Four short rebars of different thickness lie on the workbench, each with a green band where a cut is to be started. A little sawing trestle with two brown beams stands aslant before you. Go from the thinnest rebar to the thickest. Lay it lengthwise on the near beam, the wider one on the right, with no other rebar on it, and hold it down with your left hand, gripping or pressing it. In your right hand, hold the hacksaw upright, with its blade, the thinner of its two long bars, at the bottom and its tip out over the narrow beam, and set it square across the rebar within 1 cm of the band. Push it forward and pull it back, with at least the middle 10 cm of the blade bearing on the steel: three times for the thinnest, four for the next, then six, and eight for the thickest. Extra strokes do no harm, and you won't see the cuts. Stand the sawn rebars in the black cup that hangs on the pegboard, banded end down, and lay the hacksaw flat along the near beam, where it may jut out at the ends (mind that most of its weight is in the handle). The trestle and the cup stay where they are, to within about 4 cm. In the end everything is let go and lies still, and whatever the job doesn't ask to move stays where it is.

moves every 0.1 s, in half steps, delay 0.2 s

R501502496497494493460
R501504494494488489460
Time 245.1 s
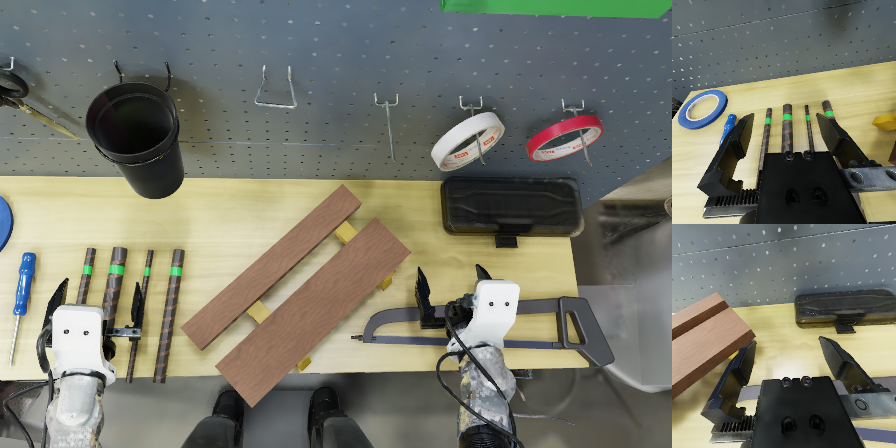C572 R558691296489542590599507509083e549641226 L440691289494538592599516500083e453642217

R502506490489480480469
R504506489487474473488
R504508487485470471500
R502508486485470471500
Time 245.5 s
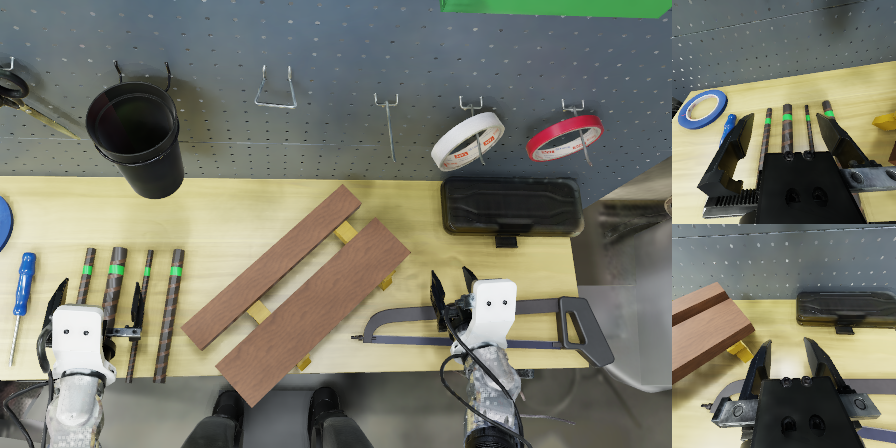C572 R559692295486547587599500516041e551640225 L440691289494538592599516500083e453642217

R503510484485470471500
R503508484483470471500
R505508485483470471500
R505508485483470471500
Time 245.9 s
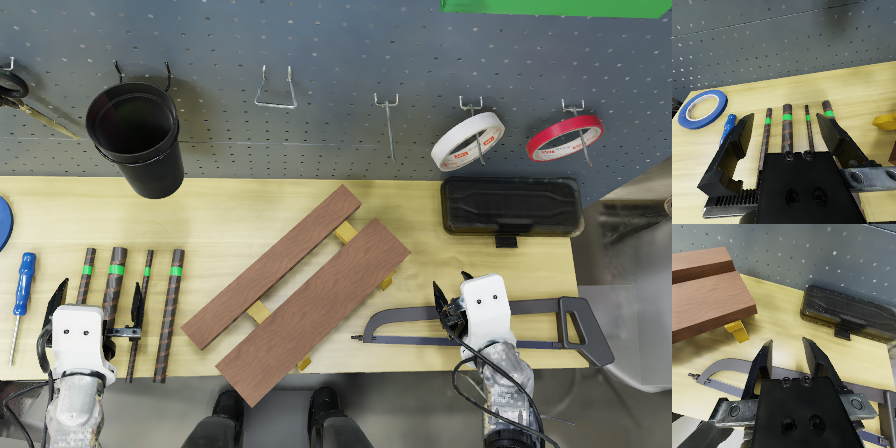C572 R559693292479557579592485535039e555639224 L440691289494538592599516500083e453642217

R507508485485470471500
R507510485485472469500
R509510485485472469500
R509508485483472469500
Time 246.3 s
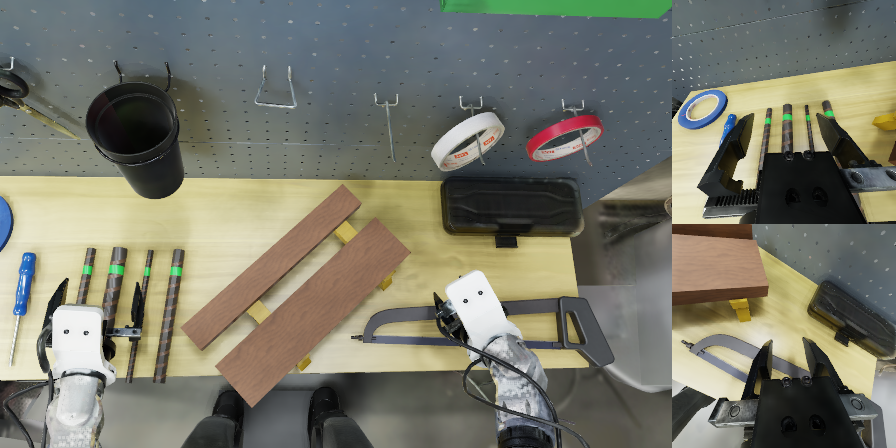C572 R559695290476569569580474554039e558638223 L440691289494538592599516500083e453642217

R511506486483472469500
R510504490485472469500
R510502492485472469500
R509502494485472469500
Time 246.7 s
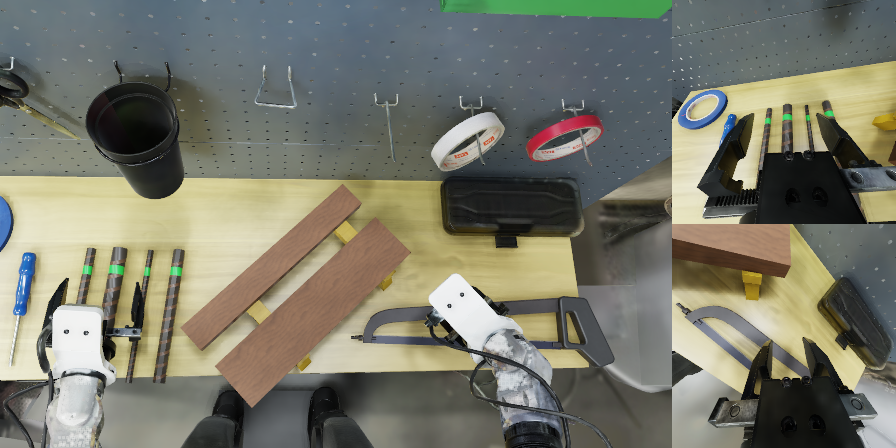C572 R560697287478579557563467570039e560636224 L440691289494538592599516500083e453642217

R511502494483474469500
R511502494483474469500
R513502494484474467500
R513502494486474467500
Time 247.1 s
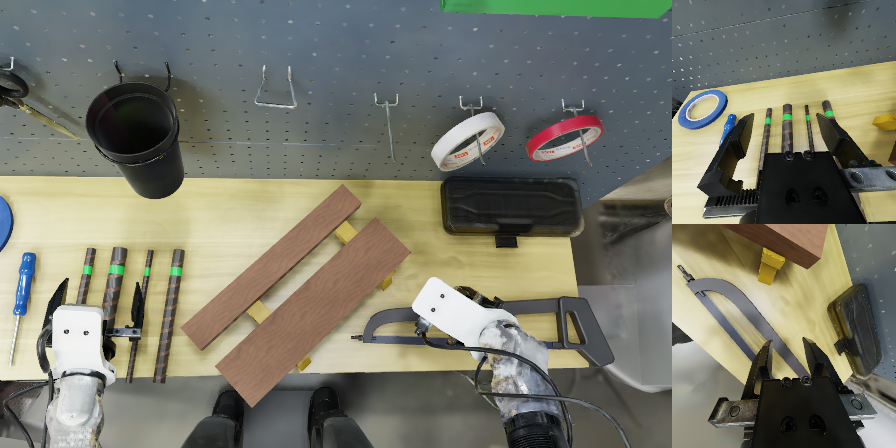C572 R560698285484588545543465583039e562634226 L440691289494538592599516500083e453642217

R515502497486474467500
R515502497486476467500
R514500499484476467500
R516500499484476467500
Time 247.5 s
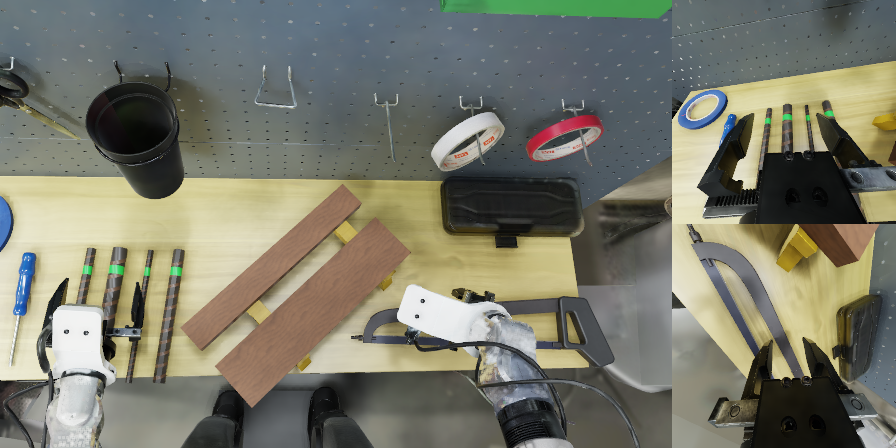C572 R561699283494594534522468592039e562633228 L440691289494538592599516500083e453642217

R516498501485478469500
R519500497487482469500
R516498499490486476500
R512498502491488480500
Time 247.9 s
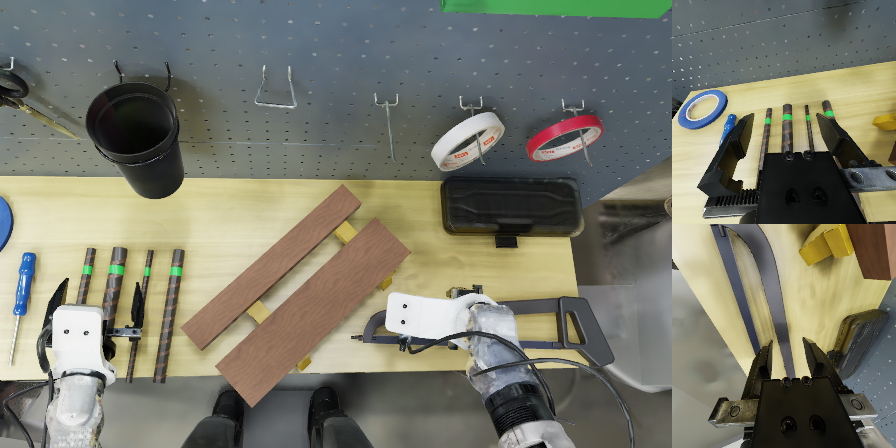C572 R561699283506597525501475597039e561633232 L440691289494538592599516500083e453642217

R508498503496494489500
R507496505499498494500
R507496505
R505496505
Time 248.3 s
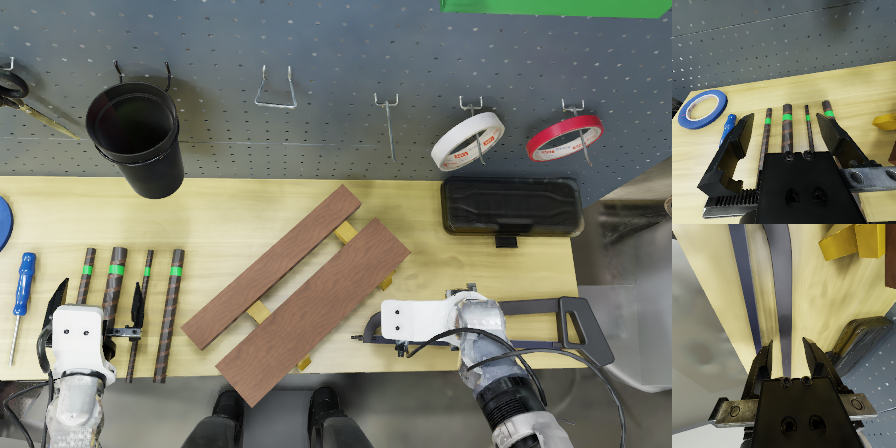C572 R562700282514597521491480598039e560632234 L440691289494538592599516500083e453642217

R505494507
R505494507
R505494507
R503496507
R503498505
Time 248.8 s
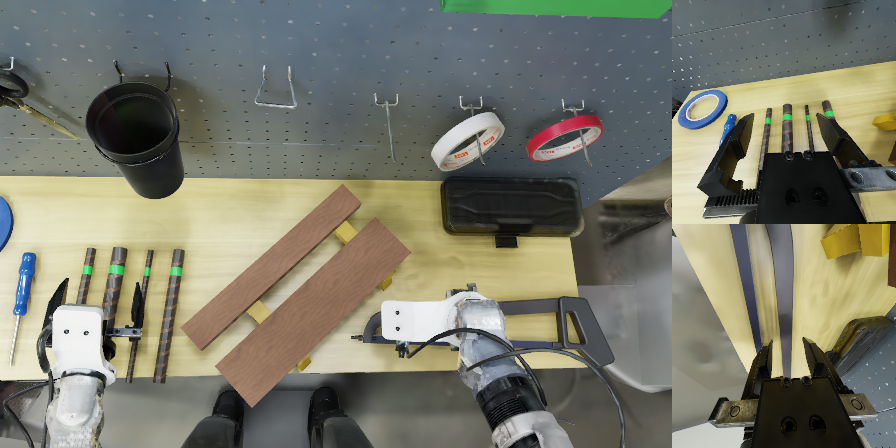C572 R563700282515597521491480598039e560632234 L440691289494538592599516500083e453642217

hold
hold
hold
hold
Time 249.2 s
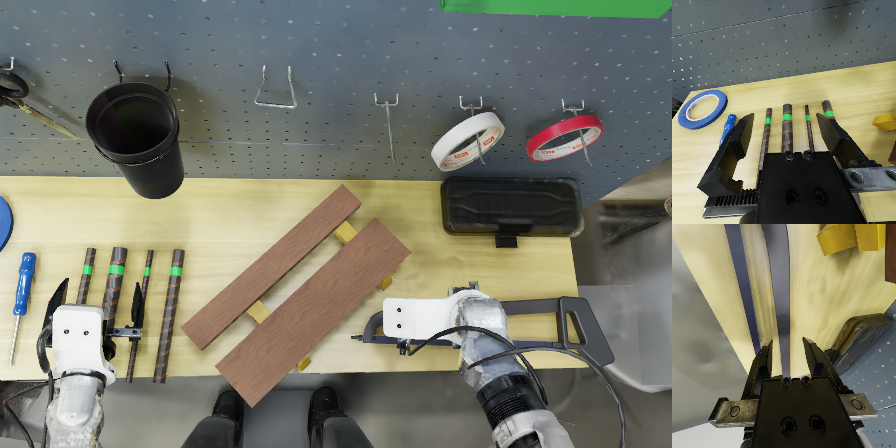C572 R563699283515597521492480598039e560632234 L440691289494538592599516500083e453642217

R500506500
R502512502
R504514501
R504516499
R502518498
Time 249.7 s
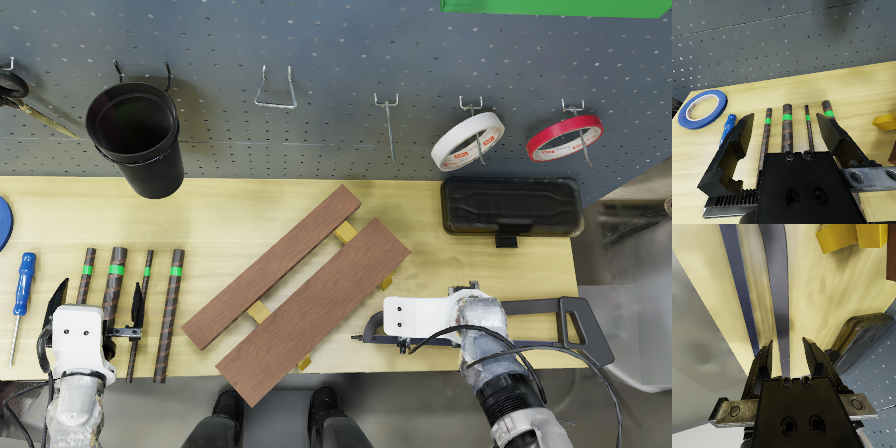C572 R563700283515596522492479597039e559632235 L440691289494538592599516500083e453642217

R500516498
R501518496
R501518496
R501518496
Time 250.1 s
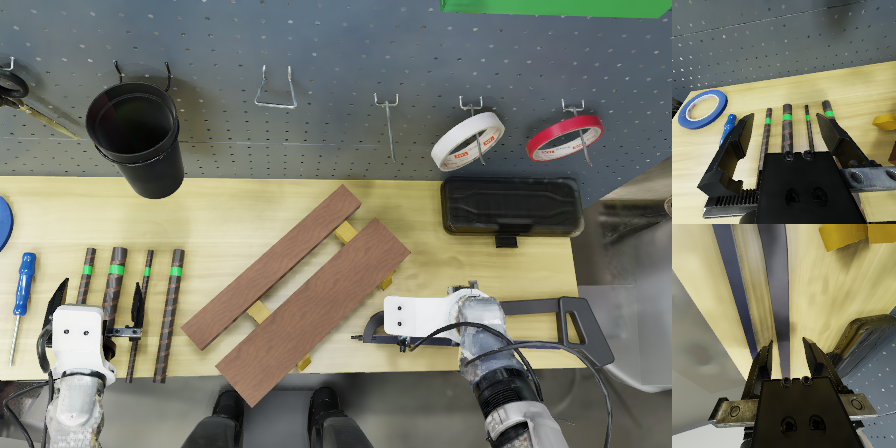C572 R564703284515596522492479597039e557633236 L440691289494538592599516500083e453642217

R501514494
R501510494
R499508496
R498508498
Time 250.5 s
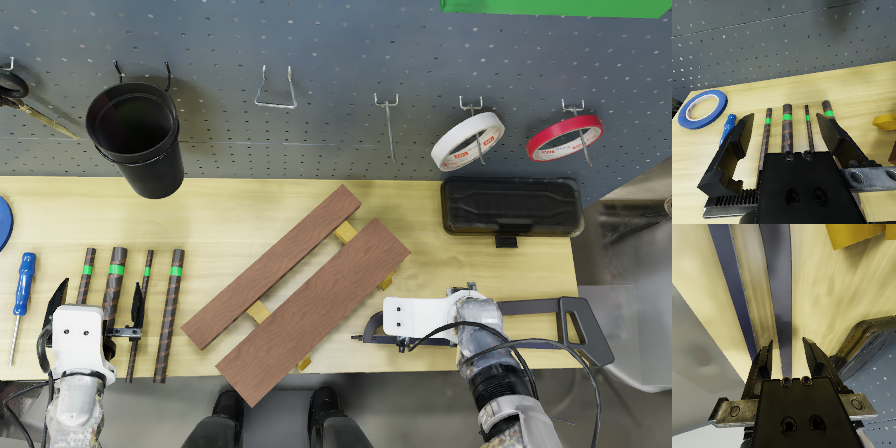C572 R564705284515596522493479597039e555633238 L440691289494538592599516500083e453642217

R498510498
R498510498
R499510496
R501508496
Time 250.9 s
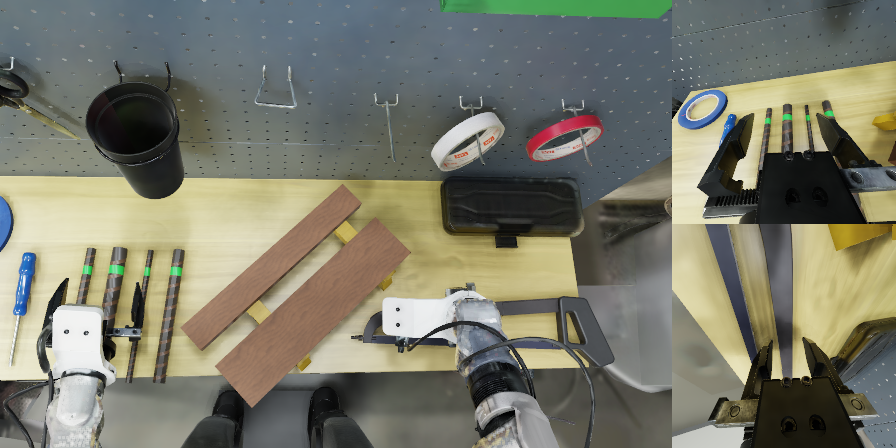C572 R564706284515596522493479597039e554633239 L440691289494538592599516500083e453642217

R500500500500500500500
R500500500
hold
R503502496
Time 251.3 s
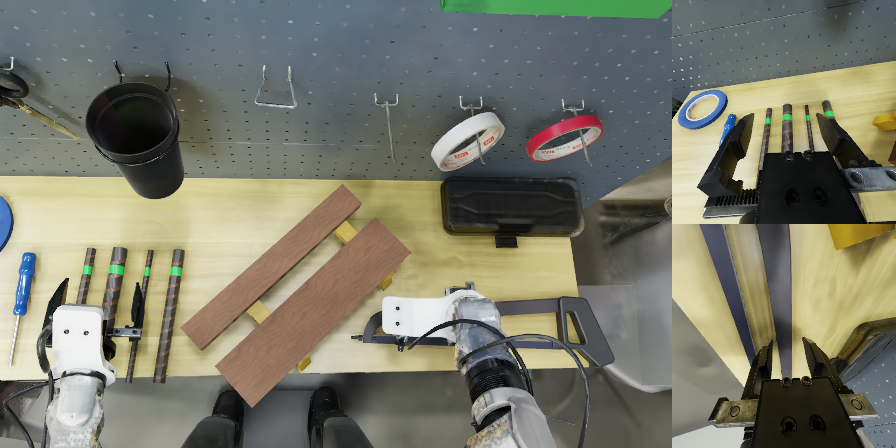C572 R564706284515596523493478597039e553633240 L440691289494538592599516500083e453642217

hold
hold
hold
hold
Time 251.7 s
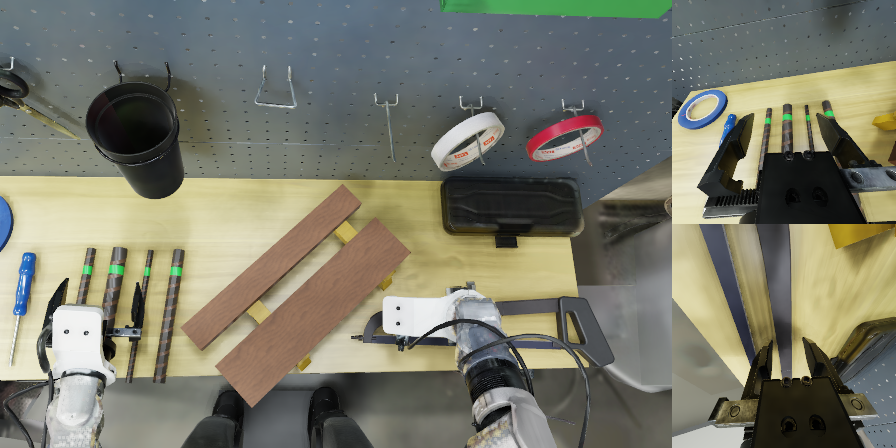C572 R564706284515596522493479597039e553633240 L440691289494538592599516500083e453642217

R499502494498498500490
R498502489498498498491
R497502491498498498492
R503502494
R507502497498500498472
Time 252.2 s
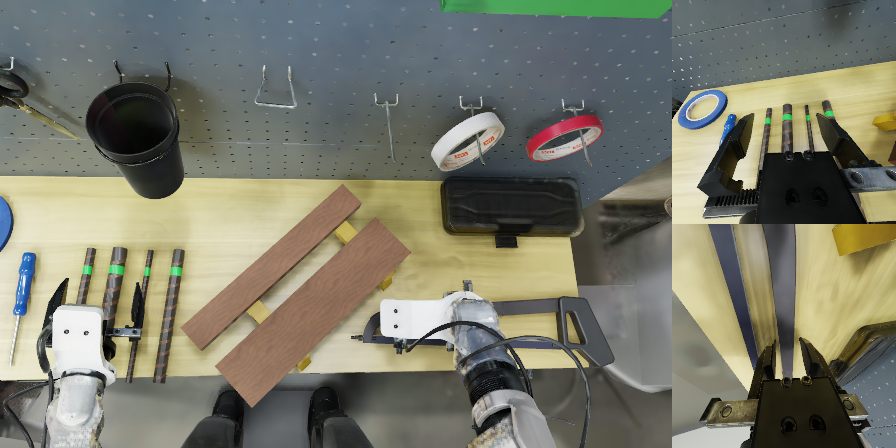C572 R563707283515596522492479597030e554633239 L440691289494538592599516500083e453642217

R505502497498500500473
R503502496500500500480
R502500498500500500480
R502500498500502500480
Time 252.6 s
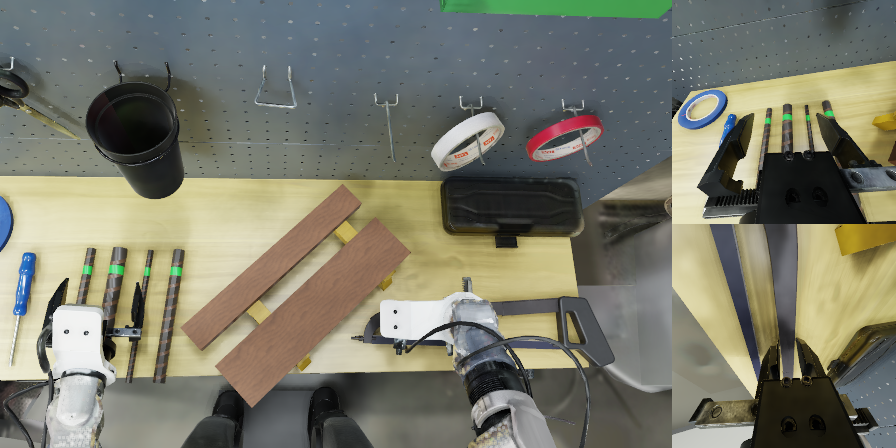C572 R563707283515597521491480598021e554633239 L440691289494538592599516500083e453642217

R503502496
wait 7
R499496494500498502490
R496492489499496504490
R482488478501488506490
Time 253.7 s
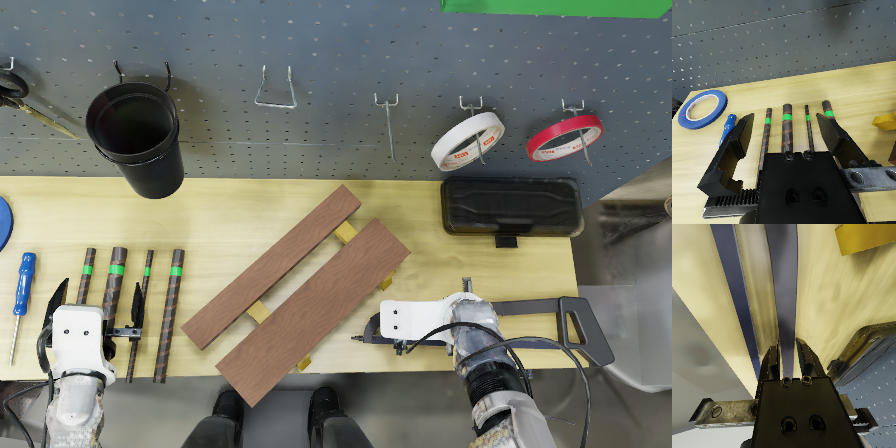C572 R563707283515596522491479597021e554633238 L440691289494538592599516500083e453642217

R471488468501482506490
R454490461501478504490
R442492461502474502490
R431494465502476502490
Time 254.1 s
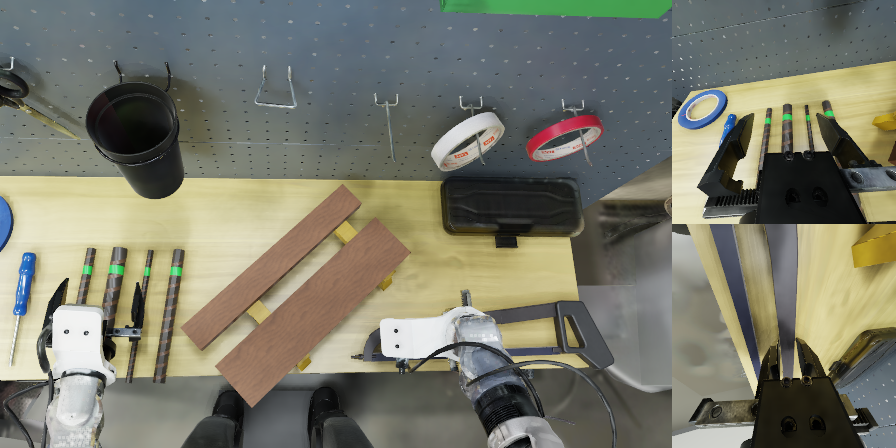C572 R562706278511597522484480597021e559634232 L440691289494538592599516500083e453642217

R428494469502476502490
R428494473504480503490
R429494477504484503490
R449494489504490503490
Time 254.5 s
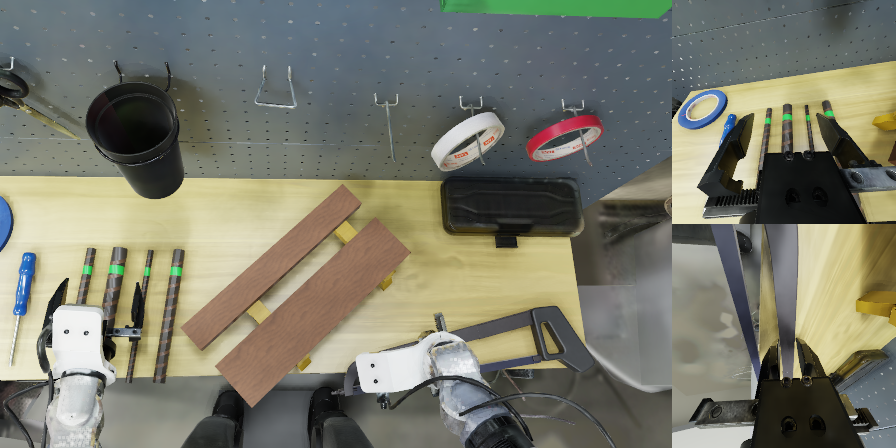C572 R552706270508597522472481594021e561635225 L440691289494538592599516500083e453642217

R457496492502492502490
R461496491502494500490
R459496491502494500490
R463498489502494502490
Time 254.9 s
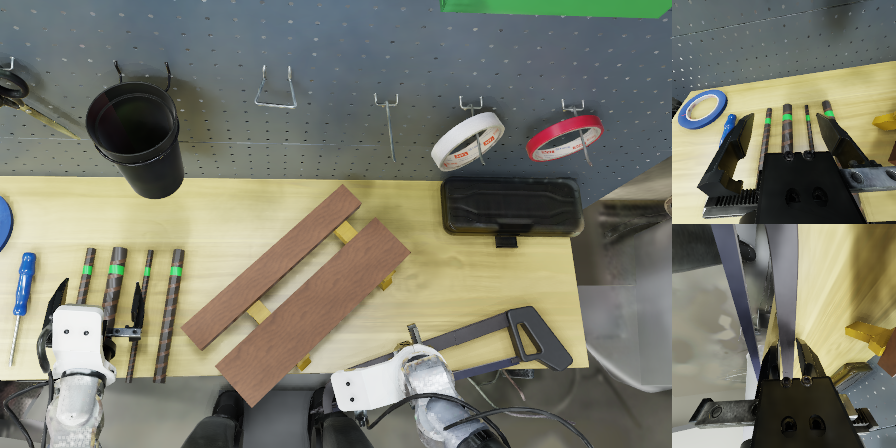C572 R544705267507597523466481592021e560637223 L440691289494538592599516500083e453642217

R471500493504494501490
R473502493
R472502495
R474502495502496500490
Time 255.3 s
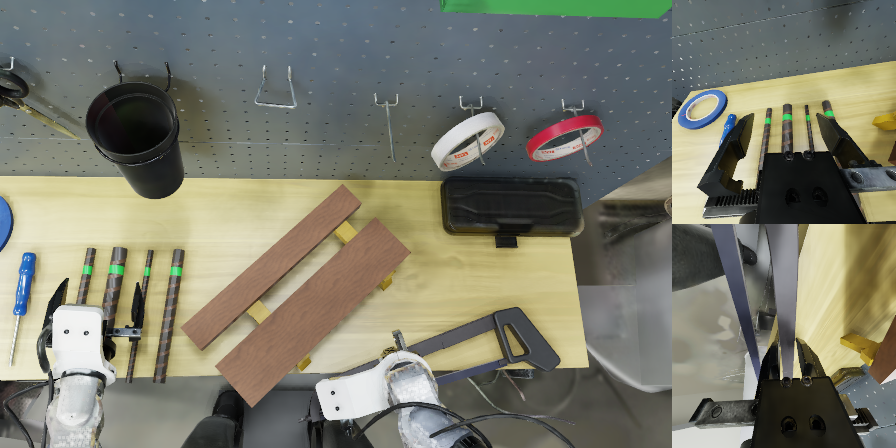C572 R540705265507597523464481591021e558638222 L440691289494538592599516500083e453642217

R474502495502496498490
R476504496
R482502499
R488500500
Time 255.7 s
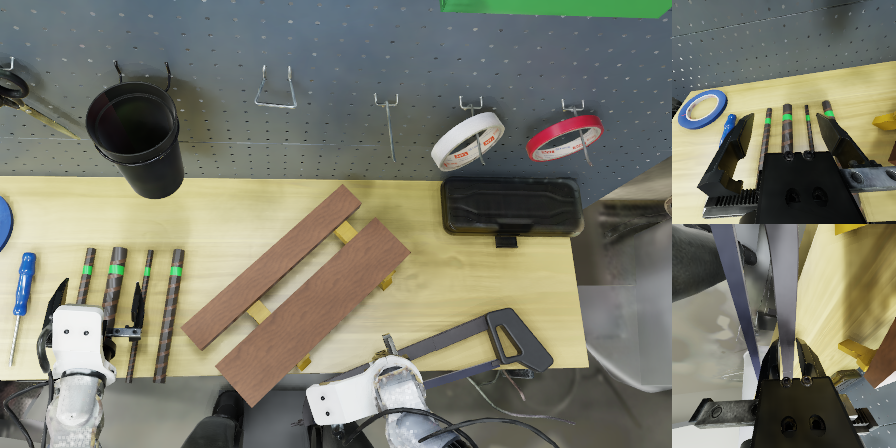C572 R537706264508597524462480591021e556639222 L440691289494538592599516500083e453642217

R488498500
R488498500
R488498500
R488498500
R488498500
R492500501
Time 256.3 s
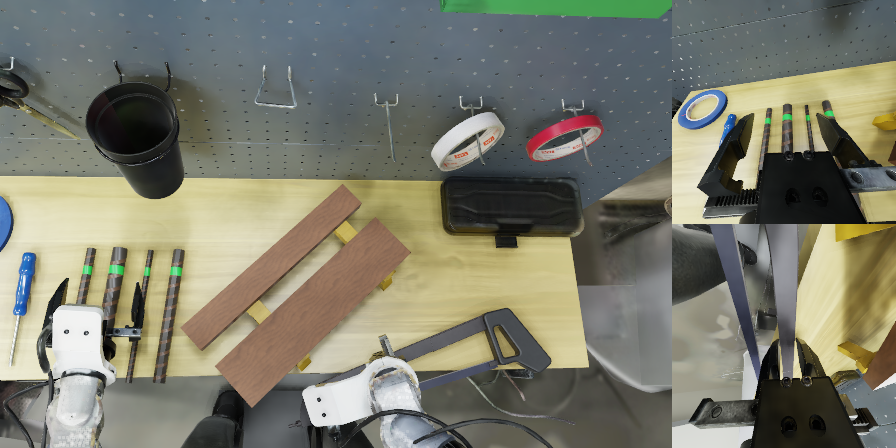C572 R536706264509597525462480590021e555639221 L440691289494538592599516500083e453642217

R494500501
R496500499
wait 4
R498500500500500500517
R498500500500500500517
R510490502498500498514
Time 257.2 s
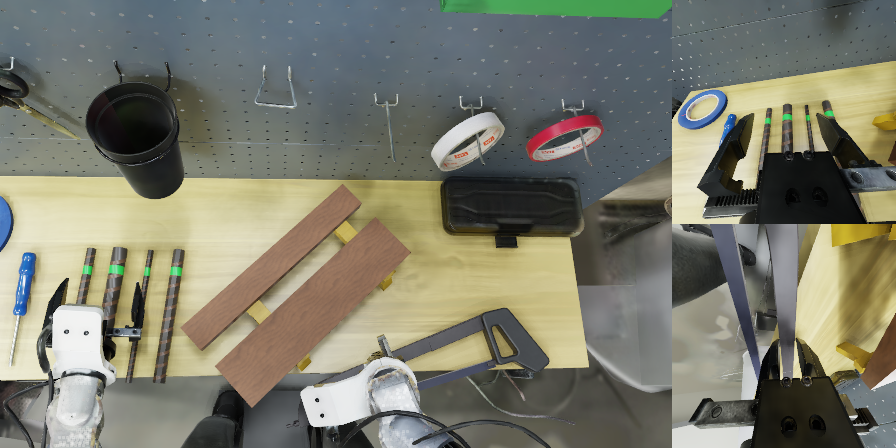C572 R535706264508596525462480590022e555639221 L440691289494538592599516500083e453642217

R526482505
R542476514496502499500
R559474523494502501500
R572484527489502502500
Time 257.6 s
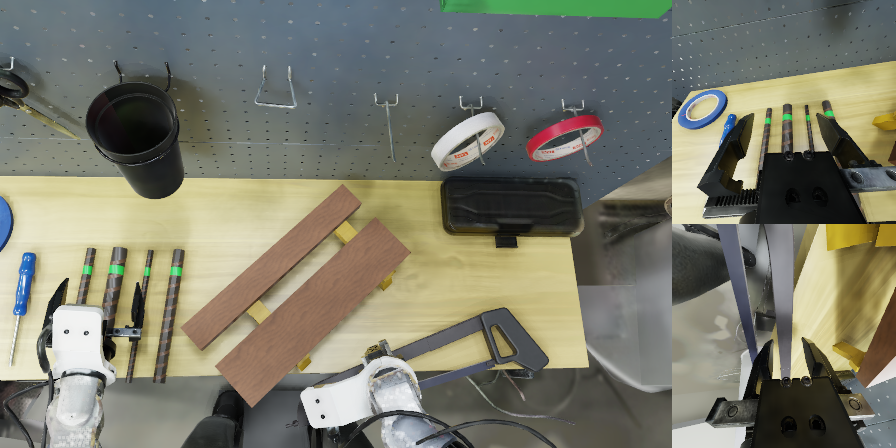C572 R536704264507597525460480589037e557638222 L440691289494538592599516500083e453642217

R574492532489502504500
R555498520491504504500
R560500519491506503500
R563500522493504503500
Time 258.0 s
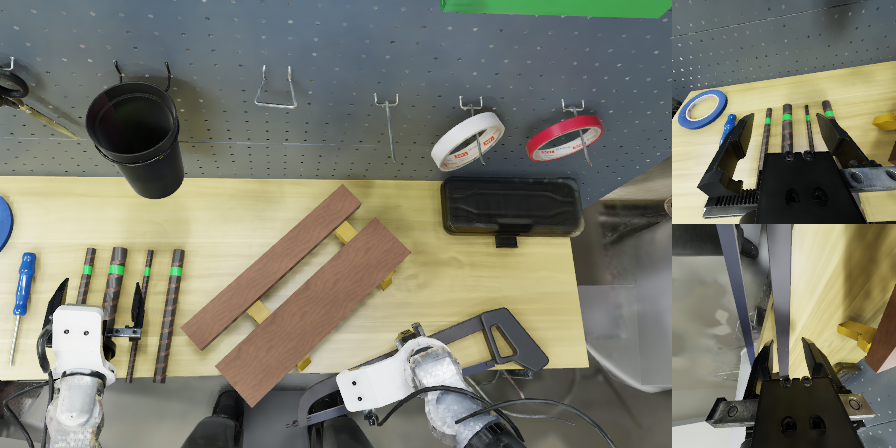C572 R547702269505598521459483590037e563634225 L440691289494538592599516500083e453642217

R565498524494504501500
R558498518494504501500
R550498515494506501500
R548498515496506499500
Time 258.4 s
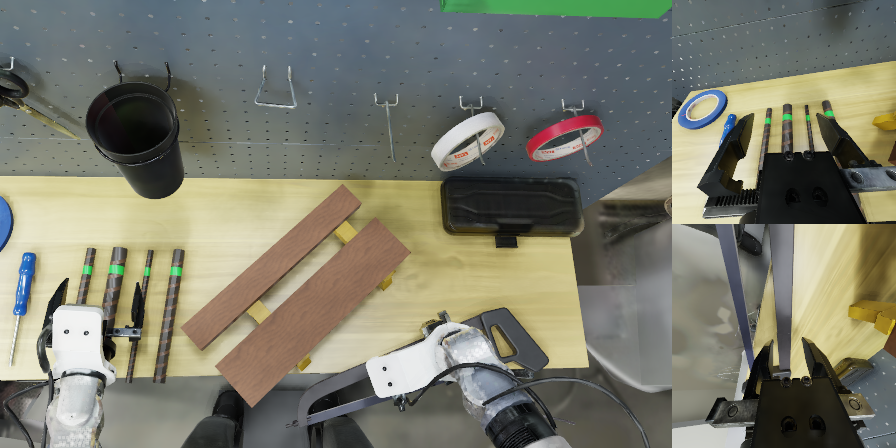C572 R555702272503599517459486590037e564631229 L440691289494538592599516500083e453642217

R543498512496506499500
R537496511498506498500
R533496508498506498500
R531494508
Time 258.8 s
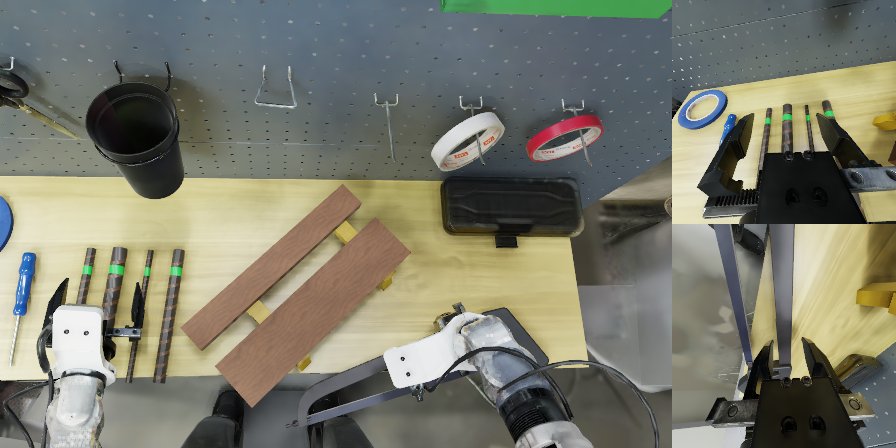C572 R560703274502599514459488590037e564630232 L440691289494538592599516500083e453642217

R533494508
R533494510498504498500
R533494510
R528496505498506498500
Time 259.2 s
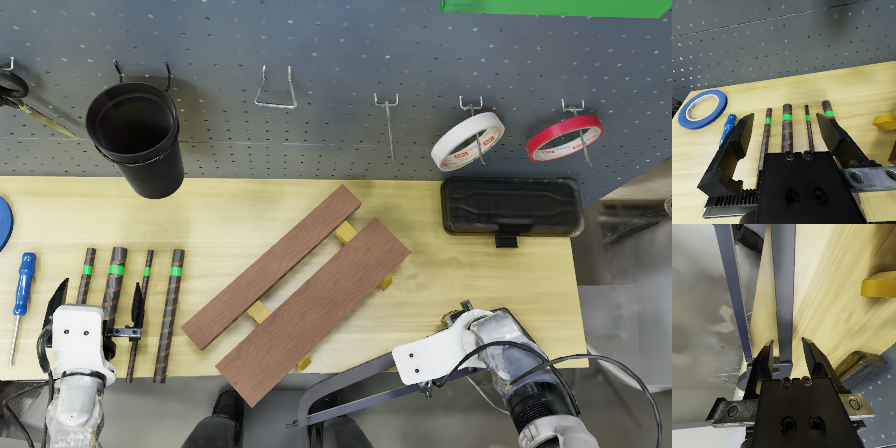C572 R562703275501599513459488591037e564629233 L440691289494538592599516500083e453642217

R518498501
R516496503
R513496504
R513496504
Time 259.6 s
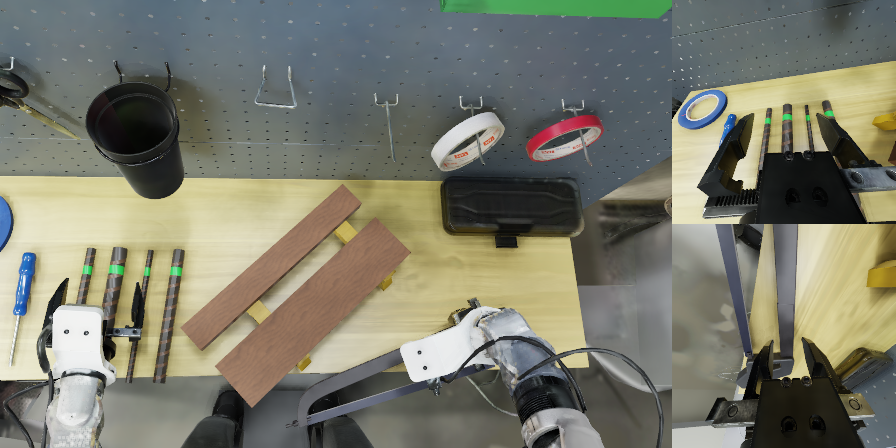C572 R565703275501599512459489591037e564629235 L440691289494538592599516500083e453642217

R513494504
R509496504
R508496503
R508498503
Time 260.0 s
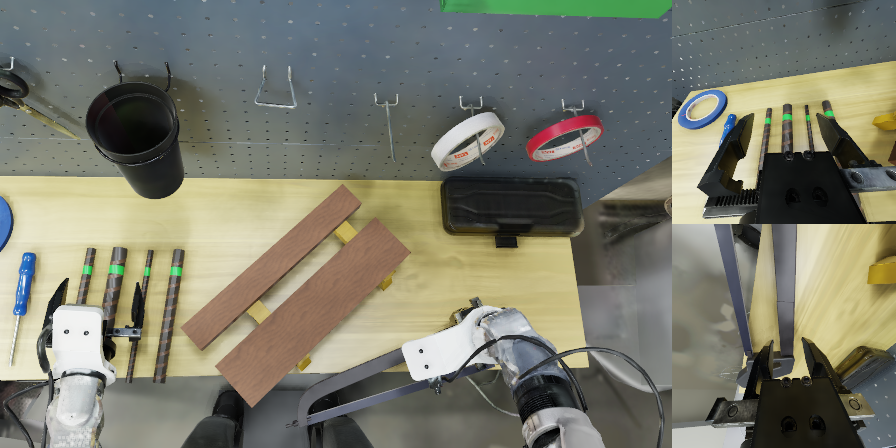C572 R565702275501599512460489591037e564628235 L440691289494538592599516500083e453642217

R504498501
hold
hold
hold
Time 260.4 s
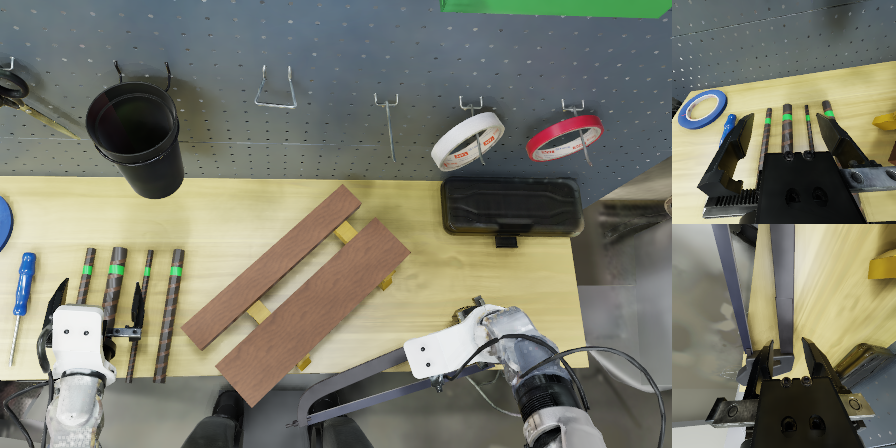C572 R566702276502599513461489591037e564628235 L440691289494538592599516500083e453642217

hold
R502506498
R502512498
R504518499
R502520498
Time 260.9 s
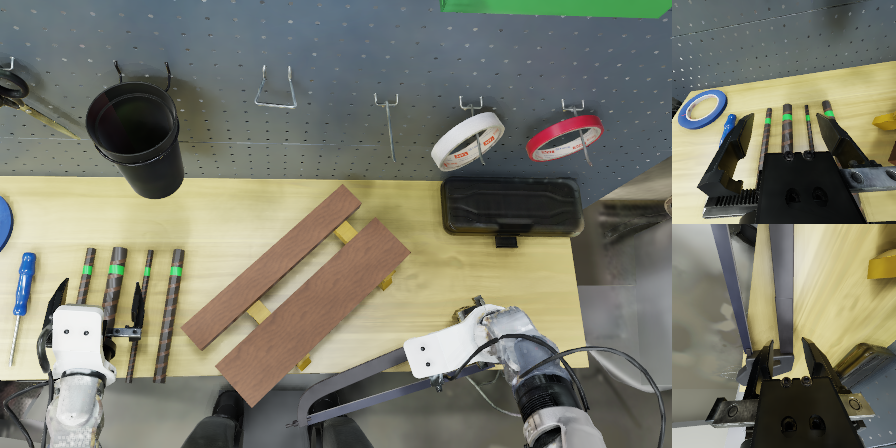C572 R566702276502599513462489592037e563628236 L440691289494538592599516500083e453642217

R503520496
R505518495
R503514494
R503512494
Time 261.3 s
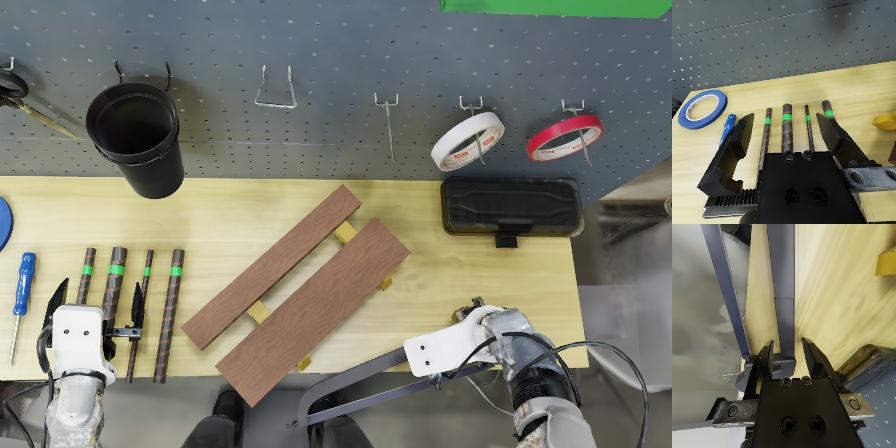C572 R566705276502599513463488592037e560629238 L440691289494538592599516500083e453642217

R501508496498496498494
R500504498498496498494
hold
hold
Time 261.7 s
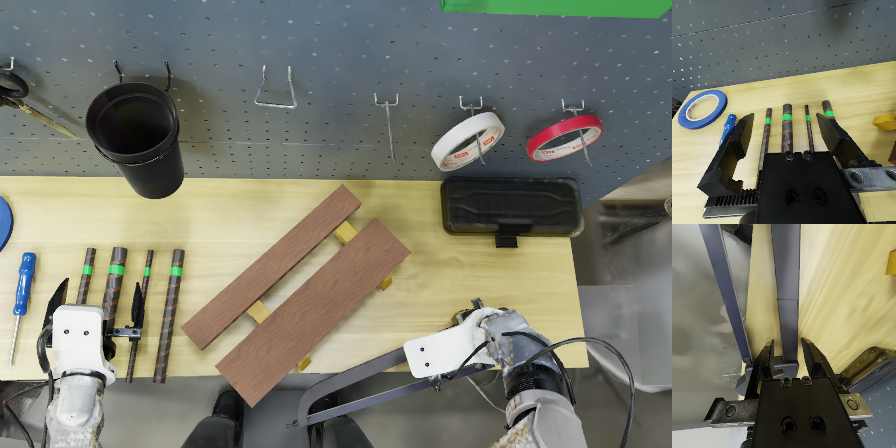C572 R567707276502599513463489592033e558630240 L440691289494538592599516500083e453642217

hold
R496502499
R498502500498498500469
R498500500500498500469
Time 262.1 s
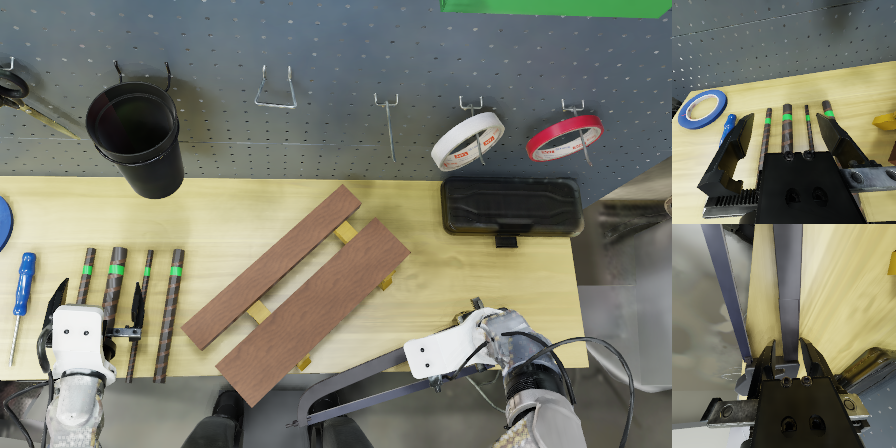C572 R567707276502599513462489592031e558630240 L440691289494538592599516500083e453642217

R501502494498500500481
R501502494498500500481
R503502496498502500481
R500494498
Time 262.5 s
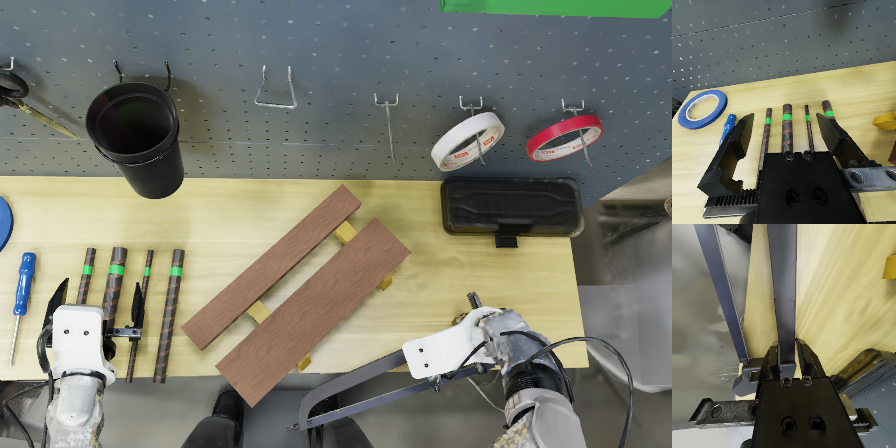C572 R566707276502599514461488591020e558630240 L440691289494538592599516500083e453642217

R500488498
R498476500
R496464511
R495456517506502501490
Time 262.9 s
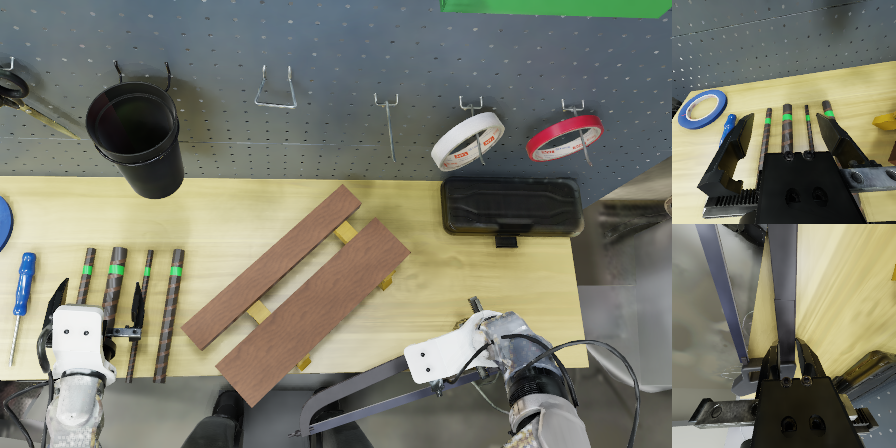C572 R567707274503599510460492591020e560629238 L440691289494538592599516500083e453642217

R493454519506502503490
R494456519506502503490
R497460518506502503490
R497472516508502503490
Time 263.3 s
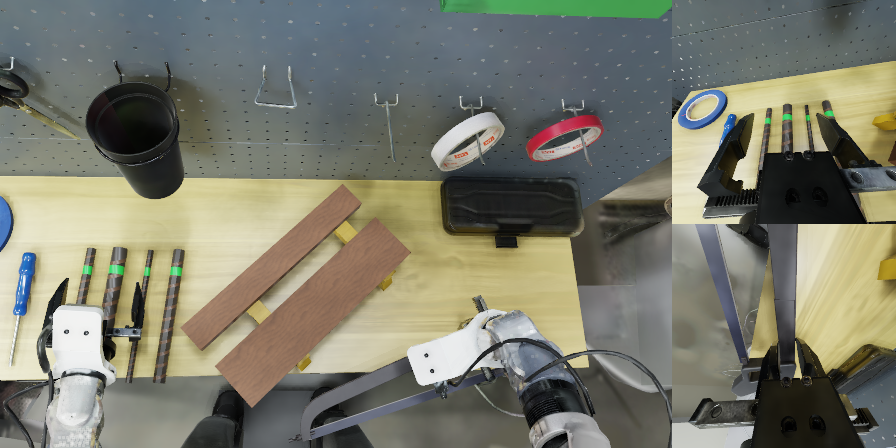C572 R567701273503599510460492591020e565628234 L440691289494538592599516500083e453642217

R498482514506502501490
R499488516506504501490
R503490515506504501490
R503490515506504501490
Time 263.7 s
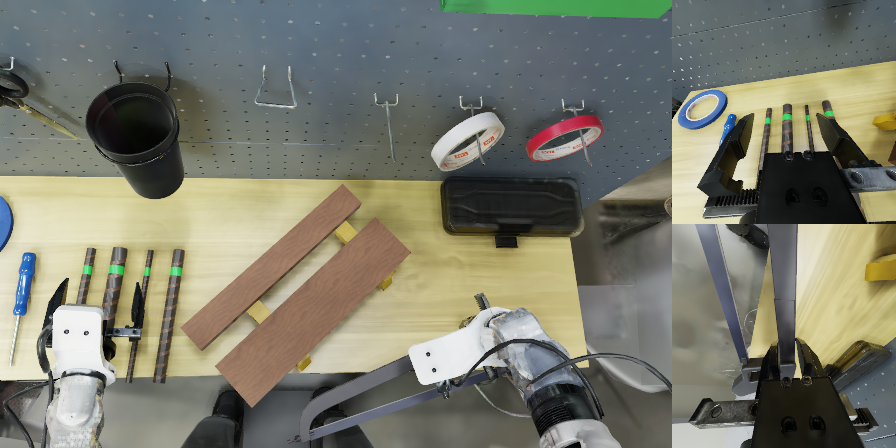C572 R566698274503599510460492591020e567626232 L440691289494538592599516500083e453642217

R501490514506502501490
R502492513
R500494510
R501496506
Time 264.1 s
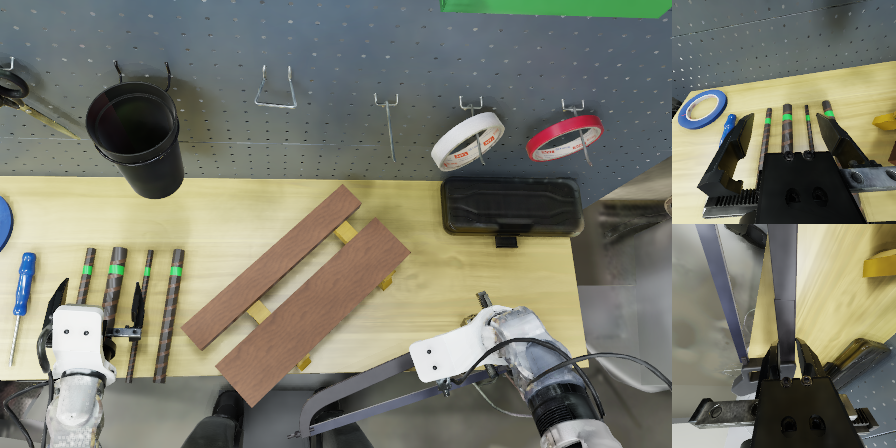C572 R567697274503599511461491591020e568626232 L440691289494538592599516500083e453642217

hold
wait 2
R500484500
R500468502
R494444501500504502490
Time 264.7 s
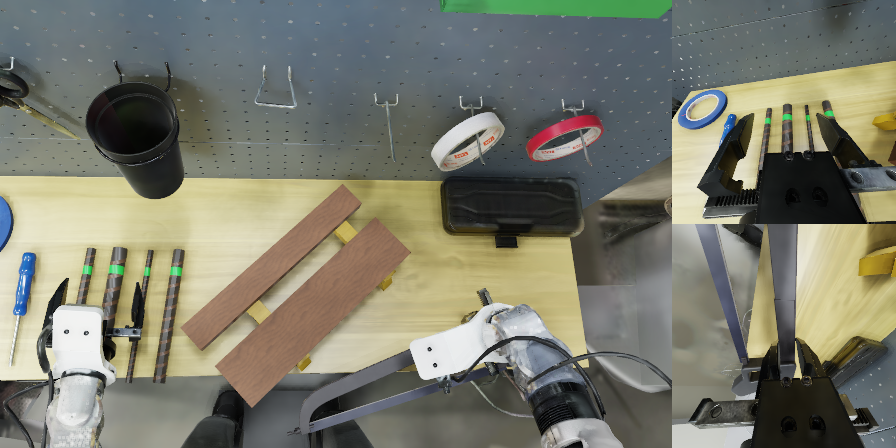C572 R567696275503599512461490591020e568626232 L440691289494538592599516500083e453642217

R487432502499506504490
R464432506499516506490
R443440510499526508490
R427464509497538508490
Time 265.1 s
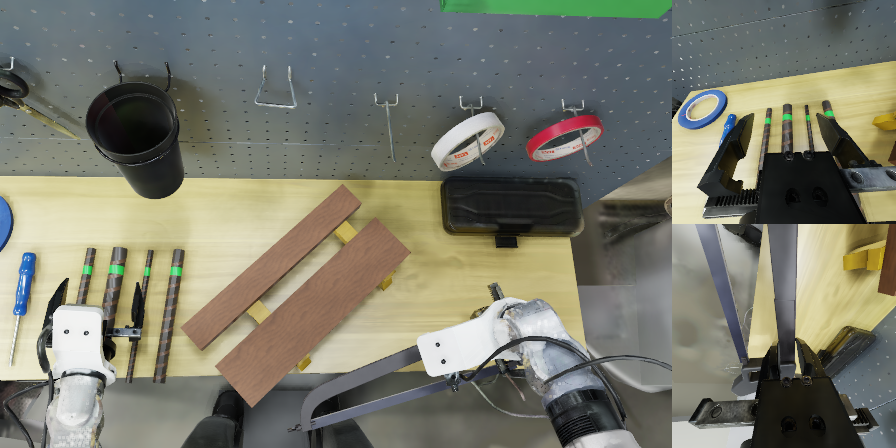C572 R567687276503599512463490593020e571623230 L440691289494538592599516500083e453642217

R424484507497544508490
R423494509497546506490
R430496508497546504490
R428498505495544503490
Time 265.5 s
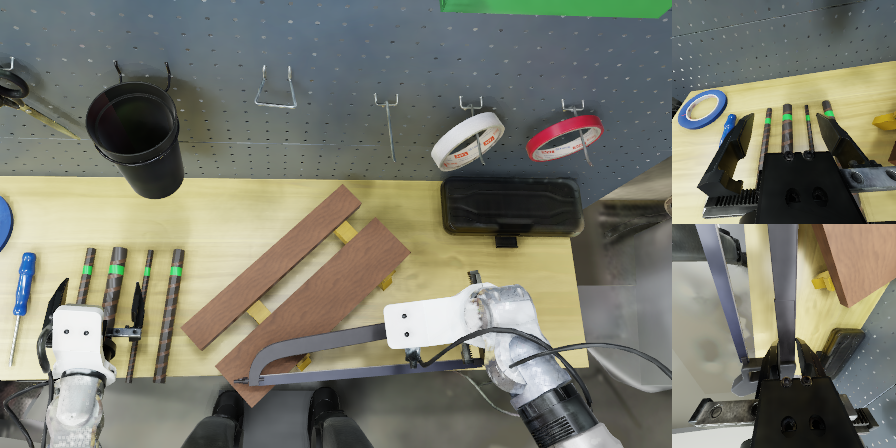C572 R554681278500600509485491598020e568626231 L440691289494538592599516500083e453642217

R428500503495544503490
R426500503496544501490
R425502501496546499490e444510541
R425504499496546499490e439504544
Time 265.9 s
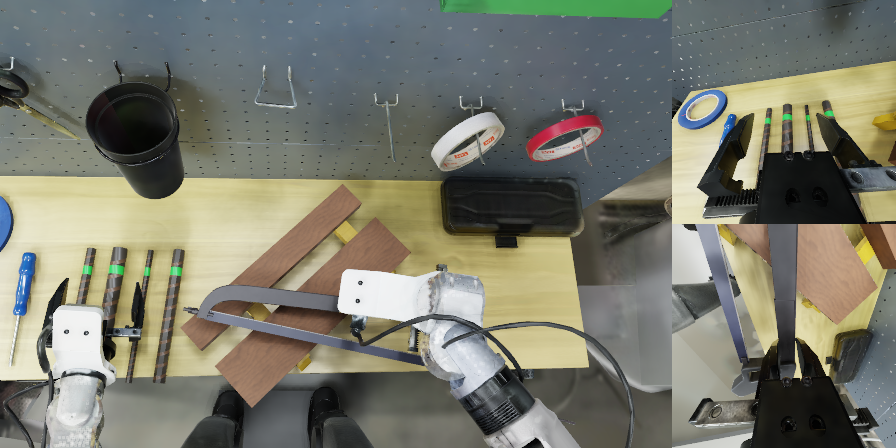C572 R541681279498600506512494599020e559631236 L440691289494538592599516500083e453642217

R422508492494544499490
R417514487494544501490
R418512491496544499490
R452506497499528496490
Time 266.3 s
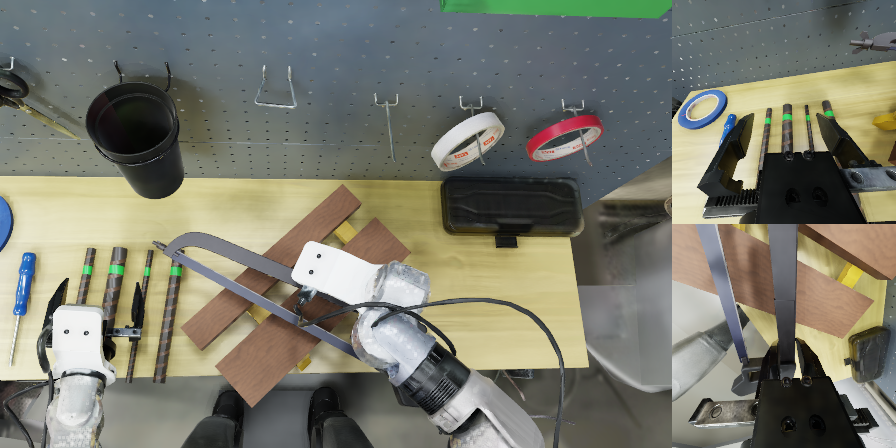C572 R526681279498600503539498592020e548633243 L440691289494538592599516500083e453642217

R458504498499526496490
R455504502501524496490
R440506497498524500490
R465502500500514498490
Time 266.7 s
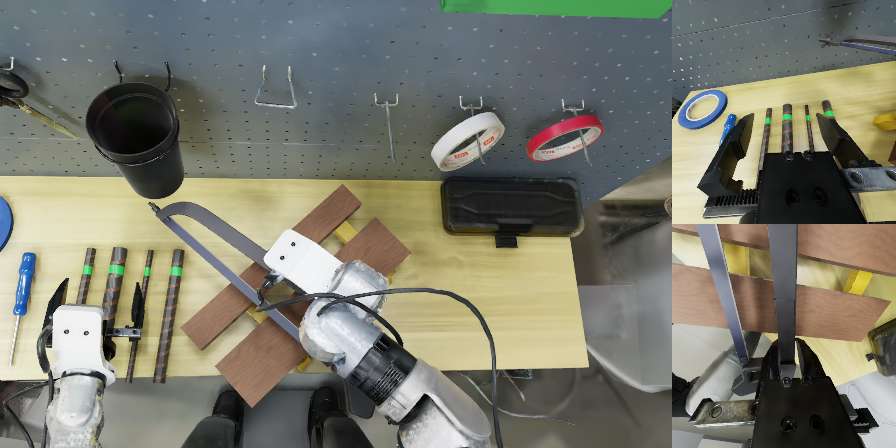C572 R517683278500600500557500582020e537633245 L440691289494538592599516500083e453642217

R475506502501512496490
R473508501502510498490
R467510500502510500490
R471506503502508498490
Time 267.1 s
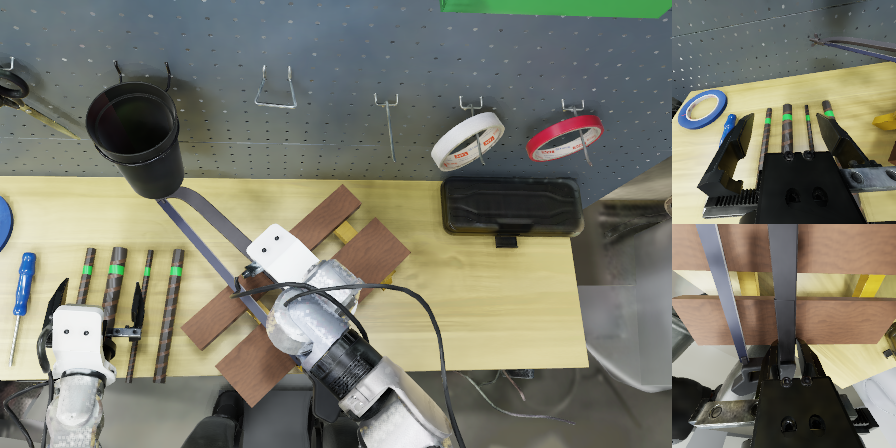C572 R512685278501600498567501574020e528633246 L440691289494538592599516500083e453642217

R477502504
R481504503502500500490
R485508503
R481508503504496503490
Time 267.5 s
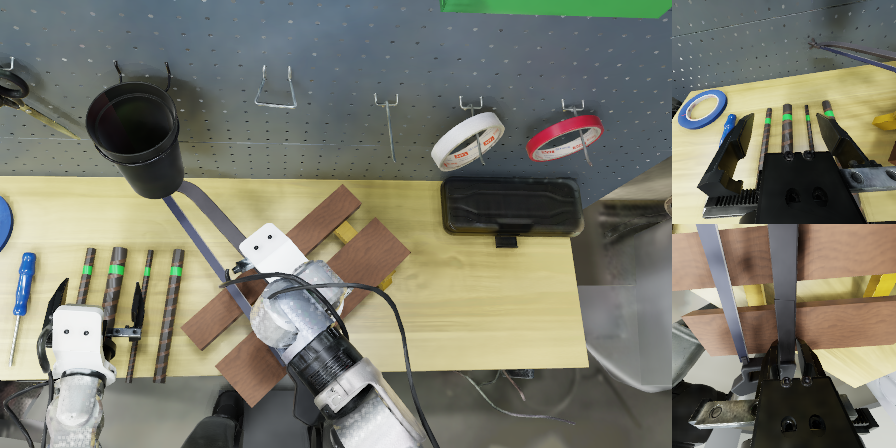C572 R509687277502600497573501569020e522632245 L440691289494538592599516500083e453642217

R481508503e475498489
R481506503504496501490e477498490
R487504504504494499490
R485502503504492501490
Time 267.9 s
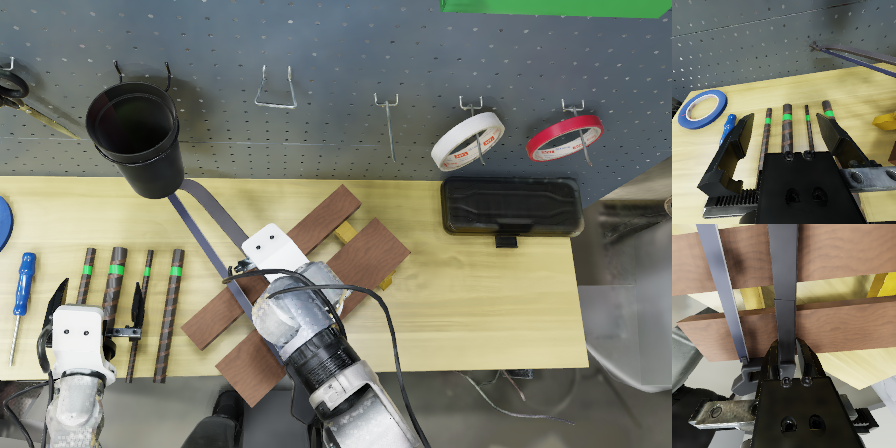C572 R509689277501600497574501567020e521631245 L440691289494538592599516500083e453642217

R484500501504490501490
R484500501504490501490
R484500501504488501490
R484500501504488501490
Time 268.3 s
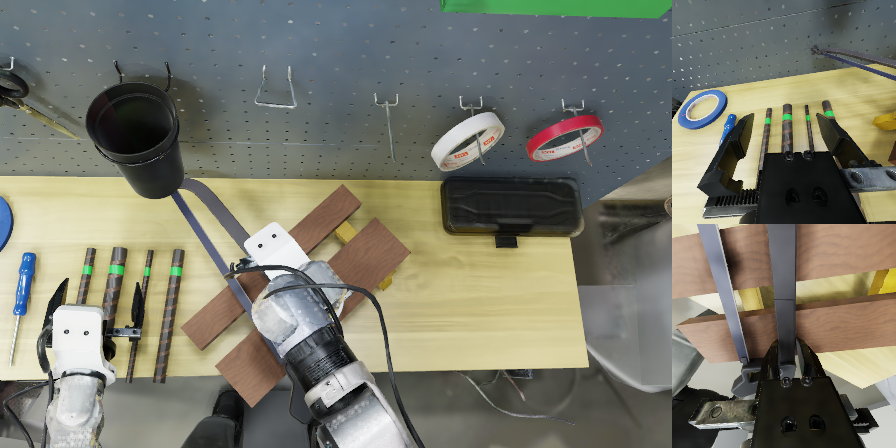C572 R509689277501600496576502565020e520631245 L440691289494538592599516500083e453642217

R484500501504488501490
R484500501504490501490
R492500499502494500490
R501498496500500500490
R498498498500498500518
R496498497500496498518
R494498499502494498514
R494498501503494496500
R494498501503494496500
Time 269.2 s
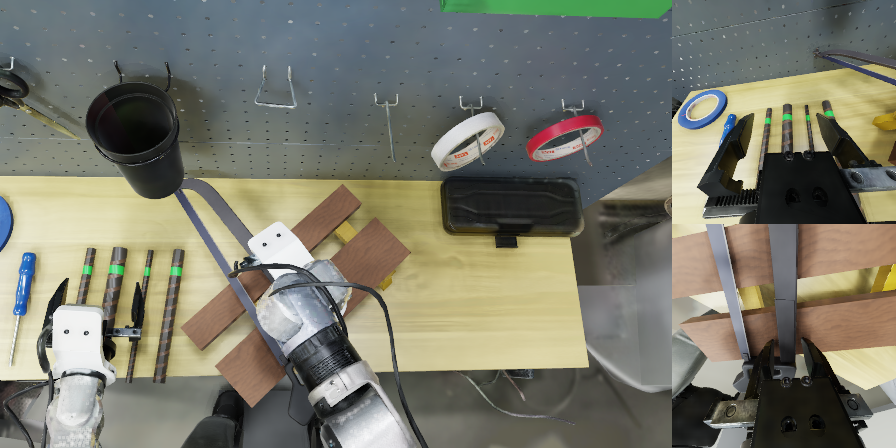C572 R509689277499600495577504564035e520631245 L440691289494538592599516500083e453642217

R496500499503494496500
R492498501502494498500
R495484503501498504500
R501472504500502510500
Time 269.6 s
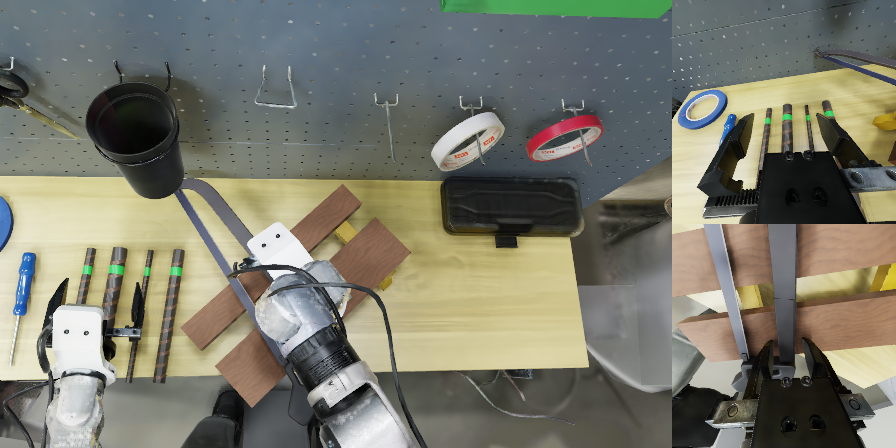C572 R510689277500600495576503565037e521631245 L440691289494538592599516500083e453642217

R509460506502510523500
R516458503501518531500
R518468499502520537500
R517482495503522539500
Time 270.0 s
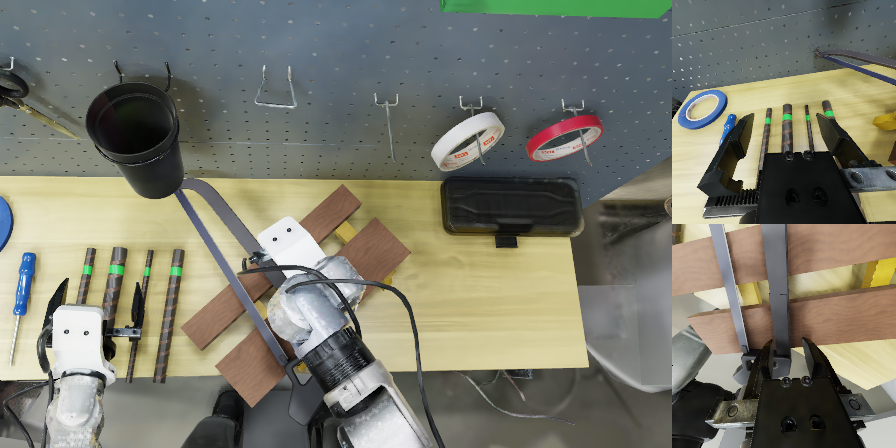C572 R512685278493600496578508562037e526633244 L440691289494538592599516500083e453642217

R518492493503522541505
R522492500505526541505
R526492503505524541507 L501500492496500499460
R524492500505524541505 L505502483492500497460
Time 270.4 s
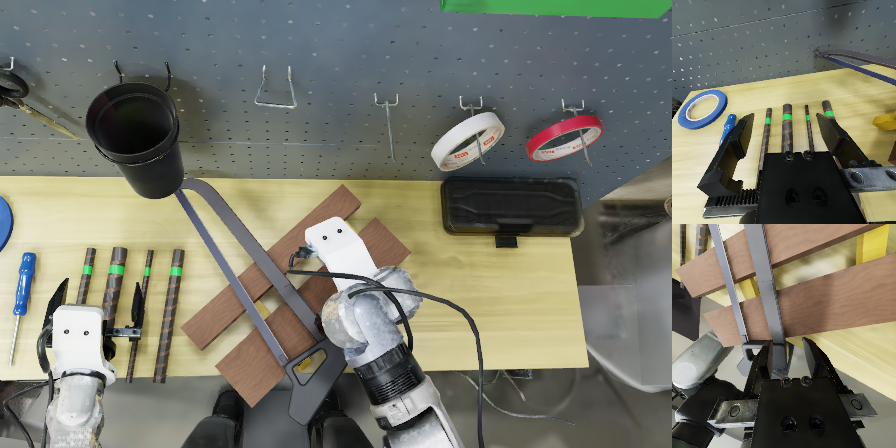C572 R517683276472596498583525550040e536637240 L440691289494538592599516500083e453642217

R525494496505524541508 L511502474487500496460
R523494494505524541506 L514500470485500493472
R522494492505524541508 L514500468483500491485
R518494491503522541505 L516500468483500491495
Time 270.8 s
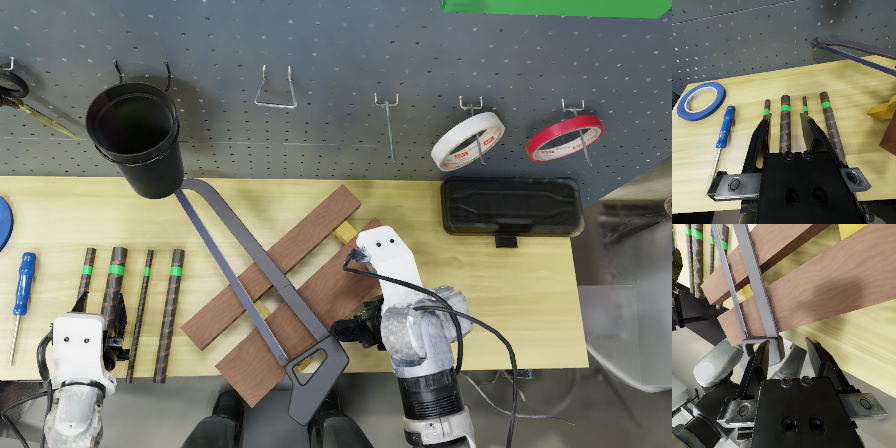C572 R522683274452587505582543539049e541640234 L441692284494545589599516499032e453642211

R513496486503522541507 L516504466481500491500
R511496482500520543505e530504469 L516506466481500491500
R507498475498520542508e531502465 L516508466481500491500
R497496473498518546506 L516510466481500491500
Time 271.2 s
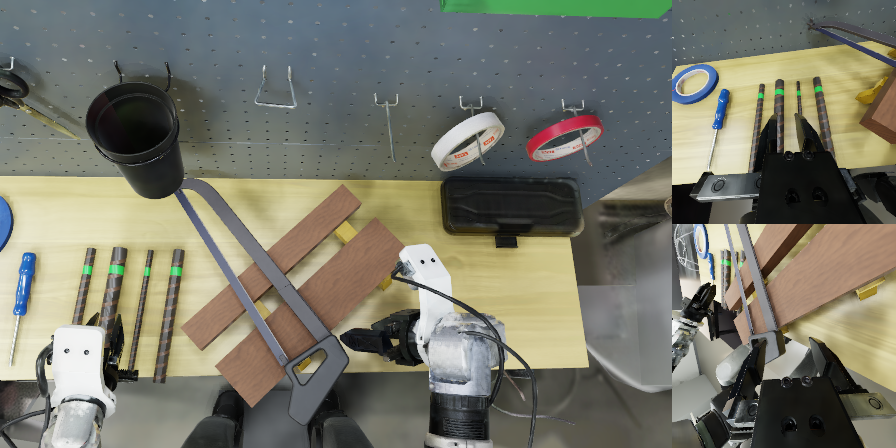C572 R525683271434574513574561528057e543642228 L443693277496555583599511497022e453641203

R487498469500516547500 L516512466481500491500
R490500468498516544500 L516514466481500491500
R479500460498512546500 L514516466481500493500
R477500459496510544500e512500468 L514516468481500493500
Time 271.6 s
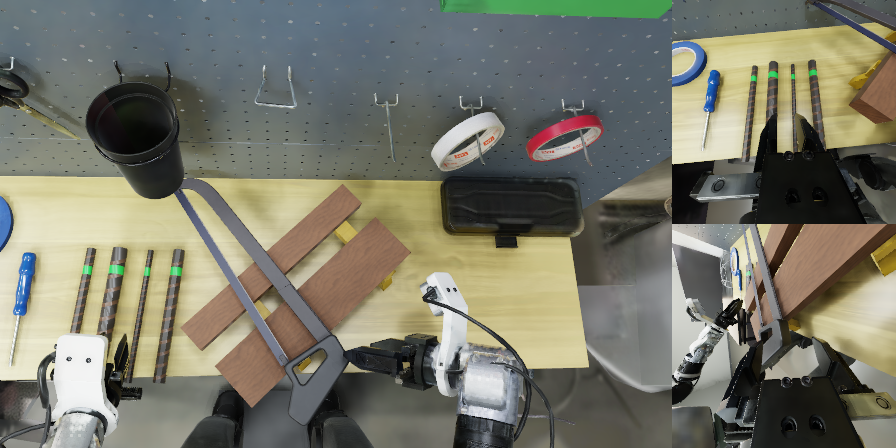C572 R525684266419556518559578520064e547643222 L445696271499564576600507496022e453640199

R483500469499508530500e517498475 L510512477487500494500
R482498474498506524500 L509510481491500494500
R480498478498504522500 L507508483491500494500
R484500477498504520500 L507508485492500497500
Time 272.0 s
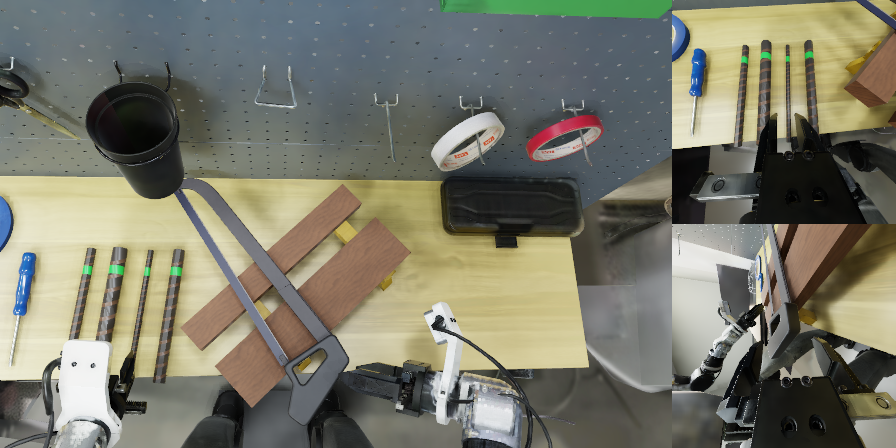C572 R522685259410538521542589516064e548643218 L447698266501572570600503495022e453639197

R485500479499504518500 L504508487492498497500
R489500482498504514500e512496488 L502506488494498497500
R491500484498504512500e516496489 L504506489494498497500
R491500484498504512500 L504504491
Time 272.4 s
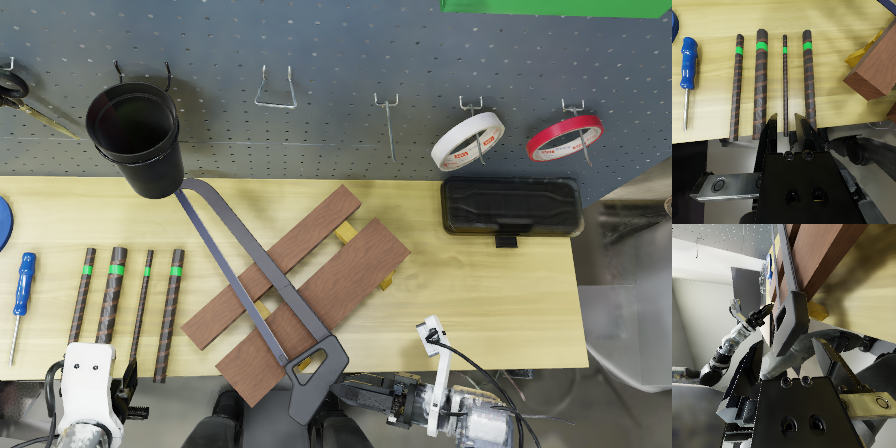C572 R518685256407530521533593515064e547643216 L448700264503575567600501495022e453639197

R488498486498504514500 L504504491496500497500
R494500487498504510500 L503504492
R498500489499504508500 L503502494
R499500494499504506500 L501502494
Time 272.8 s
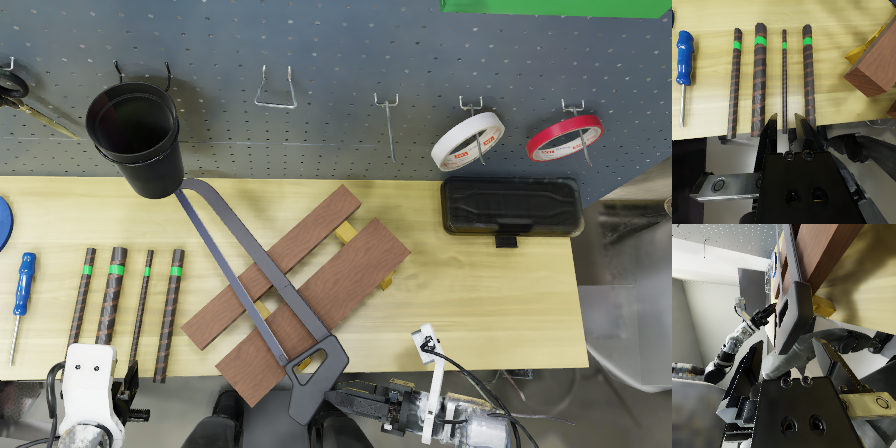C572 R516686253405525521528595514064e549643215 L448700264503576565600501495022e453639196

R503498496 L501502494
L501500496
L501500496
hold
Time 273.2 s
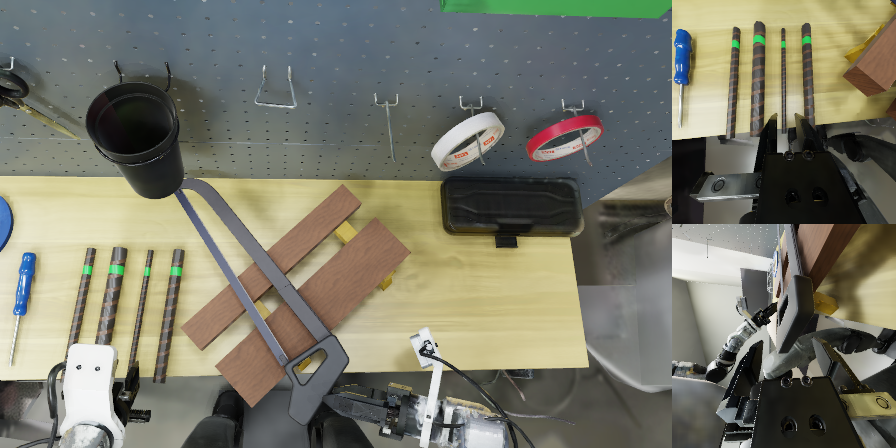C572 R516686253405523521527595513064e548643215 L448701263503576565600500495022e453639196

hold
hold
hold
hold
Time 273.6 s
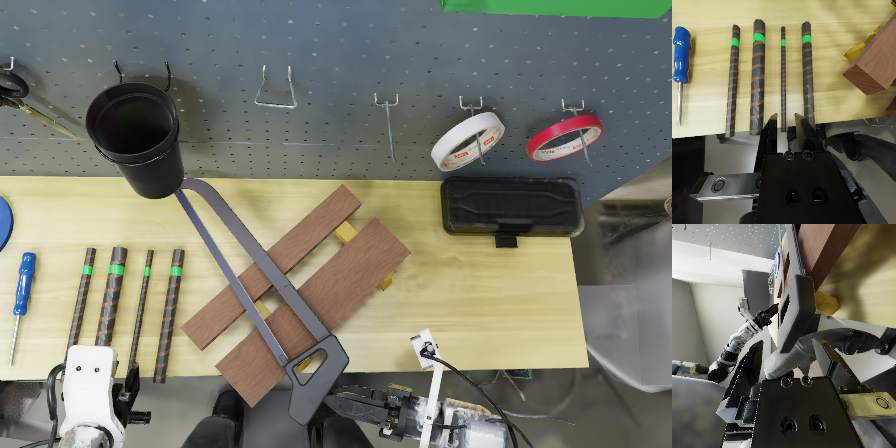C572 R516685252405522522525596513064e548643214 L449701263503576565600500495022e453639196

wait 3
R494502501 L500504502
R487502502 L499506504
R486504501 L499510504
R483504503 L499508508
R483504503500502498500 L499508508
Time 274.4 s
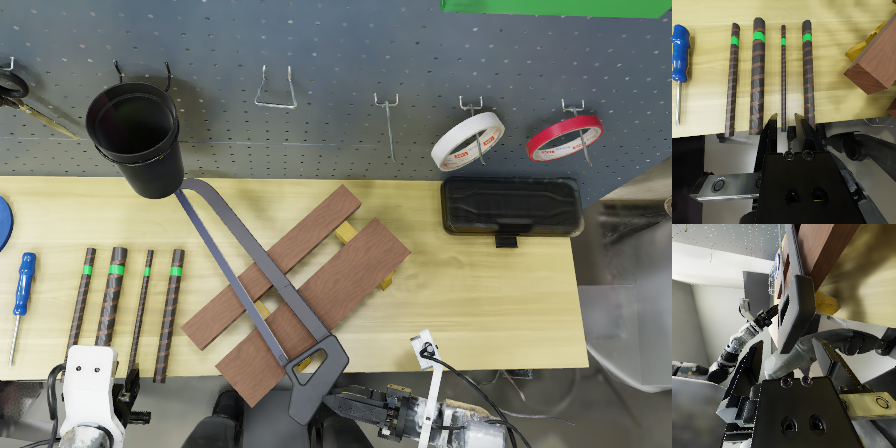C572 R515686252405522523525596513064e548643214 L449701263504576564600500495022e453639197

R483504503 L499508506
R483502505e504498499 L499508506
R483504503e506498501 L499510508498500500500
R482502501 L499508508
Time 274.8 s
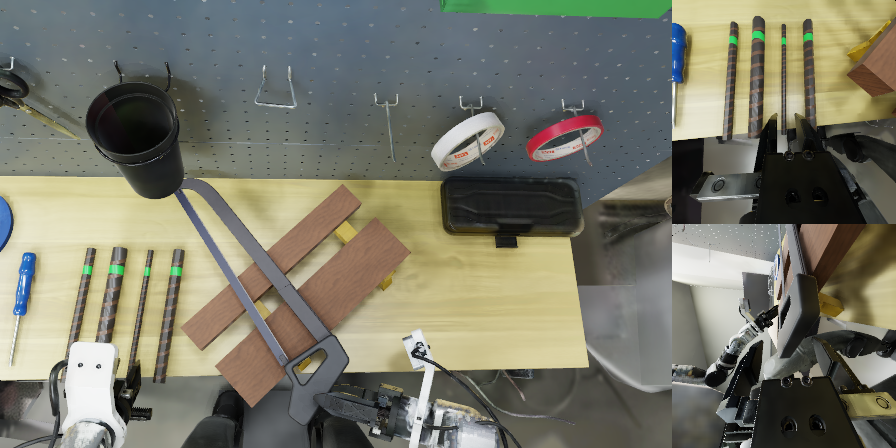C572 R513686253406523524526596513064e547643214 L449702264504576564600499495022e453640198

R480504498 L499508508
R480504500500500502500 L497510506
R479502502 L497510508
R479502502 L497508508
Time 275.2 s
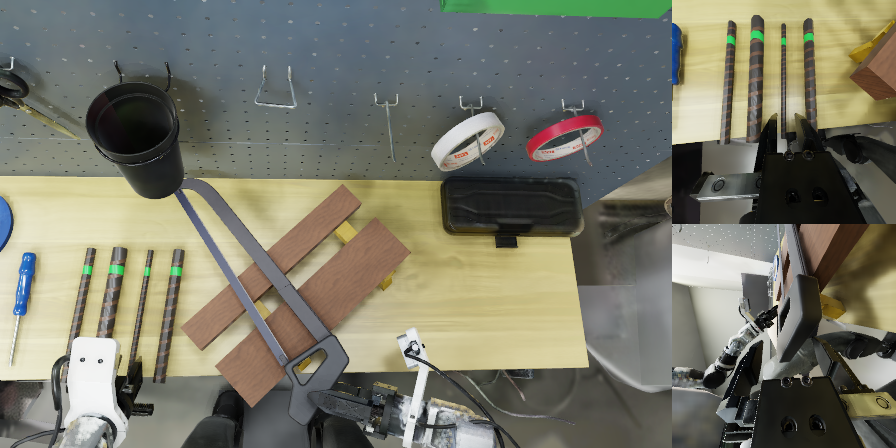C572 R511687253406523525526596512064e547643214 L449704265504577564600499495022e453640200

R479502502 L498508510
R481502503 L499506508
R481502503 L499506508
R479504502 L499508508
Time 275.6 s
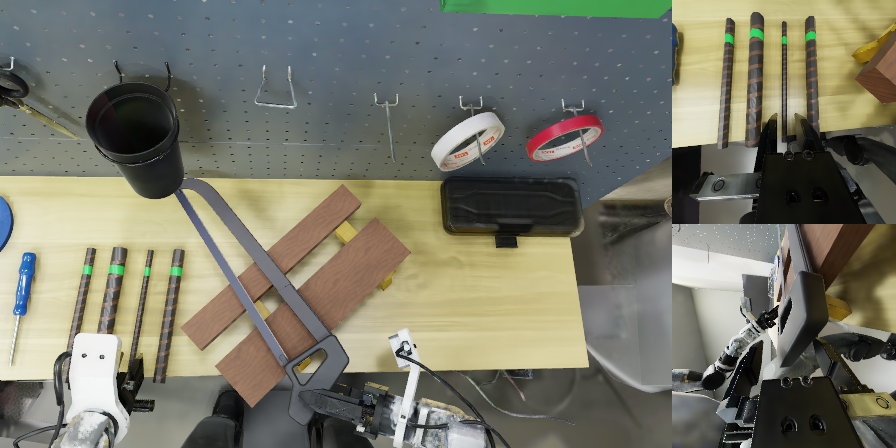C572 R508687254406522525526596512064e545643214 L449705266504577564600498495022e453641202

R479504502 L498508510
R479504502 L498508510
R479504502 L500508510
R480504500 L501506508
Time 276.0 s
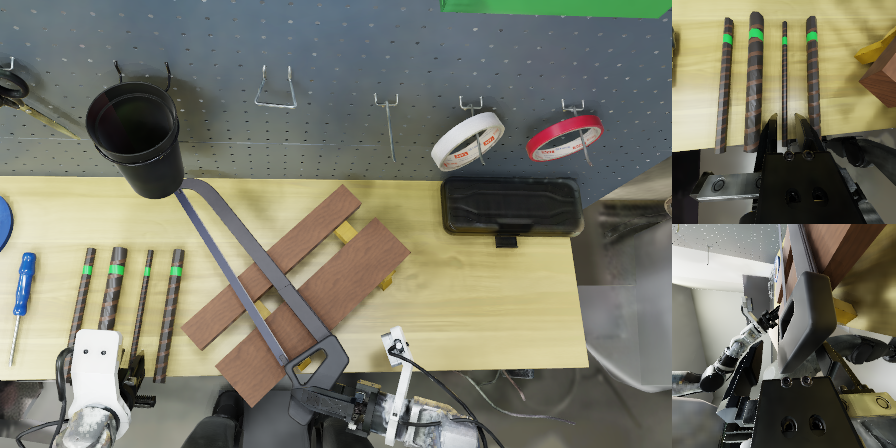C572 R506687254406522526525596512064e544644215 L449706267504577564600498495022e453641203

R480504500 L499506506
R478504500 L499506504
R480504500 L499506504
R486502499 L500506502
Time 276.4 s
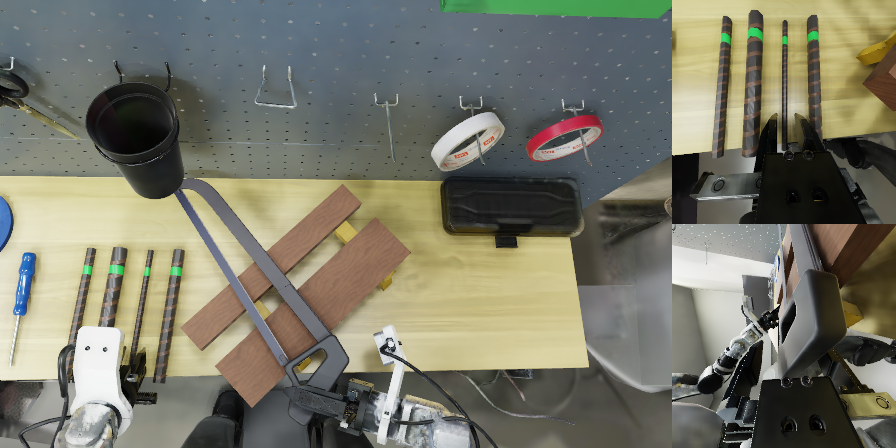C572 R504688255406522526525596512064e543644215 L449707268504577564600498496022e454642205

R490502498 L500506502
R492500499 L499506504
R492500499 L499508504
R492500499 L497508504
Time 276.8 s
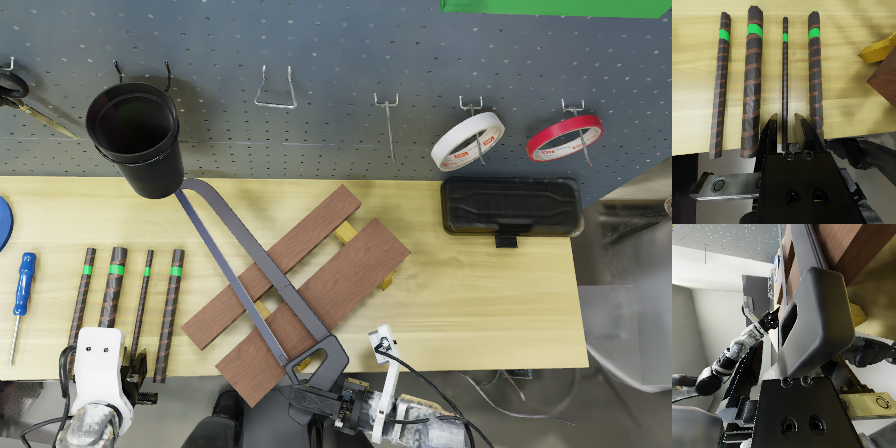C572 R502688255406522526526596512064e542644215 L449708268504577564600498496022e454642206

R494500499 L500508502
R496500499 L500510498
R500500500 L500500500500500500500
L500500500
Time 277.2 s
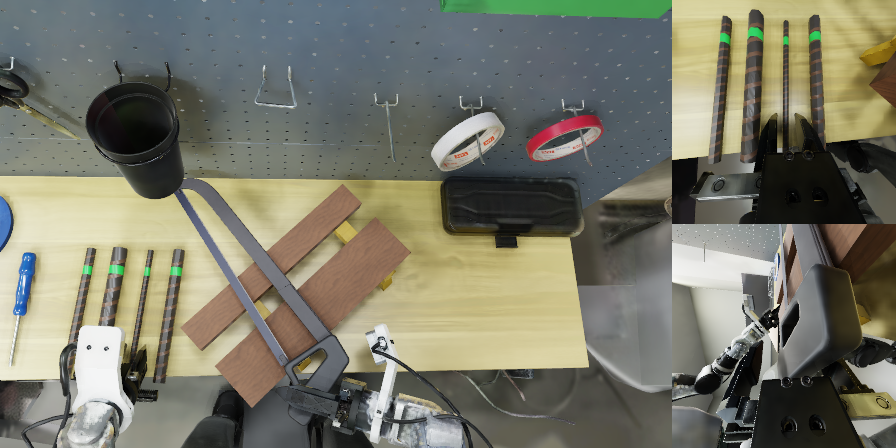C572 R502688255406522525526596512064e542644215 L449708269504576565600498496022e454642207

hold
hold
hold
R500498502500500500476 L500500498500504502494
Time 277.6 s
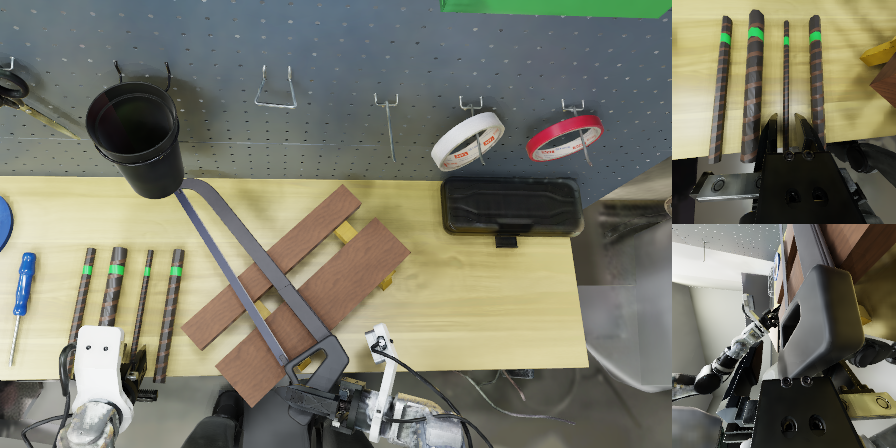C572 R502688255406522524526596513064e542644216 L449708269504576565600498496022e454642207

R501498504500500500476 L501500496497504504494
R501498504500500500460 L503500496497504504480
R502498502500500500460 L500500498499504504483
R500498502500500500471 L500500500500502502493
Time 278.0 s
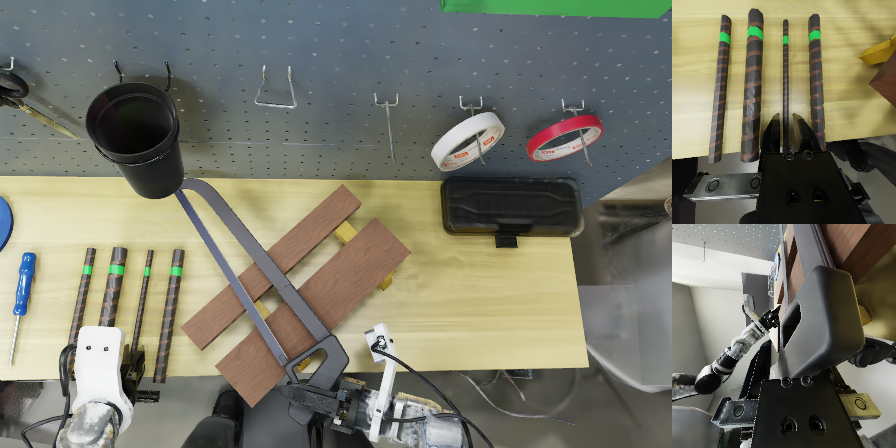C572 R502688255406522524526596513036e542644216 L449708269505576565600498495012e454642206

R502498502500502500481 L500500500500502502493
R502498502502502500481 L498500500500502502493
R500500502502502500481
hold
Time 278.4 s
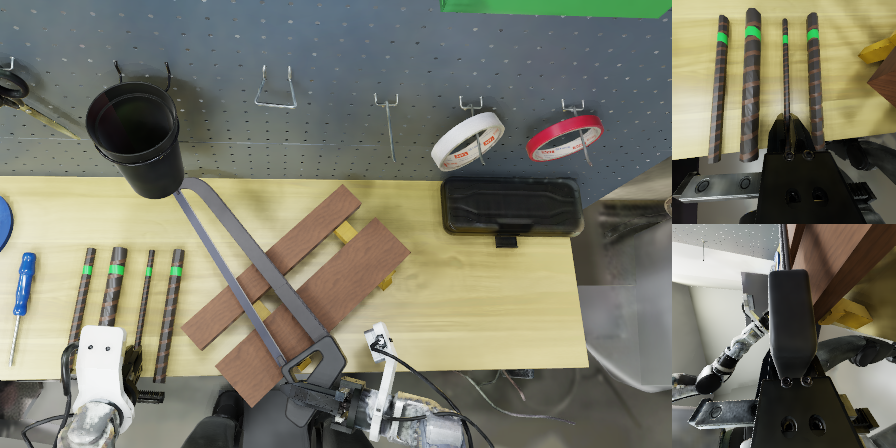C572 R501688255405522524526596512020e542644216 L449708269505577564600499494007e454642206

hold
hold
hold
hold
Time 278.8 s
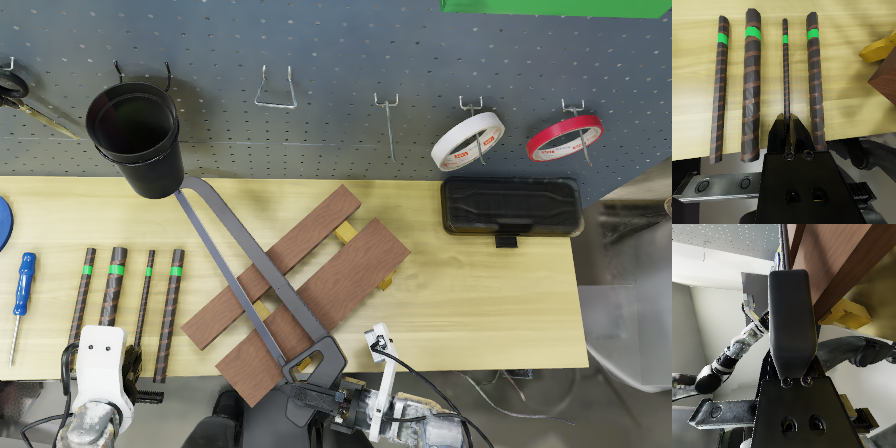C572 R501688255406522524526596512020e542644215 L449708269505577564600499494007e454642206

R508486503505498495490
R515472507510498488490
R526458511520494479490
R530448516526492478490
R536460515531490475490
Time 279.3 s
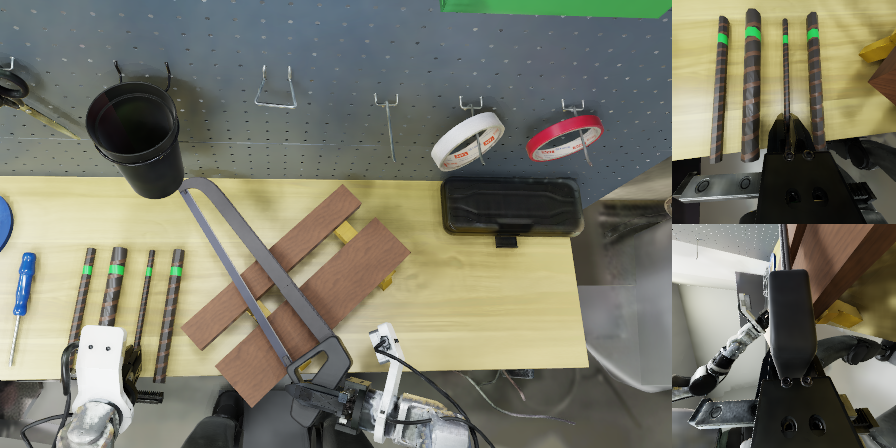C572 R504687255407528525532593515020e543644213 L449708269505577564600499494007e454642206

R538474513531490473490
R543488510530488471490 L500484500
R543492510532488471490 L500466500
R539494509529490475490 L501438504
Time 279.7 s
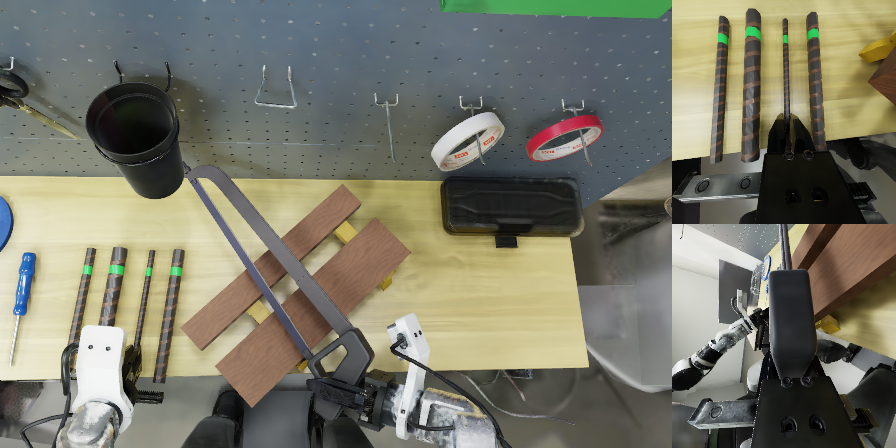C572 R511682257412540526547583531020e547643208 L449708269505577564600499494007e453642206

R535494508527490476490 L504418511504504499493
R529494507522492480490 L506420513505504497493
R531494506522492480490 L514420511505508497493
R533494506522492480490 L523418508503512496493
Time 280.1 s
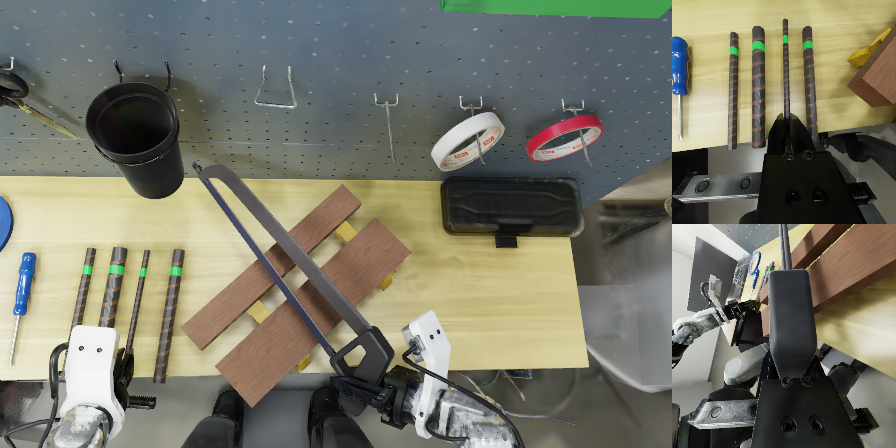C572 R519682259418550529557568545020e551641206 L448699267504578563600501492007e452640200

R535494508522492480490 L526418505503514496493
R541494509524492478490 L552438503503524496493
R547494508527494474490 L573460499503532496493
R539494507522494480490 L565476500503528496493
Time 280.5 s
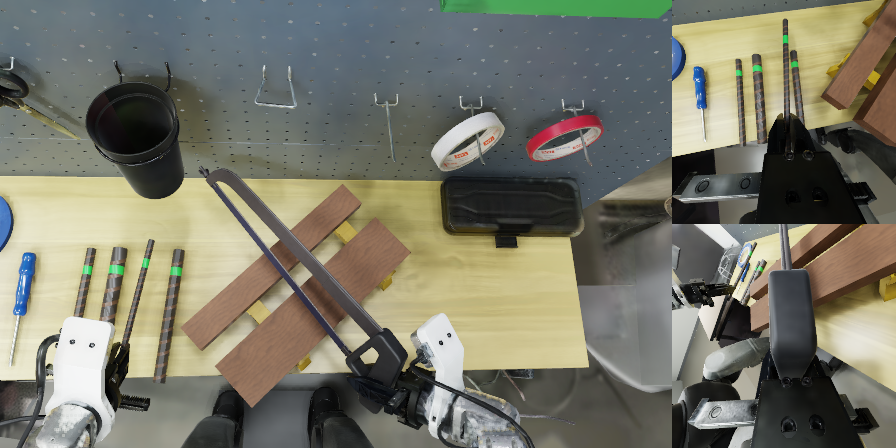C572 R524682259424556532563555554020e553640204 L451687268509577563599501484007e449638197

R541492509522494480490 L568488496503530496493
R549492511525494476490 L572494497502532498493
R543494508520496477490 L563496499502528498493
R545492510523494476490 L569494500504530499493
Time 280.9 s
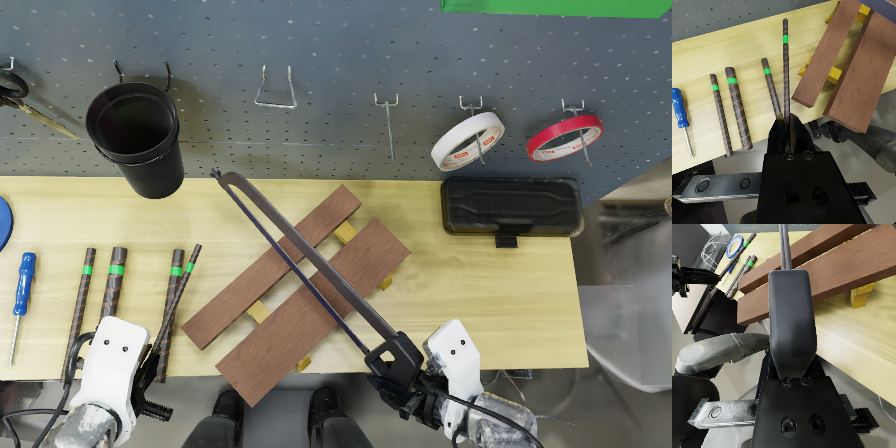C572 R531682260430561537568540562020e555638202 L462684267522577559594499467007e447637197

R551492511525494474490 L576496497502534500493
R549494509520496477490 L567494498502530498493
R543496508518496481490 L563498497502528498493
R539496507515496482490 L560502496502526498493
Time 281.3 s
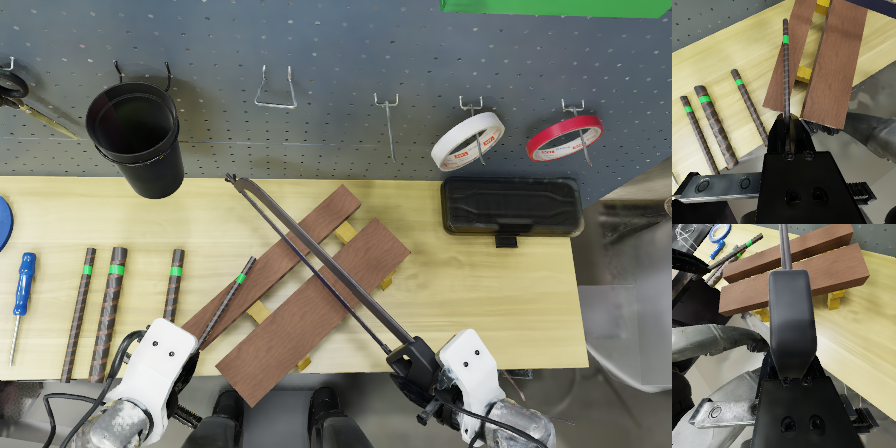C572 R538682261438565543570523567020e557636200 L474684266532577555586499450007e446638200

R540496505513498482490 L557504498502526498493
R532496504511498486490 L545504498502520498493
R528494505510498488490 L533510498502514498493
R528494505508498489490 L526512501502512498493
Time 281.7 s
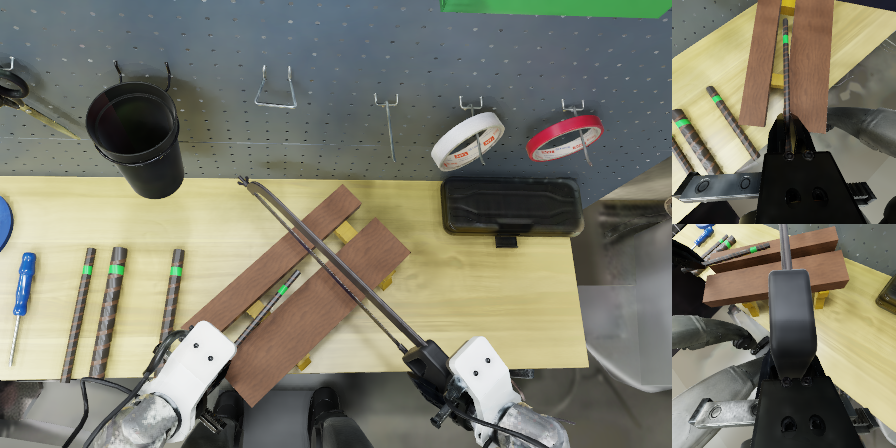C572 R544682261443567547571511570020e559635198 L484685265541577549578499437007e447639204

R526496503508500489490 L522512502502510498493
R524496502506500491490 L521510506502508498493
R522496502506500491490 L517508505502506498493
R518496503505500493490 L513508506502504498493
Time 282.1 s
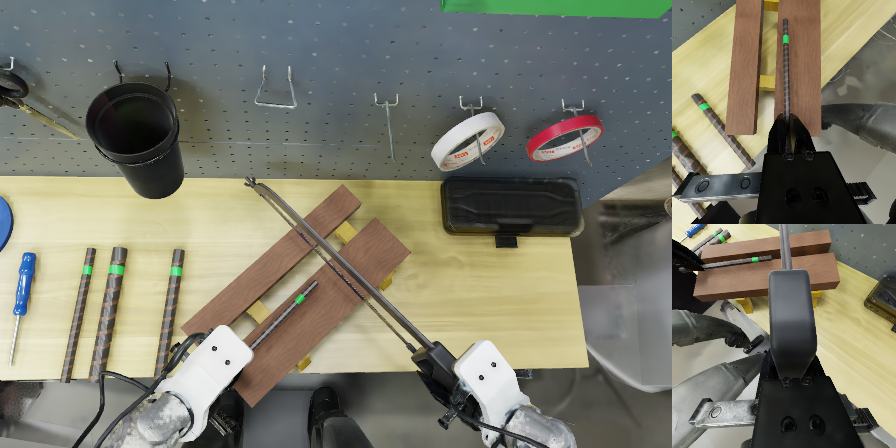C572 R546682262445568549570505571020e559635198 L487687264543578546573499432007e447639206

R514496502503500494490 L509508506
R512496502 L509510506503504496493
R510496502 L508506503
R512496502 L506502501
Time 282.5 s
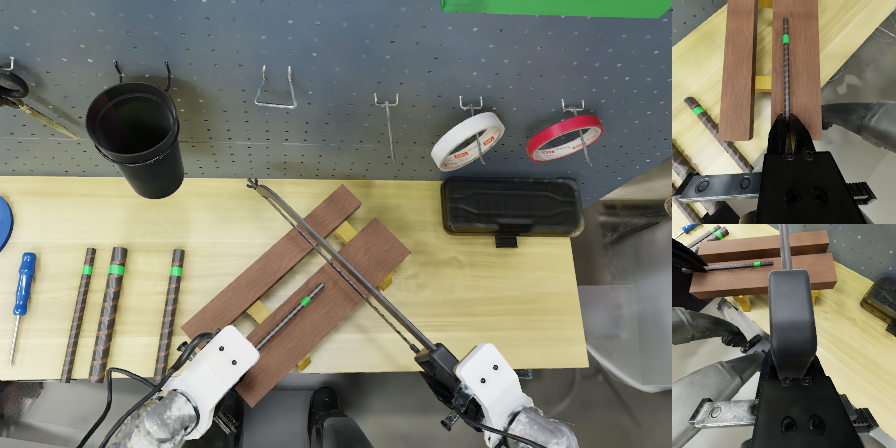C572 R547682262446568550570503571020e559635198 L489690264545577545572500430007e448640207

R508496501
R504496501
hold
hold
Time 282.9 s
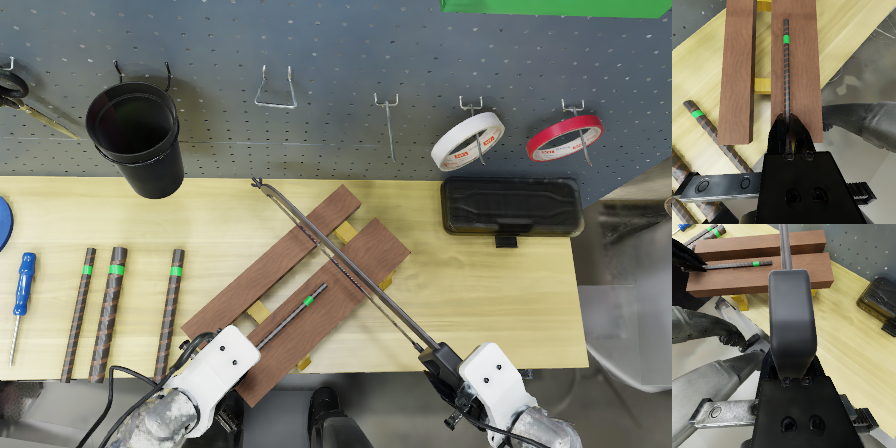C572 R549681262447568551570502571020e560634198 L489690265546576546571500429007e448640207

hold
hold
R492504488
R484508479
R469514468
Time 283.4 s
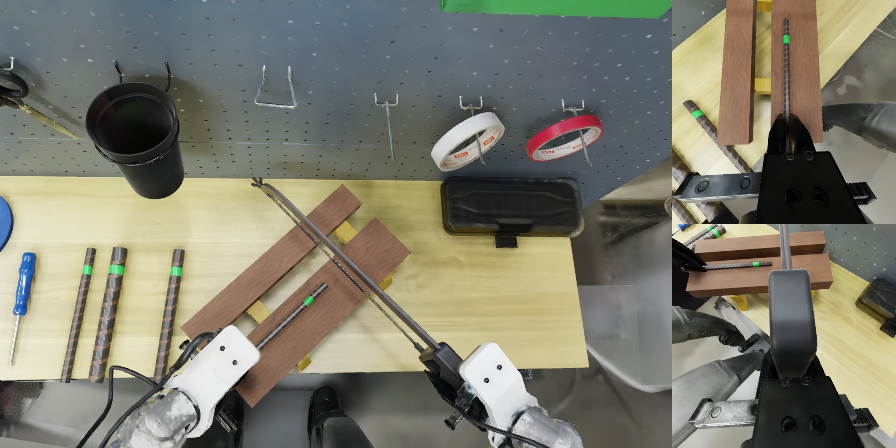C572 R549681262448569551570501571020e559634197 L489690265546576546571500429007e448640207

R460516464
R468510474
R471510479
R471514481
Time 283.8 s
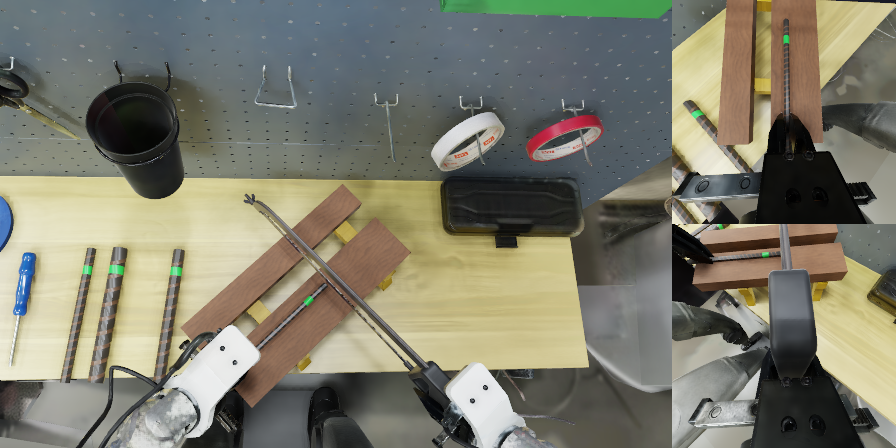C572 R545684256448569550571502570020e557634193 L489690265546576546571500429007e448640207

R471514481
R477514484
R480516484
R482512489
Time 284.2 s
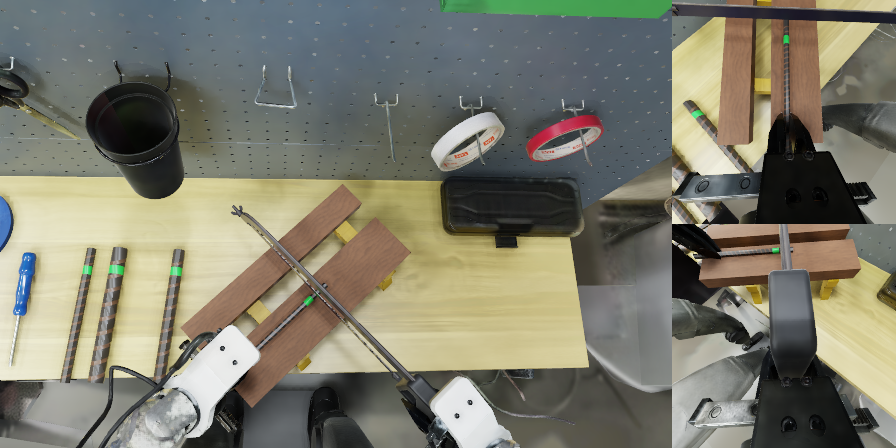C572 R542685253448569551571501571020e555634190 L489690265546576546571500429007e448640207

R487514492498498502490
R491514494496498499490
R491516494494498499490
R491516494494500497490
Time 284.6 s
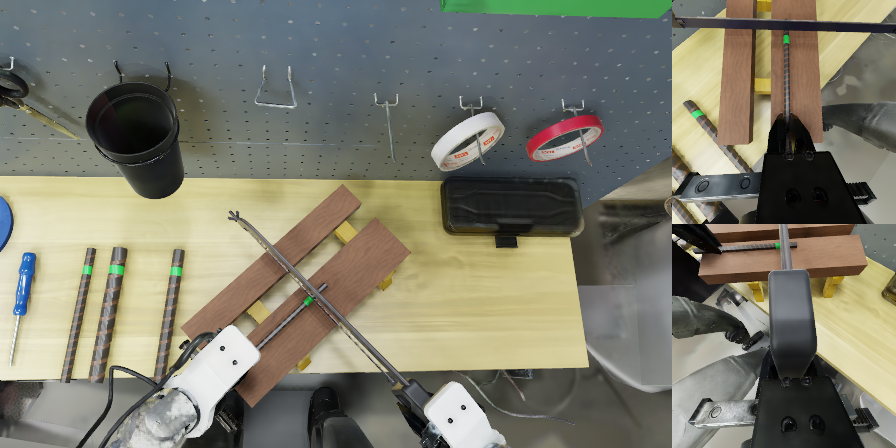C572 R541687252449569551571501571020e554634190 L489690265546576546571500429007e448640207

R491514494494500497490
R491510492492500497490
R493510493491500496490
R494510491491500496490
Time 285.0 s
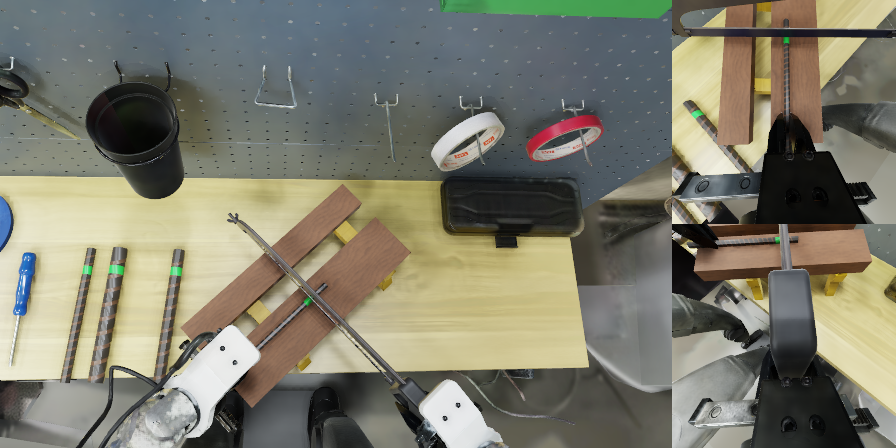C572 R541688252450571550570500571020e554634190 L489690265546576546571500429007e448640207

R496512489489500496490
R496514487489500496490
R497514485487500494490
R497514485487500494490
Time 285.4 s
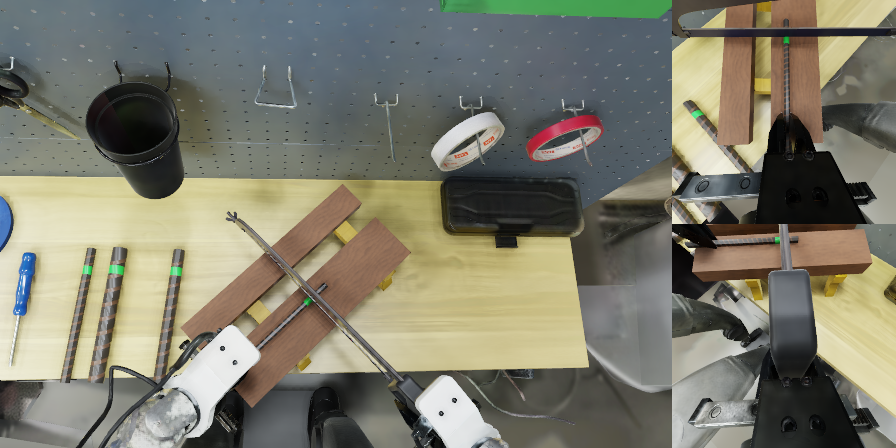C572 R540688253451572549570500571020e554634191 L489690265546576546571500429007e448640207

R499514486487500494490
R499516486487500494490
R499516484487500494490
R499514484487500494490
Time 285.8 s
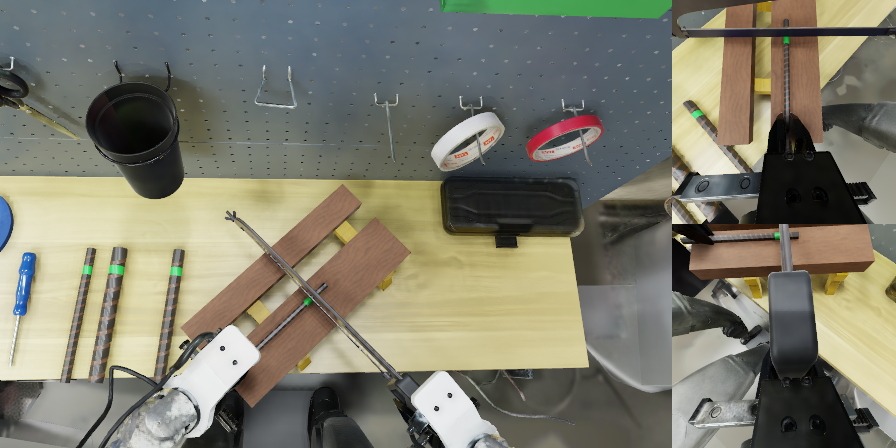C572 R540688253453575547570499571020e554634191 L489690265546576546571500429007e448640207

R499514484487500494490
R499514484487500494490
R499516484487500494490
R501514486487500494490
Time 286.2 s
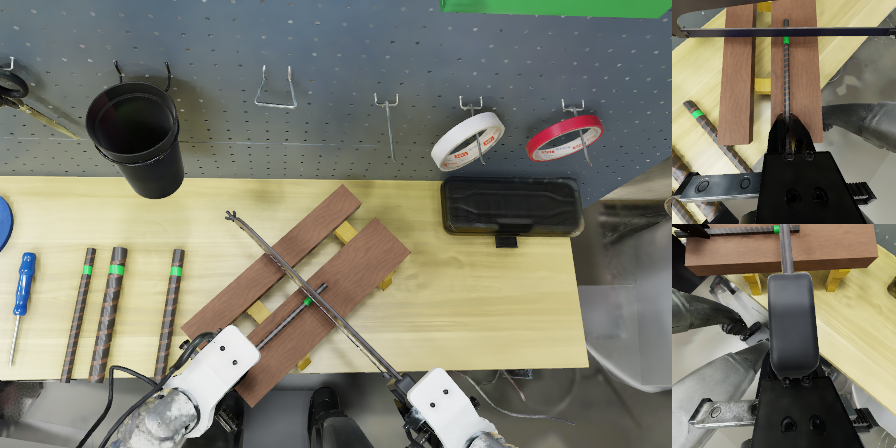C572 R540688253456578545570499571020e554635191 L489690265546576546571500429007e448640207

R501516484487500494490
R501516482485502493490
R502518480485502493490
R500500500500500500490 L500500500
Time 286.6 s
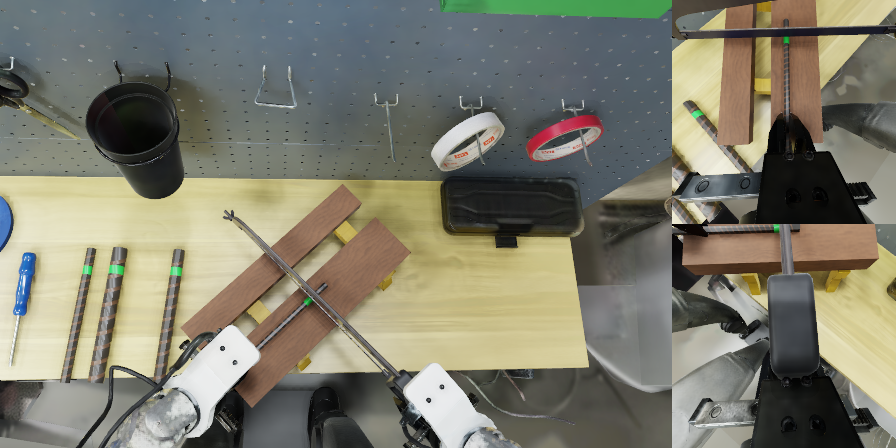C572 R540688254457579543570498572020e554635192 L489690265546576546571500429007e448640207

R500500500
R499502496
R499504496
R499504496
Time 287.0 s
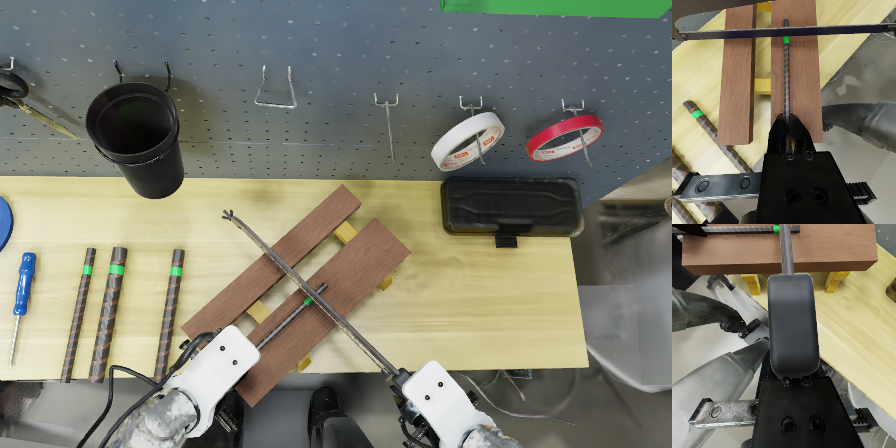C572 R540687254458580543569498572020e554635192 L489690265546576546571500429007e448640207

R499504496
R501504484497502504490
R502502476499502508490 L502502498500498500493
R513502464500502510490
R522502457502502511490
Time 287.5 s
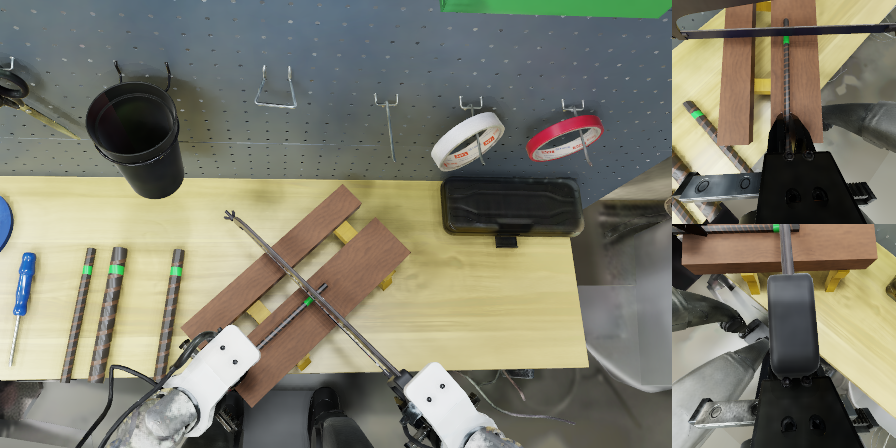C572 R541687253457579543570499571020e554634191 L489690265546576545570499429007e448640207

R530500457503500509490
R533500465
R527500474
R522500478
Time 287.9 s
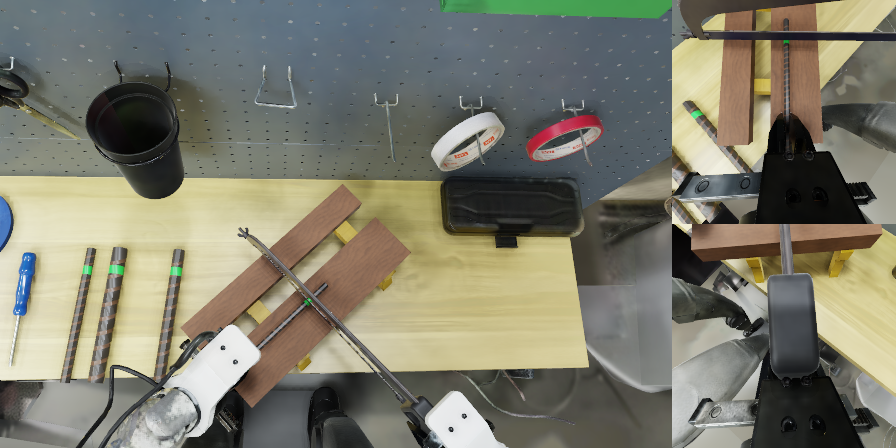C572 R545688245455578544571502570020e555631187 L490690265546576545571499429007e448640207

R518500479
R515498482
R510498488
R508498489
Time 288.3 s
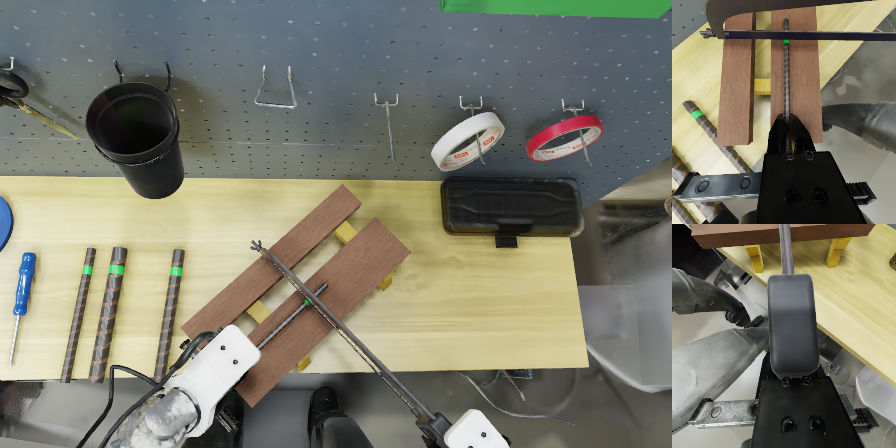C572 R549689241454577544571502571020e556629185 L490690265546576545571499429007e448640207

R510498488
R511500486
R513498486
R508498489
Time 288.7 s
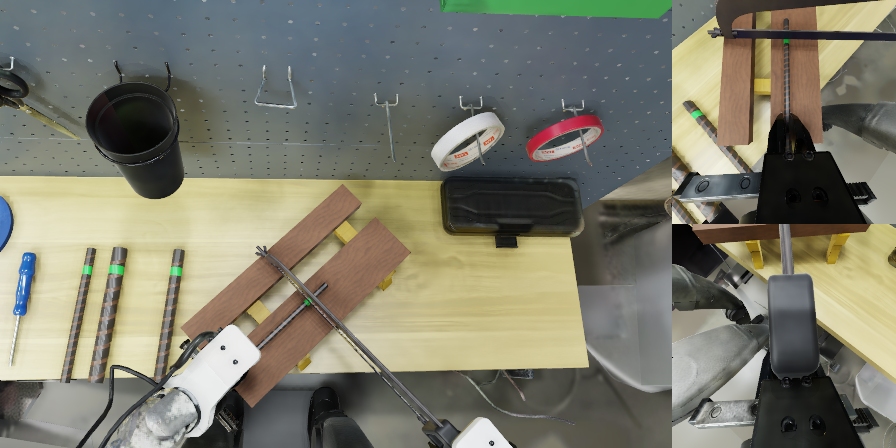C572 R551688239454577544571502571020e557628185 L490690265546576545571499429007e448640207

R505498495
hold
hold
hold
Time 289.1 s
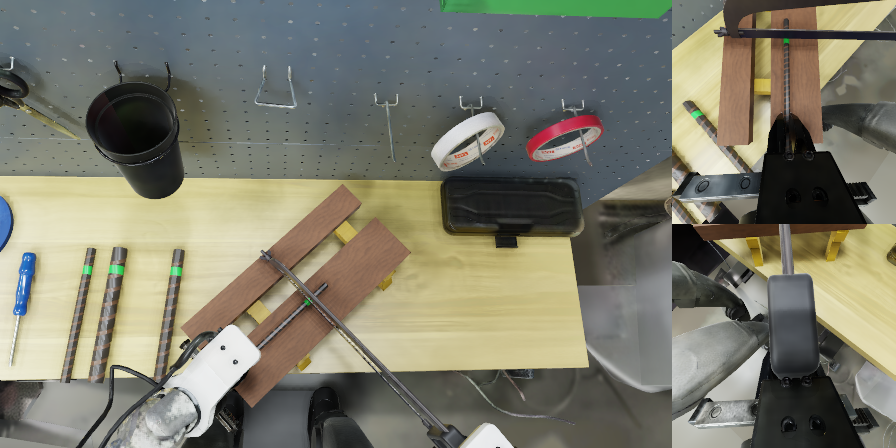C572 R553688238454577544571502571020e557627184 L490690265546576545571499429007e448640207

hold
hold
hold
hold
R500518500
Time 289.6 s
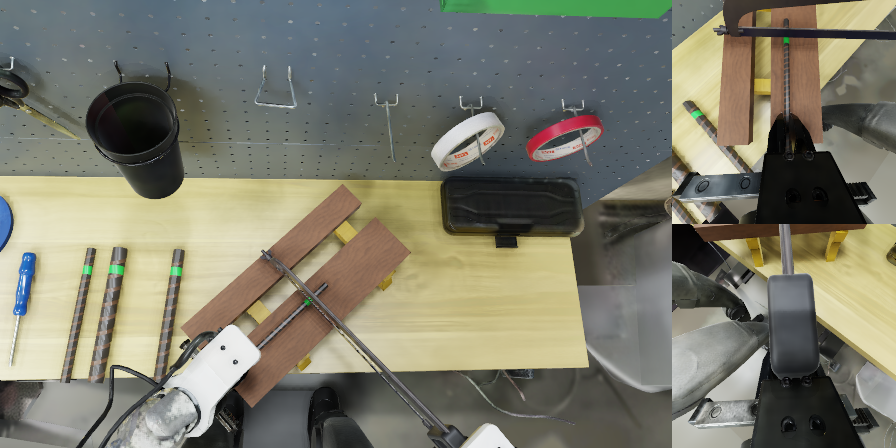C572 R553688238454577545571502571020e557628184 L490690265546576545571499429008e448640207

R502534502
R493532507
R482524507
R471516513
R464514520494500497490
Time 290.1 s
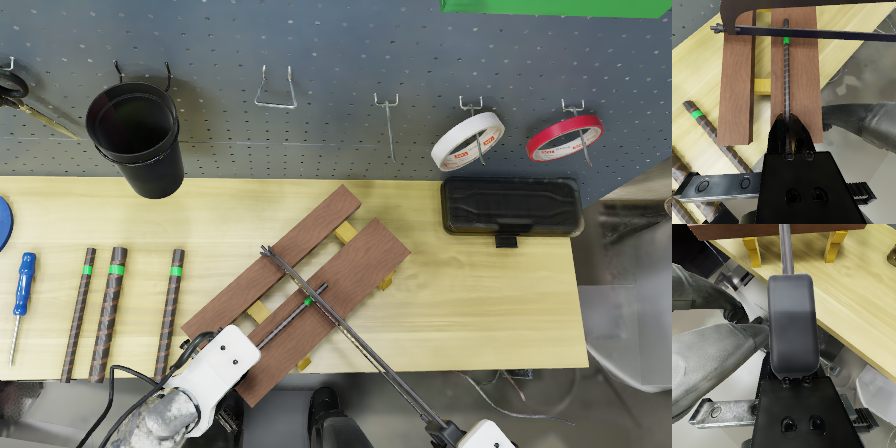C572 R552691240452575546571501571020e557630187 L490690265546576545571499429008e448640207

R459514523492500497490
R461512525492500497490
R461512525492500497490
R461510525492500497490
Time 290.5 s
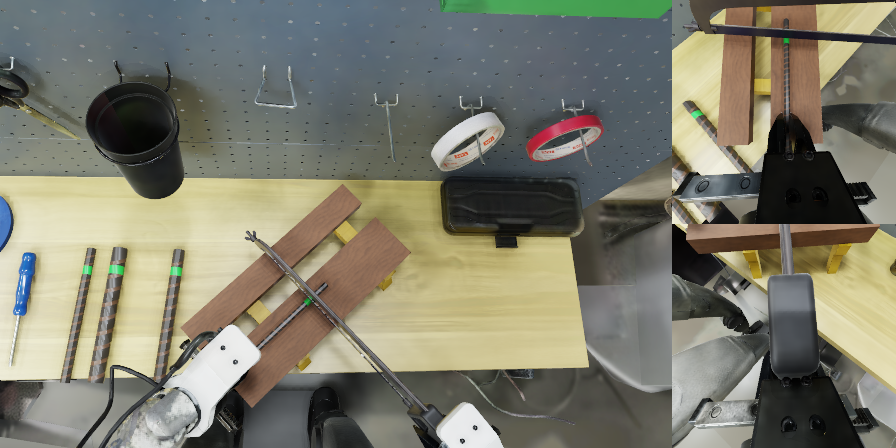C572 R546691246452574547571501571020e555632188 L490690265546576545571500429007e448640207

R461510525492500497490
R461510527492500497490
R461510527494500497490
R461508527494500497490
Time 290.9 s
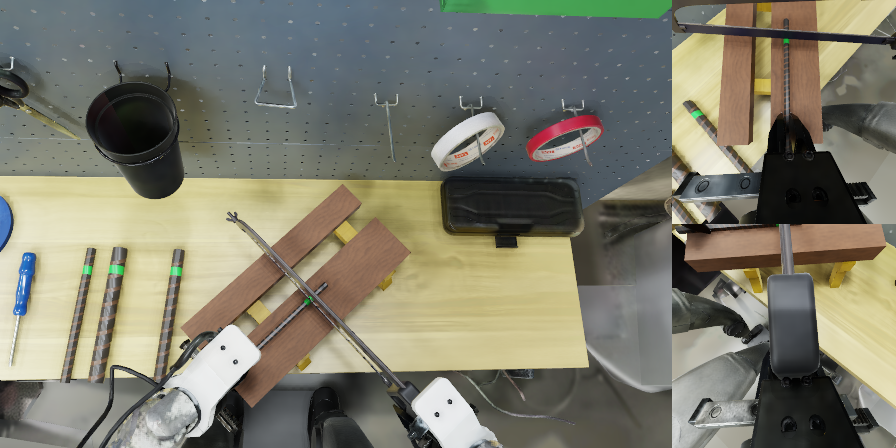C572 R540691252452575547571501571020e553635191 L490690265546576546571500429007e448640207

R461508527494498497490
R460508529494498497490
R460508531494500497490
R458506531494500497490
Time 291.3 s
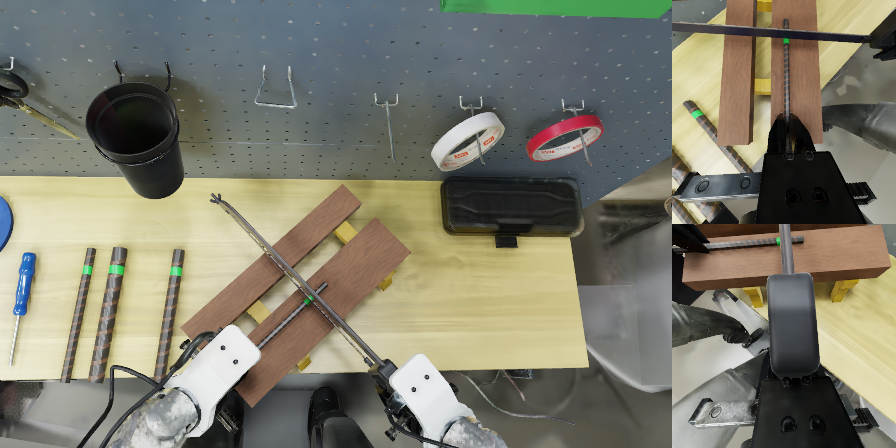C572 R534691258453575546571501570020e550638196 L490690265546576546571500430007e448640207

R465506524494500497490
R470506519494498497490
R488508500
R502510486
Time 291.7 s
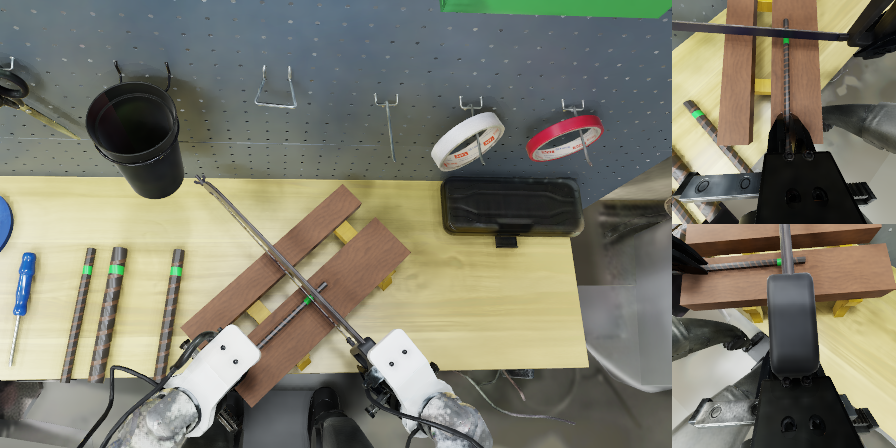C572 R528691264453575546571502570020e548641200 L490690265546576546571500430007e448640207

R522510469
R536510460
R543510453
R545508453
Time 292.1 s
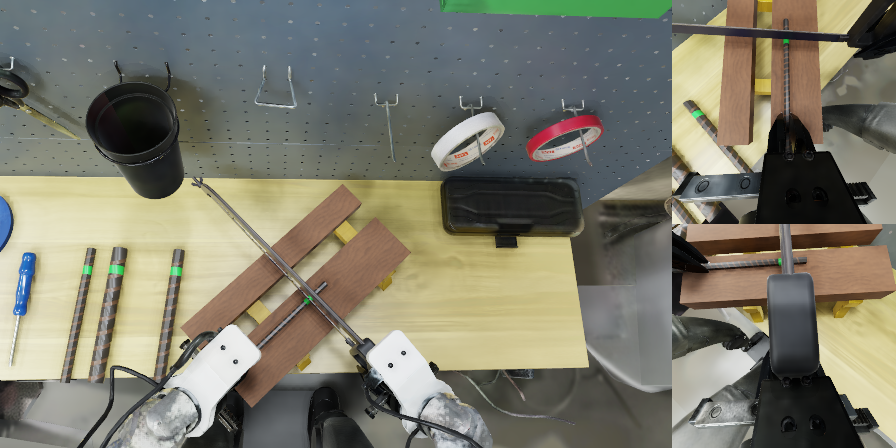C572 R529691263452575546570501571020e549640200 L490690265546576546571500430007e448640207

R547508454
R547508456
R547508456
R547508454
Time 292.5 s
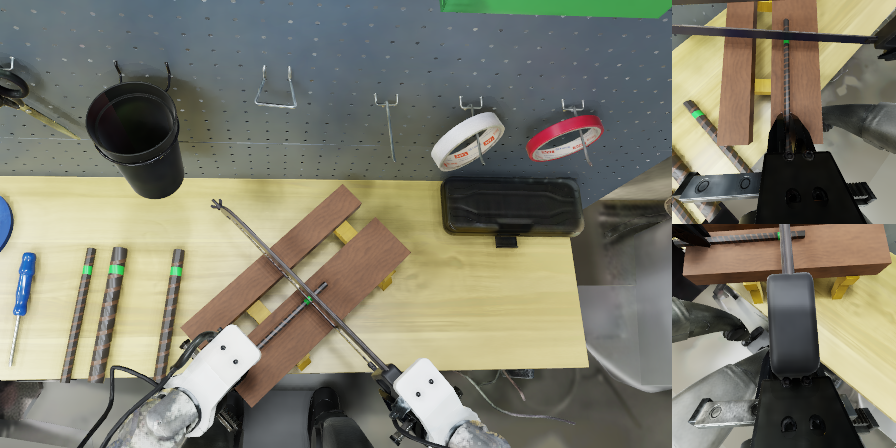C572 R537691255452575546570501571020e552637194 L490690265546576546571500430007e448640207

R547508454
R547508454
R547510454
R547510452
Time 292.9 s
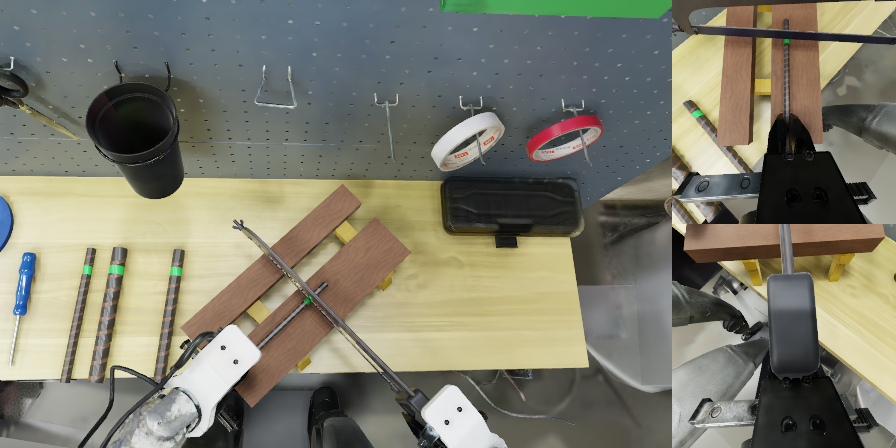C572 R544691248453575546570501571020e555633190 L490690265546576546571500430007e448640207

R540508456
R533508461494502497490
R512508480494502497490
R495510495494502497490
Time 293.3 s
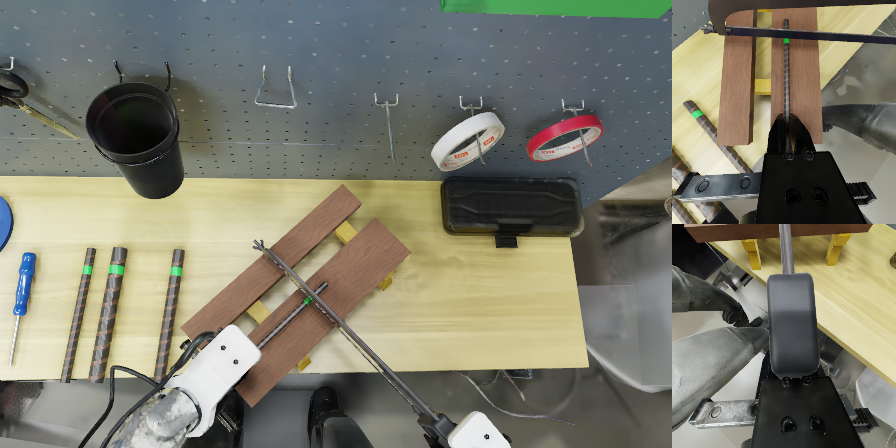C572 R551692241453575546570501571020e556631187 L490690265546576546571500430008e448640207

R478510508494502497490
R464512520
R459510527
R459510527494500499490
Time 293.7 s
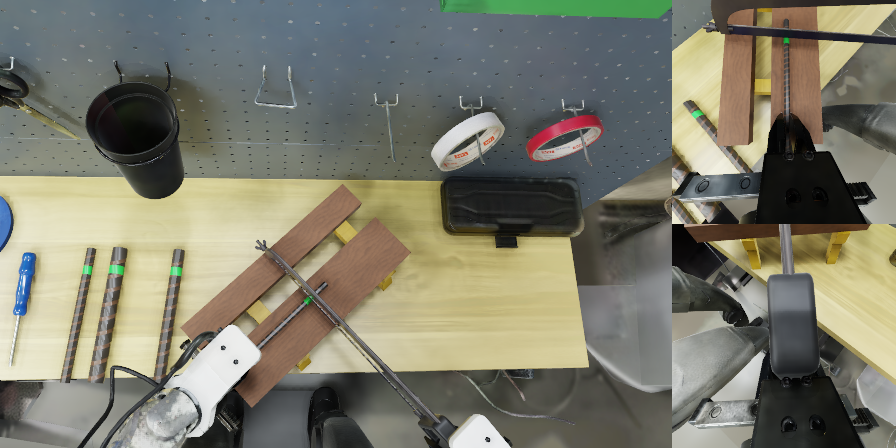C572 R550692242453575546571501570020e556631187 L490690265546576546571500430008e448640207

R461510527494500499490
R460510529494498499490
R460508529494498497490
R459506527494500497490
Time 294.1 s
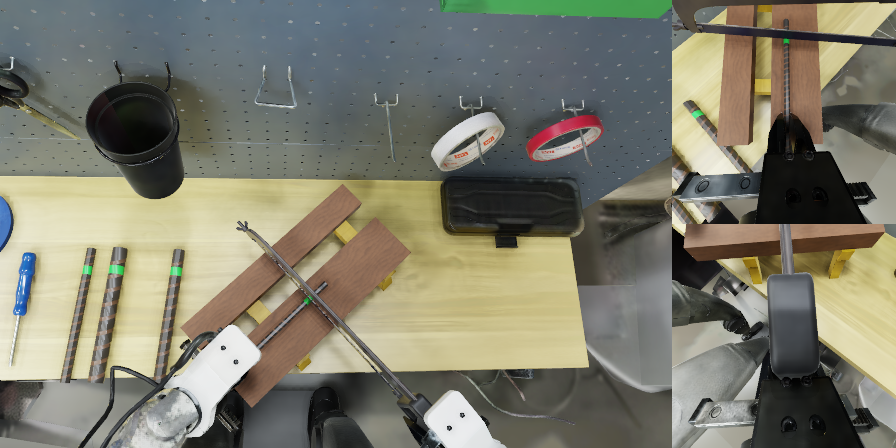C572 R543692248453575546571501570020e554634190 L490690265546576546571500430007e448640207

R459506527494500497490
R460506529494500497490
R460506531494498497490
R460506531494498497490
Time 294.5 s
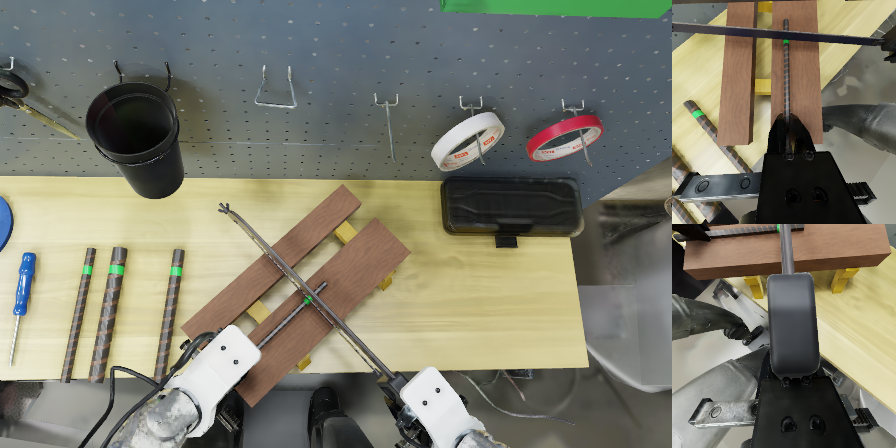C572 R537691254453575546571502570020e551637193 L490690265546576546571500430007e448640207

R460506531494498497490
R458506531
R463506526
R468508519
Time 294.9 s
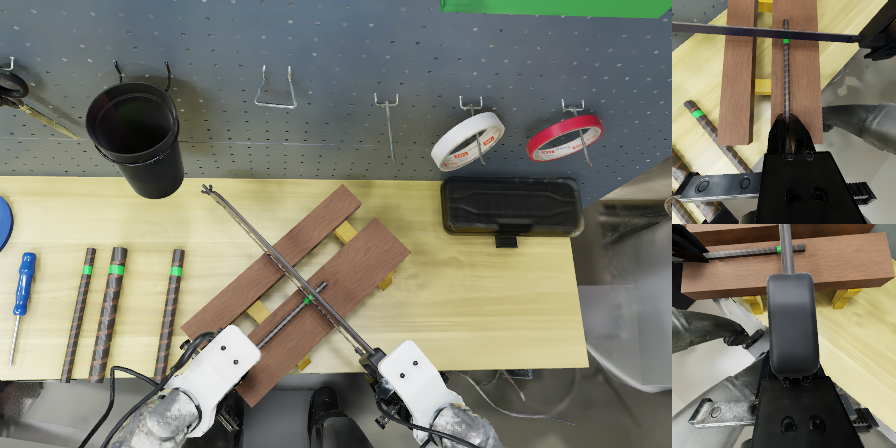C572 R531691261453576545571502571020e549640198 L490690265545576546571500430007e448640207

R487508502
R504508487
R522508469
R536510460
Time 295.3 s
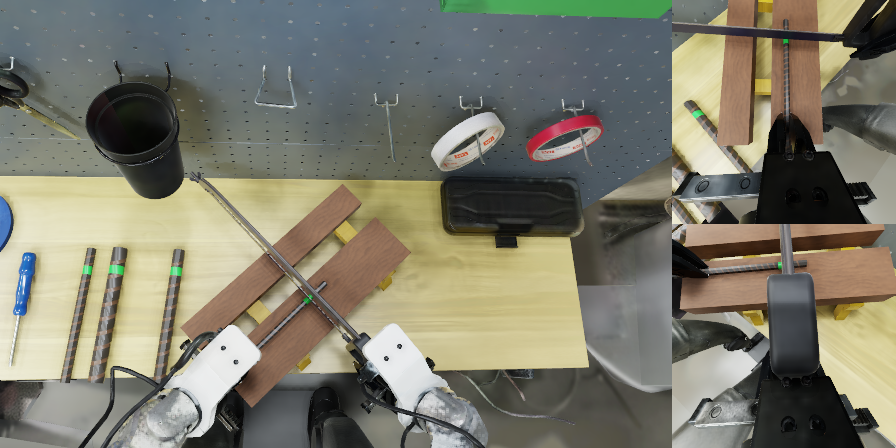C572 R527691265453576545571502571020e548641201 L490690265545576546571500430007e448640207

R543508455
R545508455
R547508456
R547508456
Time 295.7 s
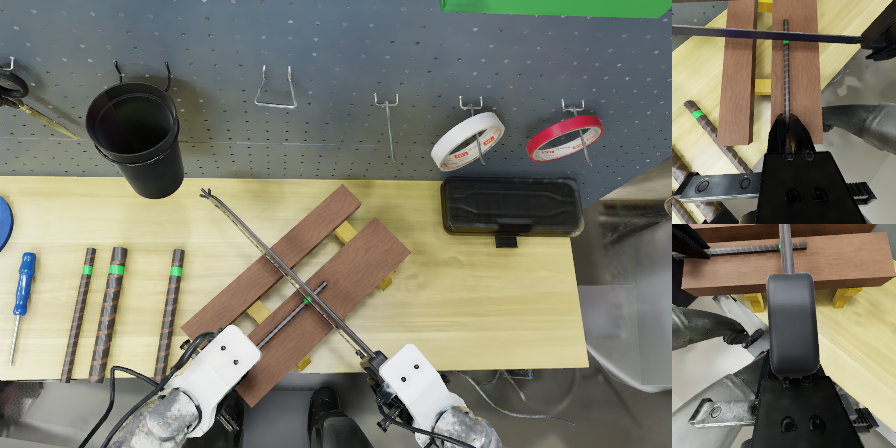C572 R533691259453575545570501571020e550639197 L490690265546576546571500430007e448640207

R547508456
R547508454
R547508454
R549508454
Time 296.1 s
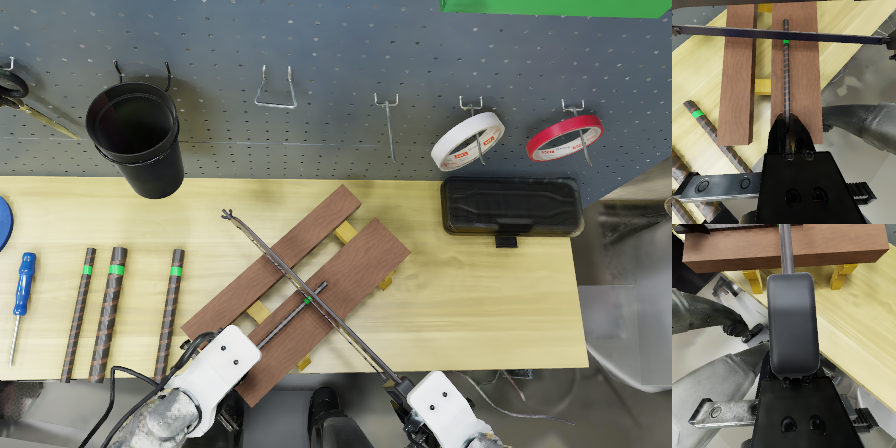C572 R541691252453576545570501571020e553635192 L490690265546576546571500430007e448640207

R547508454
R542508457
R533508465
R528508470
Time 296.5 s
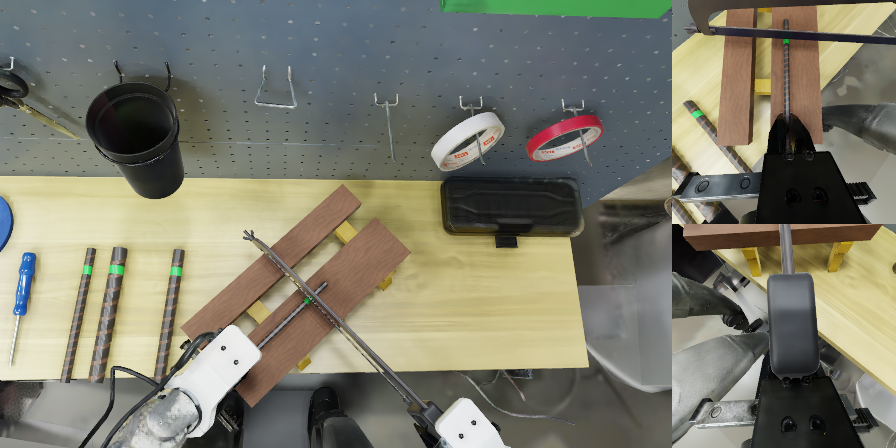C572 R548692244453576545570501571020e556632189 L490690265546576546571500430007e448640207

R523506472
R519506475
R511500484
R506494489
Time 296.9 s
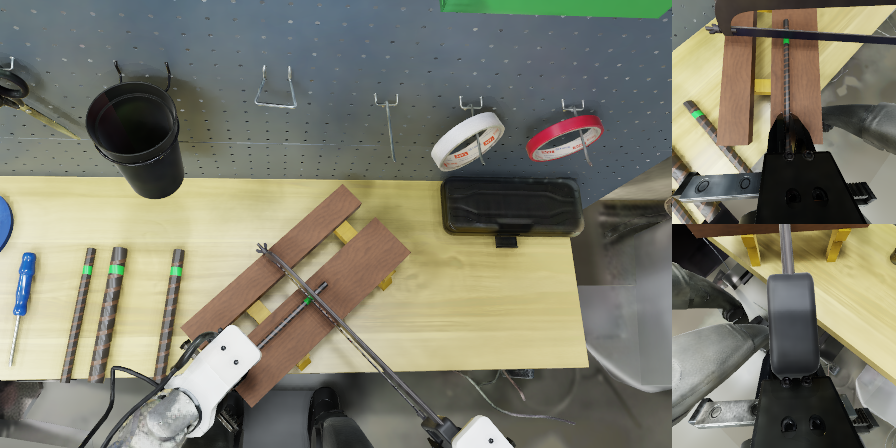C572 R552692240453576546570501571020e557630187 L490690265546576546571500430007e448640207

R503488492
R503486494
R500484498
R500484502
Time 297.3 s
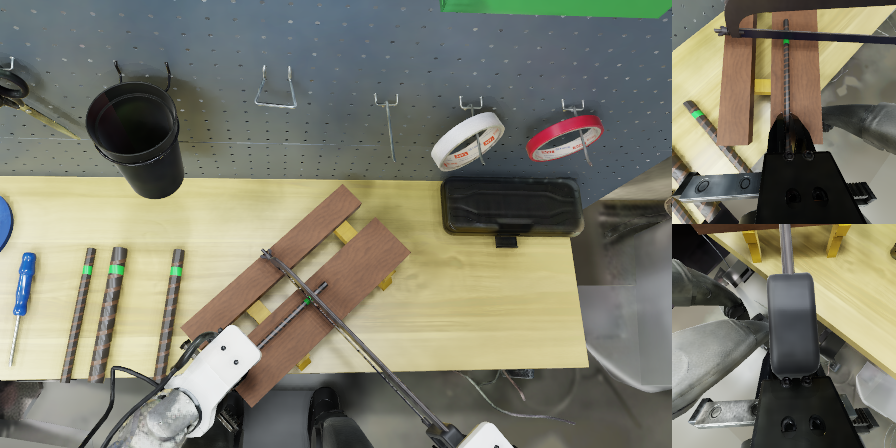C572 R553690238454577544571502571020e557629186 L490690265546576546571500430007e448640207

R499490504
R499496504
hold
hold
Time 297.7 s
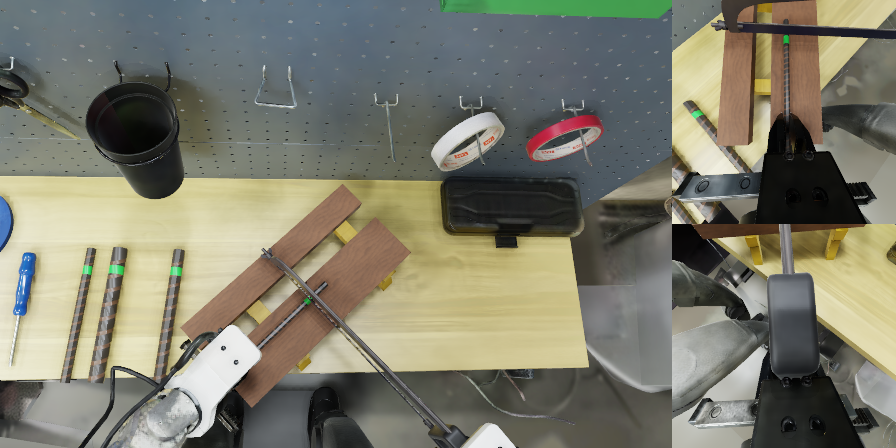C572 R553688238454577544571502571020e557628184 L490690265546576546571500430007e448640207

R498516500
R498532498
R489532502
R481522507
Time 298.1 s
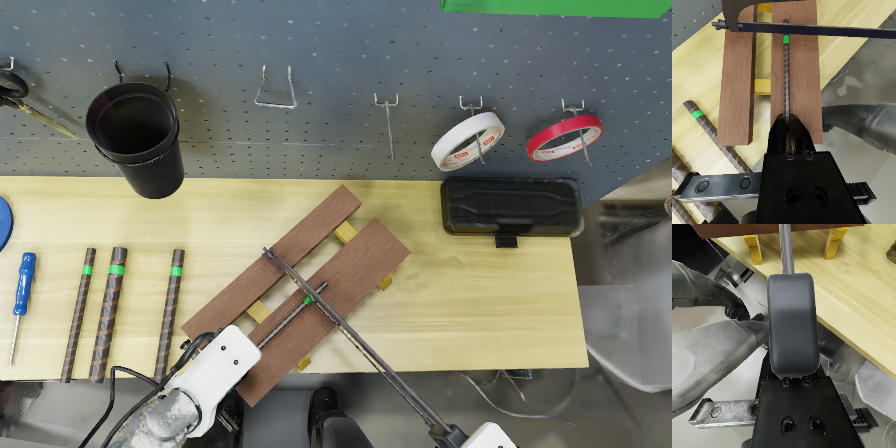C572 R553689239454577544571502571020e557628185 L490690265546576546571500430007e448640207

R469514515
R462512522
R459510527
R458508529
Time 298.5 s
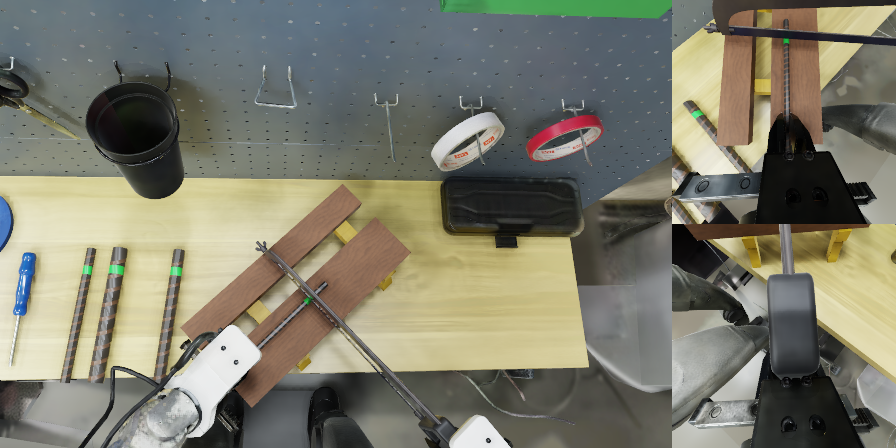C572 R550692242453575546571501571020e556631187 L490690265546576546571500430007e448640207

R460508529
R460508529494500497490
R460508529494500497490
R460506529
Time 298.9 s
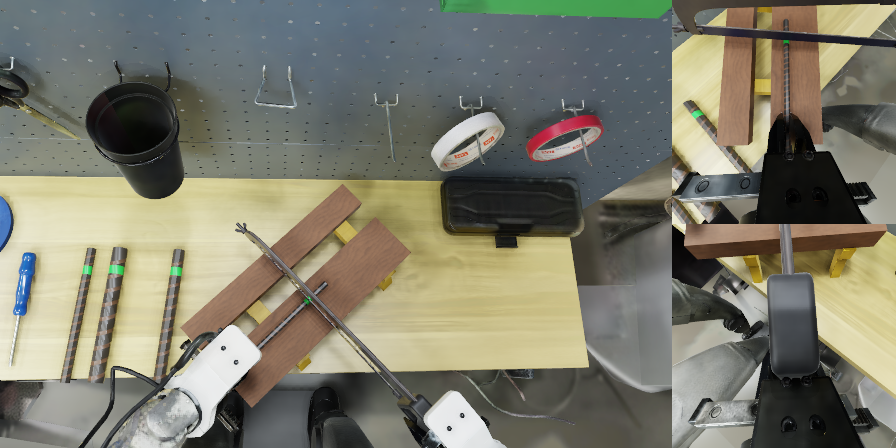C572 R543692248453575546571501571020e554634190 L490690265546576546571500430007e448640207

R461508527494500497490
R461506527494500497490
R460506529
R460506531
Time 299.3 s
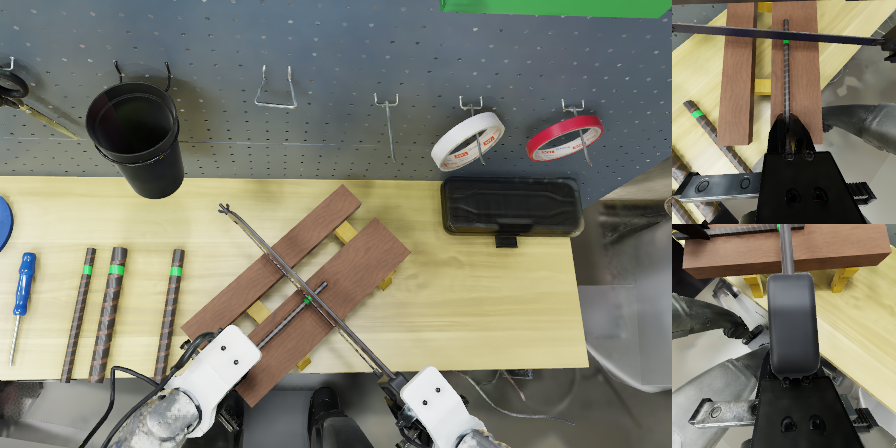C572 R537691254453576546571501570020e551637193 L490690265546576546571500430007e448640207

R458506531
R458506531
R463506526
R470508519
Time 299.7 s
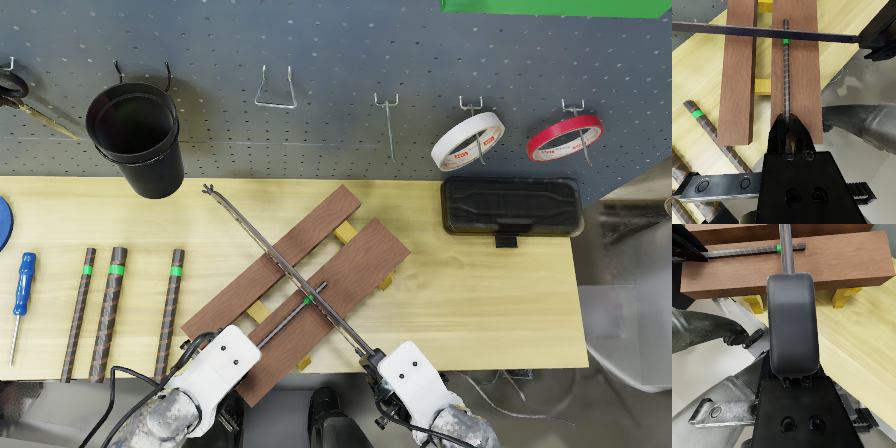C572 R531691261453576545571502570020e549640198 L490690265546576546571500430007e448640207

R488508500
R503508484
R522508469
R536508460
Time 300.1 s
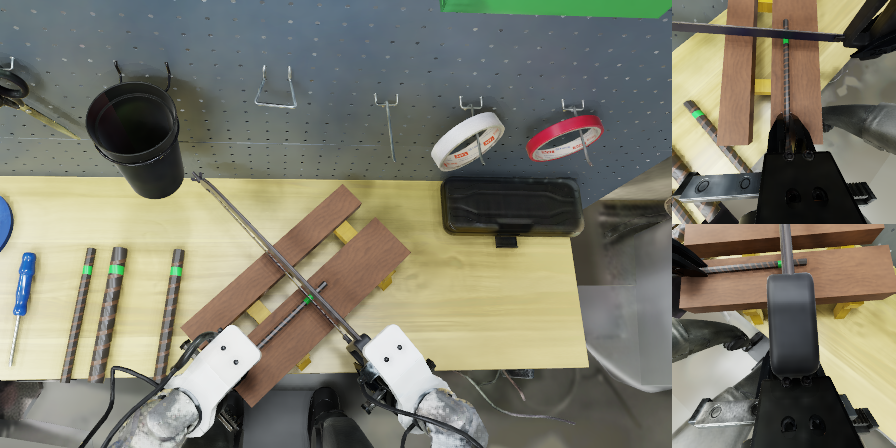C572 R528691264454576546571501570020e548641201 L490690265546576546571500430007e448640207

R543508455
R545508455
R547508456
R547508456
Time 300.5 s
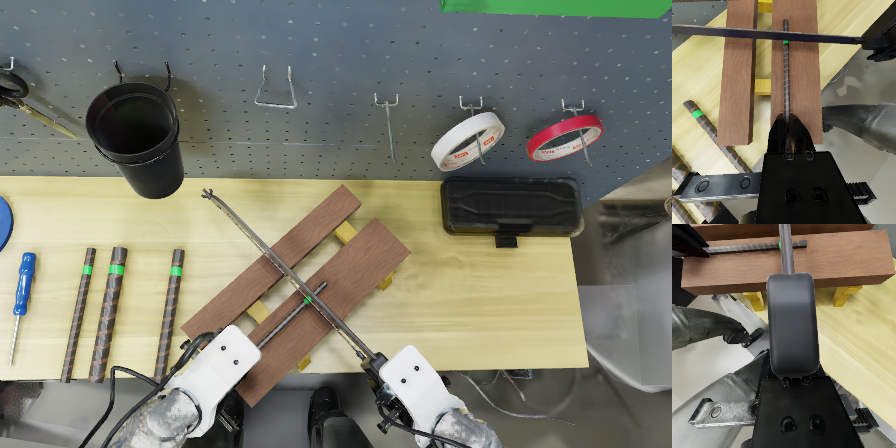C572 R533691258453576545570501571020e550639196 L490690265546576546571500430007e448640207

R547508456
R547508456
R547508454
R547508454
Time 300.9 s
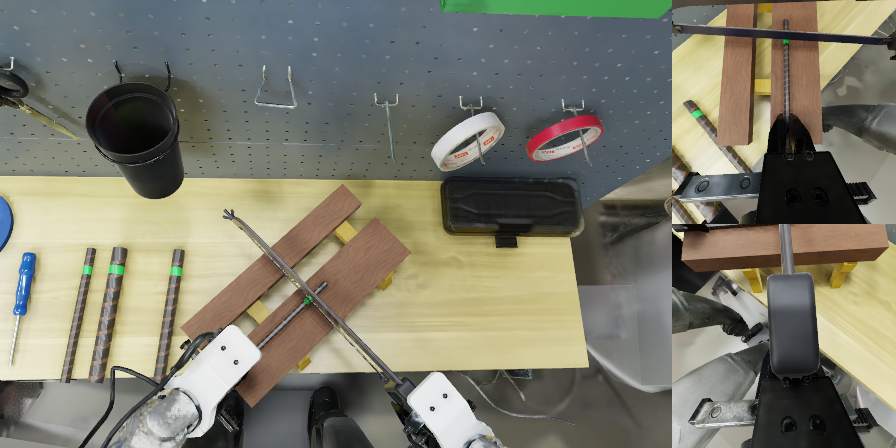C572 R541691251453576545570501571020e553635191 L490690265546576546571500430007e448640207

R547508452
R547508452
R540508456
R531508463
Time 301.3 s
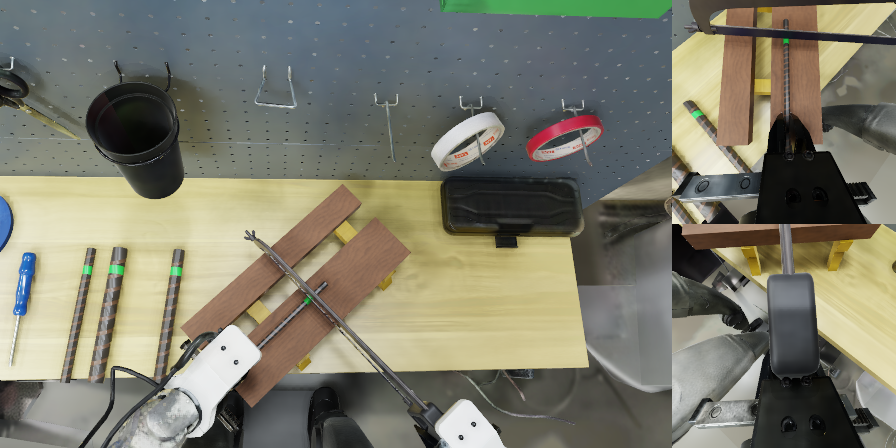C572 R548692244454576545570501571020e556632188 L490690265546576546571500430007e448640207

R510508479
R493508495
R476510510
R464510520
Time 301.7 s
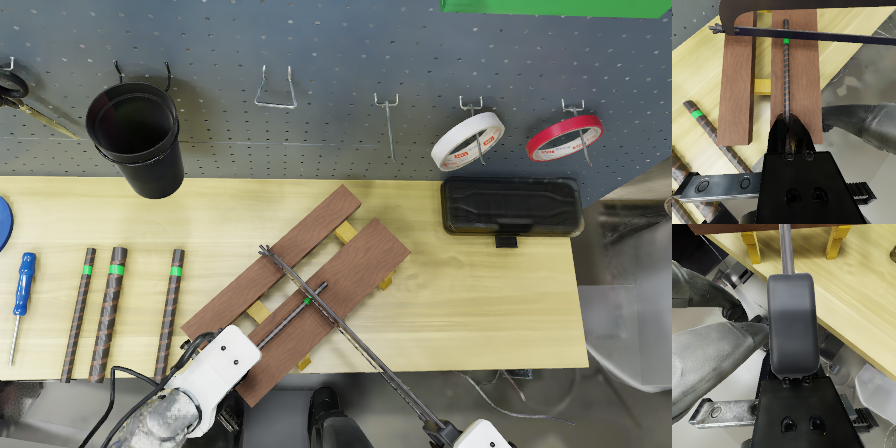C572 R552692240454576546571501571020e557630187 L490690265546576546571500430007e448640207

R459510527
R458508529
R458508529
R460508529494498497490
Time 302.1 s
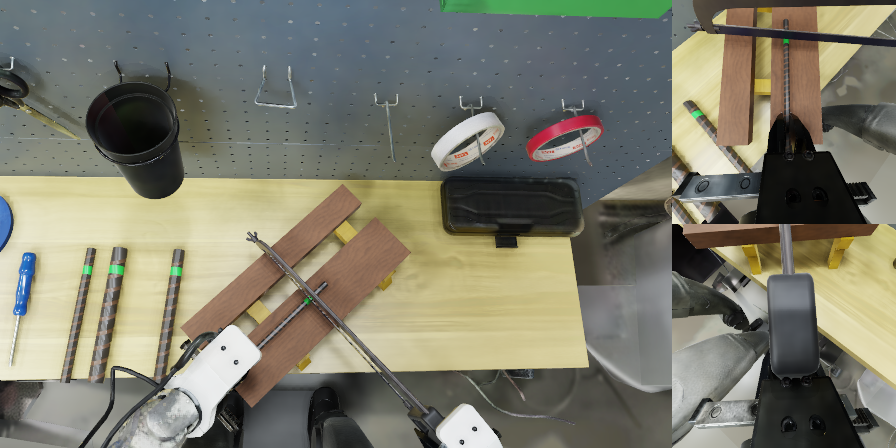C572 R547692245454576546571501570020e555632188 L490690265546576546571500430007e448640207

R460508529494498497490
R460506529494500497490
R461506527494500499490
R460506529494500499490
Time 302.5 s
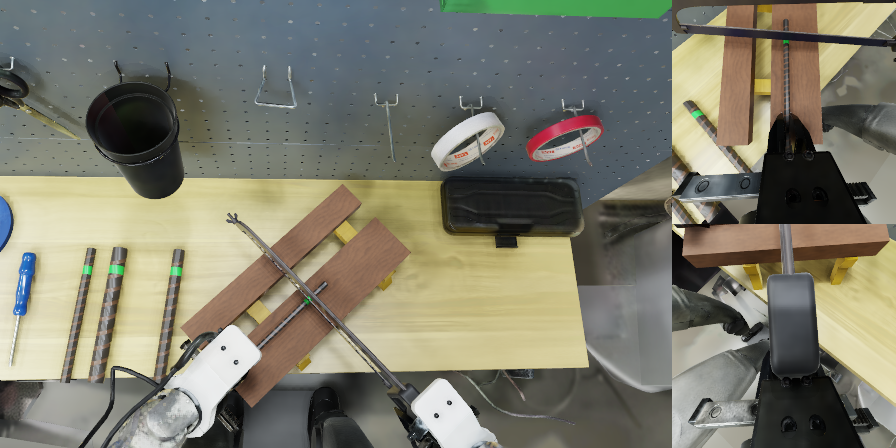C572 R540692251453576546571501571020e553635191 L490690265546576546571500430007e448640207

R460506531
R458506531
R458506531
R458504531
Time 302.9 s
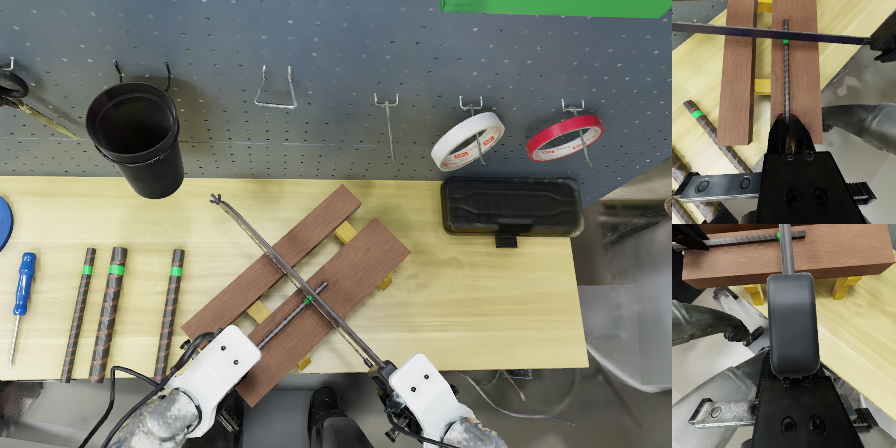C572 R534691257453576545571502570020e550638196 L490690265546576546571500430007e448640207

R465506526
R470506521
R487508502
R502508486
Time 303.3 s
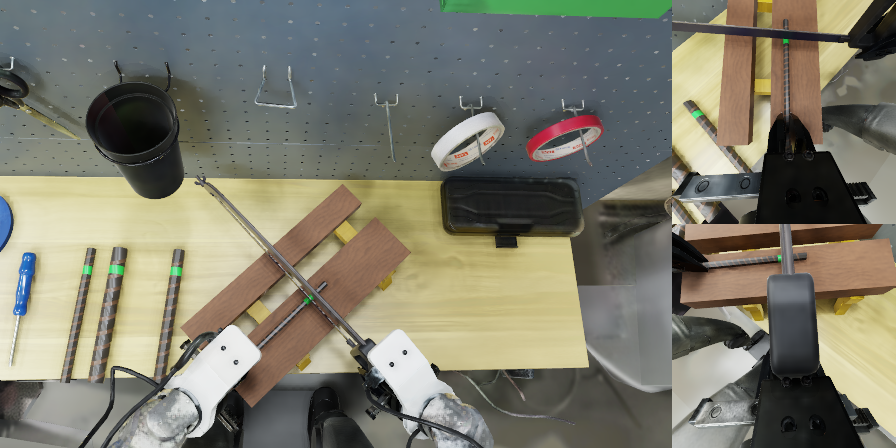C572 R528691263453576545571502570020e548641200 L490690265546576546571500430007e448640207

R520508469
R536508460
R543508455
R545508455
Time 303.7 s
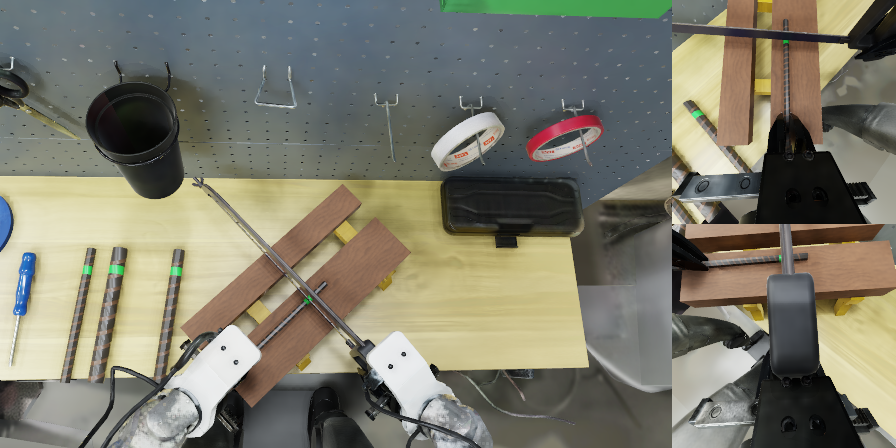C572 R530691262453576545571501571020e548640199 L490690265546576546571500430007e448640207

R547508456
R547506456
R547506456
R547506456
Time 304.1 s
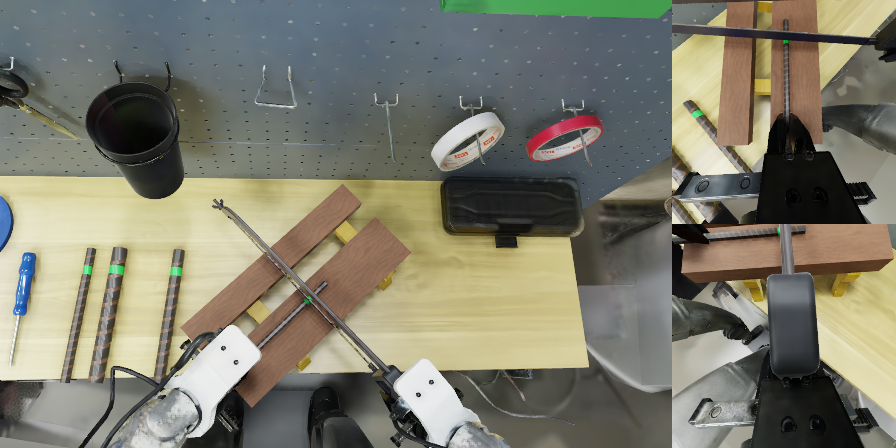C572 R537691254453576545570501571020e552637194 L490690265546576546571500430007e448640207

R545508455
R545508455
R545506455
R542506457
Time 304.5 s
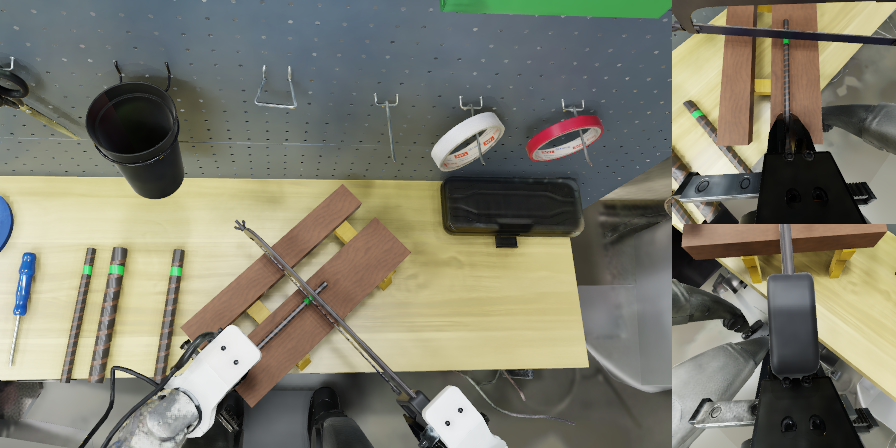C572 R545692247453576545571501571020e555633190 L490690265546576546571500430007e448640207

R532506467
R525506472
R523506474
R518506477
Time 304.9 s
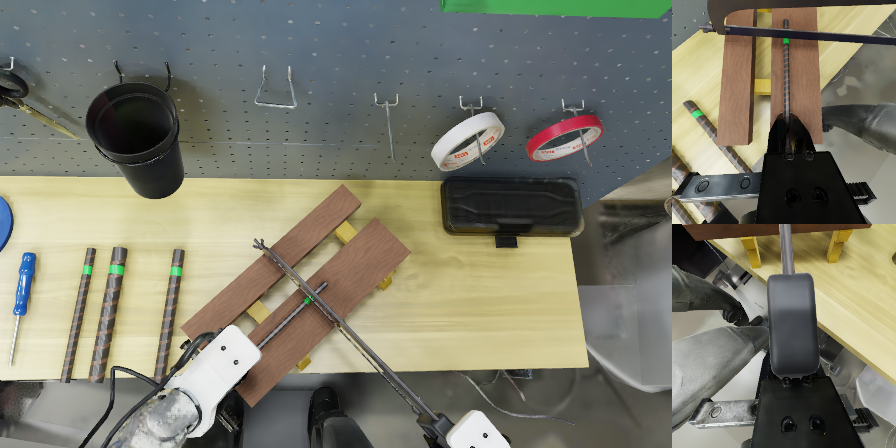C572 R551692241453576545571501571020e556630187 L490690265546576546571500430007e448640207

R511498484
R506492489
R503488492
R500486498
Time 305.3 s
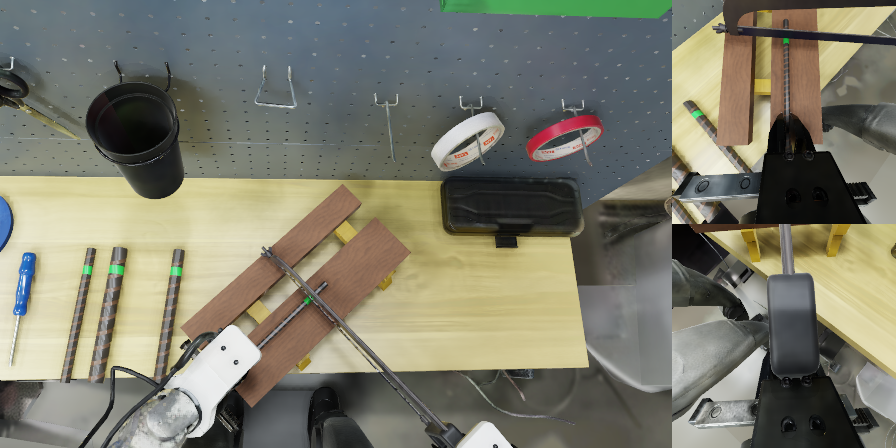C572 R553692239454577545571501571020e557629186 L490690265546576546571500430007e448640207

R500484500
R500484502
R500490502
R500496502
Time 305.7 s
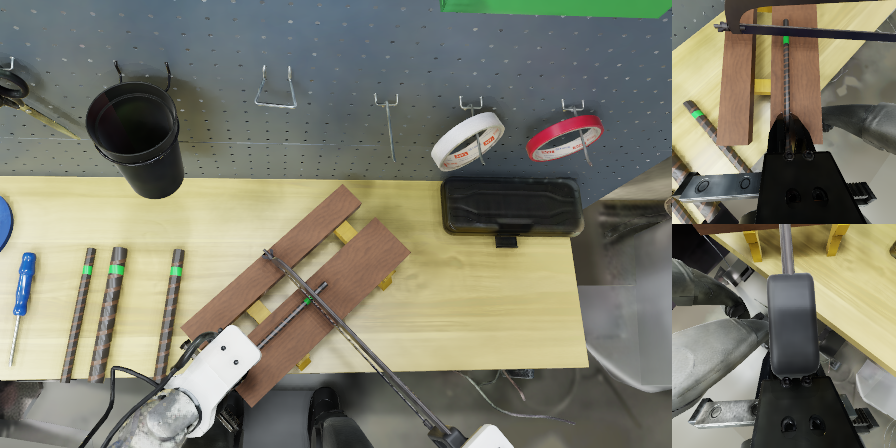C572 R553689238454577544571502570020e557628185 L490690265546576546571500430007e448640207

hold
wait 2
R508488510
R517476517
R530470536
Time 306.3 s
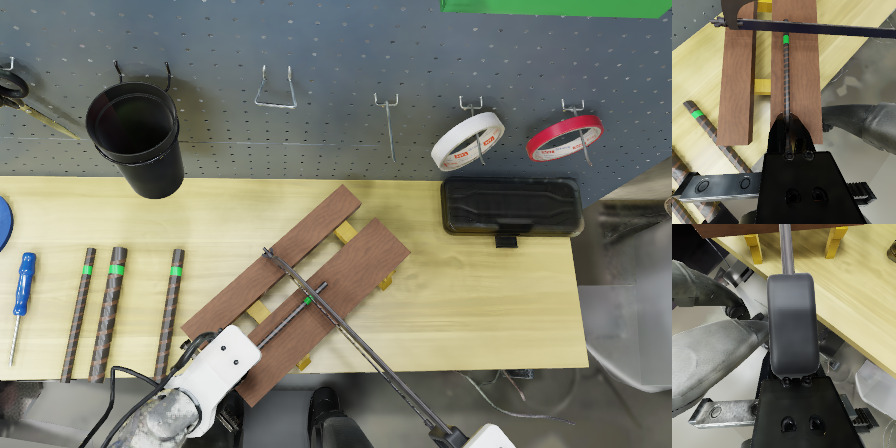C572 R554688238454577544571502570020e558627185 L490690265546576546571500430007e448640207

R538470549
R538476549 L496484501501506506493
R536482539 L494468501504512511493
R523492520 L488442512511520520493
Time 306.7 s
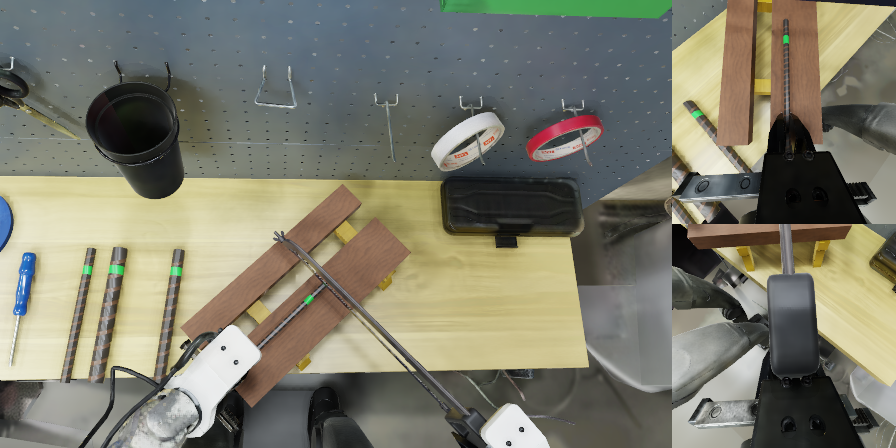C572 R558683244454577544570501571020e561627187 L490690265546576546571500430007e448640207

R513498508 L487418528520526524493
R505498505 L497430530520520514493
R503498505 L492434533520518514493
R503498505 L484430542521522518493
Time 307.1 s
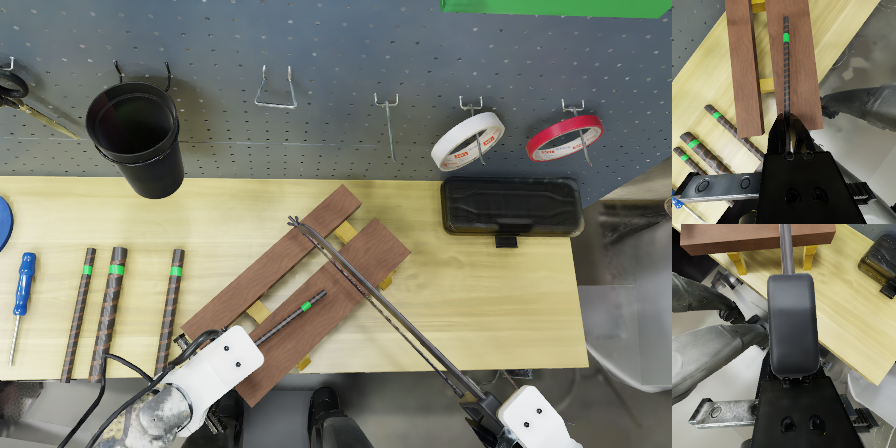C572 R562682247454577543571503571020e563627191 L486683265541581542561510422007e443638211

R503498505 L482436544521518516493
R503498505 L485438540520520514493
L480432545521522516493
L481436547522518514493
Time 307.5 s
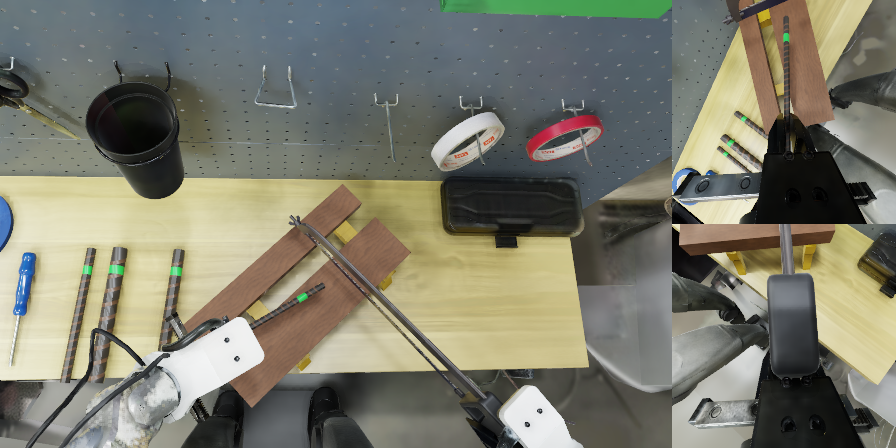C572 R562682248454577544571503570020e563628191 L483674269537583542550521416007e438635218

L484436544522520514493
L479430547523522518493
L482436545523520516493
L484434544522520514493
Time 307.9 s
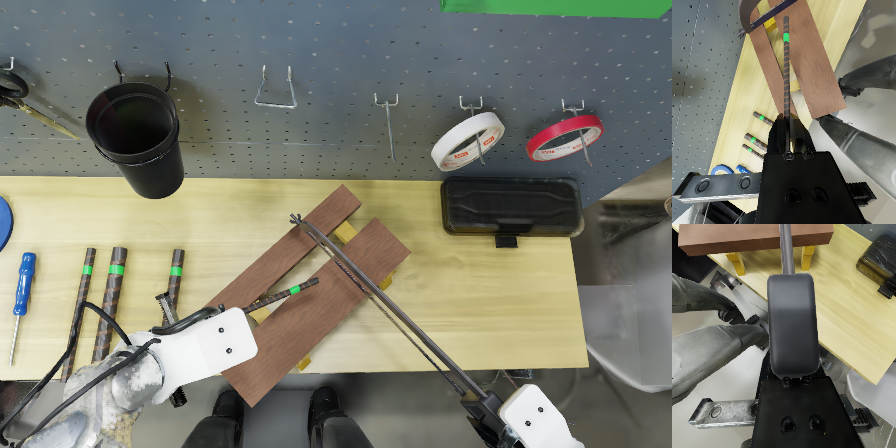C572 R562682248454577544571502570020e563628191 L478666274533584543536531412007e433629225

L479426547523524518493
L484432546524520514493
L488430543524522514493
L486424546523526518493
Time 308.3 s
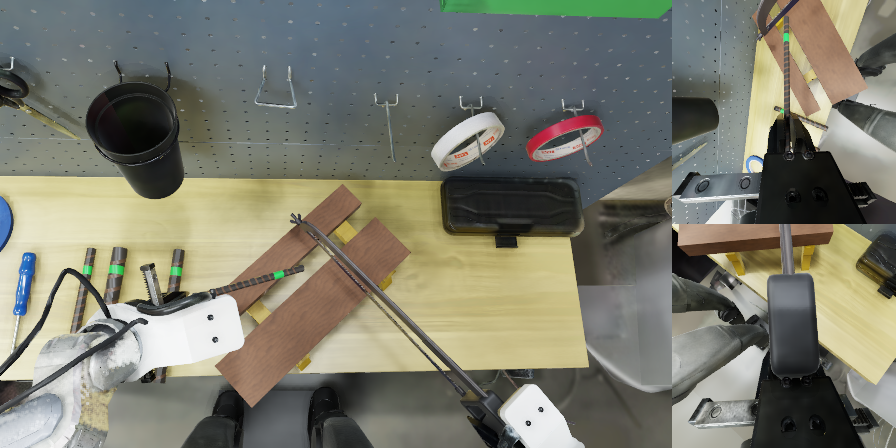C572 R562682248454577544571502570020e563628191 L473658279528584546521541411007e429621230

L486430546523520516493
L486432542521520518493
L484424544524522523493
L484430544525518519493
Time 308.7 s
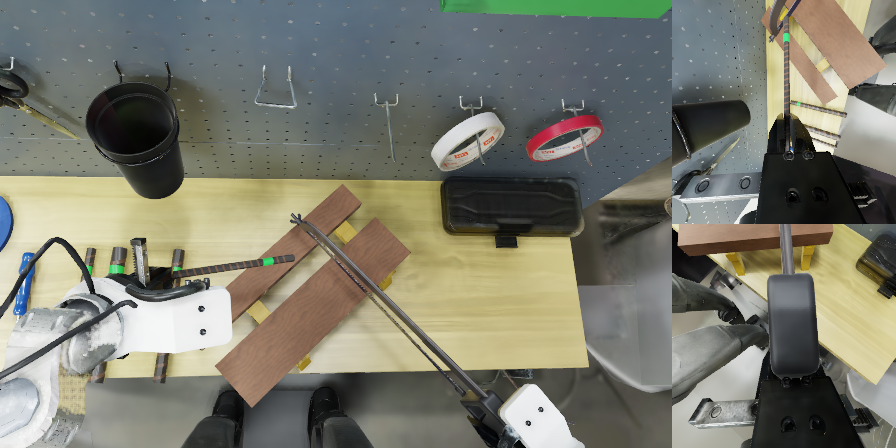C572 R562682248454577544571502570020e564628191 L470650284525584548504548413007e426613234

L489436537521518516493
L490436535521518516493
L487428540525518519493
L492446531520512512493
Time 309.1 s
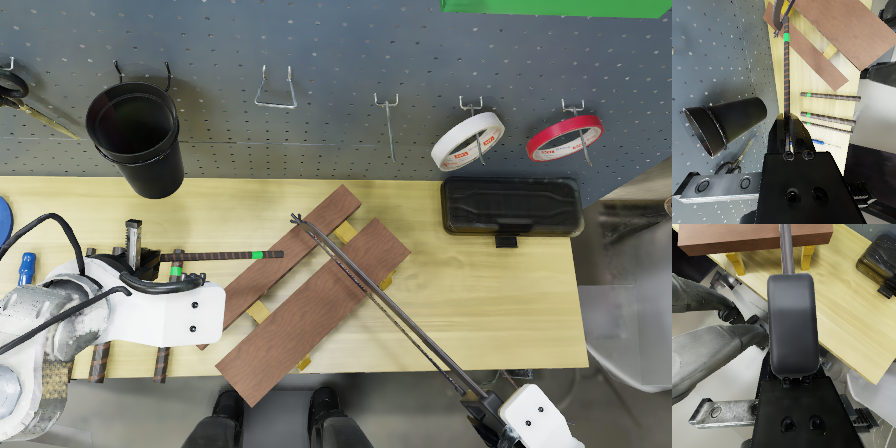C572 R562682248454577544571502570020e564628191 L467642287521584550489553416007e425607235

L493450529519510509493
L495450528519508509493
L495446530521510510493
L495450528519508507493
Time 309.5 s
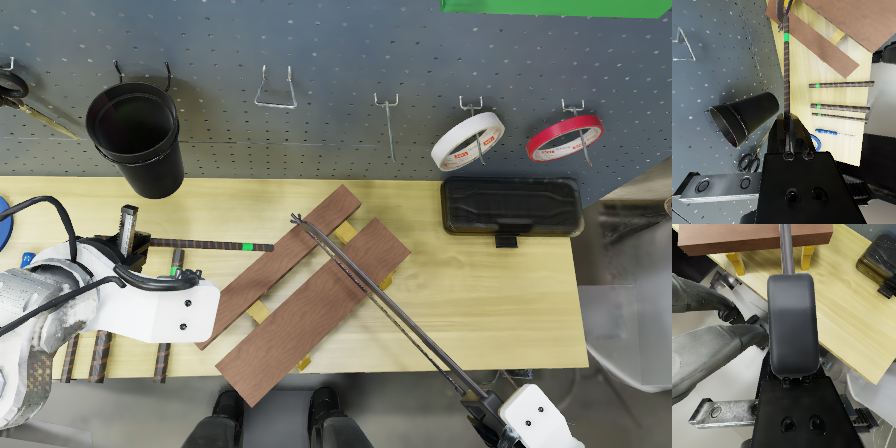C572 R562682248454577544571502570020e564628191 L466637289518583553478556420007e424603236

L496458524515506505493
L498456524518504503493
L495454526517504505493
L495452526519506506493
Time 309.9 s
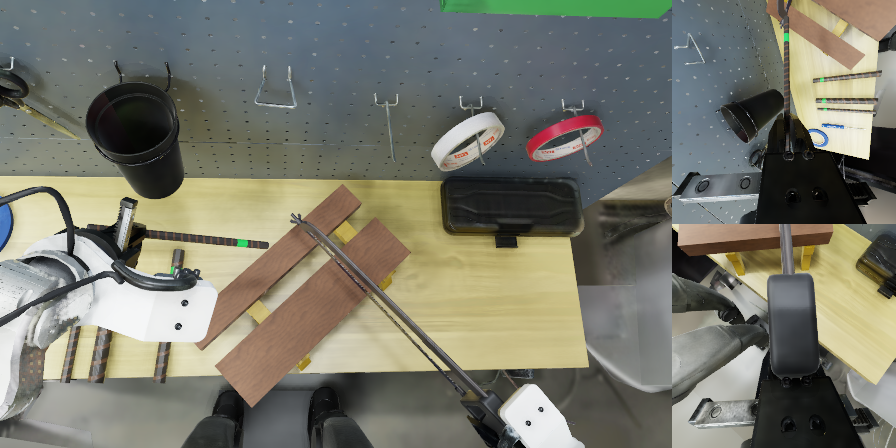C572 R562682248454577544571502570020e564628191 L465634291516583554472556422007e424601236

L495452526519506506493
L498460522516504503493
L500462522516502501493
L500464520514502501493
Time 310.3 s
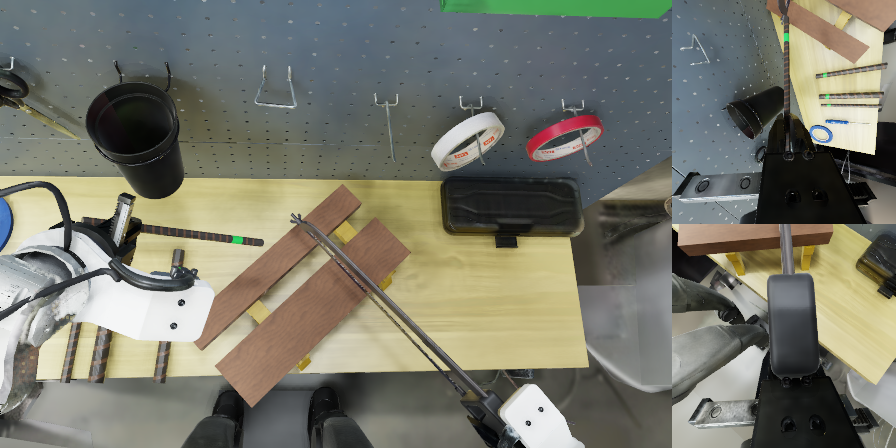C572 R562682248454577544571502570020e564628191 L464632291515582555468557424007e424600236

L501466518514502501493
L501468518514502499493
L501468518514500499493
L501472516513500498493
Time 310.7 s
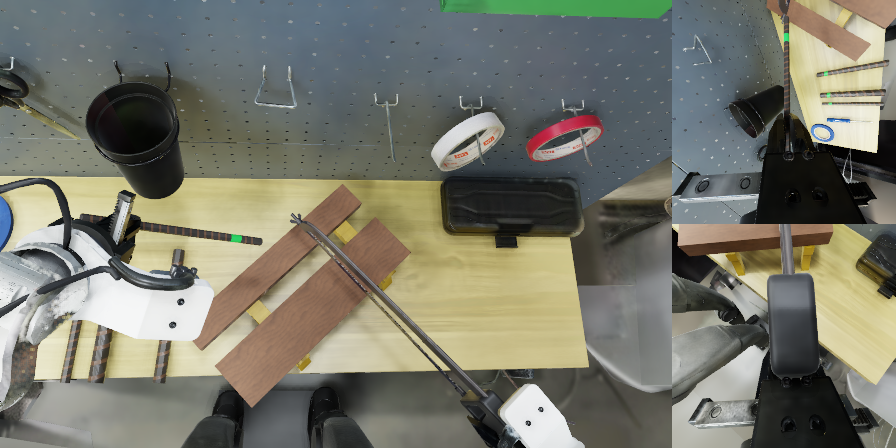C572 R562682248454577544571502570020e564628191 L464631292515582555467557425007e424599236

L500482510508500499493
L499492506
L500496502
hold
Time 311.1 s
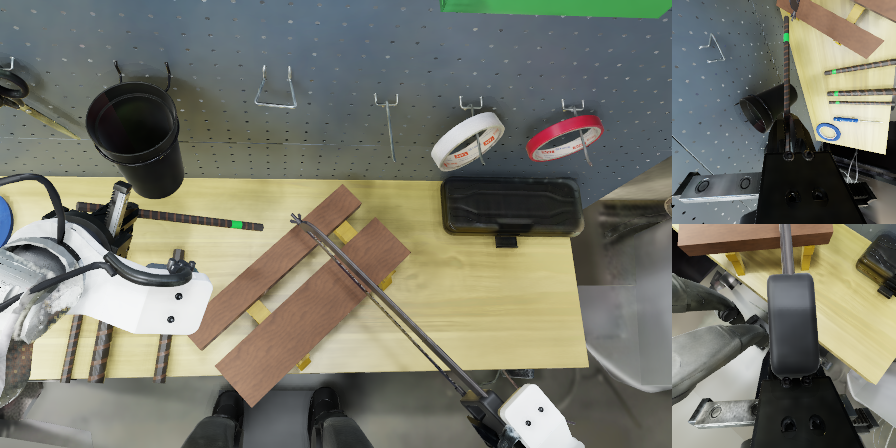C572 R562682248454577544571502570020e564628191 L464628294515579560467561428007e424599236

hold
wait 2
L497488506503504507493
L492472509506508513493
L496462511507512518493
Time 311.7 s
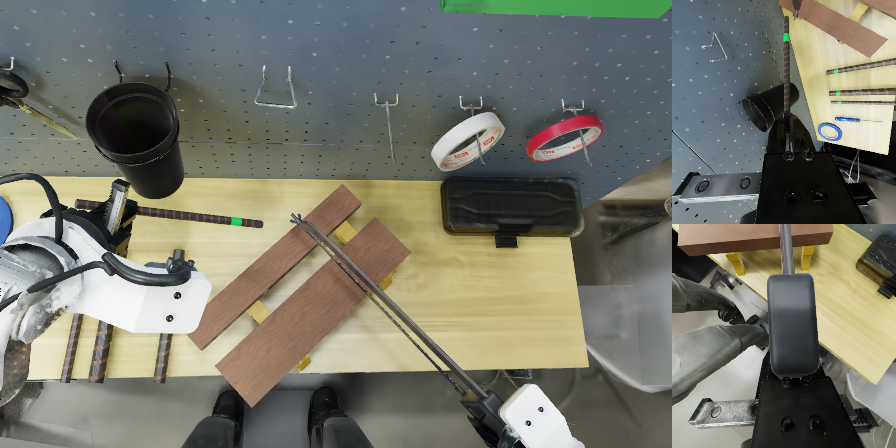C572 R562682248454577544571502570020e564628191 L464627294515578561467562429007e424599236

L498466510507512518493
L501454514510514524493
L499440518512518533493
L498430520514520537493
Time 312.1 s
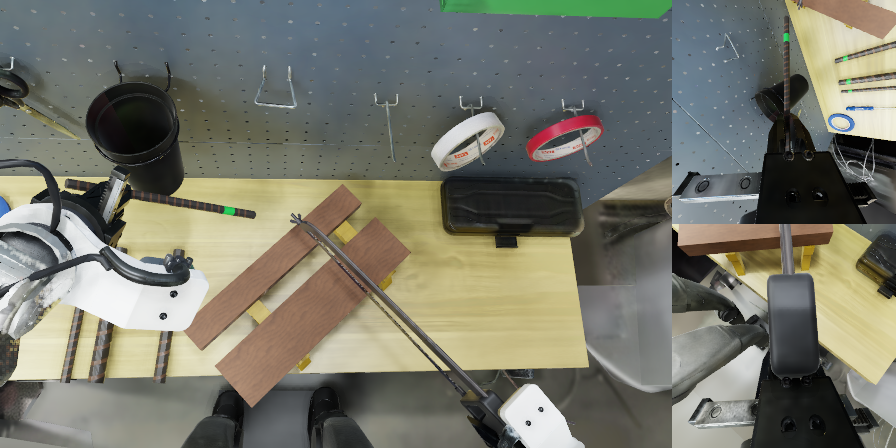C572 R562682248454577544571502570020e564628191 L464620296512576564456562435008e425596238

L495432515513520539493
L499434514513520539493
L500432512513518539493
L504432511513518539493e518454513
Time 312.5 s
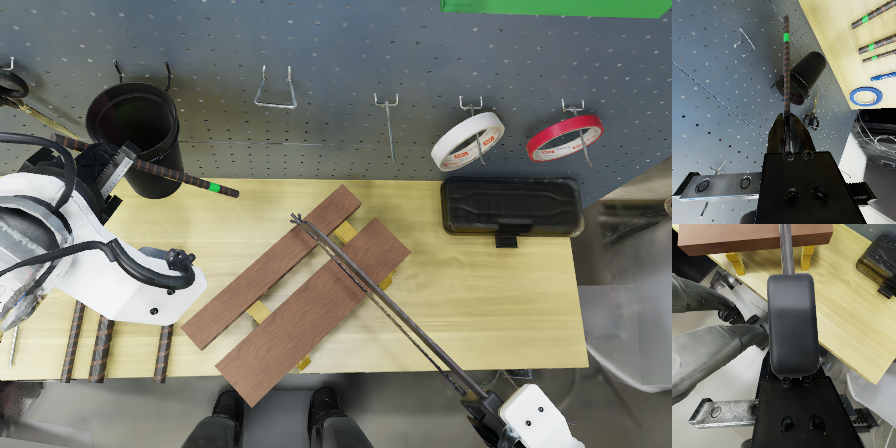C572 R562682248454577544571502570020e564628191 L464607300505570571436557449008e428591241

L502432511513516539493e517450509
L500444510511516539493
L498460510507516540493
L494462513511516541493
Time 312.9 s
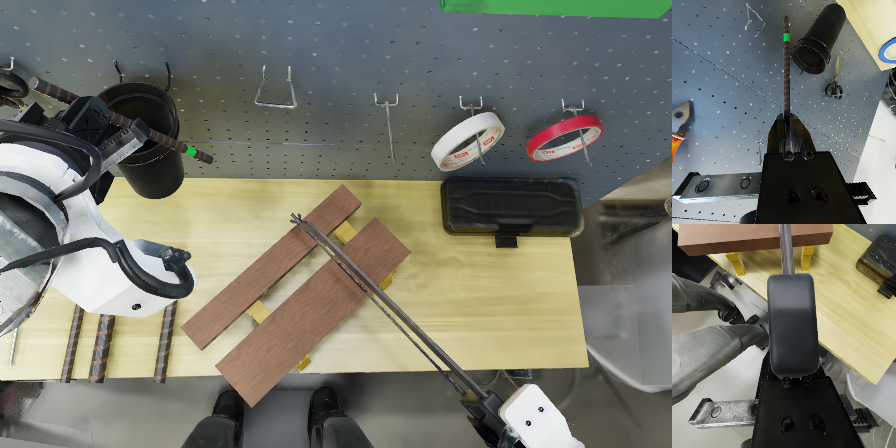C572 R562682248454577544571502570020e564628191 L465591302498560580419546464008e431584244

L493464515513516541493
L494478519513516541493e507474495
L496488524513518541493e505478493
L492516531509516542493
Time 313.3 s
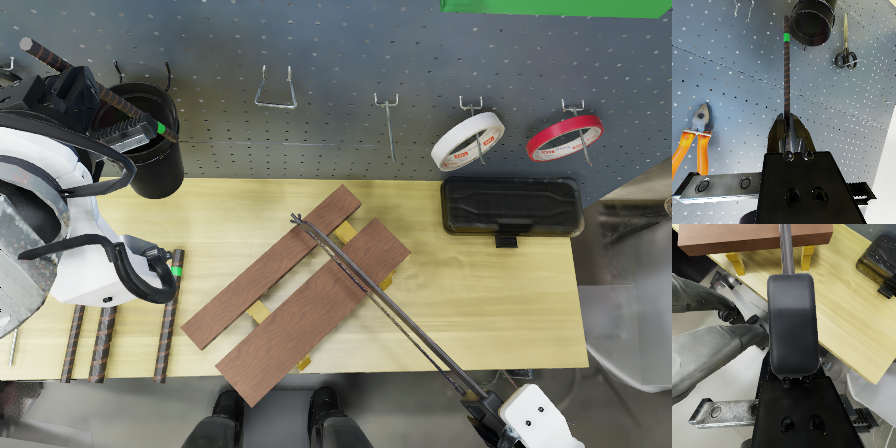C572 R562682248454577544571502570020e564628191 L465584304494552585407528476008e433580245

L493540539503516541493
L497556542491512529493
L500568543478506518493
L502560535478502510493
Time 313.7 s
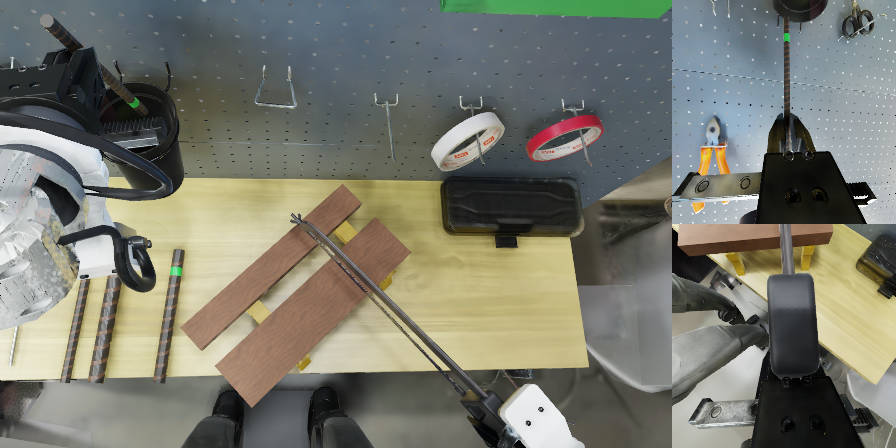C572 R562682248454577544571502570020e564628191 L464586309492546588401506488007e434579245

L498562532477498506493
L498568532473498503493
L500552524477498502493
L496552522479496502493
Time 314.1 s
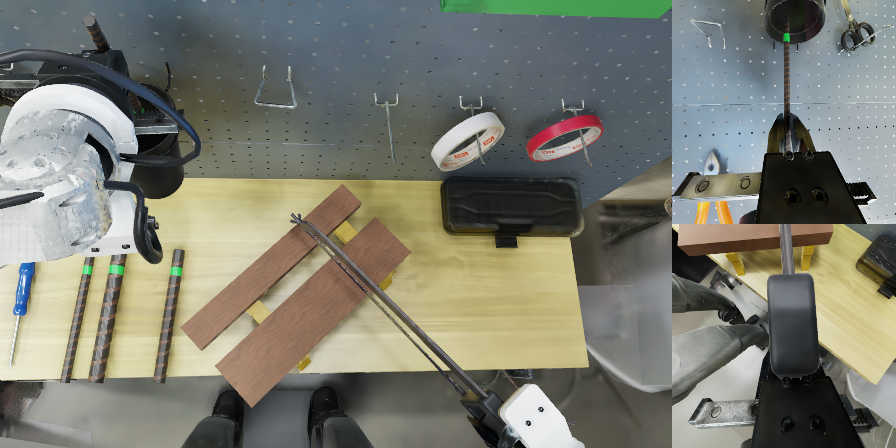C572 R562682248454577544571502570020e564628191 L465598315491557582400498491007e438580250

L498560522479496502493
L501546516486498501493
L494542513487496502493
L496540511489498502493
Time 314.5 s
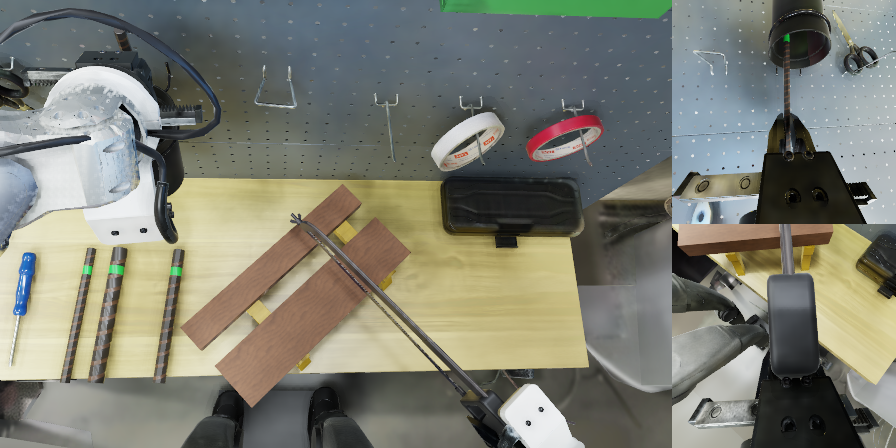C572 R562682248454577544571502570020e564628191 L466608319491567574401496491007e442582254

L498542512489498502493
L498534512491498503493
L500528510492498501493
L499524508494498501493
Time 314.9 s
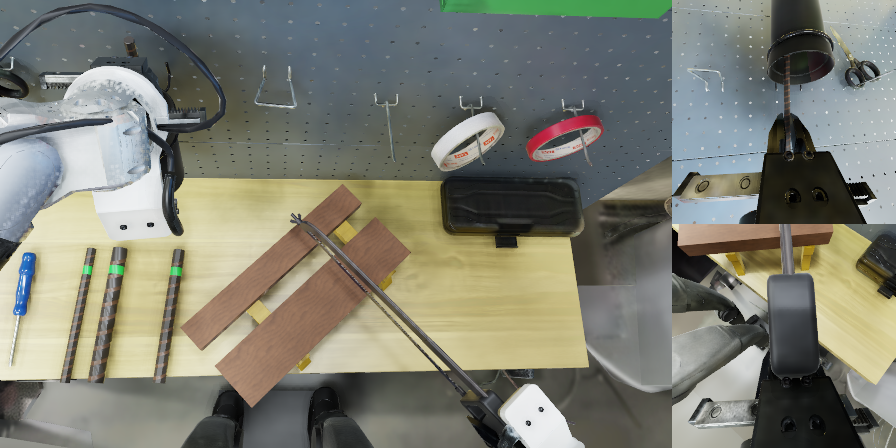C572 R562682248454577544571502570020e564628191 L466616321489572569401495490007e445584256

L497520506496498501493
L499514504
L502510502498500502493
L501512504496500501493
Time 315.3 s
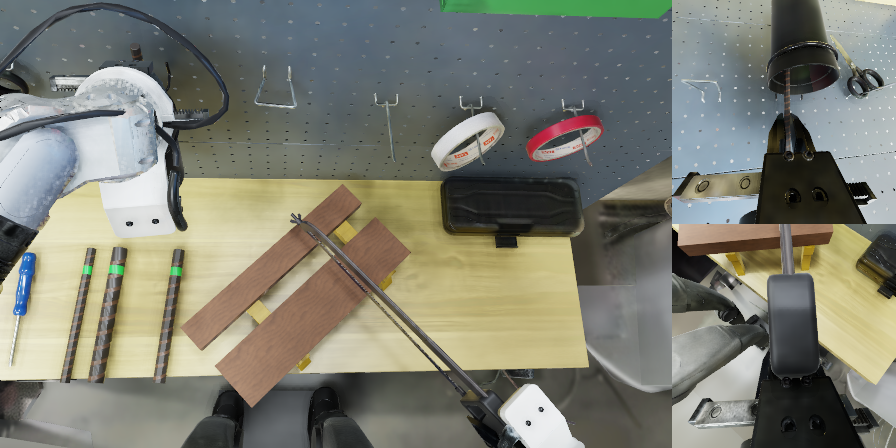C572 R562682248454577544571502570020e564628191 L466620322489574566401495489007e447586258

L501514504
L499514504
L500506502
hold
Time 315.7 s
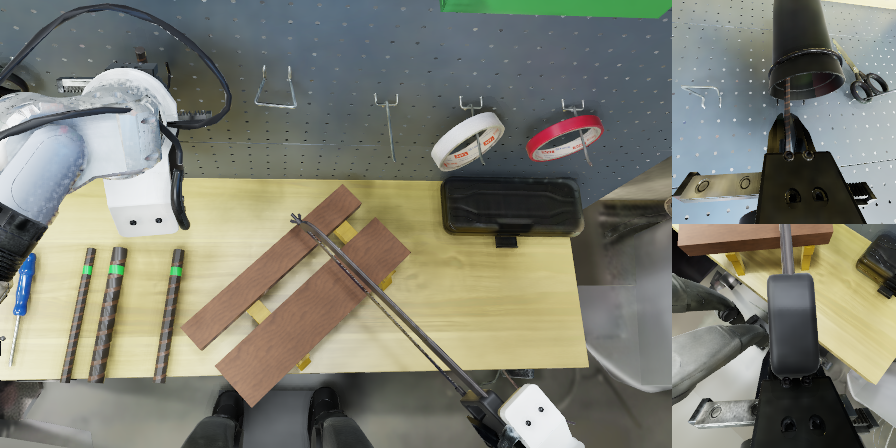C572 R562682248454577544571502570020e564628191 L466623323489576565401494490007e448586258

hold
hold
L502500500498500502519
L502500500498500502519
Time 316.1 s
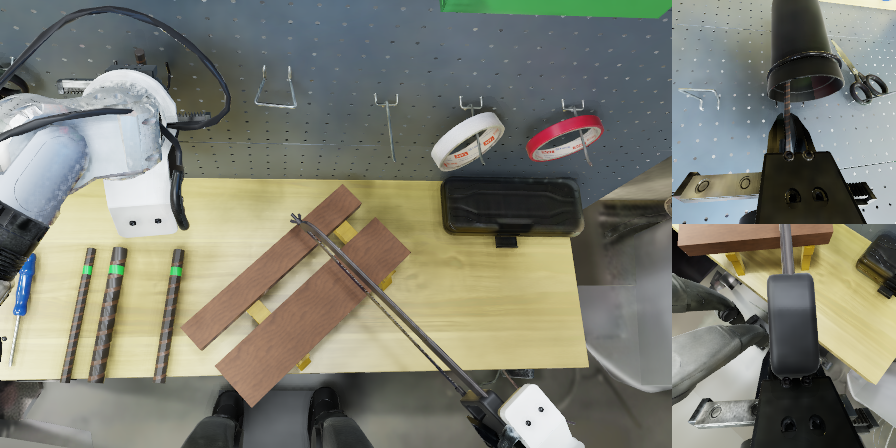C572 R562682248454577544571502570020e564628191 L466623323489575565401494490007e448587258

L502498500498500502514
L504496501
hold
hold
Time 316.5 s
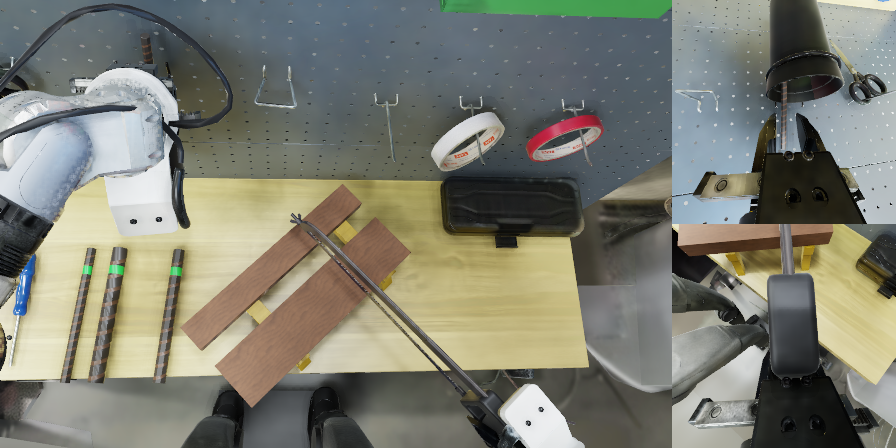C572 R562682248454577544571502570020e564628191 L465623323488576564401493489025e449587259

hold
L502492486501498496500
L503482472501494492500
L503472458501482484500
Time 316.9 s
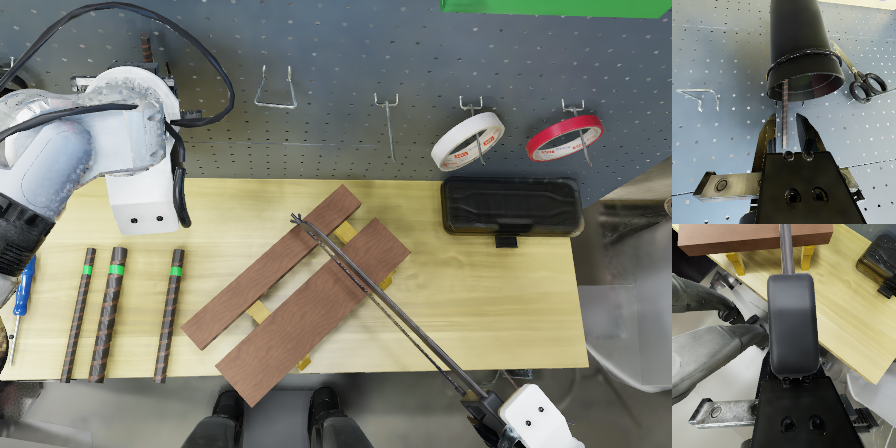C572 R562682248454577544571502570020e564628191 L465623323487576564401493489025e448586258

L505472450500474478500
L495484462501466474500
L487494479501464474500
L480502496501460474500
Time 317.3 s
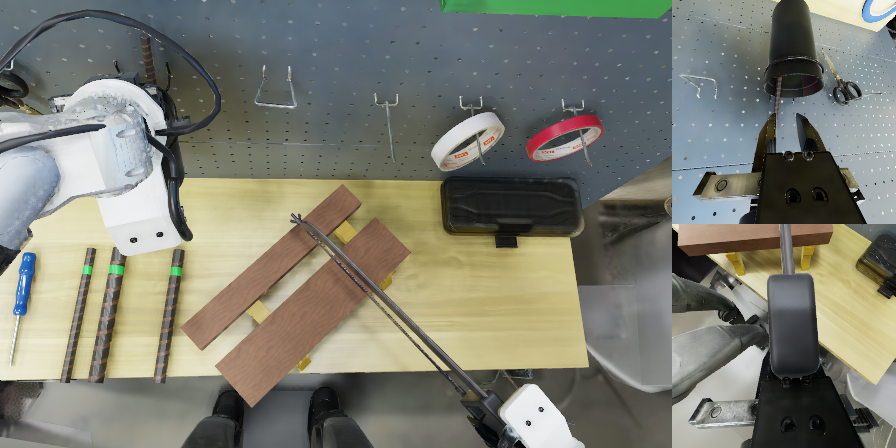C572 R562682248454577544571502570020e564628191 L464618317485576563403501476025e443586255

L473504503501460474500
L469508505499458473500
L467506504501458474500
L467506504501456474500
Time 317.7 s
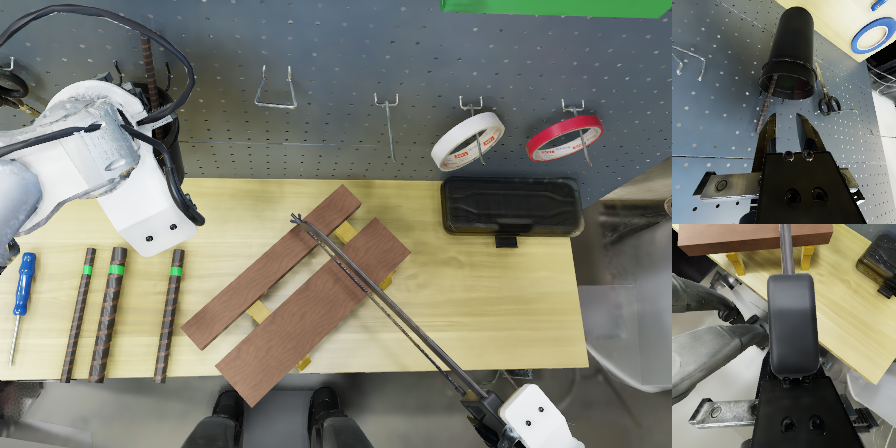C572 R562682248454577544571502570020e564628191 L460618316482578560412514455025e440588254

L467506504501458474500
L467508504501458474500
L467508504500458476500
L465508504498456475500e500496500
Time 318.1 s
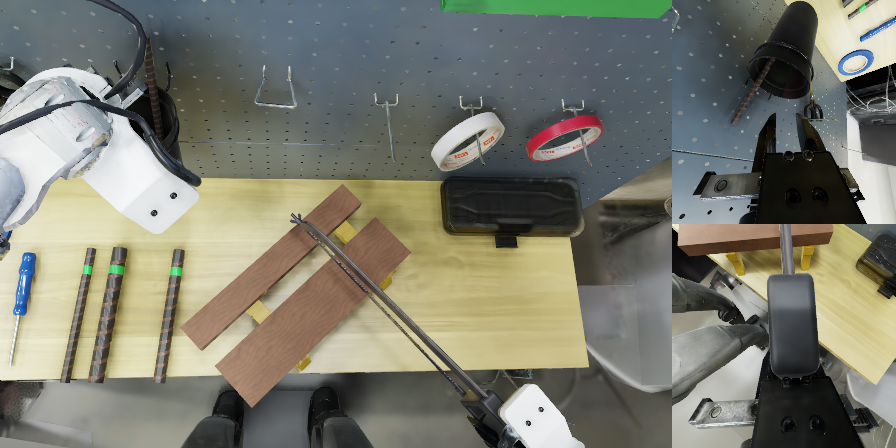C572 R562682248454577544571502570020e564628191 L454619317479581555428526435025e439589254

L465510502499456473500e500494498
L466516498499458473500
L464520496499458473500
L465524492499458473500
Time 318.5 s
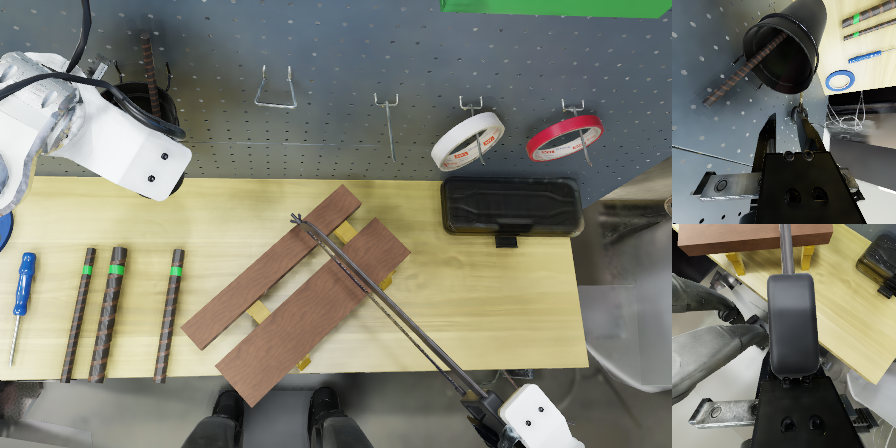C572 R562682248454577544571502570020e564628191 L449620318478584550451535420025e439589254

L466524488499458473500
L466528484501460474500
L469530480501460474500
L470534476499462471500
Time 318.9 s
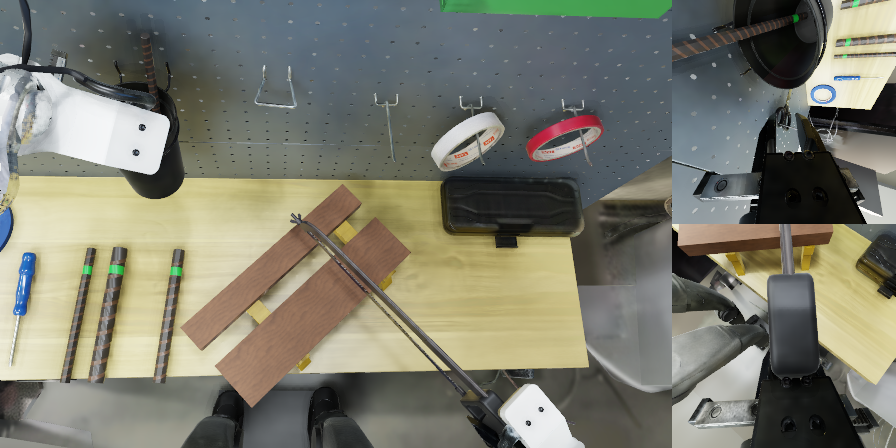C572 R562682248454577544571502570020e564628191 L443624316479588543478539411025e438591253

L472536475499462471500
L471540470499462469500
L471544466499464469500
L472546462499464469500
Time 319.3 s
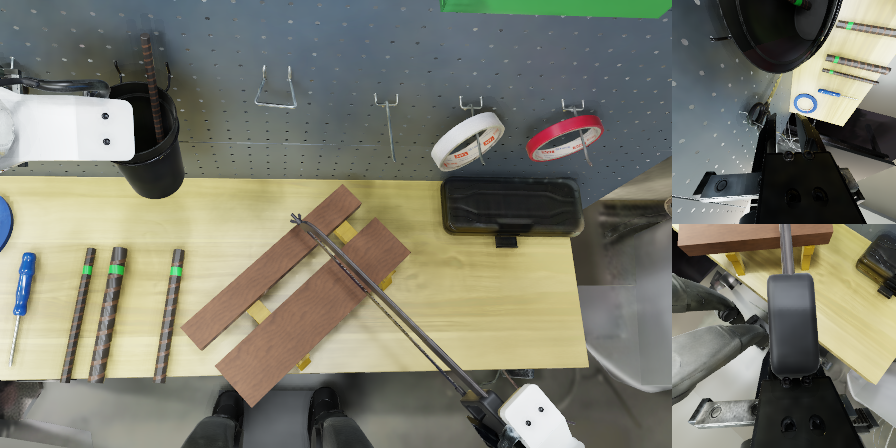C572 R562682248454577544571502570020e564628191 L436631312483591538507539408025e434594250

L475548459501464470500
L475550457501466470500
L476552455499466469500
L487532471502478478500
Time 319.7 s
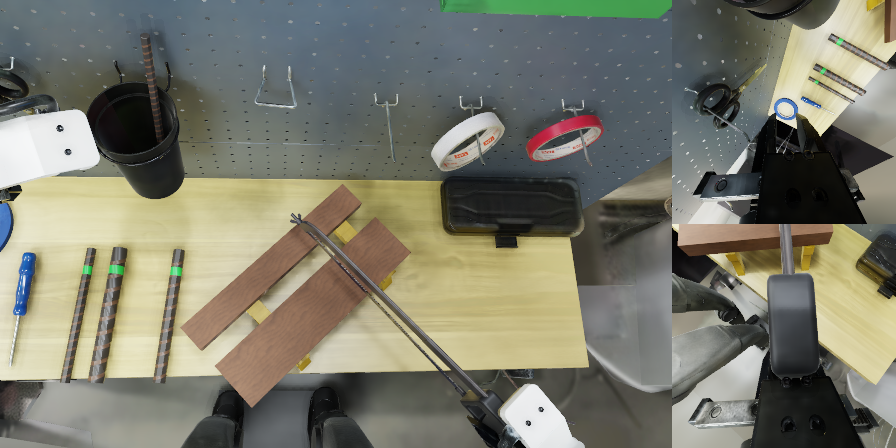C572 R562682248454577544571502570020e564628191 L430641304491594533534534412025e429597244

L487532471502480480500
L482540464502478478500
L480538464500478480500
L484536465502480478500
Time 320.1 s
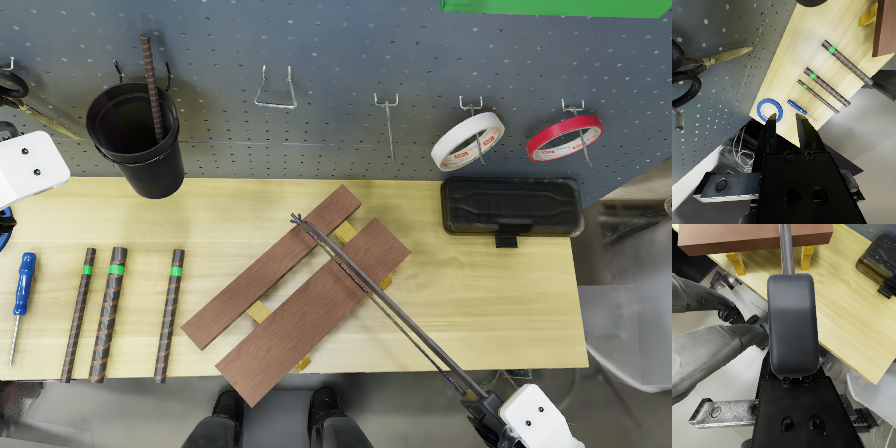C572 R562682248454577544571502570020e564628191 L426649297499595532552527419025e426600238

L482542462502478478500
L479542460502478480500
L480540464504478478500
L475544459502478478500
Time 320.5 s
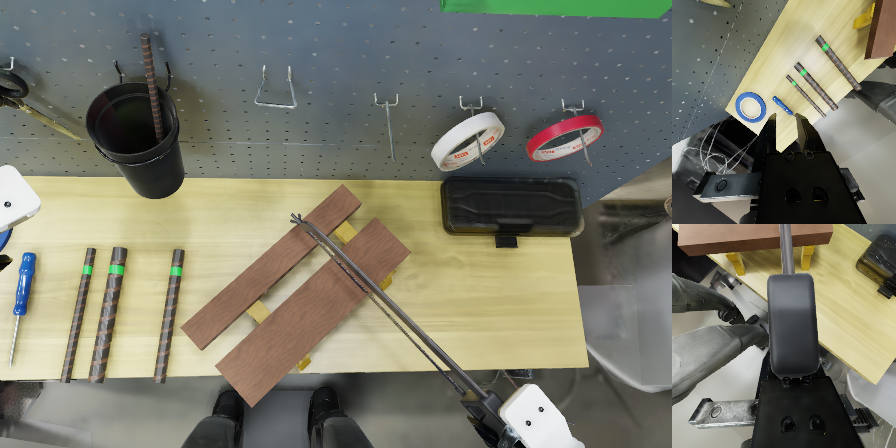C572 R562682248454577544571502570020e564628191 L423658289507595530565518426025e423602232

L475544459502478478500
L476542461504476480500
L481550456504474478500e496512475
L483548458504476480500
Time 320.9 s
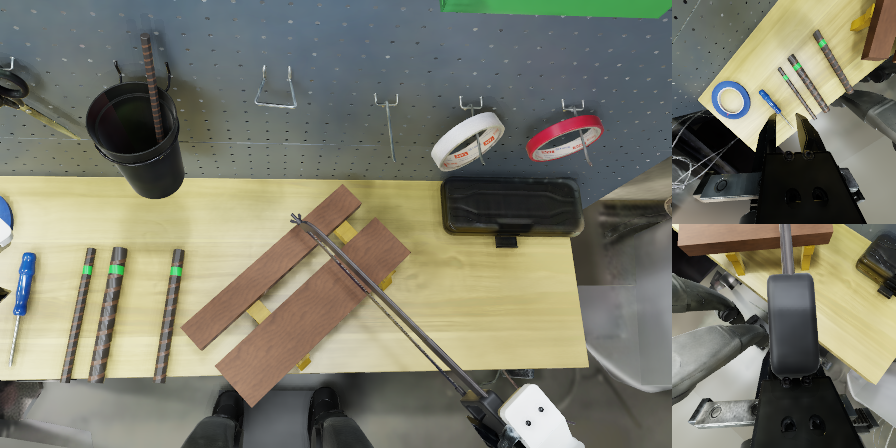C572 R562682248454577544571502570020e564628191 L419667282515594531576509436025e422605227

L485552459505474483500
L488560453505470483500
L491550458506474487500
L496548465510472490500
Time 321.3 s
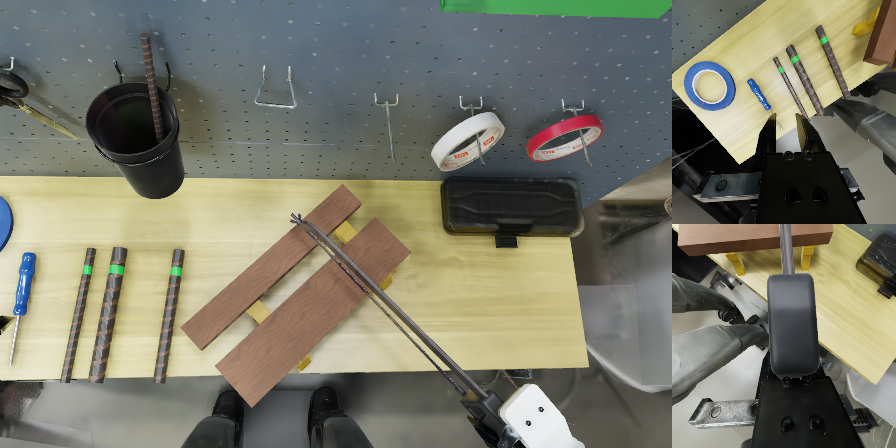C572 R562682248454577544571502570020e564628191 L418677274522591536585500448025e421608223

L502554464514468490500
L502546468510472492500
L507542473513472496500
L511542474514472501500
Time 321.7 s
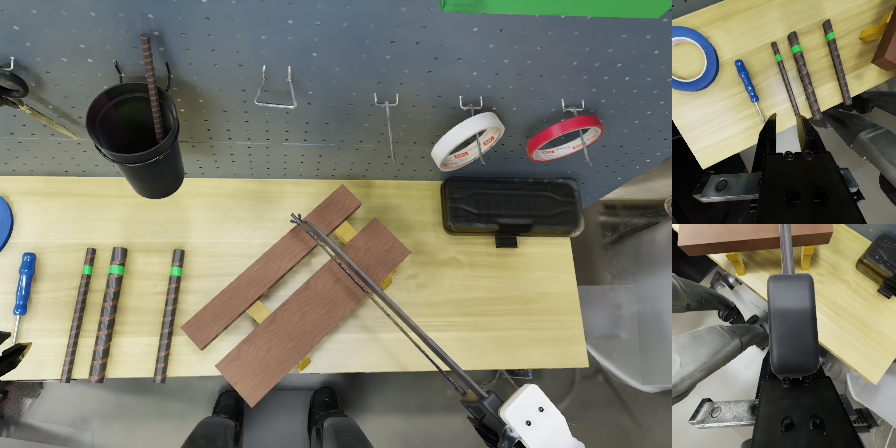C572 R562682248454577544571502570020e564628191 L420687268523586545593495463025e423615217

L516542470512474500500
L516530480512478500500
L515526482510482502500
L514524480506484501500
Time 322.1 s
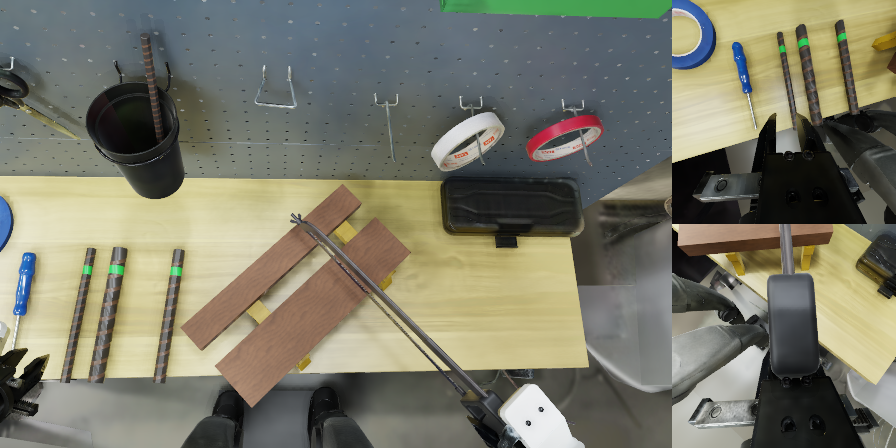C572 R562682248454577544571502570020e564628191 L422694265515582555598496479025e425621213

L509520481504488503500
L507516481502492502500
L506514479502494502500
L506516477499496504500
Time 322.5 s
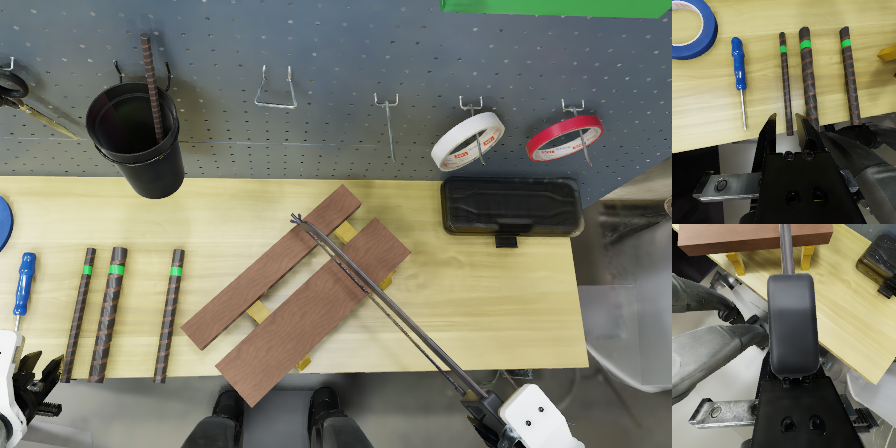C572 R562682248454577544571502570020e564628191 L425697265510578562599497488025e428625210

L507518475499496504500
L507518475499494504500
L505518474
L502514476
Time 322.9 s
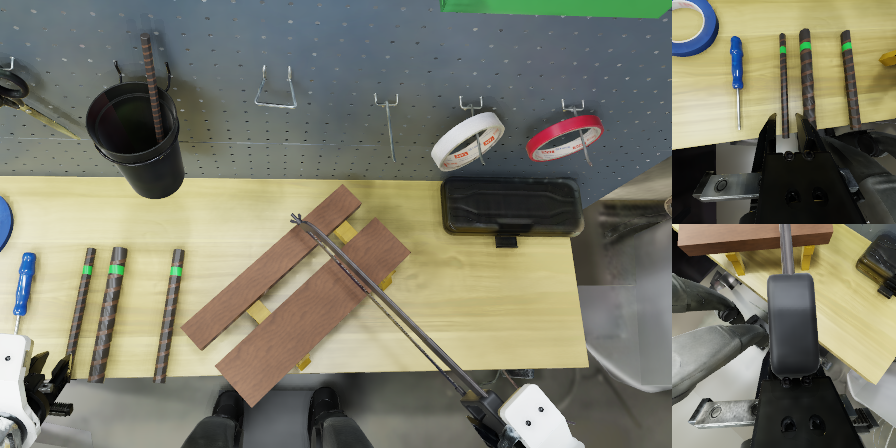C572 R562682248454577544571502570020e564628191 L427699265506576565600498493025e429627210

L498510475
L500508478
L500508478
L500508478
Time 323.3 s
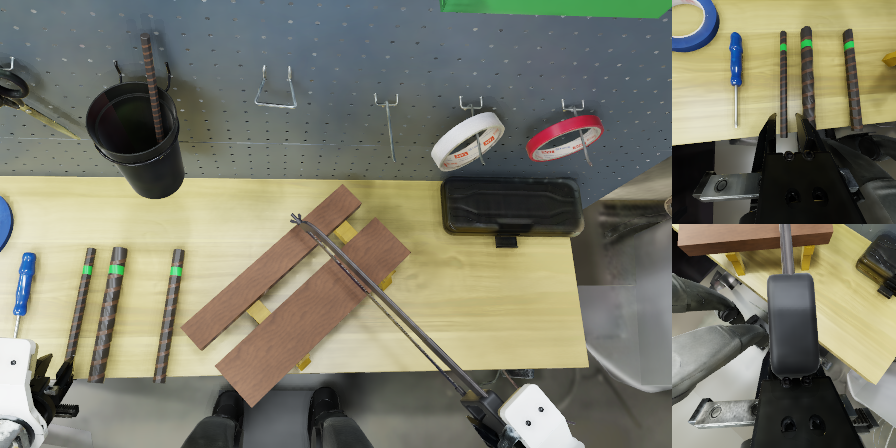C572 R562682248454577544571502570020e564628191 L427700265505576565600498495025e430628209

L501506482
L501502492
hold
hold
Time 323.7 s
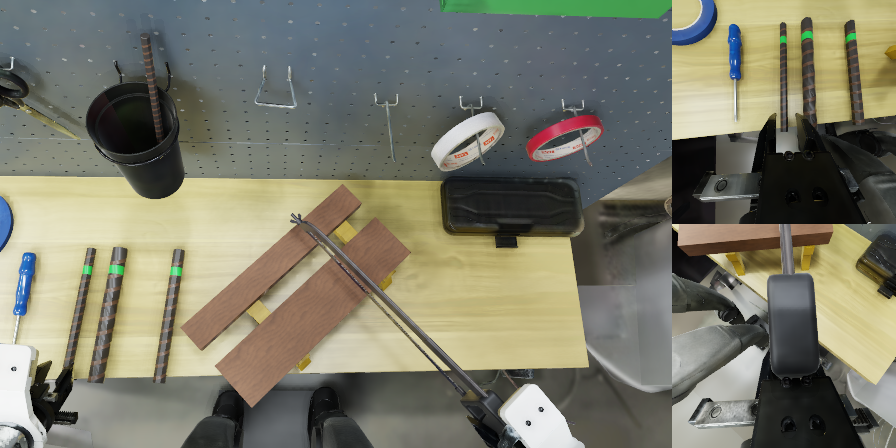C572 R562682248454577544571502570020e564628191 L427701262505577564600499494025e430628208

hold
L499508504
L500514510
L497522518
L498526522
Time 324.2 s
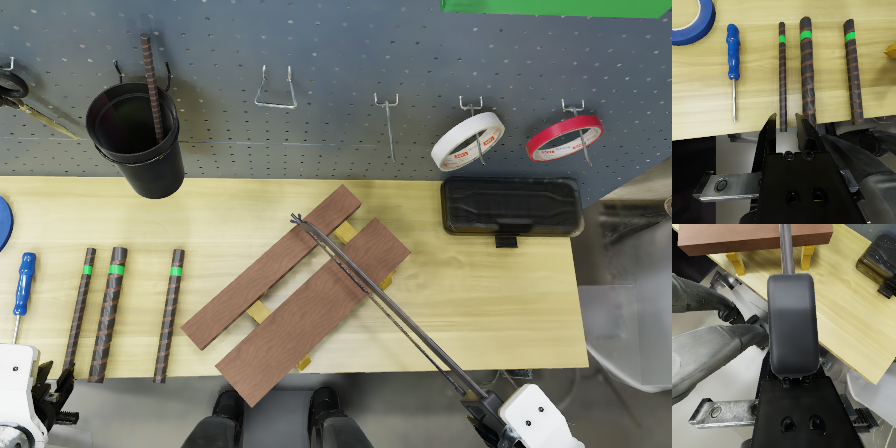C572 R562682248454577544571502570020e564628191 L428701263505577564600499494025e431628209

L496526520
L496524513
L494518509
L497516508
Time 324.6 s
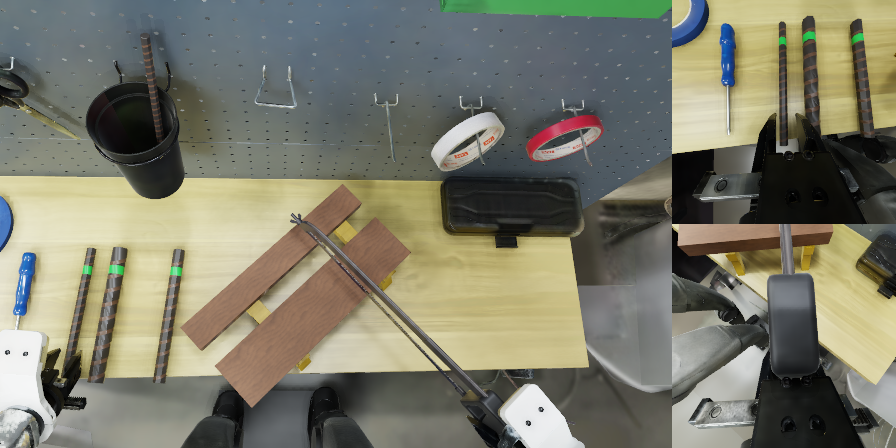C572 R562682248454577544571502570020e564628191 L428705267505577564600499494025e435632214

L497512506
L499510506
L499506504
hold
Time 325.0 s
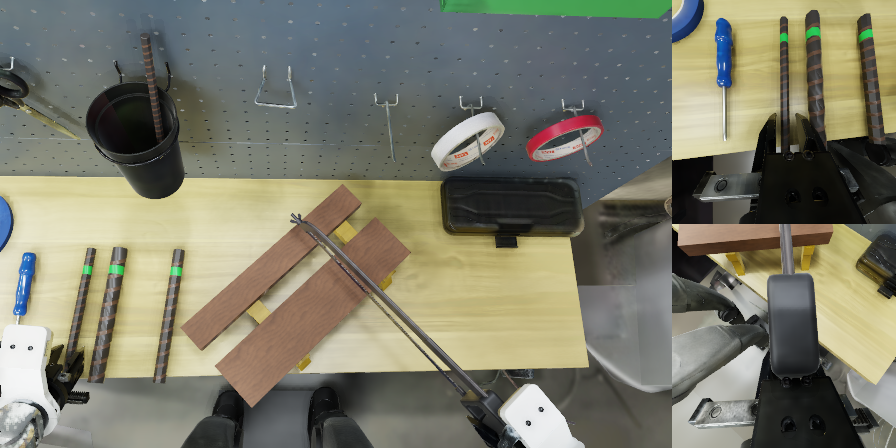C572 R562682248454577544571502570020e564628191 L428708268505577564600499494025e438635217

L502500502502500500475
L503500505502500498475
L504500503502500498488
L502500502500500500489
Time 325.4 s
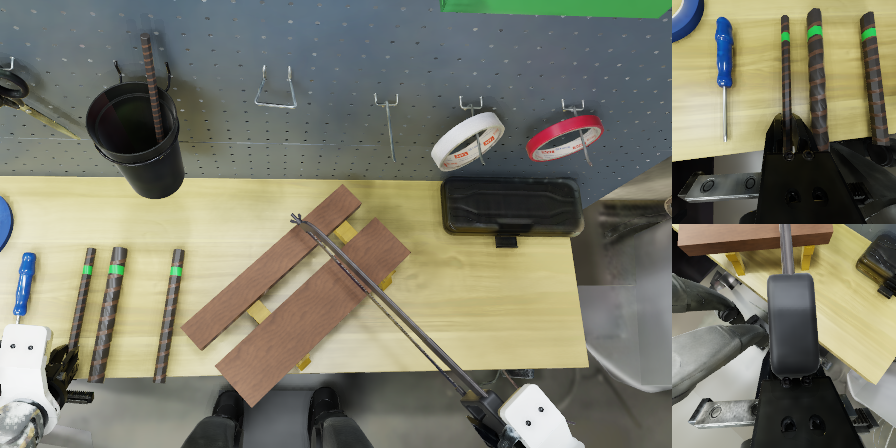C572 R562682248454577544571502570020e564628191 L427708269504577564600499494012e438635218

L504500503500500500489
L504502501500500500489
L500484498
L500466498
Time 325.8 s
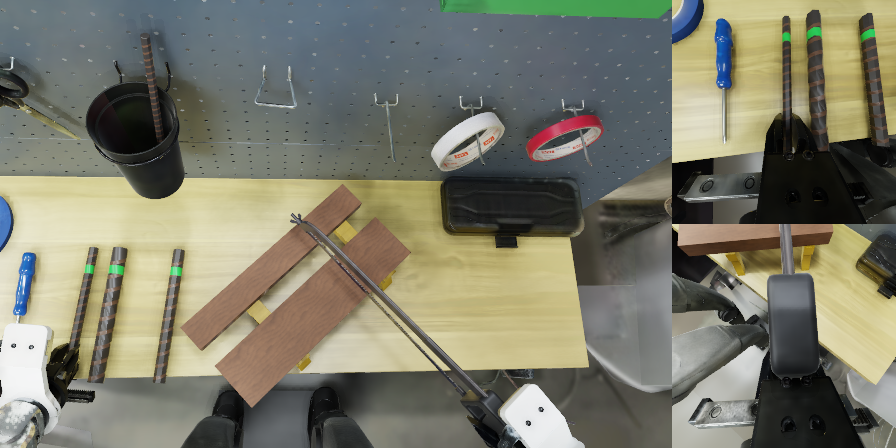C572 R562682248454577544571502570020e564628191 L428708269504577564600499494012e438635218

L509430504501504496490
L513400517505504495490
L533382518505510495490
L556380518505516493490
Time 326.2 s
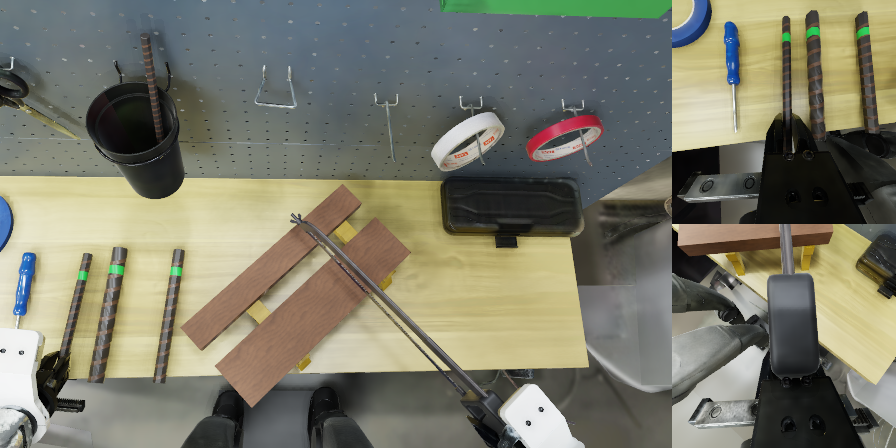C572 R562682248454577544571502570020e564628191 L426702266504579562600501492012e432629212

L578414516506522491490
L591446516507524493490
L591468512507524495490
L584478507506526499490
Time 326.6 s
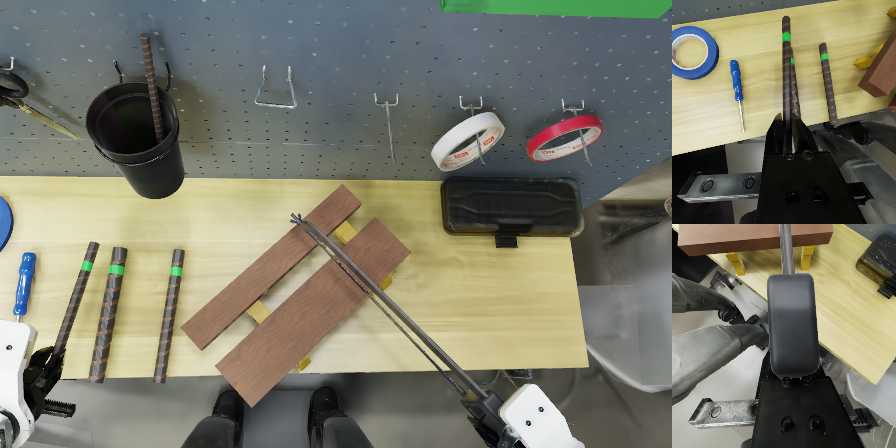C572 R562682248454577544571502570020e564628191 L433686266511579561598500482012e423615209

L586486505506528499490
L586490505506526501490
L589492502504526501490
L589492502504528501490
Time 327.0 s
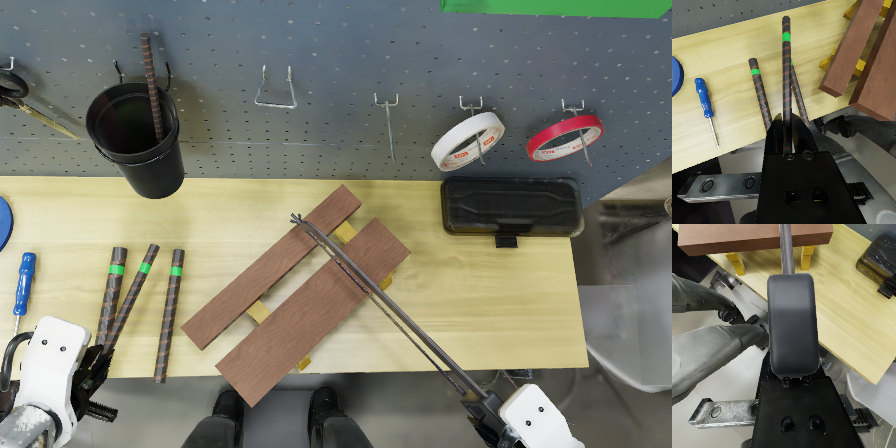C572 R562682248454577544571502570020e564628191 L448684266522578559595498468012e423616210

L589492502504528501490
L587492499504528499490
L588492498504526499490
L587492499504526499490
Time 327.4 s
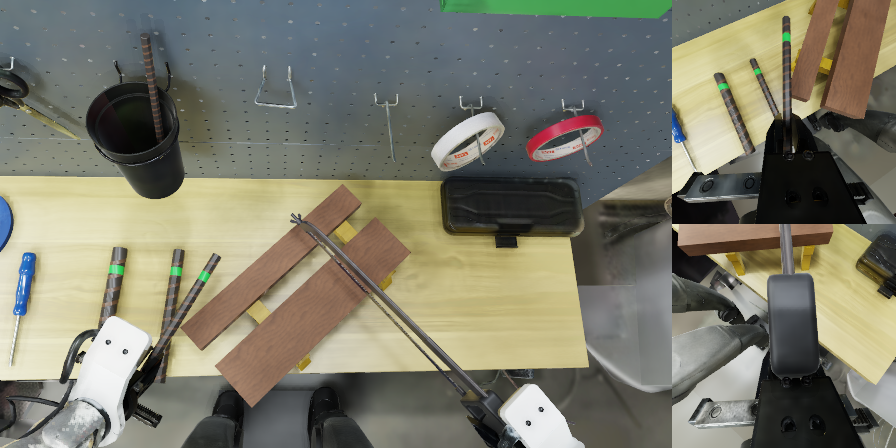C572 R562682248454577544571502570020e564628191 L463684266531578555588498453012e425621213

L586494499504526499490
L575498499504524501490
L563500499504520501490
L550498503506516499490
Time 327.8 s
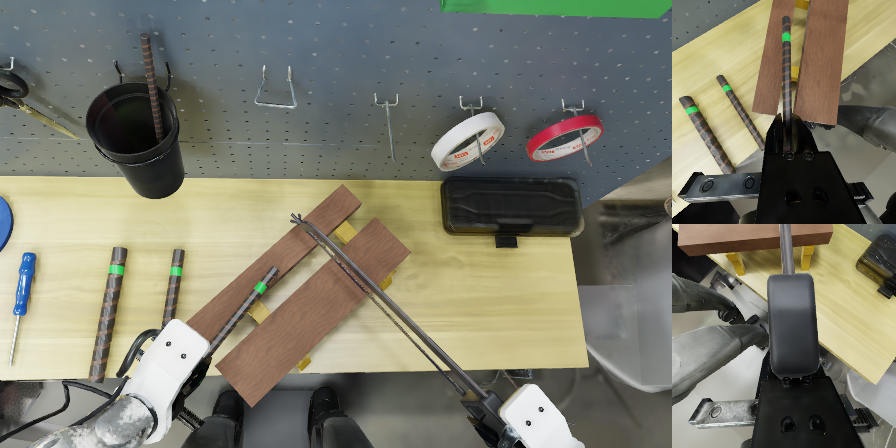C572 R562682248454577544571502570020e564628191 L478685265539578549580498440012e429626217

L536504504506512499490
L528506505504510499490
L523506506504508499490
L521502508505506497490
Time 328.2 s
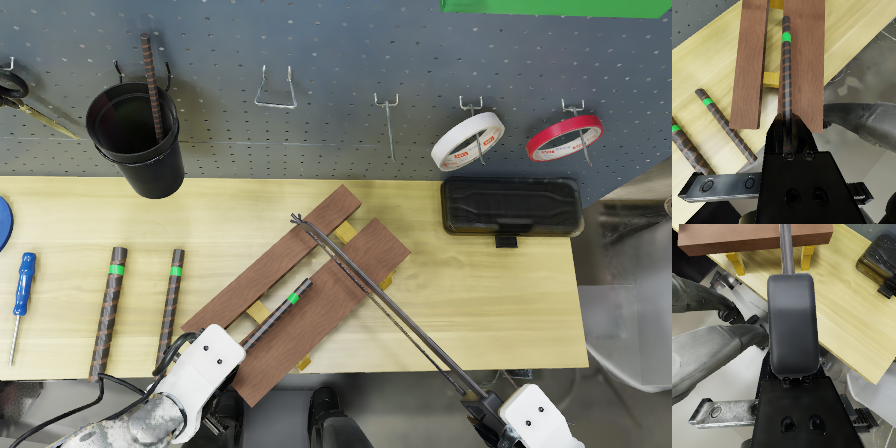C572 R562682248454577544571502570020e564628191 L486687264542578546574499433012e433630220

L519500509507506497490
L515502509505504497490
L513504506505504497490
L509508506
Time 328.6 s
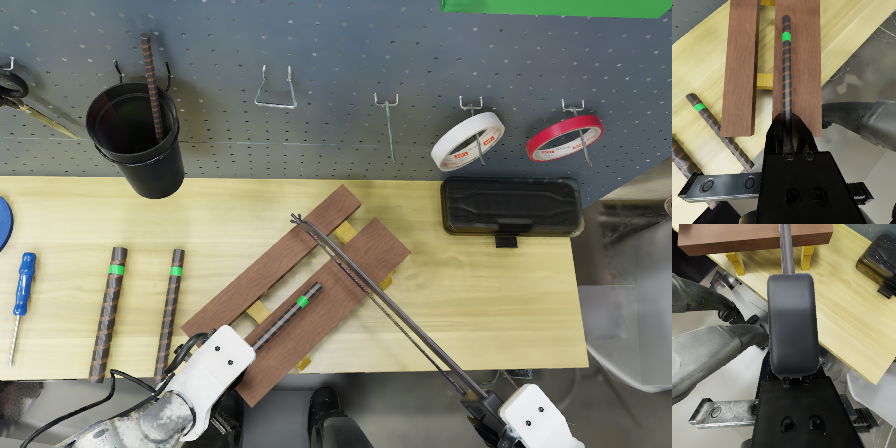C572 R562682248454577544571502570020e564628191 L488689264544578545572499431012e434631221

L508504503
L504504501
hold
hold
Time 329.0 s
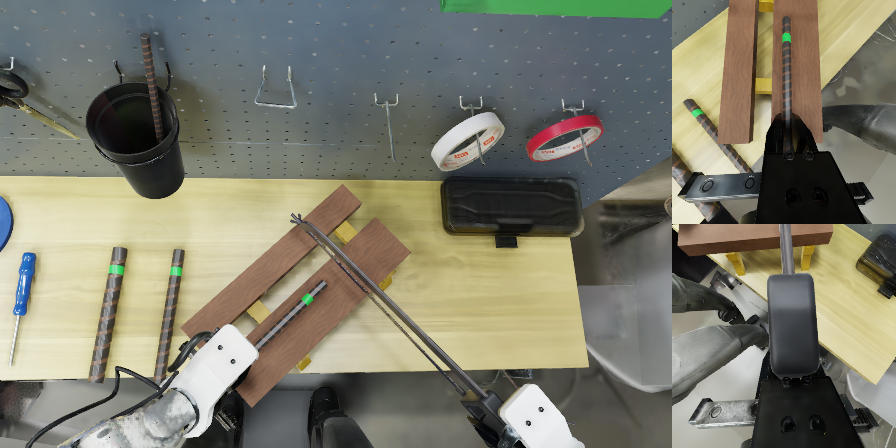C572 R562682248454577544571502570020e563628191 L489690265546576546572499430012e435632221

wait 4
R492504490
R483506481
R469510468
R458512460
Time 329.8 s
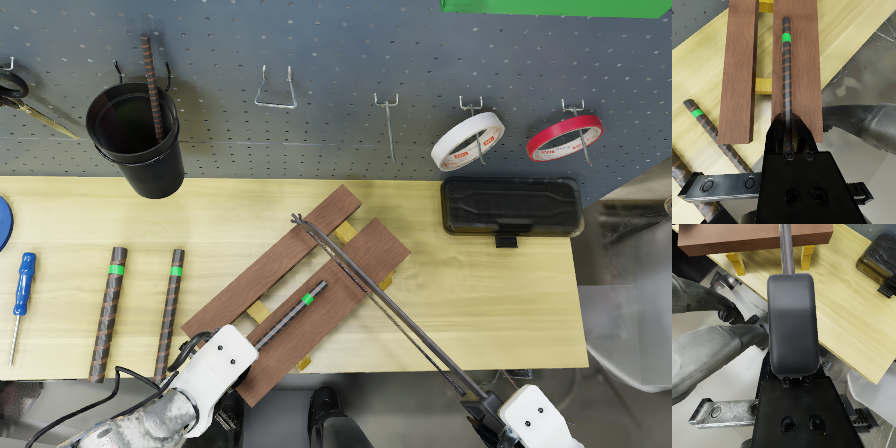C572 R562682247455577544572502570020e563627190 L489690265546576546572499430012e435632221

R456516462
R459520466
R472522477
R479522482
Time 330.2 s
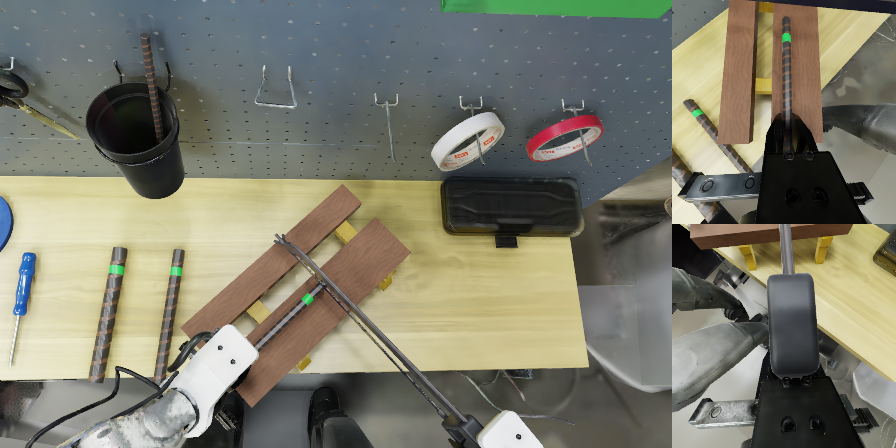C572 R556685241455578544572503570020e559627185 L489690265546576546572499430012e435632221

R488530488
R489538492
R484530501 L502502498
R477520506498500500490
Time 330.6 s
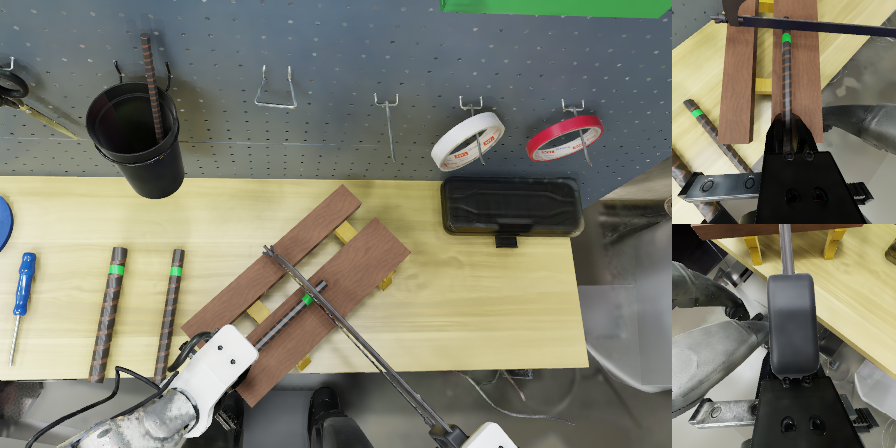C572 R553689239455577544571501570020e557628184 L489690265546576546572499430012e435632221

R467514512
R460512519
R457510523494498499490 L500502498
R457508525494498499490 L500502498
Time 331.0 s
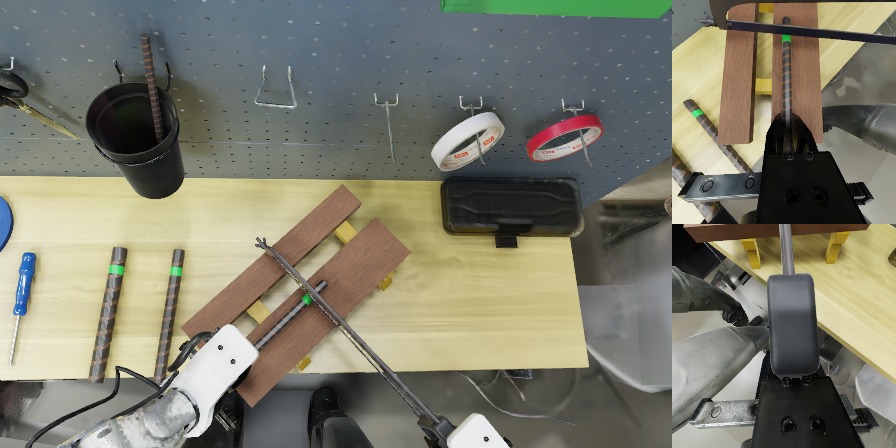C572 R550691242455576546572500570020e555630186 L489690265546576546572499430012e435632222

R457508523494498499490
R457508523494500499490
R457508525494500499490 L500504498
R457508525492500499490 L500502498
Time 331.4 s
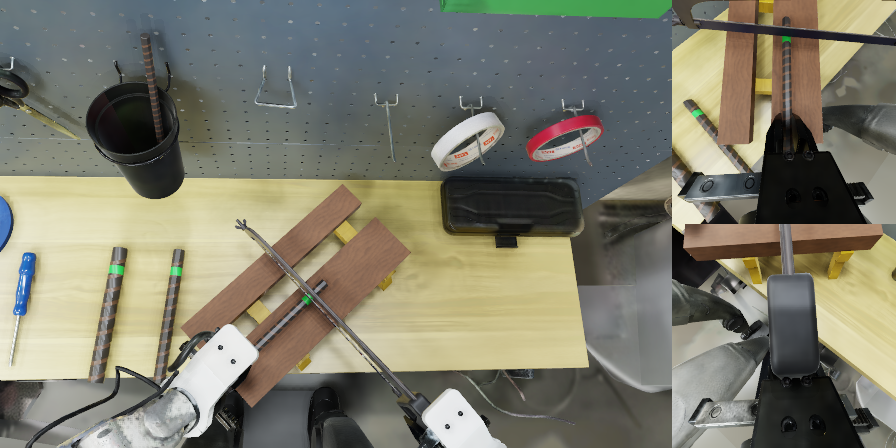C572 R543691248454576546571500570020e553633189 L489690265546576546572499430012e435632222

R457508525492500499490 L500502498
R457508525492498499490
R457508525494498499490 L500502498
R457508525494498499490 L500502498
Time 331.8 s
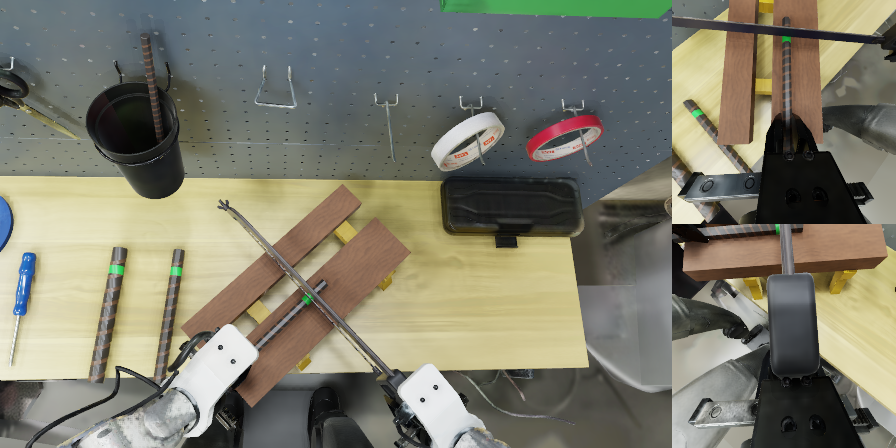C572 R537690255454576546571501570020e551637193 L489690265546576546572499430012e435632222

R457506525 L500502498
R457506527494500499490 L500502498
R462506522 L500502498
R467508516 L500502498
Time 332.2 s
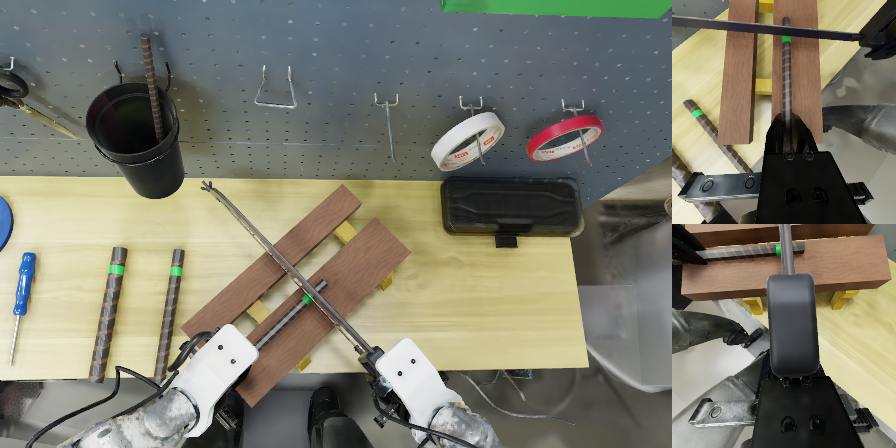C572 R531690261455577545571501570020e549640198 L489690265546576546572499430012e435632222

R485508495 L501502496
R500508480 L501502496
R519508465
R532510457 L500502498
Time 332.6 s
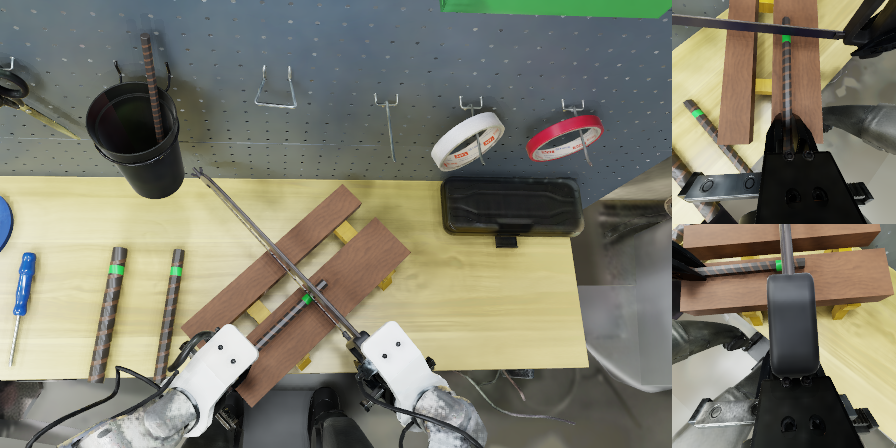C572 R527690265455577546572501570020e547641201 L489690265546576546572499430012e435632222

R539510452 L501502496
R541508451 L501502496
R542508449 L500502498
R543508451 L500502498
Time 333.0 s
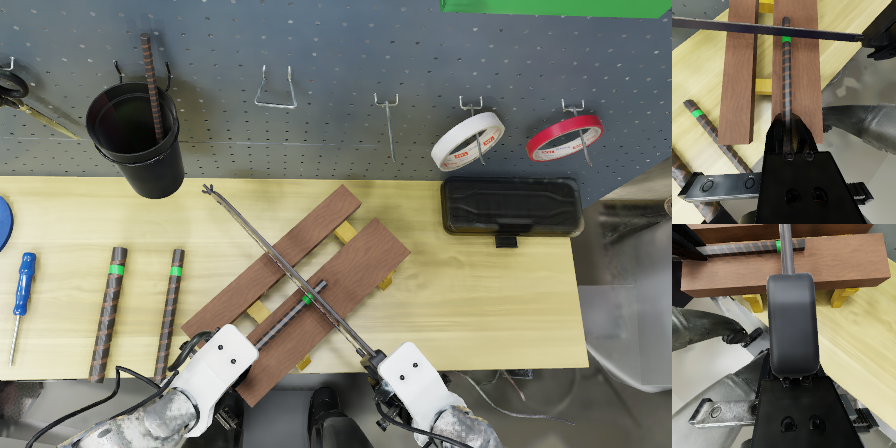C572 R533690259455577545571500570020e550639196 L489690265546576546572499430012e435632222

R543508451 L501502496
R543508451 L501502496
R541508451 L500502498
R543508451 L501504496
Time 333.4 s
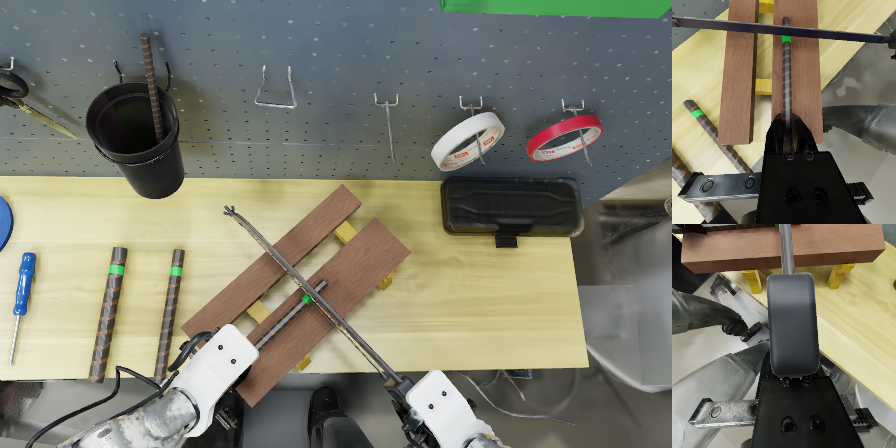C572 R541690251455577545571500570020e553635191 L489690265546576546572499430012e435632222

R543508451 L500502498
R539508452
R529508463 L501502496
R522506465 L501502496
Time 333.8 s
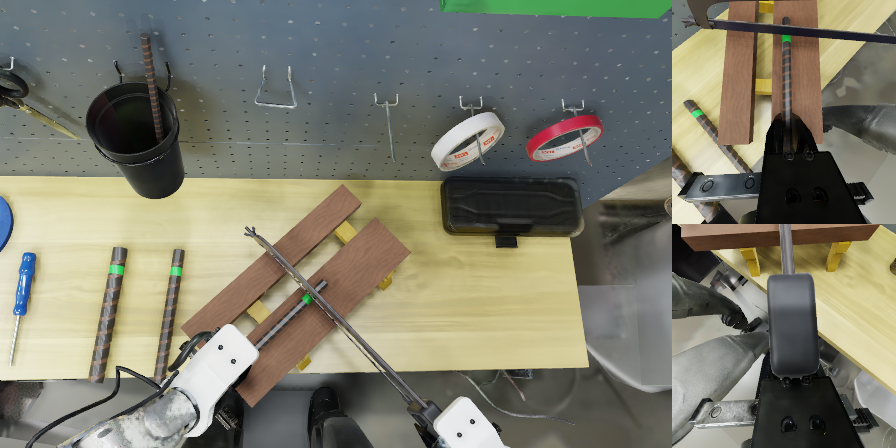C572 R548691245455577545571500570020e555631188 L489690265546576546572499430012e435632222

R520506467 L501502496
R515506472 L501502496
R507500481 L501502496
R503494484 L501502496
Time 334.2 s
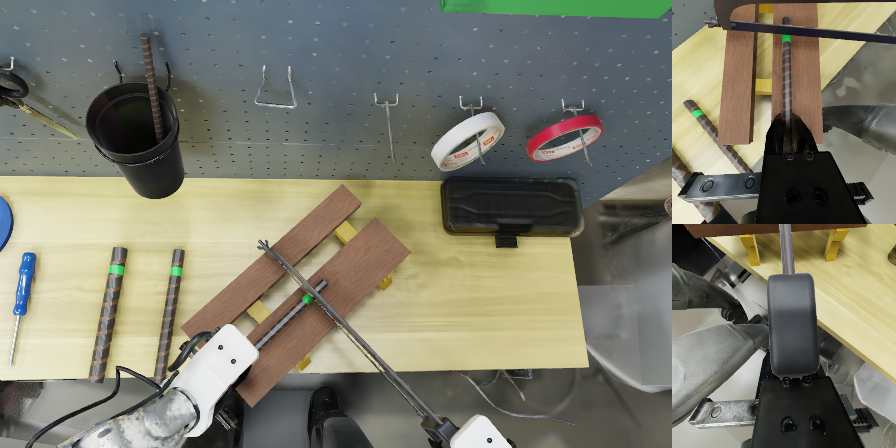C572 R552691240455577545571500570020e556630186 L489690265546576546572499430012e435632222

R502488486 L501502496
R499486492 L501502496
R497484495 L501502496
R496484497 L500502498
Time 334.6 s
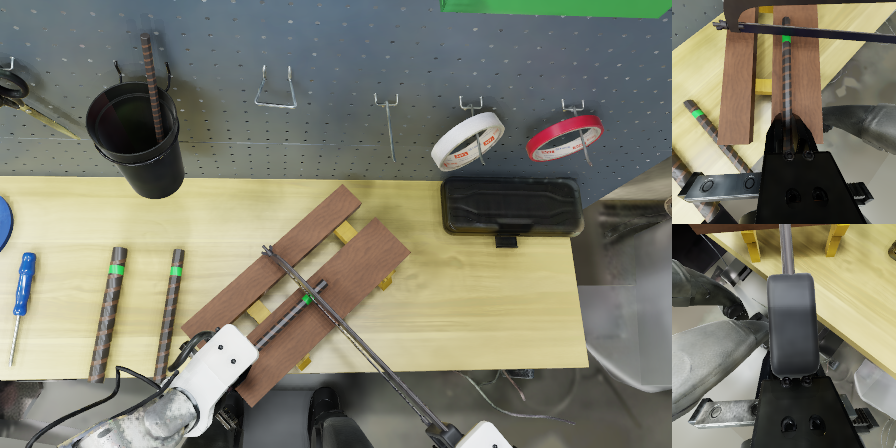C572 R553690238456578544571501570020e556628185 L489690265546576546572499430012e435632222

R496490497 L501502496
R498496498 L501502496
R497498495 L501502496
R497500495 L501502496
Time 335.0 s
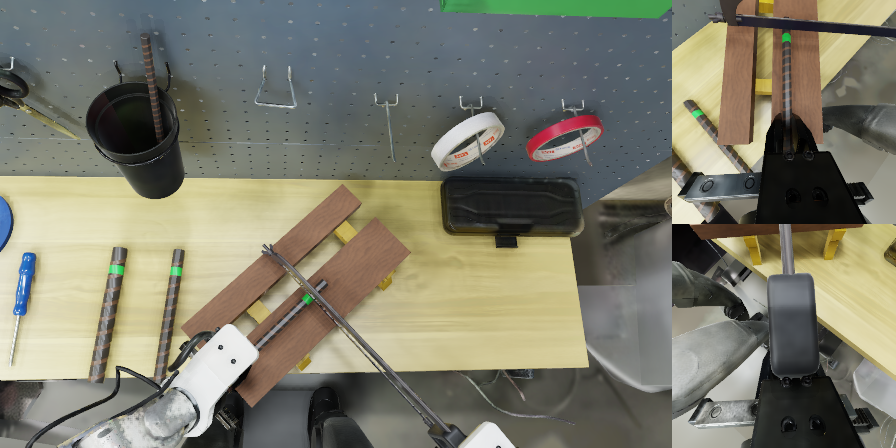C572 R553687238456578544571501570020e557627183 L489690265546576546572499430012e435632222

R497500495 L501502496
R496500497 L501502496
L501502496
L501502496
L501502496
R498516498 L501502496
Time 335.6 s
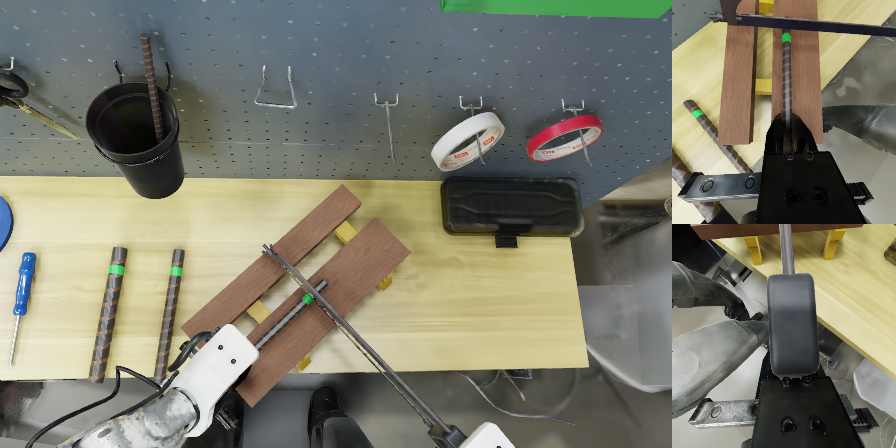C572 R553687238456578544572501570020e557627183 L489690265546576546572499430012e435632222

R496534497 L501502496
R491532504 L501502496
R484520511 L501502496
R472512519 L501502496
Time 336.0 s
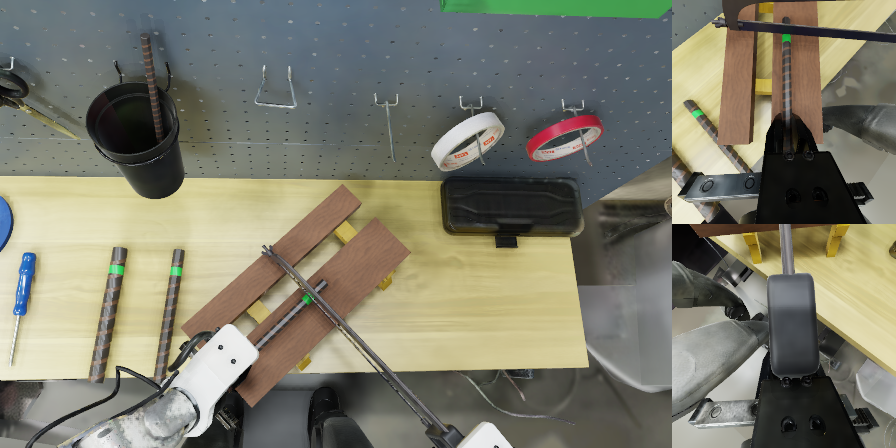C572 R552690238455577544572502570020e556628185 L489690265546576546572499430012e435632222

R465510524 L501502496
R462508528 L501502496
R464508530 L501502496
R464506532 L501502496
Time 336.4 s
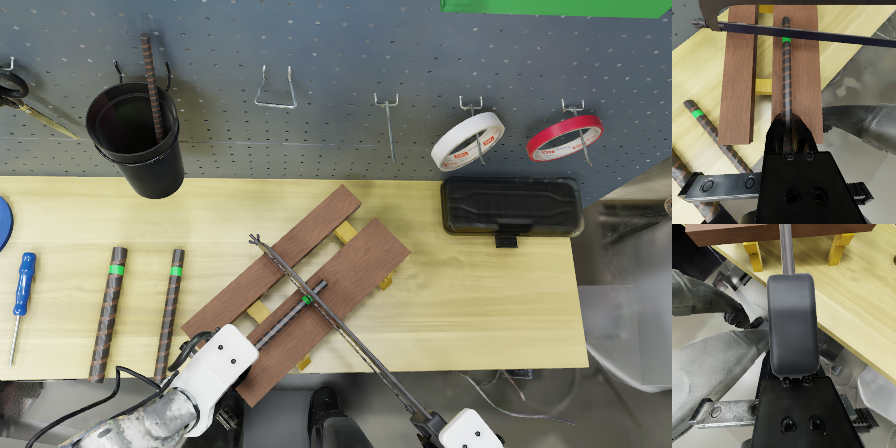C572 R547691243454576545572502570020e555631187 L489690265546576546572499430012e435632222

R464506532 L501502496
R464506530494498497490 L501502496
R464506530494498497490 L501502496
R464506530494498497490 L501502496
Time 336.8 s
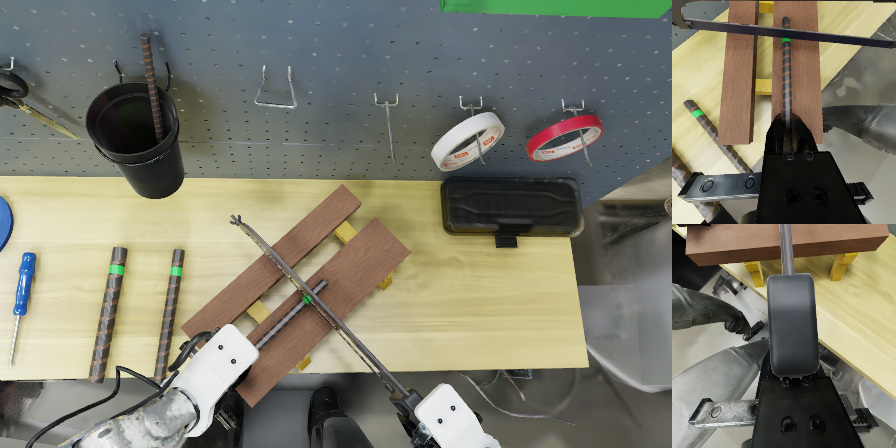C572 R541691249454576545571502570020e553634190 L489690265546576546572499430012e435632222

R464506532 L501502496
R464504532 L501502496
R462504532 L501502496
R462504532 L501502496
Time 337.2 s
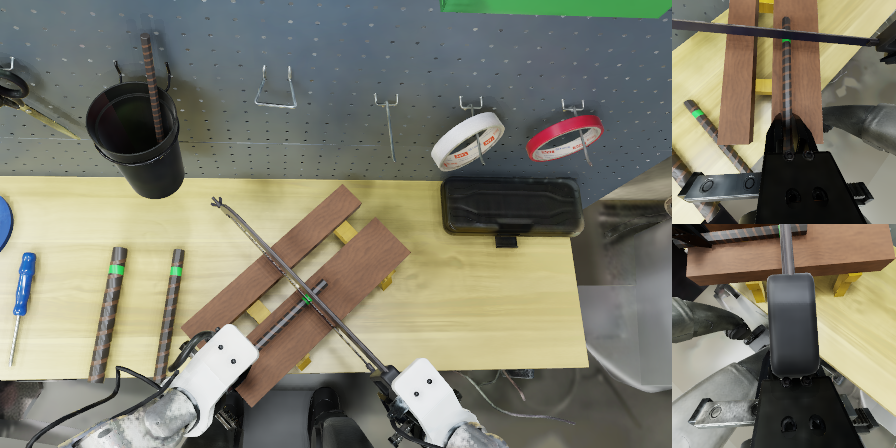C572 R535691256453577544571503570020e551638194 L489690265546576546572499430012e435632222

R461504534 L501502496
R468506529 L501502496
R474506522 L501502496
R491506503 L501502496
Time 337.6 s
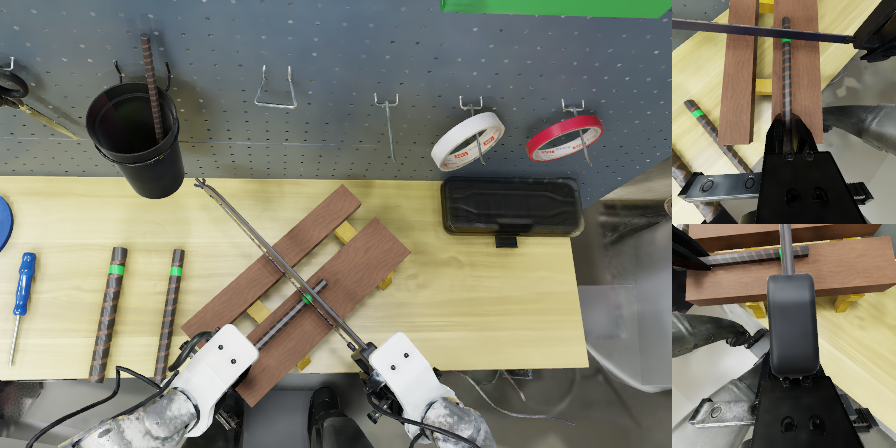C572 R528690262454577544571503570020e548640199 L489690265546576546572499430012e435632222

R506508487 L501502496
R525508472 L501502496
R539508462 L501502496
R546508458 L501502496
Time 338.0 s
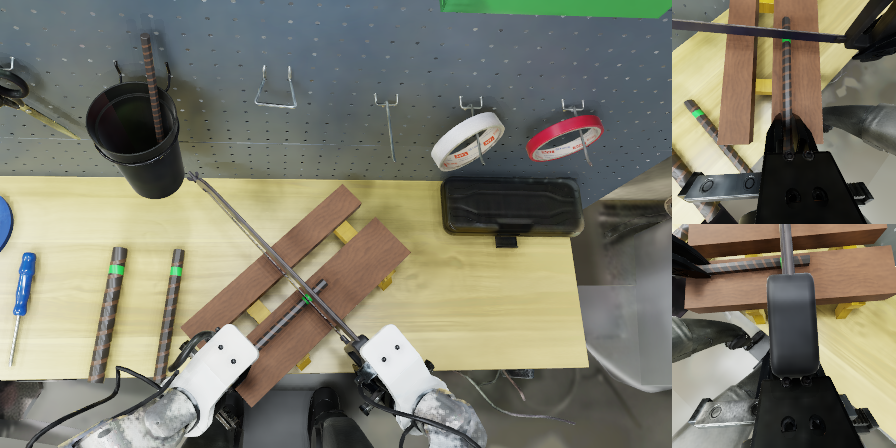C572 R527690263454577544571502571020e548641200 L489690265546576546572499430012e436632222

R549506456 L501502496
R551506456 L501502496
R550506458 L501502496
R550506458 L501502496
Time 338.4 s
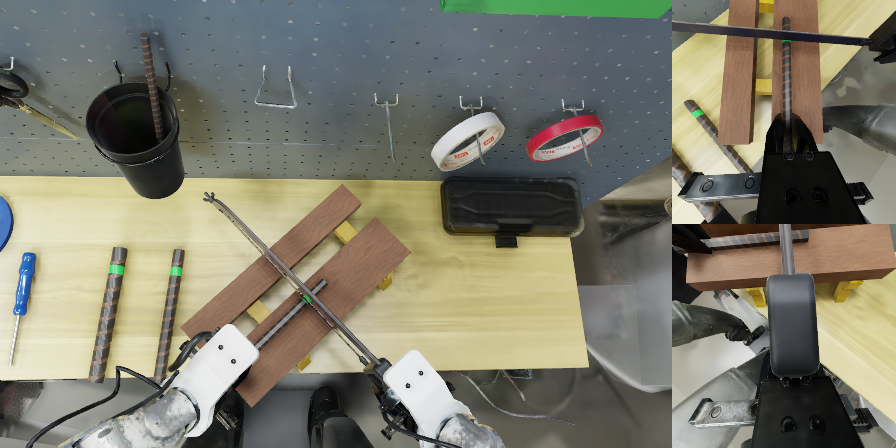C572 R534691256453577544570502571020e551638195 L489690265546576546572499430012e436632222

R548506458 L501502496
R551506456 L501502496
R551506456 L501502496
R551506456 L501502496
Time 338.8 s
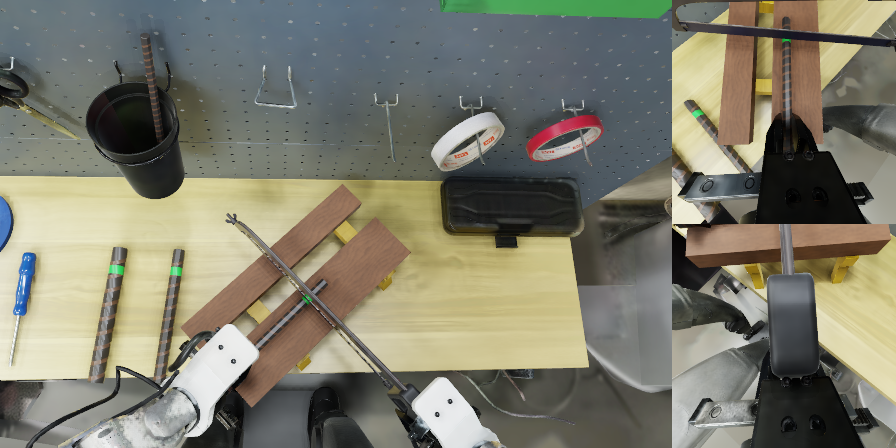C572 R542691249454577544571502571020e554634190 L489690265546576546572499430012e436632222

R549506456 L501502496
R542506461 L501502496
R535506466 L501502496
R513506482 L501502496
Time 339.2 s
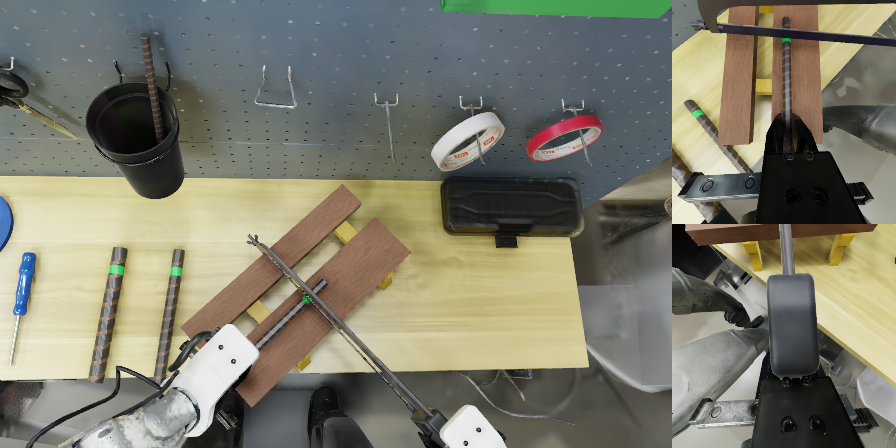C572 R549691242454577544571502571020e556631187 L489690265546576546572499430012e436632222

R496506497 L501502496
R479508515 L501502496
R467508523 L501502496
R462508530 L501502496
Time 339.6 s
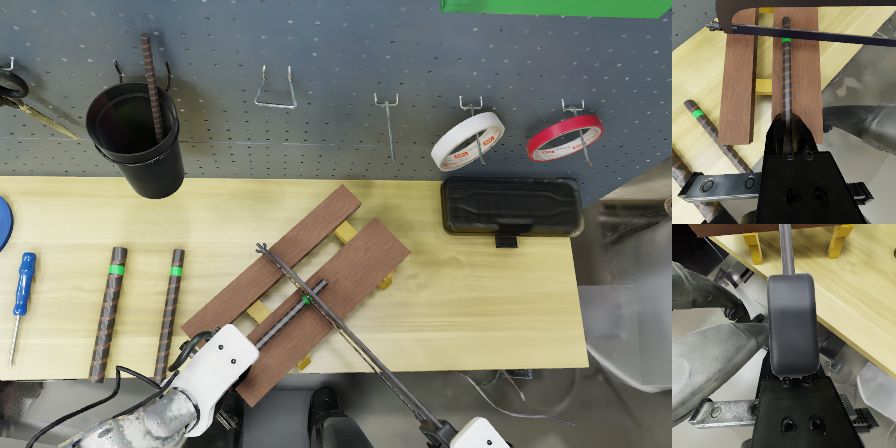C572 R551691240454577544571502570020e556630186 L489690265546576546572499430012e436632222

R462508530497500495490 L501502496
R464506532497500495490 L501502496
R464506532495500495490 L501502496
R464504532494498497490 L501502496
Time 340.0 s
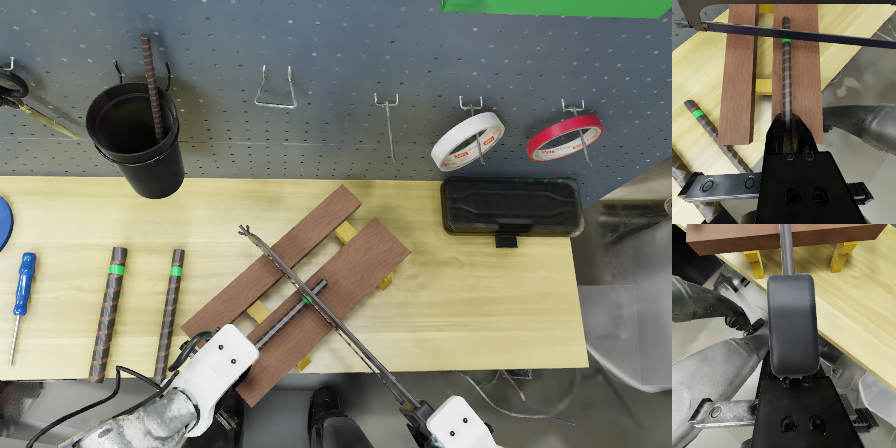C572 R544691246454577545571502570020e554633188 L489690265546576546572499430012e436632222

R464506530494498497490 L501502496
R464506530 L501502496
R464506530 L501502496
R464504532 L501502496
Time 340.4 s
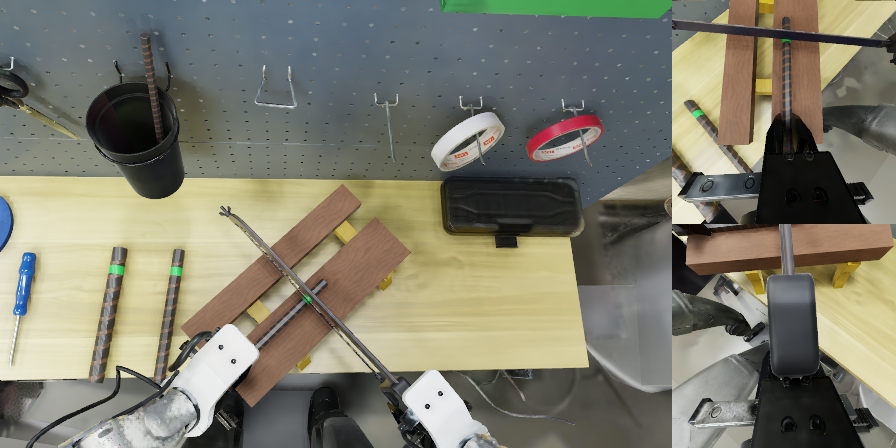C572 R538691252454577544571503570020e552636192 L489690265546576546572499430012e436632222

R464504532 L501502496
R462504532 L501502496
R463504534 L501502496
R468506529 L501502496
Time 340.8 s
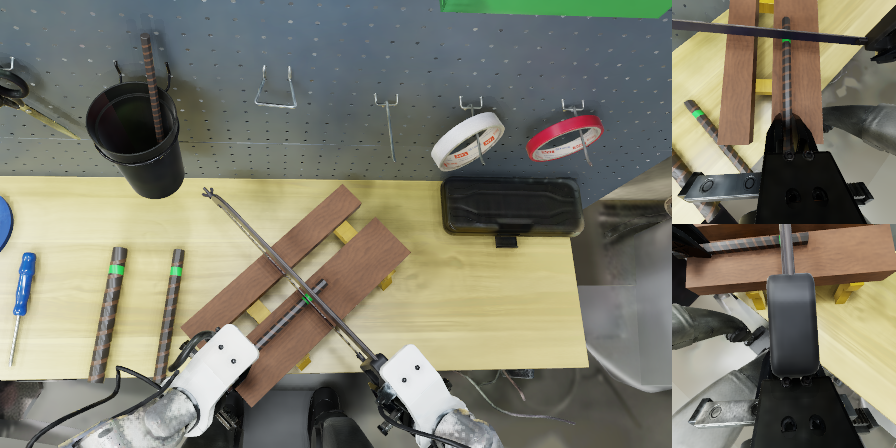C572 R532690259454577543571503570020e549639197 L489690265546576546572499430012e436632222

R474506522 L501502496
R491506503 L501502496
R506508487 L501502496
R525508472 L501502496
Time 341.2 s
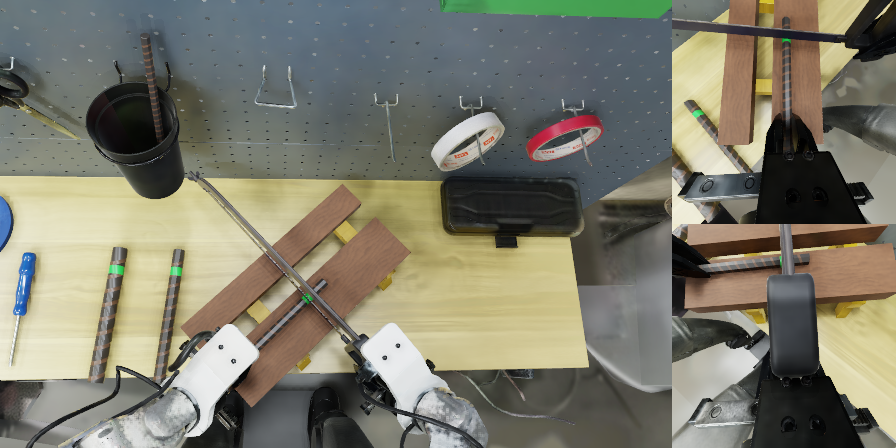C572 R527690264454577543571503570020e548641201 L489690265546576546572499430012e436632222

R539508462 L501502496
R547508456 L501502496
R549506456 L501502496
R548506458 L501502496
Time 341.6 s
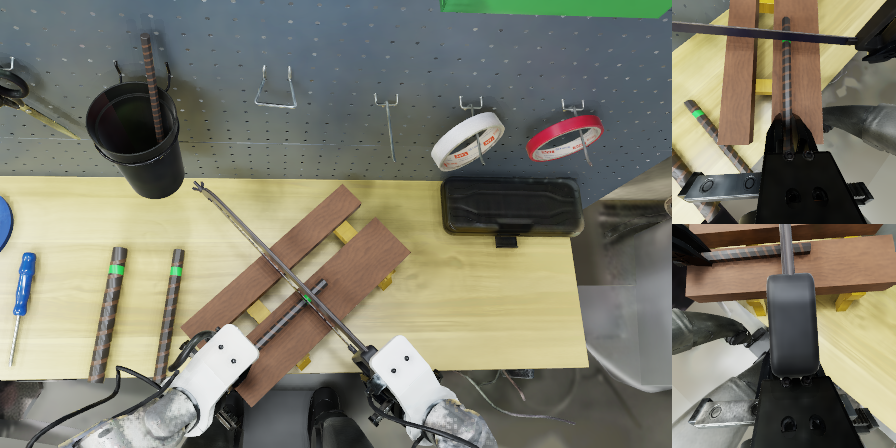C572 R530690260453577543570503571020e549640198 L489690265546576546572499430012e436632222

R550506458 L501502496
R550506458 L501502496
R551506456 L501502496
R550506458 L501502496
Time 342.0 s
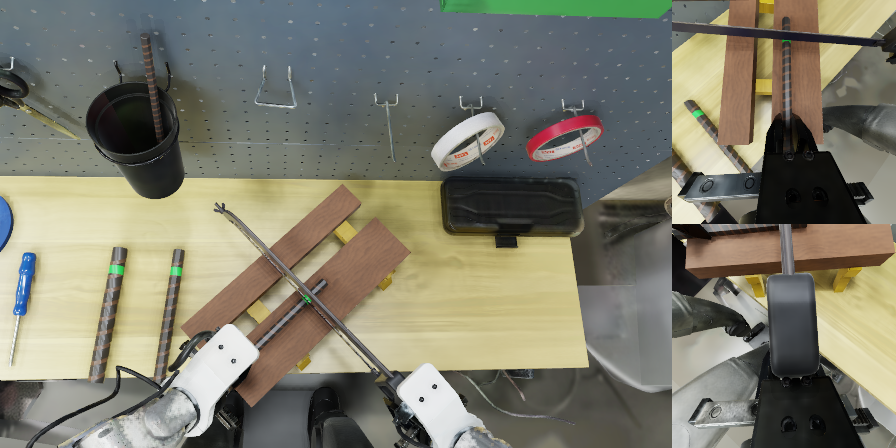C572 R538691252454577543570502571020e552636192 L489690265546576546572499430012e436632222

R551506456 L501502496
R549506456 L501502496
R546506459 L501502496
R536506470 L501502496
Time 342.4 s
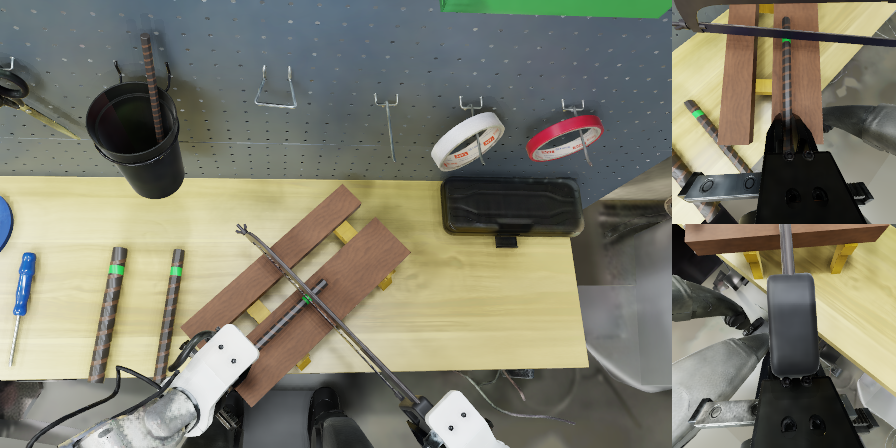C572 R546691245454578543570502571020e555632188 L489690265546576546572499430012e436632222

R529506473 L501502496
R525504474 L501502496
R522504480 L501502496
R515498486 L501502496
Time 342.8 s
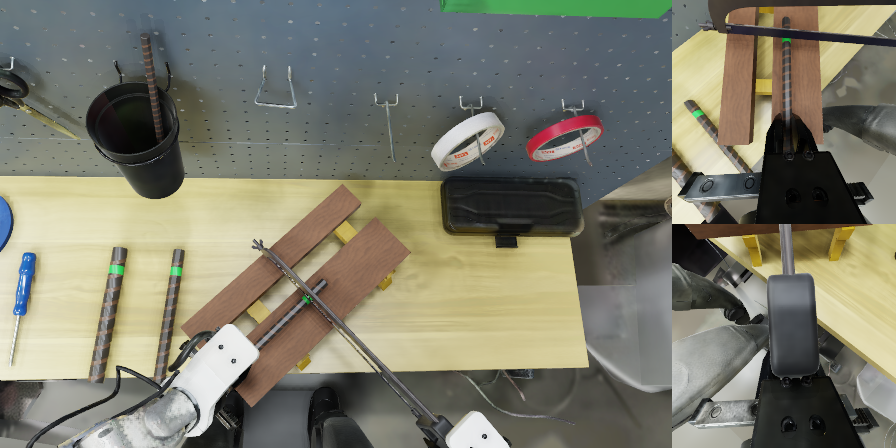C572 R551691240454577544571502571020e556630186 L489690265546576546572499430012e436632222

R510492492 L501502496
R507486493 L501502496
R504484499 L501502496
R504482503 L501502496
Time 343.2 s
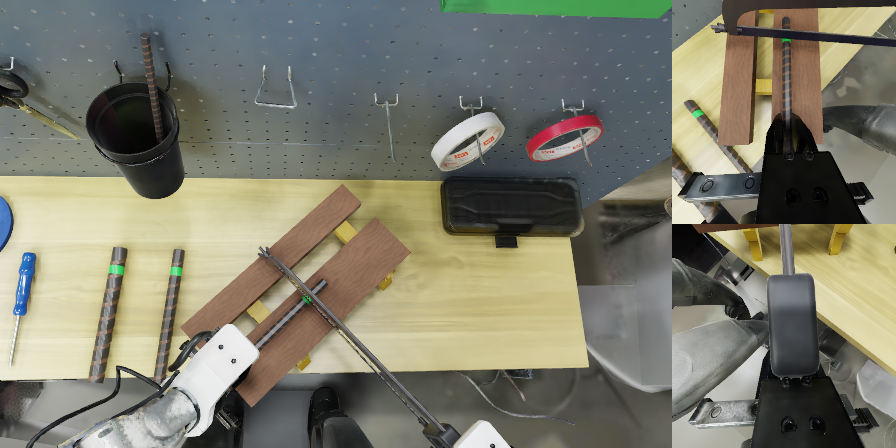C572 R552690238455578543571503570020e557628185 L489690265546576546572499430012e436632222

R503482505 L501502496
R504490503 L501502496
R504496503 L501502496
R504498501 L501502496
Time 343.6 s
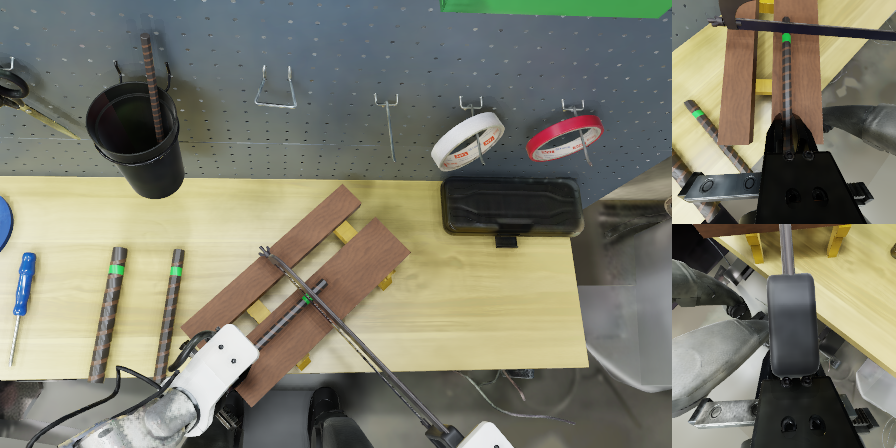C572 R552688238455579542571503570020e557627184 L489690265546576546572499430012e436632222

R504498501 L501502496
R504498501 L501502496
R504498503 L501502496
L501502496
L501502496
L501502496
L501502496
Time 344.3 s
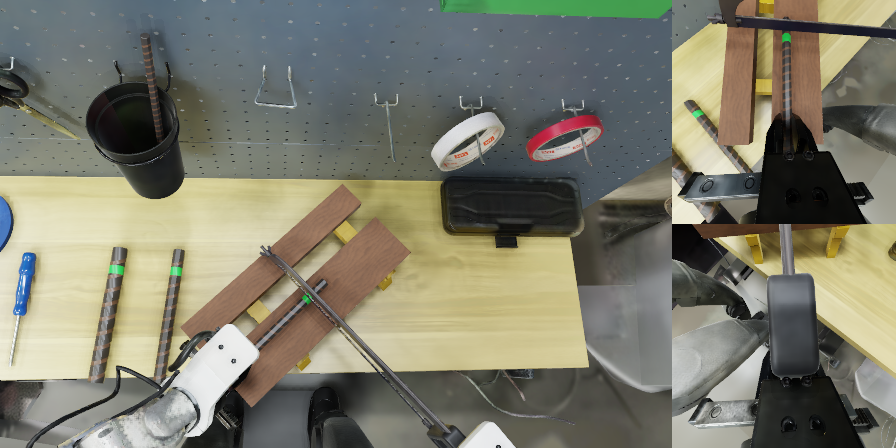C572 R553687238455579542571502570020e557627184 L489690265546576546572499430012e436632222

R500516500 L501502496
R498534500 L501502496
R489534504 L501502496
R479522506 L501502496
R469512515 L501502496
R462510522 L501502496
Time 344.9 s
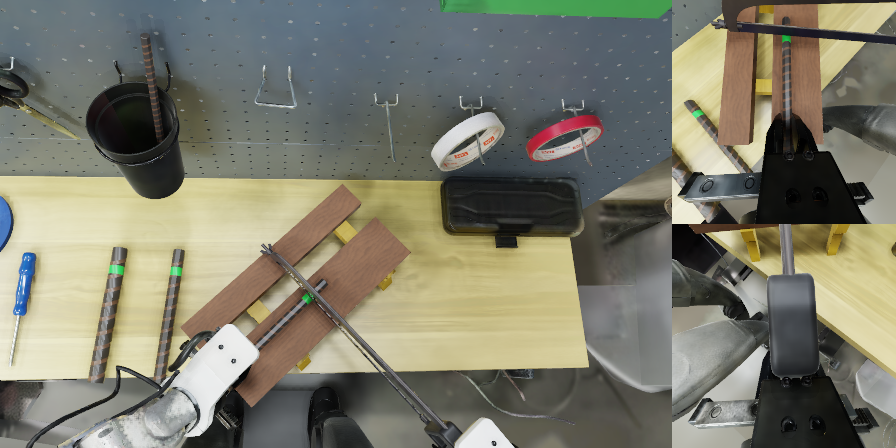C572 R552691239455578544571502570020e556629186 L489690265546576546572499430012e436632222

R459510527 L501502496
R459508527 L501502496
R461508527494500497490 L501502496
R460508529 L501502496
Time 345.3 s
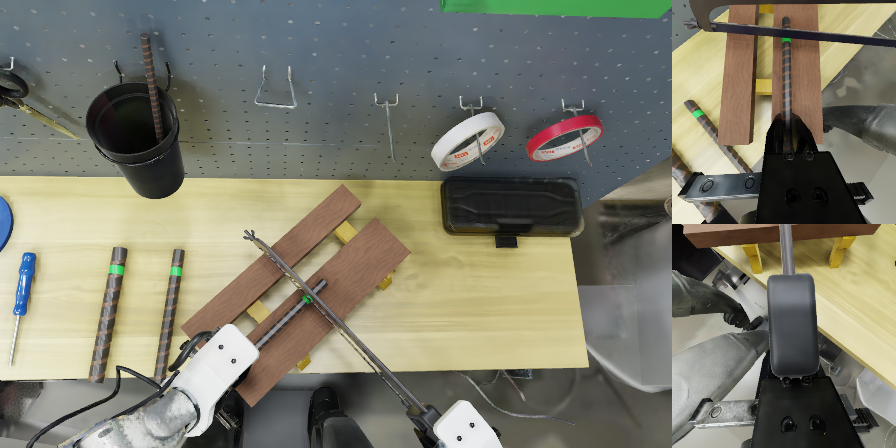C572 R546691245454577544571502570020e555632188 L489690265546576546572499430012e436632222

R460506529 L501502496
R461506527 L501502496
R461506527 L501502496
R458506529 L501502496
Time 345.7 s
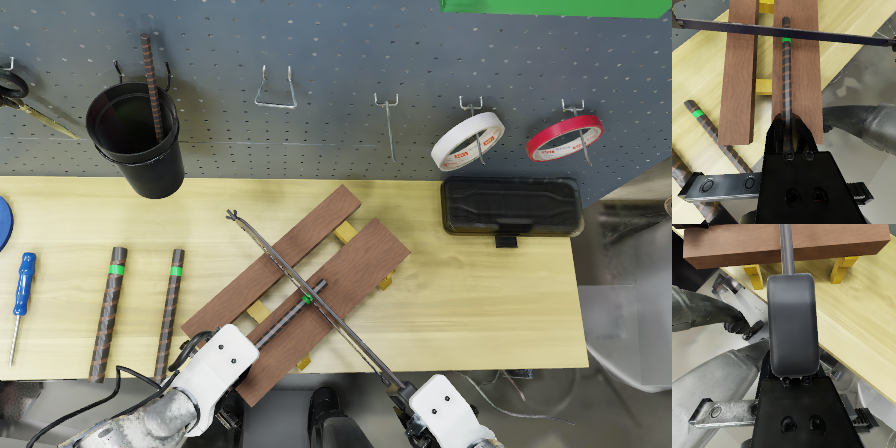C572 R540691251455578544571502570020e552635191 L489690265546576546572499430012e436632222

R458506529 L501502496
R460506529 L501502496
R460506531 L501502496
R458506531 L501502496
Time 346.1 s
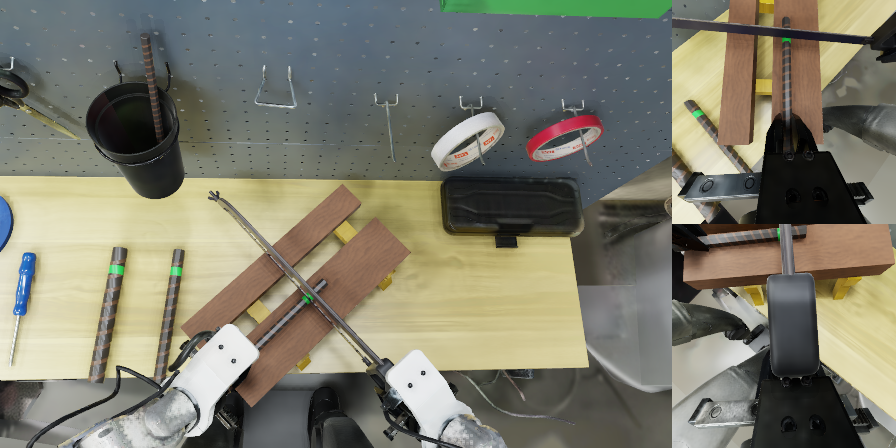C572 R533690258455578543571502570020e550638196 L489690265546576546572499430012e436632222

R463506524 L501502496
R468506519 L501502496
R488508500 L501502496
R502508486 L501502496
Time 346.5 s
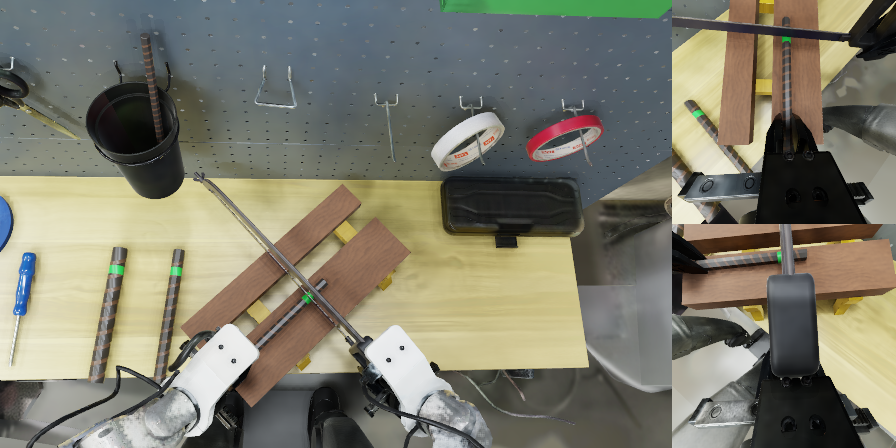C572 R528690264455578543572502570020e548641201 L489690265546576546572499430012e436632222

R520508469 L501502496
R534510459 L501502496
R543508455 L501502496
R545508453 L501502496
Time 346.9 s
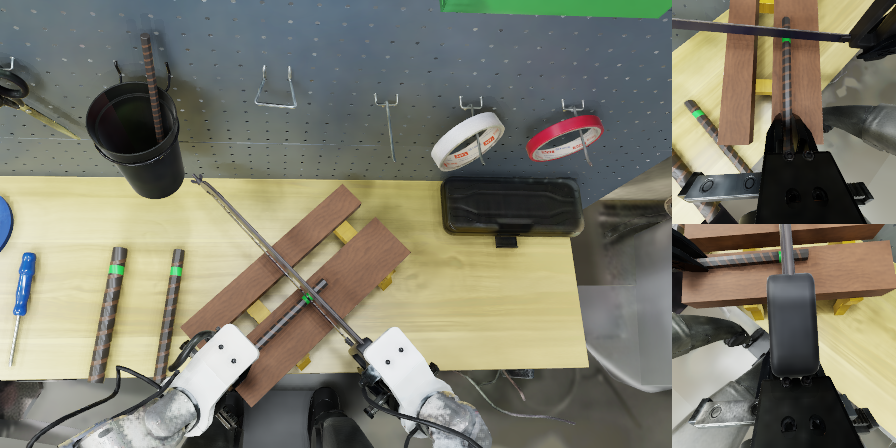C572 R529690262455578544571502571020e548640200 L489690265546576546572499430012e436632222

R545508453 L501502496
R545506455 L501502496
R545506455 L501502496
R547506456 L501502496
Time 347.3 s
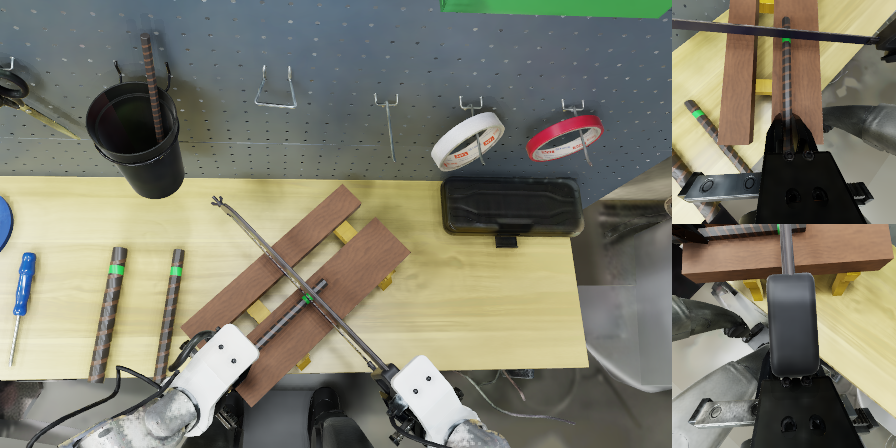C572 R537691254455578543571502571020e552637194 L489690265546576546572499430012e436632222

R545506455 L501502496
R545506455 L501502496
R545508453 L501502496
R545508453 L501502496
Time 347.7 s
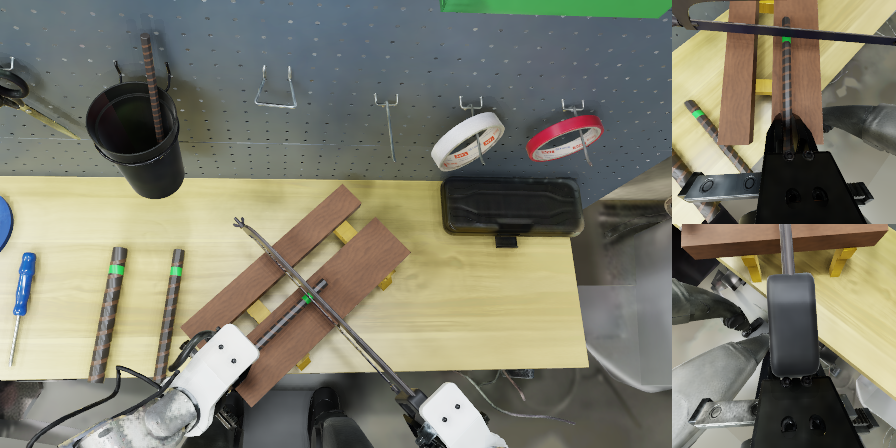C572 R545691247455578543571502571020e554633189 L489690265546576546572499430012e436632222

R538506458 L501502496
R531506465 L501502496
R509506481 L501502496
R491508496 L501502496
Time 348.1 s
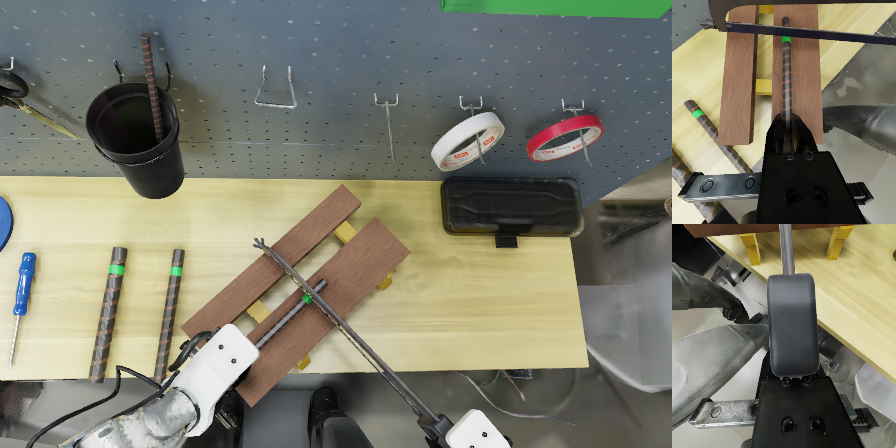C572 R551691241455578543571501571020e556630186 L489690265546576546572499430012e436632222

R474508511 L501502496
R462510520 L501502496
R459508525 L501502496
R459508527494500497490 L501502496
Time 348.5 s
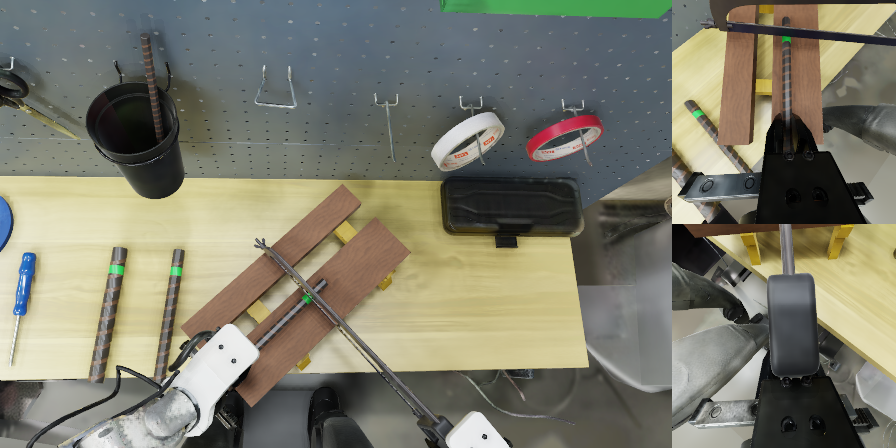C572 R550691241455578544571502570020e556630186 L489690265546576546572499430012e436632222

R460508529494500497490 L501502496
R460506529 L501502496
R460506529 L501502496
R461506527 L501502496
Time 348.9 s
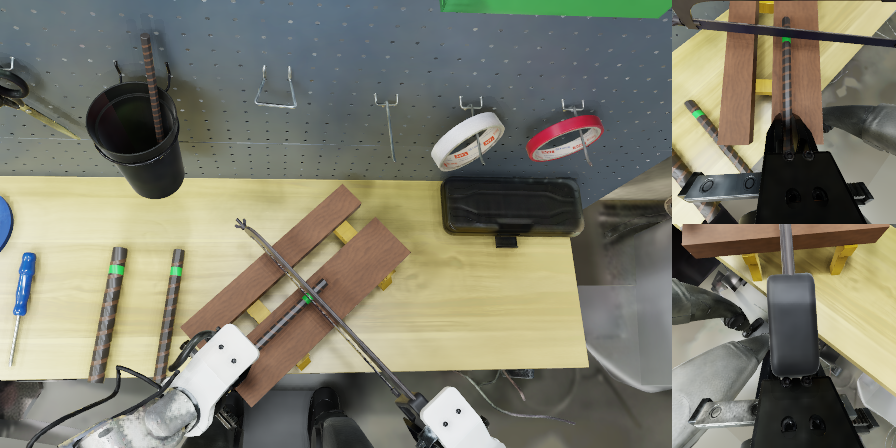C572 R543691248455578544571502570020e553634189 L489690265546576546572499430012e436632222

R460506529 L501502496
R460506529 L501502496
R458506529 L501502496
R458506529 L501502496
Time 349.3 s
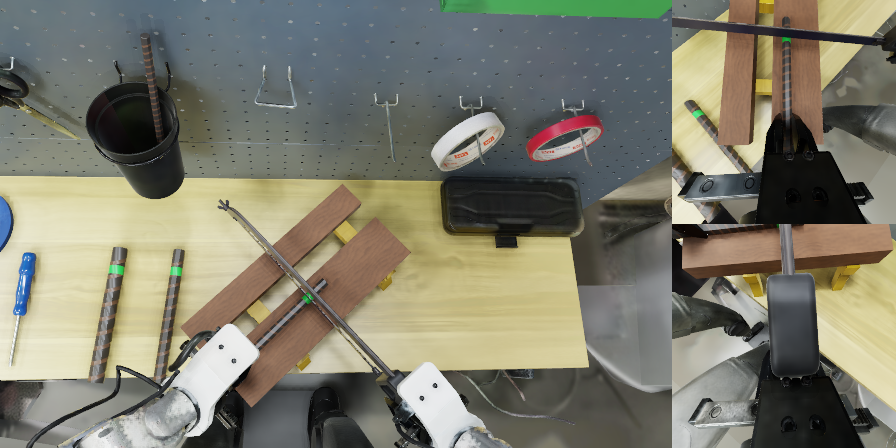C572 R537691254455578543572502570020e551637193 L489690265546576546572499430012e436632222

R458506531 L501502496
R458504531 L501502496
R463506524 L501502496
R468506519 L501502496
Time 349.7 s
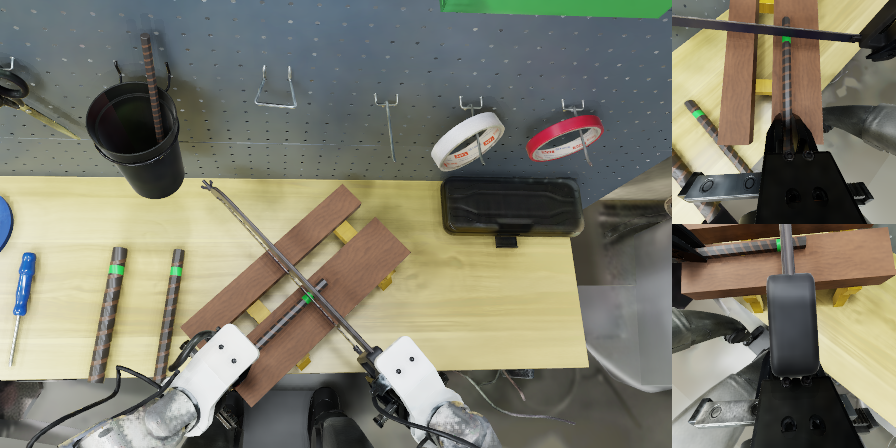C572 R531690261456578543572502570020e549640199 L489690265546576546572499430012e436632222

R487508502 L501502496
R503508484 L501502496
R520508467 L501502496
R536508460 L501502496
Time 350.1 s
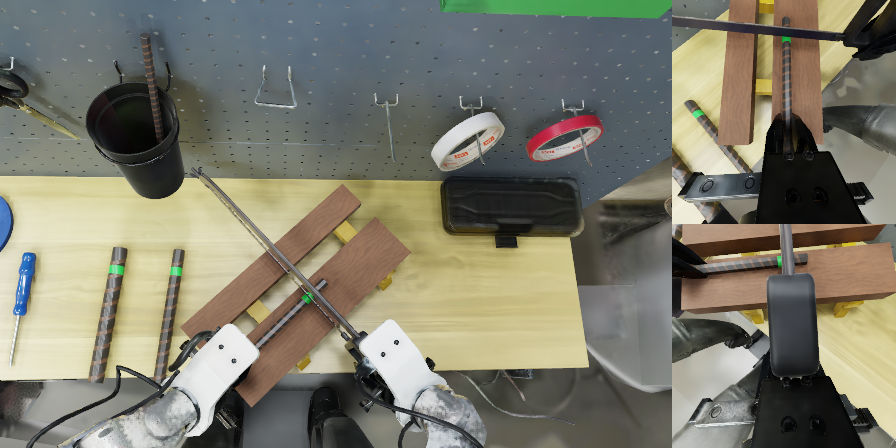C572 R527690264456579543572502570020e547641201 L489690265546576546572499430012e436632222

R543508455 L501502496
R545508455 L501502496
R545508455 L501502496
R544506457 L501502496
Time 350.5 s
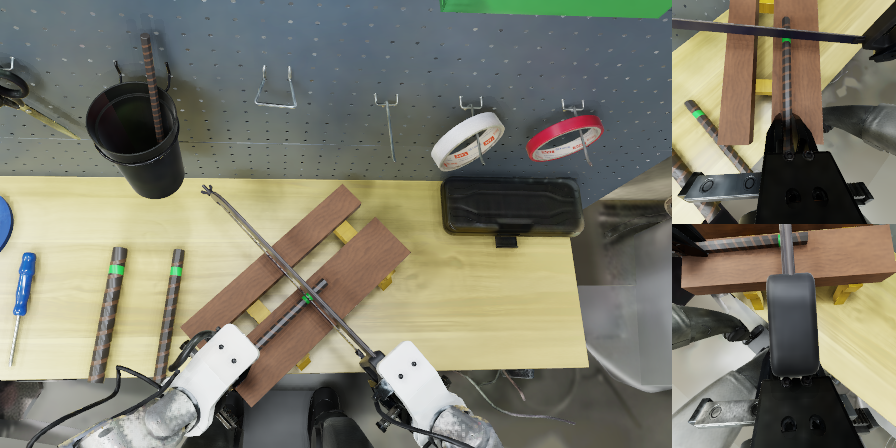C572 R533690258455579543571502570020e550639196 L489690265546576546572499430012e436632222

R545506455 L501502496
R545506455 L501502496
R545506455 L501502496
R545506455 L501502496
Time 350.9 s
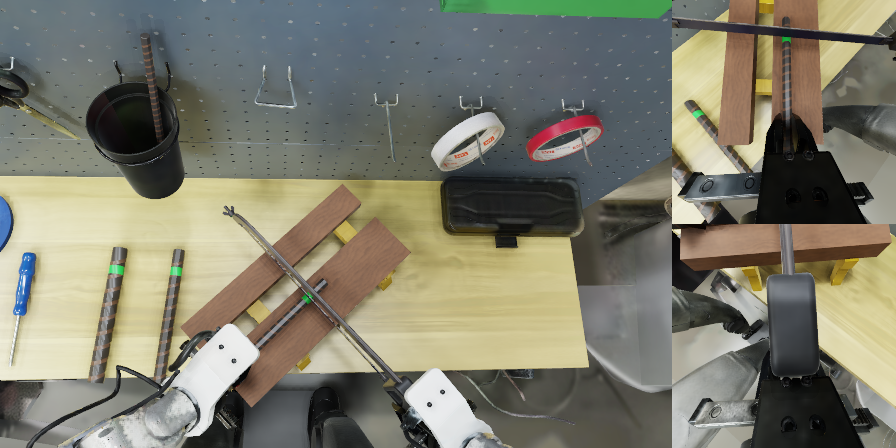C572 R541691251456579543571502570020e553635191 L489690265546576546572499430012e436632222

R545506455 L501502496
R540506458 L501502496
R530506467 L501502496
R523506472 L501502496
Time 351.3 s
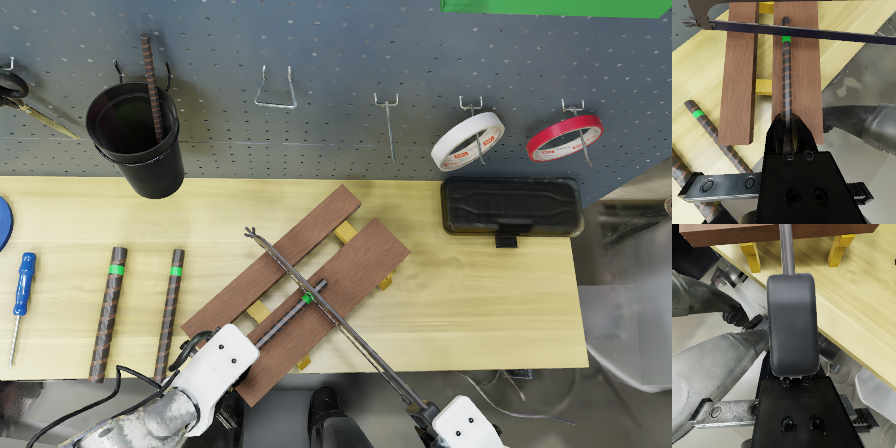C572 R548691244456579543571502570020e555631187 L489690265546576546572499430012e436632222

R521506473 L501502496
R516506477 L501502496
R511498484 L501502496
R504492489 L501502496
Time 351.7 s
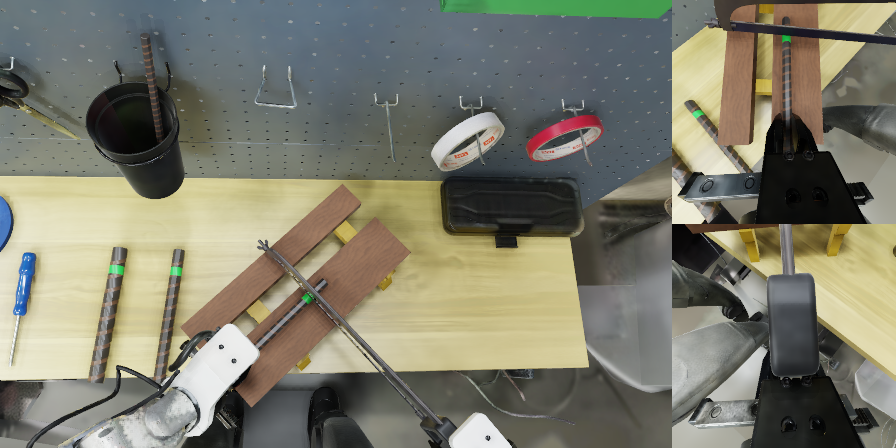C572 R552691240456579543571501570020e556629186 L489690265546576546572499430012e436632222

R503486492 L501502496
R501484496 L501502496
R500484500 L501502496
R498486500 L501502496
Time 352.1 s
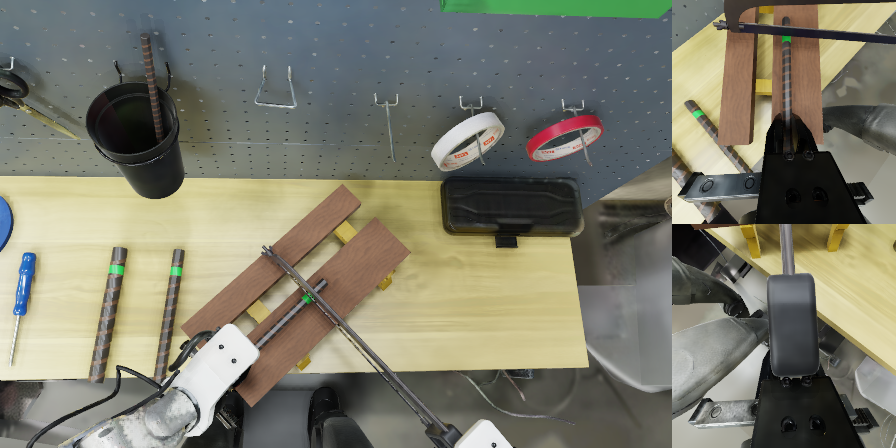C572 R553690238457580542571502570020e557628184 L489690265546576546572499430012e436632222

R498492500 L501502496
R500496498 L501502496
L501502496
L501502496
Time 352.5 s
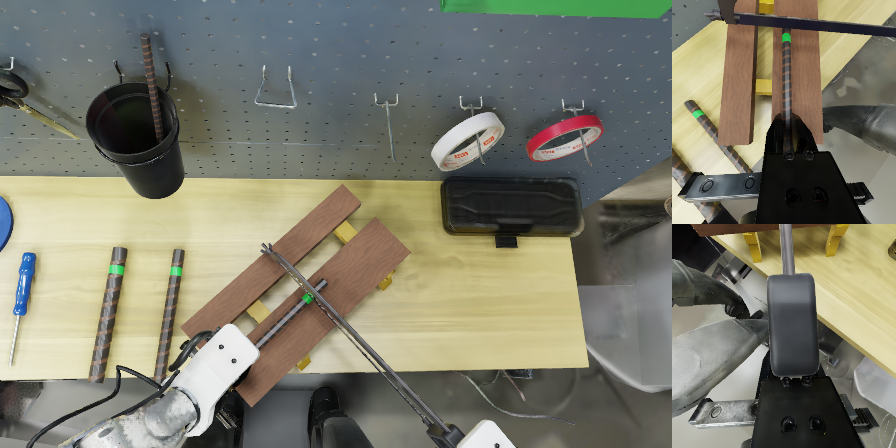C572 R553687238456579542571502570020e557627183 L489690265546576546572499430012e436632222

L501502496
L501502496
L501502496
L501502496
L501502496
R508490510498500498490 L501502496
R517478517 L501502496
R532474534 L501502496
R542474546 L501502496
R543482544 L499486496501508508490
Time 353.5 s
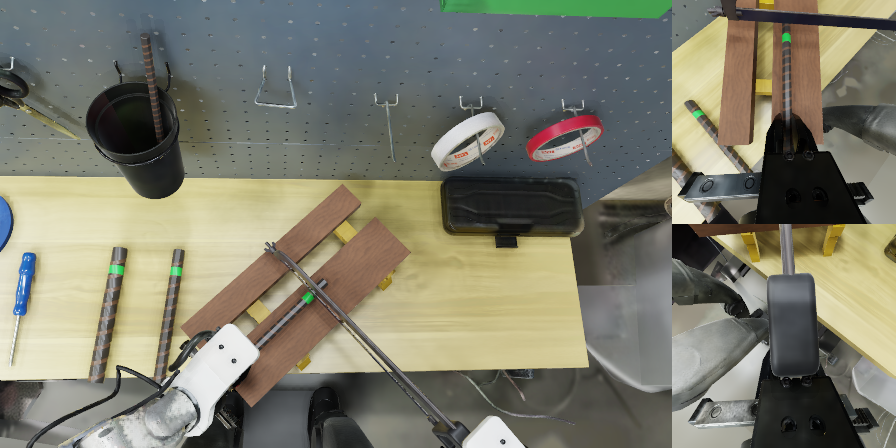C572 R555685239457580541571502570020e558626184 L489690265546576546572499430012e435632222

R538488535 L496468497503514515490
R523496518 L491442503508522522490
R513498508 L492422513515526521490
R506500503 L501434514512520510490
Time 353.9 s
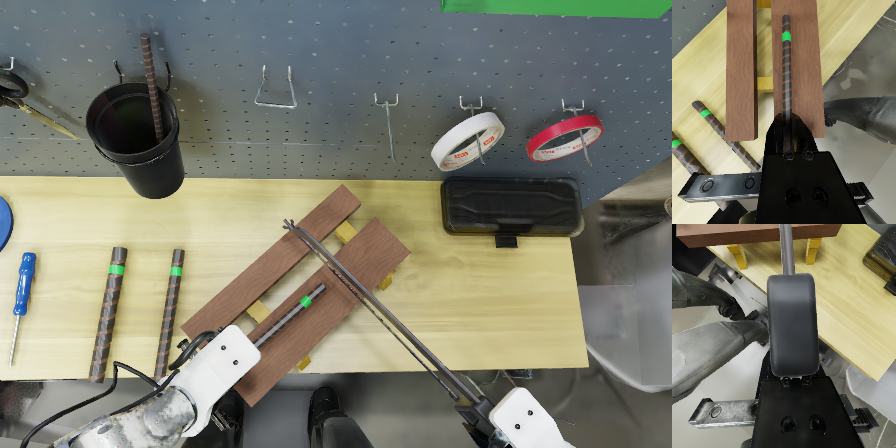C572 R561682246457580541571502571020e563627189 L487688265542579544567505426012e434630223

R505498505 L498434520514520511490
R505498505 L489428528516522515490
R505498505 L491436529516520513490
R503500505 L493438525514520513490
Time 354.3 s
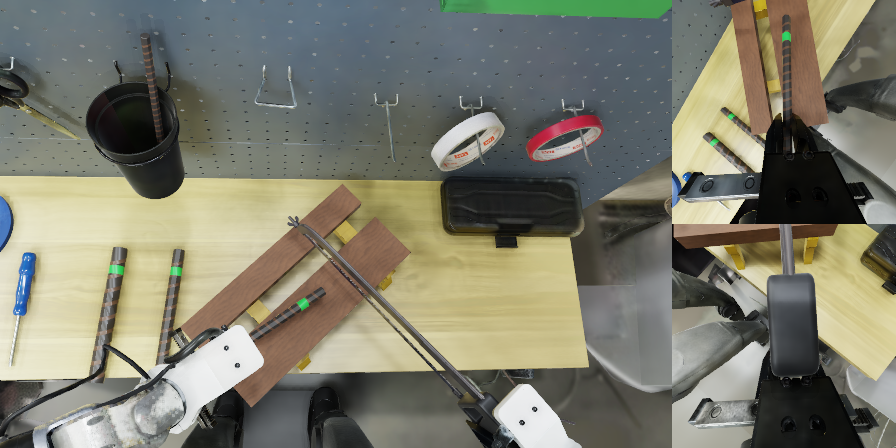C572 R562682247457580541571502570020e563627190 L484678267537582543555518418012e430624228

L486434530515524517490
L486440530516520513490
L489438528516520513490
L484432532518524515490
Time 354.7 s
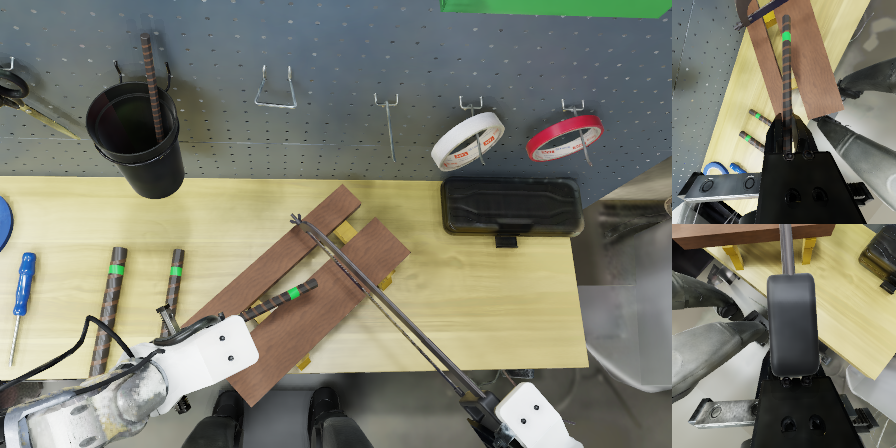C572 R562682247457580541572502570020e563627190 L479669271532584545541530414012e428617233

L485438536518520513490
L486438532518522515490
L488432534519526520490
L488438534519520518490
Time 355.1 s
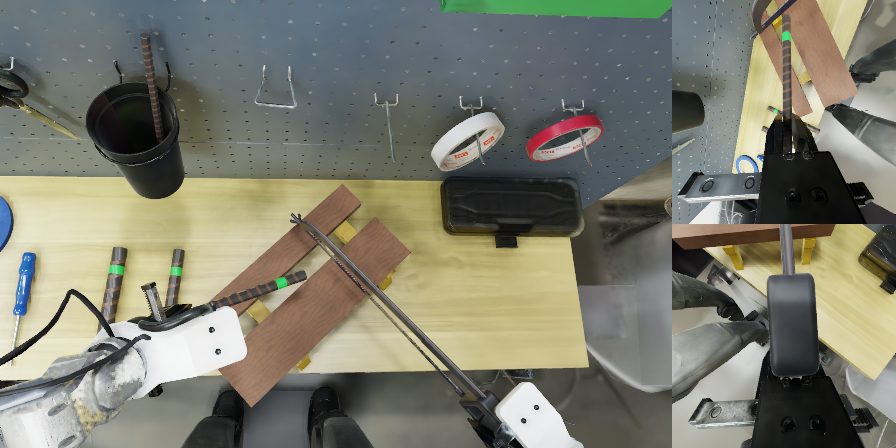C572 R562682247457580541572502570020e563628190 L475661275529585545527538412012e426608235

L490438533517522517490
L484432534518524522490
L487436536521520516490
L492438531519522518490
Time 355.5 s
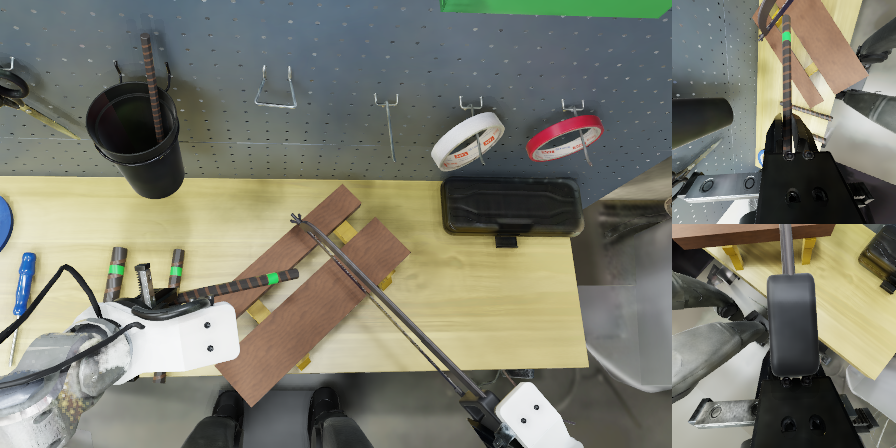C572 R562682247457580541572502570020e563628190 L471652279524585547511546412012e425601237

L490428535520526522490
L491432537521520518490
L492436533519520520490
L489428537520522526490
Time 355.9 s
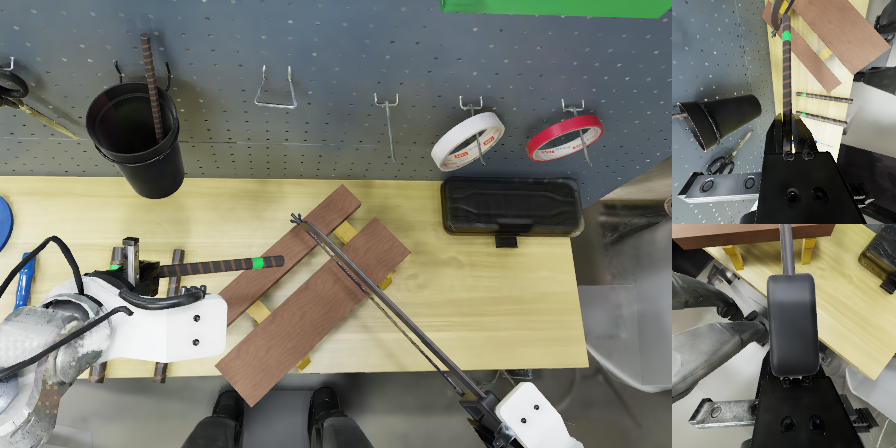C572 R562682247457580541572502570020e563628190 L468642283519584551493553415012e424594236

L489432539523518520490
L487432536520518522490
L487424536520522526490
L491428537522518522490
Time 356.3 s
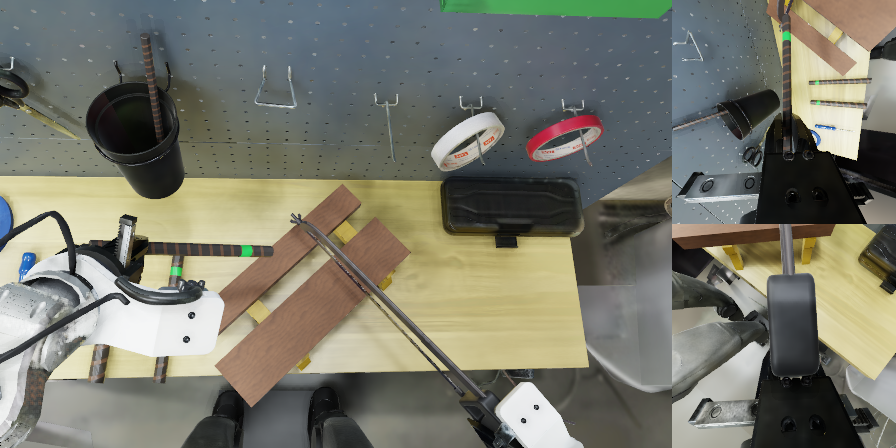C572 R562682247457580541572502570020e563628190 L466634287514583553477555420012e425589236

L492428535520516524490
L492420535521518528490
L494426535523516520490
L492428533520516522490
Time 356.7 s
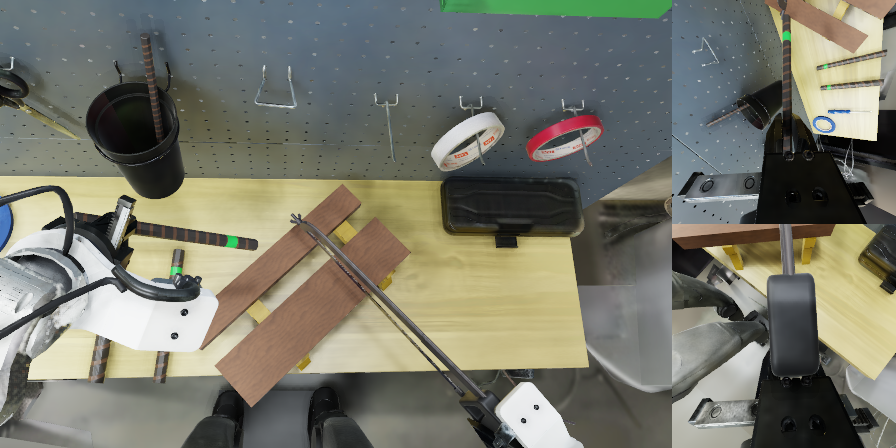C572 R562682247457580541572502570020e563628190 L464624291509582557460555427012e425587236

L494416533522520526490
L498420532523516520490
L497422530522514524490
L499414530521516528490
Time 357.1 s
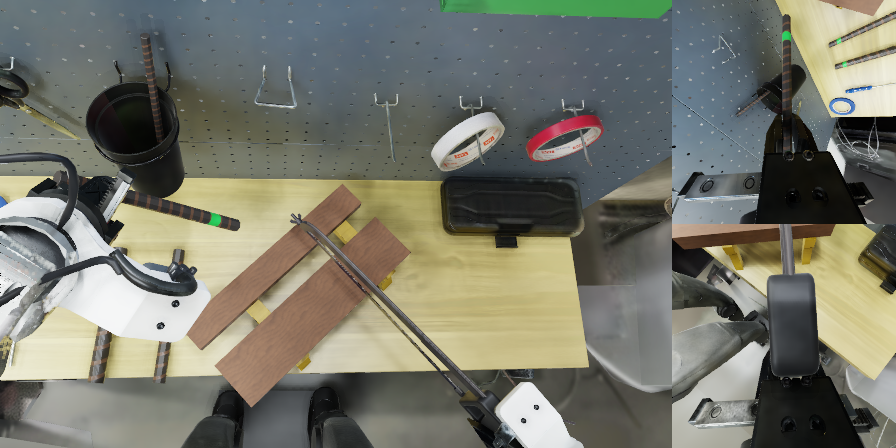C572 R562682247457580541572502570020e563628190 L463614295503578563444553437012e427584237

L501420531520514522490
L499420528520514522490
L499414528522516526490
L502420525521514520490
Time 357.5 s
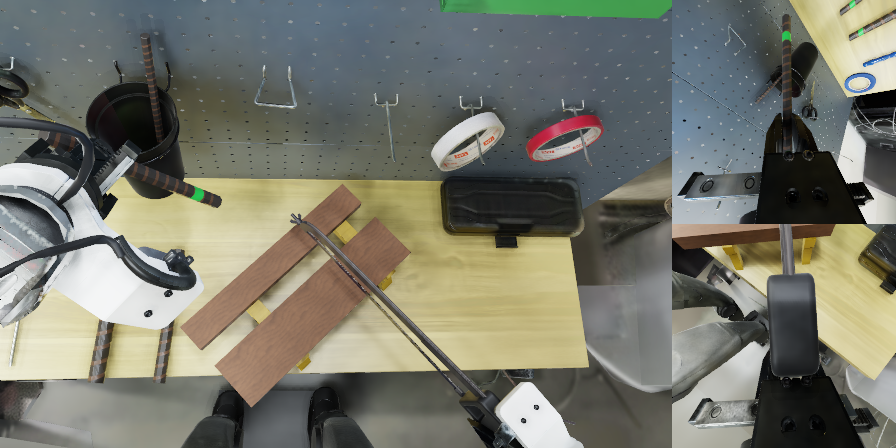C572 R562682247457580541572502570020e563628190 L463605299498574567430547446012e429582240

L500420524520512524490
L503412527521516528490
L505406531526520535490e527460509
L495418530524518537490e522460502
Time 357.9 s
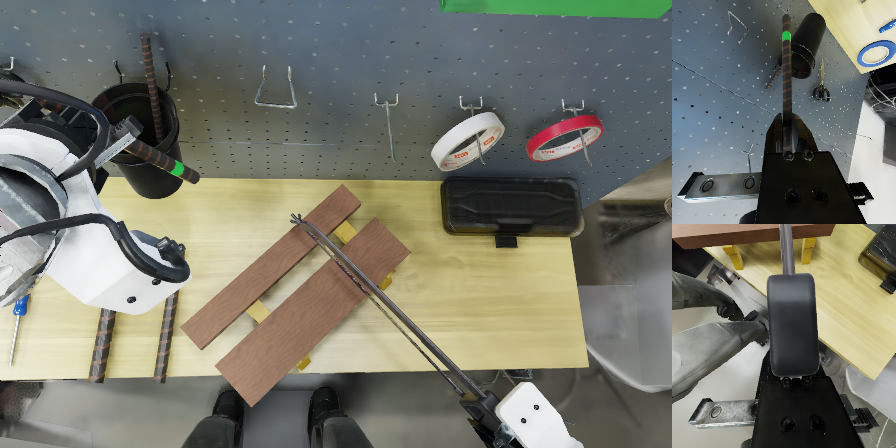C572 R562682247457580541572502570020e563628190 L463594302493568573419539456012e432579242

L493442529522518538490
L493462529518520538490
L491482529520520538490
L489498528520522538490
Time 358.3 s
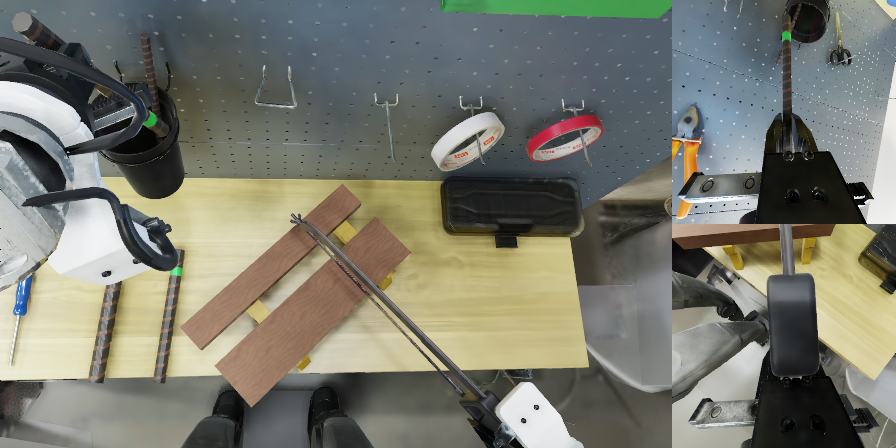C572 R562682247457580541572502570020e563628190 L463584307488557581407523470012e435574244

L488524530509518528490
L488540532497514516490
L490538531493510507490
L486538532488506498490
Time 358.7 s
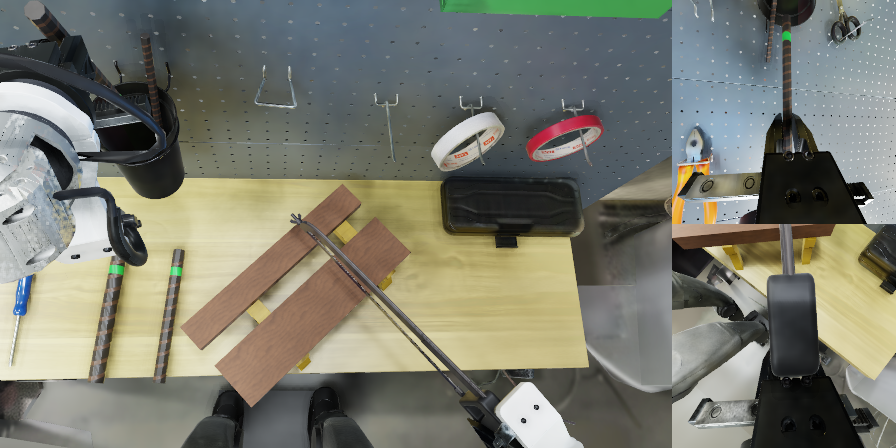C572 R562682247457580541572502570020e563628190 L460589312487552585402504482012e435575245

L486544532483504493490
L489530525485500491490
L489534525486500489490
L491540525486500489490
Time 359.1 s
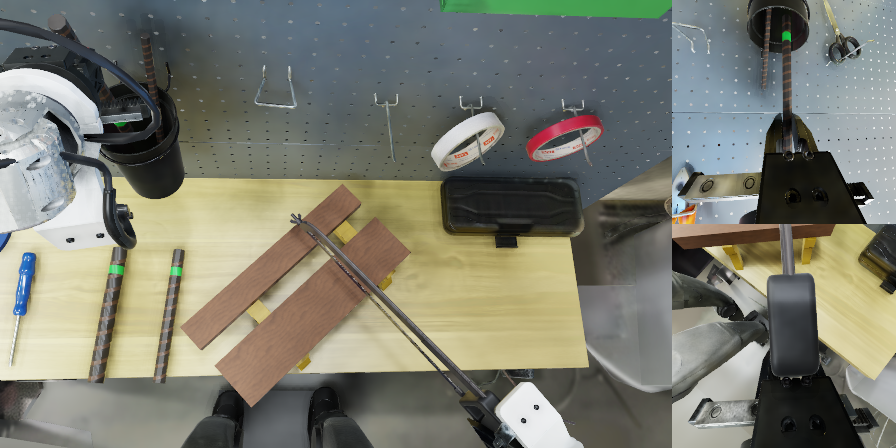C572 R562682247457580541572502570020e563628190 L458601317489562578401501485012e436578248

L494526521491500492490
L493520519495500493490
L497520518495500493490
L499522516495500493490
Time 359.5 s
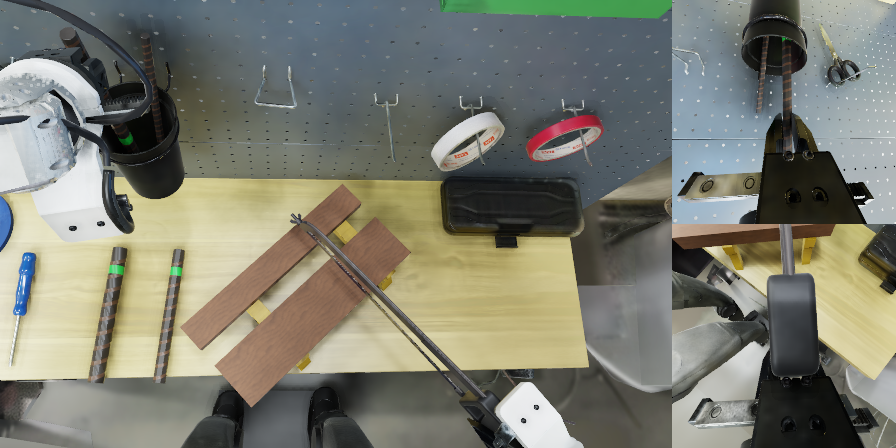C572 R562682247457580541572502570020e563628190 L456611320491571570401503485012e439580251

L499514516497500493490
L499508514499500494490
L502504513501500494490
L500500512503500494490
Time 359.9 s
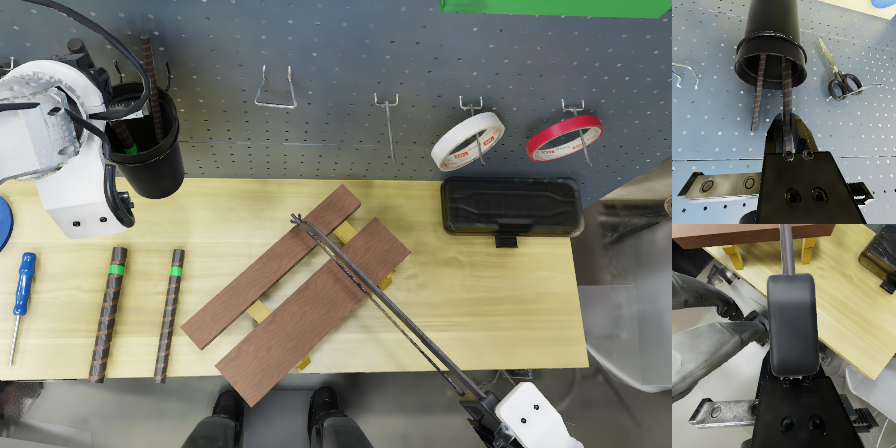C572 R562682247457580541572502570020e563628190 L455618321493575566401504485012e441582253

L502492511503502494490
L504490511503500494490
L504492511
L504494511503500494490
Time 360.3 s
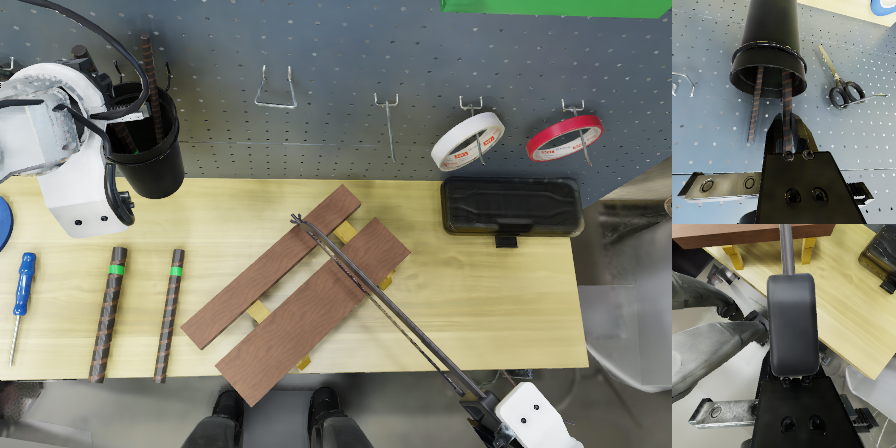C572 R562682247457580541572502570020e563628190 L455622322494577564401505485012e442583254

L504494511
L504488511
L505488507
L505488505
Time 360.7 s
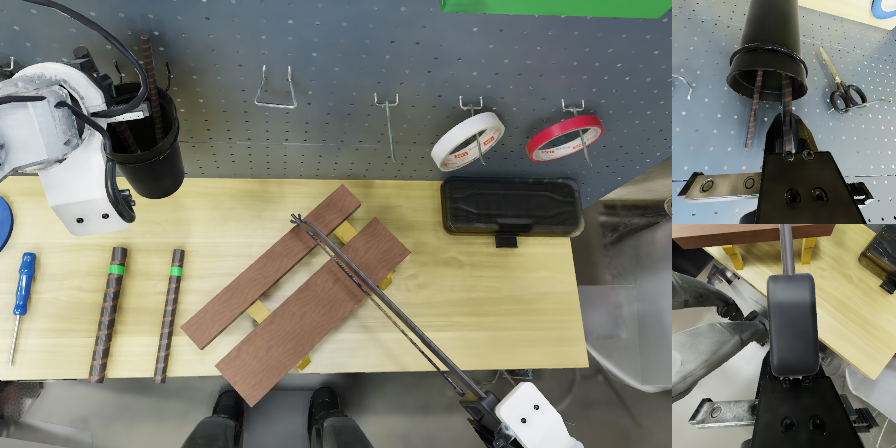C572 R562682247457580541572502570020e563628190 L455623323495577563401506484012e442584255

L505488505
L505488505
L505488505
L506488503
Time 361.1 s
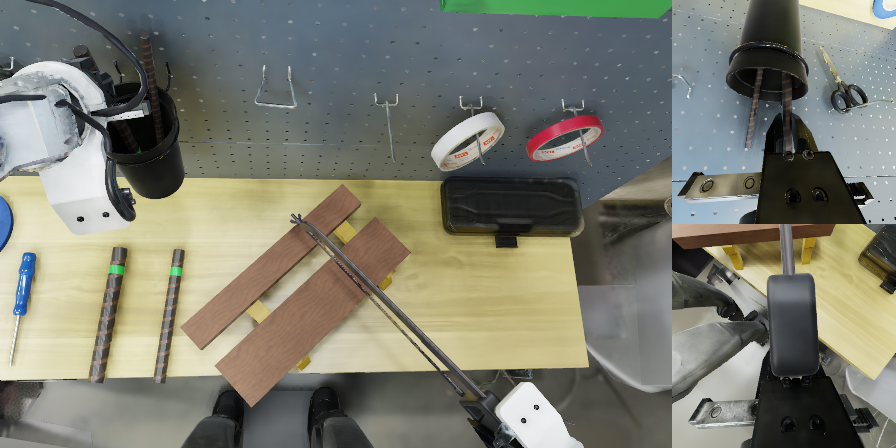C572 R562682247457580541572502570020e563628190 L455623323495577563401506484012e443584255

L506488503
L506488503
L504490503
L502492502
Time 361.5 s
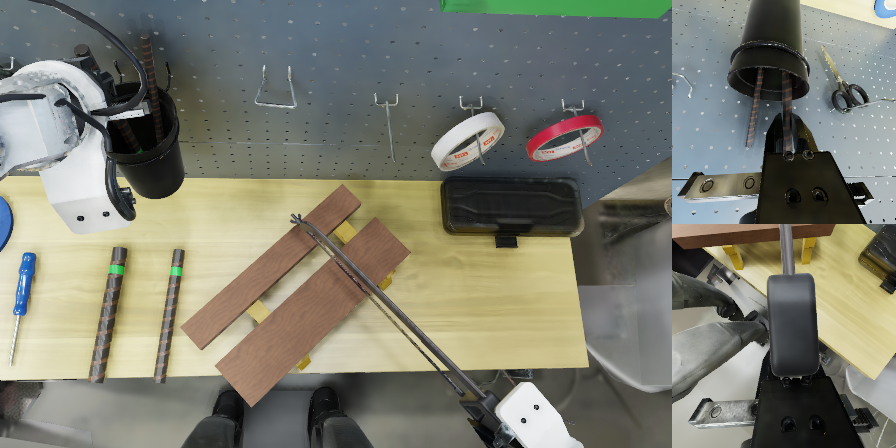C572 R562682247457580541572502570020e563628190 L455623323495577563401507485012e443584255

L502494502
hold
hold
hold
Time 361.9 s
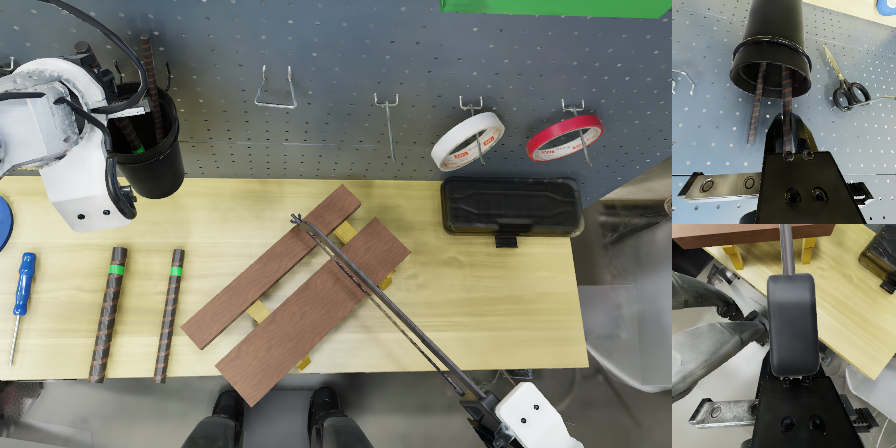C572 R562682247457580541572502570020e563628190 L455622324496577564401507485012e443584255

hold
L500500500500500500519
L500500500500500500519
L500502500500500500514
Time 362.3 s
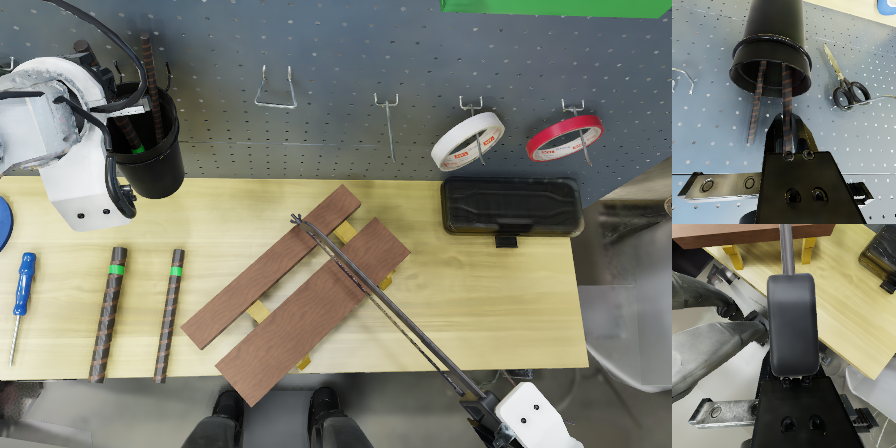C572 R562682247457580541572502570020e563628190 L455622324496577564401507485013e443584255

L498504498
L498506498
L498506498
L500506498
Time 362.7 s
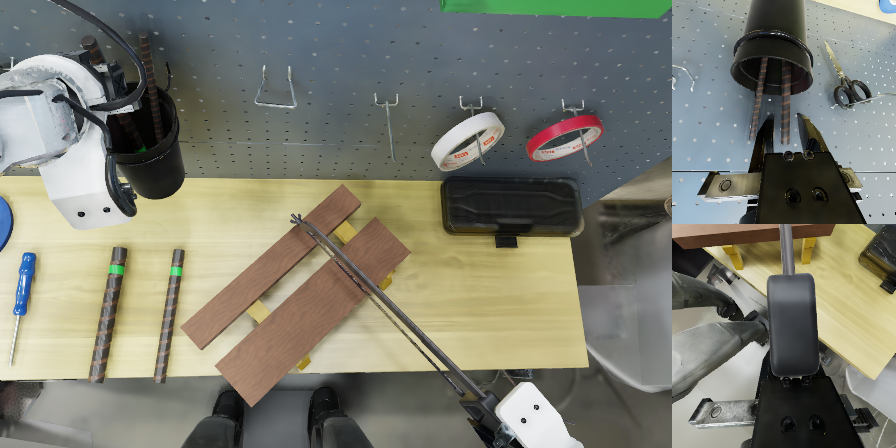C572 R562682247457580541572502570020e563628190 L455621324496576565401508485029e443583255

L499496484498498498500
L501486472499494496500
L507478450499484486500
L511474437498476479500
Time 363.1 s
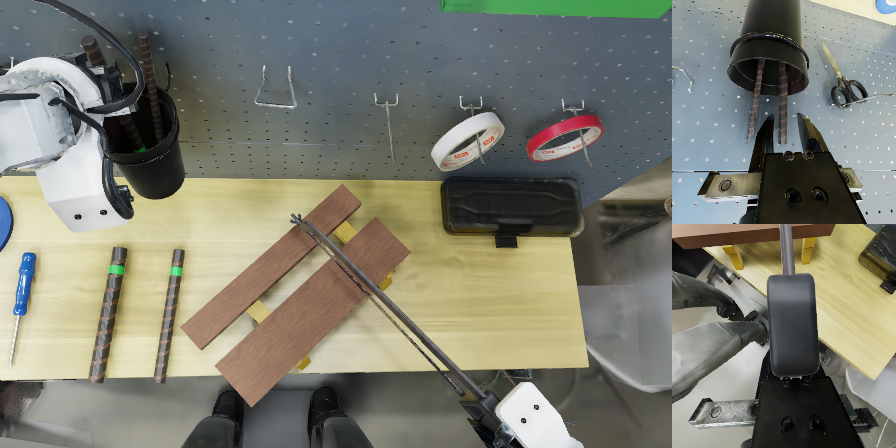C572 R562682247457580541572502570020e563628190 L454621323494576565402507483029e441583254

L510486443496468475500
L510498455496466475500
L504508466496462475500
L497510471498460475500
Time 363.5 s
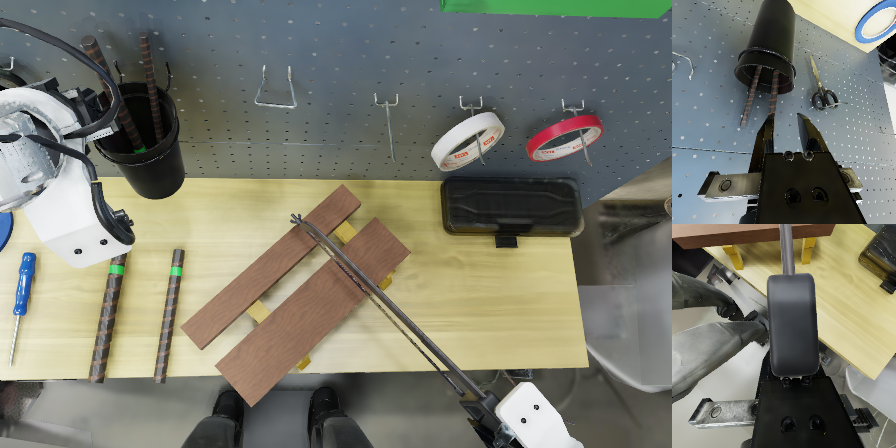C572 R562682247457580541572502570020e563628190 L453617313491577563407516467029e434583247

L497512473498460475500
L494512475498460475500
L494512475498460475500
L492512474498460475500
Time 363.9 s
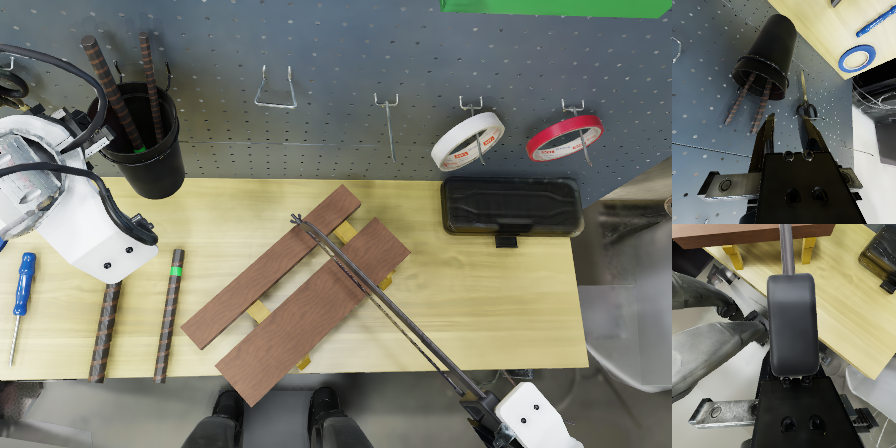C572 R562682247457580541572502570020e563628190 L451619308486580559421527445029e431584244

L492512474498458477500
L492510474498458477500
L491512472498458477500
L489514472498460477500
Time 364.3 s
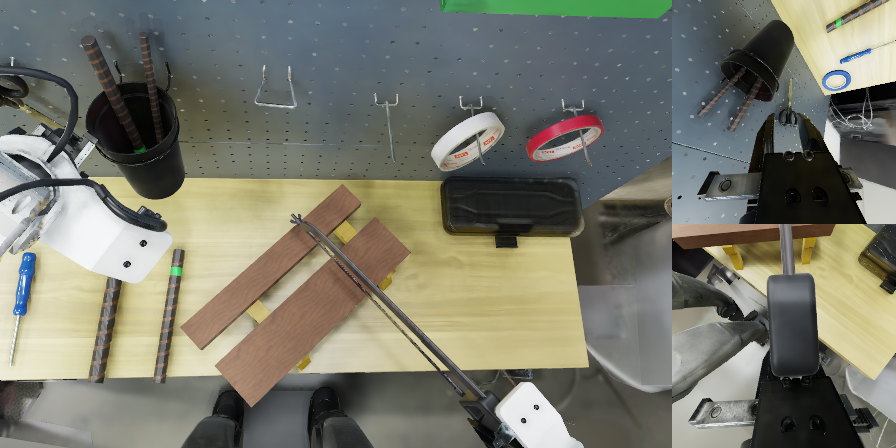C572 R562682247457580541572502570020e563628190 L449622304483582554441535427029e429585242

L491516472498460477500
L491518472498460477500
L491522472496458475500
L491526472496458475500
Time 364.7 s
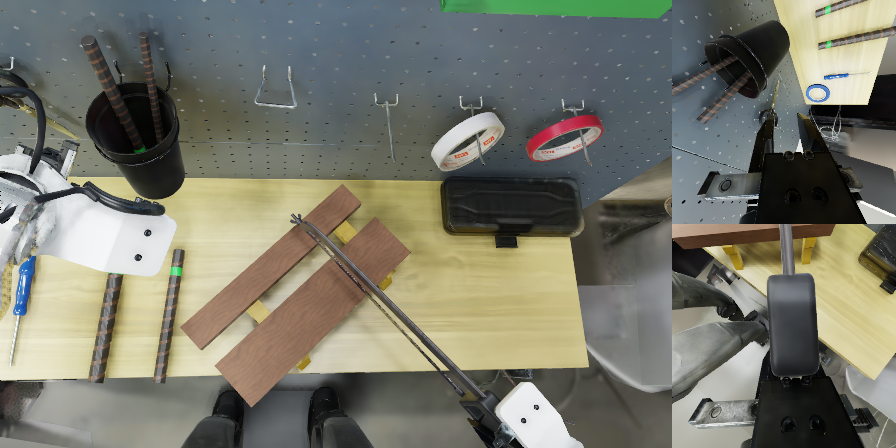C572 R562682247457580541572502570020e563628190 L447624299481585549465540415029e428586241

L492528474496460475500
L493530472496460475500
L493534472496462475500
L493536472496460475500
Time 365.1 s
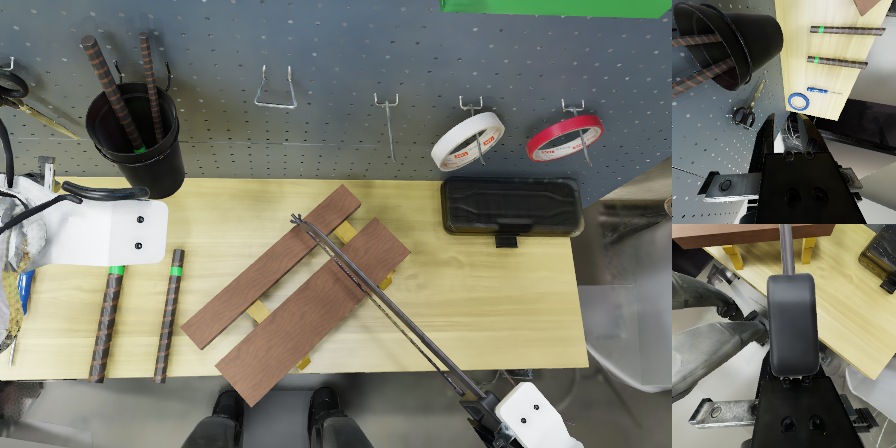C572 R562682247457580541572502570020e563628190 L445629294482589541494541409029e427588240

L495538473497462473500
L497540473497462473500
L497544471497464473500
L499544473497464473500
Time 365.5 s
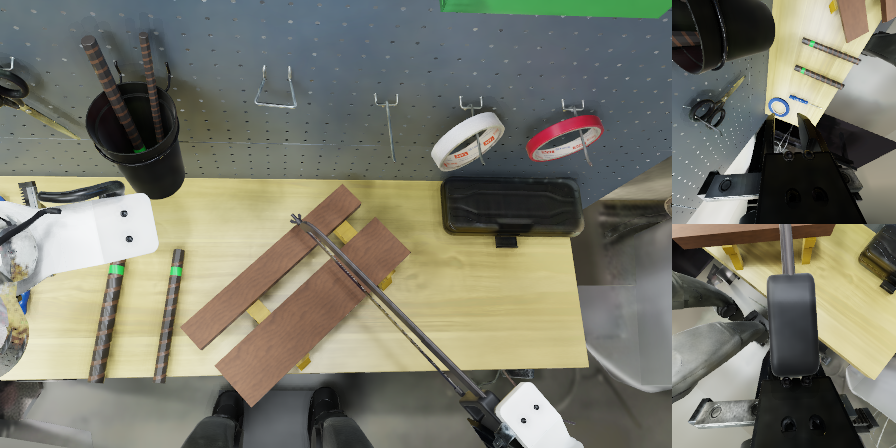C572 R562682247457580541572502570020e563628190 L443637289486593534522536409029e426591238

L501546474497464471500
L502546476497464471500
L504550476499464469500
L502552480499464469500
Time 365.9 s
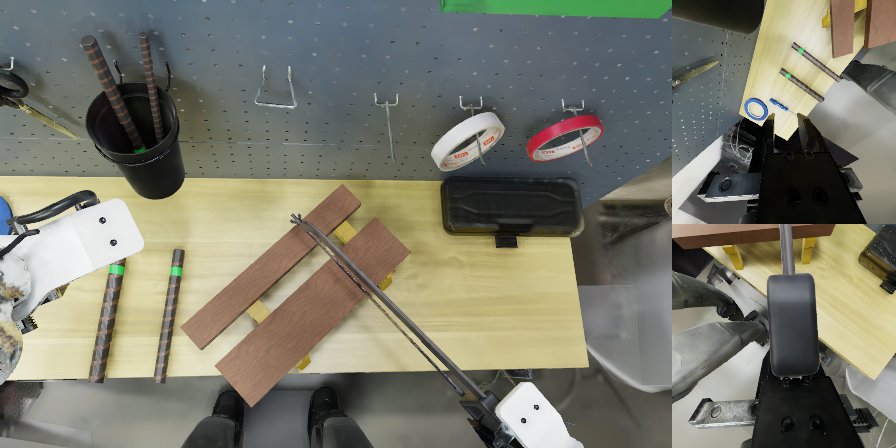C572 R562682247457580541572502570020e563628190 L443646283494596528547527416029e424596235

L502554480499464469500
L505554485500466467500
L505560483502466468500
L505564483502466468500
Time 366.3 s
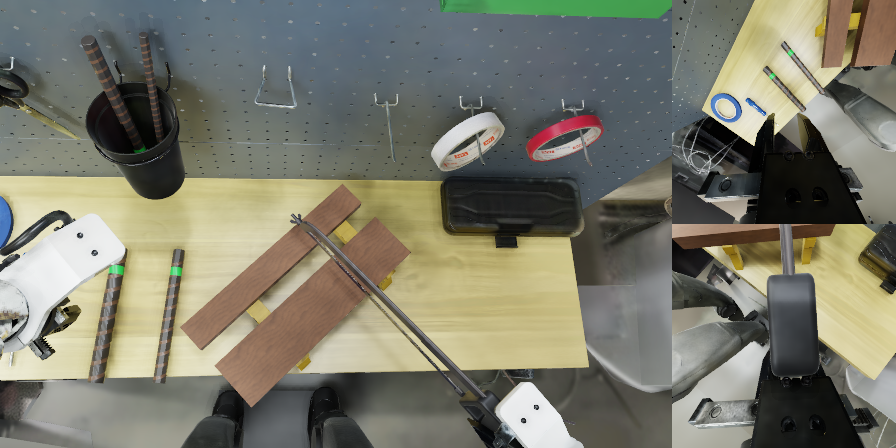C572 R562682247457580541572502570020e563628190 L442658277505597523568513428029e423603230

L509564483505466470500
L513564484509466473500
L510542492509476483500
L514542492512474488500
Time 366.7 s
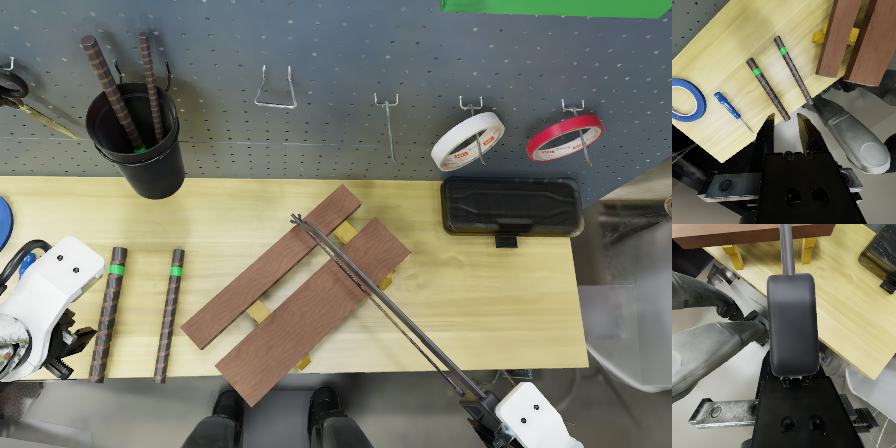C572 R562682247457580541572502570020e563628190 L444671271518595524583499444029e422611224

L519552487514470488500
L517546483510476488500
L516542489518476493500
L523552486521472496500
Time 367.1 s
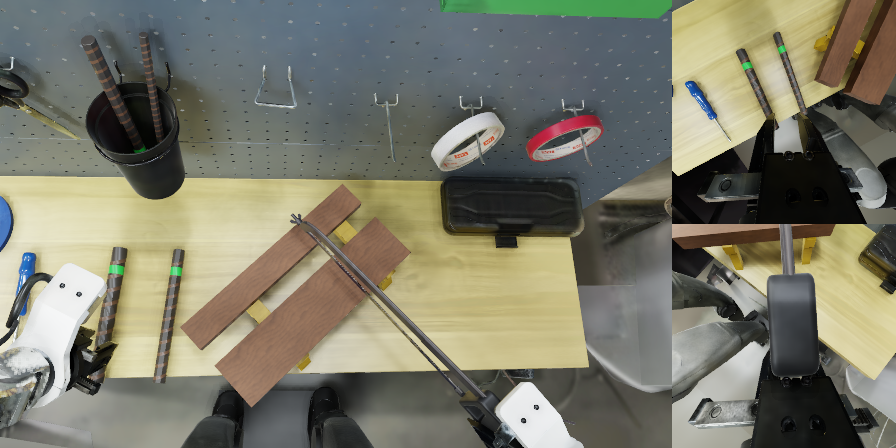C572 R562682247457580541572502570020e563628190 L447681268522592533591493459029e425619216

L521542485516478499500
L518536489518478503500
L523538486517478505500
L526540480518480503500
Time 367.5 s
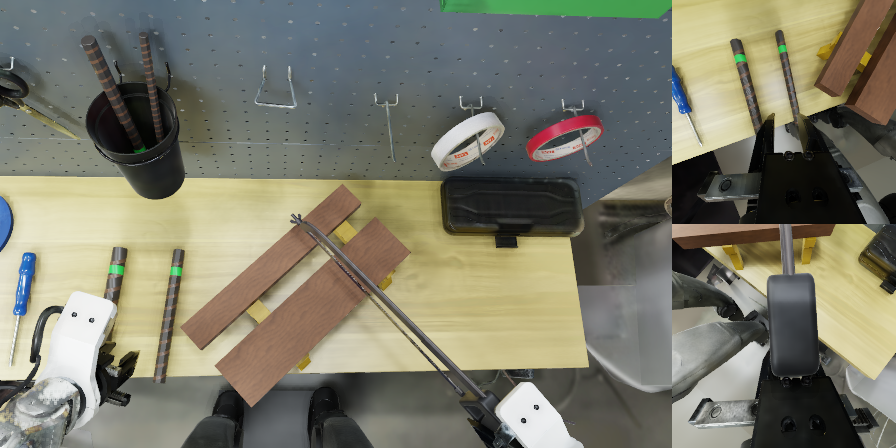C572 R562682247457580541572502570020e563628190 L451689267519587545596493473029e430627209

L519532485515484505500
L517528485513488504500
L519524485512490502500
L515520482509492504500
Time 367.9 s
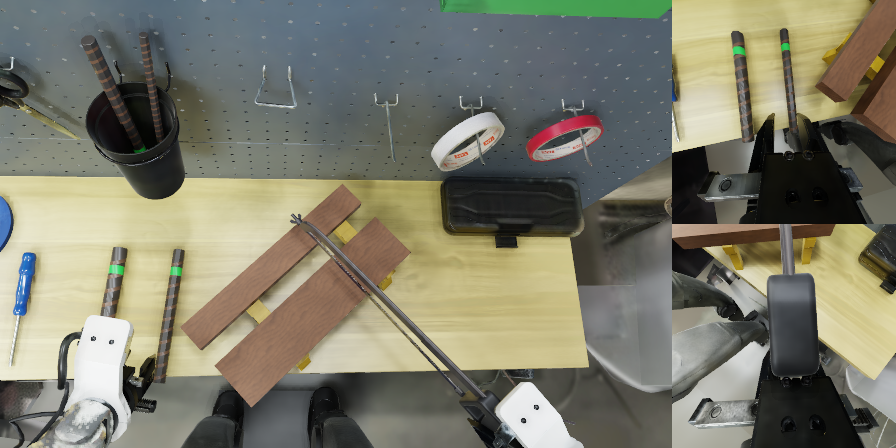C572 R562682247457580541572502570020e563628190 L455695266511582556599496486029e436632205

L513514484506496501500
L513514484504496501500
L515514484504496501500
L517516483504496501500
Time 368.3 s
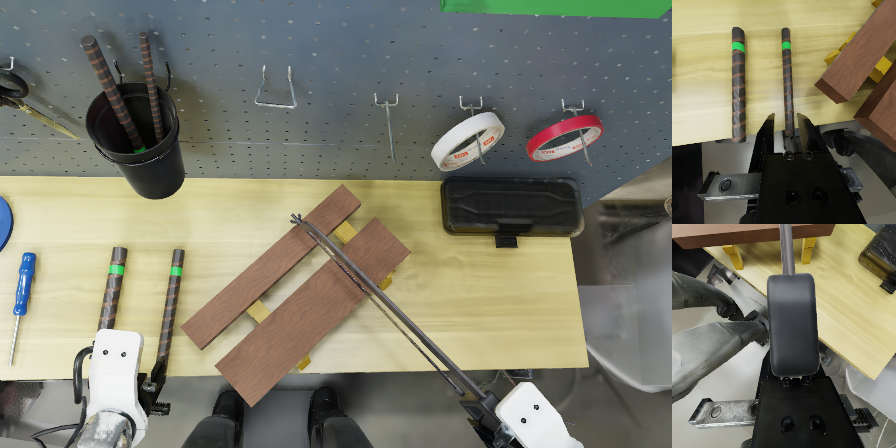C572 R562682247457580541572502570020e563628190 L457698265507579561600498491029e440635202

L516516480504496501500
L515512482
L513508484
L511504486
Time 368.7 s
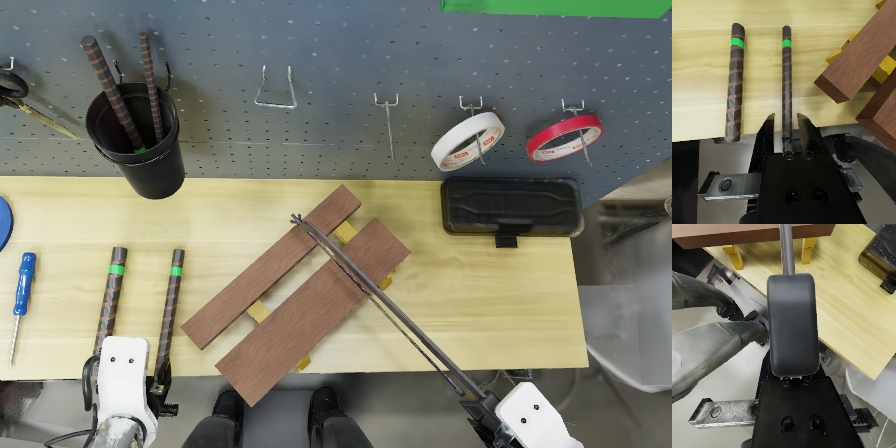C572 R562682247457580541572502570020e563628190 L458700265503577564600499496029e443637202

L511502486
L513502486
L513502486
L510500490
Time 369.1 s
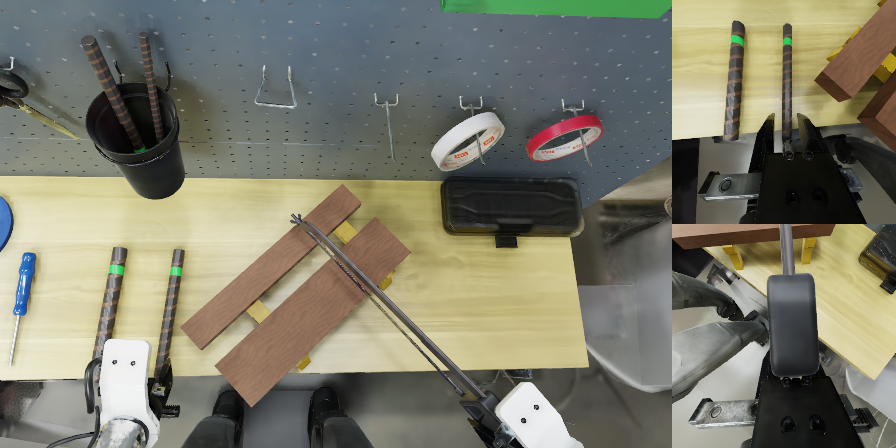C572 R562682247457580541572502570020e563628190 L458701264503577564600500496029e443637201

L507498497
L504498499
hold
hold
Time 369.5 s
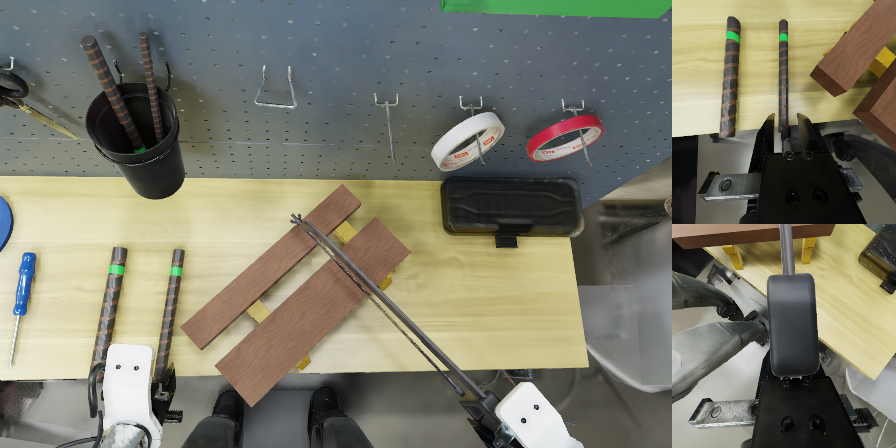C572 R562682247457580541572502570020e563628190 L459701263504577564600499495029e444637201

hold
hold
L499508508
L499518516
L498528524
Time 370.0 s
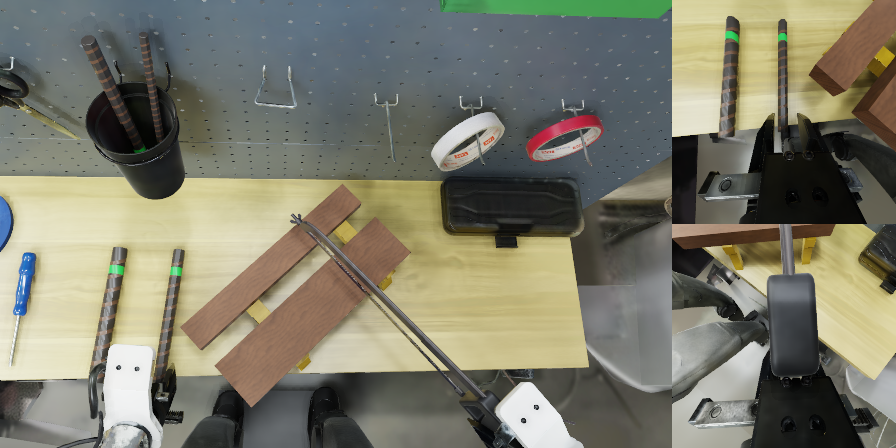C572 R562682247457580541572502570020e563628190 L459701263504577564600499495029e444637201

L496536524
L495532517
L494528511
L497520508
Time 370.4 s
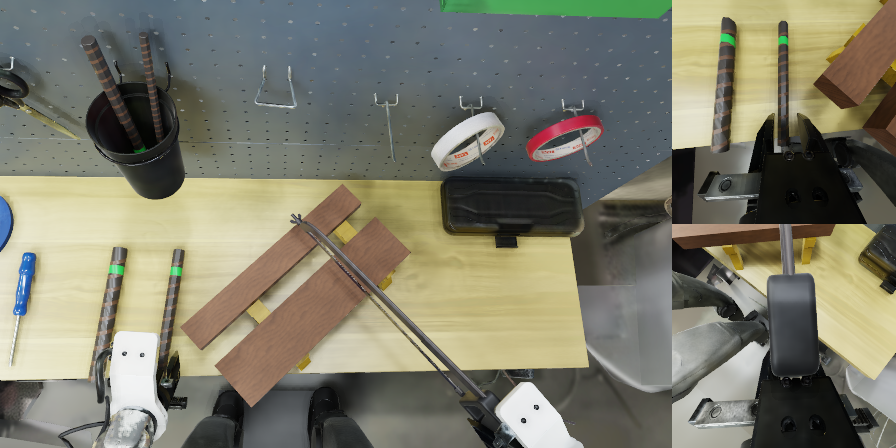C572 R562682247457580541572502570020e563628190 L460705268504576564600499495029e446639205

L499514508
L499508504
L500504502
L500502502500502500471
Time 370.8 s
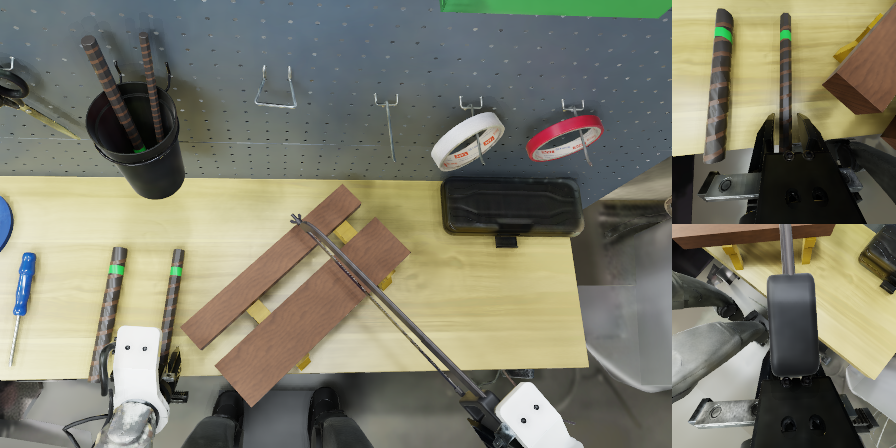C572 R562682247457580541572502570020e563628190 L459708269503577564600499496029e448640208

L500502502500502500471
L502502502500502500484
L502500502500502500485
L500502500500500500485
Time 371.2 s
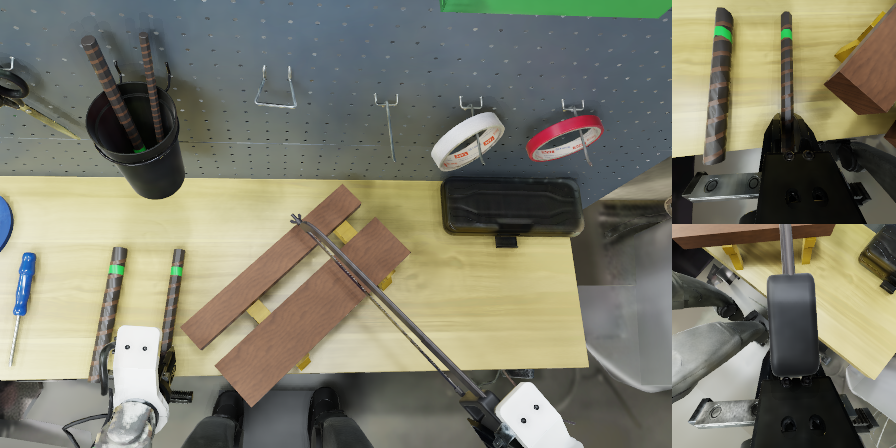C572 R562682247457580541572502570020e563628190 L459708269504577564600499495016e448640209

L496484499
L492468499
L492432499500502498490
L492402509505502497490
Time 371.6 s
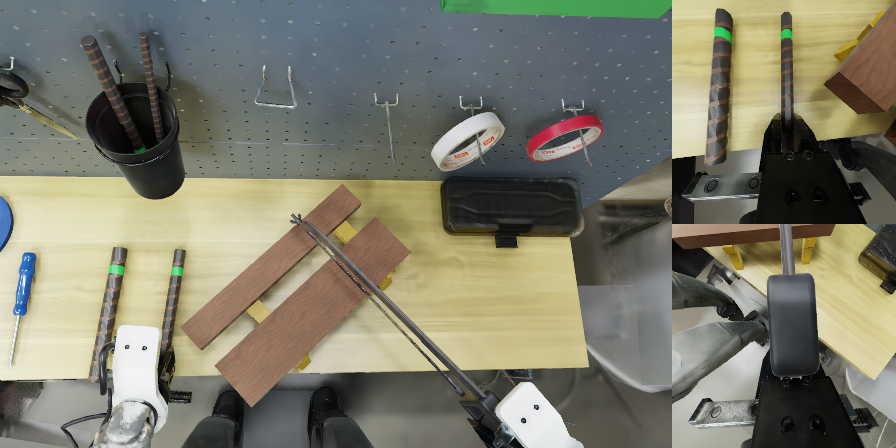C572 R562682247457580541572502570020e563628190 L459708268504578563600500494016e446639208

L507376516507510495490
L528370515507518493490
L553402510505530493490
L572434505505536493490
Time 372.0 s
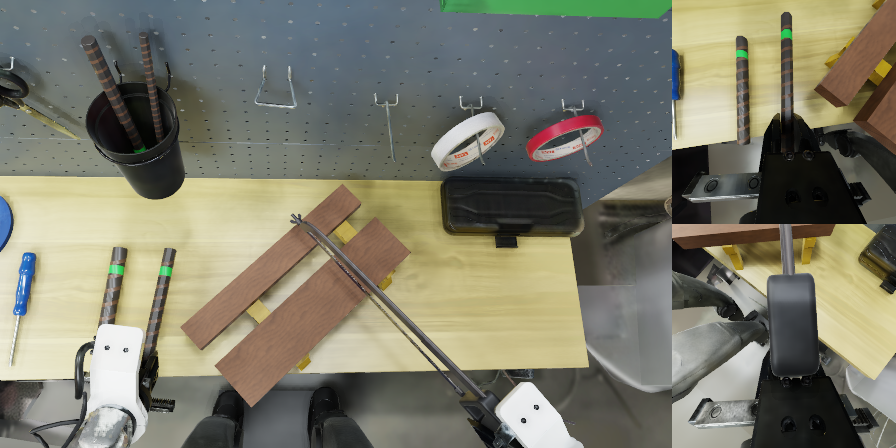C572 R562682247457580541572502570020e563628190 L457693267506579561599502488016e439634203

L581468500503540494490
L584482497503544494490
L584490497505544497490
L580492496506544499490
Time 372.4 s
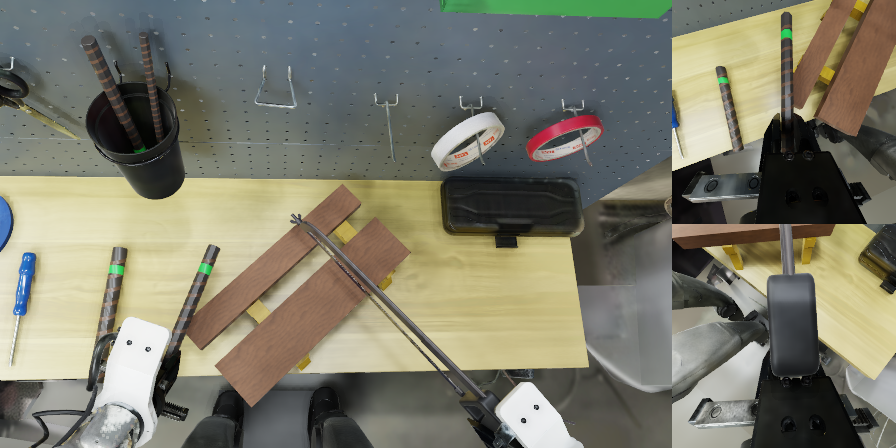C572 R562682247457580541572502570020e563628190 L468684266521578558594499467016e434631205

L555492500504528499490
L549494499505526497490
L547496500505526497490
L552496503505526497490
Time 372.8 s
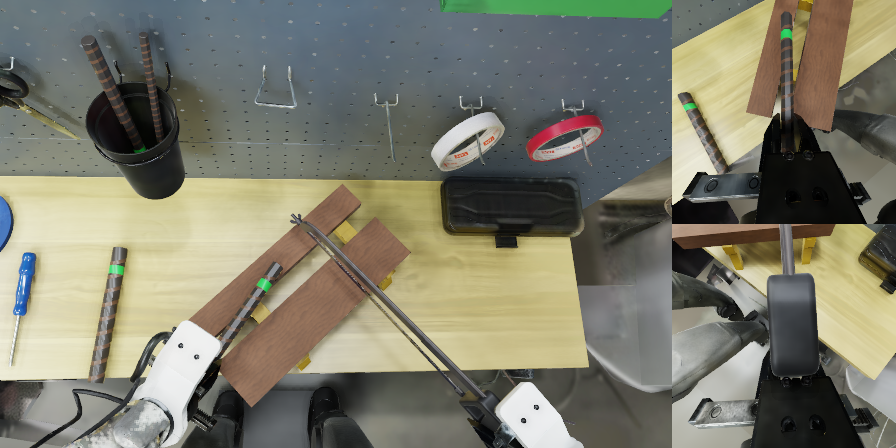C572 R562682247457580541572502570020e563628190 L479685265534579552584499446016e435632211

L536496504505516497490
L524502504505512497490
L517508507505510497490
L520506512507508495490
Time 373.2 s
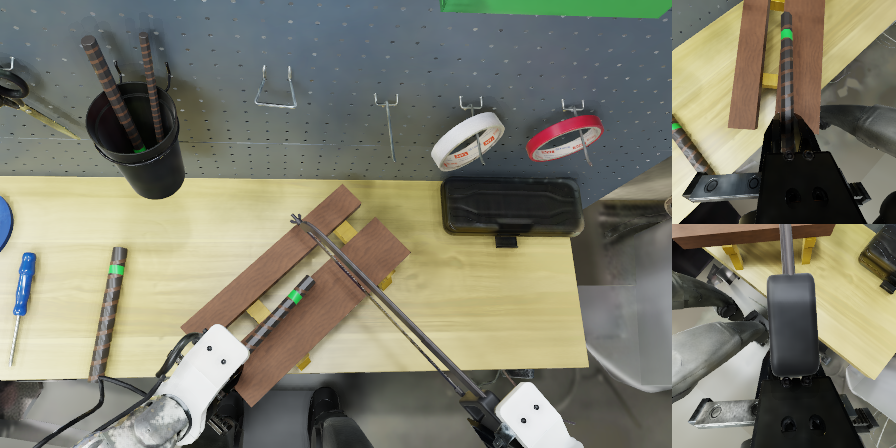C572 R562682247457580541572502570020e563628190 L486686263541579546576499435016e436634214

L520502512507506495490
L516500511507506495490
L512502510505504497490
L511506508
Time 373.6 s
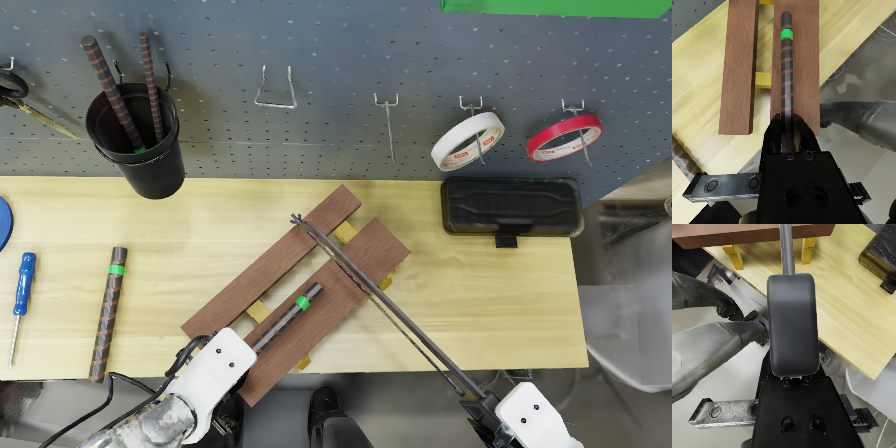C572 R562682247457580541572502570020e563628190 L488689263543578545573499431016e437634216

L507508507
L503504505
L502504502
hold
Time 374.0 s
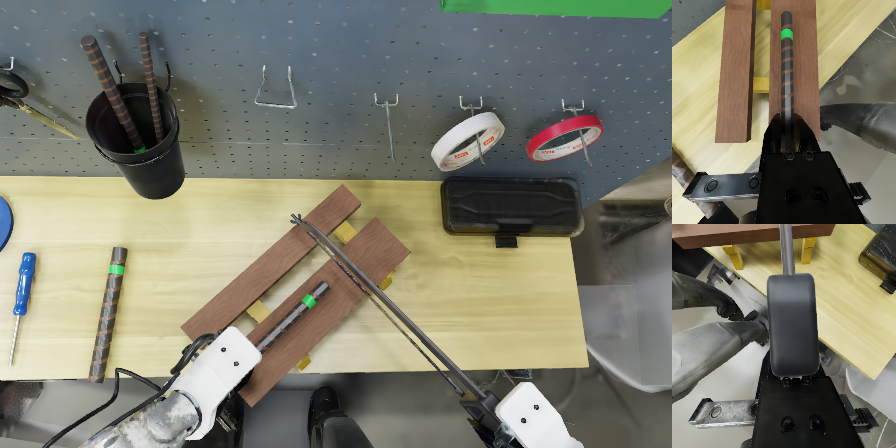C572 R562682247457580541572502570020e563628190 L490690264545577546571499430016e438635216

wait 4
L498504500
R492500490
R485502481
R473506467
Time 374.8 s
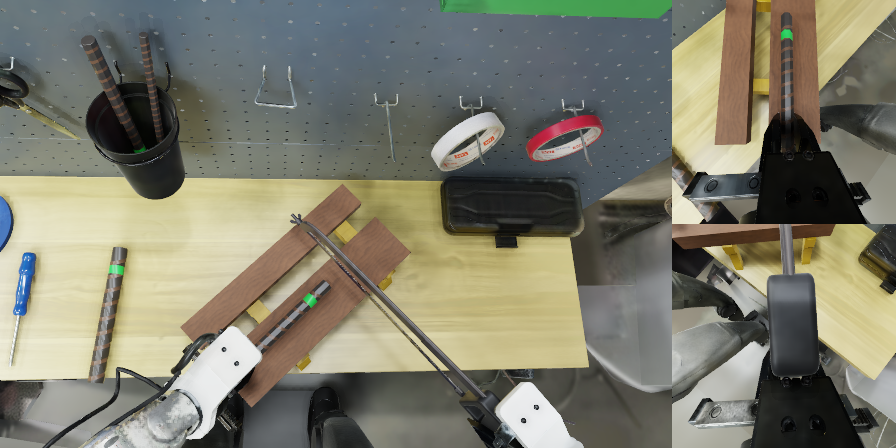C572 R562682247457580542572502570020e563627190 L490690265546576546571500430016e438635216

R465510457 L498504500
R463514459
R464516465
R474518477
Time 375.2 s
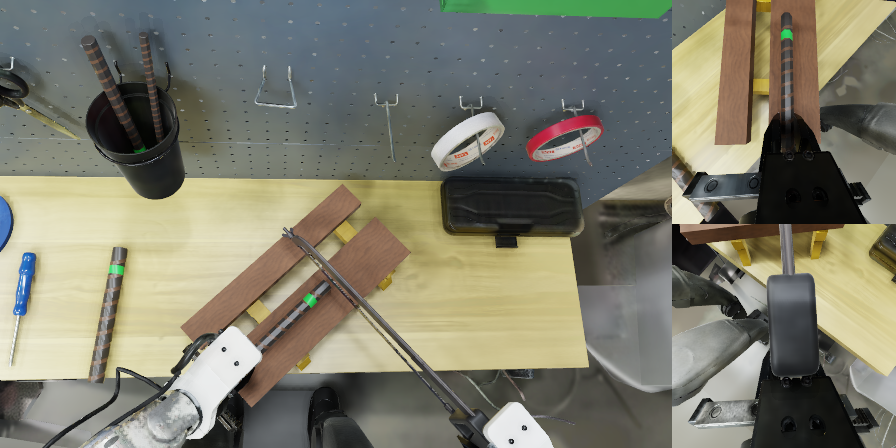C572 R558683241457581541572503569020e560626185 L490690265546576546571499430016e438635216

R479520482
R488528490 L498504500
R492538490 L498504500
R486530499 L498504500
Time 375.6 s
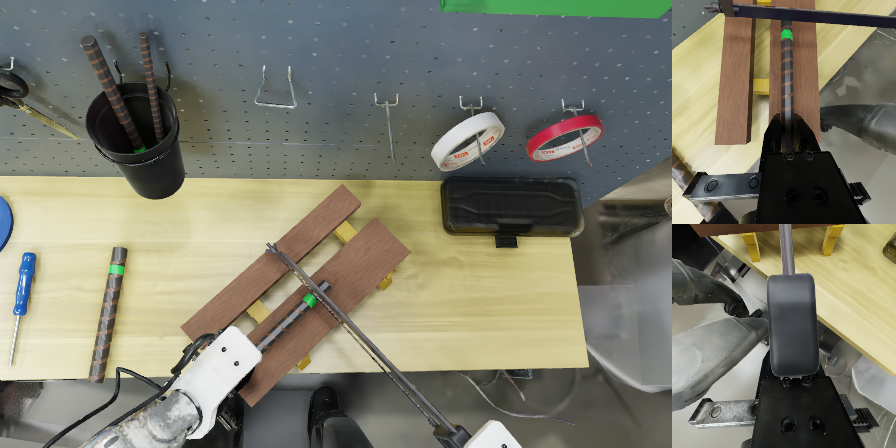C572 R554686238458580542572502570020e557626183 L490690265546576546571499430016e438635216

R479520504
R469514513 L498504500
R462512518494498499490
R457510523494498499490
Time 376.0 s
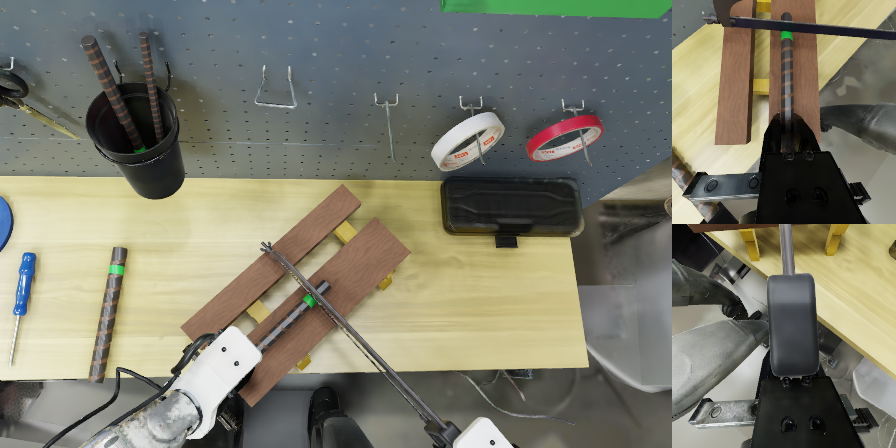C572 R552690240457579543571501570020e556629185 L490690265546576546571499430016e438635216

R457510523494500499490
R457510523492500499490
R459508523492500499490
R459508523492500499490 L498504500
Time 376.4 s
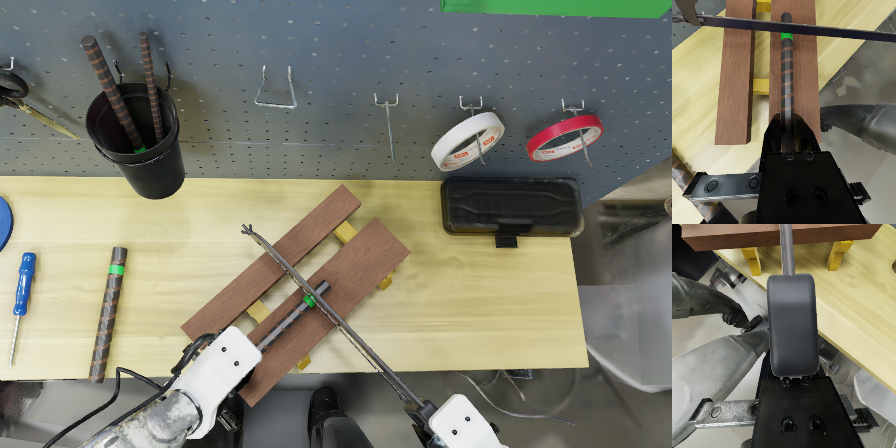C572 R546690246456579544571501570020e554632188 L490690265546576546571499430016e438635216

R460508521494500499490
R460508521494500499490 L498504500
R459506523494500499490 L498504500
R459506525492498499490 L498504500
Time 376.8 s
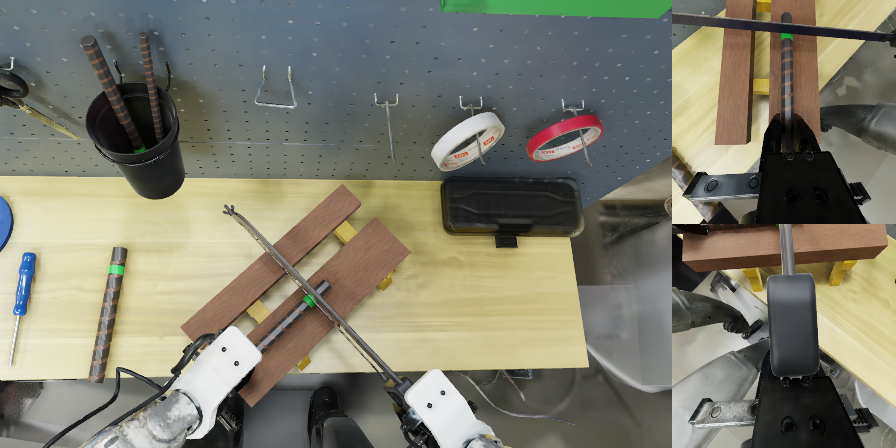C572 R539690252456579543571501570020e552636192 L490690265546576546571499430016e438635216

R459506527494498499490
R457506527494498499490 L498504500
R457506525 L498504500
R462506522 L498504500
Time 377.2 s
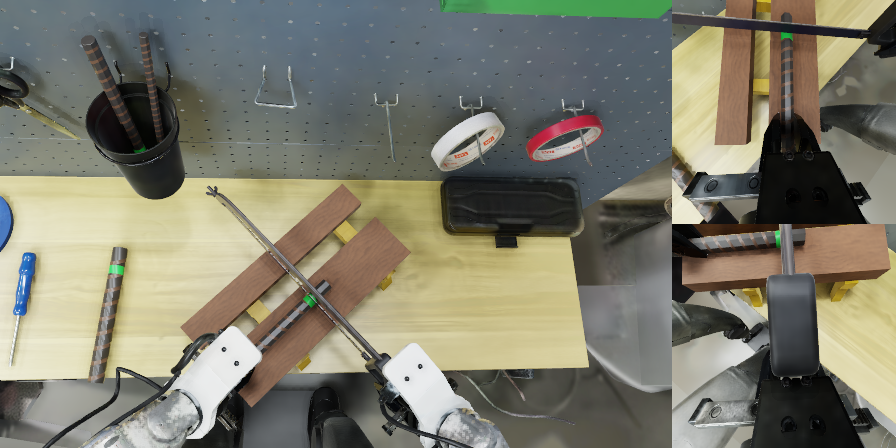C572 R533689259456579543571502570020e550639197 L490690265546576546571499430016e438635216

R467508514 L498504500
R486508498 L498504500
R501508482
R519510465 L498504500
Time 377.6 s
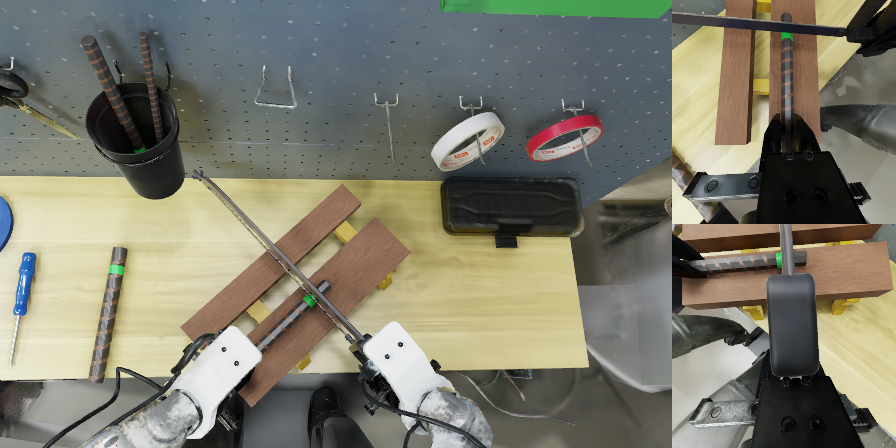C572 R529689264457580542571502570020e548641201 L490690265546576546571499430016e438635216

R532510455 L498504500
R541508451 L498504500
R543506451 L498504500
R543506451
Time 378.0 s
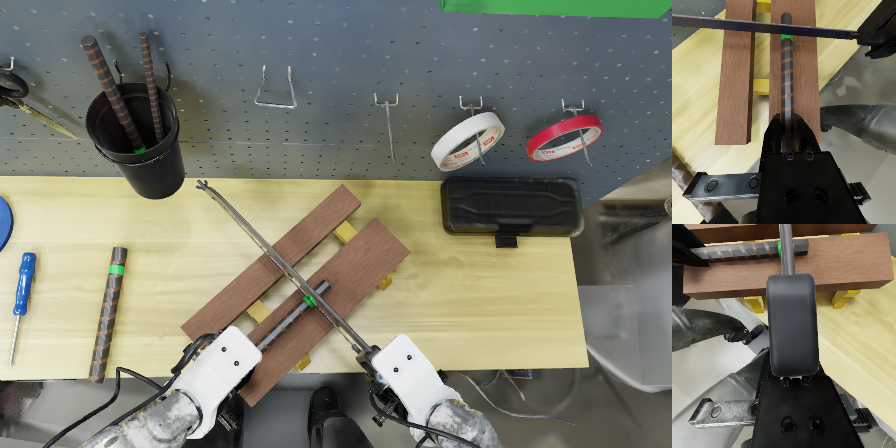C572 R532689259456579542571501571020e550639198 L490690265546576546571499430016e438635216

R543506453 L498504500
R545508451 L498504500
R545508451 L498504500
R545508451 L498504500
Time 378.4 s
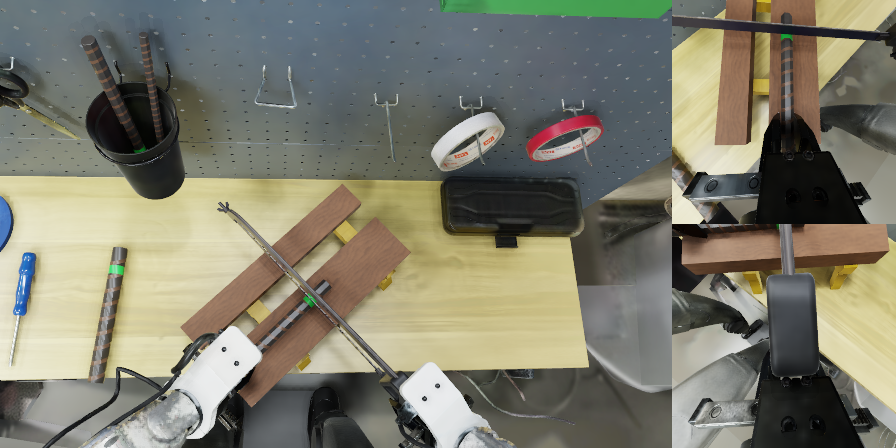C572 R540690252456579542571501571020e553635192 L490690265546576546571499430016e438635216

R543506451 L498504500
R544506449 L498504500
R541508453 L498504500
R531508463 L498504500
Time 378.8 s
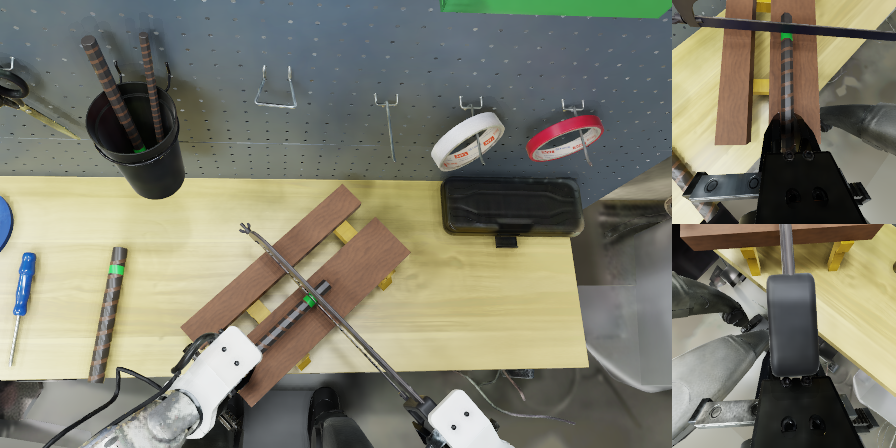C572 R547690245457580542571501571020e555632188 L490690265546576546571499430016e438635216

R524506468 L498504500
R520506467494502499490 L498504500
R515506472494502499490 L498504500
R510498479494502499490 L498504500
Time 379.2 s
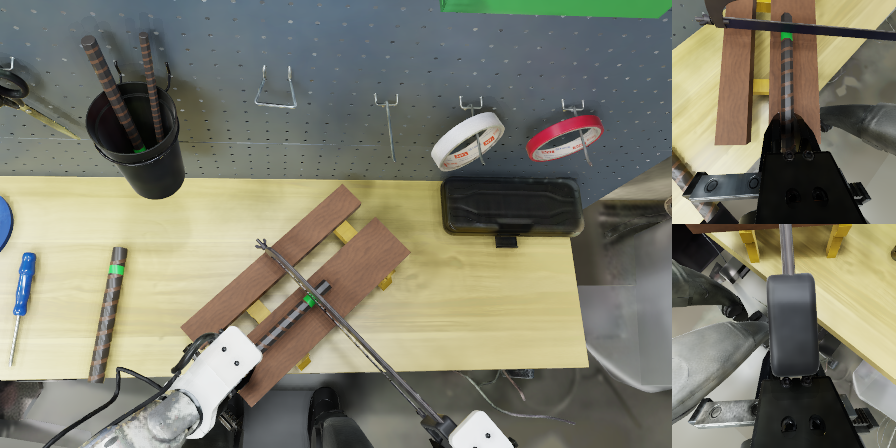C572 R552690240457579542571501571020e556629186 L490690265546576546571499430016e438635216

R505492485 L498504500
R504488487 L498504500
R501486492 L498504500
R499484494 L498504500
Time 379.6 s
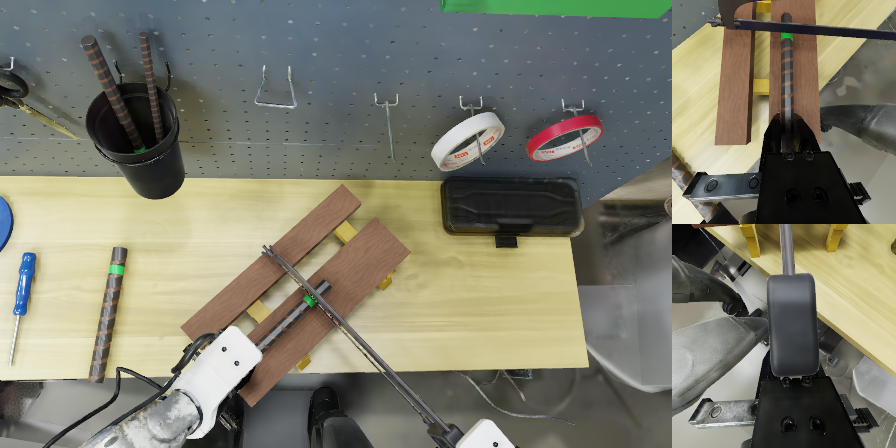C572 R554689238457580542571501570020e557628184 L490690265546576546571499430016e438635216

R497484495 L498504500
R497490495 L498504500
R498496498 L498504500
L498504500
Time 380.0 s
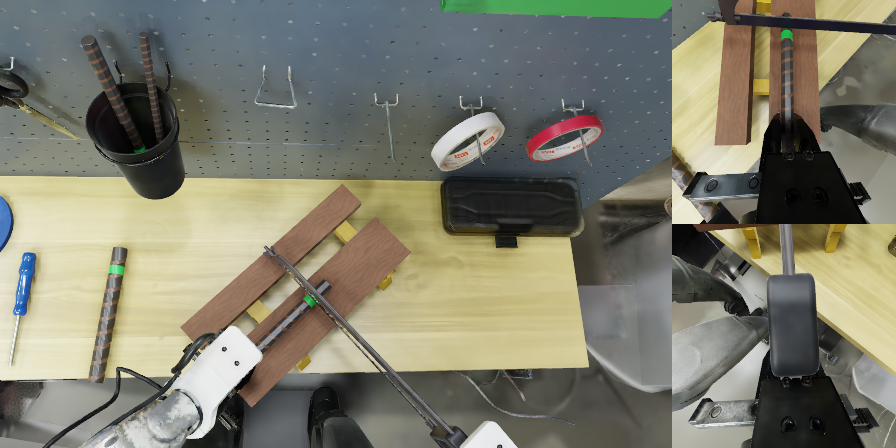C572 R554687237458581541571502570020e557626183 L490690265546576546571499430016e438635216

R499500496 L498504500
L498504500
L498504500
L498504500
L496504499
L498504500
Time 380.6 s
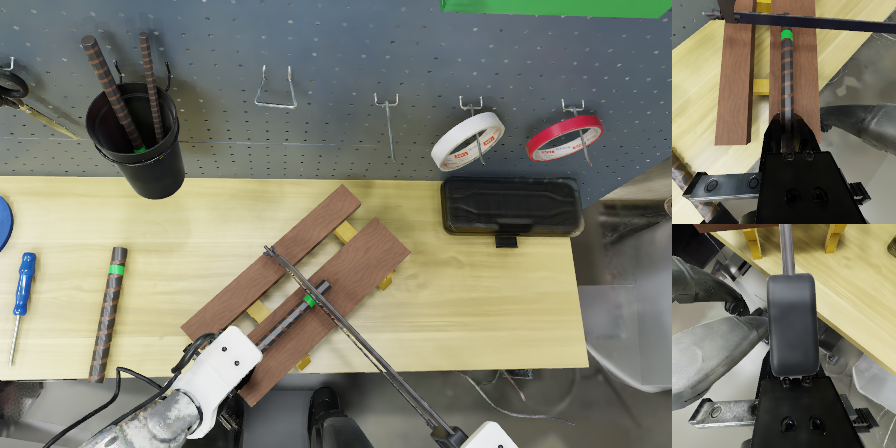C572 R554686237458581541571502570020e557626183 L490690265546576546571499430016e438635216

hold
L498504500
R498516500 L498504500
R498532498 L496504499
R491532504 L498504500
R482522509 L498504500
R471514517 L496504499
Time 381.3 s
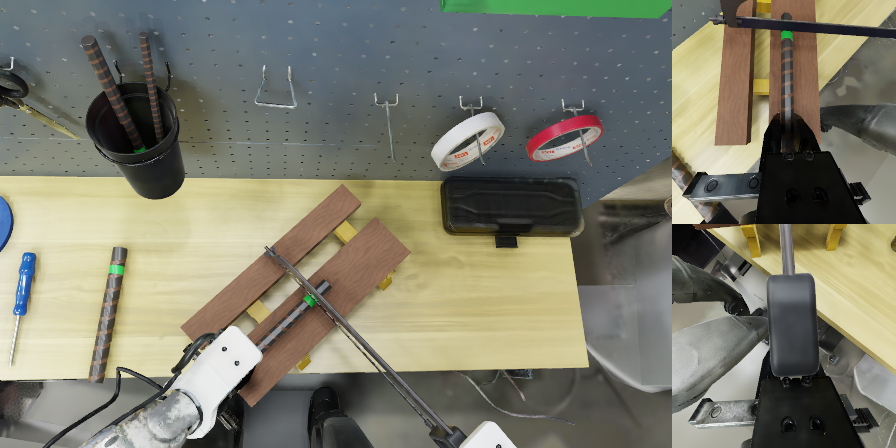C572 R554689237457580541571502570020e557627184 L490690265546576546571499430016e438635216

R464512522 L498504500
R461510527494500497490 L498504500
R462508530495498495490 L498504500
R462508530495498495490 L498504500
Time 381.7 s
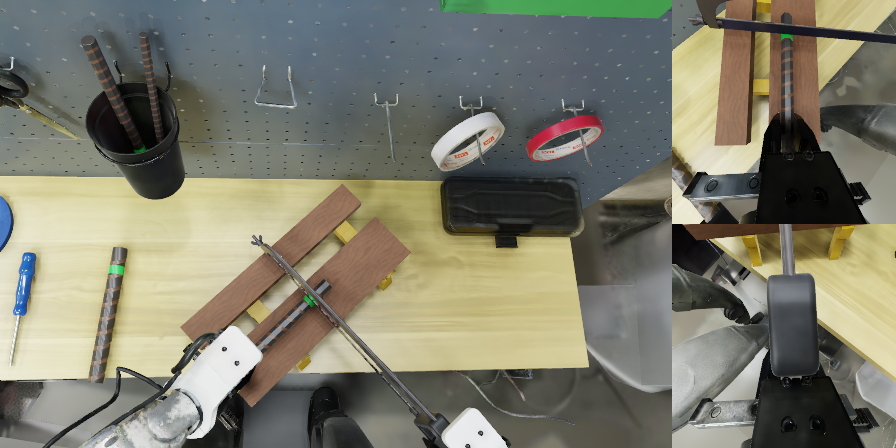C572 R549690242456579542571502570020e555630186 L490690265546576546571499430016e438635216

R462508528494500497490 L496504499
R462508528494500497490 L496504499
R462508528494500497490 L496504499
R462508528494500497490 L496504499
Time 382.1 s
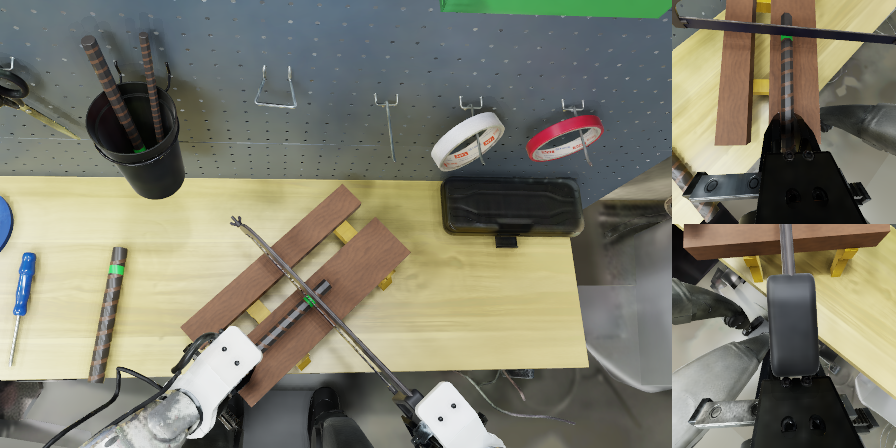C572 R542690248456580542571502570020e553634189 L490690265546576546571499430016e438635217

R462508530494500497490 L498504500
R462506530494500497490 L496504499
R462506530494500497490 L496504499
R462506530 L498504500
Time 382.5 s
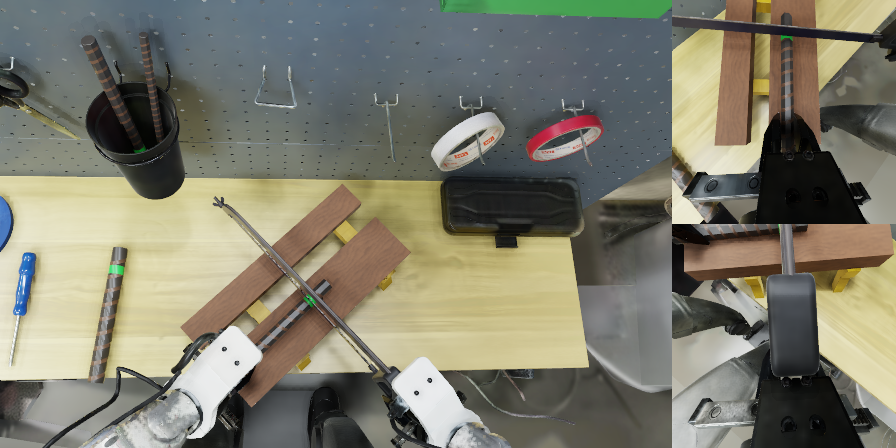C572 R536689255457580542571502570020e551637194 L490690265546576546571499430016e438635217

R462506532 L496504499
R465506524 L496504499
R470508519 L496504497
R490508500 L496504497
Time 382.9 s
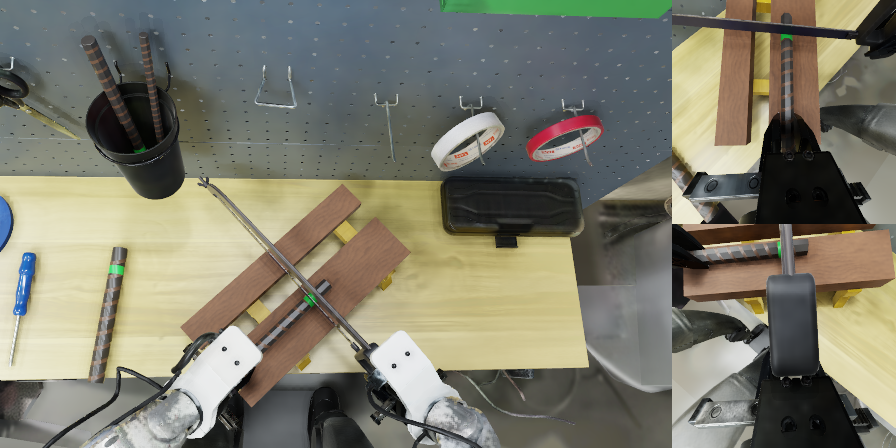C572 R530689261457580541572503570020e549640199 L490690265546576546571499430016e438635217

R504508487 L496504499
R524508470 L496504499
R538510460 L496504499
R545508455 L496504497
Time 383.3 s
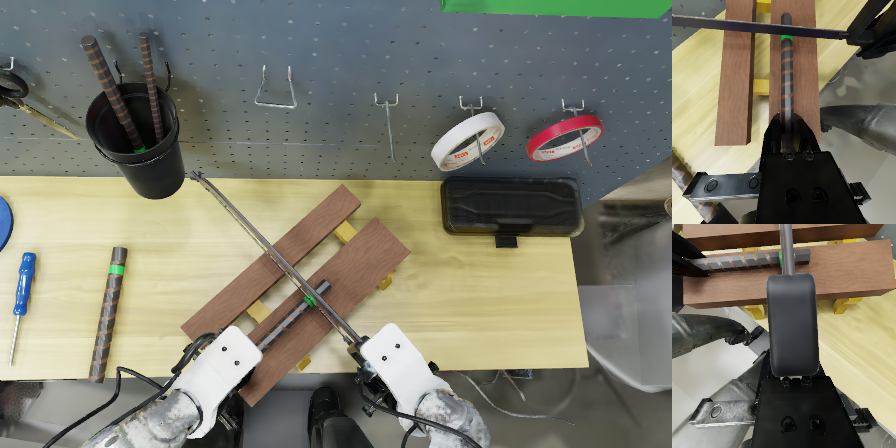C572 R529689262457580542571502570020e548641200 L490690265546576546571499430016e438635217

R546506458 L496504497
R548506458 L498504500
R548506458 L496504499
R549508456 L496504499
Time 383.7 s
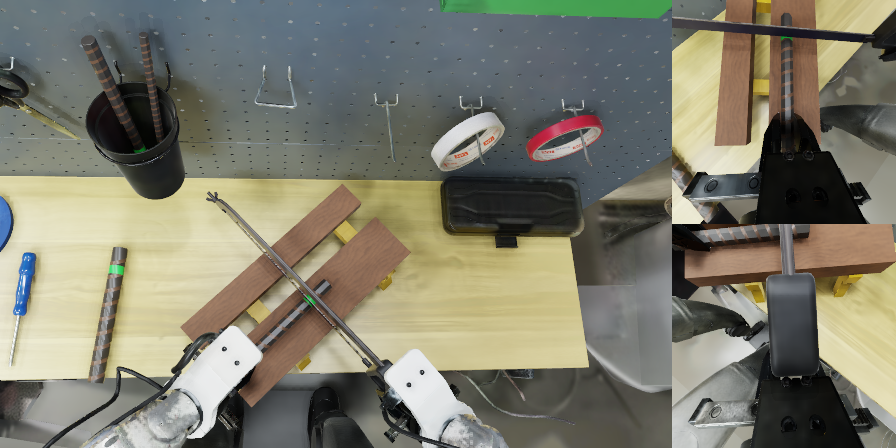C572 R536689255457580541571502570020e551637194 L490690265546576546571499430016e438635217

R549506456 L496504499
R549508456 L496504497
R549508456 L496504497
R547508454 L496504499
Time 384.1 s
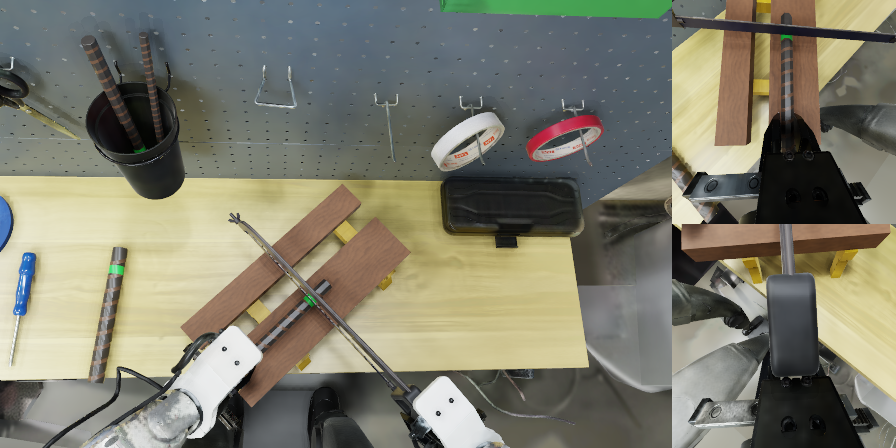C572 R544690248457580541571502570020e554633189 L490690265546576546571499430016e438635217

R547508452 L496504499
R540506458 L496504499
R535506466 L496504497
R513508482 L496504497
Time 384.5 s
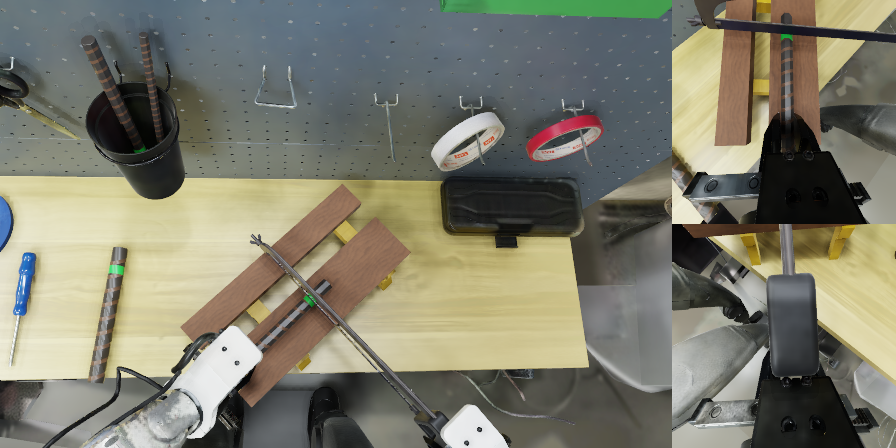C572 R551690241457580541571502570020e556630186 L490690265546576546571500430016e438635217

R494508497 L496504499
R477508512 L496504497
R464510522 L496504497
R461508527 L496504497
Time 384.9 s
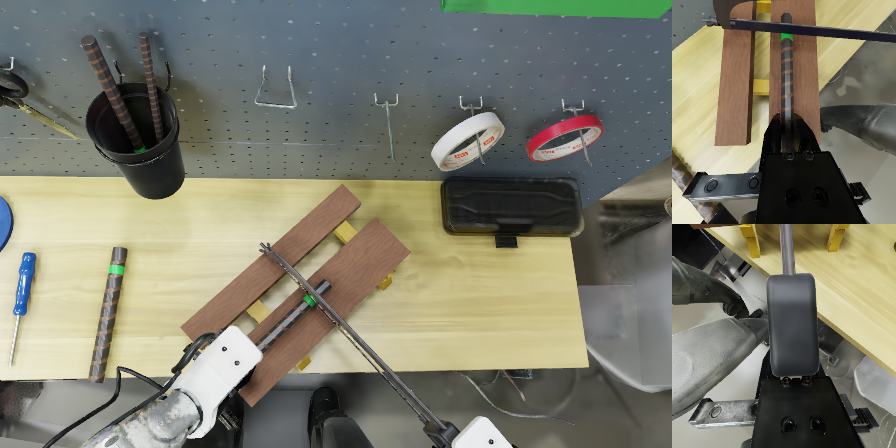C572 R552690239457580542571502570020e556629185 L490690265546576546571500430016e438635217

R460508529494498497490 L496504497
R462508530494498497490 L496504497
R462508530494500497490 L496504497
R462508528 L496504497
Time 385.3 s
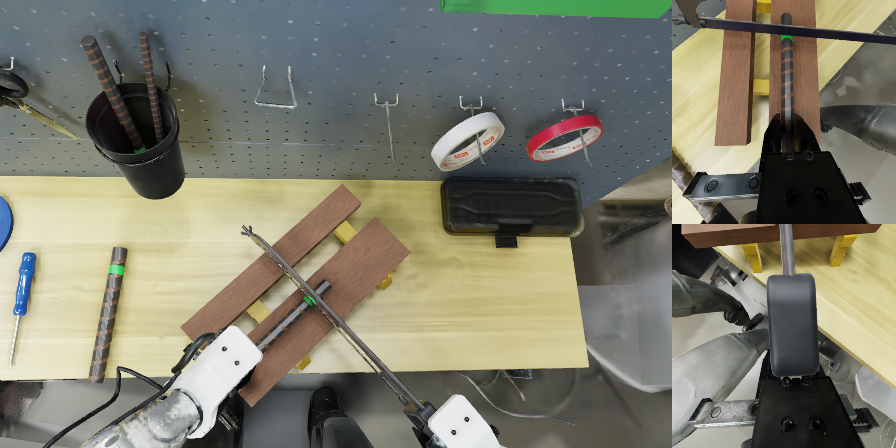C572 R546690245457580542571502570020e554632187 L490690265546576546571500430016e438635217

R462506528 L496504497
R462506530494500497490 L496504497
R462506530494498497490 L496504499
R462506530 L496504497
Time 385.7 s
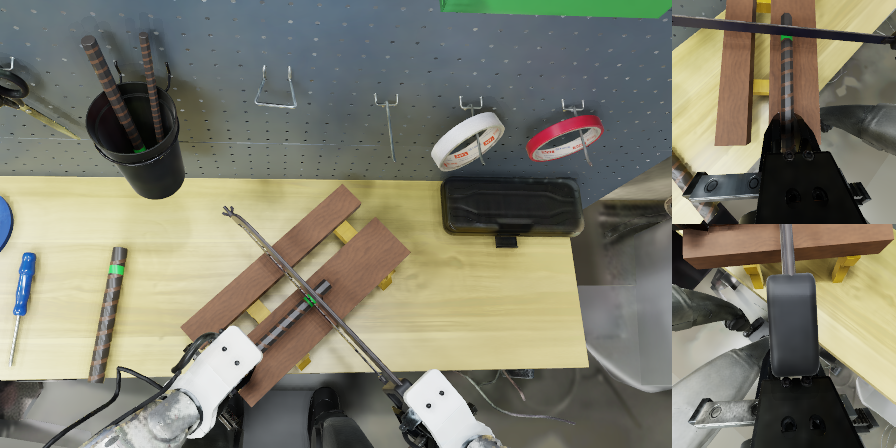C572 R539690251457580541571502570020e552635191 L490690265546576546571500430016e438635217

R462506530 L496504497
R460506531 L496504497
R460504531 L496504499
R465506526 L496504497
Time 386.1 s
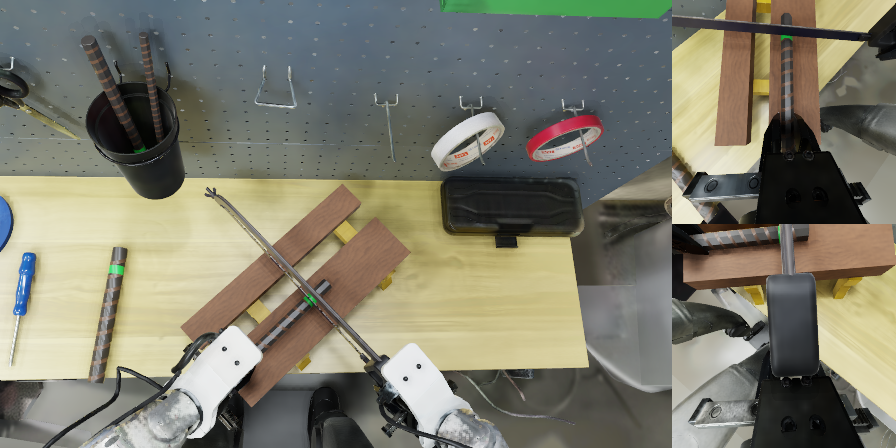C572 R533689258457581541571503570020e550639197 L490690265546576546571500430016e438635217

R472506519 L496504497
R489508502 L496504497
R506508487 L496504497
R524508470 L496504499
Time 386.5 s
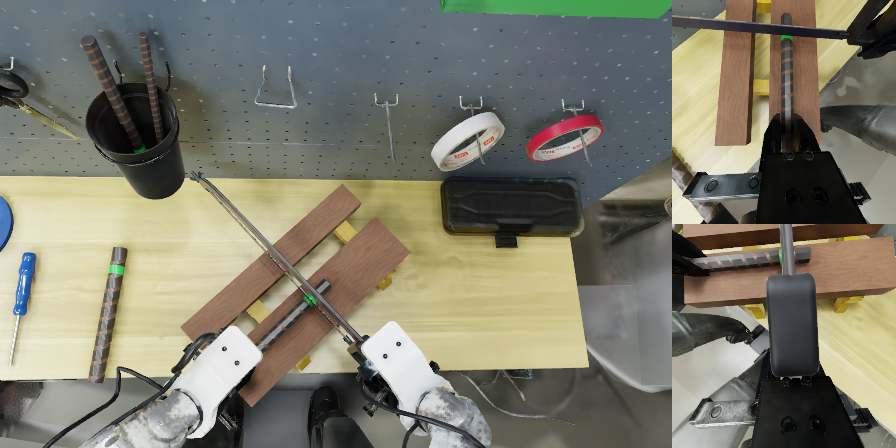C572 R528689263457581540571503570020e548641201 L490690265546576546571500430016e438635217

R538508460 L496504497
R545508455 L496504497
R546506458 L496504497
R546506458 L496504497
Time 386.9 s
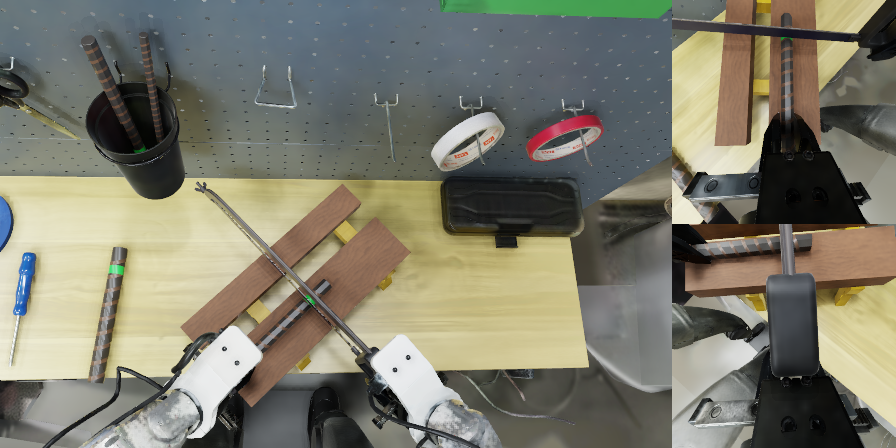C572 R532689259456581540571503571020e550639198 L490690265546576546571500430016e438635217

R548506458 L496504497
R548506458 L496504497
R548506458 L496504497
R547506456 L496504497
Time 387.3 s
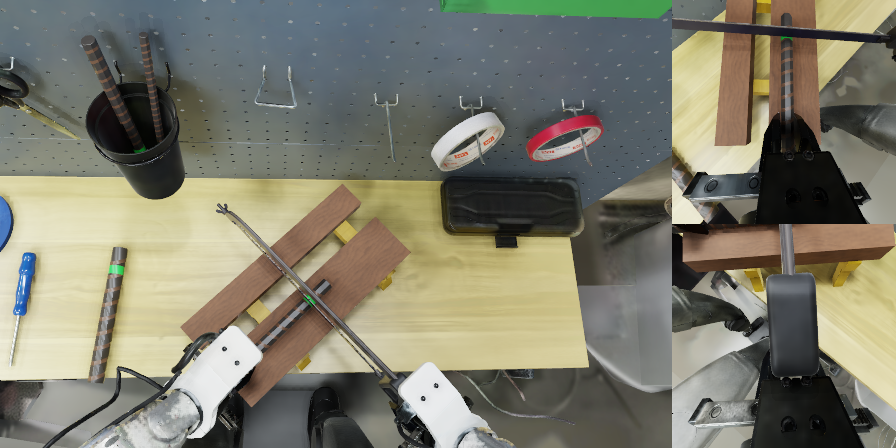C572 R540690251457581540570502571020e553635192 L490690265546576546571500430016e438635217

R549508456 L496504497
R547508456 L496504497
R544508459 L496504497
R532506467 L496504497
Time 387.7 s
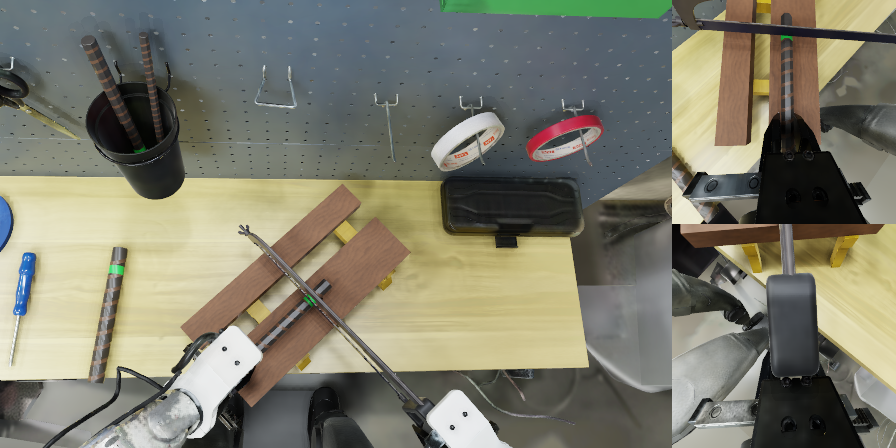C572 R547690244457581540570502571020e555631187 L490690265546576546571500430016e438635217

R527506472 L496504497
R525506474 L496504497
R520506477 L496504497
R513498484 L496504497
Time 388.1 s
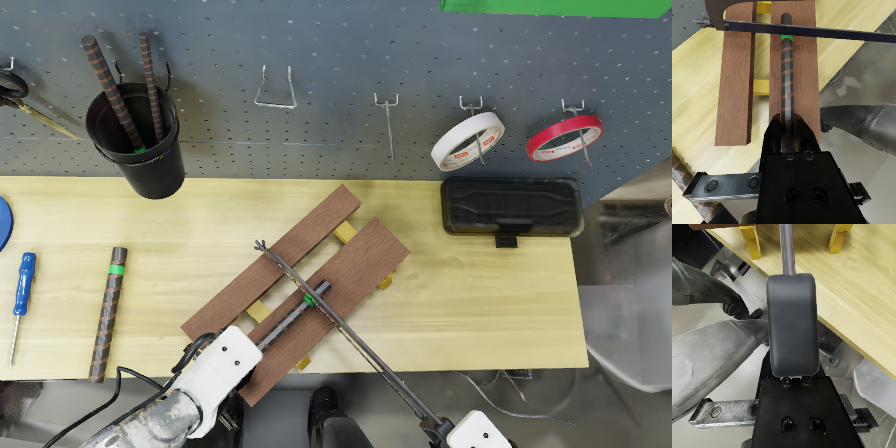C572 R552690239457581541571502571020e556629185 L490690265546576546571500430016e438635217

R508492489 L496504497
R505486495 L496504497
R502484498 L496504497
R500484500 L496504499
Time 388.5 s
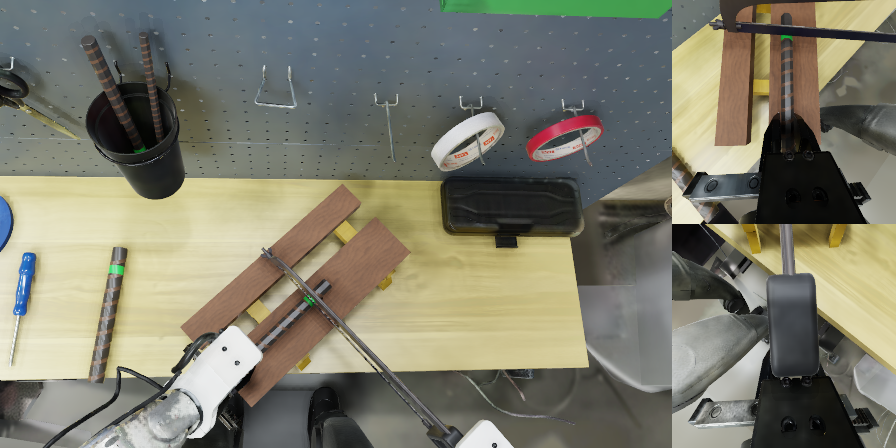C572 R554689237458582540571502570020e557627184 L490690265546576546571500430016e438635217

R500486500 L496504497
R502492500 L496504497
R502496502 L496504497
L496504497
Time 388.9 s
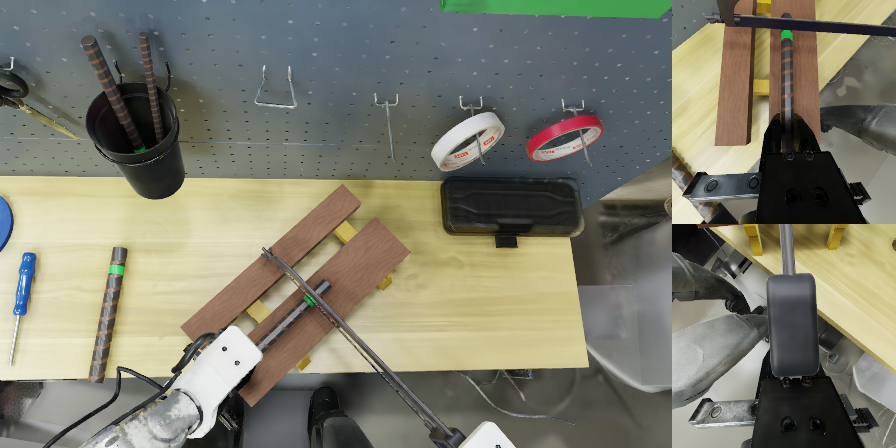C572 R554687237458582539571502570020e557626183 L490690265546576546571500430016e438635217

L496504497
L496504497
L496504497
L496504497
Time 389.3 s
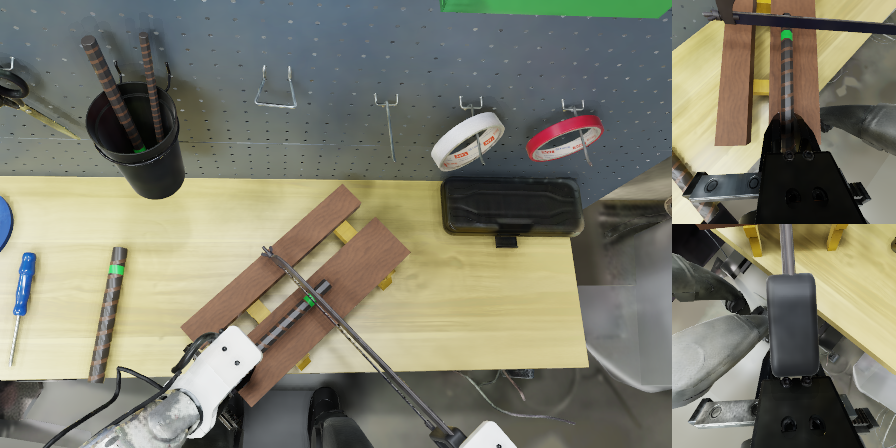C572 R554686237458582539571502570020e557626183 L490690265546576546571500430016e438635217

L496504497
R500516500500500498490 L496504497
R498532500 L496504497
R489532504 L496504497
R481522507 L496504497
R471514515 L496504497
R464512520 L496504497
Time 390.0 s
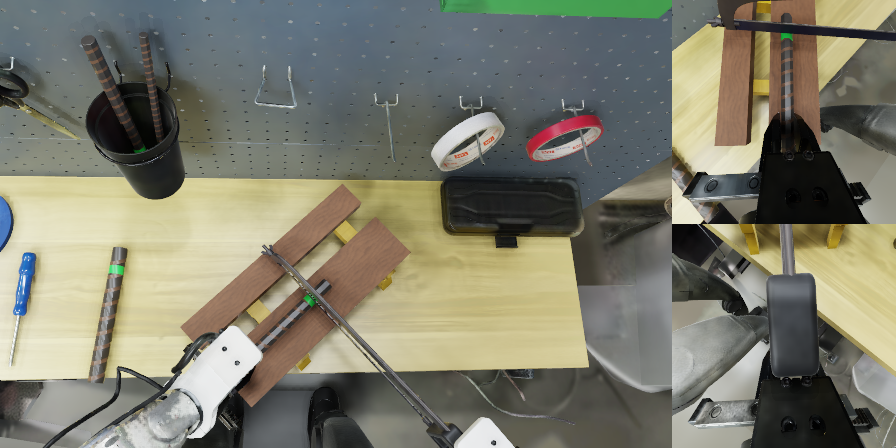C572 R553689238458581541571501570020e557628184 L490690265546576546571500430016e438635217

R459510525 L496504497
R459508527494500497490 L496504497
R461508527494500497490 L496504497
R461508527494500497490 L496504497
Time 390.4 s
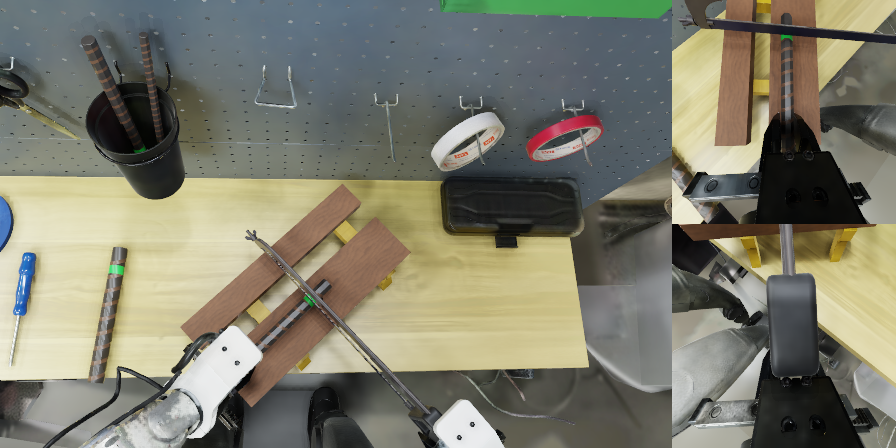C572 R547690244458581541571501570020e555631187 L490690265546576546571500430016e438635217

R461508525494500497490 L496504497
R461506525494500499490 L496504497
R462506528494500497490 L496504497
R461506527494500497490 L496504497
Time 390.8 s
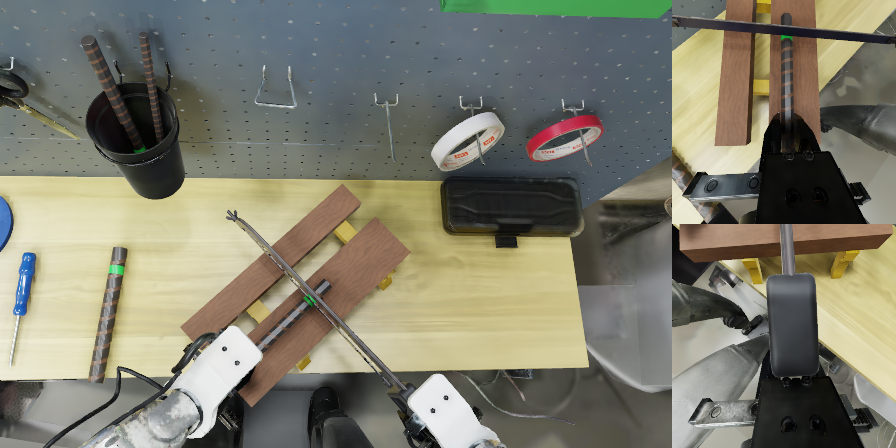C572 R541690250458581541571501570020e553635190 L490690265546576546571500430016e438635217

R460506529 L496504497
R460506529 L496504497
R460506529 L496504497
R460506529 L496504497
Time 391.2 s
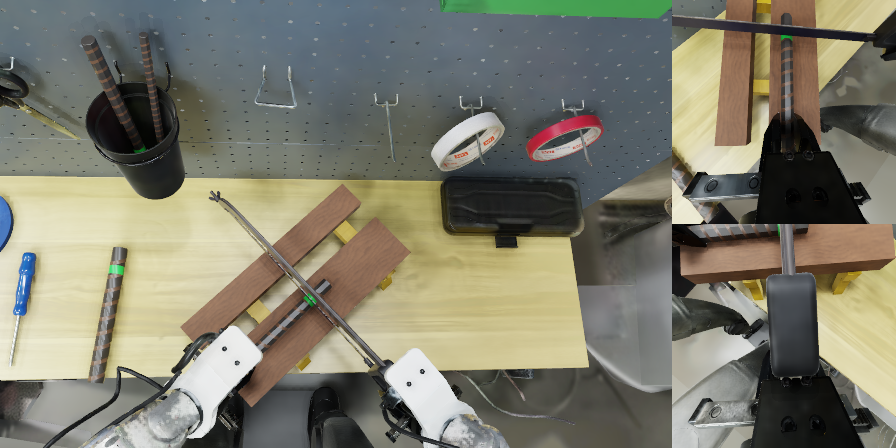C572 R535689257458581540571502570020e551638196 L490690265546576546571500430016e438635217

R463506524 L496504497
R468508519 L496504497
R488508500 L496504497
R505508485 L496504497
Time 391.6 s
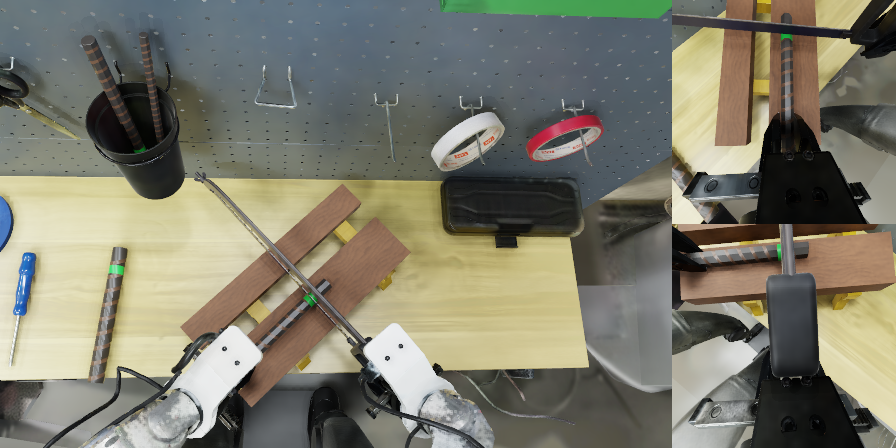C572 R529689263459582540572502570020e548641201 L490690265546576546571500430016e438635217

R522508467 L496504497
R536510458 L496504497
R543508453 L496504497
R545508455 L496504497
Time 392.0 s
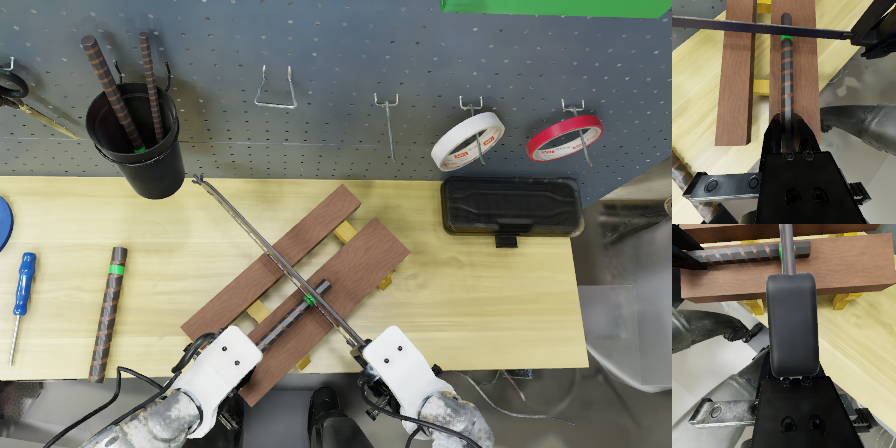C572 R530689261458581540571501570020e549640200 L490690265546576546571500430016e438635217

R547506456 L496504497
R547506456 L496504497
R547506454 L496504497
R547506456 L496504497
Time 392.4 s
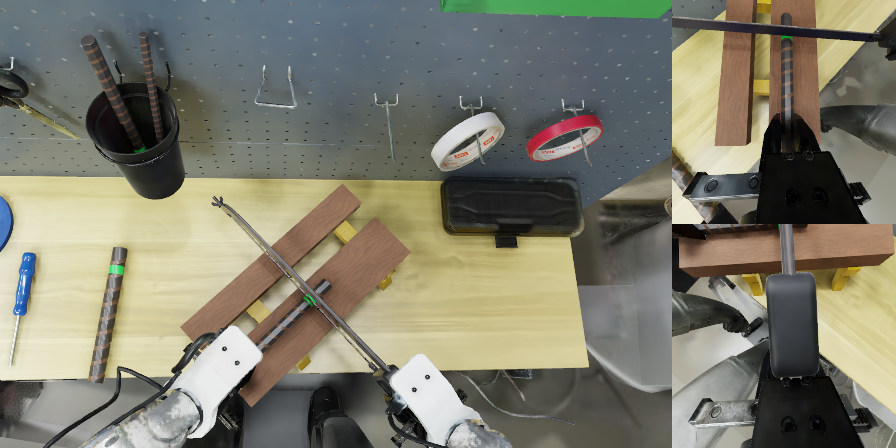C572 R538690253459582540571501571020e552636193 L490690265546576546571500430016e438635217

R547508456 L496504497
R547508456 L496504497
R545508453 L496504497
R547508452 L496504497
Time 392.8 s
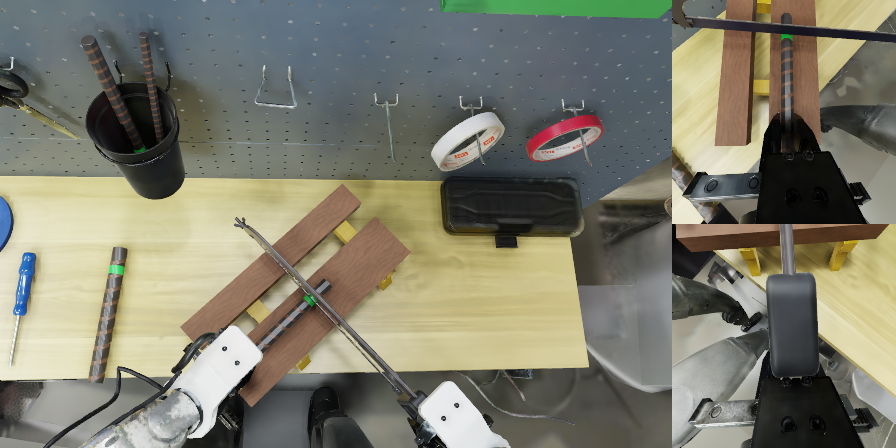C572 R546690246459582540571501571020e555632188 L490690265546576546571500430016e438635217

R538506456 L496504497
R533506461 L496504497
R510506479 L496504497
R493508495 L496504497
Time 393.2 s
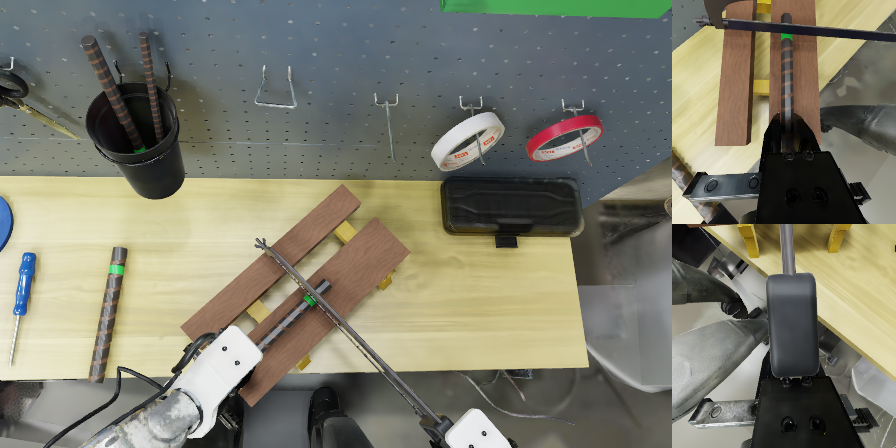C572 R552690239459582540571501570020e556629185 L490690265546576546571500430016e438635217

R476508512 L496504497
R464510522 L496504497
R459508527 L496504497
R459508527 L496504497
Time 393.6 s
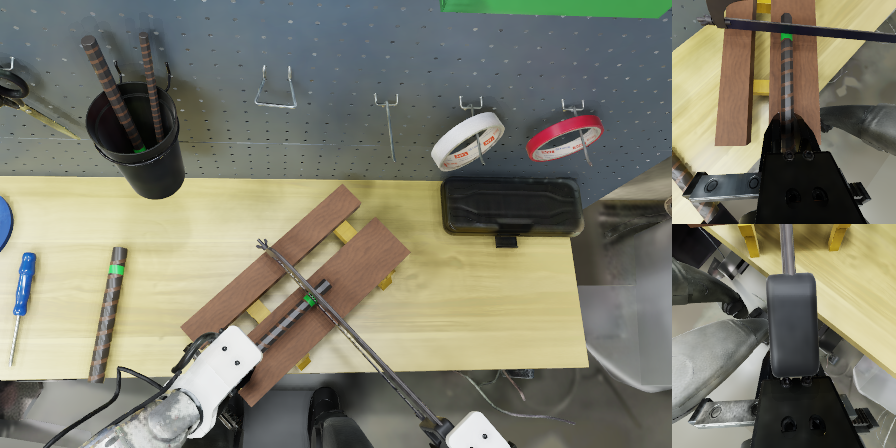C572 R551690240459582541571501570020e556629185 L490690265546576546571500430016e438635217

R461506527 L496504497
R461506527494498497490 L496504497
R461506527494500497490 L496504497
R461506527494500497490 L496504497
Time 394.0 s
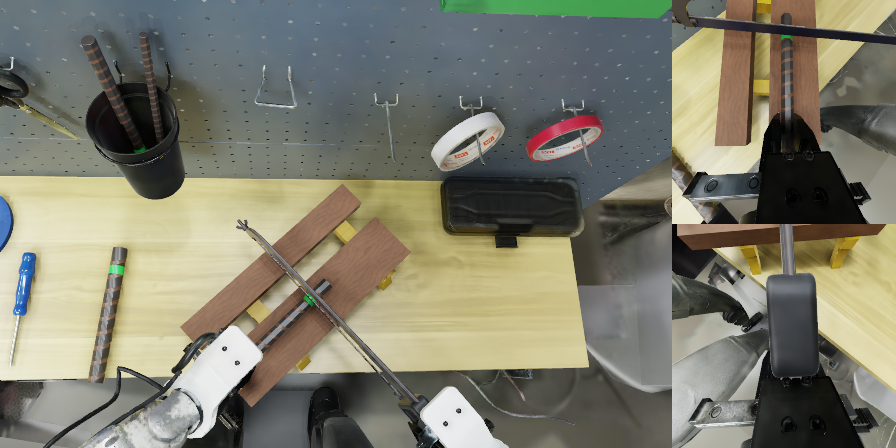C572 R544690247459581541571501570020e554633188 L490690265546576546571500430016e438635217

R461506527 L496504497
R460506529 L496504497
R460506529 L496504497
R460506529 L496504497
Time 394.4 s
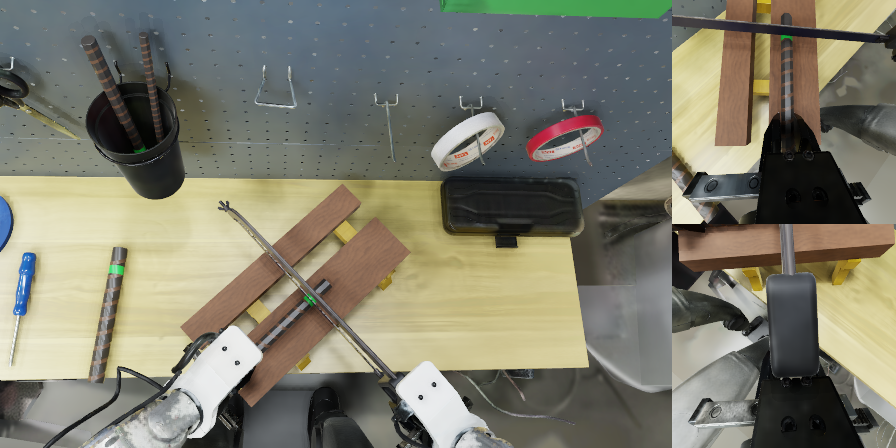C572 R538690253459582540571502570020e552636193 L490690265546576546571500430016e438635217

R460506529 L496504497
R458506529 L496504497
R463506524 L496504497
R468506519 L496504497
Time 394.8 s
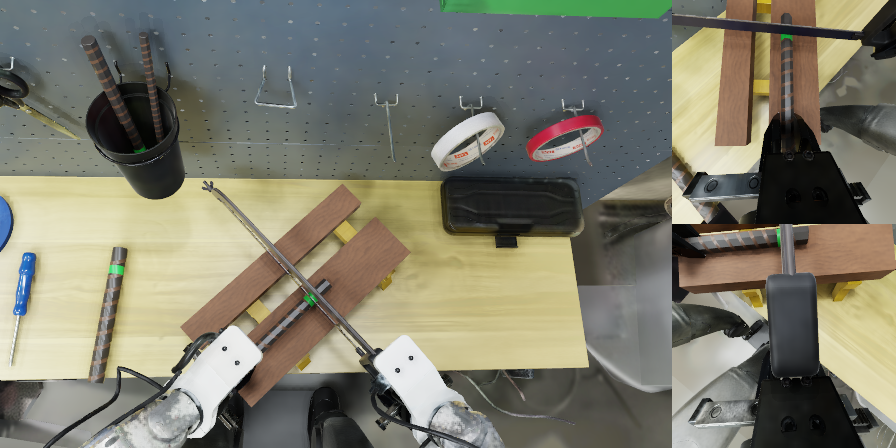C572 R532689260459582540572502570020e549640198 L490690265546576546571500430016e438635217

R488508500 L496504497
R505508485 L496504497
R522508467 L496504497
R536508460 L496504497
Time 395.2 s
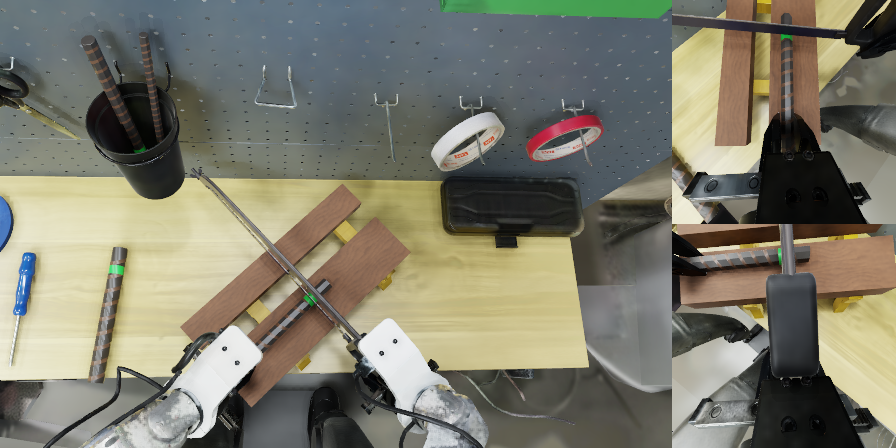C572 R529689263459582540571501570020e548641202 L490690265546576546571500430016e438635217

R543508455 L496504497
R545506455 L496504497
R547506456 L496504497
R546506458 L496504497
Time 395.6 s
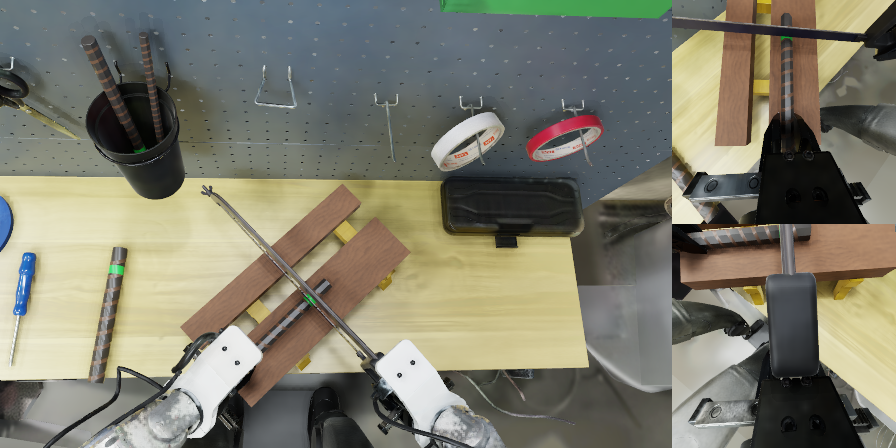C572 R534690257459582540571502570020e551638196 L490690265546576546571500430016e438635217

R547506456 L496504497
R547506456 L496504497
R545506455 L496504497
R547508456 L496504497
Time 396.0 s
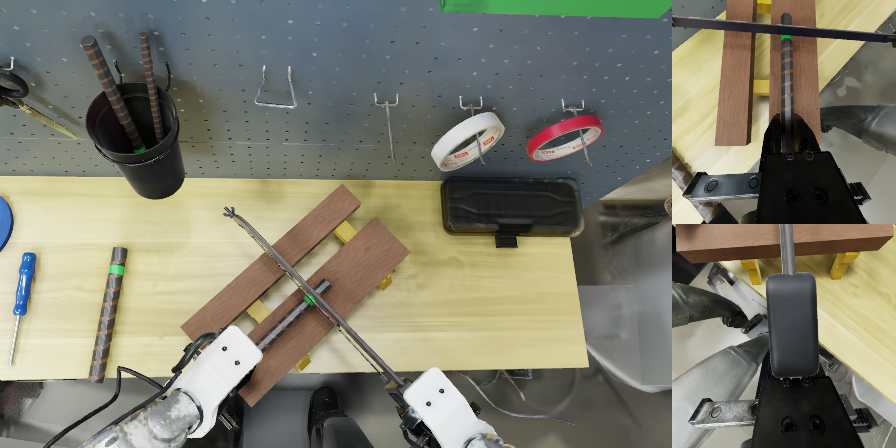C572 R542690250459582540571501570020e553634191 L490690265546576546571500430016e438635217

R545508453 L496504497
R542506457 L496504497
R530506467 L496504497
R526506470 L496504497
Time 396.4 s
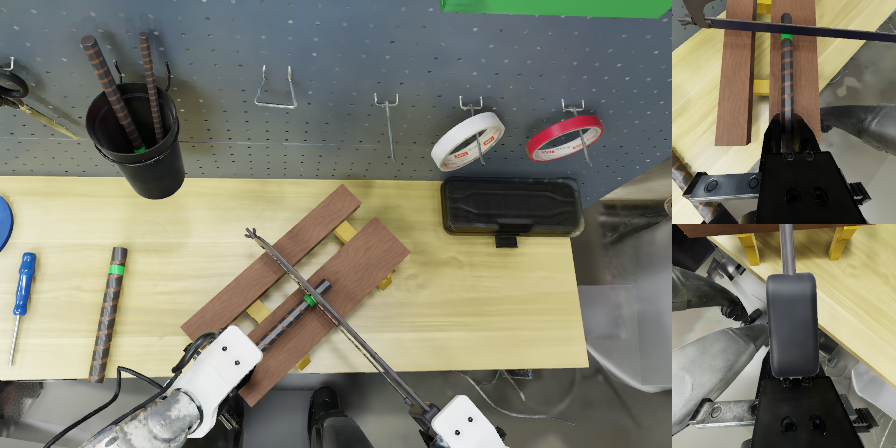C572 R549690243459582540571501570020e556630186 L490690265546576546571500430016e438635217

R521506471 L496502497
R518506477 L496504497
R511498484 L496504497
R506492489 L496504497
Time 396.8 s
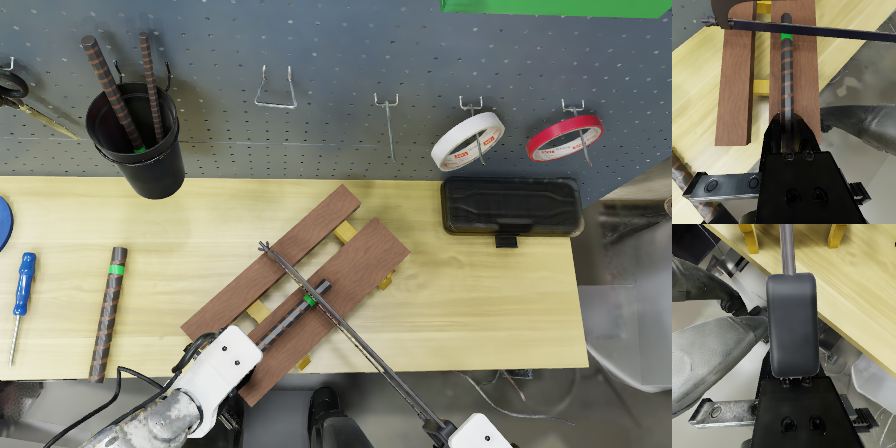C572 R553690238460582540571501570020e557628185 L490690265546576546571500430016e438635217

R504488491 L496502497
R501486496 L496504497
R500482500 L496504497
R500484500 L496502497
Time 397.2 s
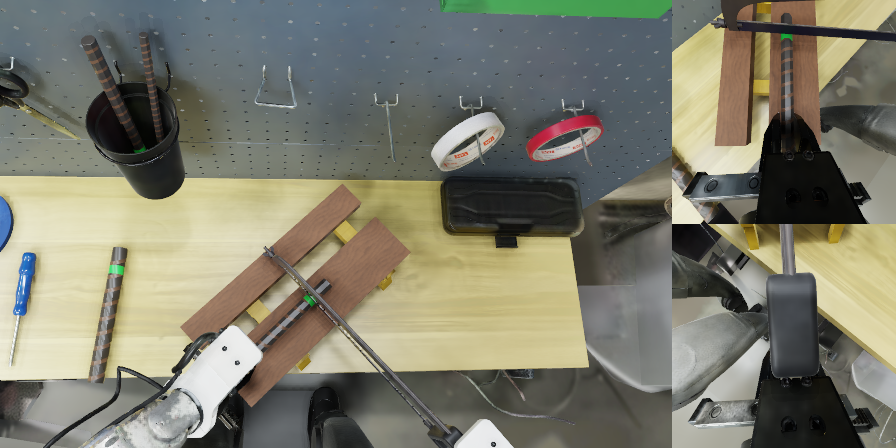C572 R554689237460583539571501570020e557627183 L490690265546576546571500430016e438635217

R500490500 L496502497
L496504497
L498502498
hold
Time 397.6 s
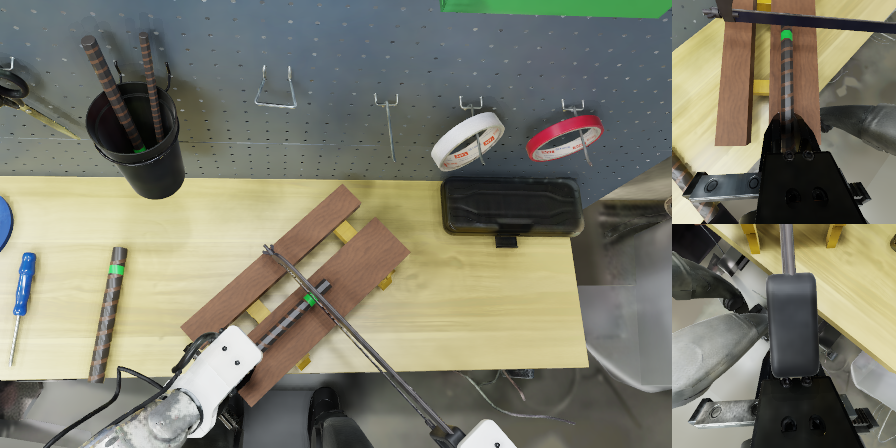C572 R554686237460583539571501570020e557626182 L490690265546576546571500430016e438635217

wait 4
R498516498498500500490
R497534495
R489532502
R480522509
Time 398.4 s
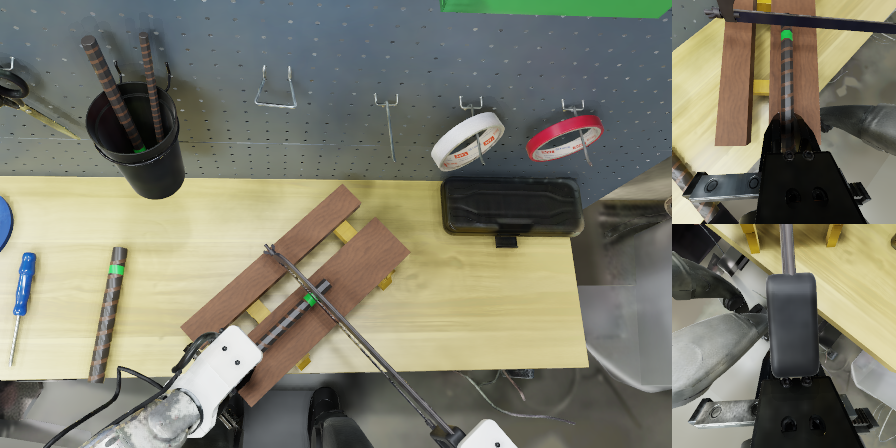C572 R555687237460583539572502570020e557626183 L490690265546576546571500430016e438635217

R471514517
R463512524
R460508529
R460508529494500497490
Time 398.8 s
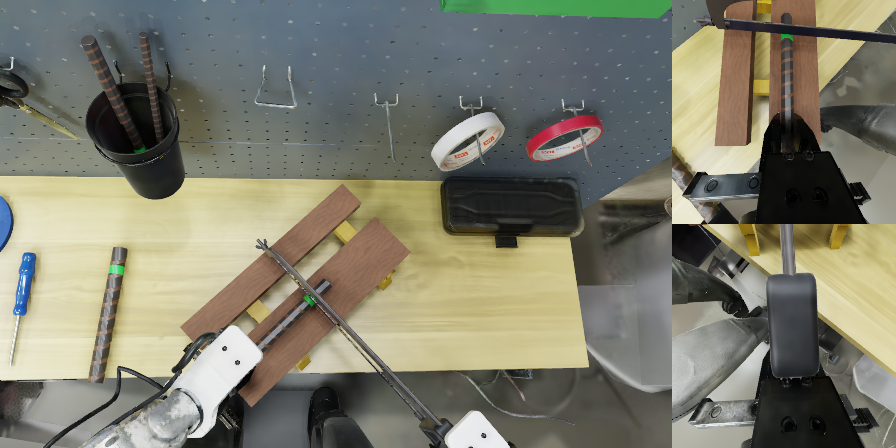C572 R551690240459582540571502570020e556629185 L490690265546576546571500430016e439635217

R461508527494500497490
R461508527494500497490
R461506527
R460506529
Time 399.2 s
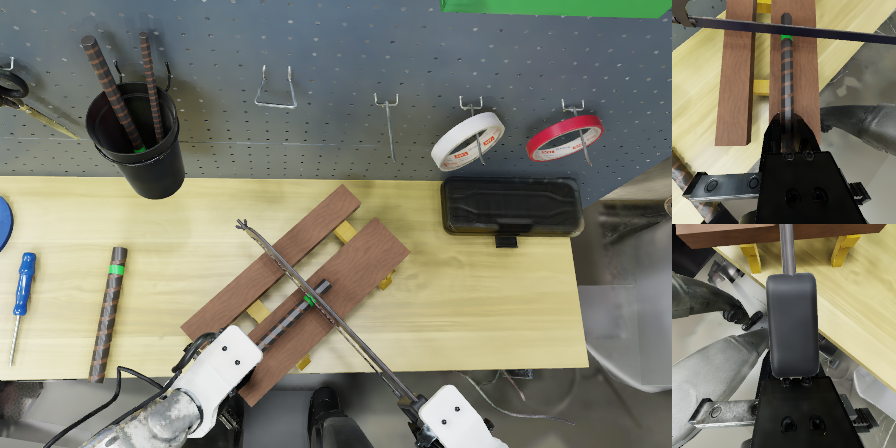C572 R544690246459582539571502570020e554633188 L490690265546576546571500430016e439635217

R461506527
R460506529
R462506530
R460506531
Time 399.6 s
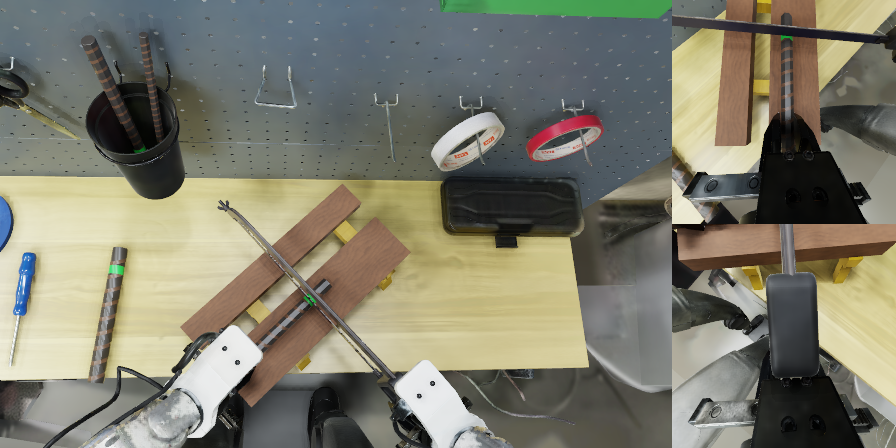C572 R538690253459583539572502570020e552636193 L490690265546576546571500430016e439635217

R460506531
R460504531 L498502498
R465506524 L498502498
R470506519
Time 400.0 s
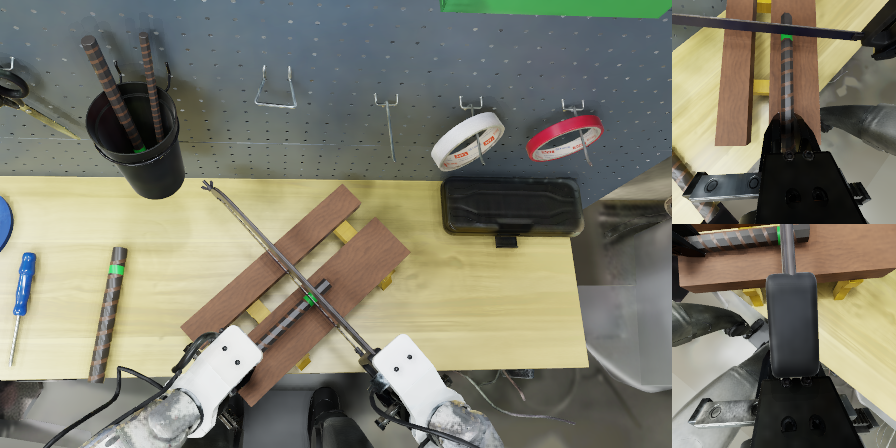C572 R532689259460583539572502570020e550640199 L490690265546576546571500430016e439635217

R487508502 L498502498
R502508486 L496502497
R522508469 L496502497
R536508460 L496502497
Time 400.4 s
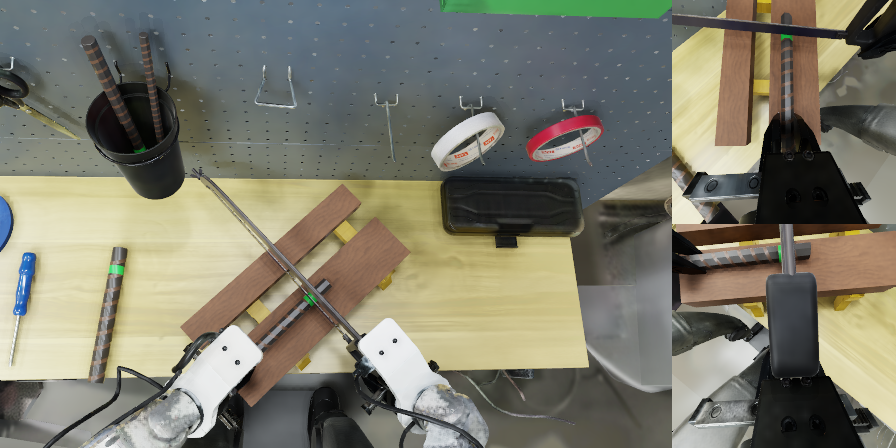C572 R529689263460583539572502570020e548641202 L490690265546576546571500430016e439635217

R543508455 L496502497
R544506457 L496504497
R546506458 L496502497
R546504459 L496502497
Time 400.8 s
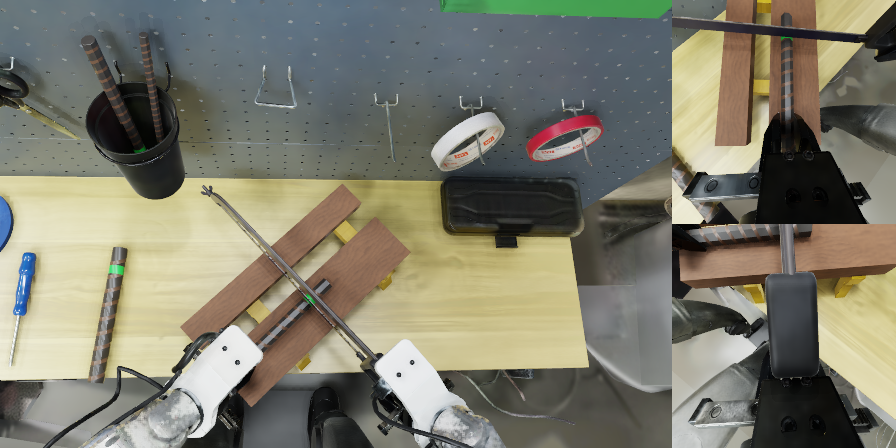C572 R534690256459583538571502570020e551638196 L490690265546576546571500430016e439635217

R546504458 L496502497
R546506458 L496504497
R546506458 L496502497
R546506458 L496502497
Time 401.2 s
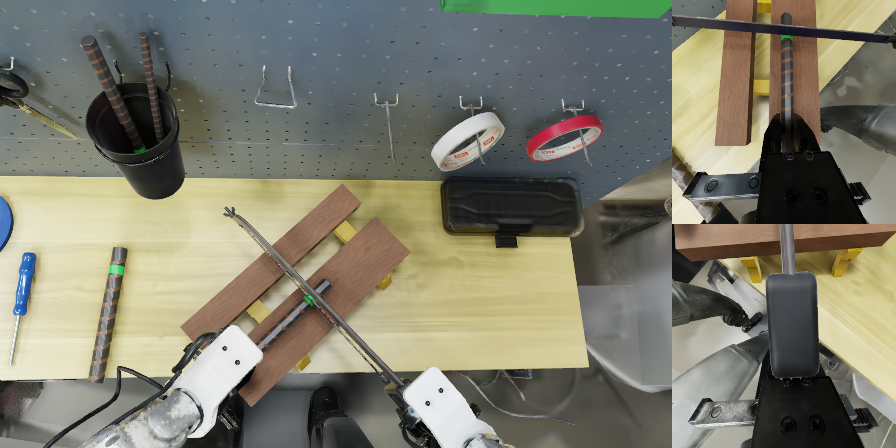C572 R542690249460583538571502570020e554634190 L490690265546576546571500430016e439635217

R547506456 L498502498
R545506455
R537506462
R530504467
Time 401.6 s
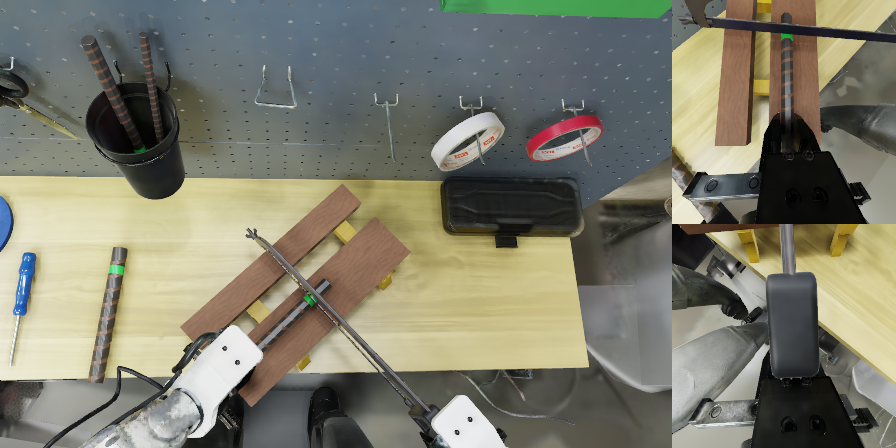C572 R550690242460583538571502570020e556630186 L490690265546576546571500430016e439635217

R509506483
R492506499
R475508514
R463508524
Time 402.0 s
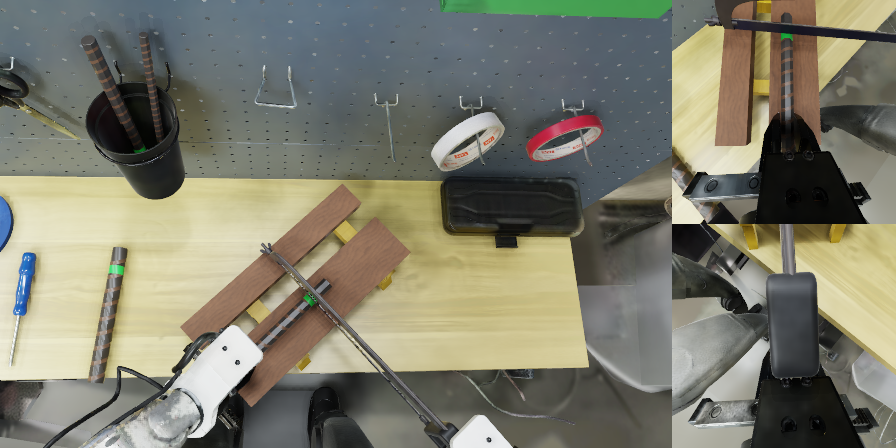C572 R554690238460583539571502570020e557628184 L490690265546576546571500430016e439635217

R458508529
R458506531
R458506531496498497490
R460506531
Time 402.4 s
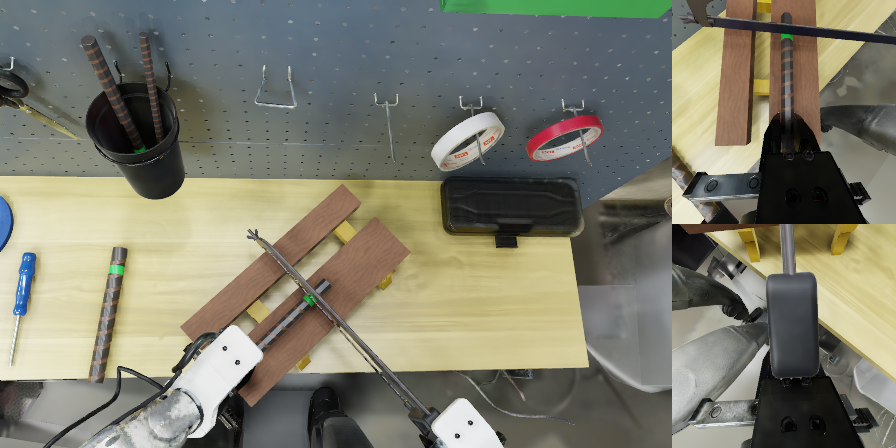C572 R548690243460583539572502570020e555631186 L490690265545576546571500430016e439635217

R460506529
R460504529
R460504529
R460504531
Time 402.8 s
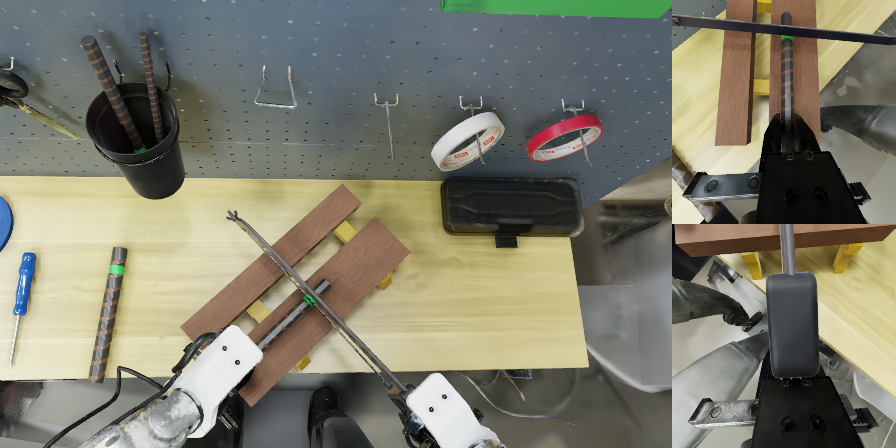C572 R541690249460583539571502570020e553634191 L490690265545576546572500430016e439635217

R460504531
R460504531
R459504533
R457504533
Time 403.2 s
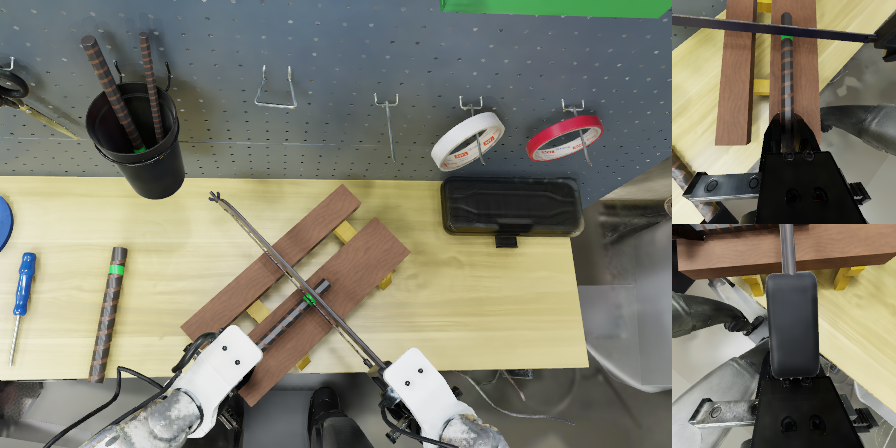C572 R535690256460583538571502570020e551638196 L490690265545576546572500430016e439635217

R462504528
R470504521
R489506502
R504506487
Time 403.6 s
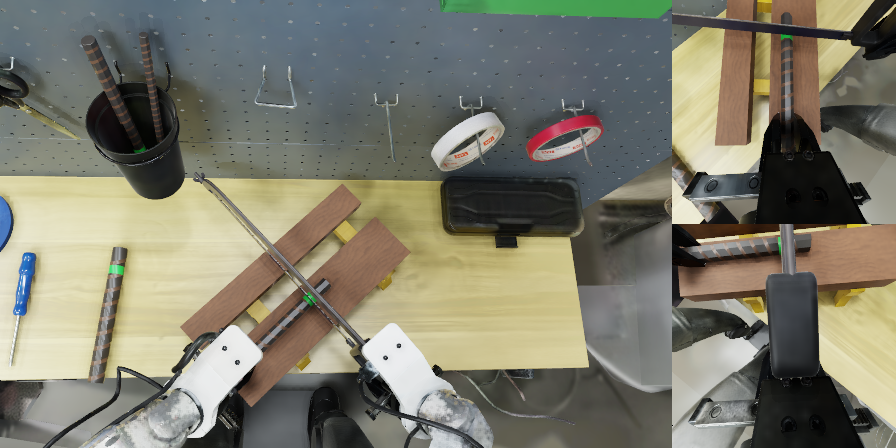C572 R530689262460584538572503570020e549641201 L490690265545576546572500430016e439635217

R519508471
R535508462
R542506459
R544504457
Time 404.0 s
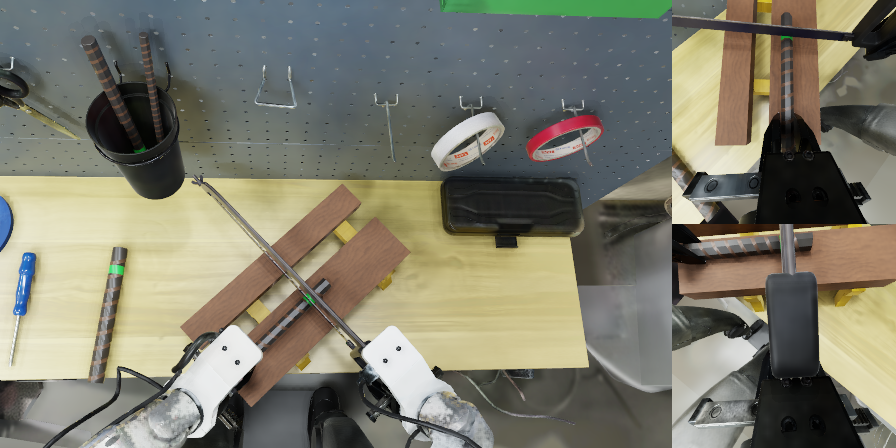C572 R531690260460583538571502570020e549640200 L490690265545576546572500430016e439635217

R544504459
R546504459
R546504459
R546504458
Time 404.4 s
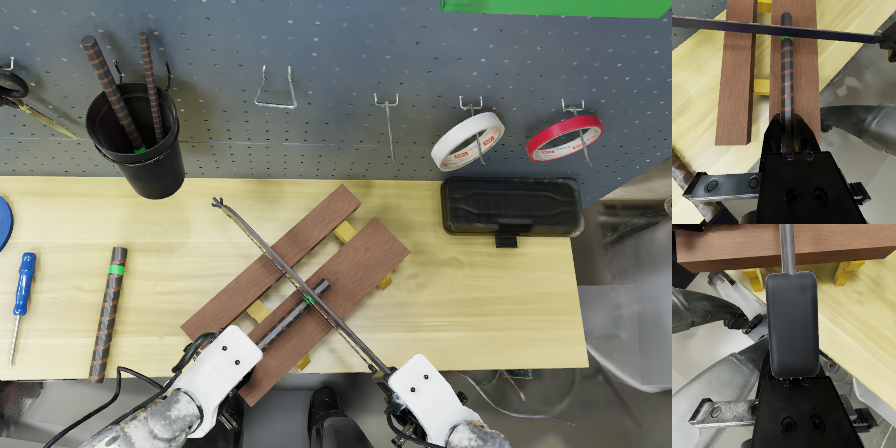C572 R538690252460584538571502571020e552636193 L490690265545576546572500430016e439635217

R544504459
R544506459
R544506459
R542506461498500498490
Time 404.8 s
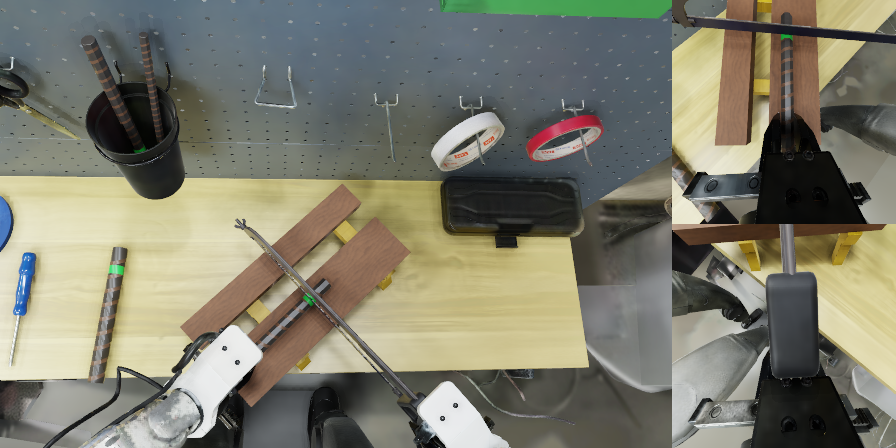C572 R546690245461584538571502570020e555632188 L490690265545576546572500430016e439635217

R532504471
R525504474
R521504475
R516504479
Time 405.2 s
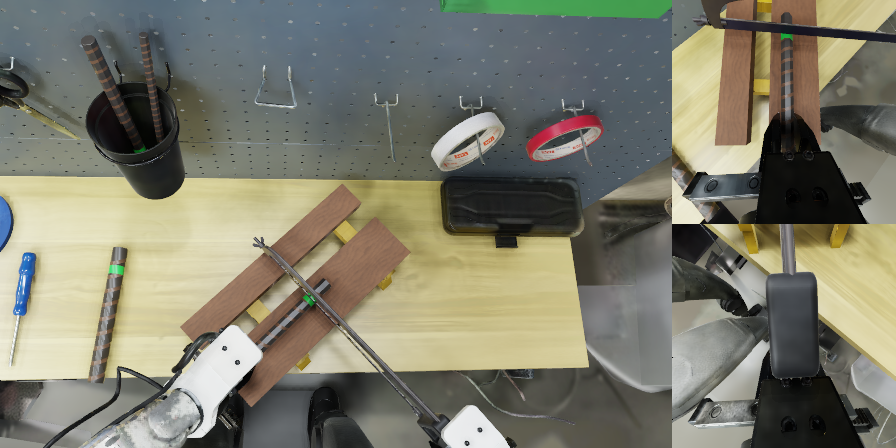C572 R552690240461584538571501571020e557629185 L490690265545576546572500430016e439635217

R510498488
R505492493
R503486494
R500484498
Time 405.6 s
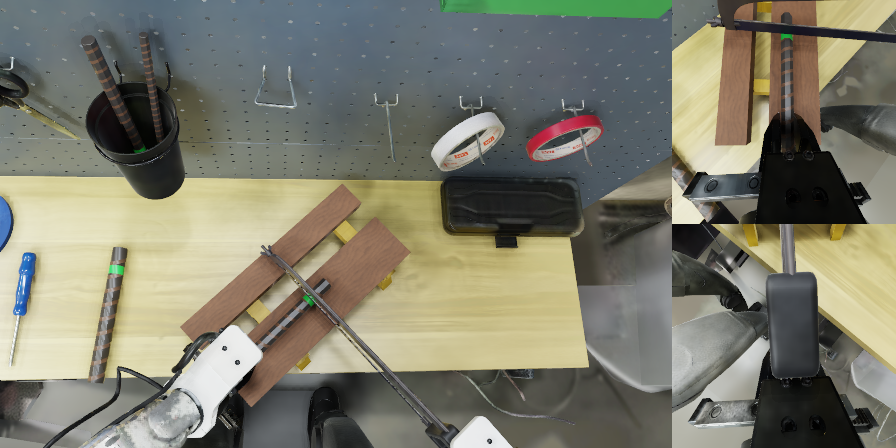C572 R554690237461584538571501570020e557627184 L490690265545576546572500430016e439635217

R498482502
R498484502
R500490500
R500496502
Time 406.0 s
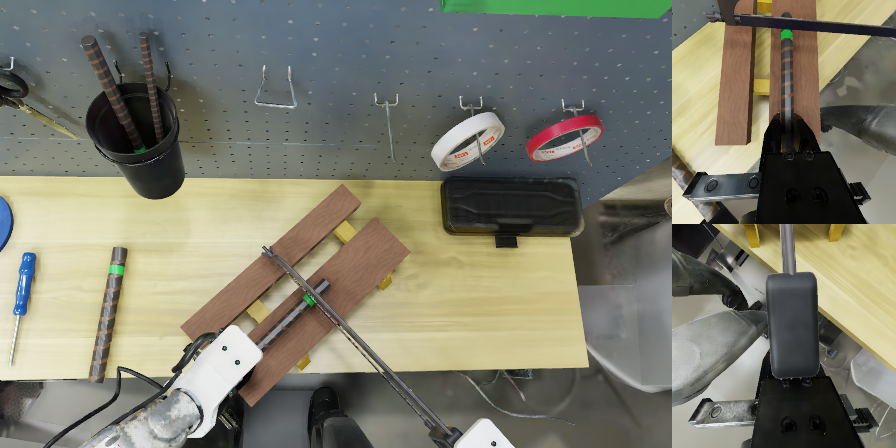C572 R555687236462585537571502570020e557626183 L490690265545576546572500430016e439635217

hold
hold
hold
R508490510
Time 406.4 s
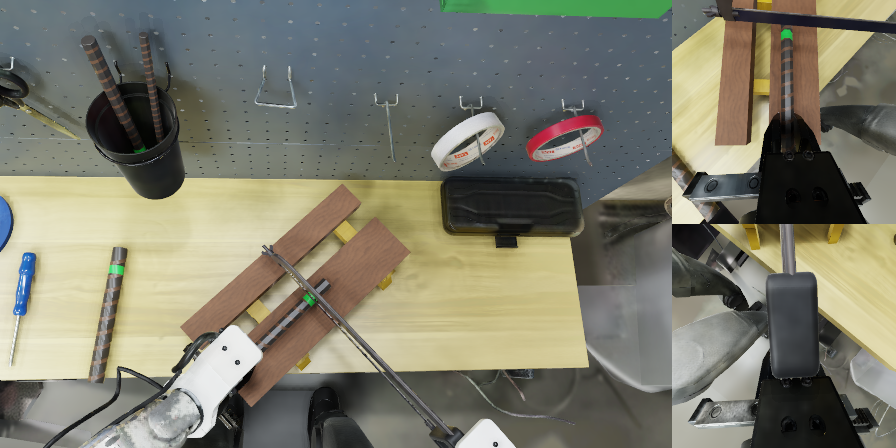C572 R555686236462585537571502570020e557625182 L490690265545576546572500430016e439635217

R517480517498500500490
R530476536
R538478548
R541486546 L496484501503508505490
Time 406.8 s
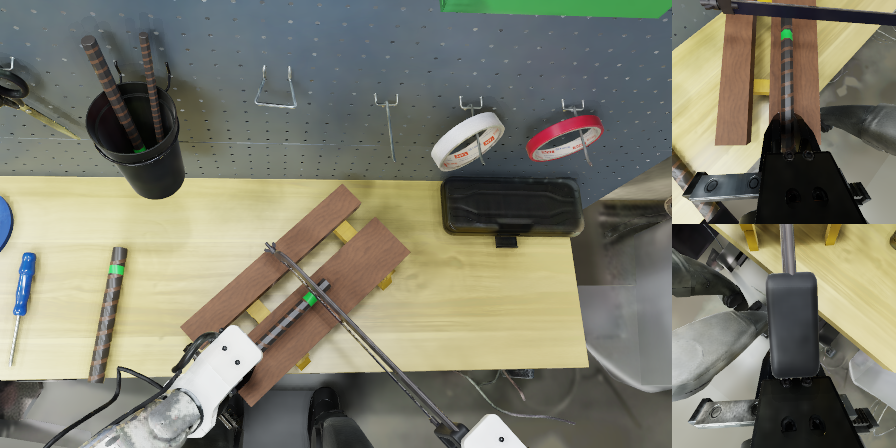C572 R556684238462585536571502571020e559625184 L490690265545576546572500430016e438635217

R536494535 L494468501506514511490
R523500518 L492442509511522520490
R513500508 L498416524519526520490
R506500503 L510426526519518509490
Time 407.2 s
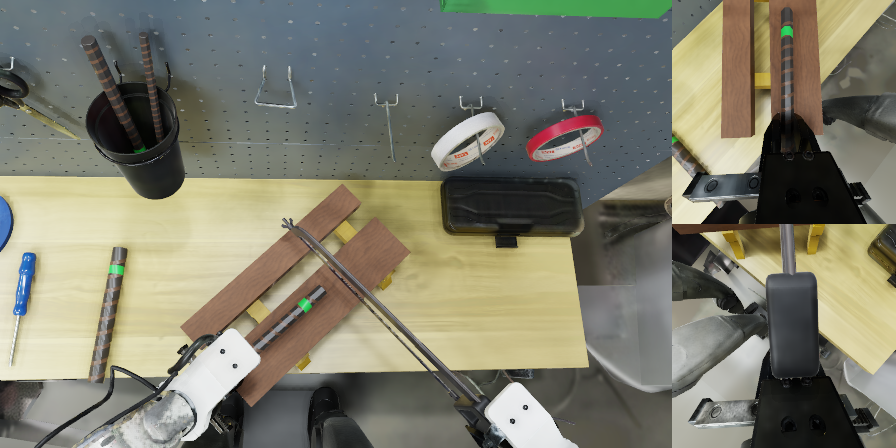C572 R562682246461585536571502571020e563627189 L487689263541580543568504426016e436633218

R506498503 L514420537521518506490
R506498503 L506414546525522509490
R506498503 L504424543523518506490
R504500503 L505422541521520506490
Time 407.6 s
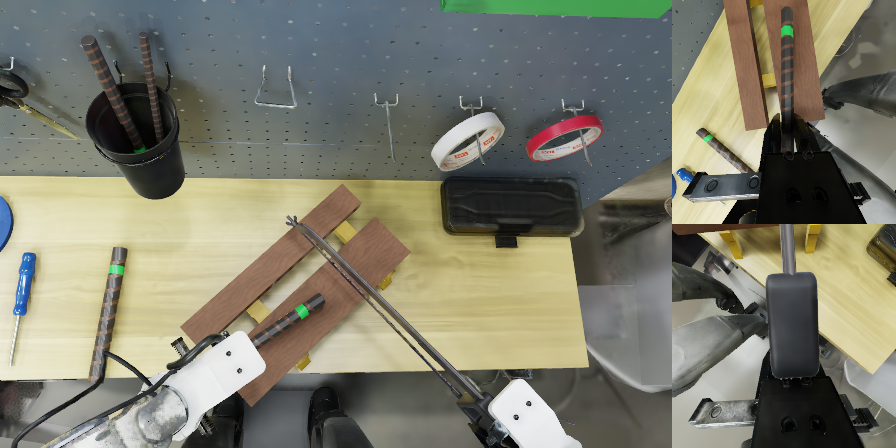C572 R563682246461585536571503570020e564627190 L483680264535584541556517419016e433629222

L502418543523524510490
L504424545525520507490
L504424543523520506490
L500418545523524510490
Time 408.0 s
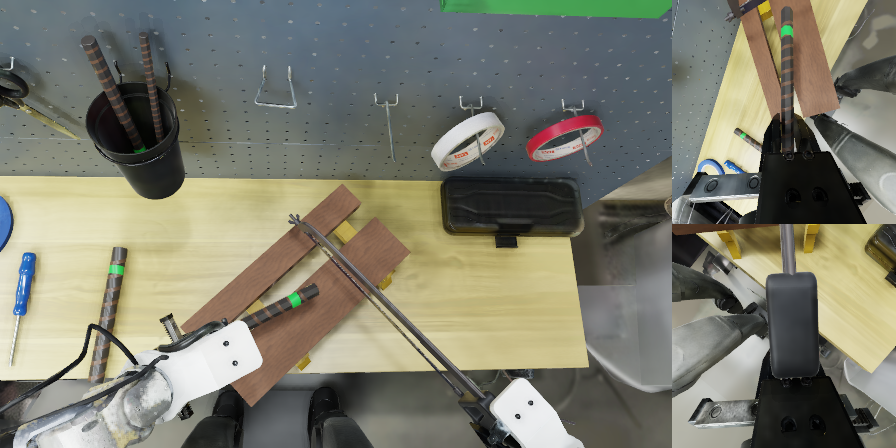C572 R563682246461585536571503570020e564627190 L479671269530585544543529414016e430623229

L502426545525520509490
L505428538523522508490
L501422539522526512490
L502426545526520511490
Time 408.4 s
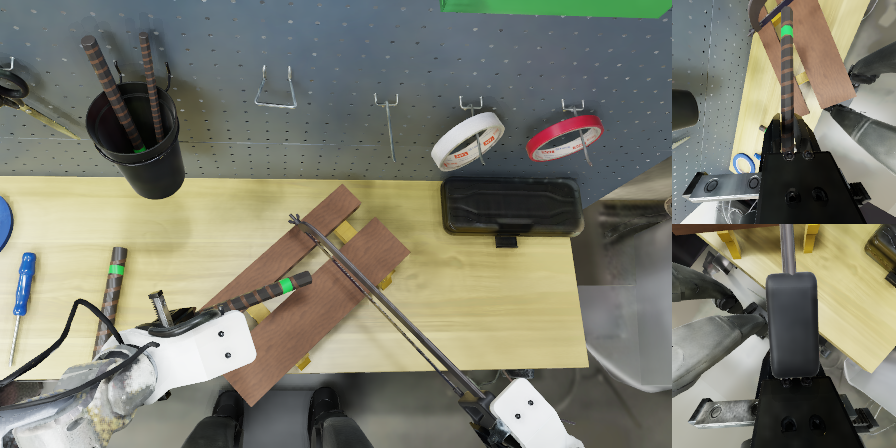C572 R563682246461585536571502570020e564627190 L476662273526585545530538412016e428616234

L504424543526522511490
L502418543524528514490
L502424545526522511490
L509426540524524512490
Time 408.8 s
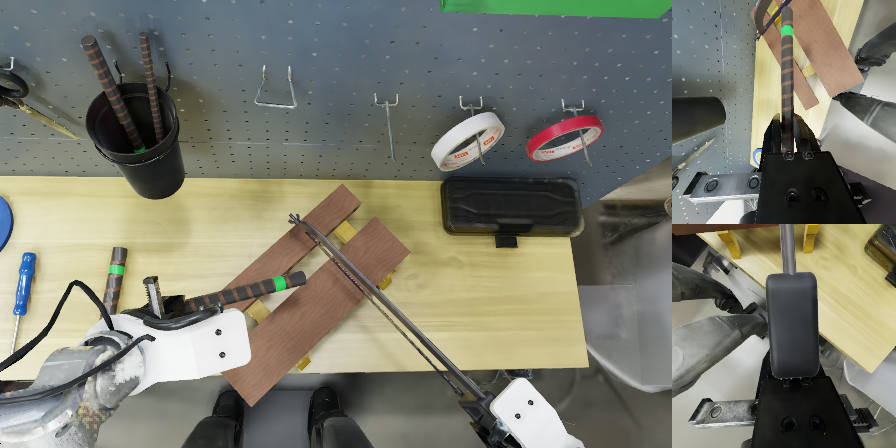C572 R563682246461585536571502570020e564627190 L472654277521585547515545412016e427608237

L507422538523528516490
L506424544528524513490
L503426539526524515490
L503420539525528521490
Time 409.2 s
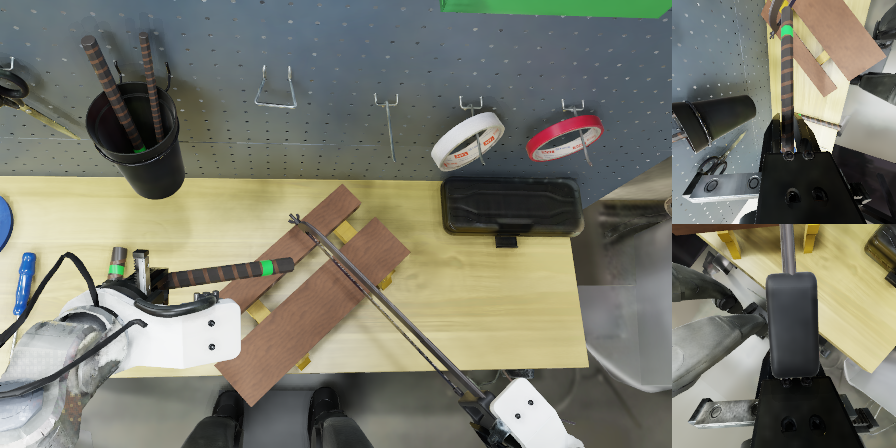C572 R563682246461585536571502570020e564627190 L469644282516584552499553415016e426598239

L496396556534532526490
L497398550531532530490
L493400548529530532490
L493396548531532532490
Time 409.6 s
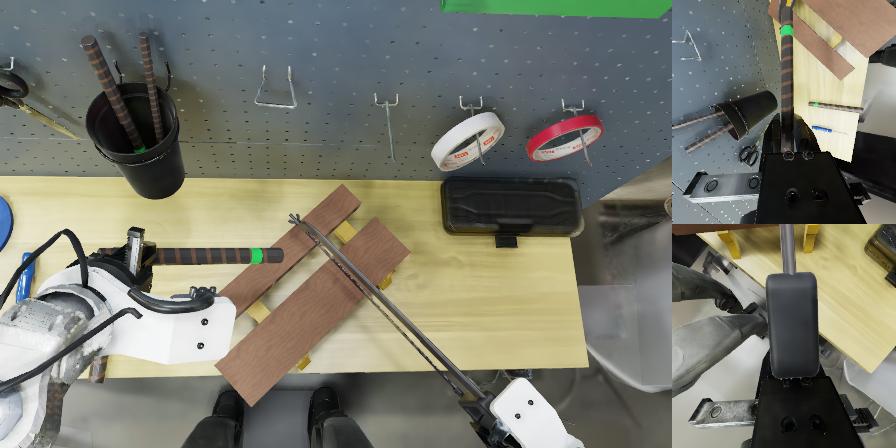C572 R563682246462585536571502570020e564627190 L467633286512582556480557421016e426590238

L492396547530530534490
L494394546530530536490
L496392544530528536490
L496392544530528536490
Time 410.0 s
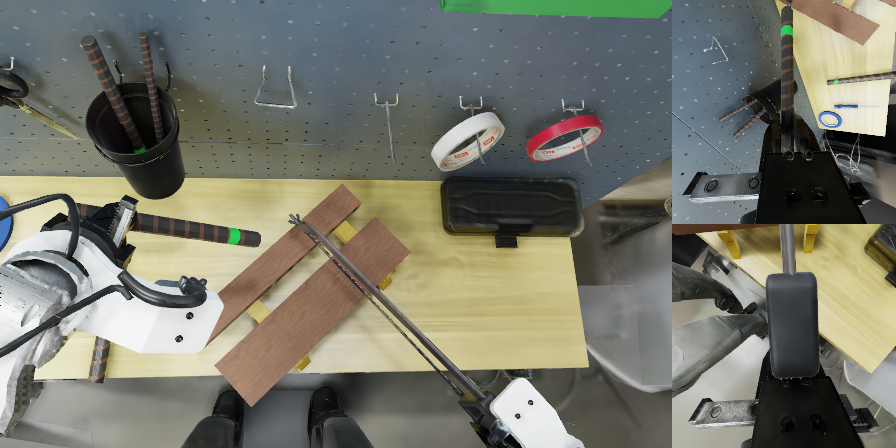C572 R563682246462585536571502570020e564627190 L464621291506578562456558431016e426585236

L497390542530526536490
L497388538530526538490
L498386536532526538490
L496386534532526538490
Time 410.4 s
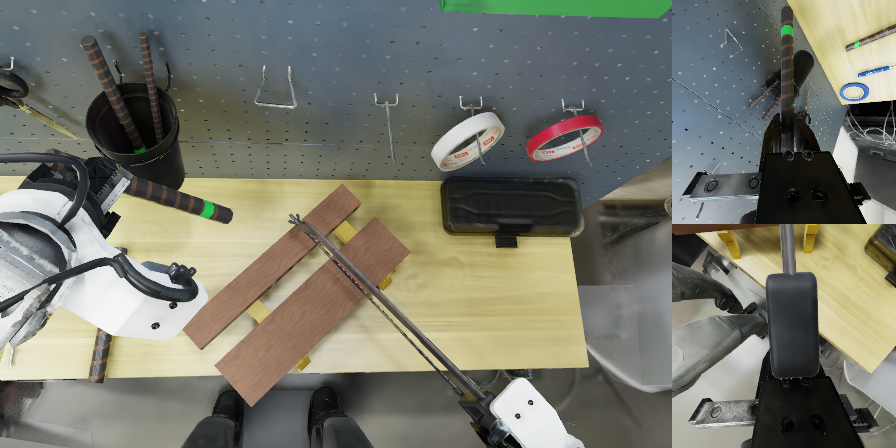C572 R563682246462585536571502570020e564627190 L463608297499573568435551444016e427582237

L498390532530524538490
L499394530530524538490
L501406529528522538490
L501416527528522538490
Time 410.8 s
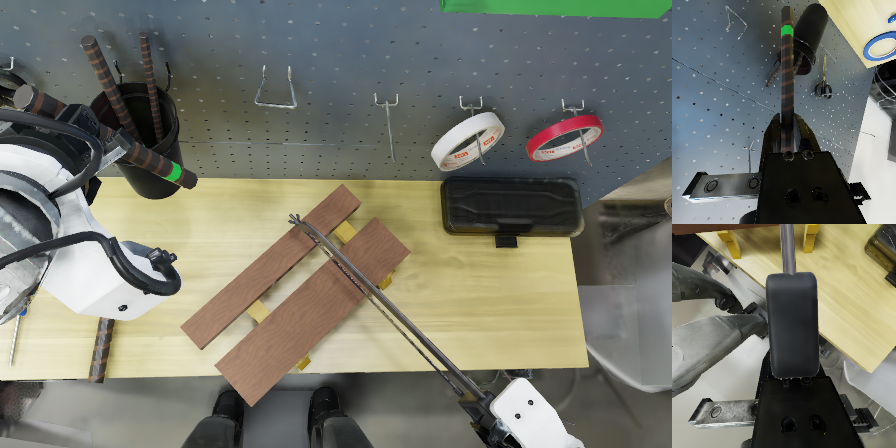C572 R563682246462585536571502570020e564627190 L461595302493564576417539459016e430578240

L506434525526524537490
L506446525526524537490
L511468526524524539490
L515482529524524539490
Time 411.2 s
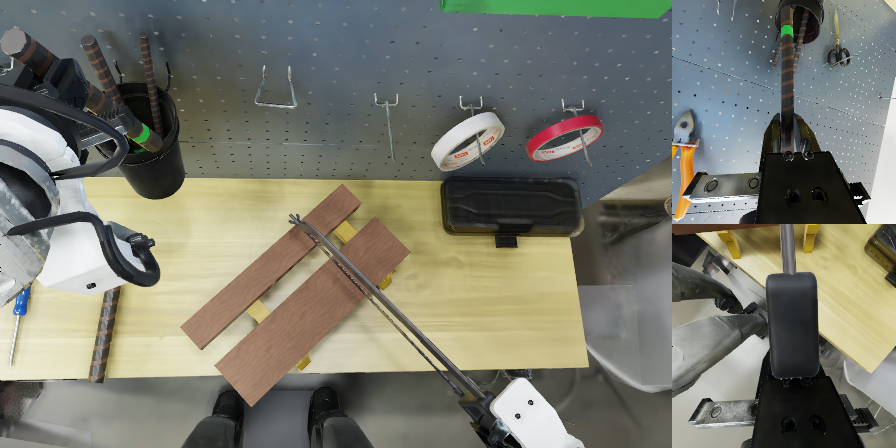C572 R563682246462585536571502570020e564627190 L461587306489555583406522473016e432576242

L515508531509520530490
L514528533494516521490
L511522530492510511490
L505524529487504504490
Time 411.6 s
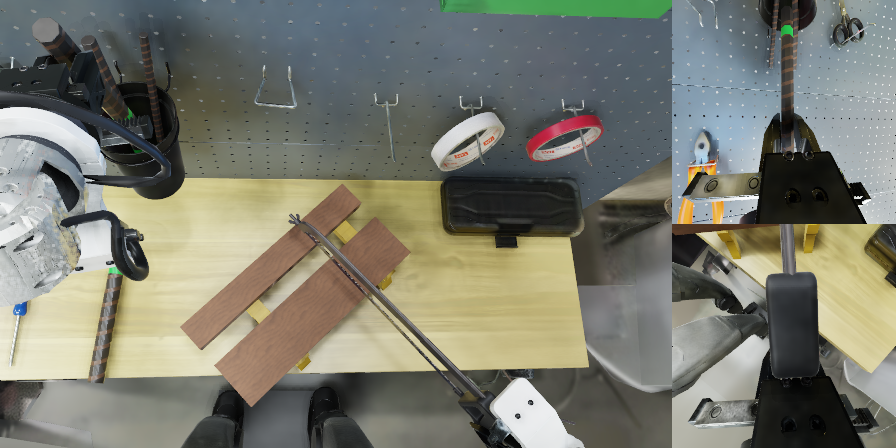C572 R563682246462585536571502570020e564627190 L462592311489550586401503486016e434577244

L505530531484502499490
L508516524488504498490
L504518521489502496490
L506526523487502496490
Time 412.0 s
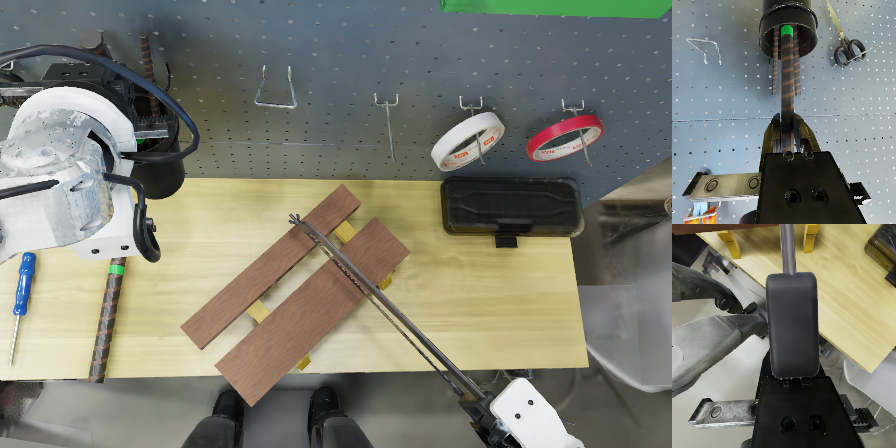C572 R563682246462585536571502570020e564627190 L463603316489562578401497488016e438579249

L509514520492502497490
L505508517496502497490
L505504517498502498490
L509506518496504497490
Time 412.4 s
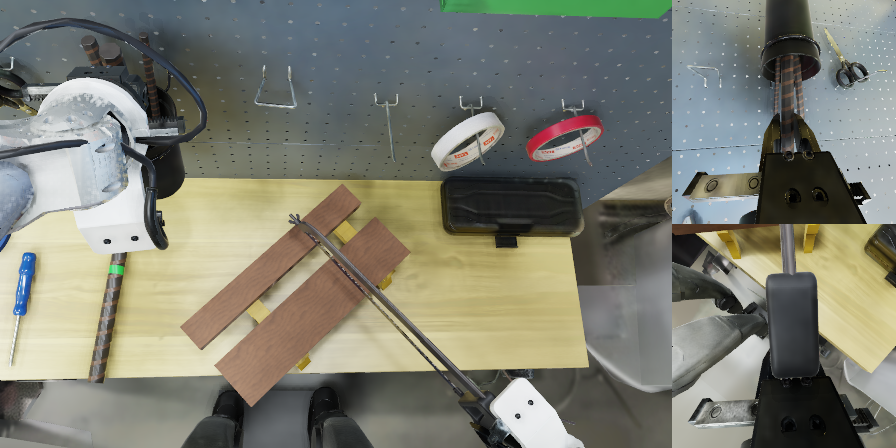C572 R563682246462585536571502570020e564627190 L463613318489571570401497488016e441581253

L507500516498502498490
L505494515
L508492514502502498490
L510486514
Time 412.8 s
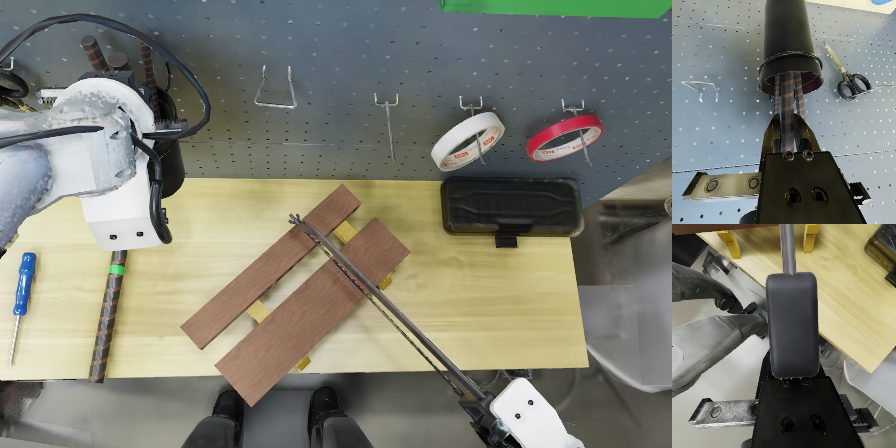C572 R563682246462585536571502570020e564627190 L463620319489575565401496488016e443583255

L512478512505504497490
L510478512505504497490
L510482510
L511488508502504498490
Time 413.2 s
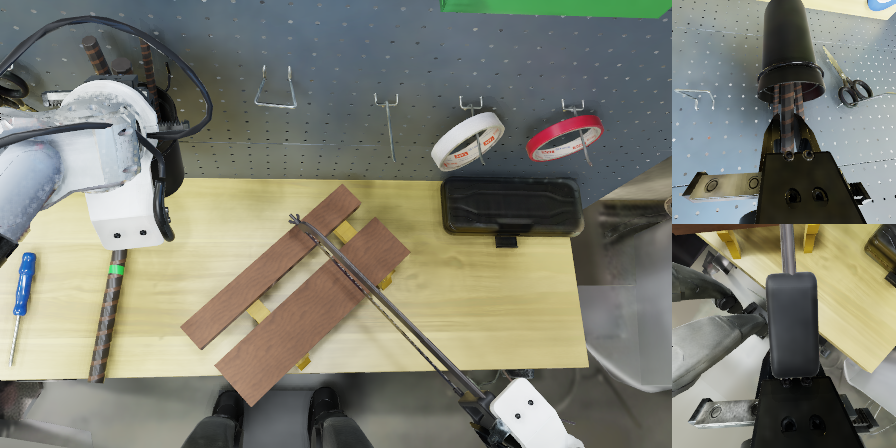C572 R563682246462585536571502570020e564627190 L462623320489576564401496487016e444584256

L513490508
L511490506
L511488504
L512488502500506498490
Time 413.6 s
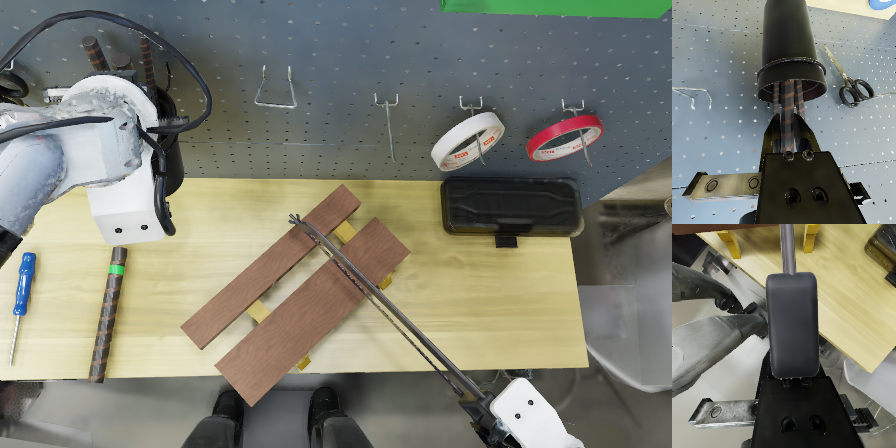C572 R563682246462585536571502570020e564627190 L462623321488576564401496486016e445584256

L512488502500506498490
L514488501500506498490
L514488501500506498490
L514488501500506500490
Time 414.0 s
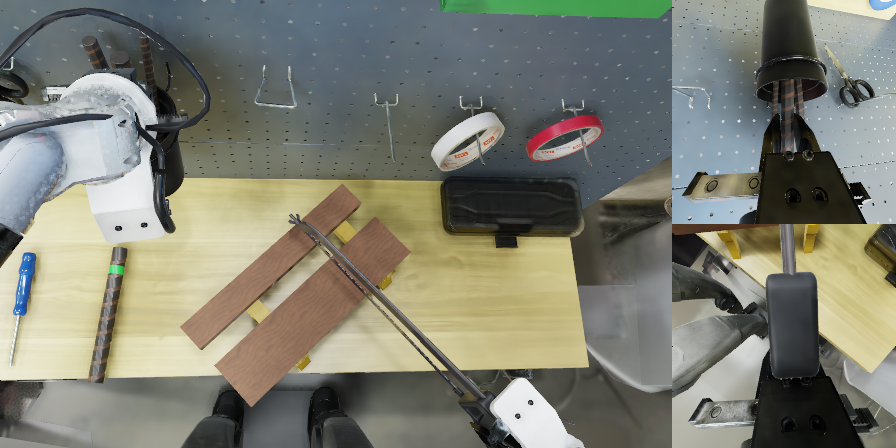C572 R563682246462585536571502570020e564627190 L462623322488576564401496486016e445584256

L514488501500506498490
L510488500
L506490501
L504490503
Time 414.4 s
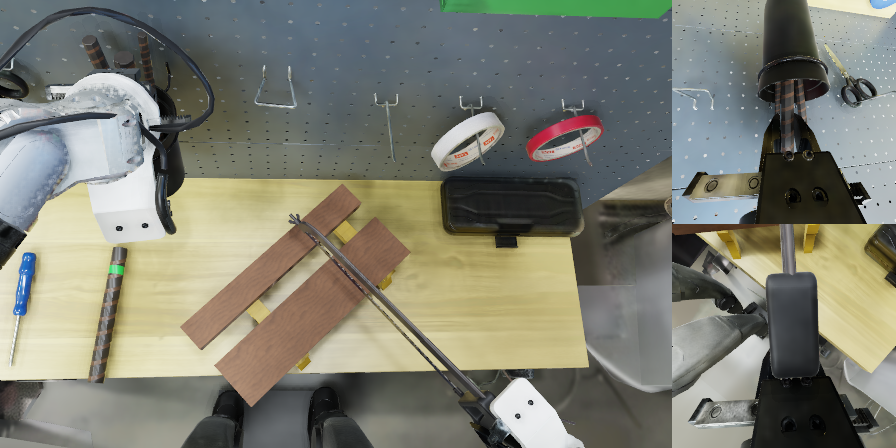C572 R563682246462585536571502570020e564627190 L463623321489577563401496488016e445584256

L504490503
L502492502
L502492502
L501492504
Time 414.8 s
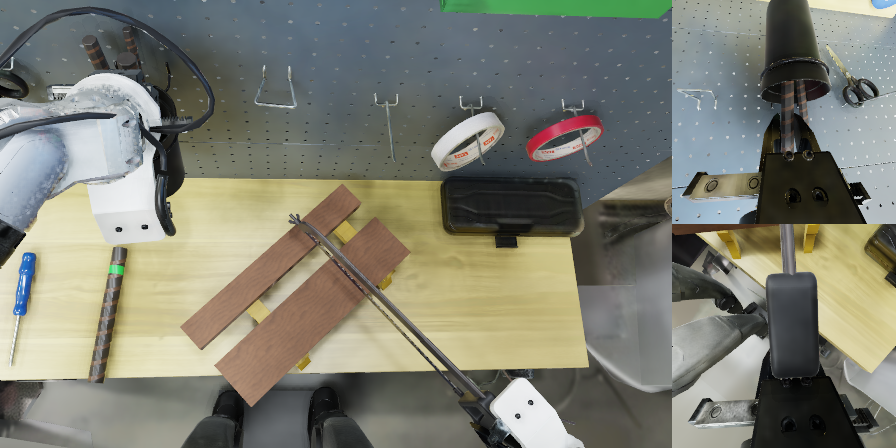C572 R563682246462585536571502570020e564627190 L463623321490577563401496489016e445584256

L499492504
L498494502
hold
hold
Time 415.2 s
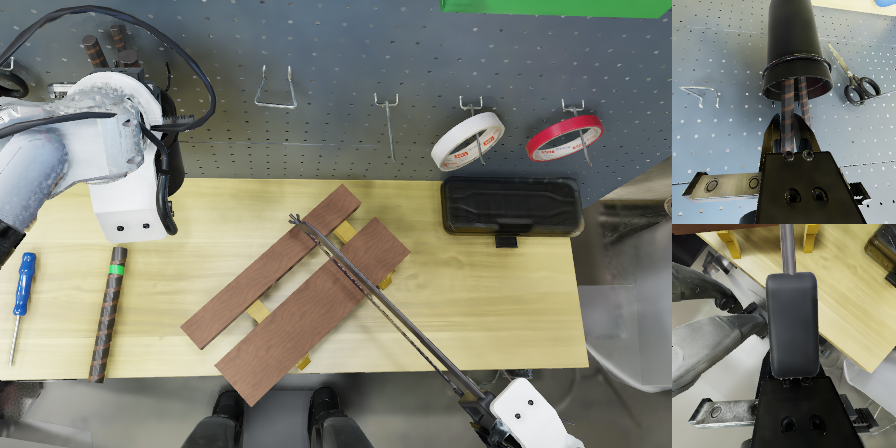C572 R563682246462585536571502570020e564627190 L464622321491576564401497490016e445584256

hold
hold
L500500500500500500519
L500500500500500500519
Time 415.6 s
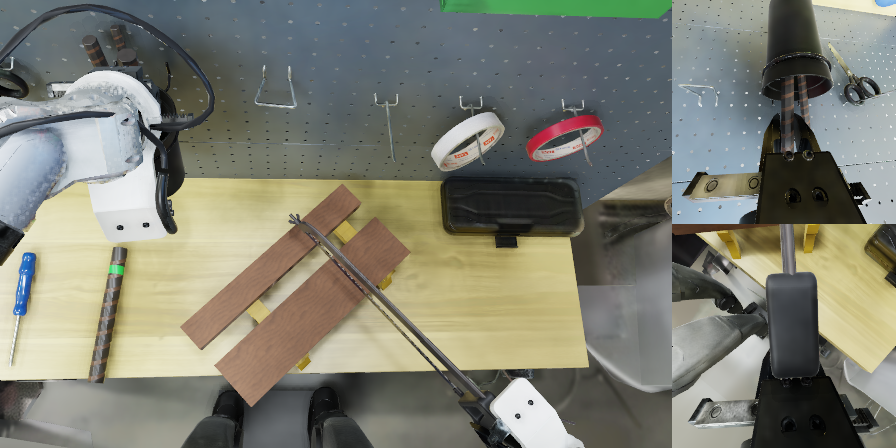C572 R563682246462585536571502570020e564627190 L464622322491576564401497489016e445584256

L500502500500500502515
L498510498
L498510498
L498510498
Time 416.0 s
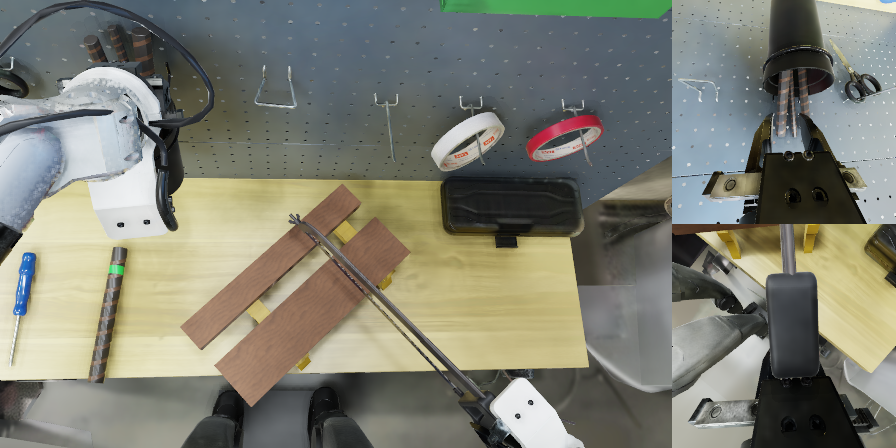C572 R563682246462585536571502570020e564627190 L464620322491575565401498489033e445583256

L498508498
L499498486498498498500
L501486472499494494500
L505476452501484484500
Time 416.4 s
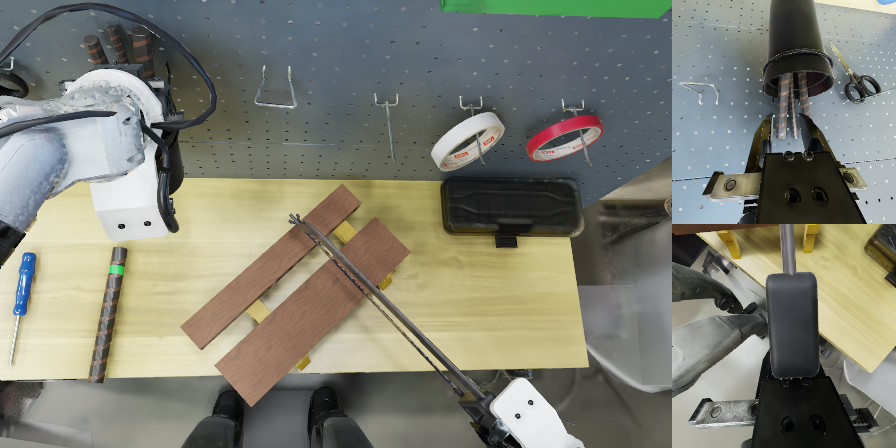C572 R563682246462585536571502570020e564627190 L464621322490576565401497489033e445583256

L507470440502474478500
L504484446503468474500
L499496459503466474500
L493504472503464474500
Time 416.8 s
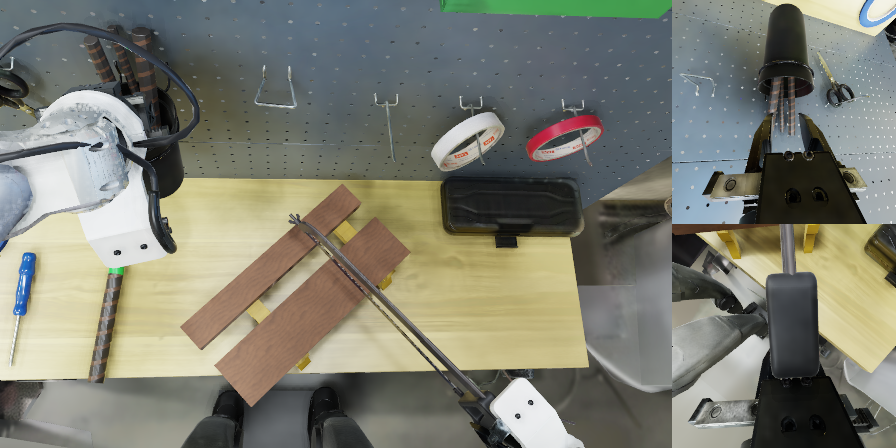C572 R563682246462585536571502570020e564627190 L461617314487576564403504476033e439583252

L487504479503462474500
L487506481503462474500
L485508481505460474500
L483508481505460474500
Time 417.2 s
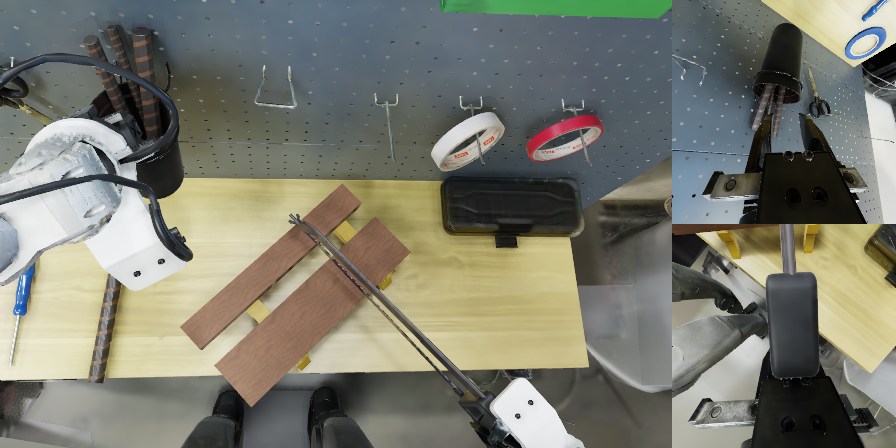C572 R563682246462585536571502570020e564627190 L459618309484578561412517455033e434585248

L483506481505460474500
L483506481505460474500
L481506480504460476500
L481508480504460476500
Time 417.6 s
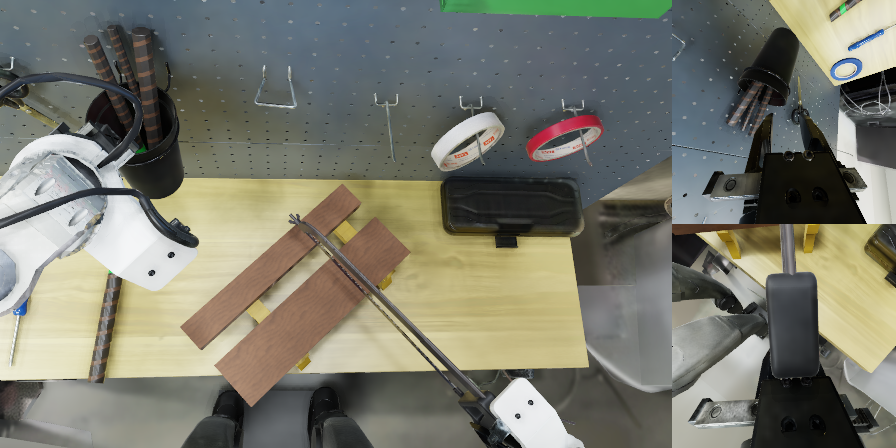C572 R563682246462585536571502570020e564627190 L455620305480579558429529436033e432586246

L481508482504460476500
L479512482505460474500
L479512482505460474500
L479516480505460474500e492496488
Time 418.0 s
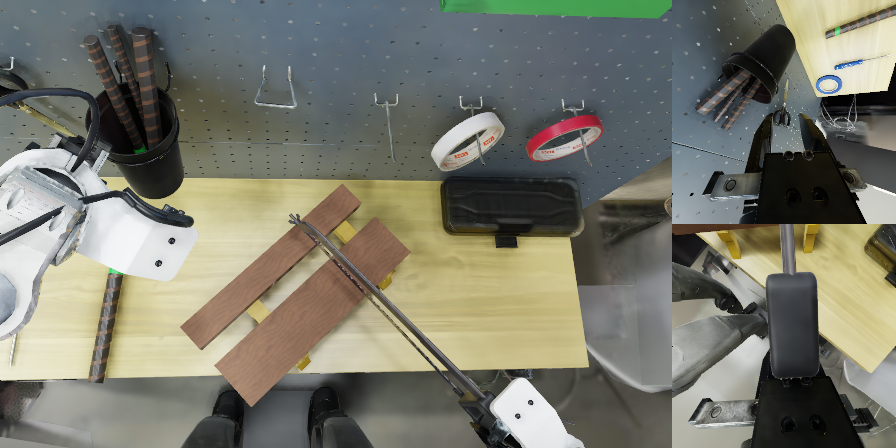C572 R563682246462585536571502570020e564627190 L451623302477581554451538421033e430587244

L481516480503460474500e494494489
L478524478500460476500
L477530480498462475500
L477532480499462473500
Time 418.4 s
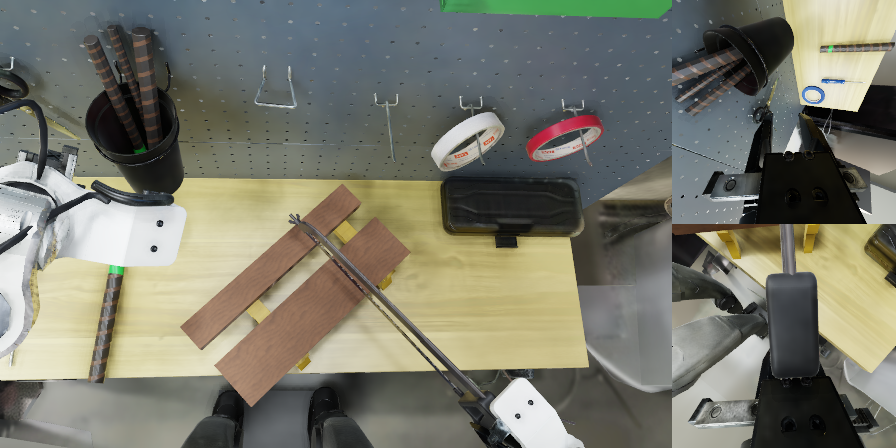C572 R563682246462585536571502570020e564627190 L447625299477584549478544413033e429587242

L479530482501462474500
L479532482501462474500
L479532482501462472500
L479536482499464471500
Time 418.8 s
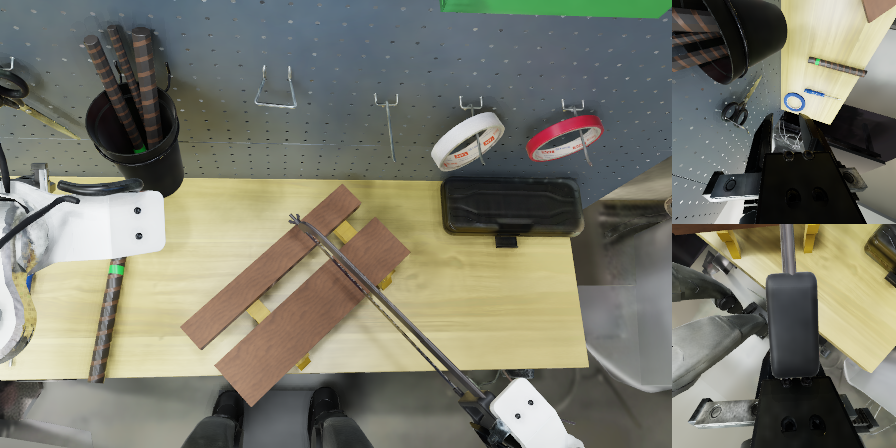C572 R563682246462585536571502570020e564627190 L443632294479589541505543410033e427590241

L480538484499464471500
L480540486499464471500
L476540486499464471500
L476542486499464469500
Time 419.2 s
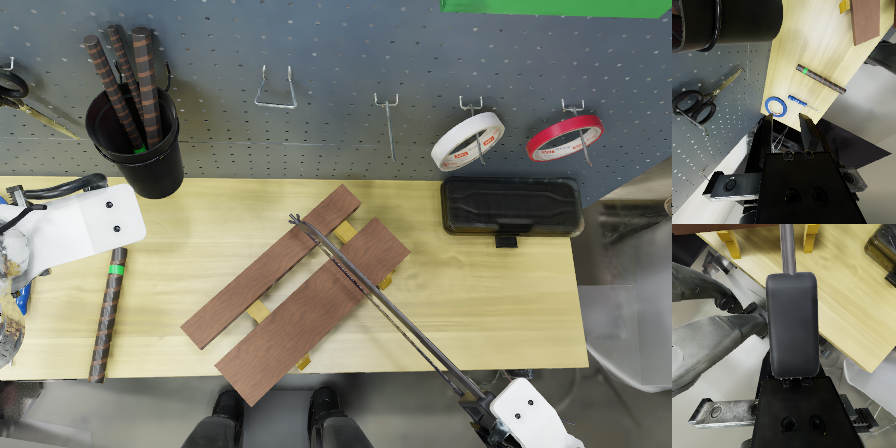C572 R563682246462585536571502570020e564627190 L440641290486593535531537413033e425593238

L478544486499464469500
L480548488500466467500
L479548490499468469500
L479552490500468467500
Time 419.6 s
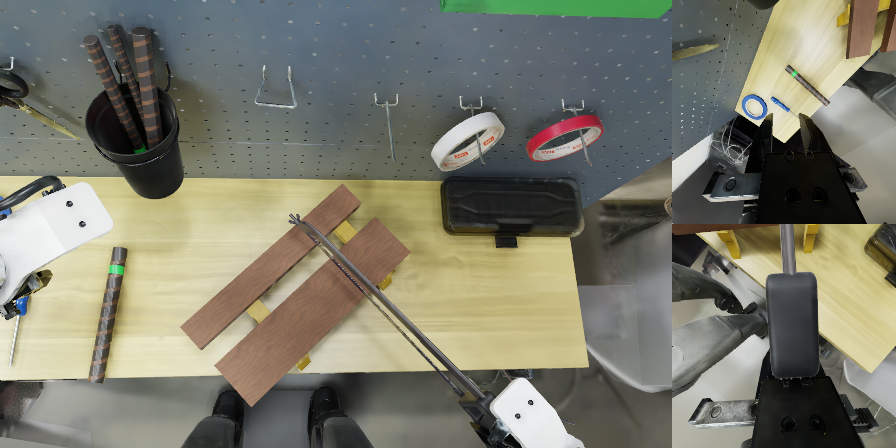C572 R563682246462585536571502570020e564627190 L435651286496596529556526421033e423598234

L479554490498468467500
L479558490498468467500
L477560490498468467500
L479564484501466470500
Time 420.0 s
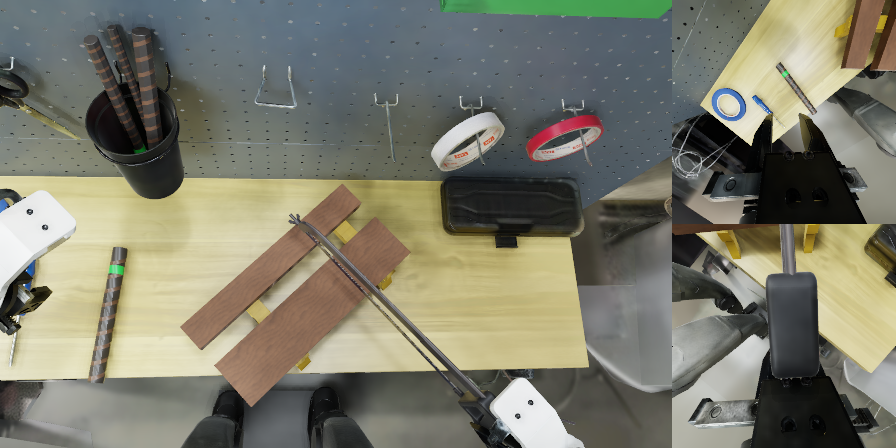C572 R563682246462585536571502570020e564627190 L432662282509596525574510433033e422602230

L481566480503466472500
L490540490505476483500
L494538489509476485500
L498550477511472486500
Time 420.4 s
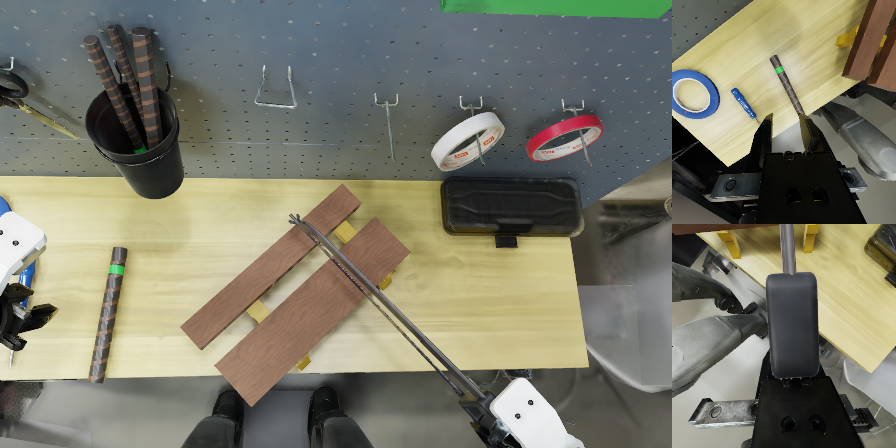C572 R563682246462585536571502570020e564627190 L430674279521594527586495449033e423609227

L500544478510476488500
L501540482516474493500
L509546475521472496500
L512542476517476497500
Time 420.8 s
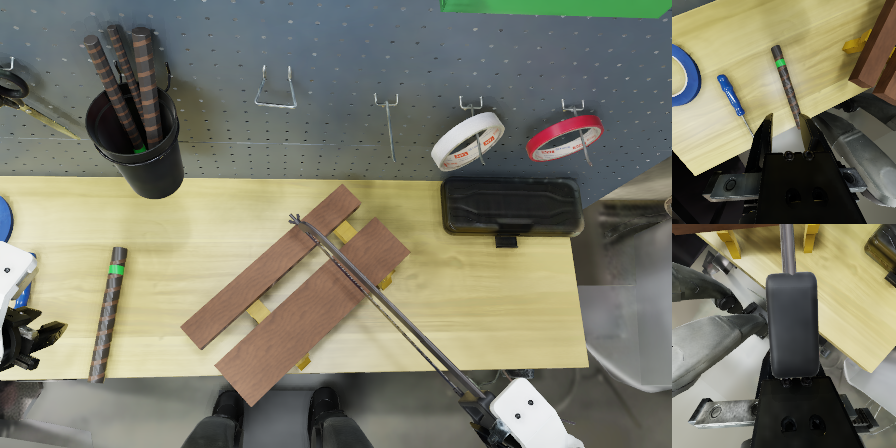C572 R563682246462585536571502570020e564627190 L429683275524591534592490462033e423615223

L517532483522478500500
L518532479522478504500
L519534471520480502500
L516524480517484505500e524532458
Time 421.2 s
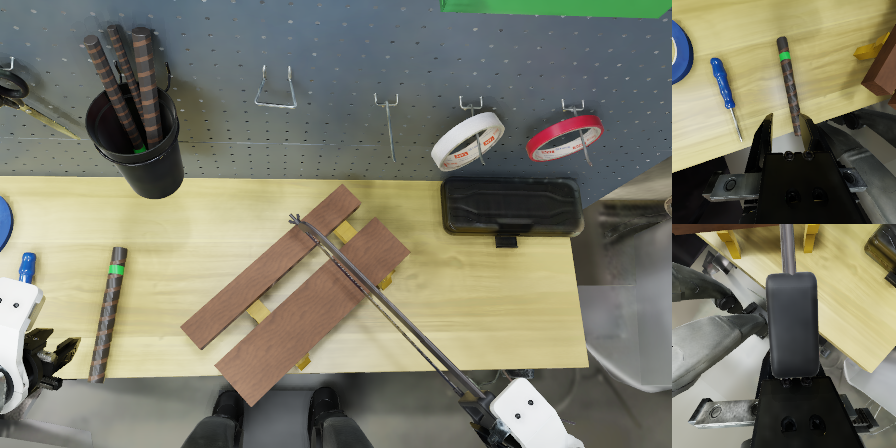C572 R563682246462585536571502570020e564627190 L432692270519586547597492476033e425620215

L511520482515488507500
L507518481513490508500
L505512485511494508500
L503512484507496505500
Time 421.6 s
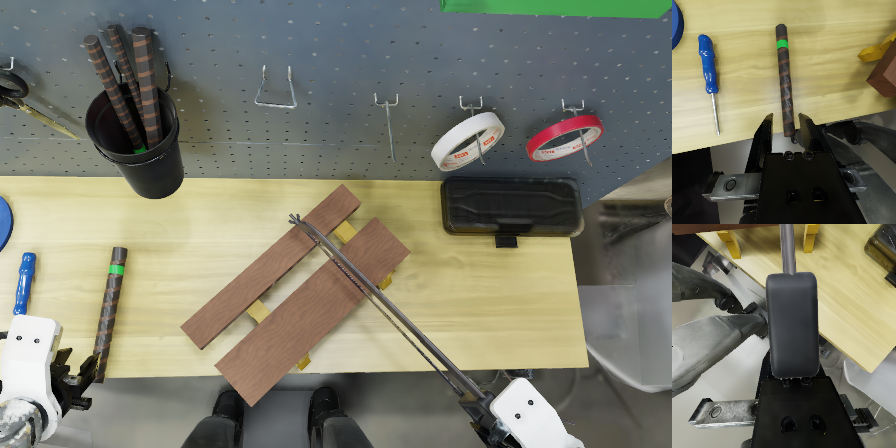C572 R563682246462585536571502570020e564627190 L436697266512581557599494487033e429626208

L501512482503496505500
L506514479503496505500
L509516475501496504500
L508516477504496503500
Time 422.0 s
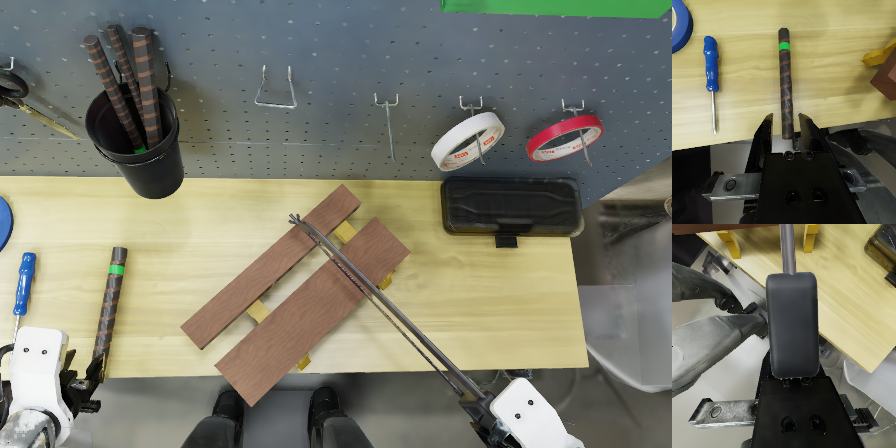C572 R563682246462585536571502570020e564627190 L437699266508578562600497492033e432629206

L506514479
L504510480
L501506482
L503506482
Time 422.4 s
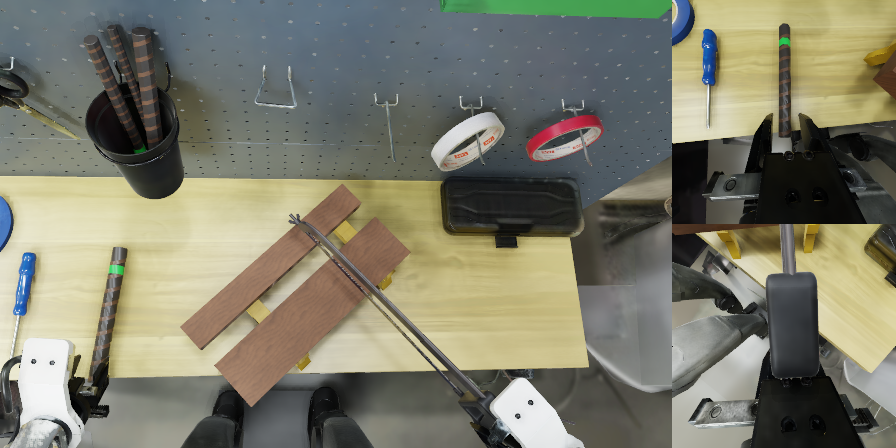C572 R563682246462585536571502570020e564627190 L438700264505576565600498495033e434631205

L503506482
L503506482
L505506483
L504502489
L505500497
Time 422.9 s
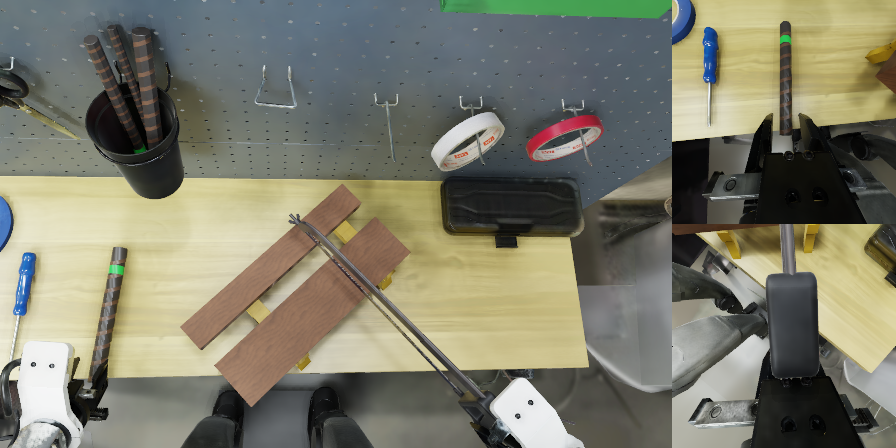C572 R563682246462585536571502570020e564627190 L437701263504576564600498495033e434631204

hold
hold
hold
L499506506
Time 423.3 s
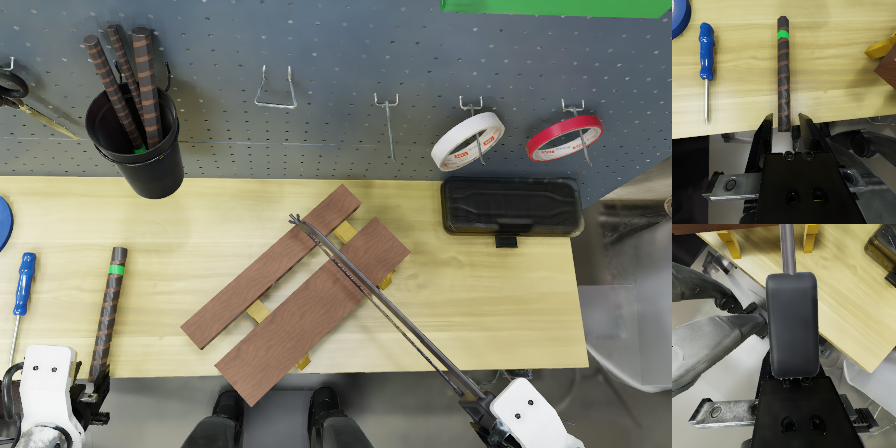C572 R563682246462585536571502570020e564627190 L438701262505577564600498494033e434631204

L500512512
L501522518
L500526522
L498526520
L498524514
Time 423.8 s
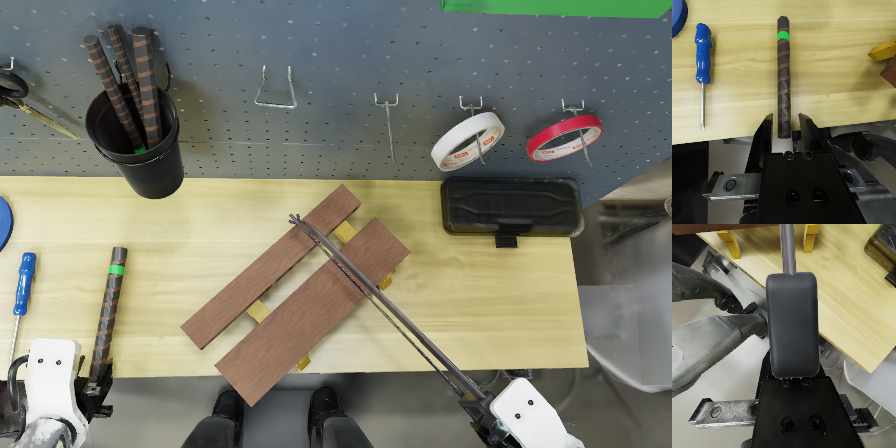C572 R563682246462585536571502570020e564627190 L438703265505577564600498494033e435632206

L498520510
L498516510
L499512508
L499510506
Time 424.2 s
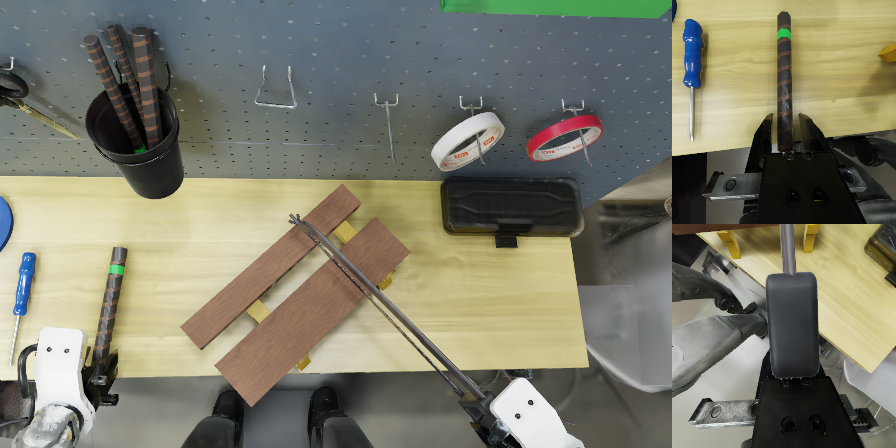C572 R563682246462585536571502570020e564627190 L438707268505577564600499494033e438635211

L499506504
L502504502
L502502502502500500466
L503500505502500500466
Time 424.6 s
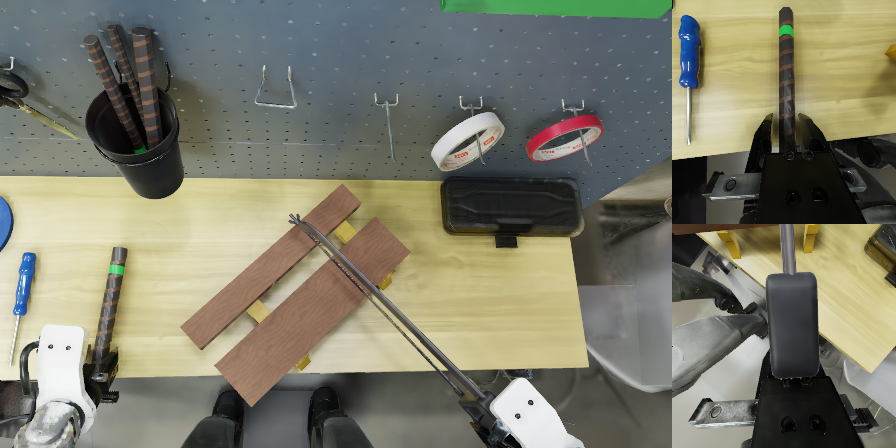C572 R563682246462585536571502570020e564627190 L438708268504577563600499495033e440636212

L504500503500500500480
L504500503500500500481
L506500503500500498481
L504482503
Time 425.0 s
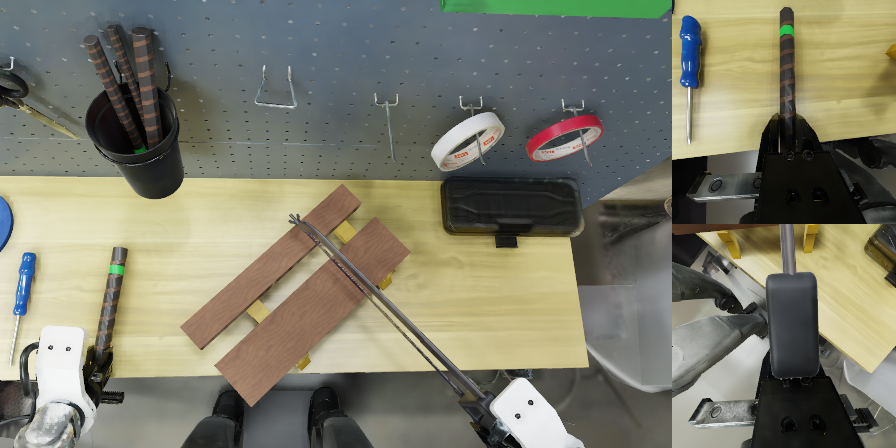C572 R563682246462585536571502570020e564627190 L438708269504577564600499495020e440636212

L504466503
L506428503500504498490
L503396515507504497490
L524372525511512496490
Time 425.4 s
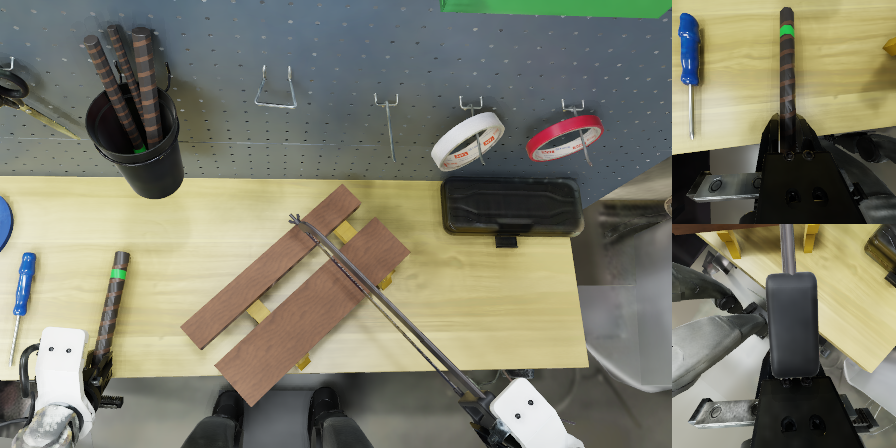C572 R563682246462585536571502570020e564627190 L438707266505579561600500493020e437634210

L552366530512518492490
L575402524510526492490
L588438518509528494490
L587464514509528496490
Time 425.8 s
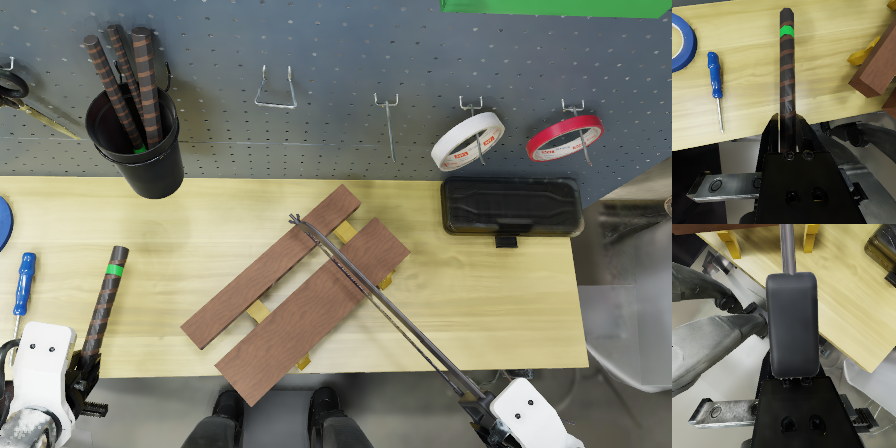C572 R563682246462585536571502570020e564627190 L441689266509580559599501484020e428623205

L585474511509530497490
L583480511510530500490
L588484510511530498490
L590486508509532497490
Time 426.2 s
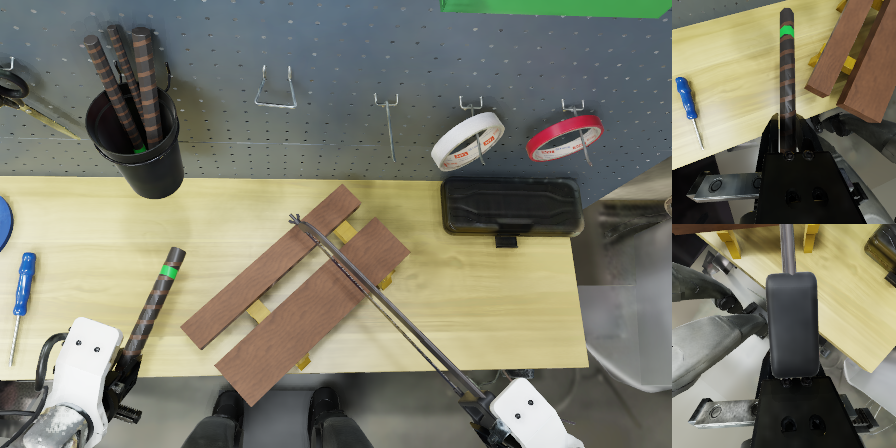C572 R563682246462585536571502570020e564627190 L455685265521580557594498467020e427623207

L588486508509532497490
L588484506509532497490
L587488503507530497490
L581492504507528495490
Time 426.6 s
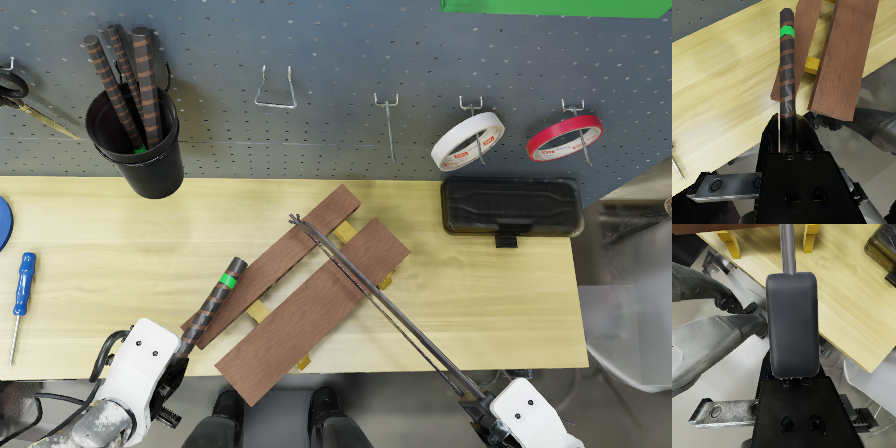C572 R563682246462585536571502570020e564627190 L470685265532579552586499450020e429627211

L568492506507522495490
L554494508507518495490
L541498507507514497490
L533502510507510495490
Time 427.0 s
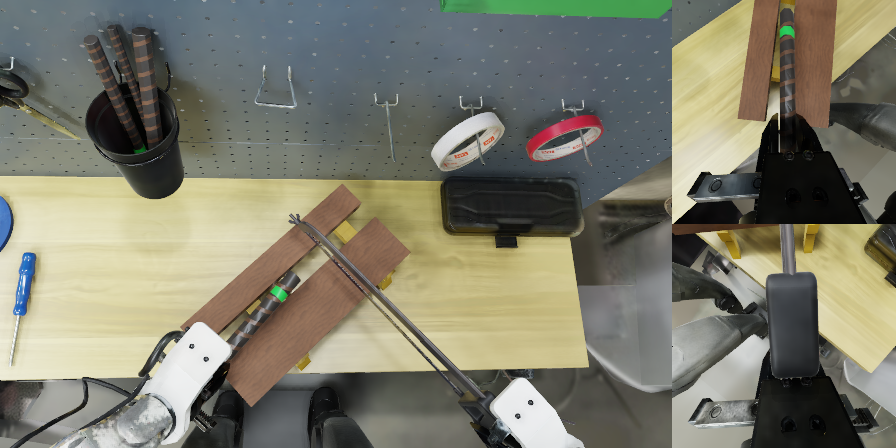C572 R563682246462585536571502570020e564627190 L482686264540579547577499437020e433631216

L528500511507508495490
L524498512507506495490
L523498510505506495490
L519502507505504495490
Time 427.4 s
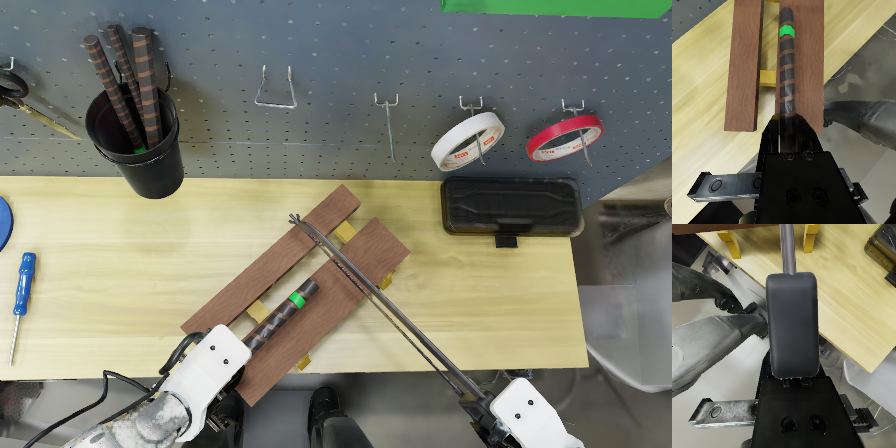C572 R563682246462585536571502570020e564627190 L486688264542579545573499432020e435632218

L515506507505504495490
L511508504503504494490
L508504503
L504504501
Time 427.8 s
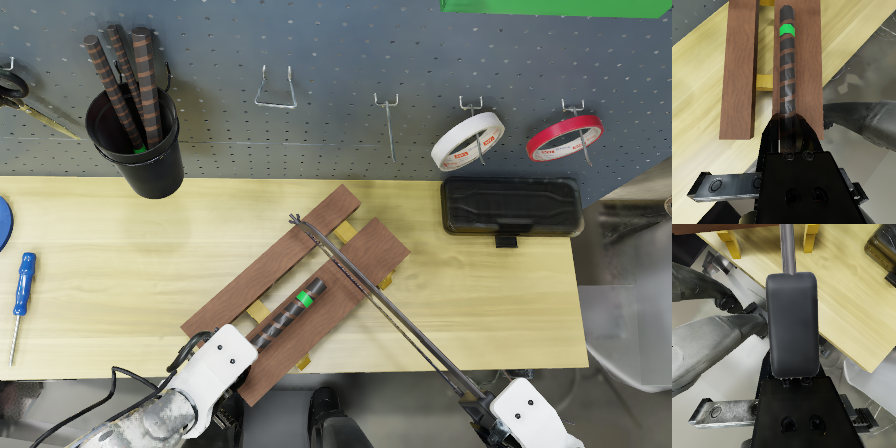C572 R563682246462585536571502570020e564627190 L488690265544577545572500430020e436633219

L502504498
L502504498
L503504496
L503504496
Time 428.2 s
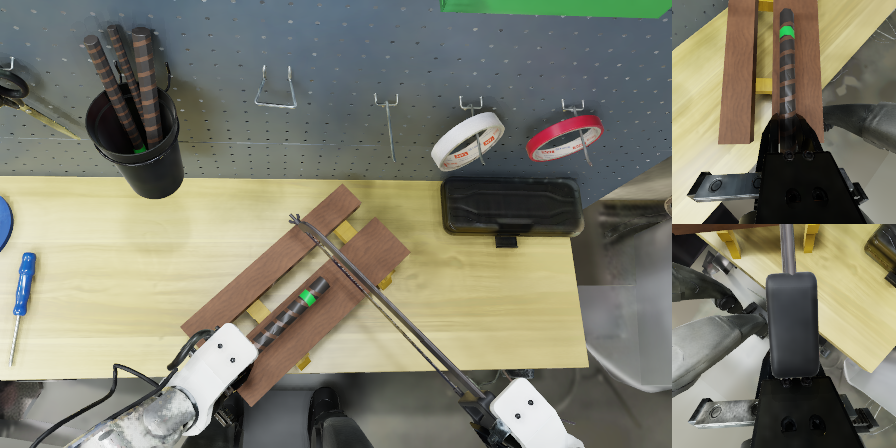C572 R563682246462585536571502570020e564627190 L489690265546576546571499430020e437634219

L503504496
L503504496
R492500490 L502504498
R483502483 L503504496
R469504470 L501504496
R462506463 L501504496
R460510460 L503504496
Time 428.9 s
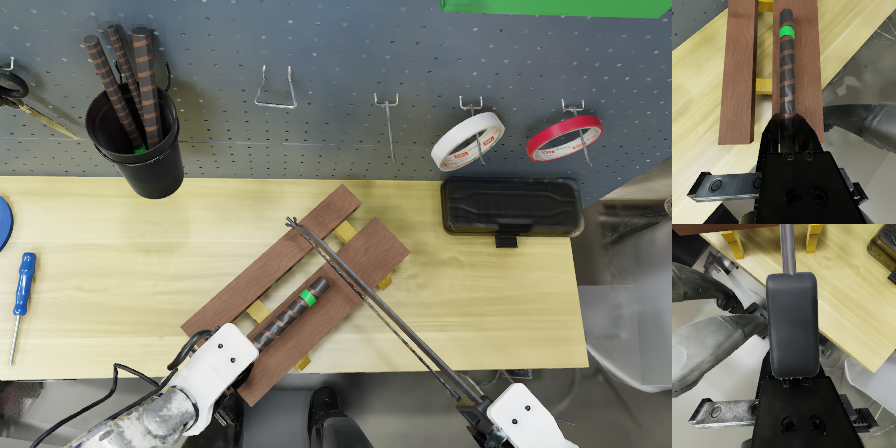C572 R561682244462585536572502570020e562627188 L489690265546576546571499430020e437634219

R461512467 L503504496
R470516476 L503504496
R479518484 L501504496
R488528490 L501504496
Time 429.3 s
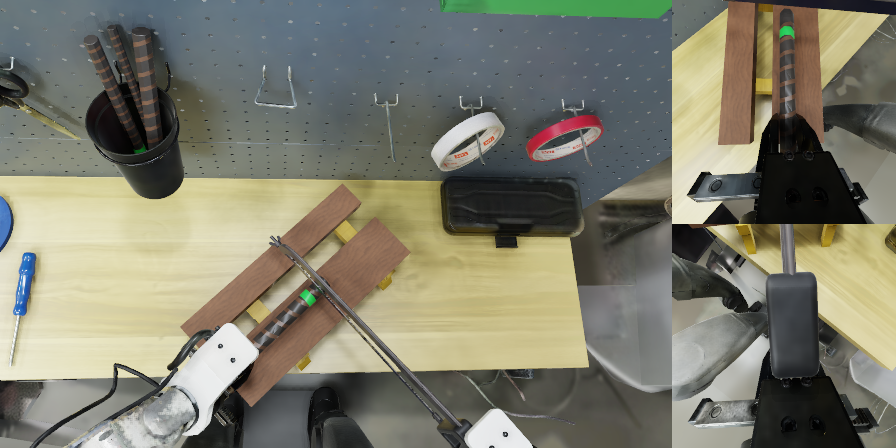C572 R556684238462585536572503569020e558625183 L489690265546576546571499430020e437634219

R492538490 L503504496
R484532501 L503504496
R476520508 L503504496
R467512514 L501504496
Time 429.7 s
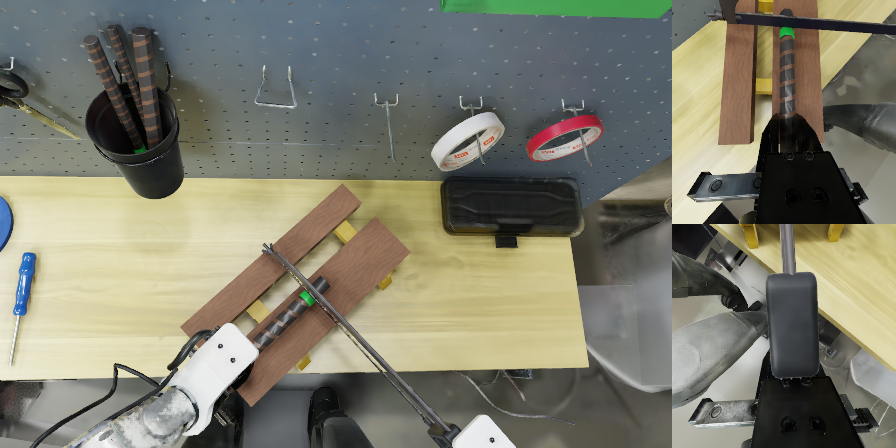C572 R554688237462585537571501570020e557627183 L489690265546576546571499430020e437634219

R462510518 L501504496
R457508523 L503504496
R457508525494500497490 L503504496
R457508525494500497490 L503504496
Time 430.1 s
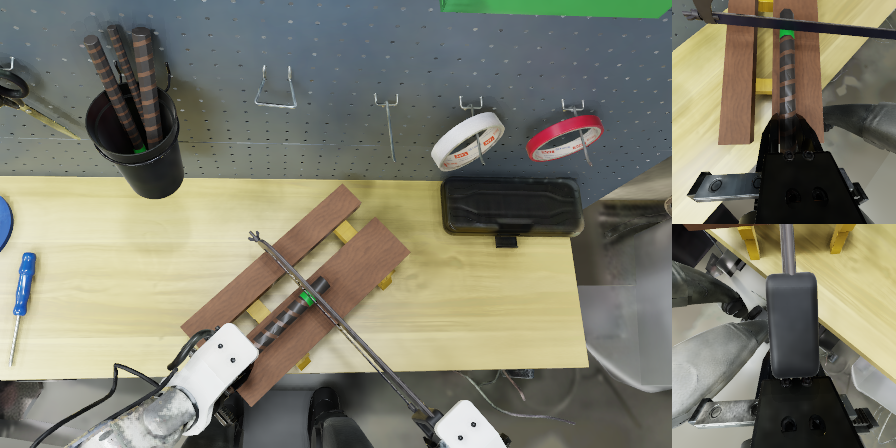C572 R549689242461584538571501570020e556630186 L489690265546576546571499430020e437634219

R459506525494500499490 L501504496
R459506523494500499490 L501504496
R459506523492500499490 L503504496
R457506523494500499490 L503504496
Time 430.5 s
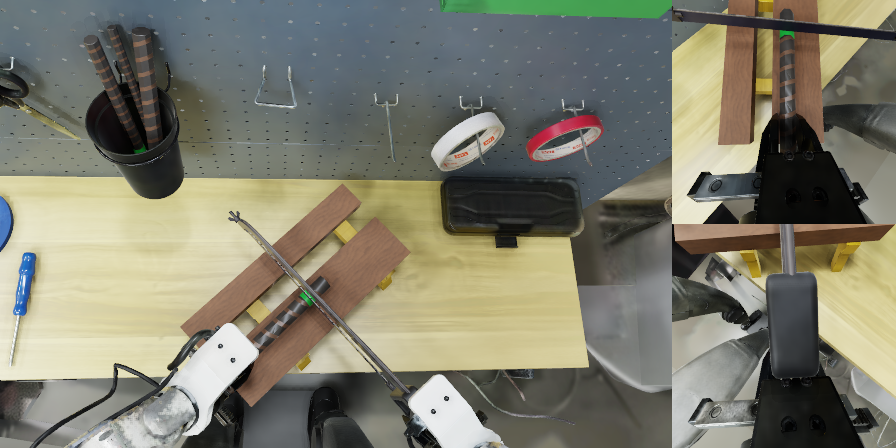C572 R542689249461584538571501570020e554634190 L489690265546576546571499430020e437634219

R459506523494498499490 L503504496
R459506525494498499490 L501504496
R457506527494498499490 L501504496
R457506525494500499490 L503504496
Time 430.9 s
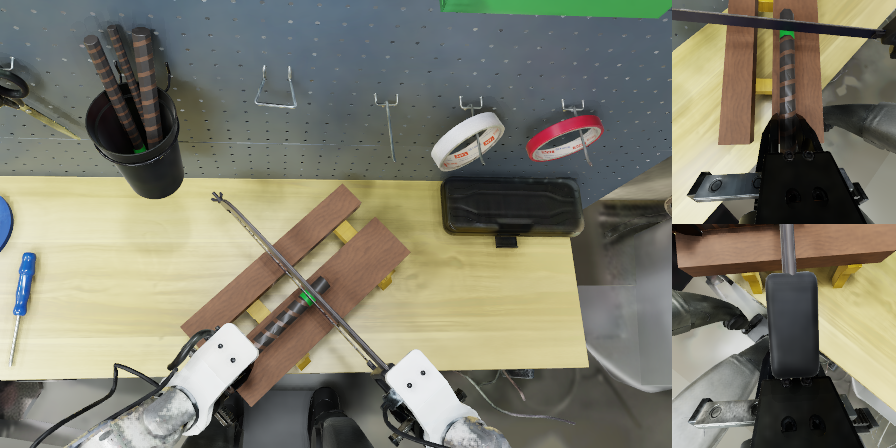C572 R536689255462584538571501570020e552638195 L489690265546576546571499430020e437634219

R457506525 L503504496
R462506520 L503504496
R467506516 L501504496
R486508498 L501504496
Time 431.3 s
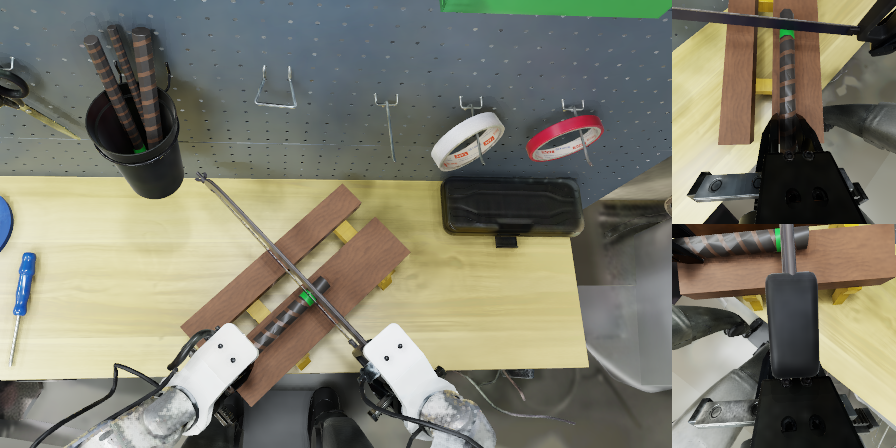C572 R530688261462585537572502570020e549641201 L489690265546576546571499430020e437634219

R501508482 L503504496
R521508463 L503504496
R534508455 L501504496
R541508451 L501504496
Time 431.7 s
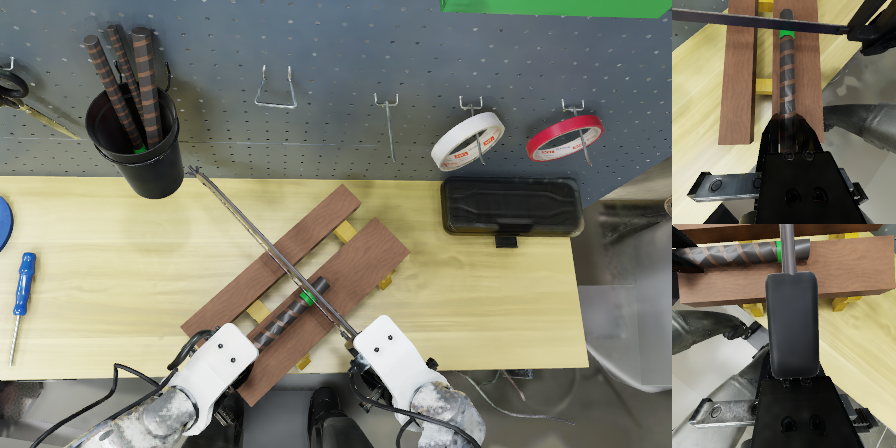C572 R529688262462584538571501570020e549641202 L489690265546576546571499430020e437634219

R541506453 L503504496
R543504453 L503504496
R543504455 L501504496
R543504455 L501504496
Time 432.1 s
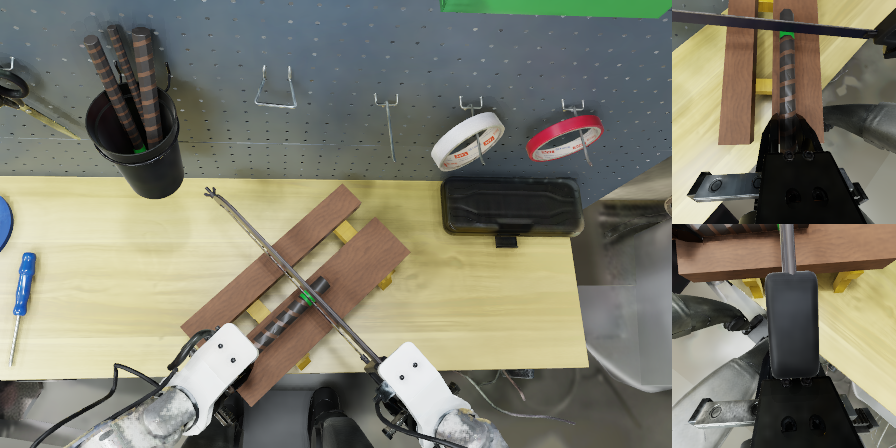C572 R536689255462585537571502570020e552638196 L489690265546576546571499430020e437634219

R543506455 L503504496
R543506453 L503504496
R543506453 L501504496
R543506453 L501504496
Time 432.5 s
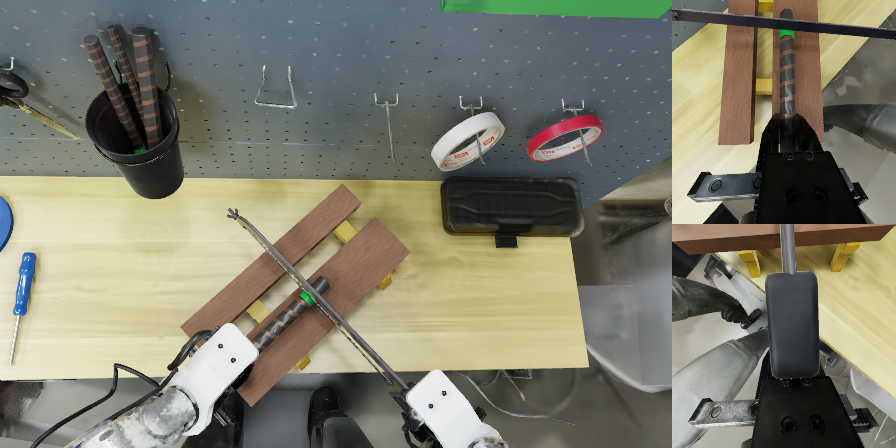C572 R544689248462585537571501570020e554633190 L489690265546576546571499430020e437634219

R538504456 L503504496
R528504466 L503504496
R522504469 L501504496
R519504471 L501504496
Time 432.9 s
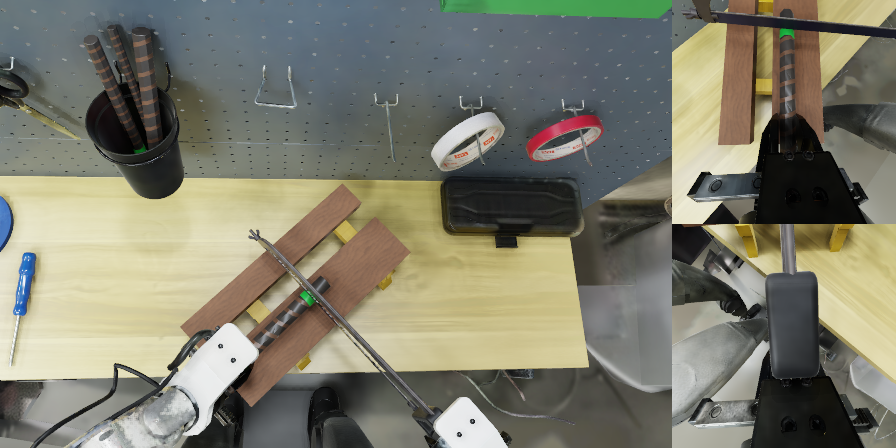C572 R551689241463585537571501570020e556629186 L489690265546576546571499430020e437634219

R514504476 L503504496
R507498485 L503504496
R502490488 L501504496
R500486490 L501504496
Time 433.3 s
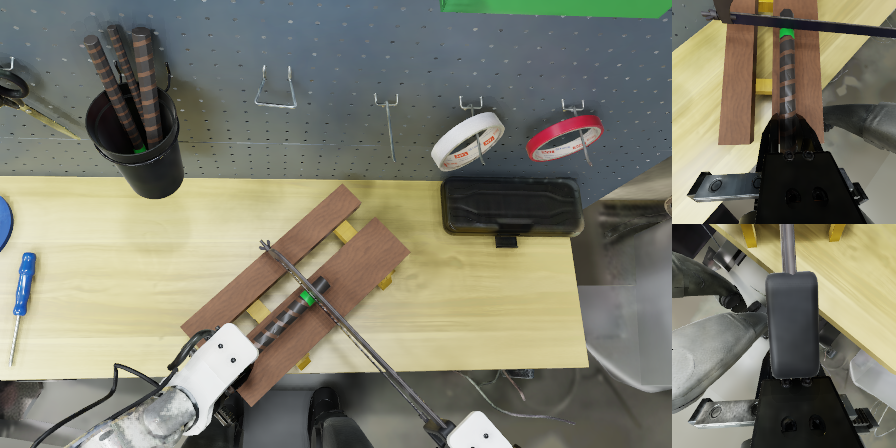C572 R554689238463585537571501570020e557627184 L489690265546576546571499430020e437634219

R497484493 L503504496
R494482497 L501504496
R496484497 L501504496
R496490497 L503504496
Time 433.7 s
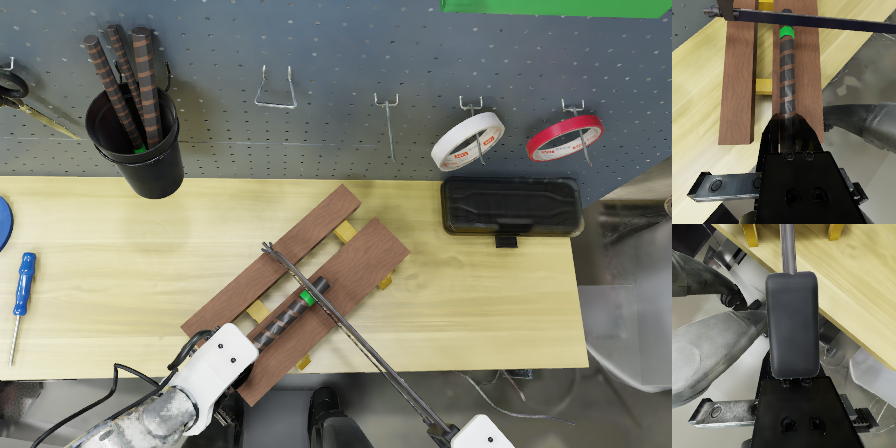C572 R554687237463586536572501570020e557626183 L489690265546576546571499430020e437634219

R496496497 L503504496
R497500495 L501504496
R497500495 L501504496
R497500495 L503504496
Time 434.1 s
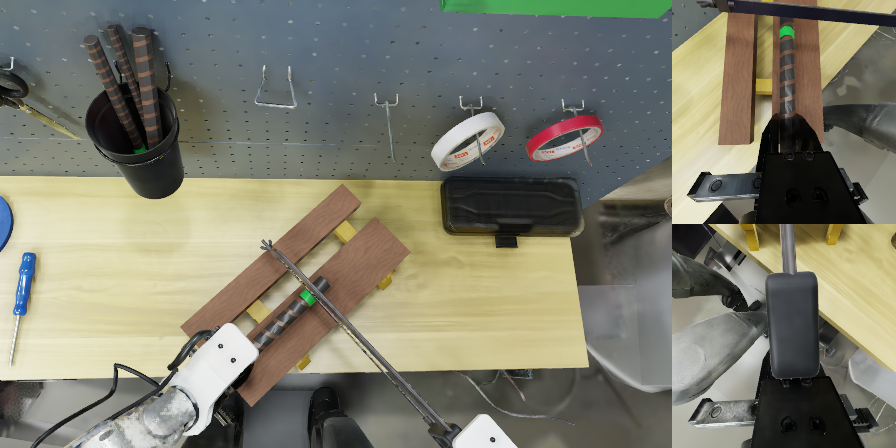C572 R554685237463585537572501570020e557625182 L489690265546576546571499430020e437634219

R497500495 L503504496
R497500495 L501504496
L501504496
L503504496
L503504496
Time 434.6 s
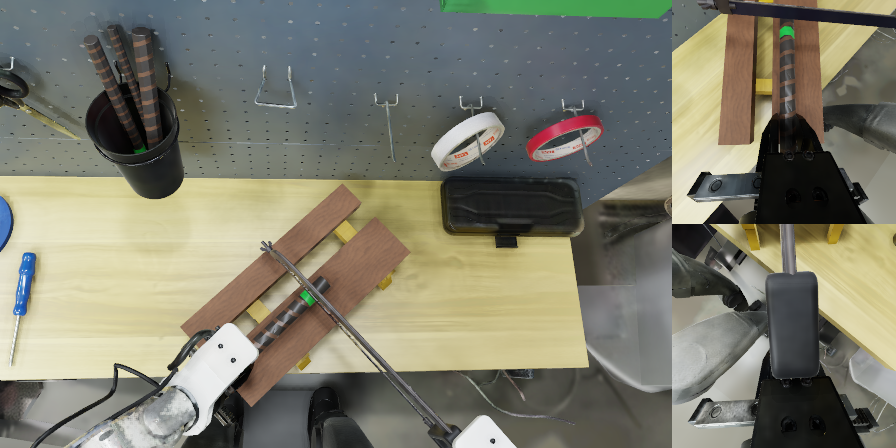C572 R554685237463586536572501570020e557625182 L489690265546576546571499430020e437634219

L501504496
R498516500 L501504496
R498534500 L503504496
R491532504 L501504496
R486522510496498497490 L501504496
R474510522 L503504496
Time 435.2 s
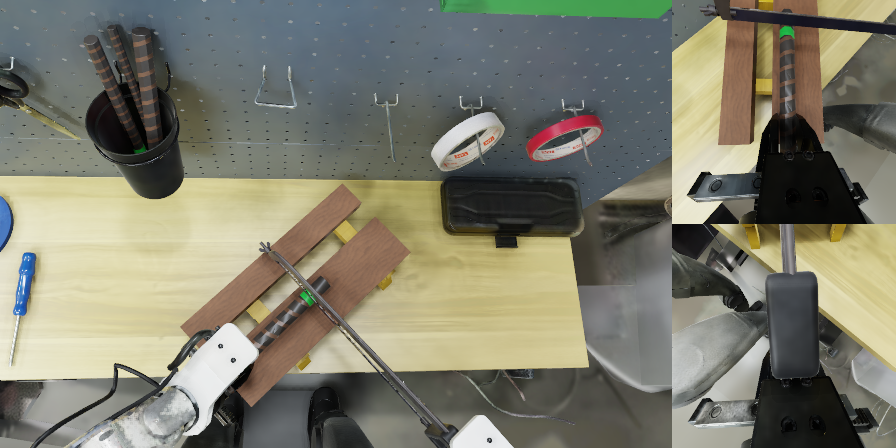C572 R554688237462585536572502570020e557627183 L489690265546576546571499430020e437634219

R467508527 L503504496
R464508528 L501504496
R464506528 L501504496
R466506530 L503504496
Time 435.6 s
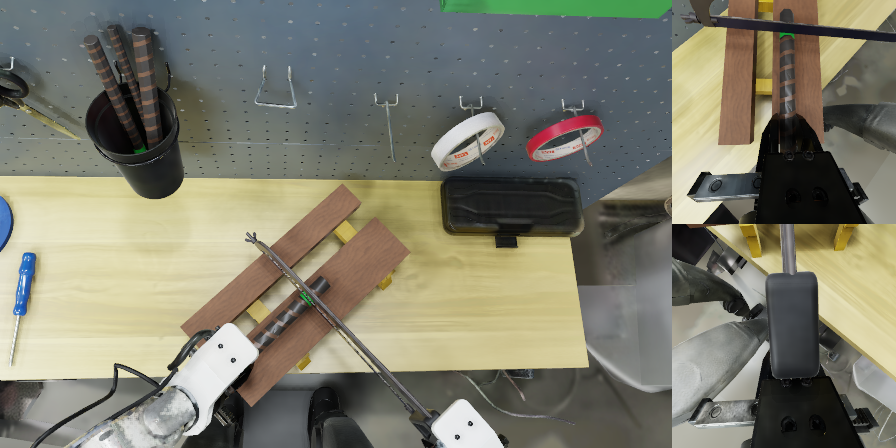C572 R548689241461585536571503570020e556630186 L489690265546576546571499430020e437634219

R466506530 L503504496
R466506530 L501504496
R464504528 L501504496
R466504529 L503504496
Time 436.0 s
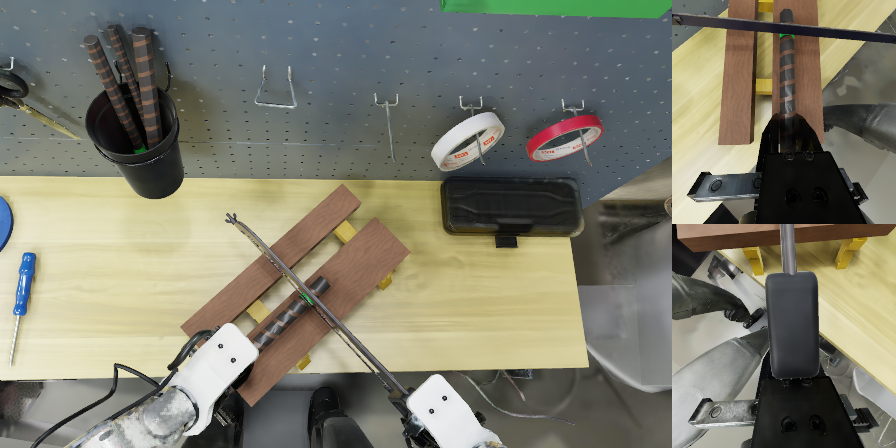C572 R542689248461585536571503570020e554634190 L489690265546576546571499430020e437634219

R466504530 L503504496
R466504532 L501504496
R464504532 L501504496
R464504532 L501504496
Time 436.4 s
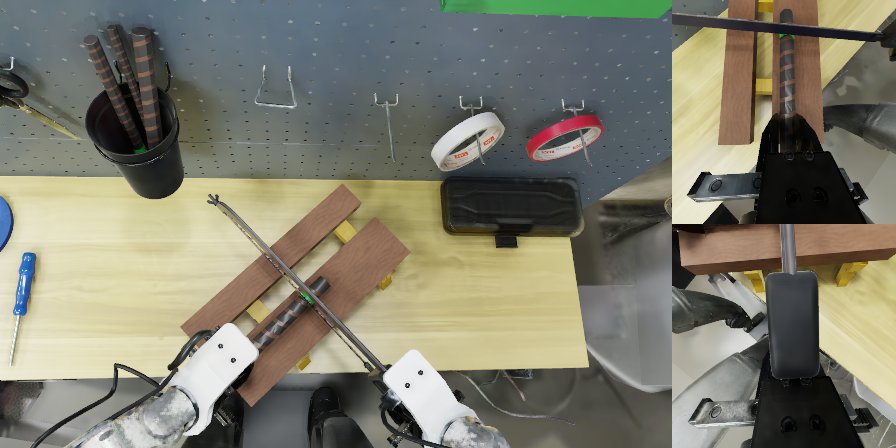C572 R535689254461585535571503570020e552638195 L489690265546576546571499430020e437634219

R464504532 L501504496
R471504527 L503504496
R476504522 L503504496
R495506503 L501504496
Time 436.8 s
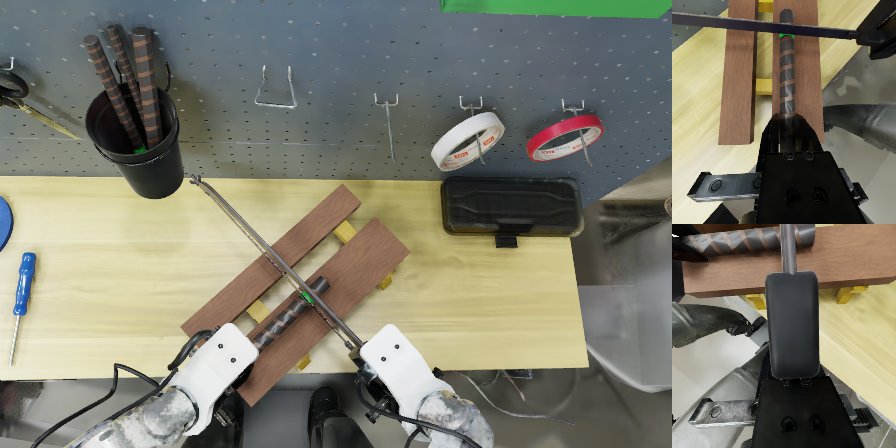C572 R529689260461585535571503570020e549641201 L489690265546576546571499430020e437634219

R510506488 L501504496
R527506472 L503504496
R541506463 L503504496
R548506460 L501504496
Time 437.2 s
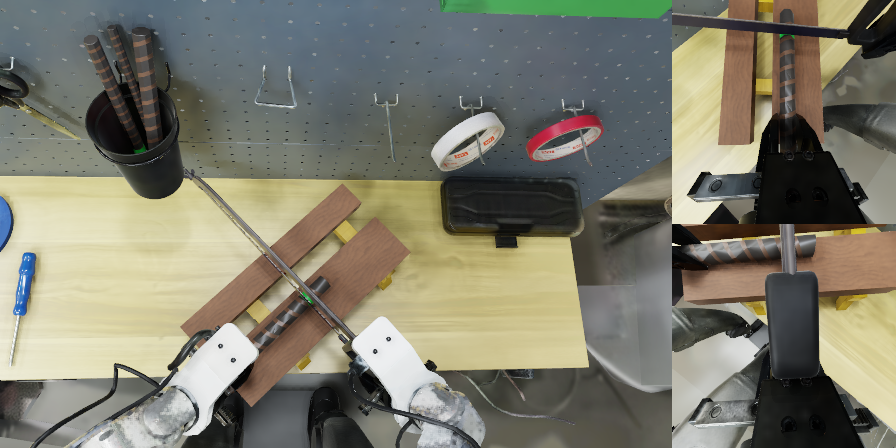C572 R528689261461585536571502571020e549641202 L489690265546576546571499430020e437634219

R548504460 L501504496
R550504460 L503504496
R550502460 L501504496
R550502460 L501504496
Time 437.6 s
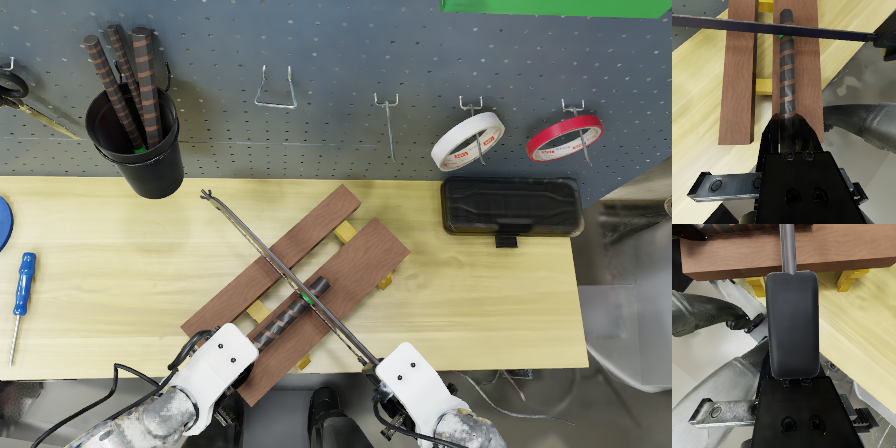C572 R535689254461585535571503571020e552638196 L489690265546576546571499430020e437634219

R550504460 L503504496
R550504460 L501504496
R550504460 L501504496
R550504460 L501504496
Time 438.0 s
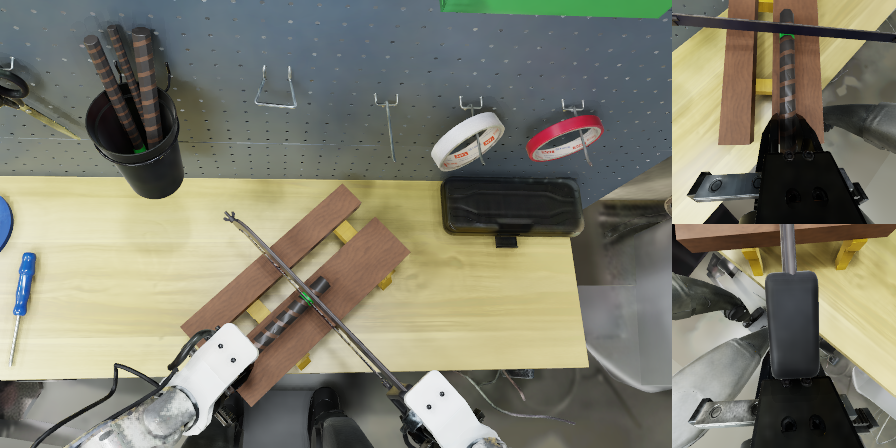C572 R543689247462585535571503571020e555633190 L489690265546576546571499430020e437634219

R550504458 L501504496
R543504463 L501504496
R536502470 L501504496
R512504488 L501504496
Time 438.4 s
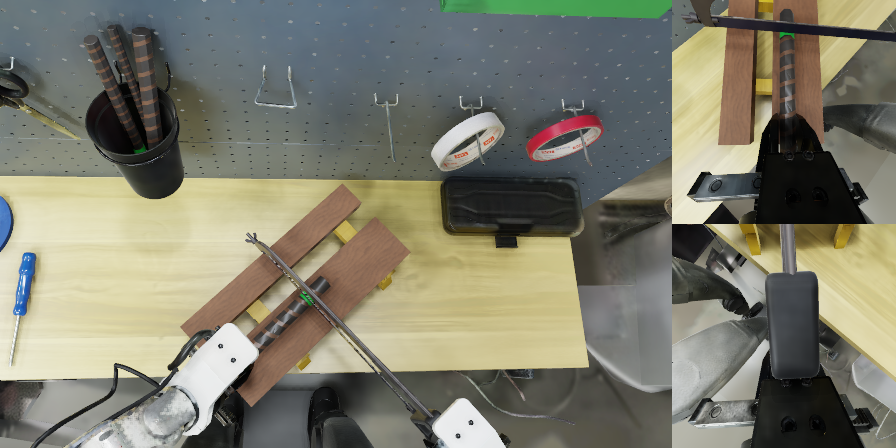C572 R551689240462586535571503571020e556629185 L489690265546576546571499430020e437634219

R496504501 L501504496
R479506516 L501504496
R467506527 L501504496
R462506532497500495490 L501504496
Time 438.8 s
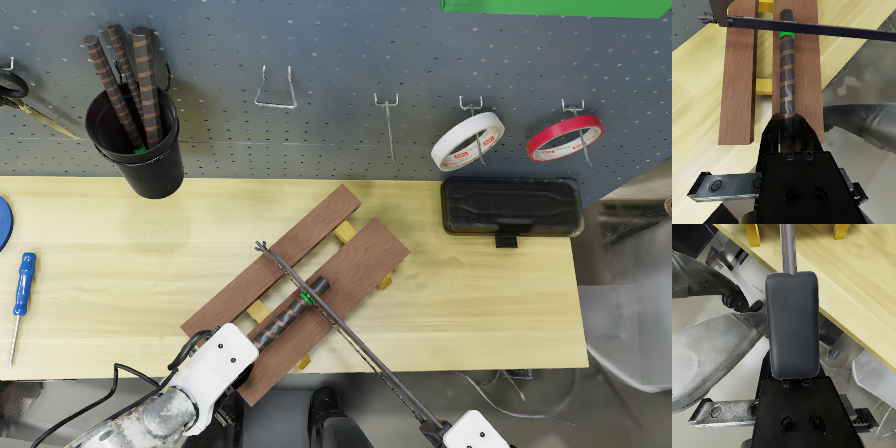C572 R552689238462585535571503570020e556628184 L489690265546576546571499430020e437634219

R464504532 L501504496
R464504530 L501504496
R466504530 L501504496
R466504530 L501504496
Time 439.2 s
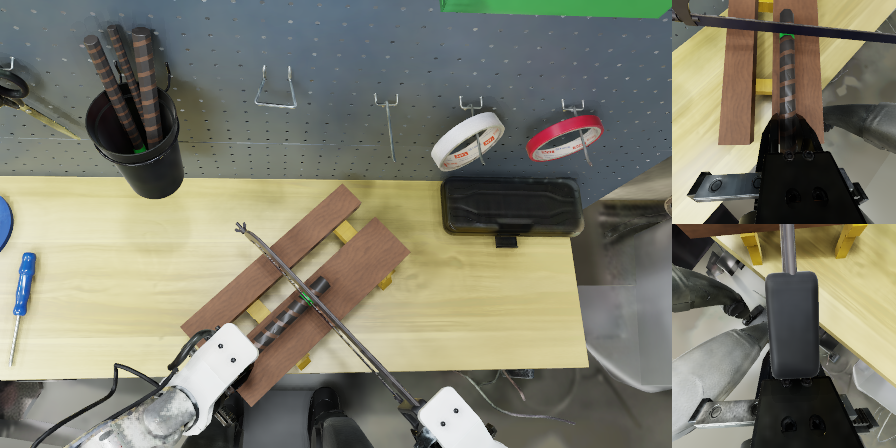C572 R545689244462585536571503570020e555632188 L489690265546576546571499430020e437634219

R466504530 L501504496
R466504530 L501504496
R466504532 L501504496
R464504532 L501504496
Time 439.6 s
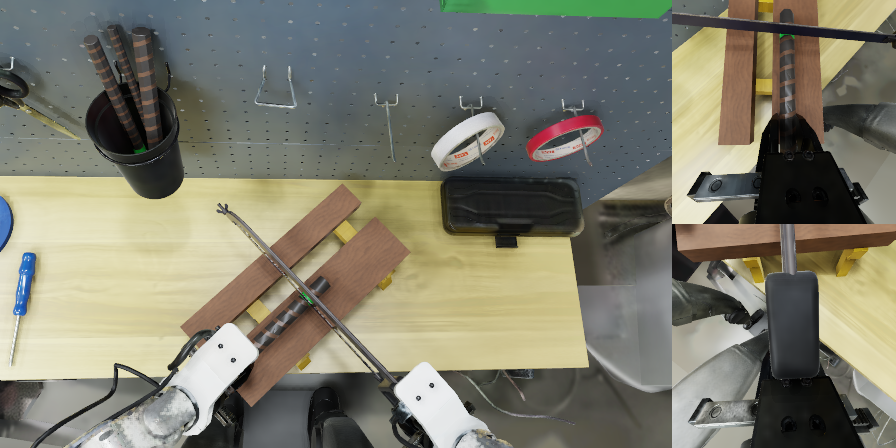C572 R539689251462585535571503570020e553636193 L489690265546576546571499430020e437634219

R464504532 L501504496
R464502532 L501504496
R466502532 L501504496
R471504527 L501504496
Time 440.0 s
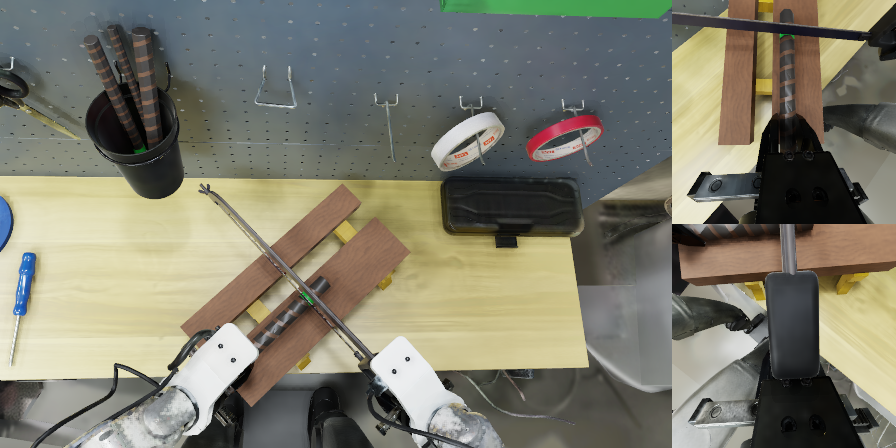C572 R532689257462586535571503570020e551639199 L489690265546576546571499430020e437634219

R476506522 L501504496
R493506505 L501504496
R510506490 L501504496
R527506472 L501504496
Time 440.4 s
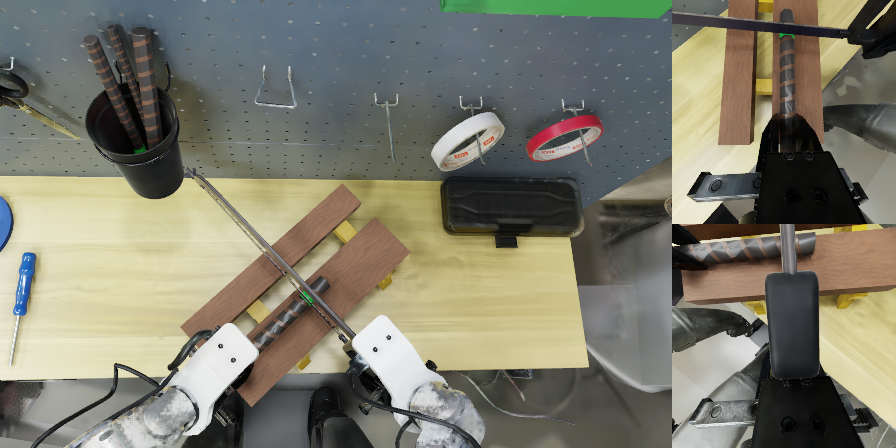C572 R528689262462586535571503570020e549641203 L489690265546576546571499430020e437634219

R541506463 L501504496
R548506458 L501504496
R550504458 L501504496
R550504460 L501504496
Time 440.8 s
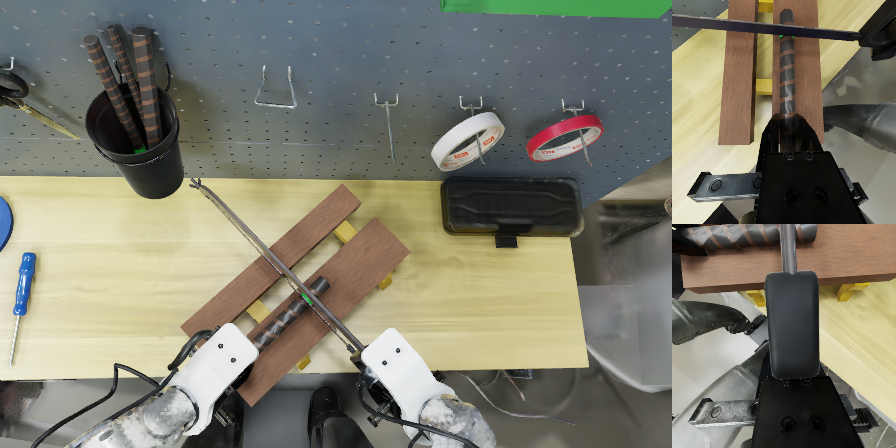C572 R532689258462586535571503571020e550640199 L489690265546576546571499430020e437634219

R549502462 L501504496
R549502462 L501504496
R550504460 L501504496
R550504460 L501504496
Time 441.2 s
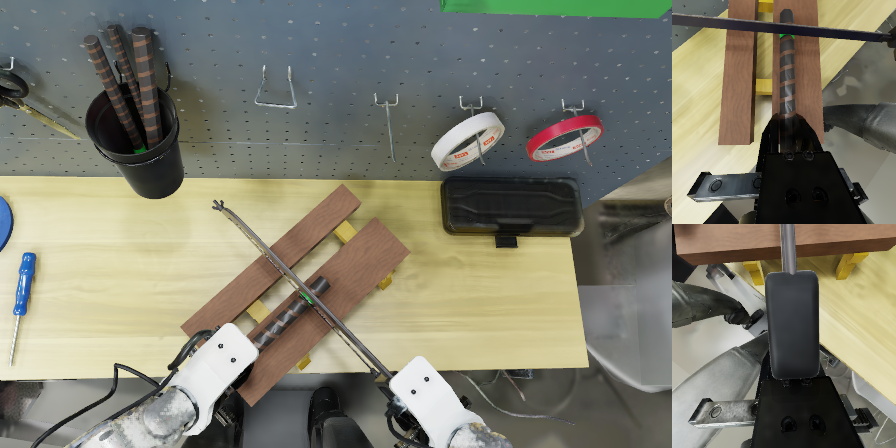C572 R540689250462586535571502571020e553635193 L489690265546576546571499430020e437634219

R550504460 L501504496
R550504460 L501504496
R545504463 L501504496
R535502474 L501504496
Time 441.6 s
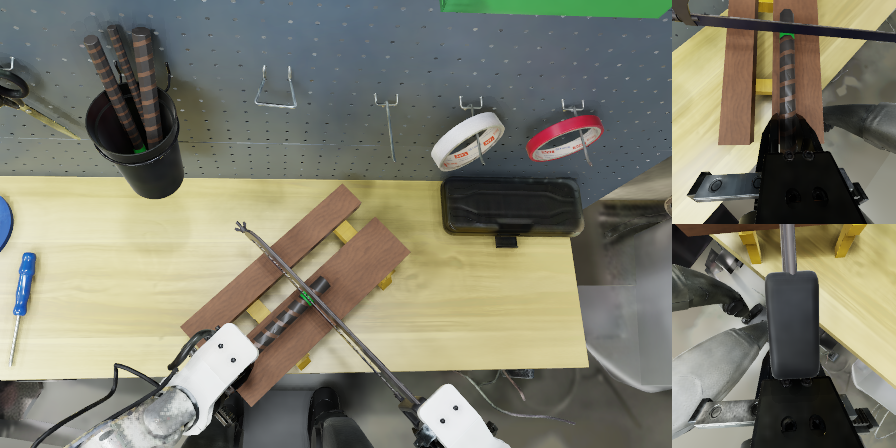C572 R547689243463586535571502570020e556631187 L489690265546576546571499430020e437634219

R529502477 L501504496
R526502478496502497490 L501504496
R519502483 L501504496
R514496490 L501504496
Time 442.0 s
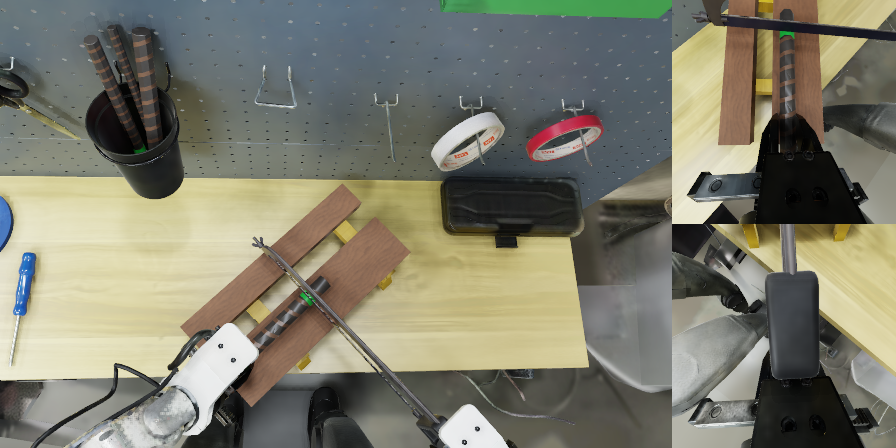C572 R552689238463586535571502570020e557628185 L489690265546576546571499430020e437634219

R509490494 L501504496
R509486496 L501504496
R506482499 L501504496
R504482501 L501504496
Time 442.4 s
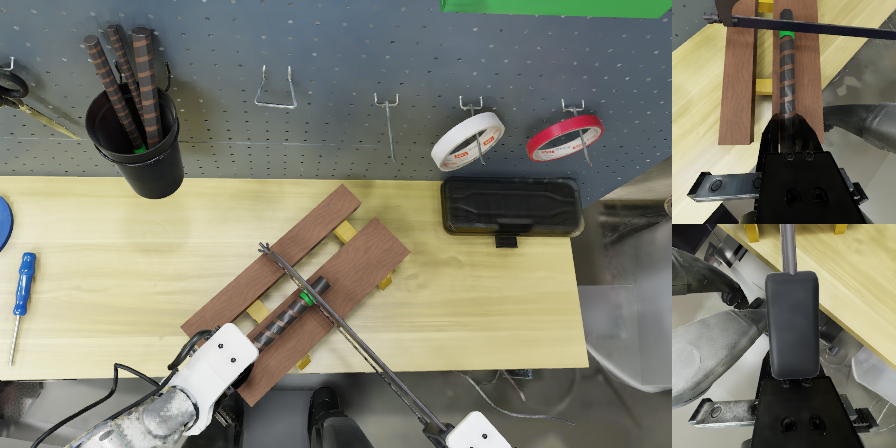C572 R554689236464587534572503570020e557627183 L489690265546576546571499430020e437634219

R504484501 L501504496
R504490501 L501504496
R504494503 L501504496
R504498501 L501504496
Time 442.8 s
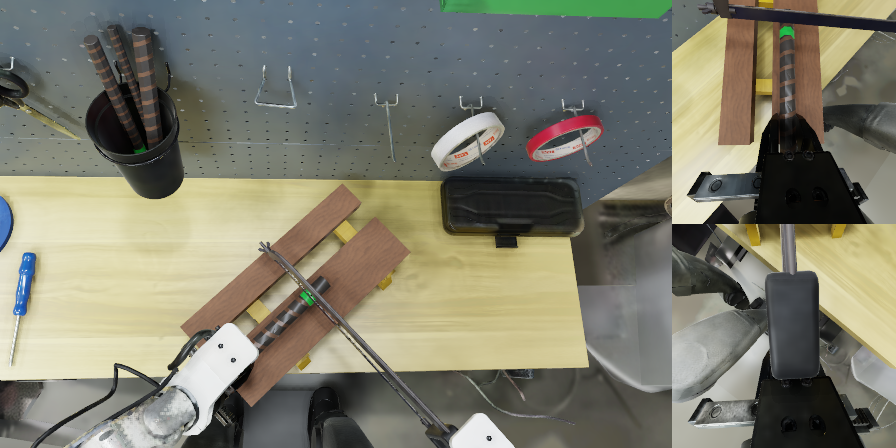C572 R554686236464587534572503570020e557626182 L489690265546576546571499430020e437634219

R504500501 L501504496
R504500501 L501504496
R504500501 L501504496
R504500501 L501504496
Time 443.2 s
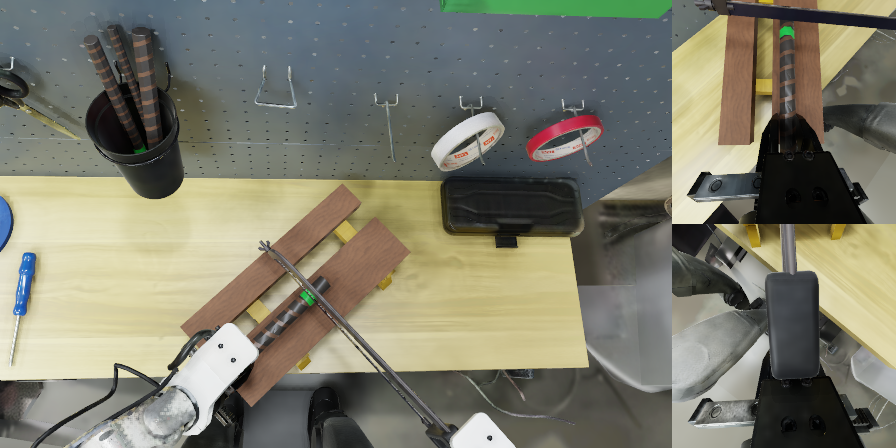C572 R554685236464587534572503570020e557625182 L489690265546576546571499430020e437634219

L501504496
L501504496
L501504496
L501504496
R500516498500500498490 L501504496
R501532496498498498490 L501504496
R489532502 L501504496
R478520510 L501504496
R469512517 L501504496
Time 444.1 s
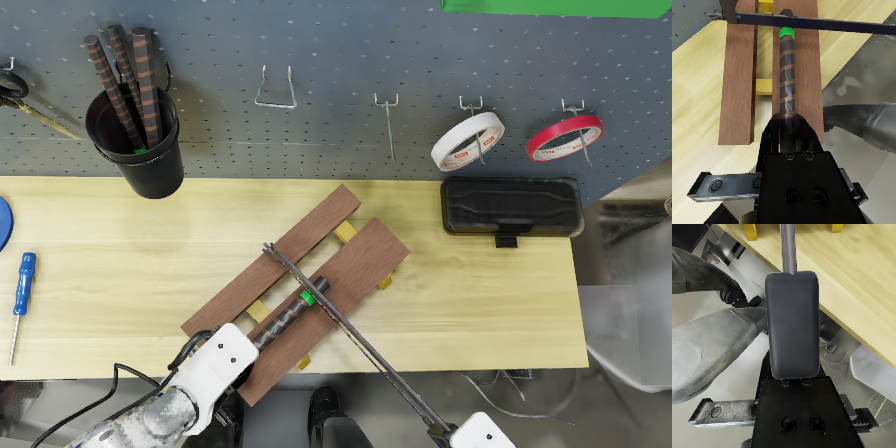C572 R555688237465587534572502570020e557626183 L489690265546576546571499430020e437634219

R464510522 L501504496
R459508525 L501504496
R461508525 L501504496
R461506525 L501504496
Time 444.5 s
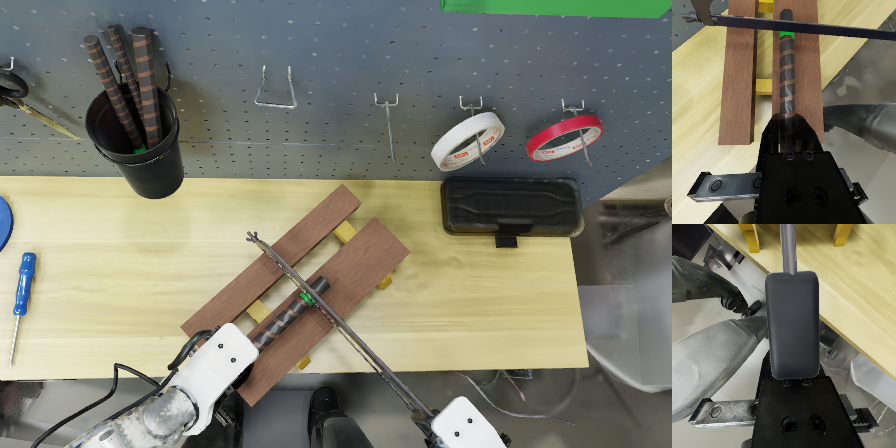C572 R549689241463586534571502570020e556630186 L489690265546576546571499430020e437634219

R461506527 L501504496
R461504527 L501504496
R461504527494500497490 L501504496
R461504527 L501504496
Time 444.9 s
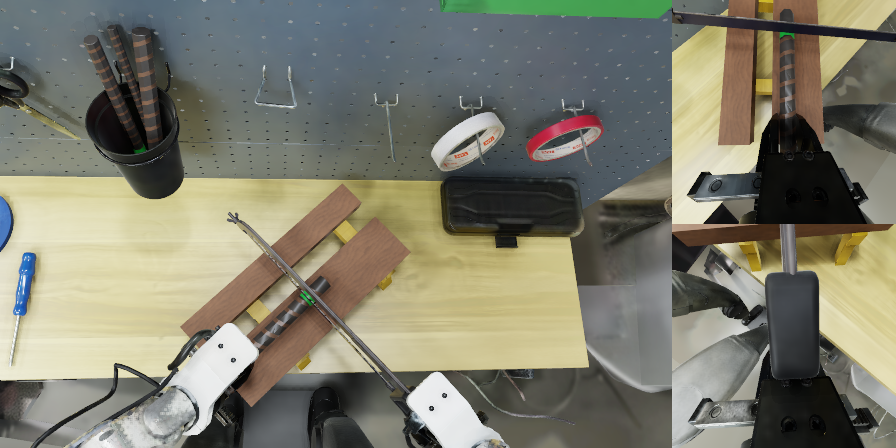C572 R543689248463587534571502570020e554634191 L489690265546576546571499430020e437634219

R461504527 L501504496
R459504527 L501504496
R459504527 L501504496
R458504529 L501504496
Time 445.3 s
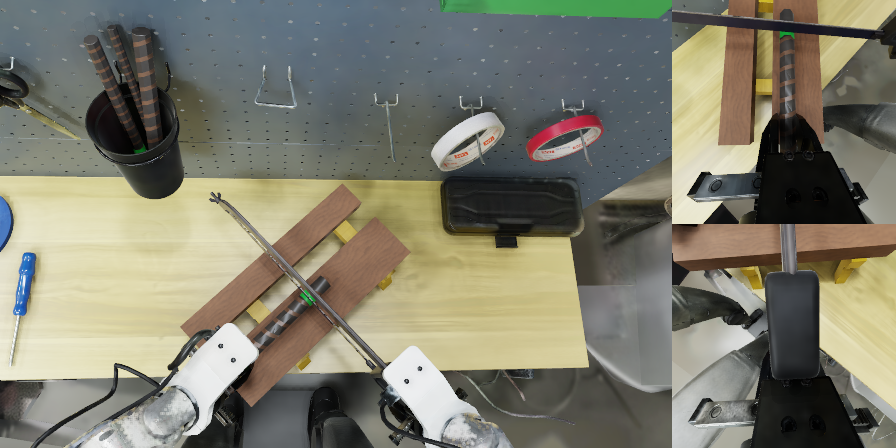C572 R537689254464587534571502570020e552638197 L489690265546576546571499430020e437634219

R458504529 L501504496
R465506524 L501504496
R470506519 L501504496
R488506500 L501504496
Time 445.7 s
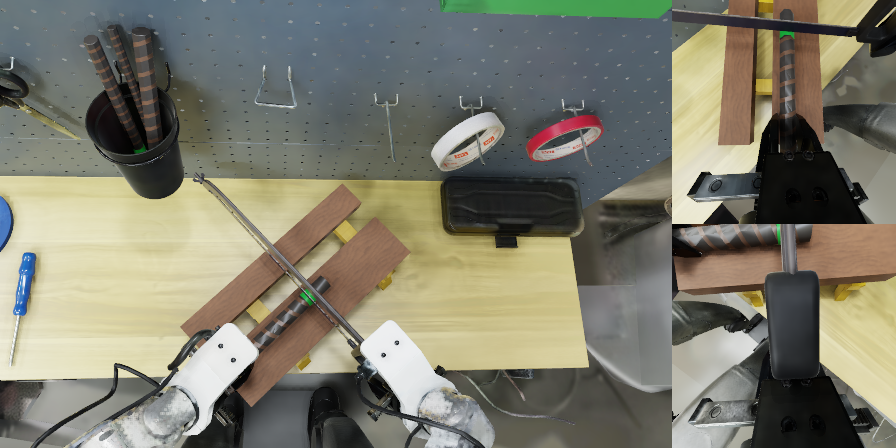C572 R531688261464587533571502570020e550641203 L489690265546576546571499430020e437634219

R503506484 L501504496
R522508467 L501504496
R536508458 L501504496
R543506455 L501504496
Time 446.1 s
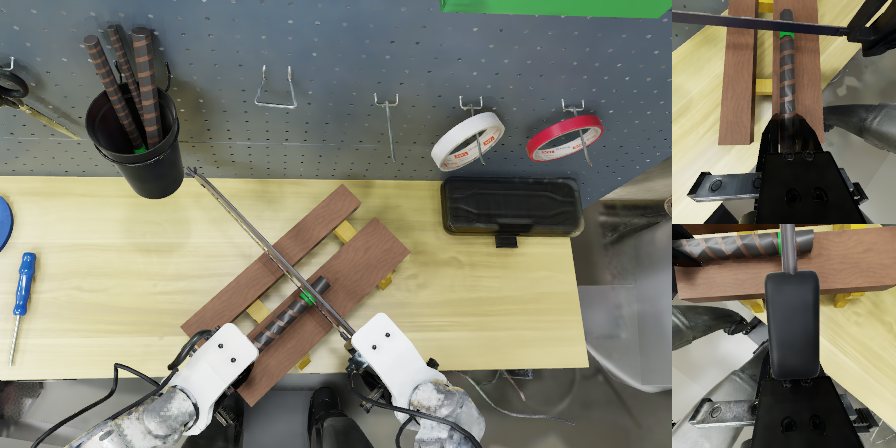C572 R529688262464587534571502571020e549641204 L489690266546576546571499430020e437634219

R545504455 L501504496
R545504455 L501504496
R545504455 L501504496
R546504458 L501504496
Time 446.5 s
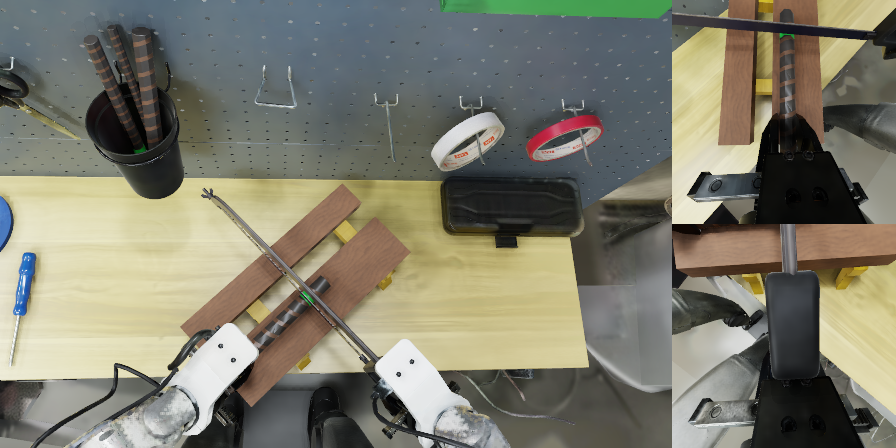C572 R536689254464587533570502571020e553638197 L489690266546576546571499430020e437634219

R546504458 L501504496
R546504458 L501504496
R547504456 L501504496
R547504454 L501504496
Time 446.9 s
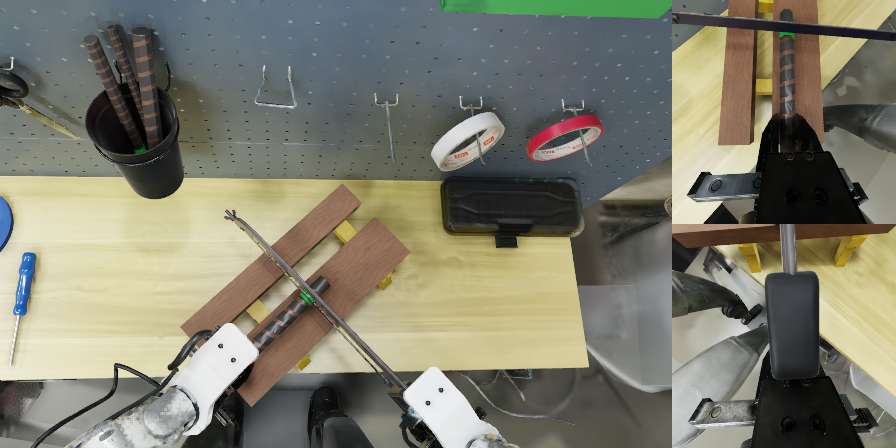C572 R544689247464587533571502571020e555633190 L489690266546576546571499430020e437634219

R545506453 L501504496
R538504460 L501504496
R530504467 L501504496
R511504484496502497490 L501504496
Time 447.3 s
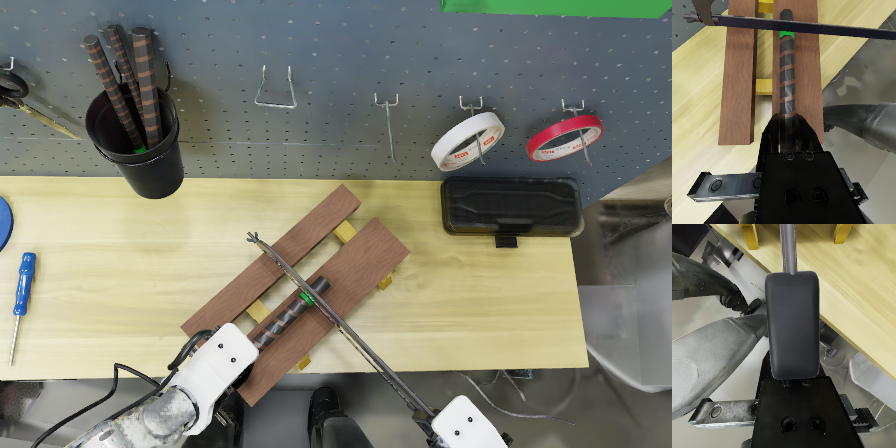C572 R552689240465587533571502571020e557629186 L489690266546576546571499430020e437634219

R492506497 L501504496
R476506512 L501504496
R464508522 L501504496
R459508527 L501504496
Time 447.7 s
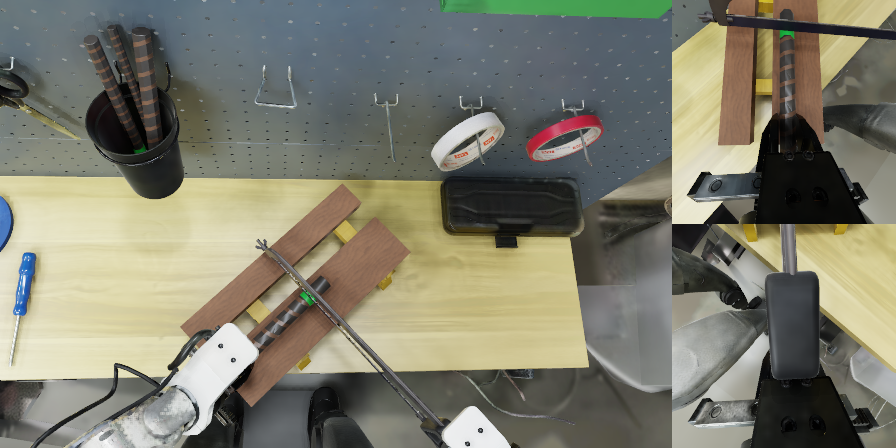C572 R553689238465587533571502570020e557628185 L489690266546576546571499430020e437634219

R459506527 L501504496
R461506527 L501504496
R461506527 L501504496
R461506527 L501504496
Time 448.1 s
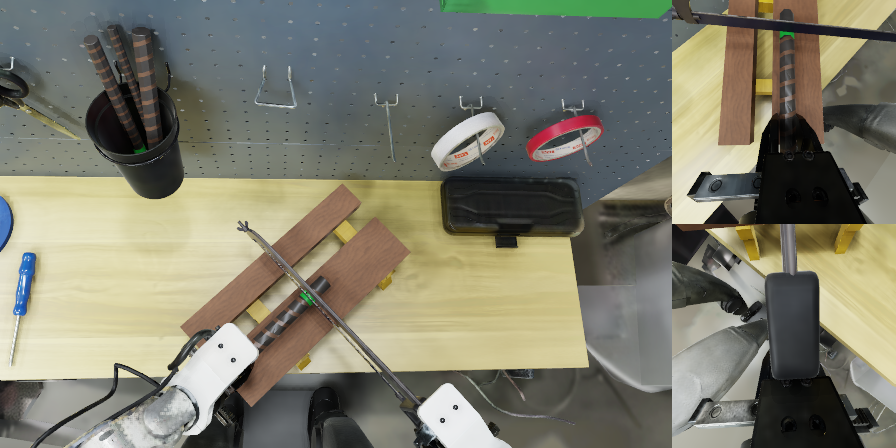C572 R546689244465587534571502570020e555632188 L489690266546576546571499430020e437634219

R461504527 L501504496
R461504527 L501504496
R459504527 L501504496
R459502527 L501504496
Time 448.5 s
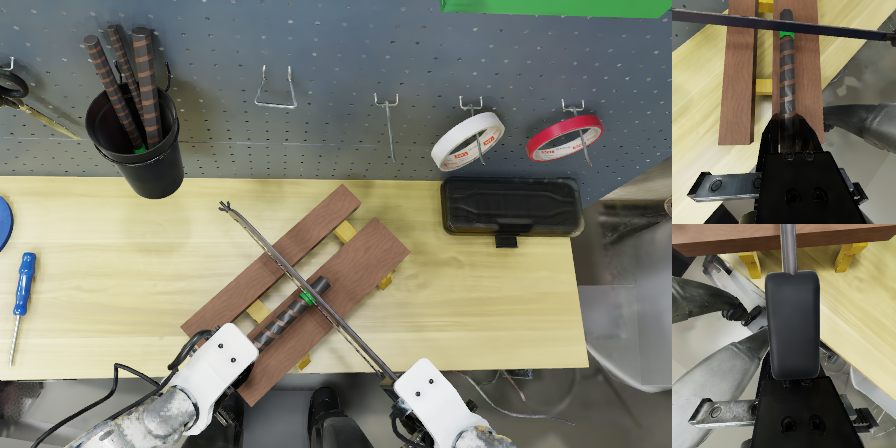C572 R540689251465587533571502570020e554636194 L489690266546576546571499430020e437634219

R458502529 L501504496
R460502529 L501504496
R458502531 L501504496
R463504526 L501504496
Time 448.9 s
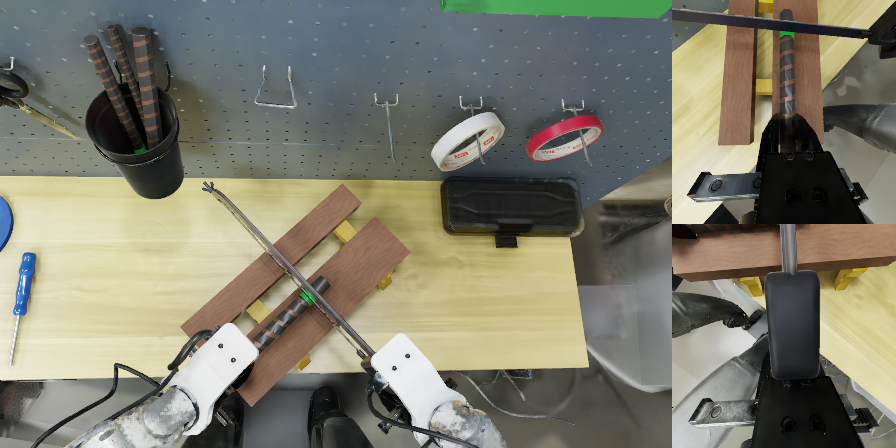C572 R534689257465588533572502570020e551639200 L489690266546576546571499430020e437634219

R470504521 L501504496
R488506500 L501504496
R503506484 L501504496
R520506469 L501504496
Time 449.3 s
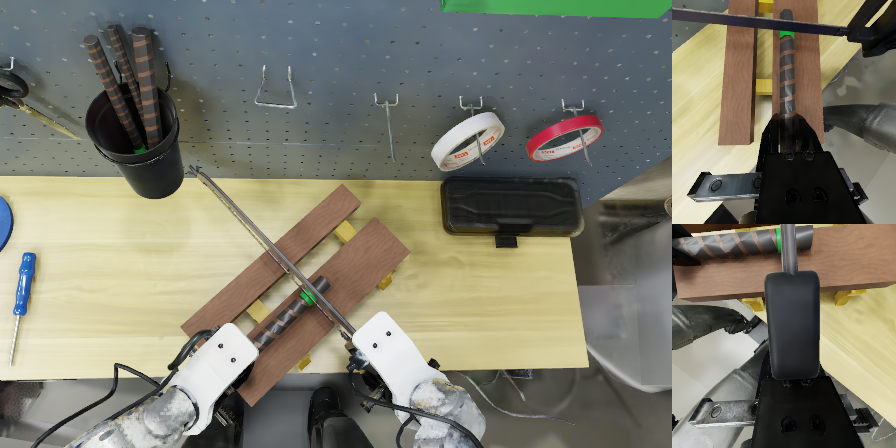C572 R529689262465588533572503570020e549641205 L489690266546576546571499430020e437634219

R534506459 L501504496
R542506457 L501504496
R544504457 L501504496
R544502457 L501504496
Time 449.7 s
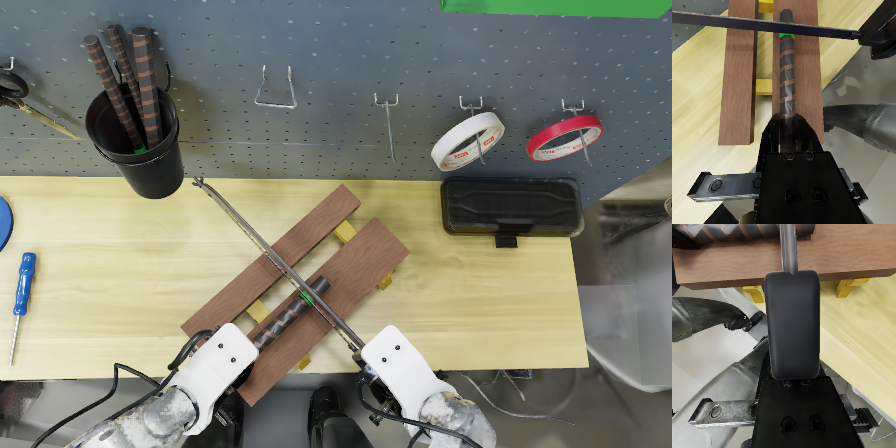C572 R533689258465588533571502571020e551640201 L489690266546576546571499430020e437634219

R544502459 L501504496
R544500459498500498490 L501504496
R544500459 L501504496
R544502459 L501504496
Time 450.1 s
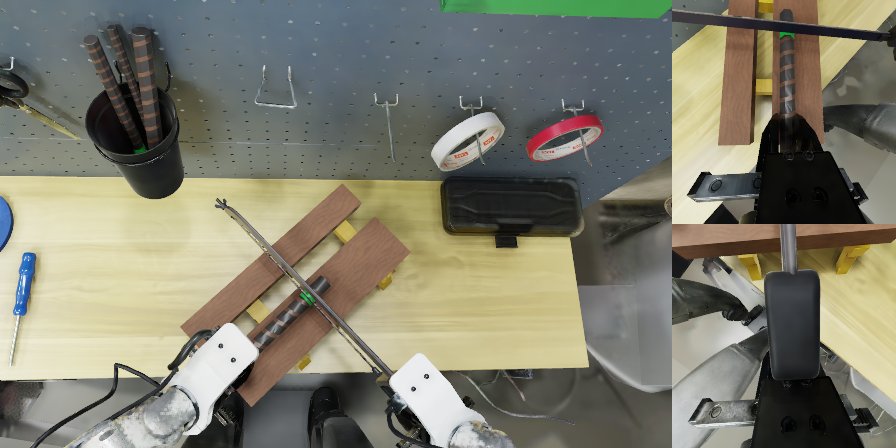C572 R541689250465588532571502570020e554636193 L489690266546576546571499430020e437634219

R544504459 L501504496
R542504459 L501504496
R539504462 L501504496
R529502473 L501504496
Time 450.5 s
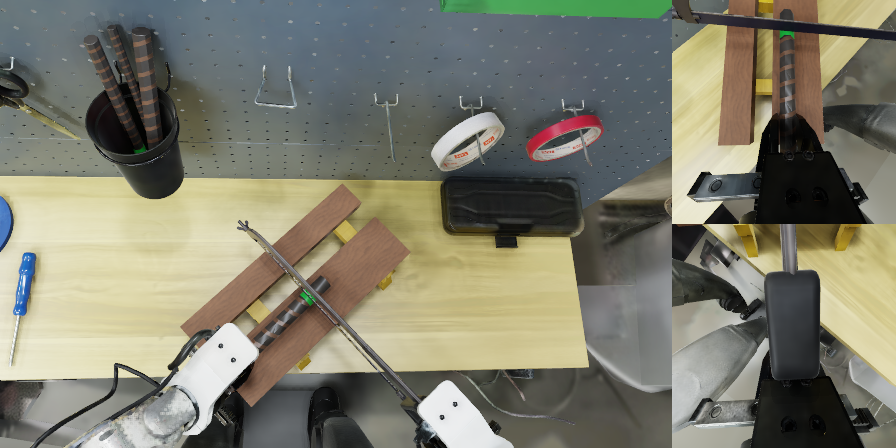C572 R548689243466588532571502570020e556631188 L489690266546576546571499430020e437634219

R523502476 L501504496
R519502475 L501504496
R514502480 L501504496
R508494489 L501504496
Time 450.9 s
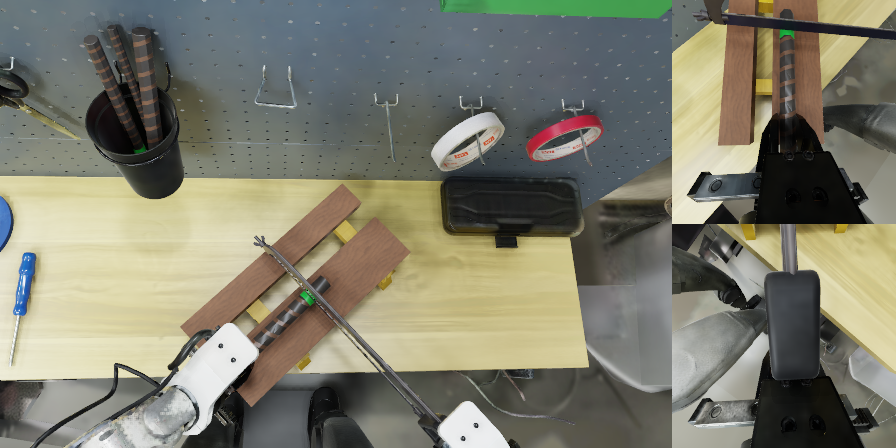C572 R553690238466588532571502570020e557628185 L489690266546576546571499430020e437634219

R503488494 L501504496
R501484496 L501504496
R498482500 L501504496
R498482502 L501504496
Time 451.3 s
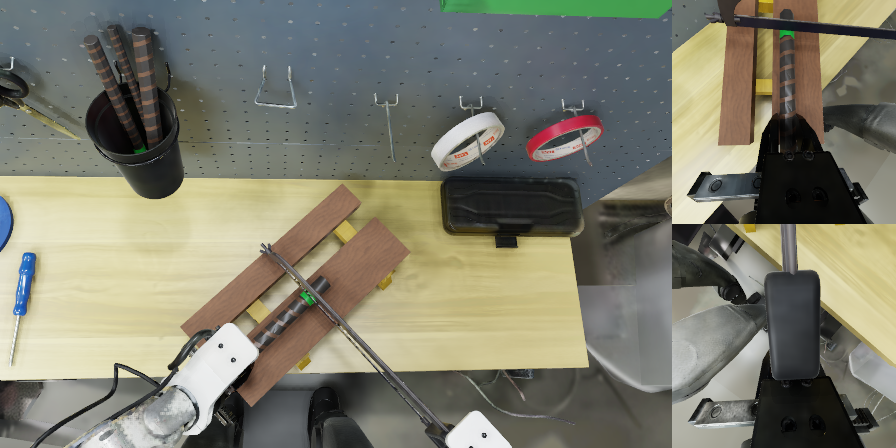C572 R555689236467589532571502570020e558626183 L489690266546576546571499430020e437634219

R498482502 L501504496
R498488502 L501504496
R498494500 L501504496
L501504496
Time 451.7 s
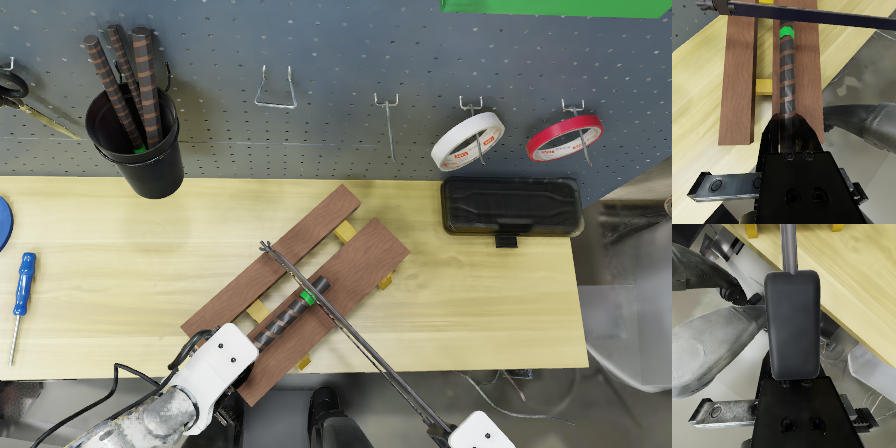C572 R555686236467589532571502570020e558625183 L489690266546576546571499430020e437634219

L501504496
L501504496
L501504496
L501504496
L501504496
R503494515498498500490 L501504496
R507486530498496500490 L501504496
R503484553498490498490 L501504496
R494484568500486498490 L501504496
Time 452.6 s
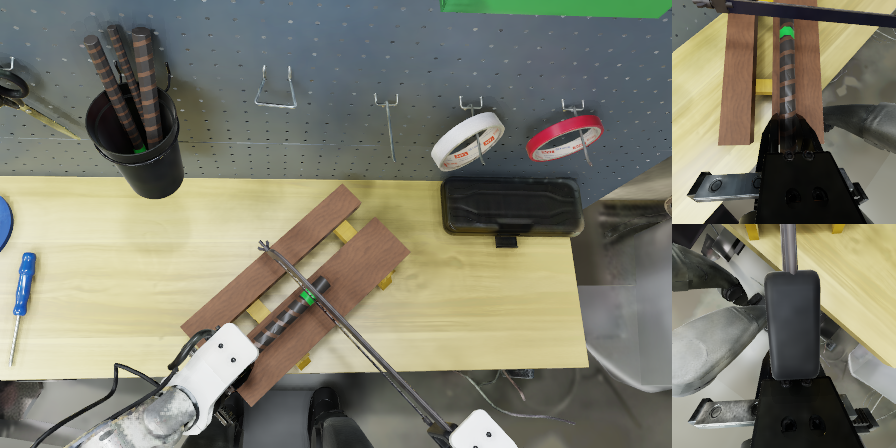C572 R555685237466589531571502571020e559626184 L489690266546576546571499430020e437634219

R492492554498490498490 L501504496
R483500550496490499490 L501504496
R478508557494488499490 L501504496
R478508557496486497490 L501504496
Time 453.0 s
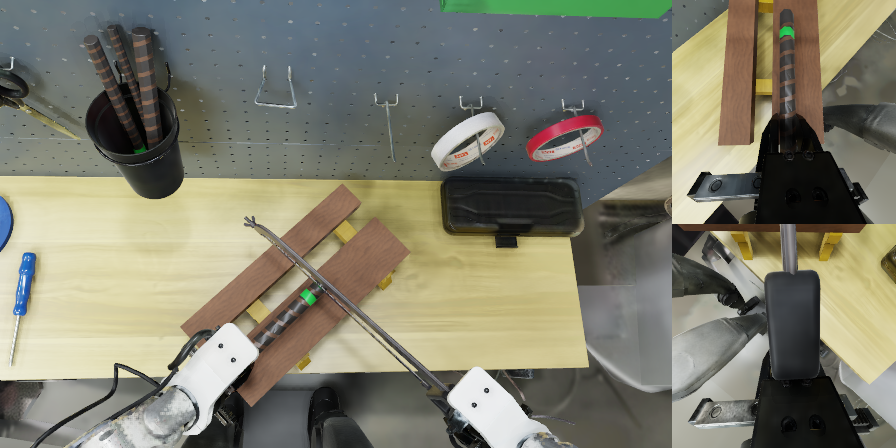C572 R554682248464589529565501576020e563629193 L489690266546576546571499430020e437634219

R478512555494488497490 L501504496
R475512559495486495490 L501504496
R479510559499488496490 L501504496
R478512557497486495490 L501504496
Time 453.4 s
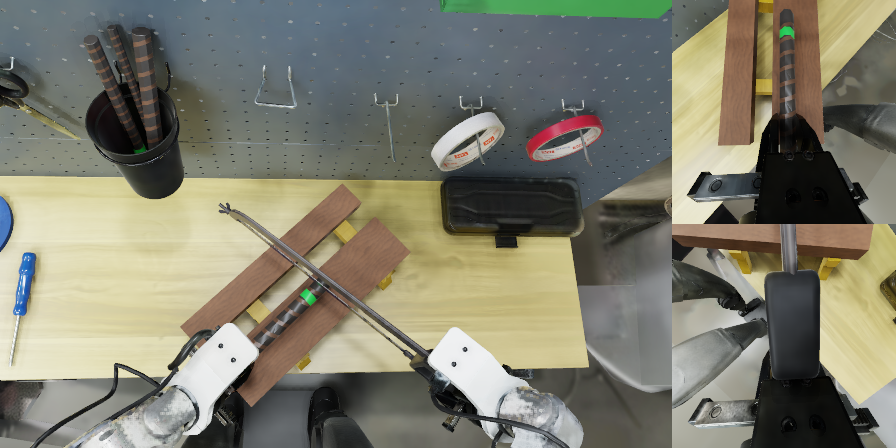C572 R549683259462589525559502581020e564633204 L489690266546576546571499430020e437634219

R476512565497486495490 L501504496
R479508561499486496490 L501504496
R481514551497488495490 L501504496
R481514547498488498490 L501504496
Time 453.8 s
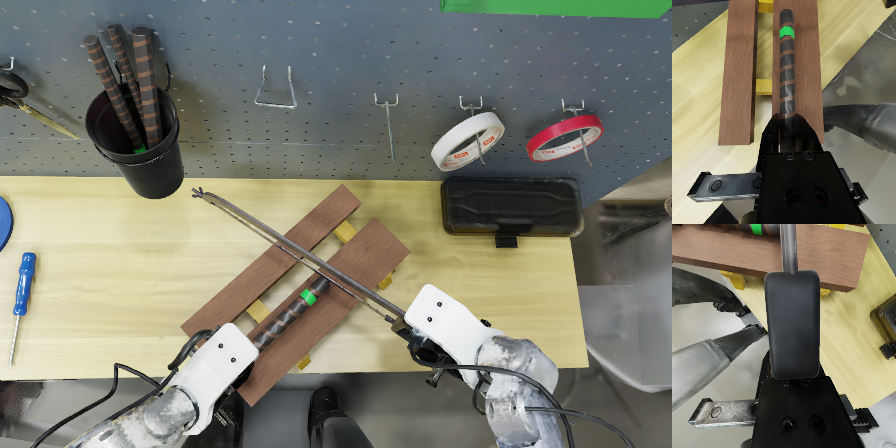C572 R545684271461590522552502585020e563635217 L489690266546576546571499430020e437634219

R481510549500488498490 L501504496
R490506533500492498490 L501504496
R491508527500494498490 L501504496
R491510527502494498490 L501504496
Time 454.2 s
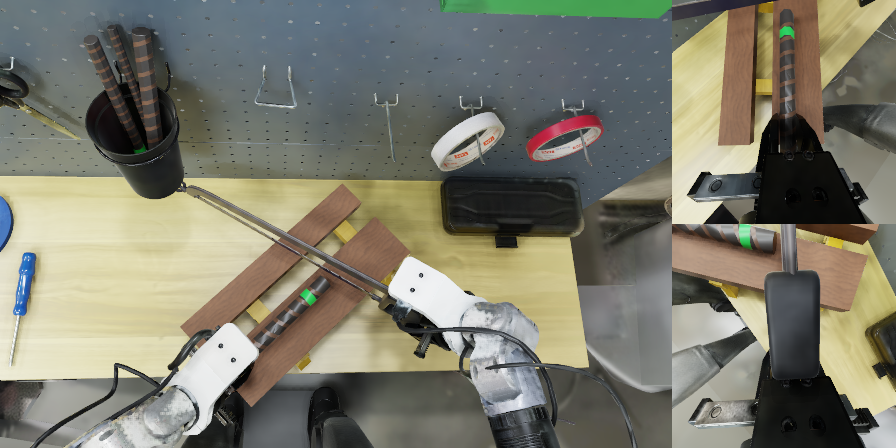C572 R542686278461590517547504588020e561635226 L489690266546576546571499430020e437634219

R490510531505494497490 L501504496
R493506525505494497490 L501504496
R494506521505496497490 L501504496
R495506517504496499490 L501504496
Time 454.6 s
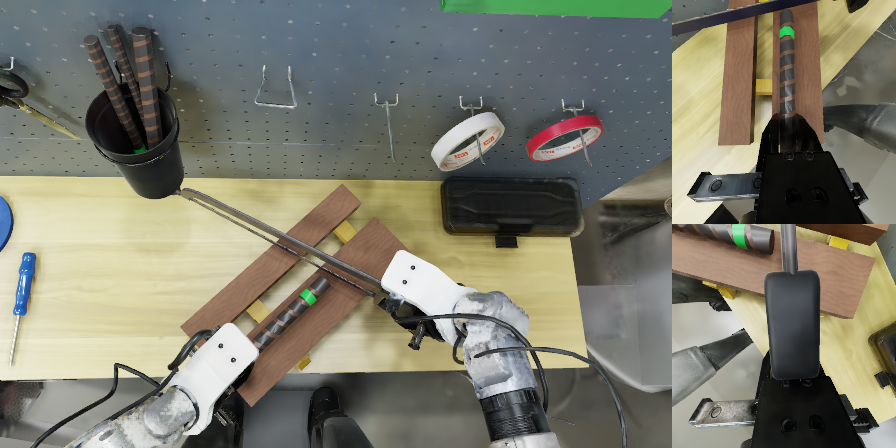C572 R541689280460591515545505589020e559635229 L489690266546576546571499430020e437634219

R495506517504496499490 L501504496
R497504518504496499490 L501504496
R497506516 L501504496
R498504514 L501504496
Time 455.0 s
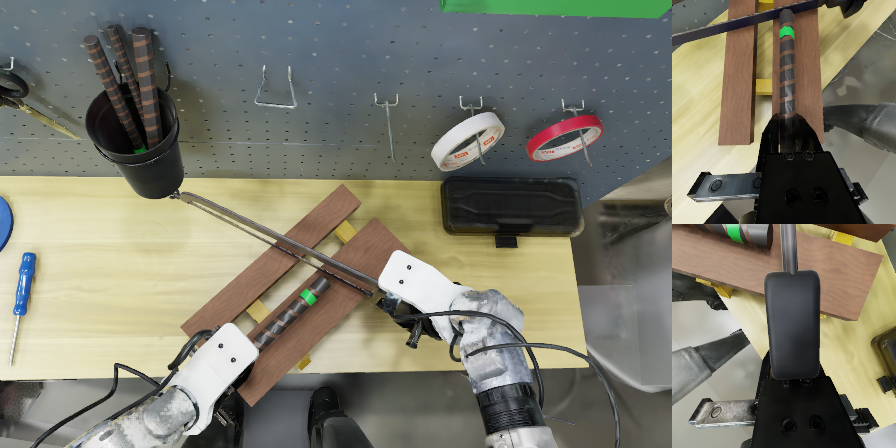C572 R540691280460591514544505590020e558635231 L489690266546576546571499430020e437634219

R498500510 L501504496
R499498508 L501504496
R499498508 L501504496
R499498508 L501504496
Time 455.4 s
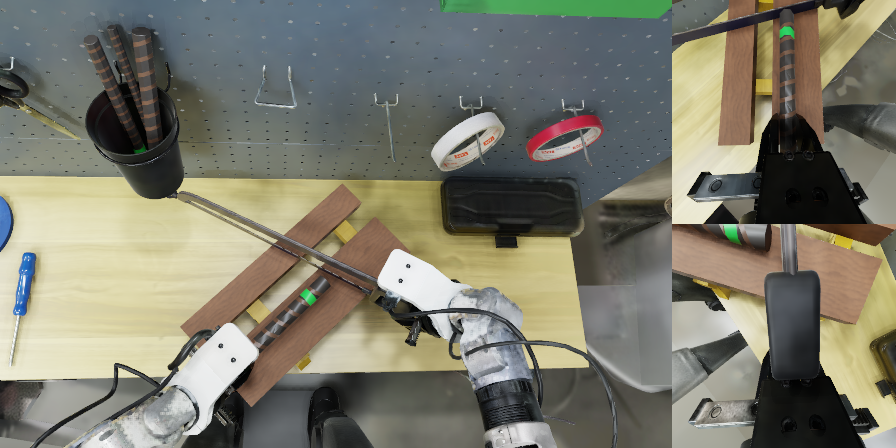C572 R540692281459590515543504590020e557635231 L489690266546576546571499430020e437634219

R499498508 L501504496
R499498508 L501504496
R499500506 L501504496
R501500504 L501504496
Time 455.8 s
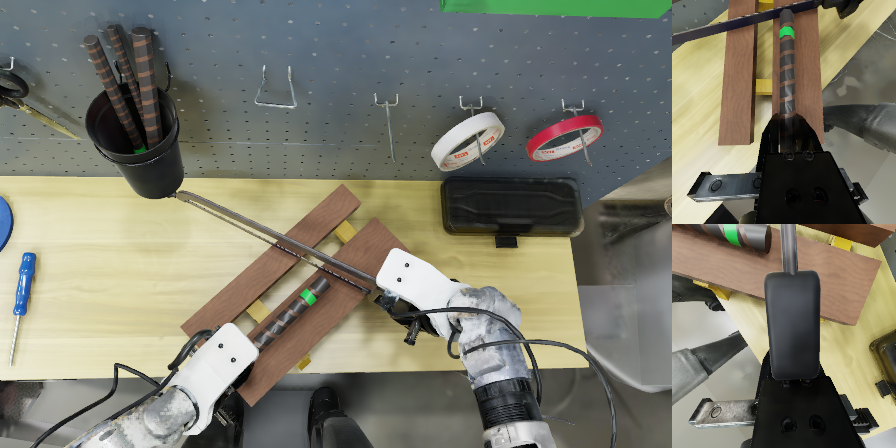C572 R540692281460590515543504590020e557635232 L489690266546576546571499430020e437634219

L501504496
L501504496
L501504496
R502500500502500500514 L501504496
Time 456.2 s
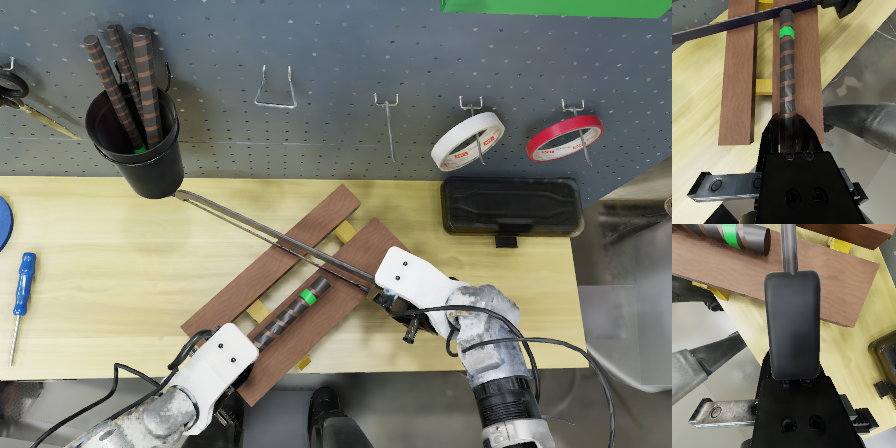C572 R539692282460590515542504590020e557635232 L489690266546576546571499430020e437634219

R502500500502500500505 L501504496
L501504496
L501504496
L501504496
L501504496
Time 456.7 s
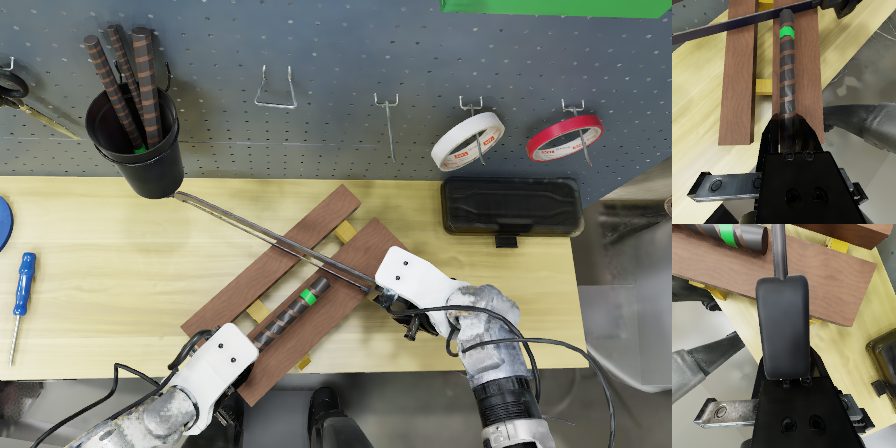C572 R540692282461591516543503590025e557635232 L489690266546576546571499430020e437634219

L501504496
R495498503504500509500 L501504496
R491498506509500520500 L501504496
R484500507513502529500 L501504496
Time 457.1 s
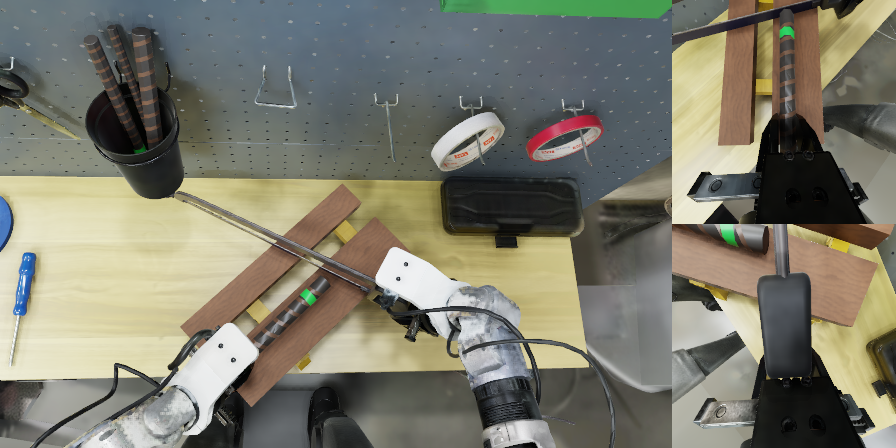C572 R540692282460590516542502591025e557635232 L489690266546576546571499430020e437634219

R482500507514502533500 L501504496
R483498505511502528500 L501504496
R483498505511500528500 L501504496
R482496509513500529500 L501504496
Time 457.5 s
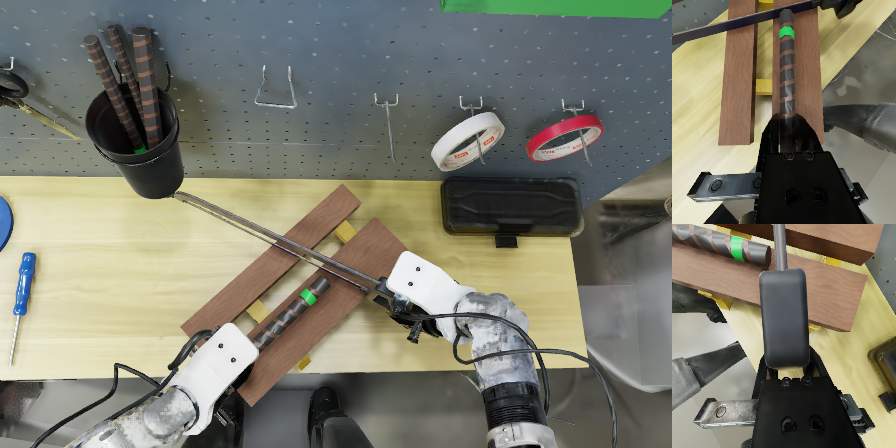C572 R538692283447582522542502591025e557635232 L489690266546576546571499430020e437634219

R482498509513500527500 L501504496
R485498505510502522500 L501504496
R489498502505502515500 L501504496
R494498501503500509500 L501504496
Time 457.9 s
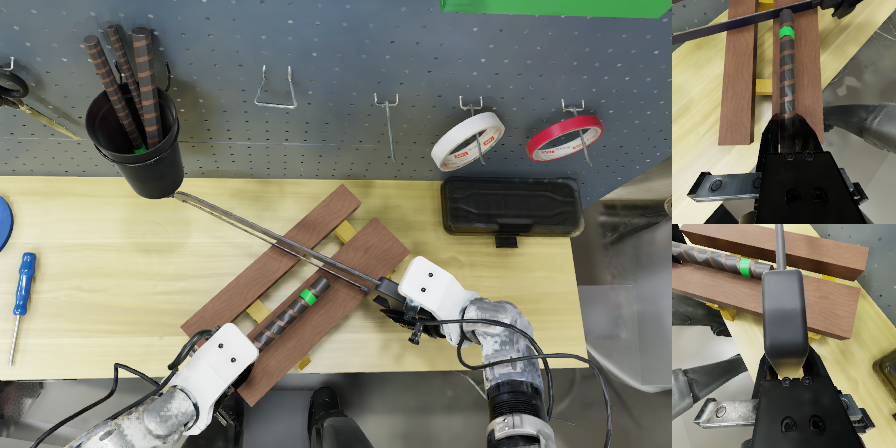C572 R536692284436572528542502591025e556635234 L489690266546576546571499430020e437634219

R496498501 L501504496
R496500501 L501504496
R496500501 L501504496
R496500501 L501504496
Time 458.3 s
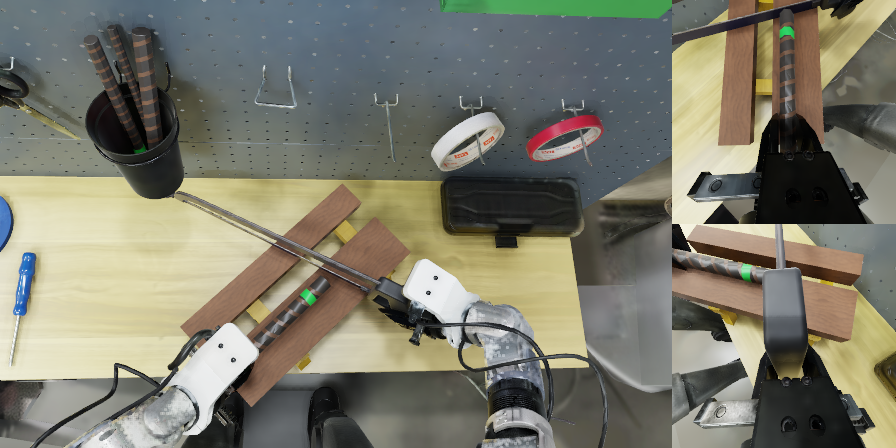C572 R536692284433568529542502591025e555635236 L489690266546576546571499430020e437634219

R496498501 L501504496
R496500501 L501504496
L501504496
L501504496
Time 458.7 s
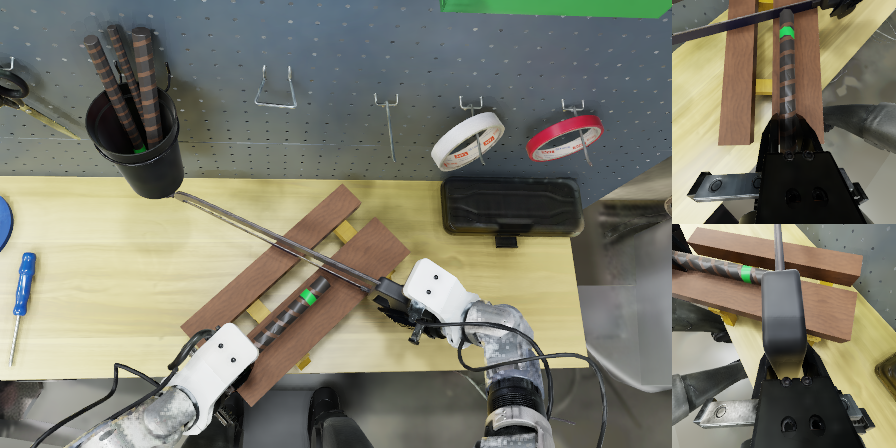C572 R535691285432568530542502591025e555634236 L489690266546576546571499430020e437634219

L501504496
L501504496
L501504496
R500500500500500500475 L501504496
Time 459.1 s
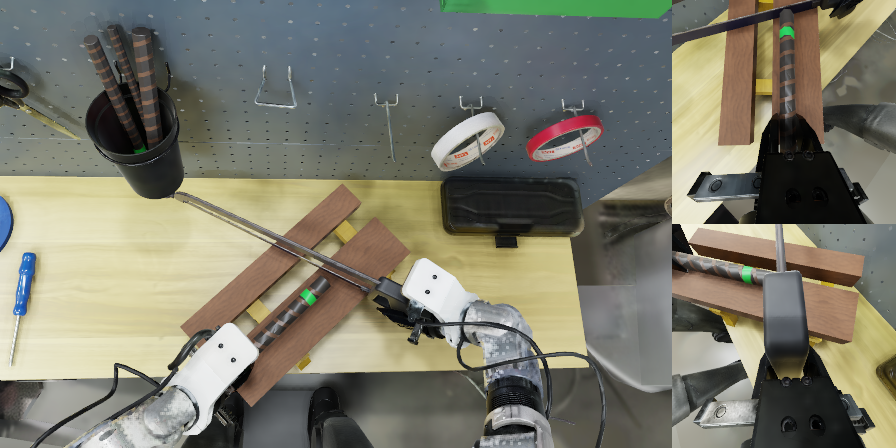C572 R535692284432568529542503591025e555634236 L489690266546576546571499430020e437634219

R500498500500500500475 L501504496
R500500500500502500481 L501504496
R500498500500502500481 L501504496
R502498502500500500481 L501504496
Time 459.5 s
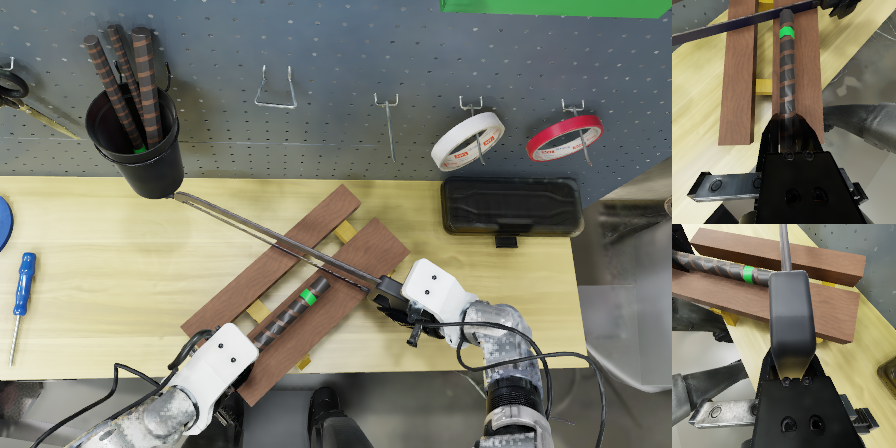C572 R535692284432568529542503591020e555634236 L489690266546576546571499430020e437634219

R502486498500502500490 L501504496
R505472495500504500490 L501504496
R516456477502514498490 L501504496
R524444466504522501490 L501504496
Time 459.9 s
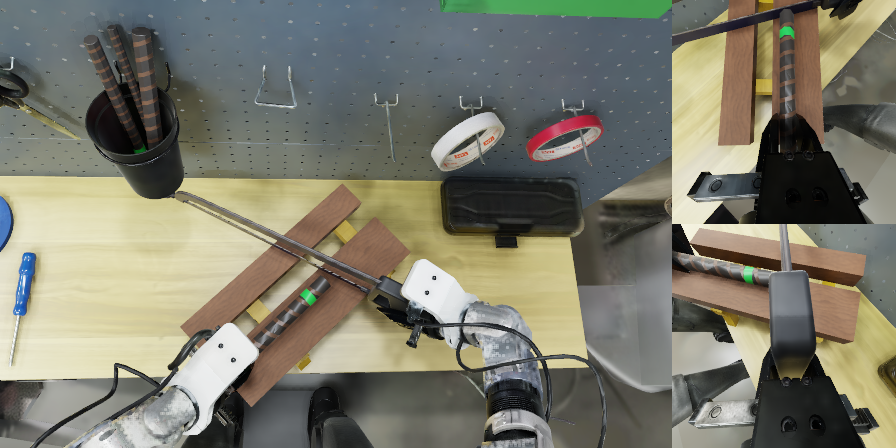C572 R535691283433568529542504590020e556635233 L489690266546576546571499430020e437634219

R528446456508528501490 L501504496
R527452460509526504490 L501504496
R524464468510522502490 L501504496
R523472474508518501490 L501504496
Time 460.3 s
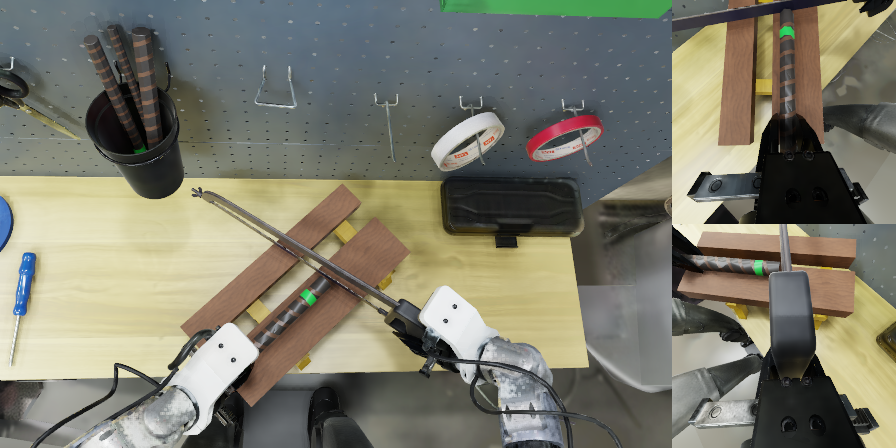C572 R540687274438570536555505584020e561637216 L489690266546576546571499430020e437634219

R522476478508516501490 L501504496
R520482477506516501490 L501504496
R518484481506514501490 L501504496
R512486490506508501490 L501504496
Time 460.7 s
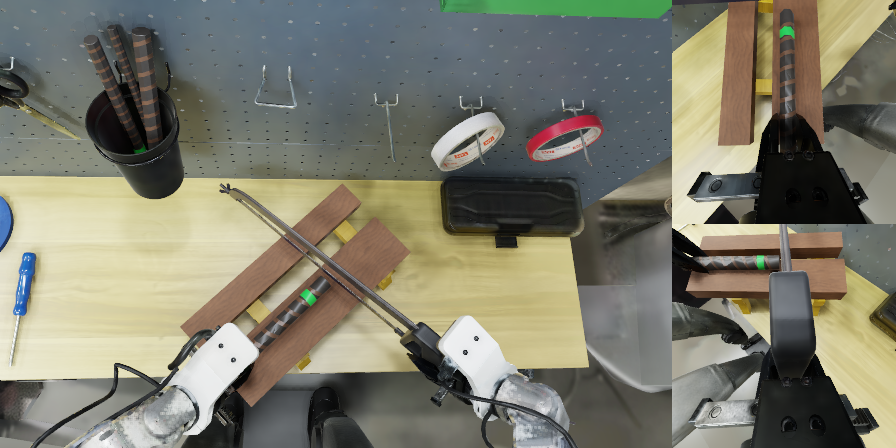C572 R544684267442569543563504577020e562635206 L489690266546576546571499430020e437634219

R510486492504506501490 L501504496
R510488492504506501490 L501504496
R510488488504508501490 L501504496
R510490488504508501490 L501504496
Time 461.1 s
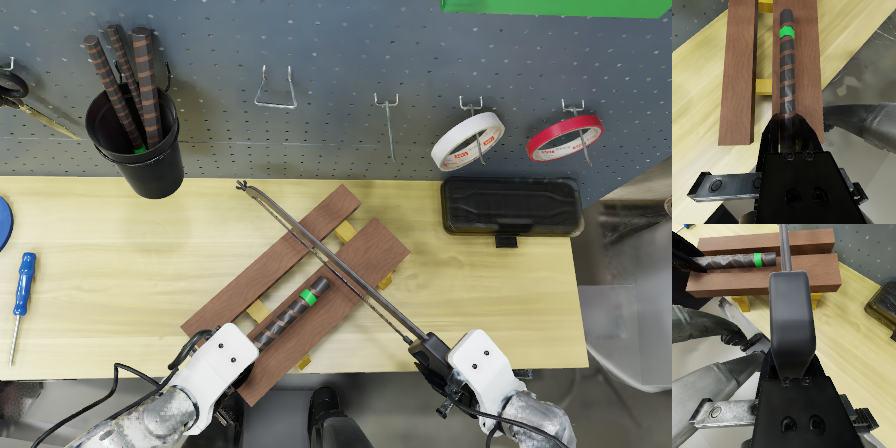C572 R546683264445569547567504574020e562634202 L489690266546576546571499430020e437634219

R510490488504506499490 L501504496
R510490492504504499490 L501504496
R505490497 L501504496
R502490500 L501504496
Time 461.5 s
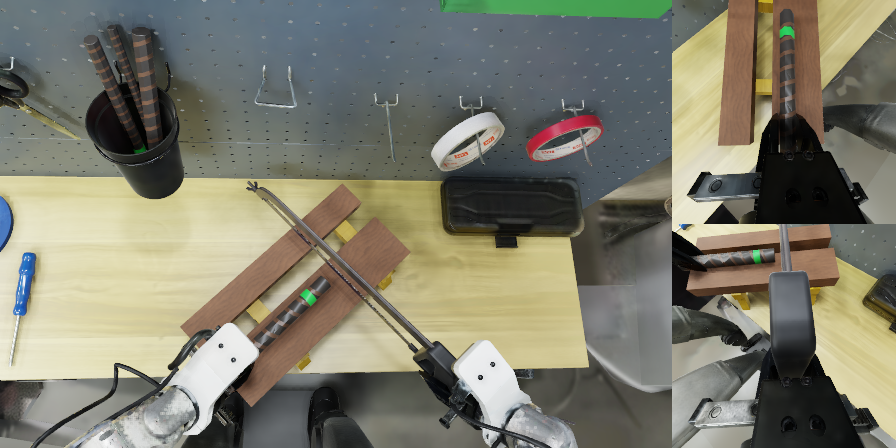C572 R548683262447569549570504571020e561634199 L489690266546576546571499430020e437634219

R502490500 L501504496
R502492498 L501504496
R502492498 L501504496
R502494500 L501504496
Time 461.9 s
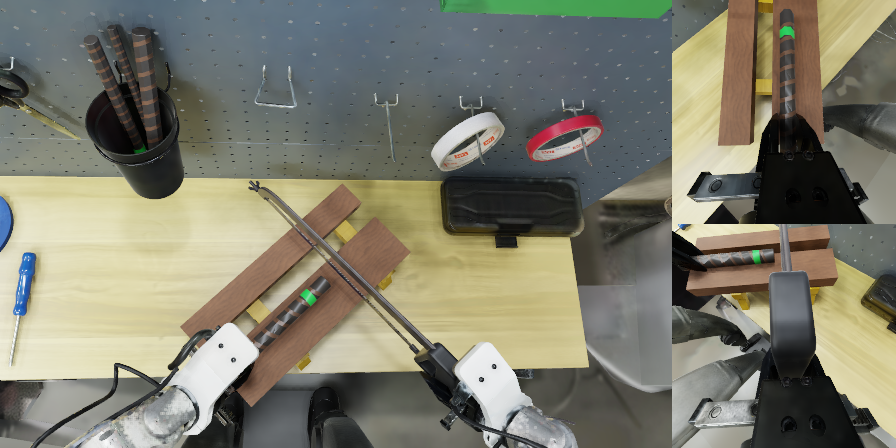C572 R548683261447569550570503571020e561633198 L489690266546576546571499430020e437634219

R502496502 L501504496
L501504496
L501504496
L501504496
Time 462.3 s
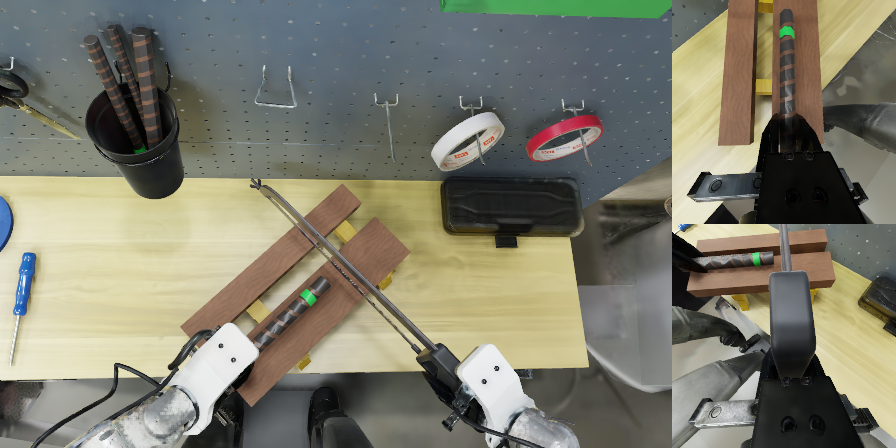C572 R548682262447568551571502571020e561633197 L489690266546576546571499430020e437634219

L501504496
R492500488 L501504496
R482500478 L501504496
R469502470 L501504496
R462504465 L501504496
R472504475 L501504496
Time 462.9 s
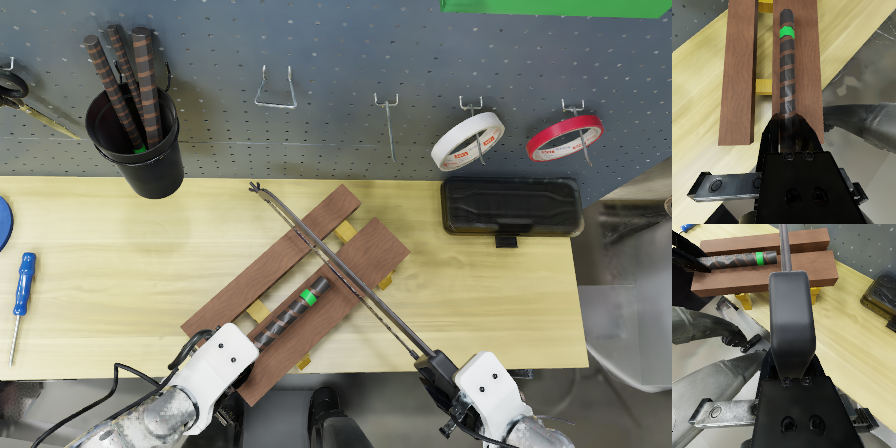C572 R547682259447568551571502570020e560633195 L489690266546576546571499430020e437634219

R475506479 L501504496
R475510481 L501504496
R477512480 L501504496
R480512484 L501504496
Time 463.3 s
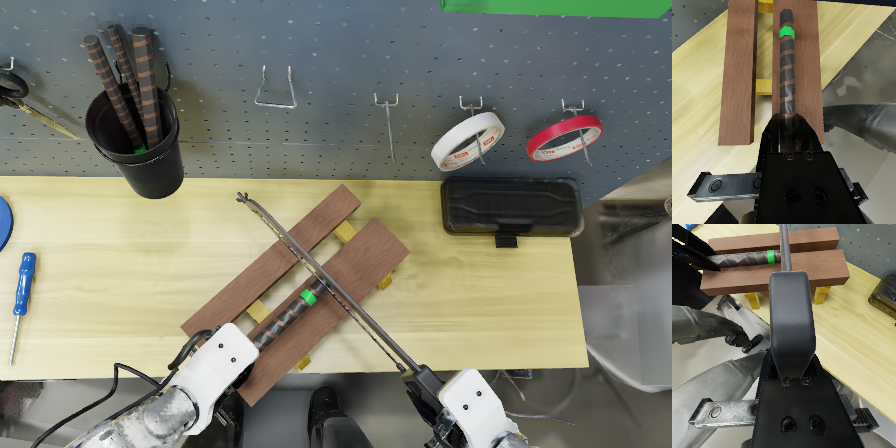C572 R543682255448568552572502570020e558632191 L489690266546576546571499430020e437634219

R484514487 L501504496
R486518487496498499490 L501504496
R490520490494498497490 L501504496
R493518493492498497490 L501504496
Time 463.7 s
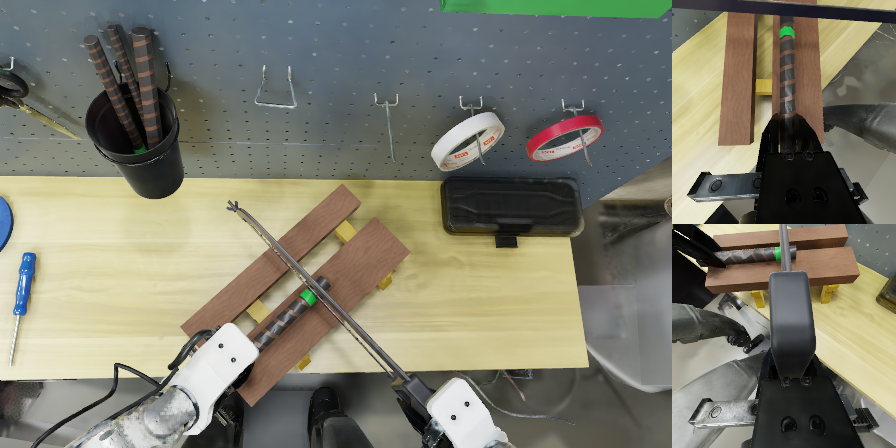C572 R540684253448568552571501570020e556632190 L489690266546576546571499430020e437634219

R495520493493498495490 L501504496
R495514493493498495490 L501504496
R496512491491498494490 L501504496
R498512487489500494490 L501504496
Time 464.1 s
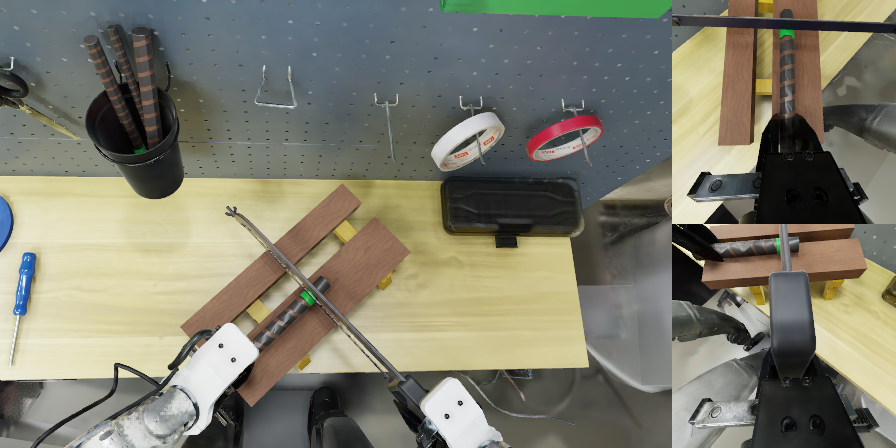C572 R540686253449569551571501570020e556633190 L489690266546576546571499430020e437634219

R498514487489500494490 L501504496
R501514486489500492490 L501504496
R501516486487500492490 L501504496
R501516486485500491490 L501504496
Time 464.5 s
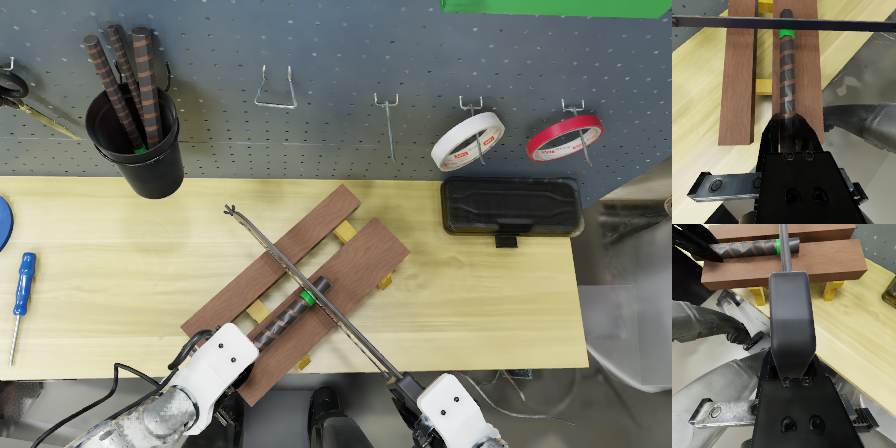C572 R539685253450571550571501570020e556633190 L489690266546576546571499430020e437634219

R503516484485500491490 L501504496
R503516484485498491490 L501504496
R503516484487498492490 L501504496
R503518482485500491490 L501504496
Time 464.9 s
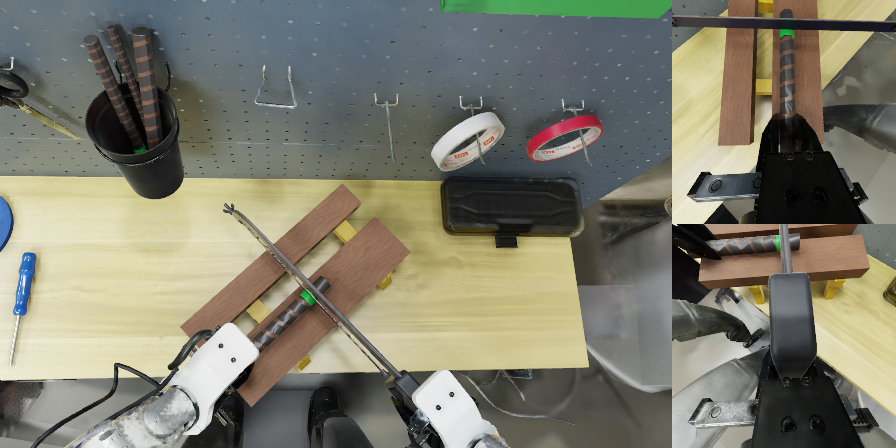C572 R539685254452573548571501570020e556633191 L489690266546576546571499430020e437634219

R505516483486500489490 L501504496
R505516483486500489490 L501504496
R505516483486500489490 L501504496
R503516482487500492490 L501504496
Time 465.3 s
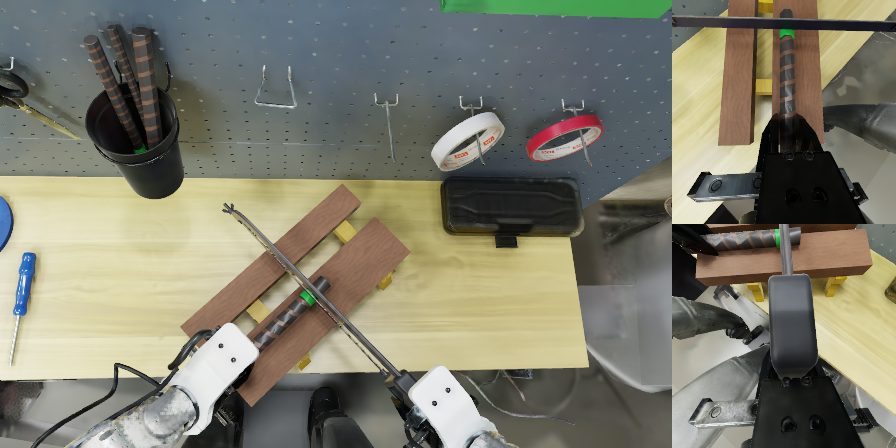C572 R539686254454576546571501570020e556633191 L489690266546576546571499430020e437634219

R505516483485500491490 L501504496
R505516483485500491490 L501504496
R505516483486500489490 L501504496
R506518481486500489490 L501504496
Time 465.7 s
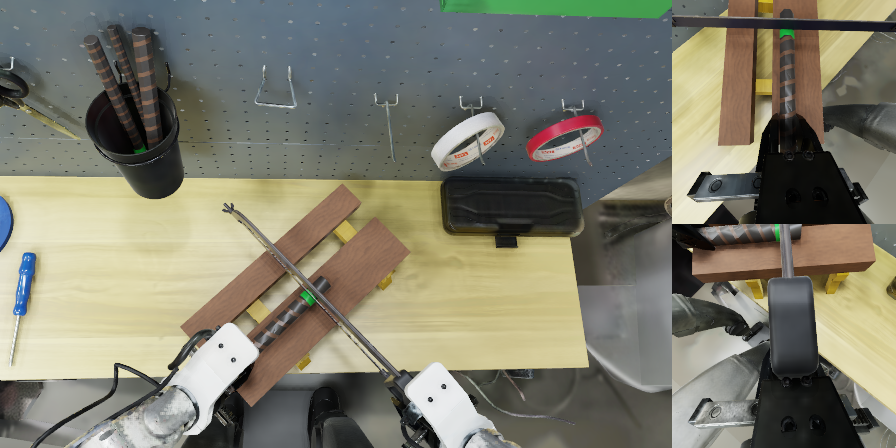C572 R539686254456578544571501570020e557633192 L489690266546576546571499430020e437634219

R508518479486500489490 L501504496
R500500500500500500490 L500500500500500500490
R500500500
R500502498 L500498498
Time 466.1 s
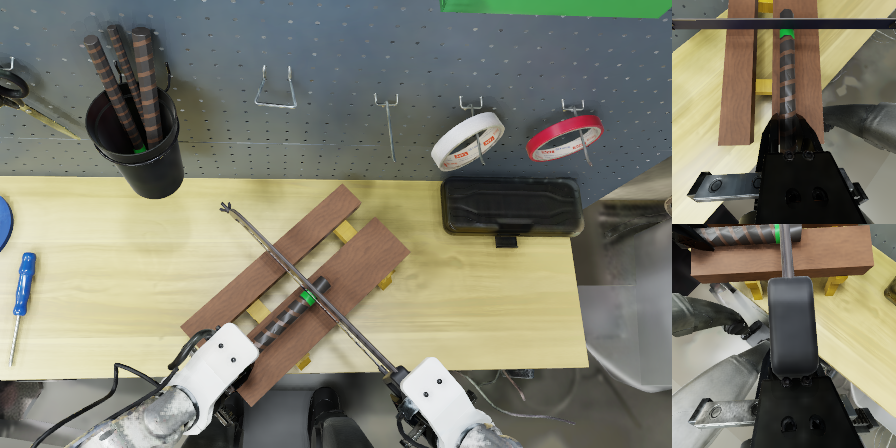C572 R538685254457580543571500571020e557634193 L489690266546576546571499430020e437634219

R501504496 L498498498
R499504494
R499504494
R499504494
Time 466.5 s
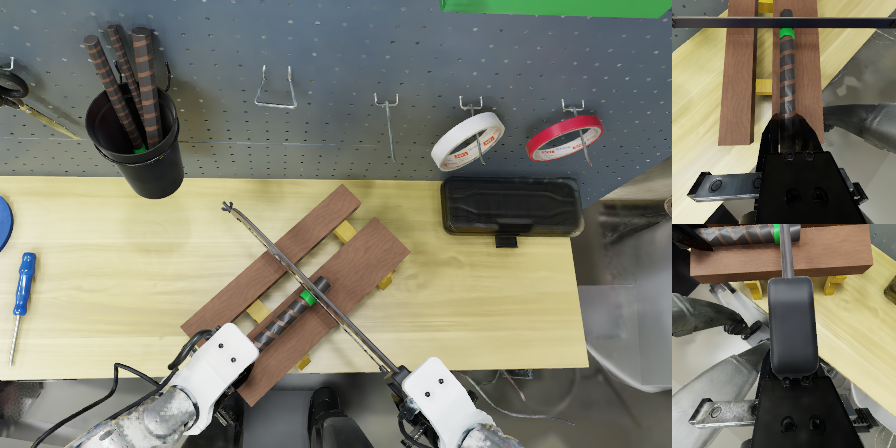C572 R539685254457579543571500570020e557633192 L489690266546576546571499429020e437634219

R504502489 L499498496
R509498481502500502490 L499500494498500502490
R522498467501500504490
R533498461503500507490
R540498460
R539498466
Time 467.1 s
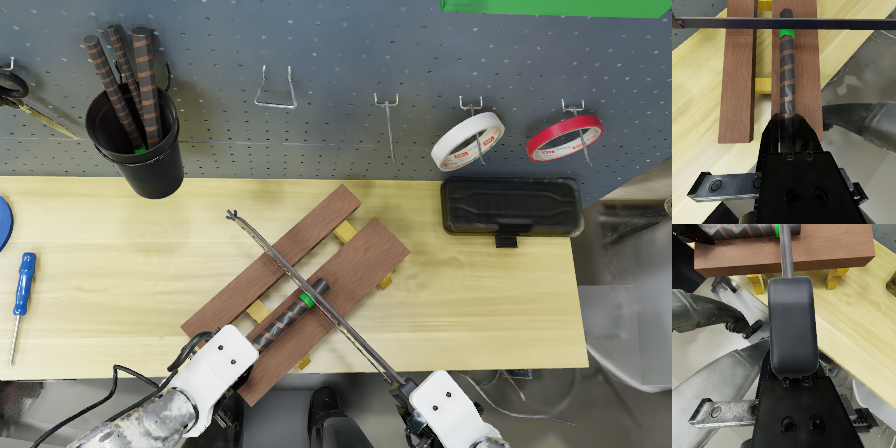C572 R541685250456579543571501570020e557631189 L489690265546576546571500429020e437633219

R531498473
R526498478
R522498482
R521498485
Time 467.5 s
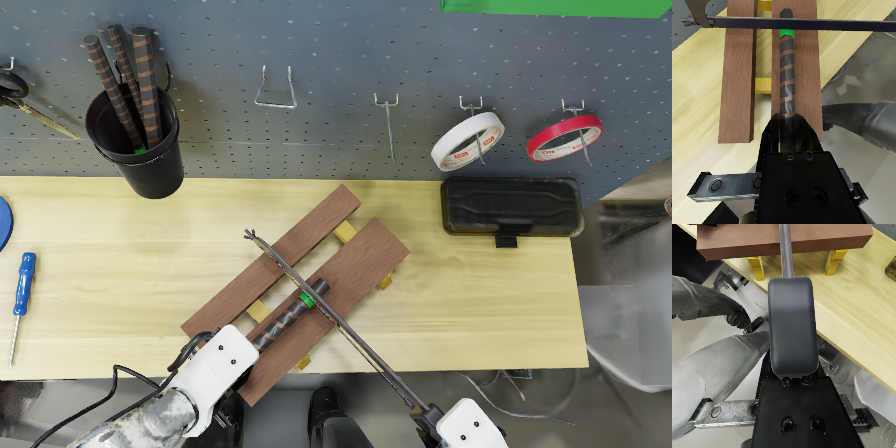C572 R547685244455578544571502570020e558628185 L489690265546577546571500429020e437633219

R516498489
R514498490
R512498488
R515498486
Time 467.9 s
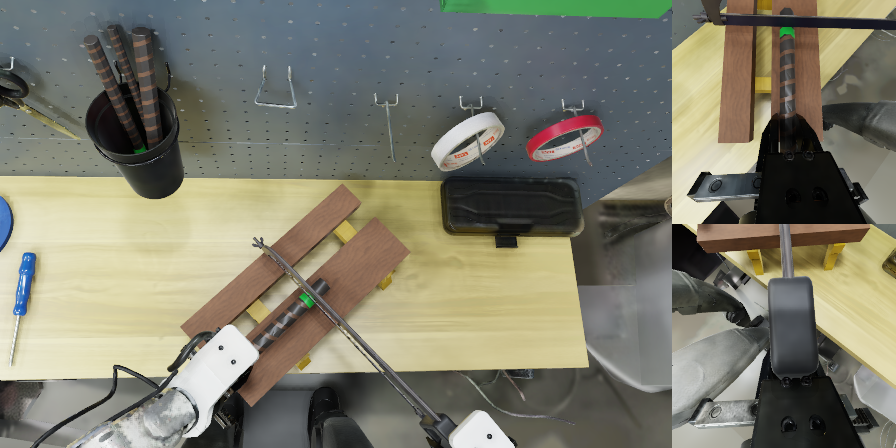C572 R550685241455577544571501570020e559626184 L489690265545577545571500429020e437633219

R517498487
R514498490
R509498496
R505498497
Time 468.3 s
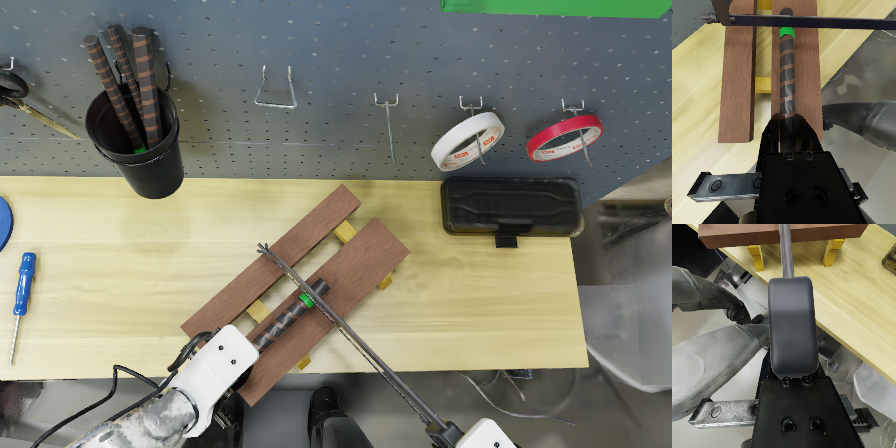C572 R552685239455577544571501570020e559625183 L489690265545577545571500429020e437633219

R505500497
R505500497
R505500497
hold
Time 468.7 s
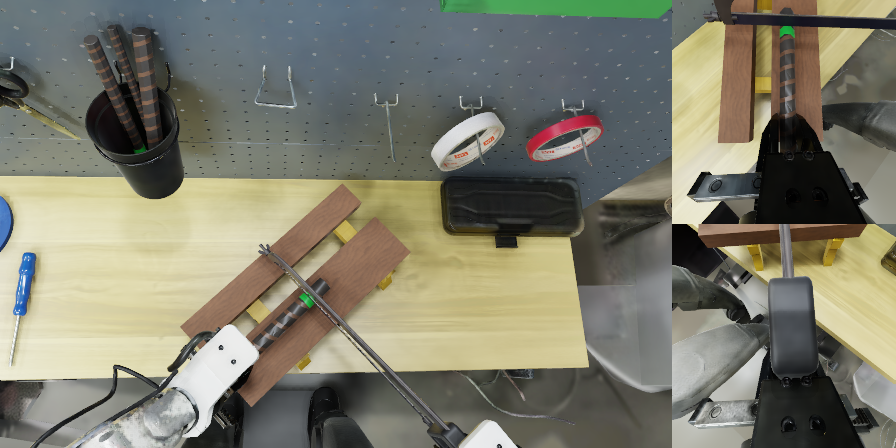C572 R552685239455577544571501571020e559625183 L489690265545577545571500429020e437633219

hold
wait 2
R499516496
R496532491
R488532500
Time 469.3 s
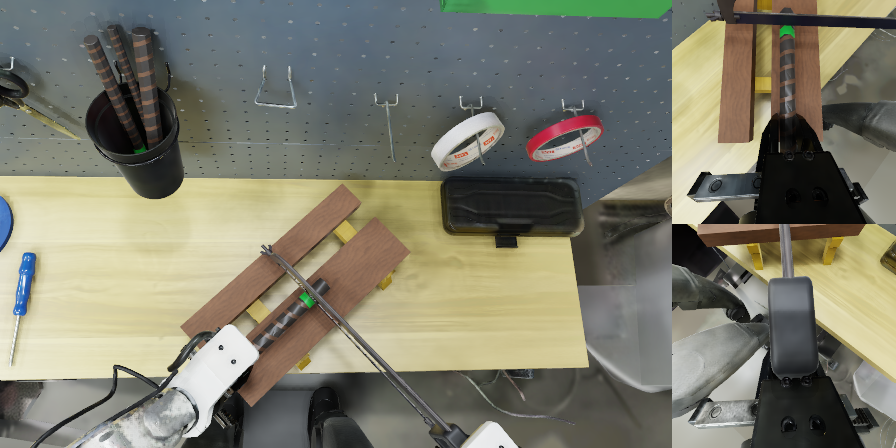C572 R553685239455577545571501570020e559625183 L489690265545577545571500429020e437633219

R479524504
R471516513
R464514520494500497490
R461512524492500497490
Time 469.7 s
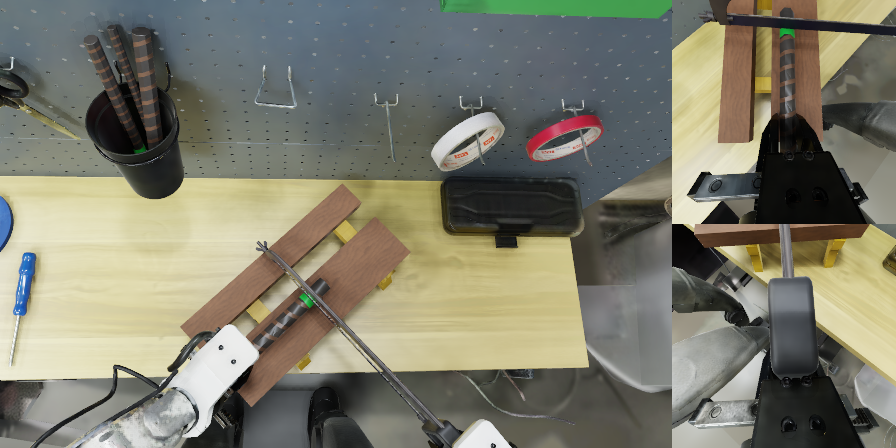C572 R550688241454575547571500570020e558627185 L489690265545577545571500429020e437633219

R461512525492500497490
R461512525492500497490
R461512525492500497490
R461510525492500497490
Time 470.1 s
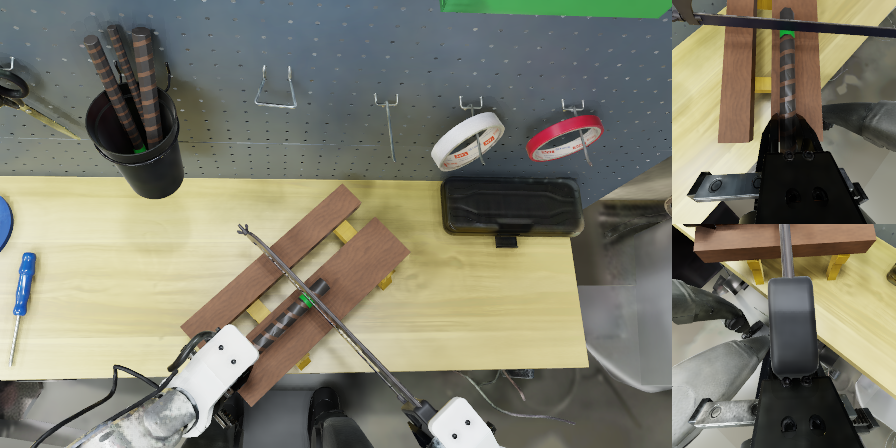C572 R544688247454575547571500571020e556631187 L489690265545577545571500429020e437633219

R463510526492500497490
R463508526494500497490
R463508526494500497490
R461508527494500497490
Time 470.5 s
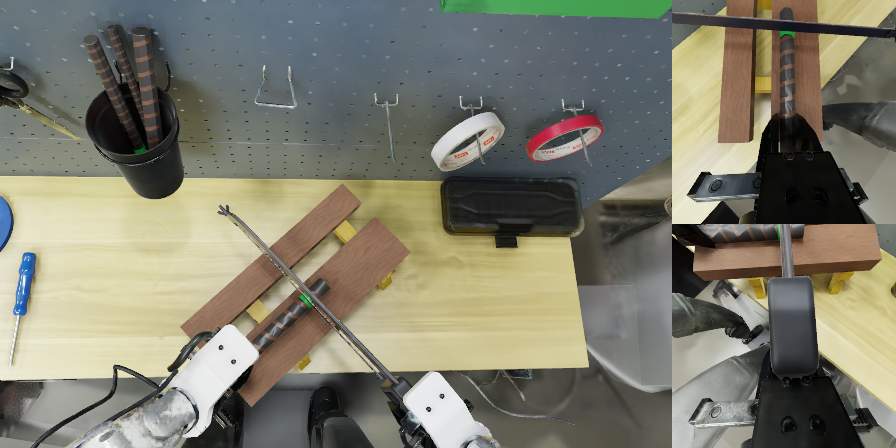C572 R537688253453576546571500571020e554634191 L489690265545577545571500429020e437633219

R460508529494500497490
R460508529494498497490
R460506529494498497490
R465506524494500497490
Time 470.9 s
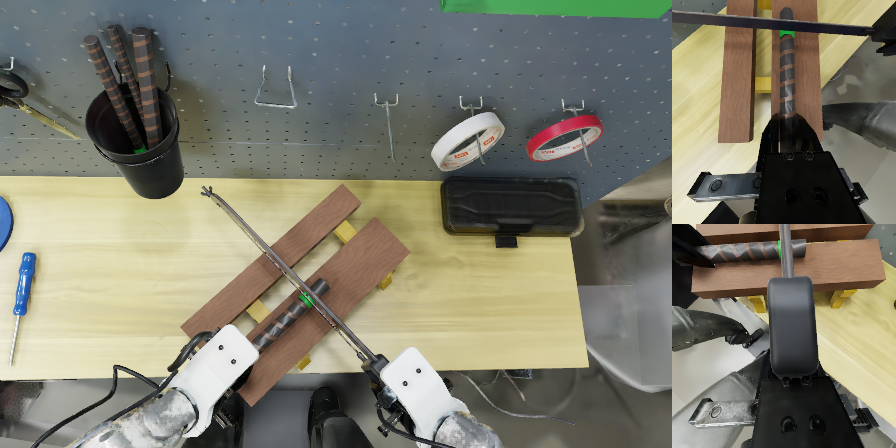C572 R531688259454576546571501570020e552638196 L489690265545577545571500429020e437633219

R470508519494500499490
R490508500
R505510485
R522510467
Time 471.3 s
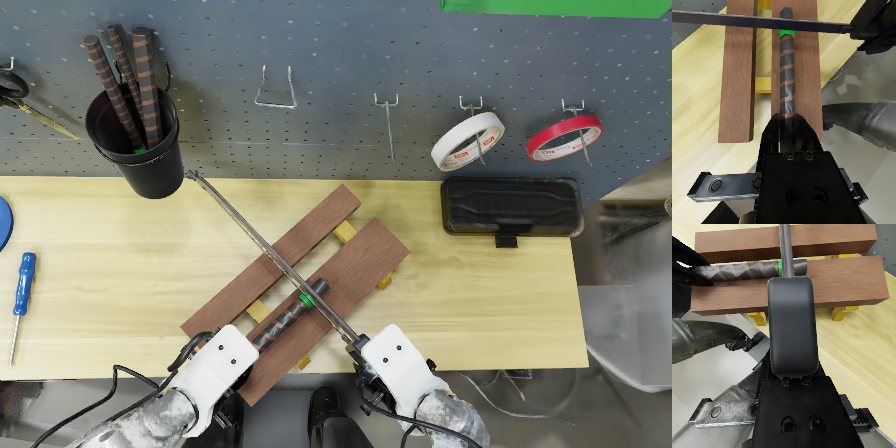C572 R527688264454576546571501570020e550640200 L489690265545577545571500429020e437633219

R538510458494500497490
R545508453495500495490
R545508455
R547508456
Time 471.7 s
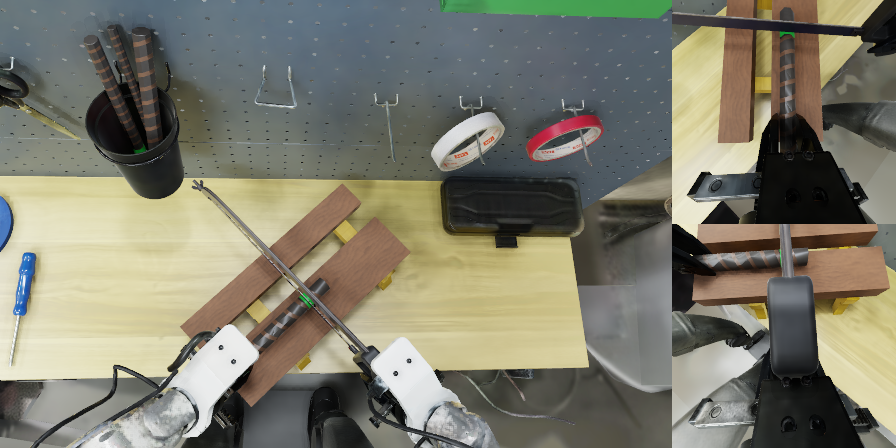C572 R530688260453576545570501571020e552638197 L489690265545577545571500429020e437633219

R547508456
R549508456
R549508456
R549508454
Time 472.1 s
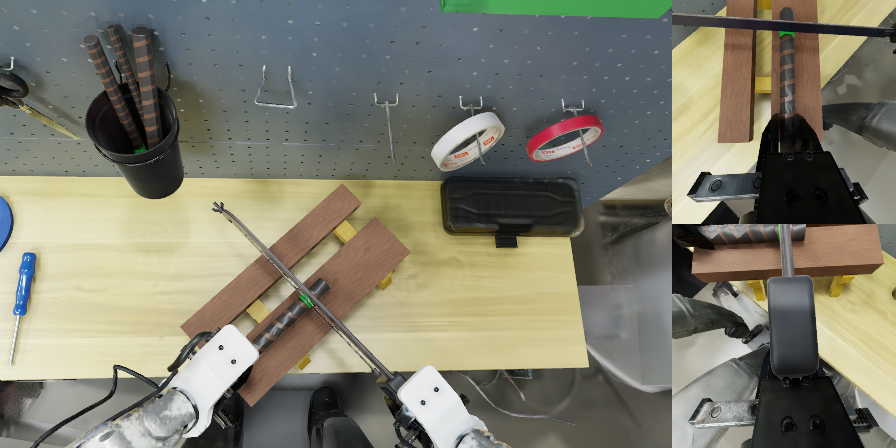C572 R538688253454576545570500571020e555634191 L489690265545577545571500429020e437633219

R547508454
R547508454
R547508454
R540508458
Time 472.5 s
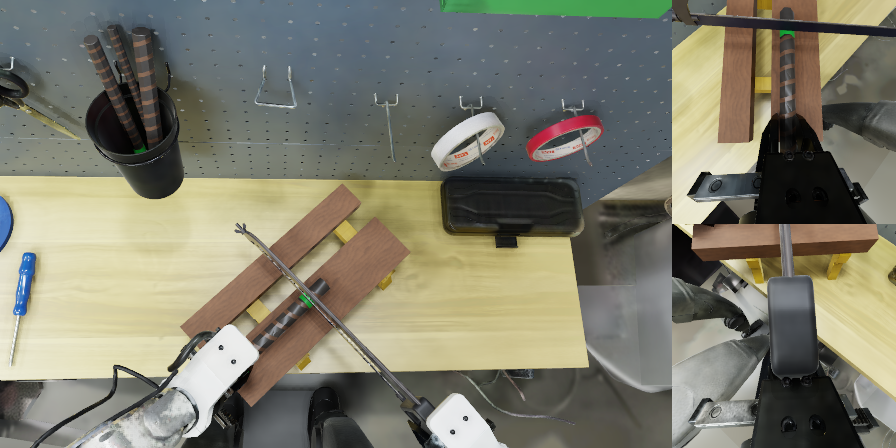C572 R546688246454576545570500571020e557630187 L489690265545577545571500429020e437633219

R533508463
R512508480
R495508495
R476510510
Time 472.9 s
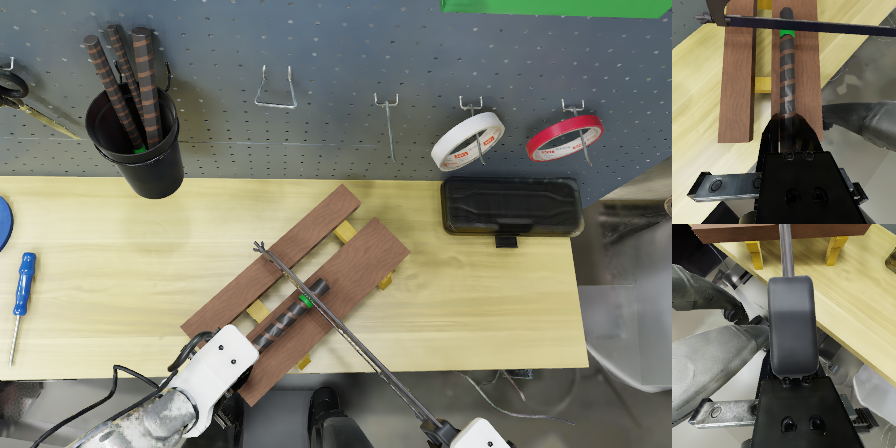C572 R551689240454576546570500571020e558627185 L489690265545577545571500429020e437633219

R464510520
R459510527
R460510529
R460508529
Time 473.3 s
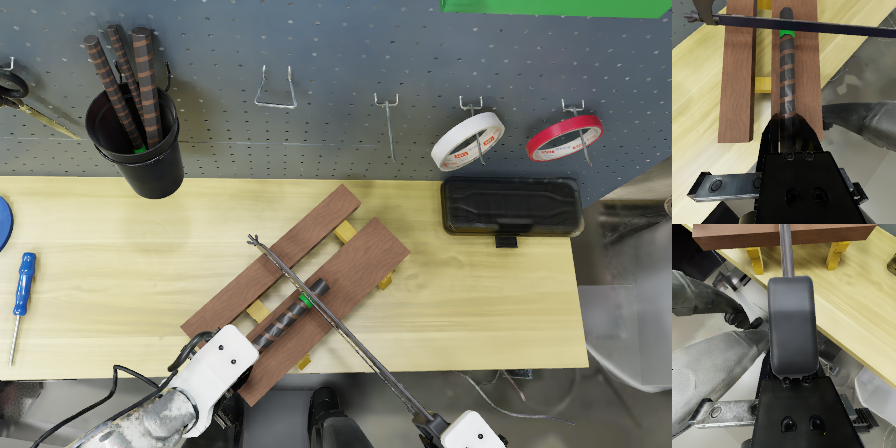C572 R547689243454576546571500570020e557629186 L489690265545577545571500429020e437633219

R460508529
R461506527494500499490
R460506529
R460506529
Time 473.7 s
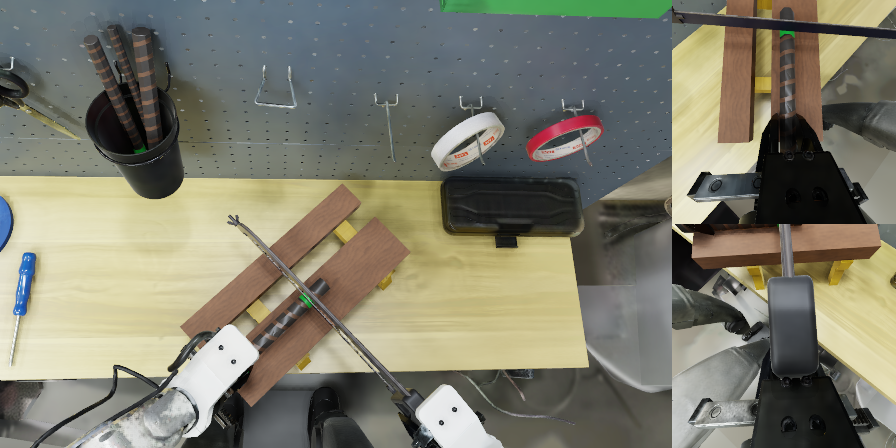C572 R541689249454576546571500571020e555632189 L489690265545577545571500429020e437633219

R460506529
R460506529
R460506531
R460504531
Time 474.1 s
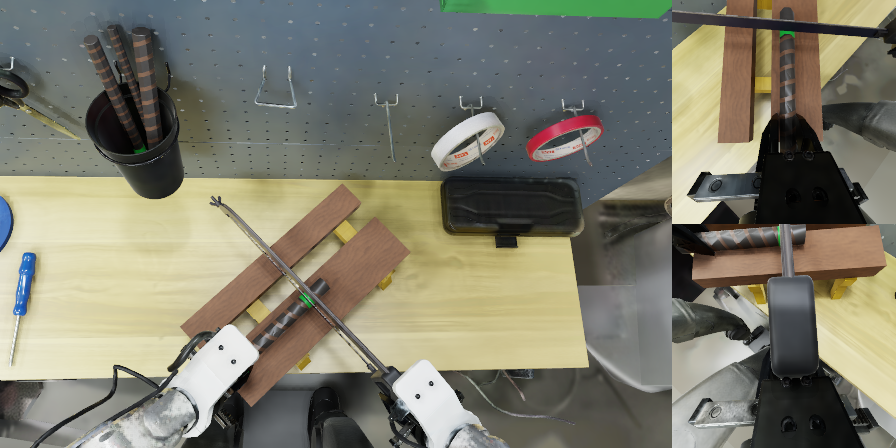C572 R535688256453576545571501571020e553636194 L489690265545577545571500429020e437633219

R460504531
R465506526
R470506521
R487508502
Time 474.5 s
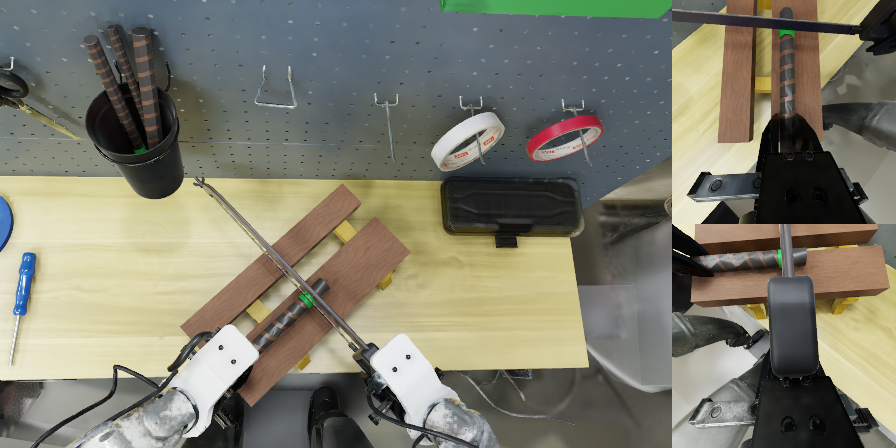C572 R529688262454576545571502570020e551639199 L489690265545577545571500429020e437633219

R505508485
R522508469
R536508460
R543508455
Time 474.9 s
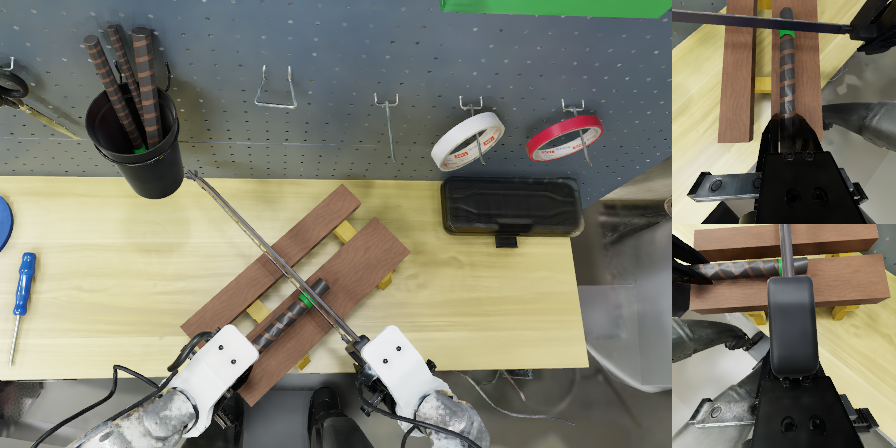C572 R527688263454576545571501571020e550640200 L489690265545577545571500429020e437633219

R545506455
R546506458
R546506458
R546506458
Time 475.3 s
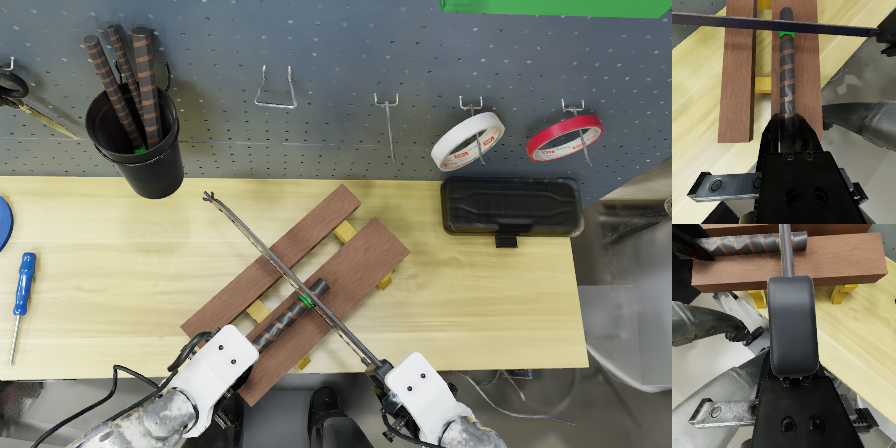C572 R534688256454576545570501571020e553636194 L489690265545577545571500429020e437633219

R546506458
R546506458
R547506456
R545506455
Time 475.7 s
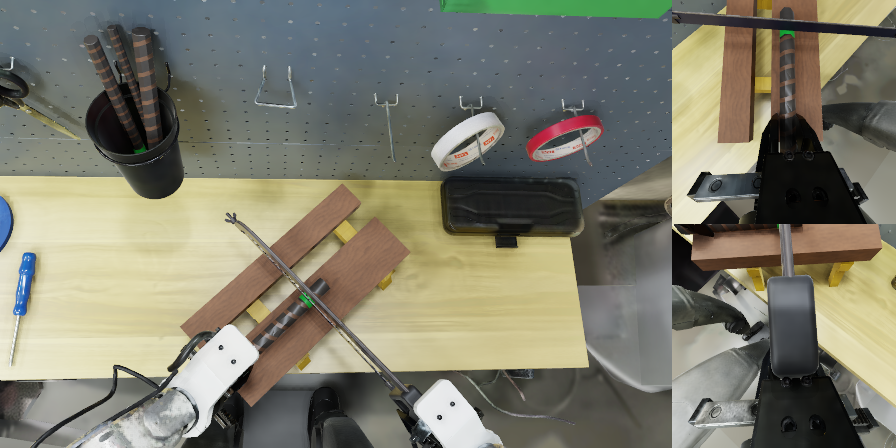C572 R542688249454577545570501571020e556632189 L489690265545577545571500429020e437633219

R542506459
R532506469
R525506474
R521506475
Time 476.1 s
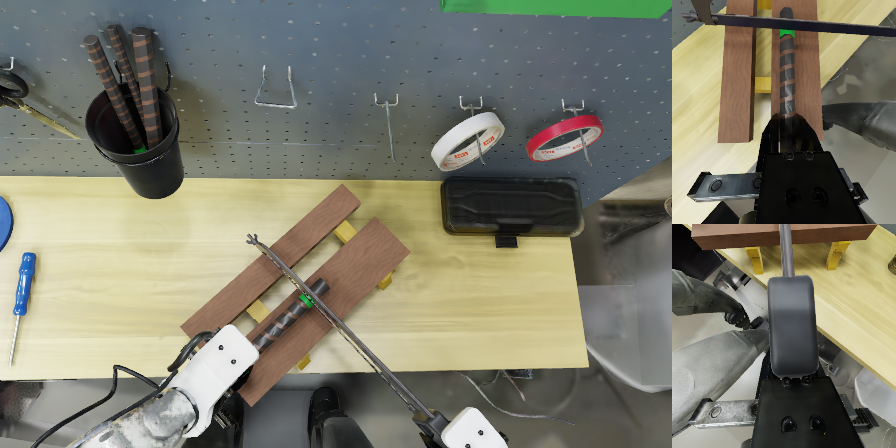C572 R549689242454577545570501571020e558628186 L489690265545577545571500429020e437633219

R516506479
R511498486
R506492491
R503486494
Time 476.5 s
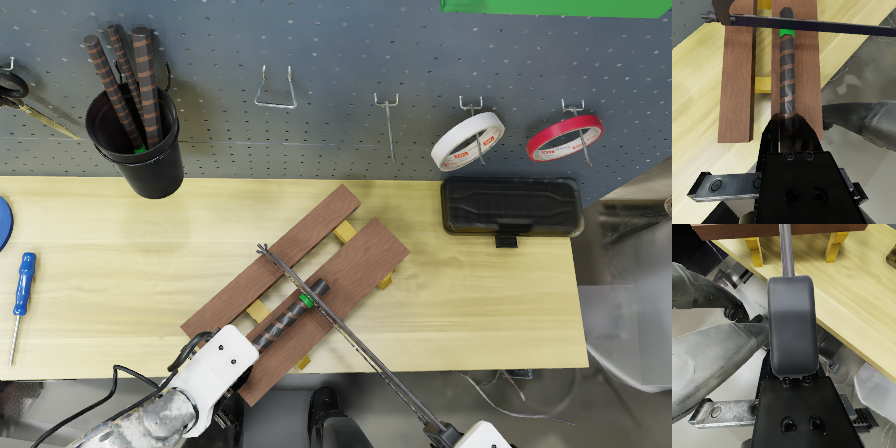C572 R552689239454577545571501571020e558627185 L489690265545577545571500429020e437633219

R500484498
R500482502
R498484502
R500490502
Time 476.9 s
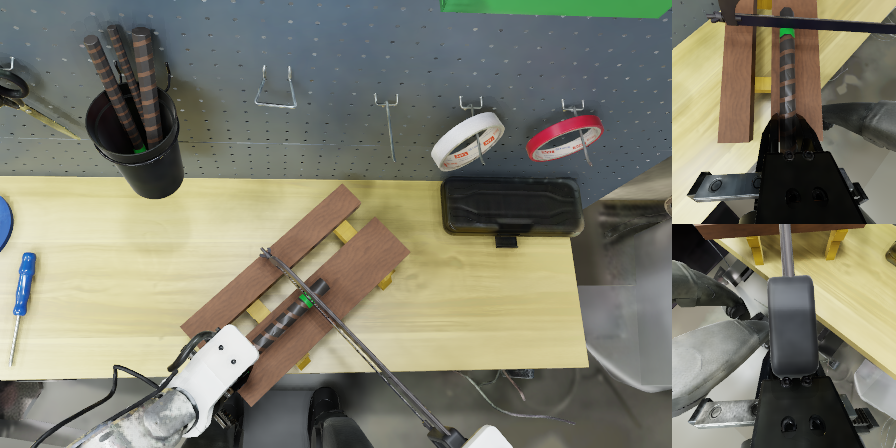C572 R553687238455578544571501571020e558625183 L489690265545577545571500429020e437633219

R500496502
hold
hold
hold
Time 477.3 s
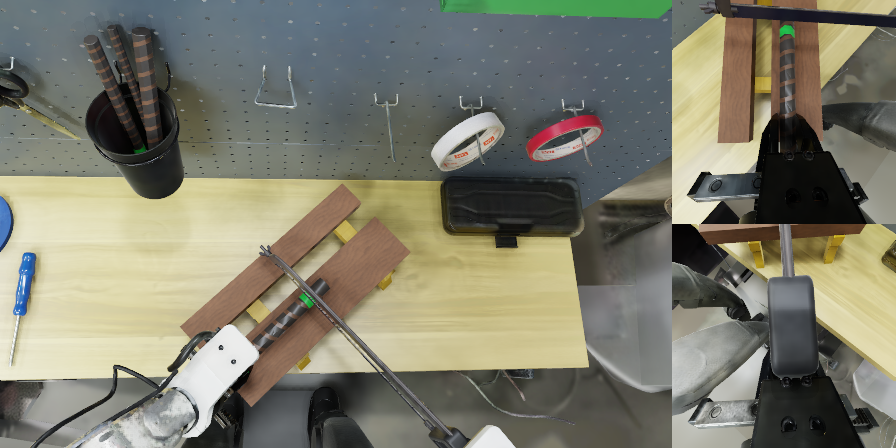C572 R553685238455578544571501570020e559625183 L489690265545577545571500429020e437633219

R498516500498500498490
R498532498
R489532502
R481522507
R471514515
R464512522
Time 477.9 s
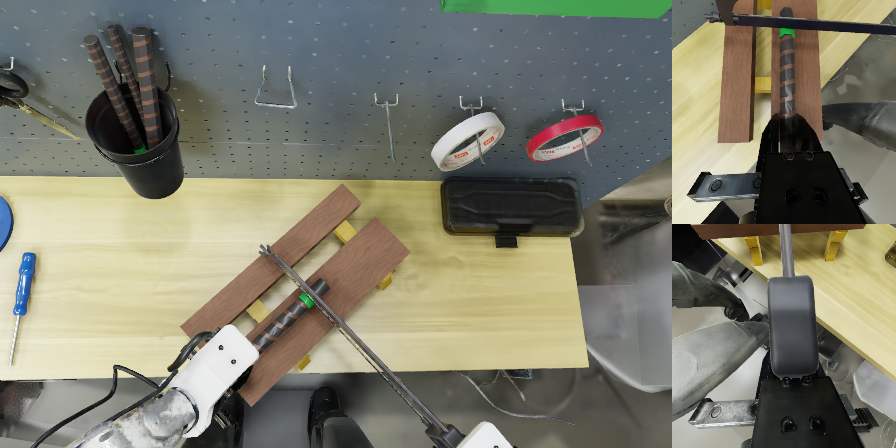C572 R552688239455577545571500571020e558627184 L489690265545577545571500429020e437633219

R459510527
R459510527
R461510527494500497490
R461508527494500497490
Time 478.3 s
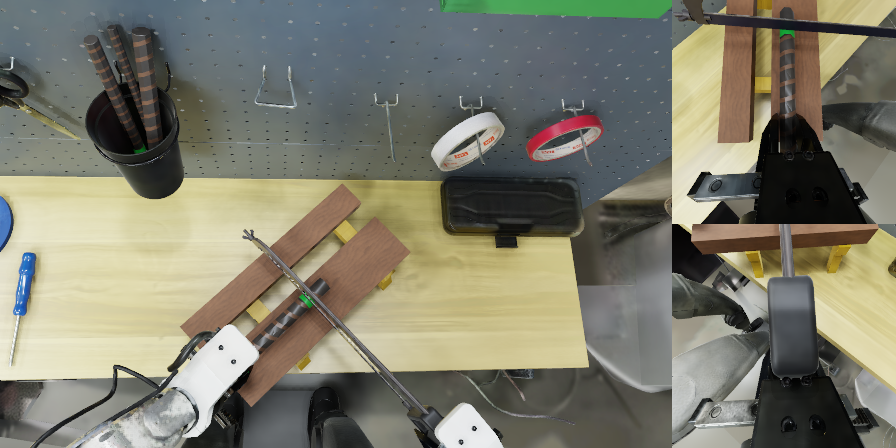C572 R546689245454577545571501571020e556630186 L489690265545577545571500429020e437633219

R461508527494500497490
R461508527494500497490
R462508528494500497490
R462506528494500497490
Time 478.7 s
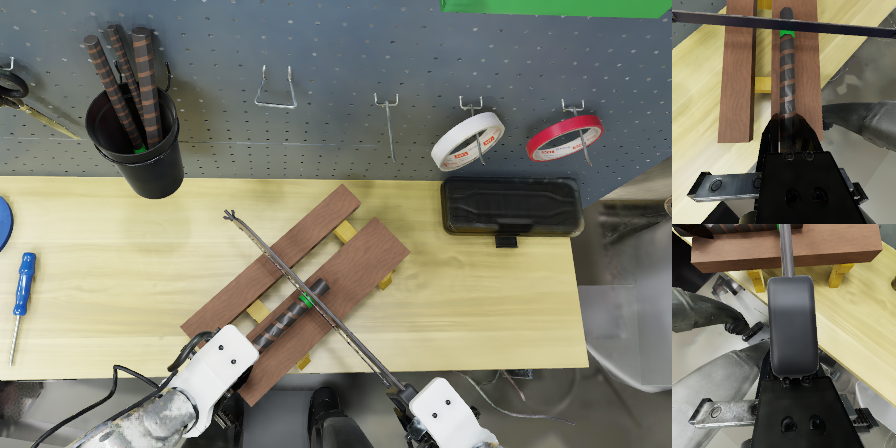C572 R539688251455577545571501570020e555633190 L489690265545577545571500429020e437633219

R462506528494498497490
R460506529494498497490
R460506529
R460506529
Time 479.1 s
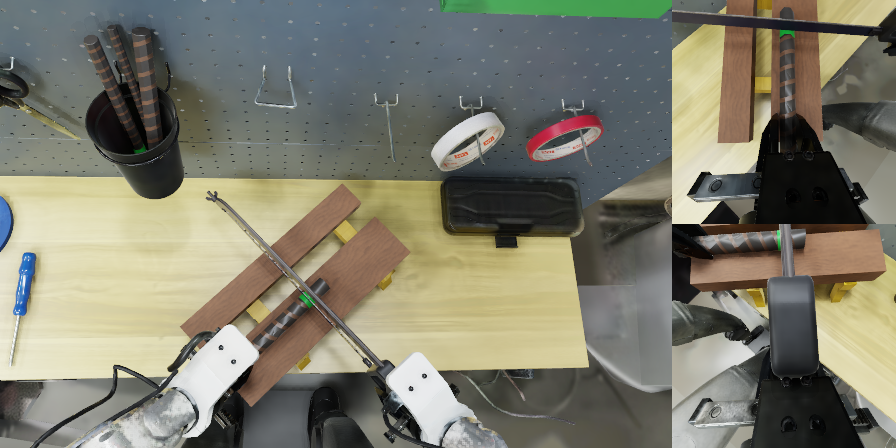C572 R533688257455577545571501571020e552637195 L489690265545577545571500429020e437633219

R465508524
R470508519
R488508500
R505508485
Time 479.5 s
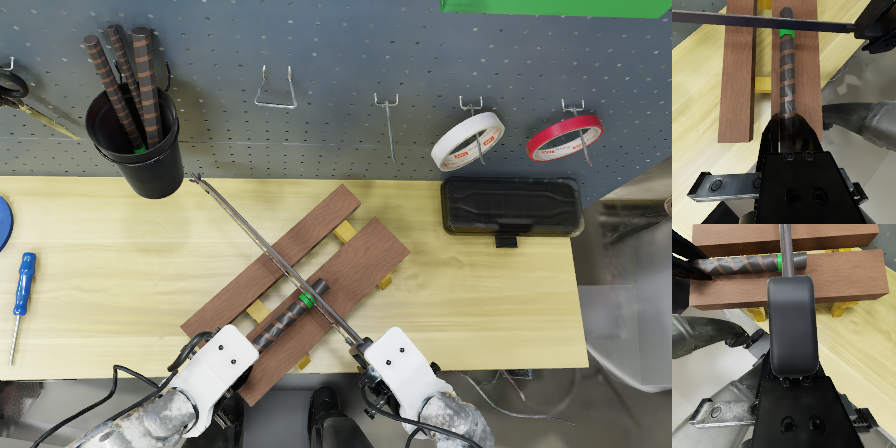C572 R528688263455577544571501571020e550640200 L489690265545577545571500429020e437633219

R522510467
R536510458
R545510453
R545508455
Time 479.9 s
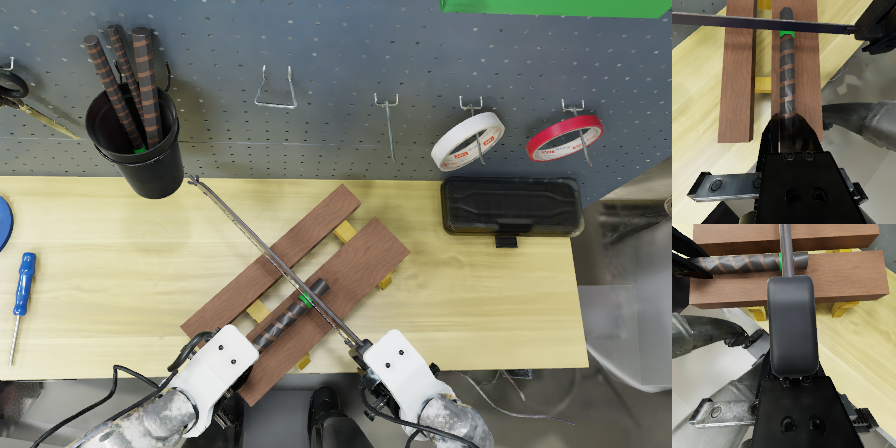C572 R529688262454577544570500571020e551639199 L489690265545577545571500429020e437633219

R547506456
R547508456
R549508456
R549508456
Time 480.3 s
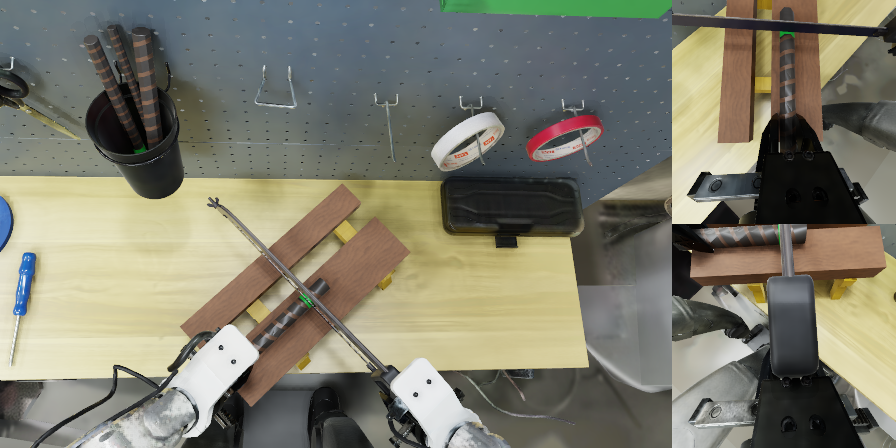C572 R536688254455577544570500571020e554635193 L489690265545577545571500429020e437633219

R549508454
R547508454
R547508454
R547508452
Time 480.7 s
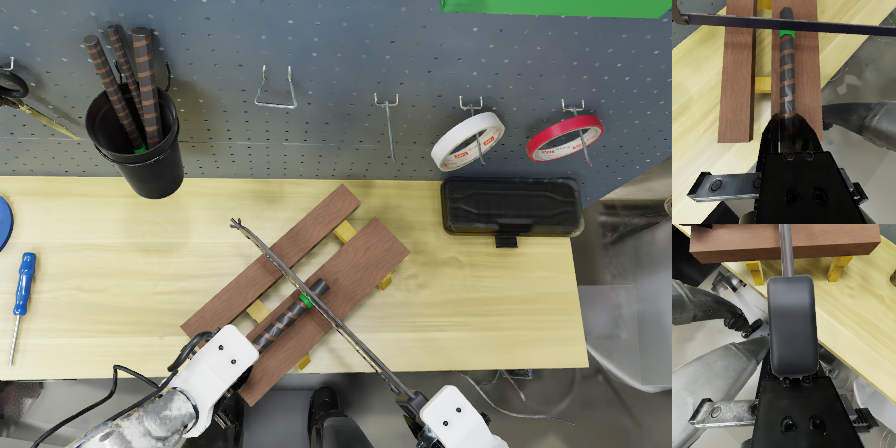C572 R544688247455577544570500571020e556631188 L489690265545577545571500429020e437633219

R540508458
R533506463
R512508480
R493508495
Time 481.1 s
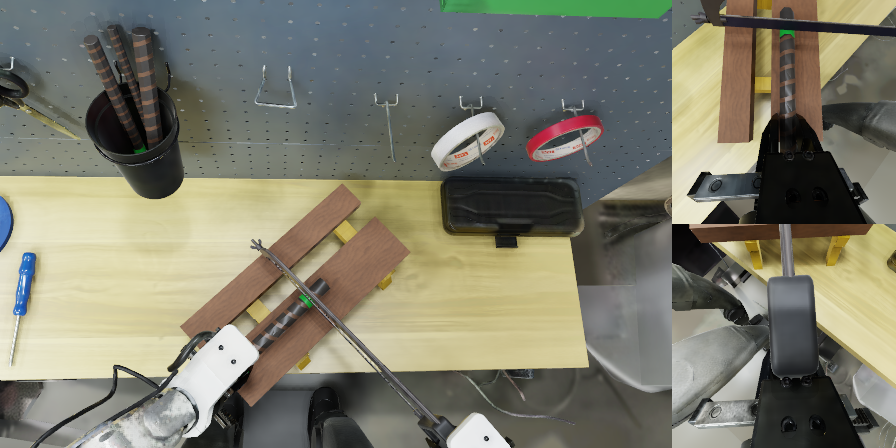C572 R551689241455577544570500571020e558628185 L489690265545577545571500429020e437633219

R476510510
R464510522
R461510527
R461508527
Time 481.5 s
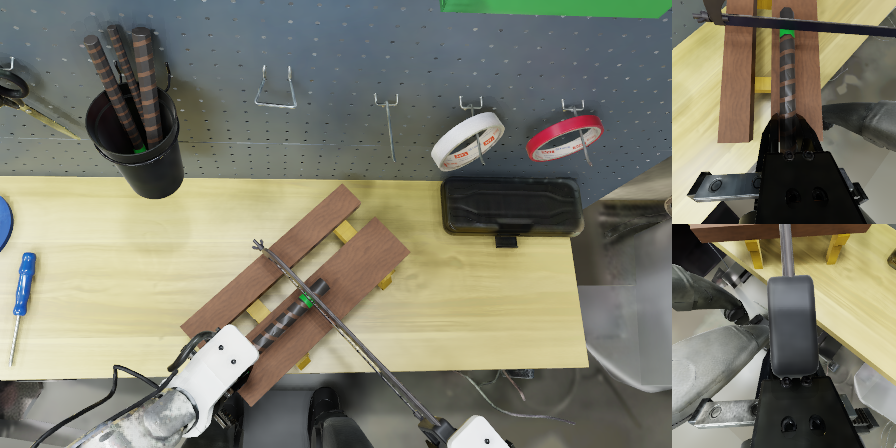C572 R550689241455577545571500571020e557628185 L489690265545577545571500429020e437633219

R461508527
R460508529494500497490
R460508529494500497490
R461506527494500497490
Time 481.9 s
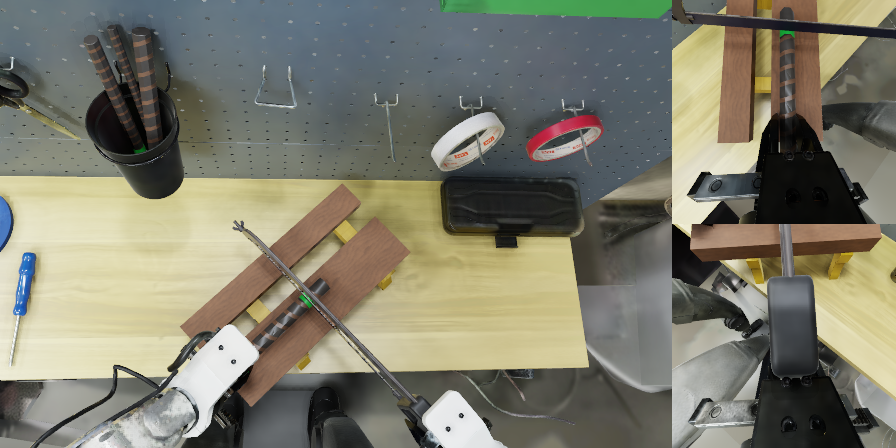C572 R543689248455577545571500571020e556632188 L489690265545577545571500429020e437633219

R461506527
R461506527
R460506529
R460506529
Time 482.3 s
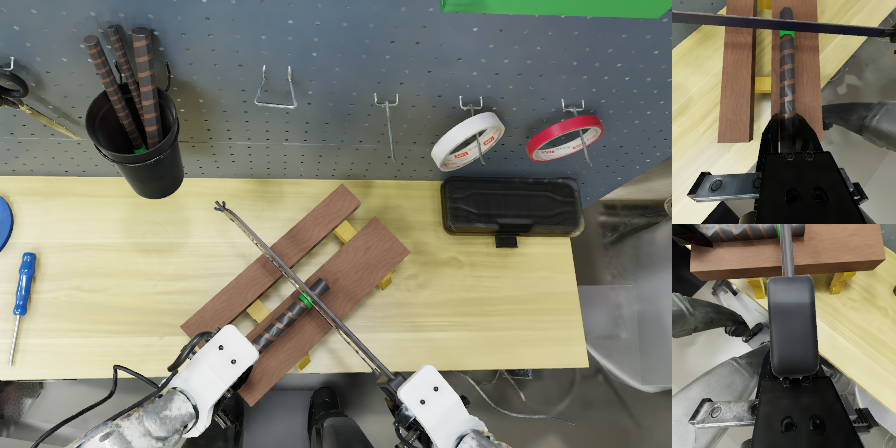C572 R536688254455577544571501571020e553635192 L489690265545577545571500429020e437633219

R460506529
R460506529
R465506524
R470506519
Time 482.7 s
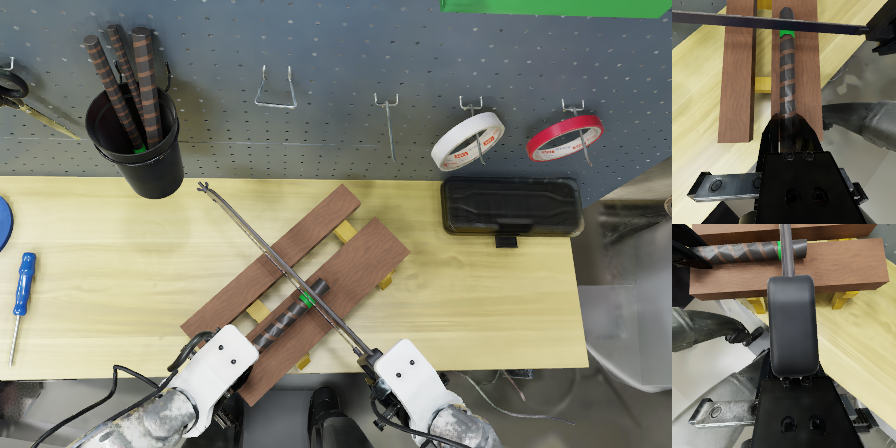C572 R530688261455578544571501571020e551639198 L489690265545577545571500429020e437633219

R489508502
R504508487
R522508469
R536510460
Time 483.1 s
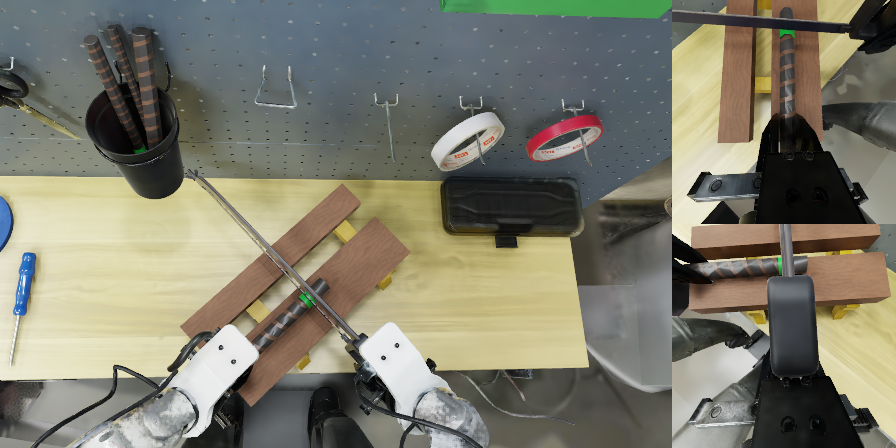C572 R527688264455578544571501571020e550640201 L489690265545577545571500429020e437633219

R543508455
R545508455
R547506456
R547506456
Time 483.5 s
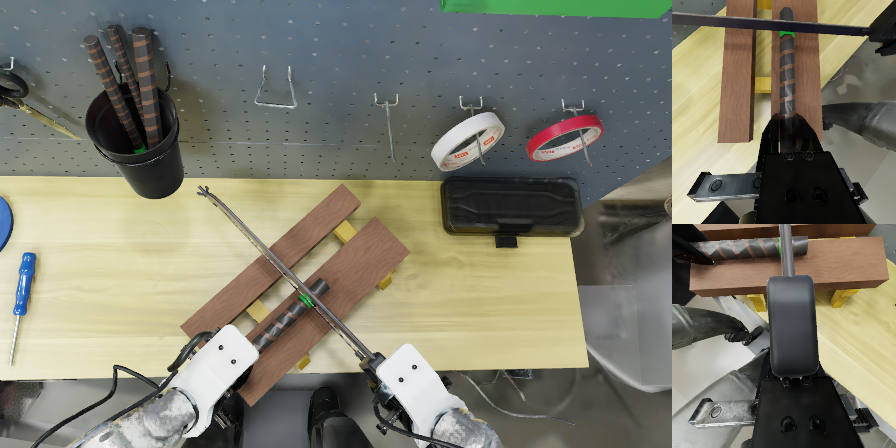C572 R533688258455578544570500571020e552637196 L489690265545577545571500429020e437633219

R547506456
R547506456
R547508456
R547508456
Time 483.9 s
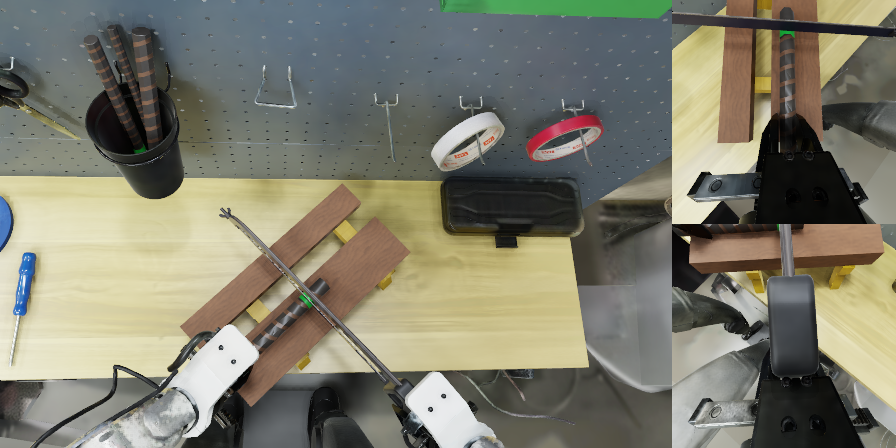C572 R541688250455578544570500571020e555633190 L489690265545577545571500429020e437633219

R547508456
R544508457
R532506467
R526506470
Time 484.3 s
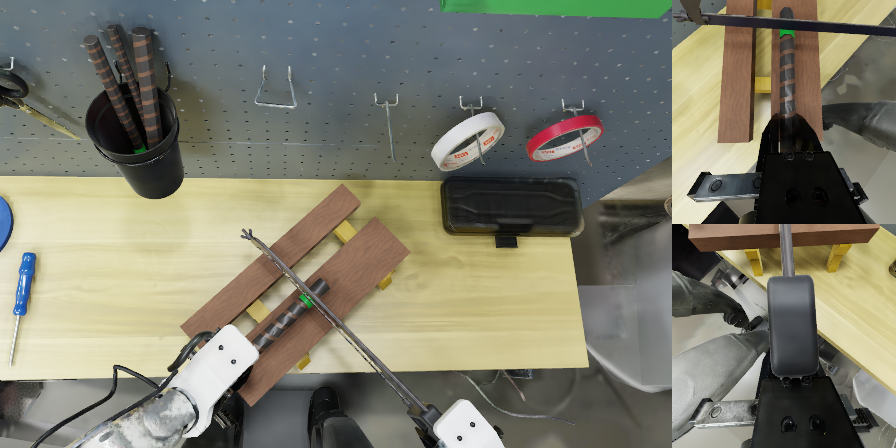C572 R548689243455578544570500571020e557629186 L489690265545577545571500429020e437633219

R523506472
R518506477
R511498486
R506492489
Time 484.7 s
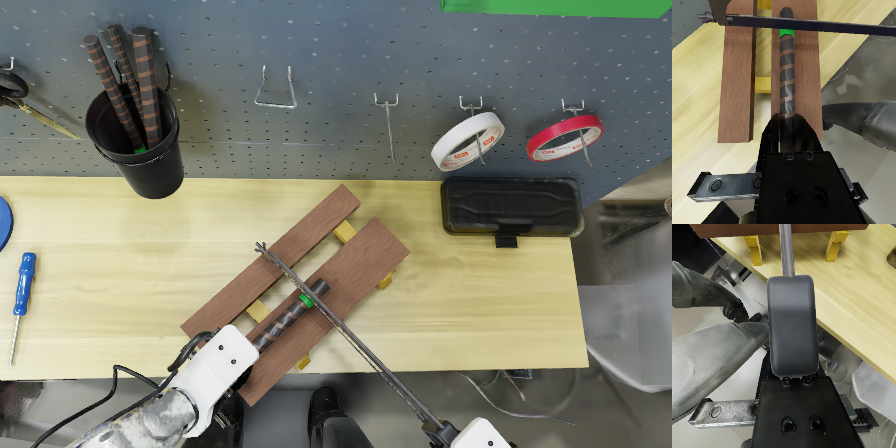C572 R552689239456578544570500571020e558627184 L489690265545577545571500429020e437633219

R503488492
R501486496
R500484500
R500484500
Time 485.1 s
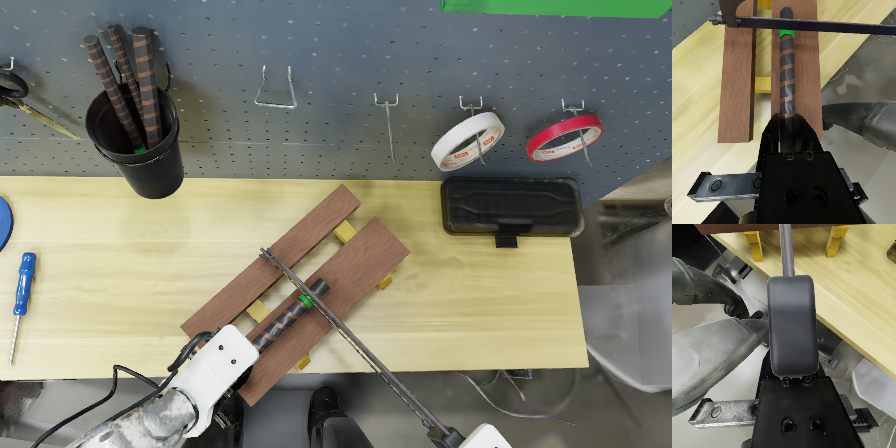C572 R553687238456579543571501571020e558626183 L489690265545577545571500429020e437633219

R500490500
R500496500
hold
hold
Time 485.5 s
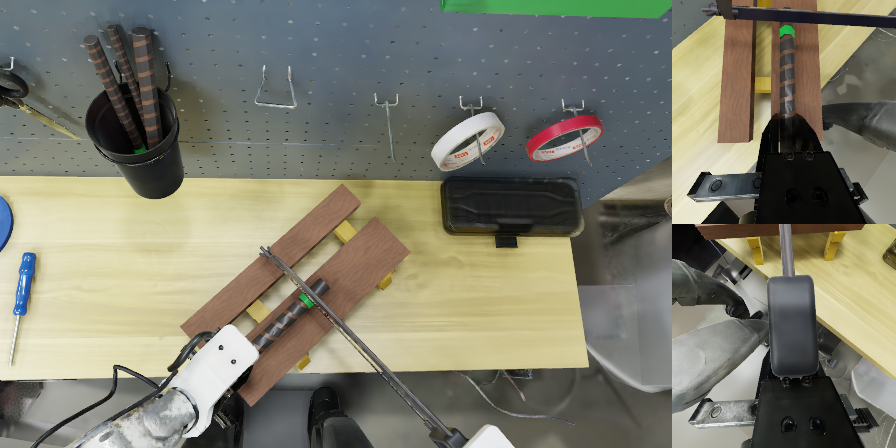C572 R553685238456579543571500571020e558625182 L489690265545577545571500429020e437633219

hold
R498516498
R498534498496500497490 L500502500
R489532502
R480522509
R471514513
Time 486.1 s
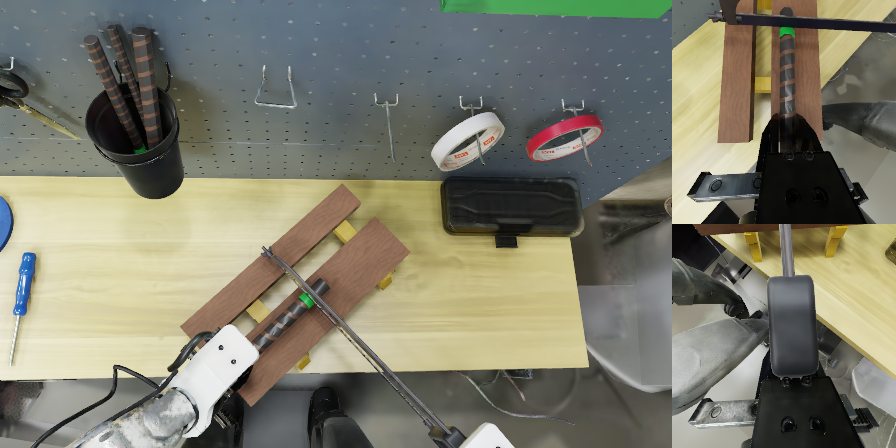C572 R553687238457579543571500571020e558626183 L489690265545577545571500429020e437633219

R464512522
R461512525
R461512525
R461510525
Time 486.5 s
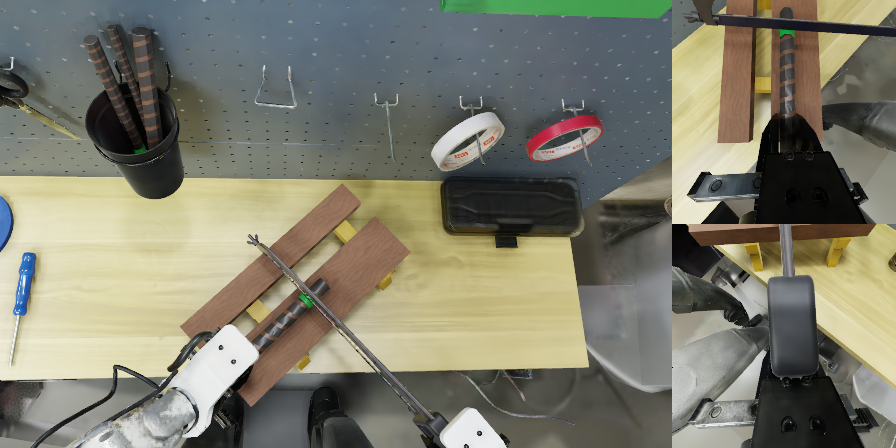C572 R548688243456578544571500571020e557629186 L489690265545577545571500429020e437633219

R461510525494500499490
R461508525494500497490
R462508528494500497490
R462506528494500497490
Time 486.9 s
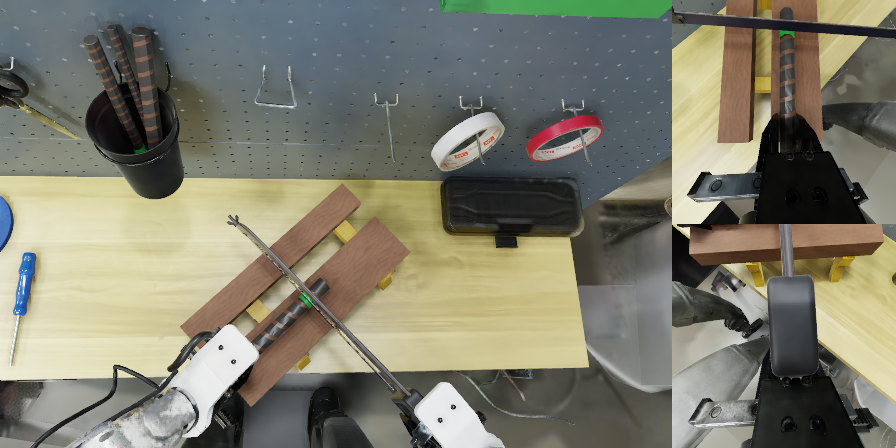C572 R541688249455578544571501571020e555633189 L489690265545577545571500429020e437633219

R462508528494500497490
R461506527494500497490
R460506529
R460506529
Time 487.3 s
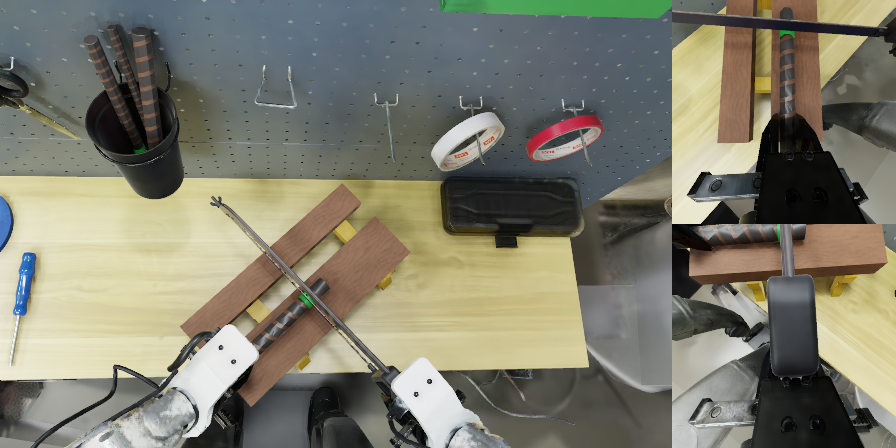C572 R535688255456578543571501571020e553636194 L489690265545577545571500429020e437633219

R460506529
R465506524
R470508519
R489508502
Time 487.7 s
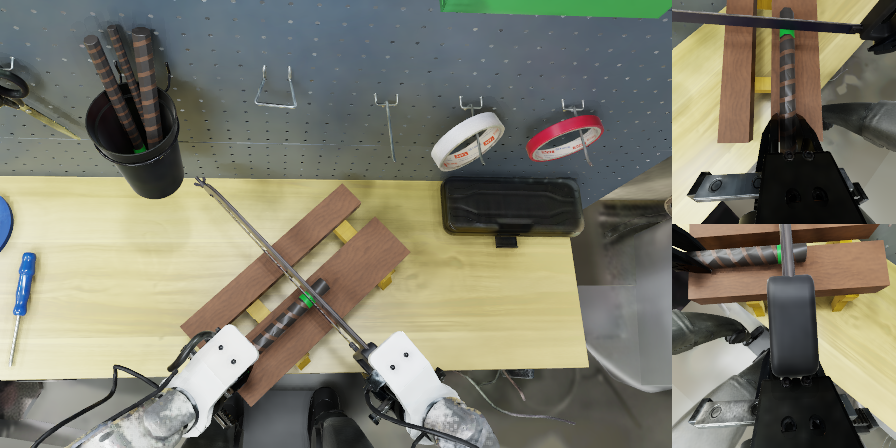C572 R529688262456579543571501570020e551639199 L489690265545577545571500429020e437633219

R504508487
R522508469
R536510460
R545508455
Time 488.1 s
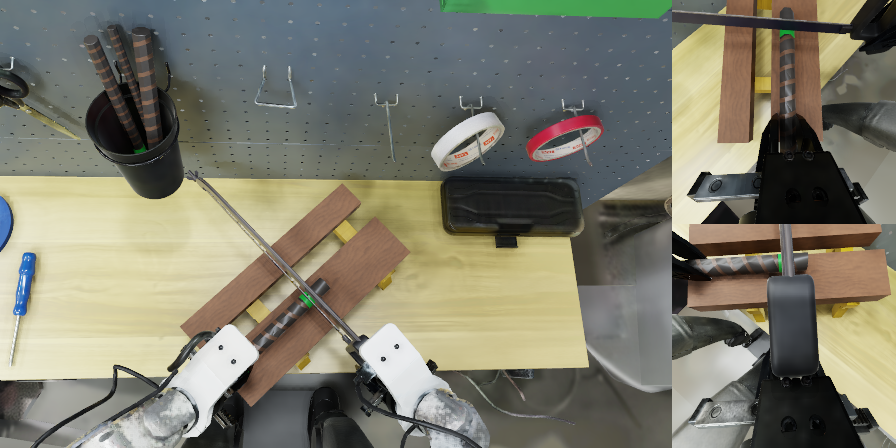C572 R528688263456579543571501571020e550640200 L489690265545577545571500429020e437633219

R545508455
R547506456
R547506456
R549506456
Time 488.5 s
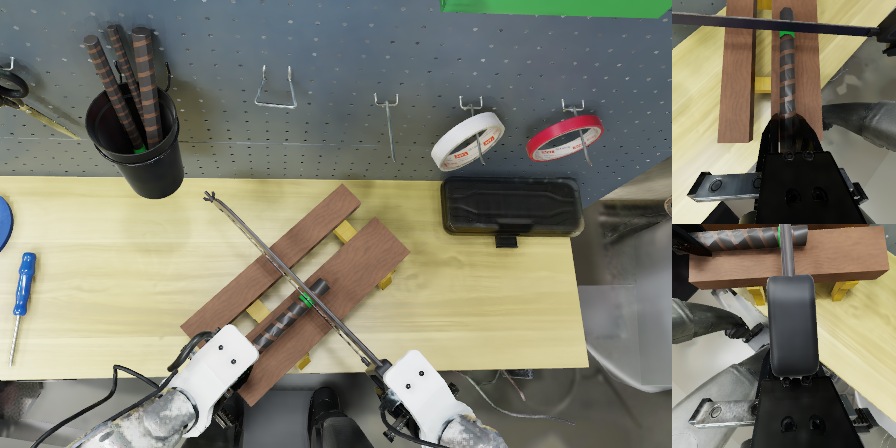C572 R535688256456579543570501571020e553636194 L489690265545577545571500429020e437633219

R547506456
R547508456
R547508456
R547508456
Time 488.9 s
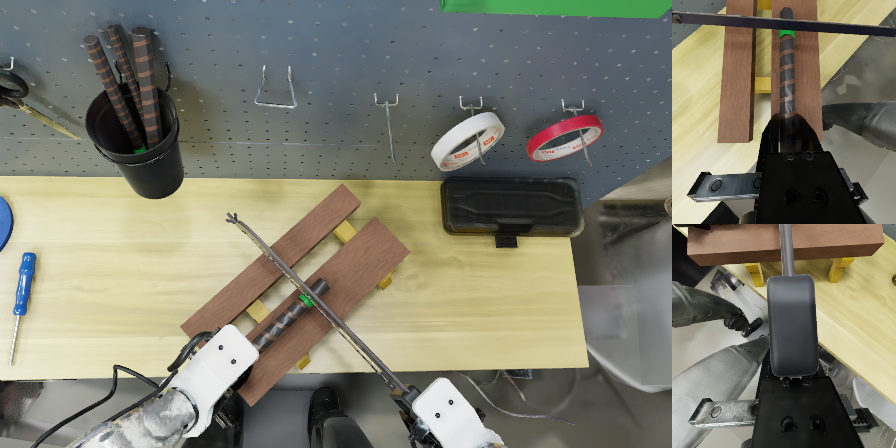C572 R543688248456579543571500571020e556632189 L489690265545577545571500429020e437633219

R547508454
R540508458
R533506463
R511506482
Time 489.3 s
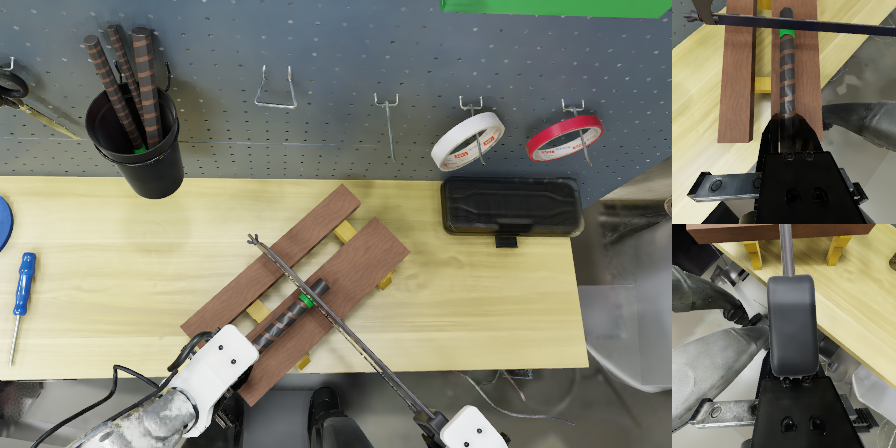C572 R550689241456579543570500571020e557628185 L489690265545577545571500429020e437633219

R493508495
R476510512
R464510522
R458508529
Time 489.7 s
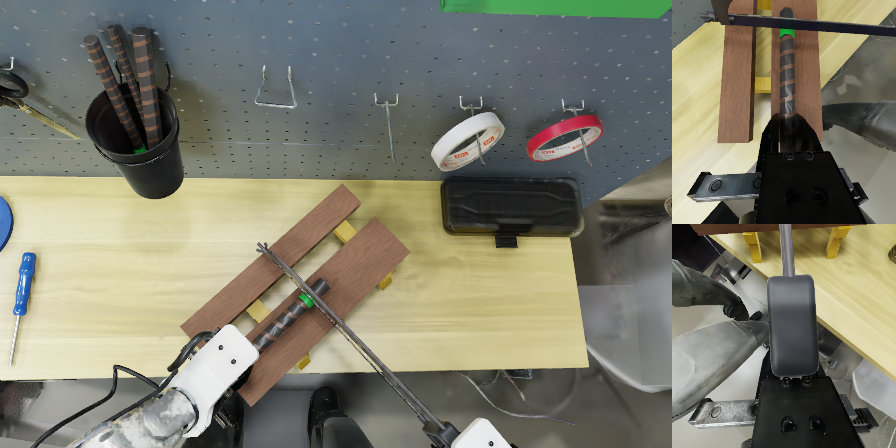C572 R551689239456579543571501570020e557627184 L489690265545577545571500429020e437633219

R459508527
R461508527494500497490
R460508529494500497490
R460506529494500497490
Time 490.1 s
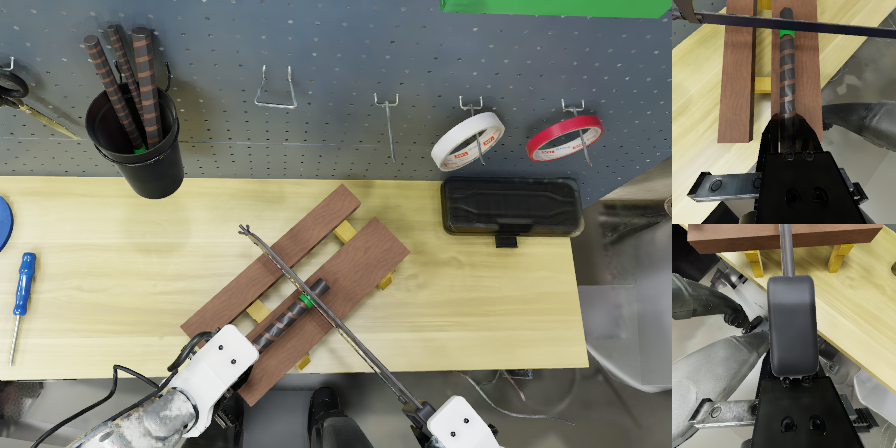C572 R545689246456579544571501570020e556631187 L489690265545577545571500429020e437633219

R461506527494498497490
R461506527
R460508529
R460506529
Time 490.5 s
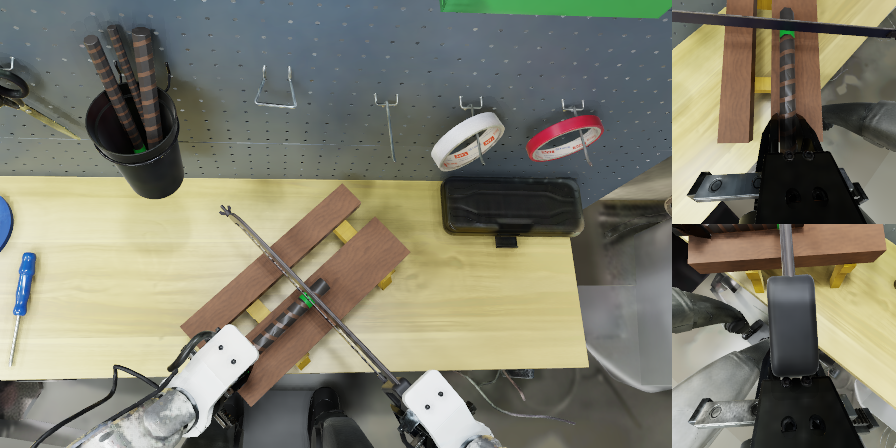C572 R538688252456579543571501571020e554634191 L489690265546577545571500429020e437633219

R462506530
R460506529
R460506529
R465506524
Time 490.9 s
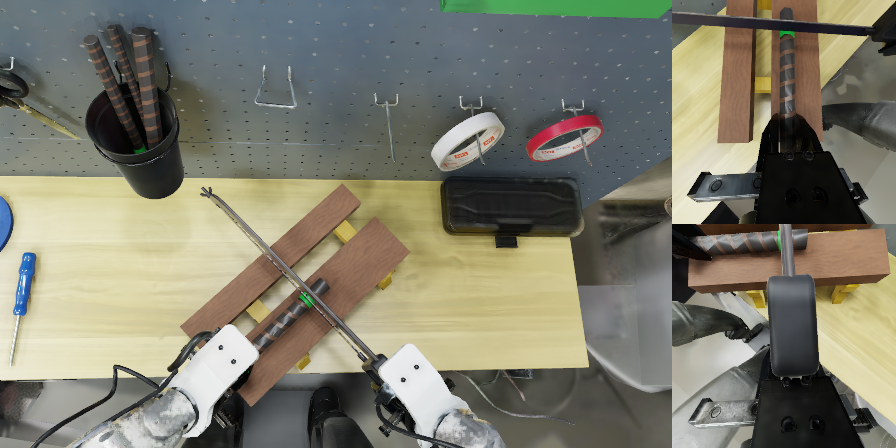C572 R532688259456579542571501571020e552638197 L489690265546577545571500429020e437633219

R472506519
R490508500
R505508485
R522508469
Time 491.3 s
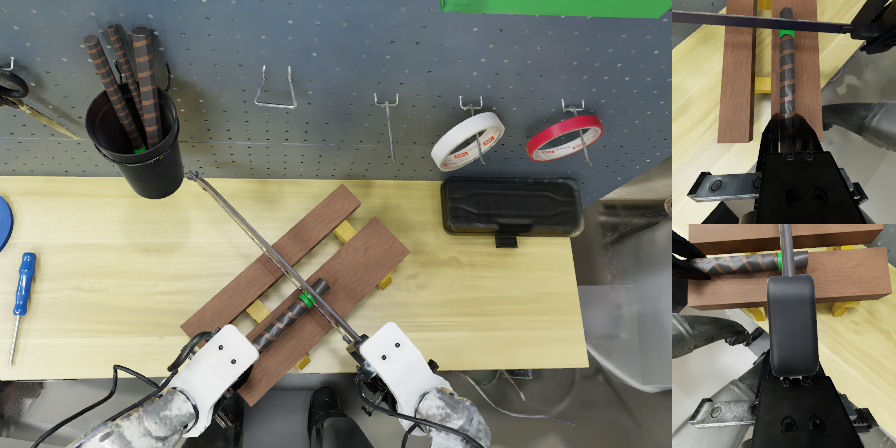C572 R528688264456580542571501571020e550640201 L489690265546577545571500429020e437633219

R536508460
R542508457
R544506457
R546506458
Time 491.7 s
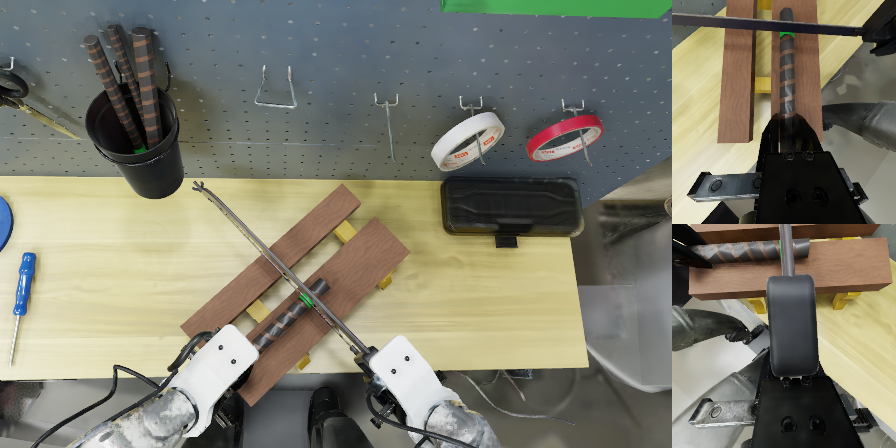C572 R531688259456579542570501571020e552638197 L489690265546577545571500429020e437633219

R547506456
R547506456
R547506456
R546508458
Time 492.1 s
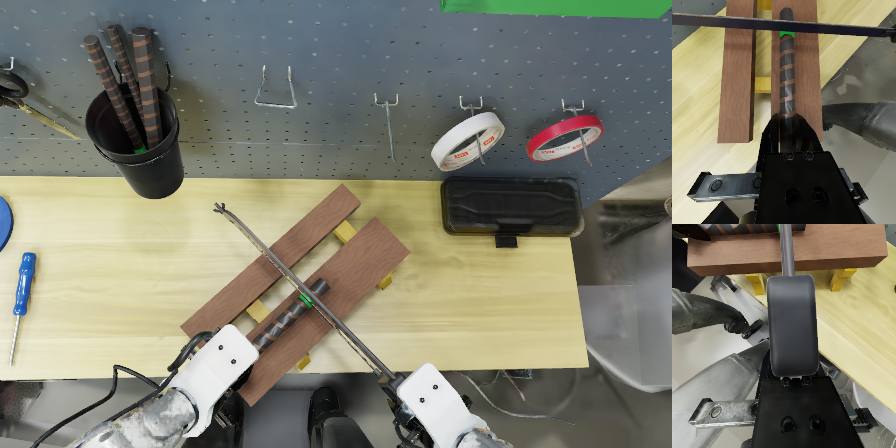C572 R539688252456579542570501571020e554634191 L489690265546577545571500429020e437633219

R549508456
R547508456
R542506457
R532506467
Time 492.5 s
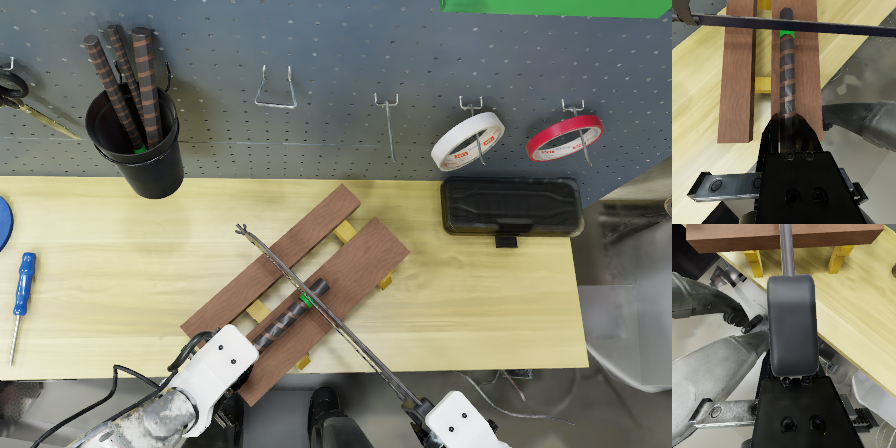C572 R547689245457579542570500571020e557630187 L489690265546577545571500429020e437633219

R527506472
R523506474
R518506477
R511498484
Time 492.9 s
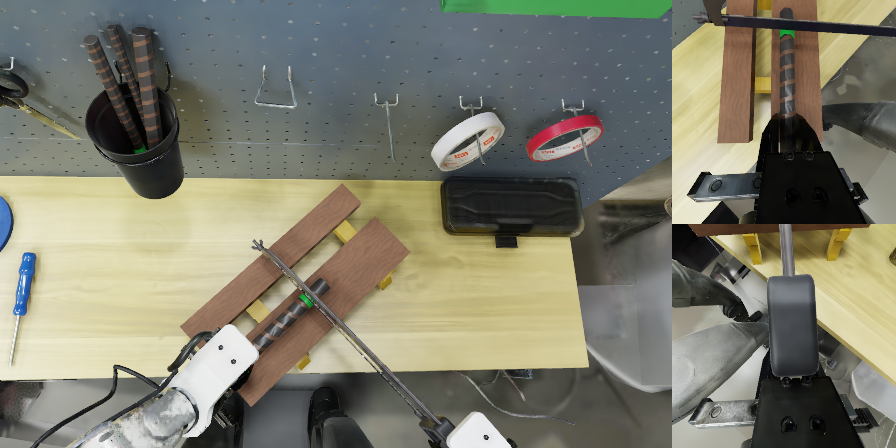C572 R552689240457580543570500571020e558627185 L489690265546577545571500429020e437633219

R506492489
R503488492
R500486498
R500484500
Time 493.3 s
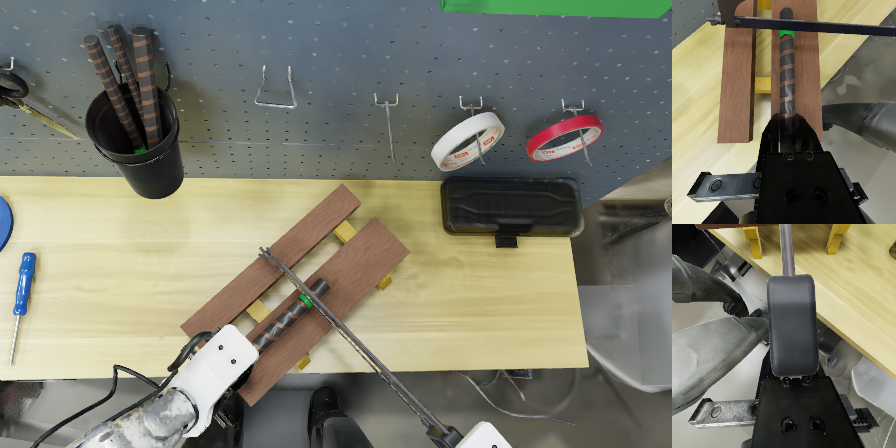C572 R553688237457580542571501571020e558626183 L489690265546577545571500429020e437633219

R500484502
R500490500
R500496500
hold
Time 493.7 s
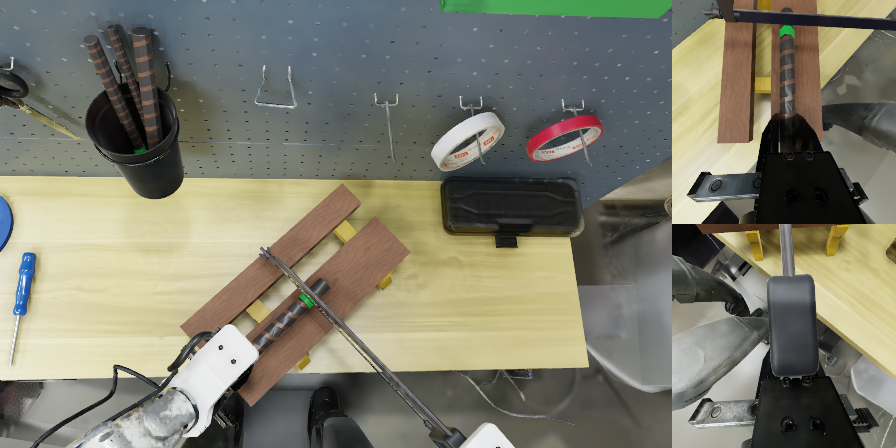C572 R553685237458581541571501571020e558625182 L489690265546577545571500429020e437633219

hold
R498516500
R498532498498502500490
R489532504
R480522509
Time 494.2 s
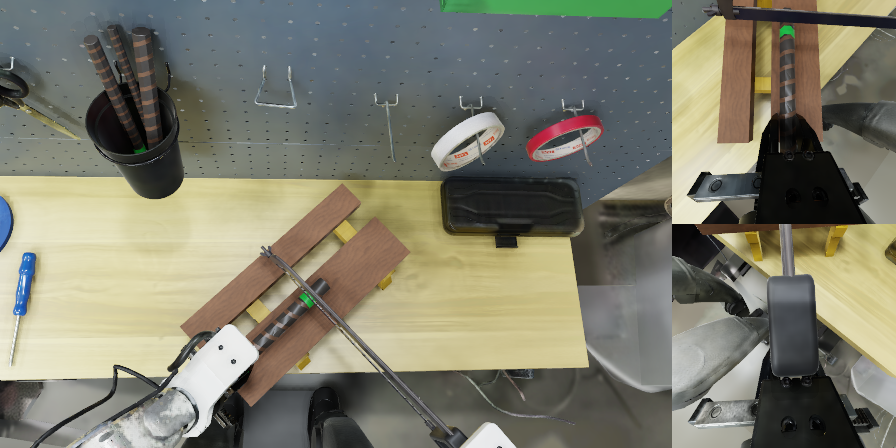C572 R554686237458581542571501570020e558625183 L489690265546577545571500429020e437633219

R471514517
R464512522
R461510527
R461508527
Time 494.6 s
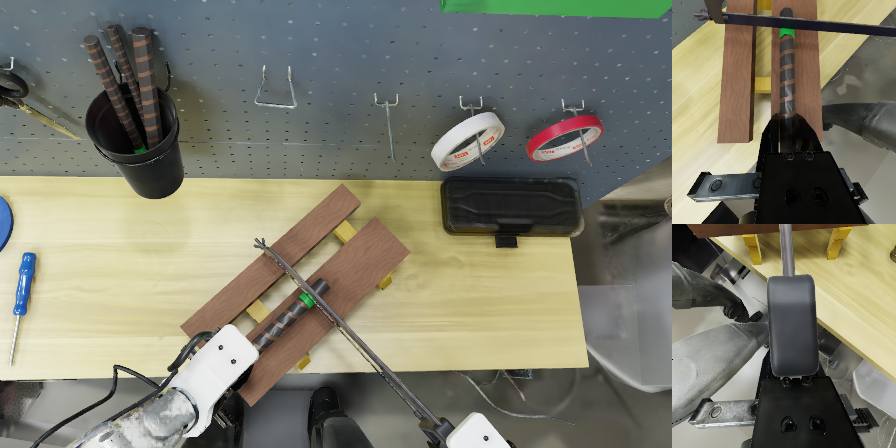C572 R550689241457580543571501570020e557628185 L489690265546577545571500429020e437633219

R461508527494498497490
R461508527494498497490
R461508527494500497490
R461508527
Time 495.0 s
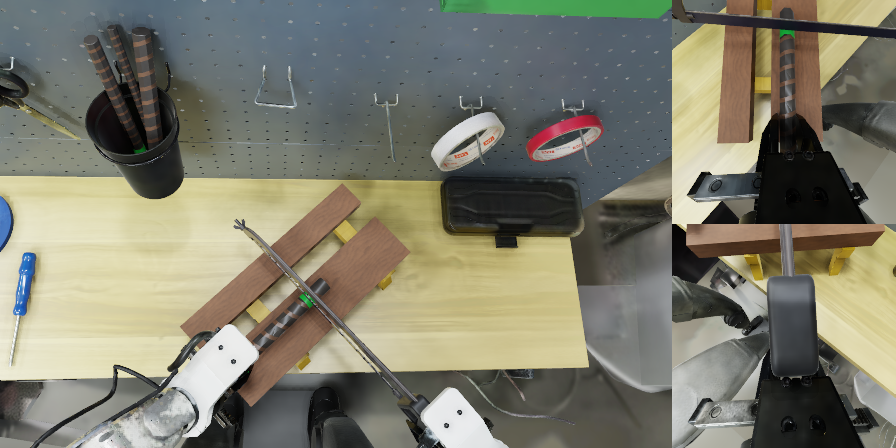C572 R543689247457579543571501571020e555632188 L489690265546577545571500429020e437633219

R462506528
R462506528494498497490
R462506530
R460506529
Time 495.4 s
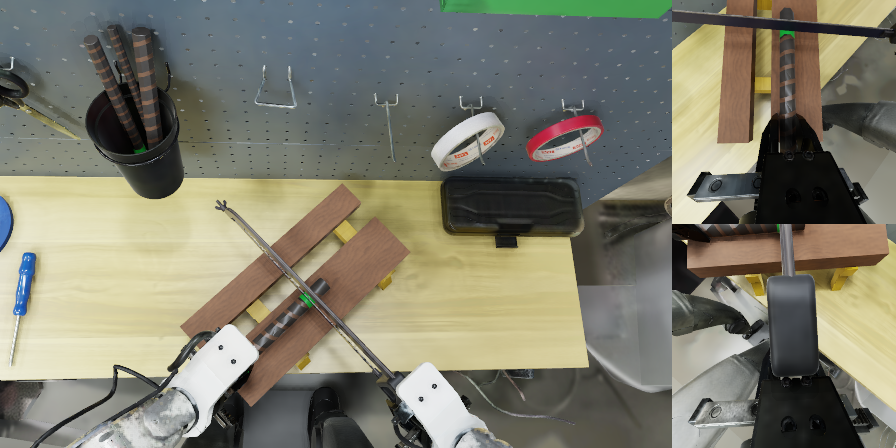C572 R537688254457580542571501570020e553635193 L489690265546577545571500429020e437633219

R460506529
R460506529
R465506526
R470506519
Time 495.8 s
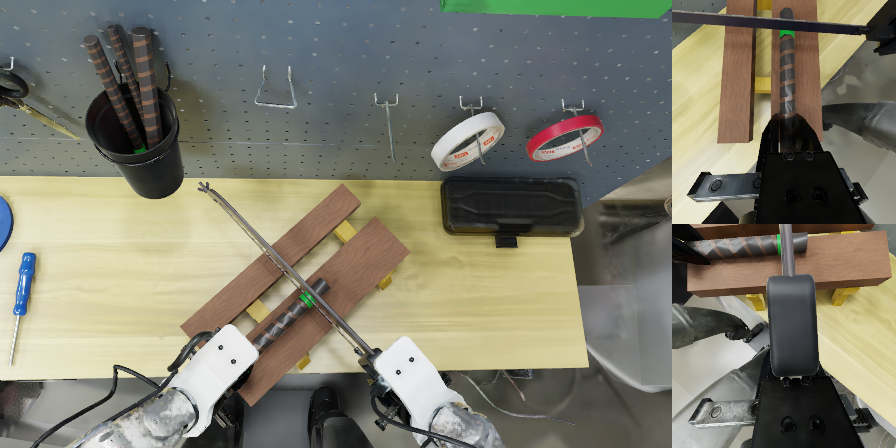C572 R531688260457580541571502571020e551639198 L489690265546577545571500429020e437633219

R489508502
R504508487
R522508469
R538508460
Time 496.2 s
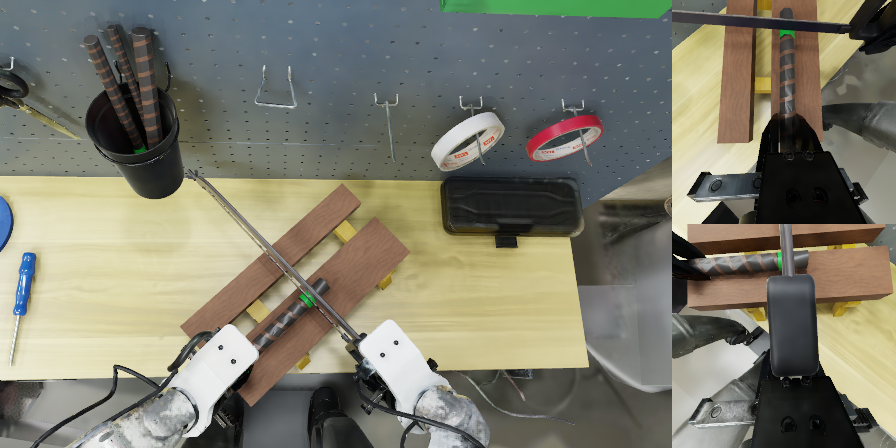C572 R528688263457580541571501571020e550640201 L489690265546577545571500429020e437633219

R545508455
R545506455
R546506458
R546506458
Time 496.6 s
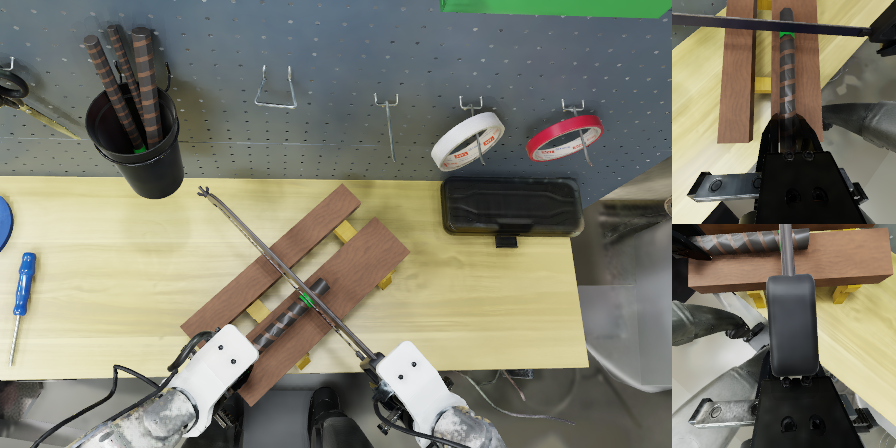C572 R533688257456580541570502571020e552638196 L489690265546577545571500429020e437633219

R548506458
R549506456
R547506456
R547506456
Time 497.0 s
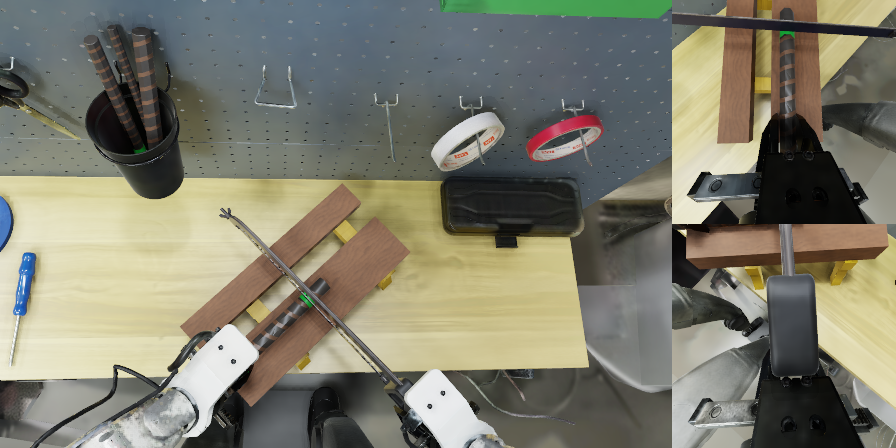C572 R541688250457580541570501571020e555633190 L489690265546577545571499429020e437633219

R547508456
R547508456
R540506460
R533506465
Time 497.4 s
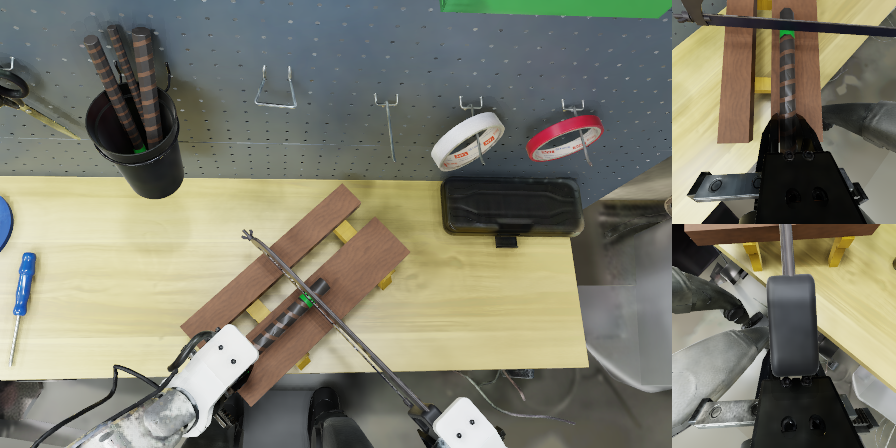C572 R549689243457580541570501571020e557629186 L489690265546577545571499429020e437633219

R511506482
R492508497
R476508512
R464510522
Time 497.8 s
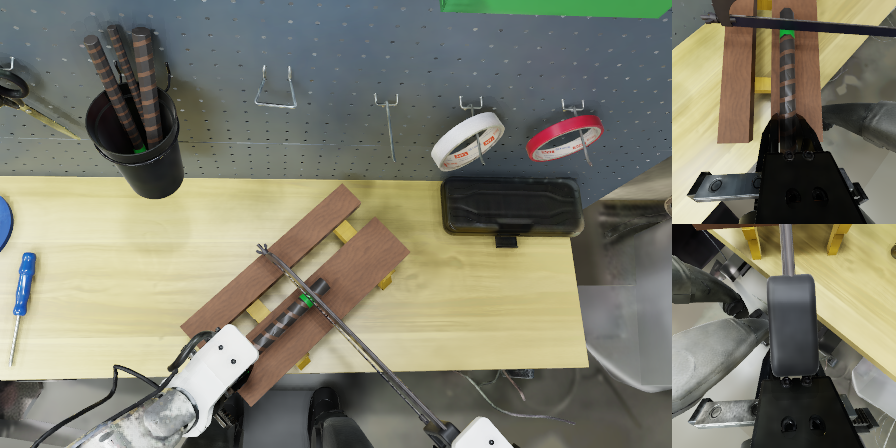C572 R553689239457580542570501571020e558627185 L489690265546577545571499429020e437633219

R460508529
R460508529
R460506529
R460506529494500497490
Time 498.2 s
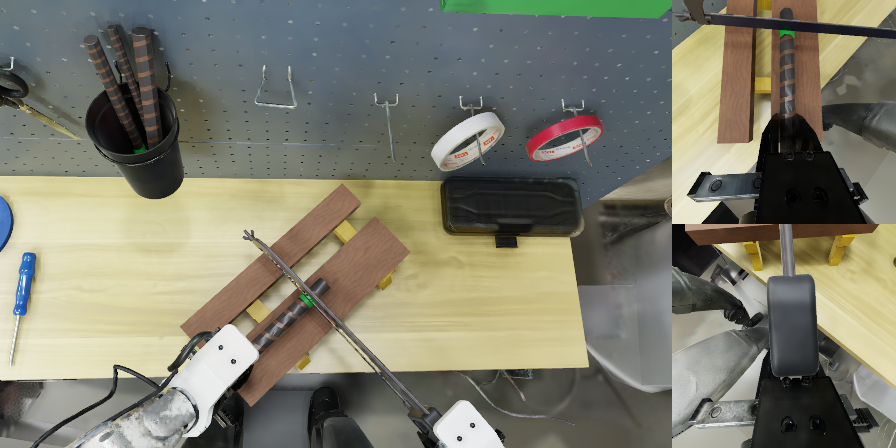C572 R547689244457580542571501571020e556630186 L489690265546577545571499429020e437634219

R460506529495500495490
R461506527494500497490
R461506527
R462506530
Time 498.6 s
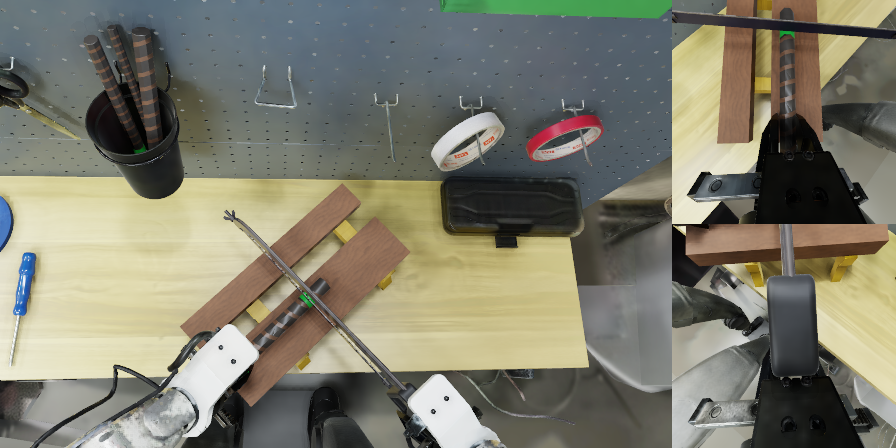C572 R540689250457580542571501571020e554634190 L489690265546577545571499429020e437634219

R462506530
R462506532
R460504531
R460504531
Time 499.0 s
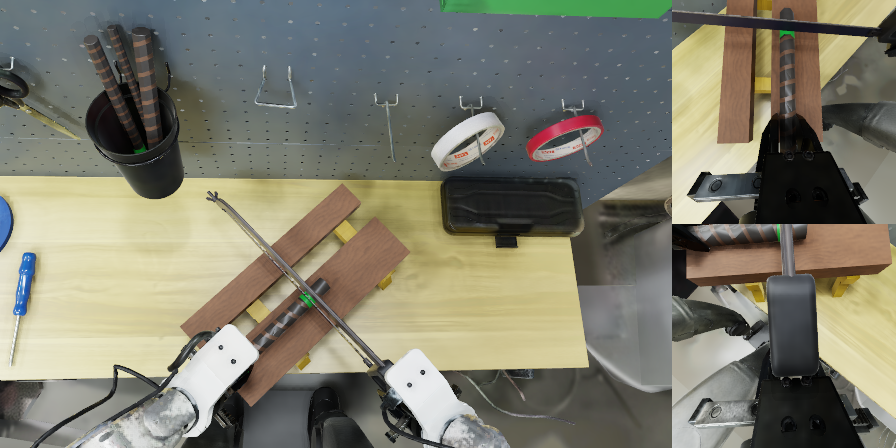C572 R534688257457580541571502571020e552637196 L489690265546577545571499429020e437634219

R465506524
R470506521
R489506502
R504508487
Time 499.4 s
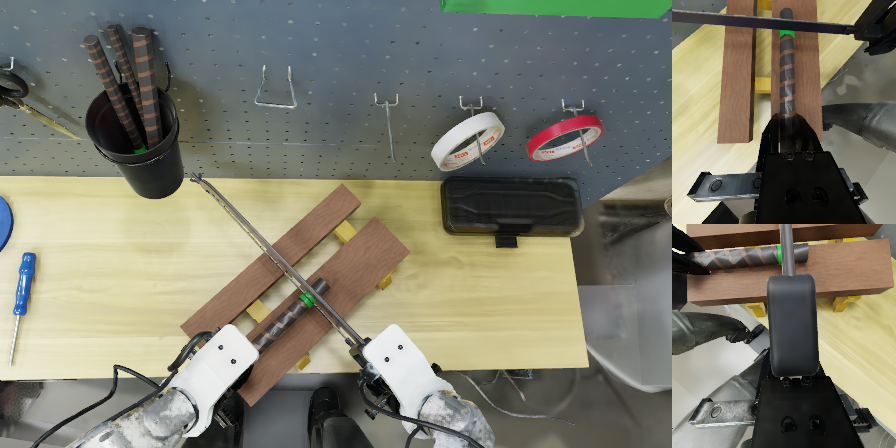C572 R529688263457581541571502570020e550640201 L489690265546577545571499429020e437634219

R522508469
R537508462
R545508455
R544506457
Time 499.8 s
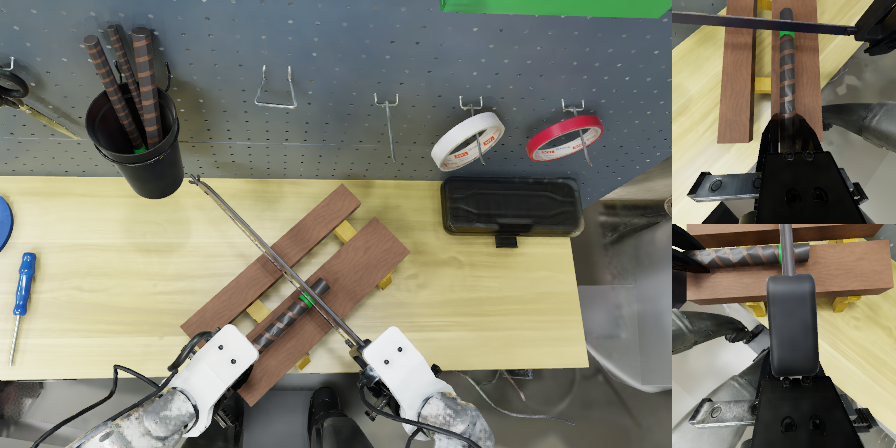C572 R530688261457580541571502571020e551640199 L489690265546577545571499430020e437634219

R546504458
R546504458
R546506458
R546506458
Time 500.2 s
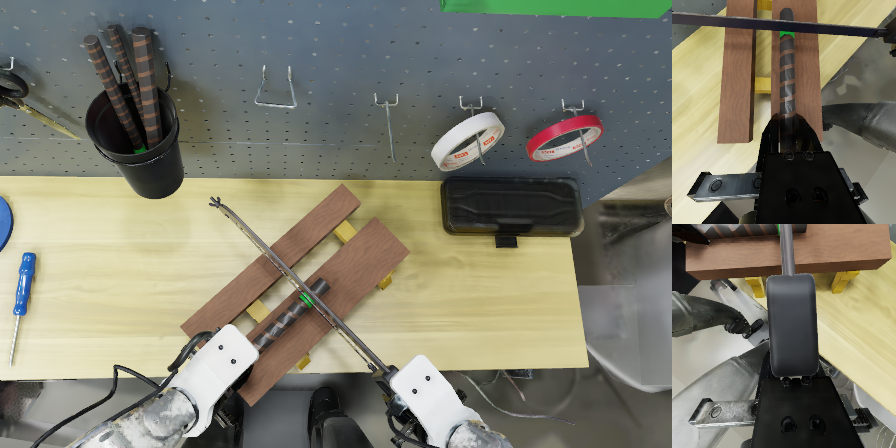C572 R538688253457581541570501571020e554635193 L489690265546577545571499430020e437634219

R546506458
R547506456
R546506458
R542506459
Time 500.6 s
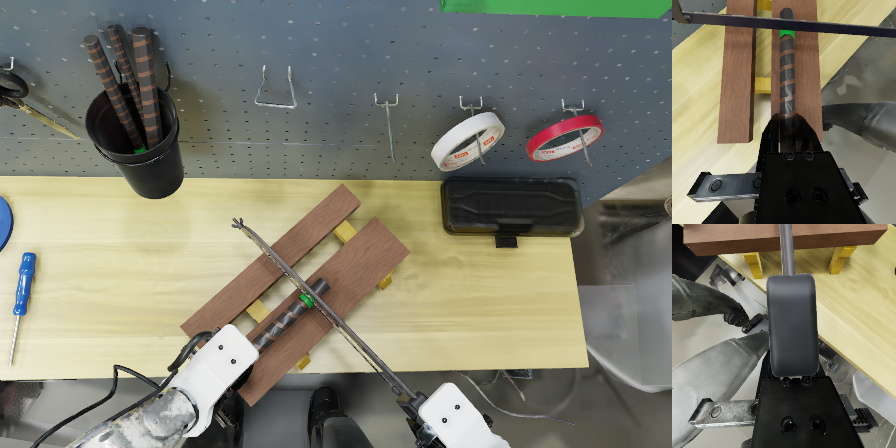C572 R545689246458581541571501571020e556631188 L489690265546577545571499430020e437634219

R532506469
R525506474
R523506476
R518504479
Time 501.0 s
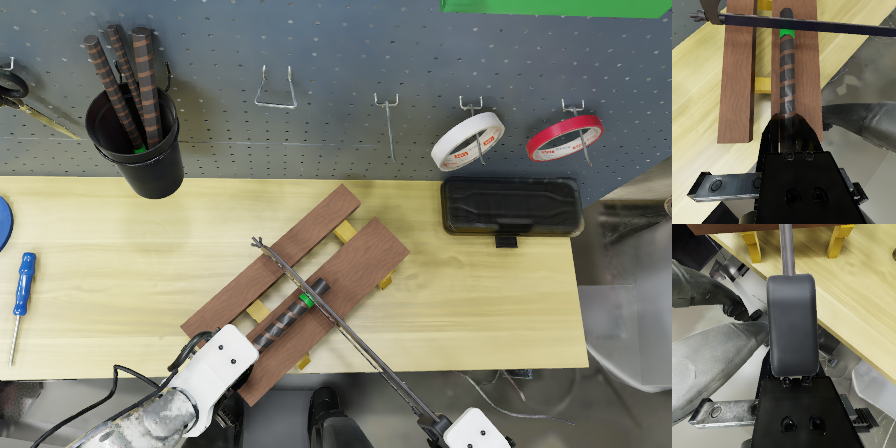C572 R551689240458581541571501571020e558628185 L489690265546577545571499430020e437634219

R511498486
R506492491
R503486494
R501484496
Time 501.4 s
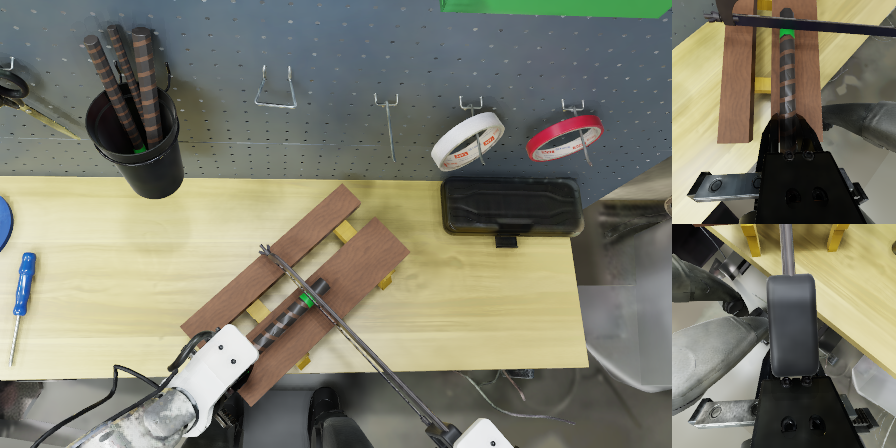C572 R554689238458581541571501571020e558626184 L489690265546577545571499430020e437634219

R500482500
R500484502
R500490502
R500496502
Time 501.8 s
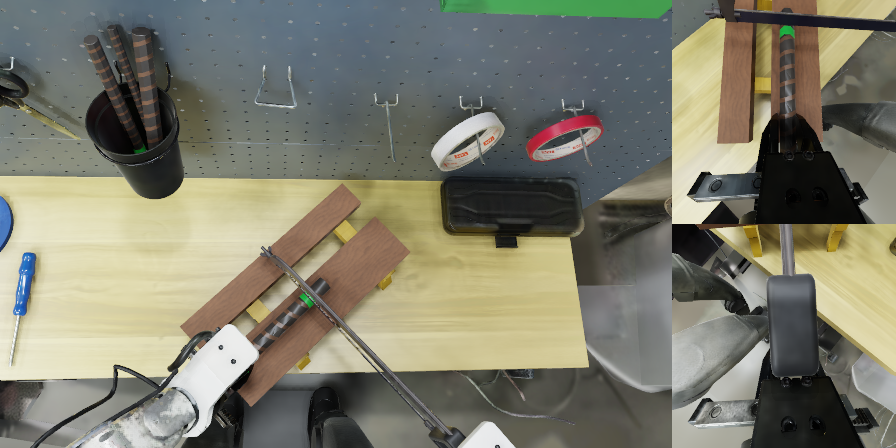C572 R554686237459582540571501570020e558625182 L489690265546577545571499430020e437634219

hold
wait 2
R508490510498500498490
R517480517
R532478536
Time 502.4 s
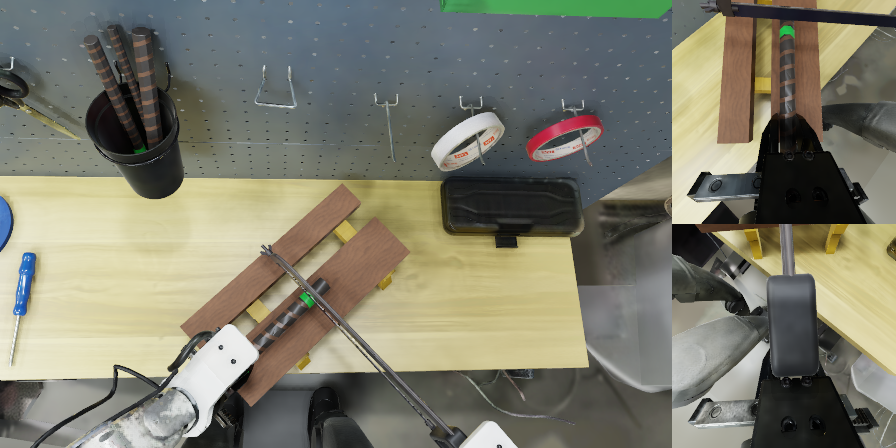C572 R554685237459582540571502570020e559625183 L489690265546577545571499430020e437634219

R542482550
R544492547 L498484500503506507490
R540500536 L496468501506512511490
R525502519 L488442508511522518490
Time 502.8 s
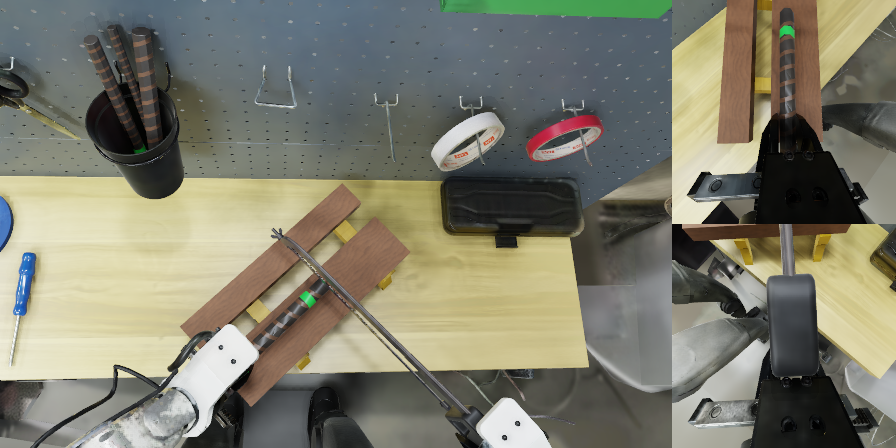C572 R559681244459582540570501571020e562625187 L489690265545577545571500429020e436633219

R513502508 L486422520517528519490
R504500503 L483410536523532520490
R504500503 L486406544525532517490
R504500503 L492434535521520510490
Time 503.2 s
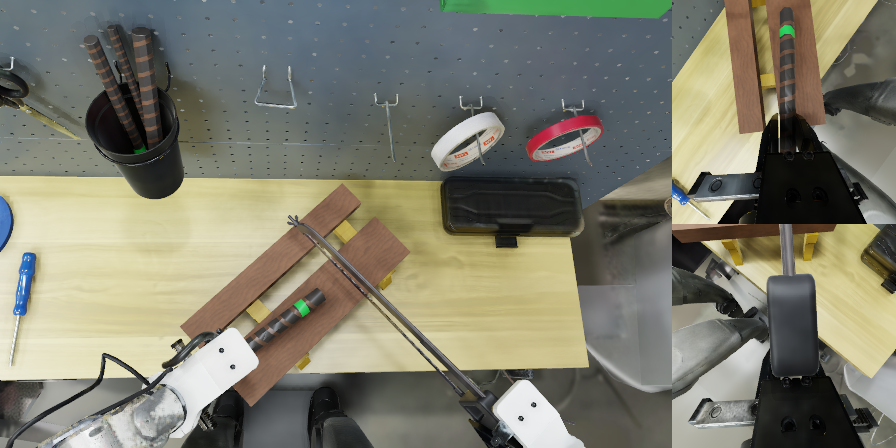C572 R563682247459582539571502571020e565626190 L484683264540582541559511420020e432628222

R504500503 L489438537521520510490
R504500503 L484432544522524512490
R504498503 L484438546525518511490
L486436544525520511490
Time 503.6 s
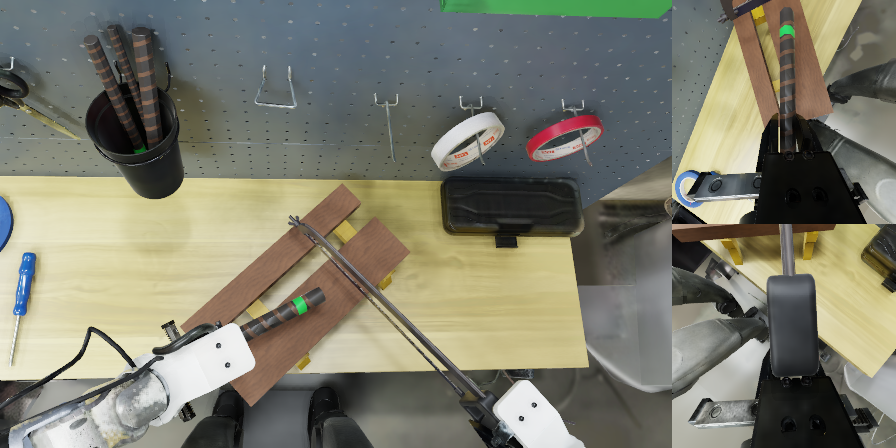C572 R563682247459582539571502571020e565626190 L480674268538583541544522413020e428621227

L484428546526526515490
L483434548526520513490
L488432547526522511490
L486428544526528515490
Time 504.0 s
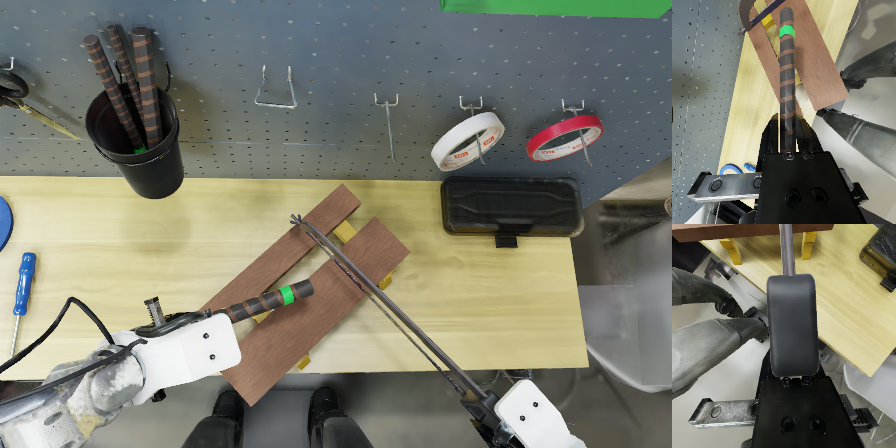C572 R563682247459582539571502570020e565626191 L475666273534584543530533411020e425613231

L485434548528520513490
R494498509507498493490 L488430547528522513490
R489498518514496488490 L486424544527526517490
R489498514512496490490 L485430548530520516490
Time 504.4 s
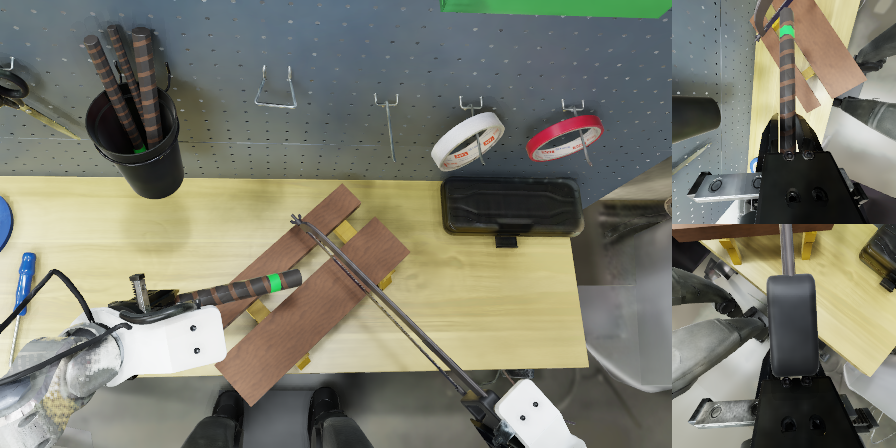C572 R563682247459582540571501570020e564626190 L471658277532584544516541410020e423605232

R478500518517492487490 L490426547530522516490
R472498530524492480490 L486420544527524521490
R476498522519492485490 L486426546527518517490
R475496526521490484490 L484424546529518519490
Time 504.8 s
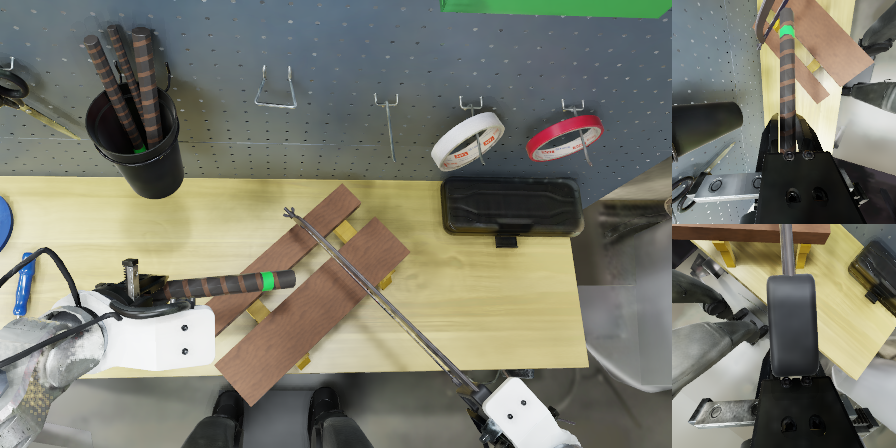C572 R561681251465581546569489571020e563627190 L469650281530584546499548413020e422599231

R472496532528490479490 L480418545528522523490
R473498524521492484490 L483422548531516518490
R471498527523490484490 L484420546531516520490
R470498533528490481490 L482410544530518524490
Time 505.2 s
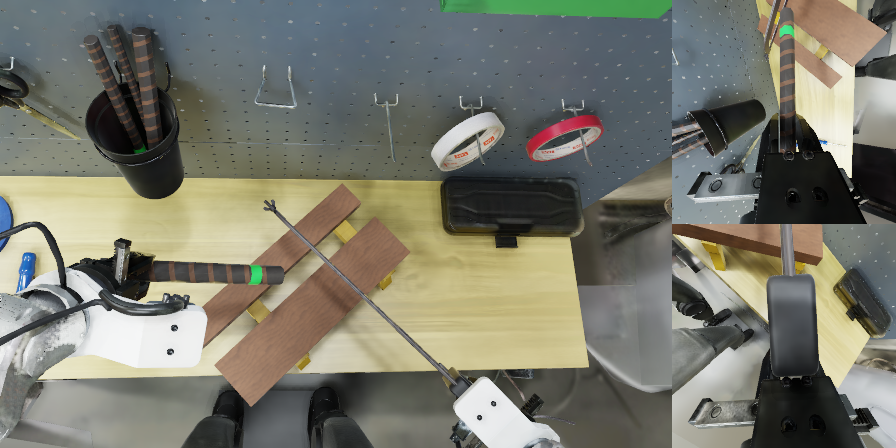C572 R558680256472578556564472572020e560629189 L466641284527583549481554418020e422594231

R460496544535488476490 L478388553537522531490
R458496543535486474490 L478386553539522533490
R468498529524490482490 L483416540529514521490
R466498529523490484490 L483414538529512521490
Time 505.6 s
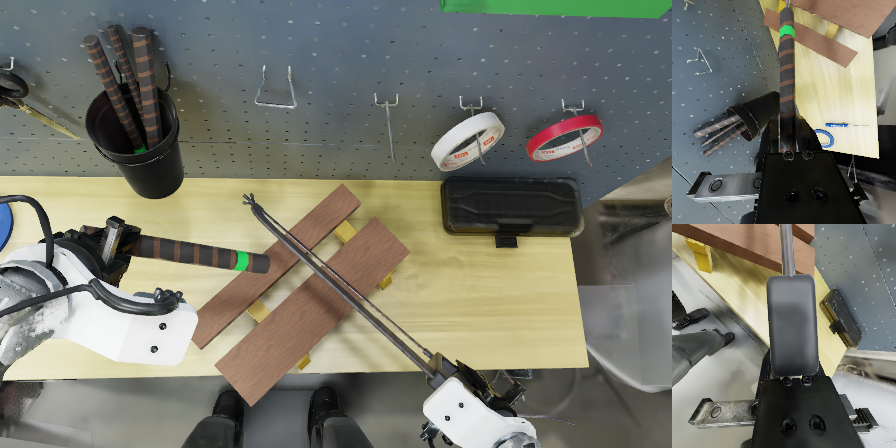C572 R554680262479571567556453568020e558631189 L464630288522582554462558428020e423590231

R465500534528490481490 L483402538532514526490
R466500529523490486490 L487410536531510520490
R464502528525488484490 L486410534531510520490
R461500534528488481490 L486402532530512524490
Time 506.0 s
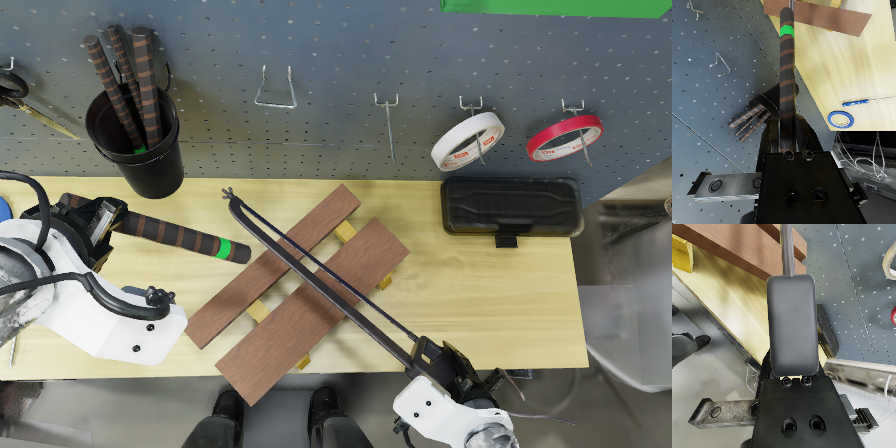C572 R550680267484563576546437563020e555634191 L463620291516579559445557438020e423589232

R465500526523490486490 L490408533529508517490
R462502528523490486490 L488406530529508519490
R459502533529490483490 L487402526528510523490
R461502527525490486490 L491408525529508517490
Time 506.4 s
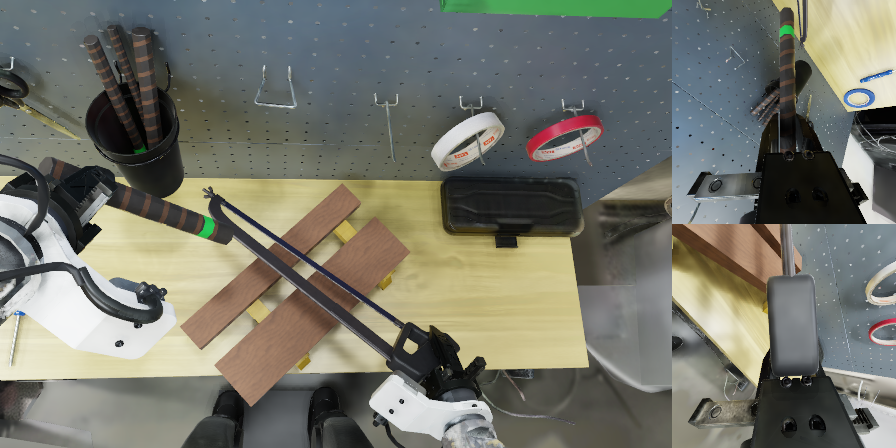C572 R547681272487555583536425556020e554636194 L462611294510576564432552449020e424587234

R459504525523488484490 L490406523529506517490
R456504533528488481490 L492402521528508523490
R460502529525490486490 L496408520528506515490
R461506527525488484490 L491412519527506519490
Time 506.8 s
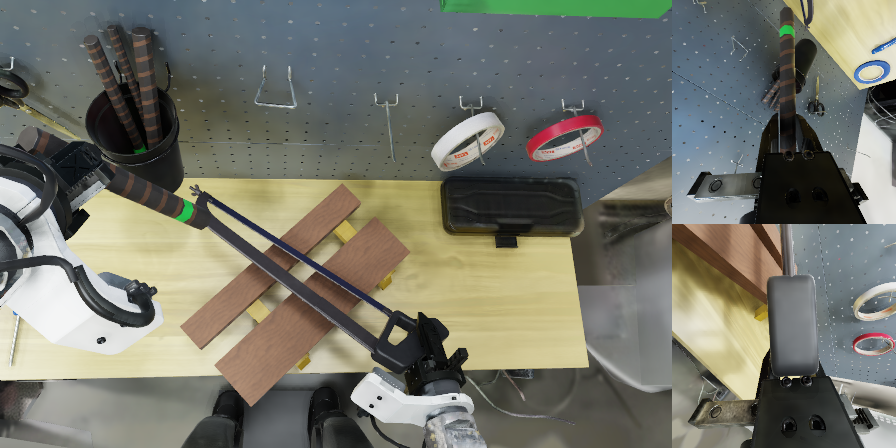C572 R543681277488544589525415546020e552639198 L461601296505571570420545459020e426586238

R456506533530488481490 L489410518528508523490e513466504
R451512536532486479490 L495404528534514528490e517460507
R455520526528486479490 L489420528529512532490
R467524512521488484490 L490450535525512533490
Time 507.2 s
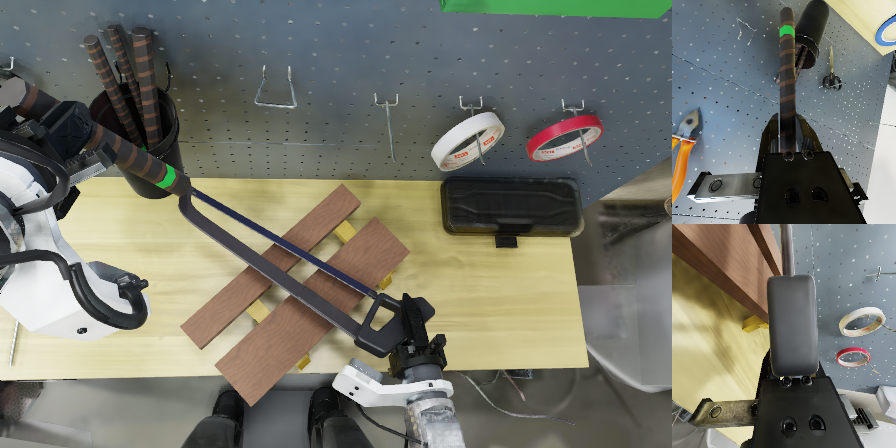C572 R539683284488531594513406532020e549641205 L462588299500562578411536472020e429582241

R471522505516490489490 L491458537527512533490
R476512500509492496490 L490478543527512533490
R476502500506494499490 L491494549527514533490
R476500498502494500490 L489516549512512523490
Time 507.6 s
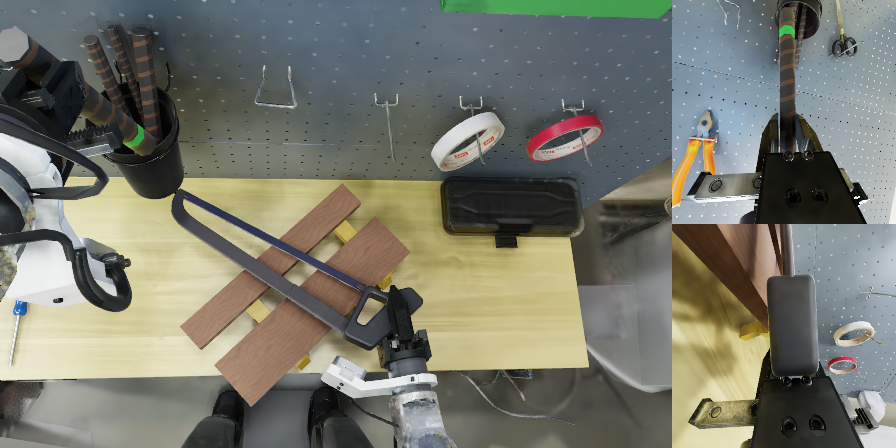C572 R537687287488521597503402522020e546643213 L462584305495554584402516484020e432579244

R478500498502494500490 L486530544499508514490
R478498500502494500490 L487524536495504503490
R476498500502494500490 L482528533490498498490
R480498500502494500490 L482534531485496493490
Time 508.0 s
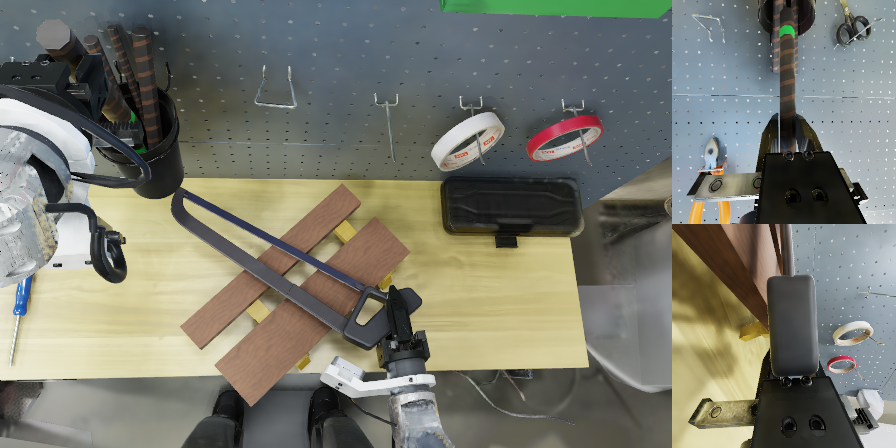C572 R537687287488520597503402521020e546643213 L461594312495554584400500494020e434582246

R486498499 L486520524489496492490
R494498501 L486522524490494490490
L488528524488496490490
L490514521494496491490
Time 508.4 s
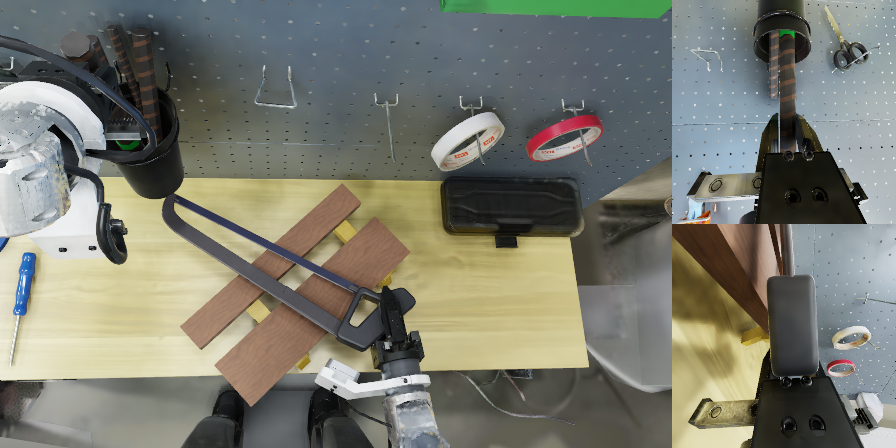C572 R534687286486520597502402520020e545643214 L460605315496565576400499495020e436584250

L489510518497494493490
L491508519499494492490
L494510519499496492490
L493502519501496492490
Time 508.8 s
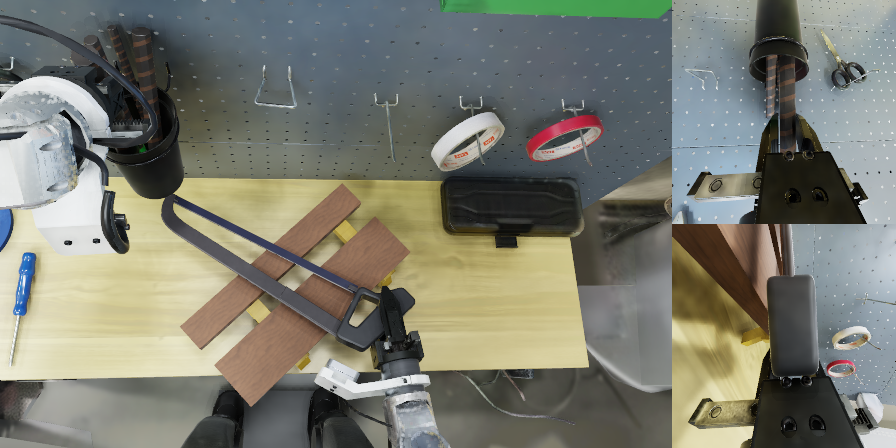C572 R534687286486520597502402520020e545643214 L459614317496573569400500494020e438585252

L493494517503496492490
L495492515503496492490
L495488515505496493490
L498484514507498493490
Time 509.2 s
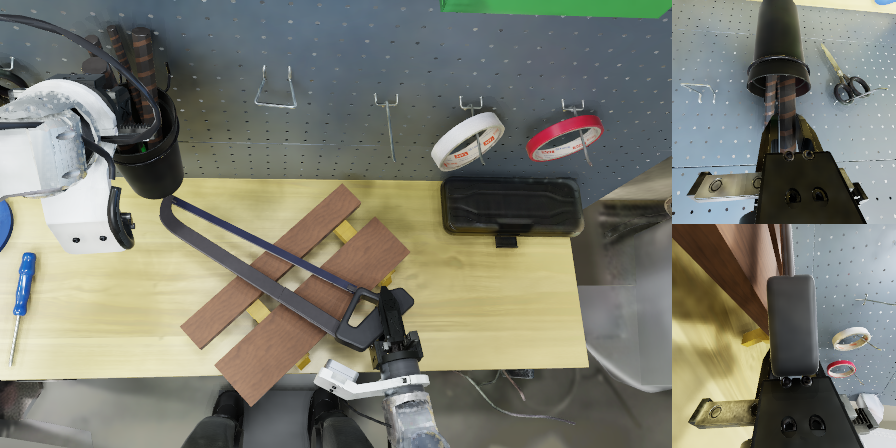C572 R534687286485520597502402520020e545643214 L458620318497576564400501494020e439587253

L498482514507498495490
L498482514507498495490
L498484514505496493490
L500488512503498494490
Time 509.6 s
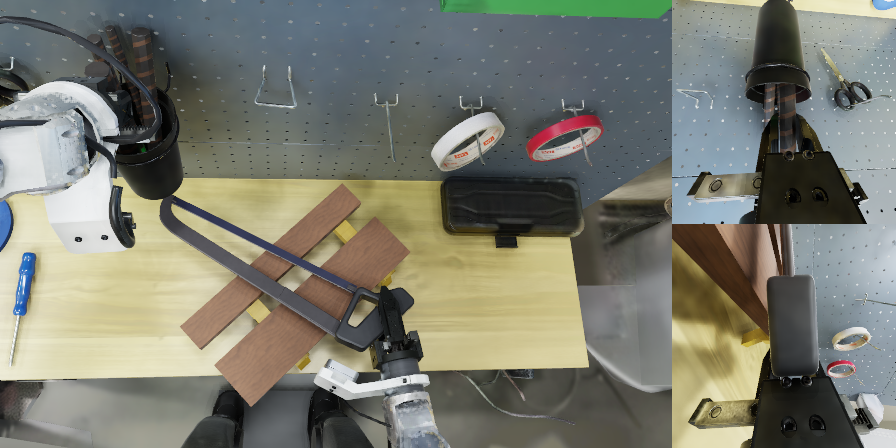C572 R534687286485520597502402520020e545643214 L458623319497577563400501494020e440588254

L500488510503498494490
L501488508505500495490
L501486506505500495490
L501486506505500497490
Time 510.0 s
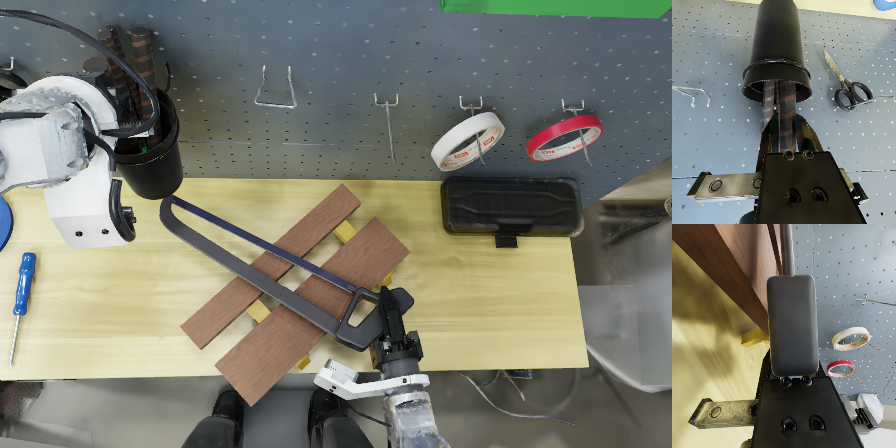C572 R534687286485519597502402520020e545643214 L458623320497578563400502493020e441588254

L501486506
L501486506
L501488504
L501488504
L501488504
L501488504
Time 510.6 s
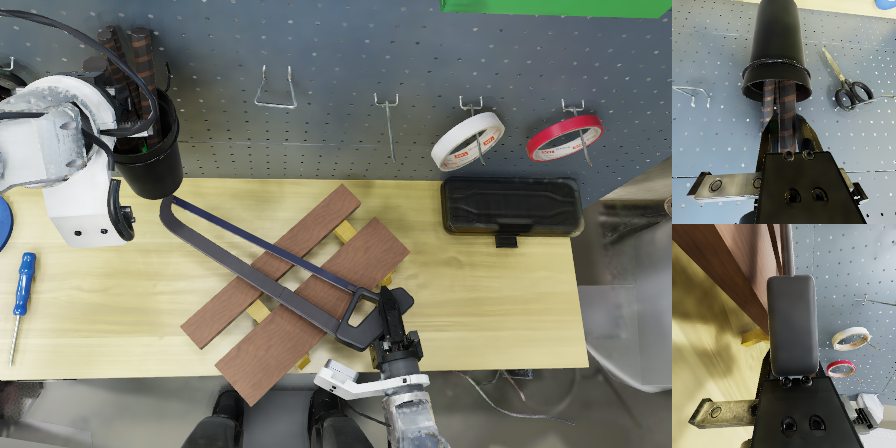C572 R534687286485519597502402520020e545643214 L458623320497577563400502493020e441588254

L501490504
L501490504
L501490504
L502492502
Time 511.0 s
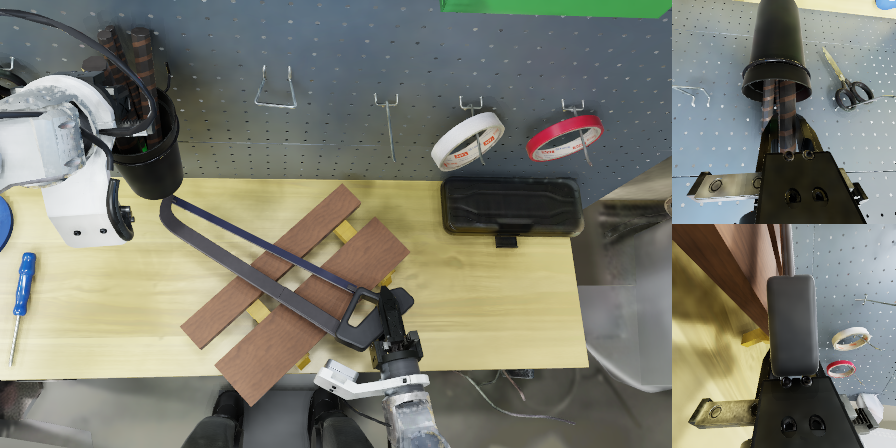C572 R534687286485519597502402520020e545643214 L458623320498577563400503493020e441588254

L502492502
L502494502
hold
hold
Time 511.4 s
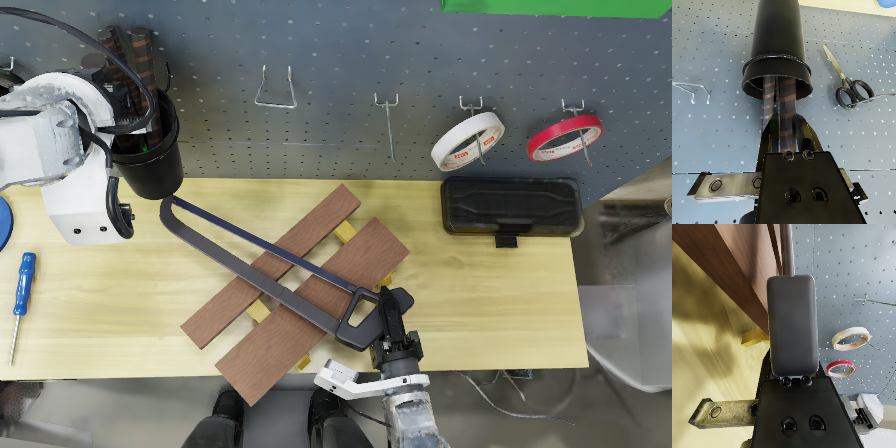C572 R534687286485519597502402520020e545643214 L458622321498577564400503493020e441588254

hold
hold
R500504500 L500502500500500500516
R500508500 L500502500500500500516
R498512498 L501496486498500500513
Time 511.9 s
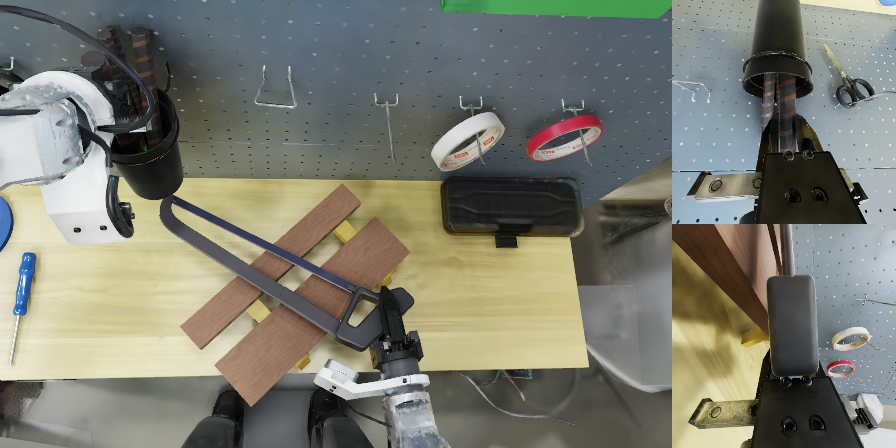C572 R534687287485519597502402520020e545643214 L458621321498576565400503493021e440588254

R499514496 L497500469493500503500
R497514495496498499527 L499494449494502501500
R497512495494498499527 L501494435494502499500
R497512493494500499521 L499498425494502499500
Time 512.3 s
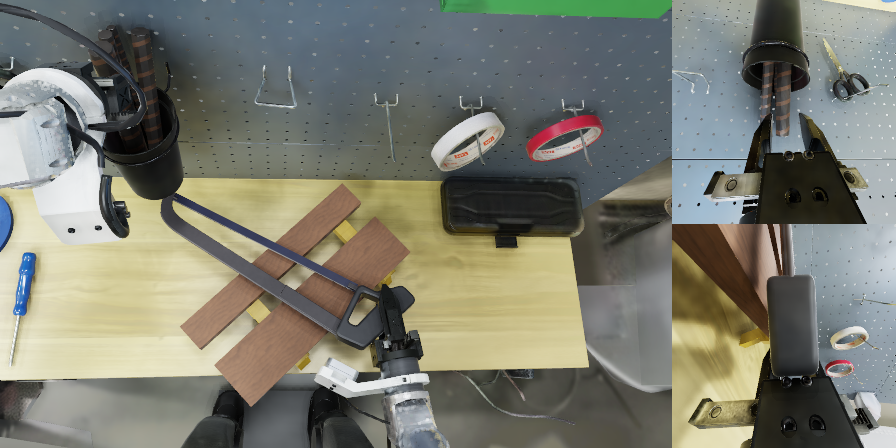C572 R534687287485517597502402518022e545644215 L457617319497575566400504491034e438587252

R499512494494500501505 L502504421494504499500
R501512482494500499500 L496514418494506499500
R503510470494500499500 L493522417494506499500
R506500456 L493524424494506499500
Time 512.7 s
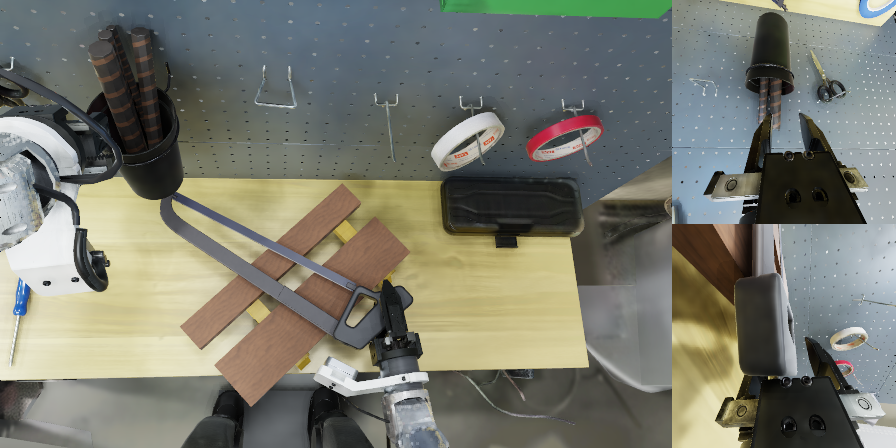C572 R534687287485517597502402518046e545643215 L454615307497575566401504490034e431586244

R509494451 L496524432494504499500
R510490447 L498522445494504499500
R509488449 L496522453494504499500
R520484443496504509518 L499520469494504499500
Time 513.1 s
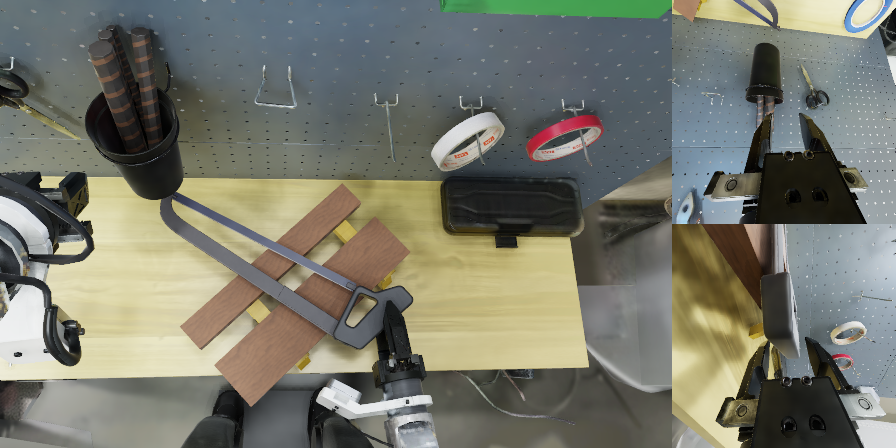C572 R535687279486519597503402519046e546643208 L452616295497574567400504492034e425585234

R532480437494510519518 L501520482492502501500
R535478441494514523510 L502518490492500501500
R539472454492514531521 L497518491492498501500
R540468458491514537520 L497516493494500501500
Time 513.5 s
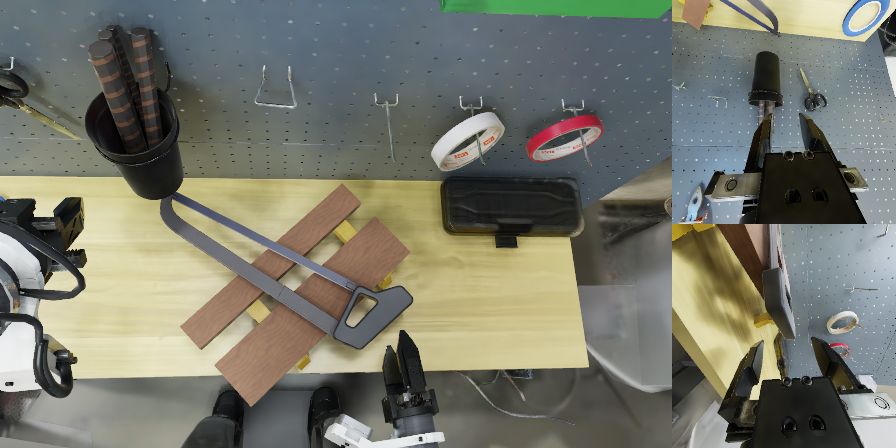C572 R538684269487520597509403521063e549639198 L452616291499574567400504493034e423584229

R536466472492510545511 L497516493494500501500
R529466485493508548500 L497514493
R528468493493506548500 L497510495
R528470493493504548500 L498506498
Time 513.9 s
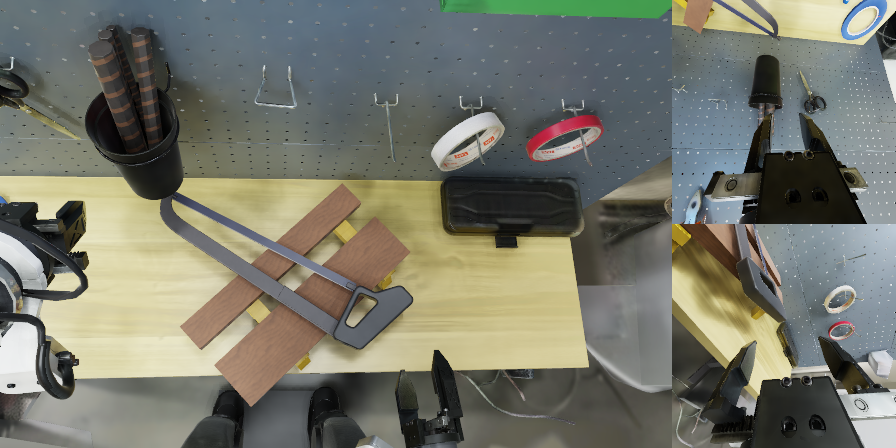C572 R544679263489521597532408524082e553635191 L452618291499575566400504493034e423584229

R528470493493504548500
R528470493492504547500
R530470493492506547500
R529466495493506548500
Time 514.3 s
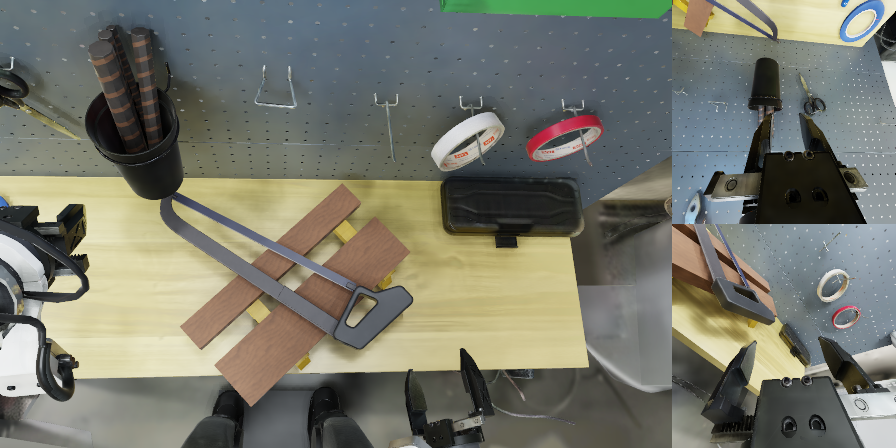C572 R548673263485520597557422525082e557631189 L452618291498576565400504493034e423584229

R529468495493506548500
R530468493493504548500
R527470495492508547500
R527474495490510545500
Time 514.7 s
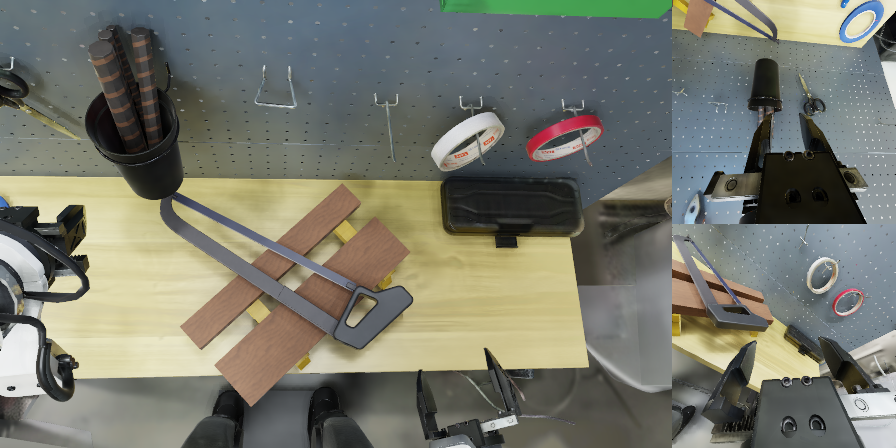C572 R552668263481519596577442527082e561628189 L451619290498576565400504493034e423584229

R517478497486512544500
R510482500484512544500
R504490501480516541500
R498496502477520539500
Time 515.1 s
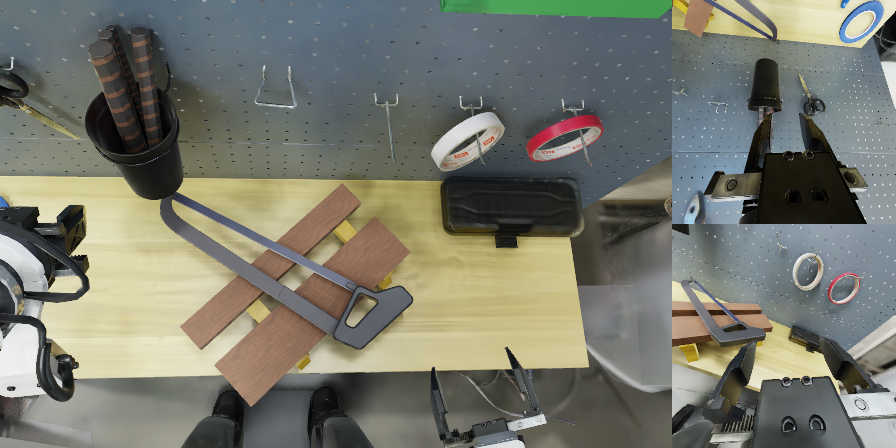C572 R555663263481518596591466525082e563625188 L451619290498576565400504493034e423584229

R487504504474522534500
R481508507470524529500
R472516507467526525500
R466522506464526520500
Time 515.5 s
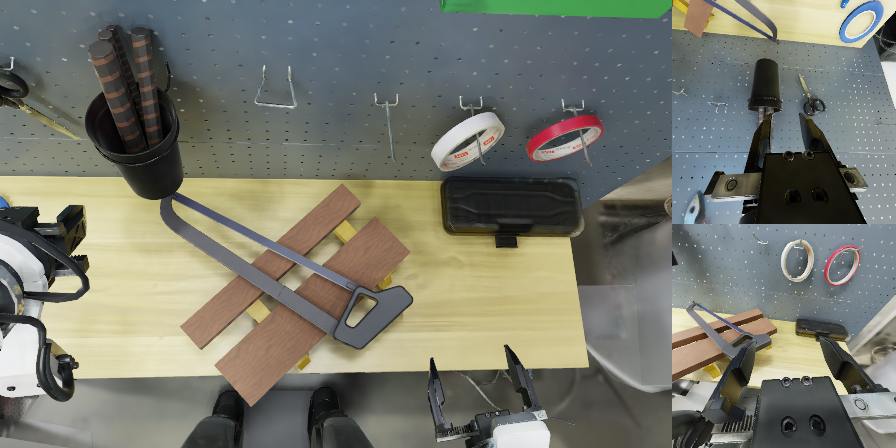C572 R554661265487525596598491516082e564623186 L451619290498576565400504493034e423584229

R458530507461526515500
R454532506459526513500
R451538503458524509500
R449540501456524506500
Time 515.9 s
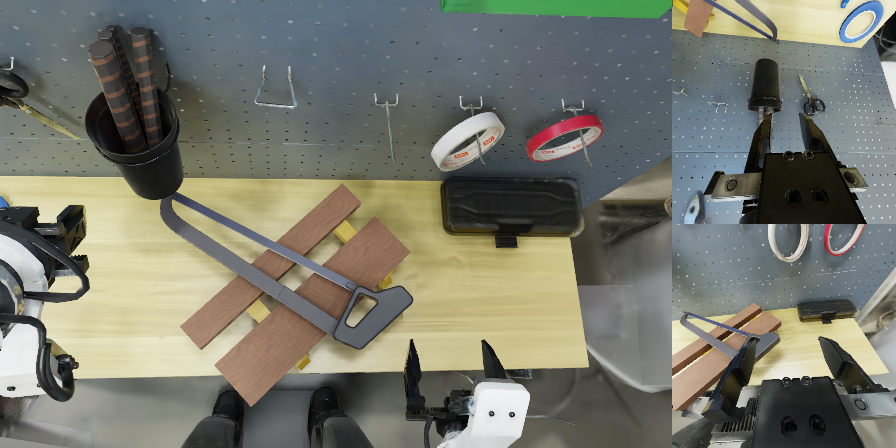C572 R547664268499542591600505499082e562627189 L451619290498576565400504493034e423584229

R447542501457524504500
R447542499457524502500
R450542497457522502500
R456542494459518501500
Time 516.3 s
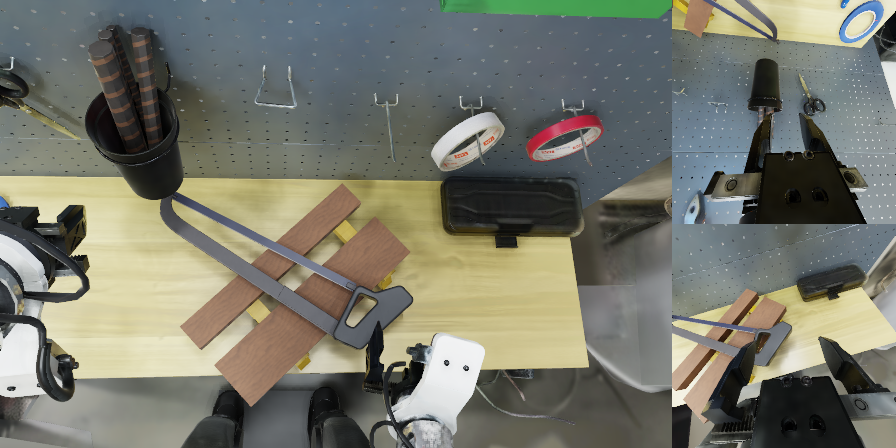C572 R538669271511561578598508480082e555636197 L451619290498576565400504493034e423584229

R467534492467512500500
R477528494474512499500
R480522496480510500500
R482520499484508501500
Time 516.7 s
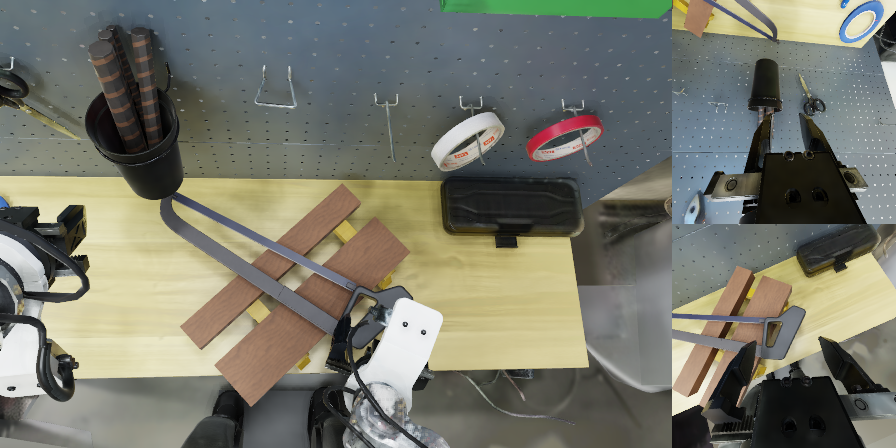C572 R530674272518576563595505468082e544643206 L452619290498576565400504493034e423584229

R486516498486506501500
R490512498489504502500
R488510498489504502500
R488510500489506502500
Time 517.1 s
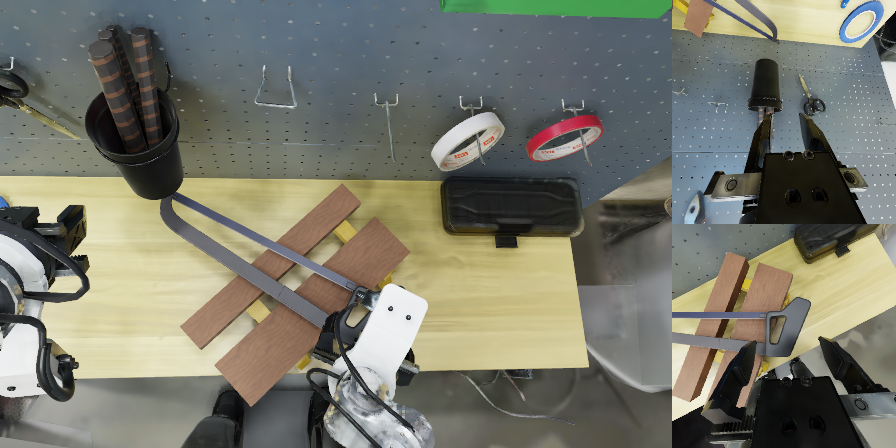C572 R527677273521581554593502462082e539644210 L452619290498576565400504493034e423584229

R484510501489506502500
R486510499492504501500
R490506498
R494504497
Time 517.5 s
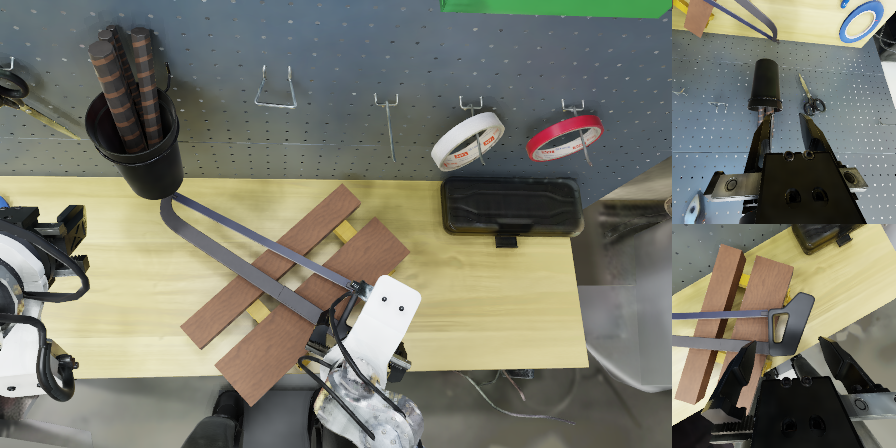C572 R526678273522584549591500459082e536645213 L452619290498576565400504493034e423584229

R496500499
R496500499
R494500499
R496500499
R496500499
hold
R502508502
R505516507
R510528512
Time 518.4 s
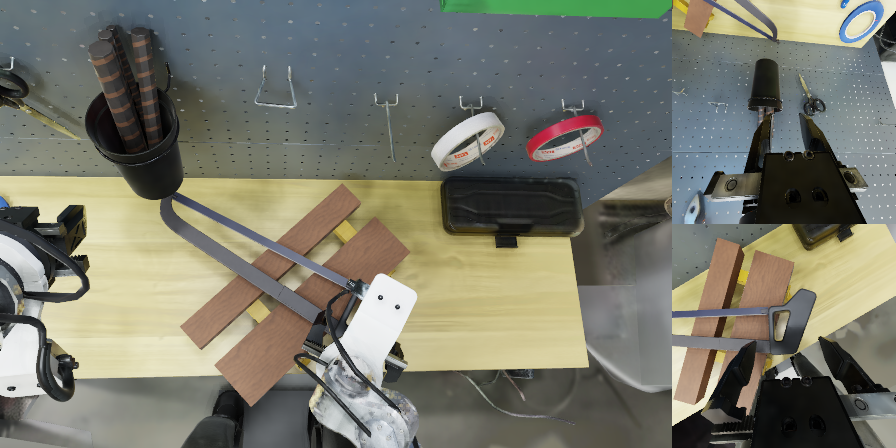C572 R525679273522585547591500458082e535645213 L452619290498576565400504493034e423584229

R515532517500502500500
R517532519
R515530517
R512524514
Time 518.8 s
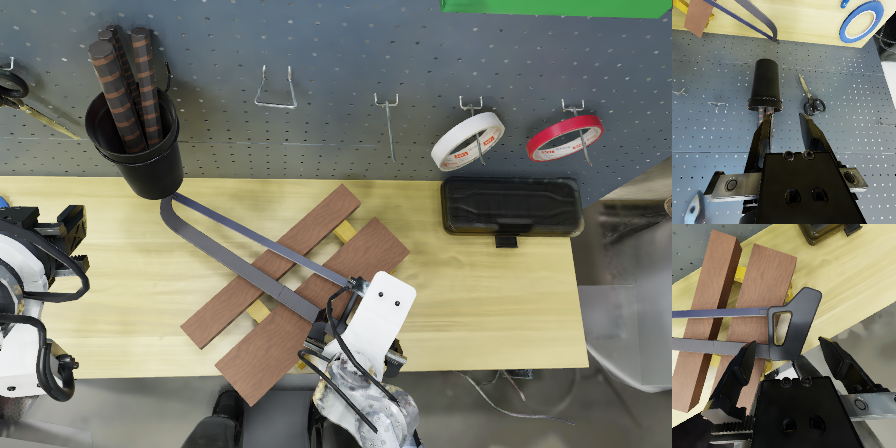C572 R526683275521586547591500459082e536645214 L452619290498576565400504493034e423584229

R510518512
R510510512
R508508510
R507504505
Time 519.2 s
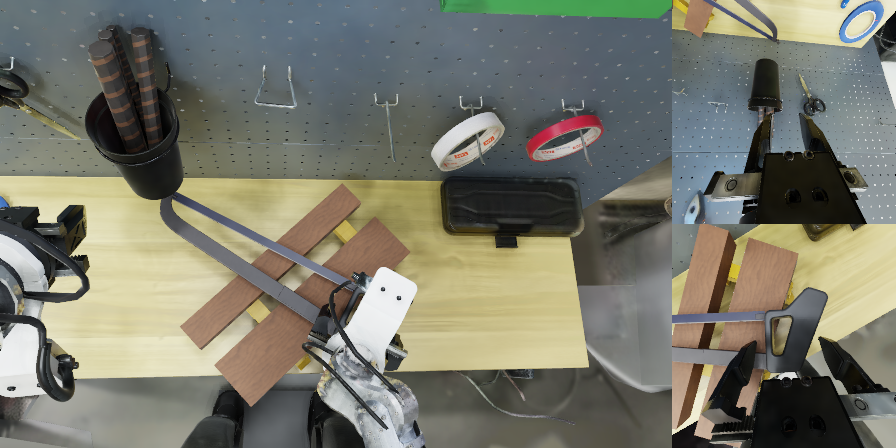C572 R527687276521586547591501458082e537645216 L452619290498576565400504493034e423584229

R508502503
R506500503500502498460
R506500503500502498460
R506500503500502498460
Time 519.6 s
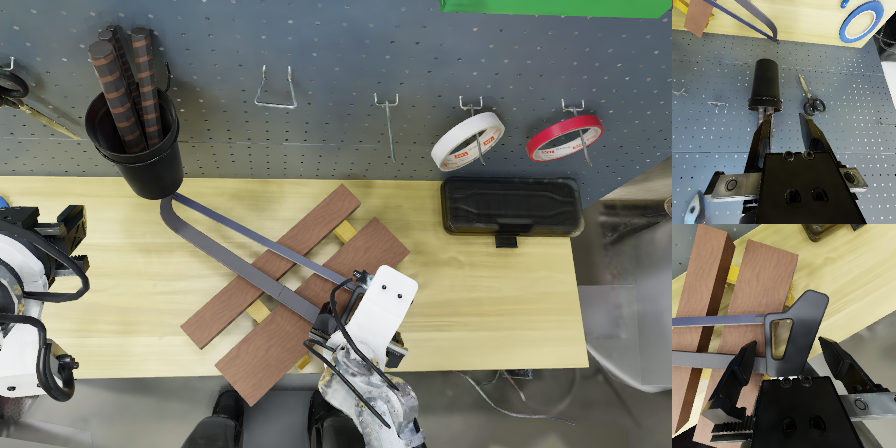C572 R527688277521586547591501458076e537644217 L452619290498576565400504493034e423584229

R499500504502500500460
R499500504502500500460
R499500504502500500460
R499486504500492500490
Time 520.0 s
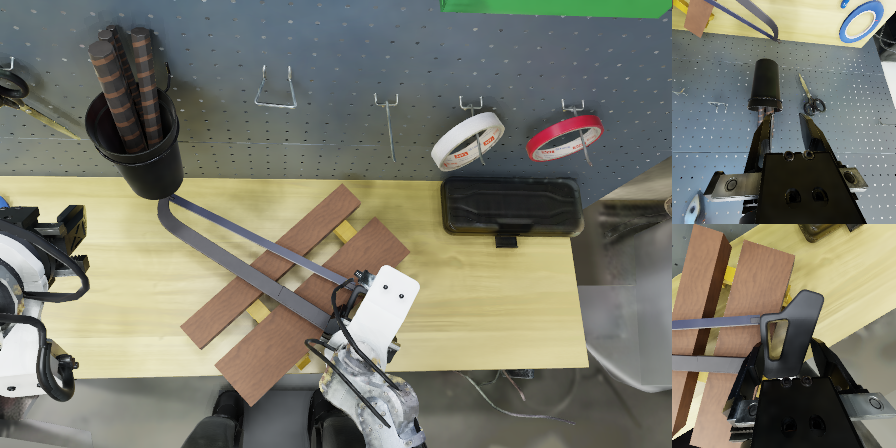C572 R528688277523586546590500457057e537644217 L452619290498576565400504493034e423584229

R501474504500484500490
R498464512502472500490
R498458522504464503490
R495468528504458503490
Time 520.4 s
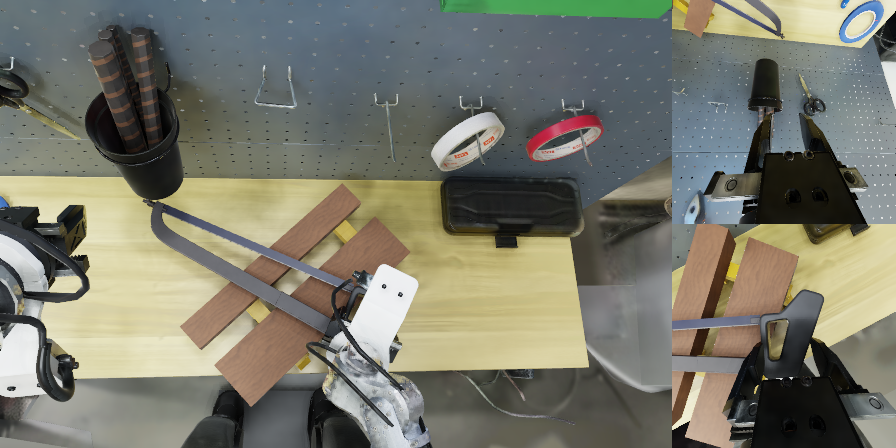C572 R528687277520586547593498464057e539644217 L452619290498576565400504493034e423584229

R492478531503458505490
R494488531501458504490
R494492531501458504490
R495496528500458502490
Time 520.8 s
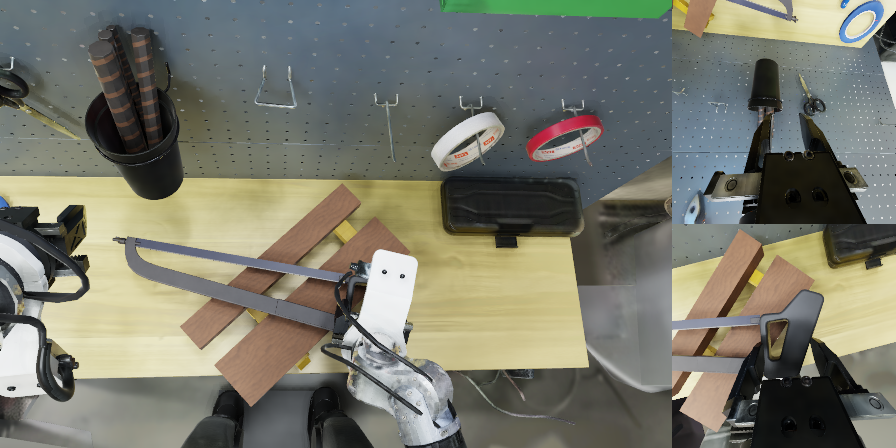C572 R528683281507586551599499488057e545643221 L452619290498576565400504493034e423584229

R495496530502458502490
R496494532502458502490
R500494535504460503490
R500492535504460503490
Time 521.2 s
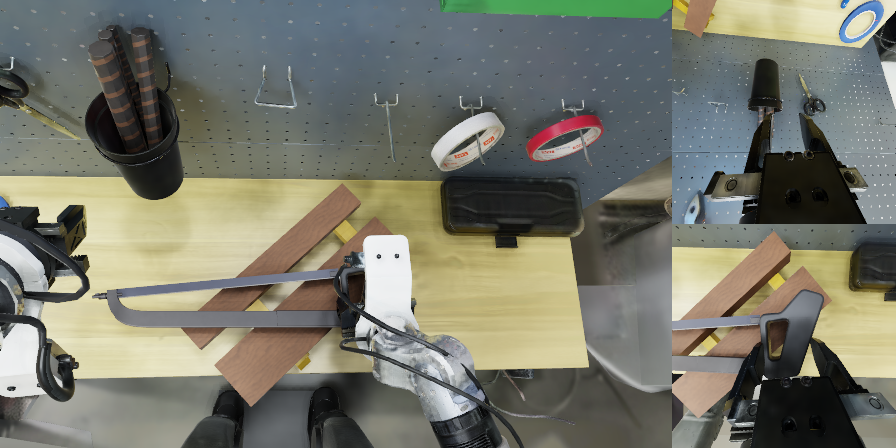C572 R527683285492586550599500515057e552639228 L452619290498576565400504493034e423584229

R500492535504460503490
R499490538506460503490
R499490540506460503490
R503494541506460503490
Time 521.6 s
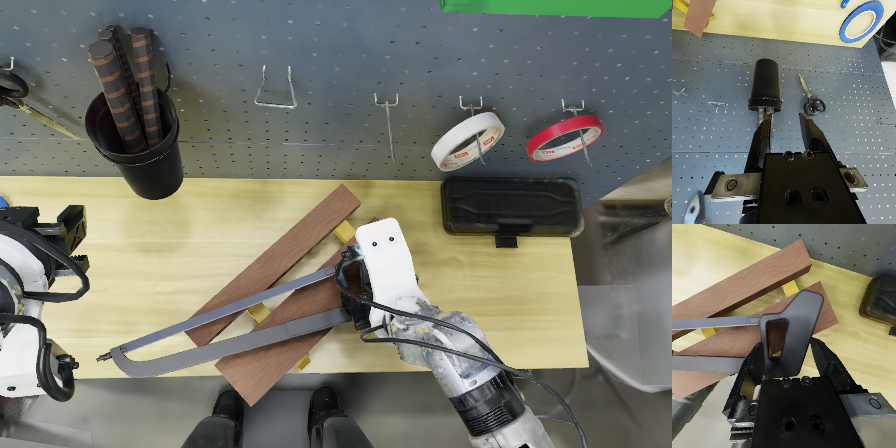C572 R527683289479587545591501541057e558633235 L452619290498576565400504493034e423584229

R503498539506462503490
R507496532506476501490
R506496525506484501490
R506496525508488501490
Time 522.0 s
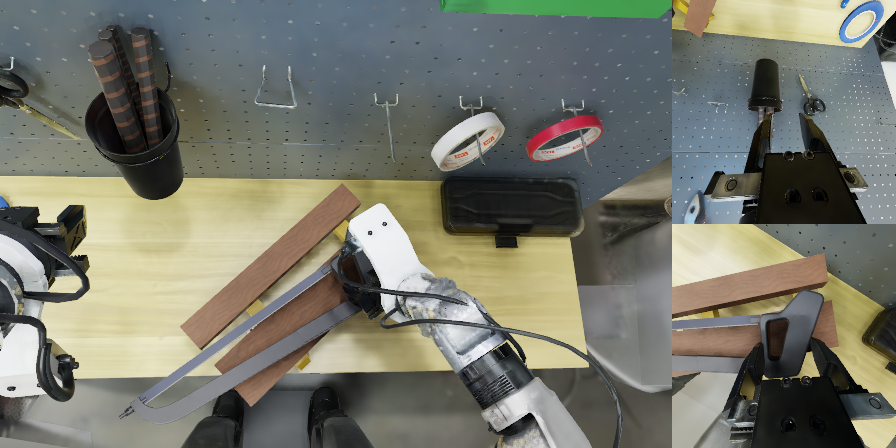C572 R527685293467587537578503562057e559629240 L452619290498576565400504493034e423584229

R505496529510488502490
R505494531510492502490
R501494529508494503490
R501494527508496503490
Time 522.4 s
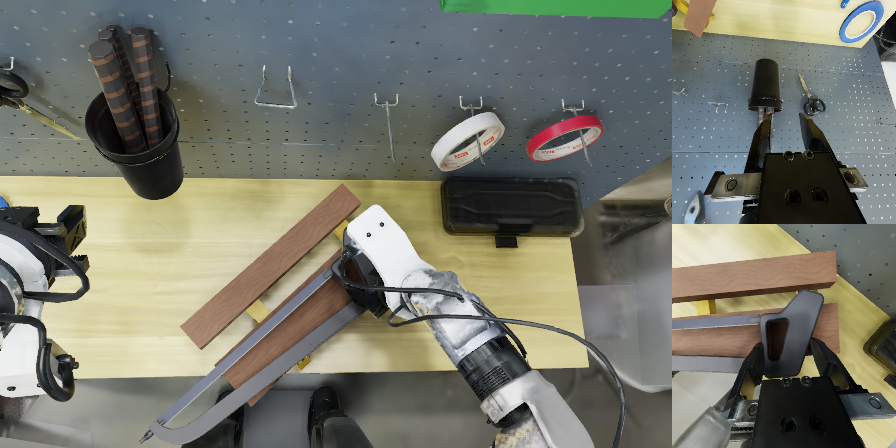C572 R527688293465587534572502569057e558628242 L452619290498576565400504493034e423584229

R502492523508500503490
R503490519508502501490
R503490517506502501490
R503490515506502501490
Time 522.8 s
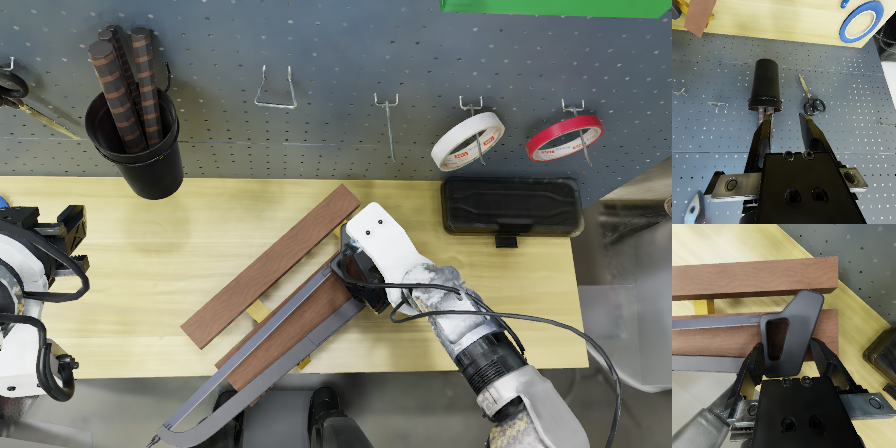C572 R527688294462586534569502572057e557628243 L452619290498576565400504493034e423584229

R503490515504504503490
R503490515504504503490
R503490515
R504490513
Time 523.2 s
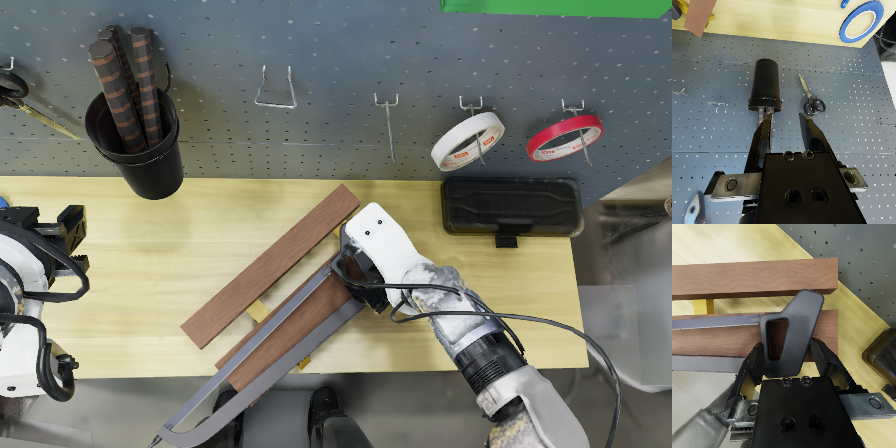C572 R527688295462586534569502572057e557628243 L452619290498576565400504493034e423584229

R502490511
R499492508
R499494506
R499496504
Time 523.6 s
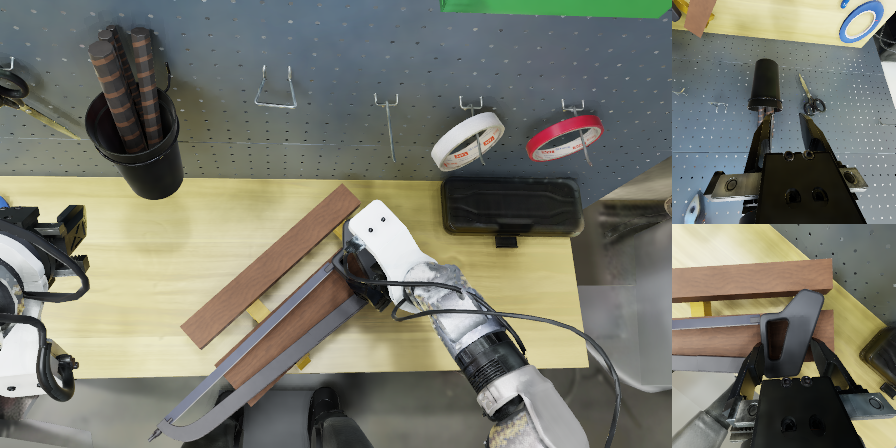C572 R528688296462586535570502571057e557628243 L452619290498576565400504493034e423584229

R500496502
R500498502
hold
hold
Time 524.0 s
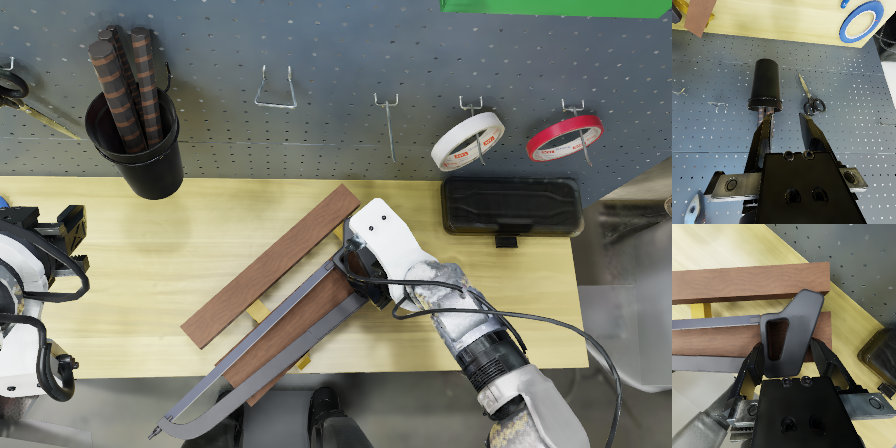C572 R528687296462585536570501571057e557628243 L452619290498576565400504493034e423584229

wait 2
R498504500
R498506500
R500504500500500500520
R500500500500500498520
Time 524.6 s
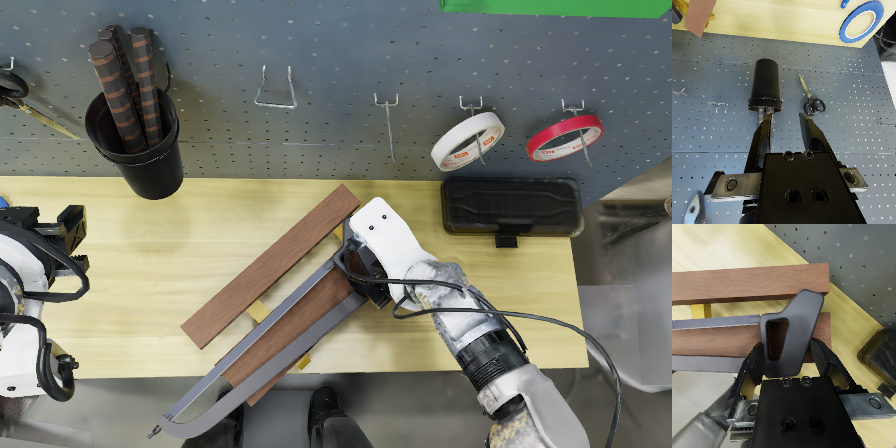C572 R528687296462585536570501571057e557627243 L452619290498576565400504493034e423584229

R505490495500500498523
R513486484498500498510
R521470475496502497505
R524458468
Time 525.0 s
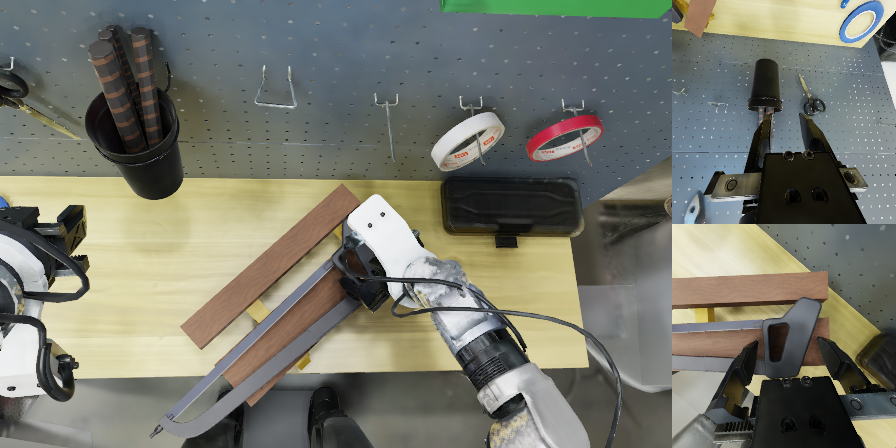C572 R527685297461584537569501572080e558627243 L452619290498576565400504493034e423584229

R522448467
R518446469
R515454472
R517462475
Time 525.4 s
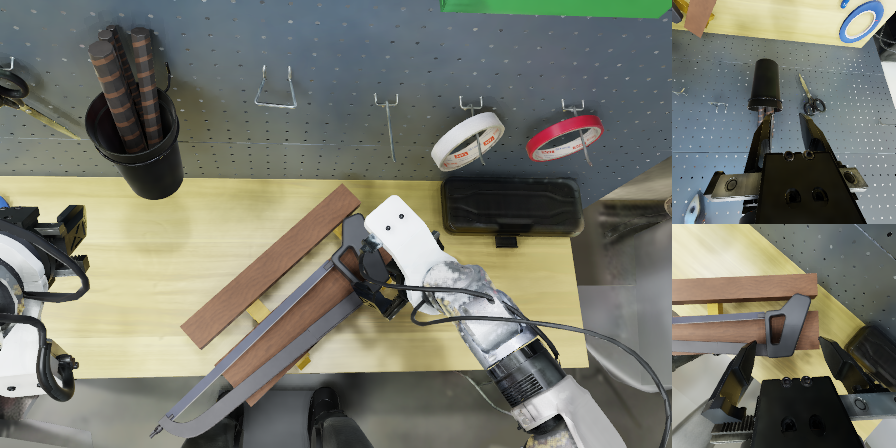C572 R531676294461584538570500572082e565623240 L452619290498576565400504493034e423584229

R511482482
R510498488
R510508492494502497500
R510510492
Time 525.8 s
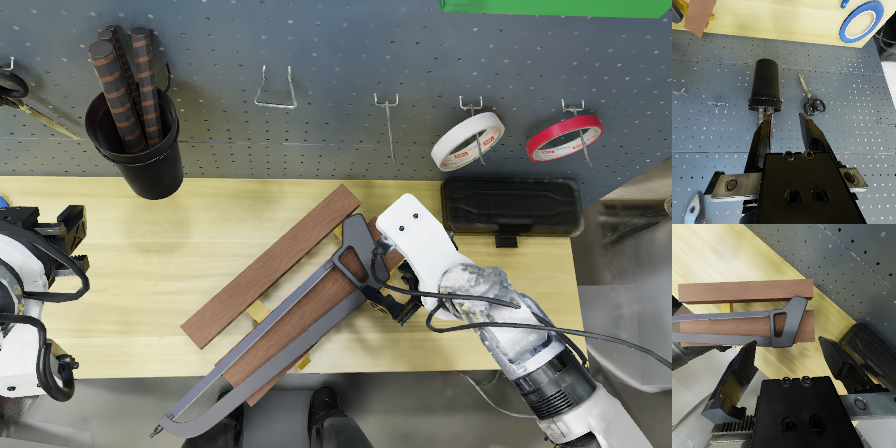C572 R532669292461584537569501572082e568620239 L452619290498576565400504493034e423584229

R512510492
R512512492496504497500
R509510494
R507506495
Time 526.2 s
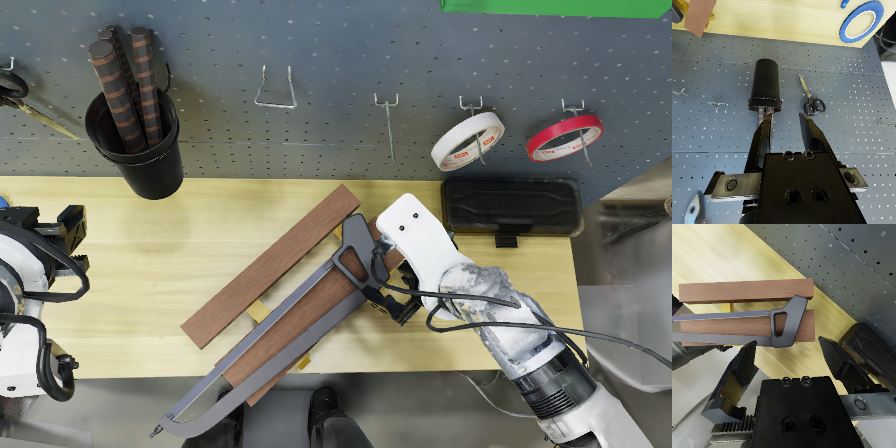C572 R532669292461584537569501572082e568620239 L452619290498576565400504493034e423584229

R504500499
hold
hold
hold
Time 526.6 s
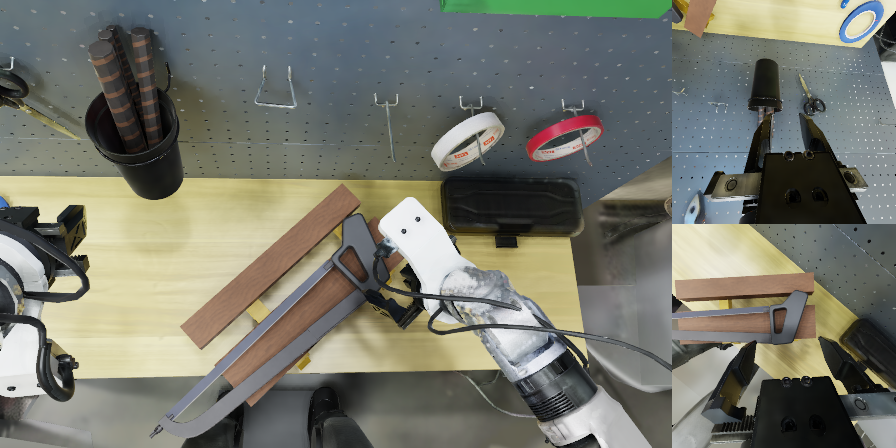C572 R533670291462585536570501571082e569620238 L452619290498576565400504493034e423584229

hold
hold
hold
hold
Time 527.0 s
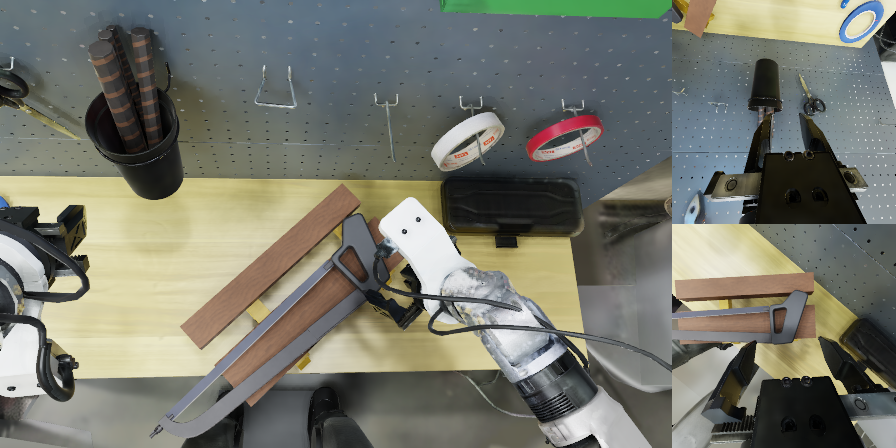C572 R533670291462585536570501571082e569620238 L452619290498576565400504493034e423584229

hold
hold
hold
hold
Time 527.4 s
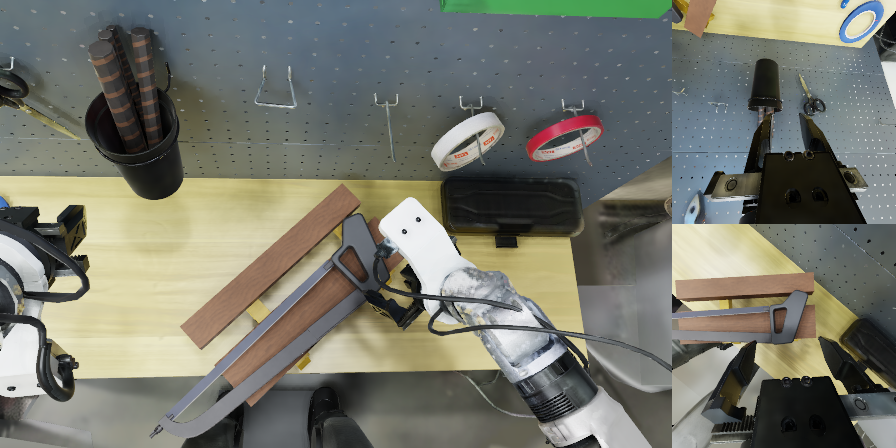C572 R533670291462585536570501571082e569620238 L452619290498576565400504493034e423584229

hold
hold
hold
hold
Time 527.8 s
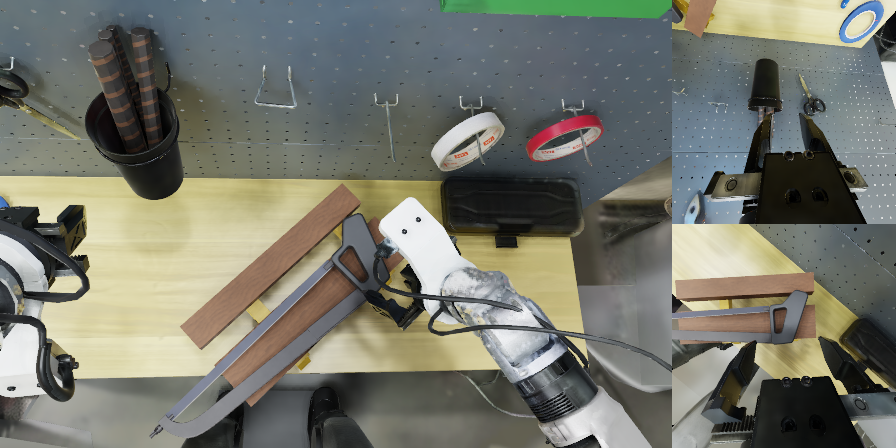C572 R533670291462585536570501571082e569620238 L452619290498576565400504493034e423584229

done
